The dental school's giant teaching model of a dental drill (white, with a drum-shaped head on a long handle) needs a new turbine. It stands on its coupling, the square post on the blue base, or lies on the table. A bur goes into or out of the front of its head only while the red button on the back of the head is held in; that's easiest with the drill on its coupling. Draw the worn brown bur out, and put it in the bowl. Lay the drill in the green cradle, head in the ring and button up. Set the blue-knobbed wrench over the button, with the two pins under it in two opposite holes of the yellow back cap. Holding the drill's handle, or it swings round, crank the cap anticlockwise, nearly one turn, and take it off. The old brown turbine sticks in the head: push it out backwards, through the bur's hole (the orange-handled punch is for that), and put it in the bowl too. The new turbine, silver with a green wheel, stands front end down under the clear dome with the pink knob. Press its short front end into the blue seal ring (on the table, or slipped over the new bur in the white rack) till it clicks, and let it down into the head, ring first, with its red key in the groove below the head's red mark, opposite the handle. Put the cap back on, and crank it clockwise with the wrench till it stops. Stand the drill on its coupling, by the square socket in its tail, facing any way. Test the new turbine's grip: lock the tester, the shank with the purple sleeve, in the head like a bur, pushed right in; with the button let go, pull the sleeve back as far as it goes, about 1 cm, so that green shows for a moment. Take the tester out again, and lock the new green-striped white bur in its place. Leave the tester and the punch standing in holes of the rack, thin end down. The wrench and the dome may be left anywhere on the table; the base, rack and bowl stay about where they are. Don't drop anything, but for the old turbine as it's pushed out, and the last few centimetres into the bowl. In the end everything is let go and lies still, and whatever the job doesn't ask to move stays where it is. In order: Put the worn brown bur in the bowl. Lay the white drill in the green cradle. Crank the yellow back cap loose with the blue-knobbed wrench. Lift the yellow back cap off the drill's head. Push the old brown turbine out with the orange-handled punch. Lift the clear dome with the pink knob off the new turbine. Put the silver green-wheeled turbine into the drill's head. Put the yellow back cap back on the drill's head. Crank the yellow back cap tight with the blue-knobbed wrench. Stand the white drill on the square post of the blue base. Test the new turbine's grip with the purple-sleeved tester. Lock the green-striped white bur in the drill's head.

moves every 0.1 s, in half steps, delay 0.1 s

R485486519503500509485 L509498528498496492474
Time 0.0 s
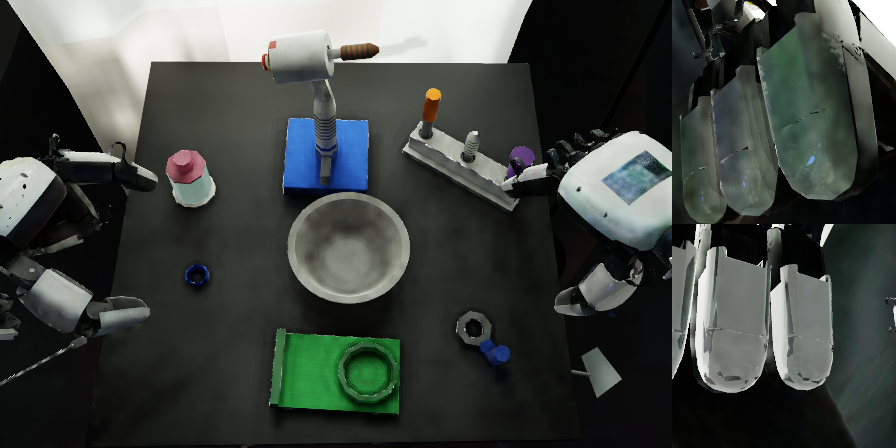C564 R555651317431573496539532413094 L464638310598518505496492600095

R473470539506500519485 L519498557496492485474
R477472537507500517490 L516498550497492486482
R475472539509500516478 L519500550497492486460
R470468543508498520480 L524500560496492485464
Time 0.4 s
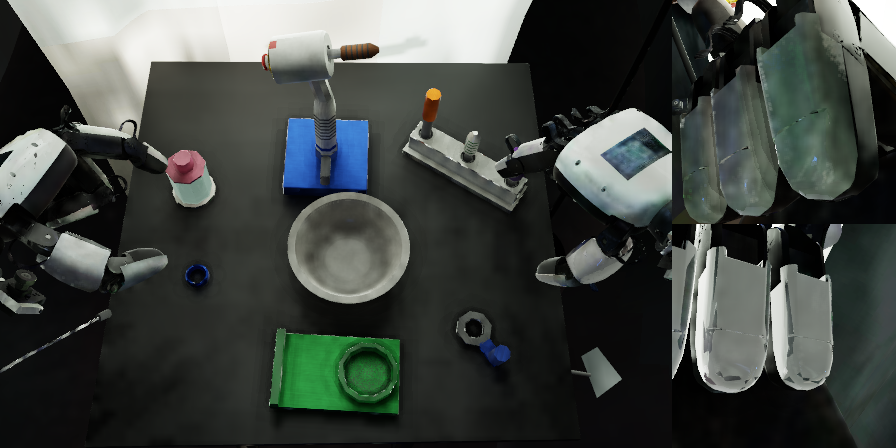C564 R551648322425566498535537414079 L467637318599509510491494599067

R466464549508498523487 L529498571496490481476
R466464552511500522475 L529500574496490481460
R466464549510500524479 L530500572495490479464
R464464548507500525486 L530500572495490479479
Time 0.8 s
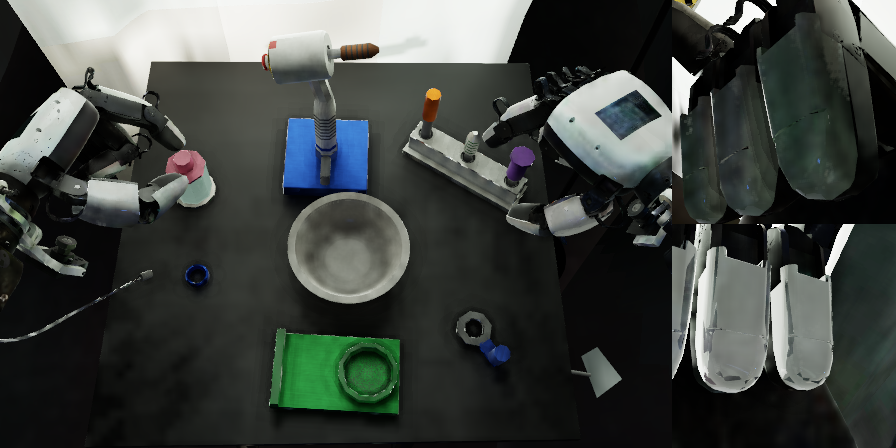C564 R545642330416554500529546416052 L472637331599497516484499599016

R476476534507500515495 L520502548496494488495
R474474538507500517489 L520500548496494488500
R466466545508500523489 L525498559497492483500
R464466548508500523492 L527496563497492483500
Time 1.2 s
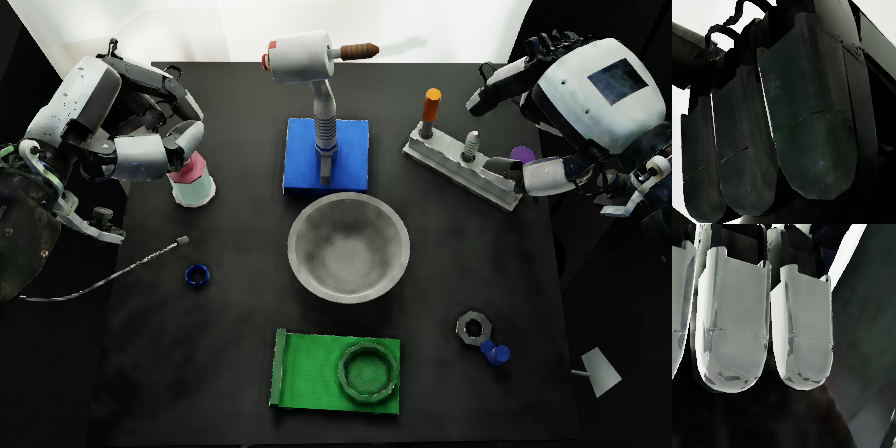C564 R540636337409542502522552418038 L476636342597487522479504598000

R461464549510500524500 L530498555496492485500
R461466549508500523500 L529498549496494485500
R464472541508498520500 L526498540498494489500
R467478533506498516500 L523498526
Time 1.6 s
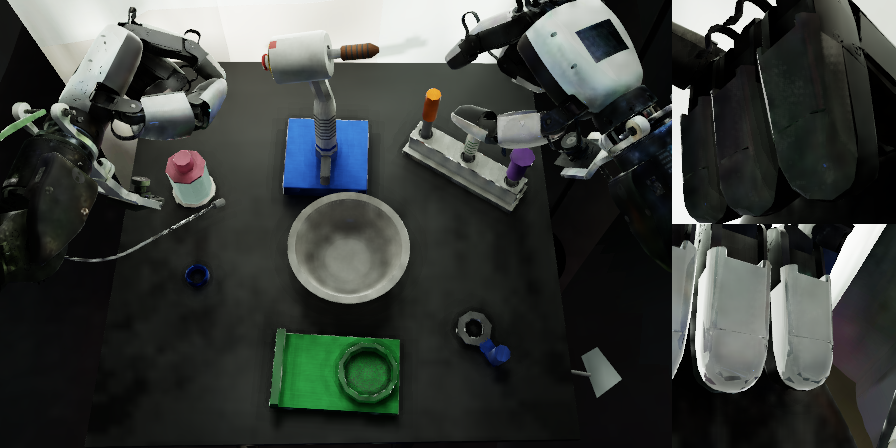C564 R534630346404528504514559420033 L481635352593477527474508596000

R472482527505500513500 L522496513
R475484522504500512500 L520494506
R479486517503500509500 L515494506
R486490513504500505500 L509496504
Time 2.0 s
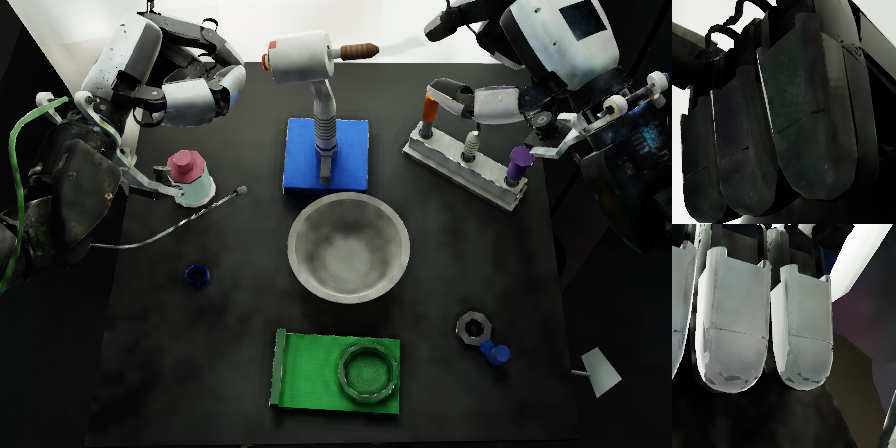C564 R529627351402519504509561421033 L485635354593476528473509596000

R487494508 L503498502
R488496506
R487496505
R487496505
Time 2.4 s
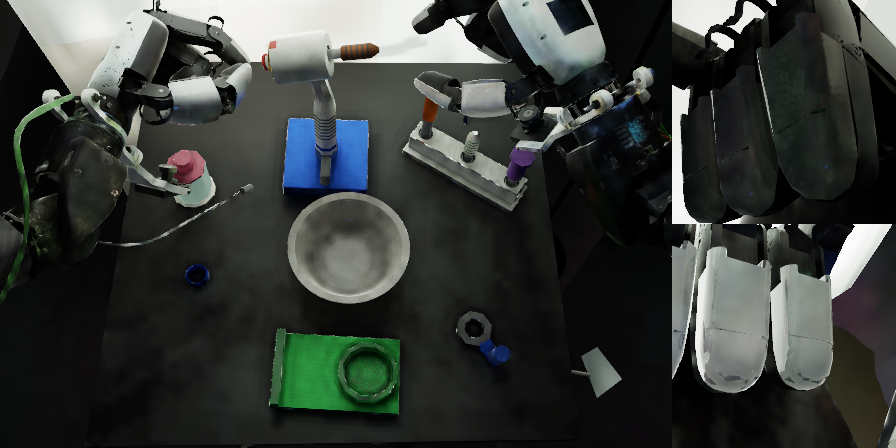C564 R526627352402517504508562422033 L486634355593476528473509596000

R487498505
R492496504
R496496502
R501496503
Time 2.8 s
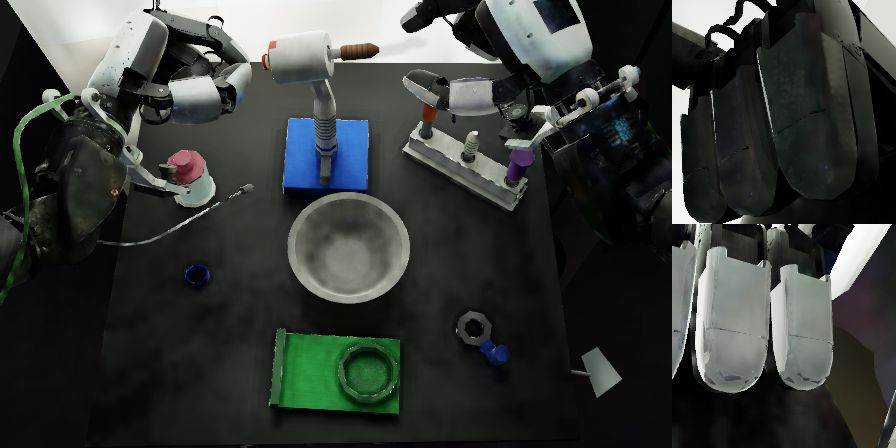C564 R524627353402517504508562422033 L486634355593476528473509596000

R501496503
R502496501
R503496502
R503496502
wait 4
R494502501 L513494499
R488502499 L526492498500502500500
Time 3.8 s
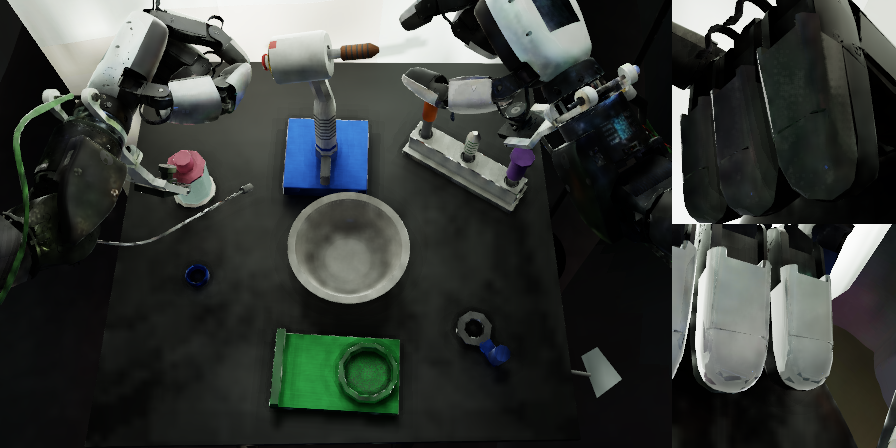C564 R523626353402517504508563423033 L486634355593476529473509596000

R490500498 L523490499
R487502498 L523494494
R484502499 L521496495
R484504499 L519494496
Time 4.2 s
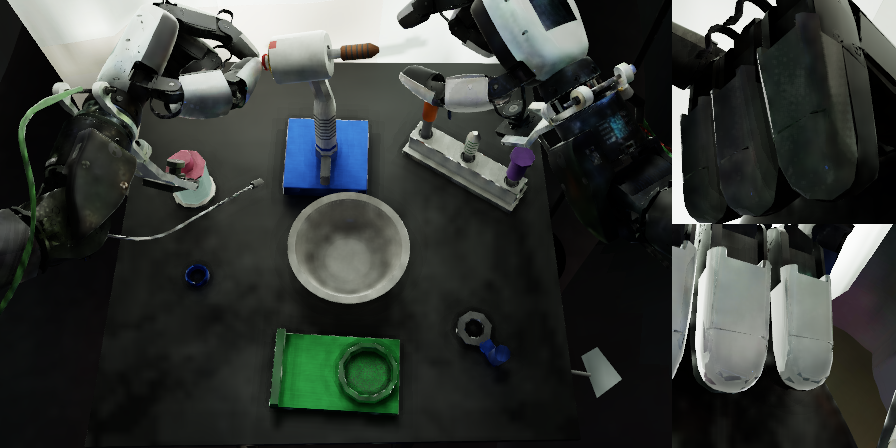C564 R523626353402517505507563423033 L489633355593477528473508596000

R484502499 L521494498
R487502498 L518496495
R491502496 L518494495
R493502495 L519494496
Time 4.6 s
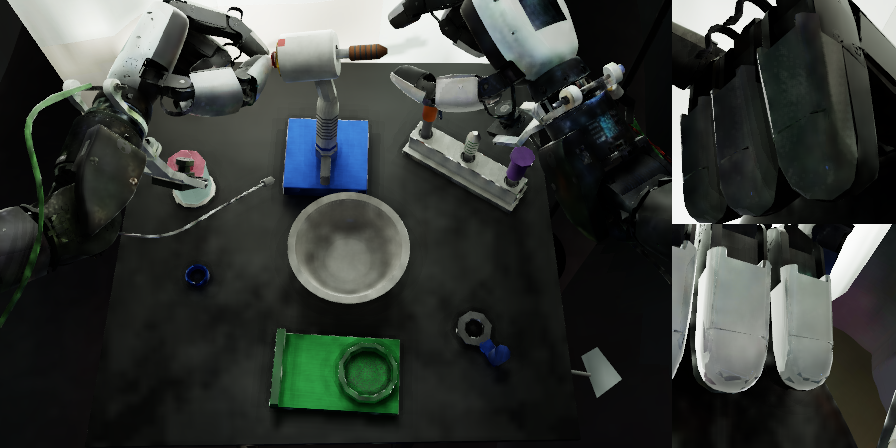C564 R521626353402517505507563423033 L491632355593477529473509596000

R495502497 L519494496
R497502498 L518496495
L516496494
L515496493
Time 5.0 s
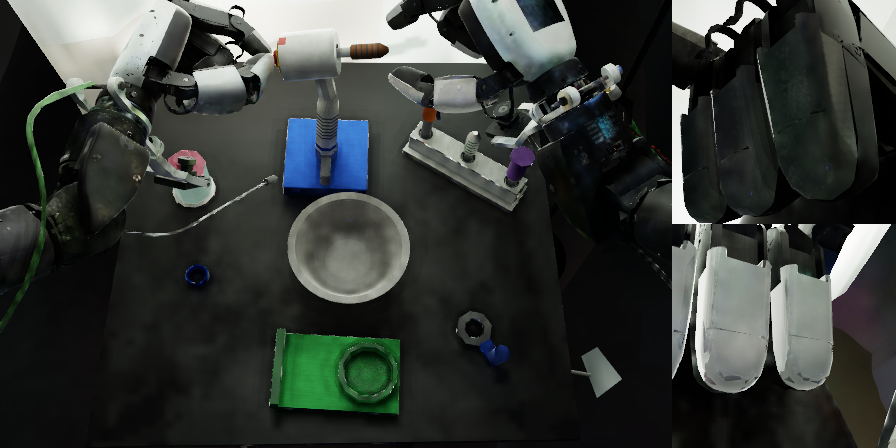C564 R520626353402517505507563423033 L492632356593477529472509596000

L515496493
L513496495
L515496496
L513496495
L512496496
L509498497
L508500496
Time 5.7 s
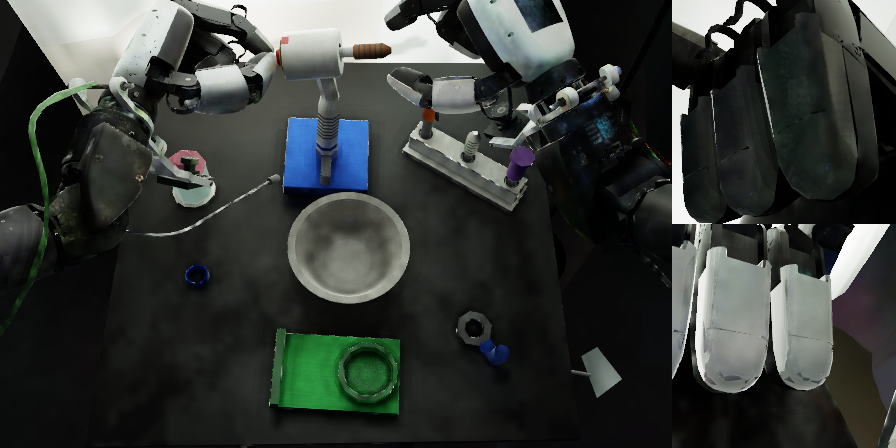C564 R520627353402517504507563423033 L493631355593476529472508596000

L505500496
L504502498
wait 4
R495502504497500501500
R489506509494500501500
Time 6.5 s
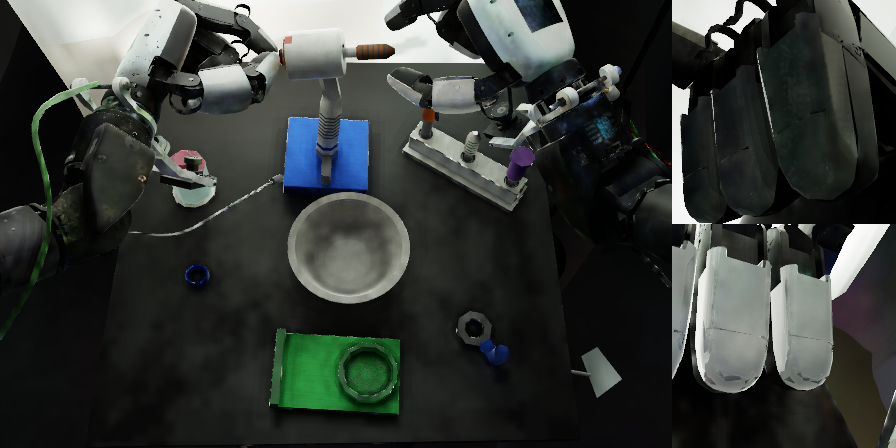C564 R520627353402517504507563423033 L493631355593476529473508596000

R483506507
R482504505
R484502501
R487502501
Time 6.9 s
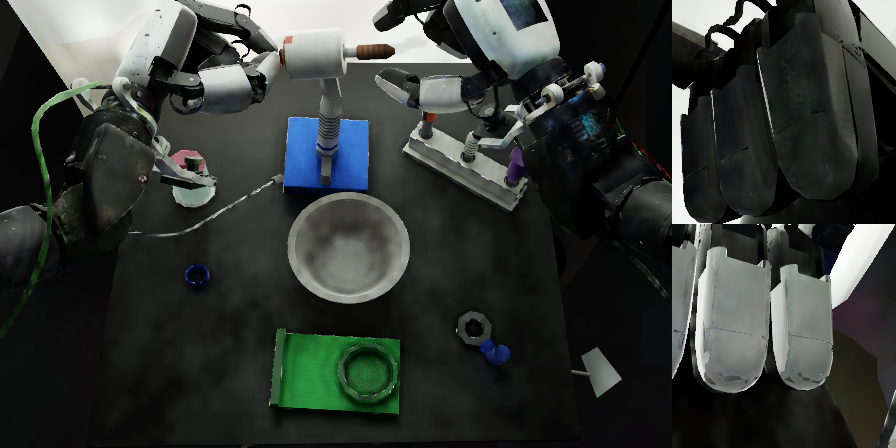C564 R517628354401517504507561421033 L493631355593476529473508596000

R486502500
R484500501
R488500499
R494500498
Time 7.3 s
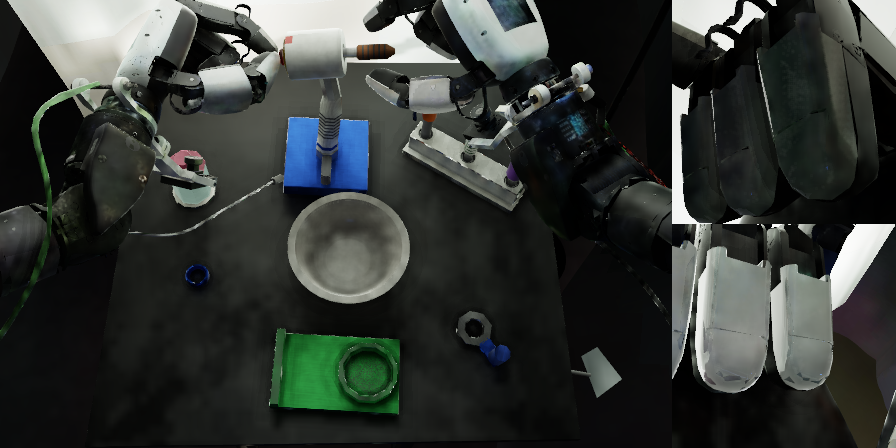C564 R515628354402517504507561421033 L493631355593476529473508596000

R500500500500500500470
R502500501500500500470
R502500501500500500484
R502500501500500500492
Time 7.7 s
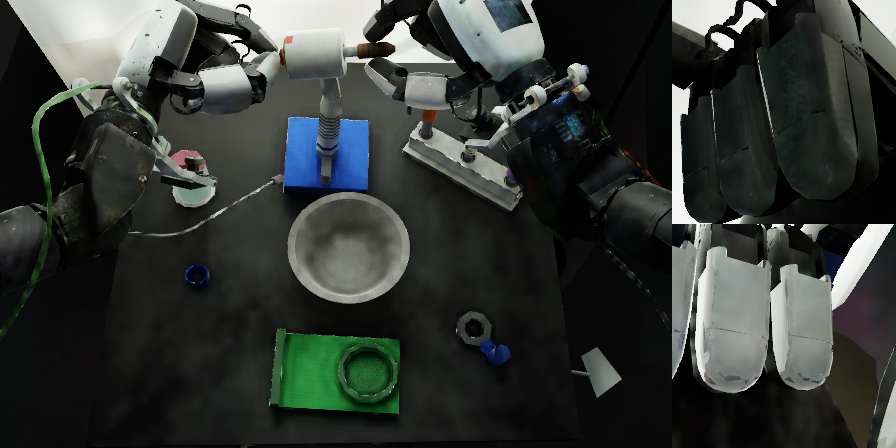C564 R514628354401517504507561421013 L493631355593476529473508596000

R502500501500500500492
R502500501500500500492
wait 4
R507498500
R512498501
R514498500
R512498501
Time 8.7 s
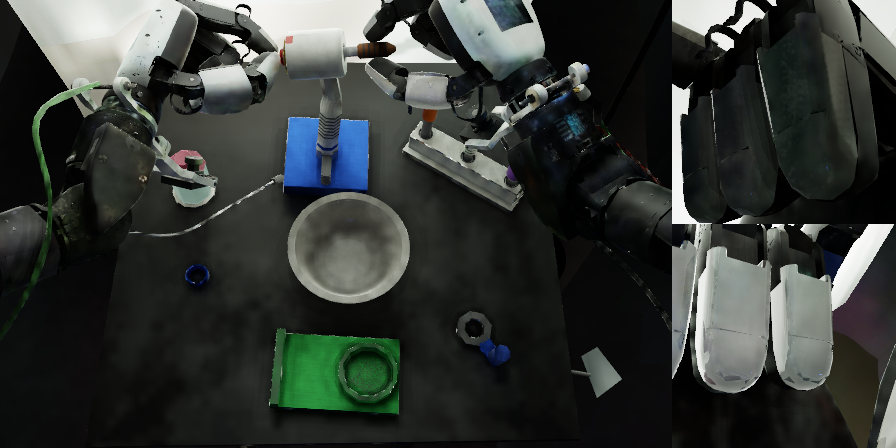C564 R514628354401516503507560421013 L494631355593476529473508596000

R516496501
R519494501
R520494502
R520494502
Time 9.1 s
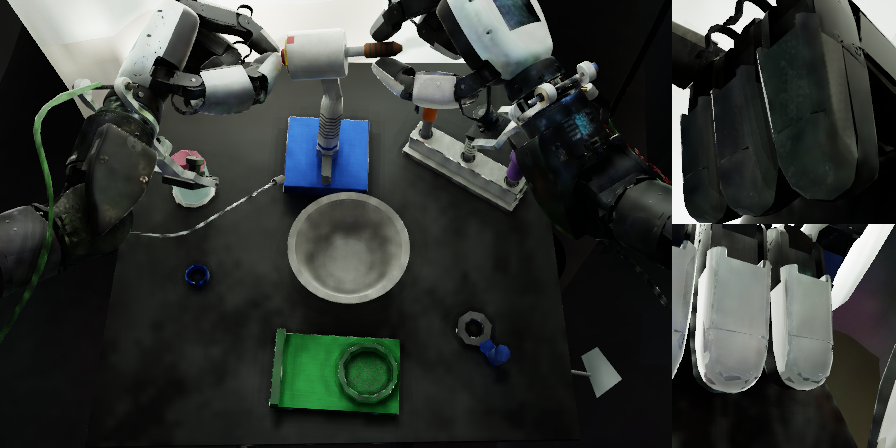C564 R516628354401516503508560421013 L494631355593476528473509596000

R519494501
R517494500
R517494500
R517494500
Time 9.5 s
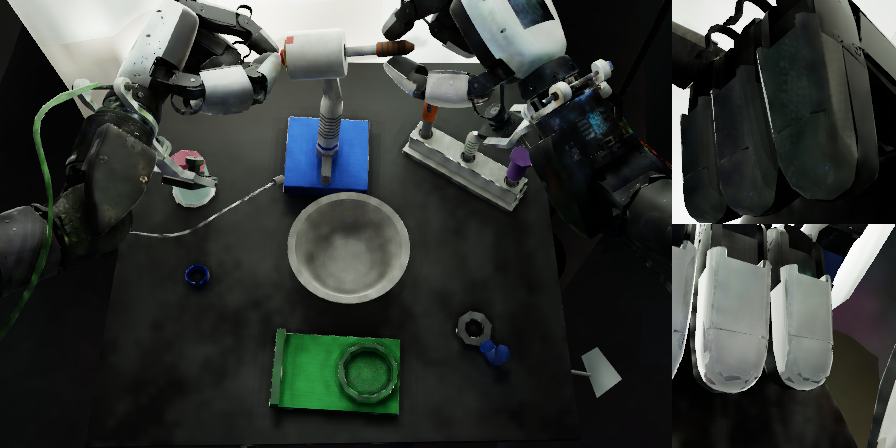C564 R519627354401516503508561421013 L494631355593476528473509596000

R514496500
R517496500
R517496500
R514496500
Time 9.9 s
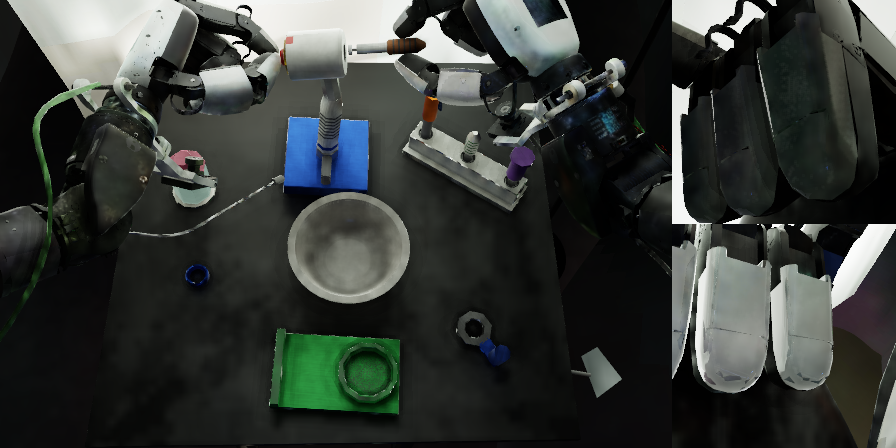C564 R521627354401516503507561421013 L494631355593476528473509596000

R510496500
R506498499
hold
hold
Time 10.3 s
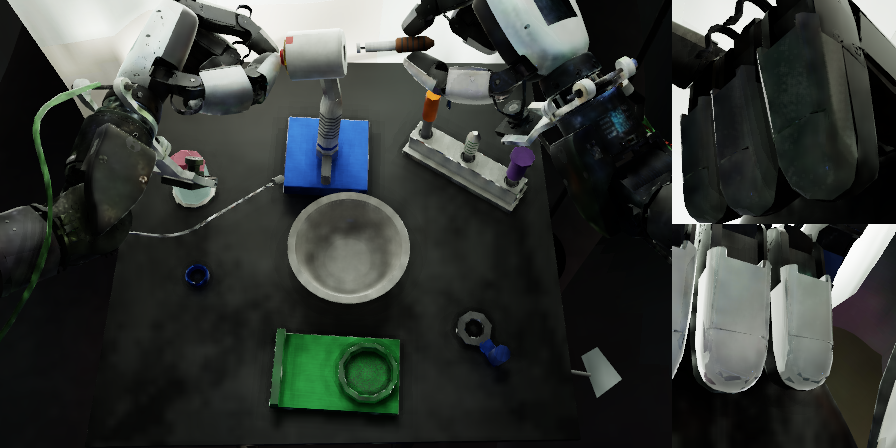C564 R523626354401516504507561421013 L494631355593476529473509596000

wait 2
R511498481501500496492 L473506496
R521496463501500488492 L449512493
R506498443499500480492 L447500475
R488500433500500476492 L455482459
R479500439498498482492 L462474464502494501500
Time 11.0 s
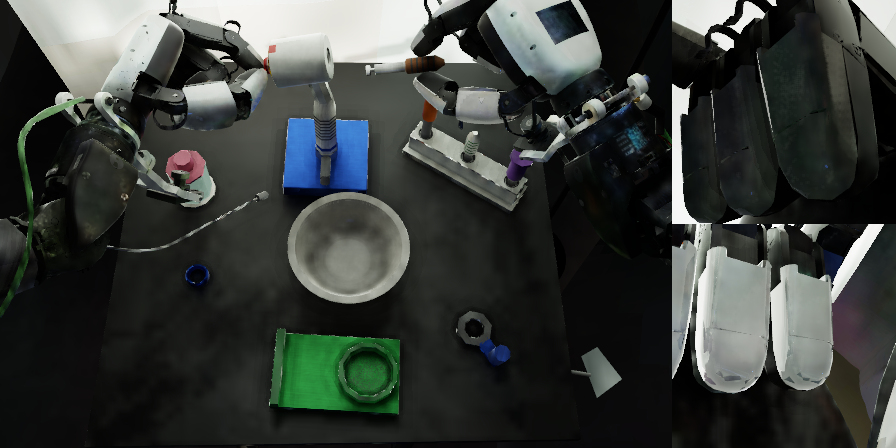C564 R525627347404527505513561422013 L490632350594476526476510597000

R478516444498496482492 L467470470503492499500
R479536446497498476492 L472468471503492499500
R481542450496498478492 L475470473503494499500
R478550451495496479492 L476472478503494499500
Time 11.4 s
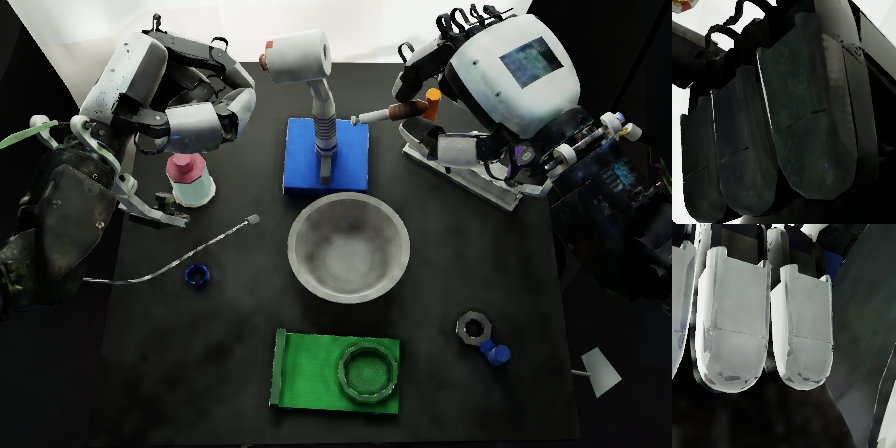C564 R521631337409542504524558422013 L489628342594476526476510597000

R478558455496496478492 L475474483504494501500
R479554461496496481492 L476476486503494499500
R477558460496496478492 L476484496502494501500
R475566458497496476492 L478490507502492501500
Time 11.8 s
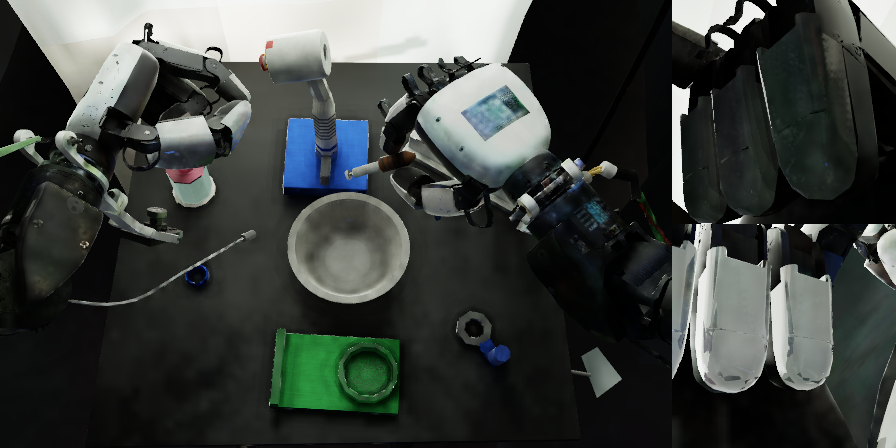C564 R519641330417556503533553422013 L488625337594476525477510597000

R476556464495496482492 L478494511503492499500
R477554467494496484492 L480494511503494499500
R481550475497498483492 L480494511503494502500
R483544476497498486492 L480496511502494501500
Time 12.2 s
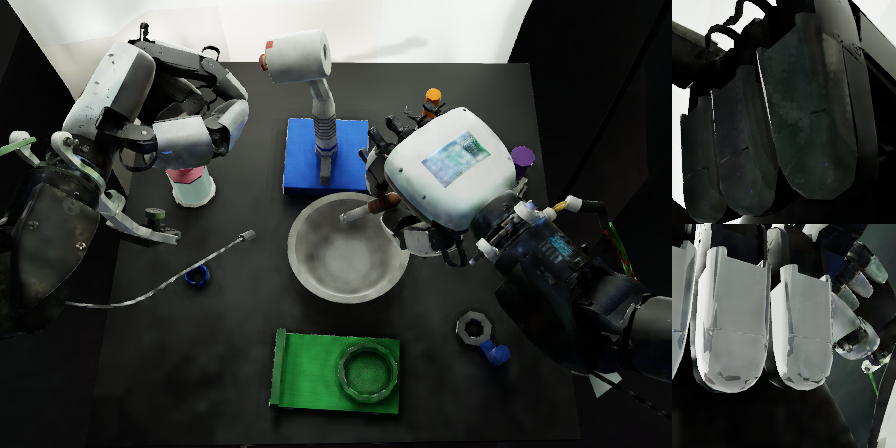C564 R517652325427568502542547422013 L488624336593476526476510596000

R484540481496496495492 L484496509
R487534486 L491498506
R496530495 L495500504
R497520498
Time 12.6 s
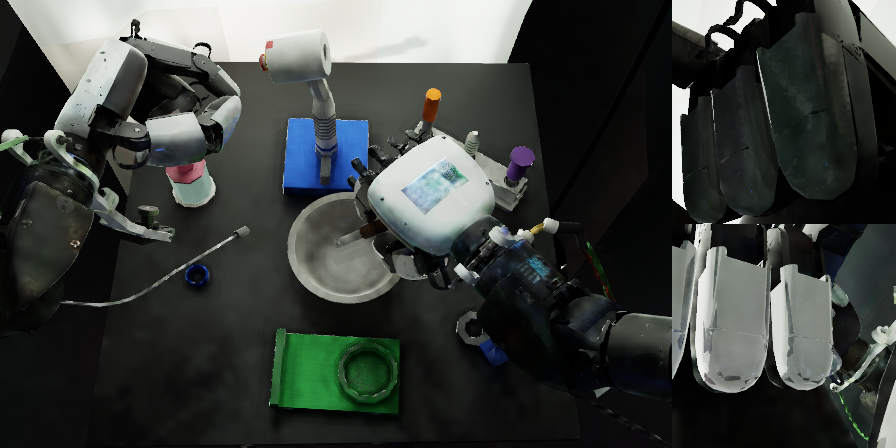C564 R515659322429571500544544422013 L486624337593476527474509596000

R496518499
R496516499
R496518499
R497518498
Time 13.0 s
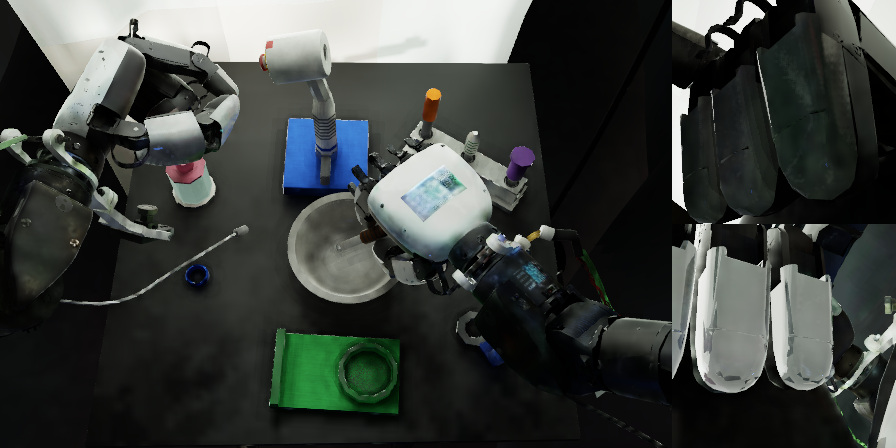C564 R515662322430571500544544422013 L486624337593476528474509596000

R497516498
R497510498
R497506498
hold
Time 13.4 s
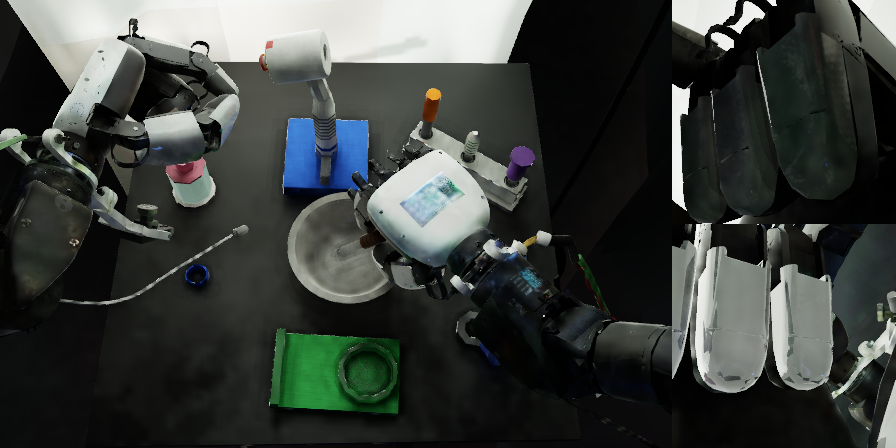C564 R515664322430571500544544422013 L486624337593475528474509596000

hold
R497502501500500500522
R497500501501500498522
R498500499500500500513
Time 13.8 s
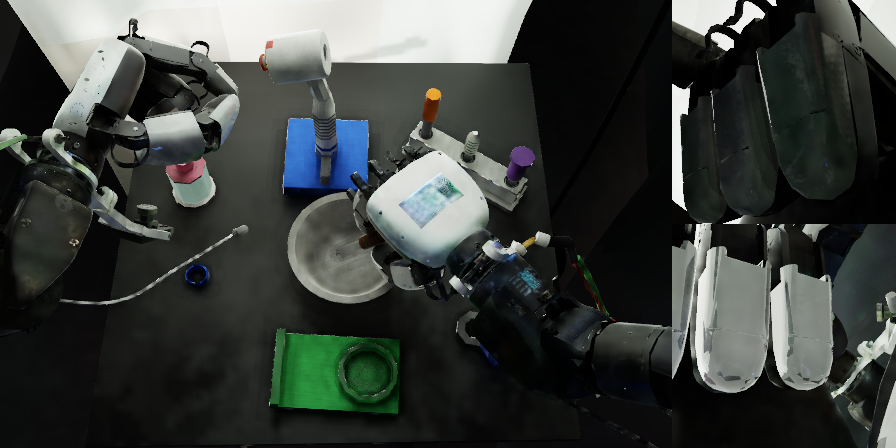C564 R515664322429571500544545422015 L486624337593475528474509596000

R498502499500500500510
R498502499500500500507
R499504497500500500506
R499502497500500500505
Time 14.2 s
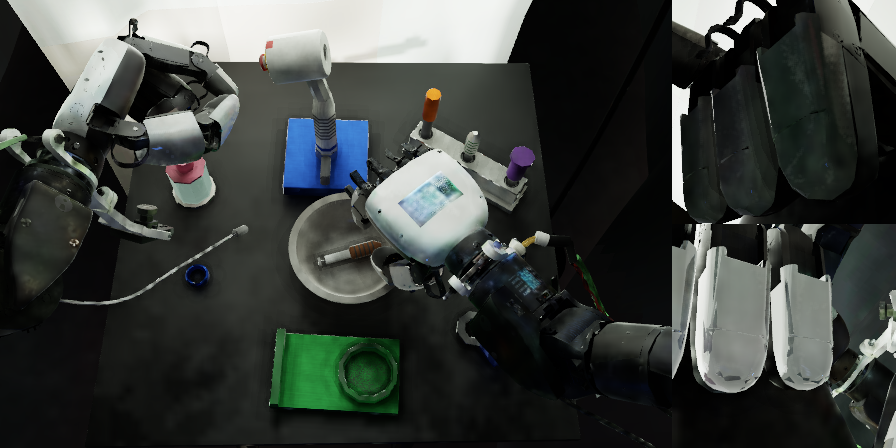C564 R514663323429570501544546423022 L486624337593475528474509596000

R501502498498500499505
R501502498498500499505
R501502498500500500505
R500500500500500500505
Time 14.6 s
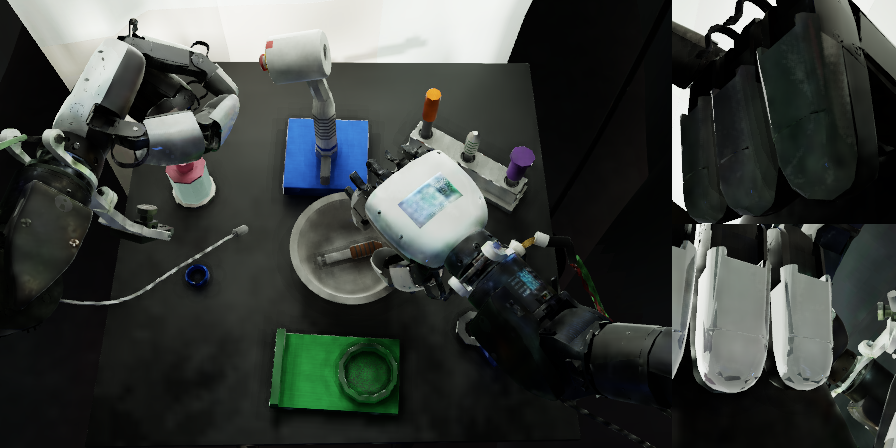C564 R514664322429571501544545422023 L486624337593475528474509596000

hold
hold
hold
R507474500 L501500506507502515515
R513450499 L503502514514502529515
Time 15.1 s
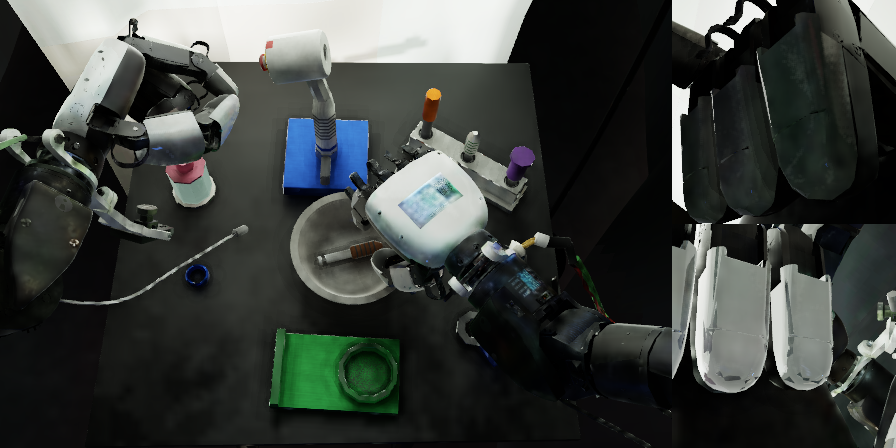C564 R514664322429571500544545422023 L486624338593477528474508596000

R530434502 L501496520517502531529
R545424509 L501494520517502529524
R541448511506504499500 L504496512510502517518
R551468511506504499500 L505496511510502517527
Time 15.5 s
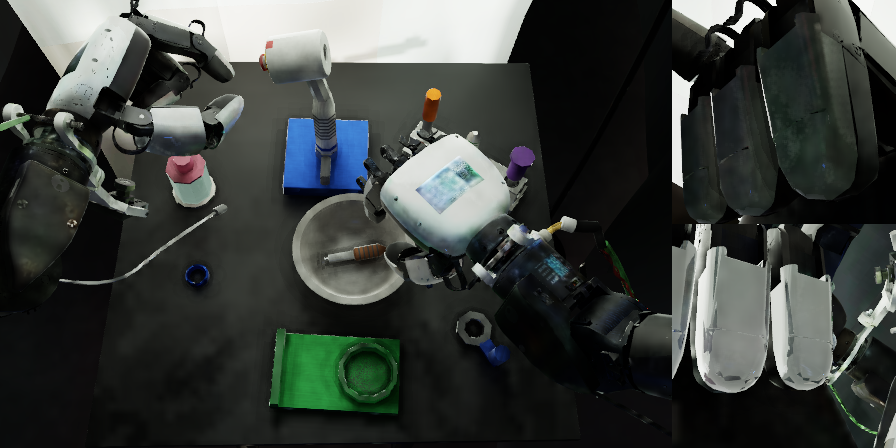C564 R519655321429571499545543422023 L484624341596494526474492596018

R560480508 L505500513513502526524
R563486505 L505496518517502531533
R563492507503504495500 L505496518517502531526
R541492511 L507496517516502530524
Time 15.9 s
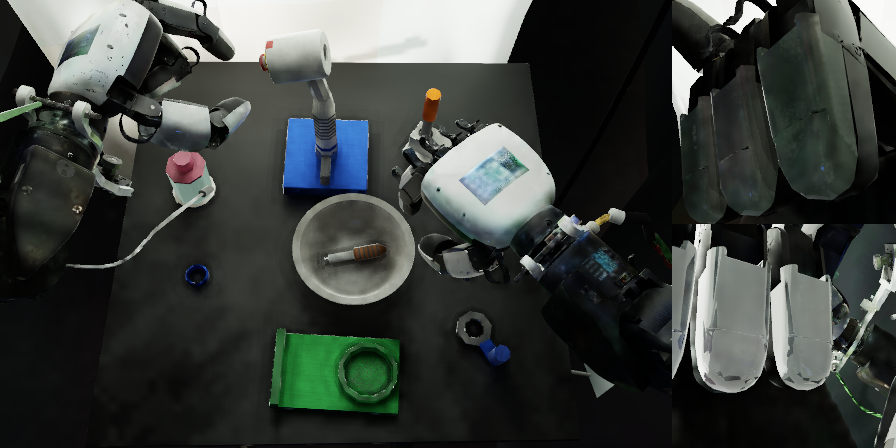C564 R527652321429570499545544422023 L484625344596511526477478595043

R519494508 L507498517516502530517
R505494506 L510498517516504530512
R502494504 L510500517516504533508
R502494504 L513500516516504530506
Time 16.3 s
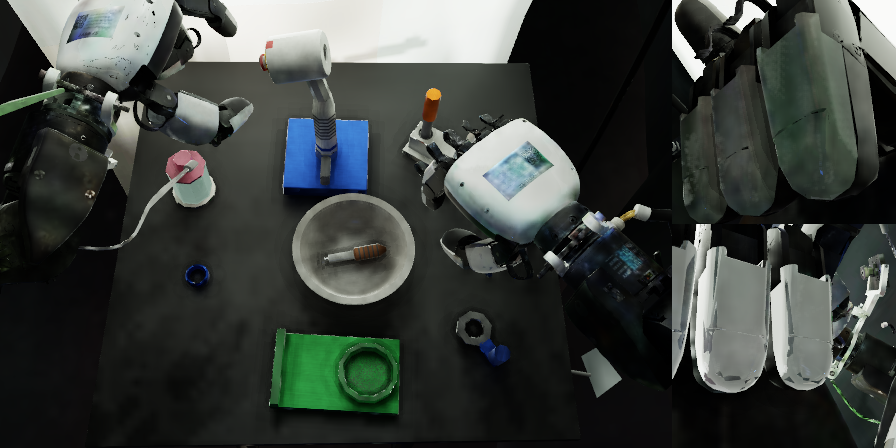C564 R531651322430572500544544422023 L484625348591531527485463592058

R501494503 L513500516515502527505
R501496503 L513500509510502517505
L515502506502502504505
L515504506500502500505
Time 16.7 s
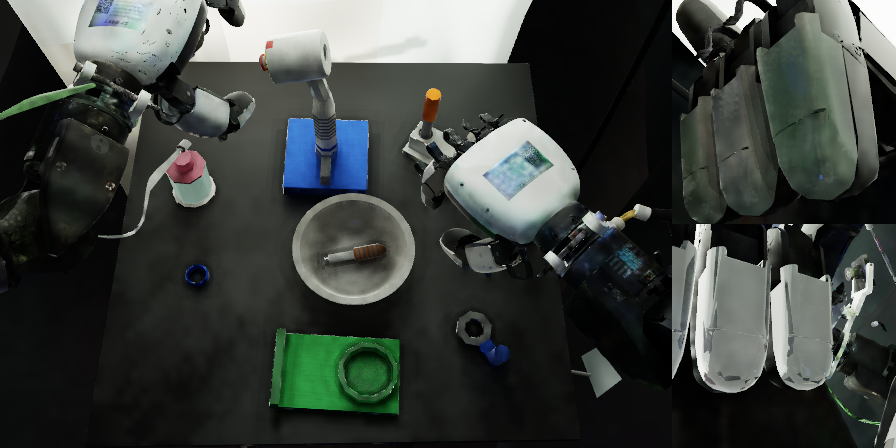C564 R531651322430571501544544422023 L485626350586543529493454588059

L514504507
L517506507
L517508507
L514504505
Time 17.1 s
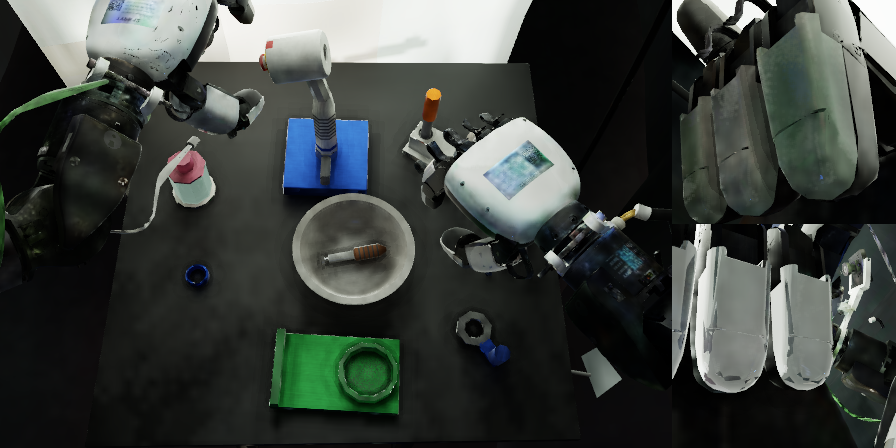C564 R531651322430571501544544422023 L487626352586543529493454588060

L508502503
L504500501
hold
hold
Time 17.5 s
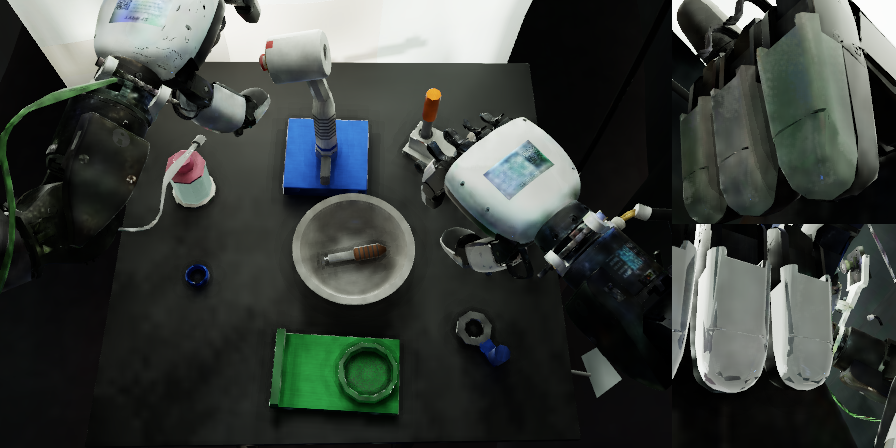C564 R531651322430571501544544422023 L488627352586543529493454588060

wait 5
L512508504
L523514506
L530518506
L527516504
L518512505
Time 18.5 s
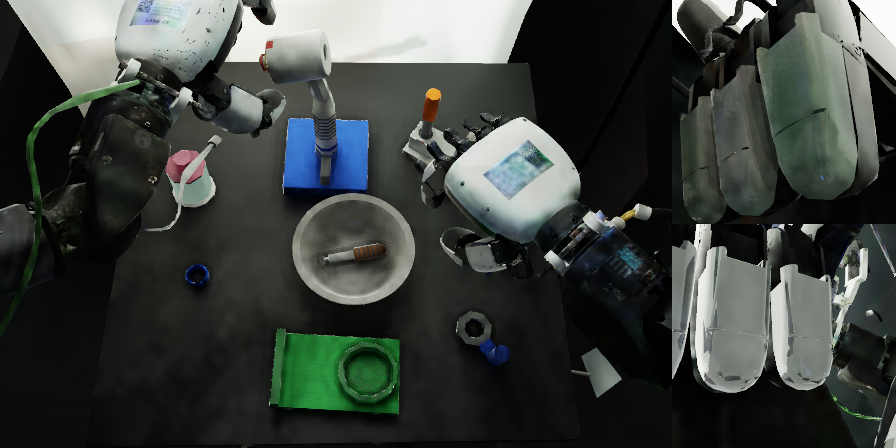C564 R531651322430571501544544422023 L492629353586542529494453588060

L514508505
L511508505
L511508505
L514508505
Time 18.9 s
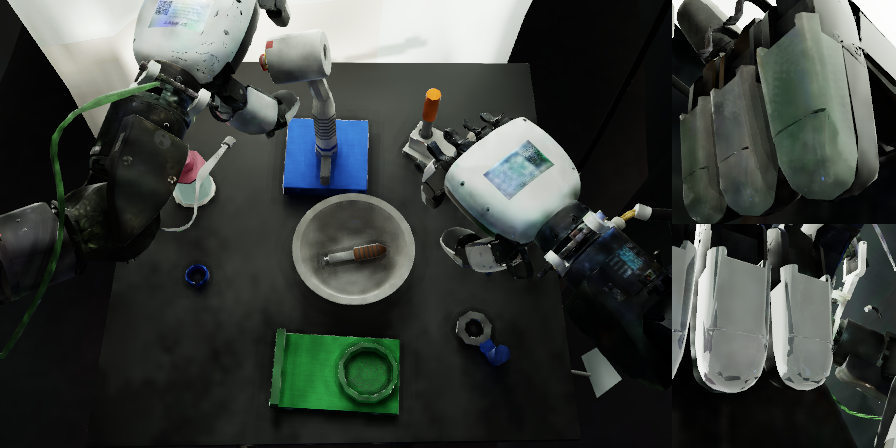C564 R531651322430571501544544422023 L495630354586542529494453588060

L511506505
L508504503
hold
L499502502500498500460
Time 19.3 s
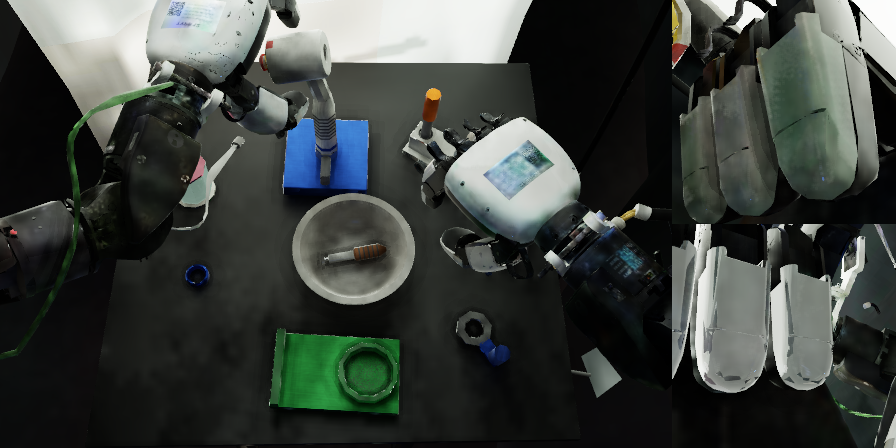C564 R531651322430571501544544422023 L497631355586542528494453588060

L497502501500498500460
L498502499500498500460
L498500499500500500462
L500500500500500500462
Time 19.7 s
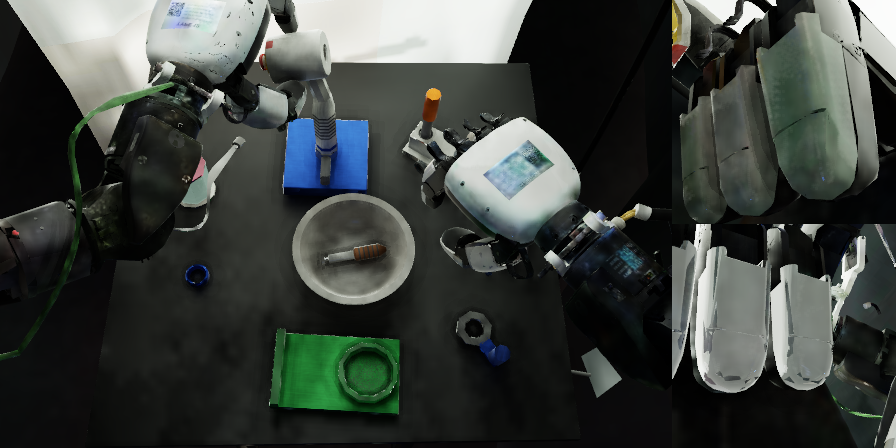C564 R531651322430571501544544422023 L497631355586542529493453588043

L500502500500500500462
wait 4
R518486498 L498484499
R537472496 L498466499
R553460500 L500454500
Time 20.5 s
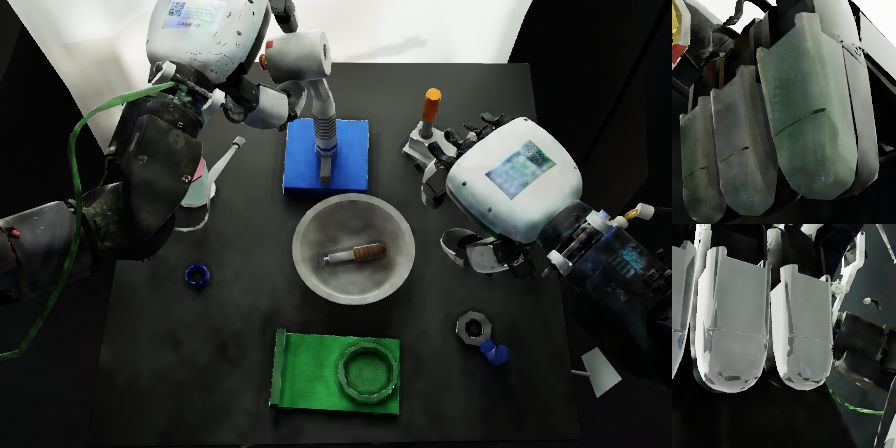C564 R532650321429571500545544422023 L497631355585544529494454588043

R559458502 L499442502
R554462503 L504452491504508501490
R548466504 L509464477507514507490
R531480504 L509484470506522516490
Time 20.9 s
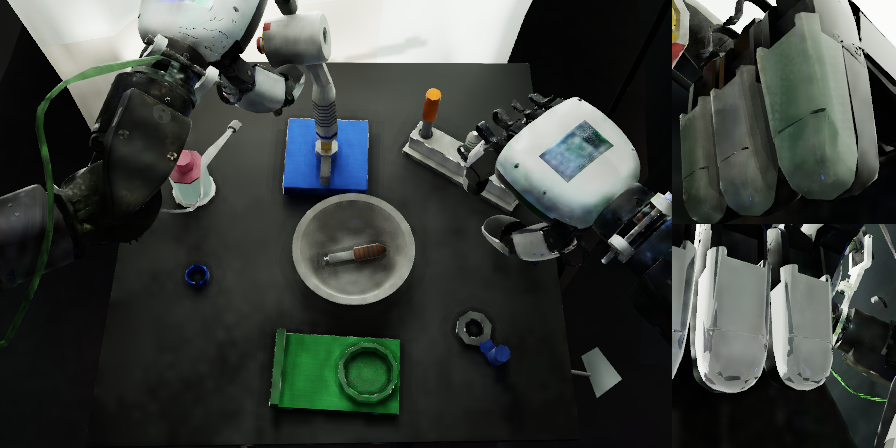C564 R540643321429571500544544422023 L497624353585545526497453588043

R517490504 L510494468507528522490
R506498502 L506502470507528525490
L503504471507526525490
L505504472506526526490
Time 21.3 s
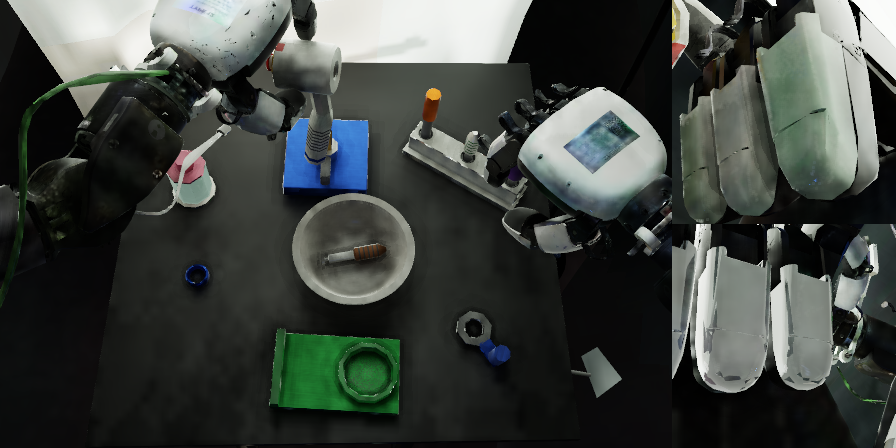C564 R544641322430571501544544422023 L500625347581558512521452585042

L506502470508526527490
L508502471507524529490
L508504471507524529490
L511504471507522529490
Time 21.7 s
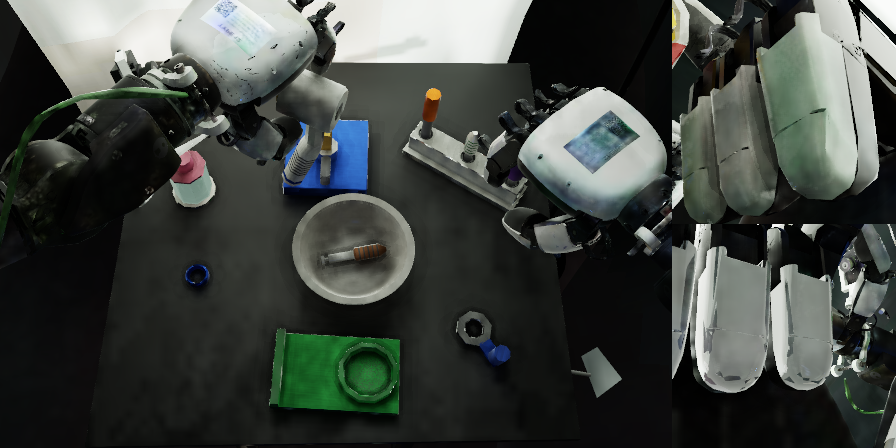C564 R544641322430571501544544422024 L501628340569573501545456578042

L511506471507522532490
L513506468506522531490
L514504469507520532490
L514504469510520531490
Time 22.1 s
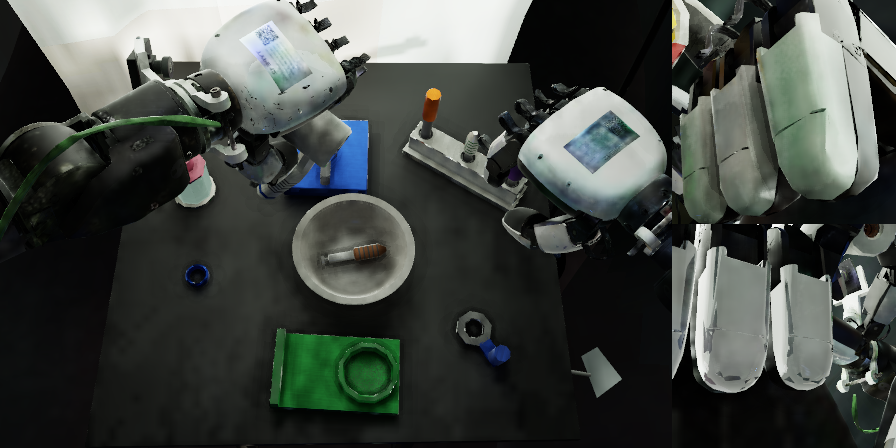C564 R544641322430571501544544422024 L502632334550586495565467568042

L518504467510520531490
L520506465509518533490
L518506467510516534490
L518504471515516535490
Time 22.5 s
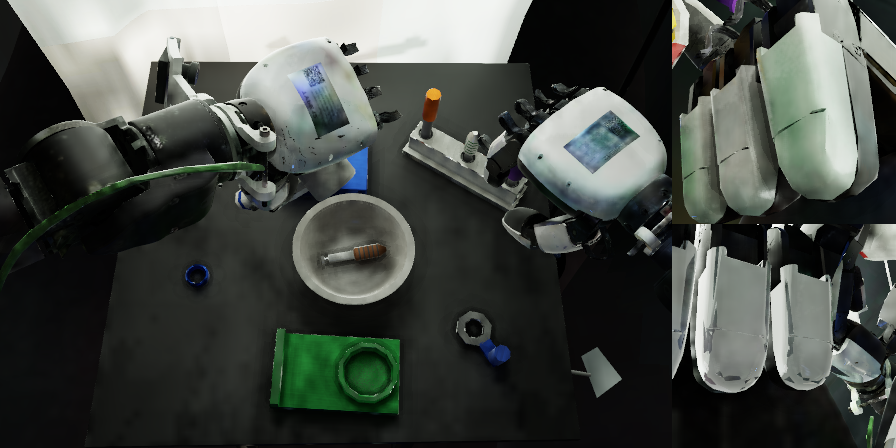C564 R544641322430571501544544422024 L503635328528596494579481559042

L520504468515516535490
L520506465516516533490
L521506463516516533490
L520508465516514533490
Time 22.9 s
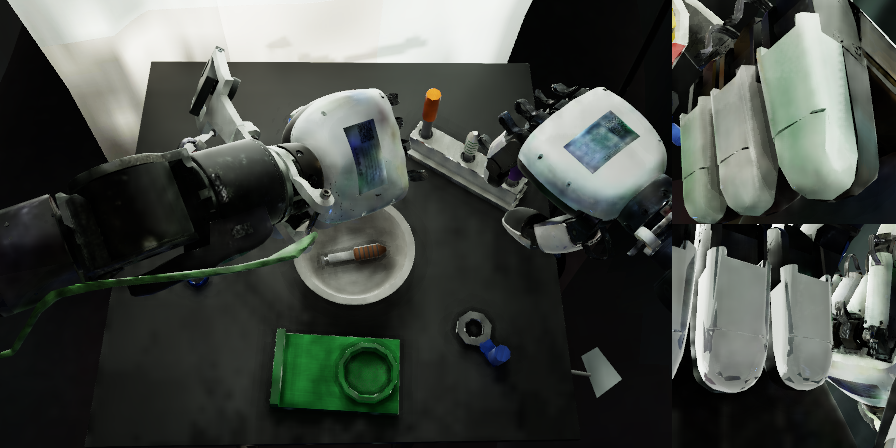C564 R544641322430571501544544422024 L505638322504600501586496550042

L520510465518512534490
L522510462520512534490
L523510460522514532490
L522512457524512532490
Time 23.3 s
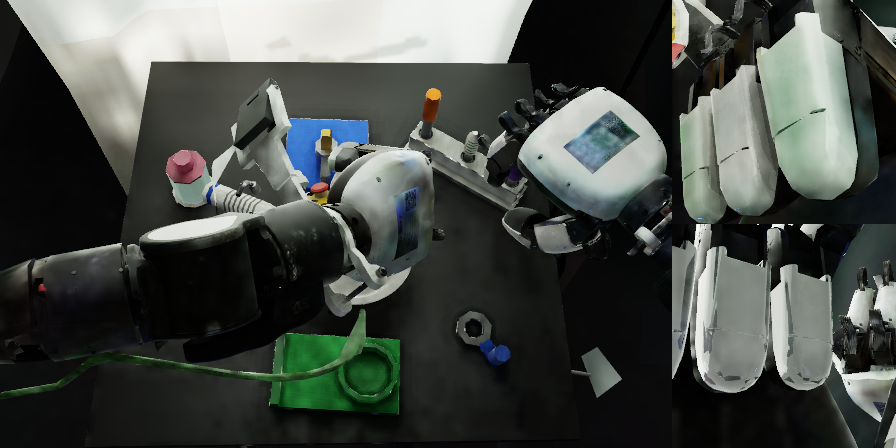C564 R544641322430571501544544422024 L506641316481597512588512545042

L522514454526510530490
L525516449529508528490
L528516446532506524490
L529520440536502518490
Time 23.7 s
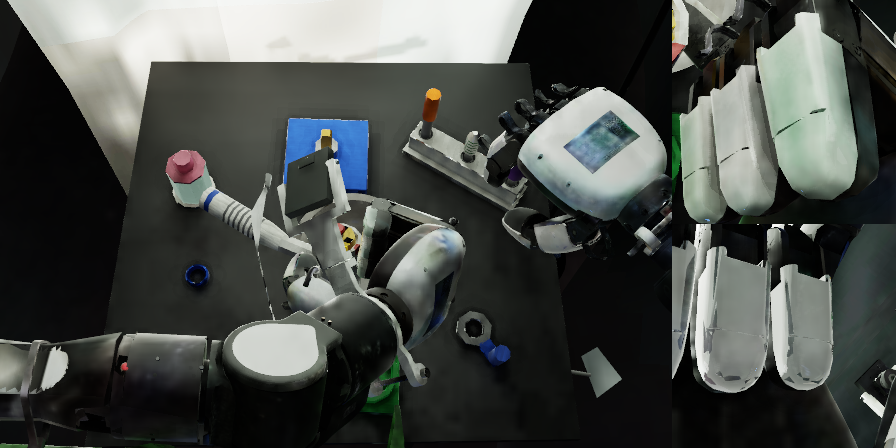C564 R544641322430571501544544422024 L508645308463588529587522545042

L531524434536498511490
L533524435535492502490
L530524443531486494490
L523510463523490494490
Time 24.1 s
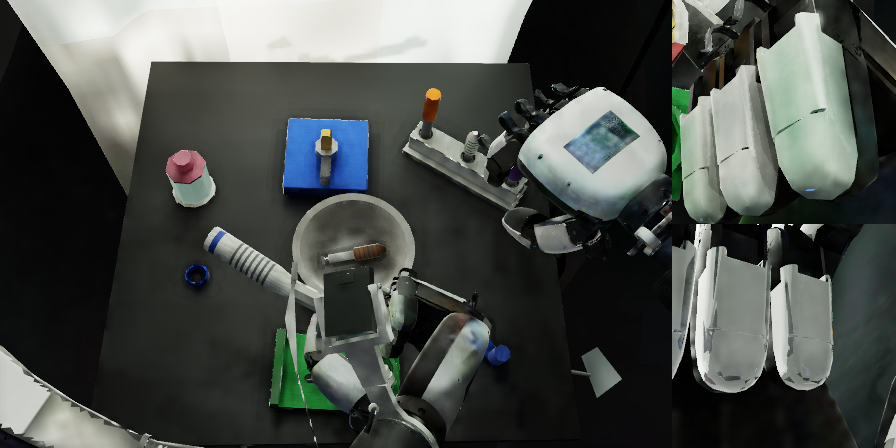C564 R544641322430571501544544422024 L512651297456577545583516554042

L518508474519488494490
L515506479518486491490
L511508481518486491490
L511506484513492495490
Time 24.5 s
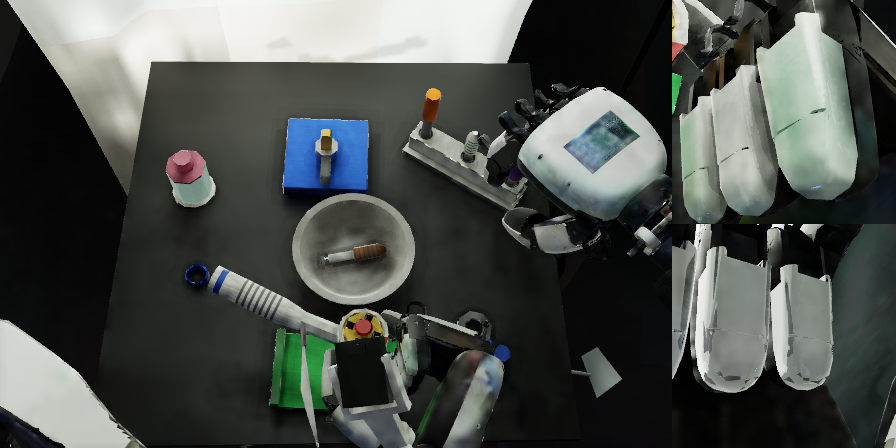C564 R544641322430571501544544422024 L514654292454573550578505563042

L510504490507496497490
L507504497
L506504499
L504506501
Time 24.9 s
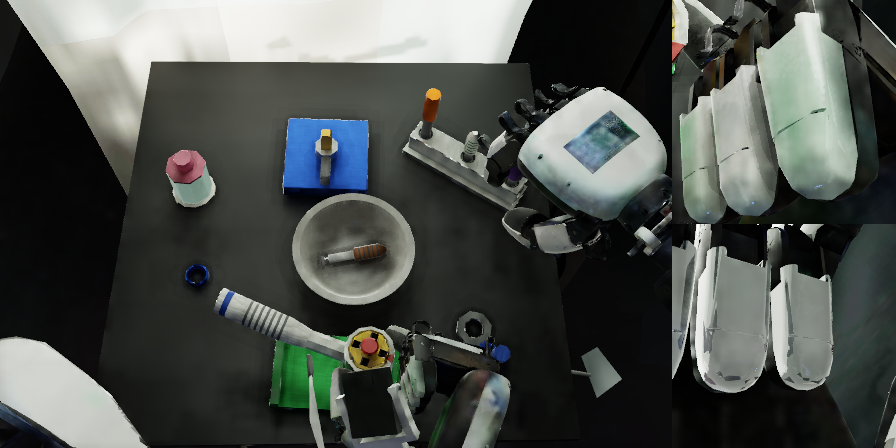C564 R544641322430571501544544422024 L515657289454573551576502565042

L506506499
L504502501
L504496501
L505492503
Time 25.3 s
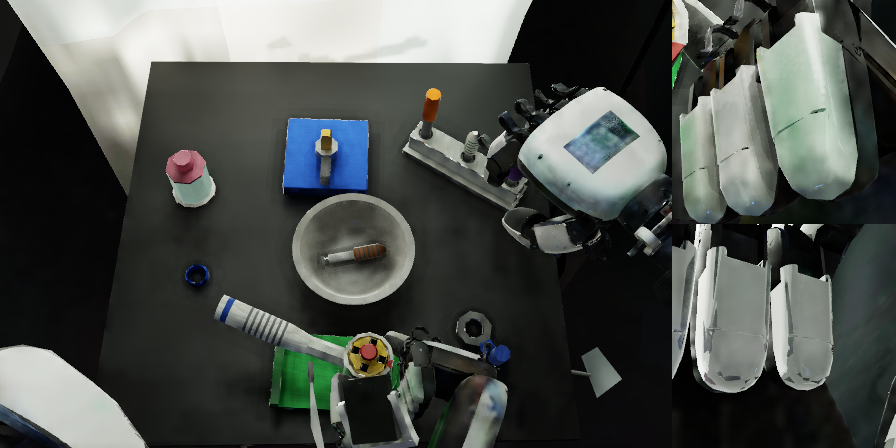C564 R544641322430571501544544422024 L515660288454573551576502565042

L505490503
L504490505
L502490504
L503492502
L502494504
L501496503
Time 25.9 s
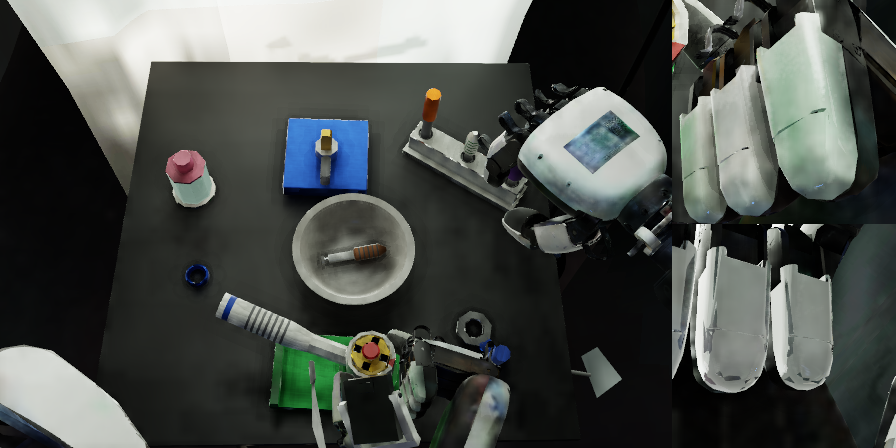C564 R544641322430571501544544422024 L516659289454572552576501565042

hold
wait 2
L498506499502500501490
L498510499503498502490
L498516499
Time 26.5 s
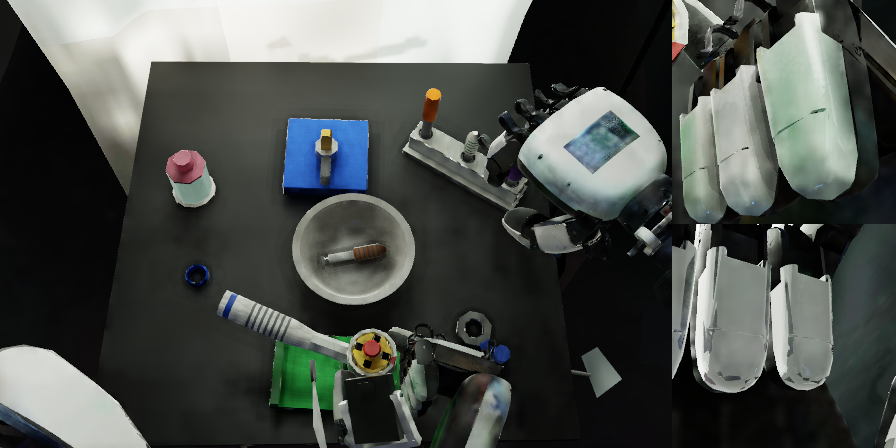C564 R544641322430571501544544422024 L516659289454572553576500565042

L501518498502496501490
L501518498503496502490
L504518498
L502520497
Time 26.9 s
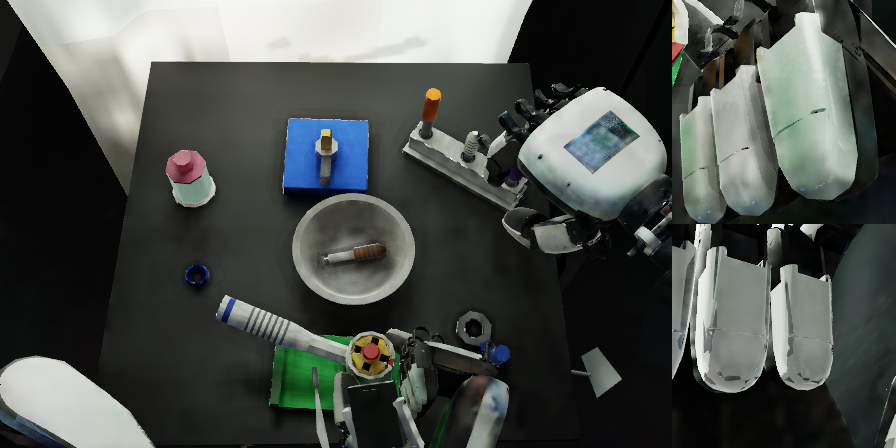C564 R544641322430571501544544422024 L516661289452570553574500567042

L501518498
L501516498
L502516497
L502518497
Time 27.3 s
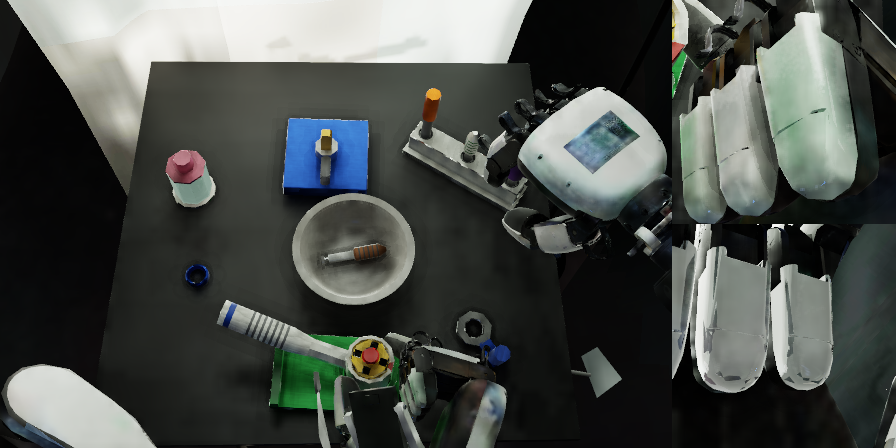C564 R544641322430571501544544422024 L516664289451569553574500567042

L502516497
L501512498
L502506497
L502504497
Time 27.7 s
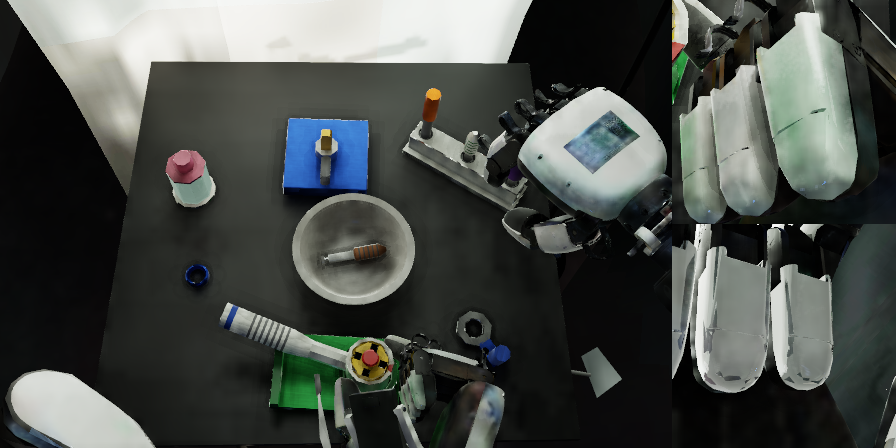C564 R544641322430571501544544422024 L516666289451569553574500567042

L502504497
L502504497
L502504497
hold
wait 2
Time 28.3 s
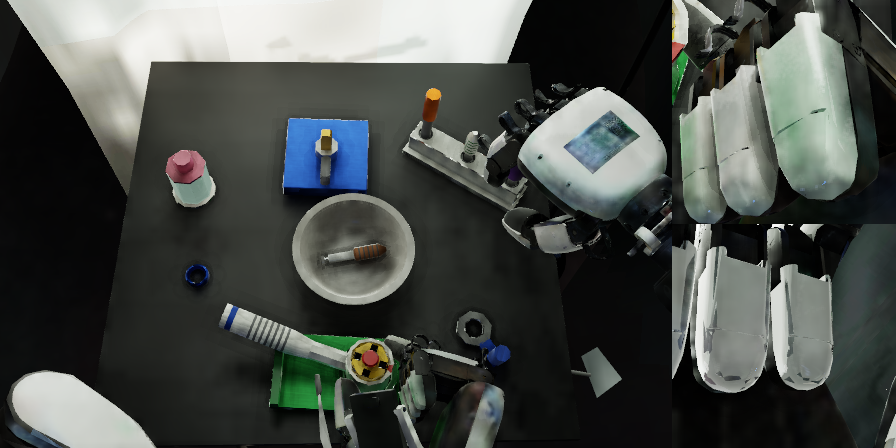C564 R544641322430571501544544422024 L516666289451569553574500568042

hold
R500506486510492492500 L500500500500500500529
R501512474520486482500 L500500500500500500529
R499518463522482476500 L500500500500500500524
R499518460520482478500 L498502499499500502514
R500516461522484479505 L509478487499498502509
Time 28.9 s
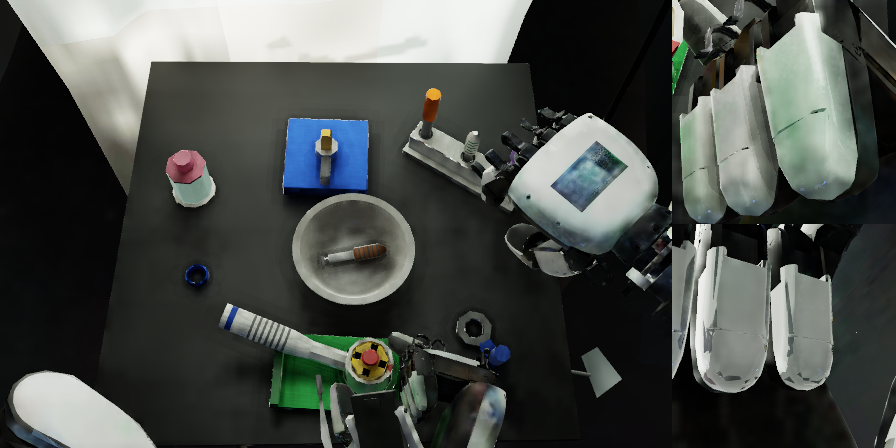C564 R544643317439579505557548433024 L516666289451569554574500567056

R502516462522484479505 L519456472500498500507
R500516466518484481505 L502440480499500497505
R498516467516486484500 L474440492499502497505
R498512474514490487500 L455450505
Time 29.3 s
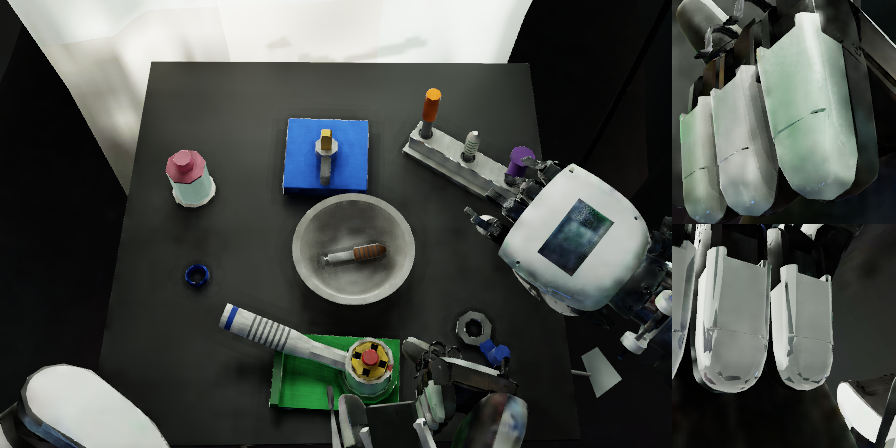C564 R545646311451587512571547447024 L518658285452569554575500566060

R498514474512490486500 L441456515
R499514473515488486500 L436460522
R498514472514488487500 L435462523
R498514472512488486505 L430468524
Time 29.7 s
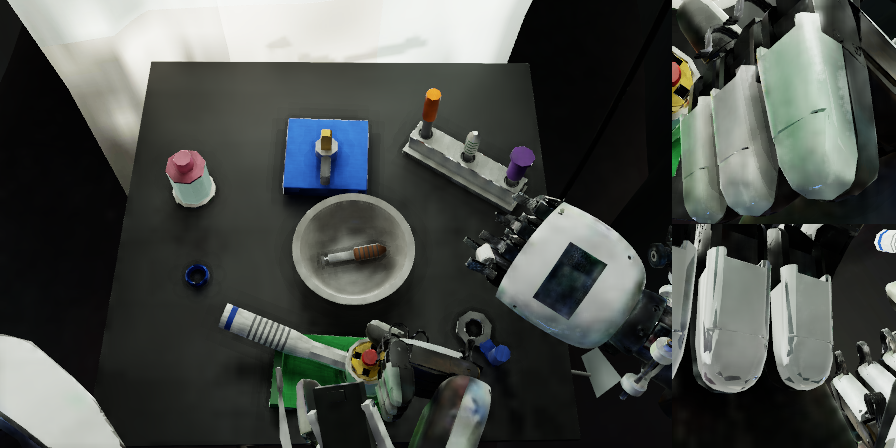C564 R546648307460590519579544458024 L508650287452569554574500567060

R497514473513488485505 L426472526
R498512474512490486505 L428474526
R499514473514490487505 L423482527
R499514473515488486500 L420490527
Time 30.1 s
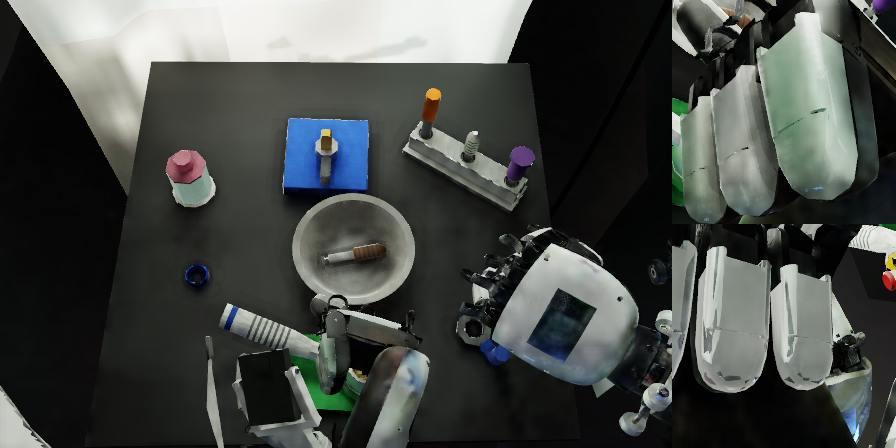C564 R546650303469591527586539468025 L496645292452569554574500567060

R498516472512488486500 L420492527
R498514472512488486500 L419500526
R498516472515488486500 L420506527
R498514474512490486500 L427508525
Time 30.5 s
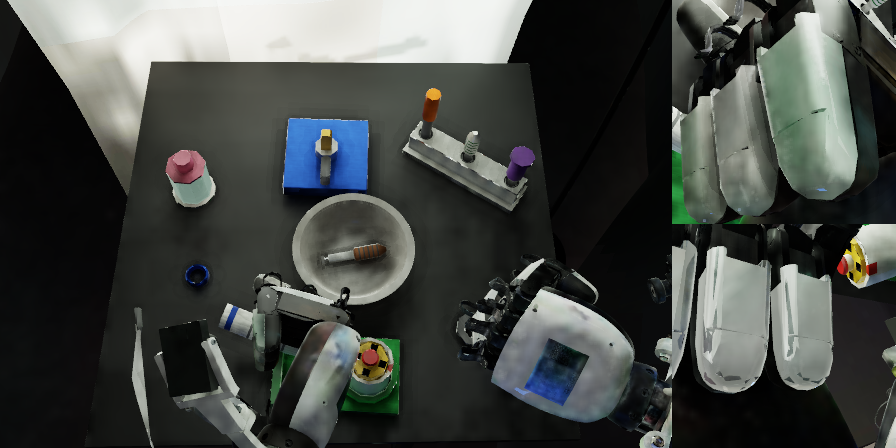C564 R547652299476591535593532480025 L483645296453570554574499567060

R499518470513488485500 L426510526
R500518468517486483500 L428510526
R498516474510490490500 L445508520
R498520472511490488500 L451504517
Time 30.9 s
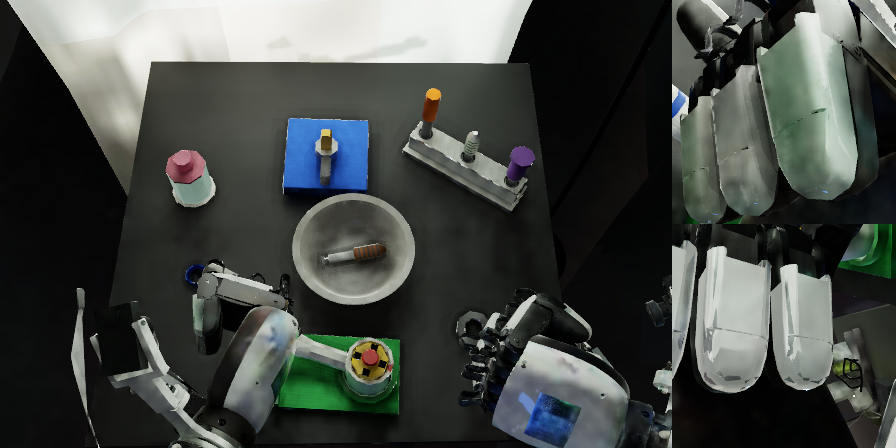C564 R547655294484588544597522491025 L471647300452570553574500567060

R499518473517488483500 L458506515
R498518474509492487500 L465506512
R499520477508492489500 L475502507
R500518478512490486500 L491498503
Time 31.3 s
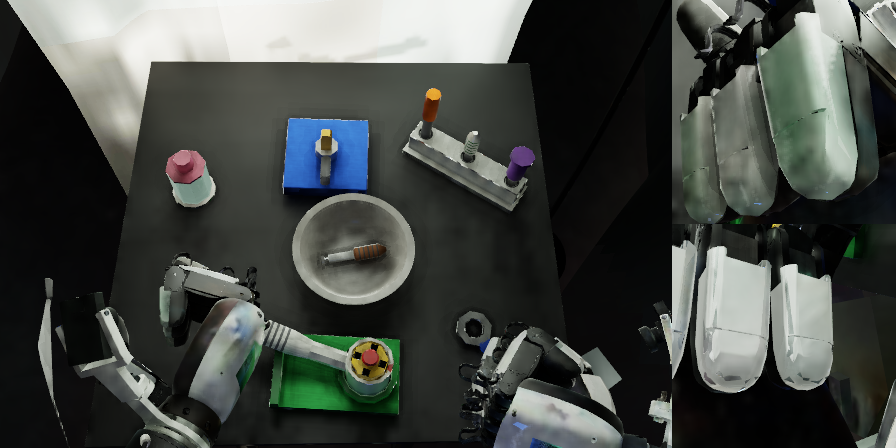C564 R547657290489585552599513500025 L465649302452570553574500567060

R500520478511490488500
R500516486505494493500
R501516496
R499514502
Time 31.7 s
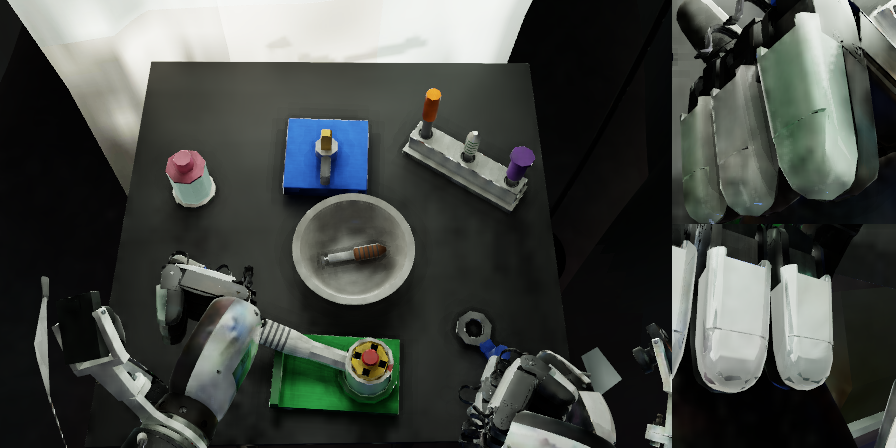C564 R547660287492582556600506505025 L465648302451569553574500567060

R499516504
R498516506
R498514503
R498508503
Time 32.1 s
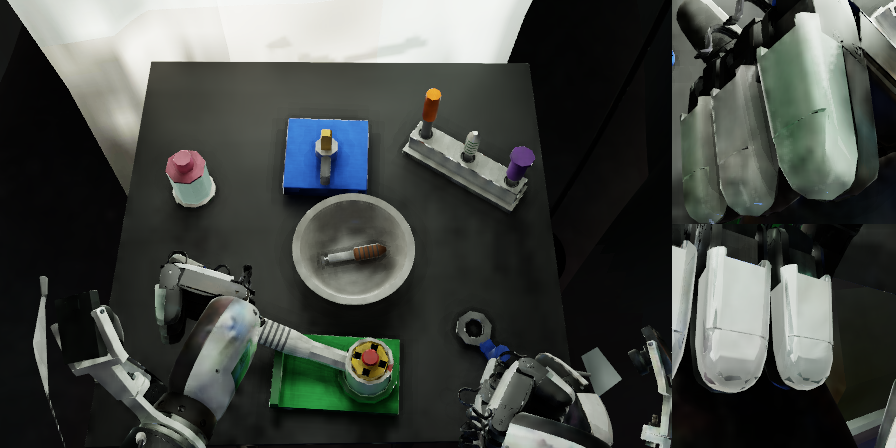C564 R548663287492583556600506506025 L464648302451569553574500567060

R497504501
hold
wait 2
R498514510
R497524518
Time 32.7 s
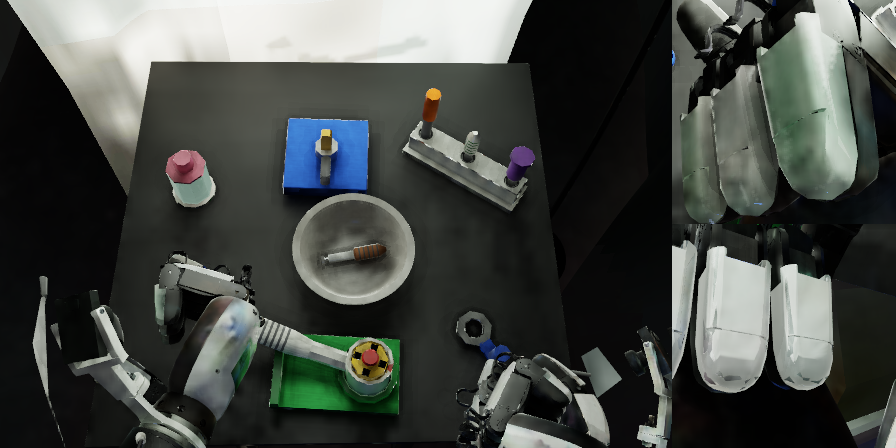C564 R547664288492582556600506506025 L464648302451569553574500567060

R497528518
R495524514
R495514507
R495512507
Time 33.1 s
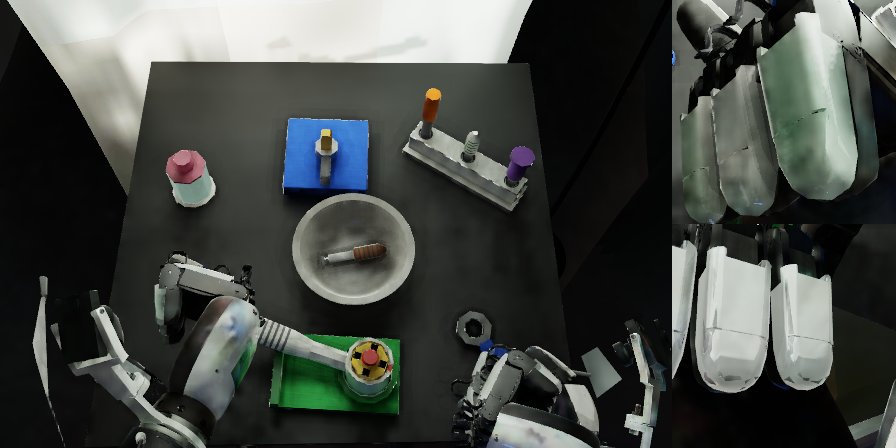C564 R547668291492582556600506506025 L464648302451569553574500567060

R497512508
R499512509
R499512509
R499512509
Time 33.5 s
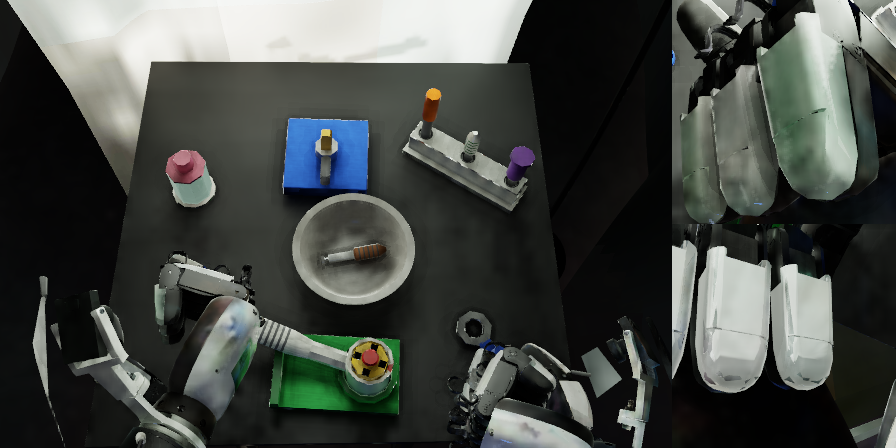C564 R547670292492582556600506506025 L464648302451569553574500567060

R498512506
R498508503
R497504501
R499502502500500500472
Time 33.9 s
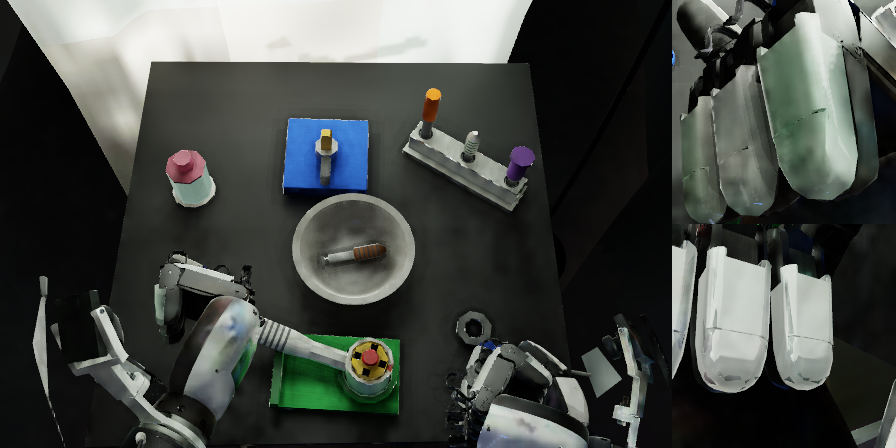C564 R546672293492582556600506506025 L464648302451569553574500567060

R500500500500500500472
R500500500500500500484
R500500500500500500490
R500500500500500500490
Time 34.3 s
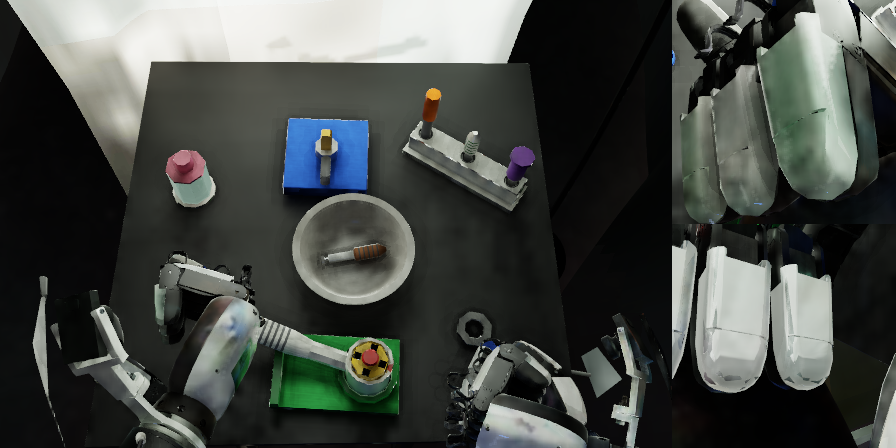C564 R546672293492582556600506506015 L464648302451569553574500567060

R500500500500500500490
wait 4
R500484500 L507504500492496487500
R500468500 L516508499484490474500
R494450498500492500490 L522504500480488469496
R488434499501484498490 L523502502480488469500
R481430499502476494490 L522502500480488469500
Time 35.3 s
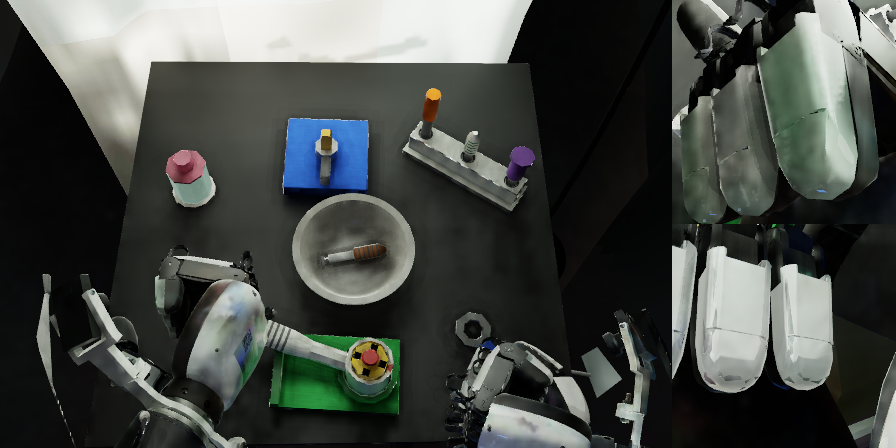C564 R545667292490584554599506509015 L467650302461582541569496573060

R477430501502470494490 L519504501482488470500
R474430502503466492490 L518504503482490470495
R473430503505466493490 L515504503482488470495
R469434503505466493490 L514504505482488470494
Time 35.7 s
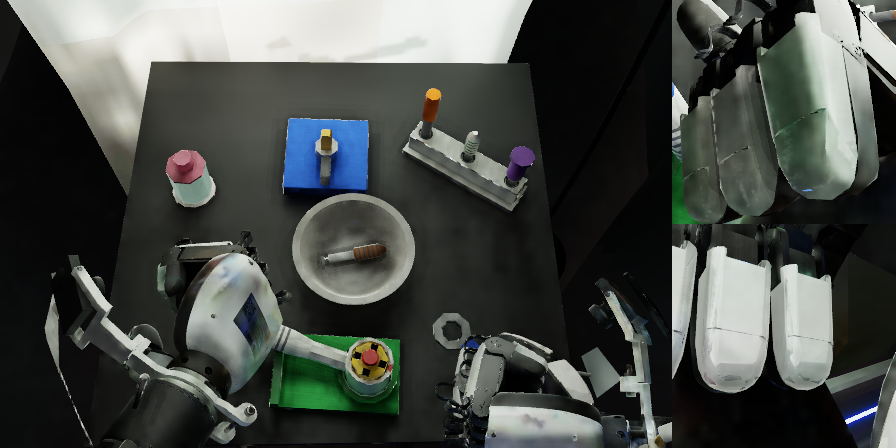C564 R539656289481586547595504530015 L471652301477594526561493579059

R464438502506466495490 L517504504482488470500
R456448501506466495490 L514504505481488472494
R448460498505468496490 L514504505481488472500
R443478497506470499490 L514504505482488470500
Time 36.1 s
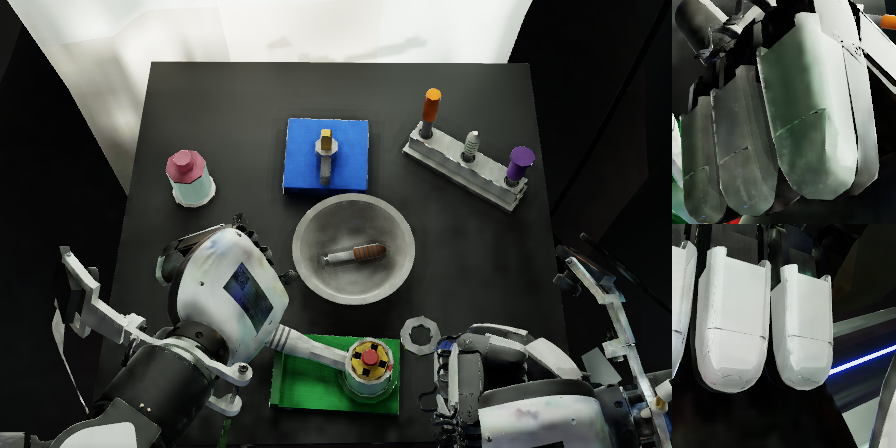C564 R531647287474588540585501552015 L475654301497599510553493584053

R448494498504474501490 L514504505484488474500
R461502497502482501490 L505502506490492483500
R477512498501492503490 L508504506490492483500
R488520499 L510504502488492479500
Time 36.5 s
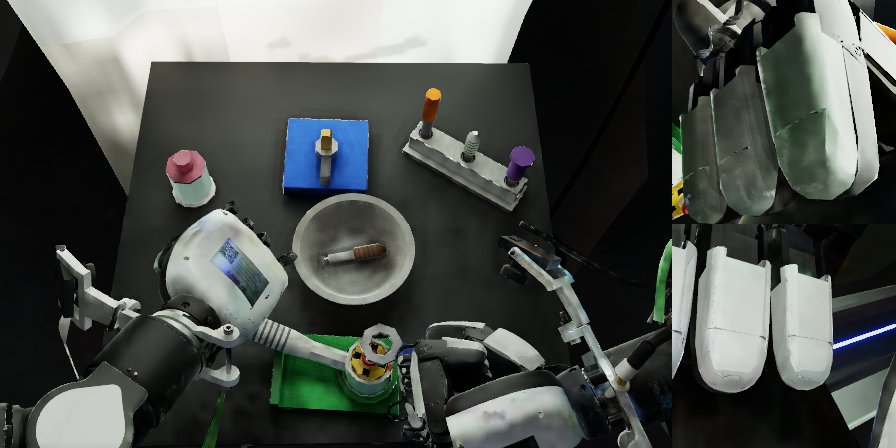C564 R523646287469587538577499564014 L478655301513599500546494589051

R494524498 L509502504488492482500
R497516498 L507502505488492482500
R498506499 L509504504486492478500
L509504504488492482500
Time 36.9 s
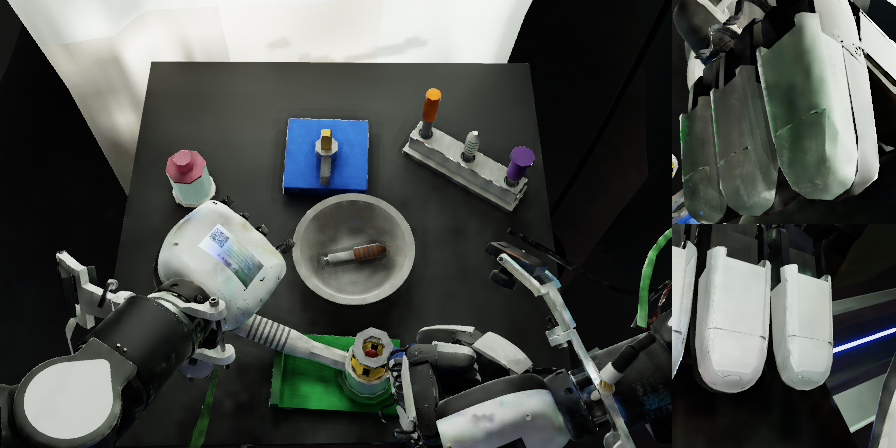C564 R522649287469587538576500565014 L481656301527596491540497592051

L507504505488492482500
L510506502488492479500
L508506503488492482500
L501504506494496491500
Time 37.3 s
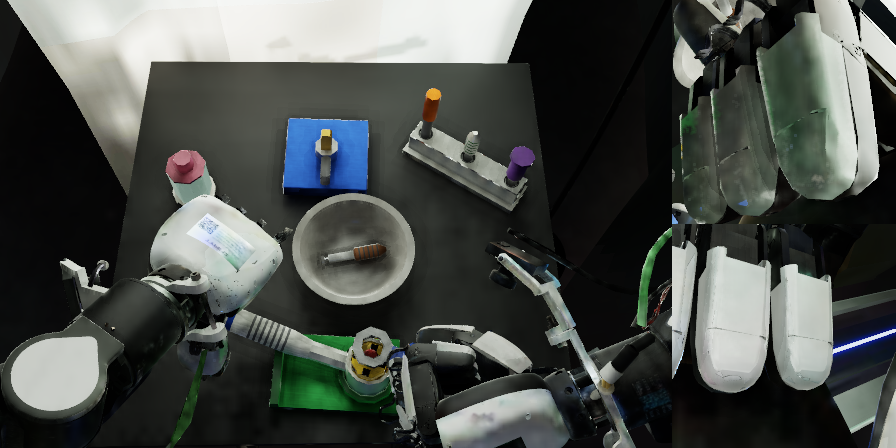C564 R522649287468587538576500565014 L483657301542590484535500594051

L498502503
hold
hold
hold
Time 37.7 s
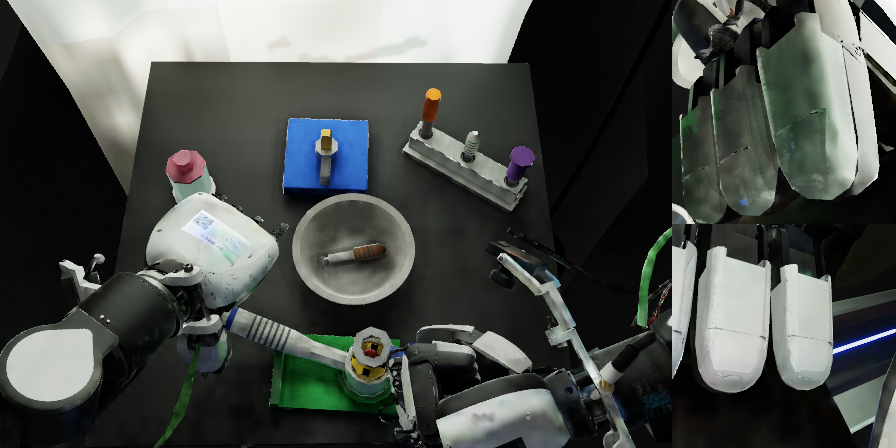C564 R522649287468587538576500565014 L483658301544588483534501594051

hold
R499506497500502500490
R498510496502506501490
R496514495500508500490
R496516492500506500490
R497516493
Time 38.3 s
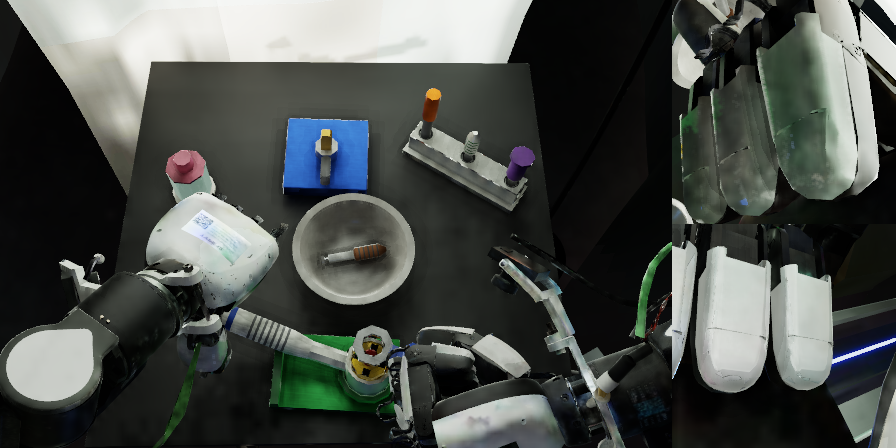C564 R522651287469586540579499562014 L483658301544588483534501594051

R501518496
R501514498
R498510496498516499490
R493504493498532499490
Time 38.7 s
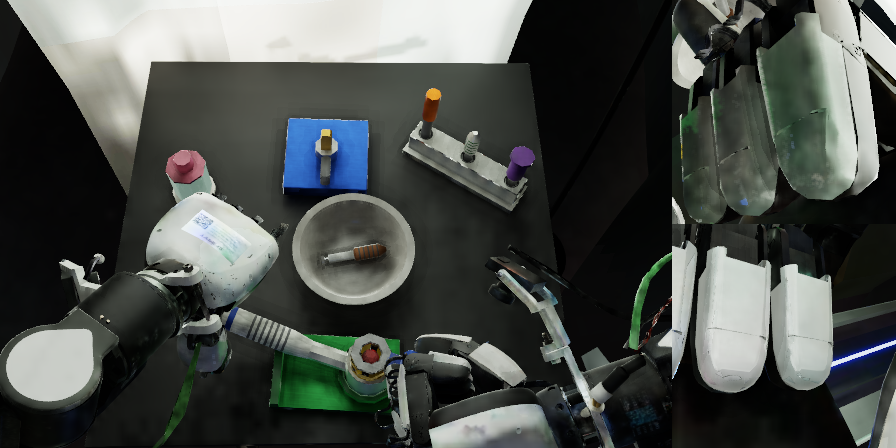C564 R522653287470586541580500560014 L483658301544588483534501594051

R496506488497506498490
R500506490496474499490
R506504509502462501490
R508502523504464501490
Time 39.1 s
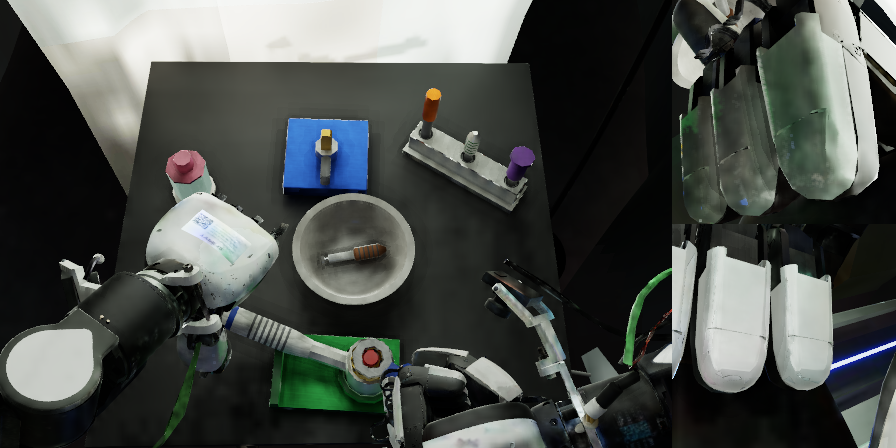C564 R521655284469587538579501562014 L483658301544588483534501594051

R505502513503494499490
R501502503502524501490
R498504489498538499490
R498508479497536498490
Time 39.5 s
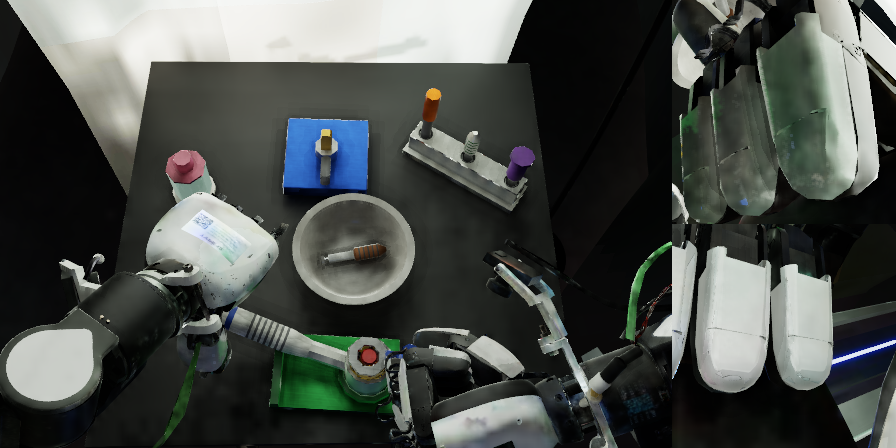C564 R522655288469586541580500561014 L483658301544588483534501594051

R496506488497506498490
R496508495494476498490
R502504511501464498490
R504502519504464501490
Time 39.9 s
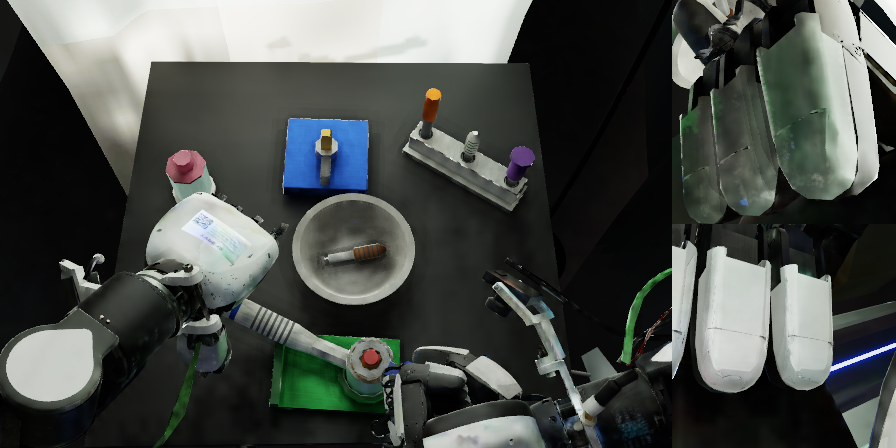C564 R522656285469587538579501561014 L483658301544588483534501594051

R502504511504494501490
R501504503503524499490
R498506492498522499490
R501506488497508498490
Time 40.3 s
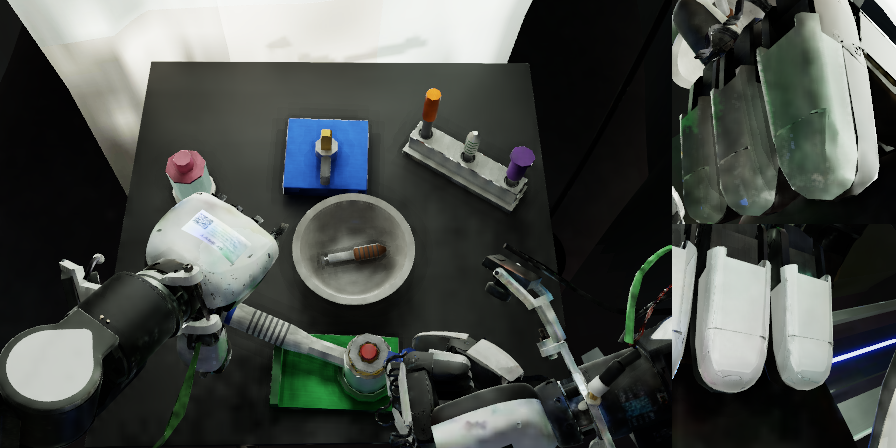C564 R522656287468586540578500562014 L483658301544588483534501594051

R502502497
hold
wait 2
L504510501
L510522500
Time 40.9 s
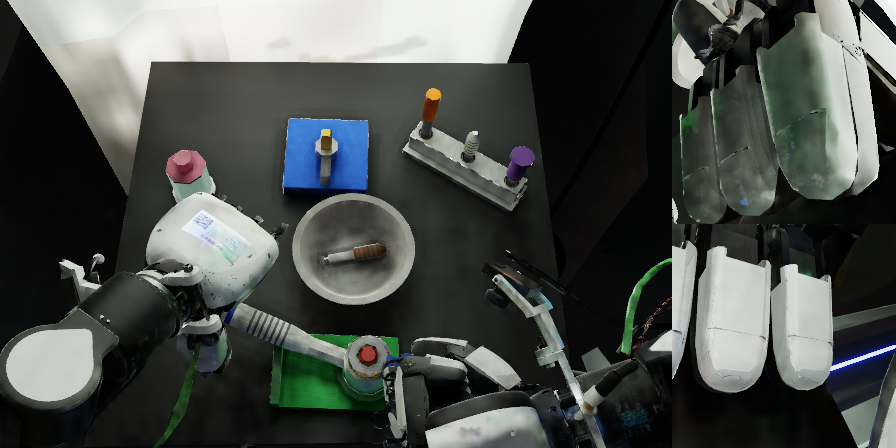C564 R521656286469586540579501561014 L483658301544588483534501594051

L514528497
L516526494
L513520495
L511516498
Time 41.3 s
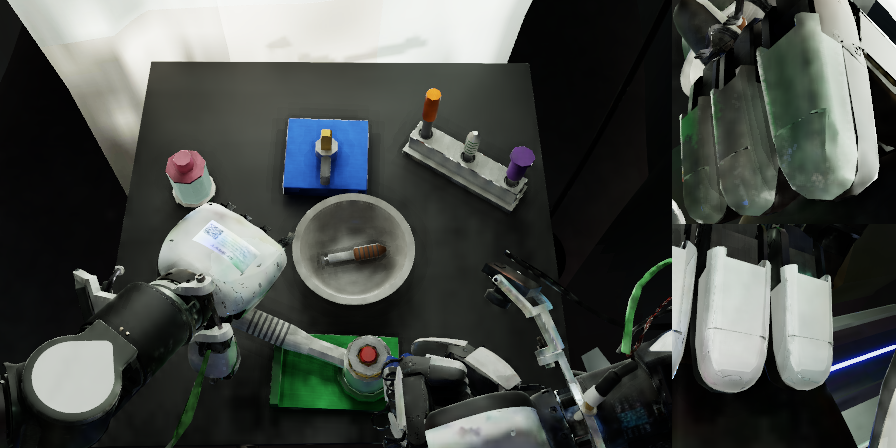C564 R521656286469586540580501561014 L485662301544588483533501594051

L508514498
L508512498
L509512497
L509514497
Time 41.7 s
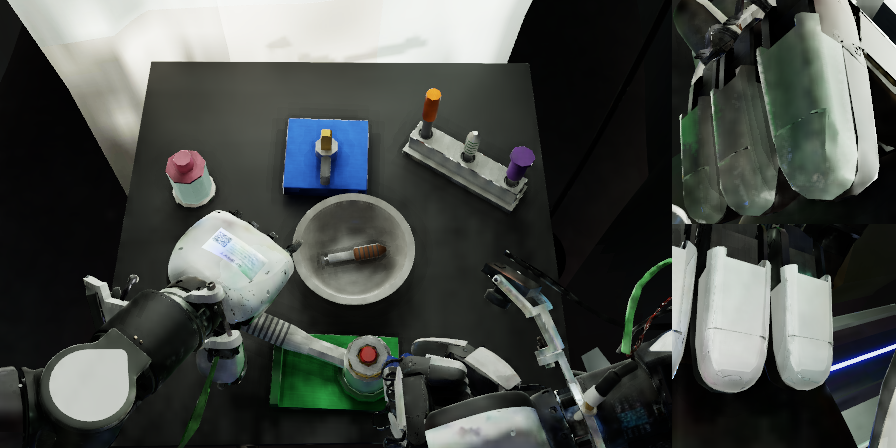C564 R521656286469586540580501561014 L486665300544588483533501594051

L509514497
L506508499
hold
L502500501502500501460
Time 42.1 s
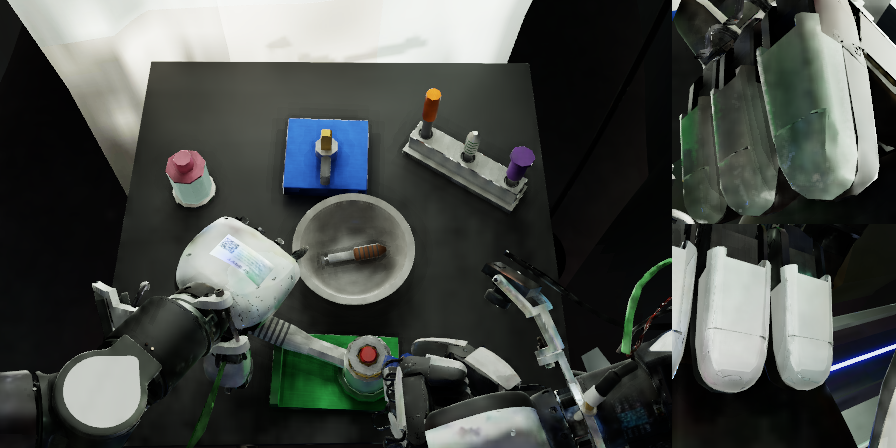C564 R521656286469586540579501561014 L487667300544588483534502594051

L502500501502500501460
L503500499500500500463
L501500498500500500484
L501500498500500500484
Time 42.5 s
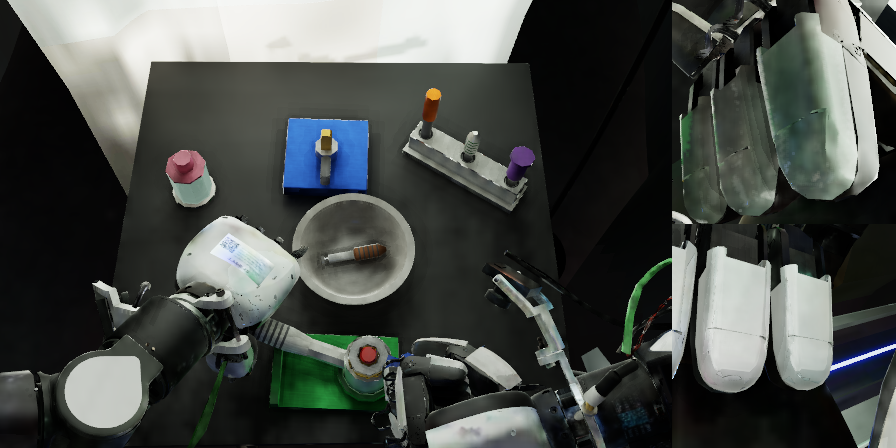C564 R521656286469586540580501561014 L487667300544588483533501594021

L501500498500500500484
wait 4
R502500511
R501500523
R502500533
R498500538
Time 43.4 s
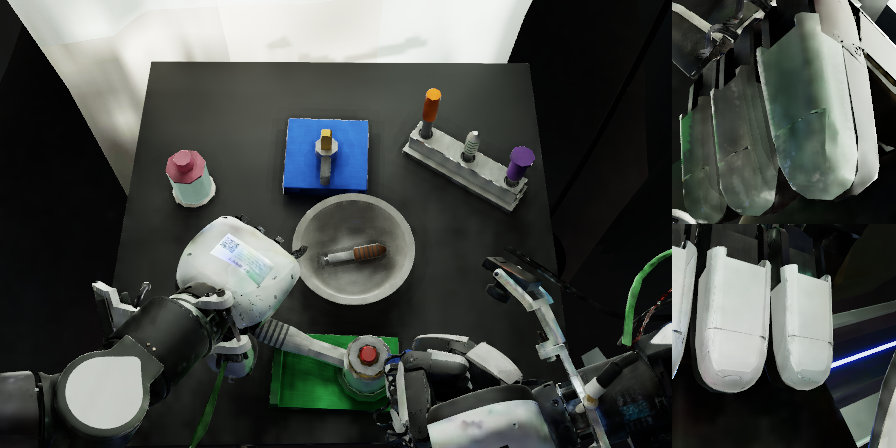C564 R522656287468587538579501562014 L487667300544588484533501594021

R495502543
R490502546
R483504539
R475502529
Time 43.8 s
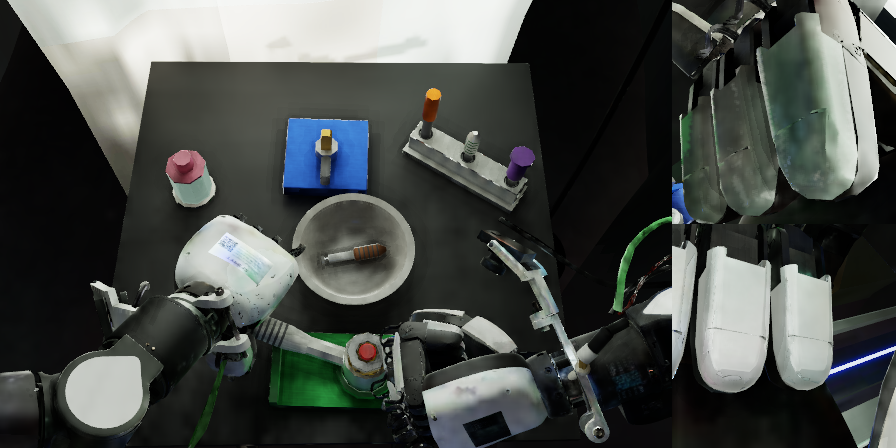C564 R521656294469587539579501561014 L487667301544588484532501595021

R470502523
R467500516
R465500508
R462500503
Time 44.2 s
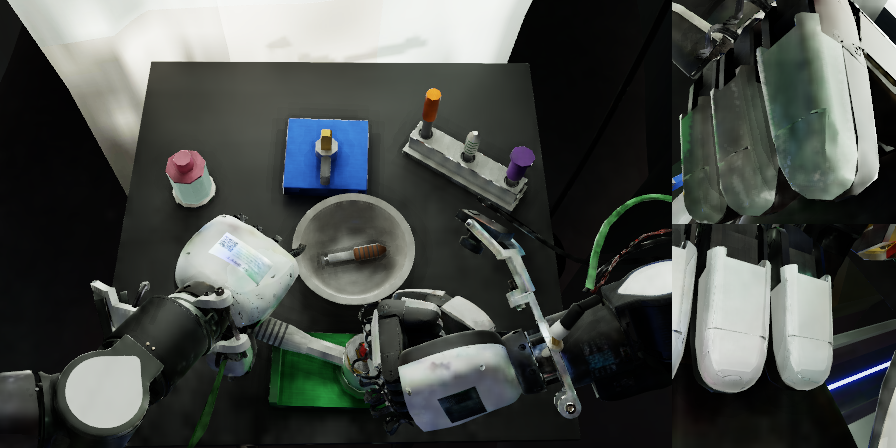C564 R517655298470586540580500560014 L487667301544588484532501595021

R460500494
R461500490
R461500483
R464500478
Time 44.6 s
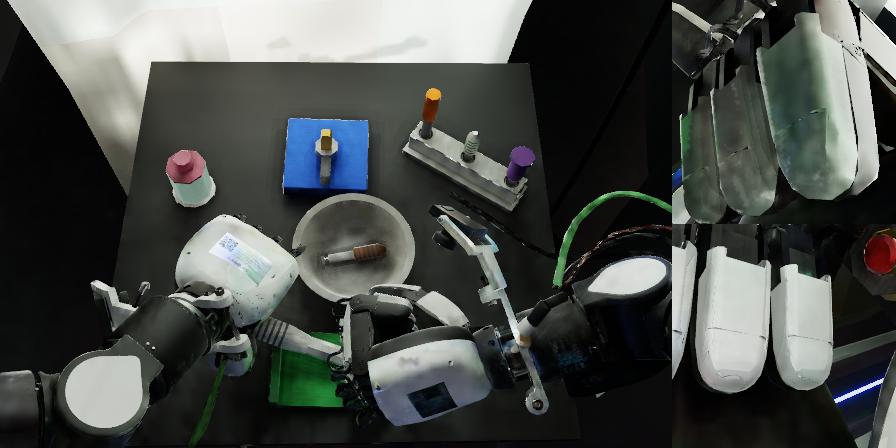C564 R511655299470586541581499559014 L487667301544588484533501595021

R468498473
R471498468
R476498464
R481500460
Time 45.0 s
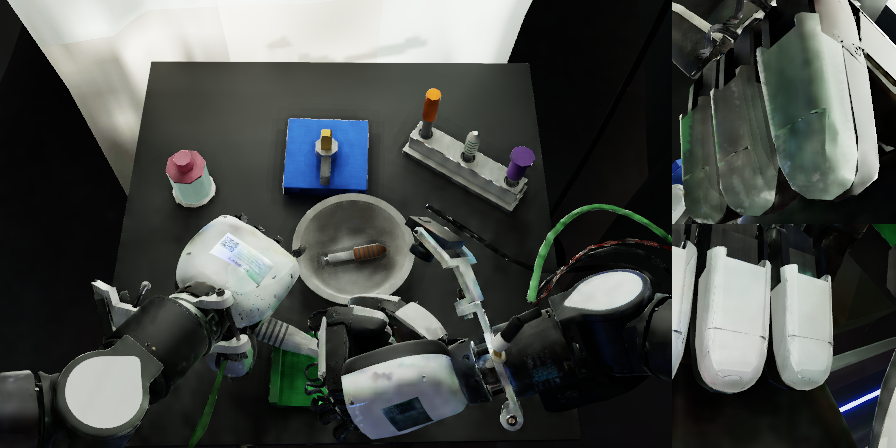C564 R506655296471586542581499559014 L487667300544589484533501594021

R488500458
R495500458
R502498462
R508498464
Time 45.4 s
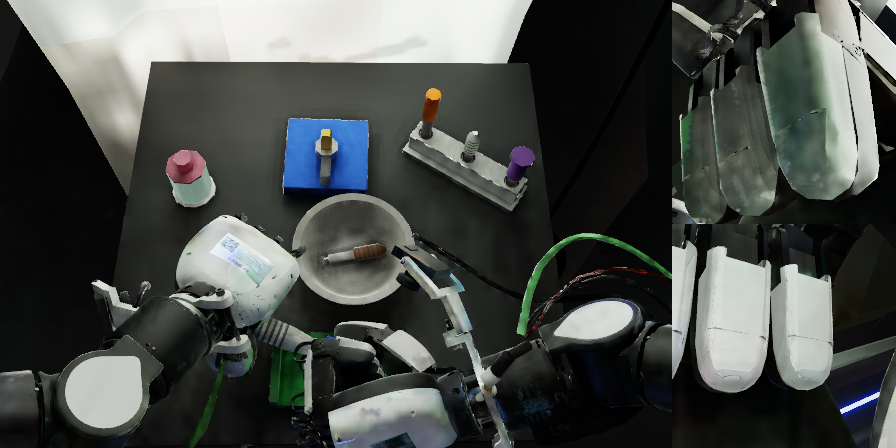C564 R504654289469586541580500561014 L487667300544588484533501594021

R510496468
R513496475
R512496479
R507496486
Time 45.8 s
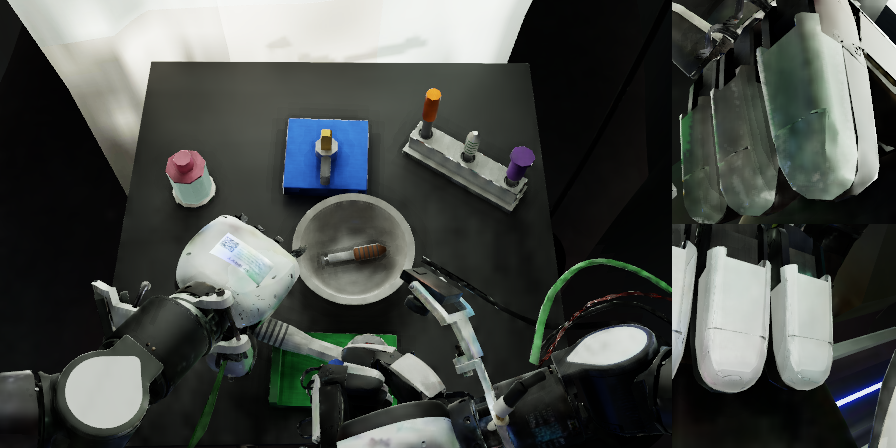C564 R506654284469586541579499561014 L487667300544588484533501594021

R508496489
R508496489
R511496488
R511496488
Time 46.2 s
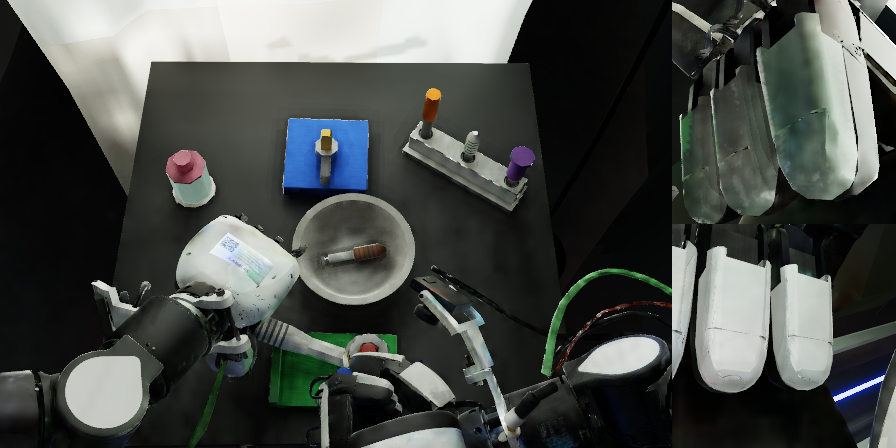C564 R507654282470586541579499561014 L487667300544588484533501594021

R508498491
R503498495
R501498496
R498498496
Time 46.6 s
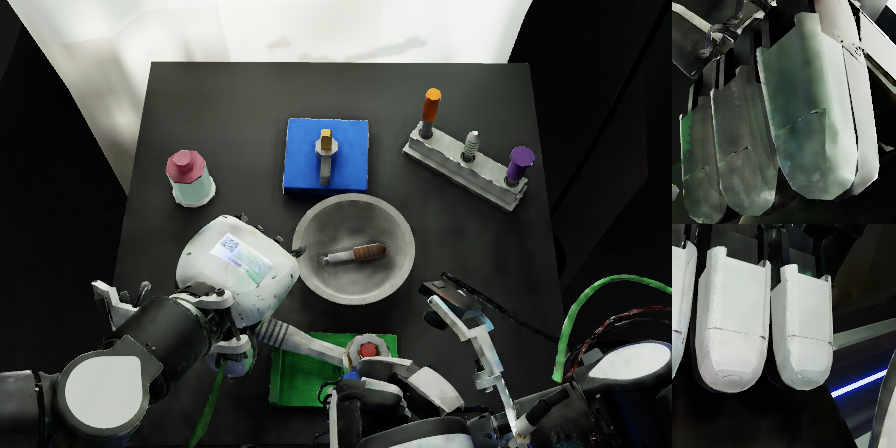C564 R509654282470586541580499561014 L487667300544588484533501594021

R498498496
R498496496
hold
R498482499 L500500500500500500531
R498466499 L500500500500500500531
R514456500504498501491 L500500500500500500523
R531452507507500500491 L500500500500500500514
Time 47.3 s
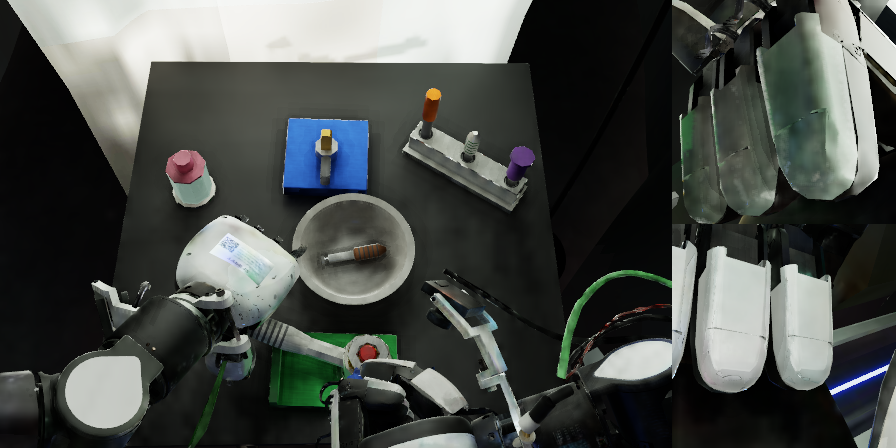C564 R510651280470587539580500561014 L487667300544588484533501594033

R557476516508504498491 L491482503500500500510
R574496522512506496491 L482462505500500500507
R571510517506506495491 L480458508500500500506
R567530515507508493491 L478462490501498498505
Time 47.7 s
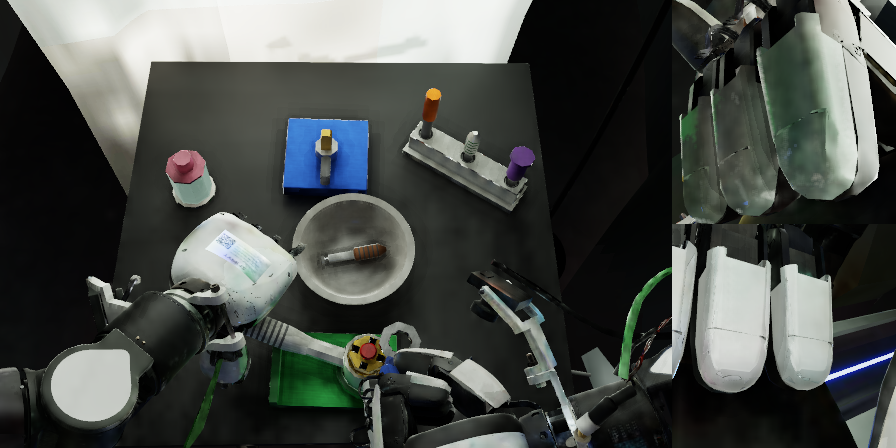C564 R518647282470585543580497560014 L486663300543588482534502594040

R561542513508506496491 L478466468
R551546507503506495491 L482470463
R545554505503506495491 L488482455
R539554503505504496491 L491492450
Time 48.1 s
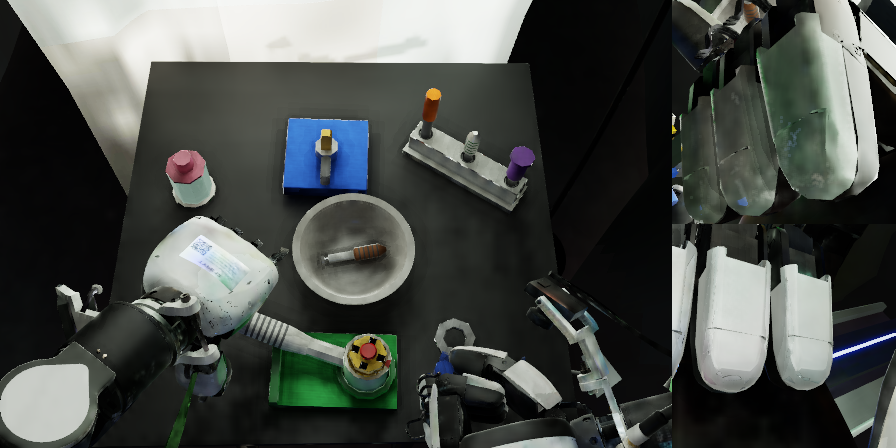C564 R530654284475583550582491556014 L483657295544588483534501594041

R526542501 L494498459
R519540501 L495500465
R513534502502502501491 L496498471
R511530505 L493500475
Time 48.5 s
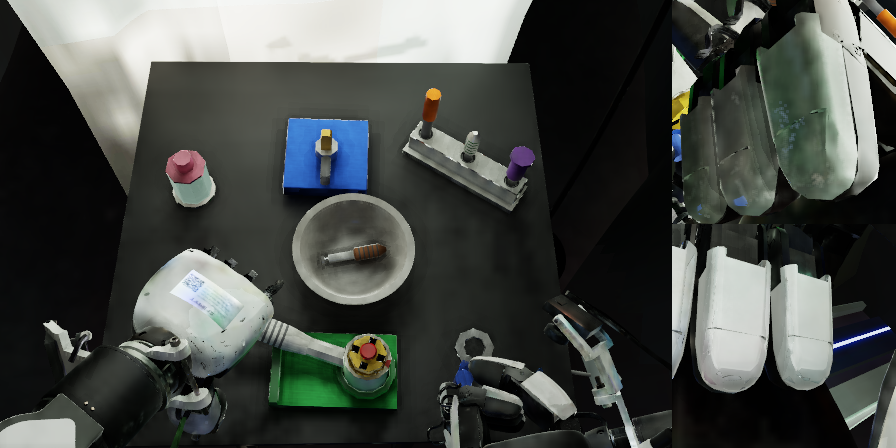C564 R535662284478583552583488555014 L482657287544588483534501594041

R504530501 L497500486
R499524502 L497500498
R497520501 L496498502
R499516502 L496498502
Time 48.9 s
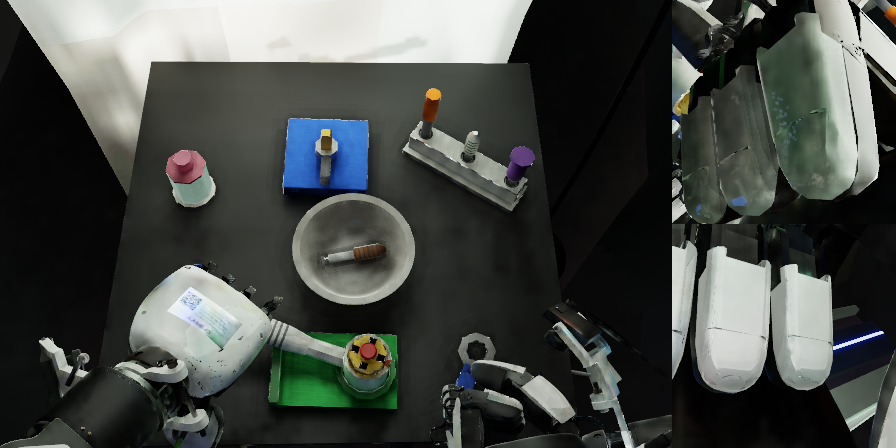C564 R536667285478583552583488554014 L482657284544588482534502594041

R498512503 L496500502
R498510503
R498508503
R498508503
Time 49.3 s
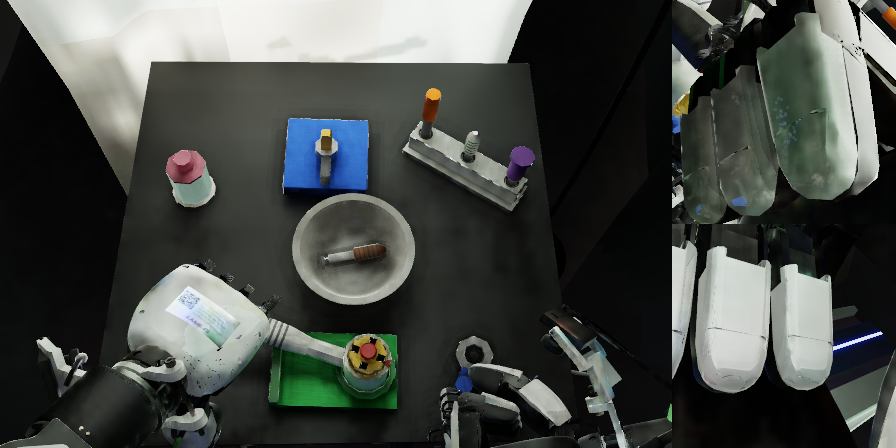C564 R536669284478583552583489554014 L482657284544588483534501594041

R499508504
R499510504
R501506503
hold
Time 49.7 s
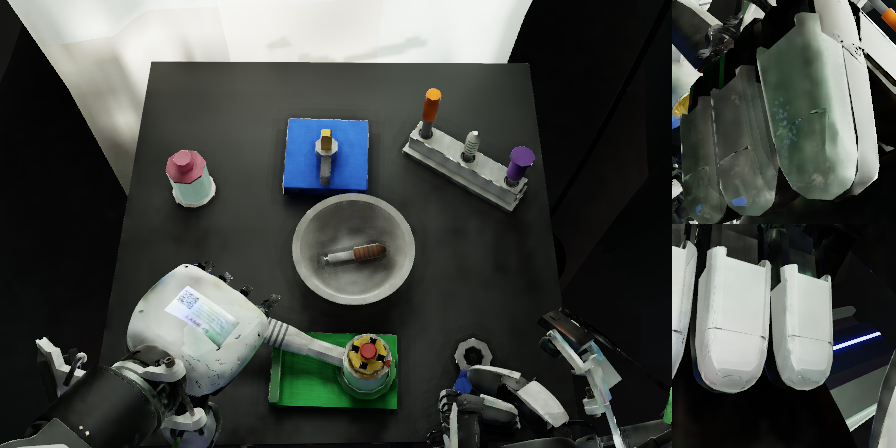C564 R536671284478583552583489554014 L482657284544588483534501594041

R498498503503500499522
R499498504503500499522
R499498504503500499515
R499498502500500500511
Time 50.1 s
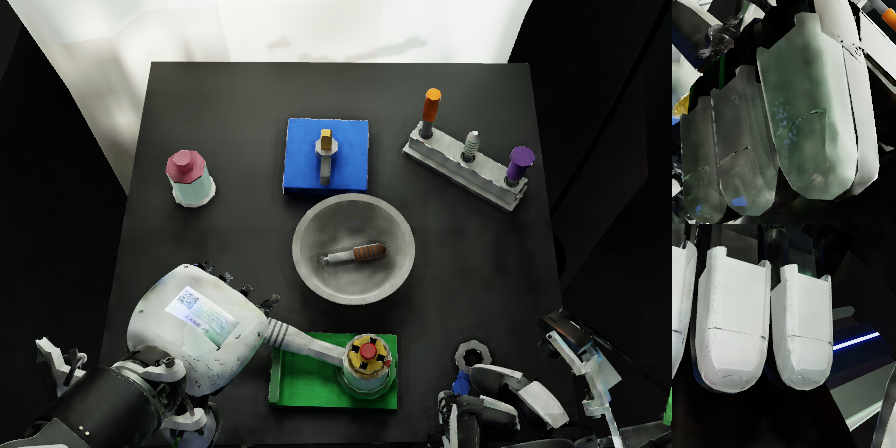C564 R536671284478583552583488554020 L482657284544588483534501594041

R499500502500500500508
R499500502500500500506
R500500500500500500505
R500500500500500500505
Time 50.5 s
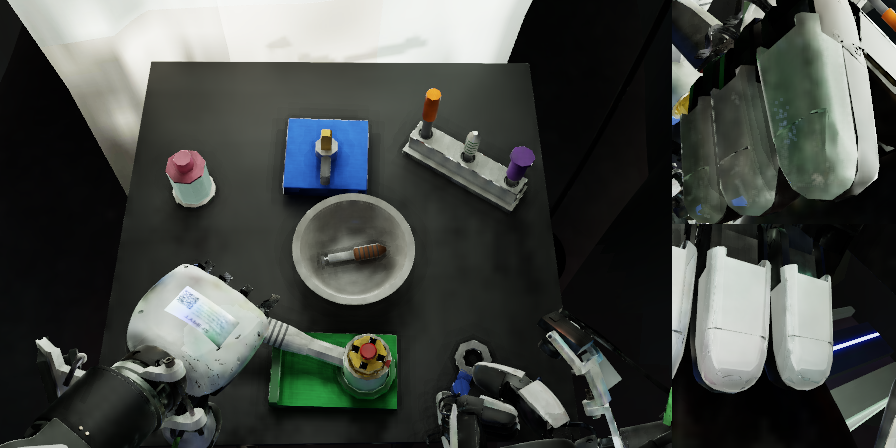C564 R536671284478583552583488554025 L482657284544588483534501594041

R500500500500500500505
R500500500500500500505
R500500500500500500505
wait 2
R506478487 L526488508502500504500
R512456472 L551478518503498507500
R513450470 L580468519502500504500
R514458476 L587470514501502503500
R510468485 L574474510501502503500
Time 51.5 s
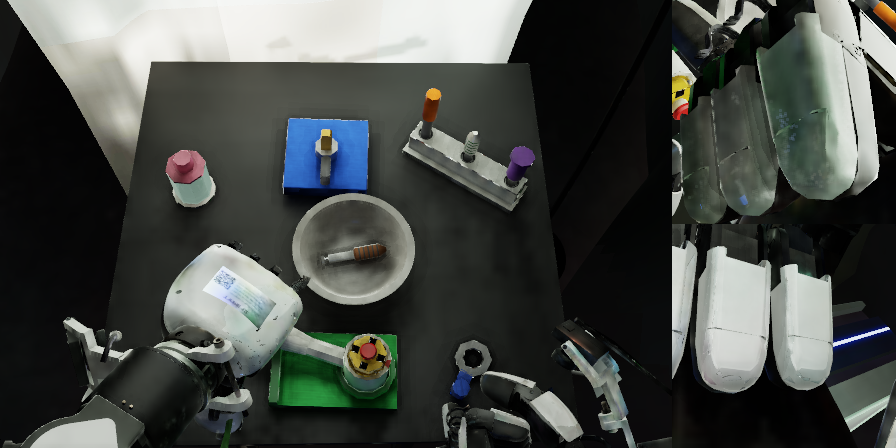C564 R537665280477582552583489554025 L489653288539591486532501595041

R507482493 L571476510502502504500
R506492499 L568478511502502504500
L561482511502502504500
L551488507
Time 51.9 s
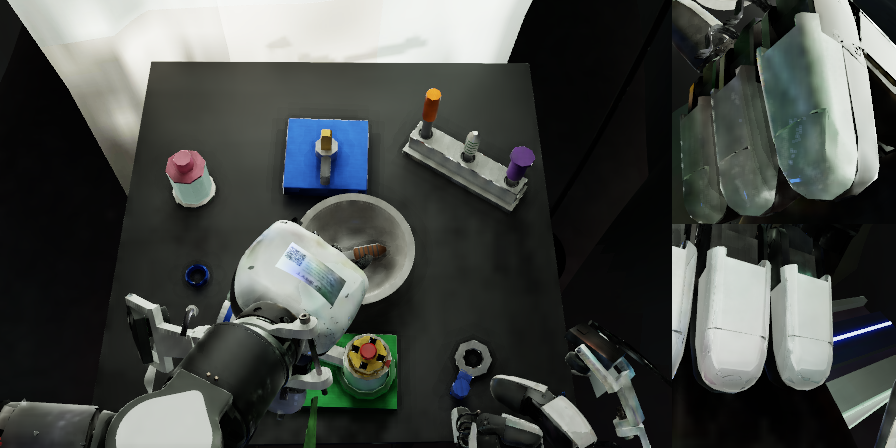C564 R538662279477582552583489554025 L500648291535593487532501595041

L543492505501502503500
L537492506
L531494504
L520496502502502501500
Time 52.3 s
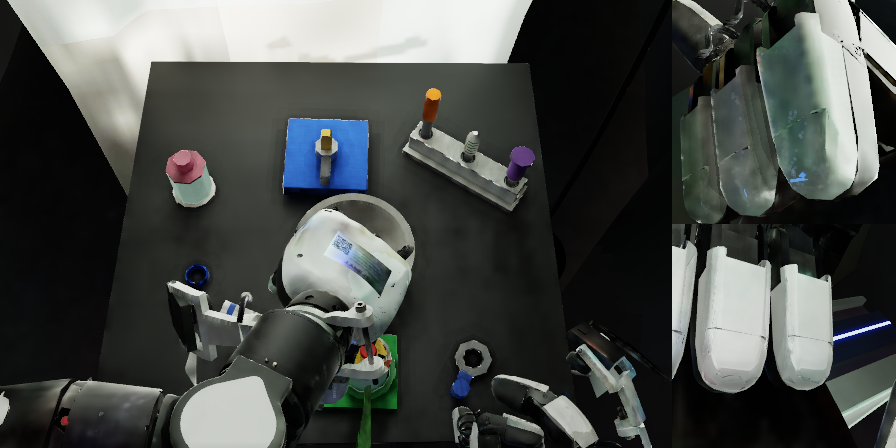C564 R538662279478582552583488554025 L507647292534593487532501595041

L514502500
L513508499
L513512499
L511514498
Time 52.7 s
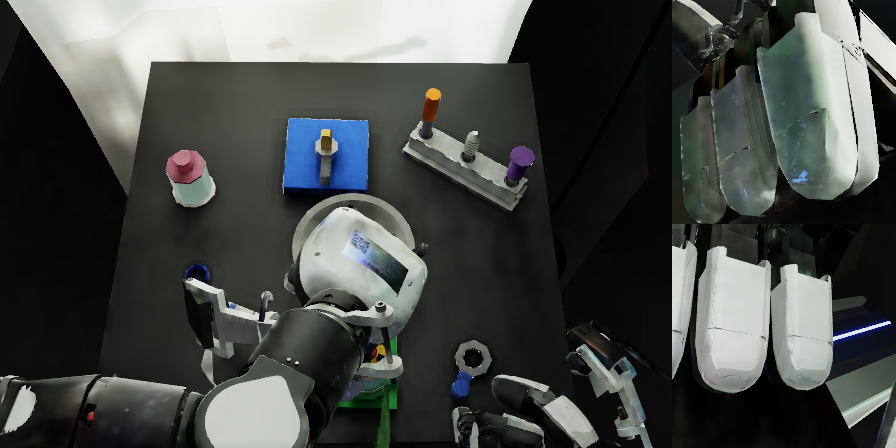C564 R538662279478582552583488554025 L510647292533594488533500595041

L511512498
L508506498
L506502499
hold
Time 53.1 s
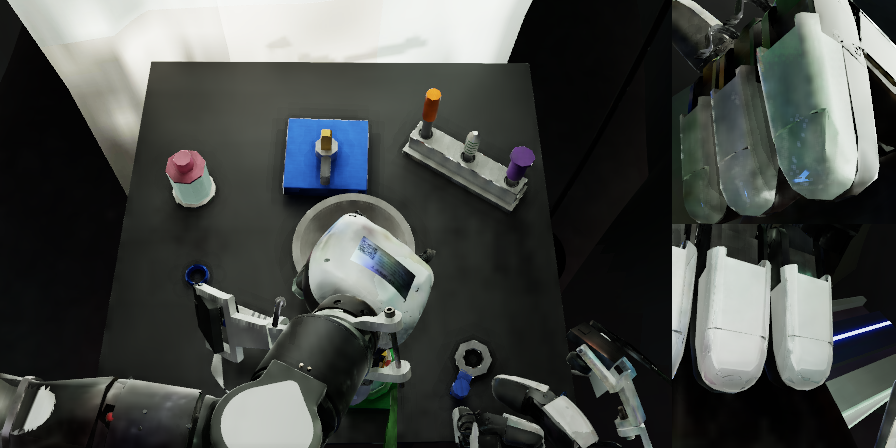C564 R538662279478582552583488554025 L511649292533594488533501594041

hold
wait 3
L506514499
L509528497
L512532494
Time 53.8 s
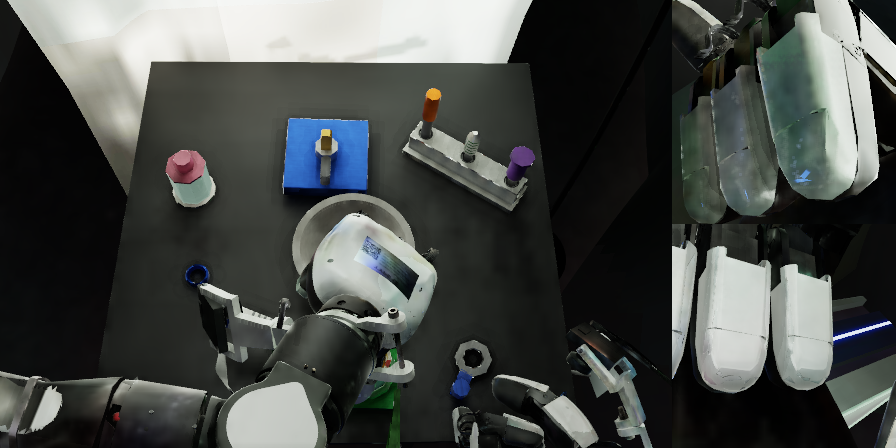C564 R538662279478582552583488554025 L512650293533594489533500594041

L509528494499500502500
L507516497
L504512498
L504514498
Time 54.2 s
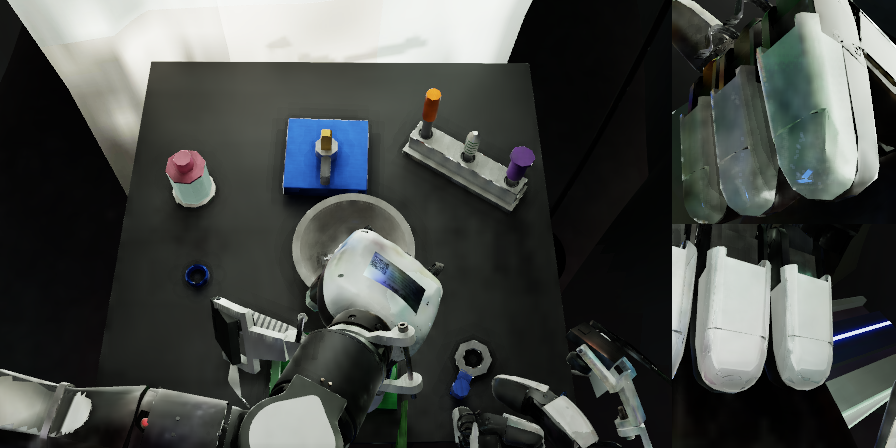C564 R538662279478582552583488554025 L514655292533594488533501595041

L504514498
L505514496
L505514496
L504514498
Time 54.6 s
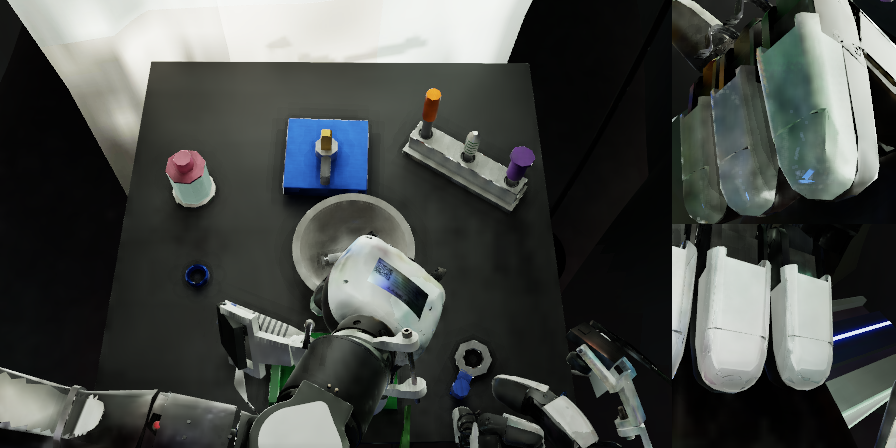C564 R538662279478582552583488554025 L514657291533594488533501595041

L501508498
hold
L501500498500500500495
L501500498498500499495
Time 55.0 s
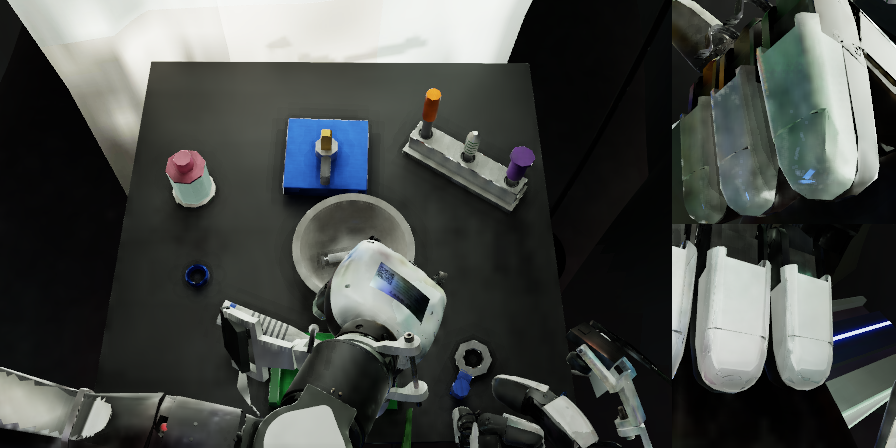C564 R538662279478582552583488554025 L515659291533594488532501595041

L500500500498500499495
L500500500500500500495
L500502500499500502495
L500500500499500502495
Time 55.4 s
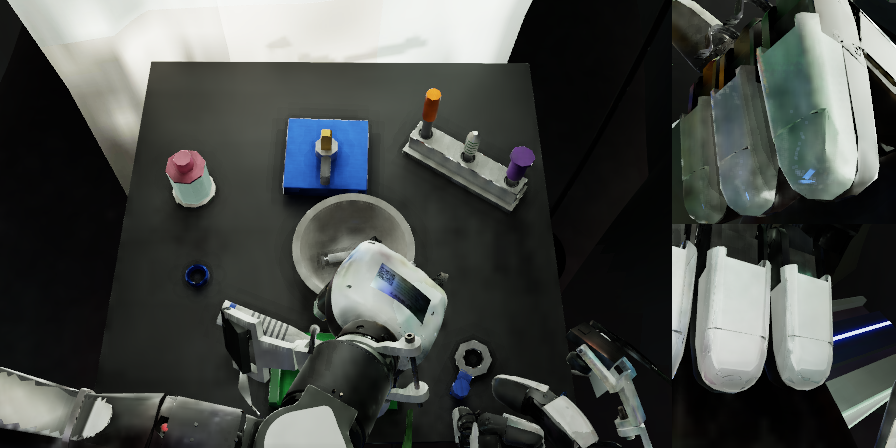C564 R538662279478582552583488554025 L515659291533594488532501595039

L500500500500500500495
L502498501500500500495
L500500500500500500495
L500500500500500500495
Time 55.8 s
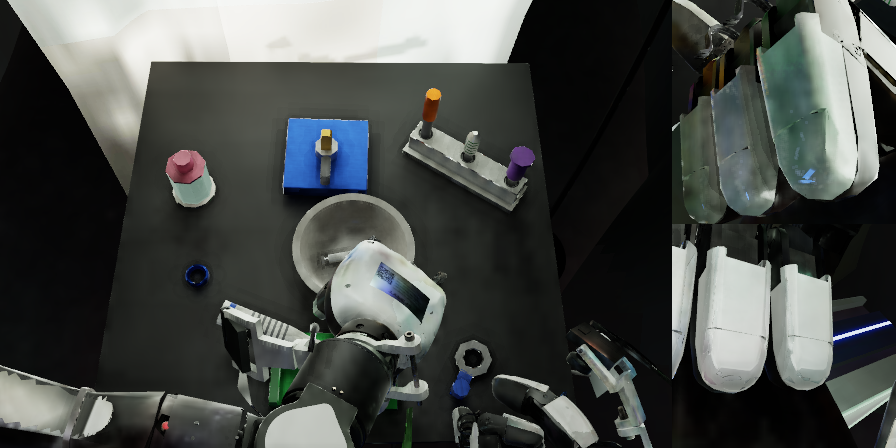C564 R538662279478582552583488554025 L515659291533594487532502595033

L500500500500500500495
L500500500500500500495
L500500500500500500495
L500500500500500500495
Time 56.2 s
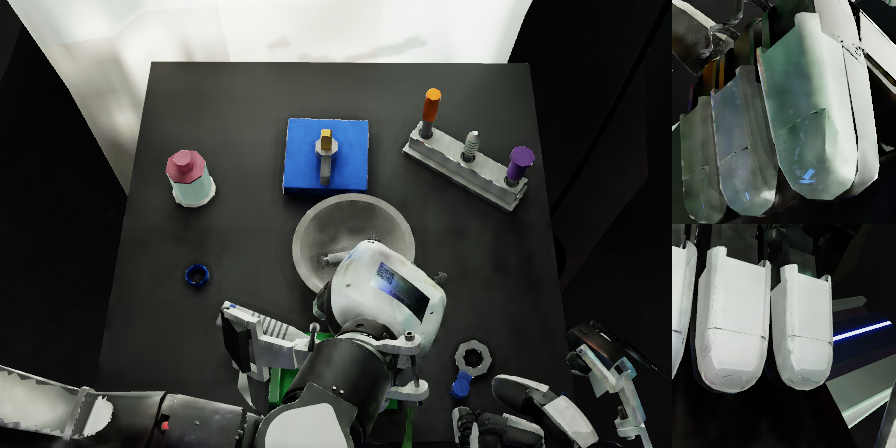C564 R538662279478582552583488554025 L515659291533594487532502595028

L500500500500500500495
L500500500500500500495
L500500500500500500495
L500500500500500500495
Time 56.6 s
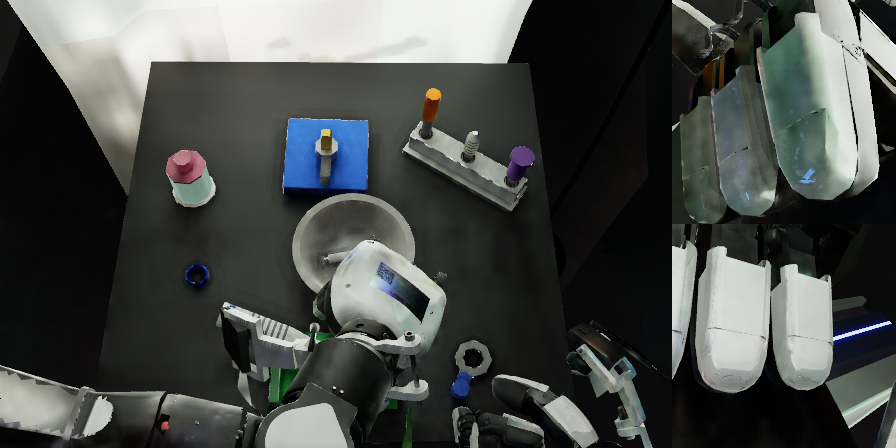C564 R538662279478582552583488554025 L515659291533594487532502595028

L500500500500500500507
hold
hold
hold
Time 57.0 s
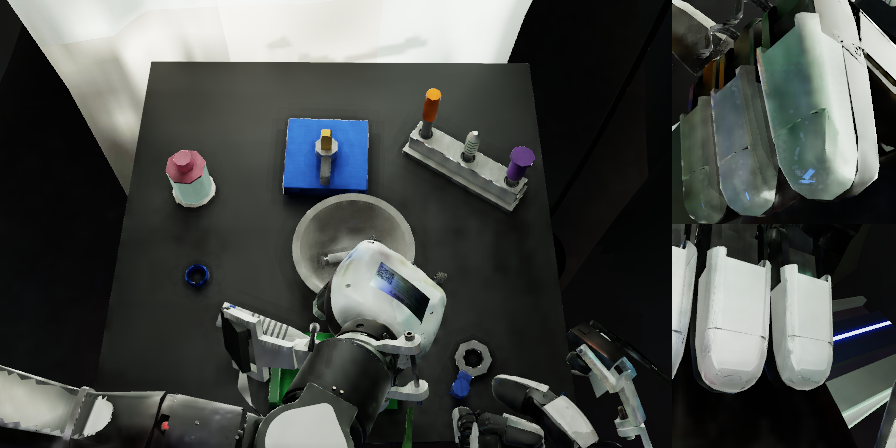C564 R538662279478582552583488554026 L515659291533594487532502595028

L500490500
L498478499
L499472502
L499472502
L499474502
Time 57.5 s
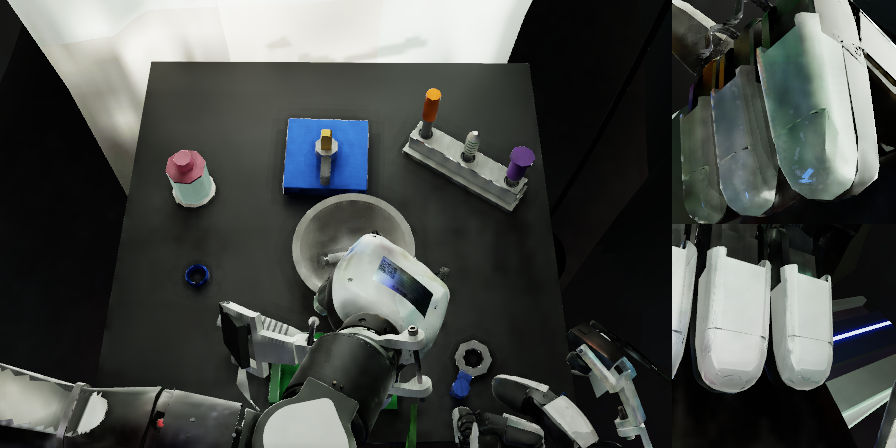C564 R538662279478582552583488554026 L515655291533594487532502595027

L497474501
L499482502
L499492502
hold
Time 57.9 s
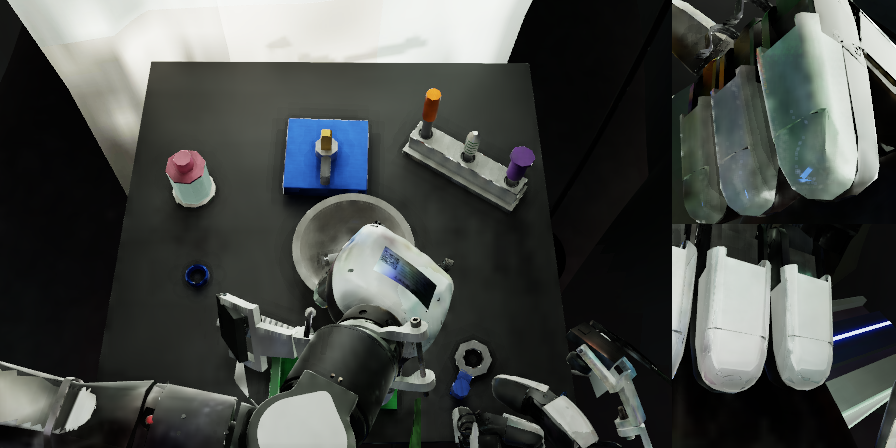C564 R538662279478582552583488554026 L515651291533594487533501595027

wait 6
L500498500
L500496500
L519492515500508500500
L534488531500514500500
L549500546501520498500
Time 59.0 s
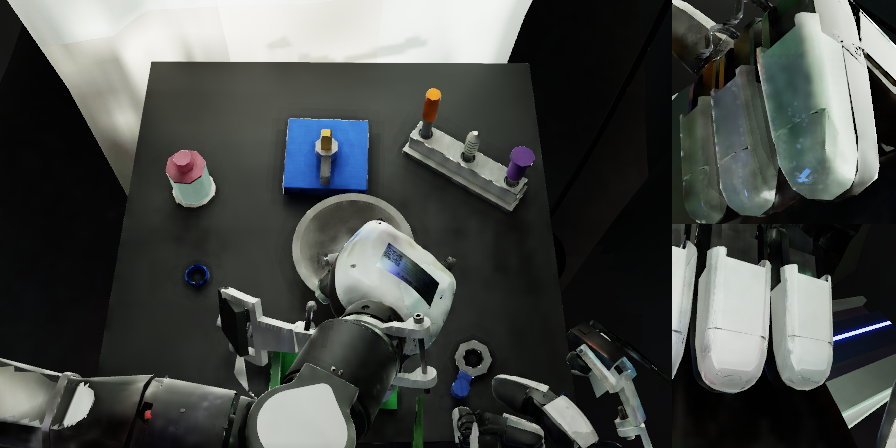C564 R538662279478582552583488554026 L516650292531594486535502594027

L555514550501524498500
L551522543498524499500
L551526543498524499500
L553528546498526499500
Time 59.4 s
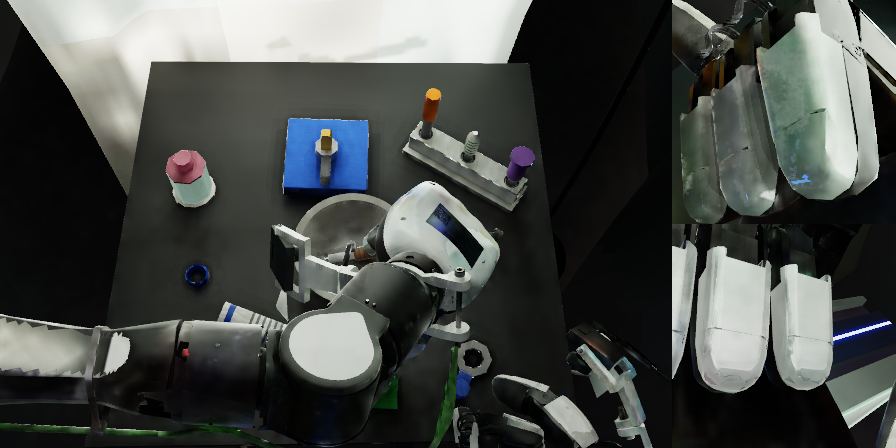C564 R538662279478582552583488554026 L525652302529594482550501587027

L550526544498524499500
L551528545498524499500
L552530544498524499500
L543526532498518499500
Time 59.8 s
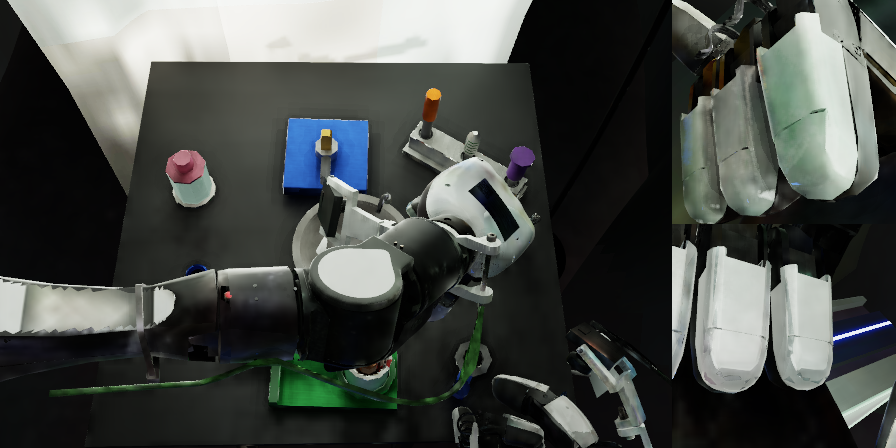C564 R538662279478582552583488554026 L534657311525594478564501577027

L534526524499514497500
L530528521498512499500
L527528517498512499500
L519526511
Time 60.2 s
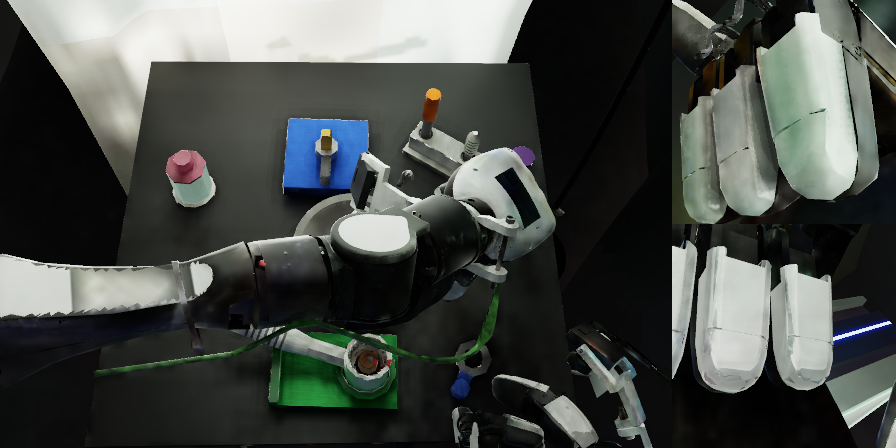C564 R538662279478582552583488554026 L540661316523594475571501570027

L509526504
L506524499
L504520498
L504514498
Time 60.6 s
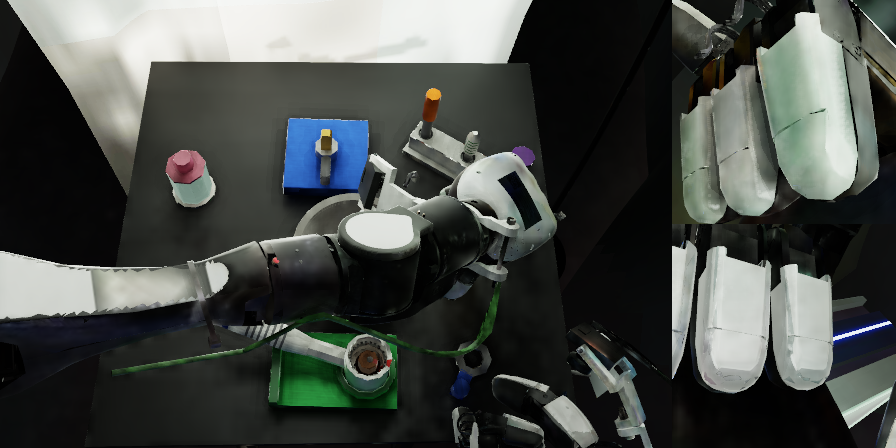C564 R538662279478582552583488554026 L542666317523594475572501569027

L504512498
L504512498
L502512497
L502512497
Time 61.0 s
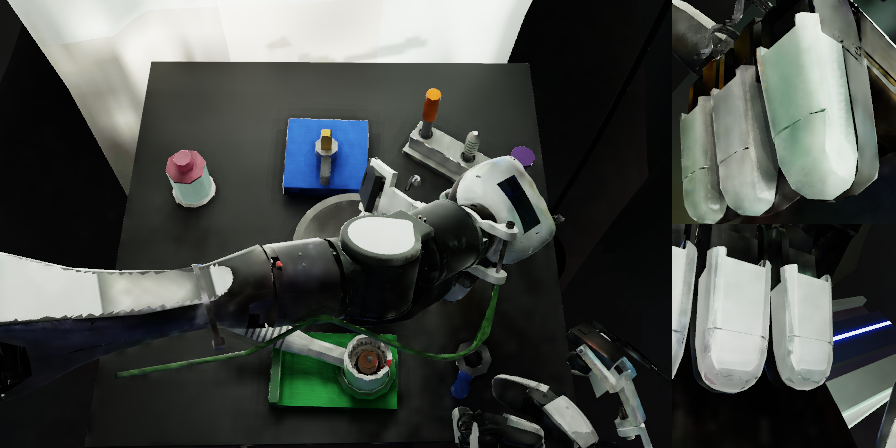C564 R538662279478582552583488554026 L542667317523594475572500569027

L502514497
L502510497
L502506497
L504502498500500500525
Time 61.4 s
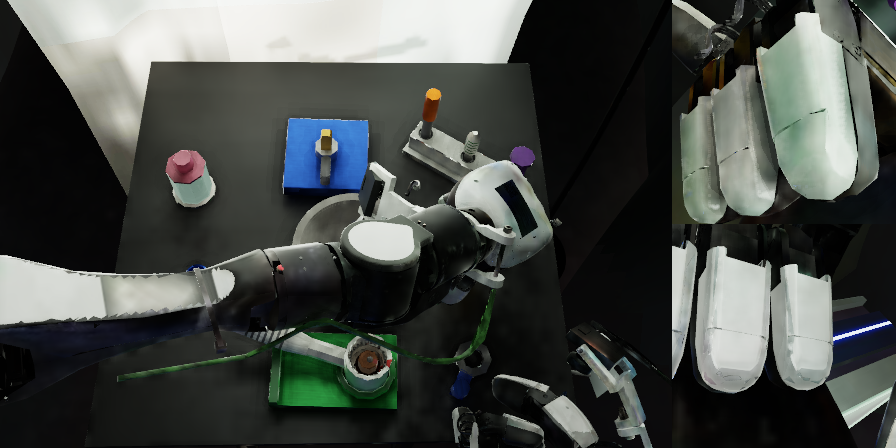C564 R538662279478582552583488554026 L542669317523594475572501569027

L504502498500500500525
L504502498500500500515
L501502498500500500511
L500502500500500500508
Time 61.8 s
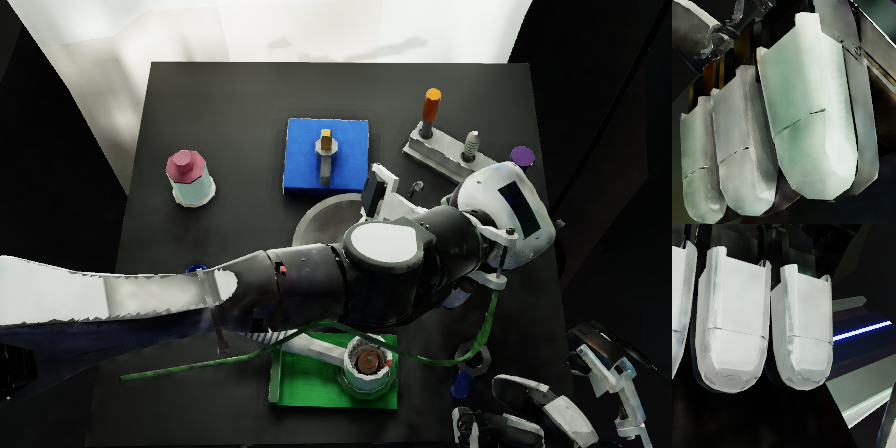C564 R538662279478582552583488554026 L542669317523594475573500569038

L498502499500500500506
L498502499500500500505
hold
hold
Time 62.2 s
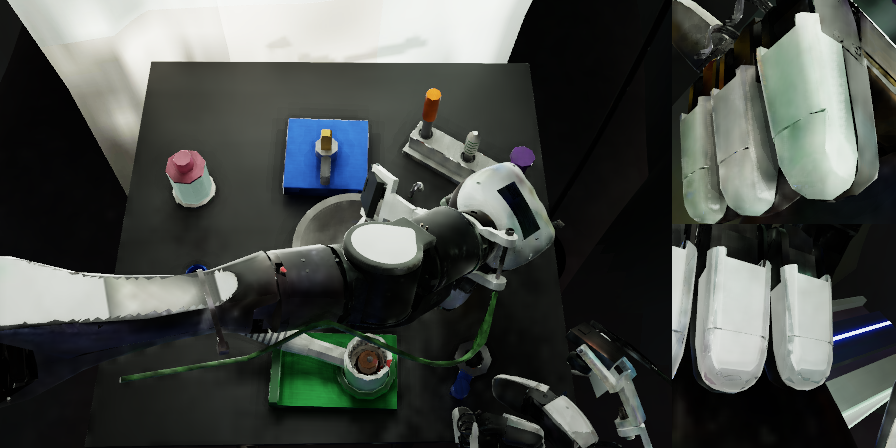C564 R538662279478582552583488554026 L542669317523594475573500569041

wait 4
R475490505503494507523 L493472510
R453482509504488515523 L485444519
R457482509505490513518 L489446519
R452482513506488516527 L486452527498484492500
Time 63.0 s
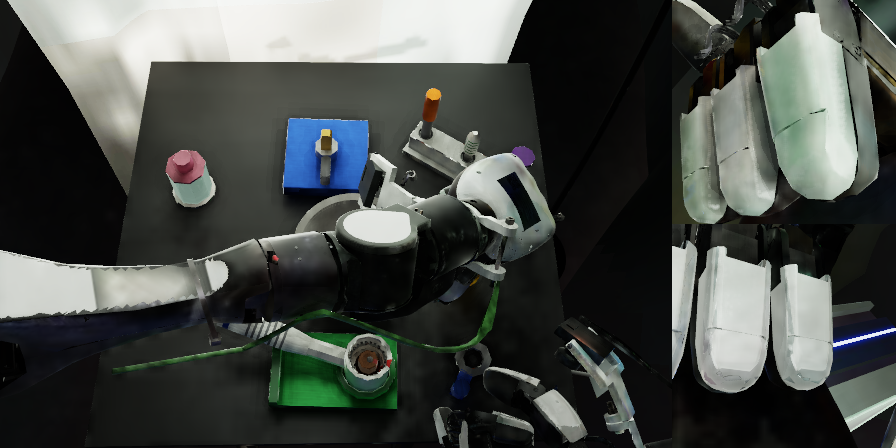C564 R534660280472580552581491557039 L541664318523594475573501568041

R439478514506484519523 L482462526495474489500
R451482515506488516517 L484472523499480494500
R454488514504490515511 L483468532500478493496
R450492516504490515507 L483464535497470486500
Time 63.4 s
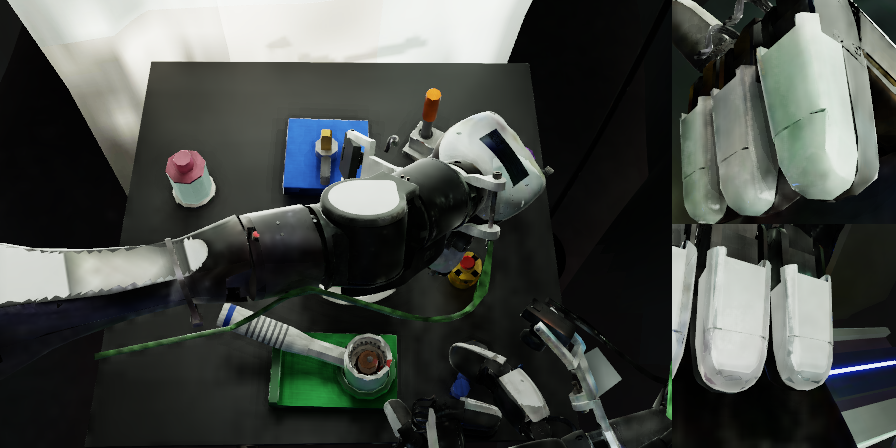C564 R525656282459575552577498564058 L539657323532592476563499578041

R455504520505492511505 L476462544497466486500
R464516521502498504505 L471462553499464487500
R479516512 L473466552497464486495
R489508505 L472468554497464486495
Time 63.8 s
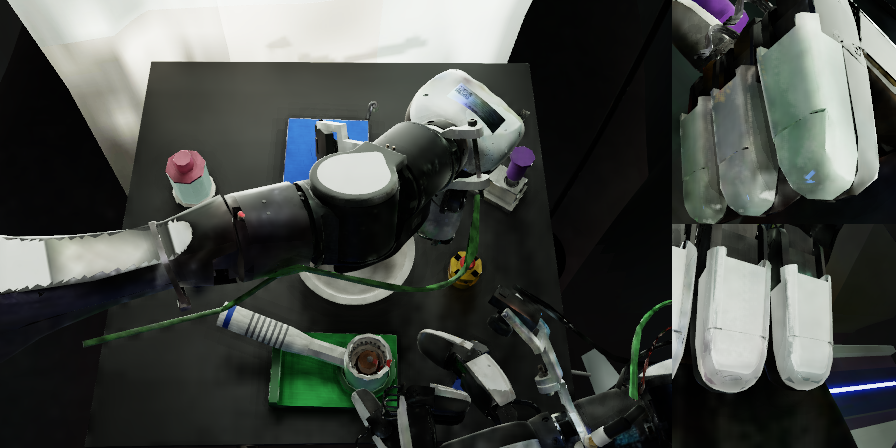C564 R518657285454572552575500566060 L536651330546587481544496590041

L475472553497464486495
L476476552497464486495
L475482553497464486495
L475484553496464488500
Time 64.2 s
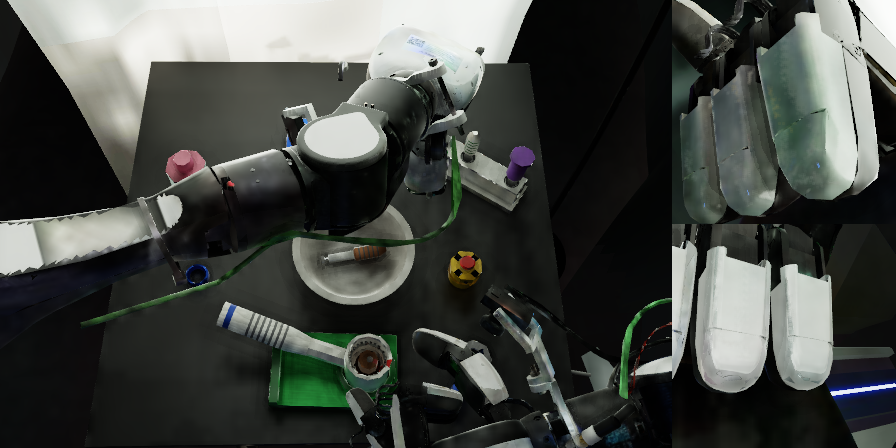C564 R517658285454572552575500566061 L531646340559581492520495598036

L477490554495464487500
L479494551496466485500
L486498534498480492500
L491502528499482494500
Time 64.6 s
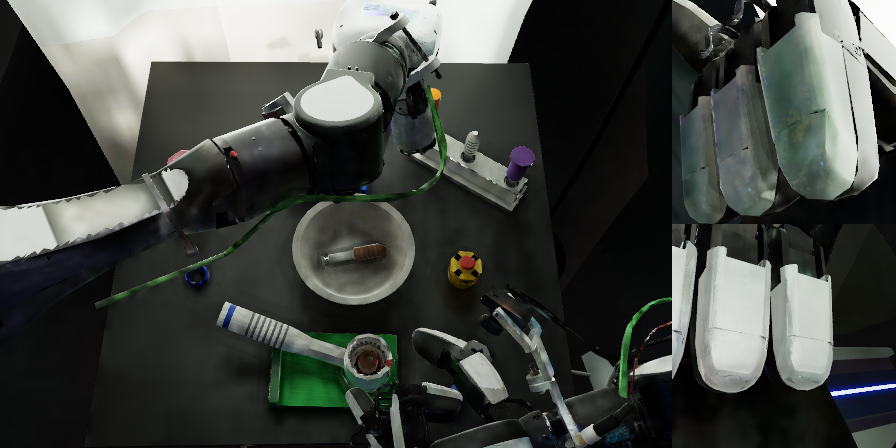C564 R517658285454572552575500566061 L527645349566575504497498600034

L493504527497482493500
L495506525497484493500
L494506523496484495500
L500508514497492498500
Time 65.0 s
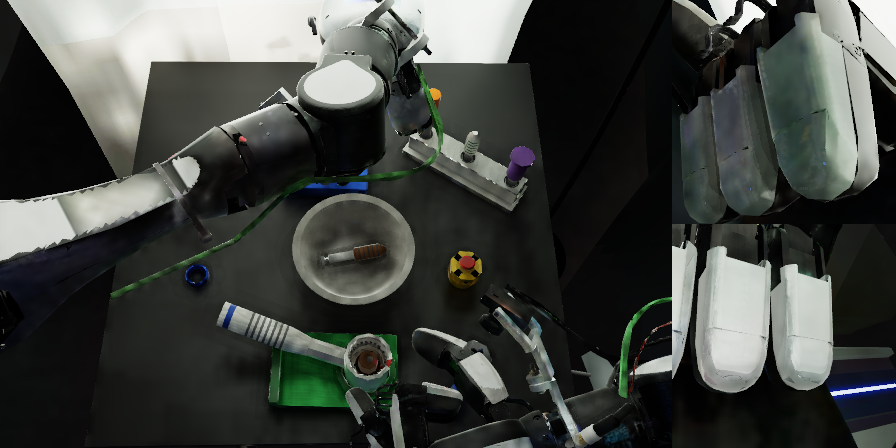C564 R517658285454572552575500566061 L525645354569571511485499599034

L509510508
L513512506
L513512506
L513512506
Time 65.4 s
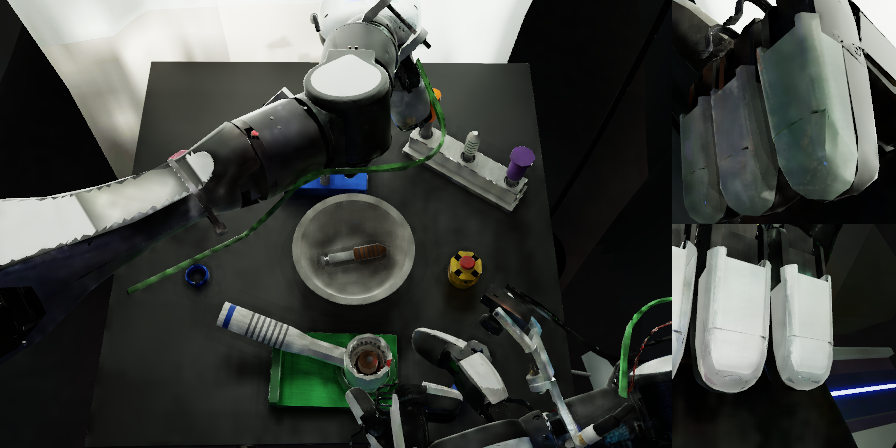C564 R517658285454572552575500566061 L526647357569571512483501598034

L509506504
L507502500
hold
hold
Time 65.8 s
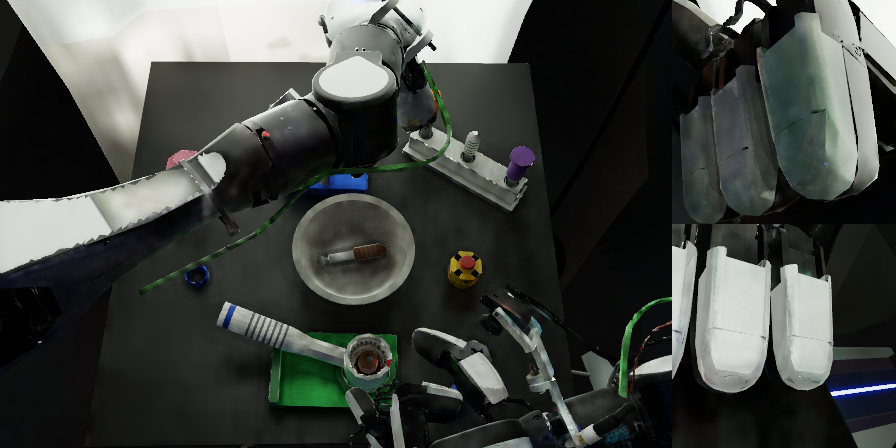C564 R517658285454572552575500566061 L527648357569571512483501598034

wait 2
R494510508 L510510502
R488520514 L519518504
R485524514 L523524502
R485522511 L524522500502500501500
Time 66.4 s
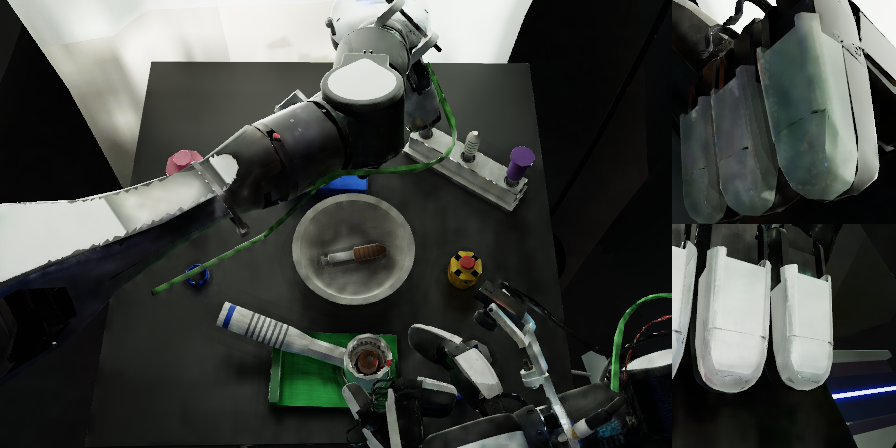C564 R516660287454572552575500566061 L529650358569571512482500598034

R489512505 L516512499
R492510504 L511510498
R494510505 L510510500
R493510507 L508510503
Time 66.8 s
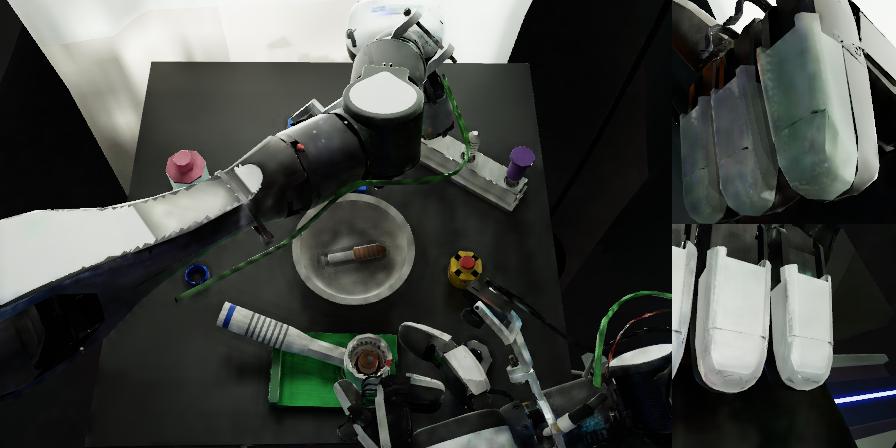C564 R515662288454572552575500566061 L532653358569571513483500598034

R493510507 L510510502
R493510507 L512510501
R493510507 L513510499
R495506504 L508508498
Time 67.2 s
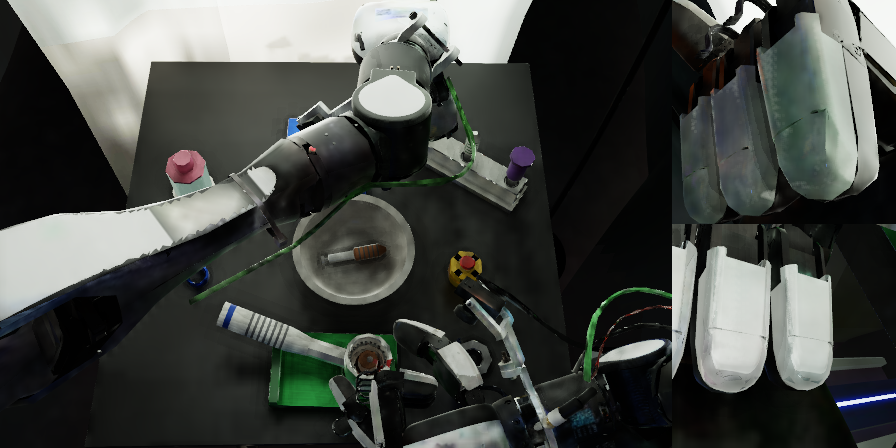C564 R513664290454572552575500566061 L533654358569571513482500598034

R497504501 L504504498
R498502499499500502460 L500502500500500500469
R500502500500500500460 L500500500500500500469
R500502500500500500460 L500500500500500500483
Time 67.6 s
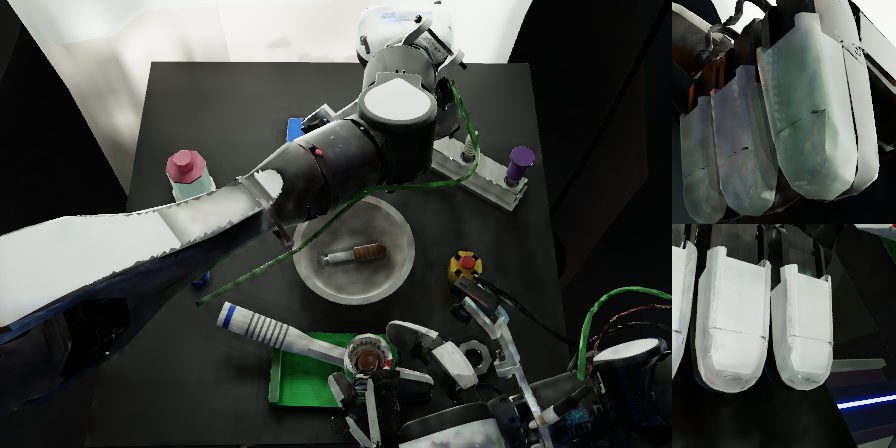C564 R513665290454572552575501566048 L534655358569571513482500598017

R502500501500500500462 L500502500500500500492
R502500501500500500462 L500500500500500500492
R502500501500500500462 L500500500500500500492
hold
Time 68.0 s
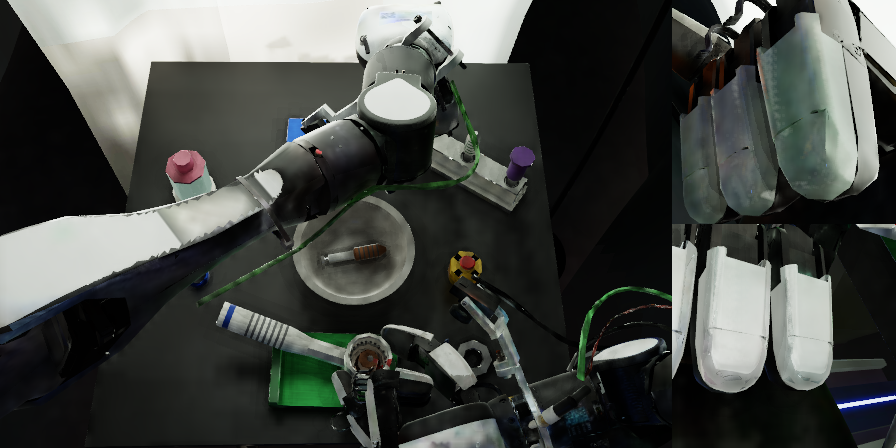C564 R513665290453572551575501567043 L534655358569571513482500598013

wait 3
R500484500 L498484499
R500468500 L497468501
R503456502492506502490 L500458500
R507448505487510505490 L499454504
R509452508479516505490 L502460501501506503492
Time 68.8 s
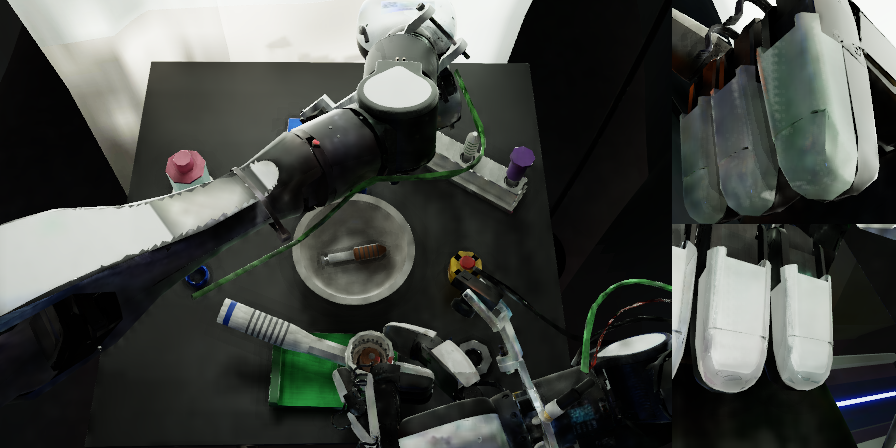C564 R513661290455575549576503565043 L534651358569572512483500599013

R510458510474520506490 L502466497502514508492
R510462510473520508490 L502478497505522513492
R510464510472520509490 L503486495506528516492
R510466510472520509490 L501488498506530519492
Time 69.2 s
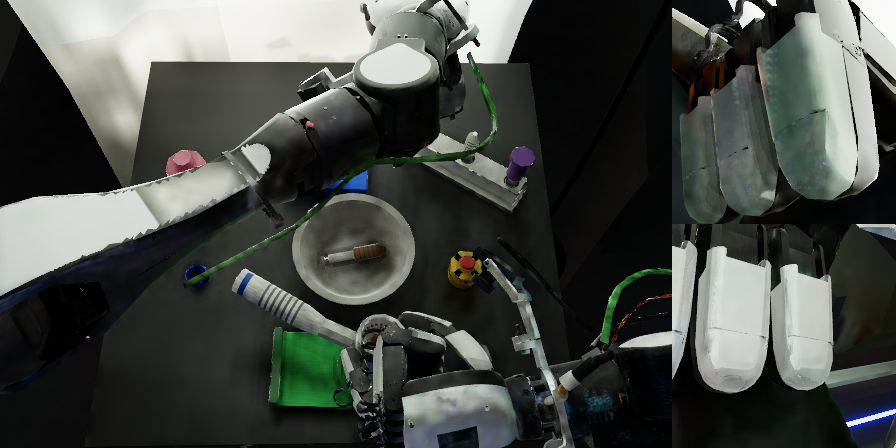C564 R515655292460583539584517551043 L534646357563577506494497600013

R509466511472520509490 L501482506509530518492
R509466511472520512490 L497470515512528518492
R509464511472520512490 L492462521515526517492
R510466510472518512490 L487446532517520514492
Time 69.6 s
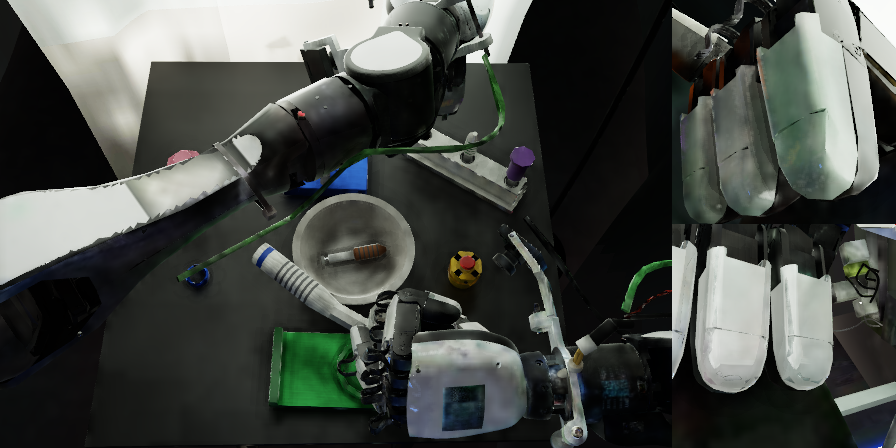C564 R518651294460588526589531532043 L534643357551586499517491598013

R509468511478518511490 L483434539520518514492
R506474509484512509490 L484444533516512509492
R505476506486510510490 L484444533512504504492
R505476506483512510490 L480438535512502504492
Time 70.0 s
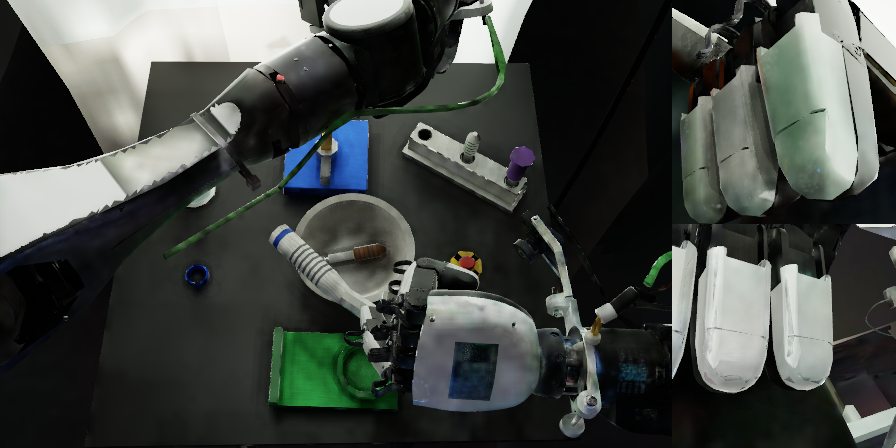C564 R520647296458589516590540517043 L532633364543590504529482594013

R507476507482512512490 L479434537512502504492
R507476507482512512490 L479426537512498501492
R507476507482512512490 L479426534511494498492
R506474509482512512490 L478430531508492498492
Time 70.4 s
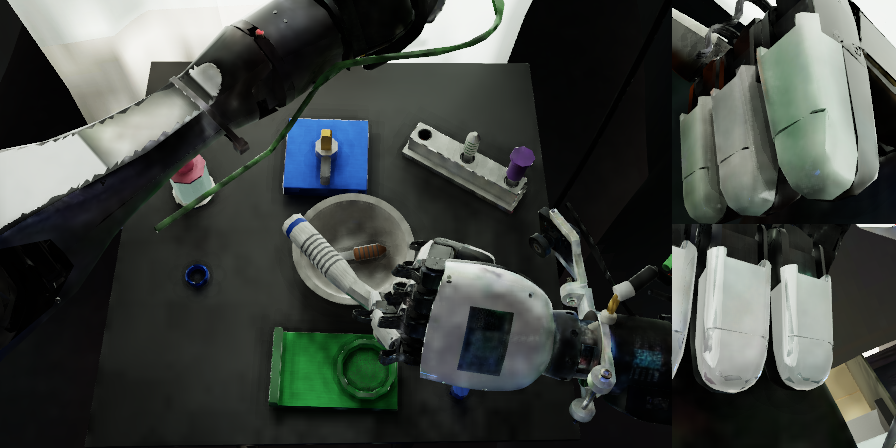C564 R522645297453588507588547502043 L528621370540591510530476592013

R504474508484512513490 L477430526507490497492
R506474509484512513490 L476428525505486493492
R507476507483512515490 L477426523505488493492
R507476507483512515490 L477424518503486492492
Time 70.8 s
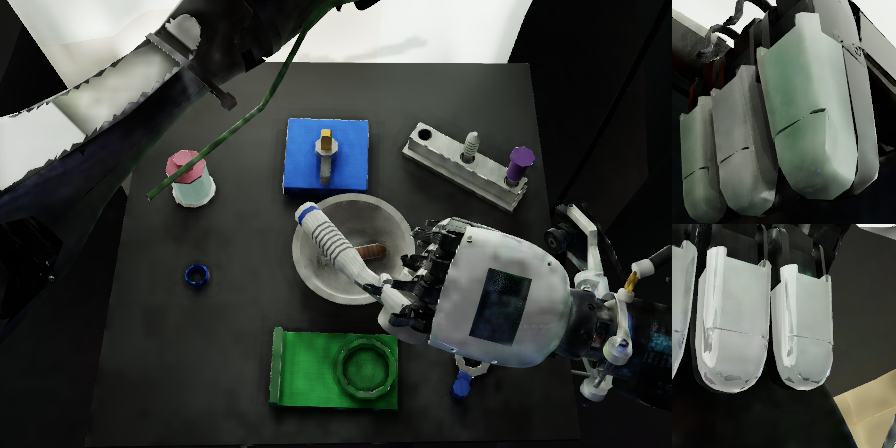C564 R523641299447585500584552488043 L523608375541589517523471593013

R507476507483512515490 L478422511501482491492
R507476507483510515490 L479422510500480490492
R508474510483510515490 L485424497496480488492
R508474513481512516490 L490422486494480484492
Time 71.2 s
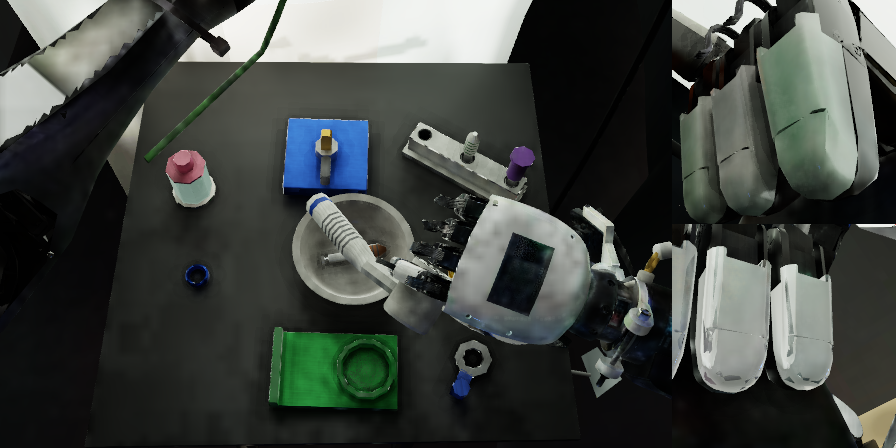C564 R525638300440580492578556473043 L519594378544587522510470595013

R510476514485512514490 L495430482494482484492
R510478514485512514490 L506440467490484483492
R508476510484510516490 L514446451487486484492
R506476512486510517490 L518452447486488485492
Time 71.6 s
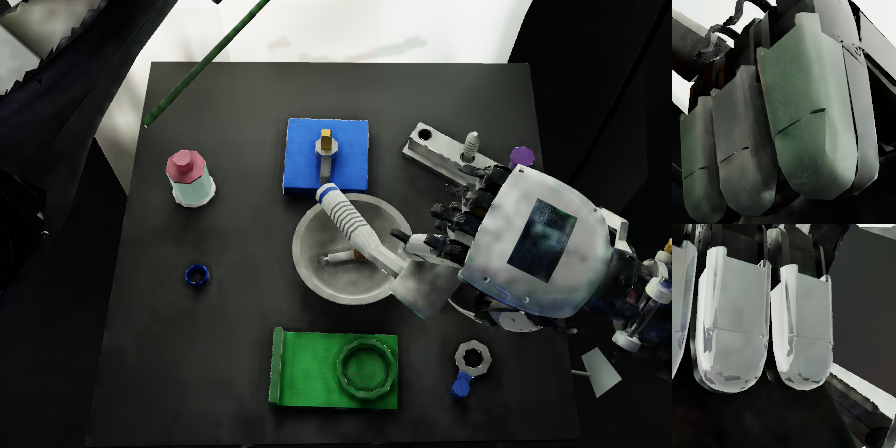C564 R527636302432572487570558459043 L518582373551583523495476597013

R505476513486510517490 L517466437487496486492
R505476513485510519490 L514480427487500486492
R505478513485508519490 L510492426487502486492
R503478514485508519490 L493504429490502490492
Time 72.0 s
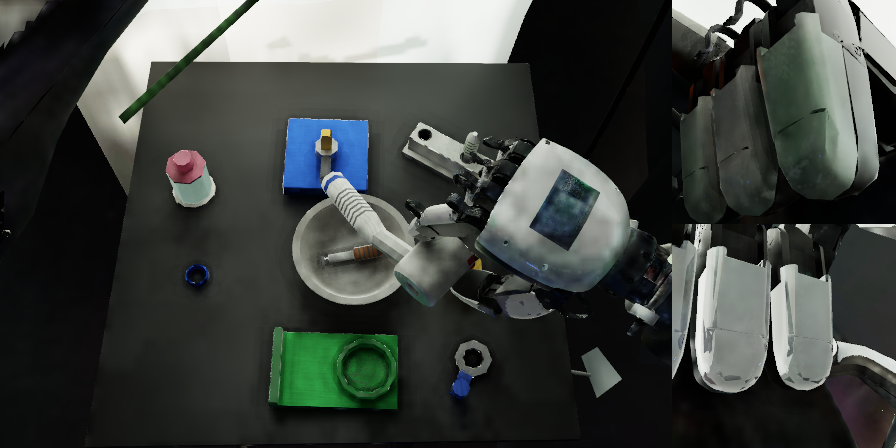C564 R528632304424563484560560447043 L522576360558579517491486599013

R501480516486508520490 L483512430491504492492
R498480513486508520490 L481516429491506492492
R497482515485506521490 L479520429493508493492
R494484513485506521490 L475524431495508494492
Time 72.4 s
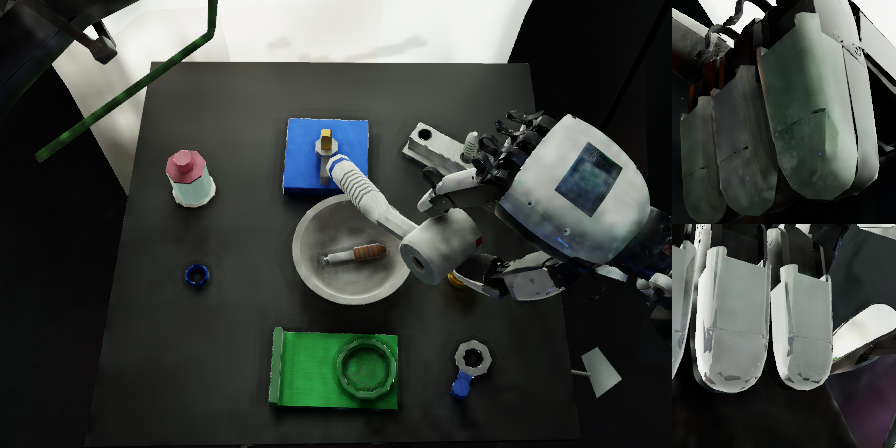C564 R529629307416551482550559437043 L521579347564576510493493600013

R493484514486506520490 L472526432495508494492
R490484515484504523490 L469528432495506494492
R487486515482504526490 L468526434495506494492
R490490515487504522490 L473520447496506495492
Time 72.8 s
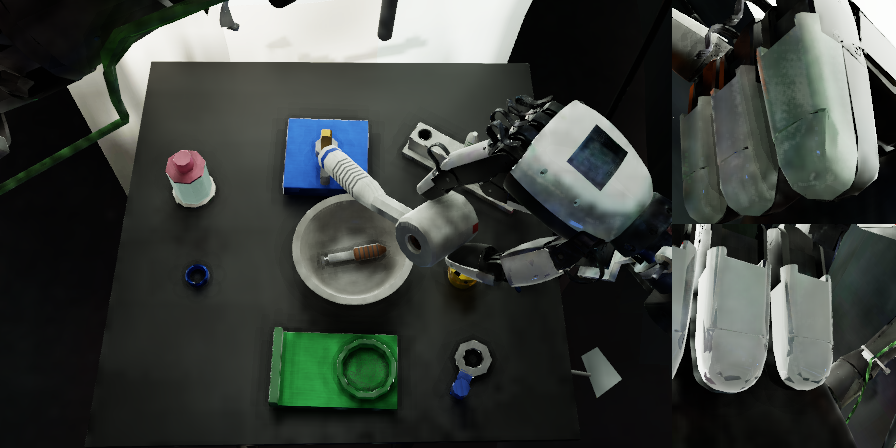C564 R528627310409537480539557428043 L517584333568574503498497600013

R484492513486504524490 L475522448496504495492
R481492514481502528490 L474524446496504495492
R478496514476502532490 L480532462
R477498516477502533490 L487540484
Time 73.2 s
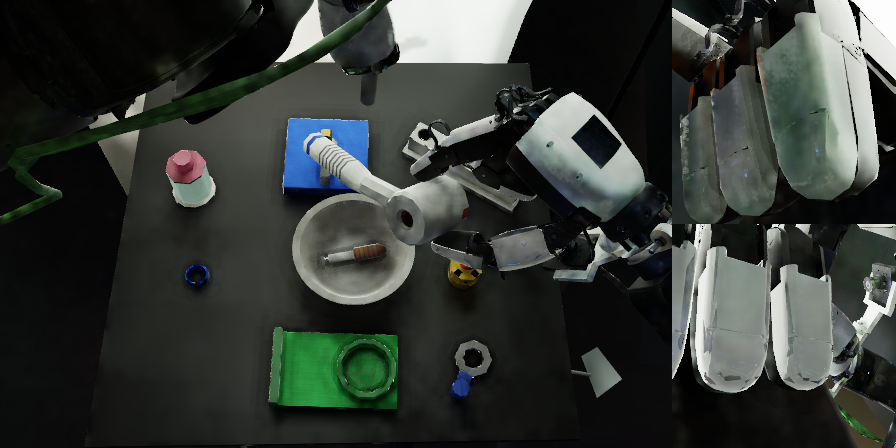C564 R526626313404518480527552419043 L514589323570571499502500600013

R475500515477502533490 L492528497
R475502512477502533490 L494512501
R474502509477500533490
R474502509477500533490 L500496500
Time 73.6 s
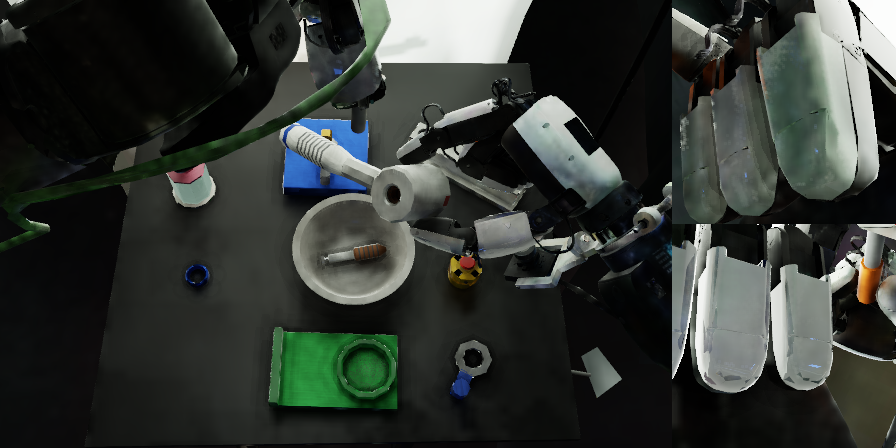C564 R522626316402494481515542410043 L512594322570572498502501600013

R473502511477500533490
R474502509477500533490 L500496500
R474504509477500533490
R474504509477500533490
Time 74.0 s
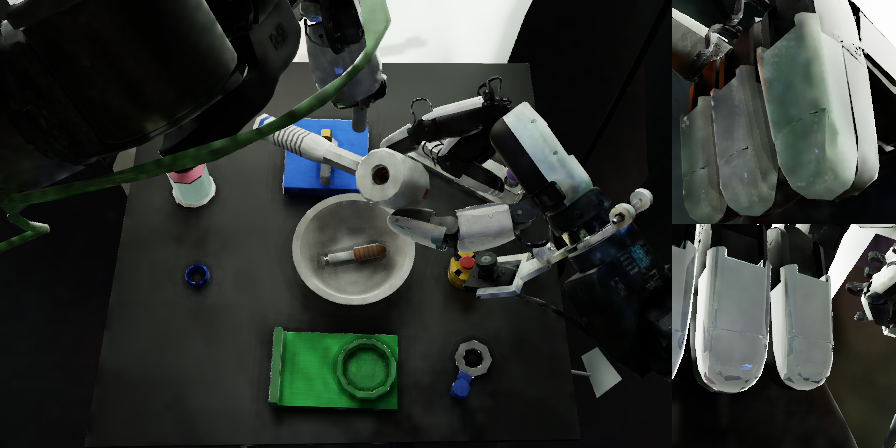C564 R518627318406470485506529404043 L513593322570571498502501600013

R474504509479500534490
R474504506479500534490
R474504506481502531490
R477504506483500527490
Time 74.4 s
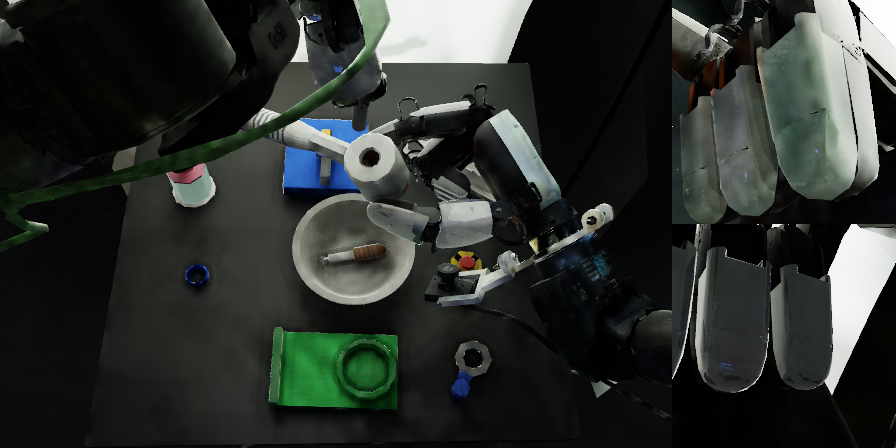C564 R515628320414449493500514401043 L513593322570571498502501600013

R482500502488500524490
R483500503490500522490
R482498505487500525490
R484498506487502525490
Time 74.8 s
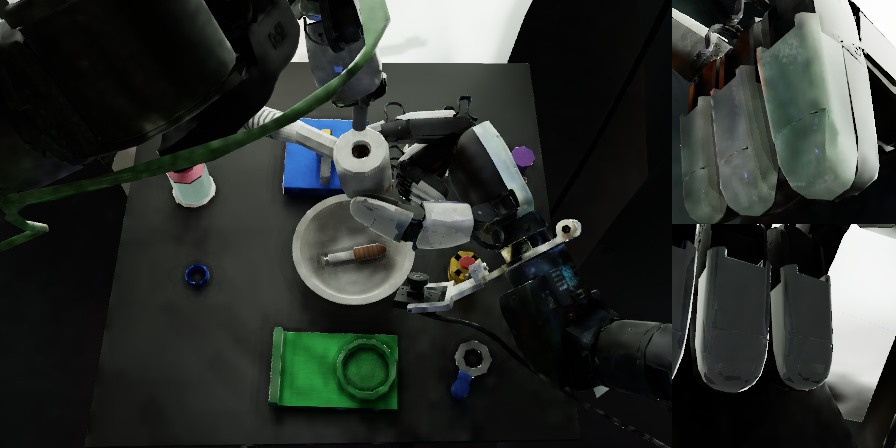C564 R512629322423436499499504400043 L513593322570571498502501600013

R486496503494500515490
R491494499500498507490
R497492498
R500492500
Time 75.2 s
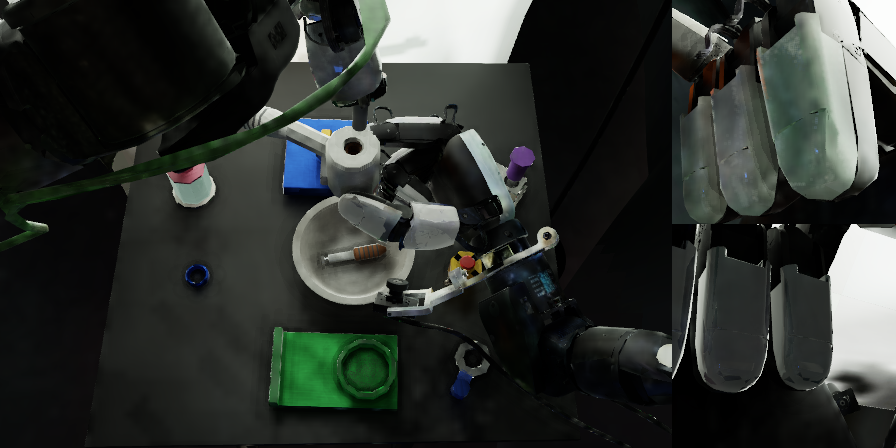C564 R509630322428430502499498400043 L513593322570571498502501600013

R500492500
R500492500
R500494500
R500496500
hold
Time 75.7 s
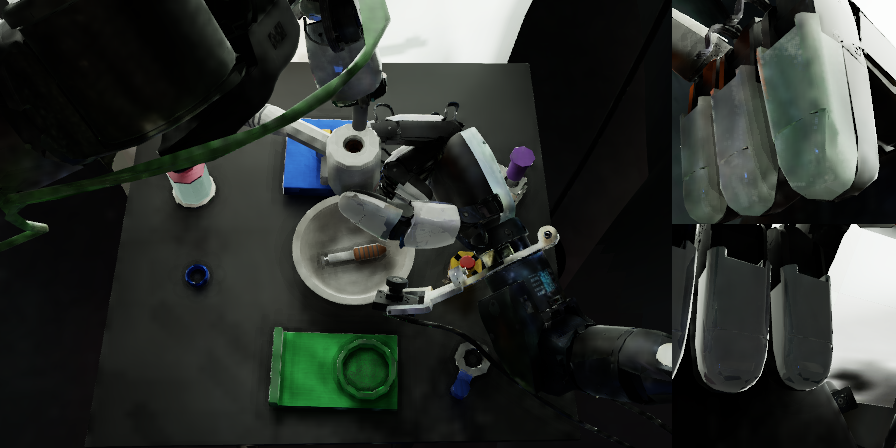C564 R509629322429430502499499400043 L513593322570571498502501600013

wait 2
L497506501
L497512501
L497514501499500502492
L498516499496500502492
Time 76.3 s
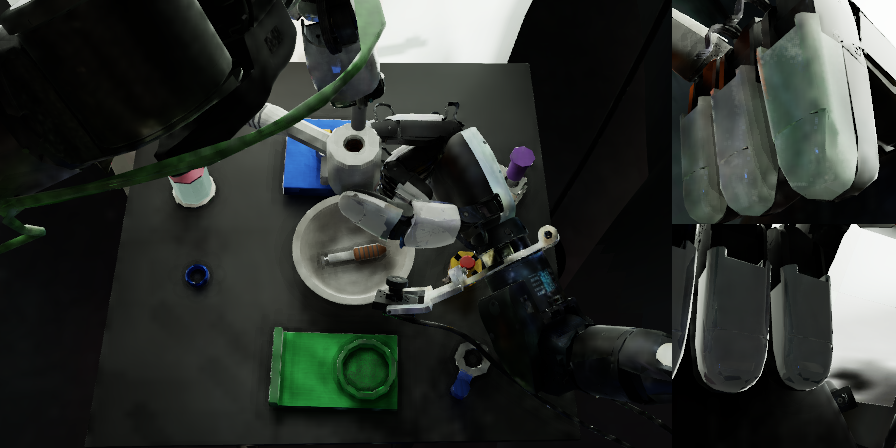C564 R509629322429429502499499400043 L512594322570571499501500600012

L498516499
L498516499
L497516501
L499516502
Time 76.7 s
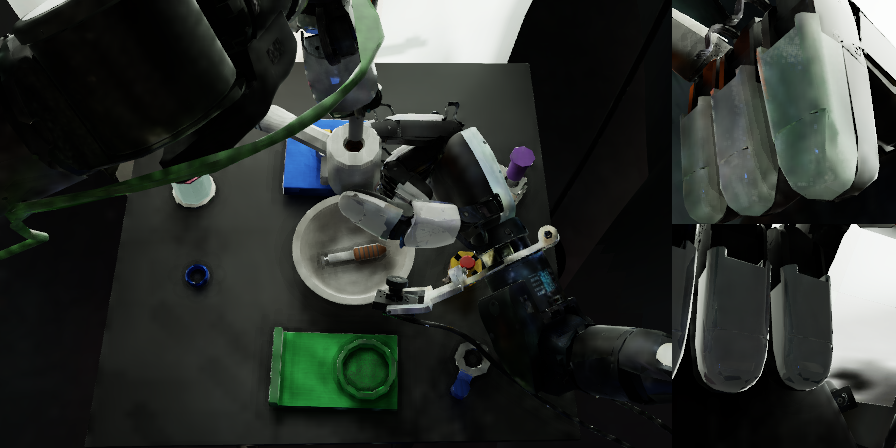C564 R509629322429429502499499400043 L512596322570572498501502600012

L500514500
L500516500
L500518500
L498516499
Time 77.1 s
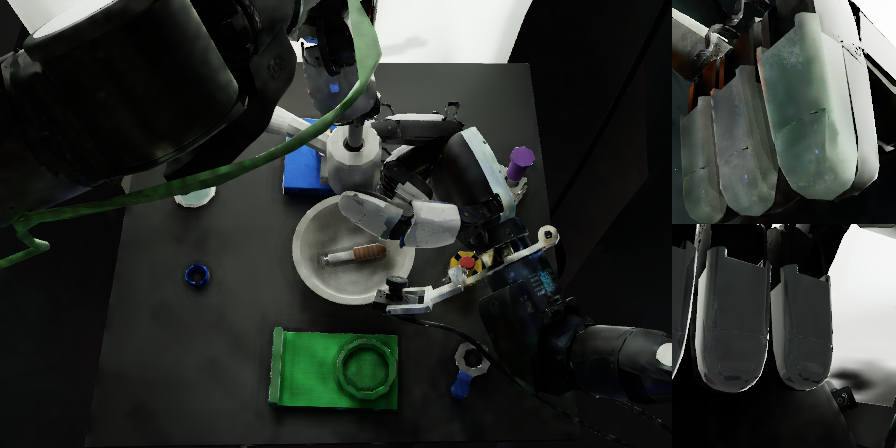C564 R509629322429429502499499400043 L512599322570572498501502600012

L498516499
L500516500
L500516500
L500516500
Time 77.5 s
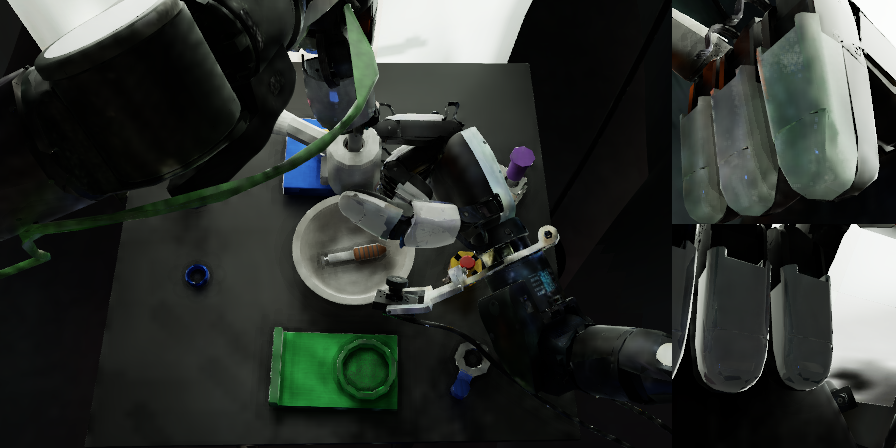C564 R509629322429429502499499400043 L512601322570571498501501600012

L500518500
L500516500
L500516500
L500516500
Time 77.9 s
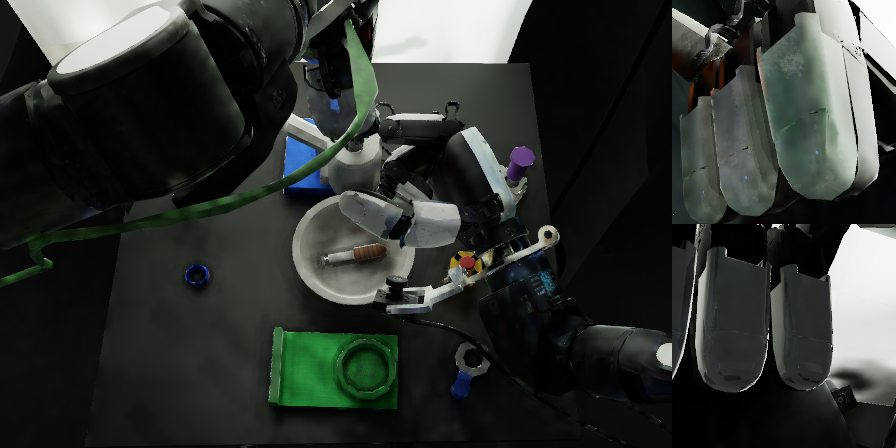C564 R509629322429429502498499400043 L512604322570571498501501600012

L500514500
L500514500
L500516500
L500514500
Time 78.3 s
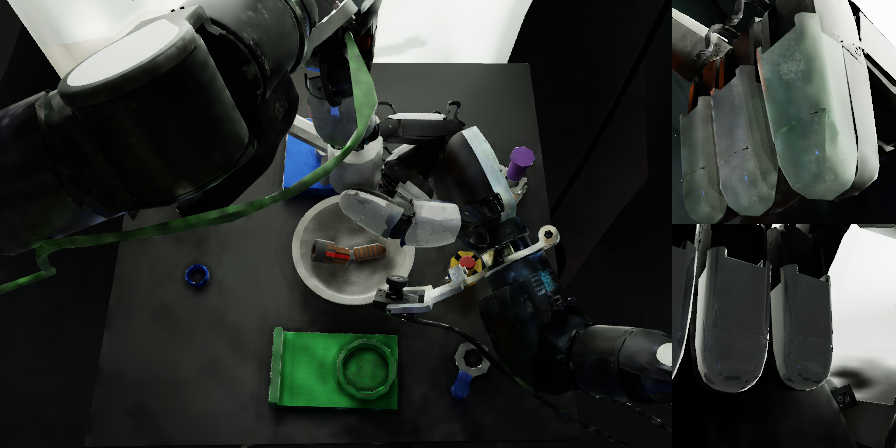C564 R510629322429429502498499400043 L512606322570572498501502600012

L500516500
L500516500
L500512500
L500508500
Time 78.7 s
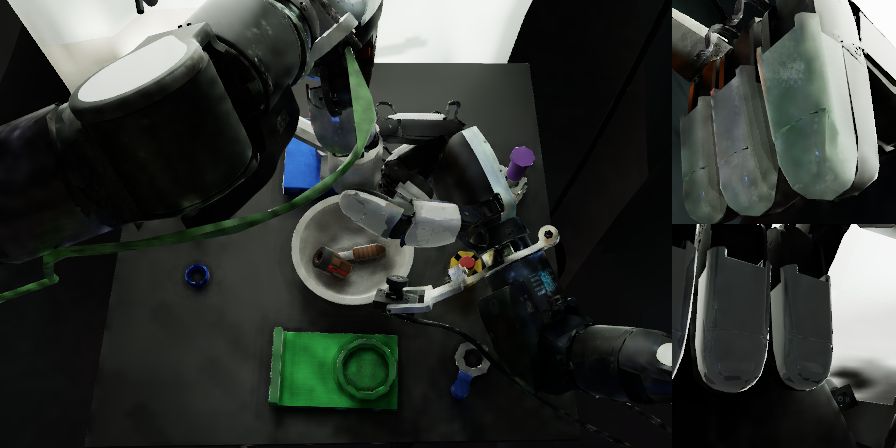C564 R510629322429429502498499400043 L512608322570572498501502600012

hold
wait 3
L500486500
L500472500
L502464501
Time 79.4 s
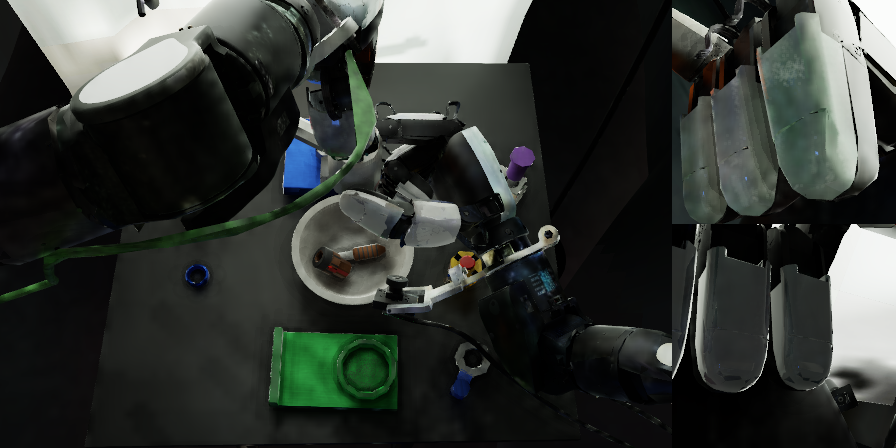C564 R510629322429429502498499400043 L512608322570572497502502600012

L503462502
L503464499
L503464499
L503464499
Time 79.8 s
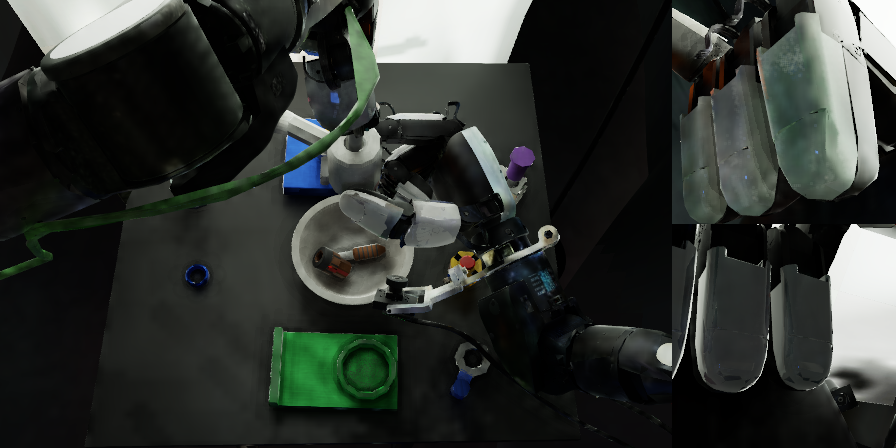C564 R509629322429429502498499400043 L512601322570572498502502600012

L502464501
R501504496509500487490 L503478499
R504508491521498473490 L503490499
R507506490526496469490
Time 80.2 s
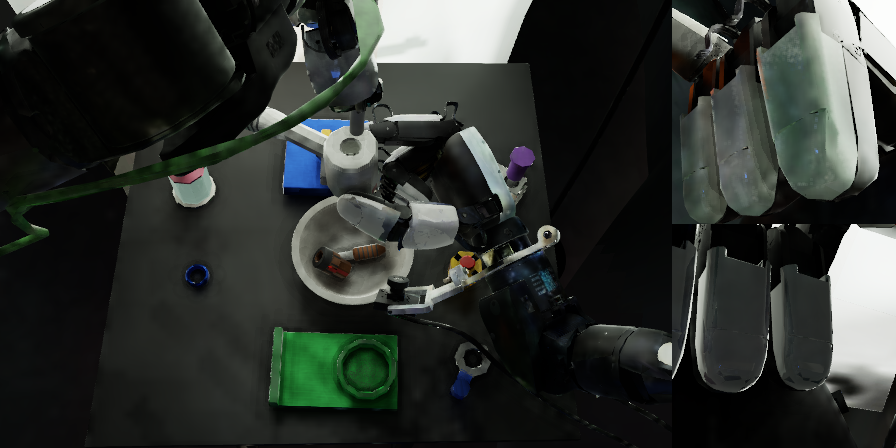C564 R509630321425434499499503400043 L512595323570571498501501600012

R510504492526496469490
R510504492526496469490
R509504494528496471490
R509504494528496473490
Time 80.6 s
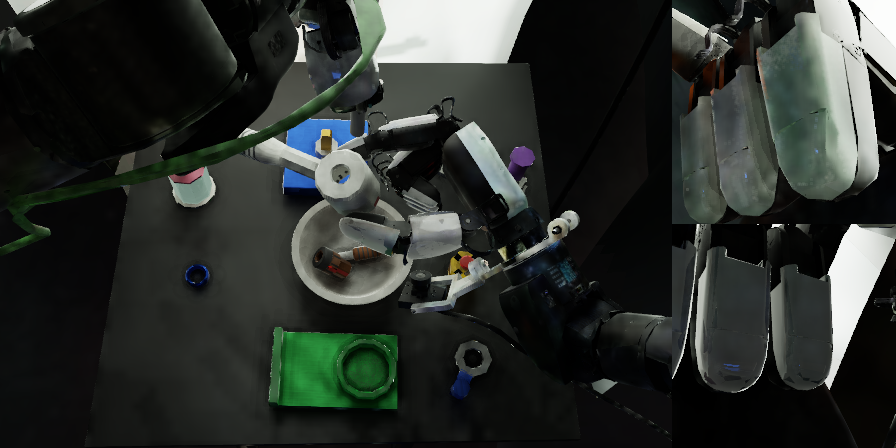C564 R509632319413453485506521402043 L512596323570571498501502600012

R509504494528496473490
R507502493528496473490
R507502490528496473490
R507502490530496474490
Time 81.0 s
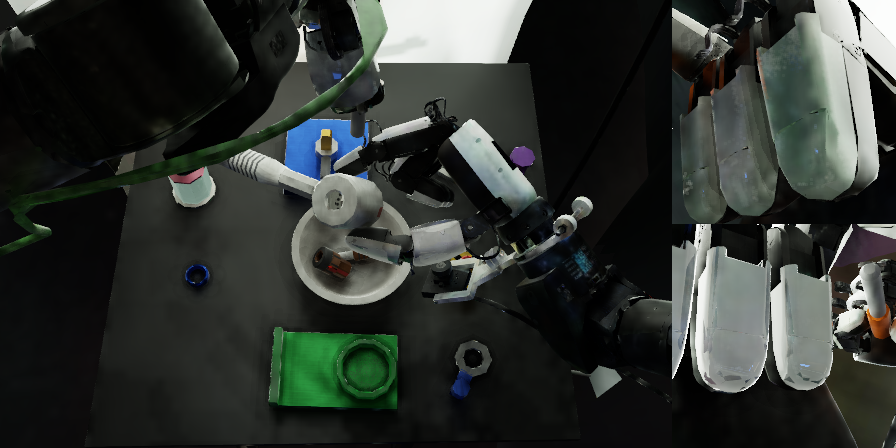C564 R510633316407475474516538409043 L512596322570572498501502600012

R505504489530494474490
R505502489530494477490
R505502489530494477490
R504504488530494477490
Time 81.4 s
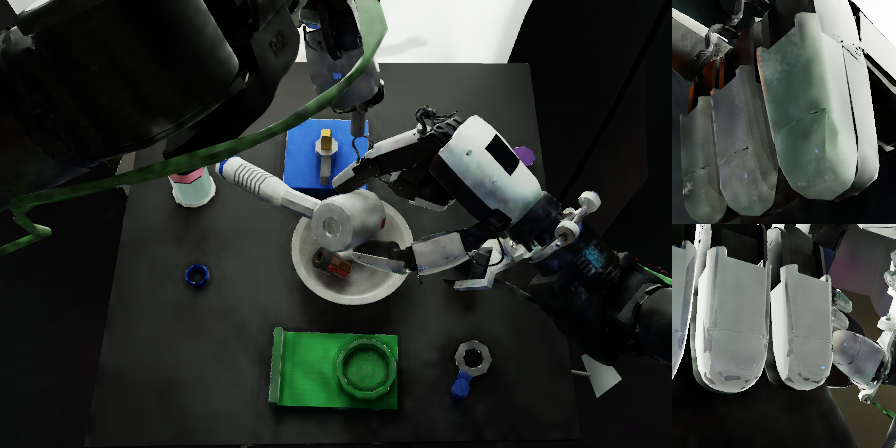C564 R510635314406499467528552419043 L512596322570572498501502600012

R504504488530494477490
R504504488531492480490
R504502488531492480490
R505504489534492480490
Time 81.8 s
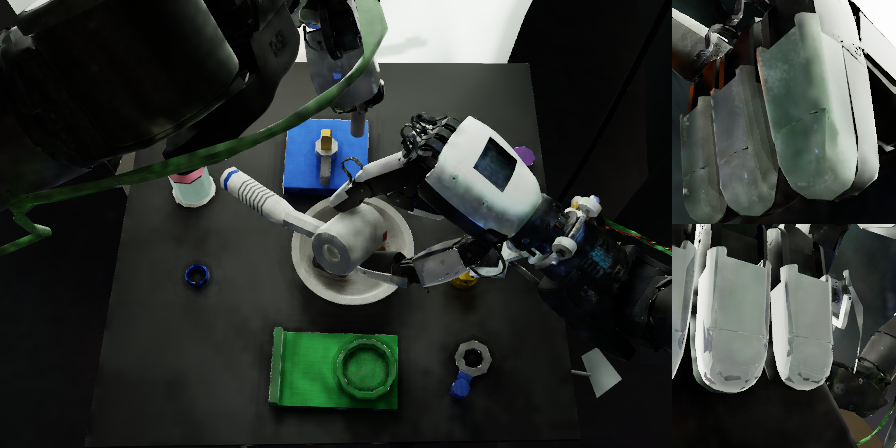C564 R510637311409521463541563434043 L512596322570572498501502600012

R505504489533492481490
R504504488533492481490
R502504487533492481490
R502504487533490484490
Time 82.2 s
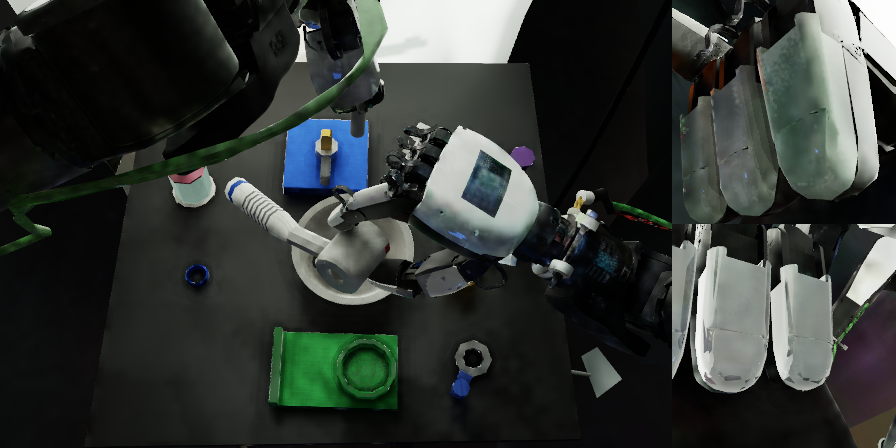C564 R511639309416543466555569453043 L512596322570572498501502600012

R504506488533490484490
R504506488533490484490
R502504487533490484490
R503504485535490485490
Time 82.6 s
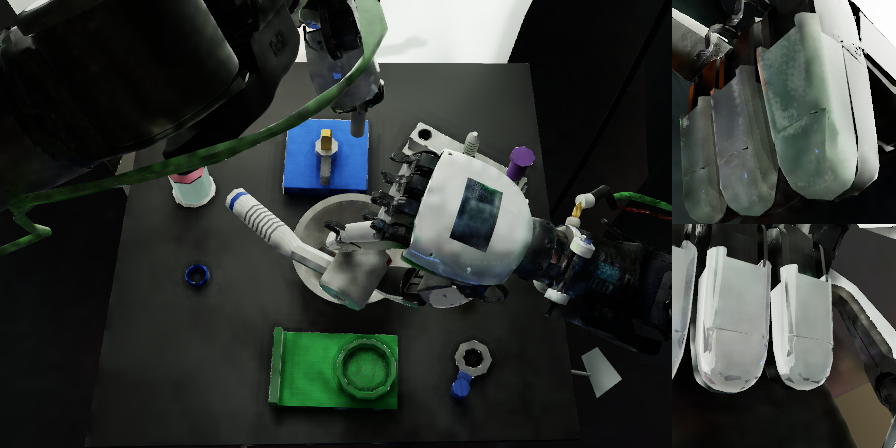C564 R511641306425560472566570474043 L512596322570572498501502600012

R503506485534488487490
R503508485534488487490 L509508516
R502508487534488487490 L517514531499496502492
R502506487528488491490 L526534543499494502492
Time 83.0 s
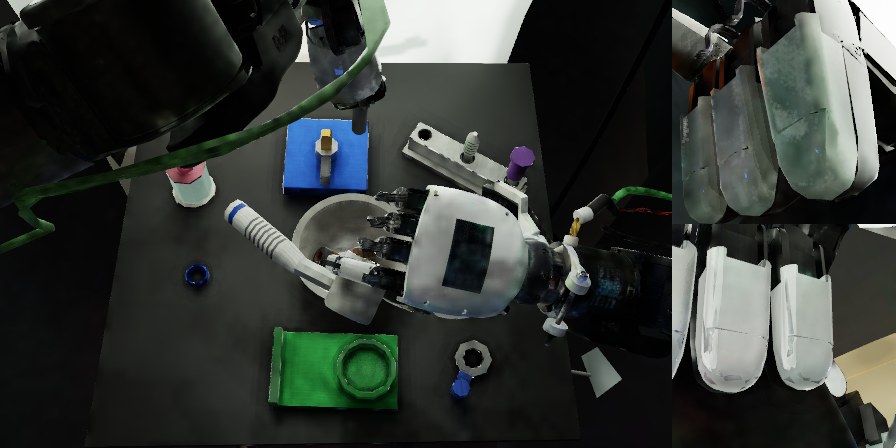C564 R512643303434573482575567497043 L513596324570572498501502600012

R501504488526488491490 L531550543500494500492
R501504491523490494490 L530554538502496501492
R503504492523492494490 L528556537501496503492
R502506490523490494490 L528556541502494501492
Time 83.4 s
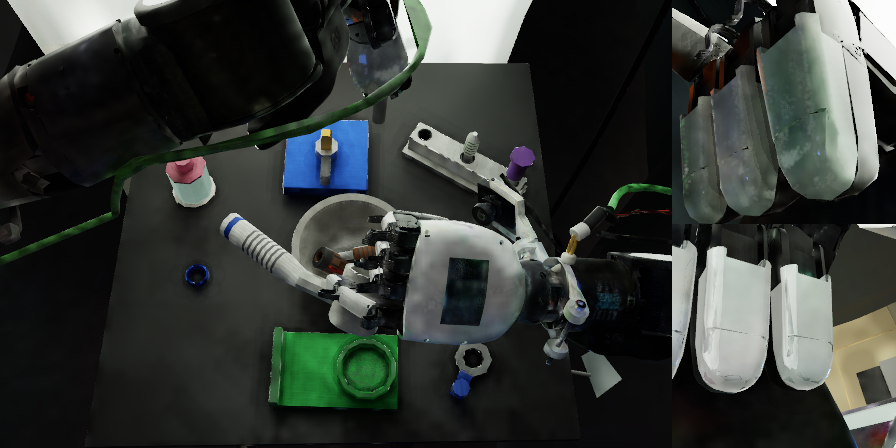C564 R512644301440579492578561515043 L518605332569572501496502600012

R502508490522490493490 L528554541502494501492
R502508490522490493490 L529560539499494502492
R502508490523490494490 L530558541499494502492
R502508490522490493490 L529556539502496501492
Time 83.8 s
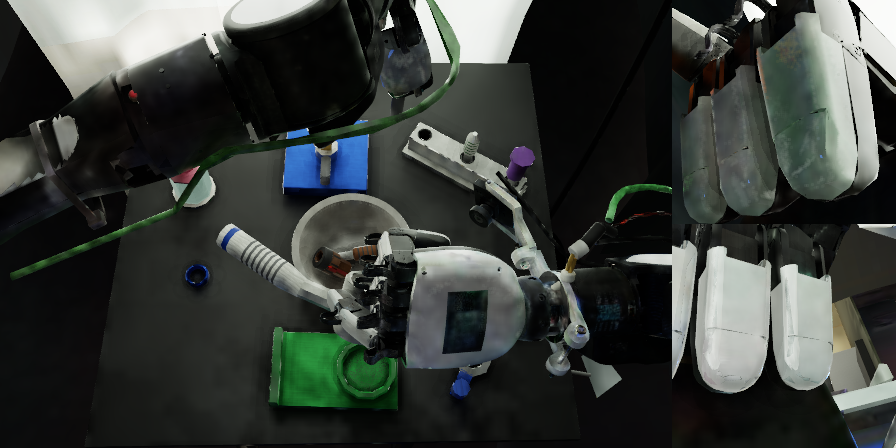C564 R512646299444583501579553530043 L523615340569572505491501600012

R502508490521488495490 L529556539502494501492
R501508491523488494490 L529560542502494501492
R500506493522488496490 L529558539501494503492
R501508491525488495490 L530558538501496503492
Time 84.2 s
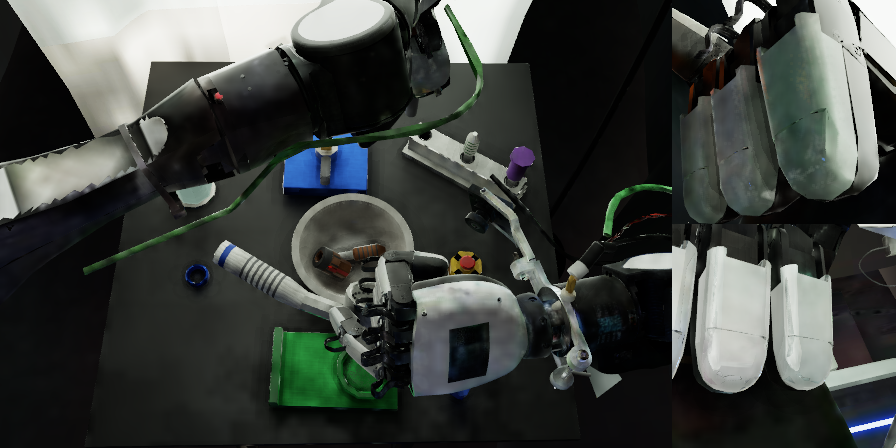C564 R512648297447584509578544545043 L527626348569572509486501599012

R501508491527486497490 L531560539500494500492
R501508491519488496490 L526546530
R501510491522486496490 L520546524499496502492
R501510491528484498490 L519546525502496501492
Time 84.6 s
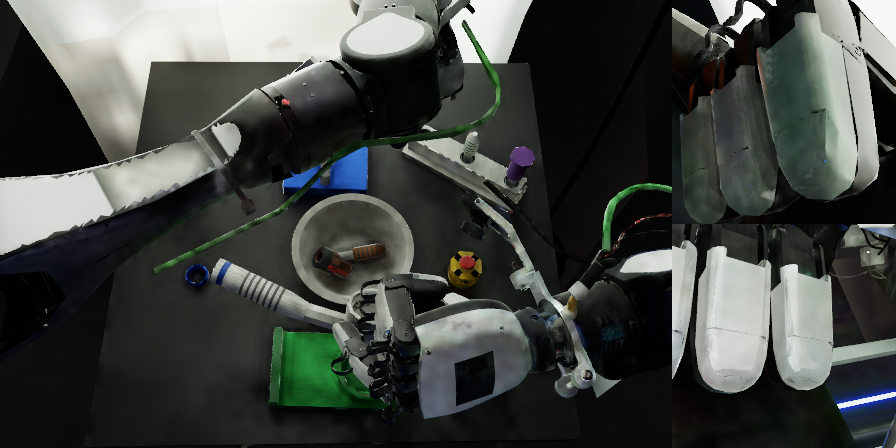C564 R513649296448584519574533558043 L532636355568572511483501598012

R500508493520490499490 L515532517
R500508493520488499490 L509532504
R500510490528482498490 L505536503
R500510493518488498490 L503526502
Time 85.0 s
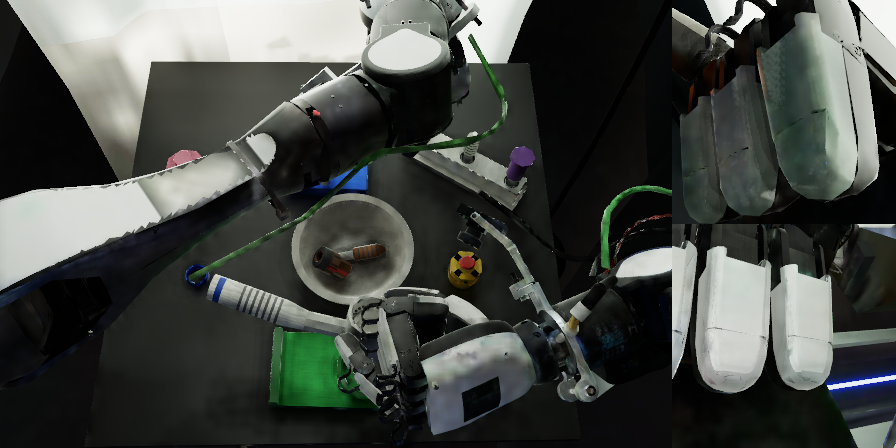C564 R513651294447580528568521570043 L534642358568572513481500598012

R500508493518486498490 L500514500
R500508493527482499490 L501504498
R501512491532478500490
R498512492530478502490
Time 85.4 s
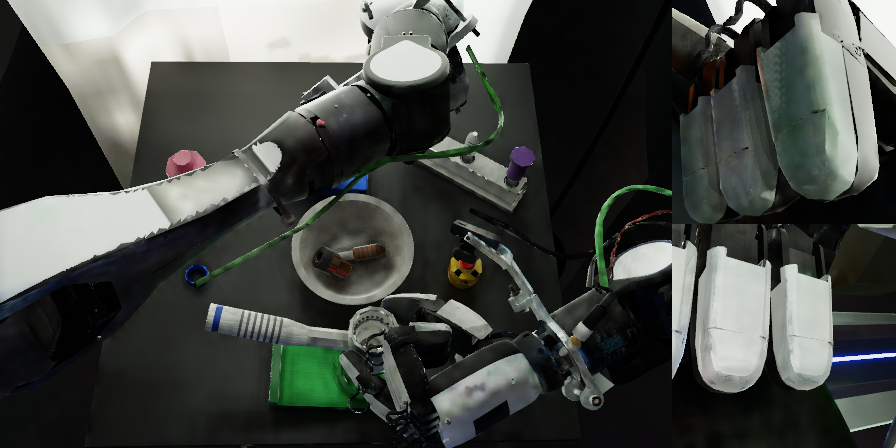C564 R514652292444576534559507581043 L534645358567573513481500598012

R499516494519486501490
R499516497506496502490
R498516499
R499516497
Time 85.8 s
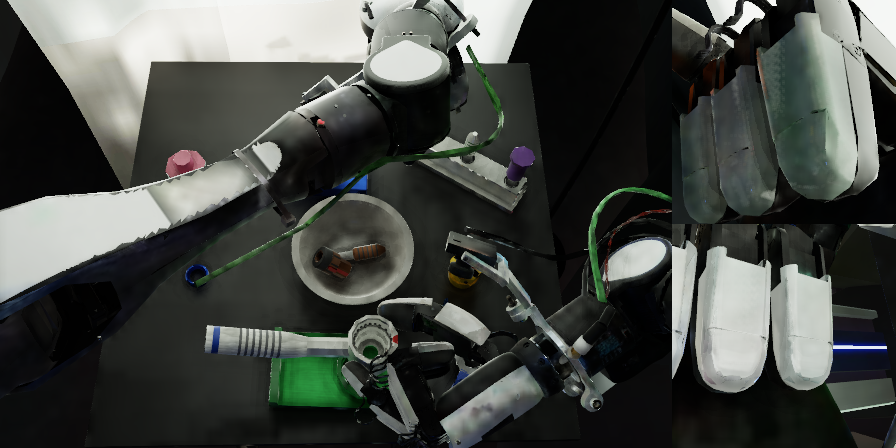C564 R514655291441571538552498585043 L534645358567573513481500598012

R498516496
R499514497
R498508499
hold
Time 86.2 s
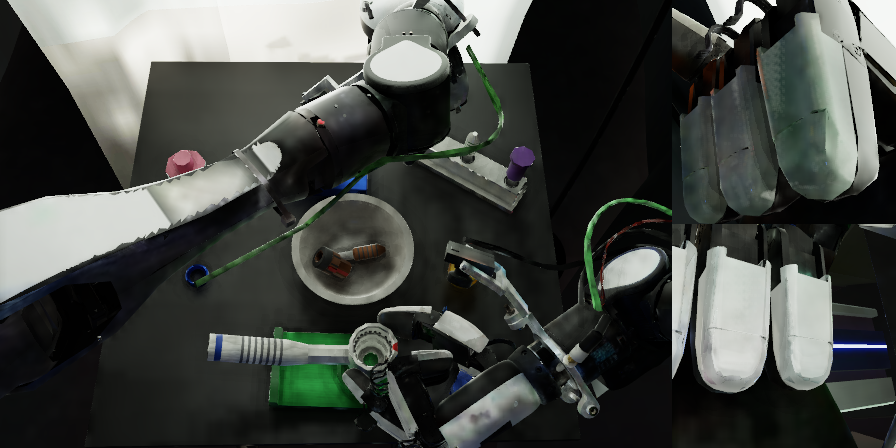C564 R514658290441571538552498585043 L534645358567573513481500598012

hold
hold
L498506499
L497510498501500498492
L493516495
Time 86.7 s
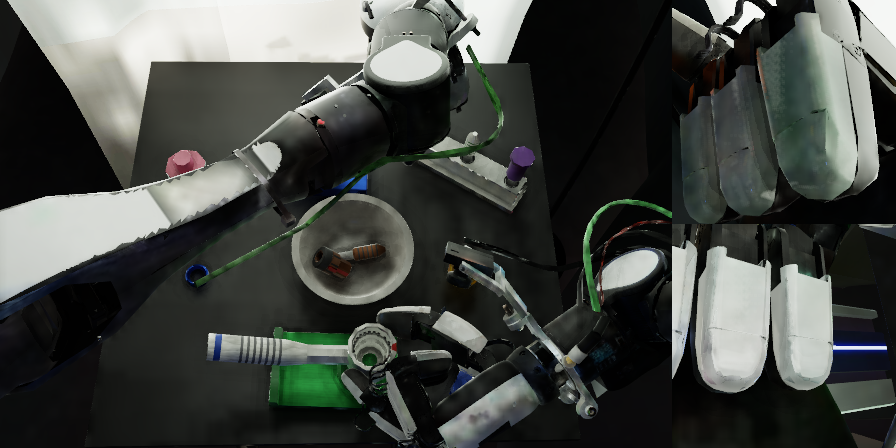C564 R514658290441571538552498585043 L535645358568572513481499598012

L493520493501500498492
L492520497
L493520500
L497516501
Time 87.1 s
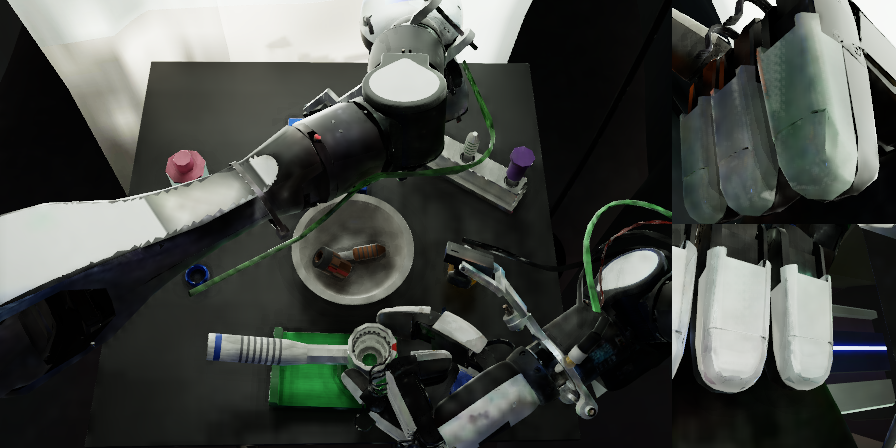C564 R514658290441571538552498585043 L535648357569571514482499598012

L498516499
L497518501
L498518499
L498518499
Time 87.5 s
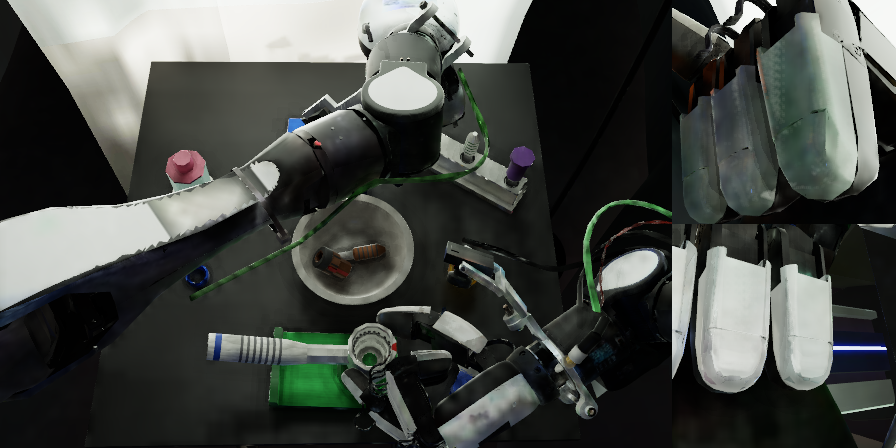C564 R514658290441571538552498585043 L534650358569571514481498598012

L499520497
L499520497
L503518499
L503518502
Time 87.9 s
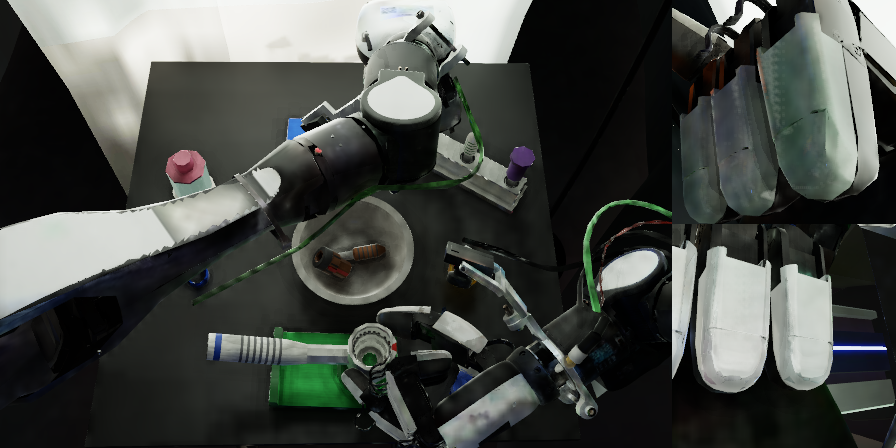C564 R514658290441571538552498585043 L534653358569571514481498598012

L504514501
L503508499
L501504498
hold
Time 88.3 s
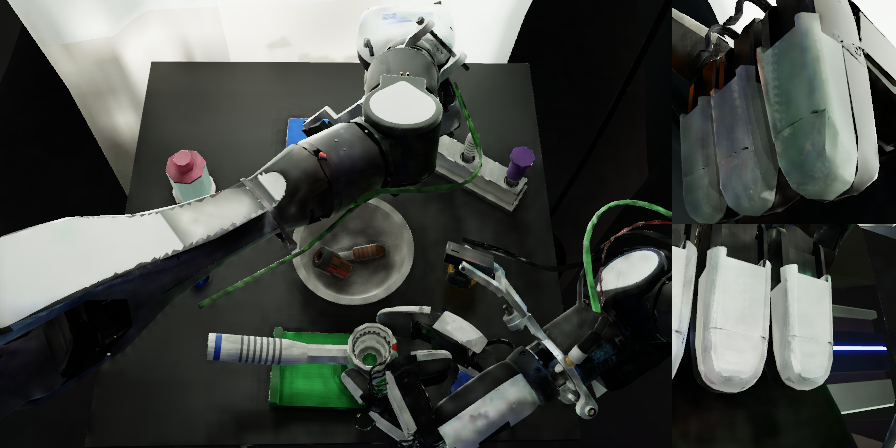C564 R514658290441571538552498585043 L534655358569571514481499598012

hold
R500506500
R498512499
R498512499
R497514498
R496514499502500501490
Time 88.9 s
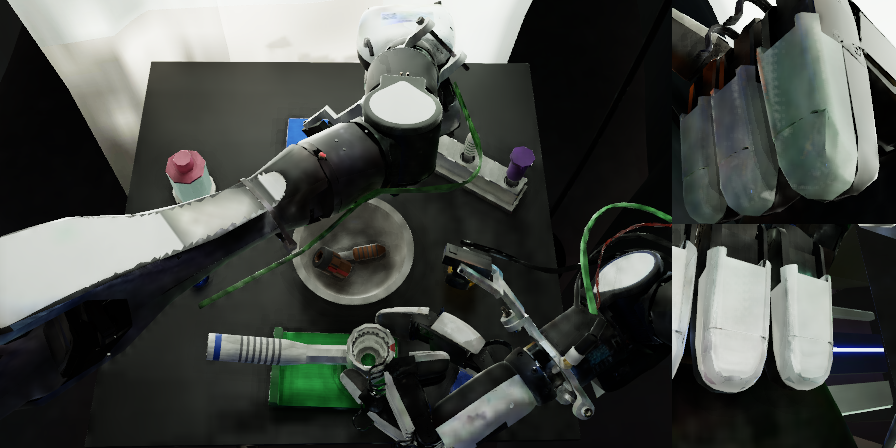C564 R513659290441571538552498585043 L534655358569571514481499598012

R496512499
R498512499
R499514497
R499512497
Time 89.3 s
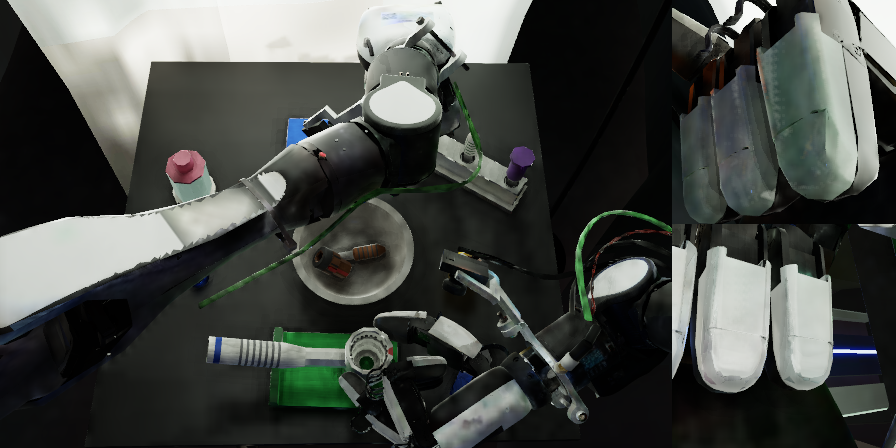C564 R513662290441570539553497585043 L534655358569571514481499598012

R499514497
R498514499
R498512499
R500508500
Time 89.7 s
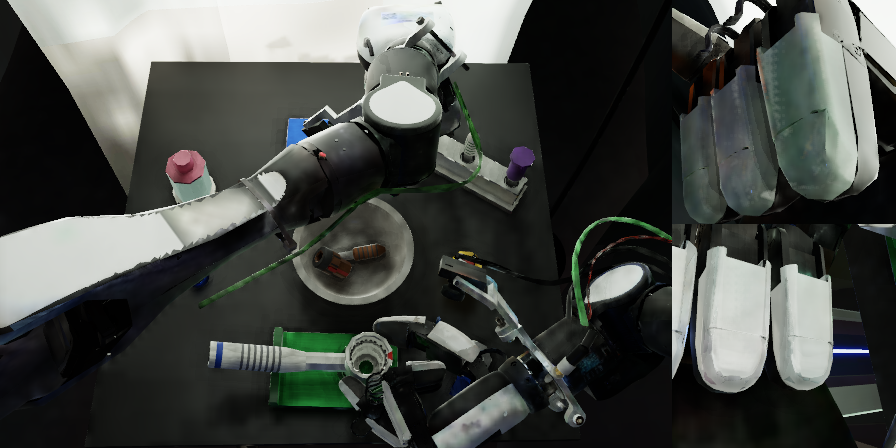C564 R513664290440570539552498585043 L534655358569571514481499598012

hold
hold
hold
R500502500500500500528 L500500500500500500523
R500502500500500500528 L500500500500500500523
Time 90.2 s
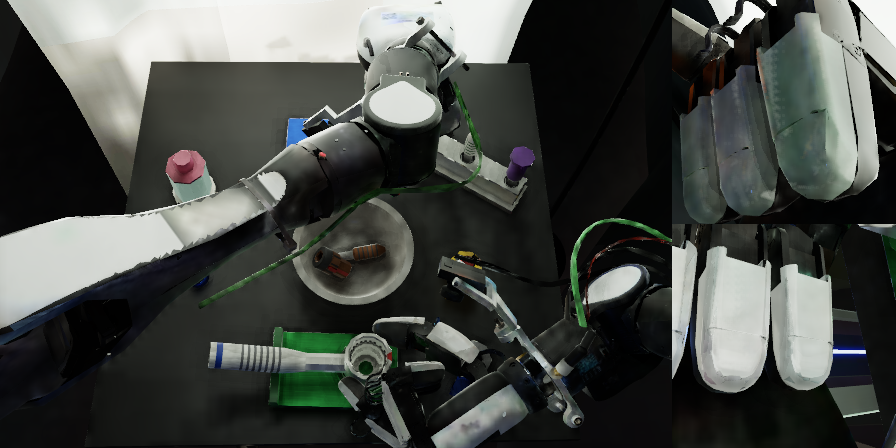C564 R513665290440570539552498585043 L534655358569571514481499598013

R500500500500500500524 L500500500500500500517
R500500500500500500514 L499500502499500502510
R500502500500500500509 L497500501499500502507
R500502500500500500506 L500500500500500500506
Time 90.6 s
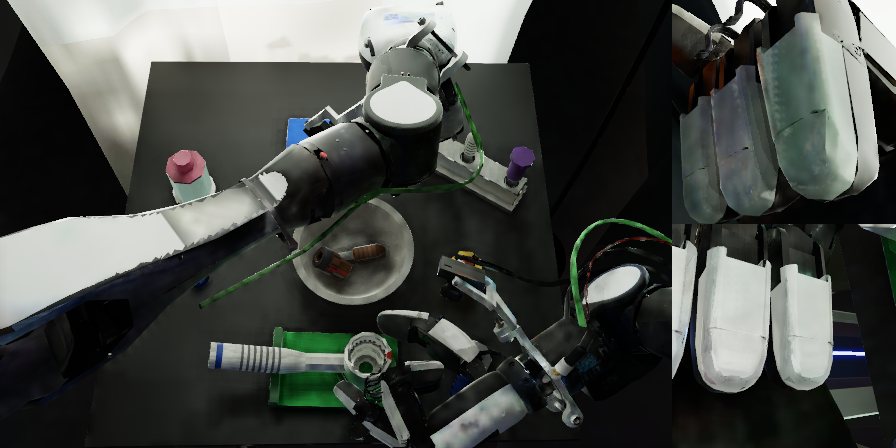C564 R513665290440570539553498585059 L535655358569571513482499598023

R500500500500500500505 L499500502500500500505
L497500501500500500505
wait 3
R517482490 L477480498
R532462478 L454458492
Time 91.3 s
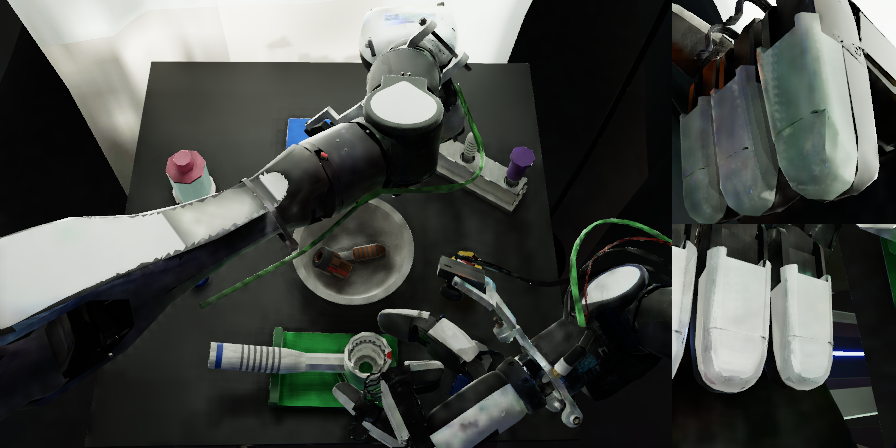C564 R513664290440570539552498585061 L535655357569571513482500598024

R536458479 L432456492499494509500
R536464486 L417466493495490518500
R527474489 L432480492493490517500
R516486494 L438488488493492517505
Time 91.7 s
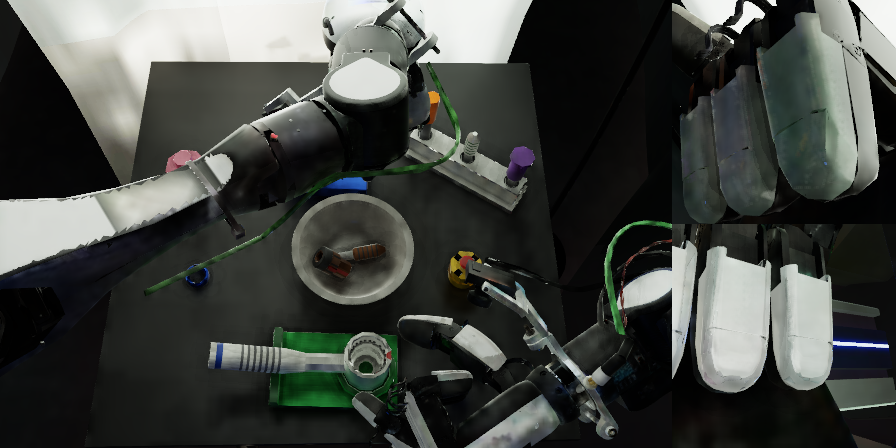C564 R518658286439569538552498585061 L523648356562577513480500598025

R508494498 L433492485492492521505
L440492485492492519500
L435494489494490520505
L429496487492490521505
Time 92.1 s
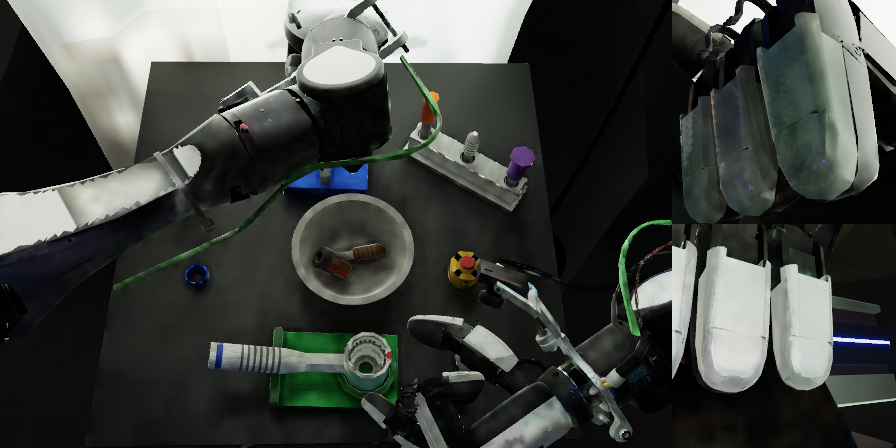C564 R519656286439570539552498585061 L511646353550586512475501597025

L436498487494492520500
L433498488492490521505
L430498485491490523500
L439498487494492520500
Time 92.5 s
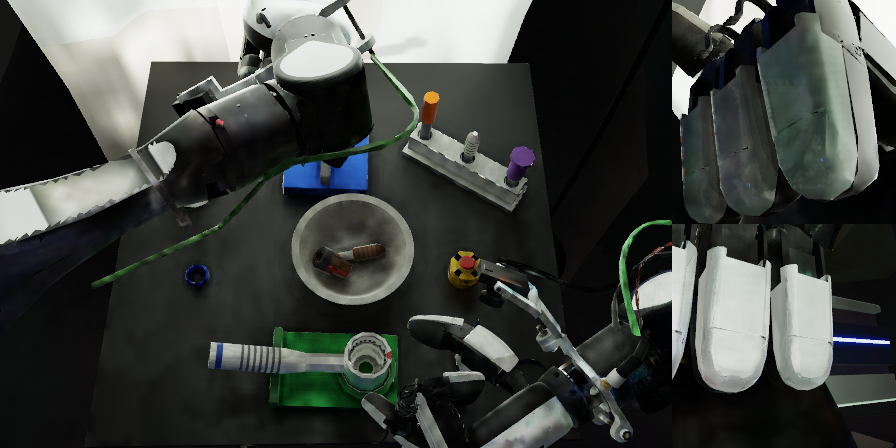C564 R519656286439570539552498585061 L498646351535593509470502595026

L436500487494492520500
L430500485491490523500
L434502486492490521500
L431502486492490521500
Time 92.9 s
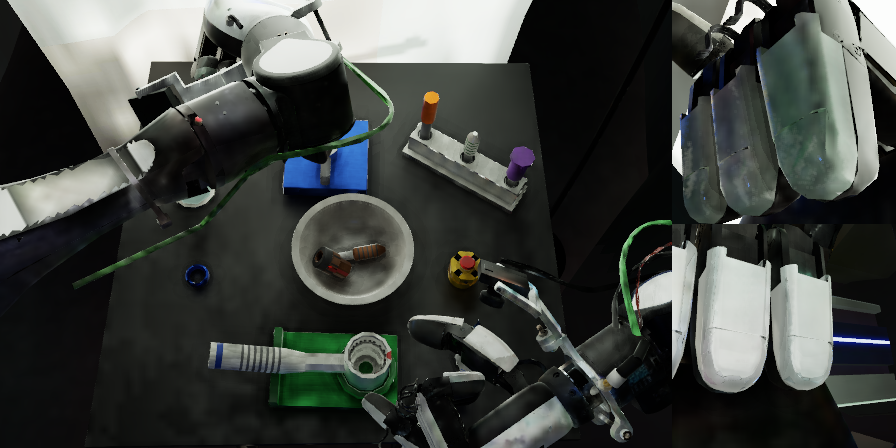C564 R519656286439570539552498585061 L485646348520598506465502594026

L434502486492492521500
L442502489495492518500
L452506491495494514500
L461508493496496512500
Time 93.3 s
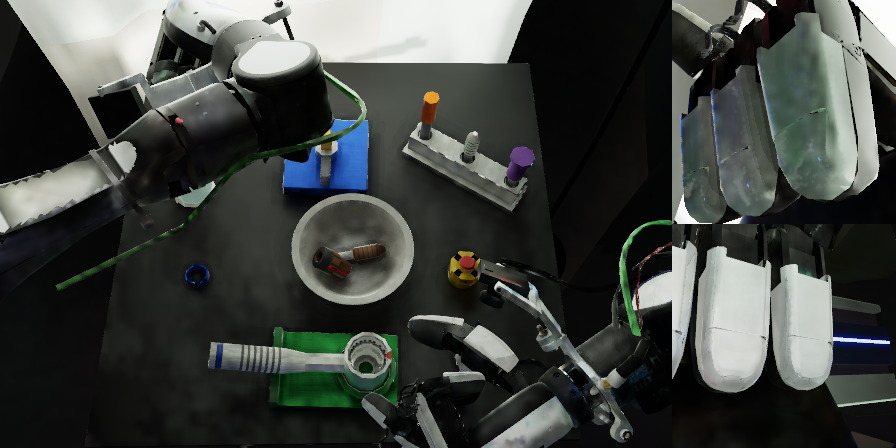C564 R519656286439570539552498585061 L474646346507600502460501592026

L467506494498496510500
L473506493496496509500
L481504496498496506500
L488508496
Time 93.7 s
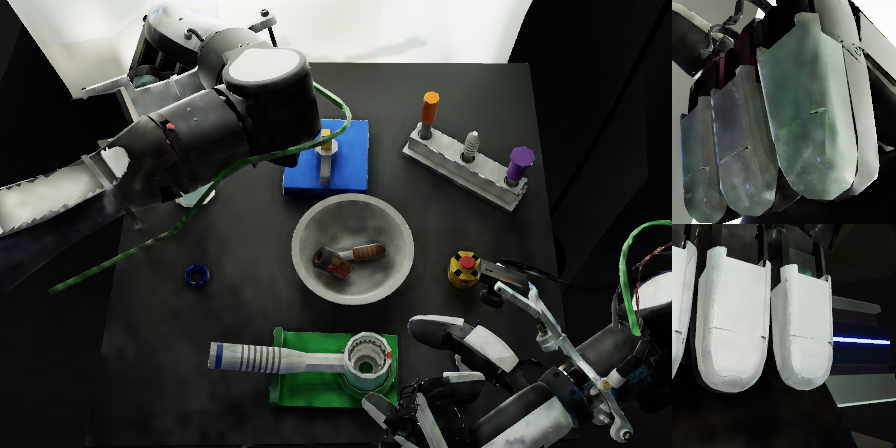C564 R519656286439570539552498585061 L469647345501600500458500591026

L491512499
L491516499
L494518498
L494514498
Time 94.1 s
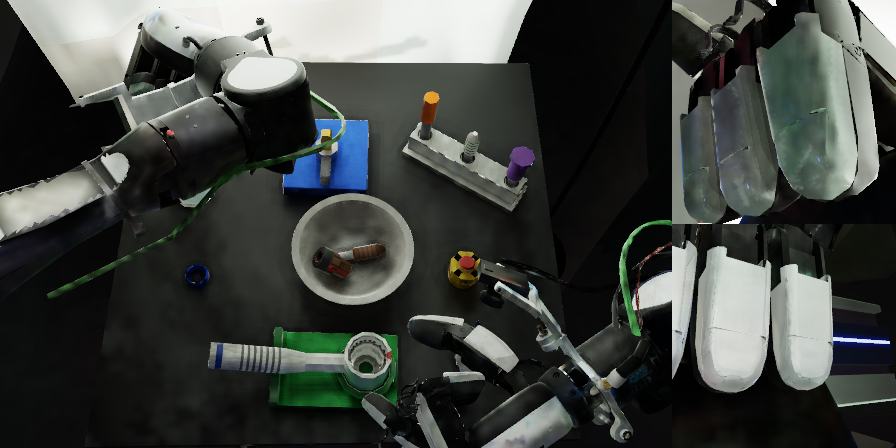C564 R519656286439570539552498585061 L468649344500600500457500590026

L496508499
L496502502
hold
hold
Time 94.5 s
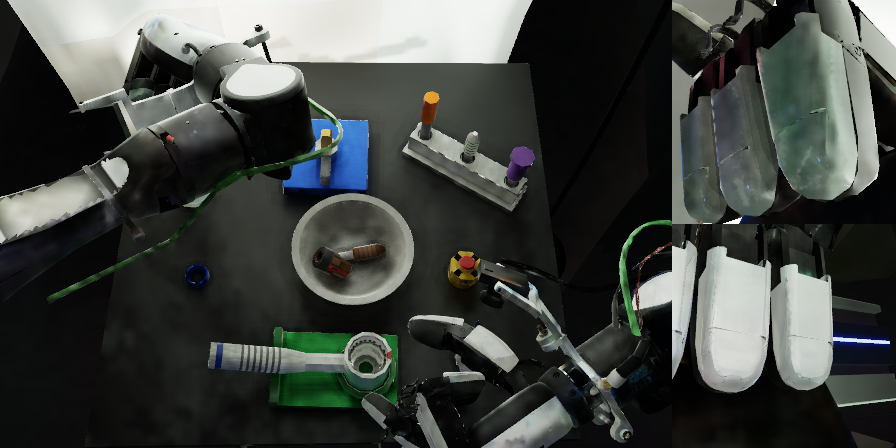C564 R519656286439570539552498585061 L467651344499600500457500590026

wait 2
L500518500
L500530500
L499534497
L504528498
L506516499
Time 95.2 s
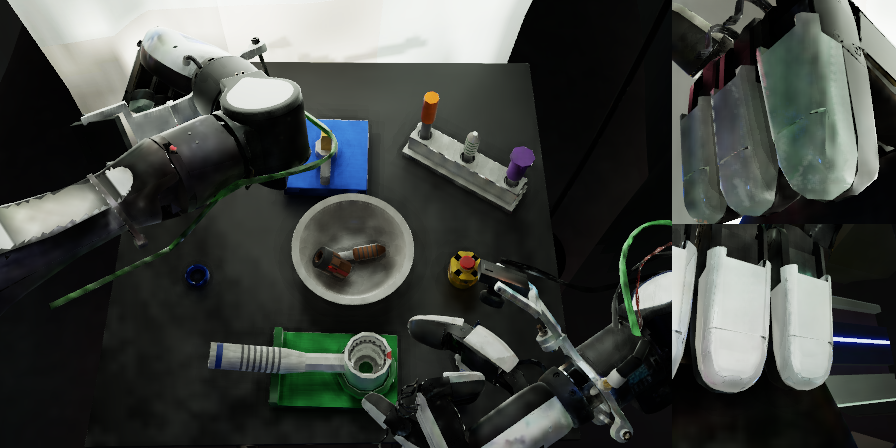C564 R519656286439570539552498585061 L466655344499600500457500590026

L504514501
L502514501
L501514498
L501514498
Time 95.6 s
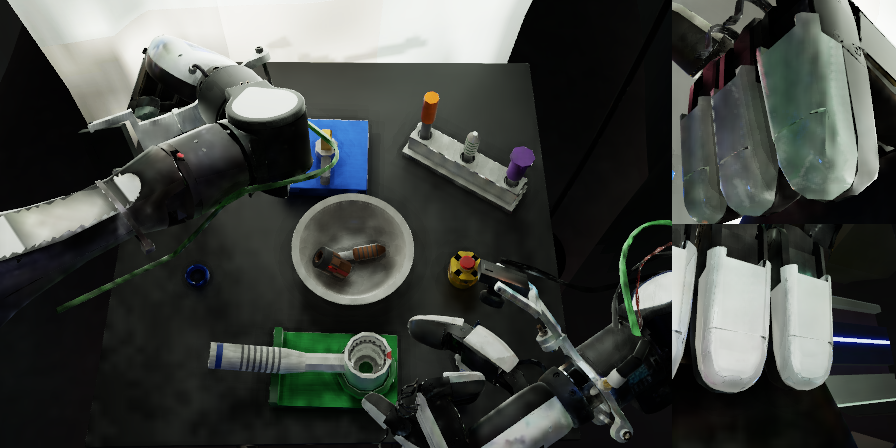C564 R519656286439570539552498585061 L466658344499600500457500590026

L503516499
L503514499
L503510499
L503504499
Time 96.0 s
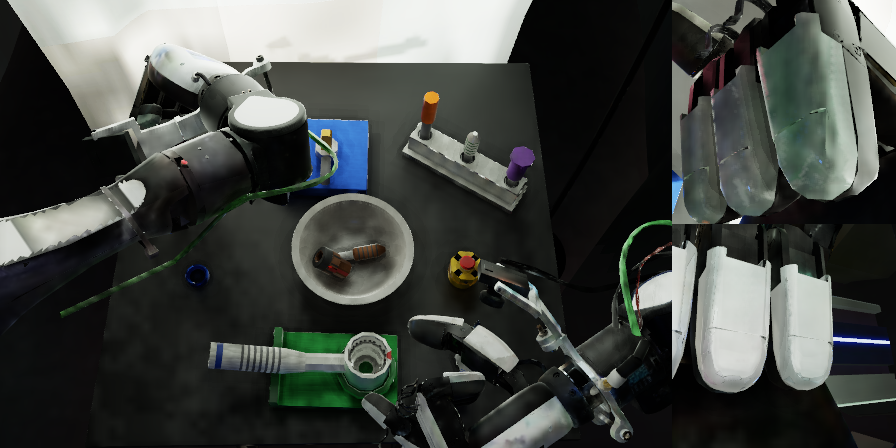C564 R519656286439570539552498585061 L466661344499600500457500590026

L503500499500502500471
L503500499500502500471
L500500500500500500485
L500502500500500500488
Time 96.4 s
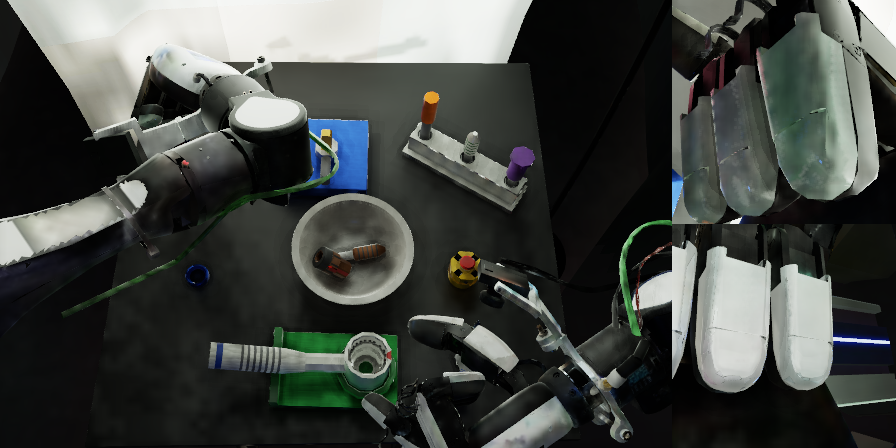C564 R519656286439570539552498585061 L467661344499600500457500590017

L500500500500500500488
L501500498500500500488
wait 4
L500484500
L498468499
L500456500
L498454503
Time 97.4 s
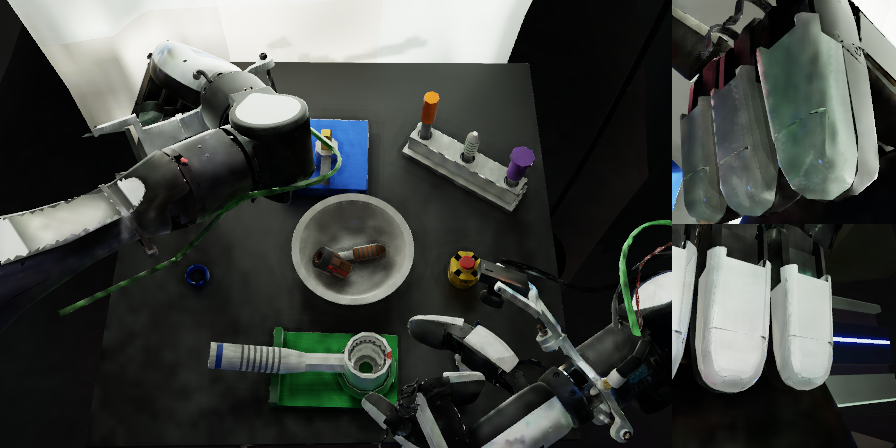C564 R519656286439570539552498585061 L467658344499600500458500591017

L496456502
L497458501
L484466489498498499490
L469472478500496500490
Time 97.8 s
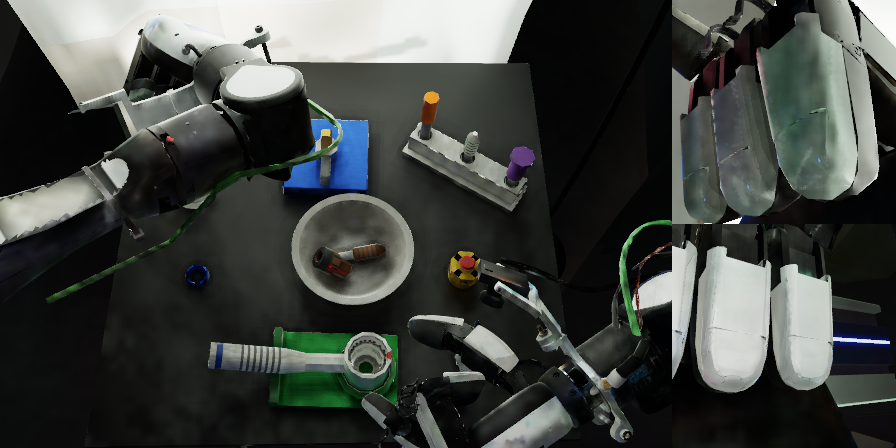C564 R519656286439570539552498585061 L467650344500600500458500591017

L448494466500494500490
L434510459500492500490
L442514467499494502490
L442518467501494503490
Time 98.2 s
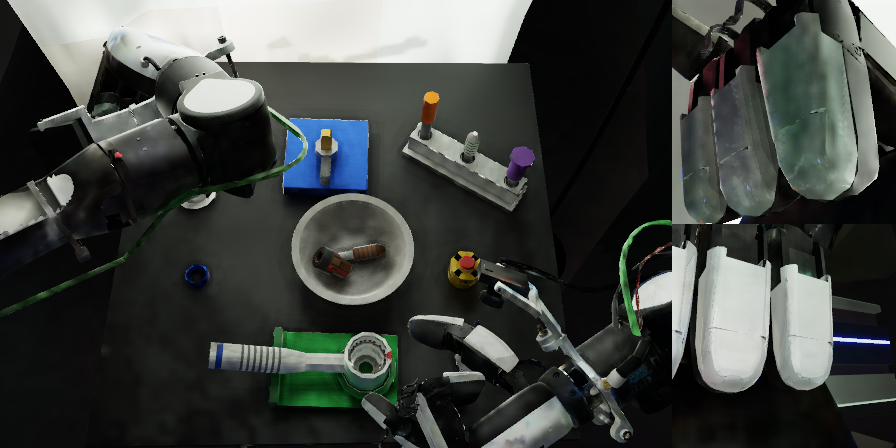C564 R519656286439570539552498585061 L459649338500600500455500589017

L450518467
L464514475500496500490
L468518480
L473520486
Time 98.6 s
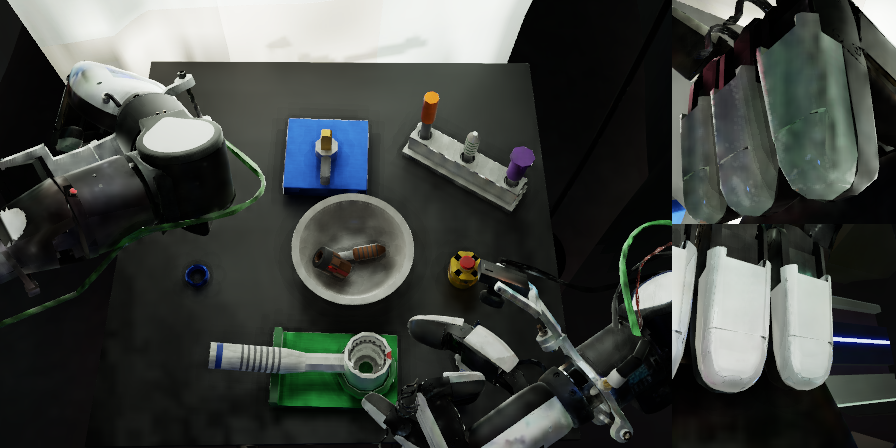C564 R519656286439570539552498585061 L451653333500600500453500588017

L478518487
L489520492
L494520498
L499518502
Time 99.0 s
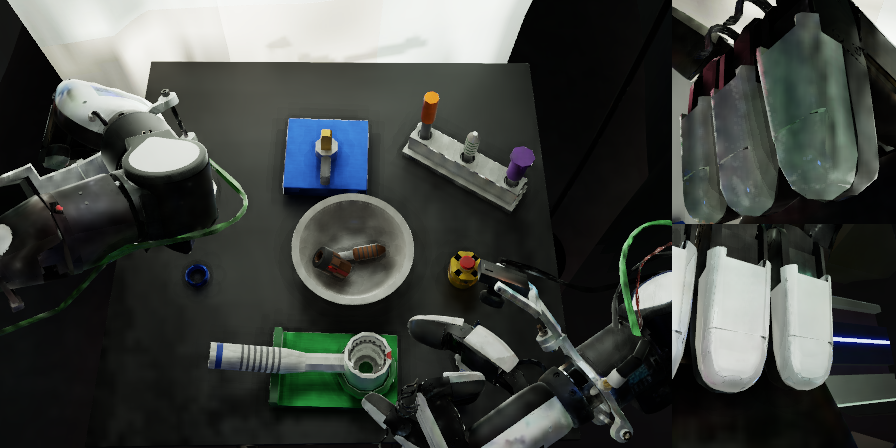C564 R519656286439570539552498585061 L448657330500600500452500588017

L500514500
L501510503
L501508503
L499508502
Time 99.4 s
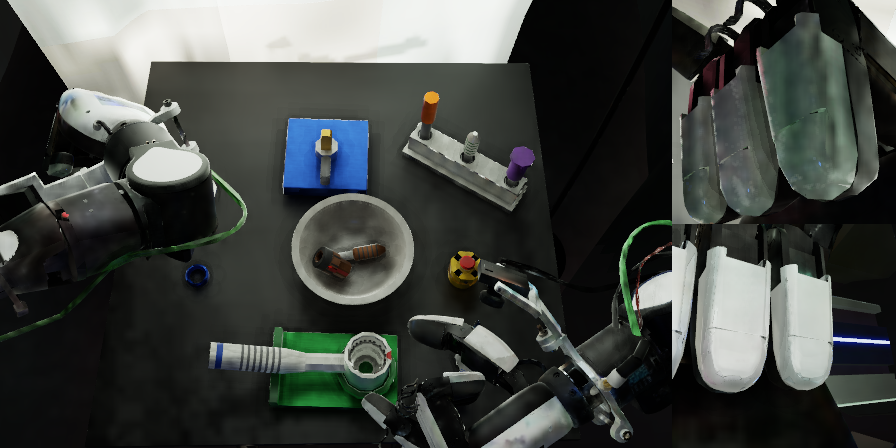C564 R519656286439570539552498585061 L448660330500600500452500588017

L500508500
L502510501
L501510503
L501506503
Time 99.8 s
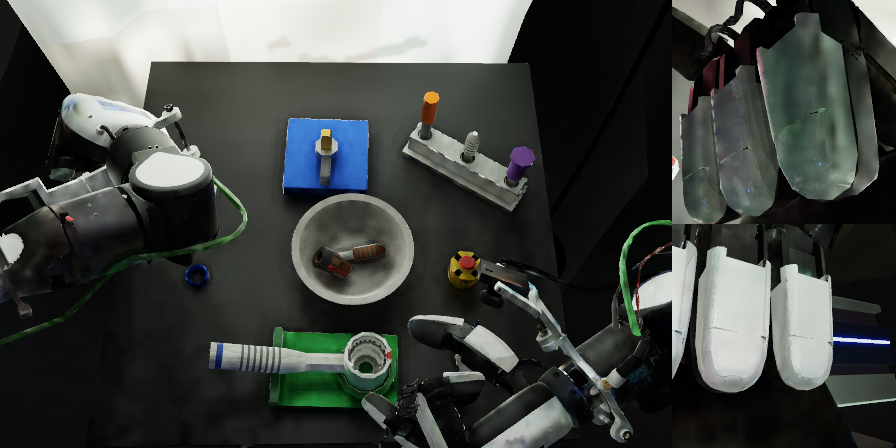C564 R519656286439570539552498585061 L448662330500600500452500588017

hold
L500498500502500501520
L500498500500500500520
L502500501500500500516
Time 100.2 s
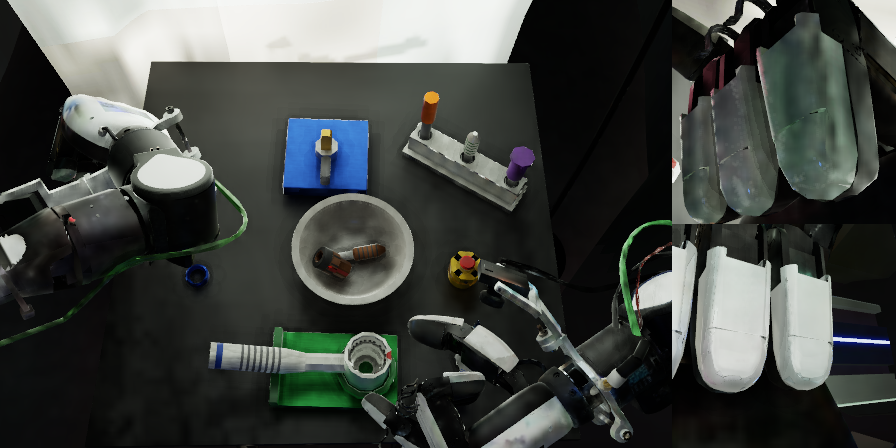C564 R519656286439570539552498585061 L448662331500600500452500588019

L500500500500500500510
L500500500500500500507
L500500500500500500506
L500500500500500500505
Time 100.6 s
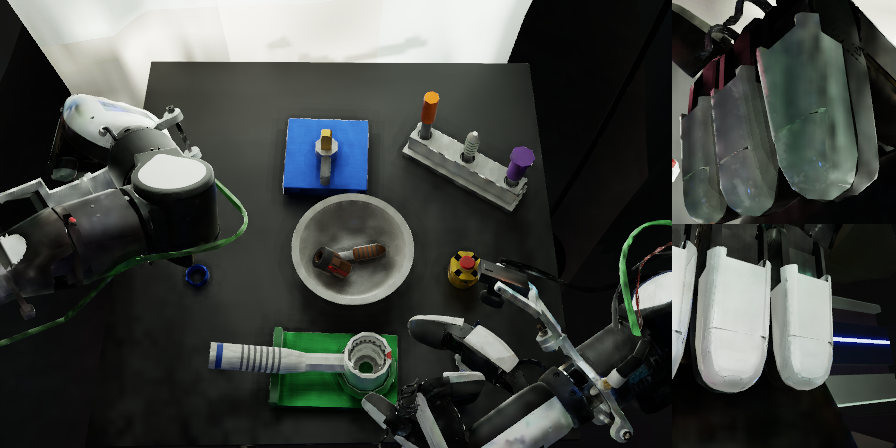C564 R519656286439570539552498585061 L448662331500600501452499588026

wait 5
L500472500
L500446500
L525442517505498493505
L542454531506496487505
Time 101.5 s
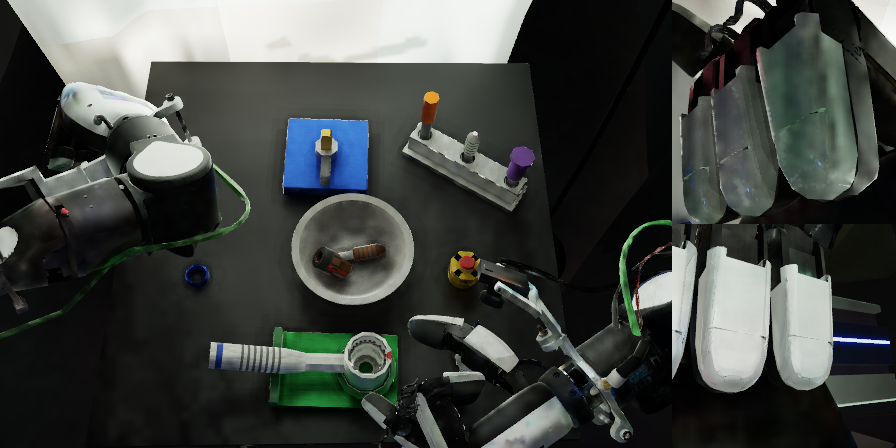C564 R519656286439570539552498585061 L449656331500600500452500588026

L538476526505498489500
L545492529505500489505
L545504529506498487500
L543506530505498489500
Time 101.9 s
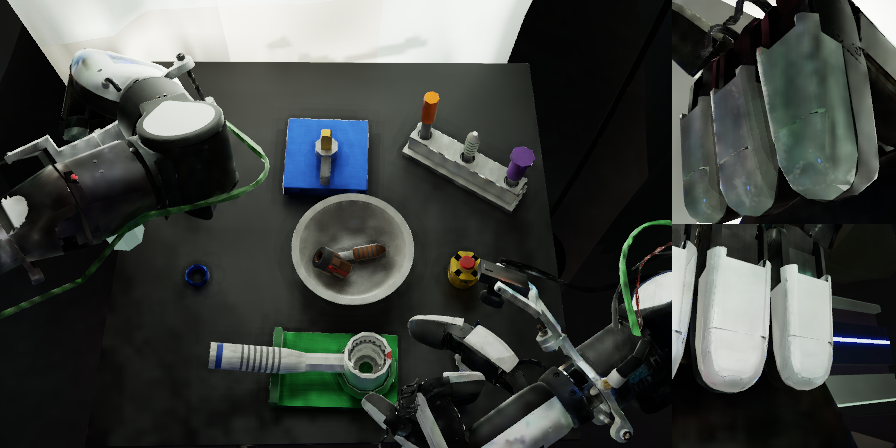C564 R519656286439570539552498585061 L456652336507600505450500587027

L536508525506500492500
L530510521505500493500
L524512514503500495500
L518510513
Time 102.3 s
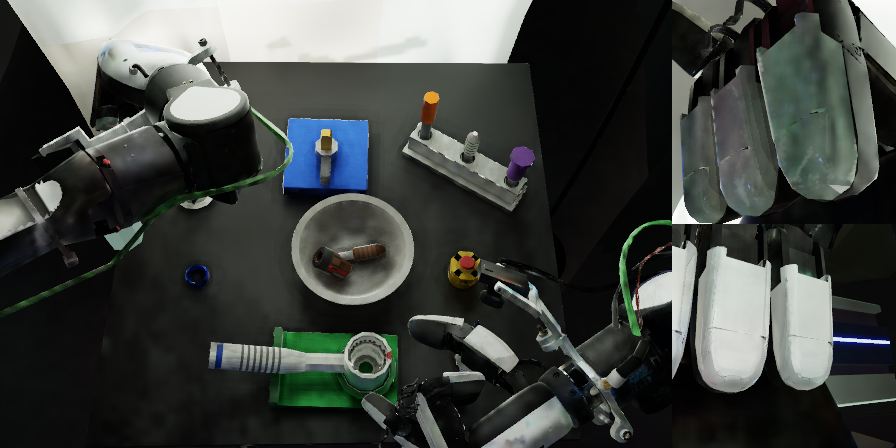C564 R519656286439570539552498585061 L462653341514599508450500586027

L510508507
L507508505
L505512503
L505516503
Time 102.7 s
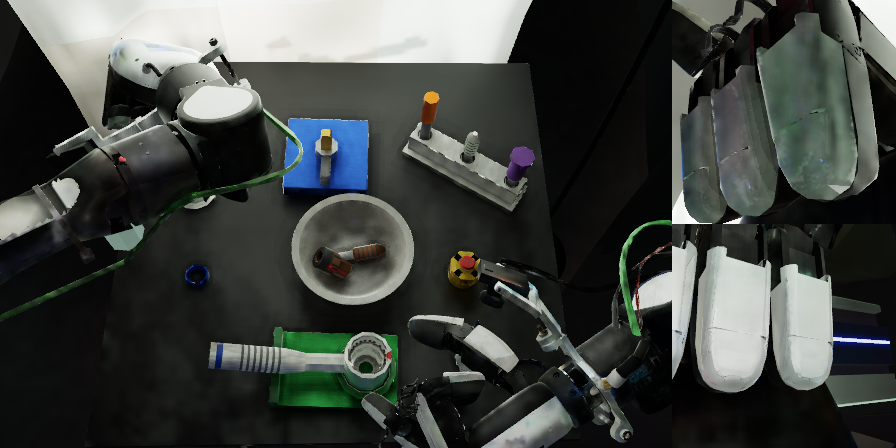C564 R519656286439570539552498585061 L464655342514599509450500586027

L508516503
L506514502
L503508502
L502504501
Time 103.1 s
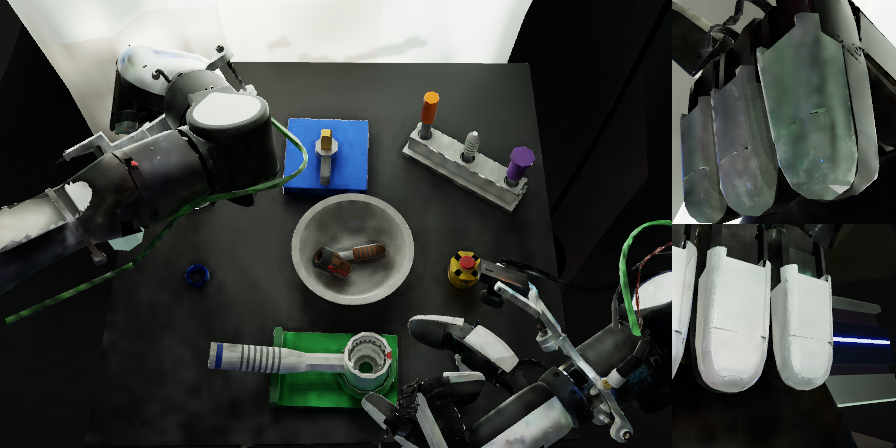C564 R519656286439570539552498585061 L465657343514599509450500586027

hold
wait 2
L503516502
L505530503
L505534503
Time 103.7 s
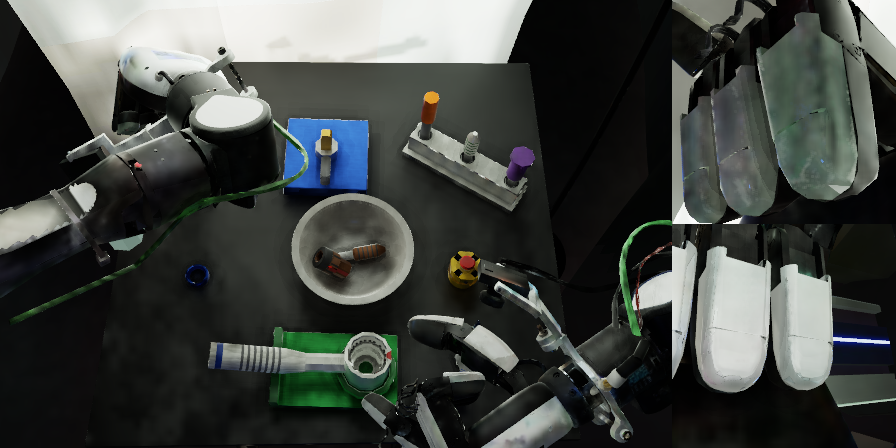C564 R519656286439570539552498585061 L465659343514599509449499586027

L504526501
L503514502
L503512502
L503514502
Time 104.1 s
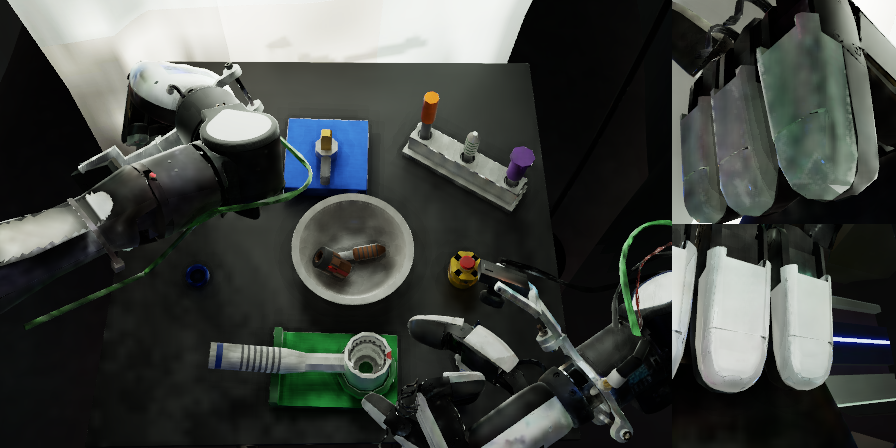C564 R519656286439570539552498585061 L466663343514599509450500586027

L502514501
L502514501
L502512501
L502512501
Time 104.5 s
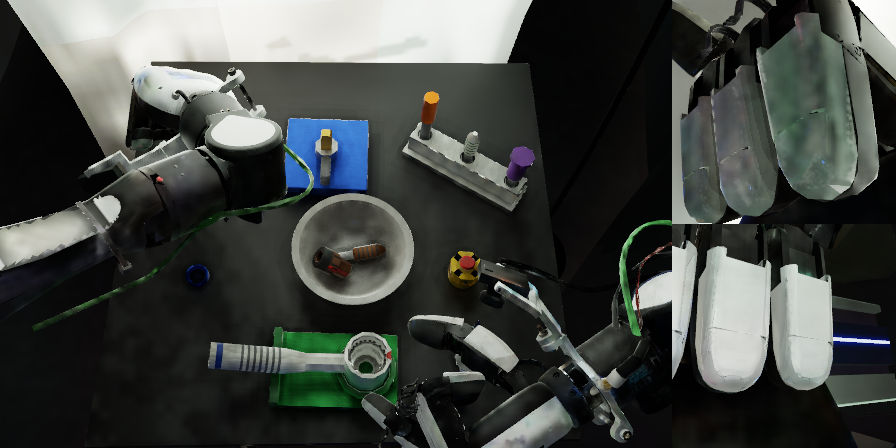C564 R519656286439570539552498585061 L466666344514599509450500586027

L502508501
hold
L502500501501500498495
L500500500501500498495
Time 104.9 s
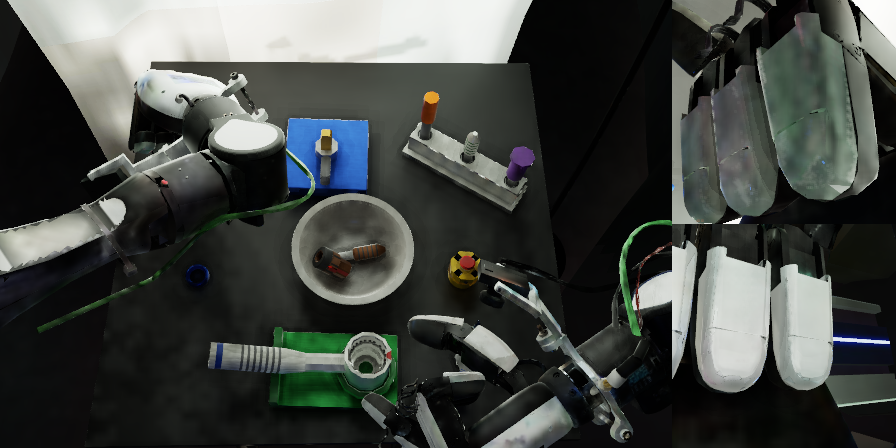C564 R519656286439570539552498585061 L467667344514599509450500586027

L500500500500500500495
L500500500500500500495
L500500500500500500495
L498500499498500499495
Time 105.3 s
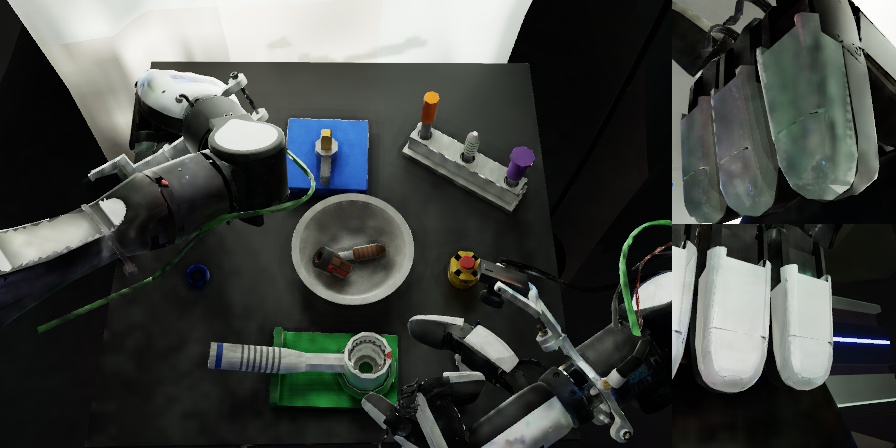C564 R519656286439570539552498585061 L467667344515598509450500586025

L500500500500500500495
L500500500500500500495
L500500500500500500495
L500500500500500500495
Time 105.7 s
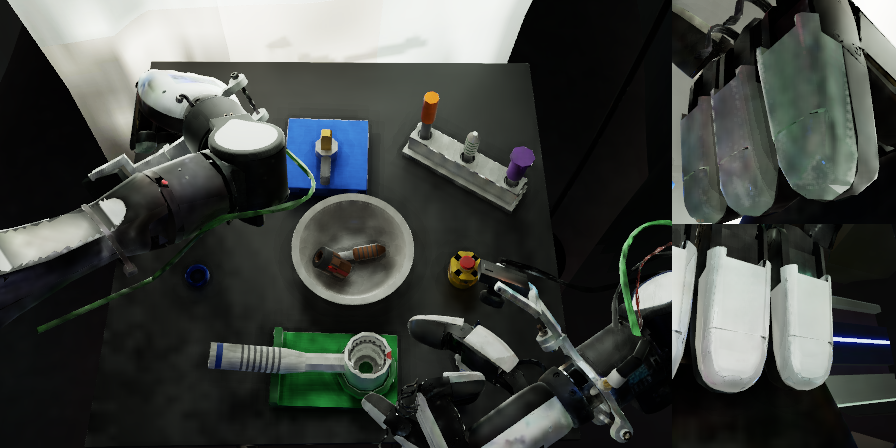C564 R519656286439570539552498585061 L467667344515598509450500586019

L500500500500500500495
L500500500500500500495
L500500500500500500495
L500500500500500500495
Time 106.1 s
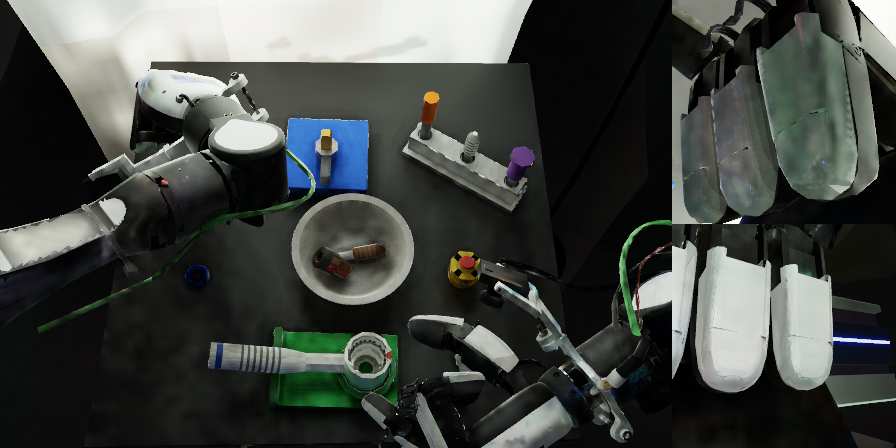C564 R519656286439570539552498585061 L467667344515598509450500586015

L500500500500500500495
L500500500500500500495
L500500500500500500507
hold
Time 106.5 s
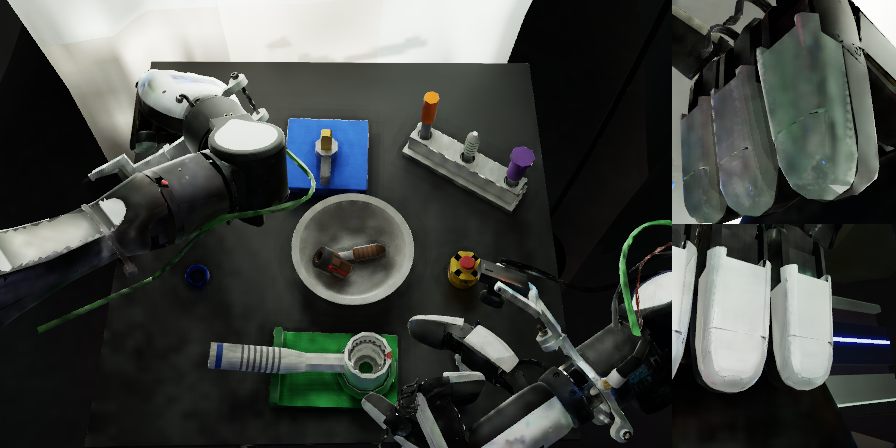C564 R519656286439570539552498585061 L467667344515598509450500586015

hold
hold
L498486499
L498470499
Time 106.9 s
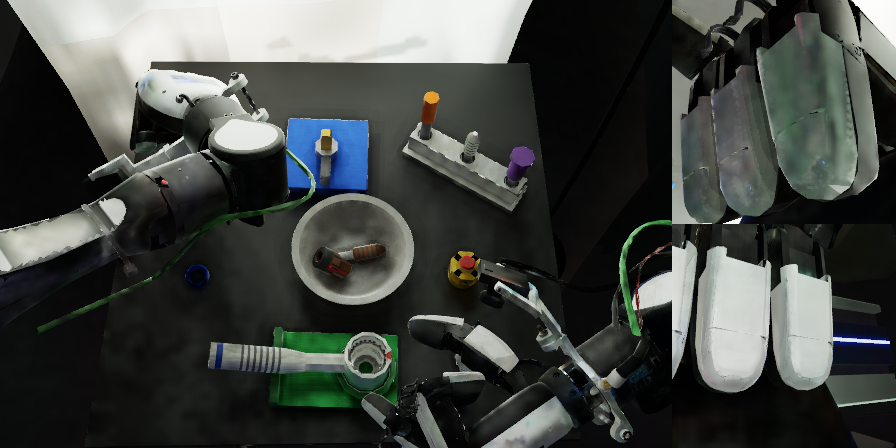C564 R519656286439570539552498585061 L467667344515598509450500587015

L500460483500510500500
L501456467501518498500
L503472443500530500500
L502484433500538500500
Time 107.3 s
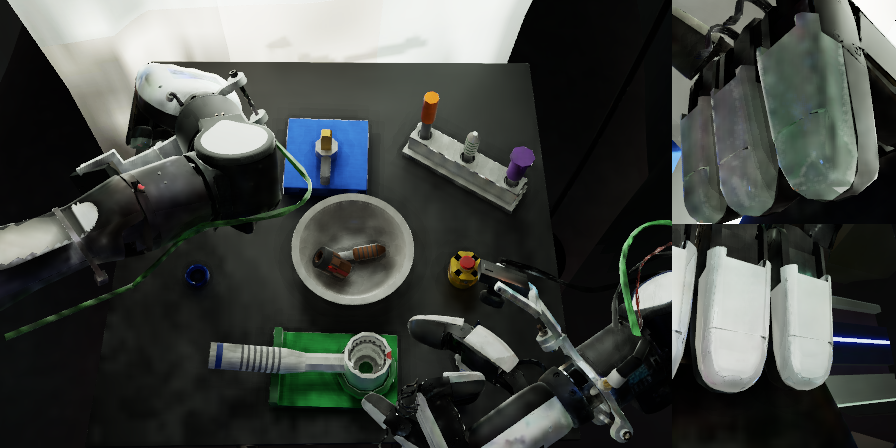C564 R519656286439570539552498585061 L468661340516598507458500591015

L504492427500542500500
L502496431500538500500
L499496453500524500500
L499498463500520500500
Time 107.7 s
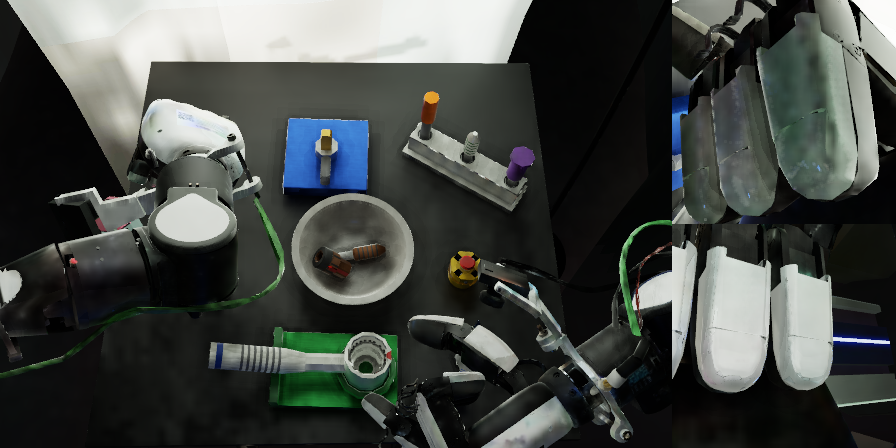C564 R519656286439570539552498585061 L470660327517598503482500598015

L501500467500520500500
L500502466500520500500
L501502471500516500500
L500500483500510500500
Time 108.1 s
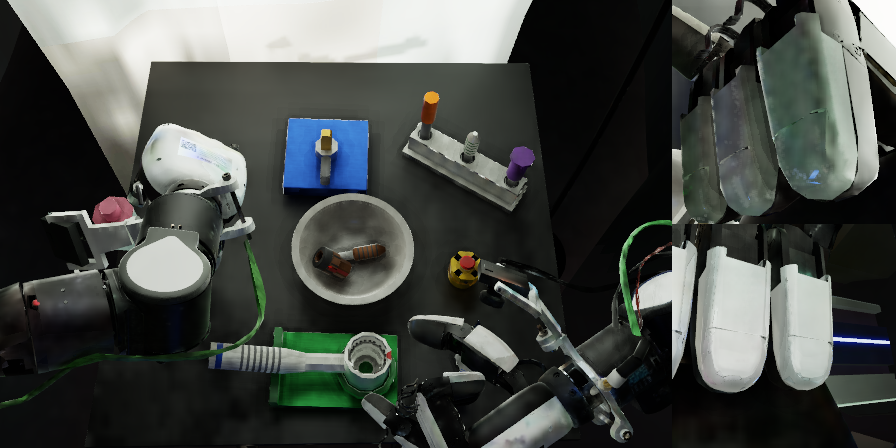C564 R519656286439570539552498585061 L470660321518598501495500600015

L500504490
L500510493
L500514493
L502514494
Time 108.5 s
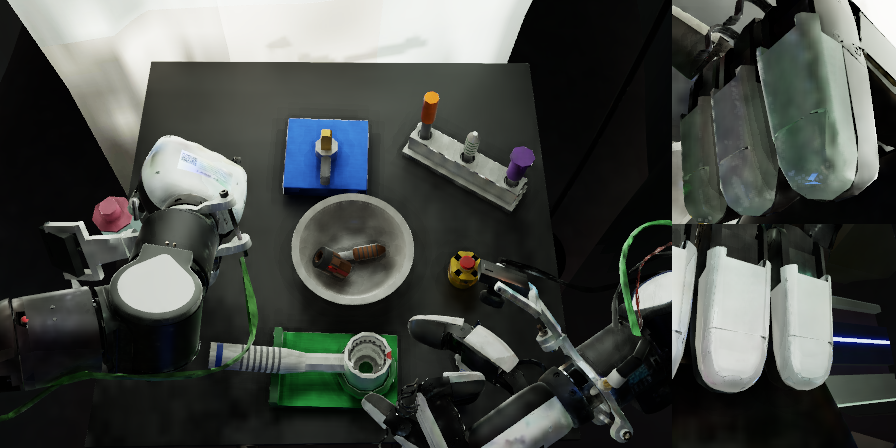C564 R519656286439570539552498585061 L470661319518598500497500600015

L503514492
L503510495
L502506497
hold
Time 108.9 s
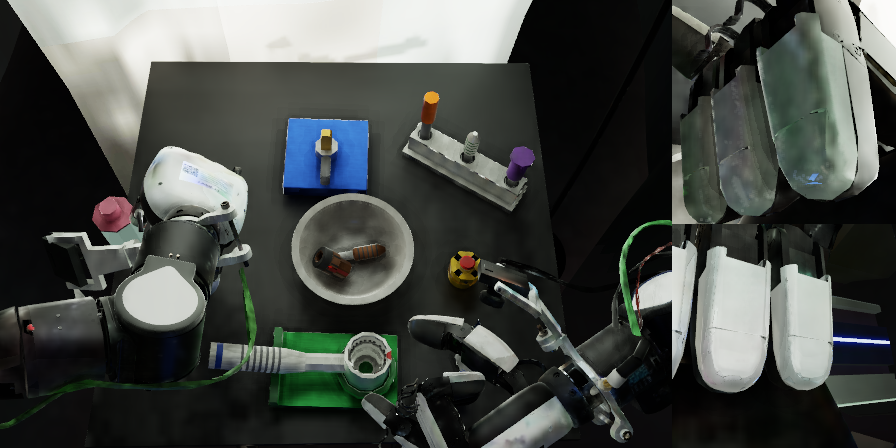C564 R519656286439570539552498585061 L470663318518598500497500600015

hold
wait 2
L499504502
L498508503
L499512502
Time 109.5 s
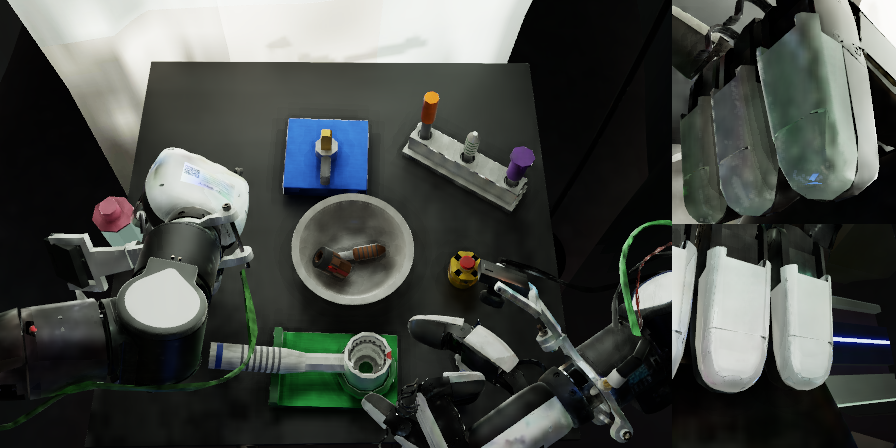C564 R519656286439570539552498585061 L470664318518598500498500600015

L499512502502500501500
L500514500
L502516501
L502514501
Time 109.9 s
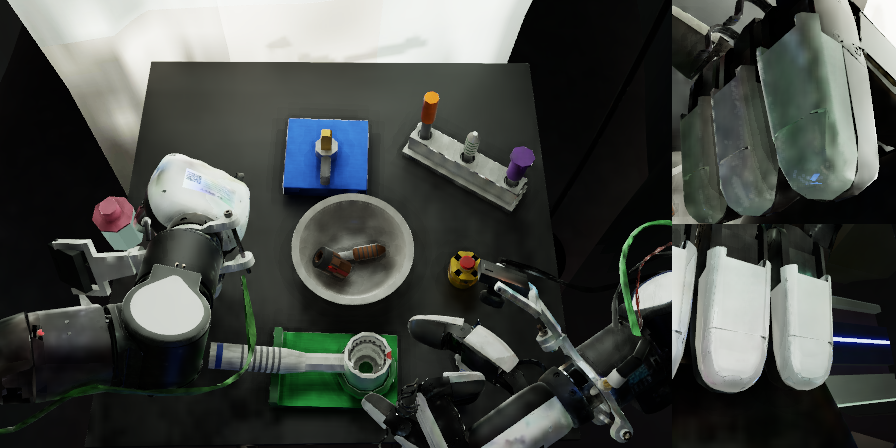C564 R519656286439570539552498585061 L470666318517598501498500600015

L502514501
L500514500
L500514500
L500510500
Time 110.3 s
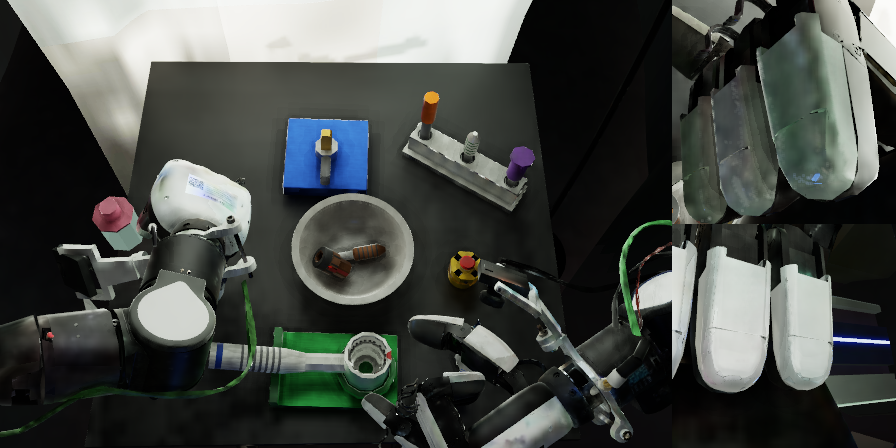C564 R519656286439570539552498585061 L470669318517598501497499600015

L500506500
L499504497
L499504497
L499504497
L499504497
L499504497
L499504497
L499504497
L499504497
hold
R517502475 L499490497
R534502451 L498476499
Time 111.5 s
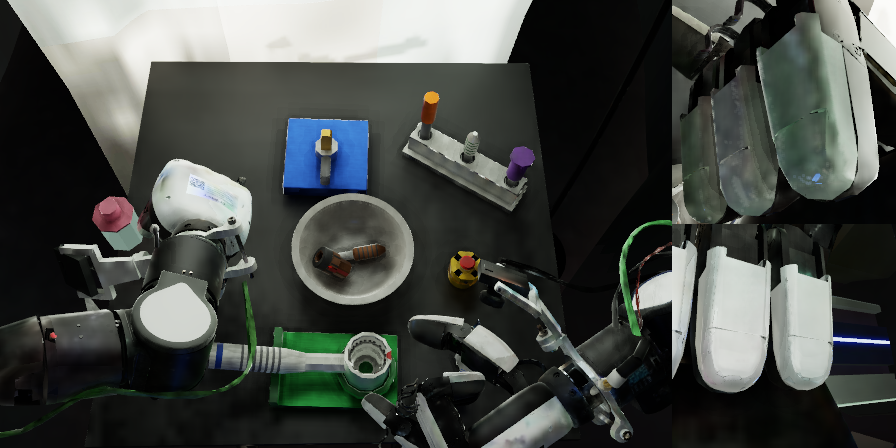C564 R519656285439569539553498585061 L470669318517599502498499600015

R530504457 L500480500
R534504458 L507470500502508497500
R539500451 L514462497503516495500
R534502455 L513466499505514496500
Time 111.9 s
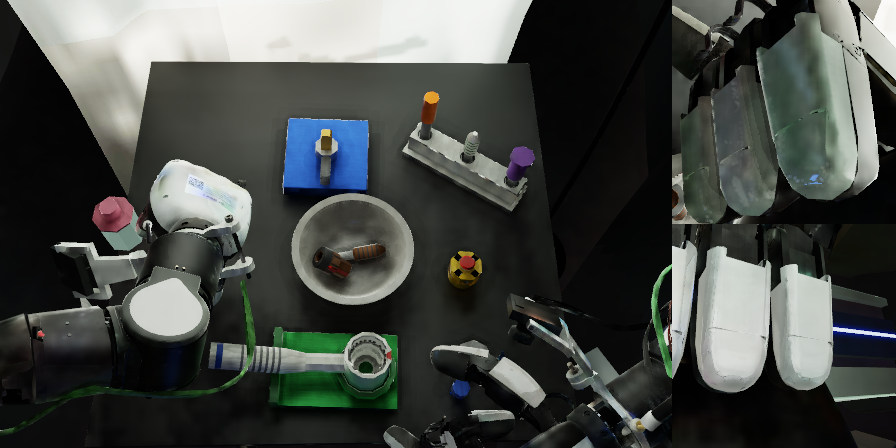C564 R525656277439568540553498585061 L471667316518598498501502600015

R531502458 L513472499505522496500
R529498462 L518476495503534495500
R521500473 L520476492503540495500
R509502487 L520476492505538496500
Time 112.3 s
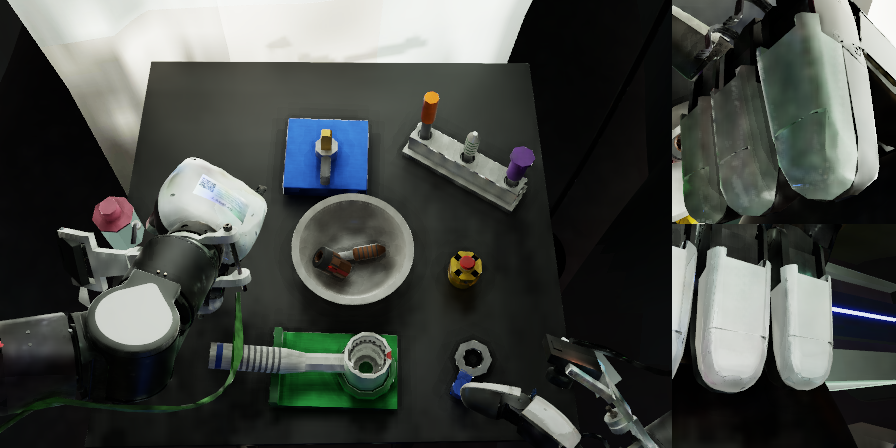C564 R531657269439569539552498585061 L475663314522597494519501598015

L520476492505538496500
L521478490504540498500
L521478490504540498500
L523476492505538496500
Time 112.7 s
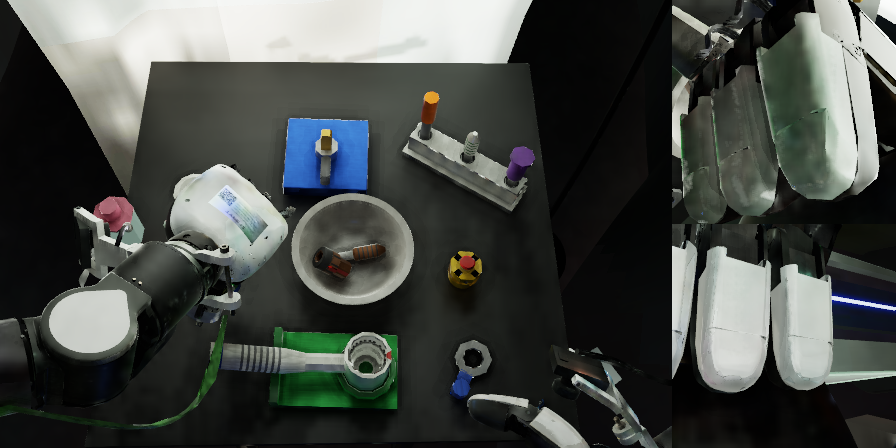C564 R532657268440570538552498585061 L480661311522597489545500589015

L523476494507538497500
L522478496507538497500
L522480493506538499500
L522480493507540500500
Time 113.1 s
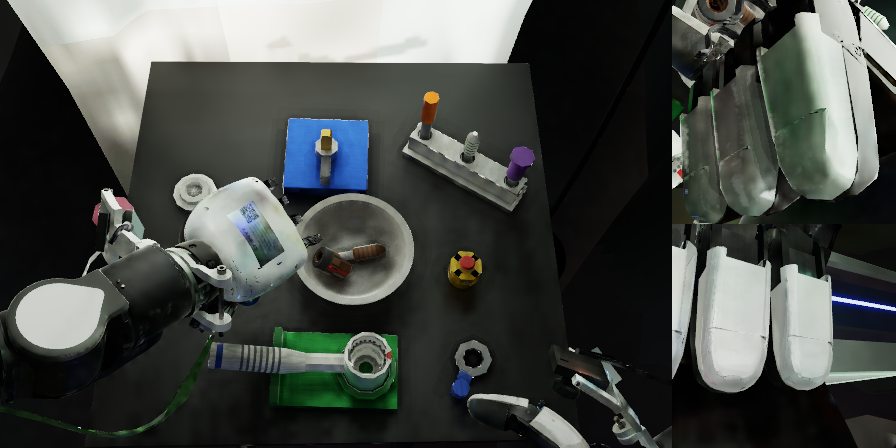C564 R532657268440570538552498585061 L485658308520597484567498574015

L523480494507538497500
L525480493507538497500
L525482493507540497500
L527482492506540499500
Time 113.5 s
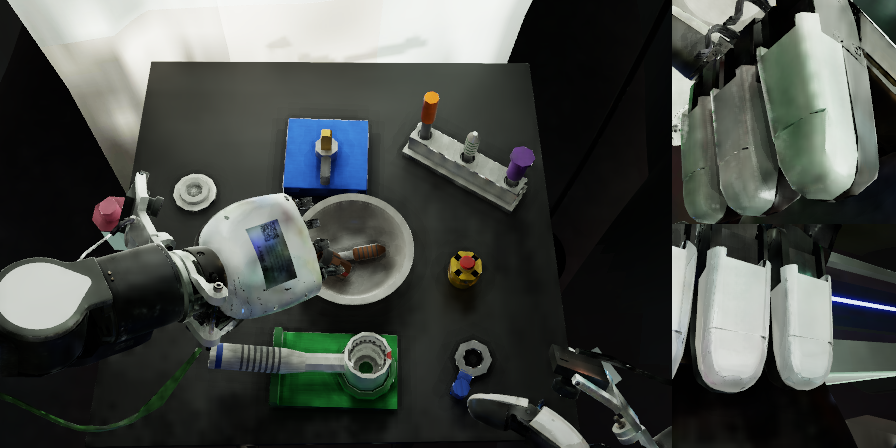C564 R532657268440570538552498585061 L490656305517597480585496553015

L526482494507540500500
L526482498512540501500
L529482493508540498500
L530484492507540497500
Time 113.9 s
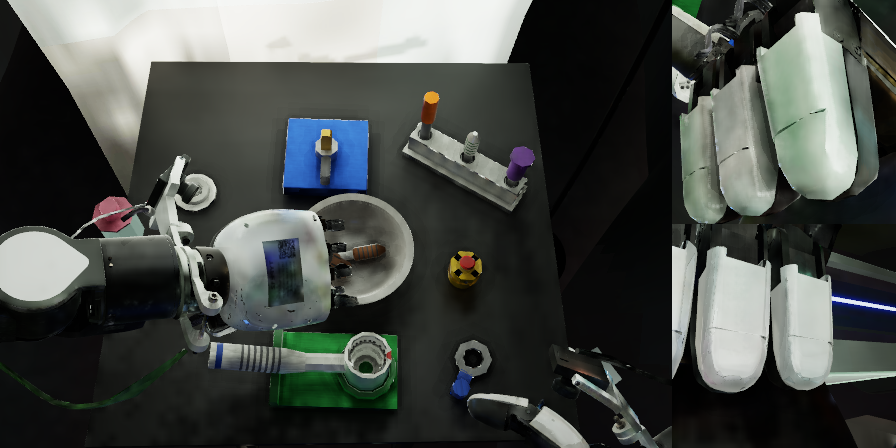C564 R532657268440570538552498585061 L494654302512597479596494528015

L529484493508540498500
L527484492507540500500
L529484493507540500500
L529484493508540498500
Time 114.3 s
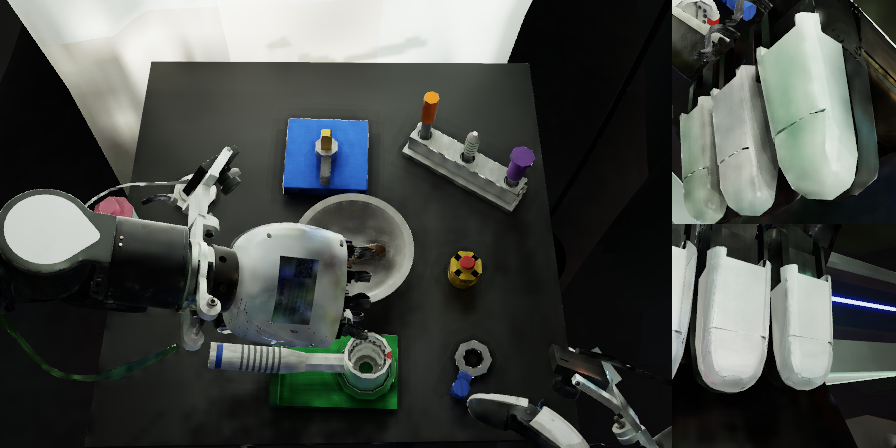C564 R532657268440570538552498585061 L499652299507597479600493502015

L529484493508540498500
L529486493507540500500
L529486493507540500500
L531486494506540502500
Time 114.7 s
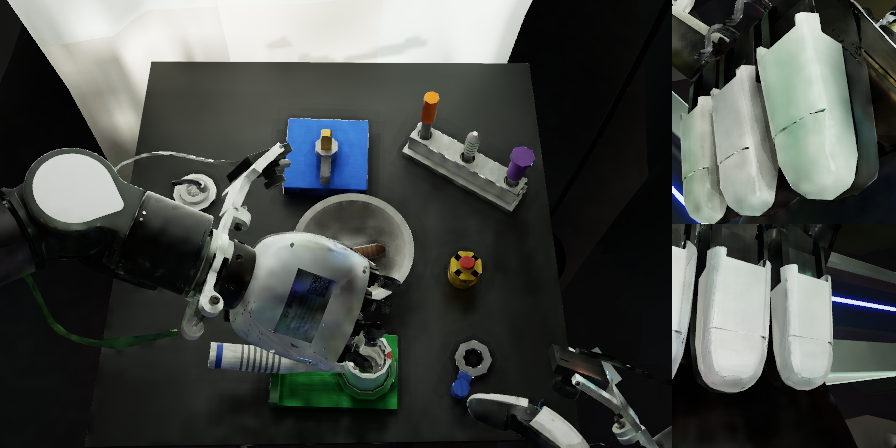C564 R532657268440570538552498585061 L503650297501598480596493475015

L530486492506540502500
L532486493508542503500
L532488493506542502500
L532488493506542502500
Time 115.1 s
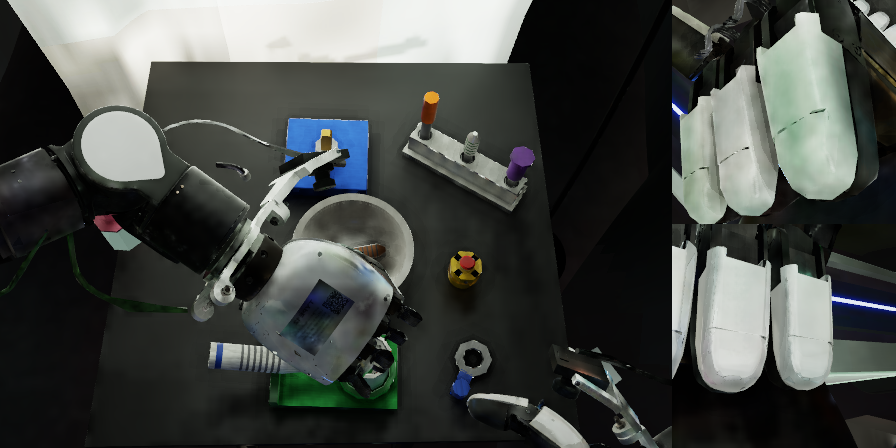C564 R532657268440570538552498585061 L507648294494598482586496449015

L532490493505540503500
L529492493505536503500
L524494497505524503500
L517500500503512502500
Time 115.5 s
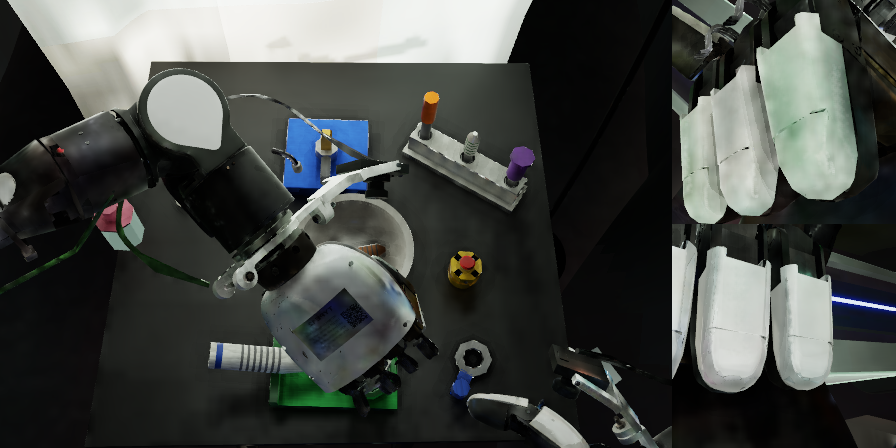C564 R532657268440570538552498585061 L512647292488598485571498430015

L513504502
L510508502
L510512502
L510512502
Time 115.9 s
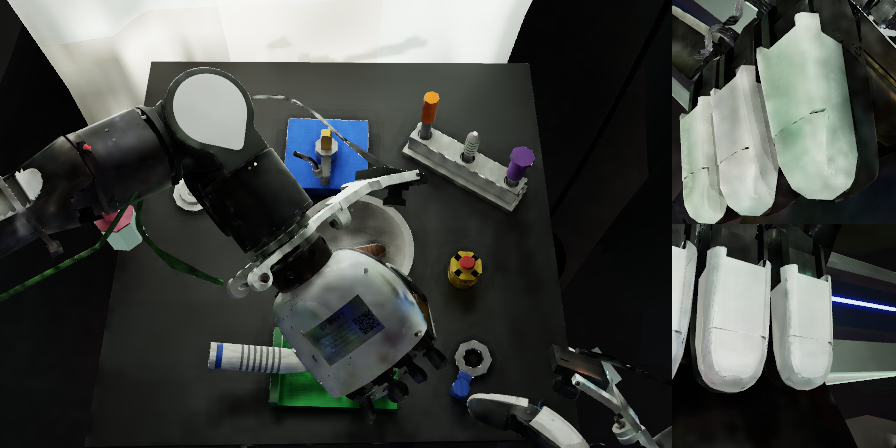C564 R532657268440570538552498585061 L513648291486598485568498427015

L508506506
L505500506
L504496508
L505496506
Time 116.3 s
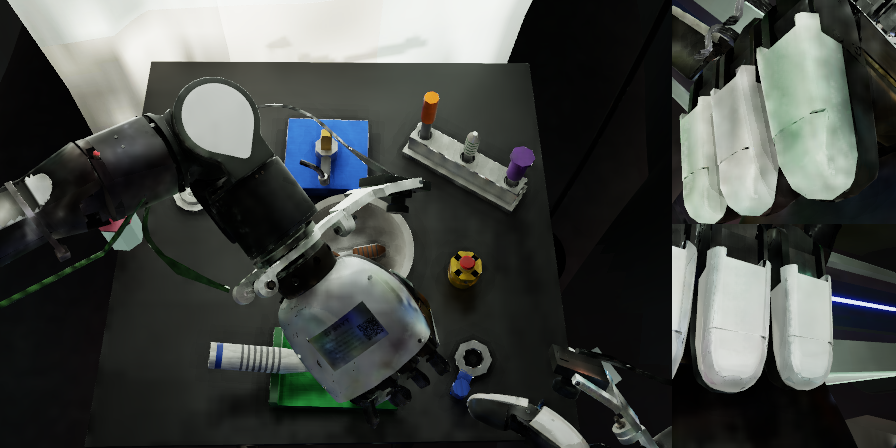C564 R532657268440570538552498585061 L514650290486598485568499427015

L505496506
L503496507
L502498504
L502498504
hold
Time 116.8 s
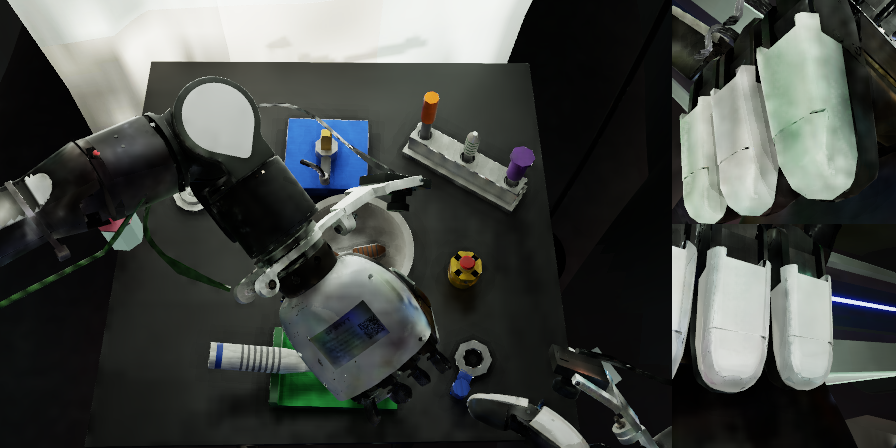C564 R532657268440570538552498585061 L514650291486598487568500427015

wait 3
L498504499498492496500
L499506497496486495500
L495510497495484494500
L494514498493484495500
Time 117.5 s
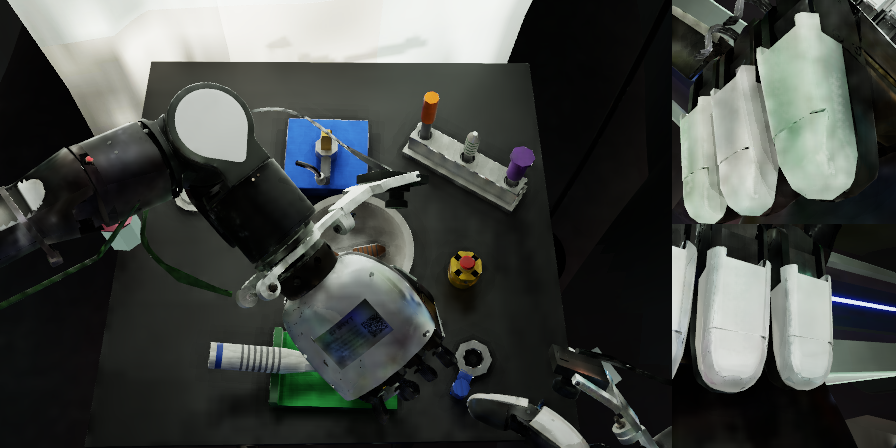C564 R532657268440570538552498585061 L515650291490598485572497431015

L494516498497490498500
L496516499
L498514499
L498514499
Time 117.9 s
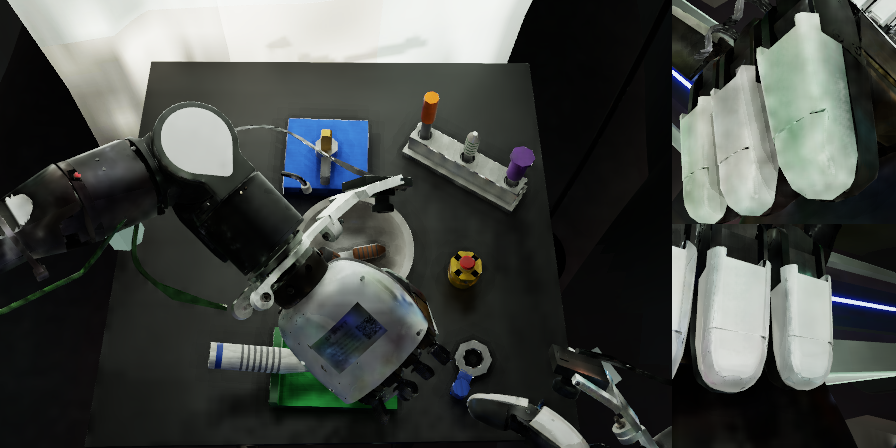C564 R532657268440570538552498585061 L515653291493598484576495435015

L499516497
L499514497
L501514498
L501516498
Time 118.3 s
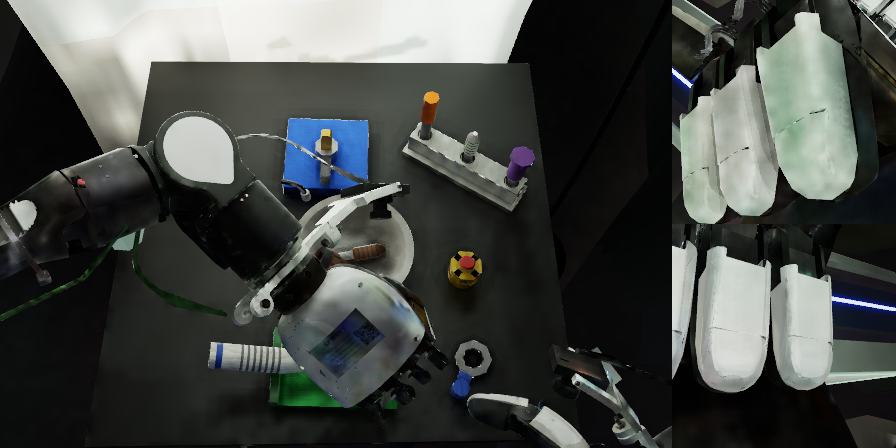C564 R532657268440570538552498585061 L514655291493598484576495435015

L500514500
L499514497
L499516497
L499514497
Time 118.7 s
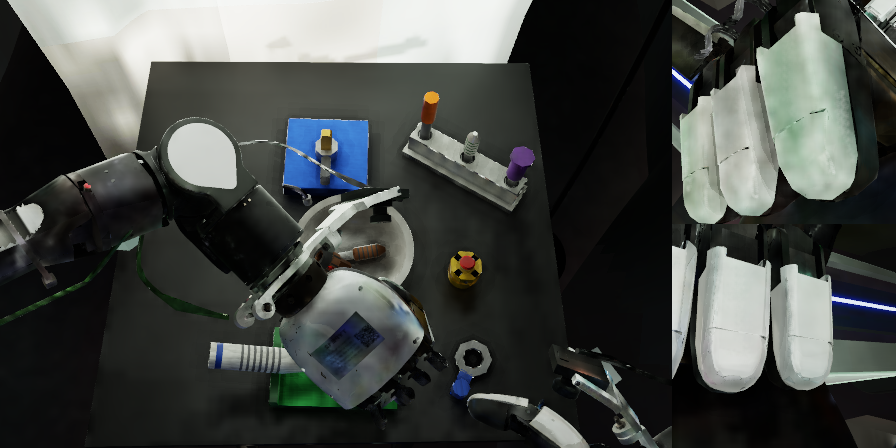C564 R532657268440570538552498585062 L514657291493598484576495435015

L498508499
L500504500
hold
hold
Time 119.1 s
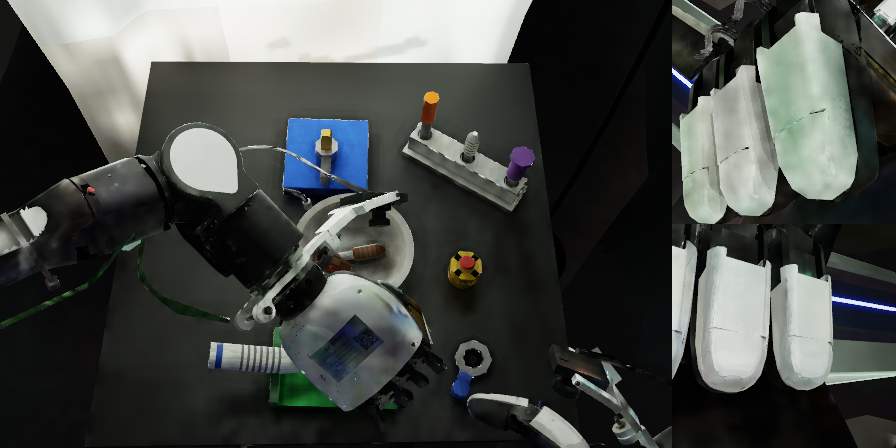C564 R532657268440570538552498585062 L514659291493598484576495435015

hold
L499502497499500502509
hold
hold
hold
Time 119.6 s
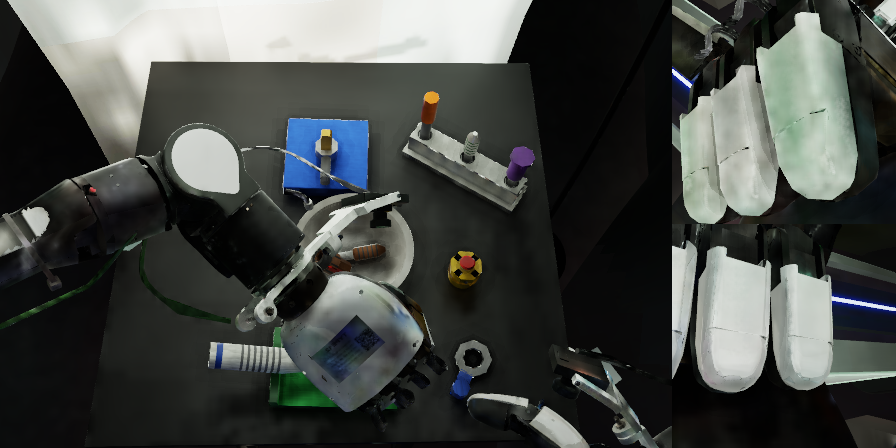C564 R532657268440570538552498585062 L514659291493598483576495435015

hold
L500500500500500500514
hold
L500500500500500500496
L500500500500500500495
L500500500500500500495
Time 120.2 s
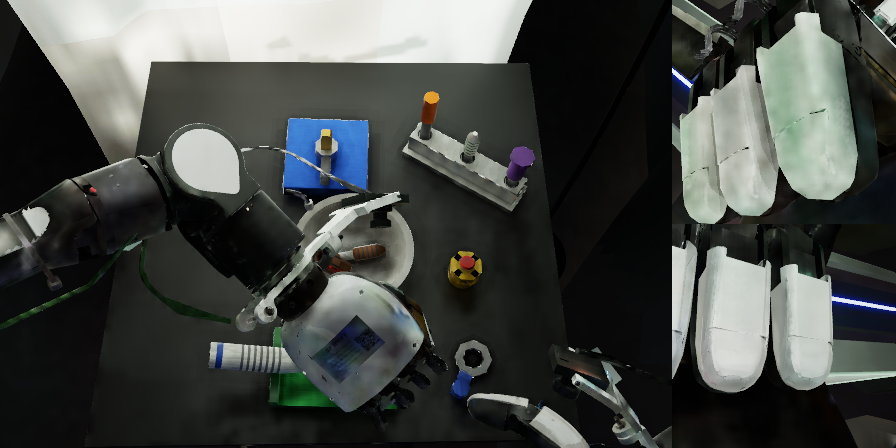C564 R532657268440570538552498585062 L514659291493598483576495435018

hold
hold
hold
hold
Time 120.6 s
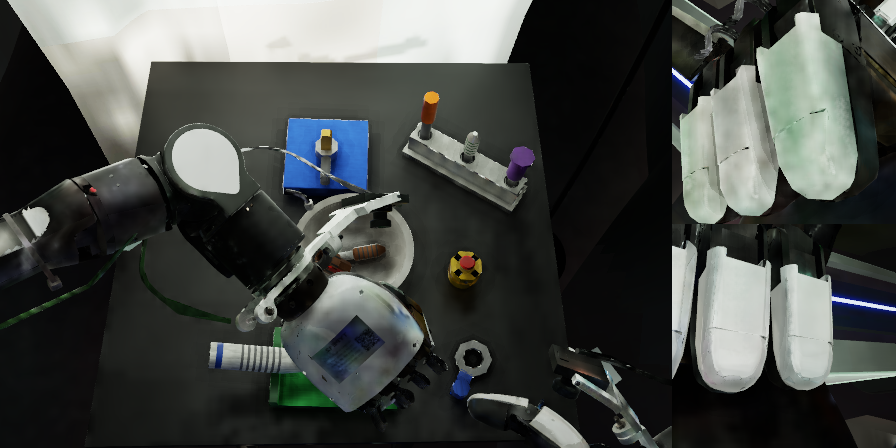C564 R532657268440570538552498585062 L514659291493598483576495435016

hold
hold
hold
hold
hold
hold
L500500500500500500507
L500500500500500500507
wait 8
R501502474 L504470508
R501502450 L510442514
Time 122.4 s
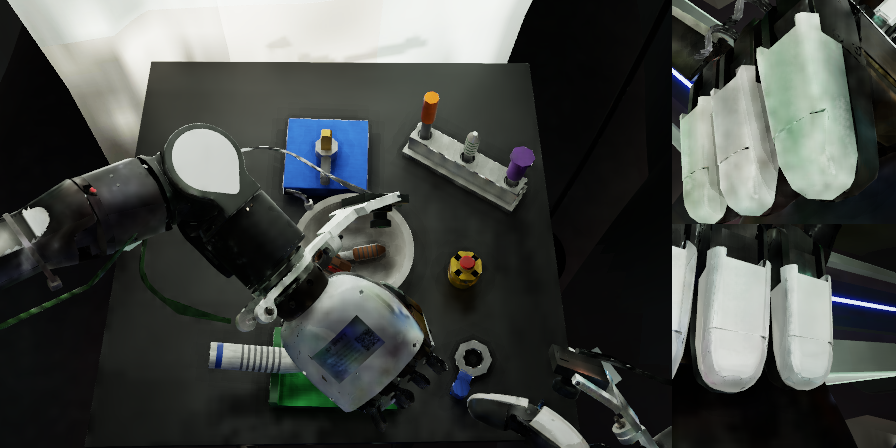C564 R531657268440569539553498585062 L514659291492598483576495435016

R501504457 L513448514
R501504452 L528470527507488497511
R500502444 L540486537510474500511
R501502440 L553492549514464497518
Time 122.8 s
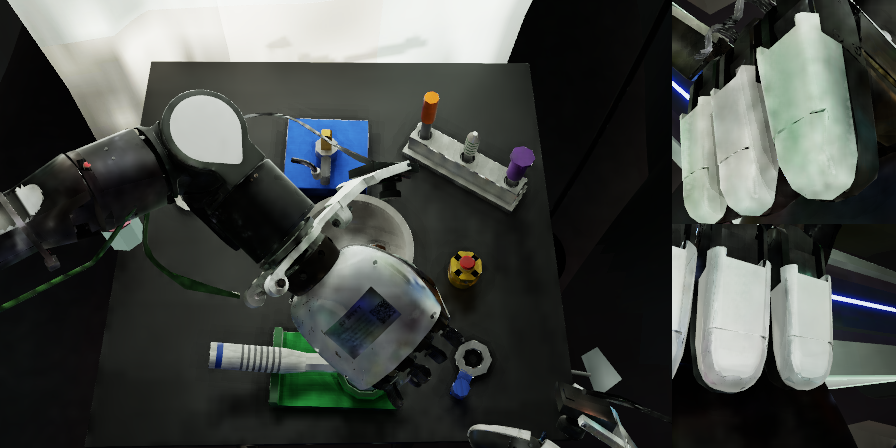C564 R531656260439568540553497585062 L517651295493598484580496440018

R501502442 L559496548512462496516
R502502470 L556506546511464498521
R502504487 L556510546511464498517
L556514546513464499513
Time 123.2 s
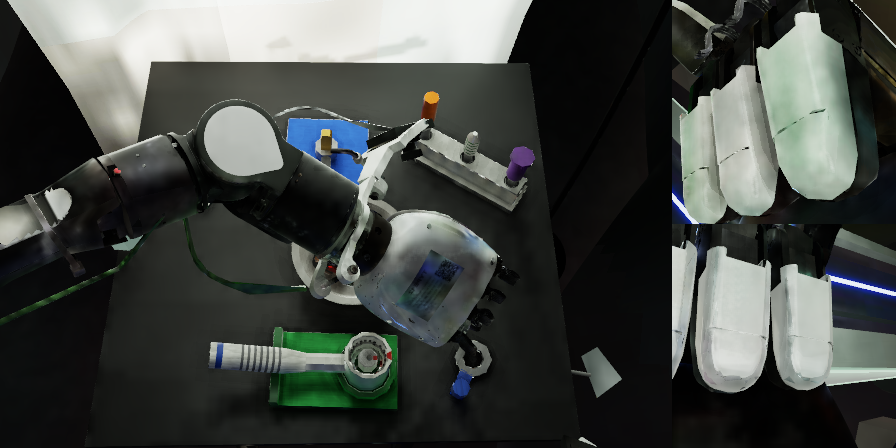C564 R531657251439569538552499585062 L528651305497599490593499463033

L552514541513468499509
L539510527508478498507
L531510522507482497506
L526512523506482499505
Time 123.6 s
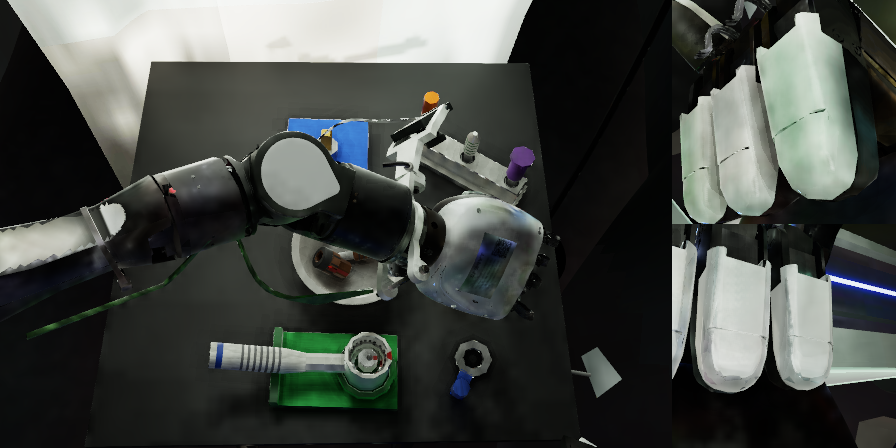C564 R531657251439569538552498585062 L536654312499600496598500482040

L523512523506484499505
L523508516506488499505
L518506510503492499500
L510508507
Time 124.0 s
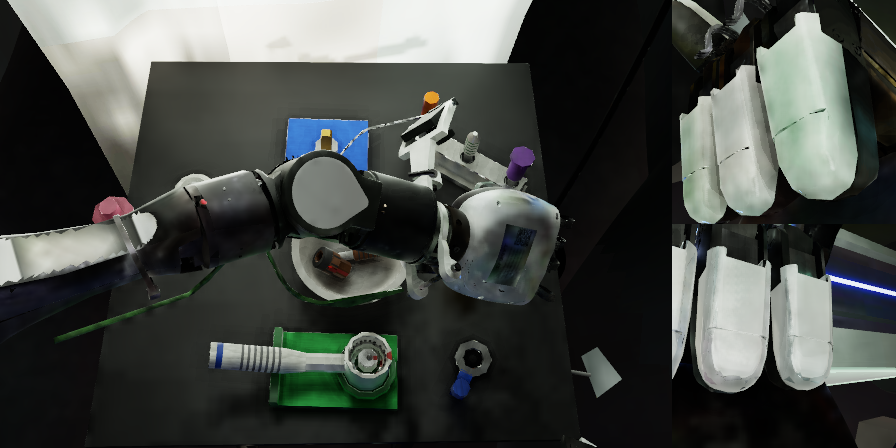C564 R531657251439570539552498585062 L540656316500600499600500492041

L505512506
L504514505
L505514503
L505514503
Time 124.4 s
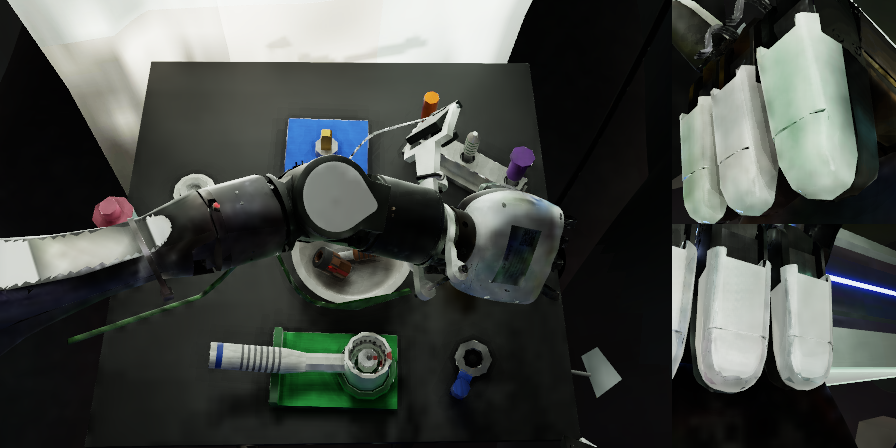C564 R531657251439570538552498585062 L541658317500600499600500492041

L503510502
L501506503
hold
hold
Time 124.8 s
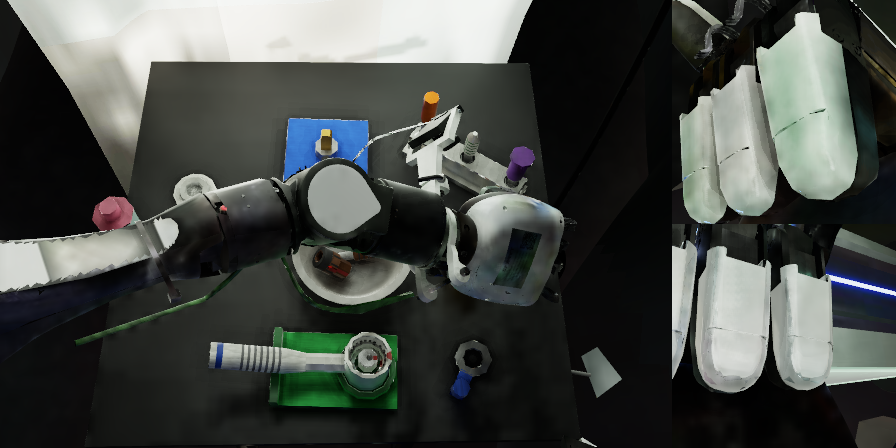C564 R531657251439570538552498585062 L542660317500600499600500492041

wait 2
L500516500
L500528500
L498534499499498502500
L498528499
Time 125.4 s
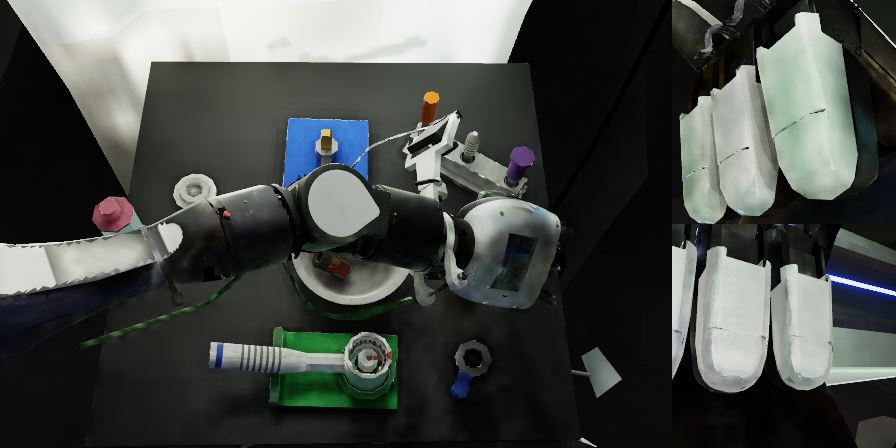C564 R531657251439570538552498585062 L542663317500600500600500492041

L502514501
L503512499
L502512501
L500512500
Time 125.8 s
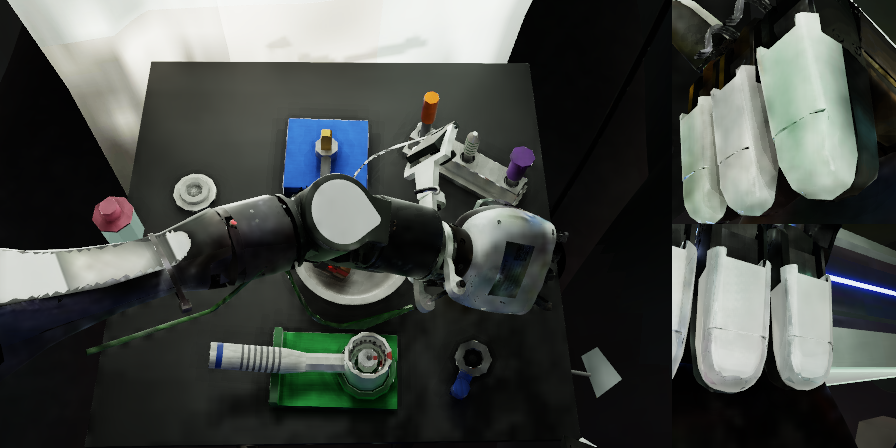C564 R531657251439570538552498585062 L542666317500600500600500493041

L498514499
L500514500
L500514500
L500508500
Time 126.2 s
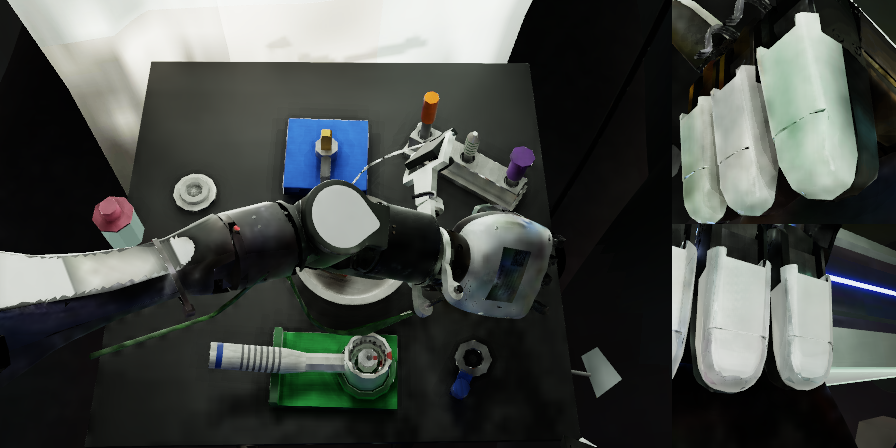C564 R531657251439570538552498585062 L542669317500600500600500493041

hold
L500500500501500498495
L500500500501500498495
L498500499500498500495
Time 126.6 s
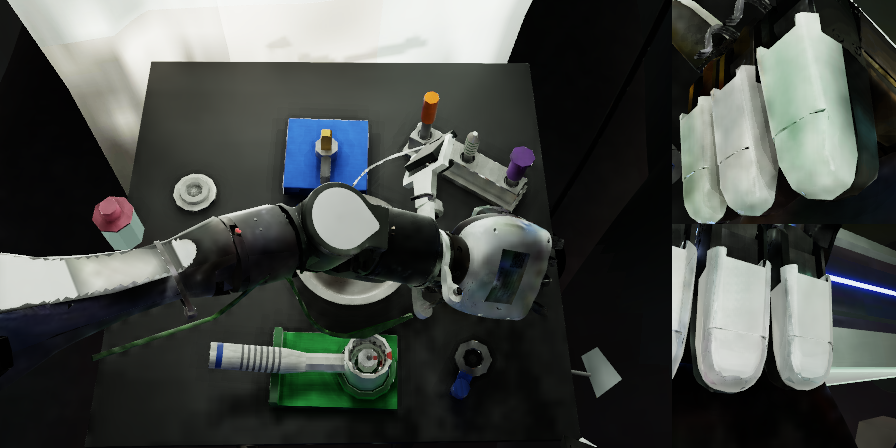C564 R531657251439570538552498585062 L542669317500600500600500493041

L499500502500500500495
L502498501500500500495
L500500500500500500495
L500500500500500500495
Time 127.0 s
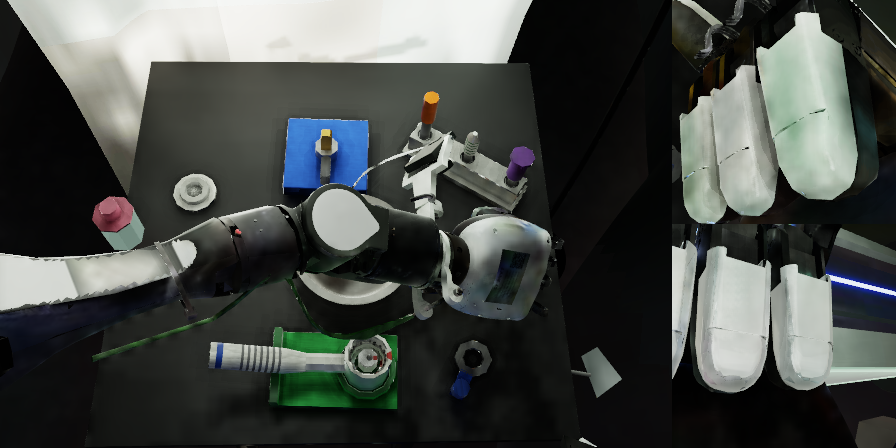C564 R531657251439570538552498585062 L542670317500600500600500494037

L500500500500500500495
L500498500500500500495
L500498500500500500495
L500500500500500500495
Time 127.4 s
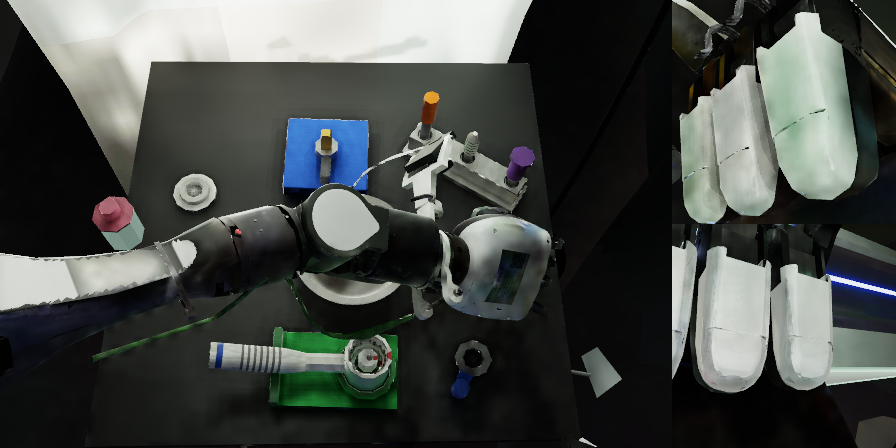C564 R531657251439570538552498585062 L542670317500600500600500493032

L500502500500500500495
L500500500500500500495
L500500500500500500495
L500500500500500500495
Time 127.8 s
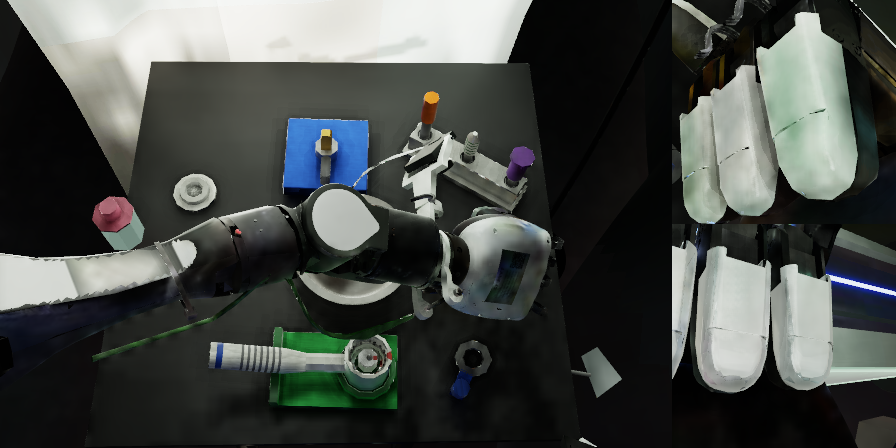C564 R531657251439570538552498585062 L542670317500600500600500493029

L500500500500500500495
L500500500500500500495
L500500500500500500507
hold
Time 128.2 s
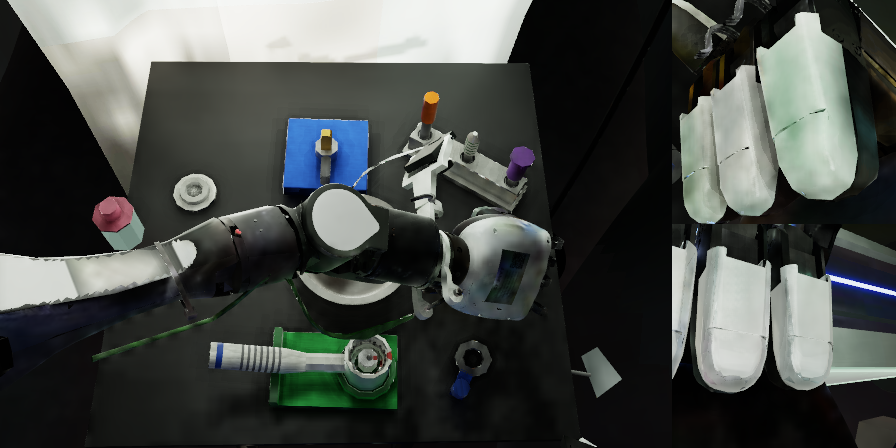C564 R531657251439570538552498585062 L542670317500600500600500493028

hold
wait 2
L499488502
L499476502
L487460491503504499500
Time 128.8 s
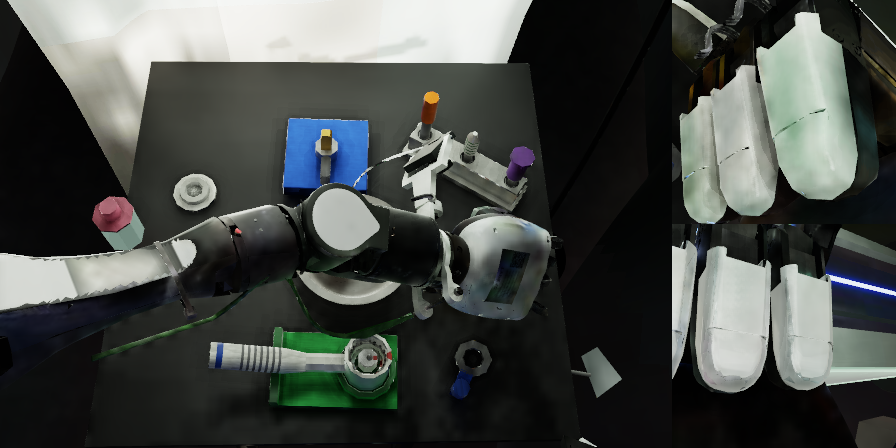C564 R531657251439570538552498585062 L542669317500600499600500494028

L478448480503508499500
L461450465500514500500
L450456460501518498500
L450466463500516500500
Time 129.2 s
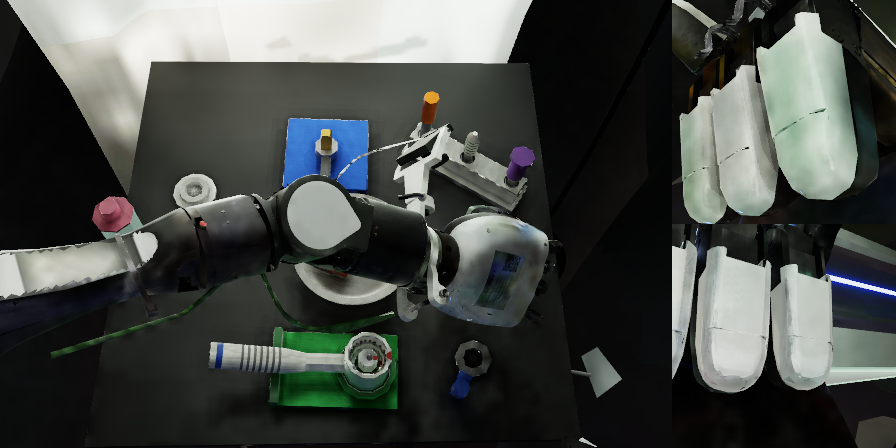C564 R531657251439570538552498585062 L538660312500600500599500487028

L448468459500514500500
L449466457500514500500
L450468456500516500500
L449470457500516500500
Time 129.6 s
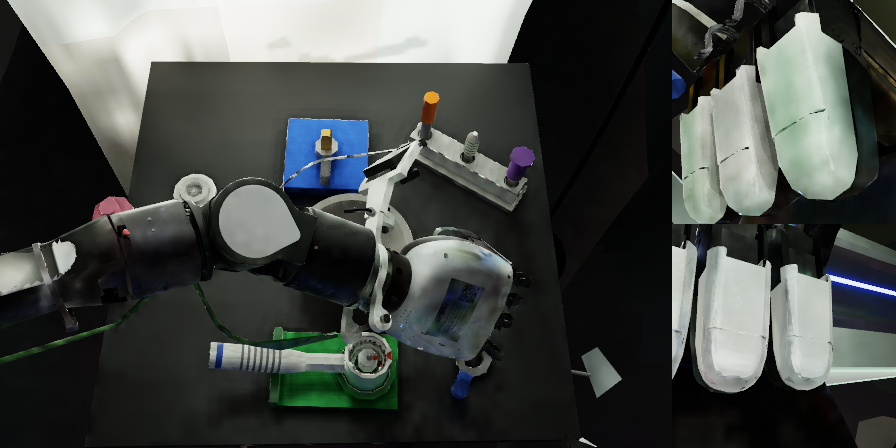C564 R531657251439570538552498585062 L529654303500600500597500476028

L450470460500514500500
L458474466498512499500
L465482473500508500500
L470488477500506500500
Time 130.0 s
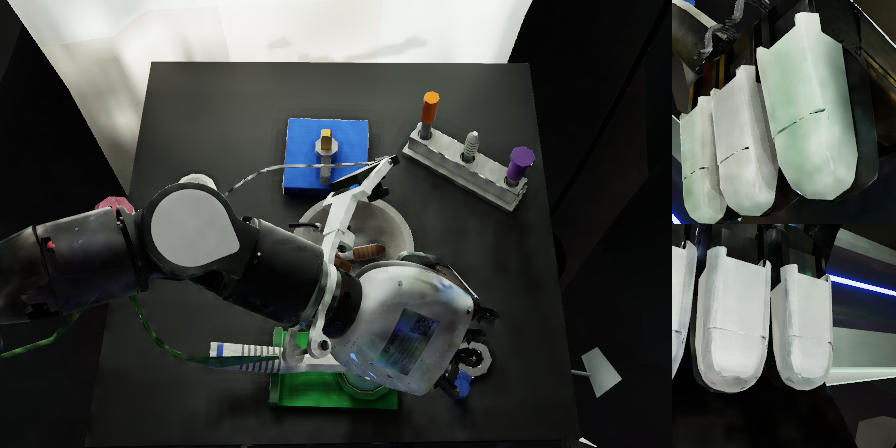C564 R531657251439570538552498585062 L521650296500600499594500467028

L475490480500506500500
L480492484500506500500
L487492491
L492500494
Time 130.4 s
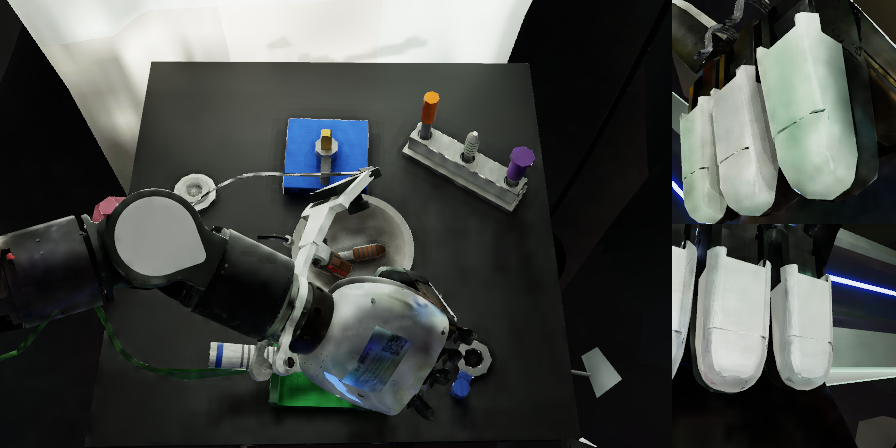C564 R531657251439570538552498585062 L516648293500600499593500463028

L493508495
L495514494
L493516493
L493512495
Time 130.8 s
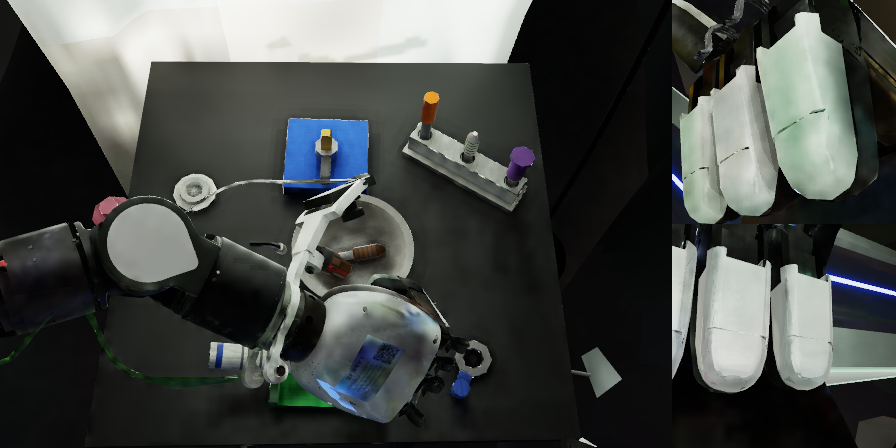C564 R531657251439570538552498585062 L515649292500600499593500463028

L497506498
hold
hold
hold
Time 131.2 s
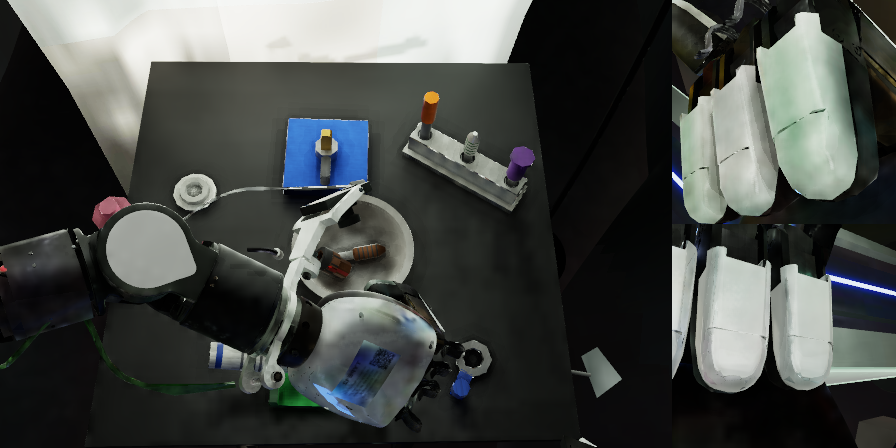C564 R531657251439570538552498585062 L515651291500600499593500463028

L500504500
L502510501
L501514503498498499500
L500514500
L500514500
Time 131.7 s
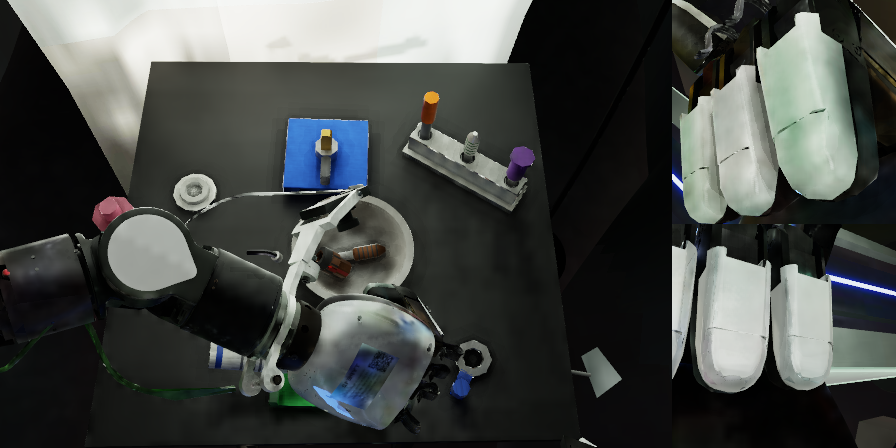C564 R531657251439570538552498585062 L515652291501600499593499463028

L500516500
L502514501
L502514501
L502514501
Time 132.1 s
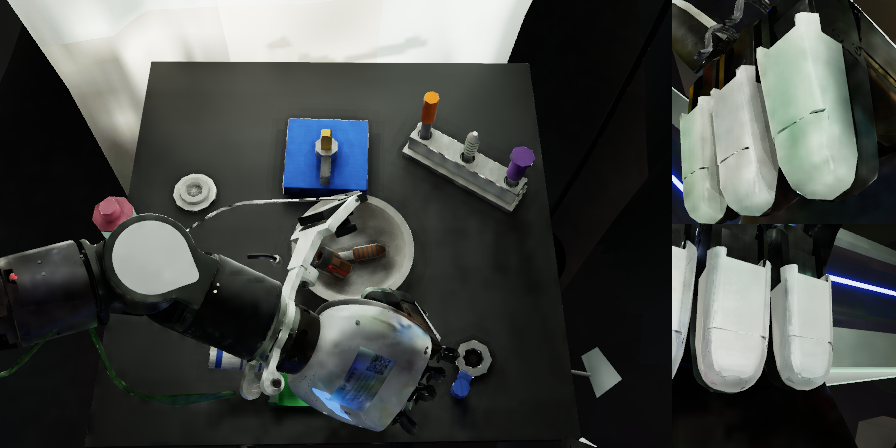C564 R531657251439570538552498585062 L514655291501600499593499463028

L501514498
L501514498
L502514501
L502514501
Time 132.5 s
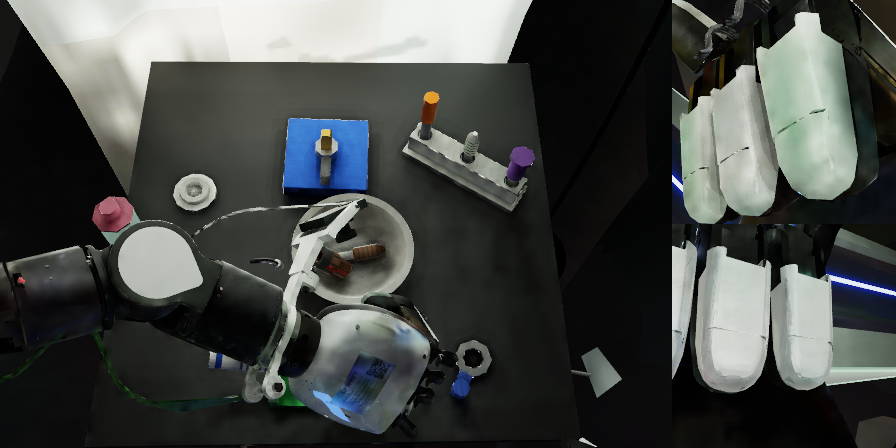C564 R531657251439570538552498585062 L515657291501600499593499463028

L500508500
hold
hold
hold
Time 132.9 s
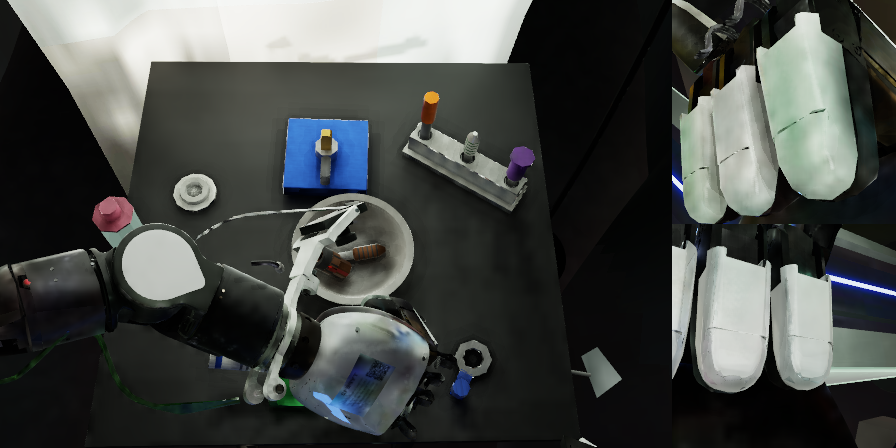C564 R531657251439570538552498585062 L515659291501600499593499463028

R506500526496500488491 L502500501500498500524
R511502554492498473491 L502500501500498500524
R515494574496498471483 L500500500500500500515
R516488579499498473486 L501500498500500500510
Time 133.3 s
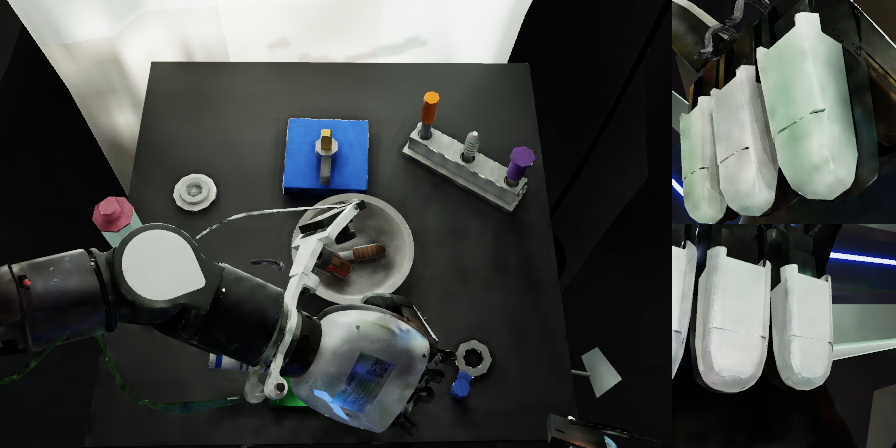C564 R533659255449580532551499586057 L515659292501600499593499464036

R516490575499498473480 L496472499500500500507
R514490575500498476486 L491444499500502500506
R509490567499498477491 L469436503503502499505
R505494562499498480500 L445448506503500499505
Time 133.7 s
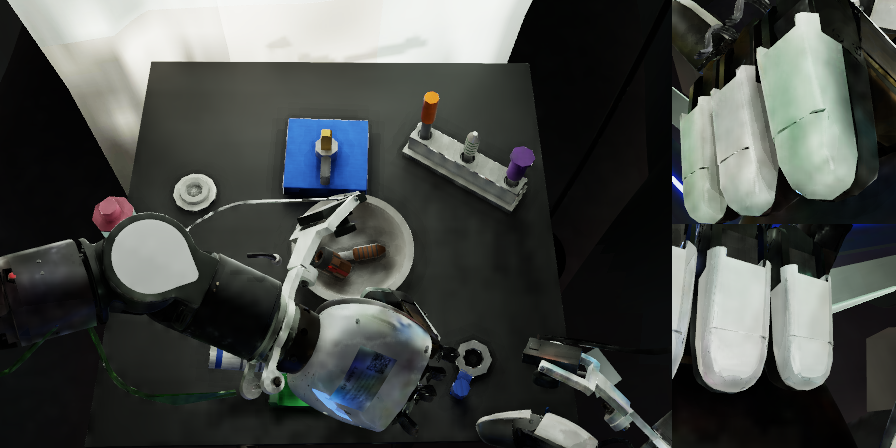C564 R536659267466590527550493586036 L514653291501600498593498464041

R502494550499498487500 L438464505
R501498544499498487500 L432472506
R502504543496496485500 L428474506
R499504543497496486500 L427480503
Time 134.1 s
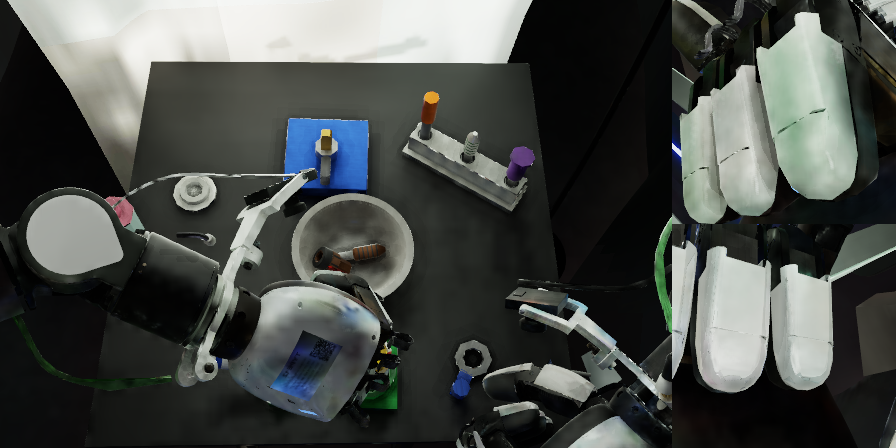C564 R538659277479595524548489587035 L503646291501600498593499463041

R493510534499498494500 L425480506
R490518522 L423480505
R492522511 L429482507
R497516505 L438486505
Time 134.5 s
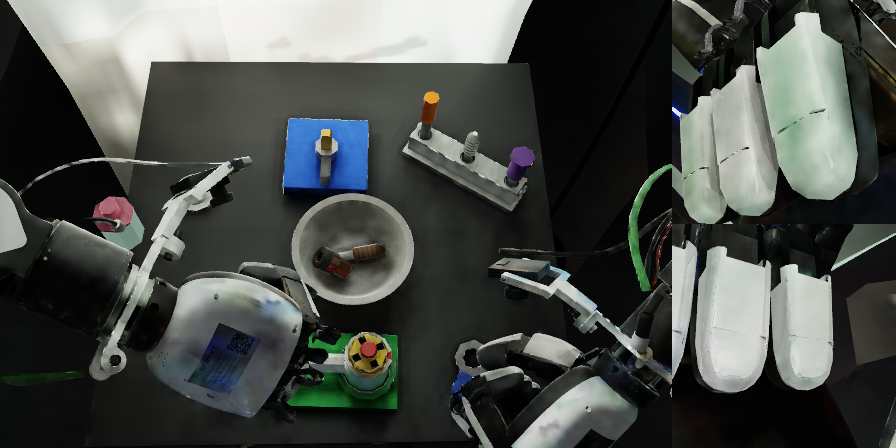C564 R537661283482596523547487587035 L490642291500600498593499463041

R497506501 L448488505
L456490504
L465490505
L479494502
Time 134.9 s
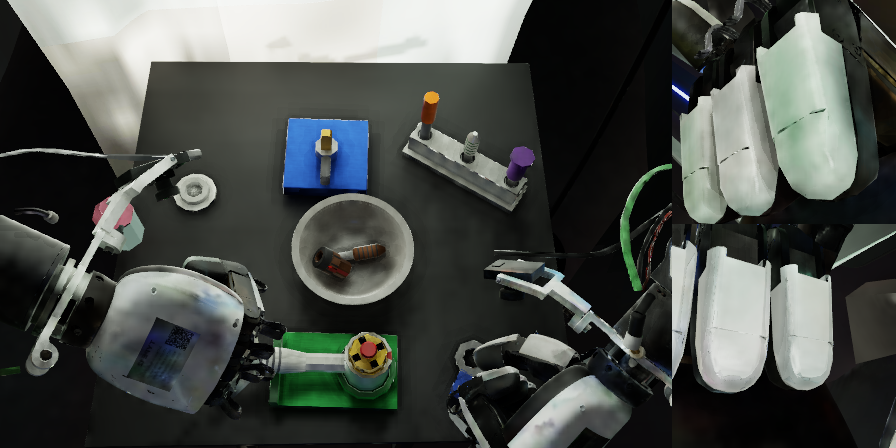C564 R537662283482596523547488588035 L481640292500600498593499463041

L483494503
L483494500
L482494502
L481496504
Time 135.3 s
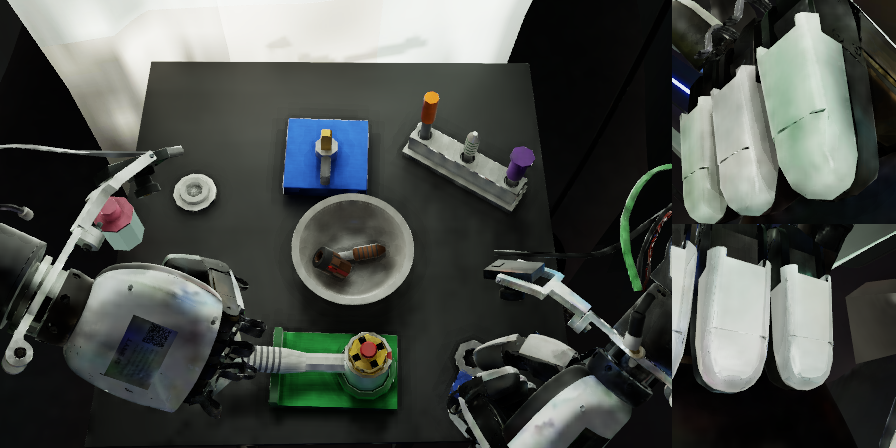C564 R537662283482596523547488588035 L478640292500600498593499463041

L481496504
L482494502
L489494502
L493498503
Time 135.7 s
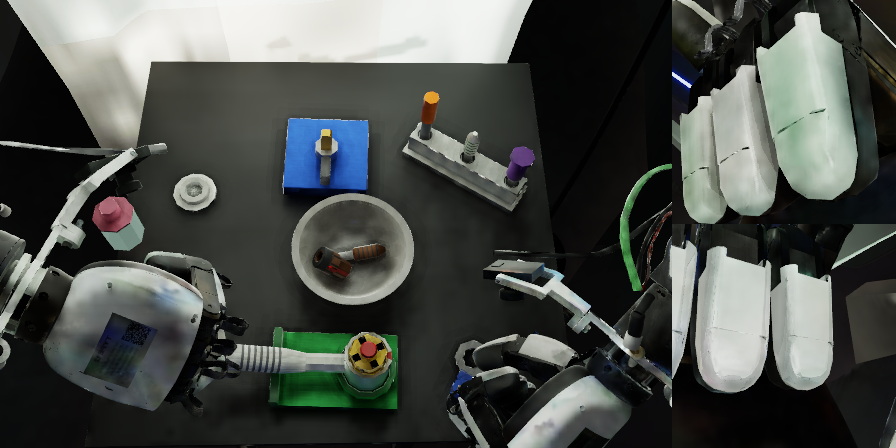C564 R537662283482596523547488588035 L475639292500600498593499463041

hold
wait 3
R497516505
R495528507
R495532507
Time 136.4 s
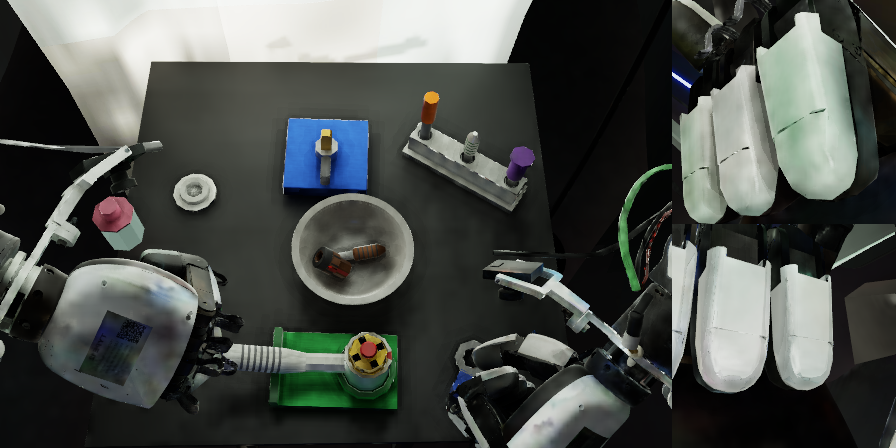C564 R537663283482596523546488588035 L475639292500600499593499464041

R494528505
R495518504
R496514502
R496514502
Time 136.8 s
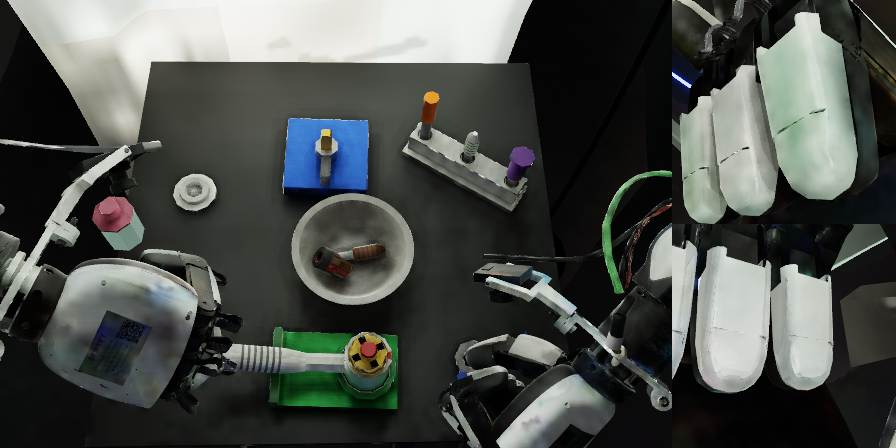C564 R536668285482596523546488588035 L475639292500600499593499464041

R497514501
R496514502
R496514502
R498514503
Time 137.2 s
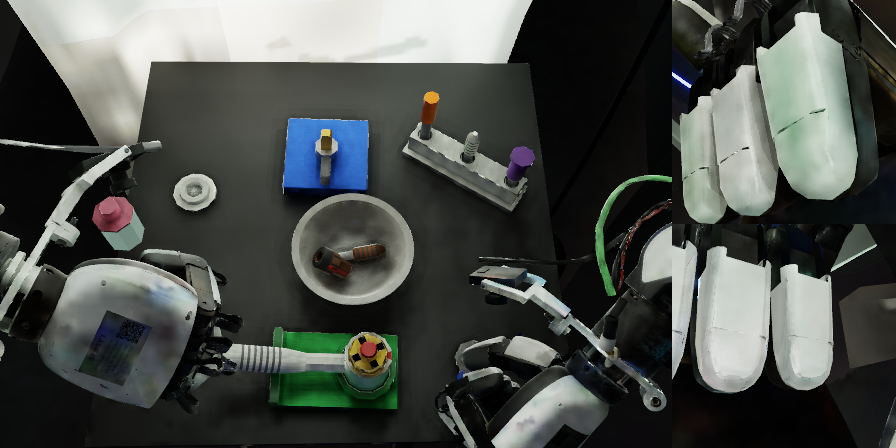C564 R536670285482596523546488588035 L475639292500600499593499464041

R497510501
R498504499
R498500499502500501467
R500500500502500501467
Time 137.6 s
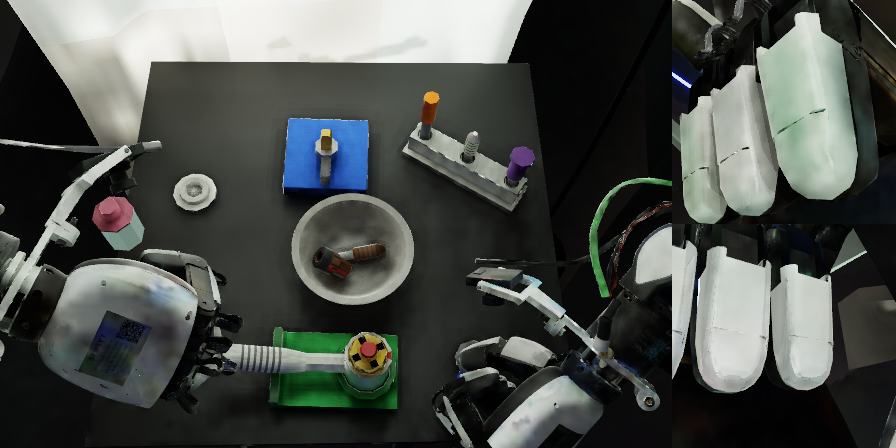C564 R535672285482596523546488588028 L475639292500600499593499464041

R500500500500500500483
R500500500500500500491
R500500500500500500491
R500500500500500500491
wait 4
R501484498 L501492498498484499500
R501468498 L501484498498468496500
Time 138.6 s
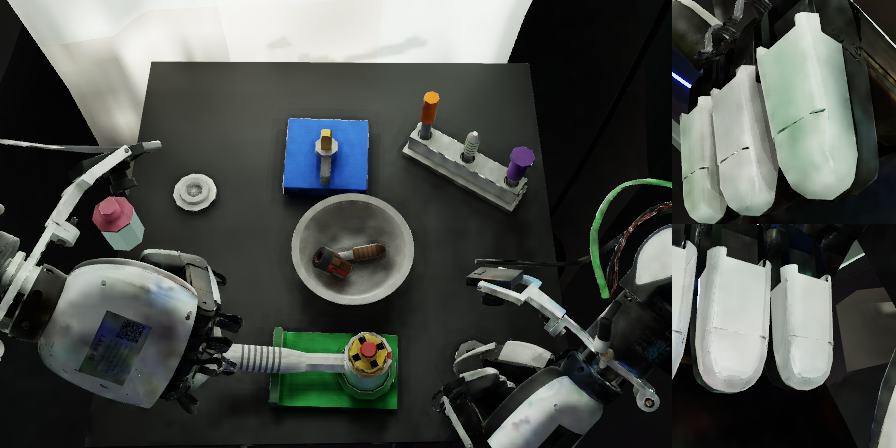C564 R535672285482596523546487588014 L474639293500600498594499465041

R491446499499508502491 L503480499499462494500
R482434505498518503491 L501480498497462493500
R468428504498526506491 L500482500496462492500
R461428504498532506491 L497486501495462494500
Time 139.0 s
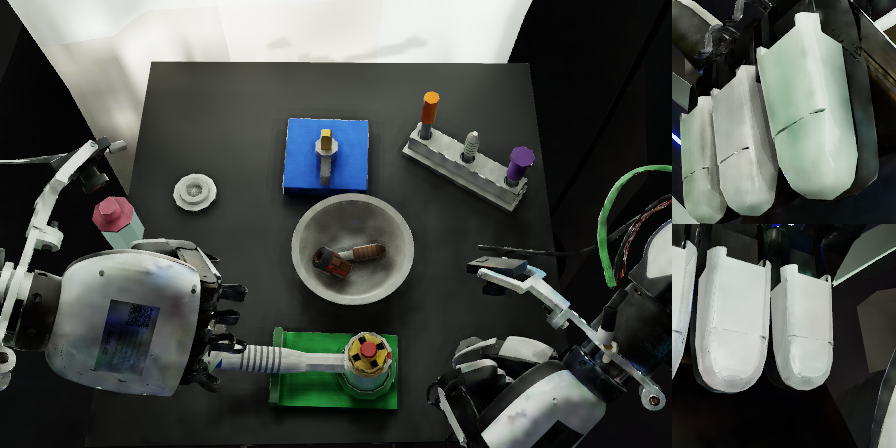C564 R533663285484596522553490584014 L475635293504600495599495490041

R473452503501522506491 L497492501498476496500
R472454502501522506491 L500504500494478498500
R463450504498530503491 L498514499487472498500
R470458501499520504491 L501512498491480499500
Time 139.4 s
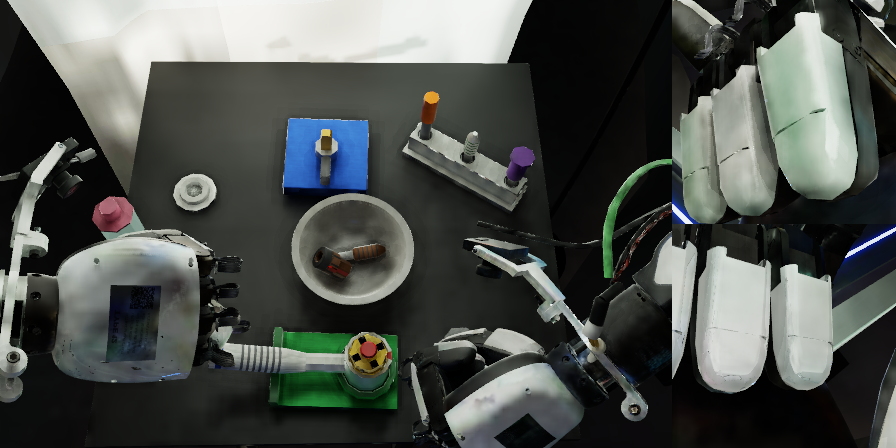C564 R527654286486597522568493573014 L474635293508599492599492510041

R460458501501520506491 L501512498491478499500
R452458503499528504491 L501516498487472498500
R460466501501520506491 L500512500491480499500
R451476500500520507491 L502512501491480499500
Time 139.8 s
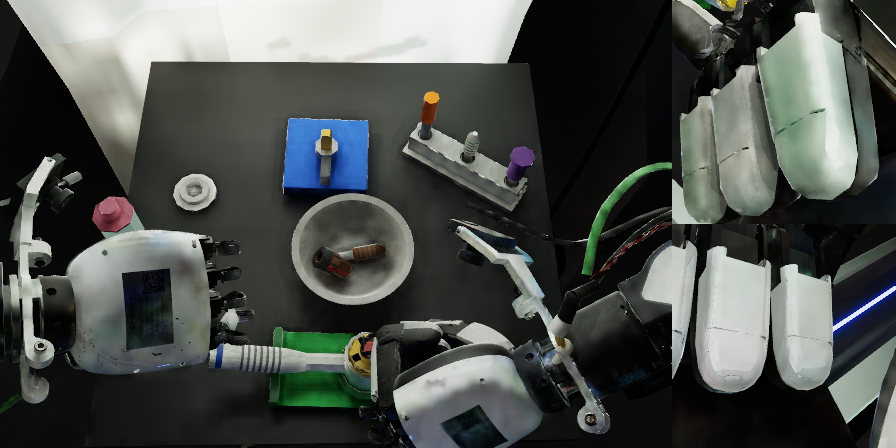C564 R519646286487596523579496561014 L474637293511598485596493526041

R440484502498528503491 L504516498487472498500
R451488500498520503491 L503512499491480499500
R446496494499514504491 L506512499492480497500
R443510497498520503491 L504516498489472495500
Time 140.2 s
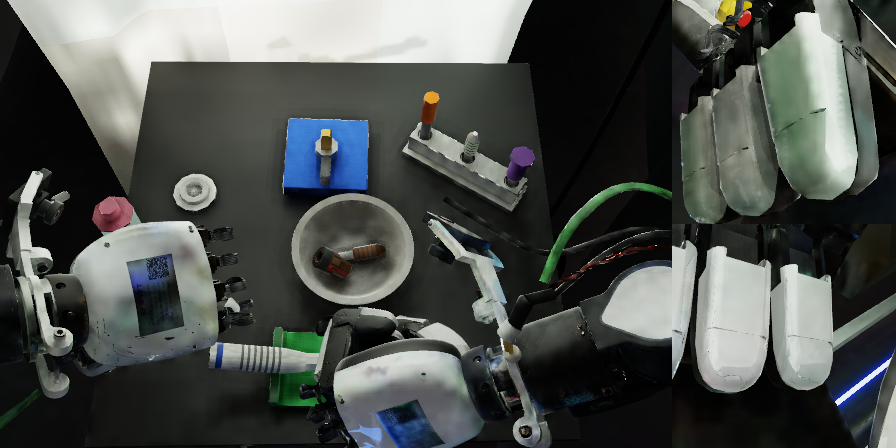C564 R511644287489597523588498547014 L474640293516597480590494542041

R456524501499514504491 L504520498487466494500
R473534493 L504520498486466493500
R491528492 L504520498486466493500
R498514499 L504522498487466494500
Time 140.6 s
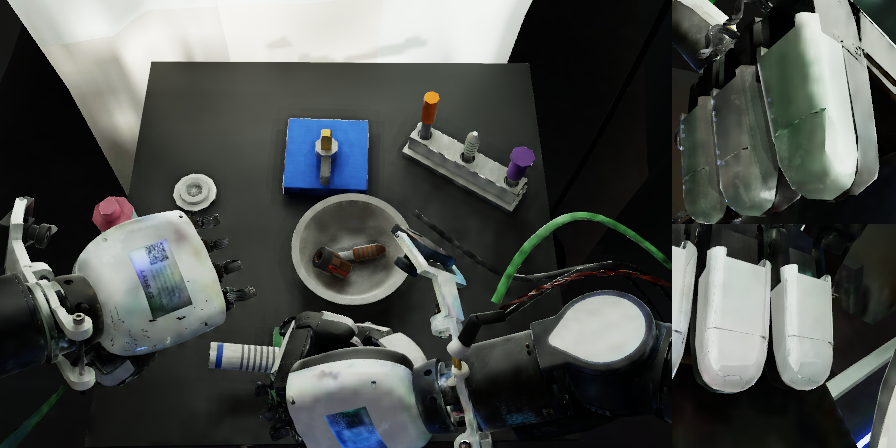C564 R504647287488596524591501541014 L474643293525594476578495563041

L504522498489466492500
L506520499487466491500
L504520498488466489500
L504522498489466488500
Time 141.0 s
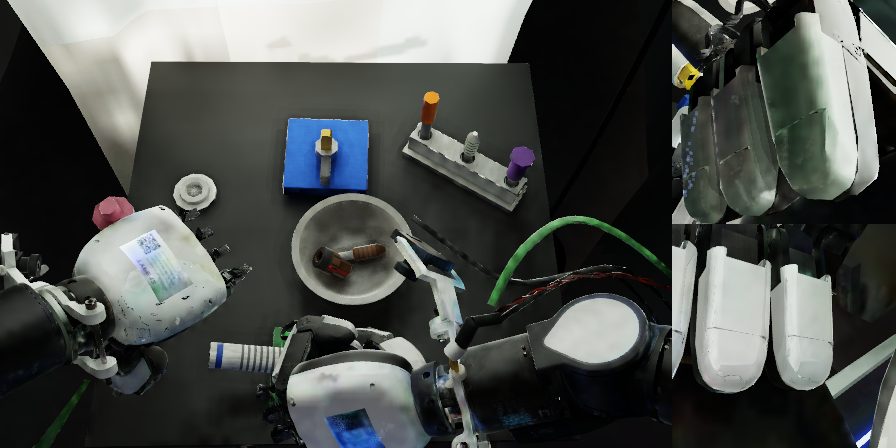C564 R504649287489597523591500541014 L474647293538589475560497580041

L504524498492466490500
L503524499494466491500
L505522496492466487500
L505522496492468487500
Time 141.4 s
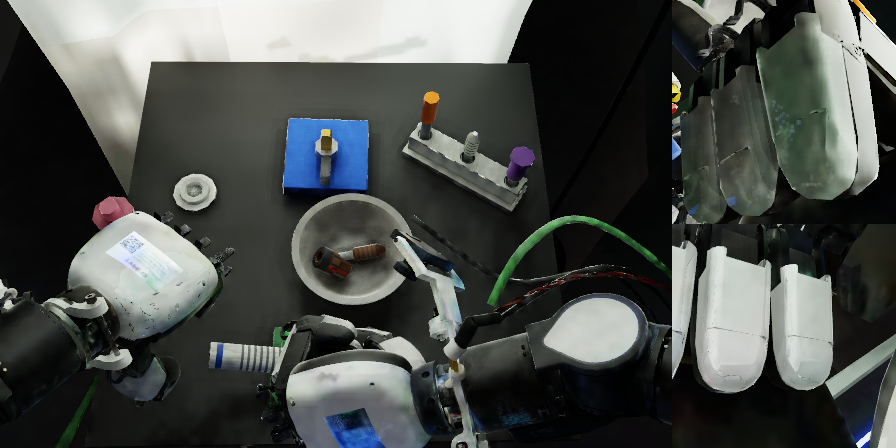C564 R504649287489597523591500541014 L474652293551584481538499593041

L504522498495470489500
L505520496496472488500
L506518495497478491500
L503516495498482492500
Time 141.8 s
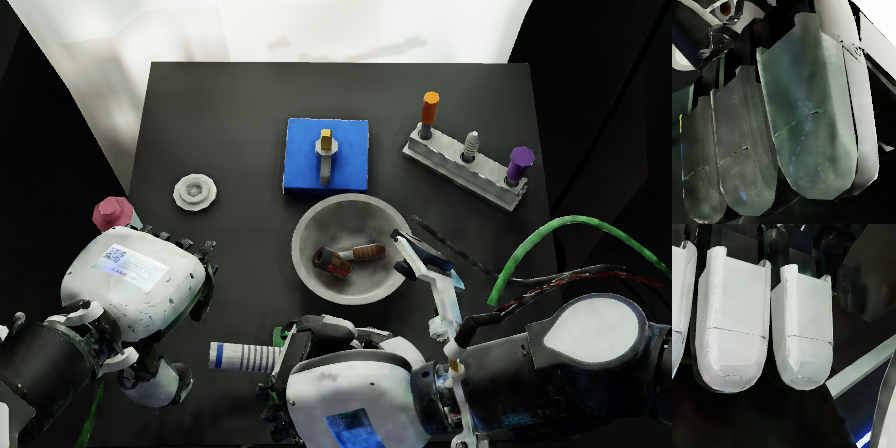C564 R504649287489597523591500541014 L474655293561578489517500599041

L505516496498480489500
L504518498497480491500
L504512498499486494500
L505506496
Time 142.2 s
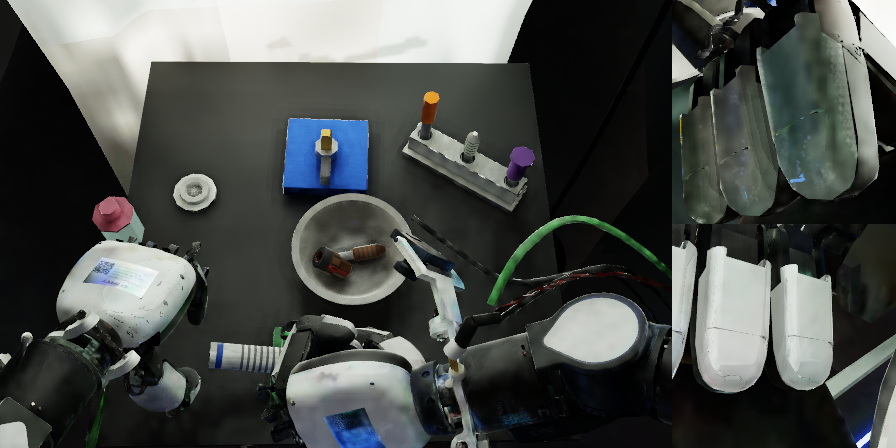C564 R504649287489597523591500541014 L474658293567574497504501600041

L505502496
L505500496
L504500498
hold
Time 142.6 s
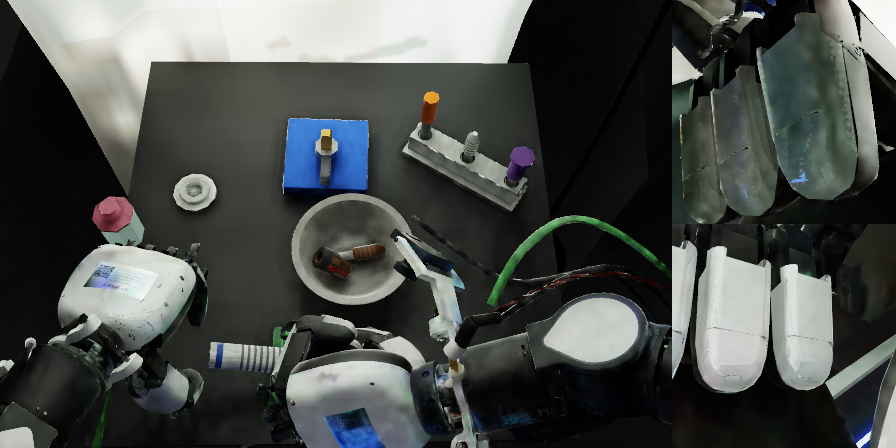C564 R504649287489597523591500541014 L474659293567574498502501600041

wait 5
R499506502
R499510504
R501514503501502498491
R501516503
R500516500
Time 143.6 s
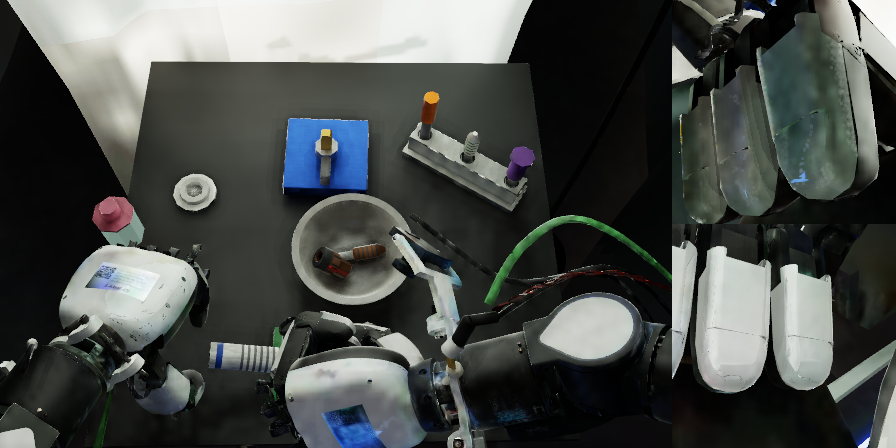C564 R504650288489596525592500540014 L474659293567574498502501600041

R499516497
R499514497
R499512502497516501491
R494508505497530501491
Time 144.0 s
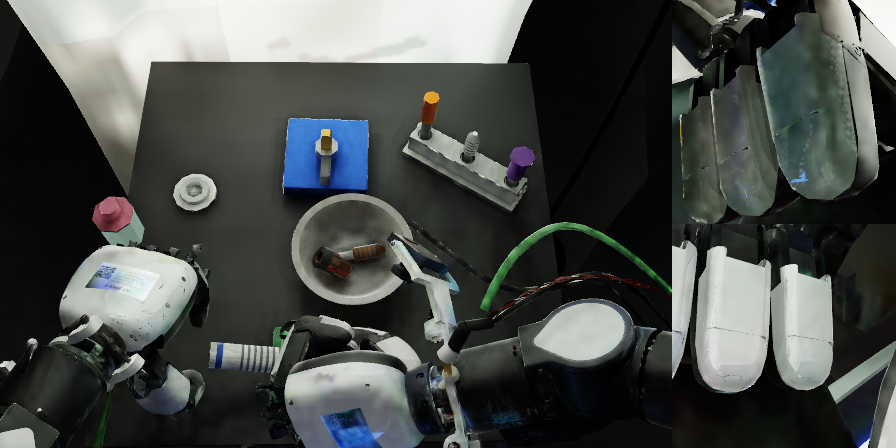C564 R504652289489596526592500538014 L474659293567574498502501600041

R499508494497506498491
R501506481497476498491
R503502485502464501491
R508504489500466500491
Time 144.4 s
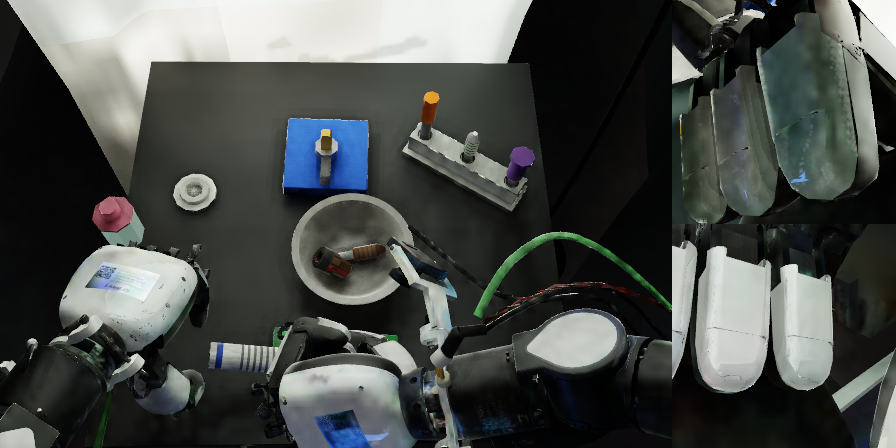C564 R504653288490596525592500539014 L474659293567574498502501600041

R506504492498476499491
R505504503498506499491
R500504510499528502491
R497504508499536502491
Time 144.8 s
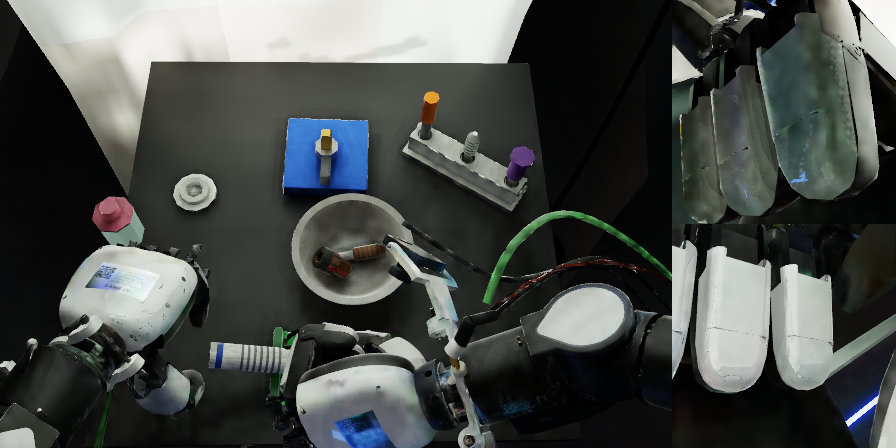C564 R504654288487596524589500545014 L474659293567574498502501600042

R498508503497534498491
R498508496497522498491
R498506489498492499491
R499506484498470499491
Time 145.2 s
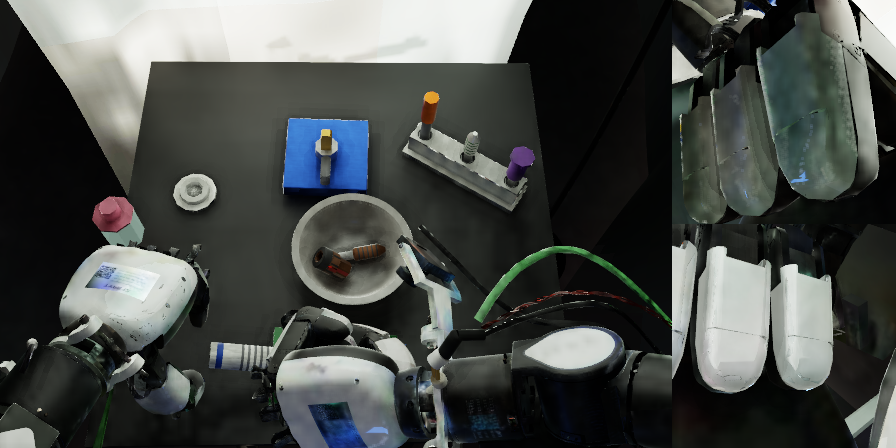C564 R504654290492596526596500529014 L474659293567574498502501600042

R501502491500462500491
R502504490499462502491
R501504491499478502491
R501504498497508501491
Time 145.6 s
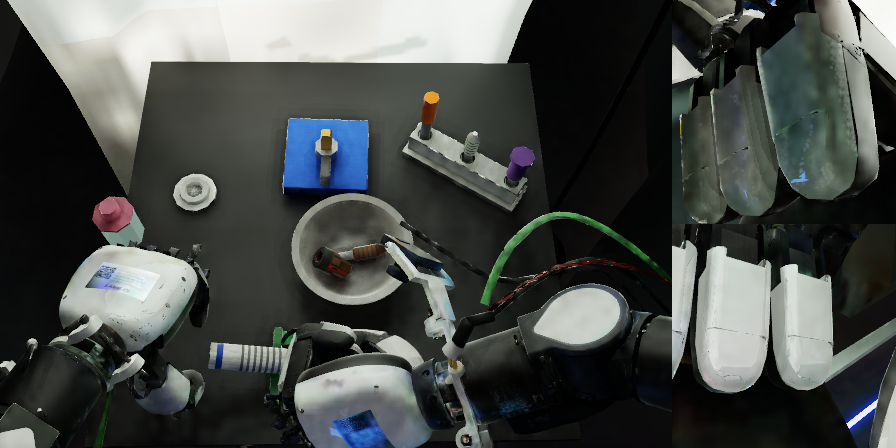C564 R504654288486596524587500549014 L474659293567574498502501600042

R501506503497528498491
R502508497497522498491
R501506491497508498491
R503506492
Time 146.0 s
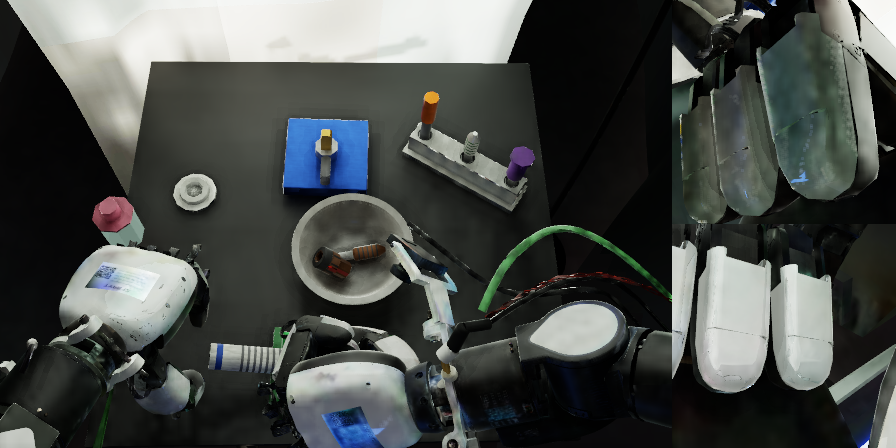C564 R504654289488596526592500540014 L474659293567574498502501600042

R502506494
R502506494
R502506494
R503506495
R503504495
R502504497 L507508500
R502504497 L512516501
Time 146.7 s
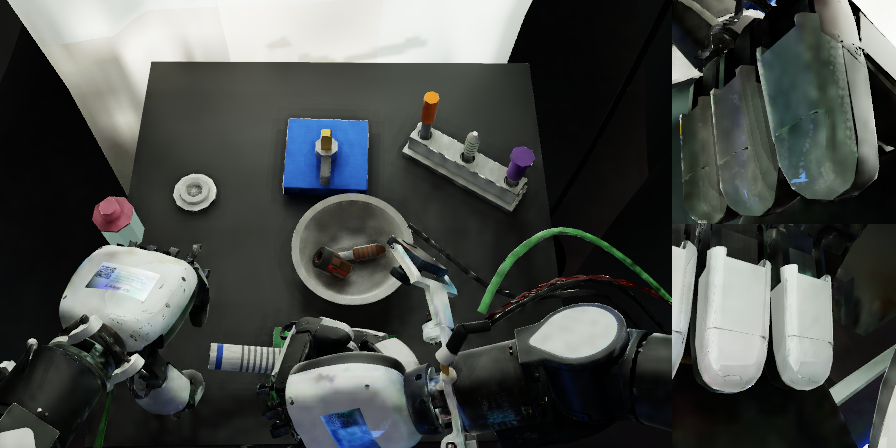C564 R504654289489596525592500540014 L474659293567574498502500600042

R502504497 L518524498
R502504497 L520524499
R502504497 L517518500
R502504497 L514514500
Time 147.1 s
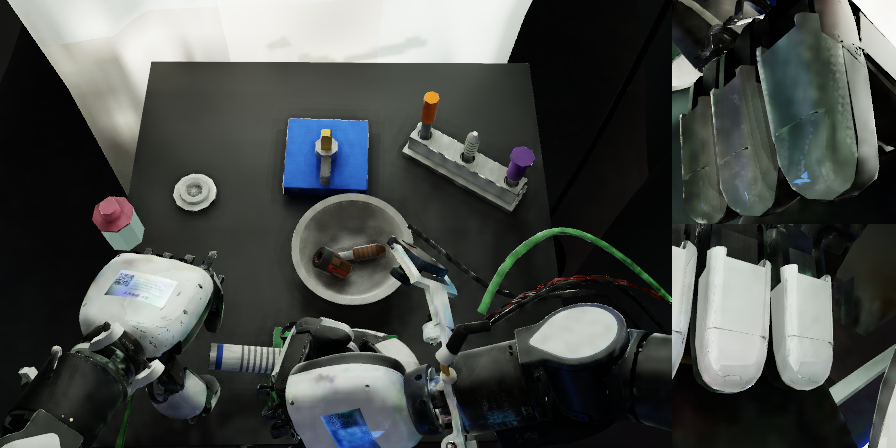C564 R504654289489596525592500540014 L478662292568573498502501600042

R502504497 L510514500
R502504497 L507512500
R502504497 L507512500
R502504497 L509512501
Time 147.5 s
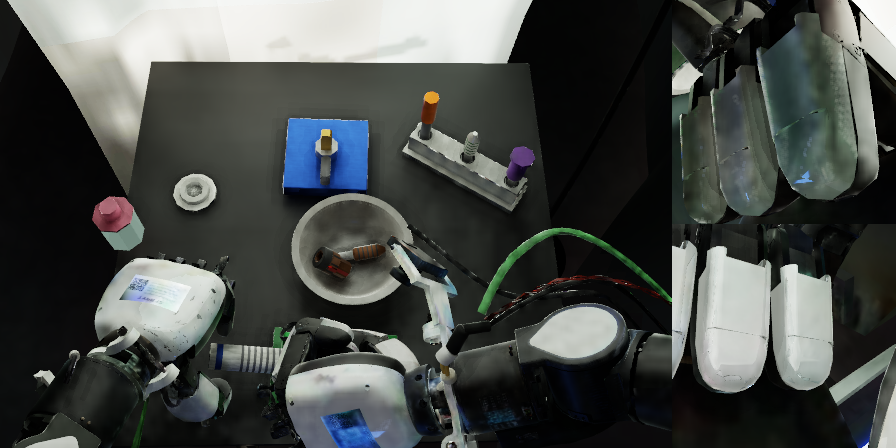C564 R504654289489596525592500540014 L480664292568573498502501600042

R502504497 L509512501
R501504498 L504508501
R501504498 L502504501
R502504497 L499502502502500501460
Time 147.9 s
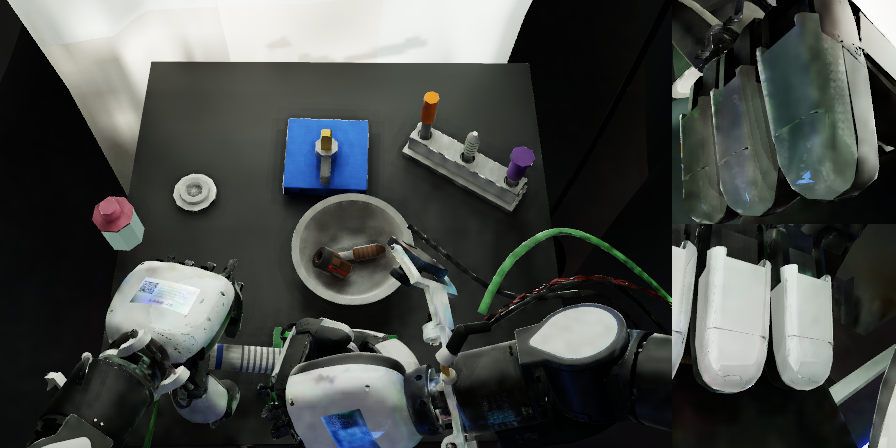C564 R504654289489596525592500540014 L481666292568573498502501600042

R502504497 L499502502502500501460
R501504498 L497502501499500502471
R501504498 L498500499499500502484
R501504498 L497500501502500501484
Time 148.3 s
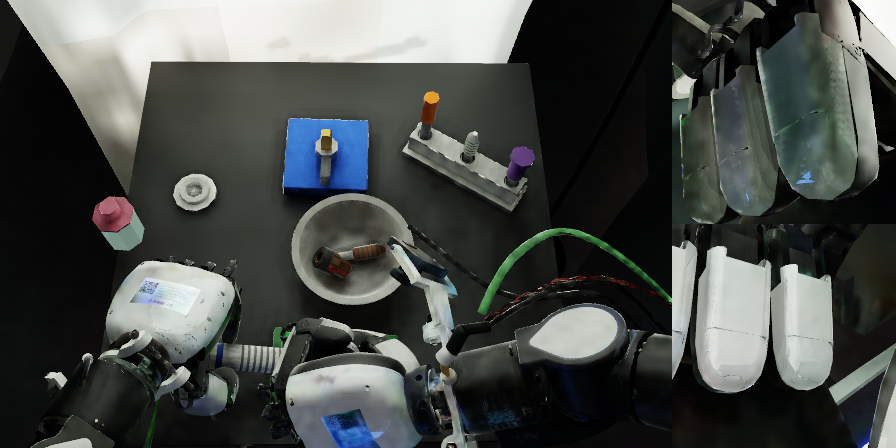C564 R504654289489596525592500540014 L481666292568573498502501600021

R501504498 L499500502500500500484
R502504497
R502504497
R501504498
R501504498
R501504498
R502504497
R502504497
R501502498
R498502510
R492502521
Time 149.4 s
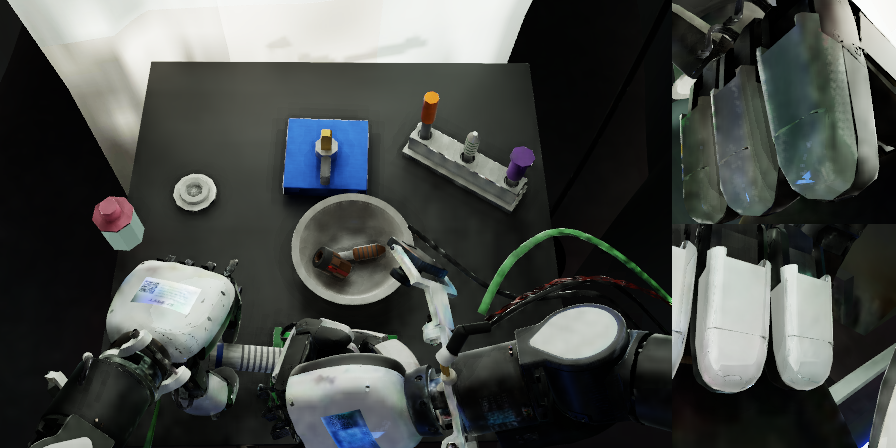C564 R504654289489596525592501540014 L481666292568574498502501600021

R494502530
R498502535
R505502535
R509502536
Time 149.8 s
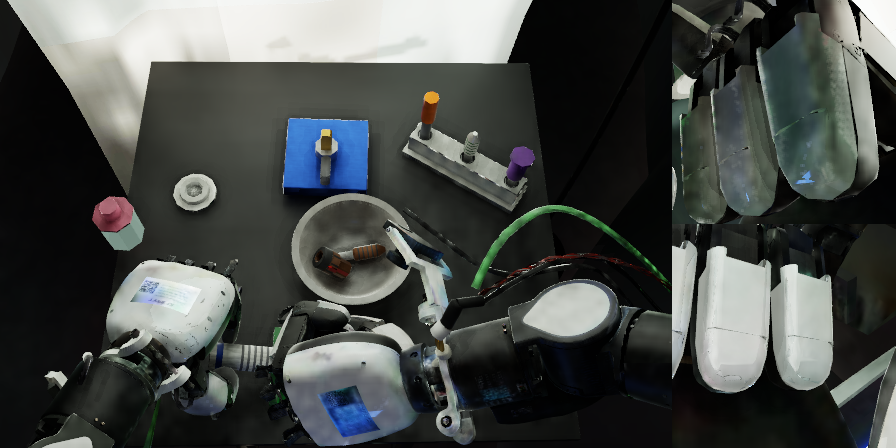C564 R503655293489597523592501540014 L481666292568574498502501600021

R517502536
R523502538
R529502535
R534504531
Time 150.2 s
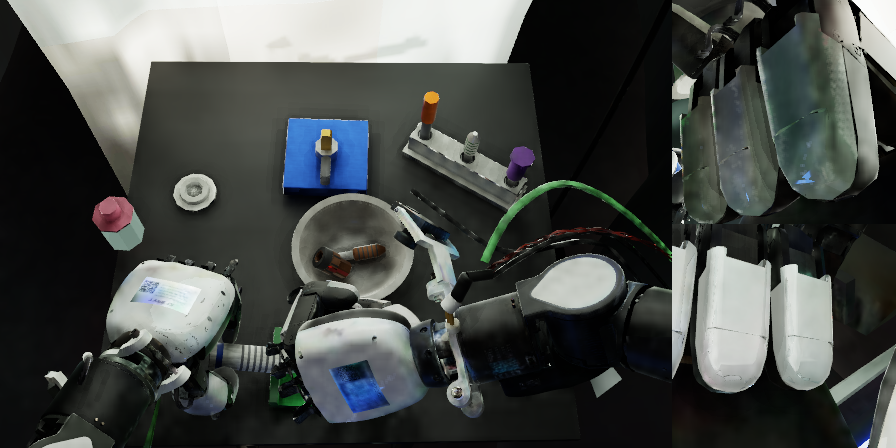C564 R505655297488597522591503541014 L481666292568574498502501600021

R536504525
R541504521
R543504515
R543504508
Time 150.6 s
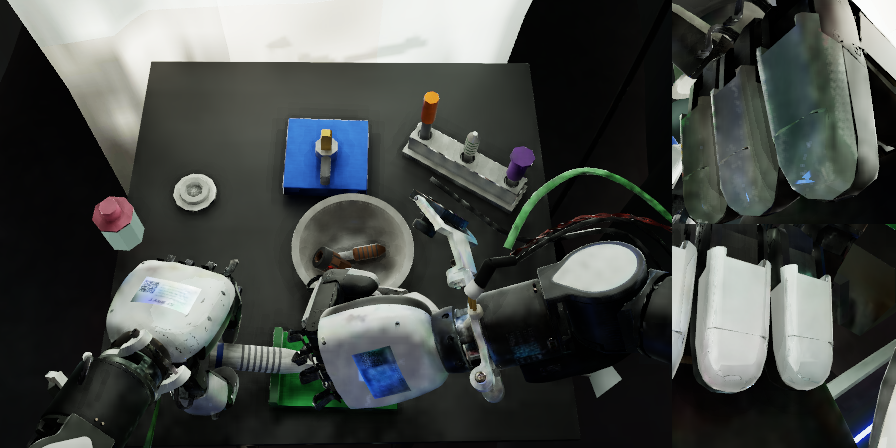C564 R509655299487597523591503541014 L481666292568574498502501600021

R540504499
R540504491
R536504483
R532504478
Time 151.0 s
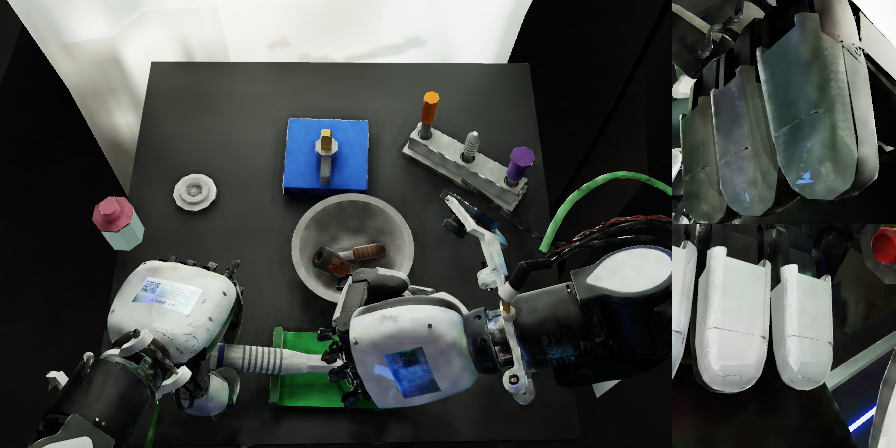C564 R515655299487596524592502539014 L481666292568573497503501600021

R527504472
R522504472
R516504467
R510504465
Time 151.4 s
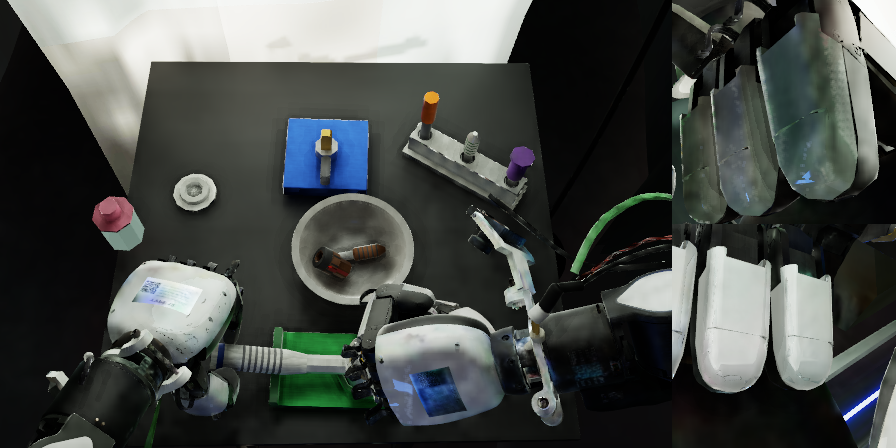C564 R520655296488596525592501538014 L481666292568573497503501600021

R502504462
R495504462
R487504459
R481504460
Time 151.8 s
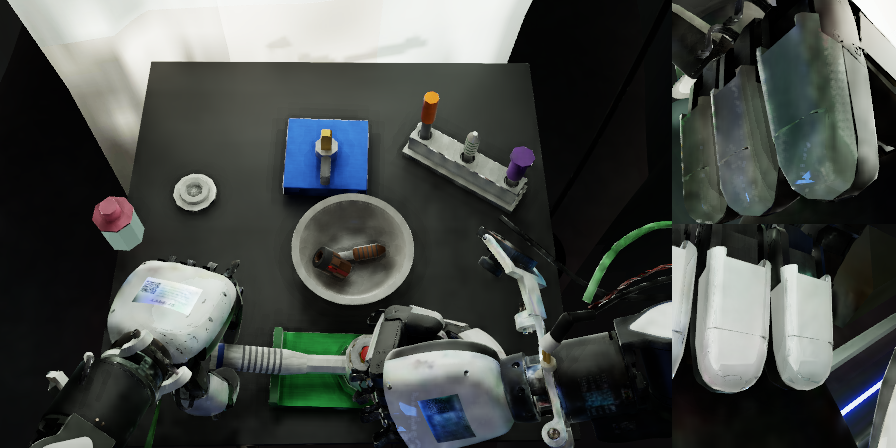C564 R522656291490596526593500537014 L481666292568574497503501600021

R473502462
R469502464498494503491
R465502466498492503491
R465502466495492504491
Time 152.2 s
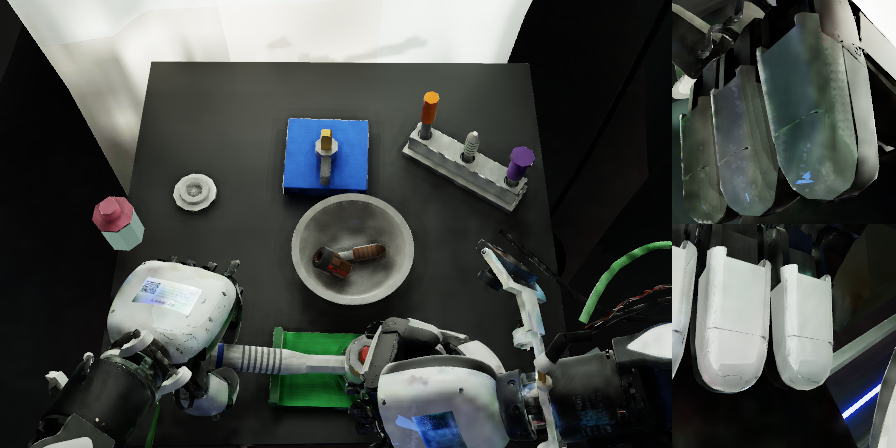C564 R522656289492596528594497535014 L481666292568574498503501600021

R467502467495490504491
R468502466494490505491
R470502467494490505491
R468502468494490505491
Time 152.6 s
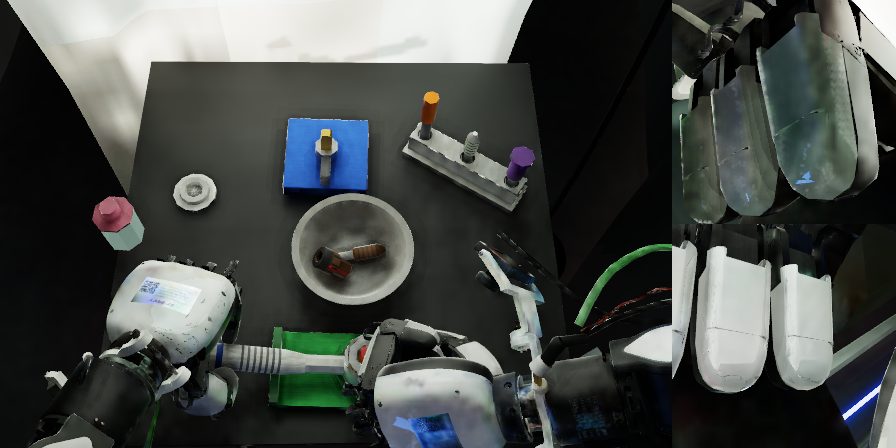C564 R521656289493596528594496535014 L481666292567574498503501600021

R474502470494490505491
R479502474494490505491
R483502476494490505491
R486502481494492505491
R486502485495494504491
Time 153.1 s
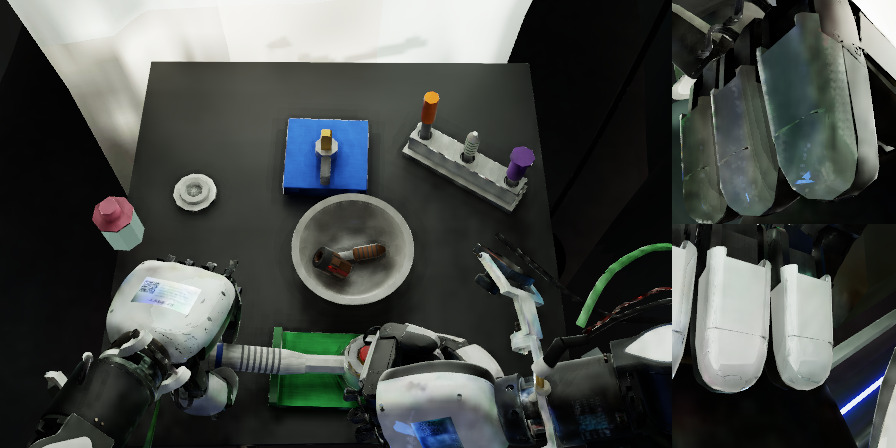C564 R521656288492596527593497537014 L481666292567574498502501600021

R486502485495496504491
R486502485498496503491
R486502485498496503491
R486502485496496502491
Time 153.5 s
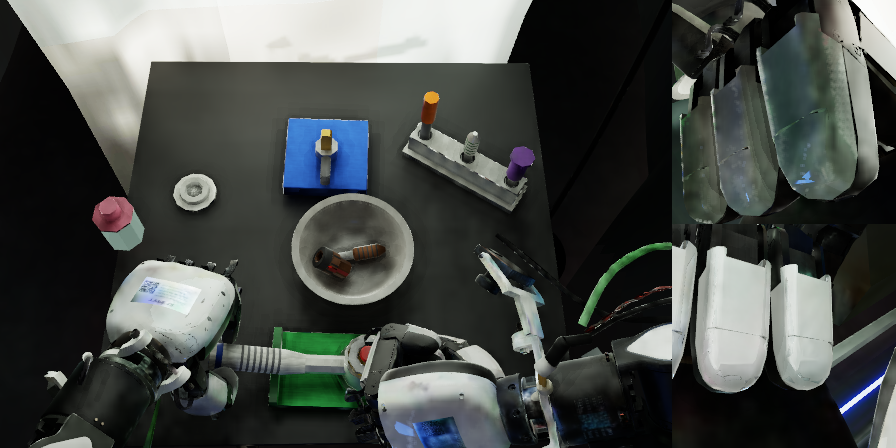C564 R521656288491596527593498537014 L481666292568574498502501600021

R486502485496496502491
R485502487496496502491
R485502487498496503491
R483484486498494503491 L500502500502500501531
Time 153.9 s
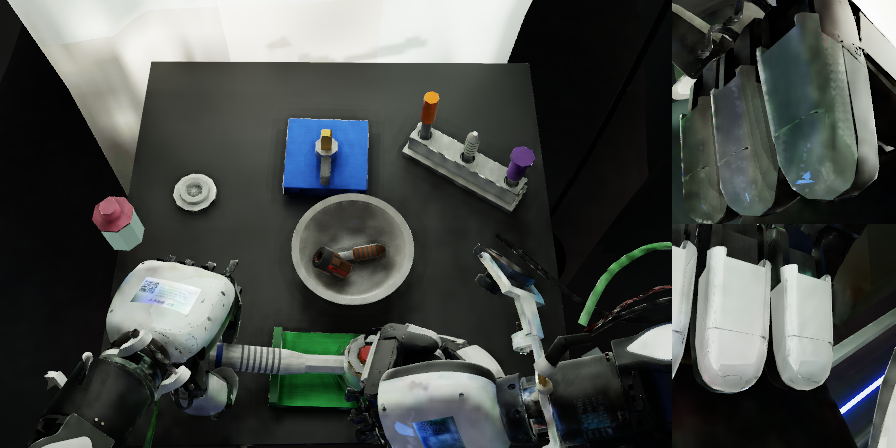C564 R521656288491596526593498537014 L481666292568574498502501600021

R483468483498494503491 L500500500502500501531
R506456495501492506491 L500500500500500500525
R535450512507490507491 L502500497500502500514
R563474529511490508491 L491486496500502500509
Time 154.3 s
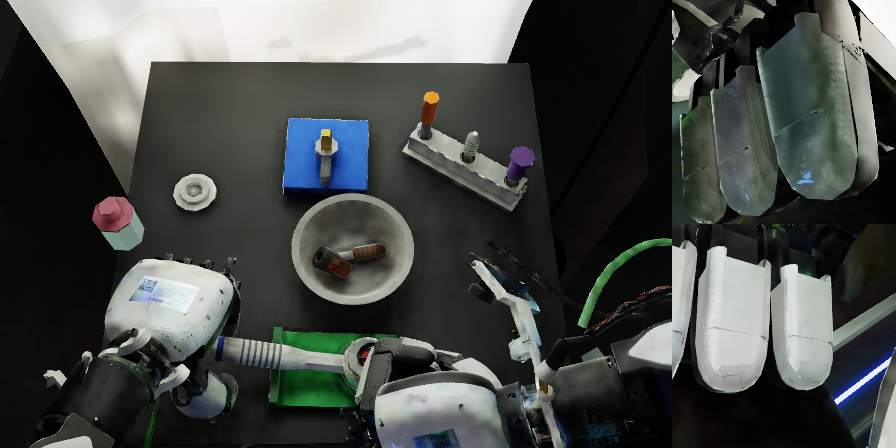C564 R520653284488597521591502542014 L481666293567574499502500600037

R577500536513490506491 L478472497498500499507
R578518528508490503491 L468464500500500500506
R567532522508490506491 L466464503502500501505
R557542520507488507491 L469466503
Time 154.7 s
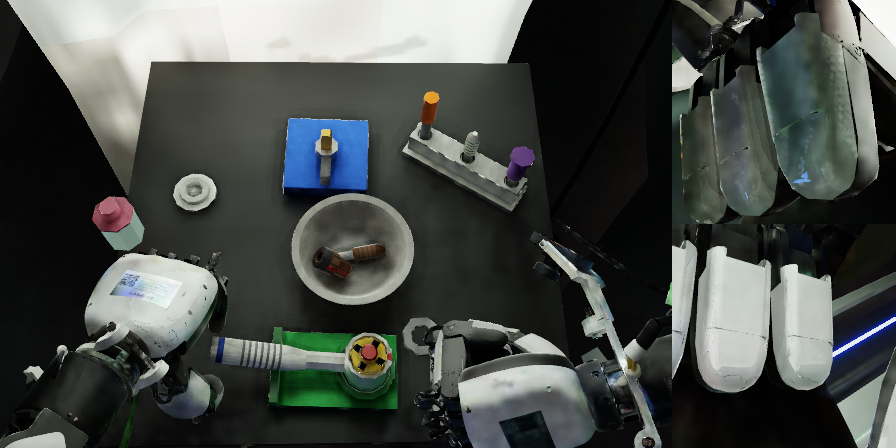C564 R534653289483595527587502549014 L477662292568574498503501600041

R542544512504490505491 L476474500
R530542513504490505491 L484484501
R519538511504492508491 L496494499
R515534510505494506491
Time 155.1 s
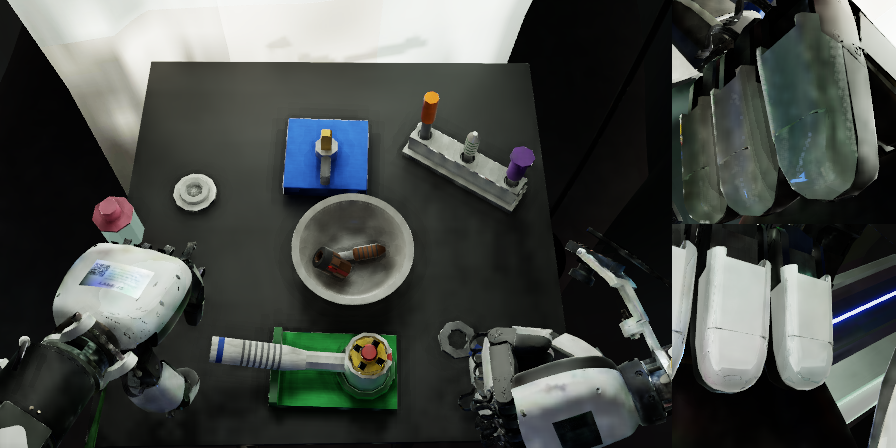C564 R543661291479594528584502554014 L473658293567574498502501600041

R505530506502496504491
R498522503
R494516505
R494510505
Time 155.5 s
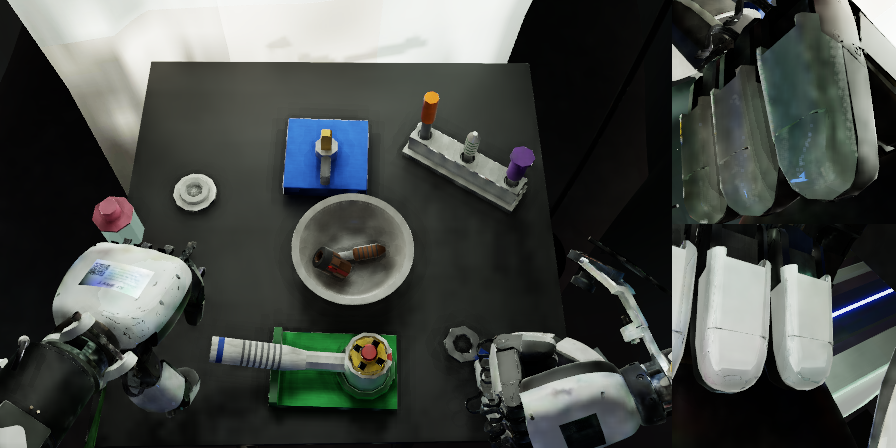C564 R545668291478593528583503556014 L473658293567574498502501600041

R495506507
R494502508
R494502508
R494502508
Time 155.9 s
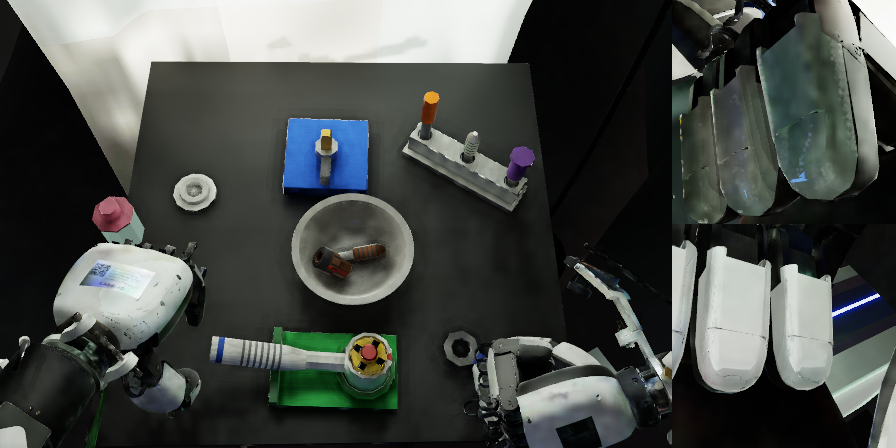C564 R545670291478593528583503556014 L474658293567574498502501600041

R493502507
R494502508
R494498508
R495496507
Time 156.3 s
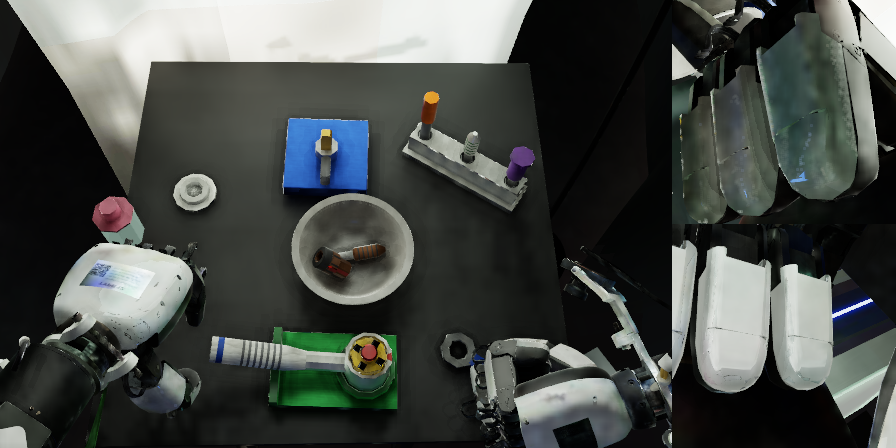C564 R544672291477593528583504556014 L474658293567574498502501600041

R495494507504500501522
R495494507504500501522
R497494508504500501515
R495492507503498502511
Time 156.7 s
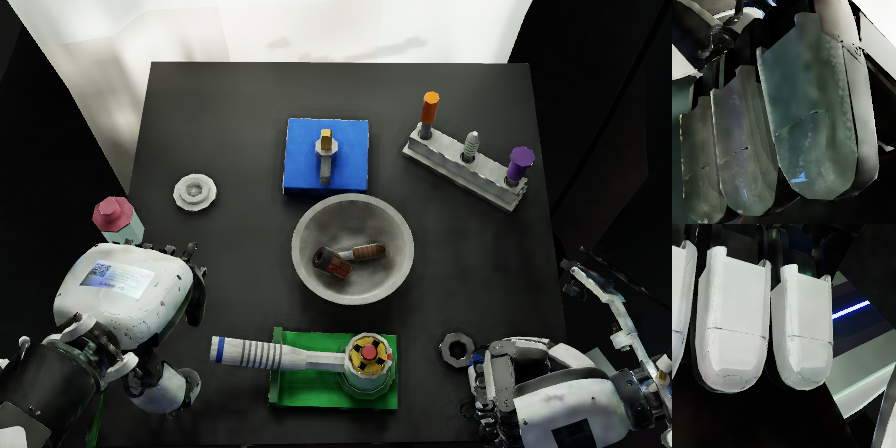C564 R544672291477593528583503556020 L474658293567574498502501600041

R497494505503498502508
R499496504502500501506
R501496503502500501505
R499498502502500501505
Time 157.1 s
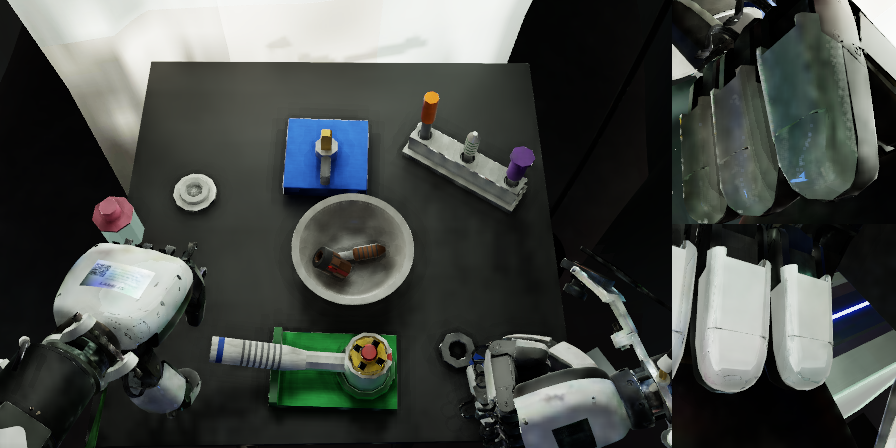C564 R544672291477593529583503556024 L474658293567574498502501600041

R500500500500500500505
R500500500500500500505
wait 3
R508472491 L516498499503506509507
R517446483 L534496497507512522507
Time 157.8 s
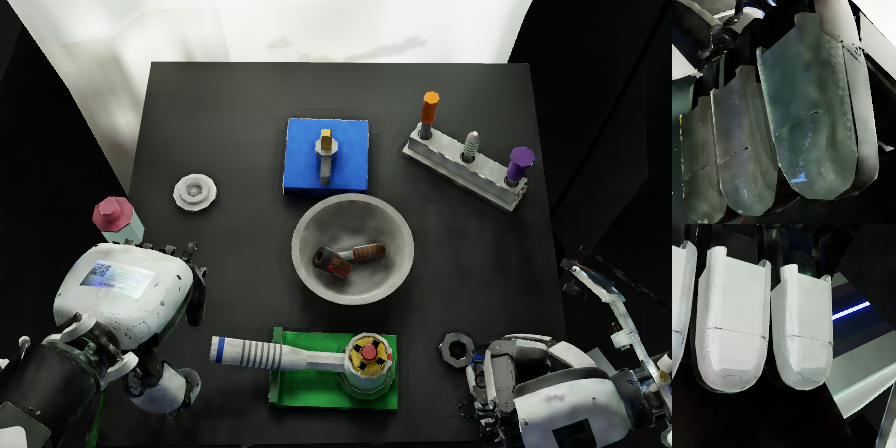C564 R544671291476593529583504556025 L473658293566575498503500600041

R517450485 L539494496505508513507
R542462492 L550494491502510511509
R563468493 L546496493505514521508
R553478493 L542494495505510513507
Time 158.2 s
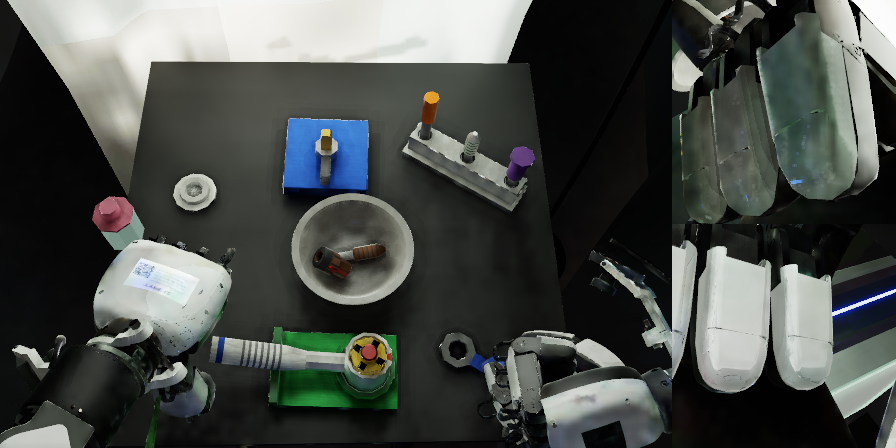C564 R548663289475592529582505556025 L478657292553585497511497599045

R552490499 L546496493504512515509
R553498500 L548496494507514525509
R538504497 L562492495509516526511
R517506497 L567494491507518525509
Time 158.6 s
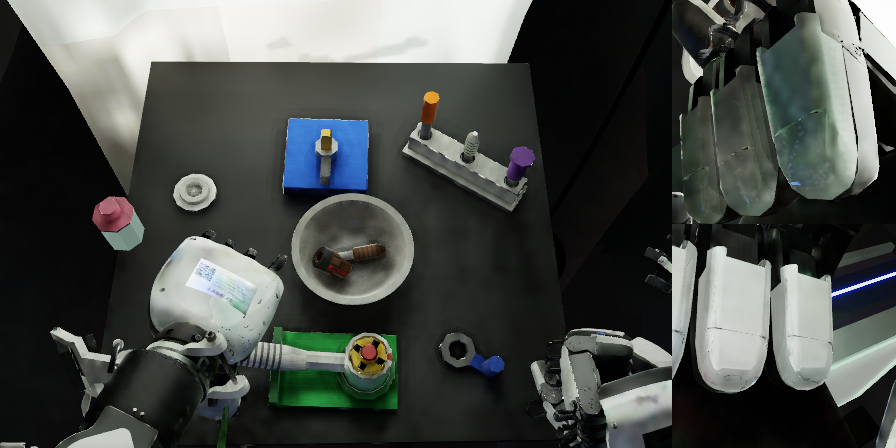C564 R558660289476592530583503556025 L485655292538593498520494598050

R499504497 L566496490507518525511
L565496491508518527509
L565494491508518527509
L566494490507518525508
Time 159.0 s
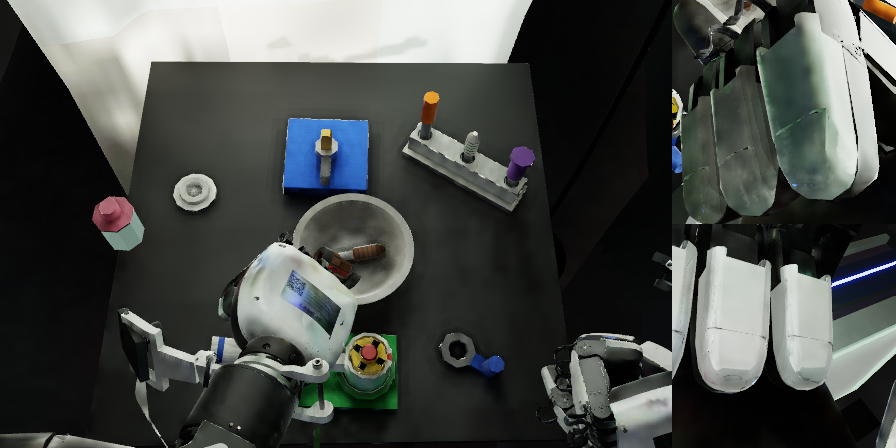C564 R560661288477593529583503556025 L495654292517598501533493594057

L564496488508518527507
L563496490508516527505
L564498488508516527505
L560498491509516526505
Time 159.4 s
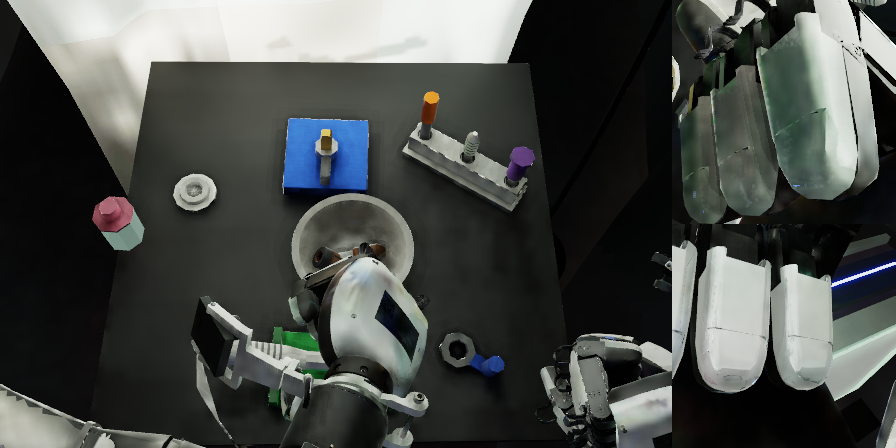C564 R560661288477593529583503556025 L505652291497600507545496589059

L542500492504510515500
L535504492504508512500
L529504496504508515500
L528506495503508514500
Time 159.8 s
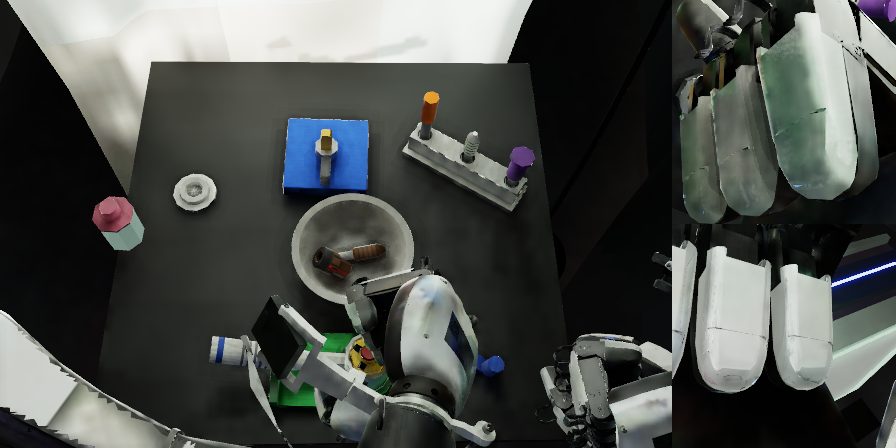C564 R560661288477593529583503556025 L512652290485598512552498585060

L526506494502506511500
L518512495501504506500
L511516498
L506518499
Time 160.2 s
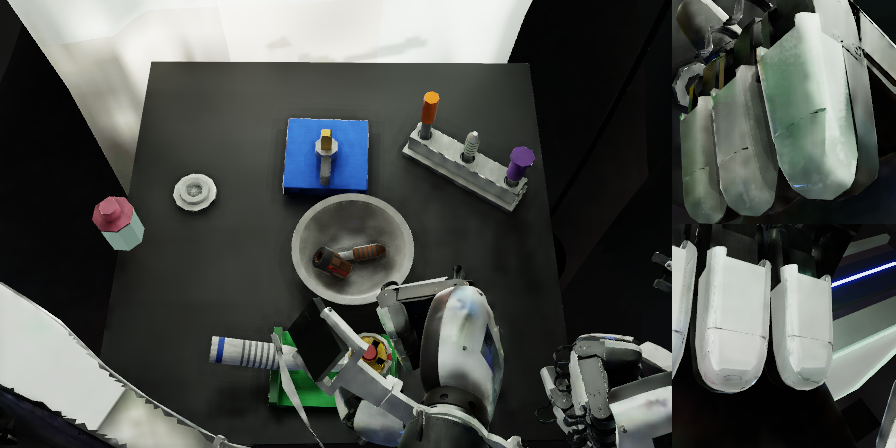C564 R560661288477593529583503556025 L516653290479597514556500583060

L503516502
L504514501
L503508499
L501504498
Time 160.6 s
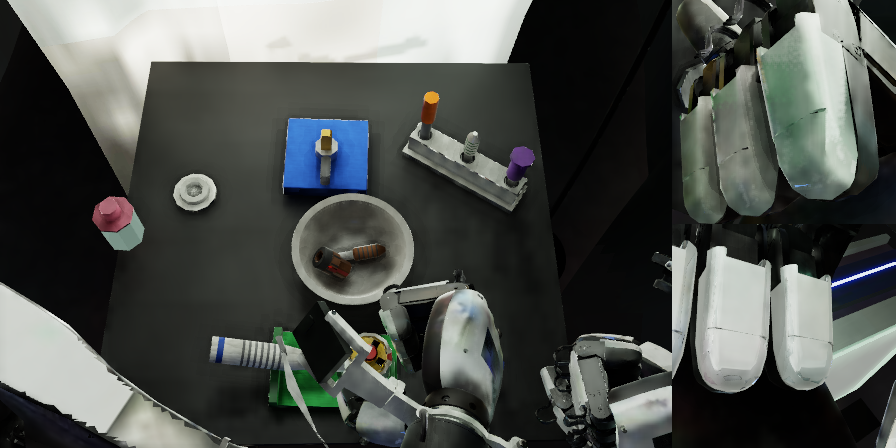C564 R560661288477593529583503556025 L517655290479597514556500583060

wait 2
L496518502
L492530504
L489534505
L491528506
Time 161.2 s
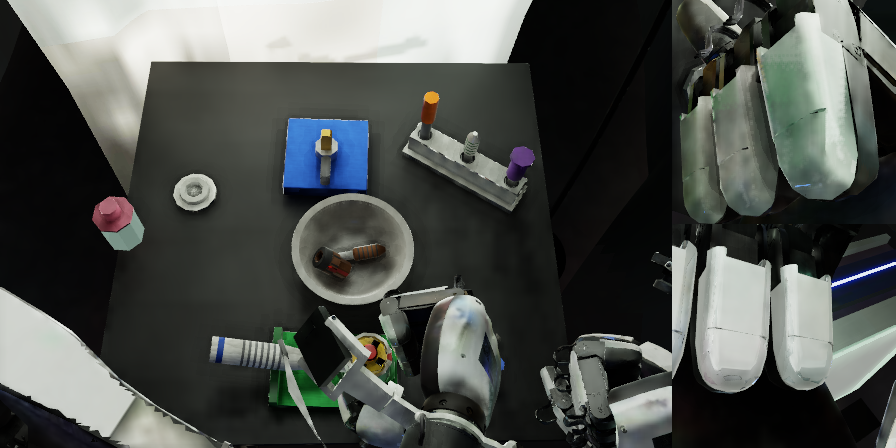C564 R559661288477593529583503556025 L517659290479597514556500583060

L493514507
L494512505
L495514504
L493514503
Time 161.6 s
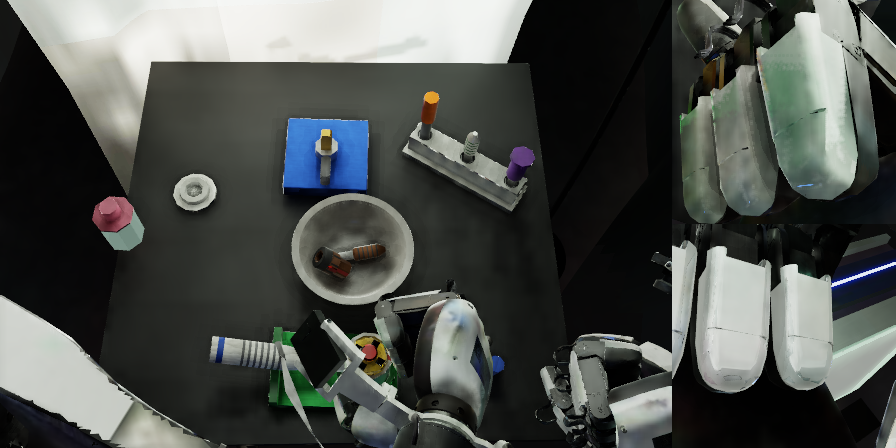C564 R559661288477593529583503556025 L516662290479597514556500583060

L493514503
L494514505
L494514505
L495508504
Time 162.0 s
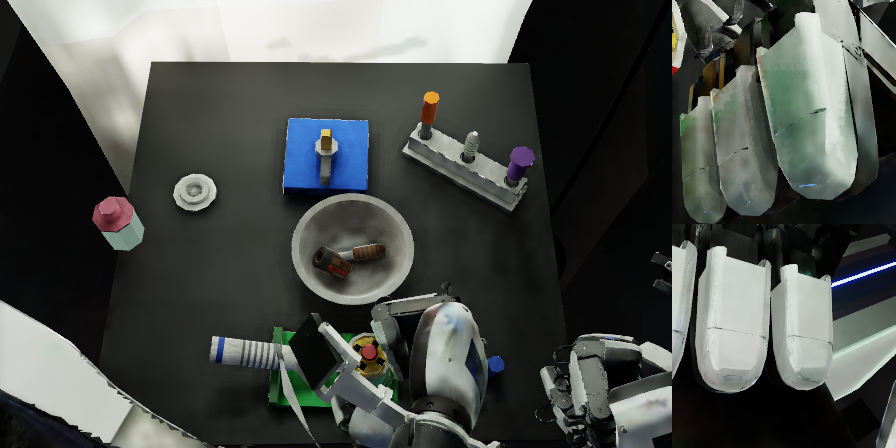C564 R559661288477593529583503556025 L515665291479597514556500583060

L496504502
L499500502500498500460
L497500501500498500460
L499500502502498501460
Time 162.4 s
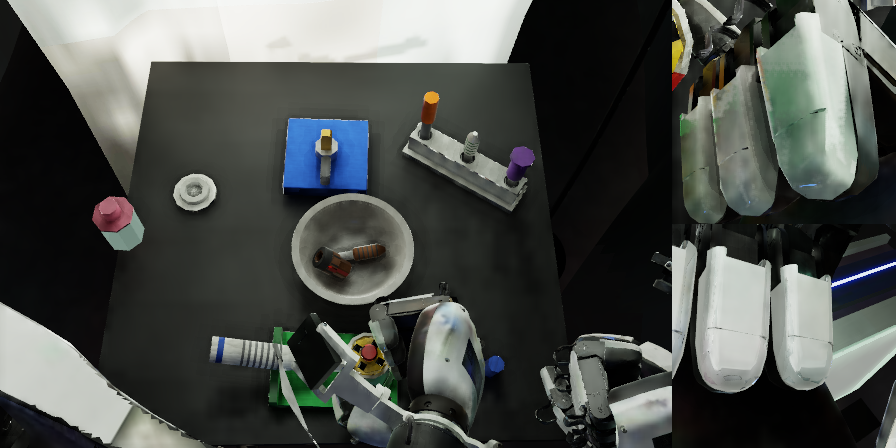C564 R559661288477593529583503556025 L515665291479597514556500583048

L499500502500498500463
L496500502500498500463
L499500502500500500463
hold
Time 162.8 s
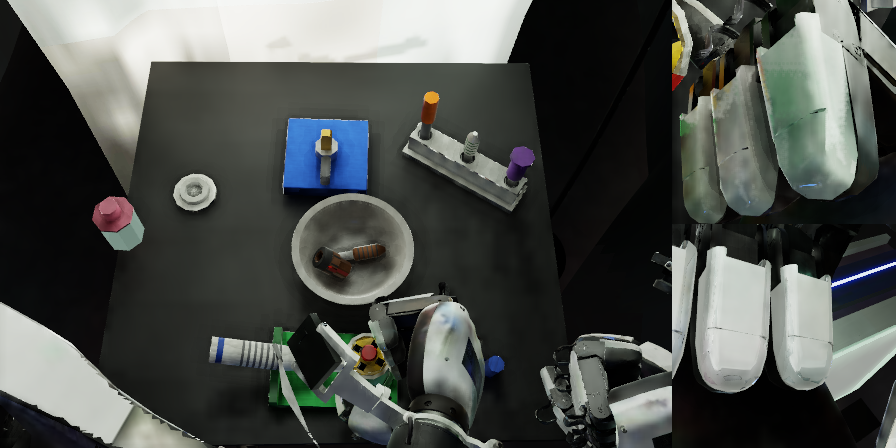C564 R559661288477593529583503556025 L515666291479597514556500583042

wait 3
L500484500
L498468499
L495452514494506498490
L494438530489512495490
L487438554483512486490
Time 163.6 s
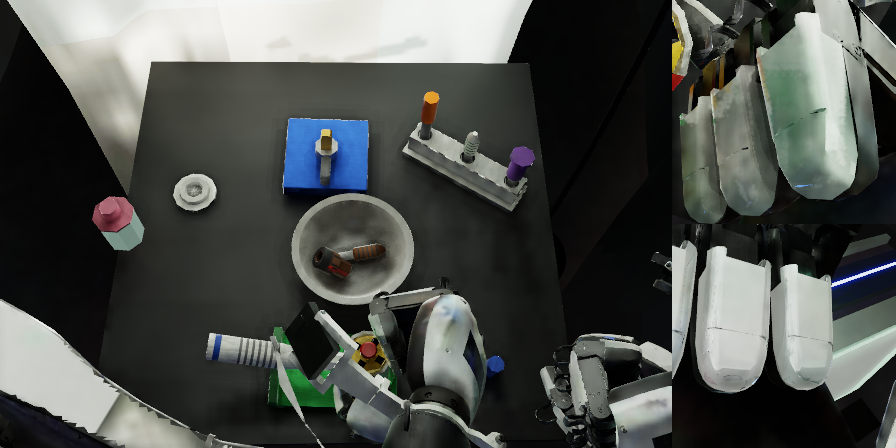C564 R559661288477593529583503556025 L515661291480598509558505581042

L479442568478510480490
L471448573475506476490
L470452572477500470490
L473458567480496466490
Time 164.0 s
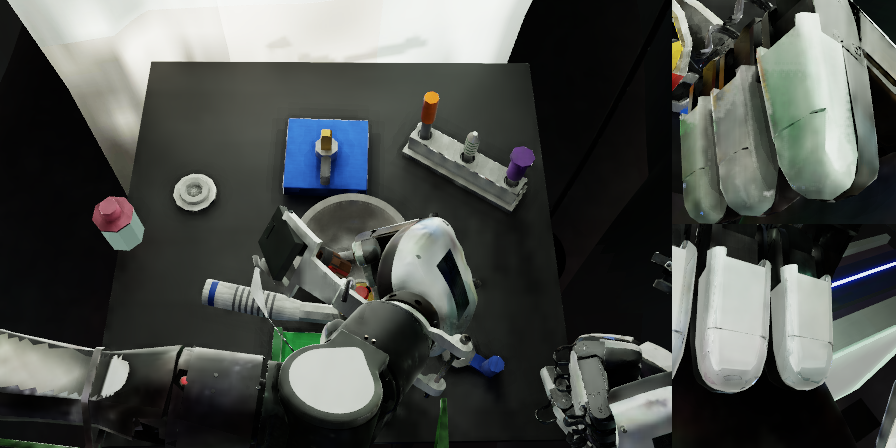C564 R559661288477593529583503556025 L513651301494600492565510575042

L474462562481494467490
L477464557483492464490
L481466552486492464490
L480468550486492464490
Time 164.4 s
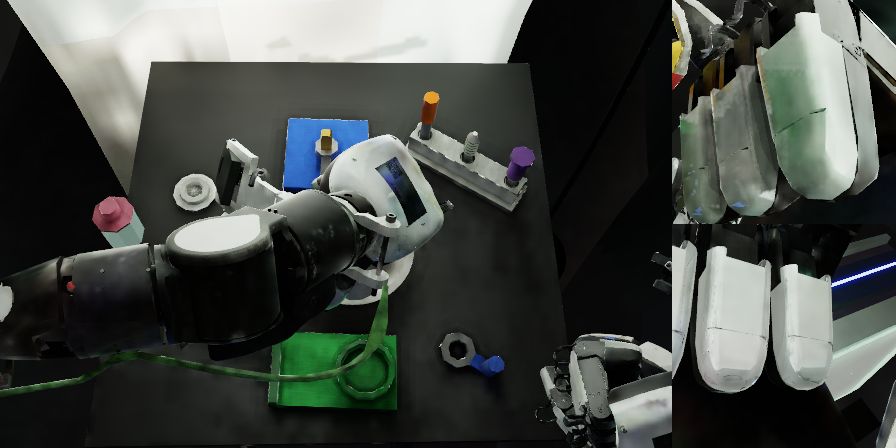C564 R559661288477593529583503556025 L510645311517596478565506576042

L481468548487492462490
L483470549490490462490
L481470548493490461490
L482472546495492462490
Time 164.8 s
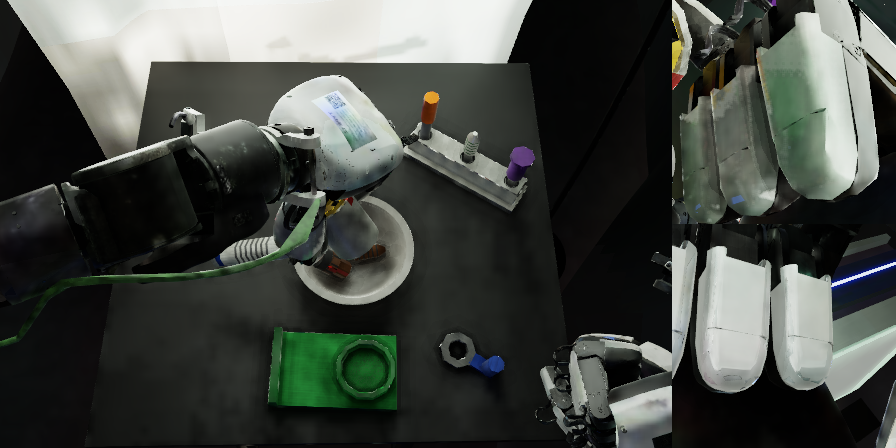C564 R559661288477593529583503556025 L508640319541586471561497579042

L484472545495492462490
L484470545496490461490
L485470546497488459490
L485470546500488458490
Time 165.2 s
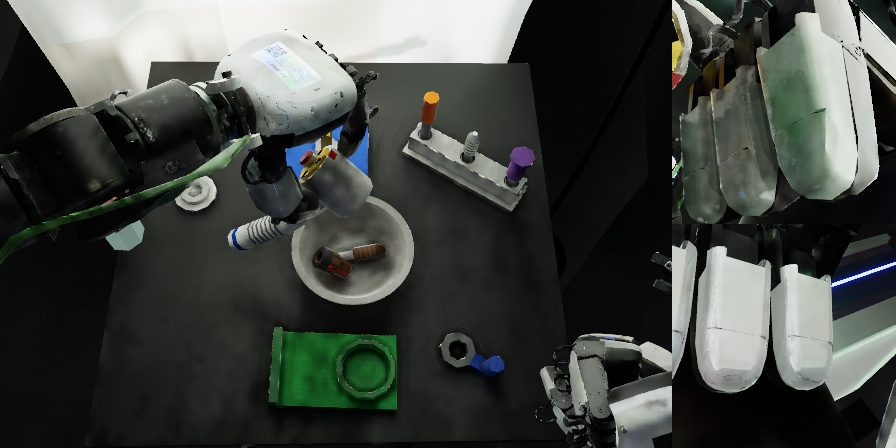C564 R559661288477593529583503556025 L505635326564571470554486583042

L486470544503488461490
L488468542504486459490
L489466544504486459490
L489468544507486461490
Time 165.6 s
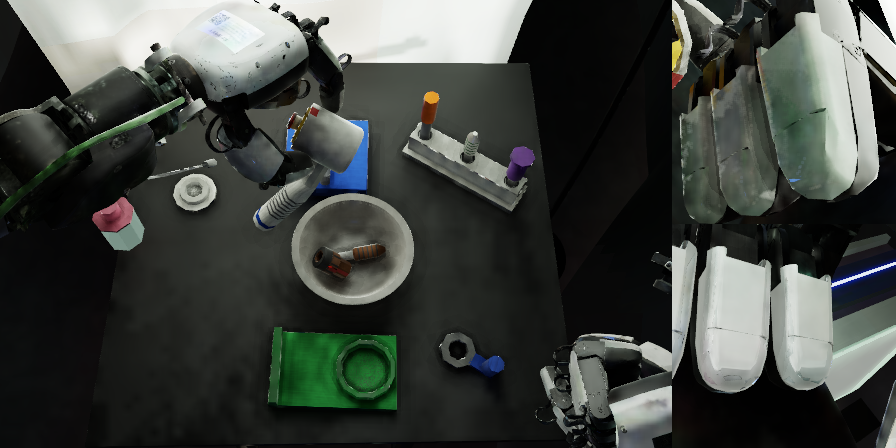C564 R559661288477593529583503556026 L503630334582552476542473587042

L492468543509484462490
L491468540509482462490
L494466540507482461490
L494468540509482462490
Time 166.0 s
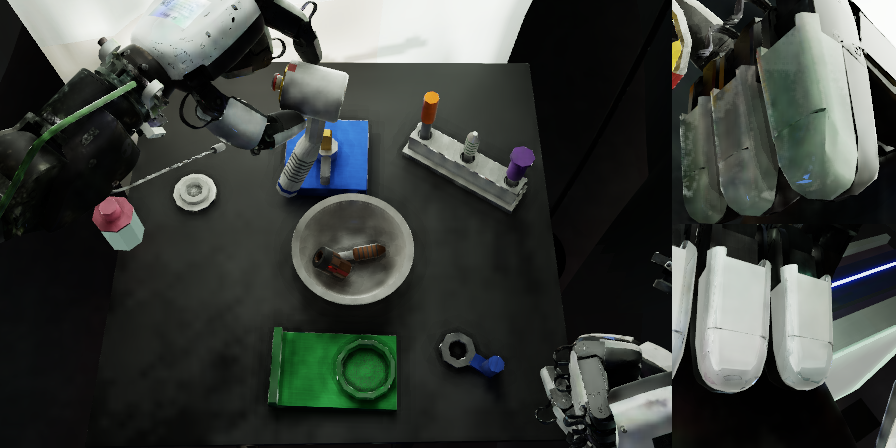C564 R559661288477593529583503556026 L500625343595531489523462590042

L495472538511482466490
L500480524509488477490
L502482518508490481490
L501482520508488481490
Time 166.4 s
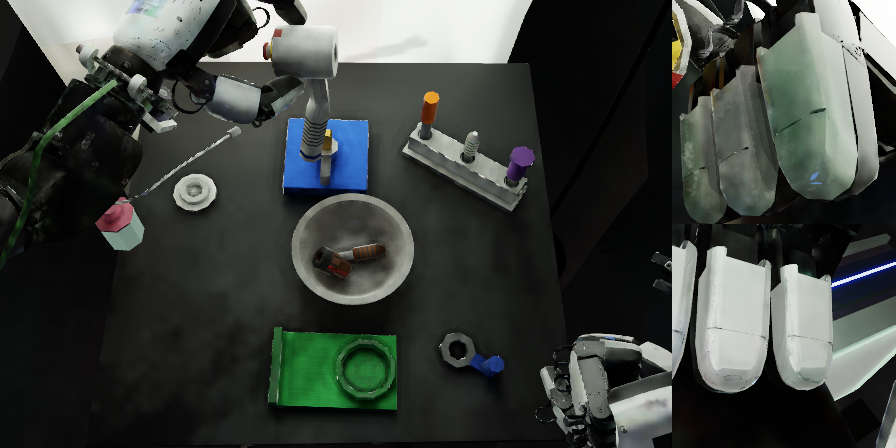C564 R559661288477593529583503556026 L498622349599513500506455589042

L501484520505488482490
L500486517504490483490
L502488508504496491490
L501496506503500495490
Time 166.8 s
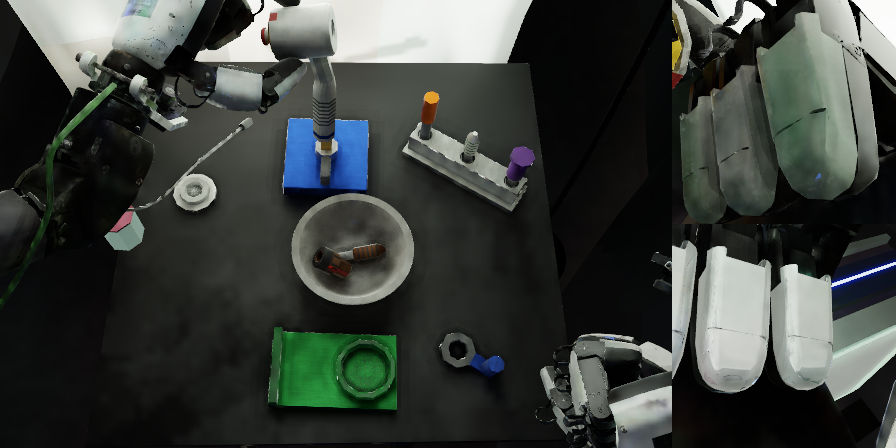C564 R559661288477593529583503556026 L498620352600503508495453588042

L500502507
L500506510
L500506510
L501500506
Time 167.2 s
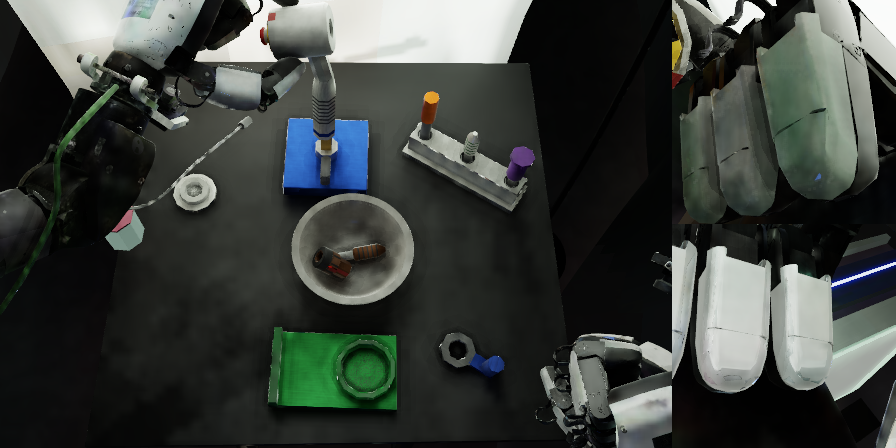C564 R559661288477593529583503556026 L497622354600502507494453588042

L501496503
L503492499
L503492499
L503492499
L503492499
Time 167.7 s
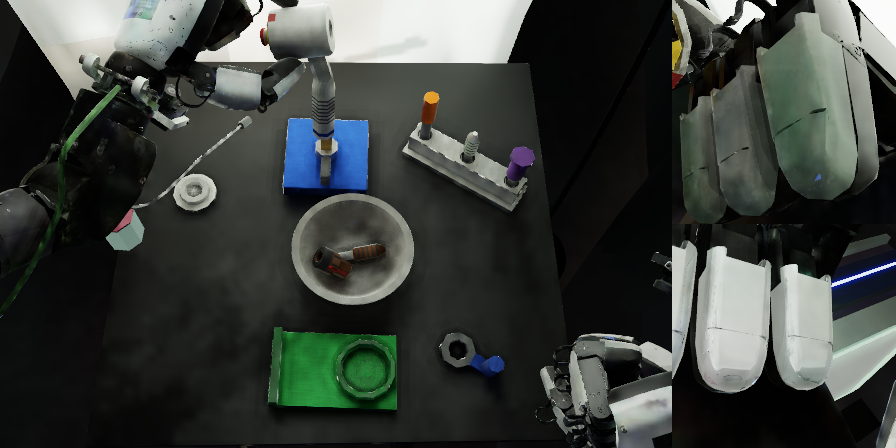C564 R559661288477593529583503556026 L497622354600502507495453588042

L503494499
L502496501
hold
hold
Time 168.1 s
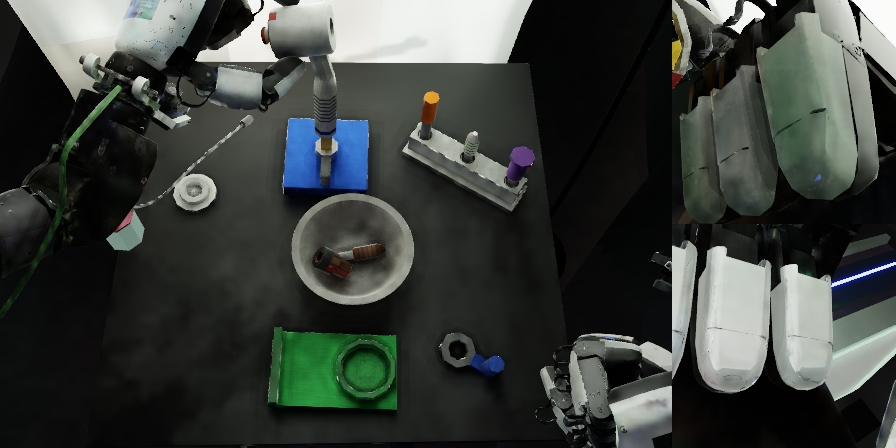C564 R559661288477593529583503556026 L497622354600502507494452588042

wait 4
L498504499
L498508499
L497510498
L497514498
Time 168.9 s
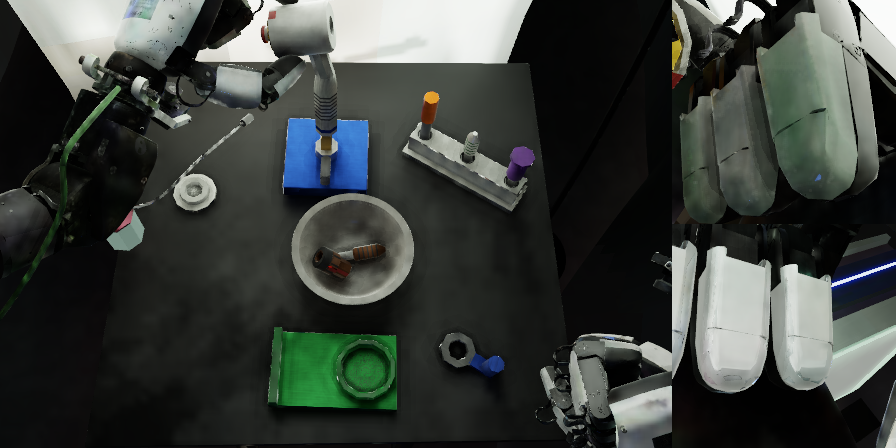C564 R559661288477593529583503556026 L497622354600501507494452587042

L498514499
L500514500
L498512503502508501490
L495510504502516501490
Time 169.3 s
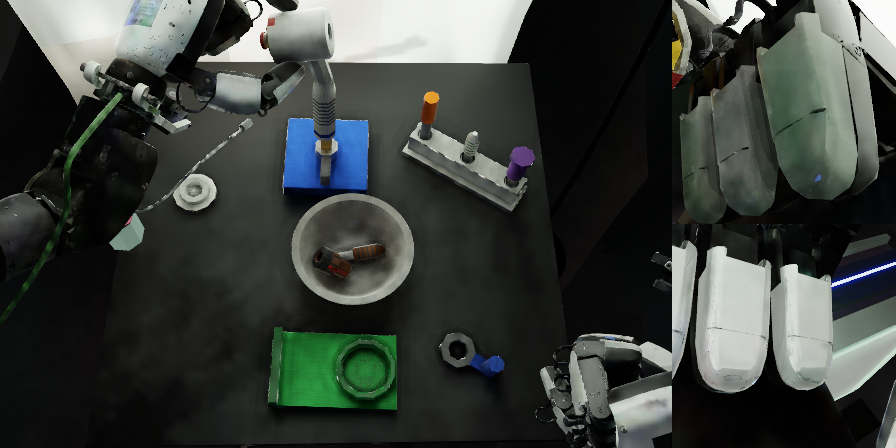C564 R559661288477593529583503556026 L497624354600500506495452587042

L491510503501500503490
L491510496499484504490
L502506487497482501490
L514506483498482499490
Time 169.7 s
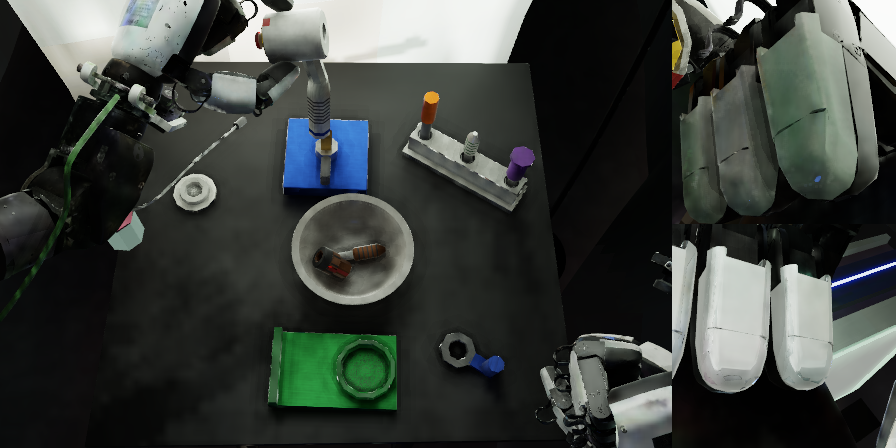C564 R559661288477593529583503556026 L496625355600502509493450587042

L515506493497498498490
L512506501497514498490
L504508508499512502490
L493508514501510503490
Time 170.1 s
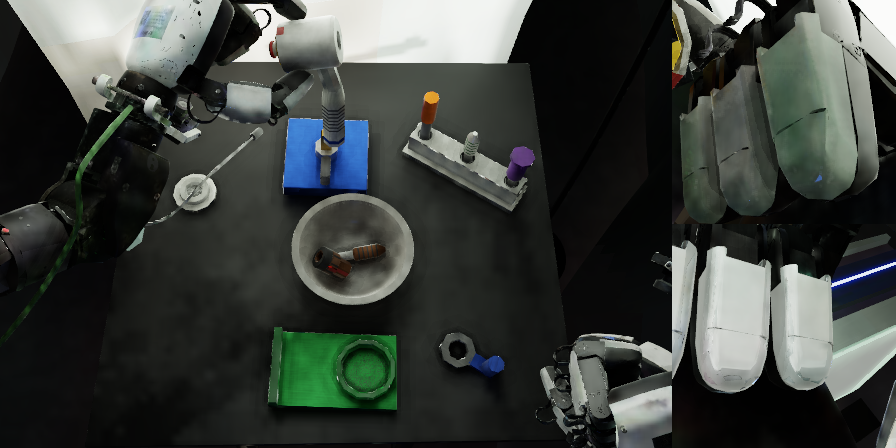C564 R559661288477593529583503556026 L499625353600500508493452587042

L491508513501516503490
L488510506501500506490
L490512498501484506490
L498508489497490501490
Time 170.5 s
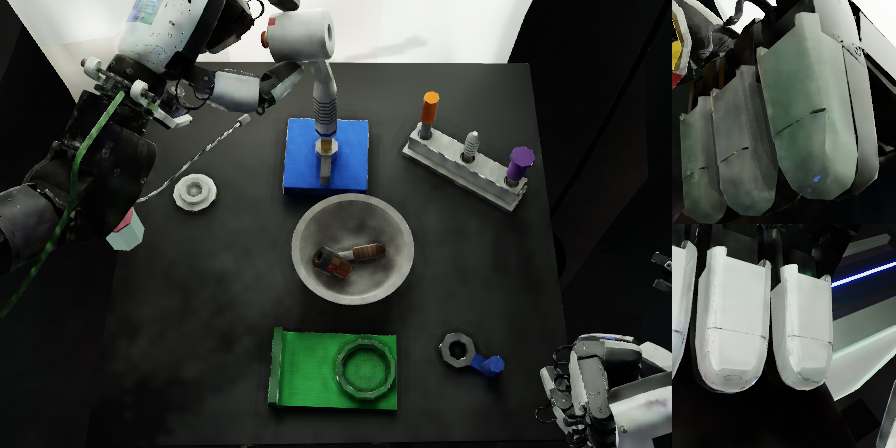C564 R559661288477593529583503556026 L497625355600501505496451587042

L501514491
L501518498
L501518498
L501520498
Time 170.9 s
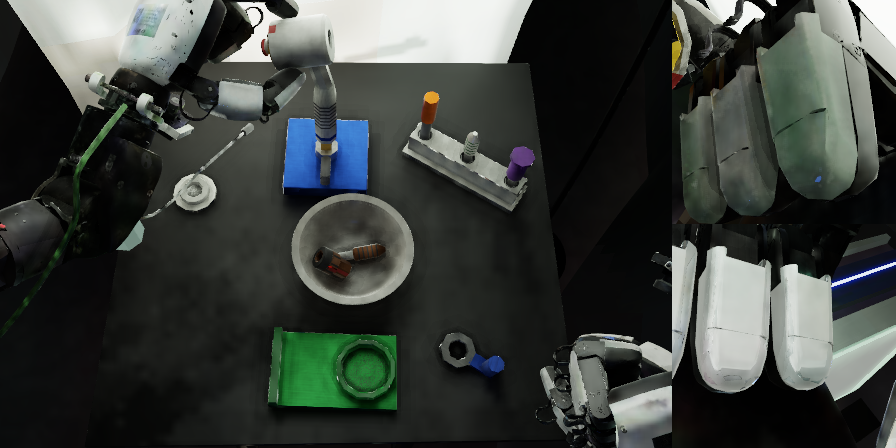C564 R559661288477593529583503556026 L497626354600500508493451587042

L501524498
L503520499
L503520499
L503520499
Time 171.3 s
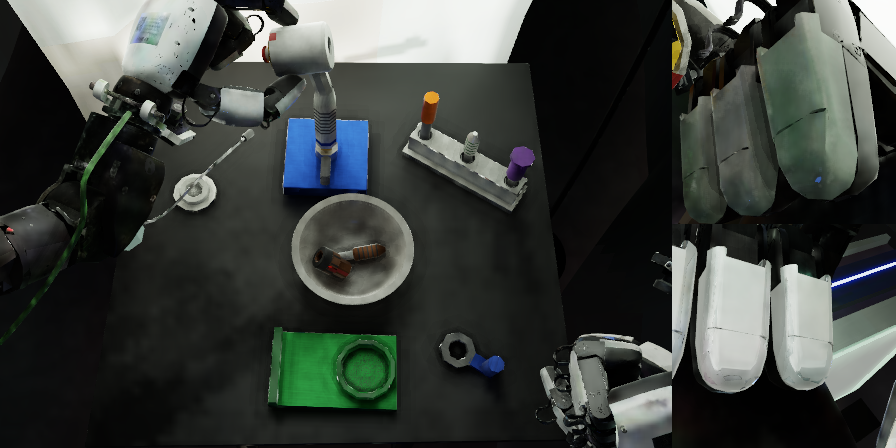C564 R559661288477593529583503556026 L497629355600501508493451587042

L501518498
L501518498
L501518498
L501516498
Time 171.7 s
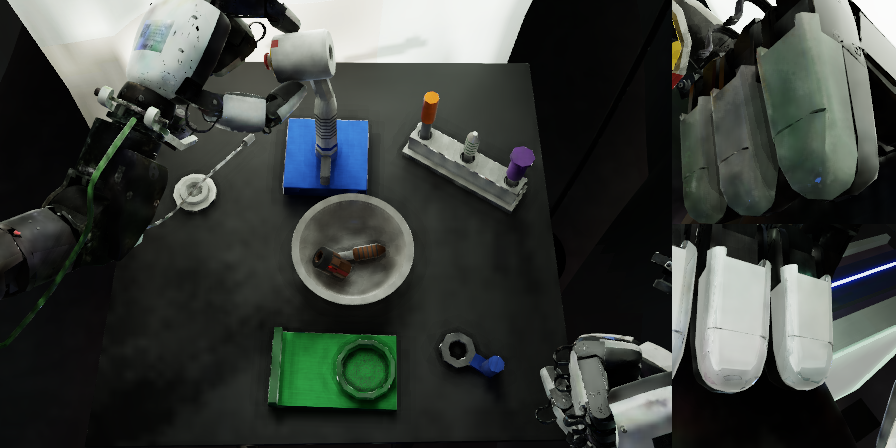C564 R559661288477593529583503556026 L497631355600501508493451587042

L501512498
L501510498
L503510499
L502510497
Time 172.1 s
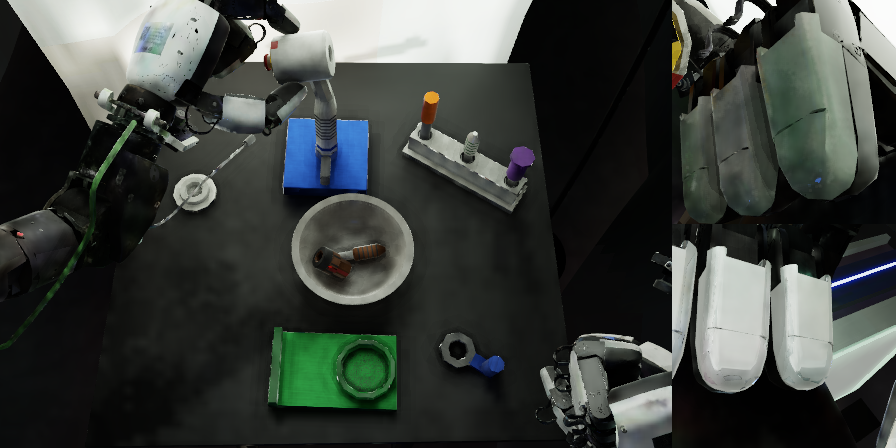C564 R559661288477593529583503556026 L497631355600500508493451587042

L501510498
L501508498
L501506498
L501506498
L501506498
L500504500
L500504500
L500504500
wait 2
R498490528503512499500 L500502500499500502529
R493482556504524501500 L500502500499500502529
R490476571507530500505 L500502500500500500524
R492474575510530500505 L500492500502502497514
R494478557507522500505 L499490502502500497509
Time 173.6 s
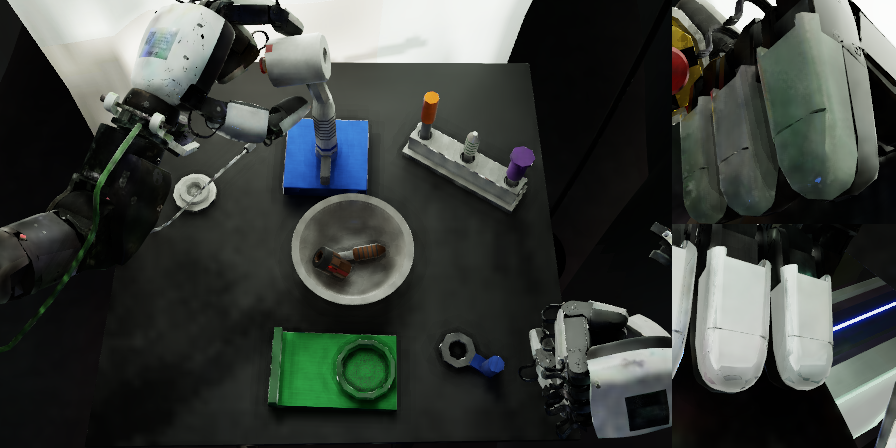C564 R558659298481592534590503543026 L498634354600502508494452588056

R494478557507522500506 L473490501501498498507
R494478564508526498506 L449490496501500498506
R493480556507522500505 L447492500503498499505
R493478556506524499505 L450478502503498502505
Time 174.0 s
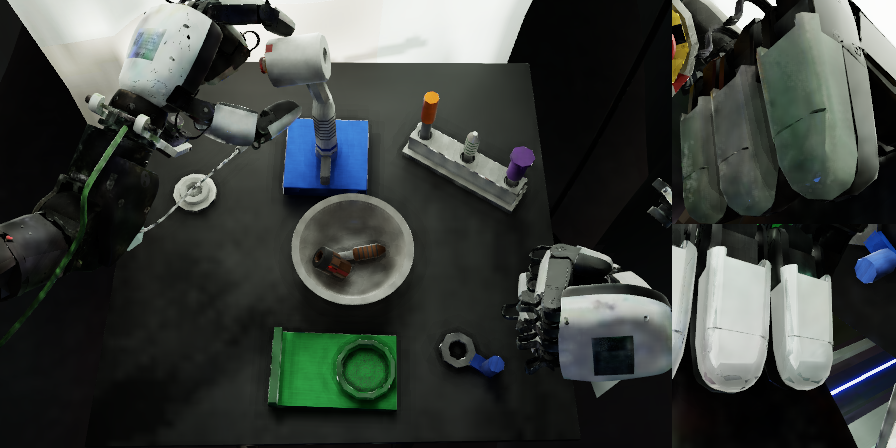C564 R556655310487590541596501527027 L494633353600500507494452588059

R492478565506528499505 L458460500
R493480556507522500505 L468462500
R493480556507522500505 L480460501
R492484558504524501505 L490462500
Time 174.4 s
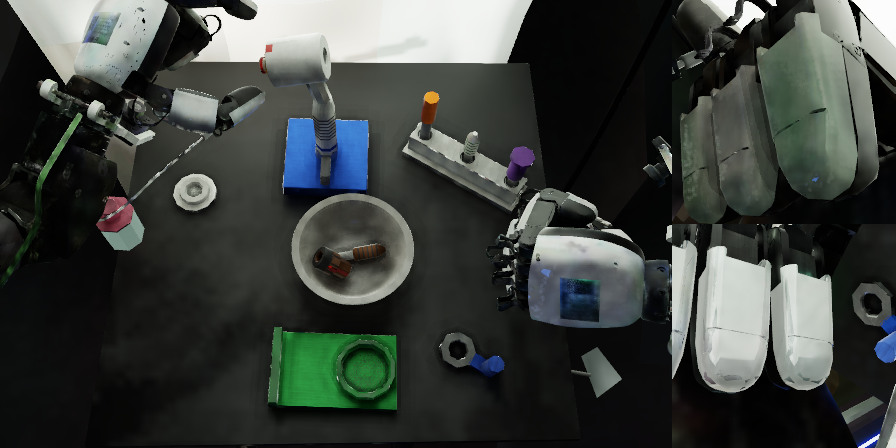C564 R555652321495589546599500511028 L486627354600501508494451587060

R491486552504520501500 L498466499
R490490542506516502500 L498480499
R494496537504514501500 L497492501
R496500531503512499500 L497498501
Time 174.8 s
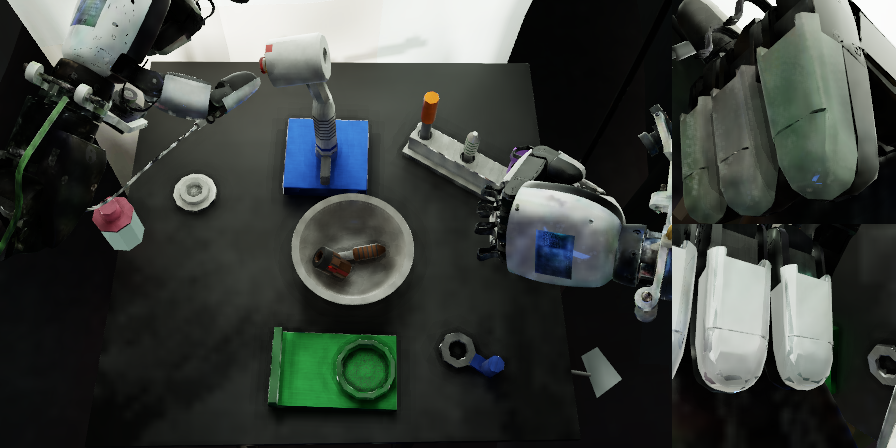C564 R554649330501587549600500498028 L486623354600501508494451587060

R496498527503508499500
R499500519501506498500
R501504516
R501508513
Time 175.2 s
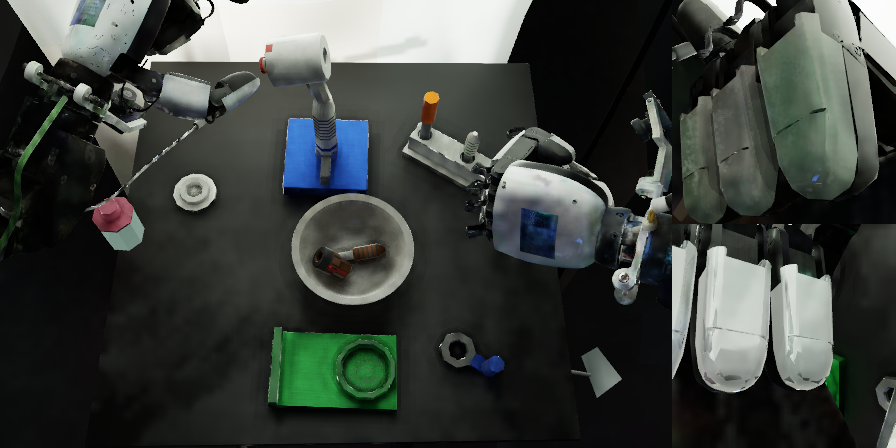C564 R553649334504587550600500493028 L486623354600501508494451587060

R501512513
R501512513
R499512512
R500508507
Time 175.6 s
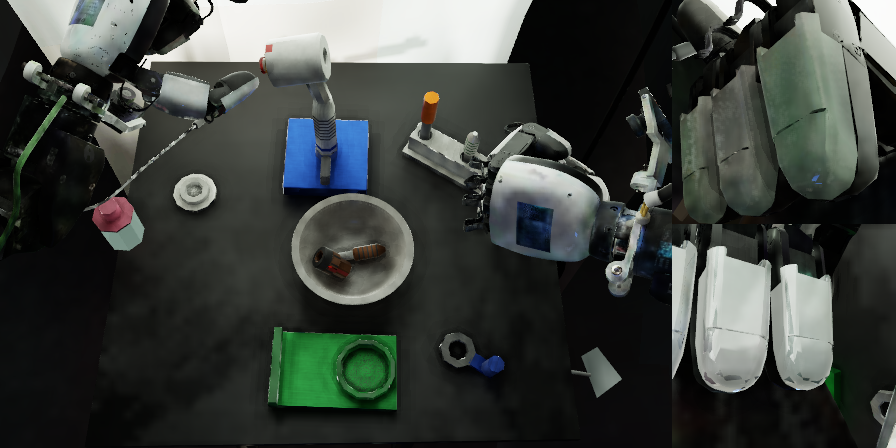C564 R554651336505586550600499492028 L486622354600501508494451587060

R501504503
hold
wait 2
R500514510
R501524516
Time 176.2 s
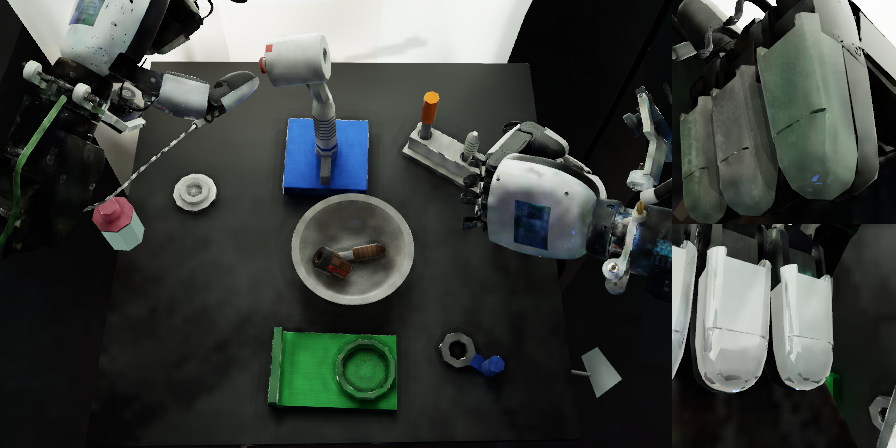C564 R553652337504586550600500492028 L486622354600501508494451587060

R501530516
R498528513
R497518508
R498514506
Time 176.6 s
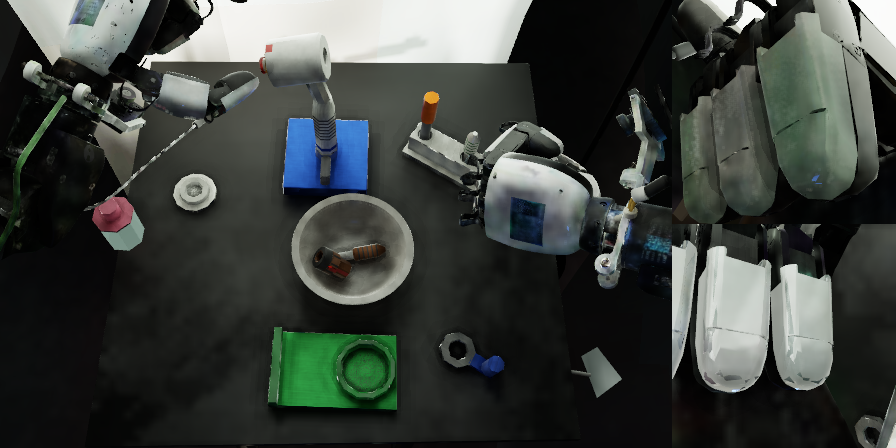C564 R554656340504586550600499492028 L486622354600501508494451587060

R500512507
R500512507
R500514507
R500514507
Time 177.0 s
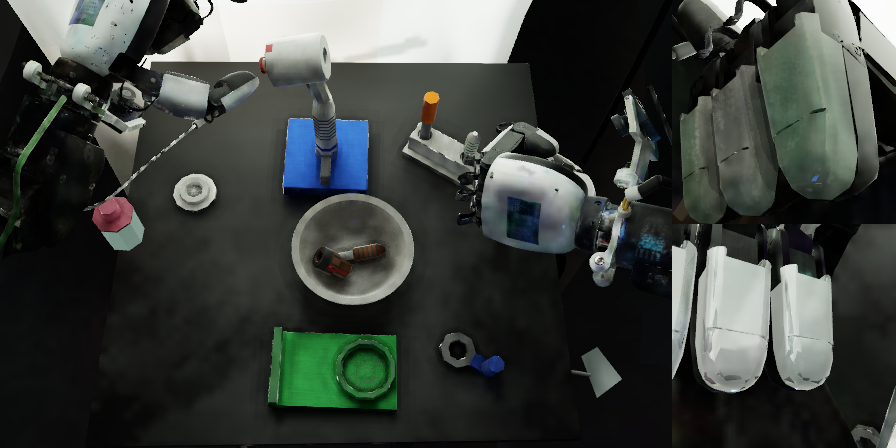C564 R554658341504586550600500492028 L486622354600501508494451587060

R501514506
R501508503
R499504502
R500502500502498501469
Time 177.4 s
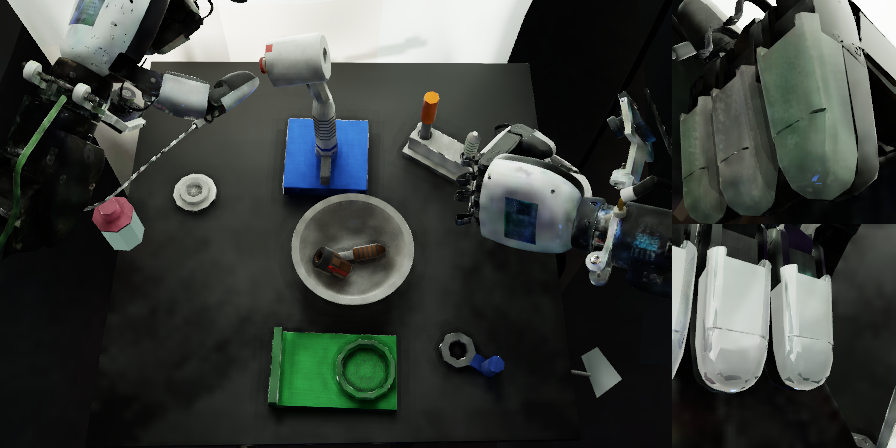C564 R554660342504587550600500492028 L486622354600501508494451587060

R500500500502498501469
R500502500500500500482
R502502501500500500487
R500500500500500500487
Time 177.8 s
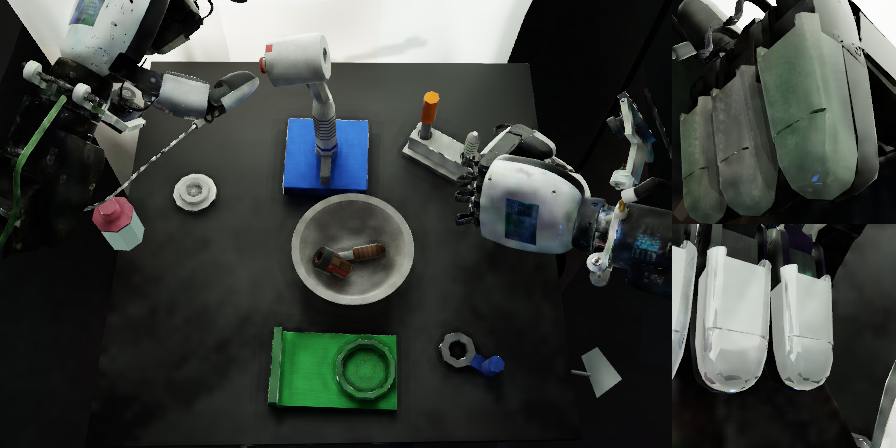C564 R553660342503586551600500493017 L486622354600501508494451587060

R500500500500500500487
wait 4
R500484500 L493524500486506500460
R501470498 L484550501470514498460
R501462498 L477568508464516502460
R502454501 L473572511465514505467
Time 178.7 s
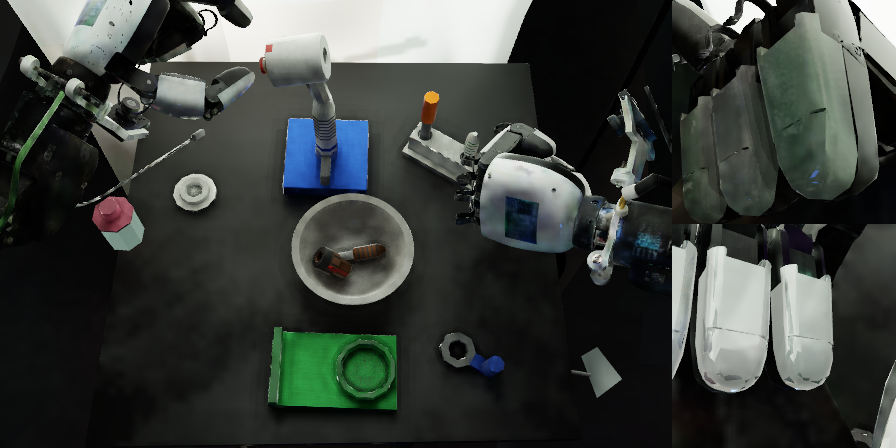C564 R553658342504587549600500493017 L485627353600498500500463593030

R499448504500504510490 L499548509479508505479
R497442505499506519490 L523526506494502505492
R495448507497508529490 L526508498
R497454508495510535490 L518502495
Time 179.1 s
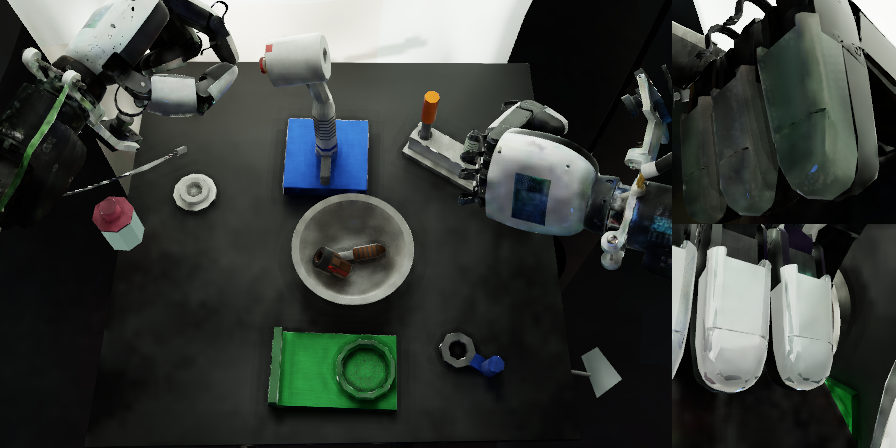C564 R552650342497588548599508490017 L484634355600501496504474597000

R495460507494510537490 L507502497
R493462507494510537490
R491462506494510537490
R489464505494510537490
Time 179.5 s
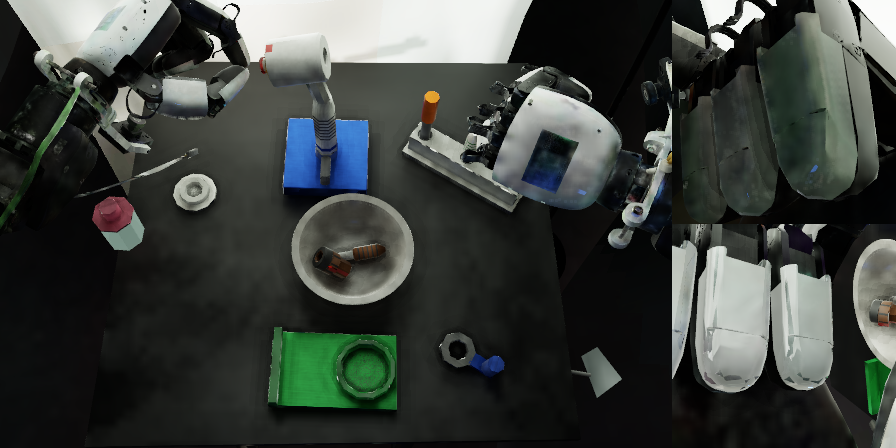C564 R550642344478587544593533482017 L486635354600500495505474597000

R487464505493510539490
R487466505493510539490
R484464506493510539490
R482464505494510540490
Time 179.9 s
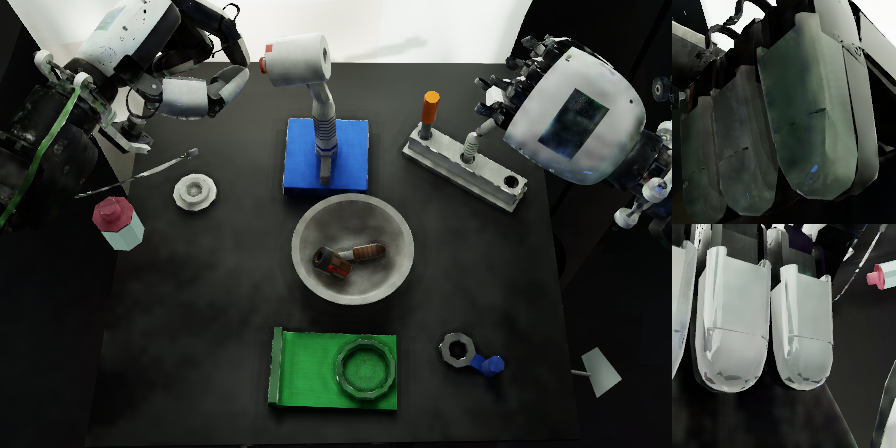C564 R549635345459581543579555472017 L486635354600500495505474597000

R481464506495508538490
R479466505493508539490
R478470507493510539490
R475468507494510540490
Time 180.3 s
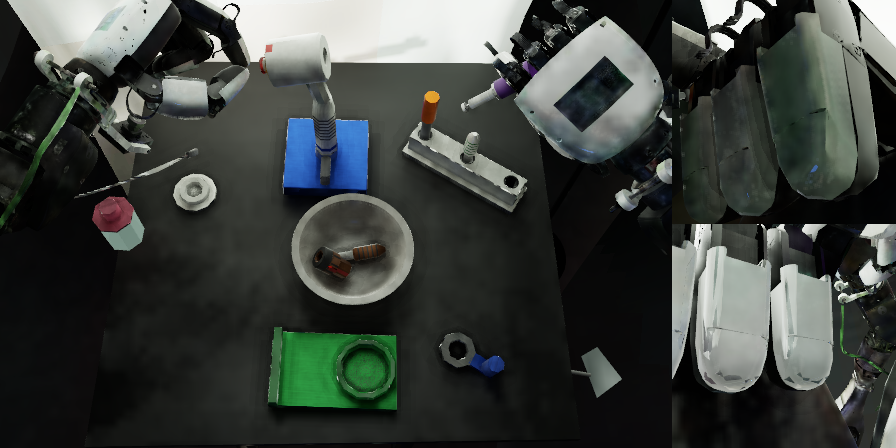C564 R547629347443570543560571463017 L486635354600500495505474597000

R469474510494508540490
R465478512493508539490
R462488513493508539490
R459494513494508540490
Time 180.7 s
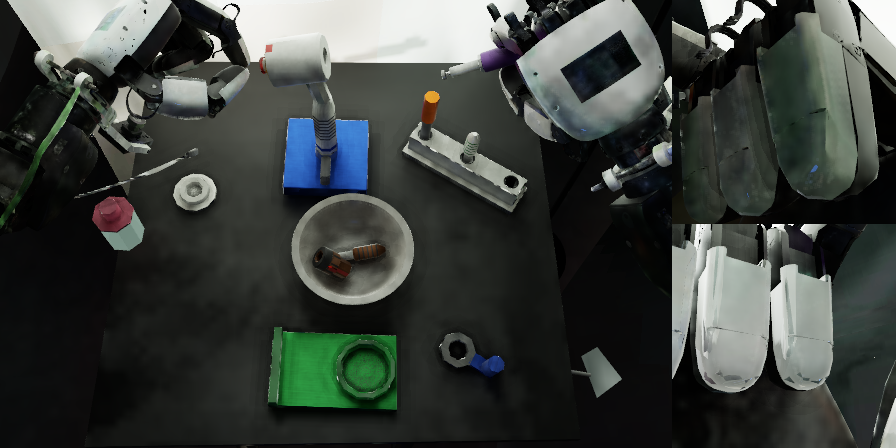C564 R543624349430555545537582456017 L486635354600500495505474597000

R458502512495508535490
R457504509495504528490
R464504507496502519490
R472502502499502512490
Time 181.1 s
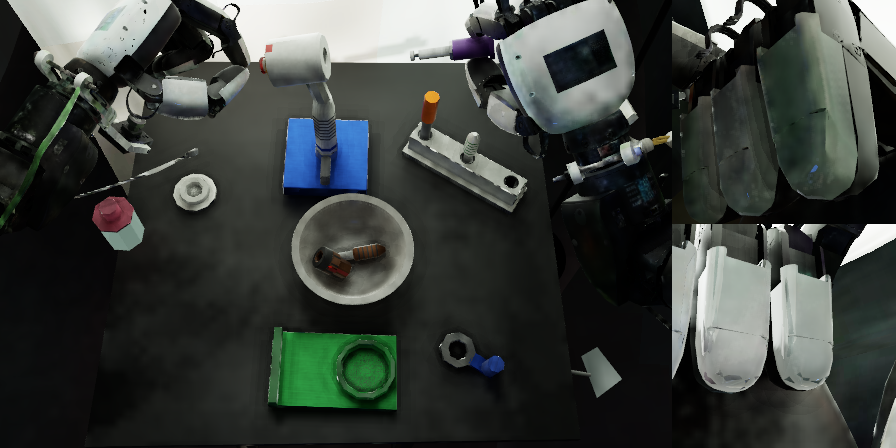C564 R536624352422542547516586451017 L486635354600500495505474597000

R477500501
R480500501
R480500501
R483500500
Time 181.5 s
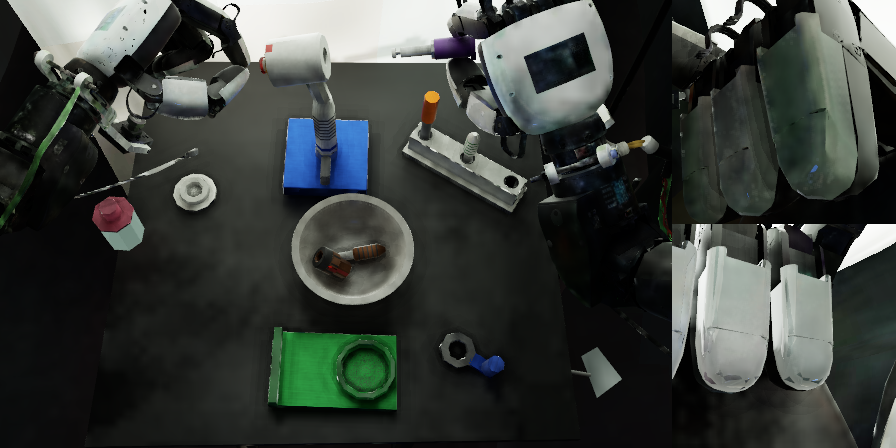C564 R533625352421539547513586451017 L486635354600500495505474597000

R483500500
R490500500
R493498500
hold
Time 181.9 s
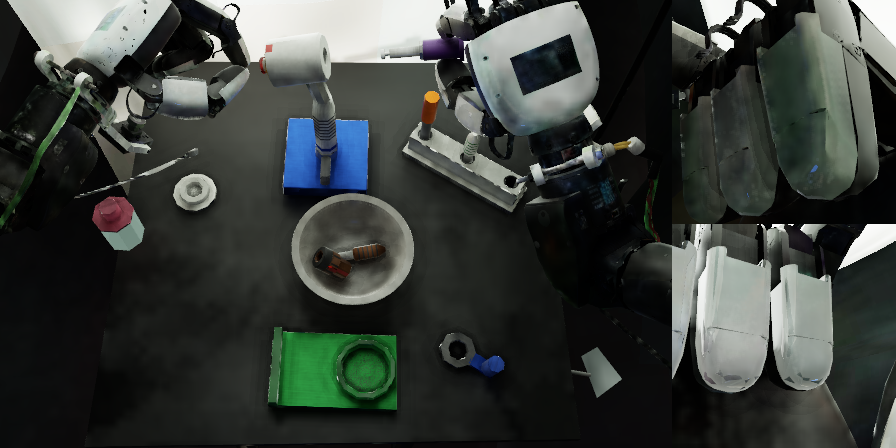C564 R530625352421539547513586451017 L486635354600500495505474597000

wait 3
R487498501501498503490 L510496500
R476498500499498504490 L520494499
R478500500 L518494498
R487500501 L517494497
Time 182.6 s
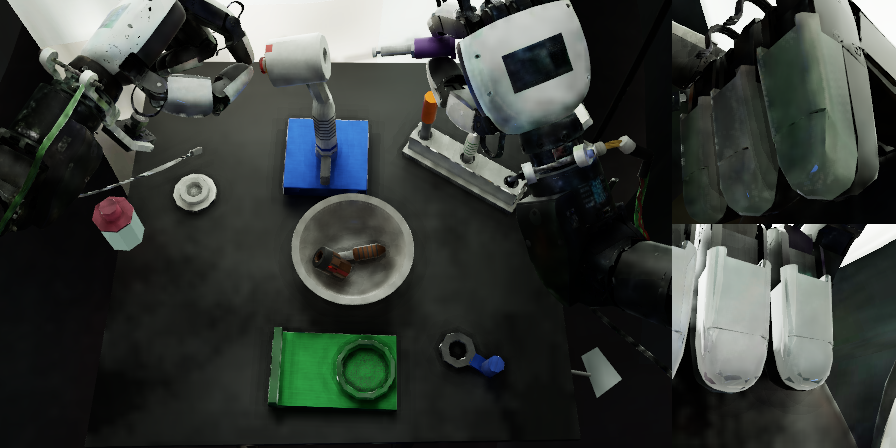C564 R528625352420538547512586451017 L487634354600500495505474596000

L518496498
L518494498
L519494496
L517496497
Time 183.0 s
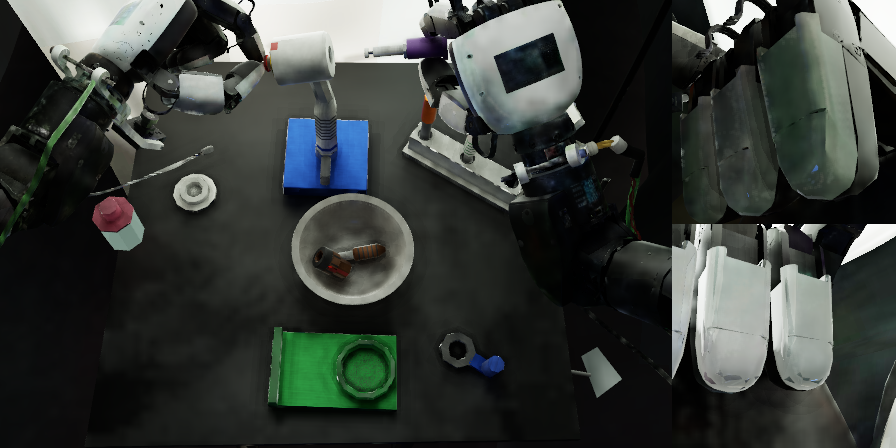C564 R527625352420537546512586451017 L490633354600501496504474596000

L517496497
L518494498
L517496497
L512498496
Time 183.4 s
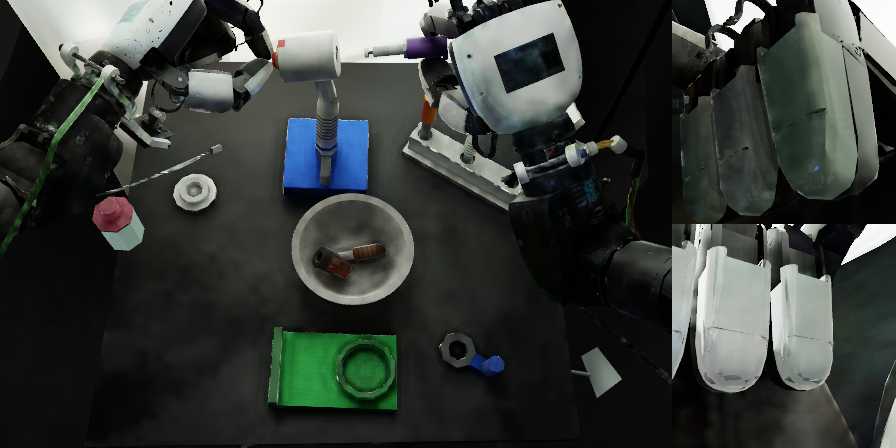C564 R527625352420537546512586451017 L492632354600501496504474596000

L509498497
L509498497
L509498497
L508498496
L507500497
L507500497
L507500497
L507500497
L507500497
L504500498
L504500498
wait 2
R494502498
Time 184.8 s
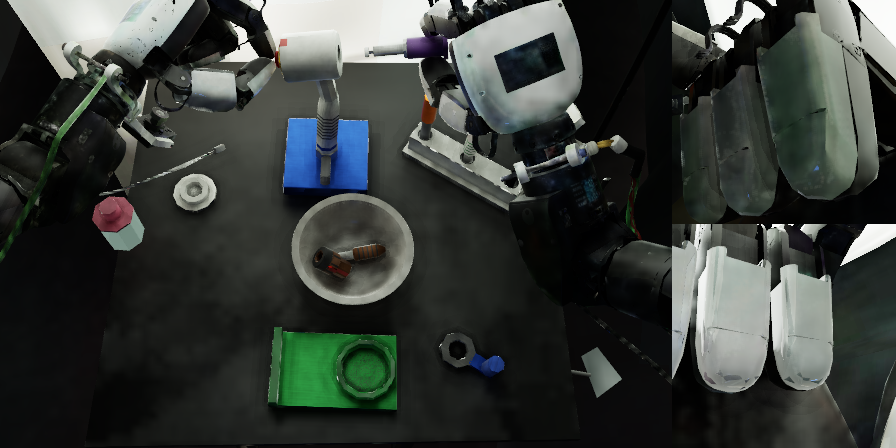C564 R527625352420537546512586451017 L492632354600500496504474597000

R490504498
R486504495
R482504495
R482502495
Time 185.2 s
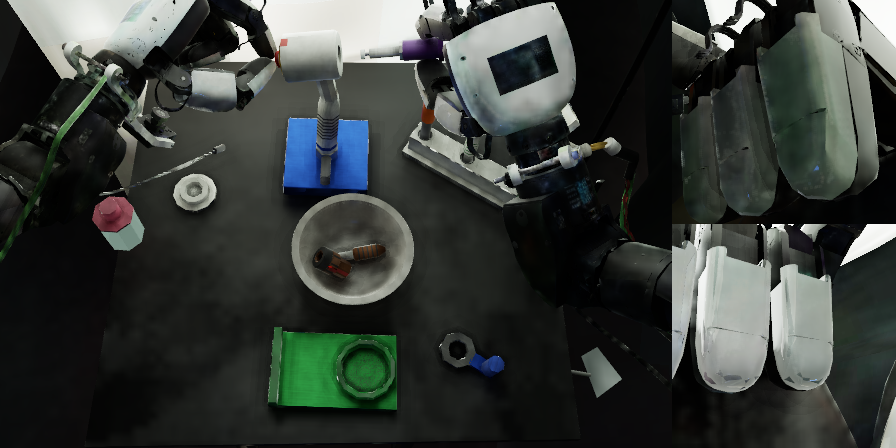C564 R526625352420538547512586451017 L493632354600500496504474597000

R483502496
R483502496
R483502496
R485502494
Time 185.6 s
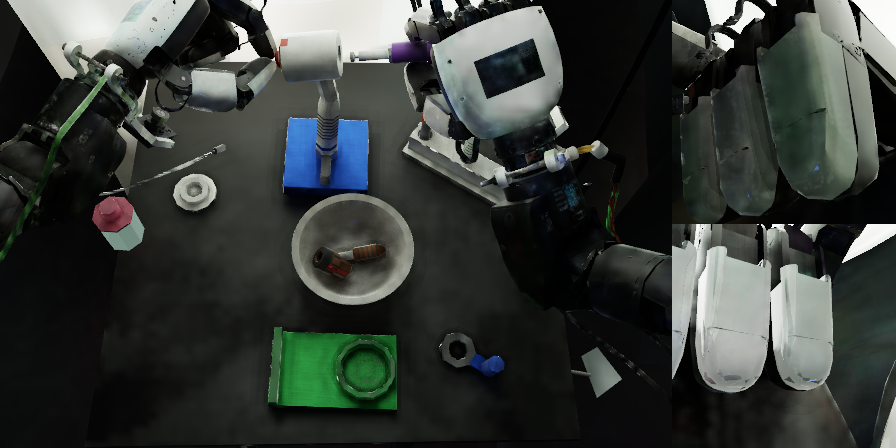C564 R523626352420538547512586451017 L493632354600500496504474597000

R483502496
R484502499
R486502500
R486502500
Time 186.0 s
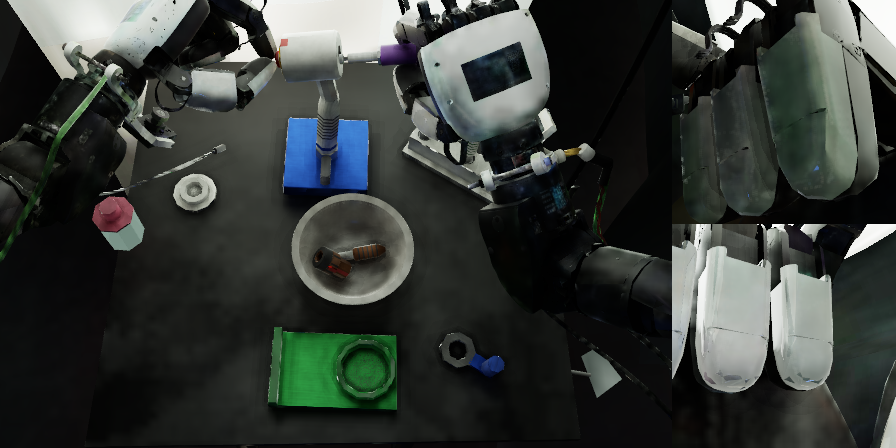C564 R521626352420537547511586451017 L493632354600500496504474597000

R481504499
R480504498
R480504498
R478504497
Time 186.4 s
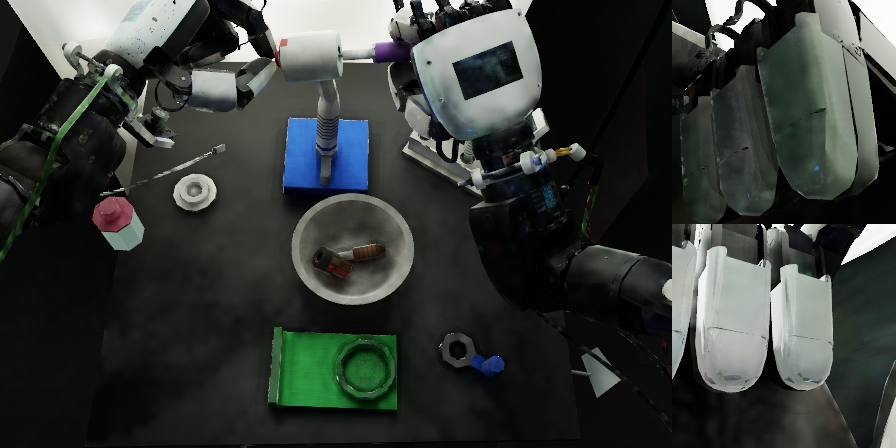C564 R519626352421537548511587451017 L493632354600500496504474597000

R476504496
R476504496
R478504497
R476504496
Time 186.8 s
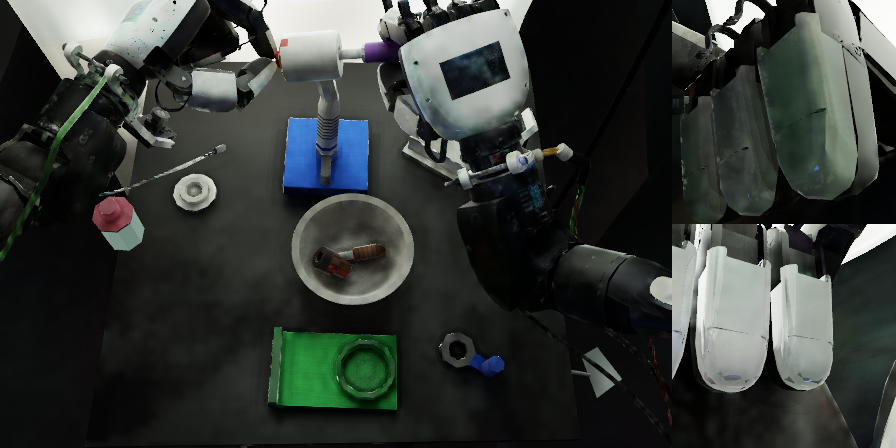C564 R517627353421537548511586451017 L493632354600500496504474597000

R478504497
R478504497
R478504497
R483502496
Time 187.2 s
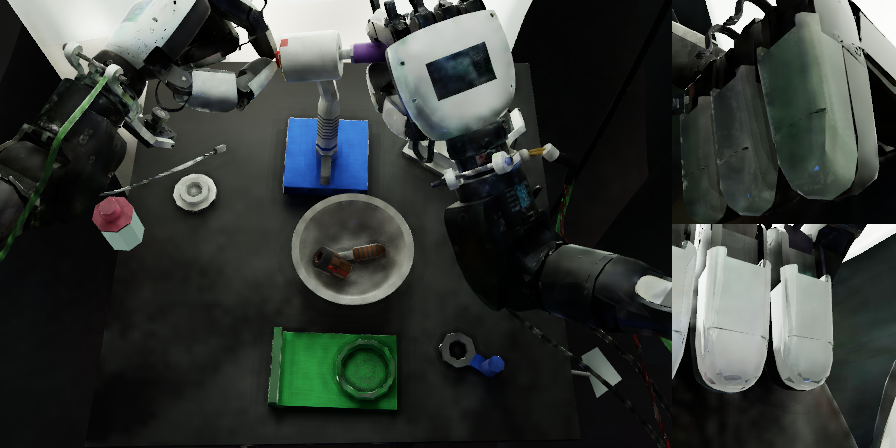C564 R515627353421537548511587451017 L493632354600500496504474597000

R483502496
R486502495
R486502495
R486502495
R486502495
R489502495
R500500500500500500490
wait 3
L483504500
L463510504
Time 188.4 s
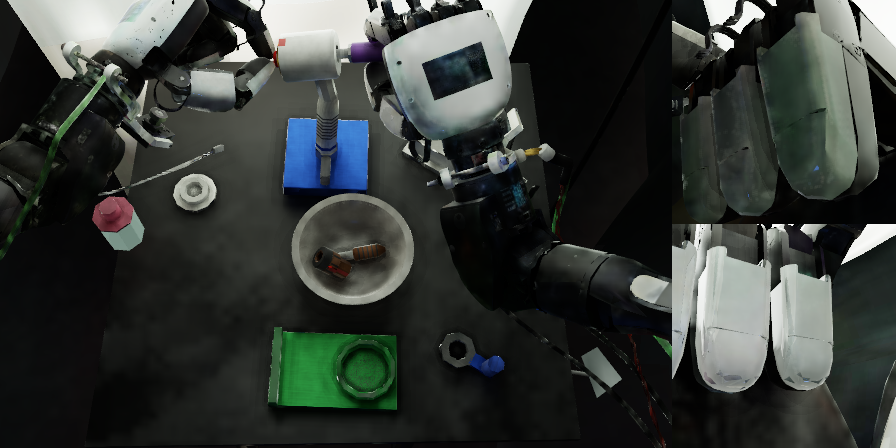C564 R514627353421537549511587451017 L492632354600500496504475597000

L451514505
L444514510502496504500
R508500503 L450512512503494507500
R508498503 L458506515503492507500
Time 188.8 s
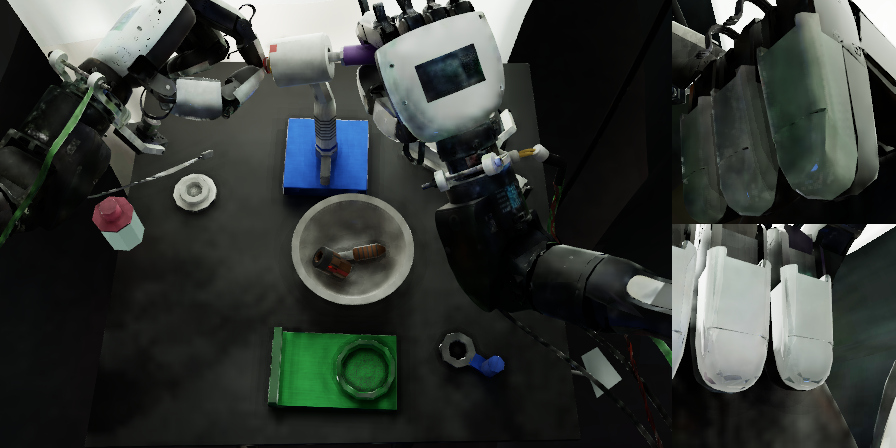C564 R512628352420537547511586451017 L489634353600498492507475597000

R508500503 L464500517502492504500
R513500502 L467498516502492504500
R519500501 L467498516502492504500
R522498500500498500490 L465498515502494504500
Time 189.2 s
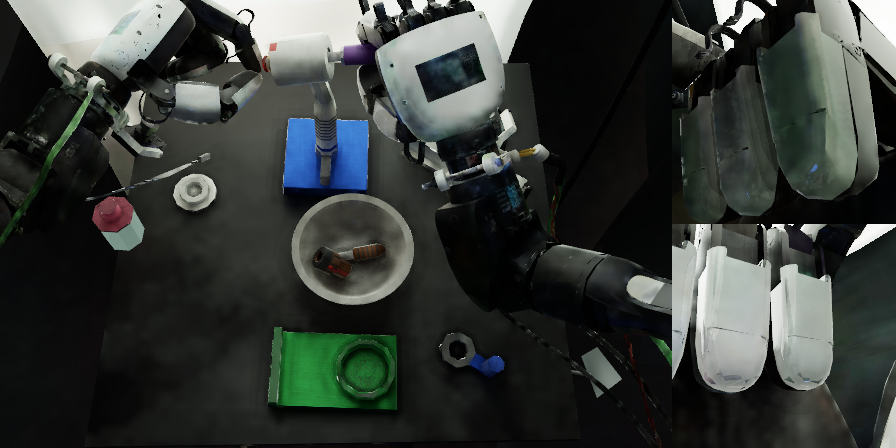C564 R513628352420537547511586451017 L489635353600499492507475597000

R523494502 L473498511
R525494503 L483500507
R524496504 L492500504
R521494505
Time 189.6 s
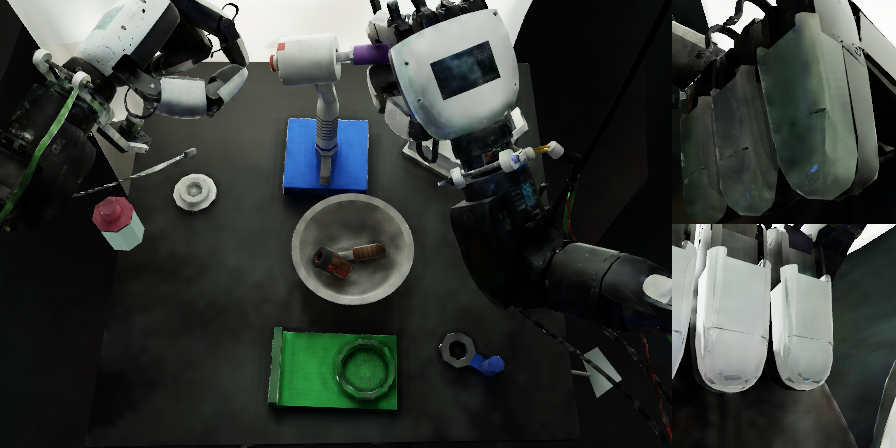C564 R515627352419537545512586450017 L485635354600500495505474597000

R524494504
R525494505
R524494504
R521494505
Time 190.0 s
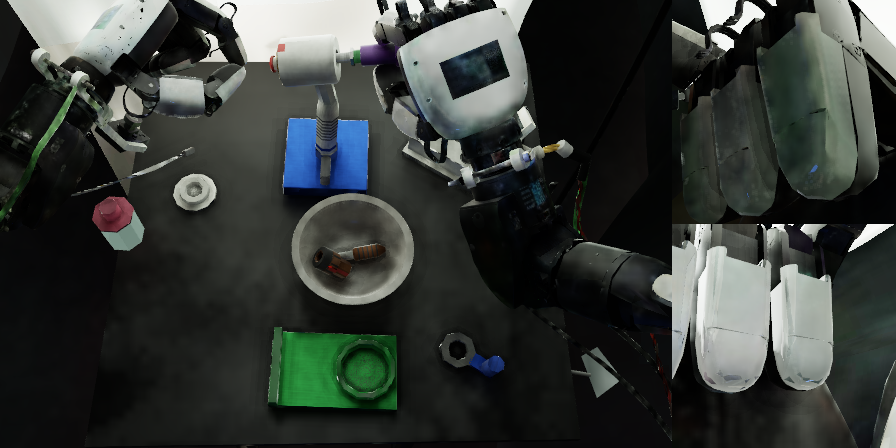C564 R516627352418537545512586450017 L485635354600501495505474597000

R518494505
R515494506
R514494505
R514496505
R514496505
R511496505
R509496504
R509496504
R509496504
R508498503
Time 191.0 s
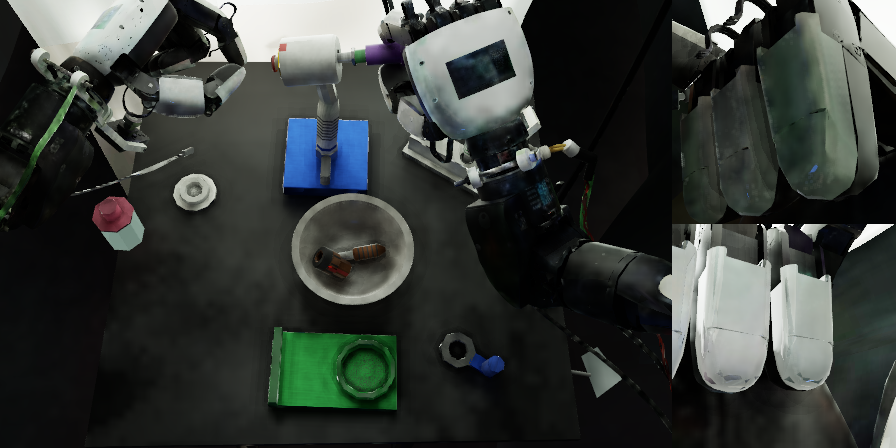C564 R517627352419537545512586451017 L485635354600501495505474597000

R505498503
R503498502
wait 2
R493500503 L510498500
R486502503 L517498500
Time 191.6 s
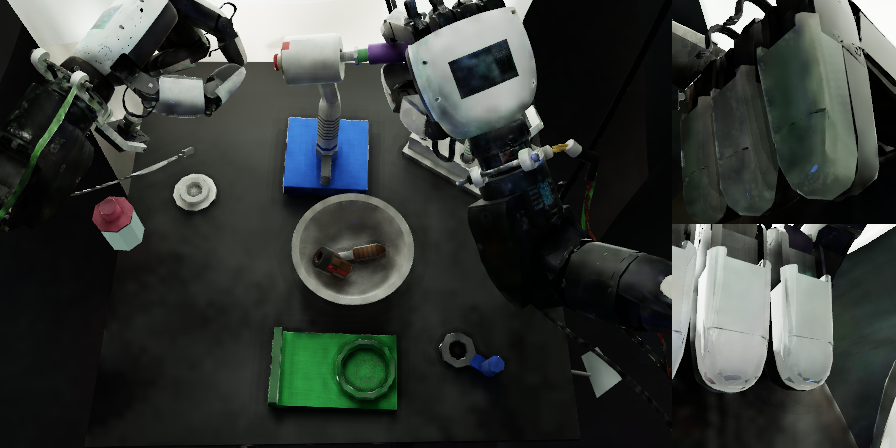C564 R518627352419537545512586451017 L485635355600501495505474596000

R482504502 L520496499499500497500
R483506500 L518496498
R481506499 L516498499
R477506498 L516498501
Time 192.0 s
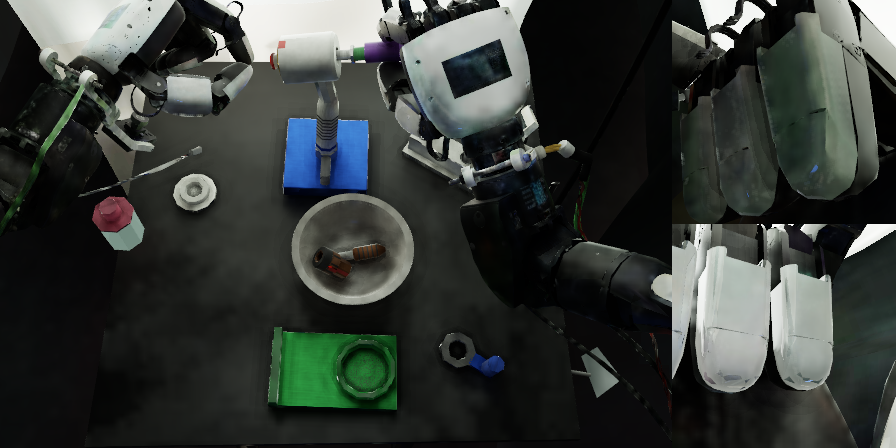C564 R517627353420537547511586451017 L487634355600500495505474596000

R472506498 L516496501
R469508496 L517496500
R473506493497496501490 L511498498
R476506493497494501490 L507498500
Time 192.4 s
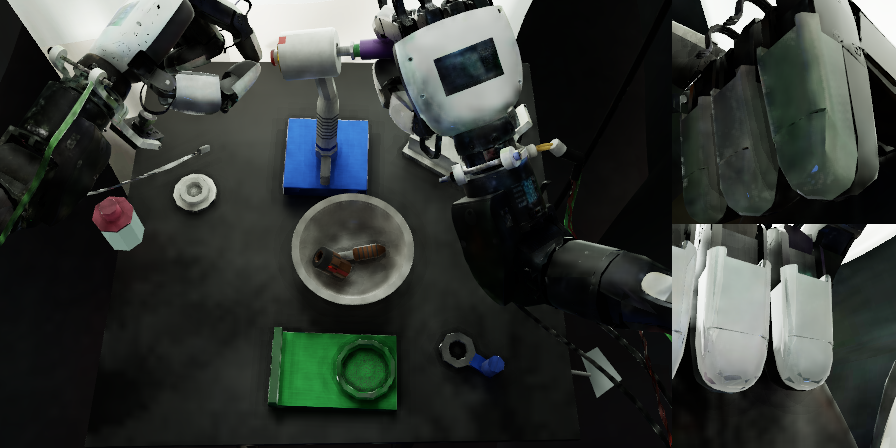C564 R516627354421537548511587451017 L489634355600500495505474596000

R479506492497494501490 L506498499
R480506491497494501490
R480506491497494501490
R480506491497494501490
R481506492
R483504493
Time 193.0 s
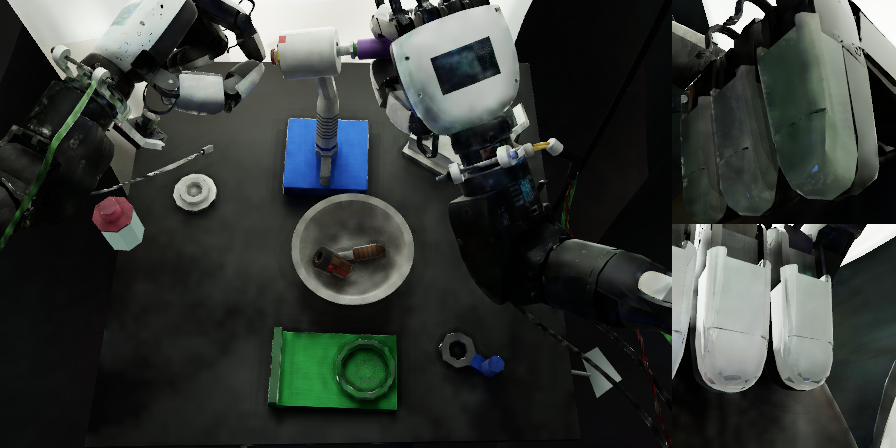C564 R515627354420537548511586451017 L490634355600500495505474596000

R487504494
R493502495
R493502495
R497502498
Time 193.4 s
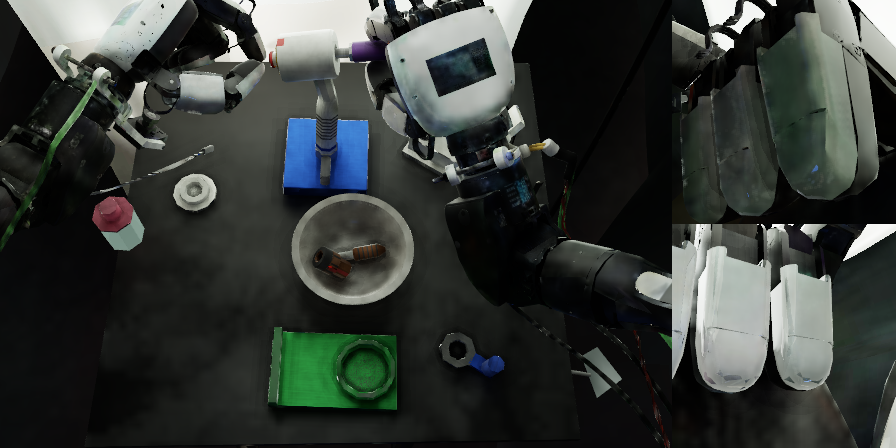C564 R514627353420537547511586451017 L490634355600500495505474596000

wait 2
L504500501
L509498501
L512496501
L514496500
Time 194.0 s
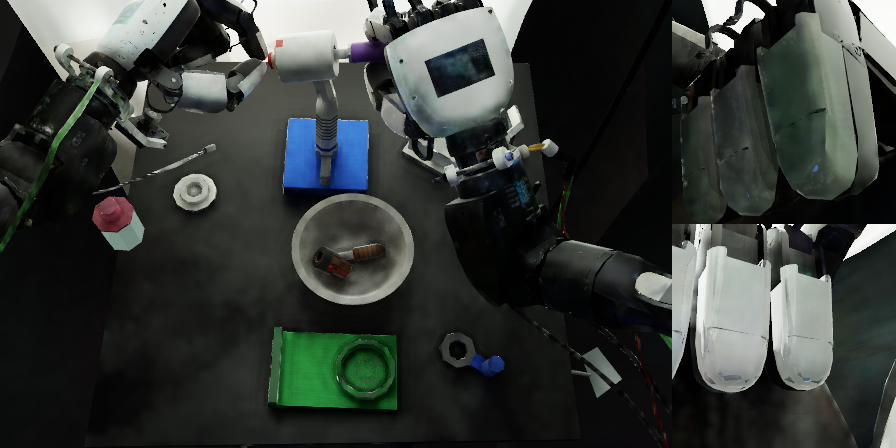C564 R514628353420537546511586450017 L490633355600500495504474596000

L516496499
L516496499
L514496497
L511496498
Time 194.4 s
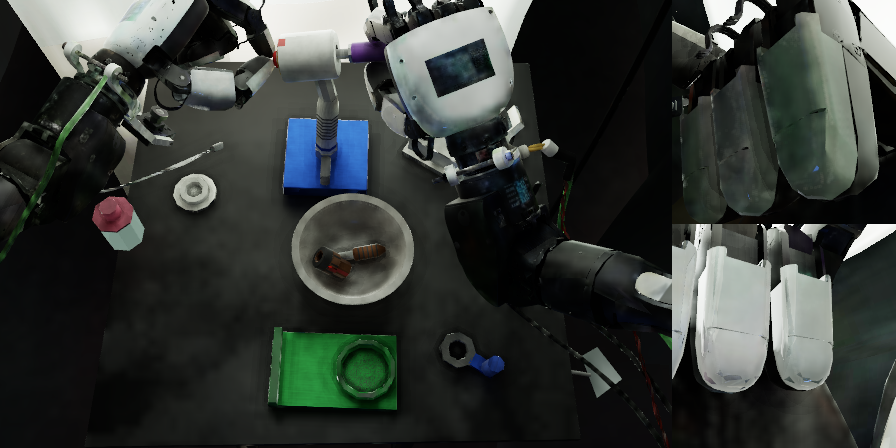C564 R514628353420537547511586450017 L492633355600501496504474596000

L509496497
L509498497
L509498497
L509496497
L509498497
L509498497
L508498498
L507498497
L507498497
L507500497
L504500498
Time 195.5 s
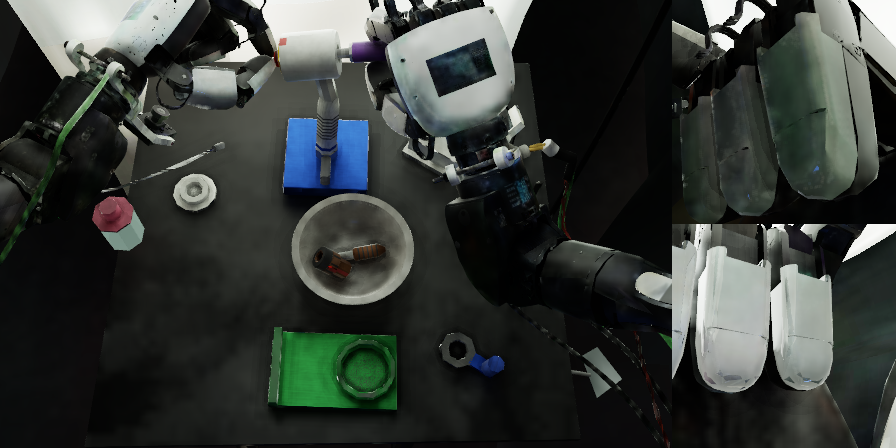C564 R514628353420537547511586450017 L492633356600501496504474597000

L504500498
L504500498
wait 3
R506500499
R511498498
R511498498
R511496498
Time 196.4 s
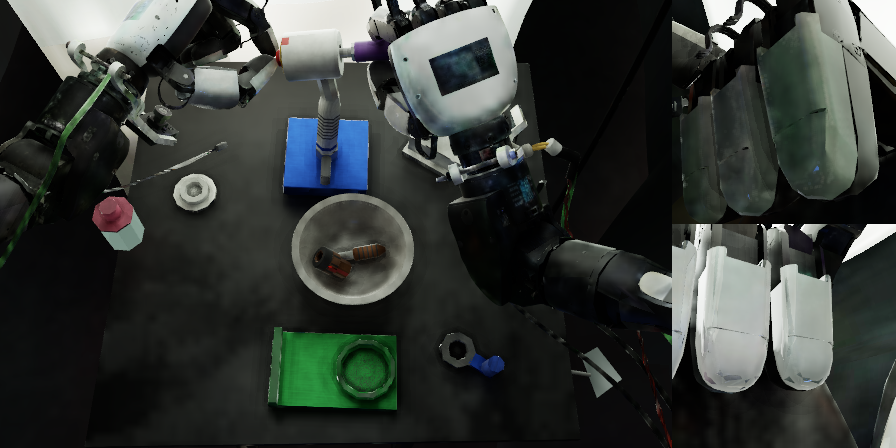C564 R515627353420537546511586450017 L493633355600500496504474597000

R514494497
R516494499
R516494499
R517494500
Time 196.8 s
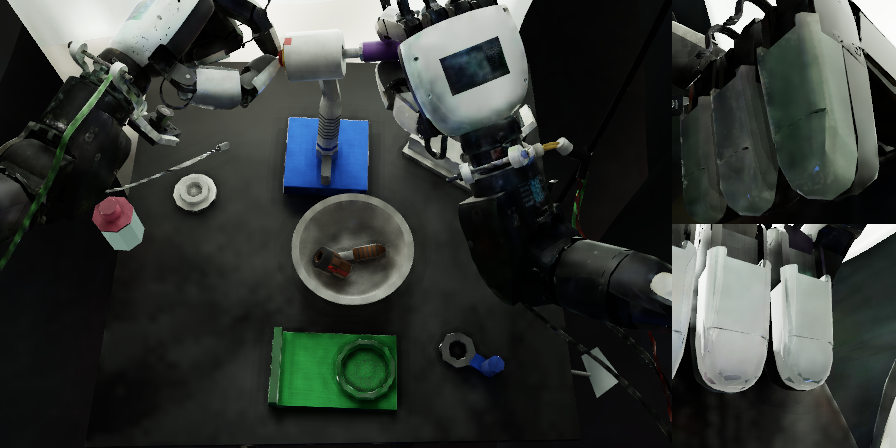C564 R517627353420537546511586450017 L494632355600500496504474597000

R514494500
R516494499
R516494499
R514494500
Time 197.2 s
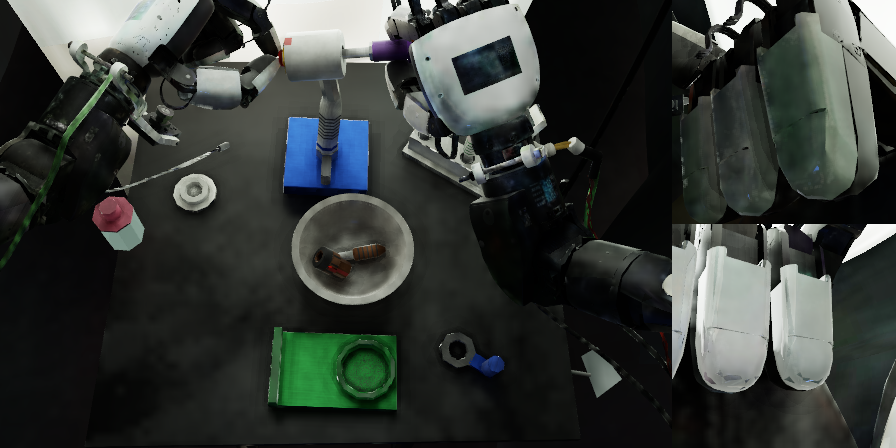C564 R519627353420537546511586450017 L494632355600500496504474597000

R517494500
R517494500
R517496500
R512498501
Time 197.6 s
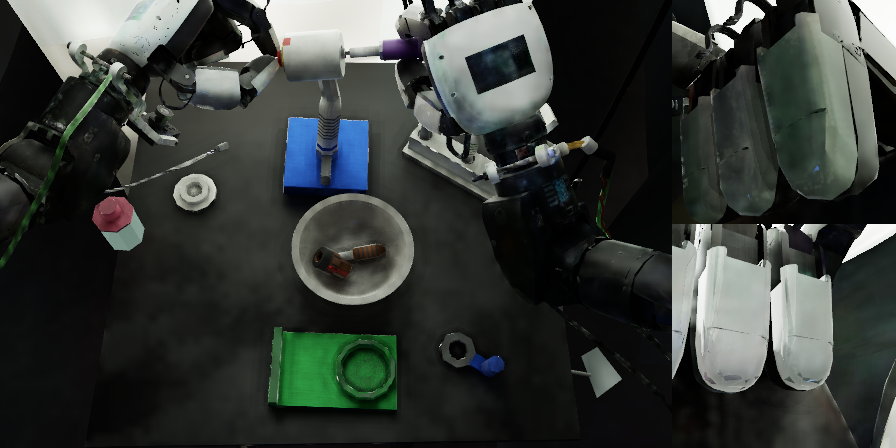C564 R522626353419537546511586450017 L493633355600500496504474597000

R504498501
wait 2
R504498501
R507498500
R527498497500500490490
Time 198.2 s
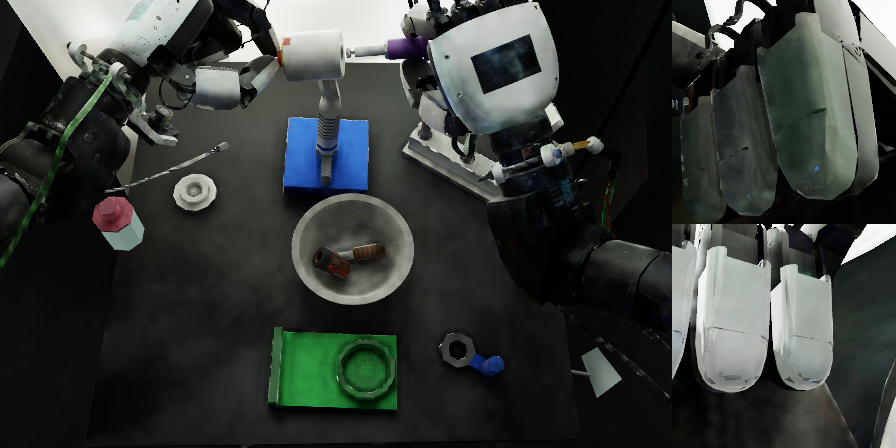C564 R523626353419537546511586450017 L493633355600500496504474597000

R543496494501498481490
R552494492501500471490
R552492495502500465490
R546494490502498462490
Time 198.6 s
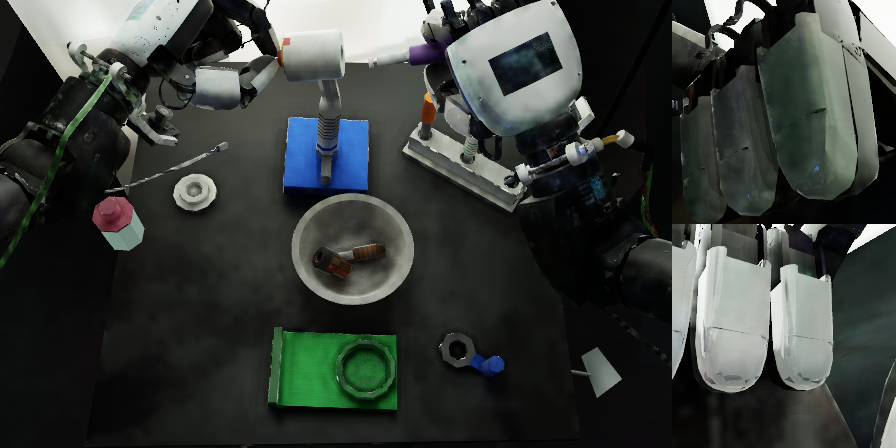C564 R528626351424548545524584451017 L493633355600500496504474597000

R546496490501500460490
R546500490503500461490
R544502489502500462490
R541510490502500462490
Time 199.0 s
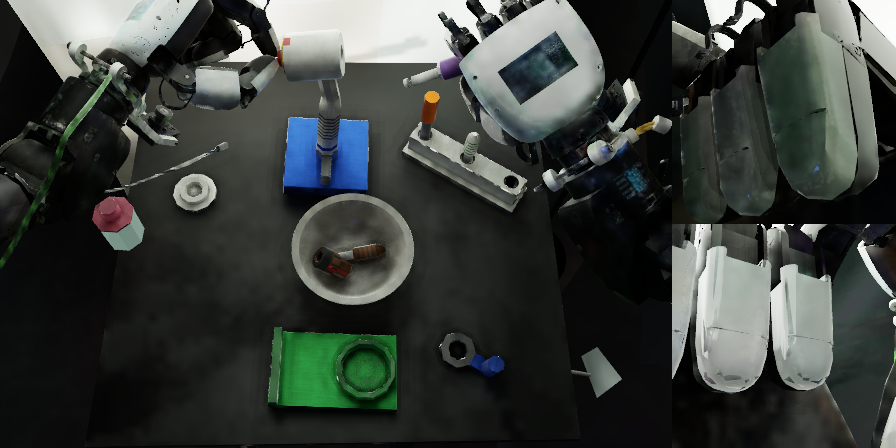C564 R535627349439566544547575453016 L493633355600500496504474597000

R538514487500498461490
R534518490500498461490
R533520491502500462490
R532522493502500462490
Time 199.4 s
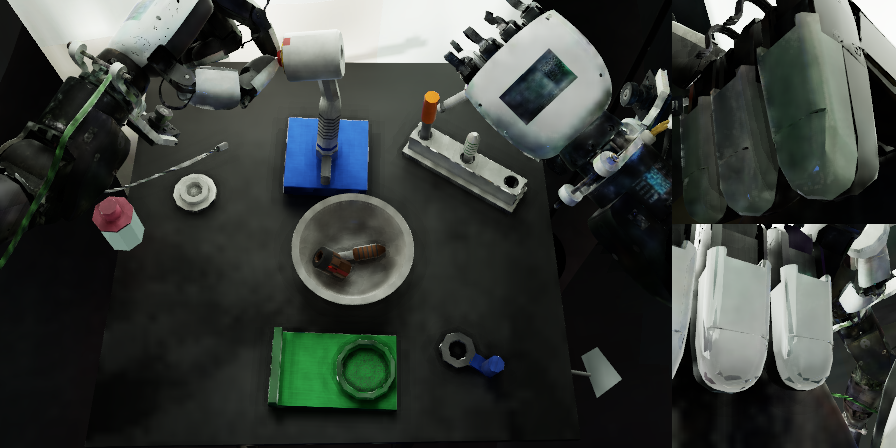C564 R542630346458579544566560455016 L493633355600500496504474597000

R526526491501498464490
R525528493499498463490
R523530492500498461490
R523528492502498462490
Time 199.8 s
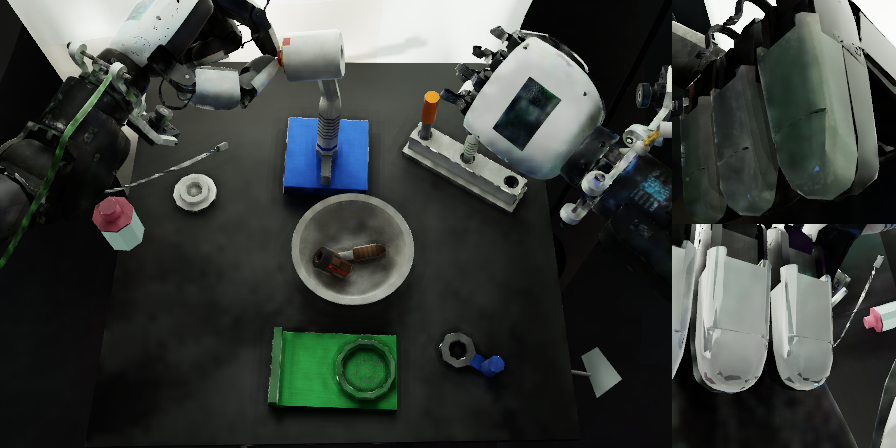C564 R546636345479587544580541457016 L493633355600500496504474597000

R520530492501498464490
R518534491499498463490
R517536490497496462490
R511534491497496466490
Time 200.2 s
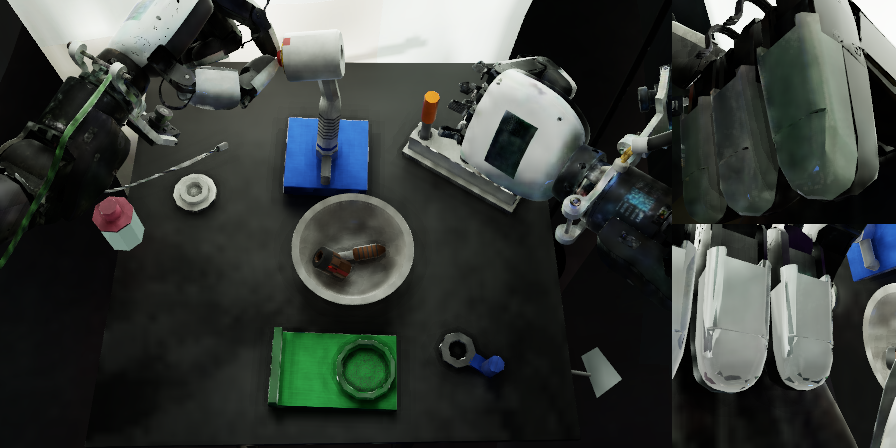C564 R551641343501589545589520459016 L493633355600500496504474597000

R510530492499498473490
R509526494500500478490
R499518494498500489490
R498518496
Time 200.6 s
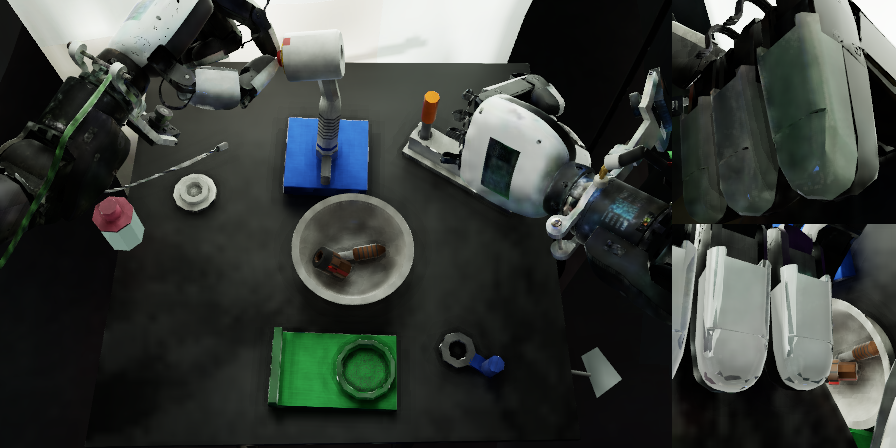C564 R553645343517587547592503460016 L493633355600500496504474597000

R498516499
R500518500
R503518499
R502516501
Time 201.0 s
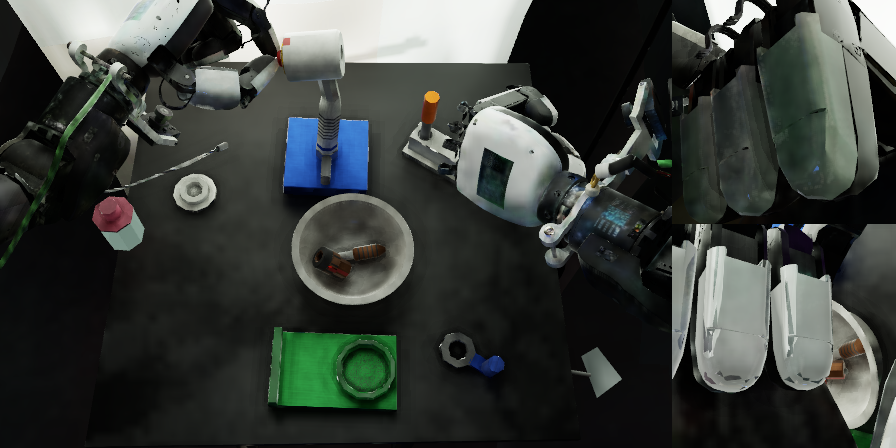C564 R553648342518587545592502460016 L493633355600500496504474597000

R502512501
R501506503
hold
hold
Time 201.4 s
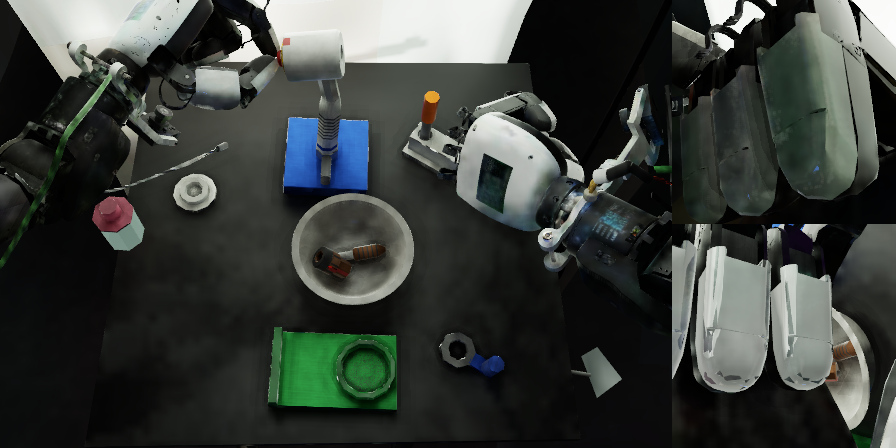C564 R553650342518587545592502460016 L493633355600500496504474597000

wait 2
R501506498
R499512497
R501516496499500502490
R499518494
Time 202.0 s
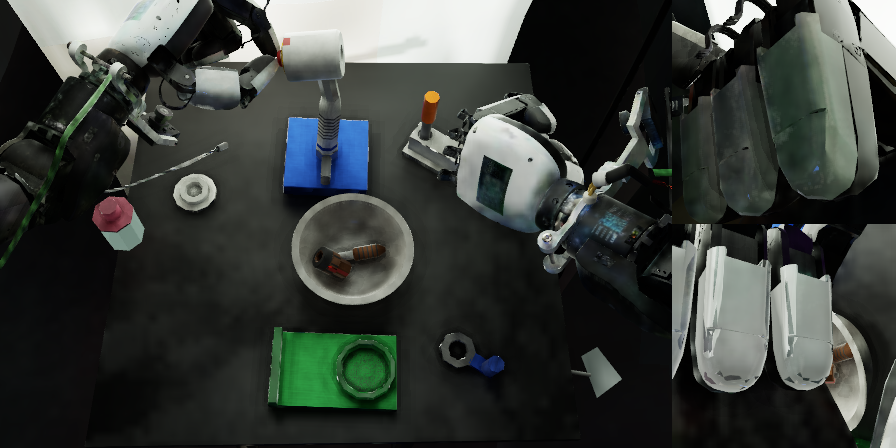C564 R554651342518587546592502460016 L493633355600500496504474597000

R499516497
R500518500
R500514500
R498514499
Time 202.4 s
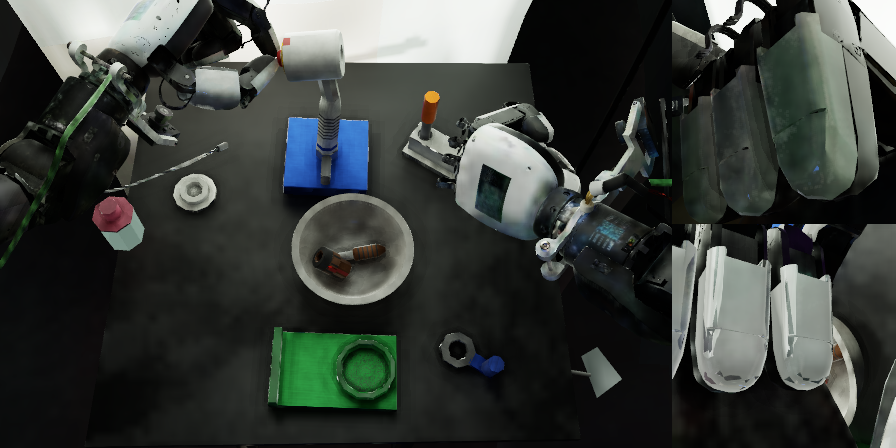C564 R554654342517587545592503460016 L493633355600500496504474597000

R498516499
R498516499
R498516499
R498516499
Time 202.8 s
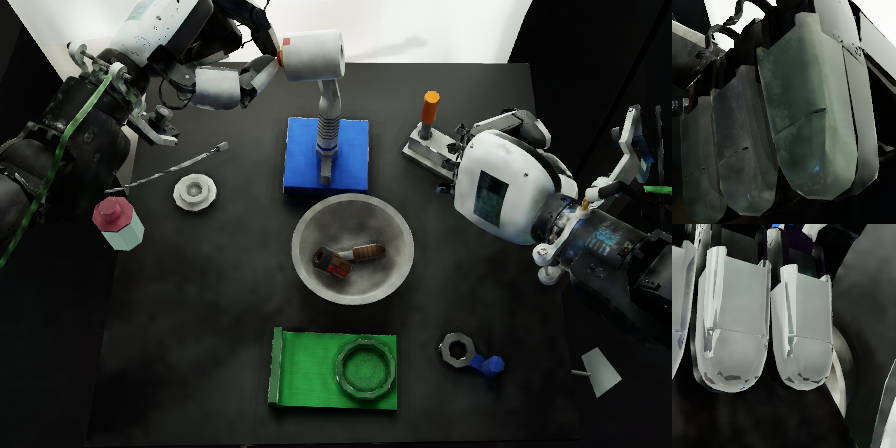C564 R554656342517587545592503460016 L493633355600500496504474597000

R498516499
R499516502
R498516503
R498512503
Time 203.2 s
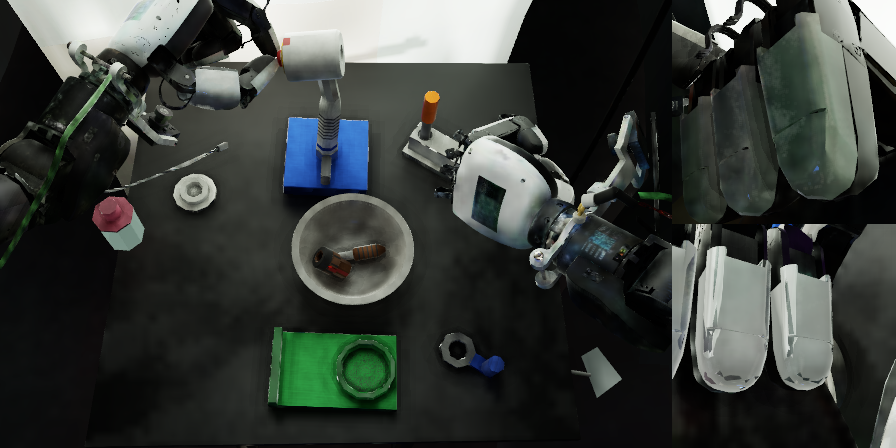C564 R554659342517587545592503460016 L493633355600500496504474597000

R496506502
hold
hold
hold
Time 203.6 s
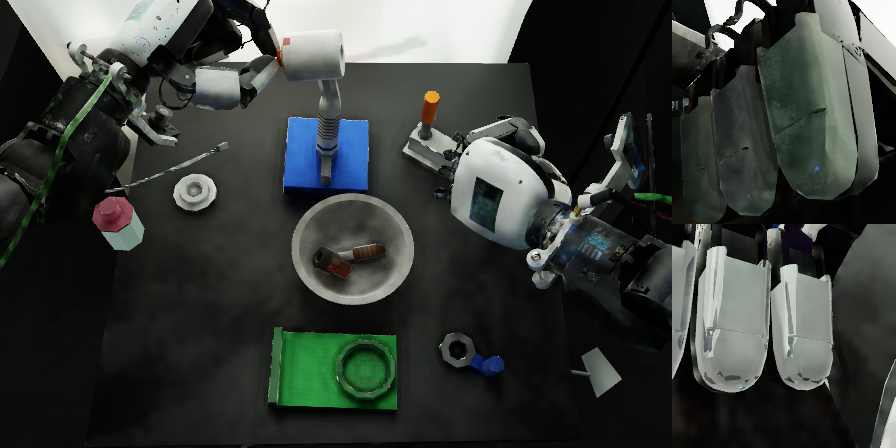C564 R554660342517587545592503460016 L493633355600500496504474597000

R500502500497500501523
R500502500499500502523
R500502500500500500515
R500502500500500500510
R493472485500500500507
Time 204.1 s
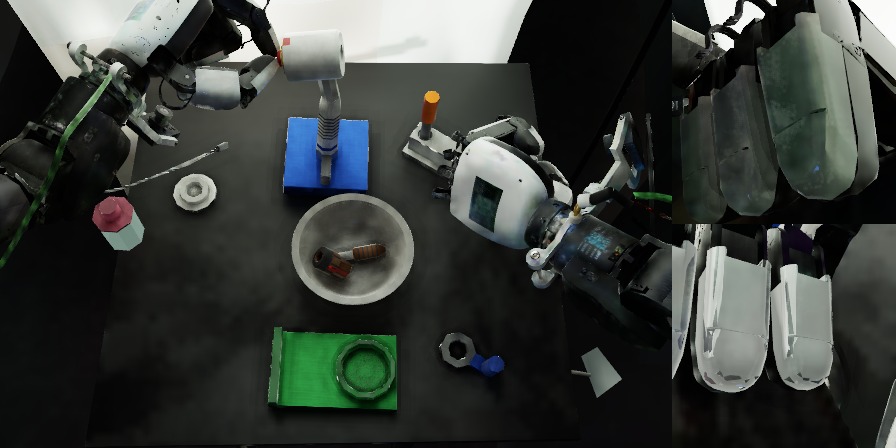C564 R553660342517588545592503460026 L493633355600500496504474597000

R487442474500500500506
R482446477493494495500
R488460489488490489500
R493476500489492480500
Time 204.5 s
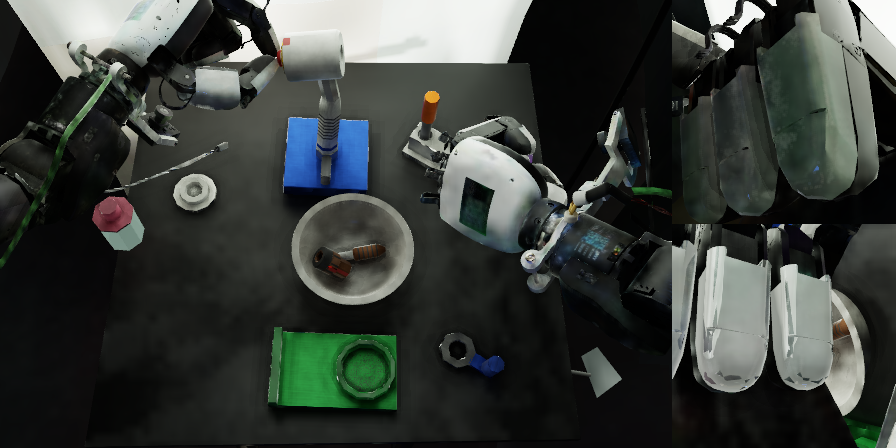C564 R549654338516590541593500463028 L493633355600500496504474597000

R492480504492496477500
R483486503493500478500
R481486506499502477500
R477492506496504481500
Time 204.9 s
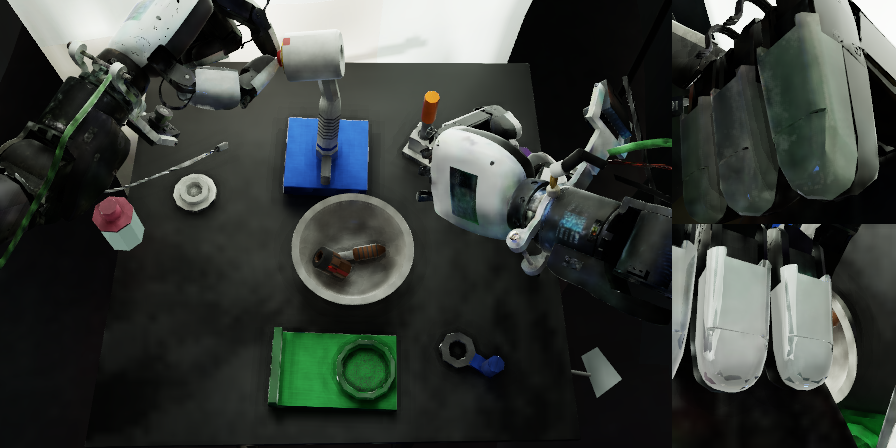C564 R549651338530588536592483465028 L493633355600500496504474597000

R477498501502504490500
R477500501507508490500
R481500504515510486500
R477496508523512482500
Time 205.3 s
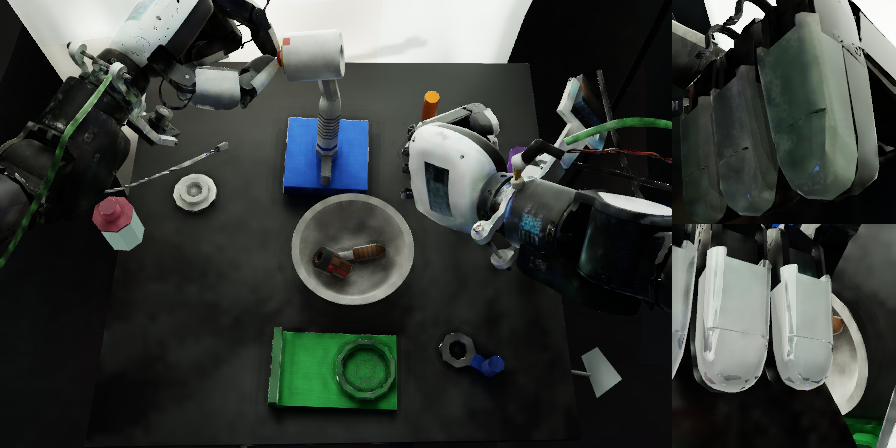C564 R546651339538587533588476460028 L493633355600500496504474597000

R469496510531514487500
R461498507531510494500
R462506503529506501500
R469508503530506509500
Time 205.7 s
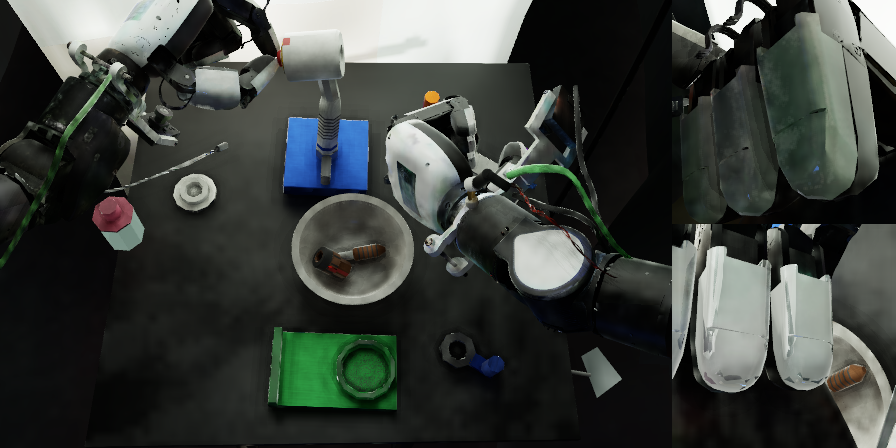C564 R543650341546577544582480447028 L493633355600500496504474597000

R477508506532502513500
R481510506531498514500
R491514506519498508500
R497518508506498502500
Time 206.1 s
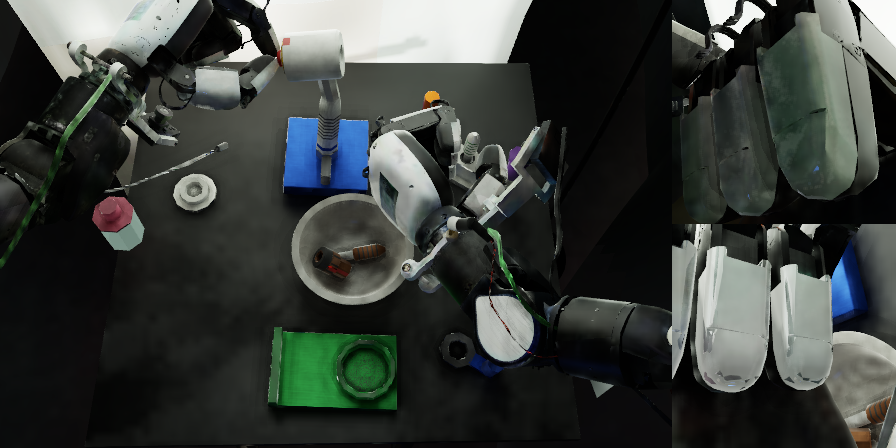C564 R538651342540571558583500444028 L493633355600500496504474597000

R500516510
R502512511
R502512511
R501510506
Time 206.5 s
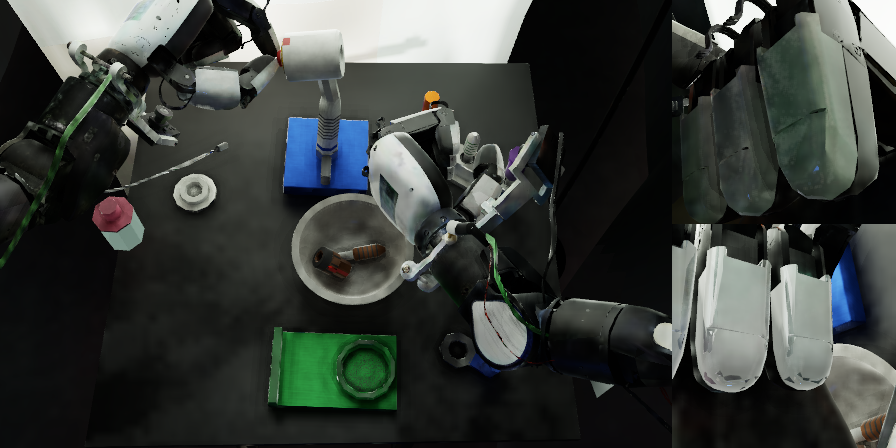C564 R538653344539570559583502444028 L493633355600500496504474597000

R501508503
R500504500
hold
hold
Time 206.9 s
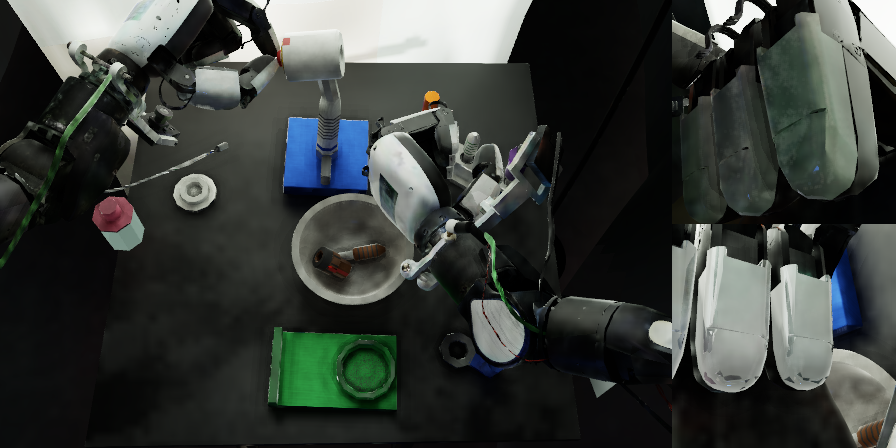C564 R538654345539570559583502444028 L493633355600500496504474597000

hold
R506514509
R512522518
R515524520
R513520516
R506512509
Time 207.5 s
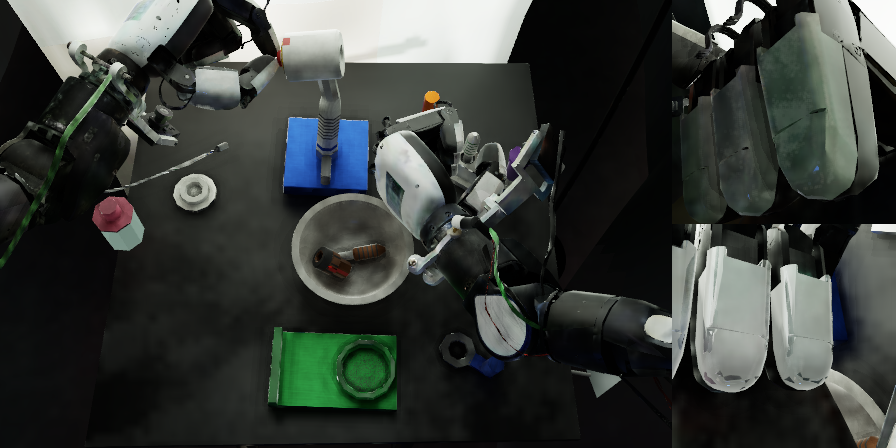C564 R540657348539571559583502444028 L493633355600500496504474597000

R503510507
R504510508
R505510506
R507510507
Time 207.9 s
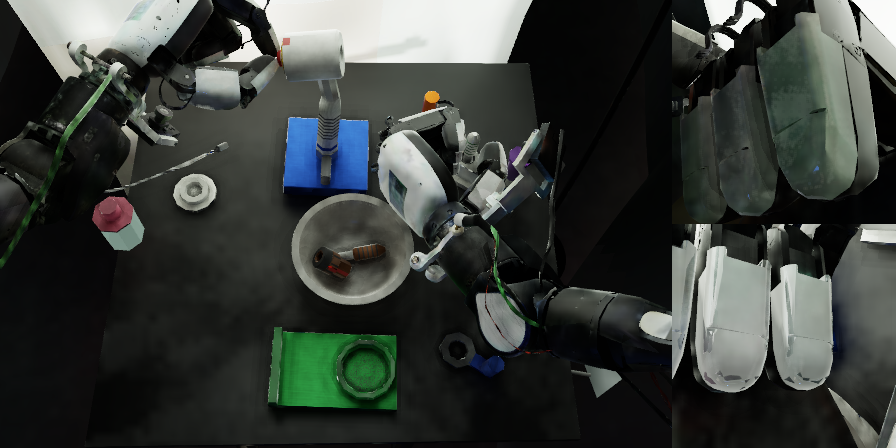C564 R541659349539571559583502444028 L493633355600500496504474597000

R506510509
R506510509498500499500
R504506505
hold
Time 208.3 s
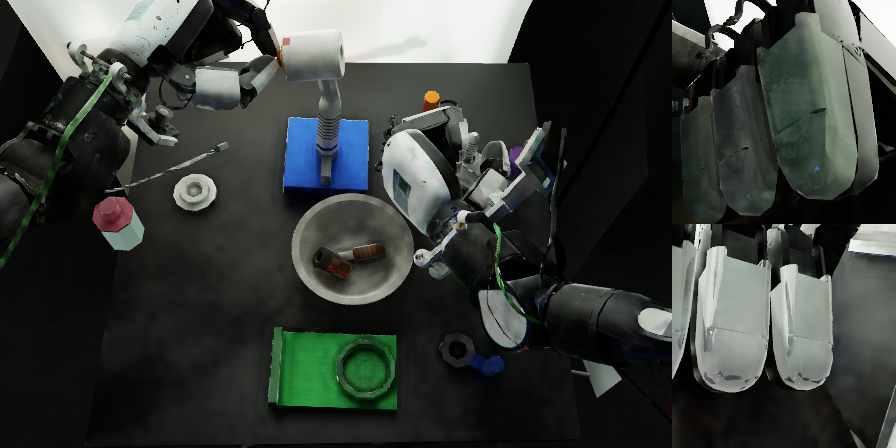C564 R542661351539571559583501444028 L493633355600500496504474597000

R500500500500500500470
R500500500500500500470
R500500500500500500482
R500500500500500500492
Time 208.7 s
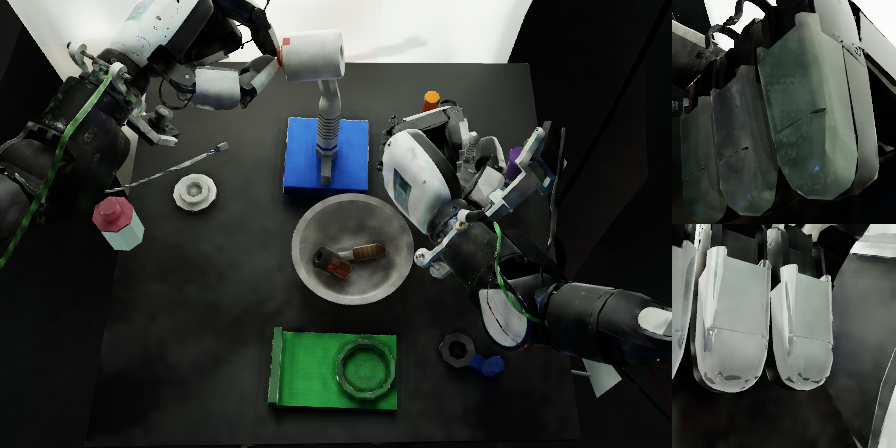C564 R542661351539571559583501444012 L493633355600500496504474597000

R500500500500500500492
R500500500500500500492
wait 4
R500484500
R500468500
R498462499
R500454500
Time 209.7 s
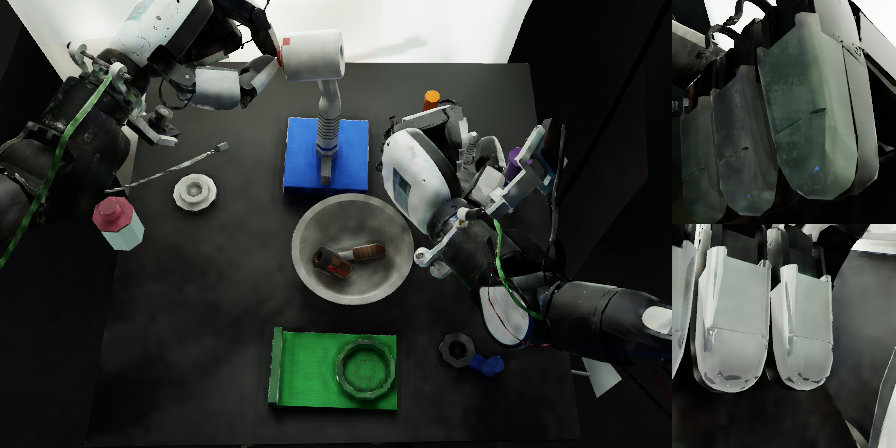C564 R542659350539571558583500444012 L493633355600500496504474597000

R499452502502502508492
R499448502502502518492
R499450502501502530492
R502454504500504534492
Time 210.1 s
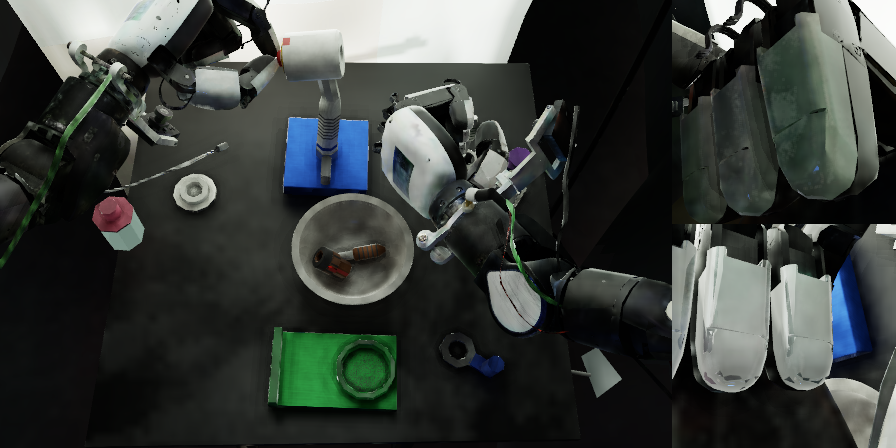C564 R541652350533575557582507444012 L493633355600500496504474597000

R505456506502506536492
R504456505504506537492
R501456506502504536492
R499458504502504536492
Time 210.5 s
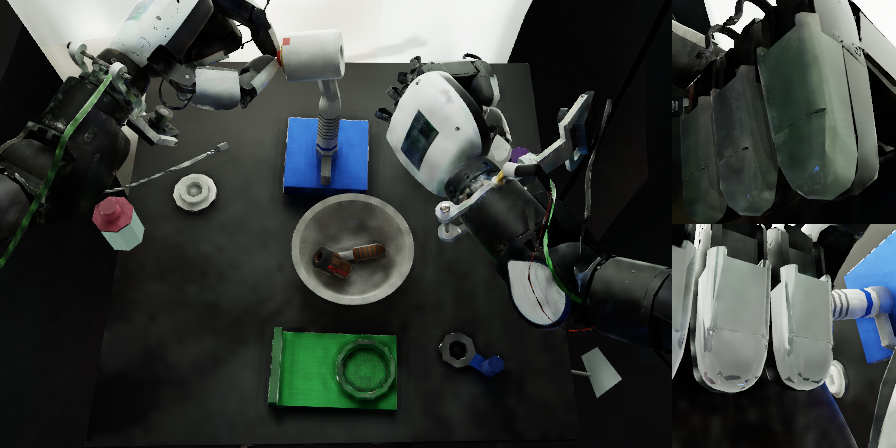C564 R540645350513582555576527441012 L493633355600500496504474597000

R499458504502504536492
R501458503501504537492
R501458503501504537492
R502458504504506537492
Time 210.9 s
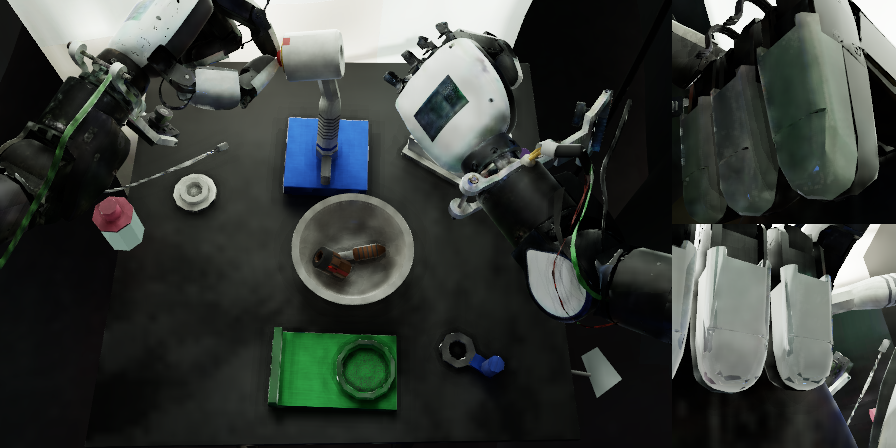C564 R538639351492584554565546439012 L493633355600500496504474597000

R501460506502506536492
R498462503501504537492
R497462505500504539492
R497462505501506537492
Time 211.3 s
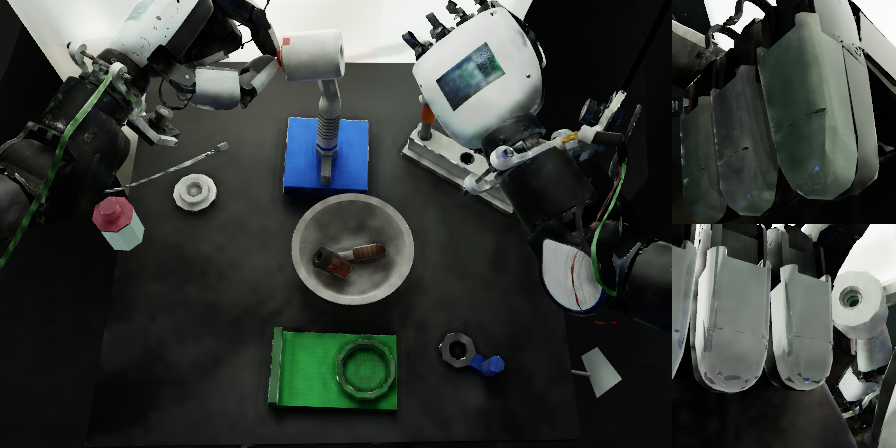C564 R537633351471579554549560437012 L493633355600500496504474597000

R492462504501506537492
R485466504501504540492
R481476506501504537492
R480486508501504537492
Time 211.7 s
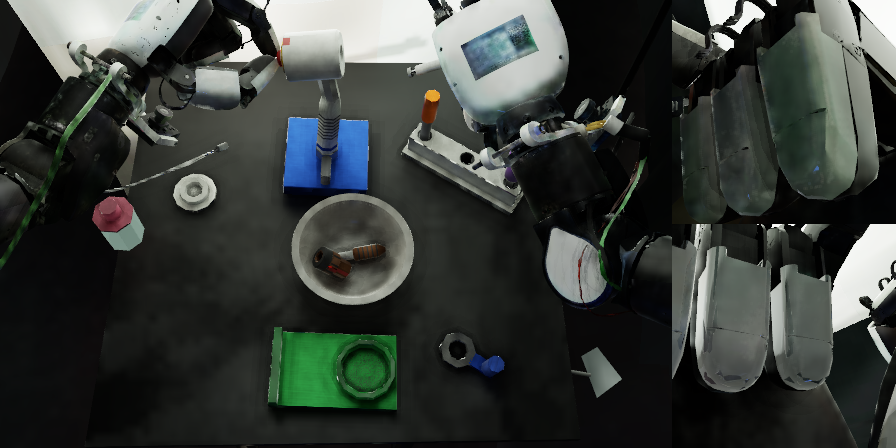C564 R535627352453570554529570435012 L493633355600500496504474597000

R473494508500502532492
R471500507500502524492
R473502503499502519492
R477500501500502510492
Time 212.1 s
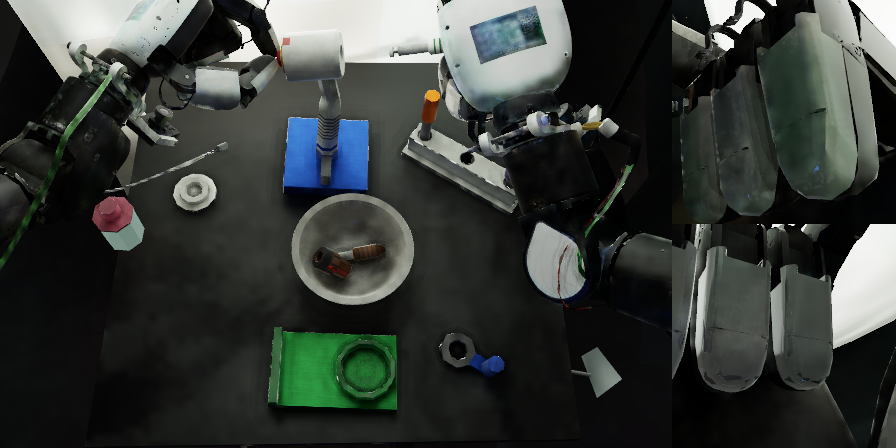C564 R531625353441559555513575435012 L493633355600500496504474597000

R480500501
R482500502
R482500502
R483500503
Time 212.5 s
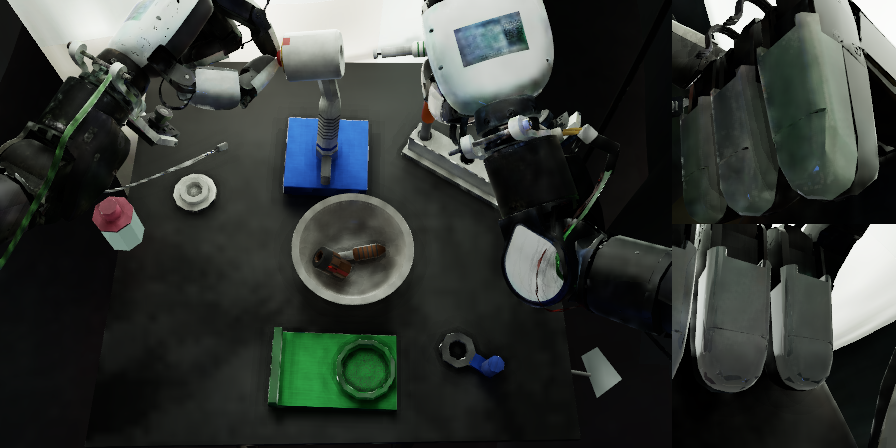C564 R527626353440558555511574434012 L493633355600500496504474597000

R486496503
R493496503
R499496502
hold
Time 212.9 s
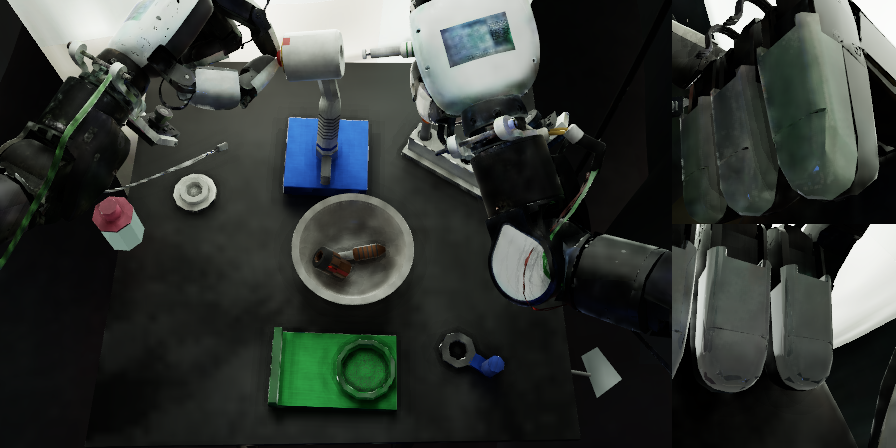C564 R525627354440558555511574434012 L493633355600500496504474597000

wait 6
R495500497
R489502495501498503492
R487502494
R483504493
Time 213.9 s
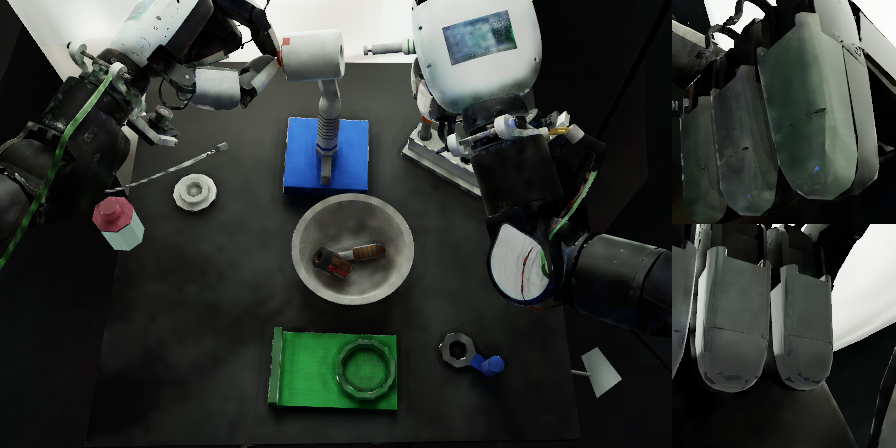C564 R525626354439556556509575435012 L493633355600500496504474597000

R481504492499498502492
R480506491498496503492
R480506491
R480504494
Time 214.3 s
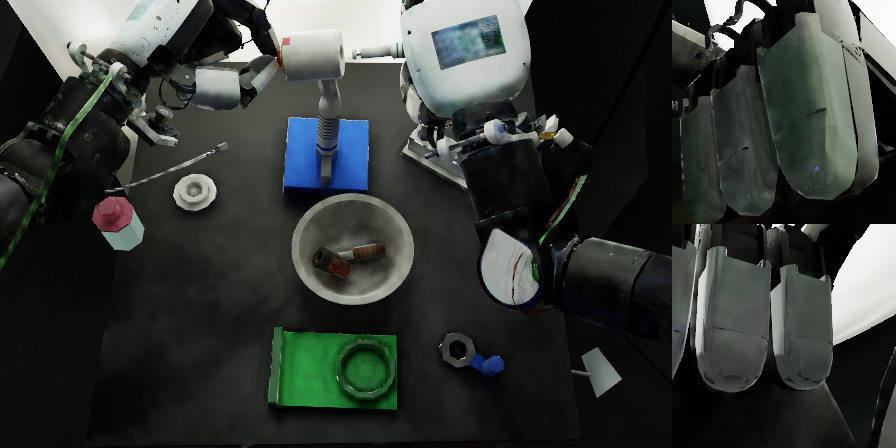C564 R523626353438556555509575435012 L493633355600500496504474597000

R479504495
R482504497
R481502499
R483504500
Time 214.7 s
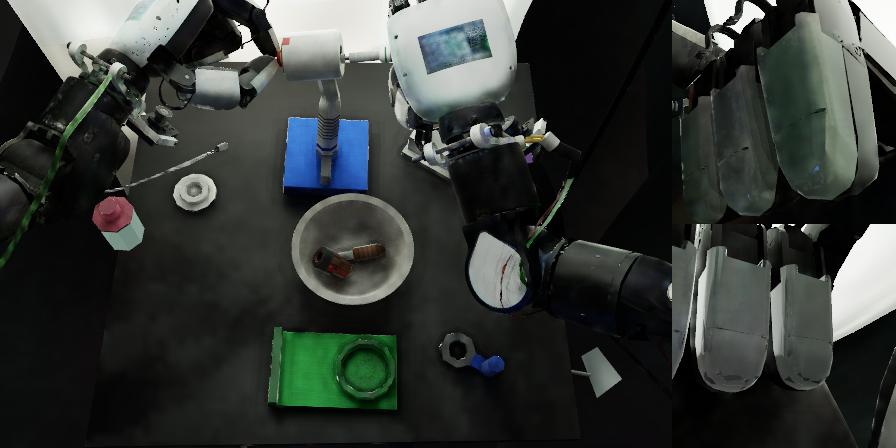C564 R520627352438556555509575434012 L493633355600500496504474597000

R480504498
R478504497
R476504496
R476504496
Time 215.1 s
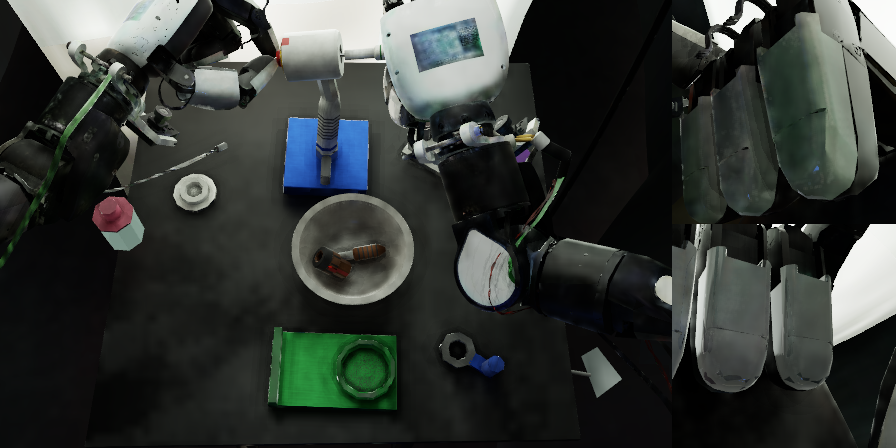C564 R519627353439556556509575434012 L493633355600500496504474597000

R473504496
R471506497 L504498498
R469506496 L506496499
R467506494 L504498498
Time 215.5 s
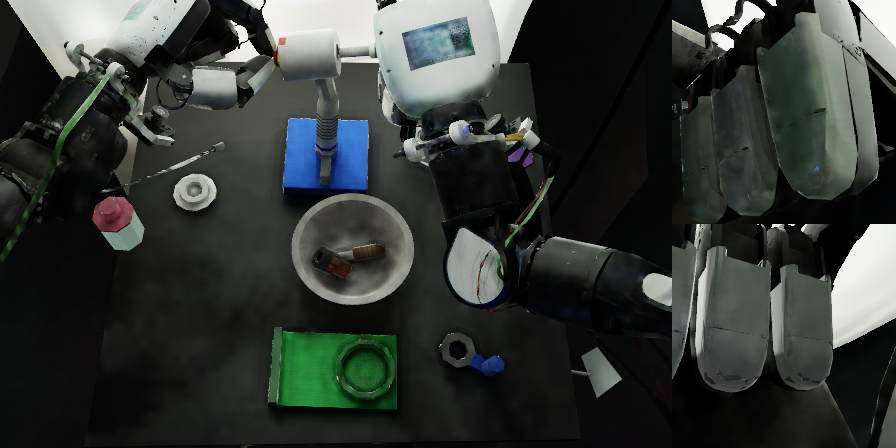C564 R517627354439556557508575435012 L492633356600501496504474597000

R469506496 L504498498
R472506495
R477504494
R483502496
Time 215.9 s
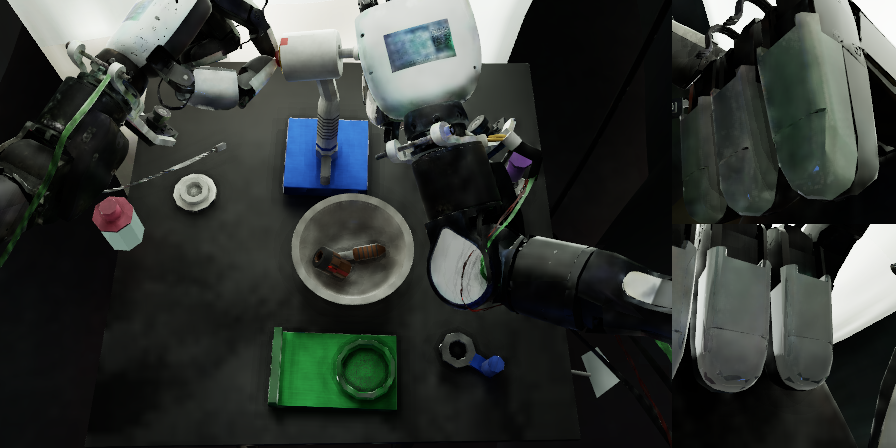C564 R514628354439556556508575434012 L493633355600501496504474597000

R486502495
R489502495
R489502495
R489502495
R489502495
R491502496
R491502496
R491502496
R492502497
R492502497
R492502497
R494502498
R495500497
R500500500
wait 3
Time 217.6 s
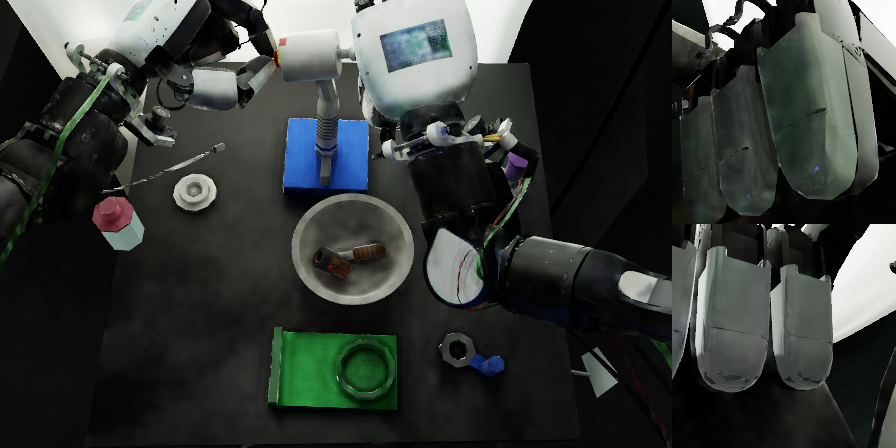C564 R513628354438556556508575434012 L492633355600501496504475597000

L482504502
L465508505
L467508506
R506498502 L462510510
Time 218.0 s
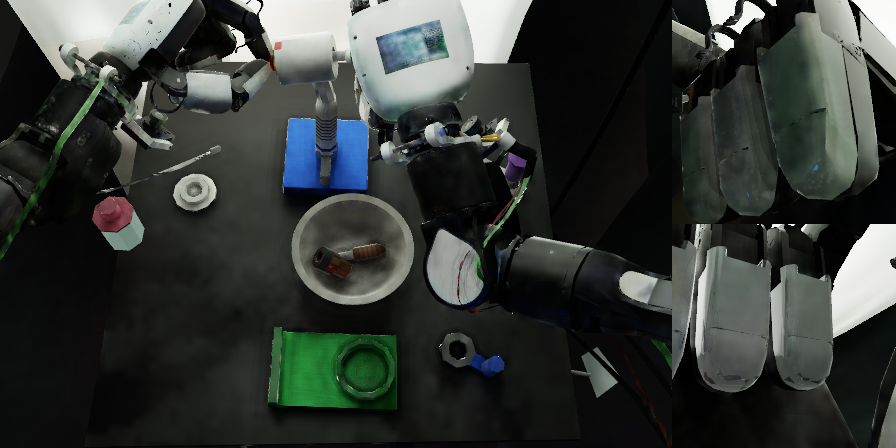C564 R512628353437556554510575434012 L491634355600499494506475597000

R509498504 L454512510502496504500
R509498504 L450512512501494506500
R511498505 L456510514501494506500
R513498506 L464508514501494506500
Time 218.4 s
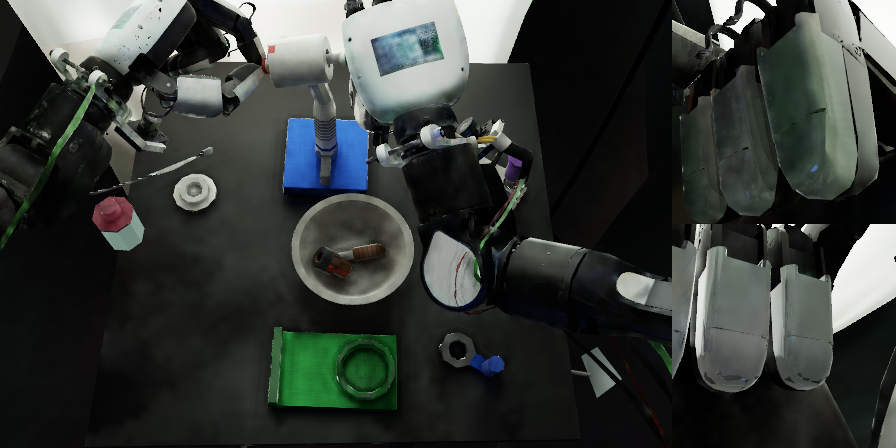C564 R511628353437556553510574434012 L490634354600497492507475596000

R517500507 L468506514501492506500
R521500505 L469504513501492506500
R518500505 L469504513501494506500
R520498506 L470506511501494506500
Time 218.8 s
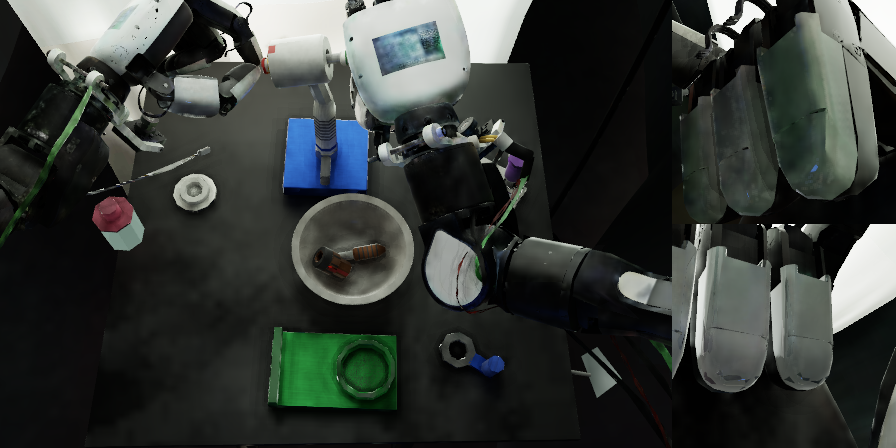C564 R511628353436556553510574434012 L489635354600498493507474596000

R520498506 L474504509499494504500
R524498507 L483502507
R528496509 L492500504
R523496509
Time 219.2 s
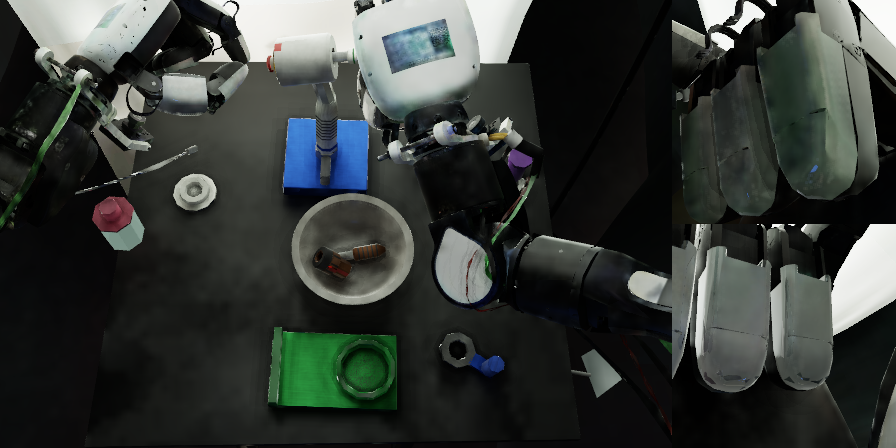C564 R513628353436556553510574434012 L486635355600499495505474597000

R517496507
R515496506
R515496506
R515496506
R515496506
R514496505
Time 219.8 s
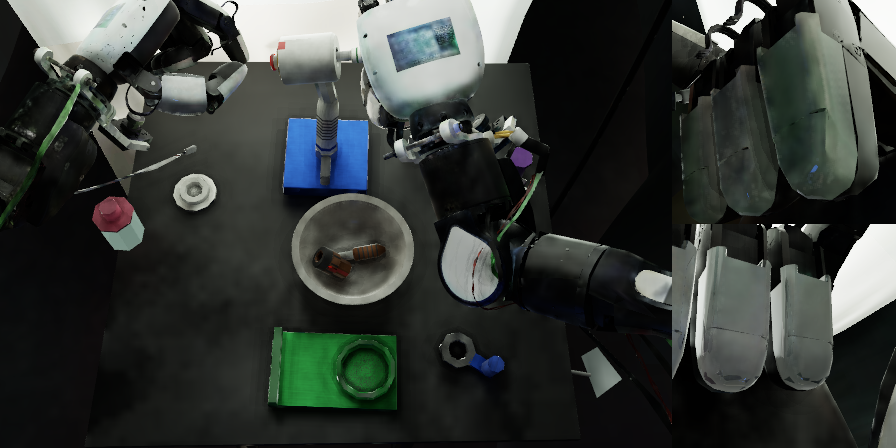C564 R514628353436556552510574434012 L485635355600500495505475597000

R511496505
R511496505
R511496505
R509498504
R509498504
R508498503
R508498503
R505498503
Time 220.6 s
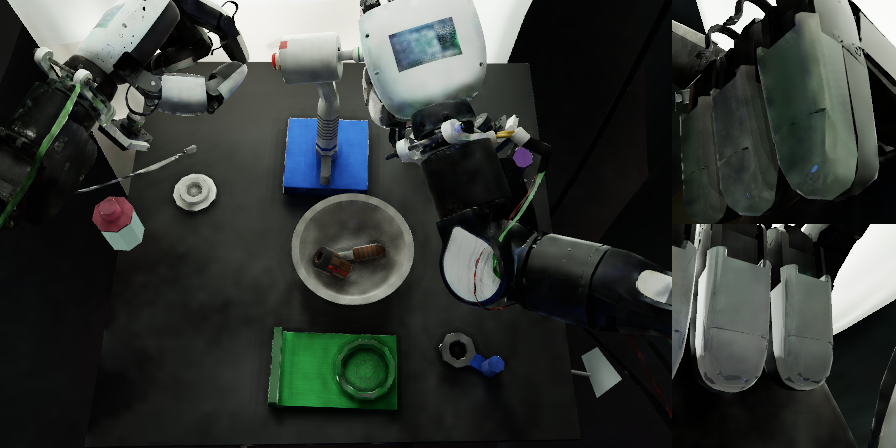C564 R514628353436556553511574434012 L485635355600500495505475597000

hold
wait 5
R493500500
R487500501
R484502499
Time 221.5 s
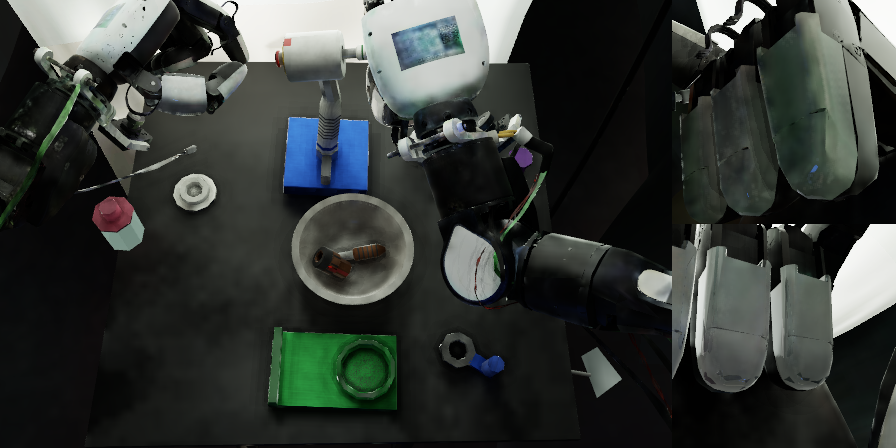C564 R515628354437556554510575434012 L485635355600500495505475597000

R481504499
R480506498
R480504498
R481504496
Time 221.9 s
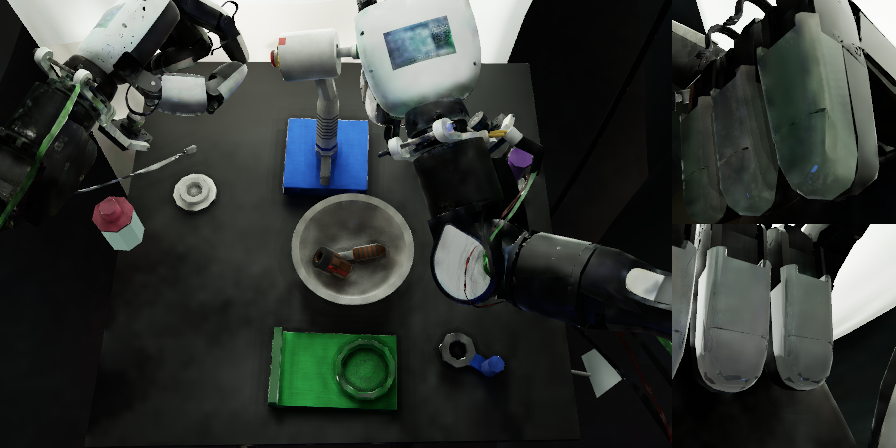C564 R514628354438556555510575434012 L485635355600500495505475597000

R482504495
R483504493
R483504493
R483504493
R485504494
R485504494
R487504494
R487504494
R491504496
R493502495
R495502497
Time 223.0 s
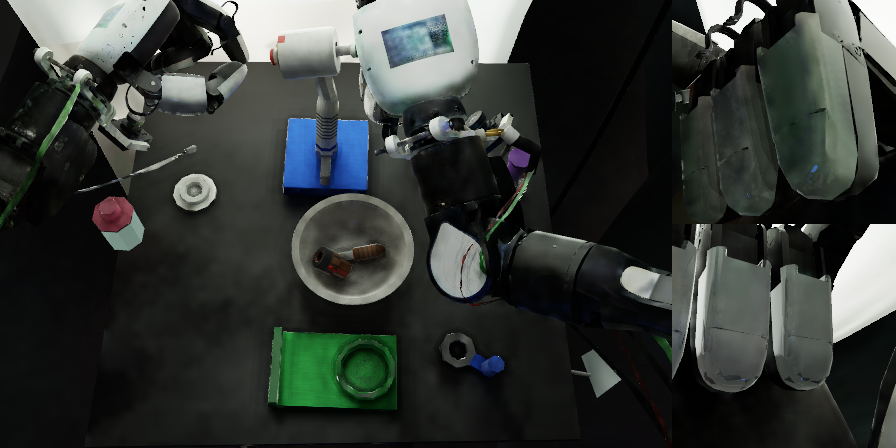C564 R513628355438556555509575434012 L485635355600500495505475597000

R497502498
hold
R500502500500500500532 L493480500500500500540
R500502500500500500532 L488462499500502500540
R500500500500500500523 L487448501501500498540
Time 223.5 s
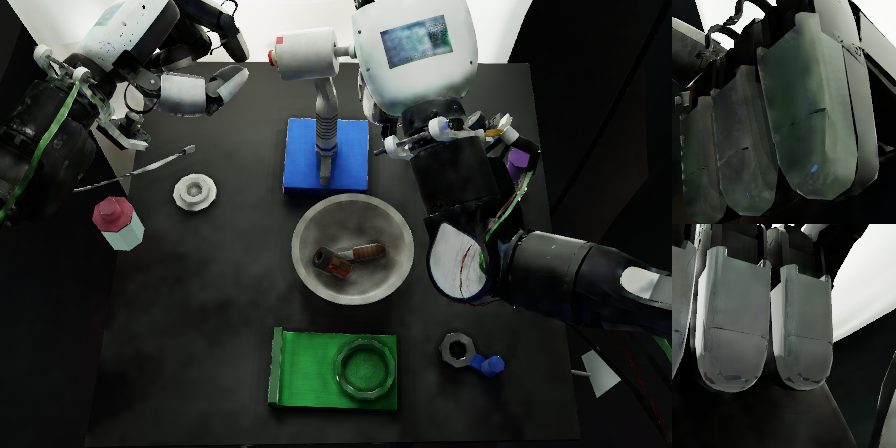C564 R513628355438556555509575434018 L485634355600500495505475597010

R498500499500500500515 L489448502502498501530
R517484483500500500509 L496468499500500500520
R533468470500500500507 L498486499500500500513
R533472474500500500506 L498500499500500500508
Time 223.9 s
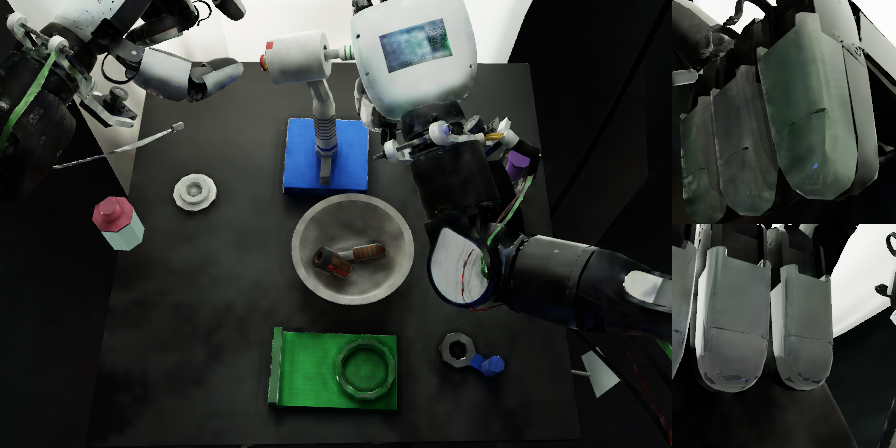C564 R513627352437556553510574434032 L484625356600500495505474596040

R534462487502502501514 L499502497500500500506
R527460489500502500514 L498500499500500500505
R520460489501502498511 L500500500500500500505
R516464491503502499508 L500500500500500500505
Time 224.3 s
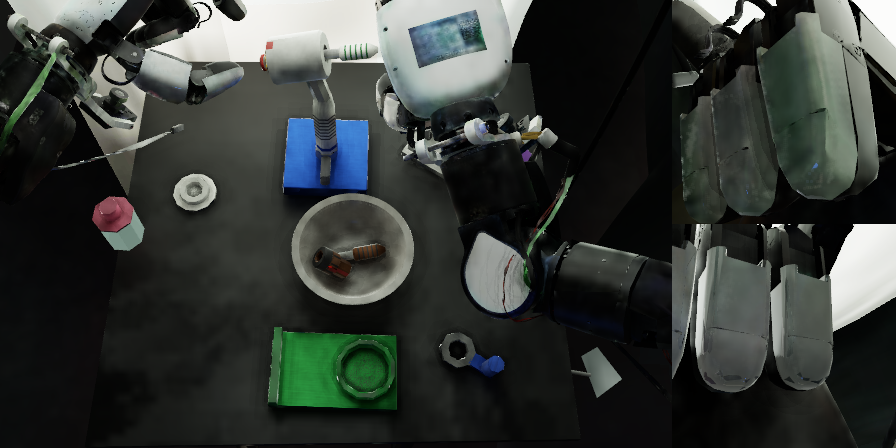C564 R518621349437556554510575434040 L484626356600500495505475597042

R512480494500500500506 L500498500500500500505
R508484498500500500506
R506484499500500500505
R504480501500500500505
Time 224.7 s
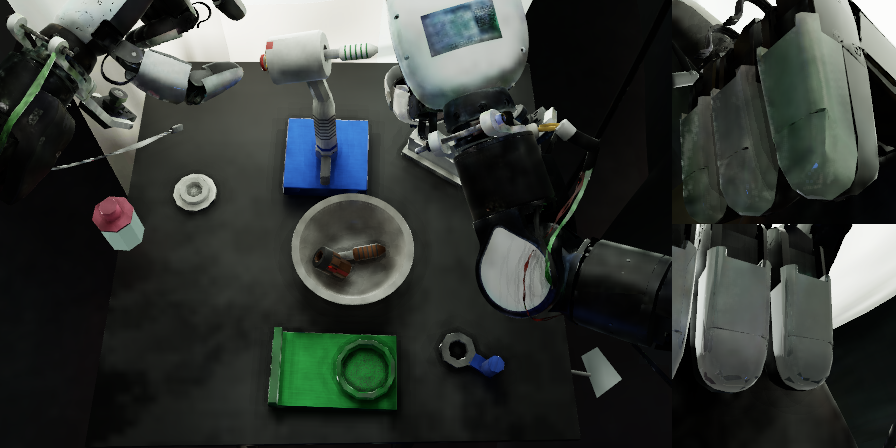C564 R519617348437555554510575434043 L484626356600500495505475597043

R503480499500500500505
R503482499
R503482499
R503488499
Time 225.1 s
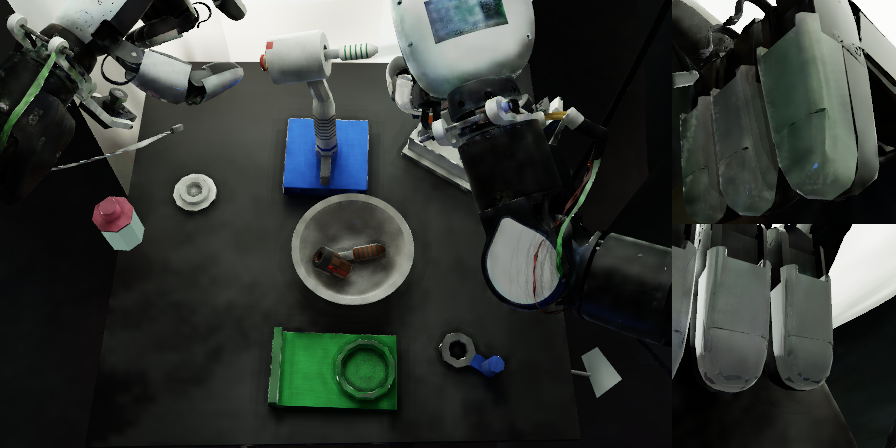C564 R519613348437555554510575434043 L484626356600500495505475597043

R503492499
hold
hold
hold
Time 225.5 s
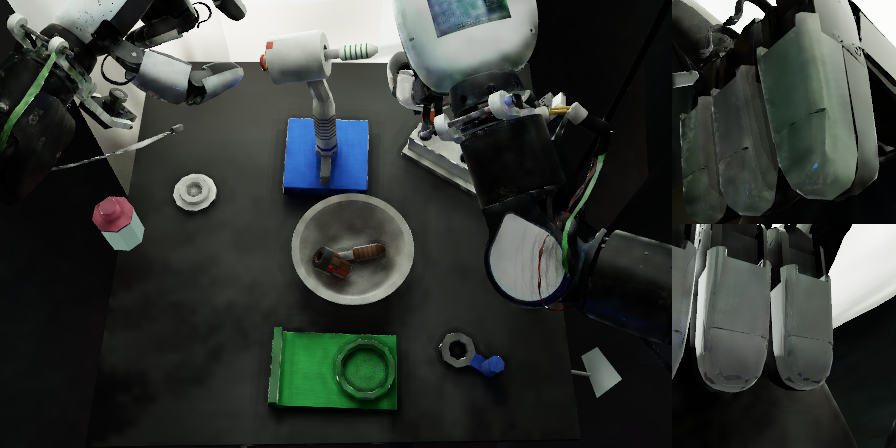C564 R519612348437555554510575435043 L484626356600500495505475597043

hold
hold
hold
hold
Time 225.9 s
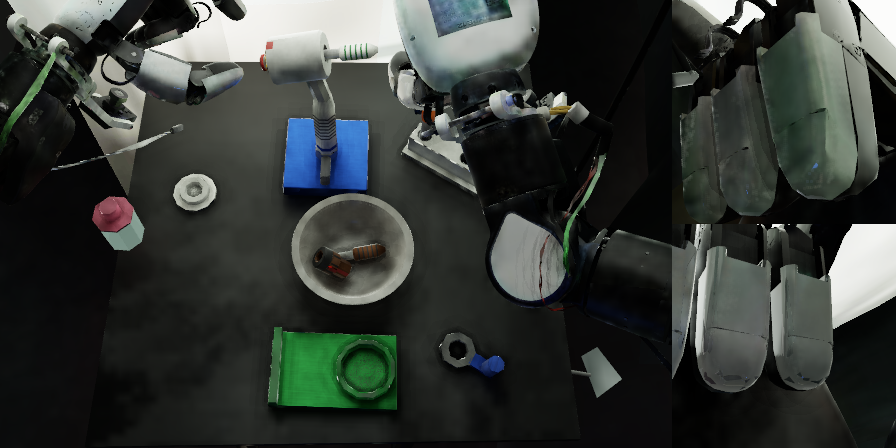C564 R519612348437555554510575434043 L484626356600500495505475597043

hold
hold
hold
hold
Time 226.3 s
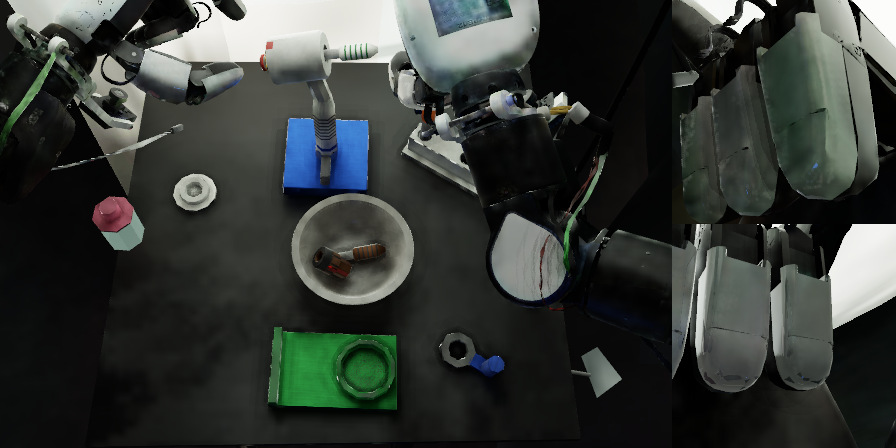C564 R520612348437555554510575434043 L484626356600500495505475597043

hold
hold
hold
hold
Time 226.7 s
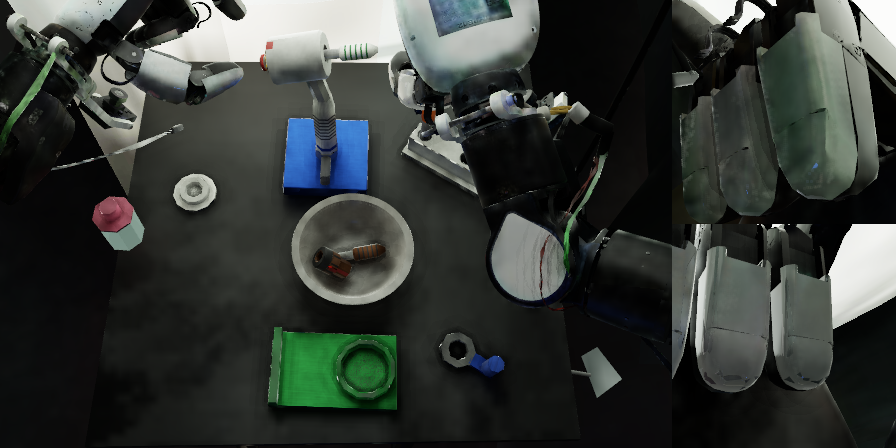C564 R520612348437555554510575434043 L484626356600500495505475597043

done
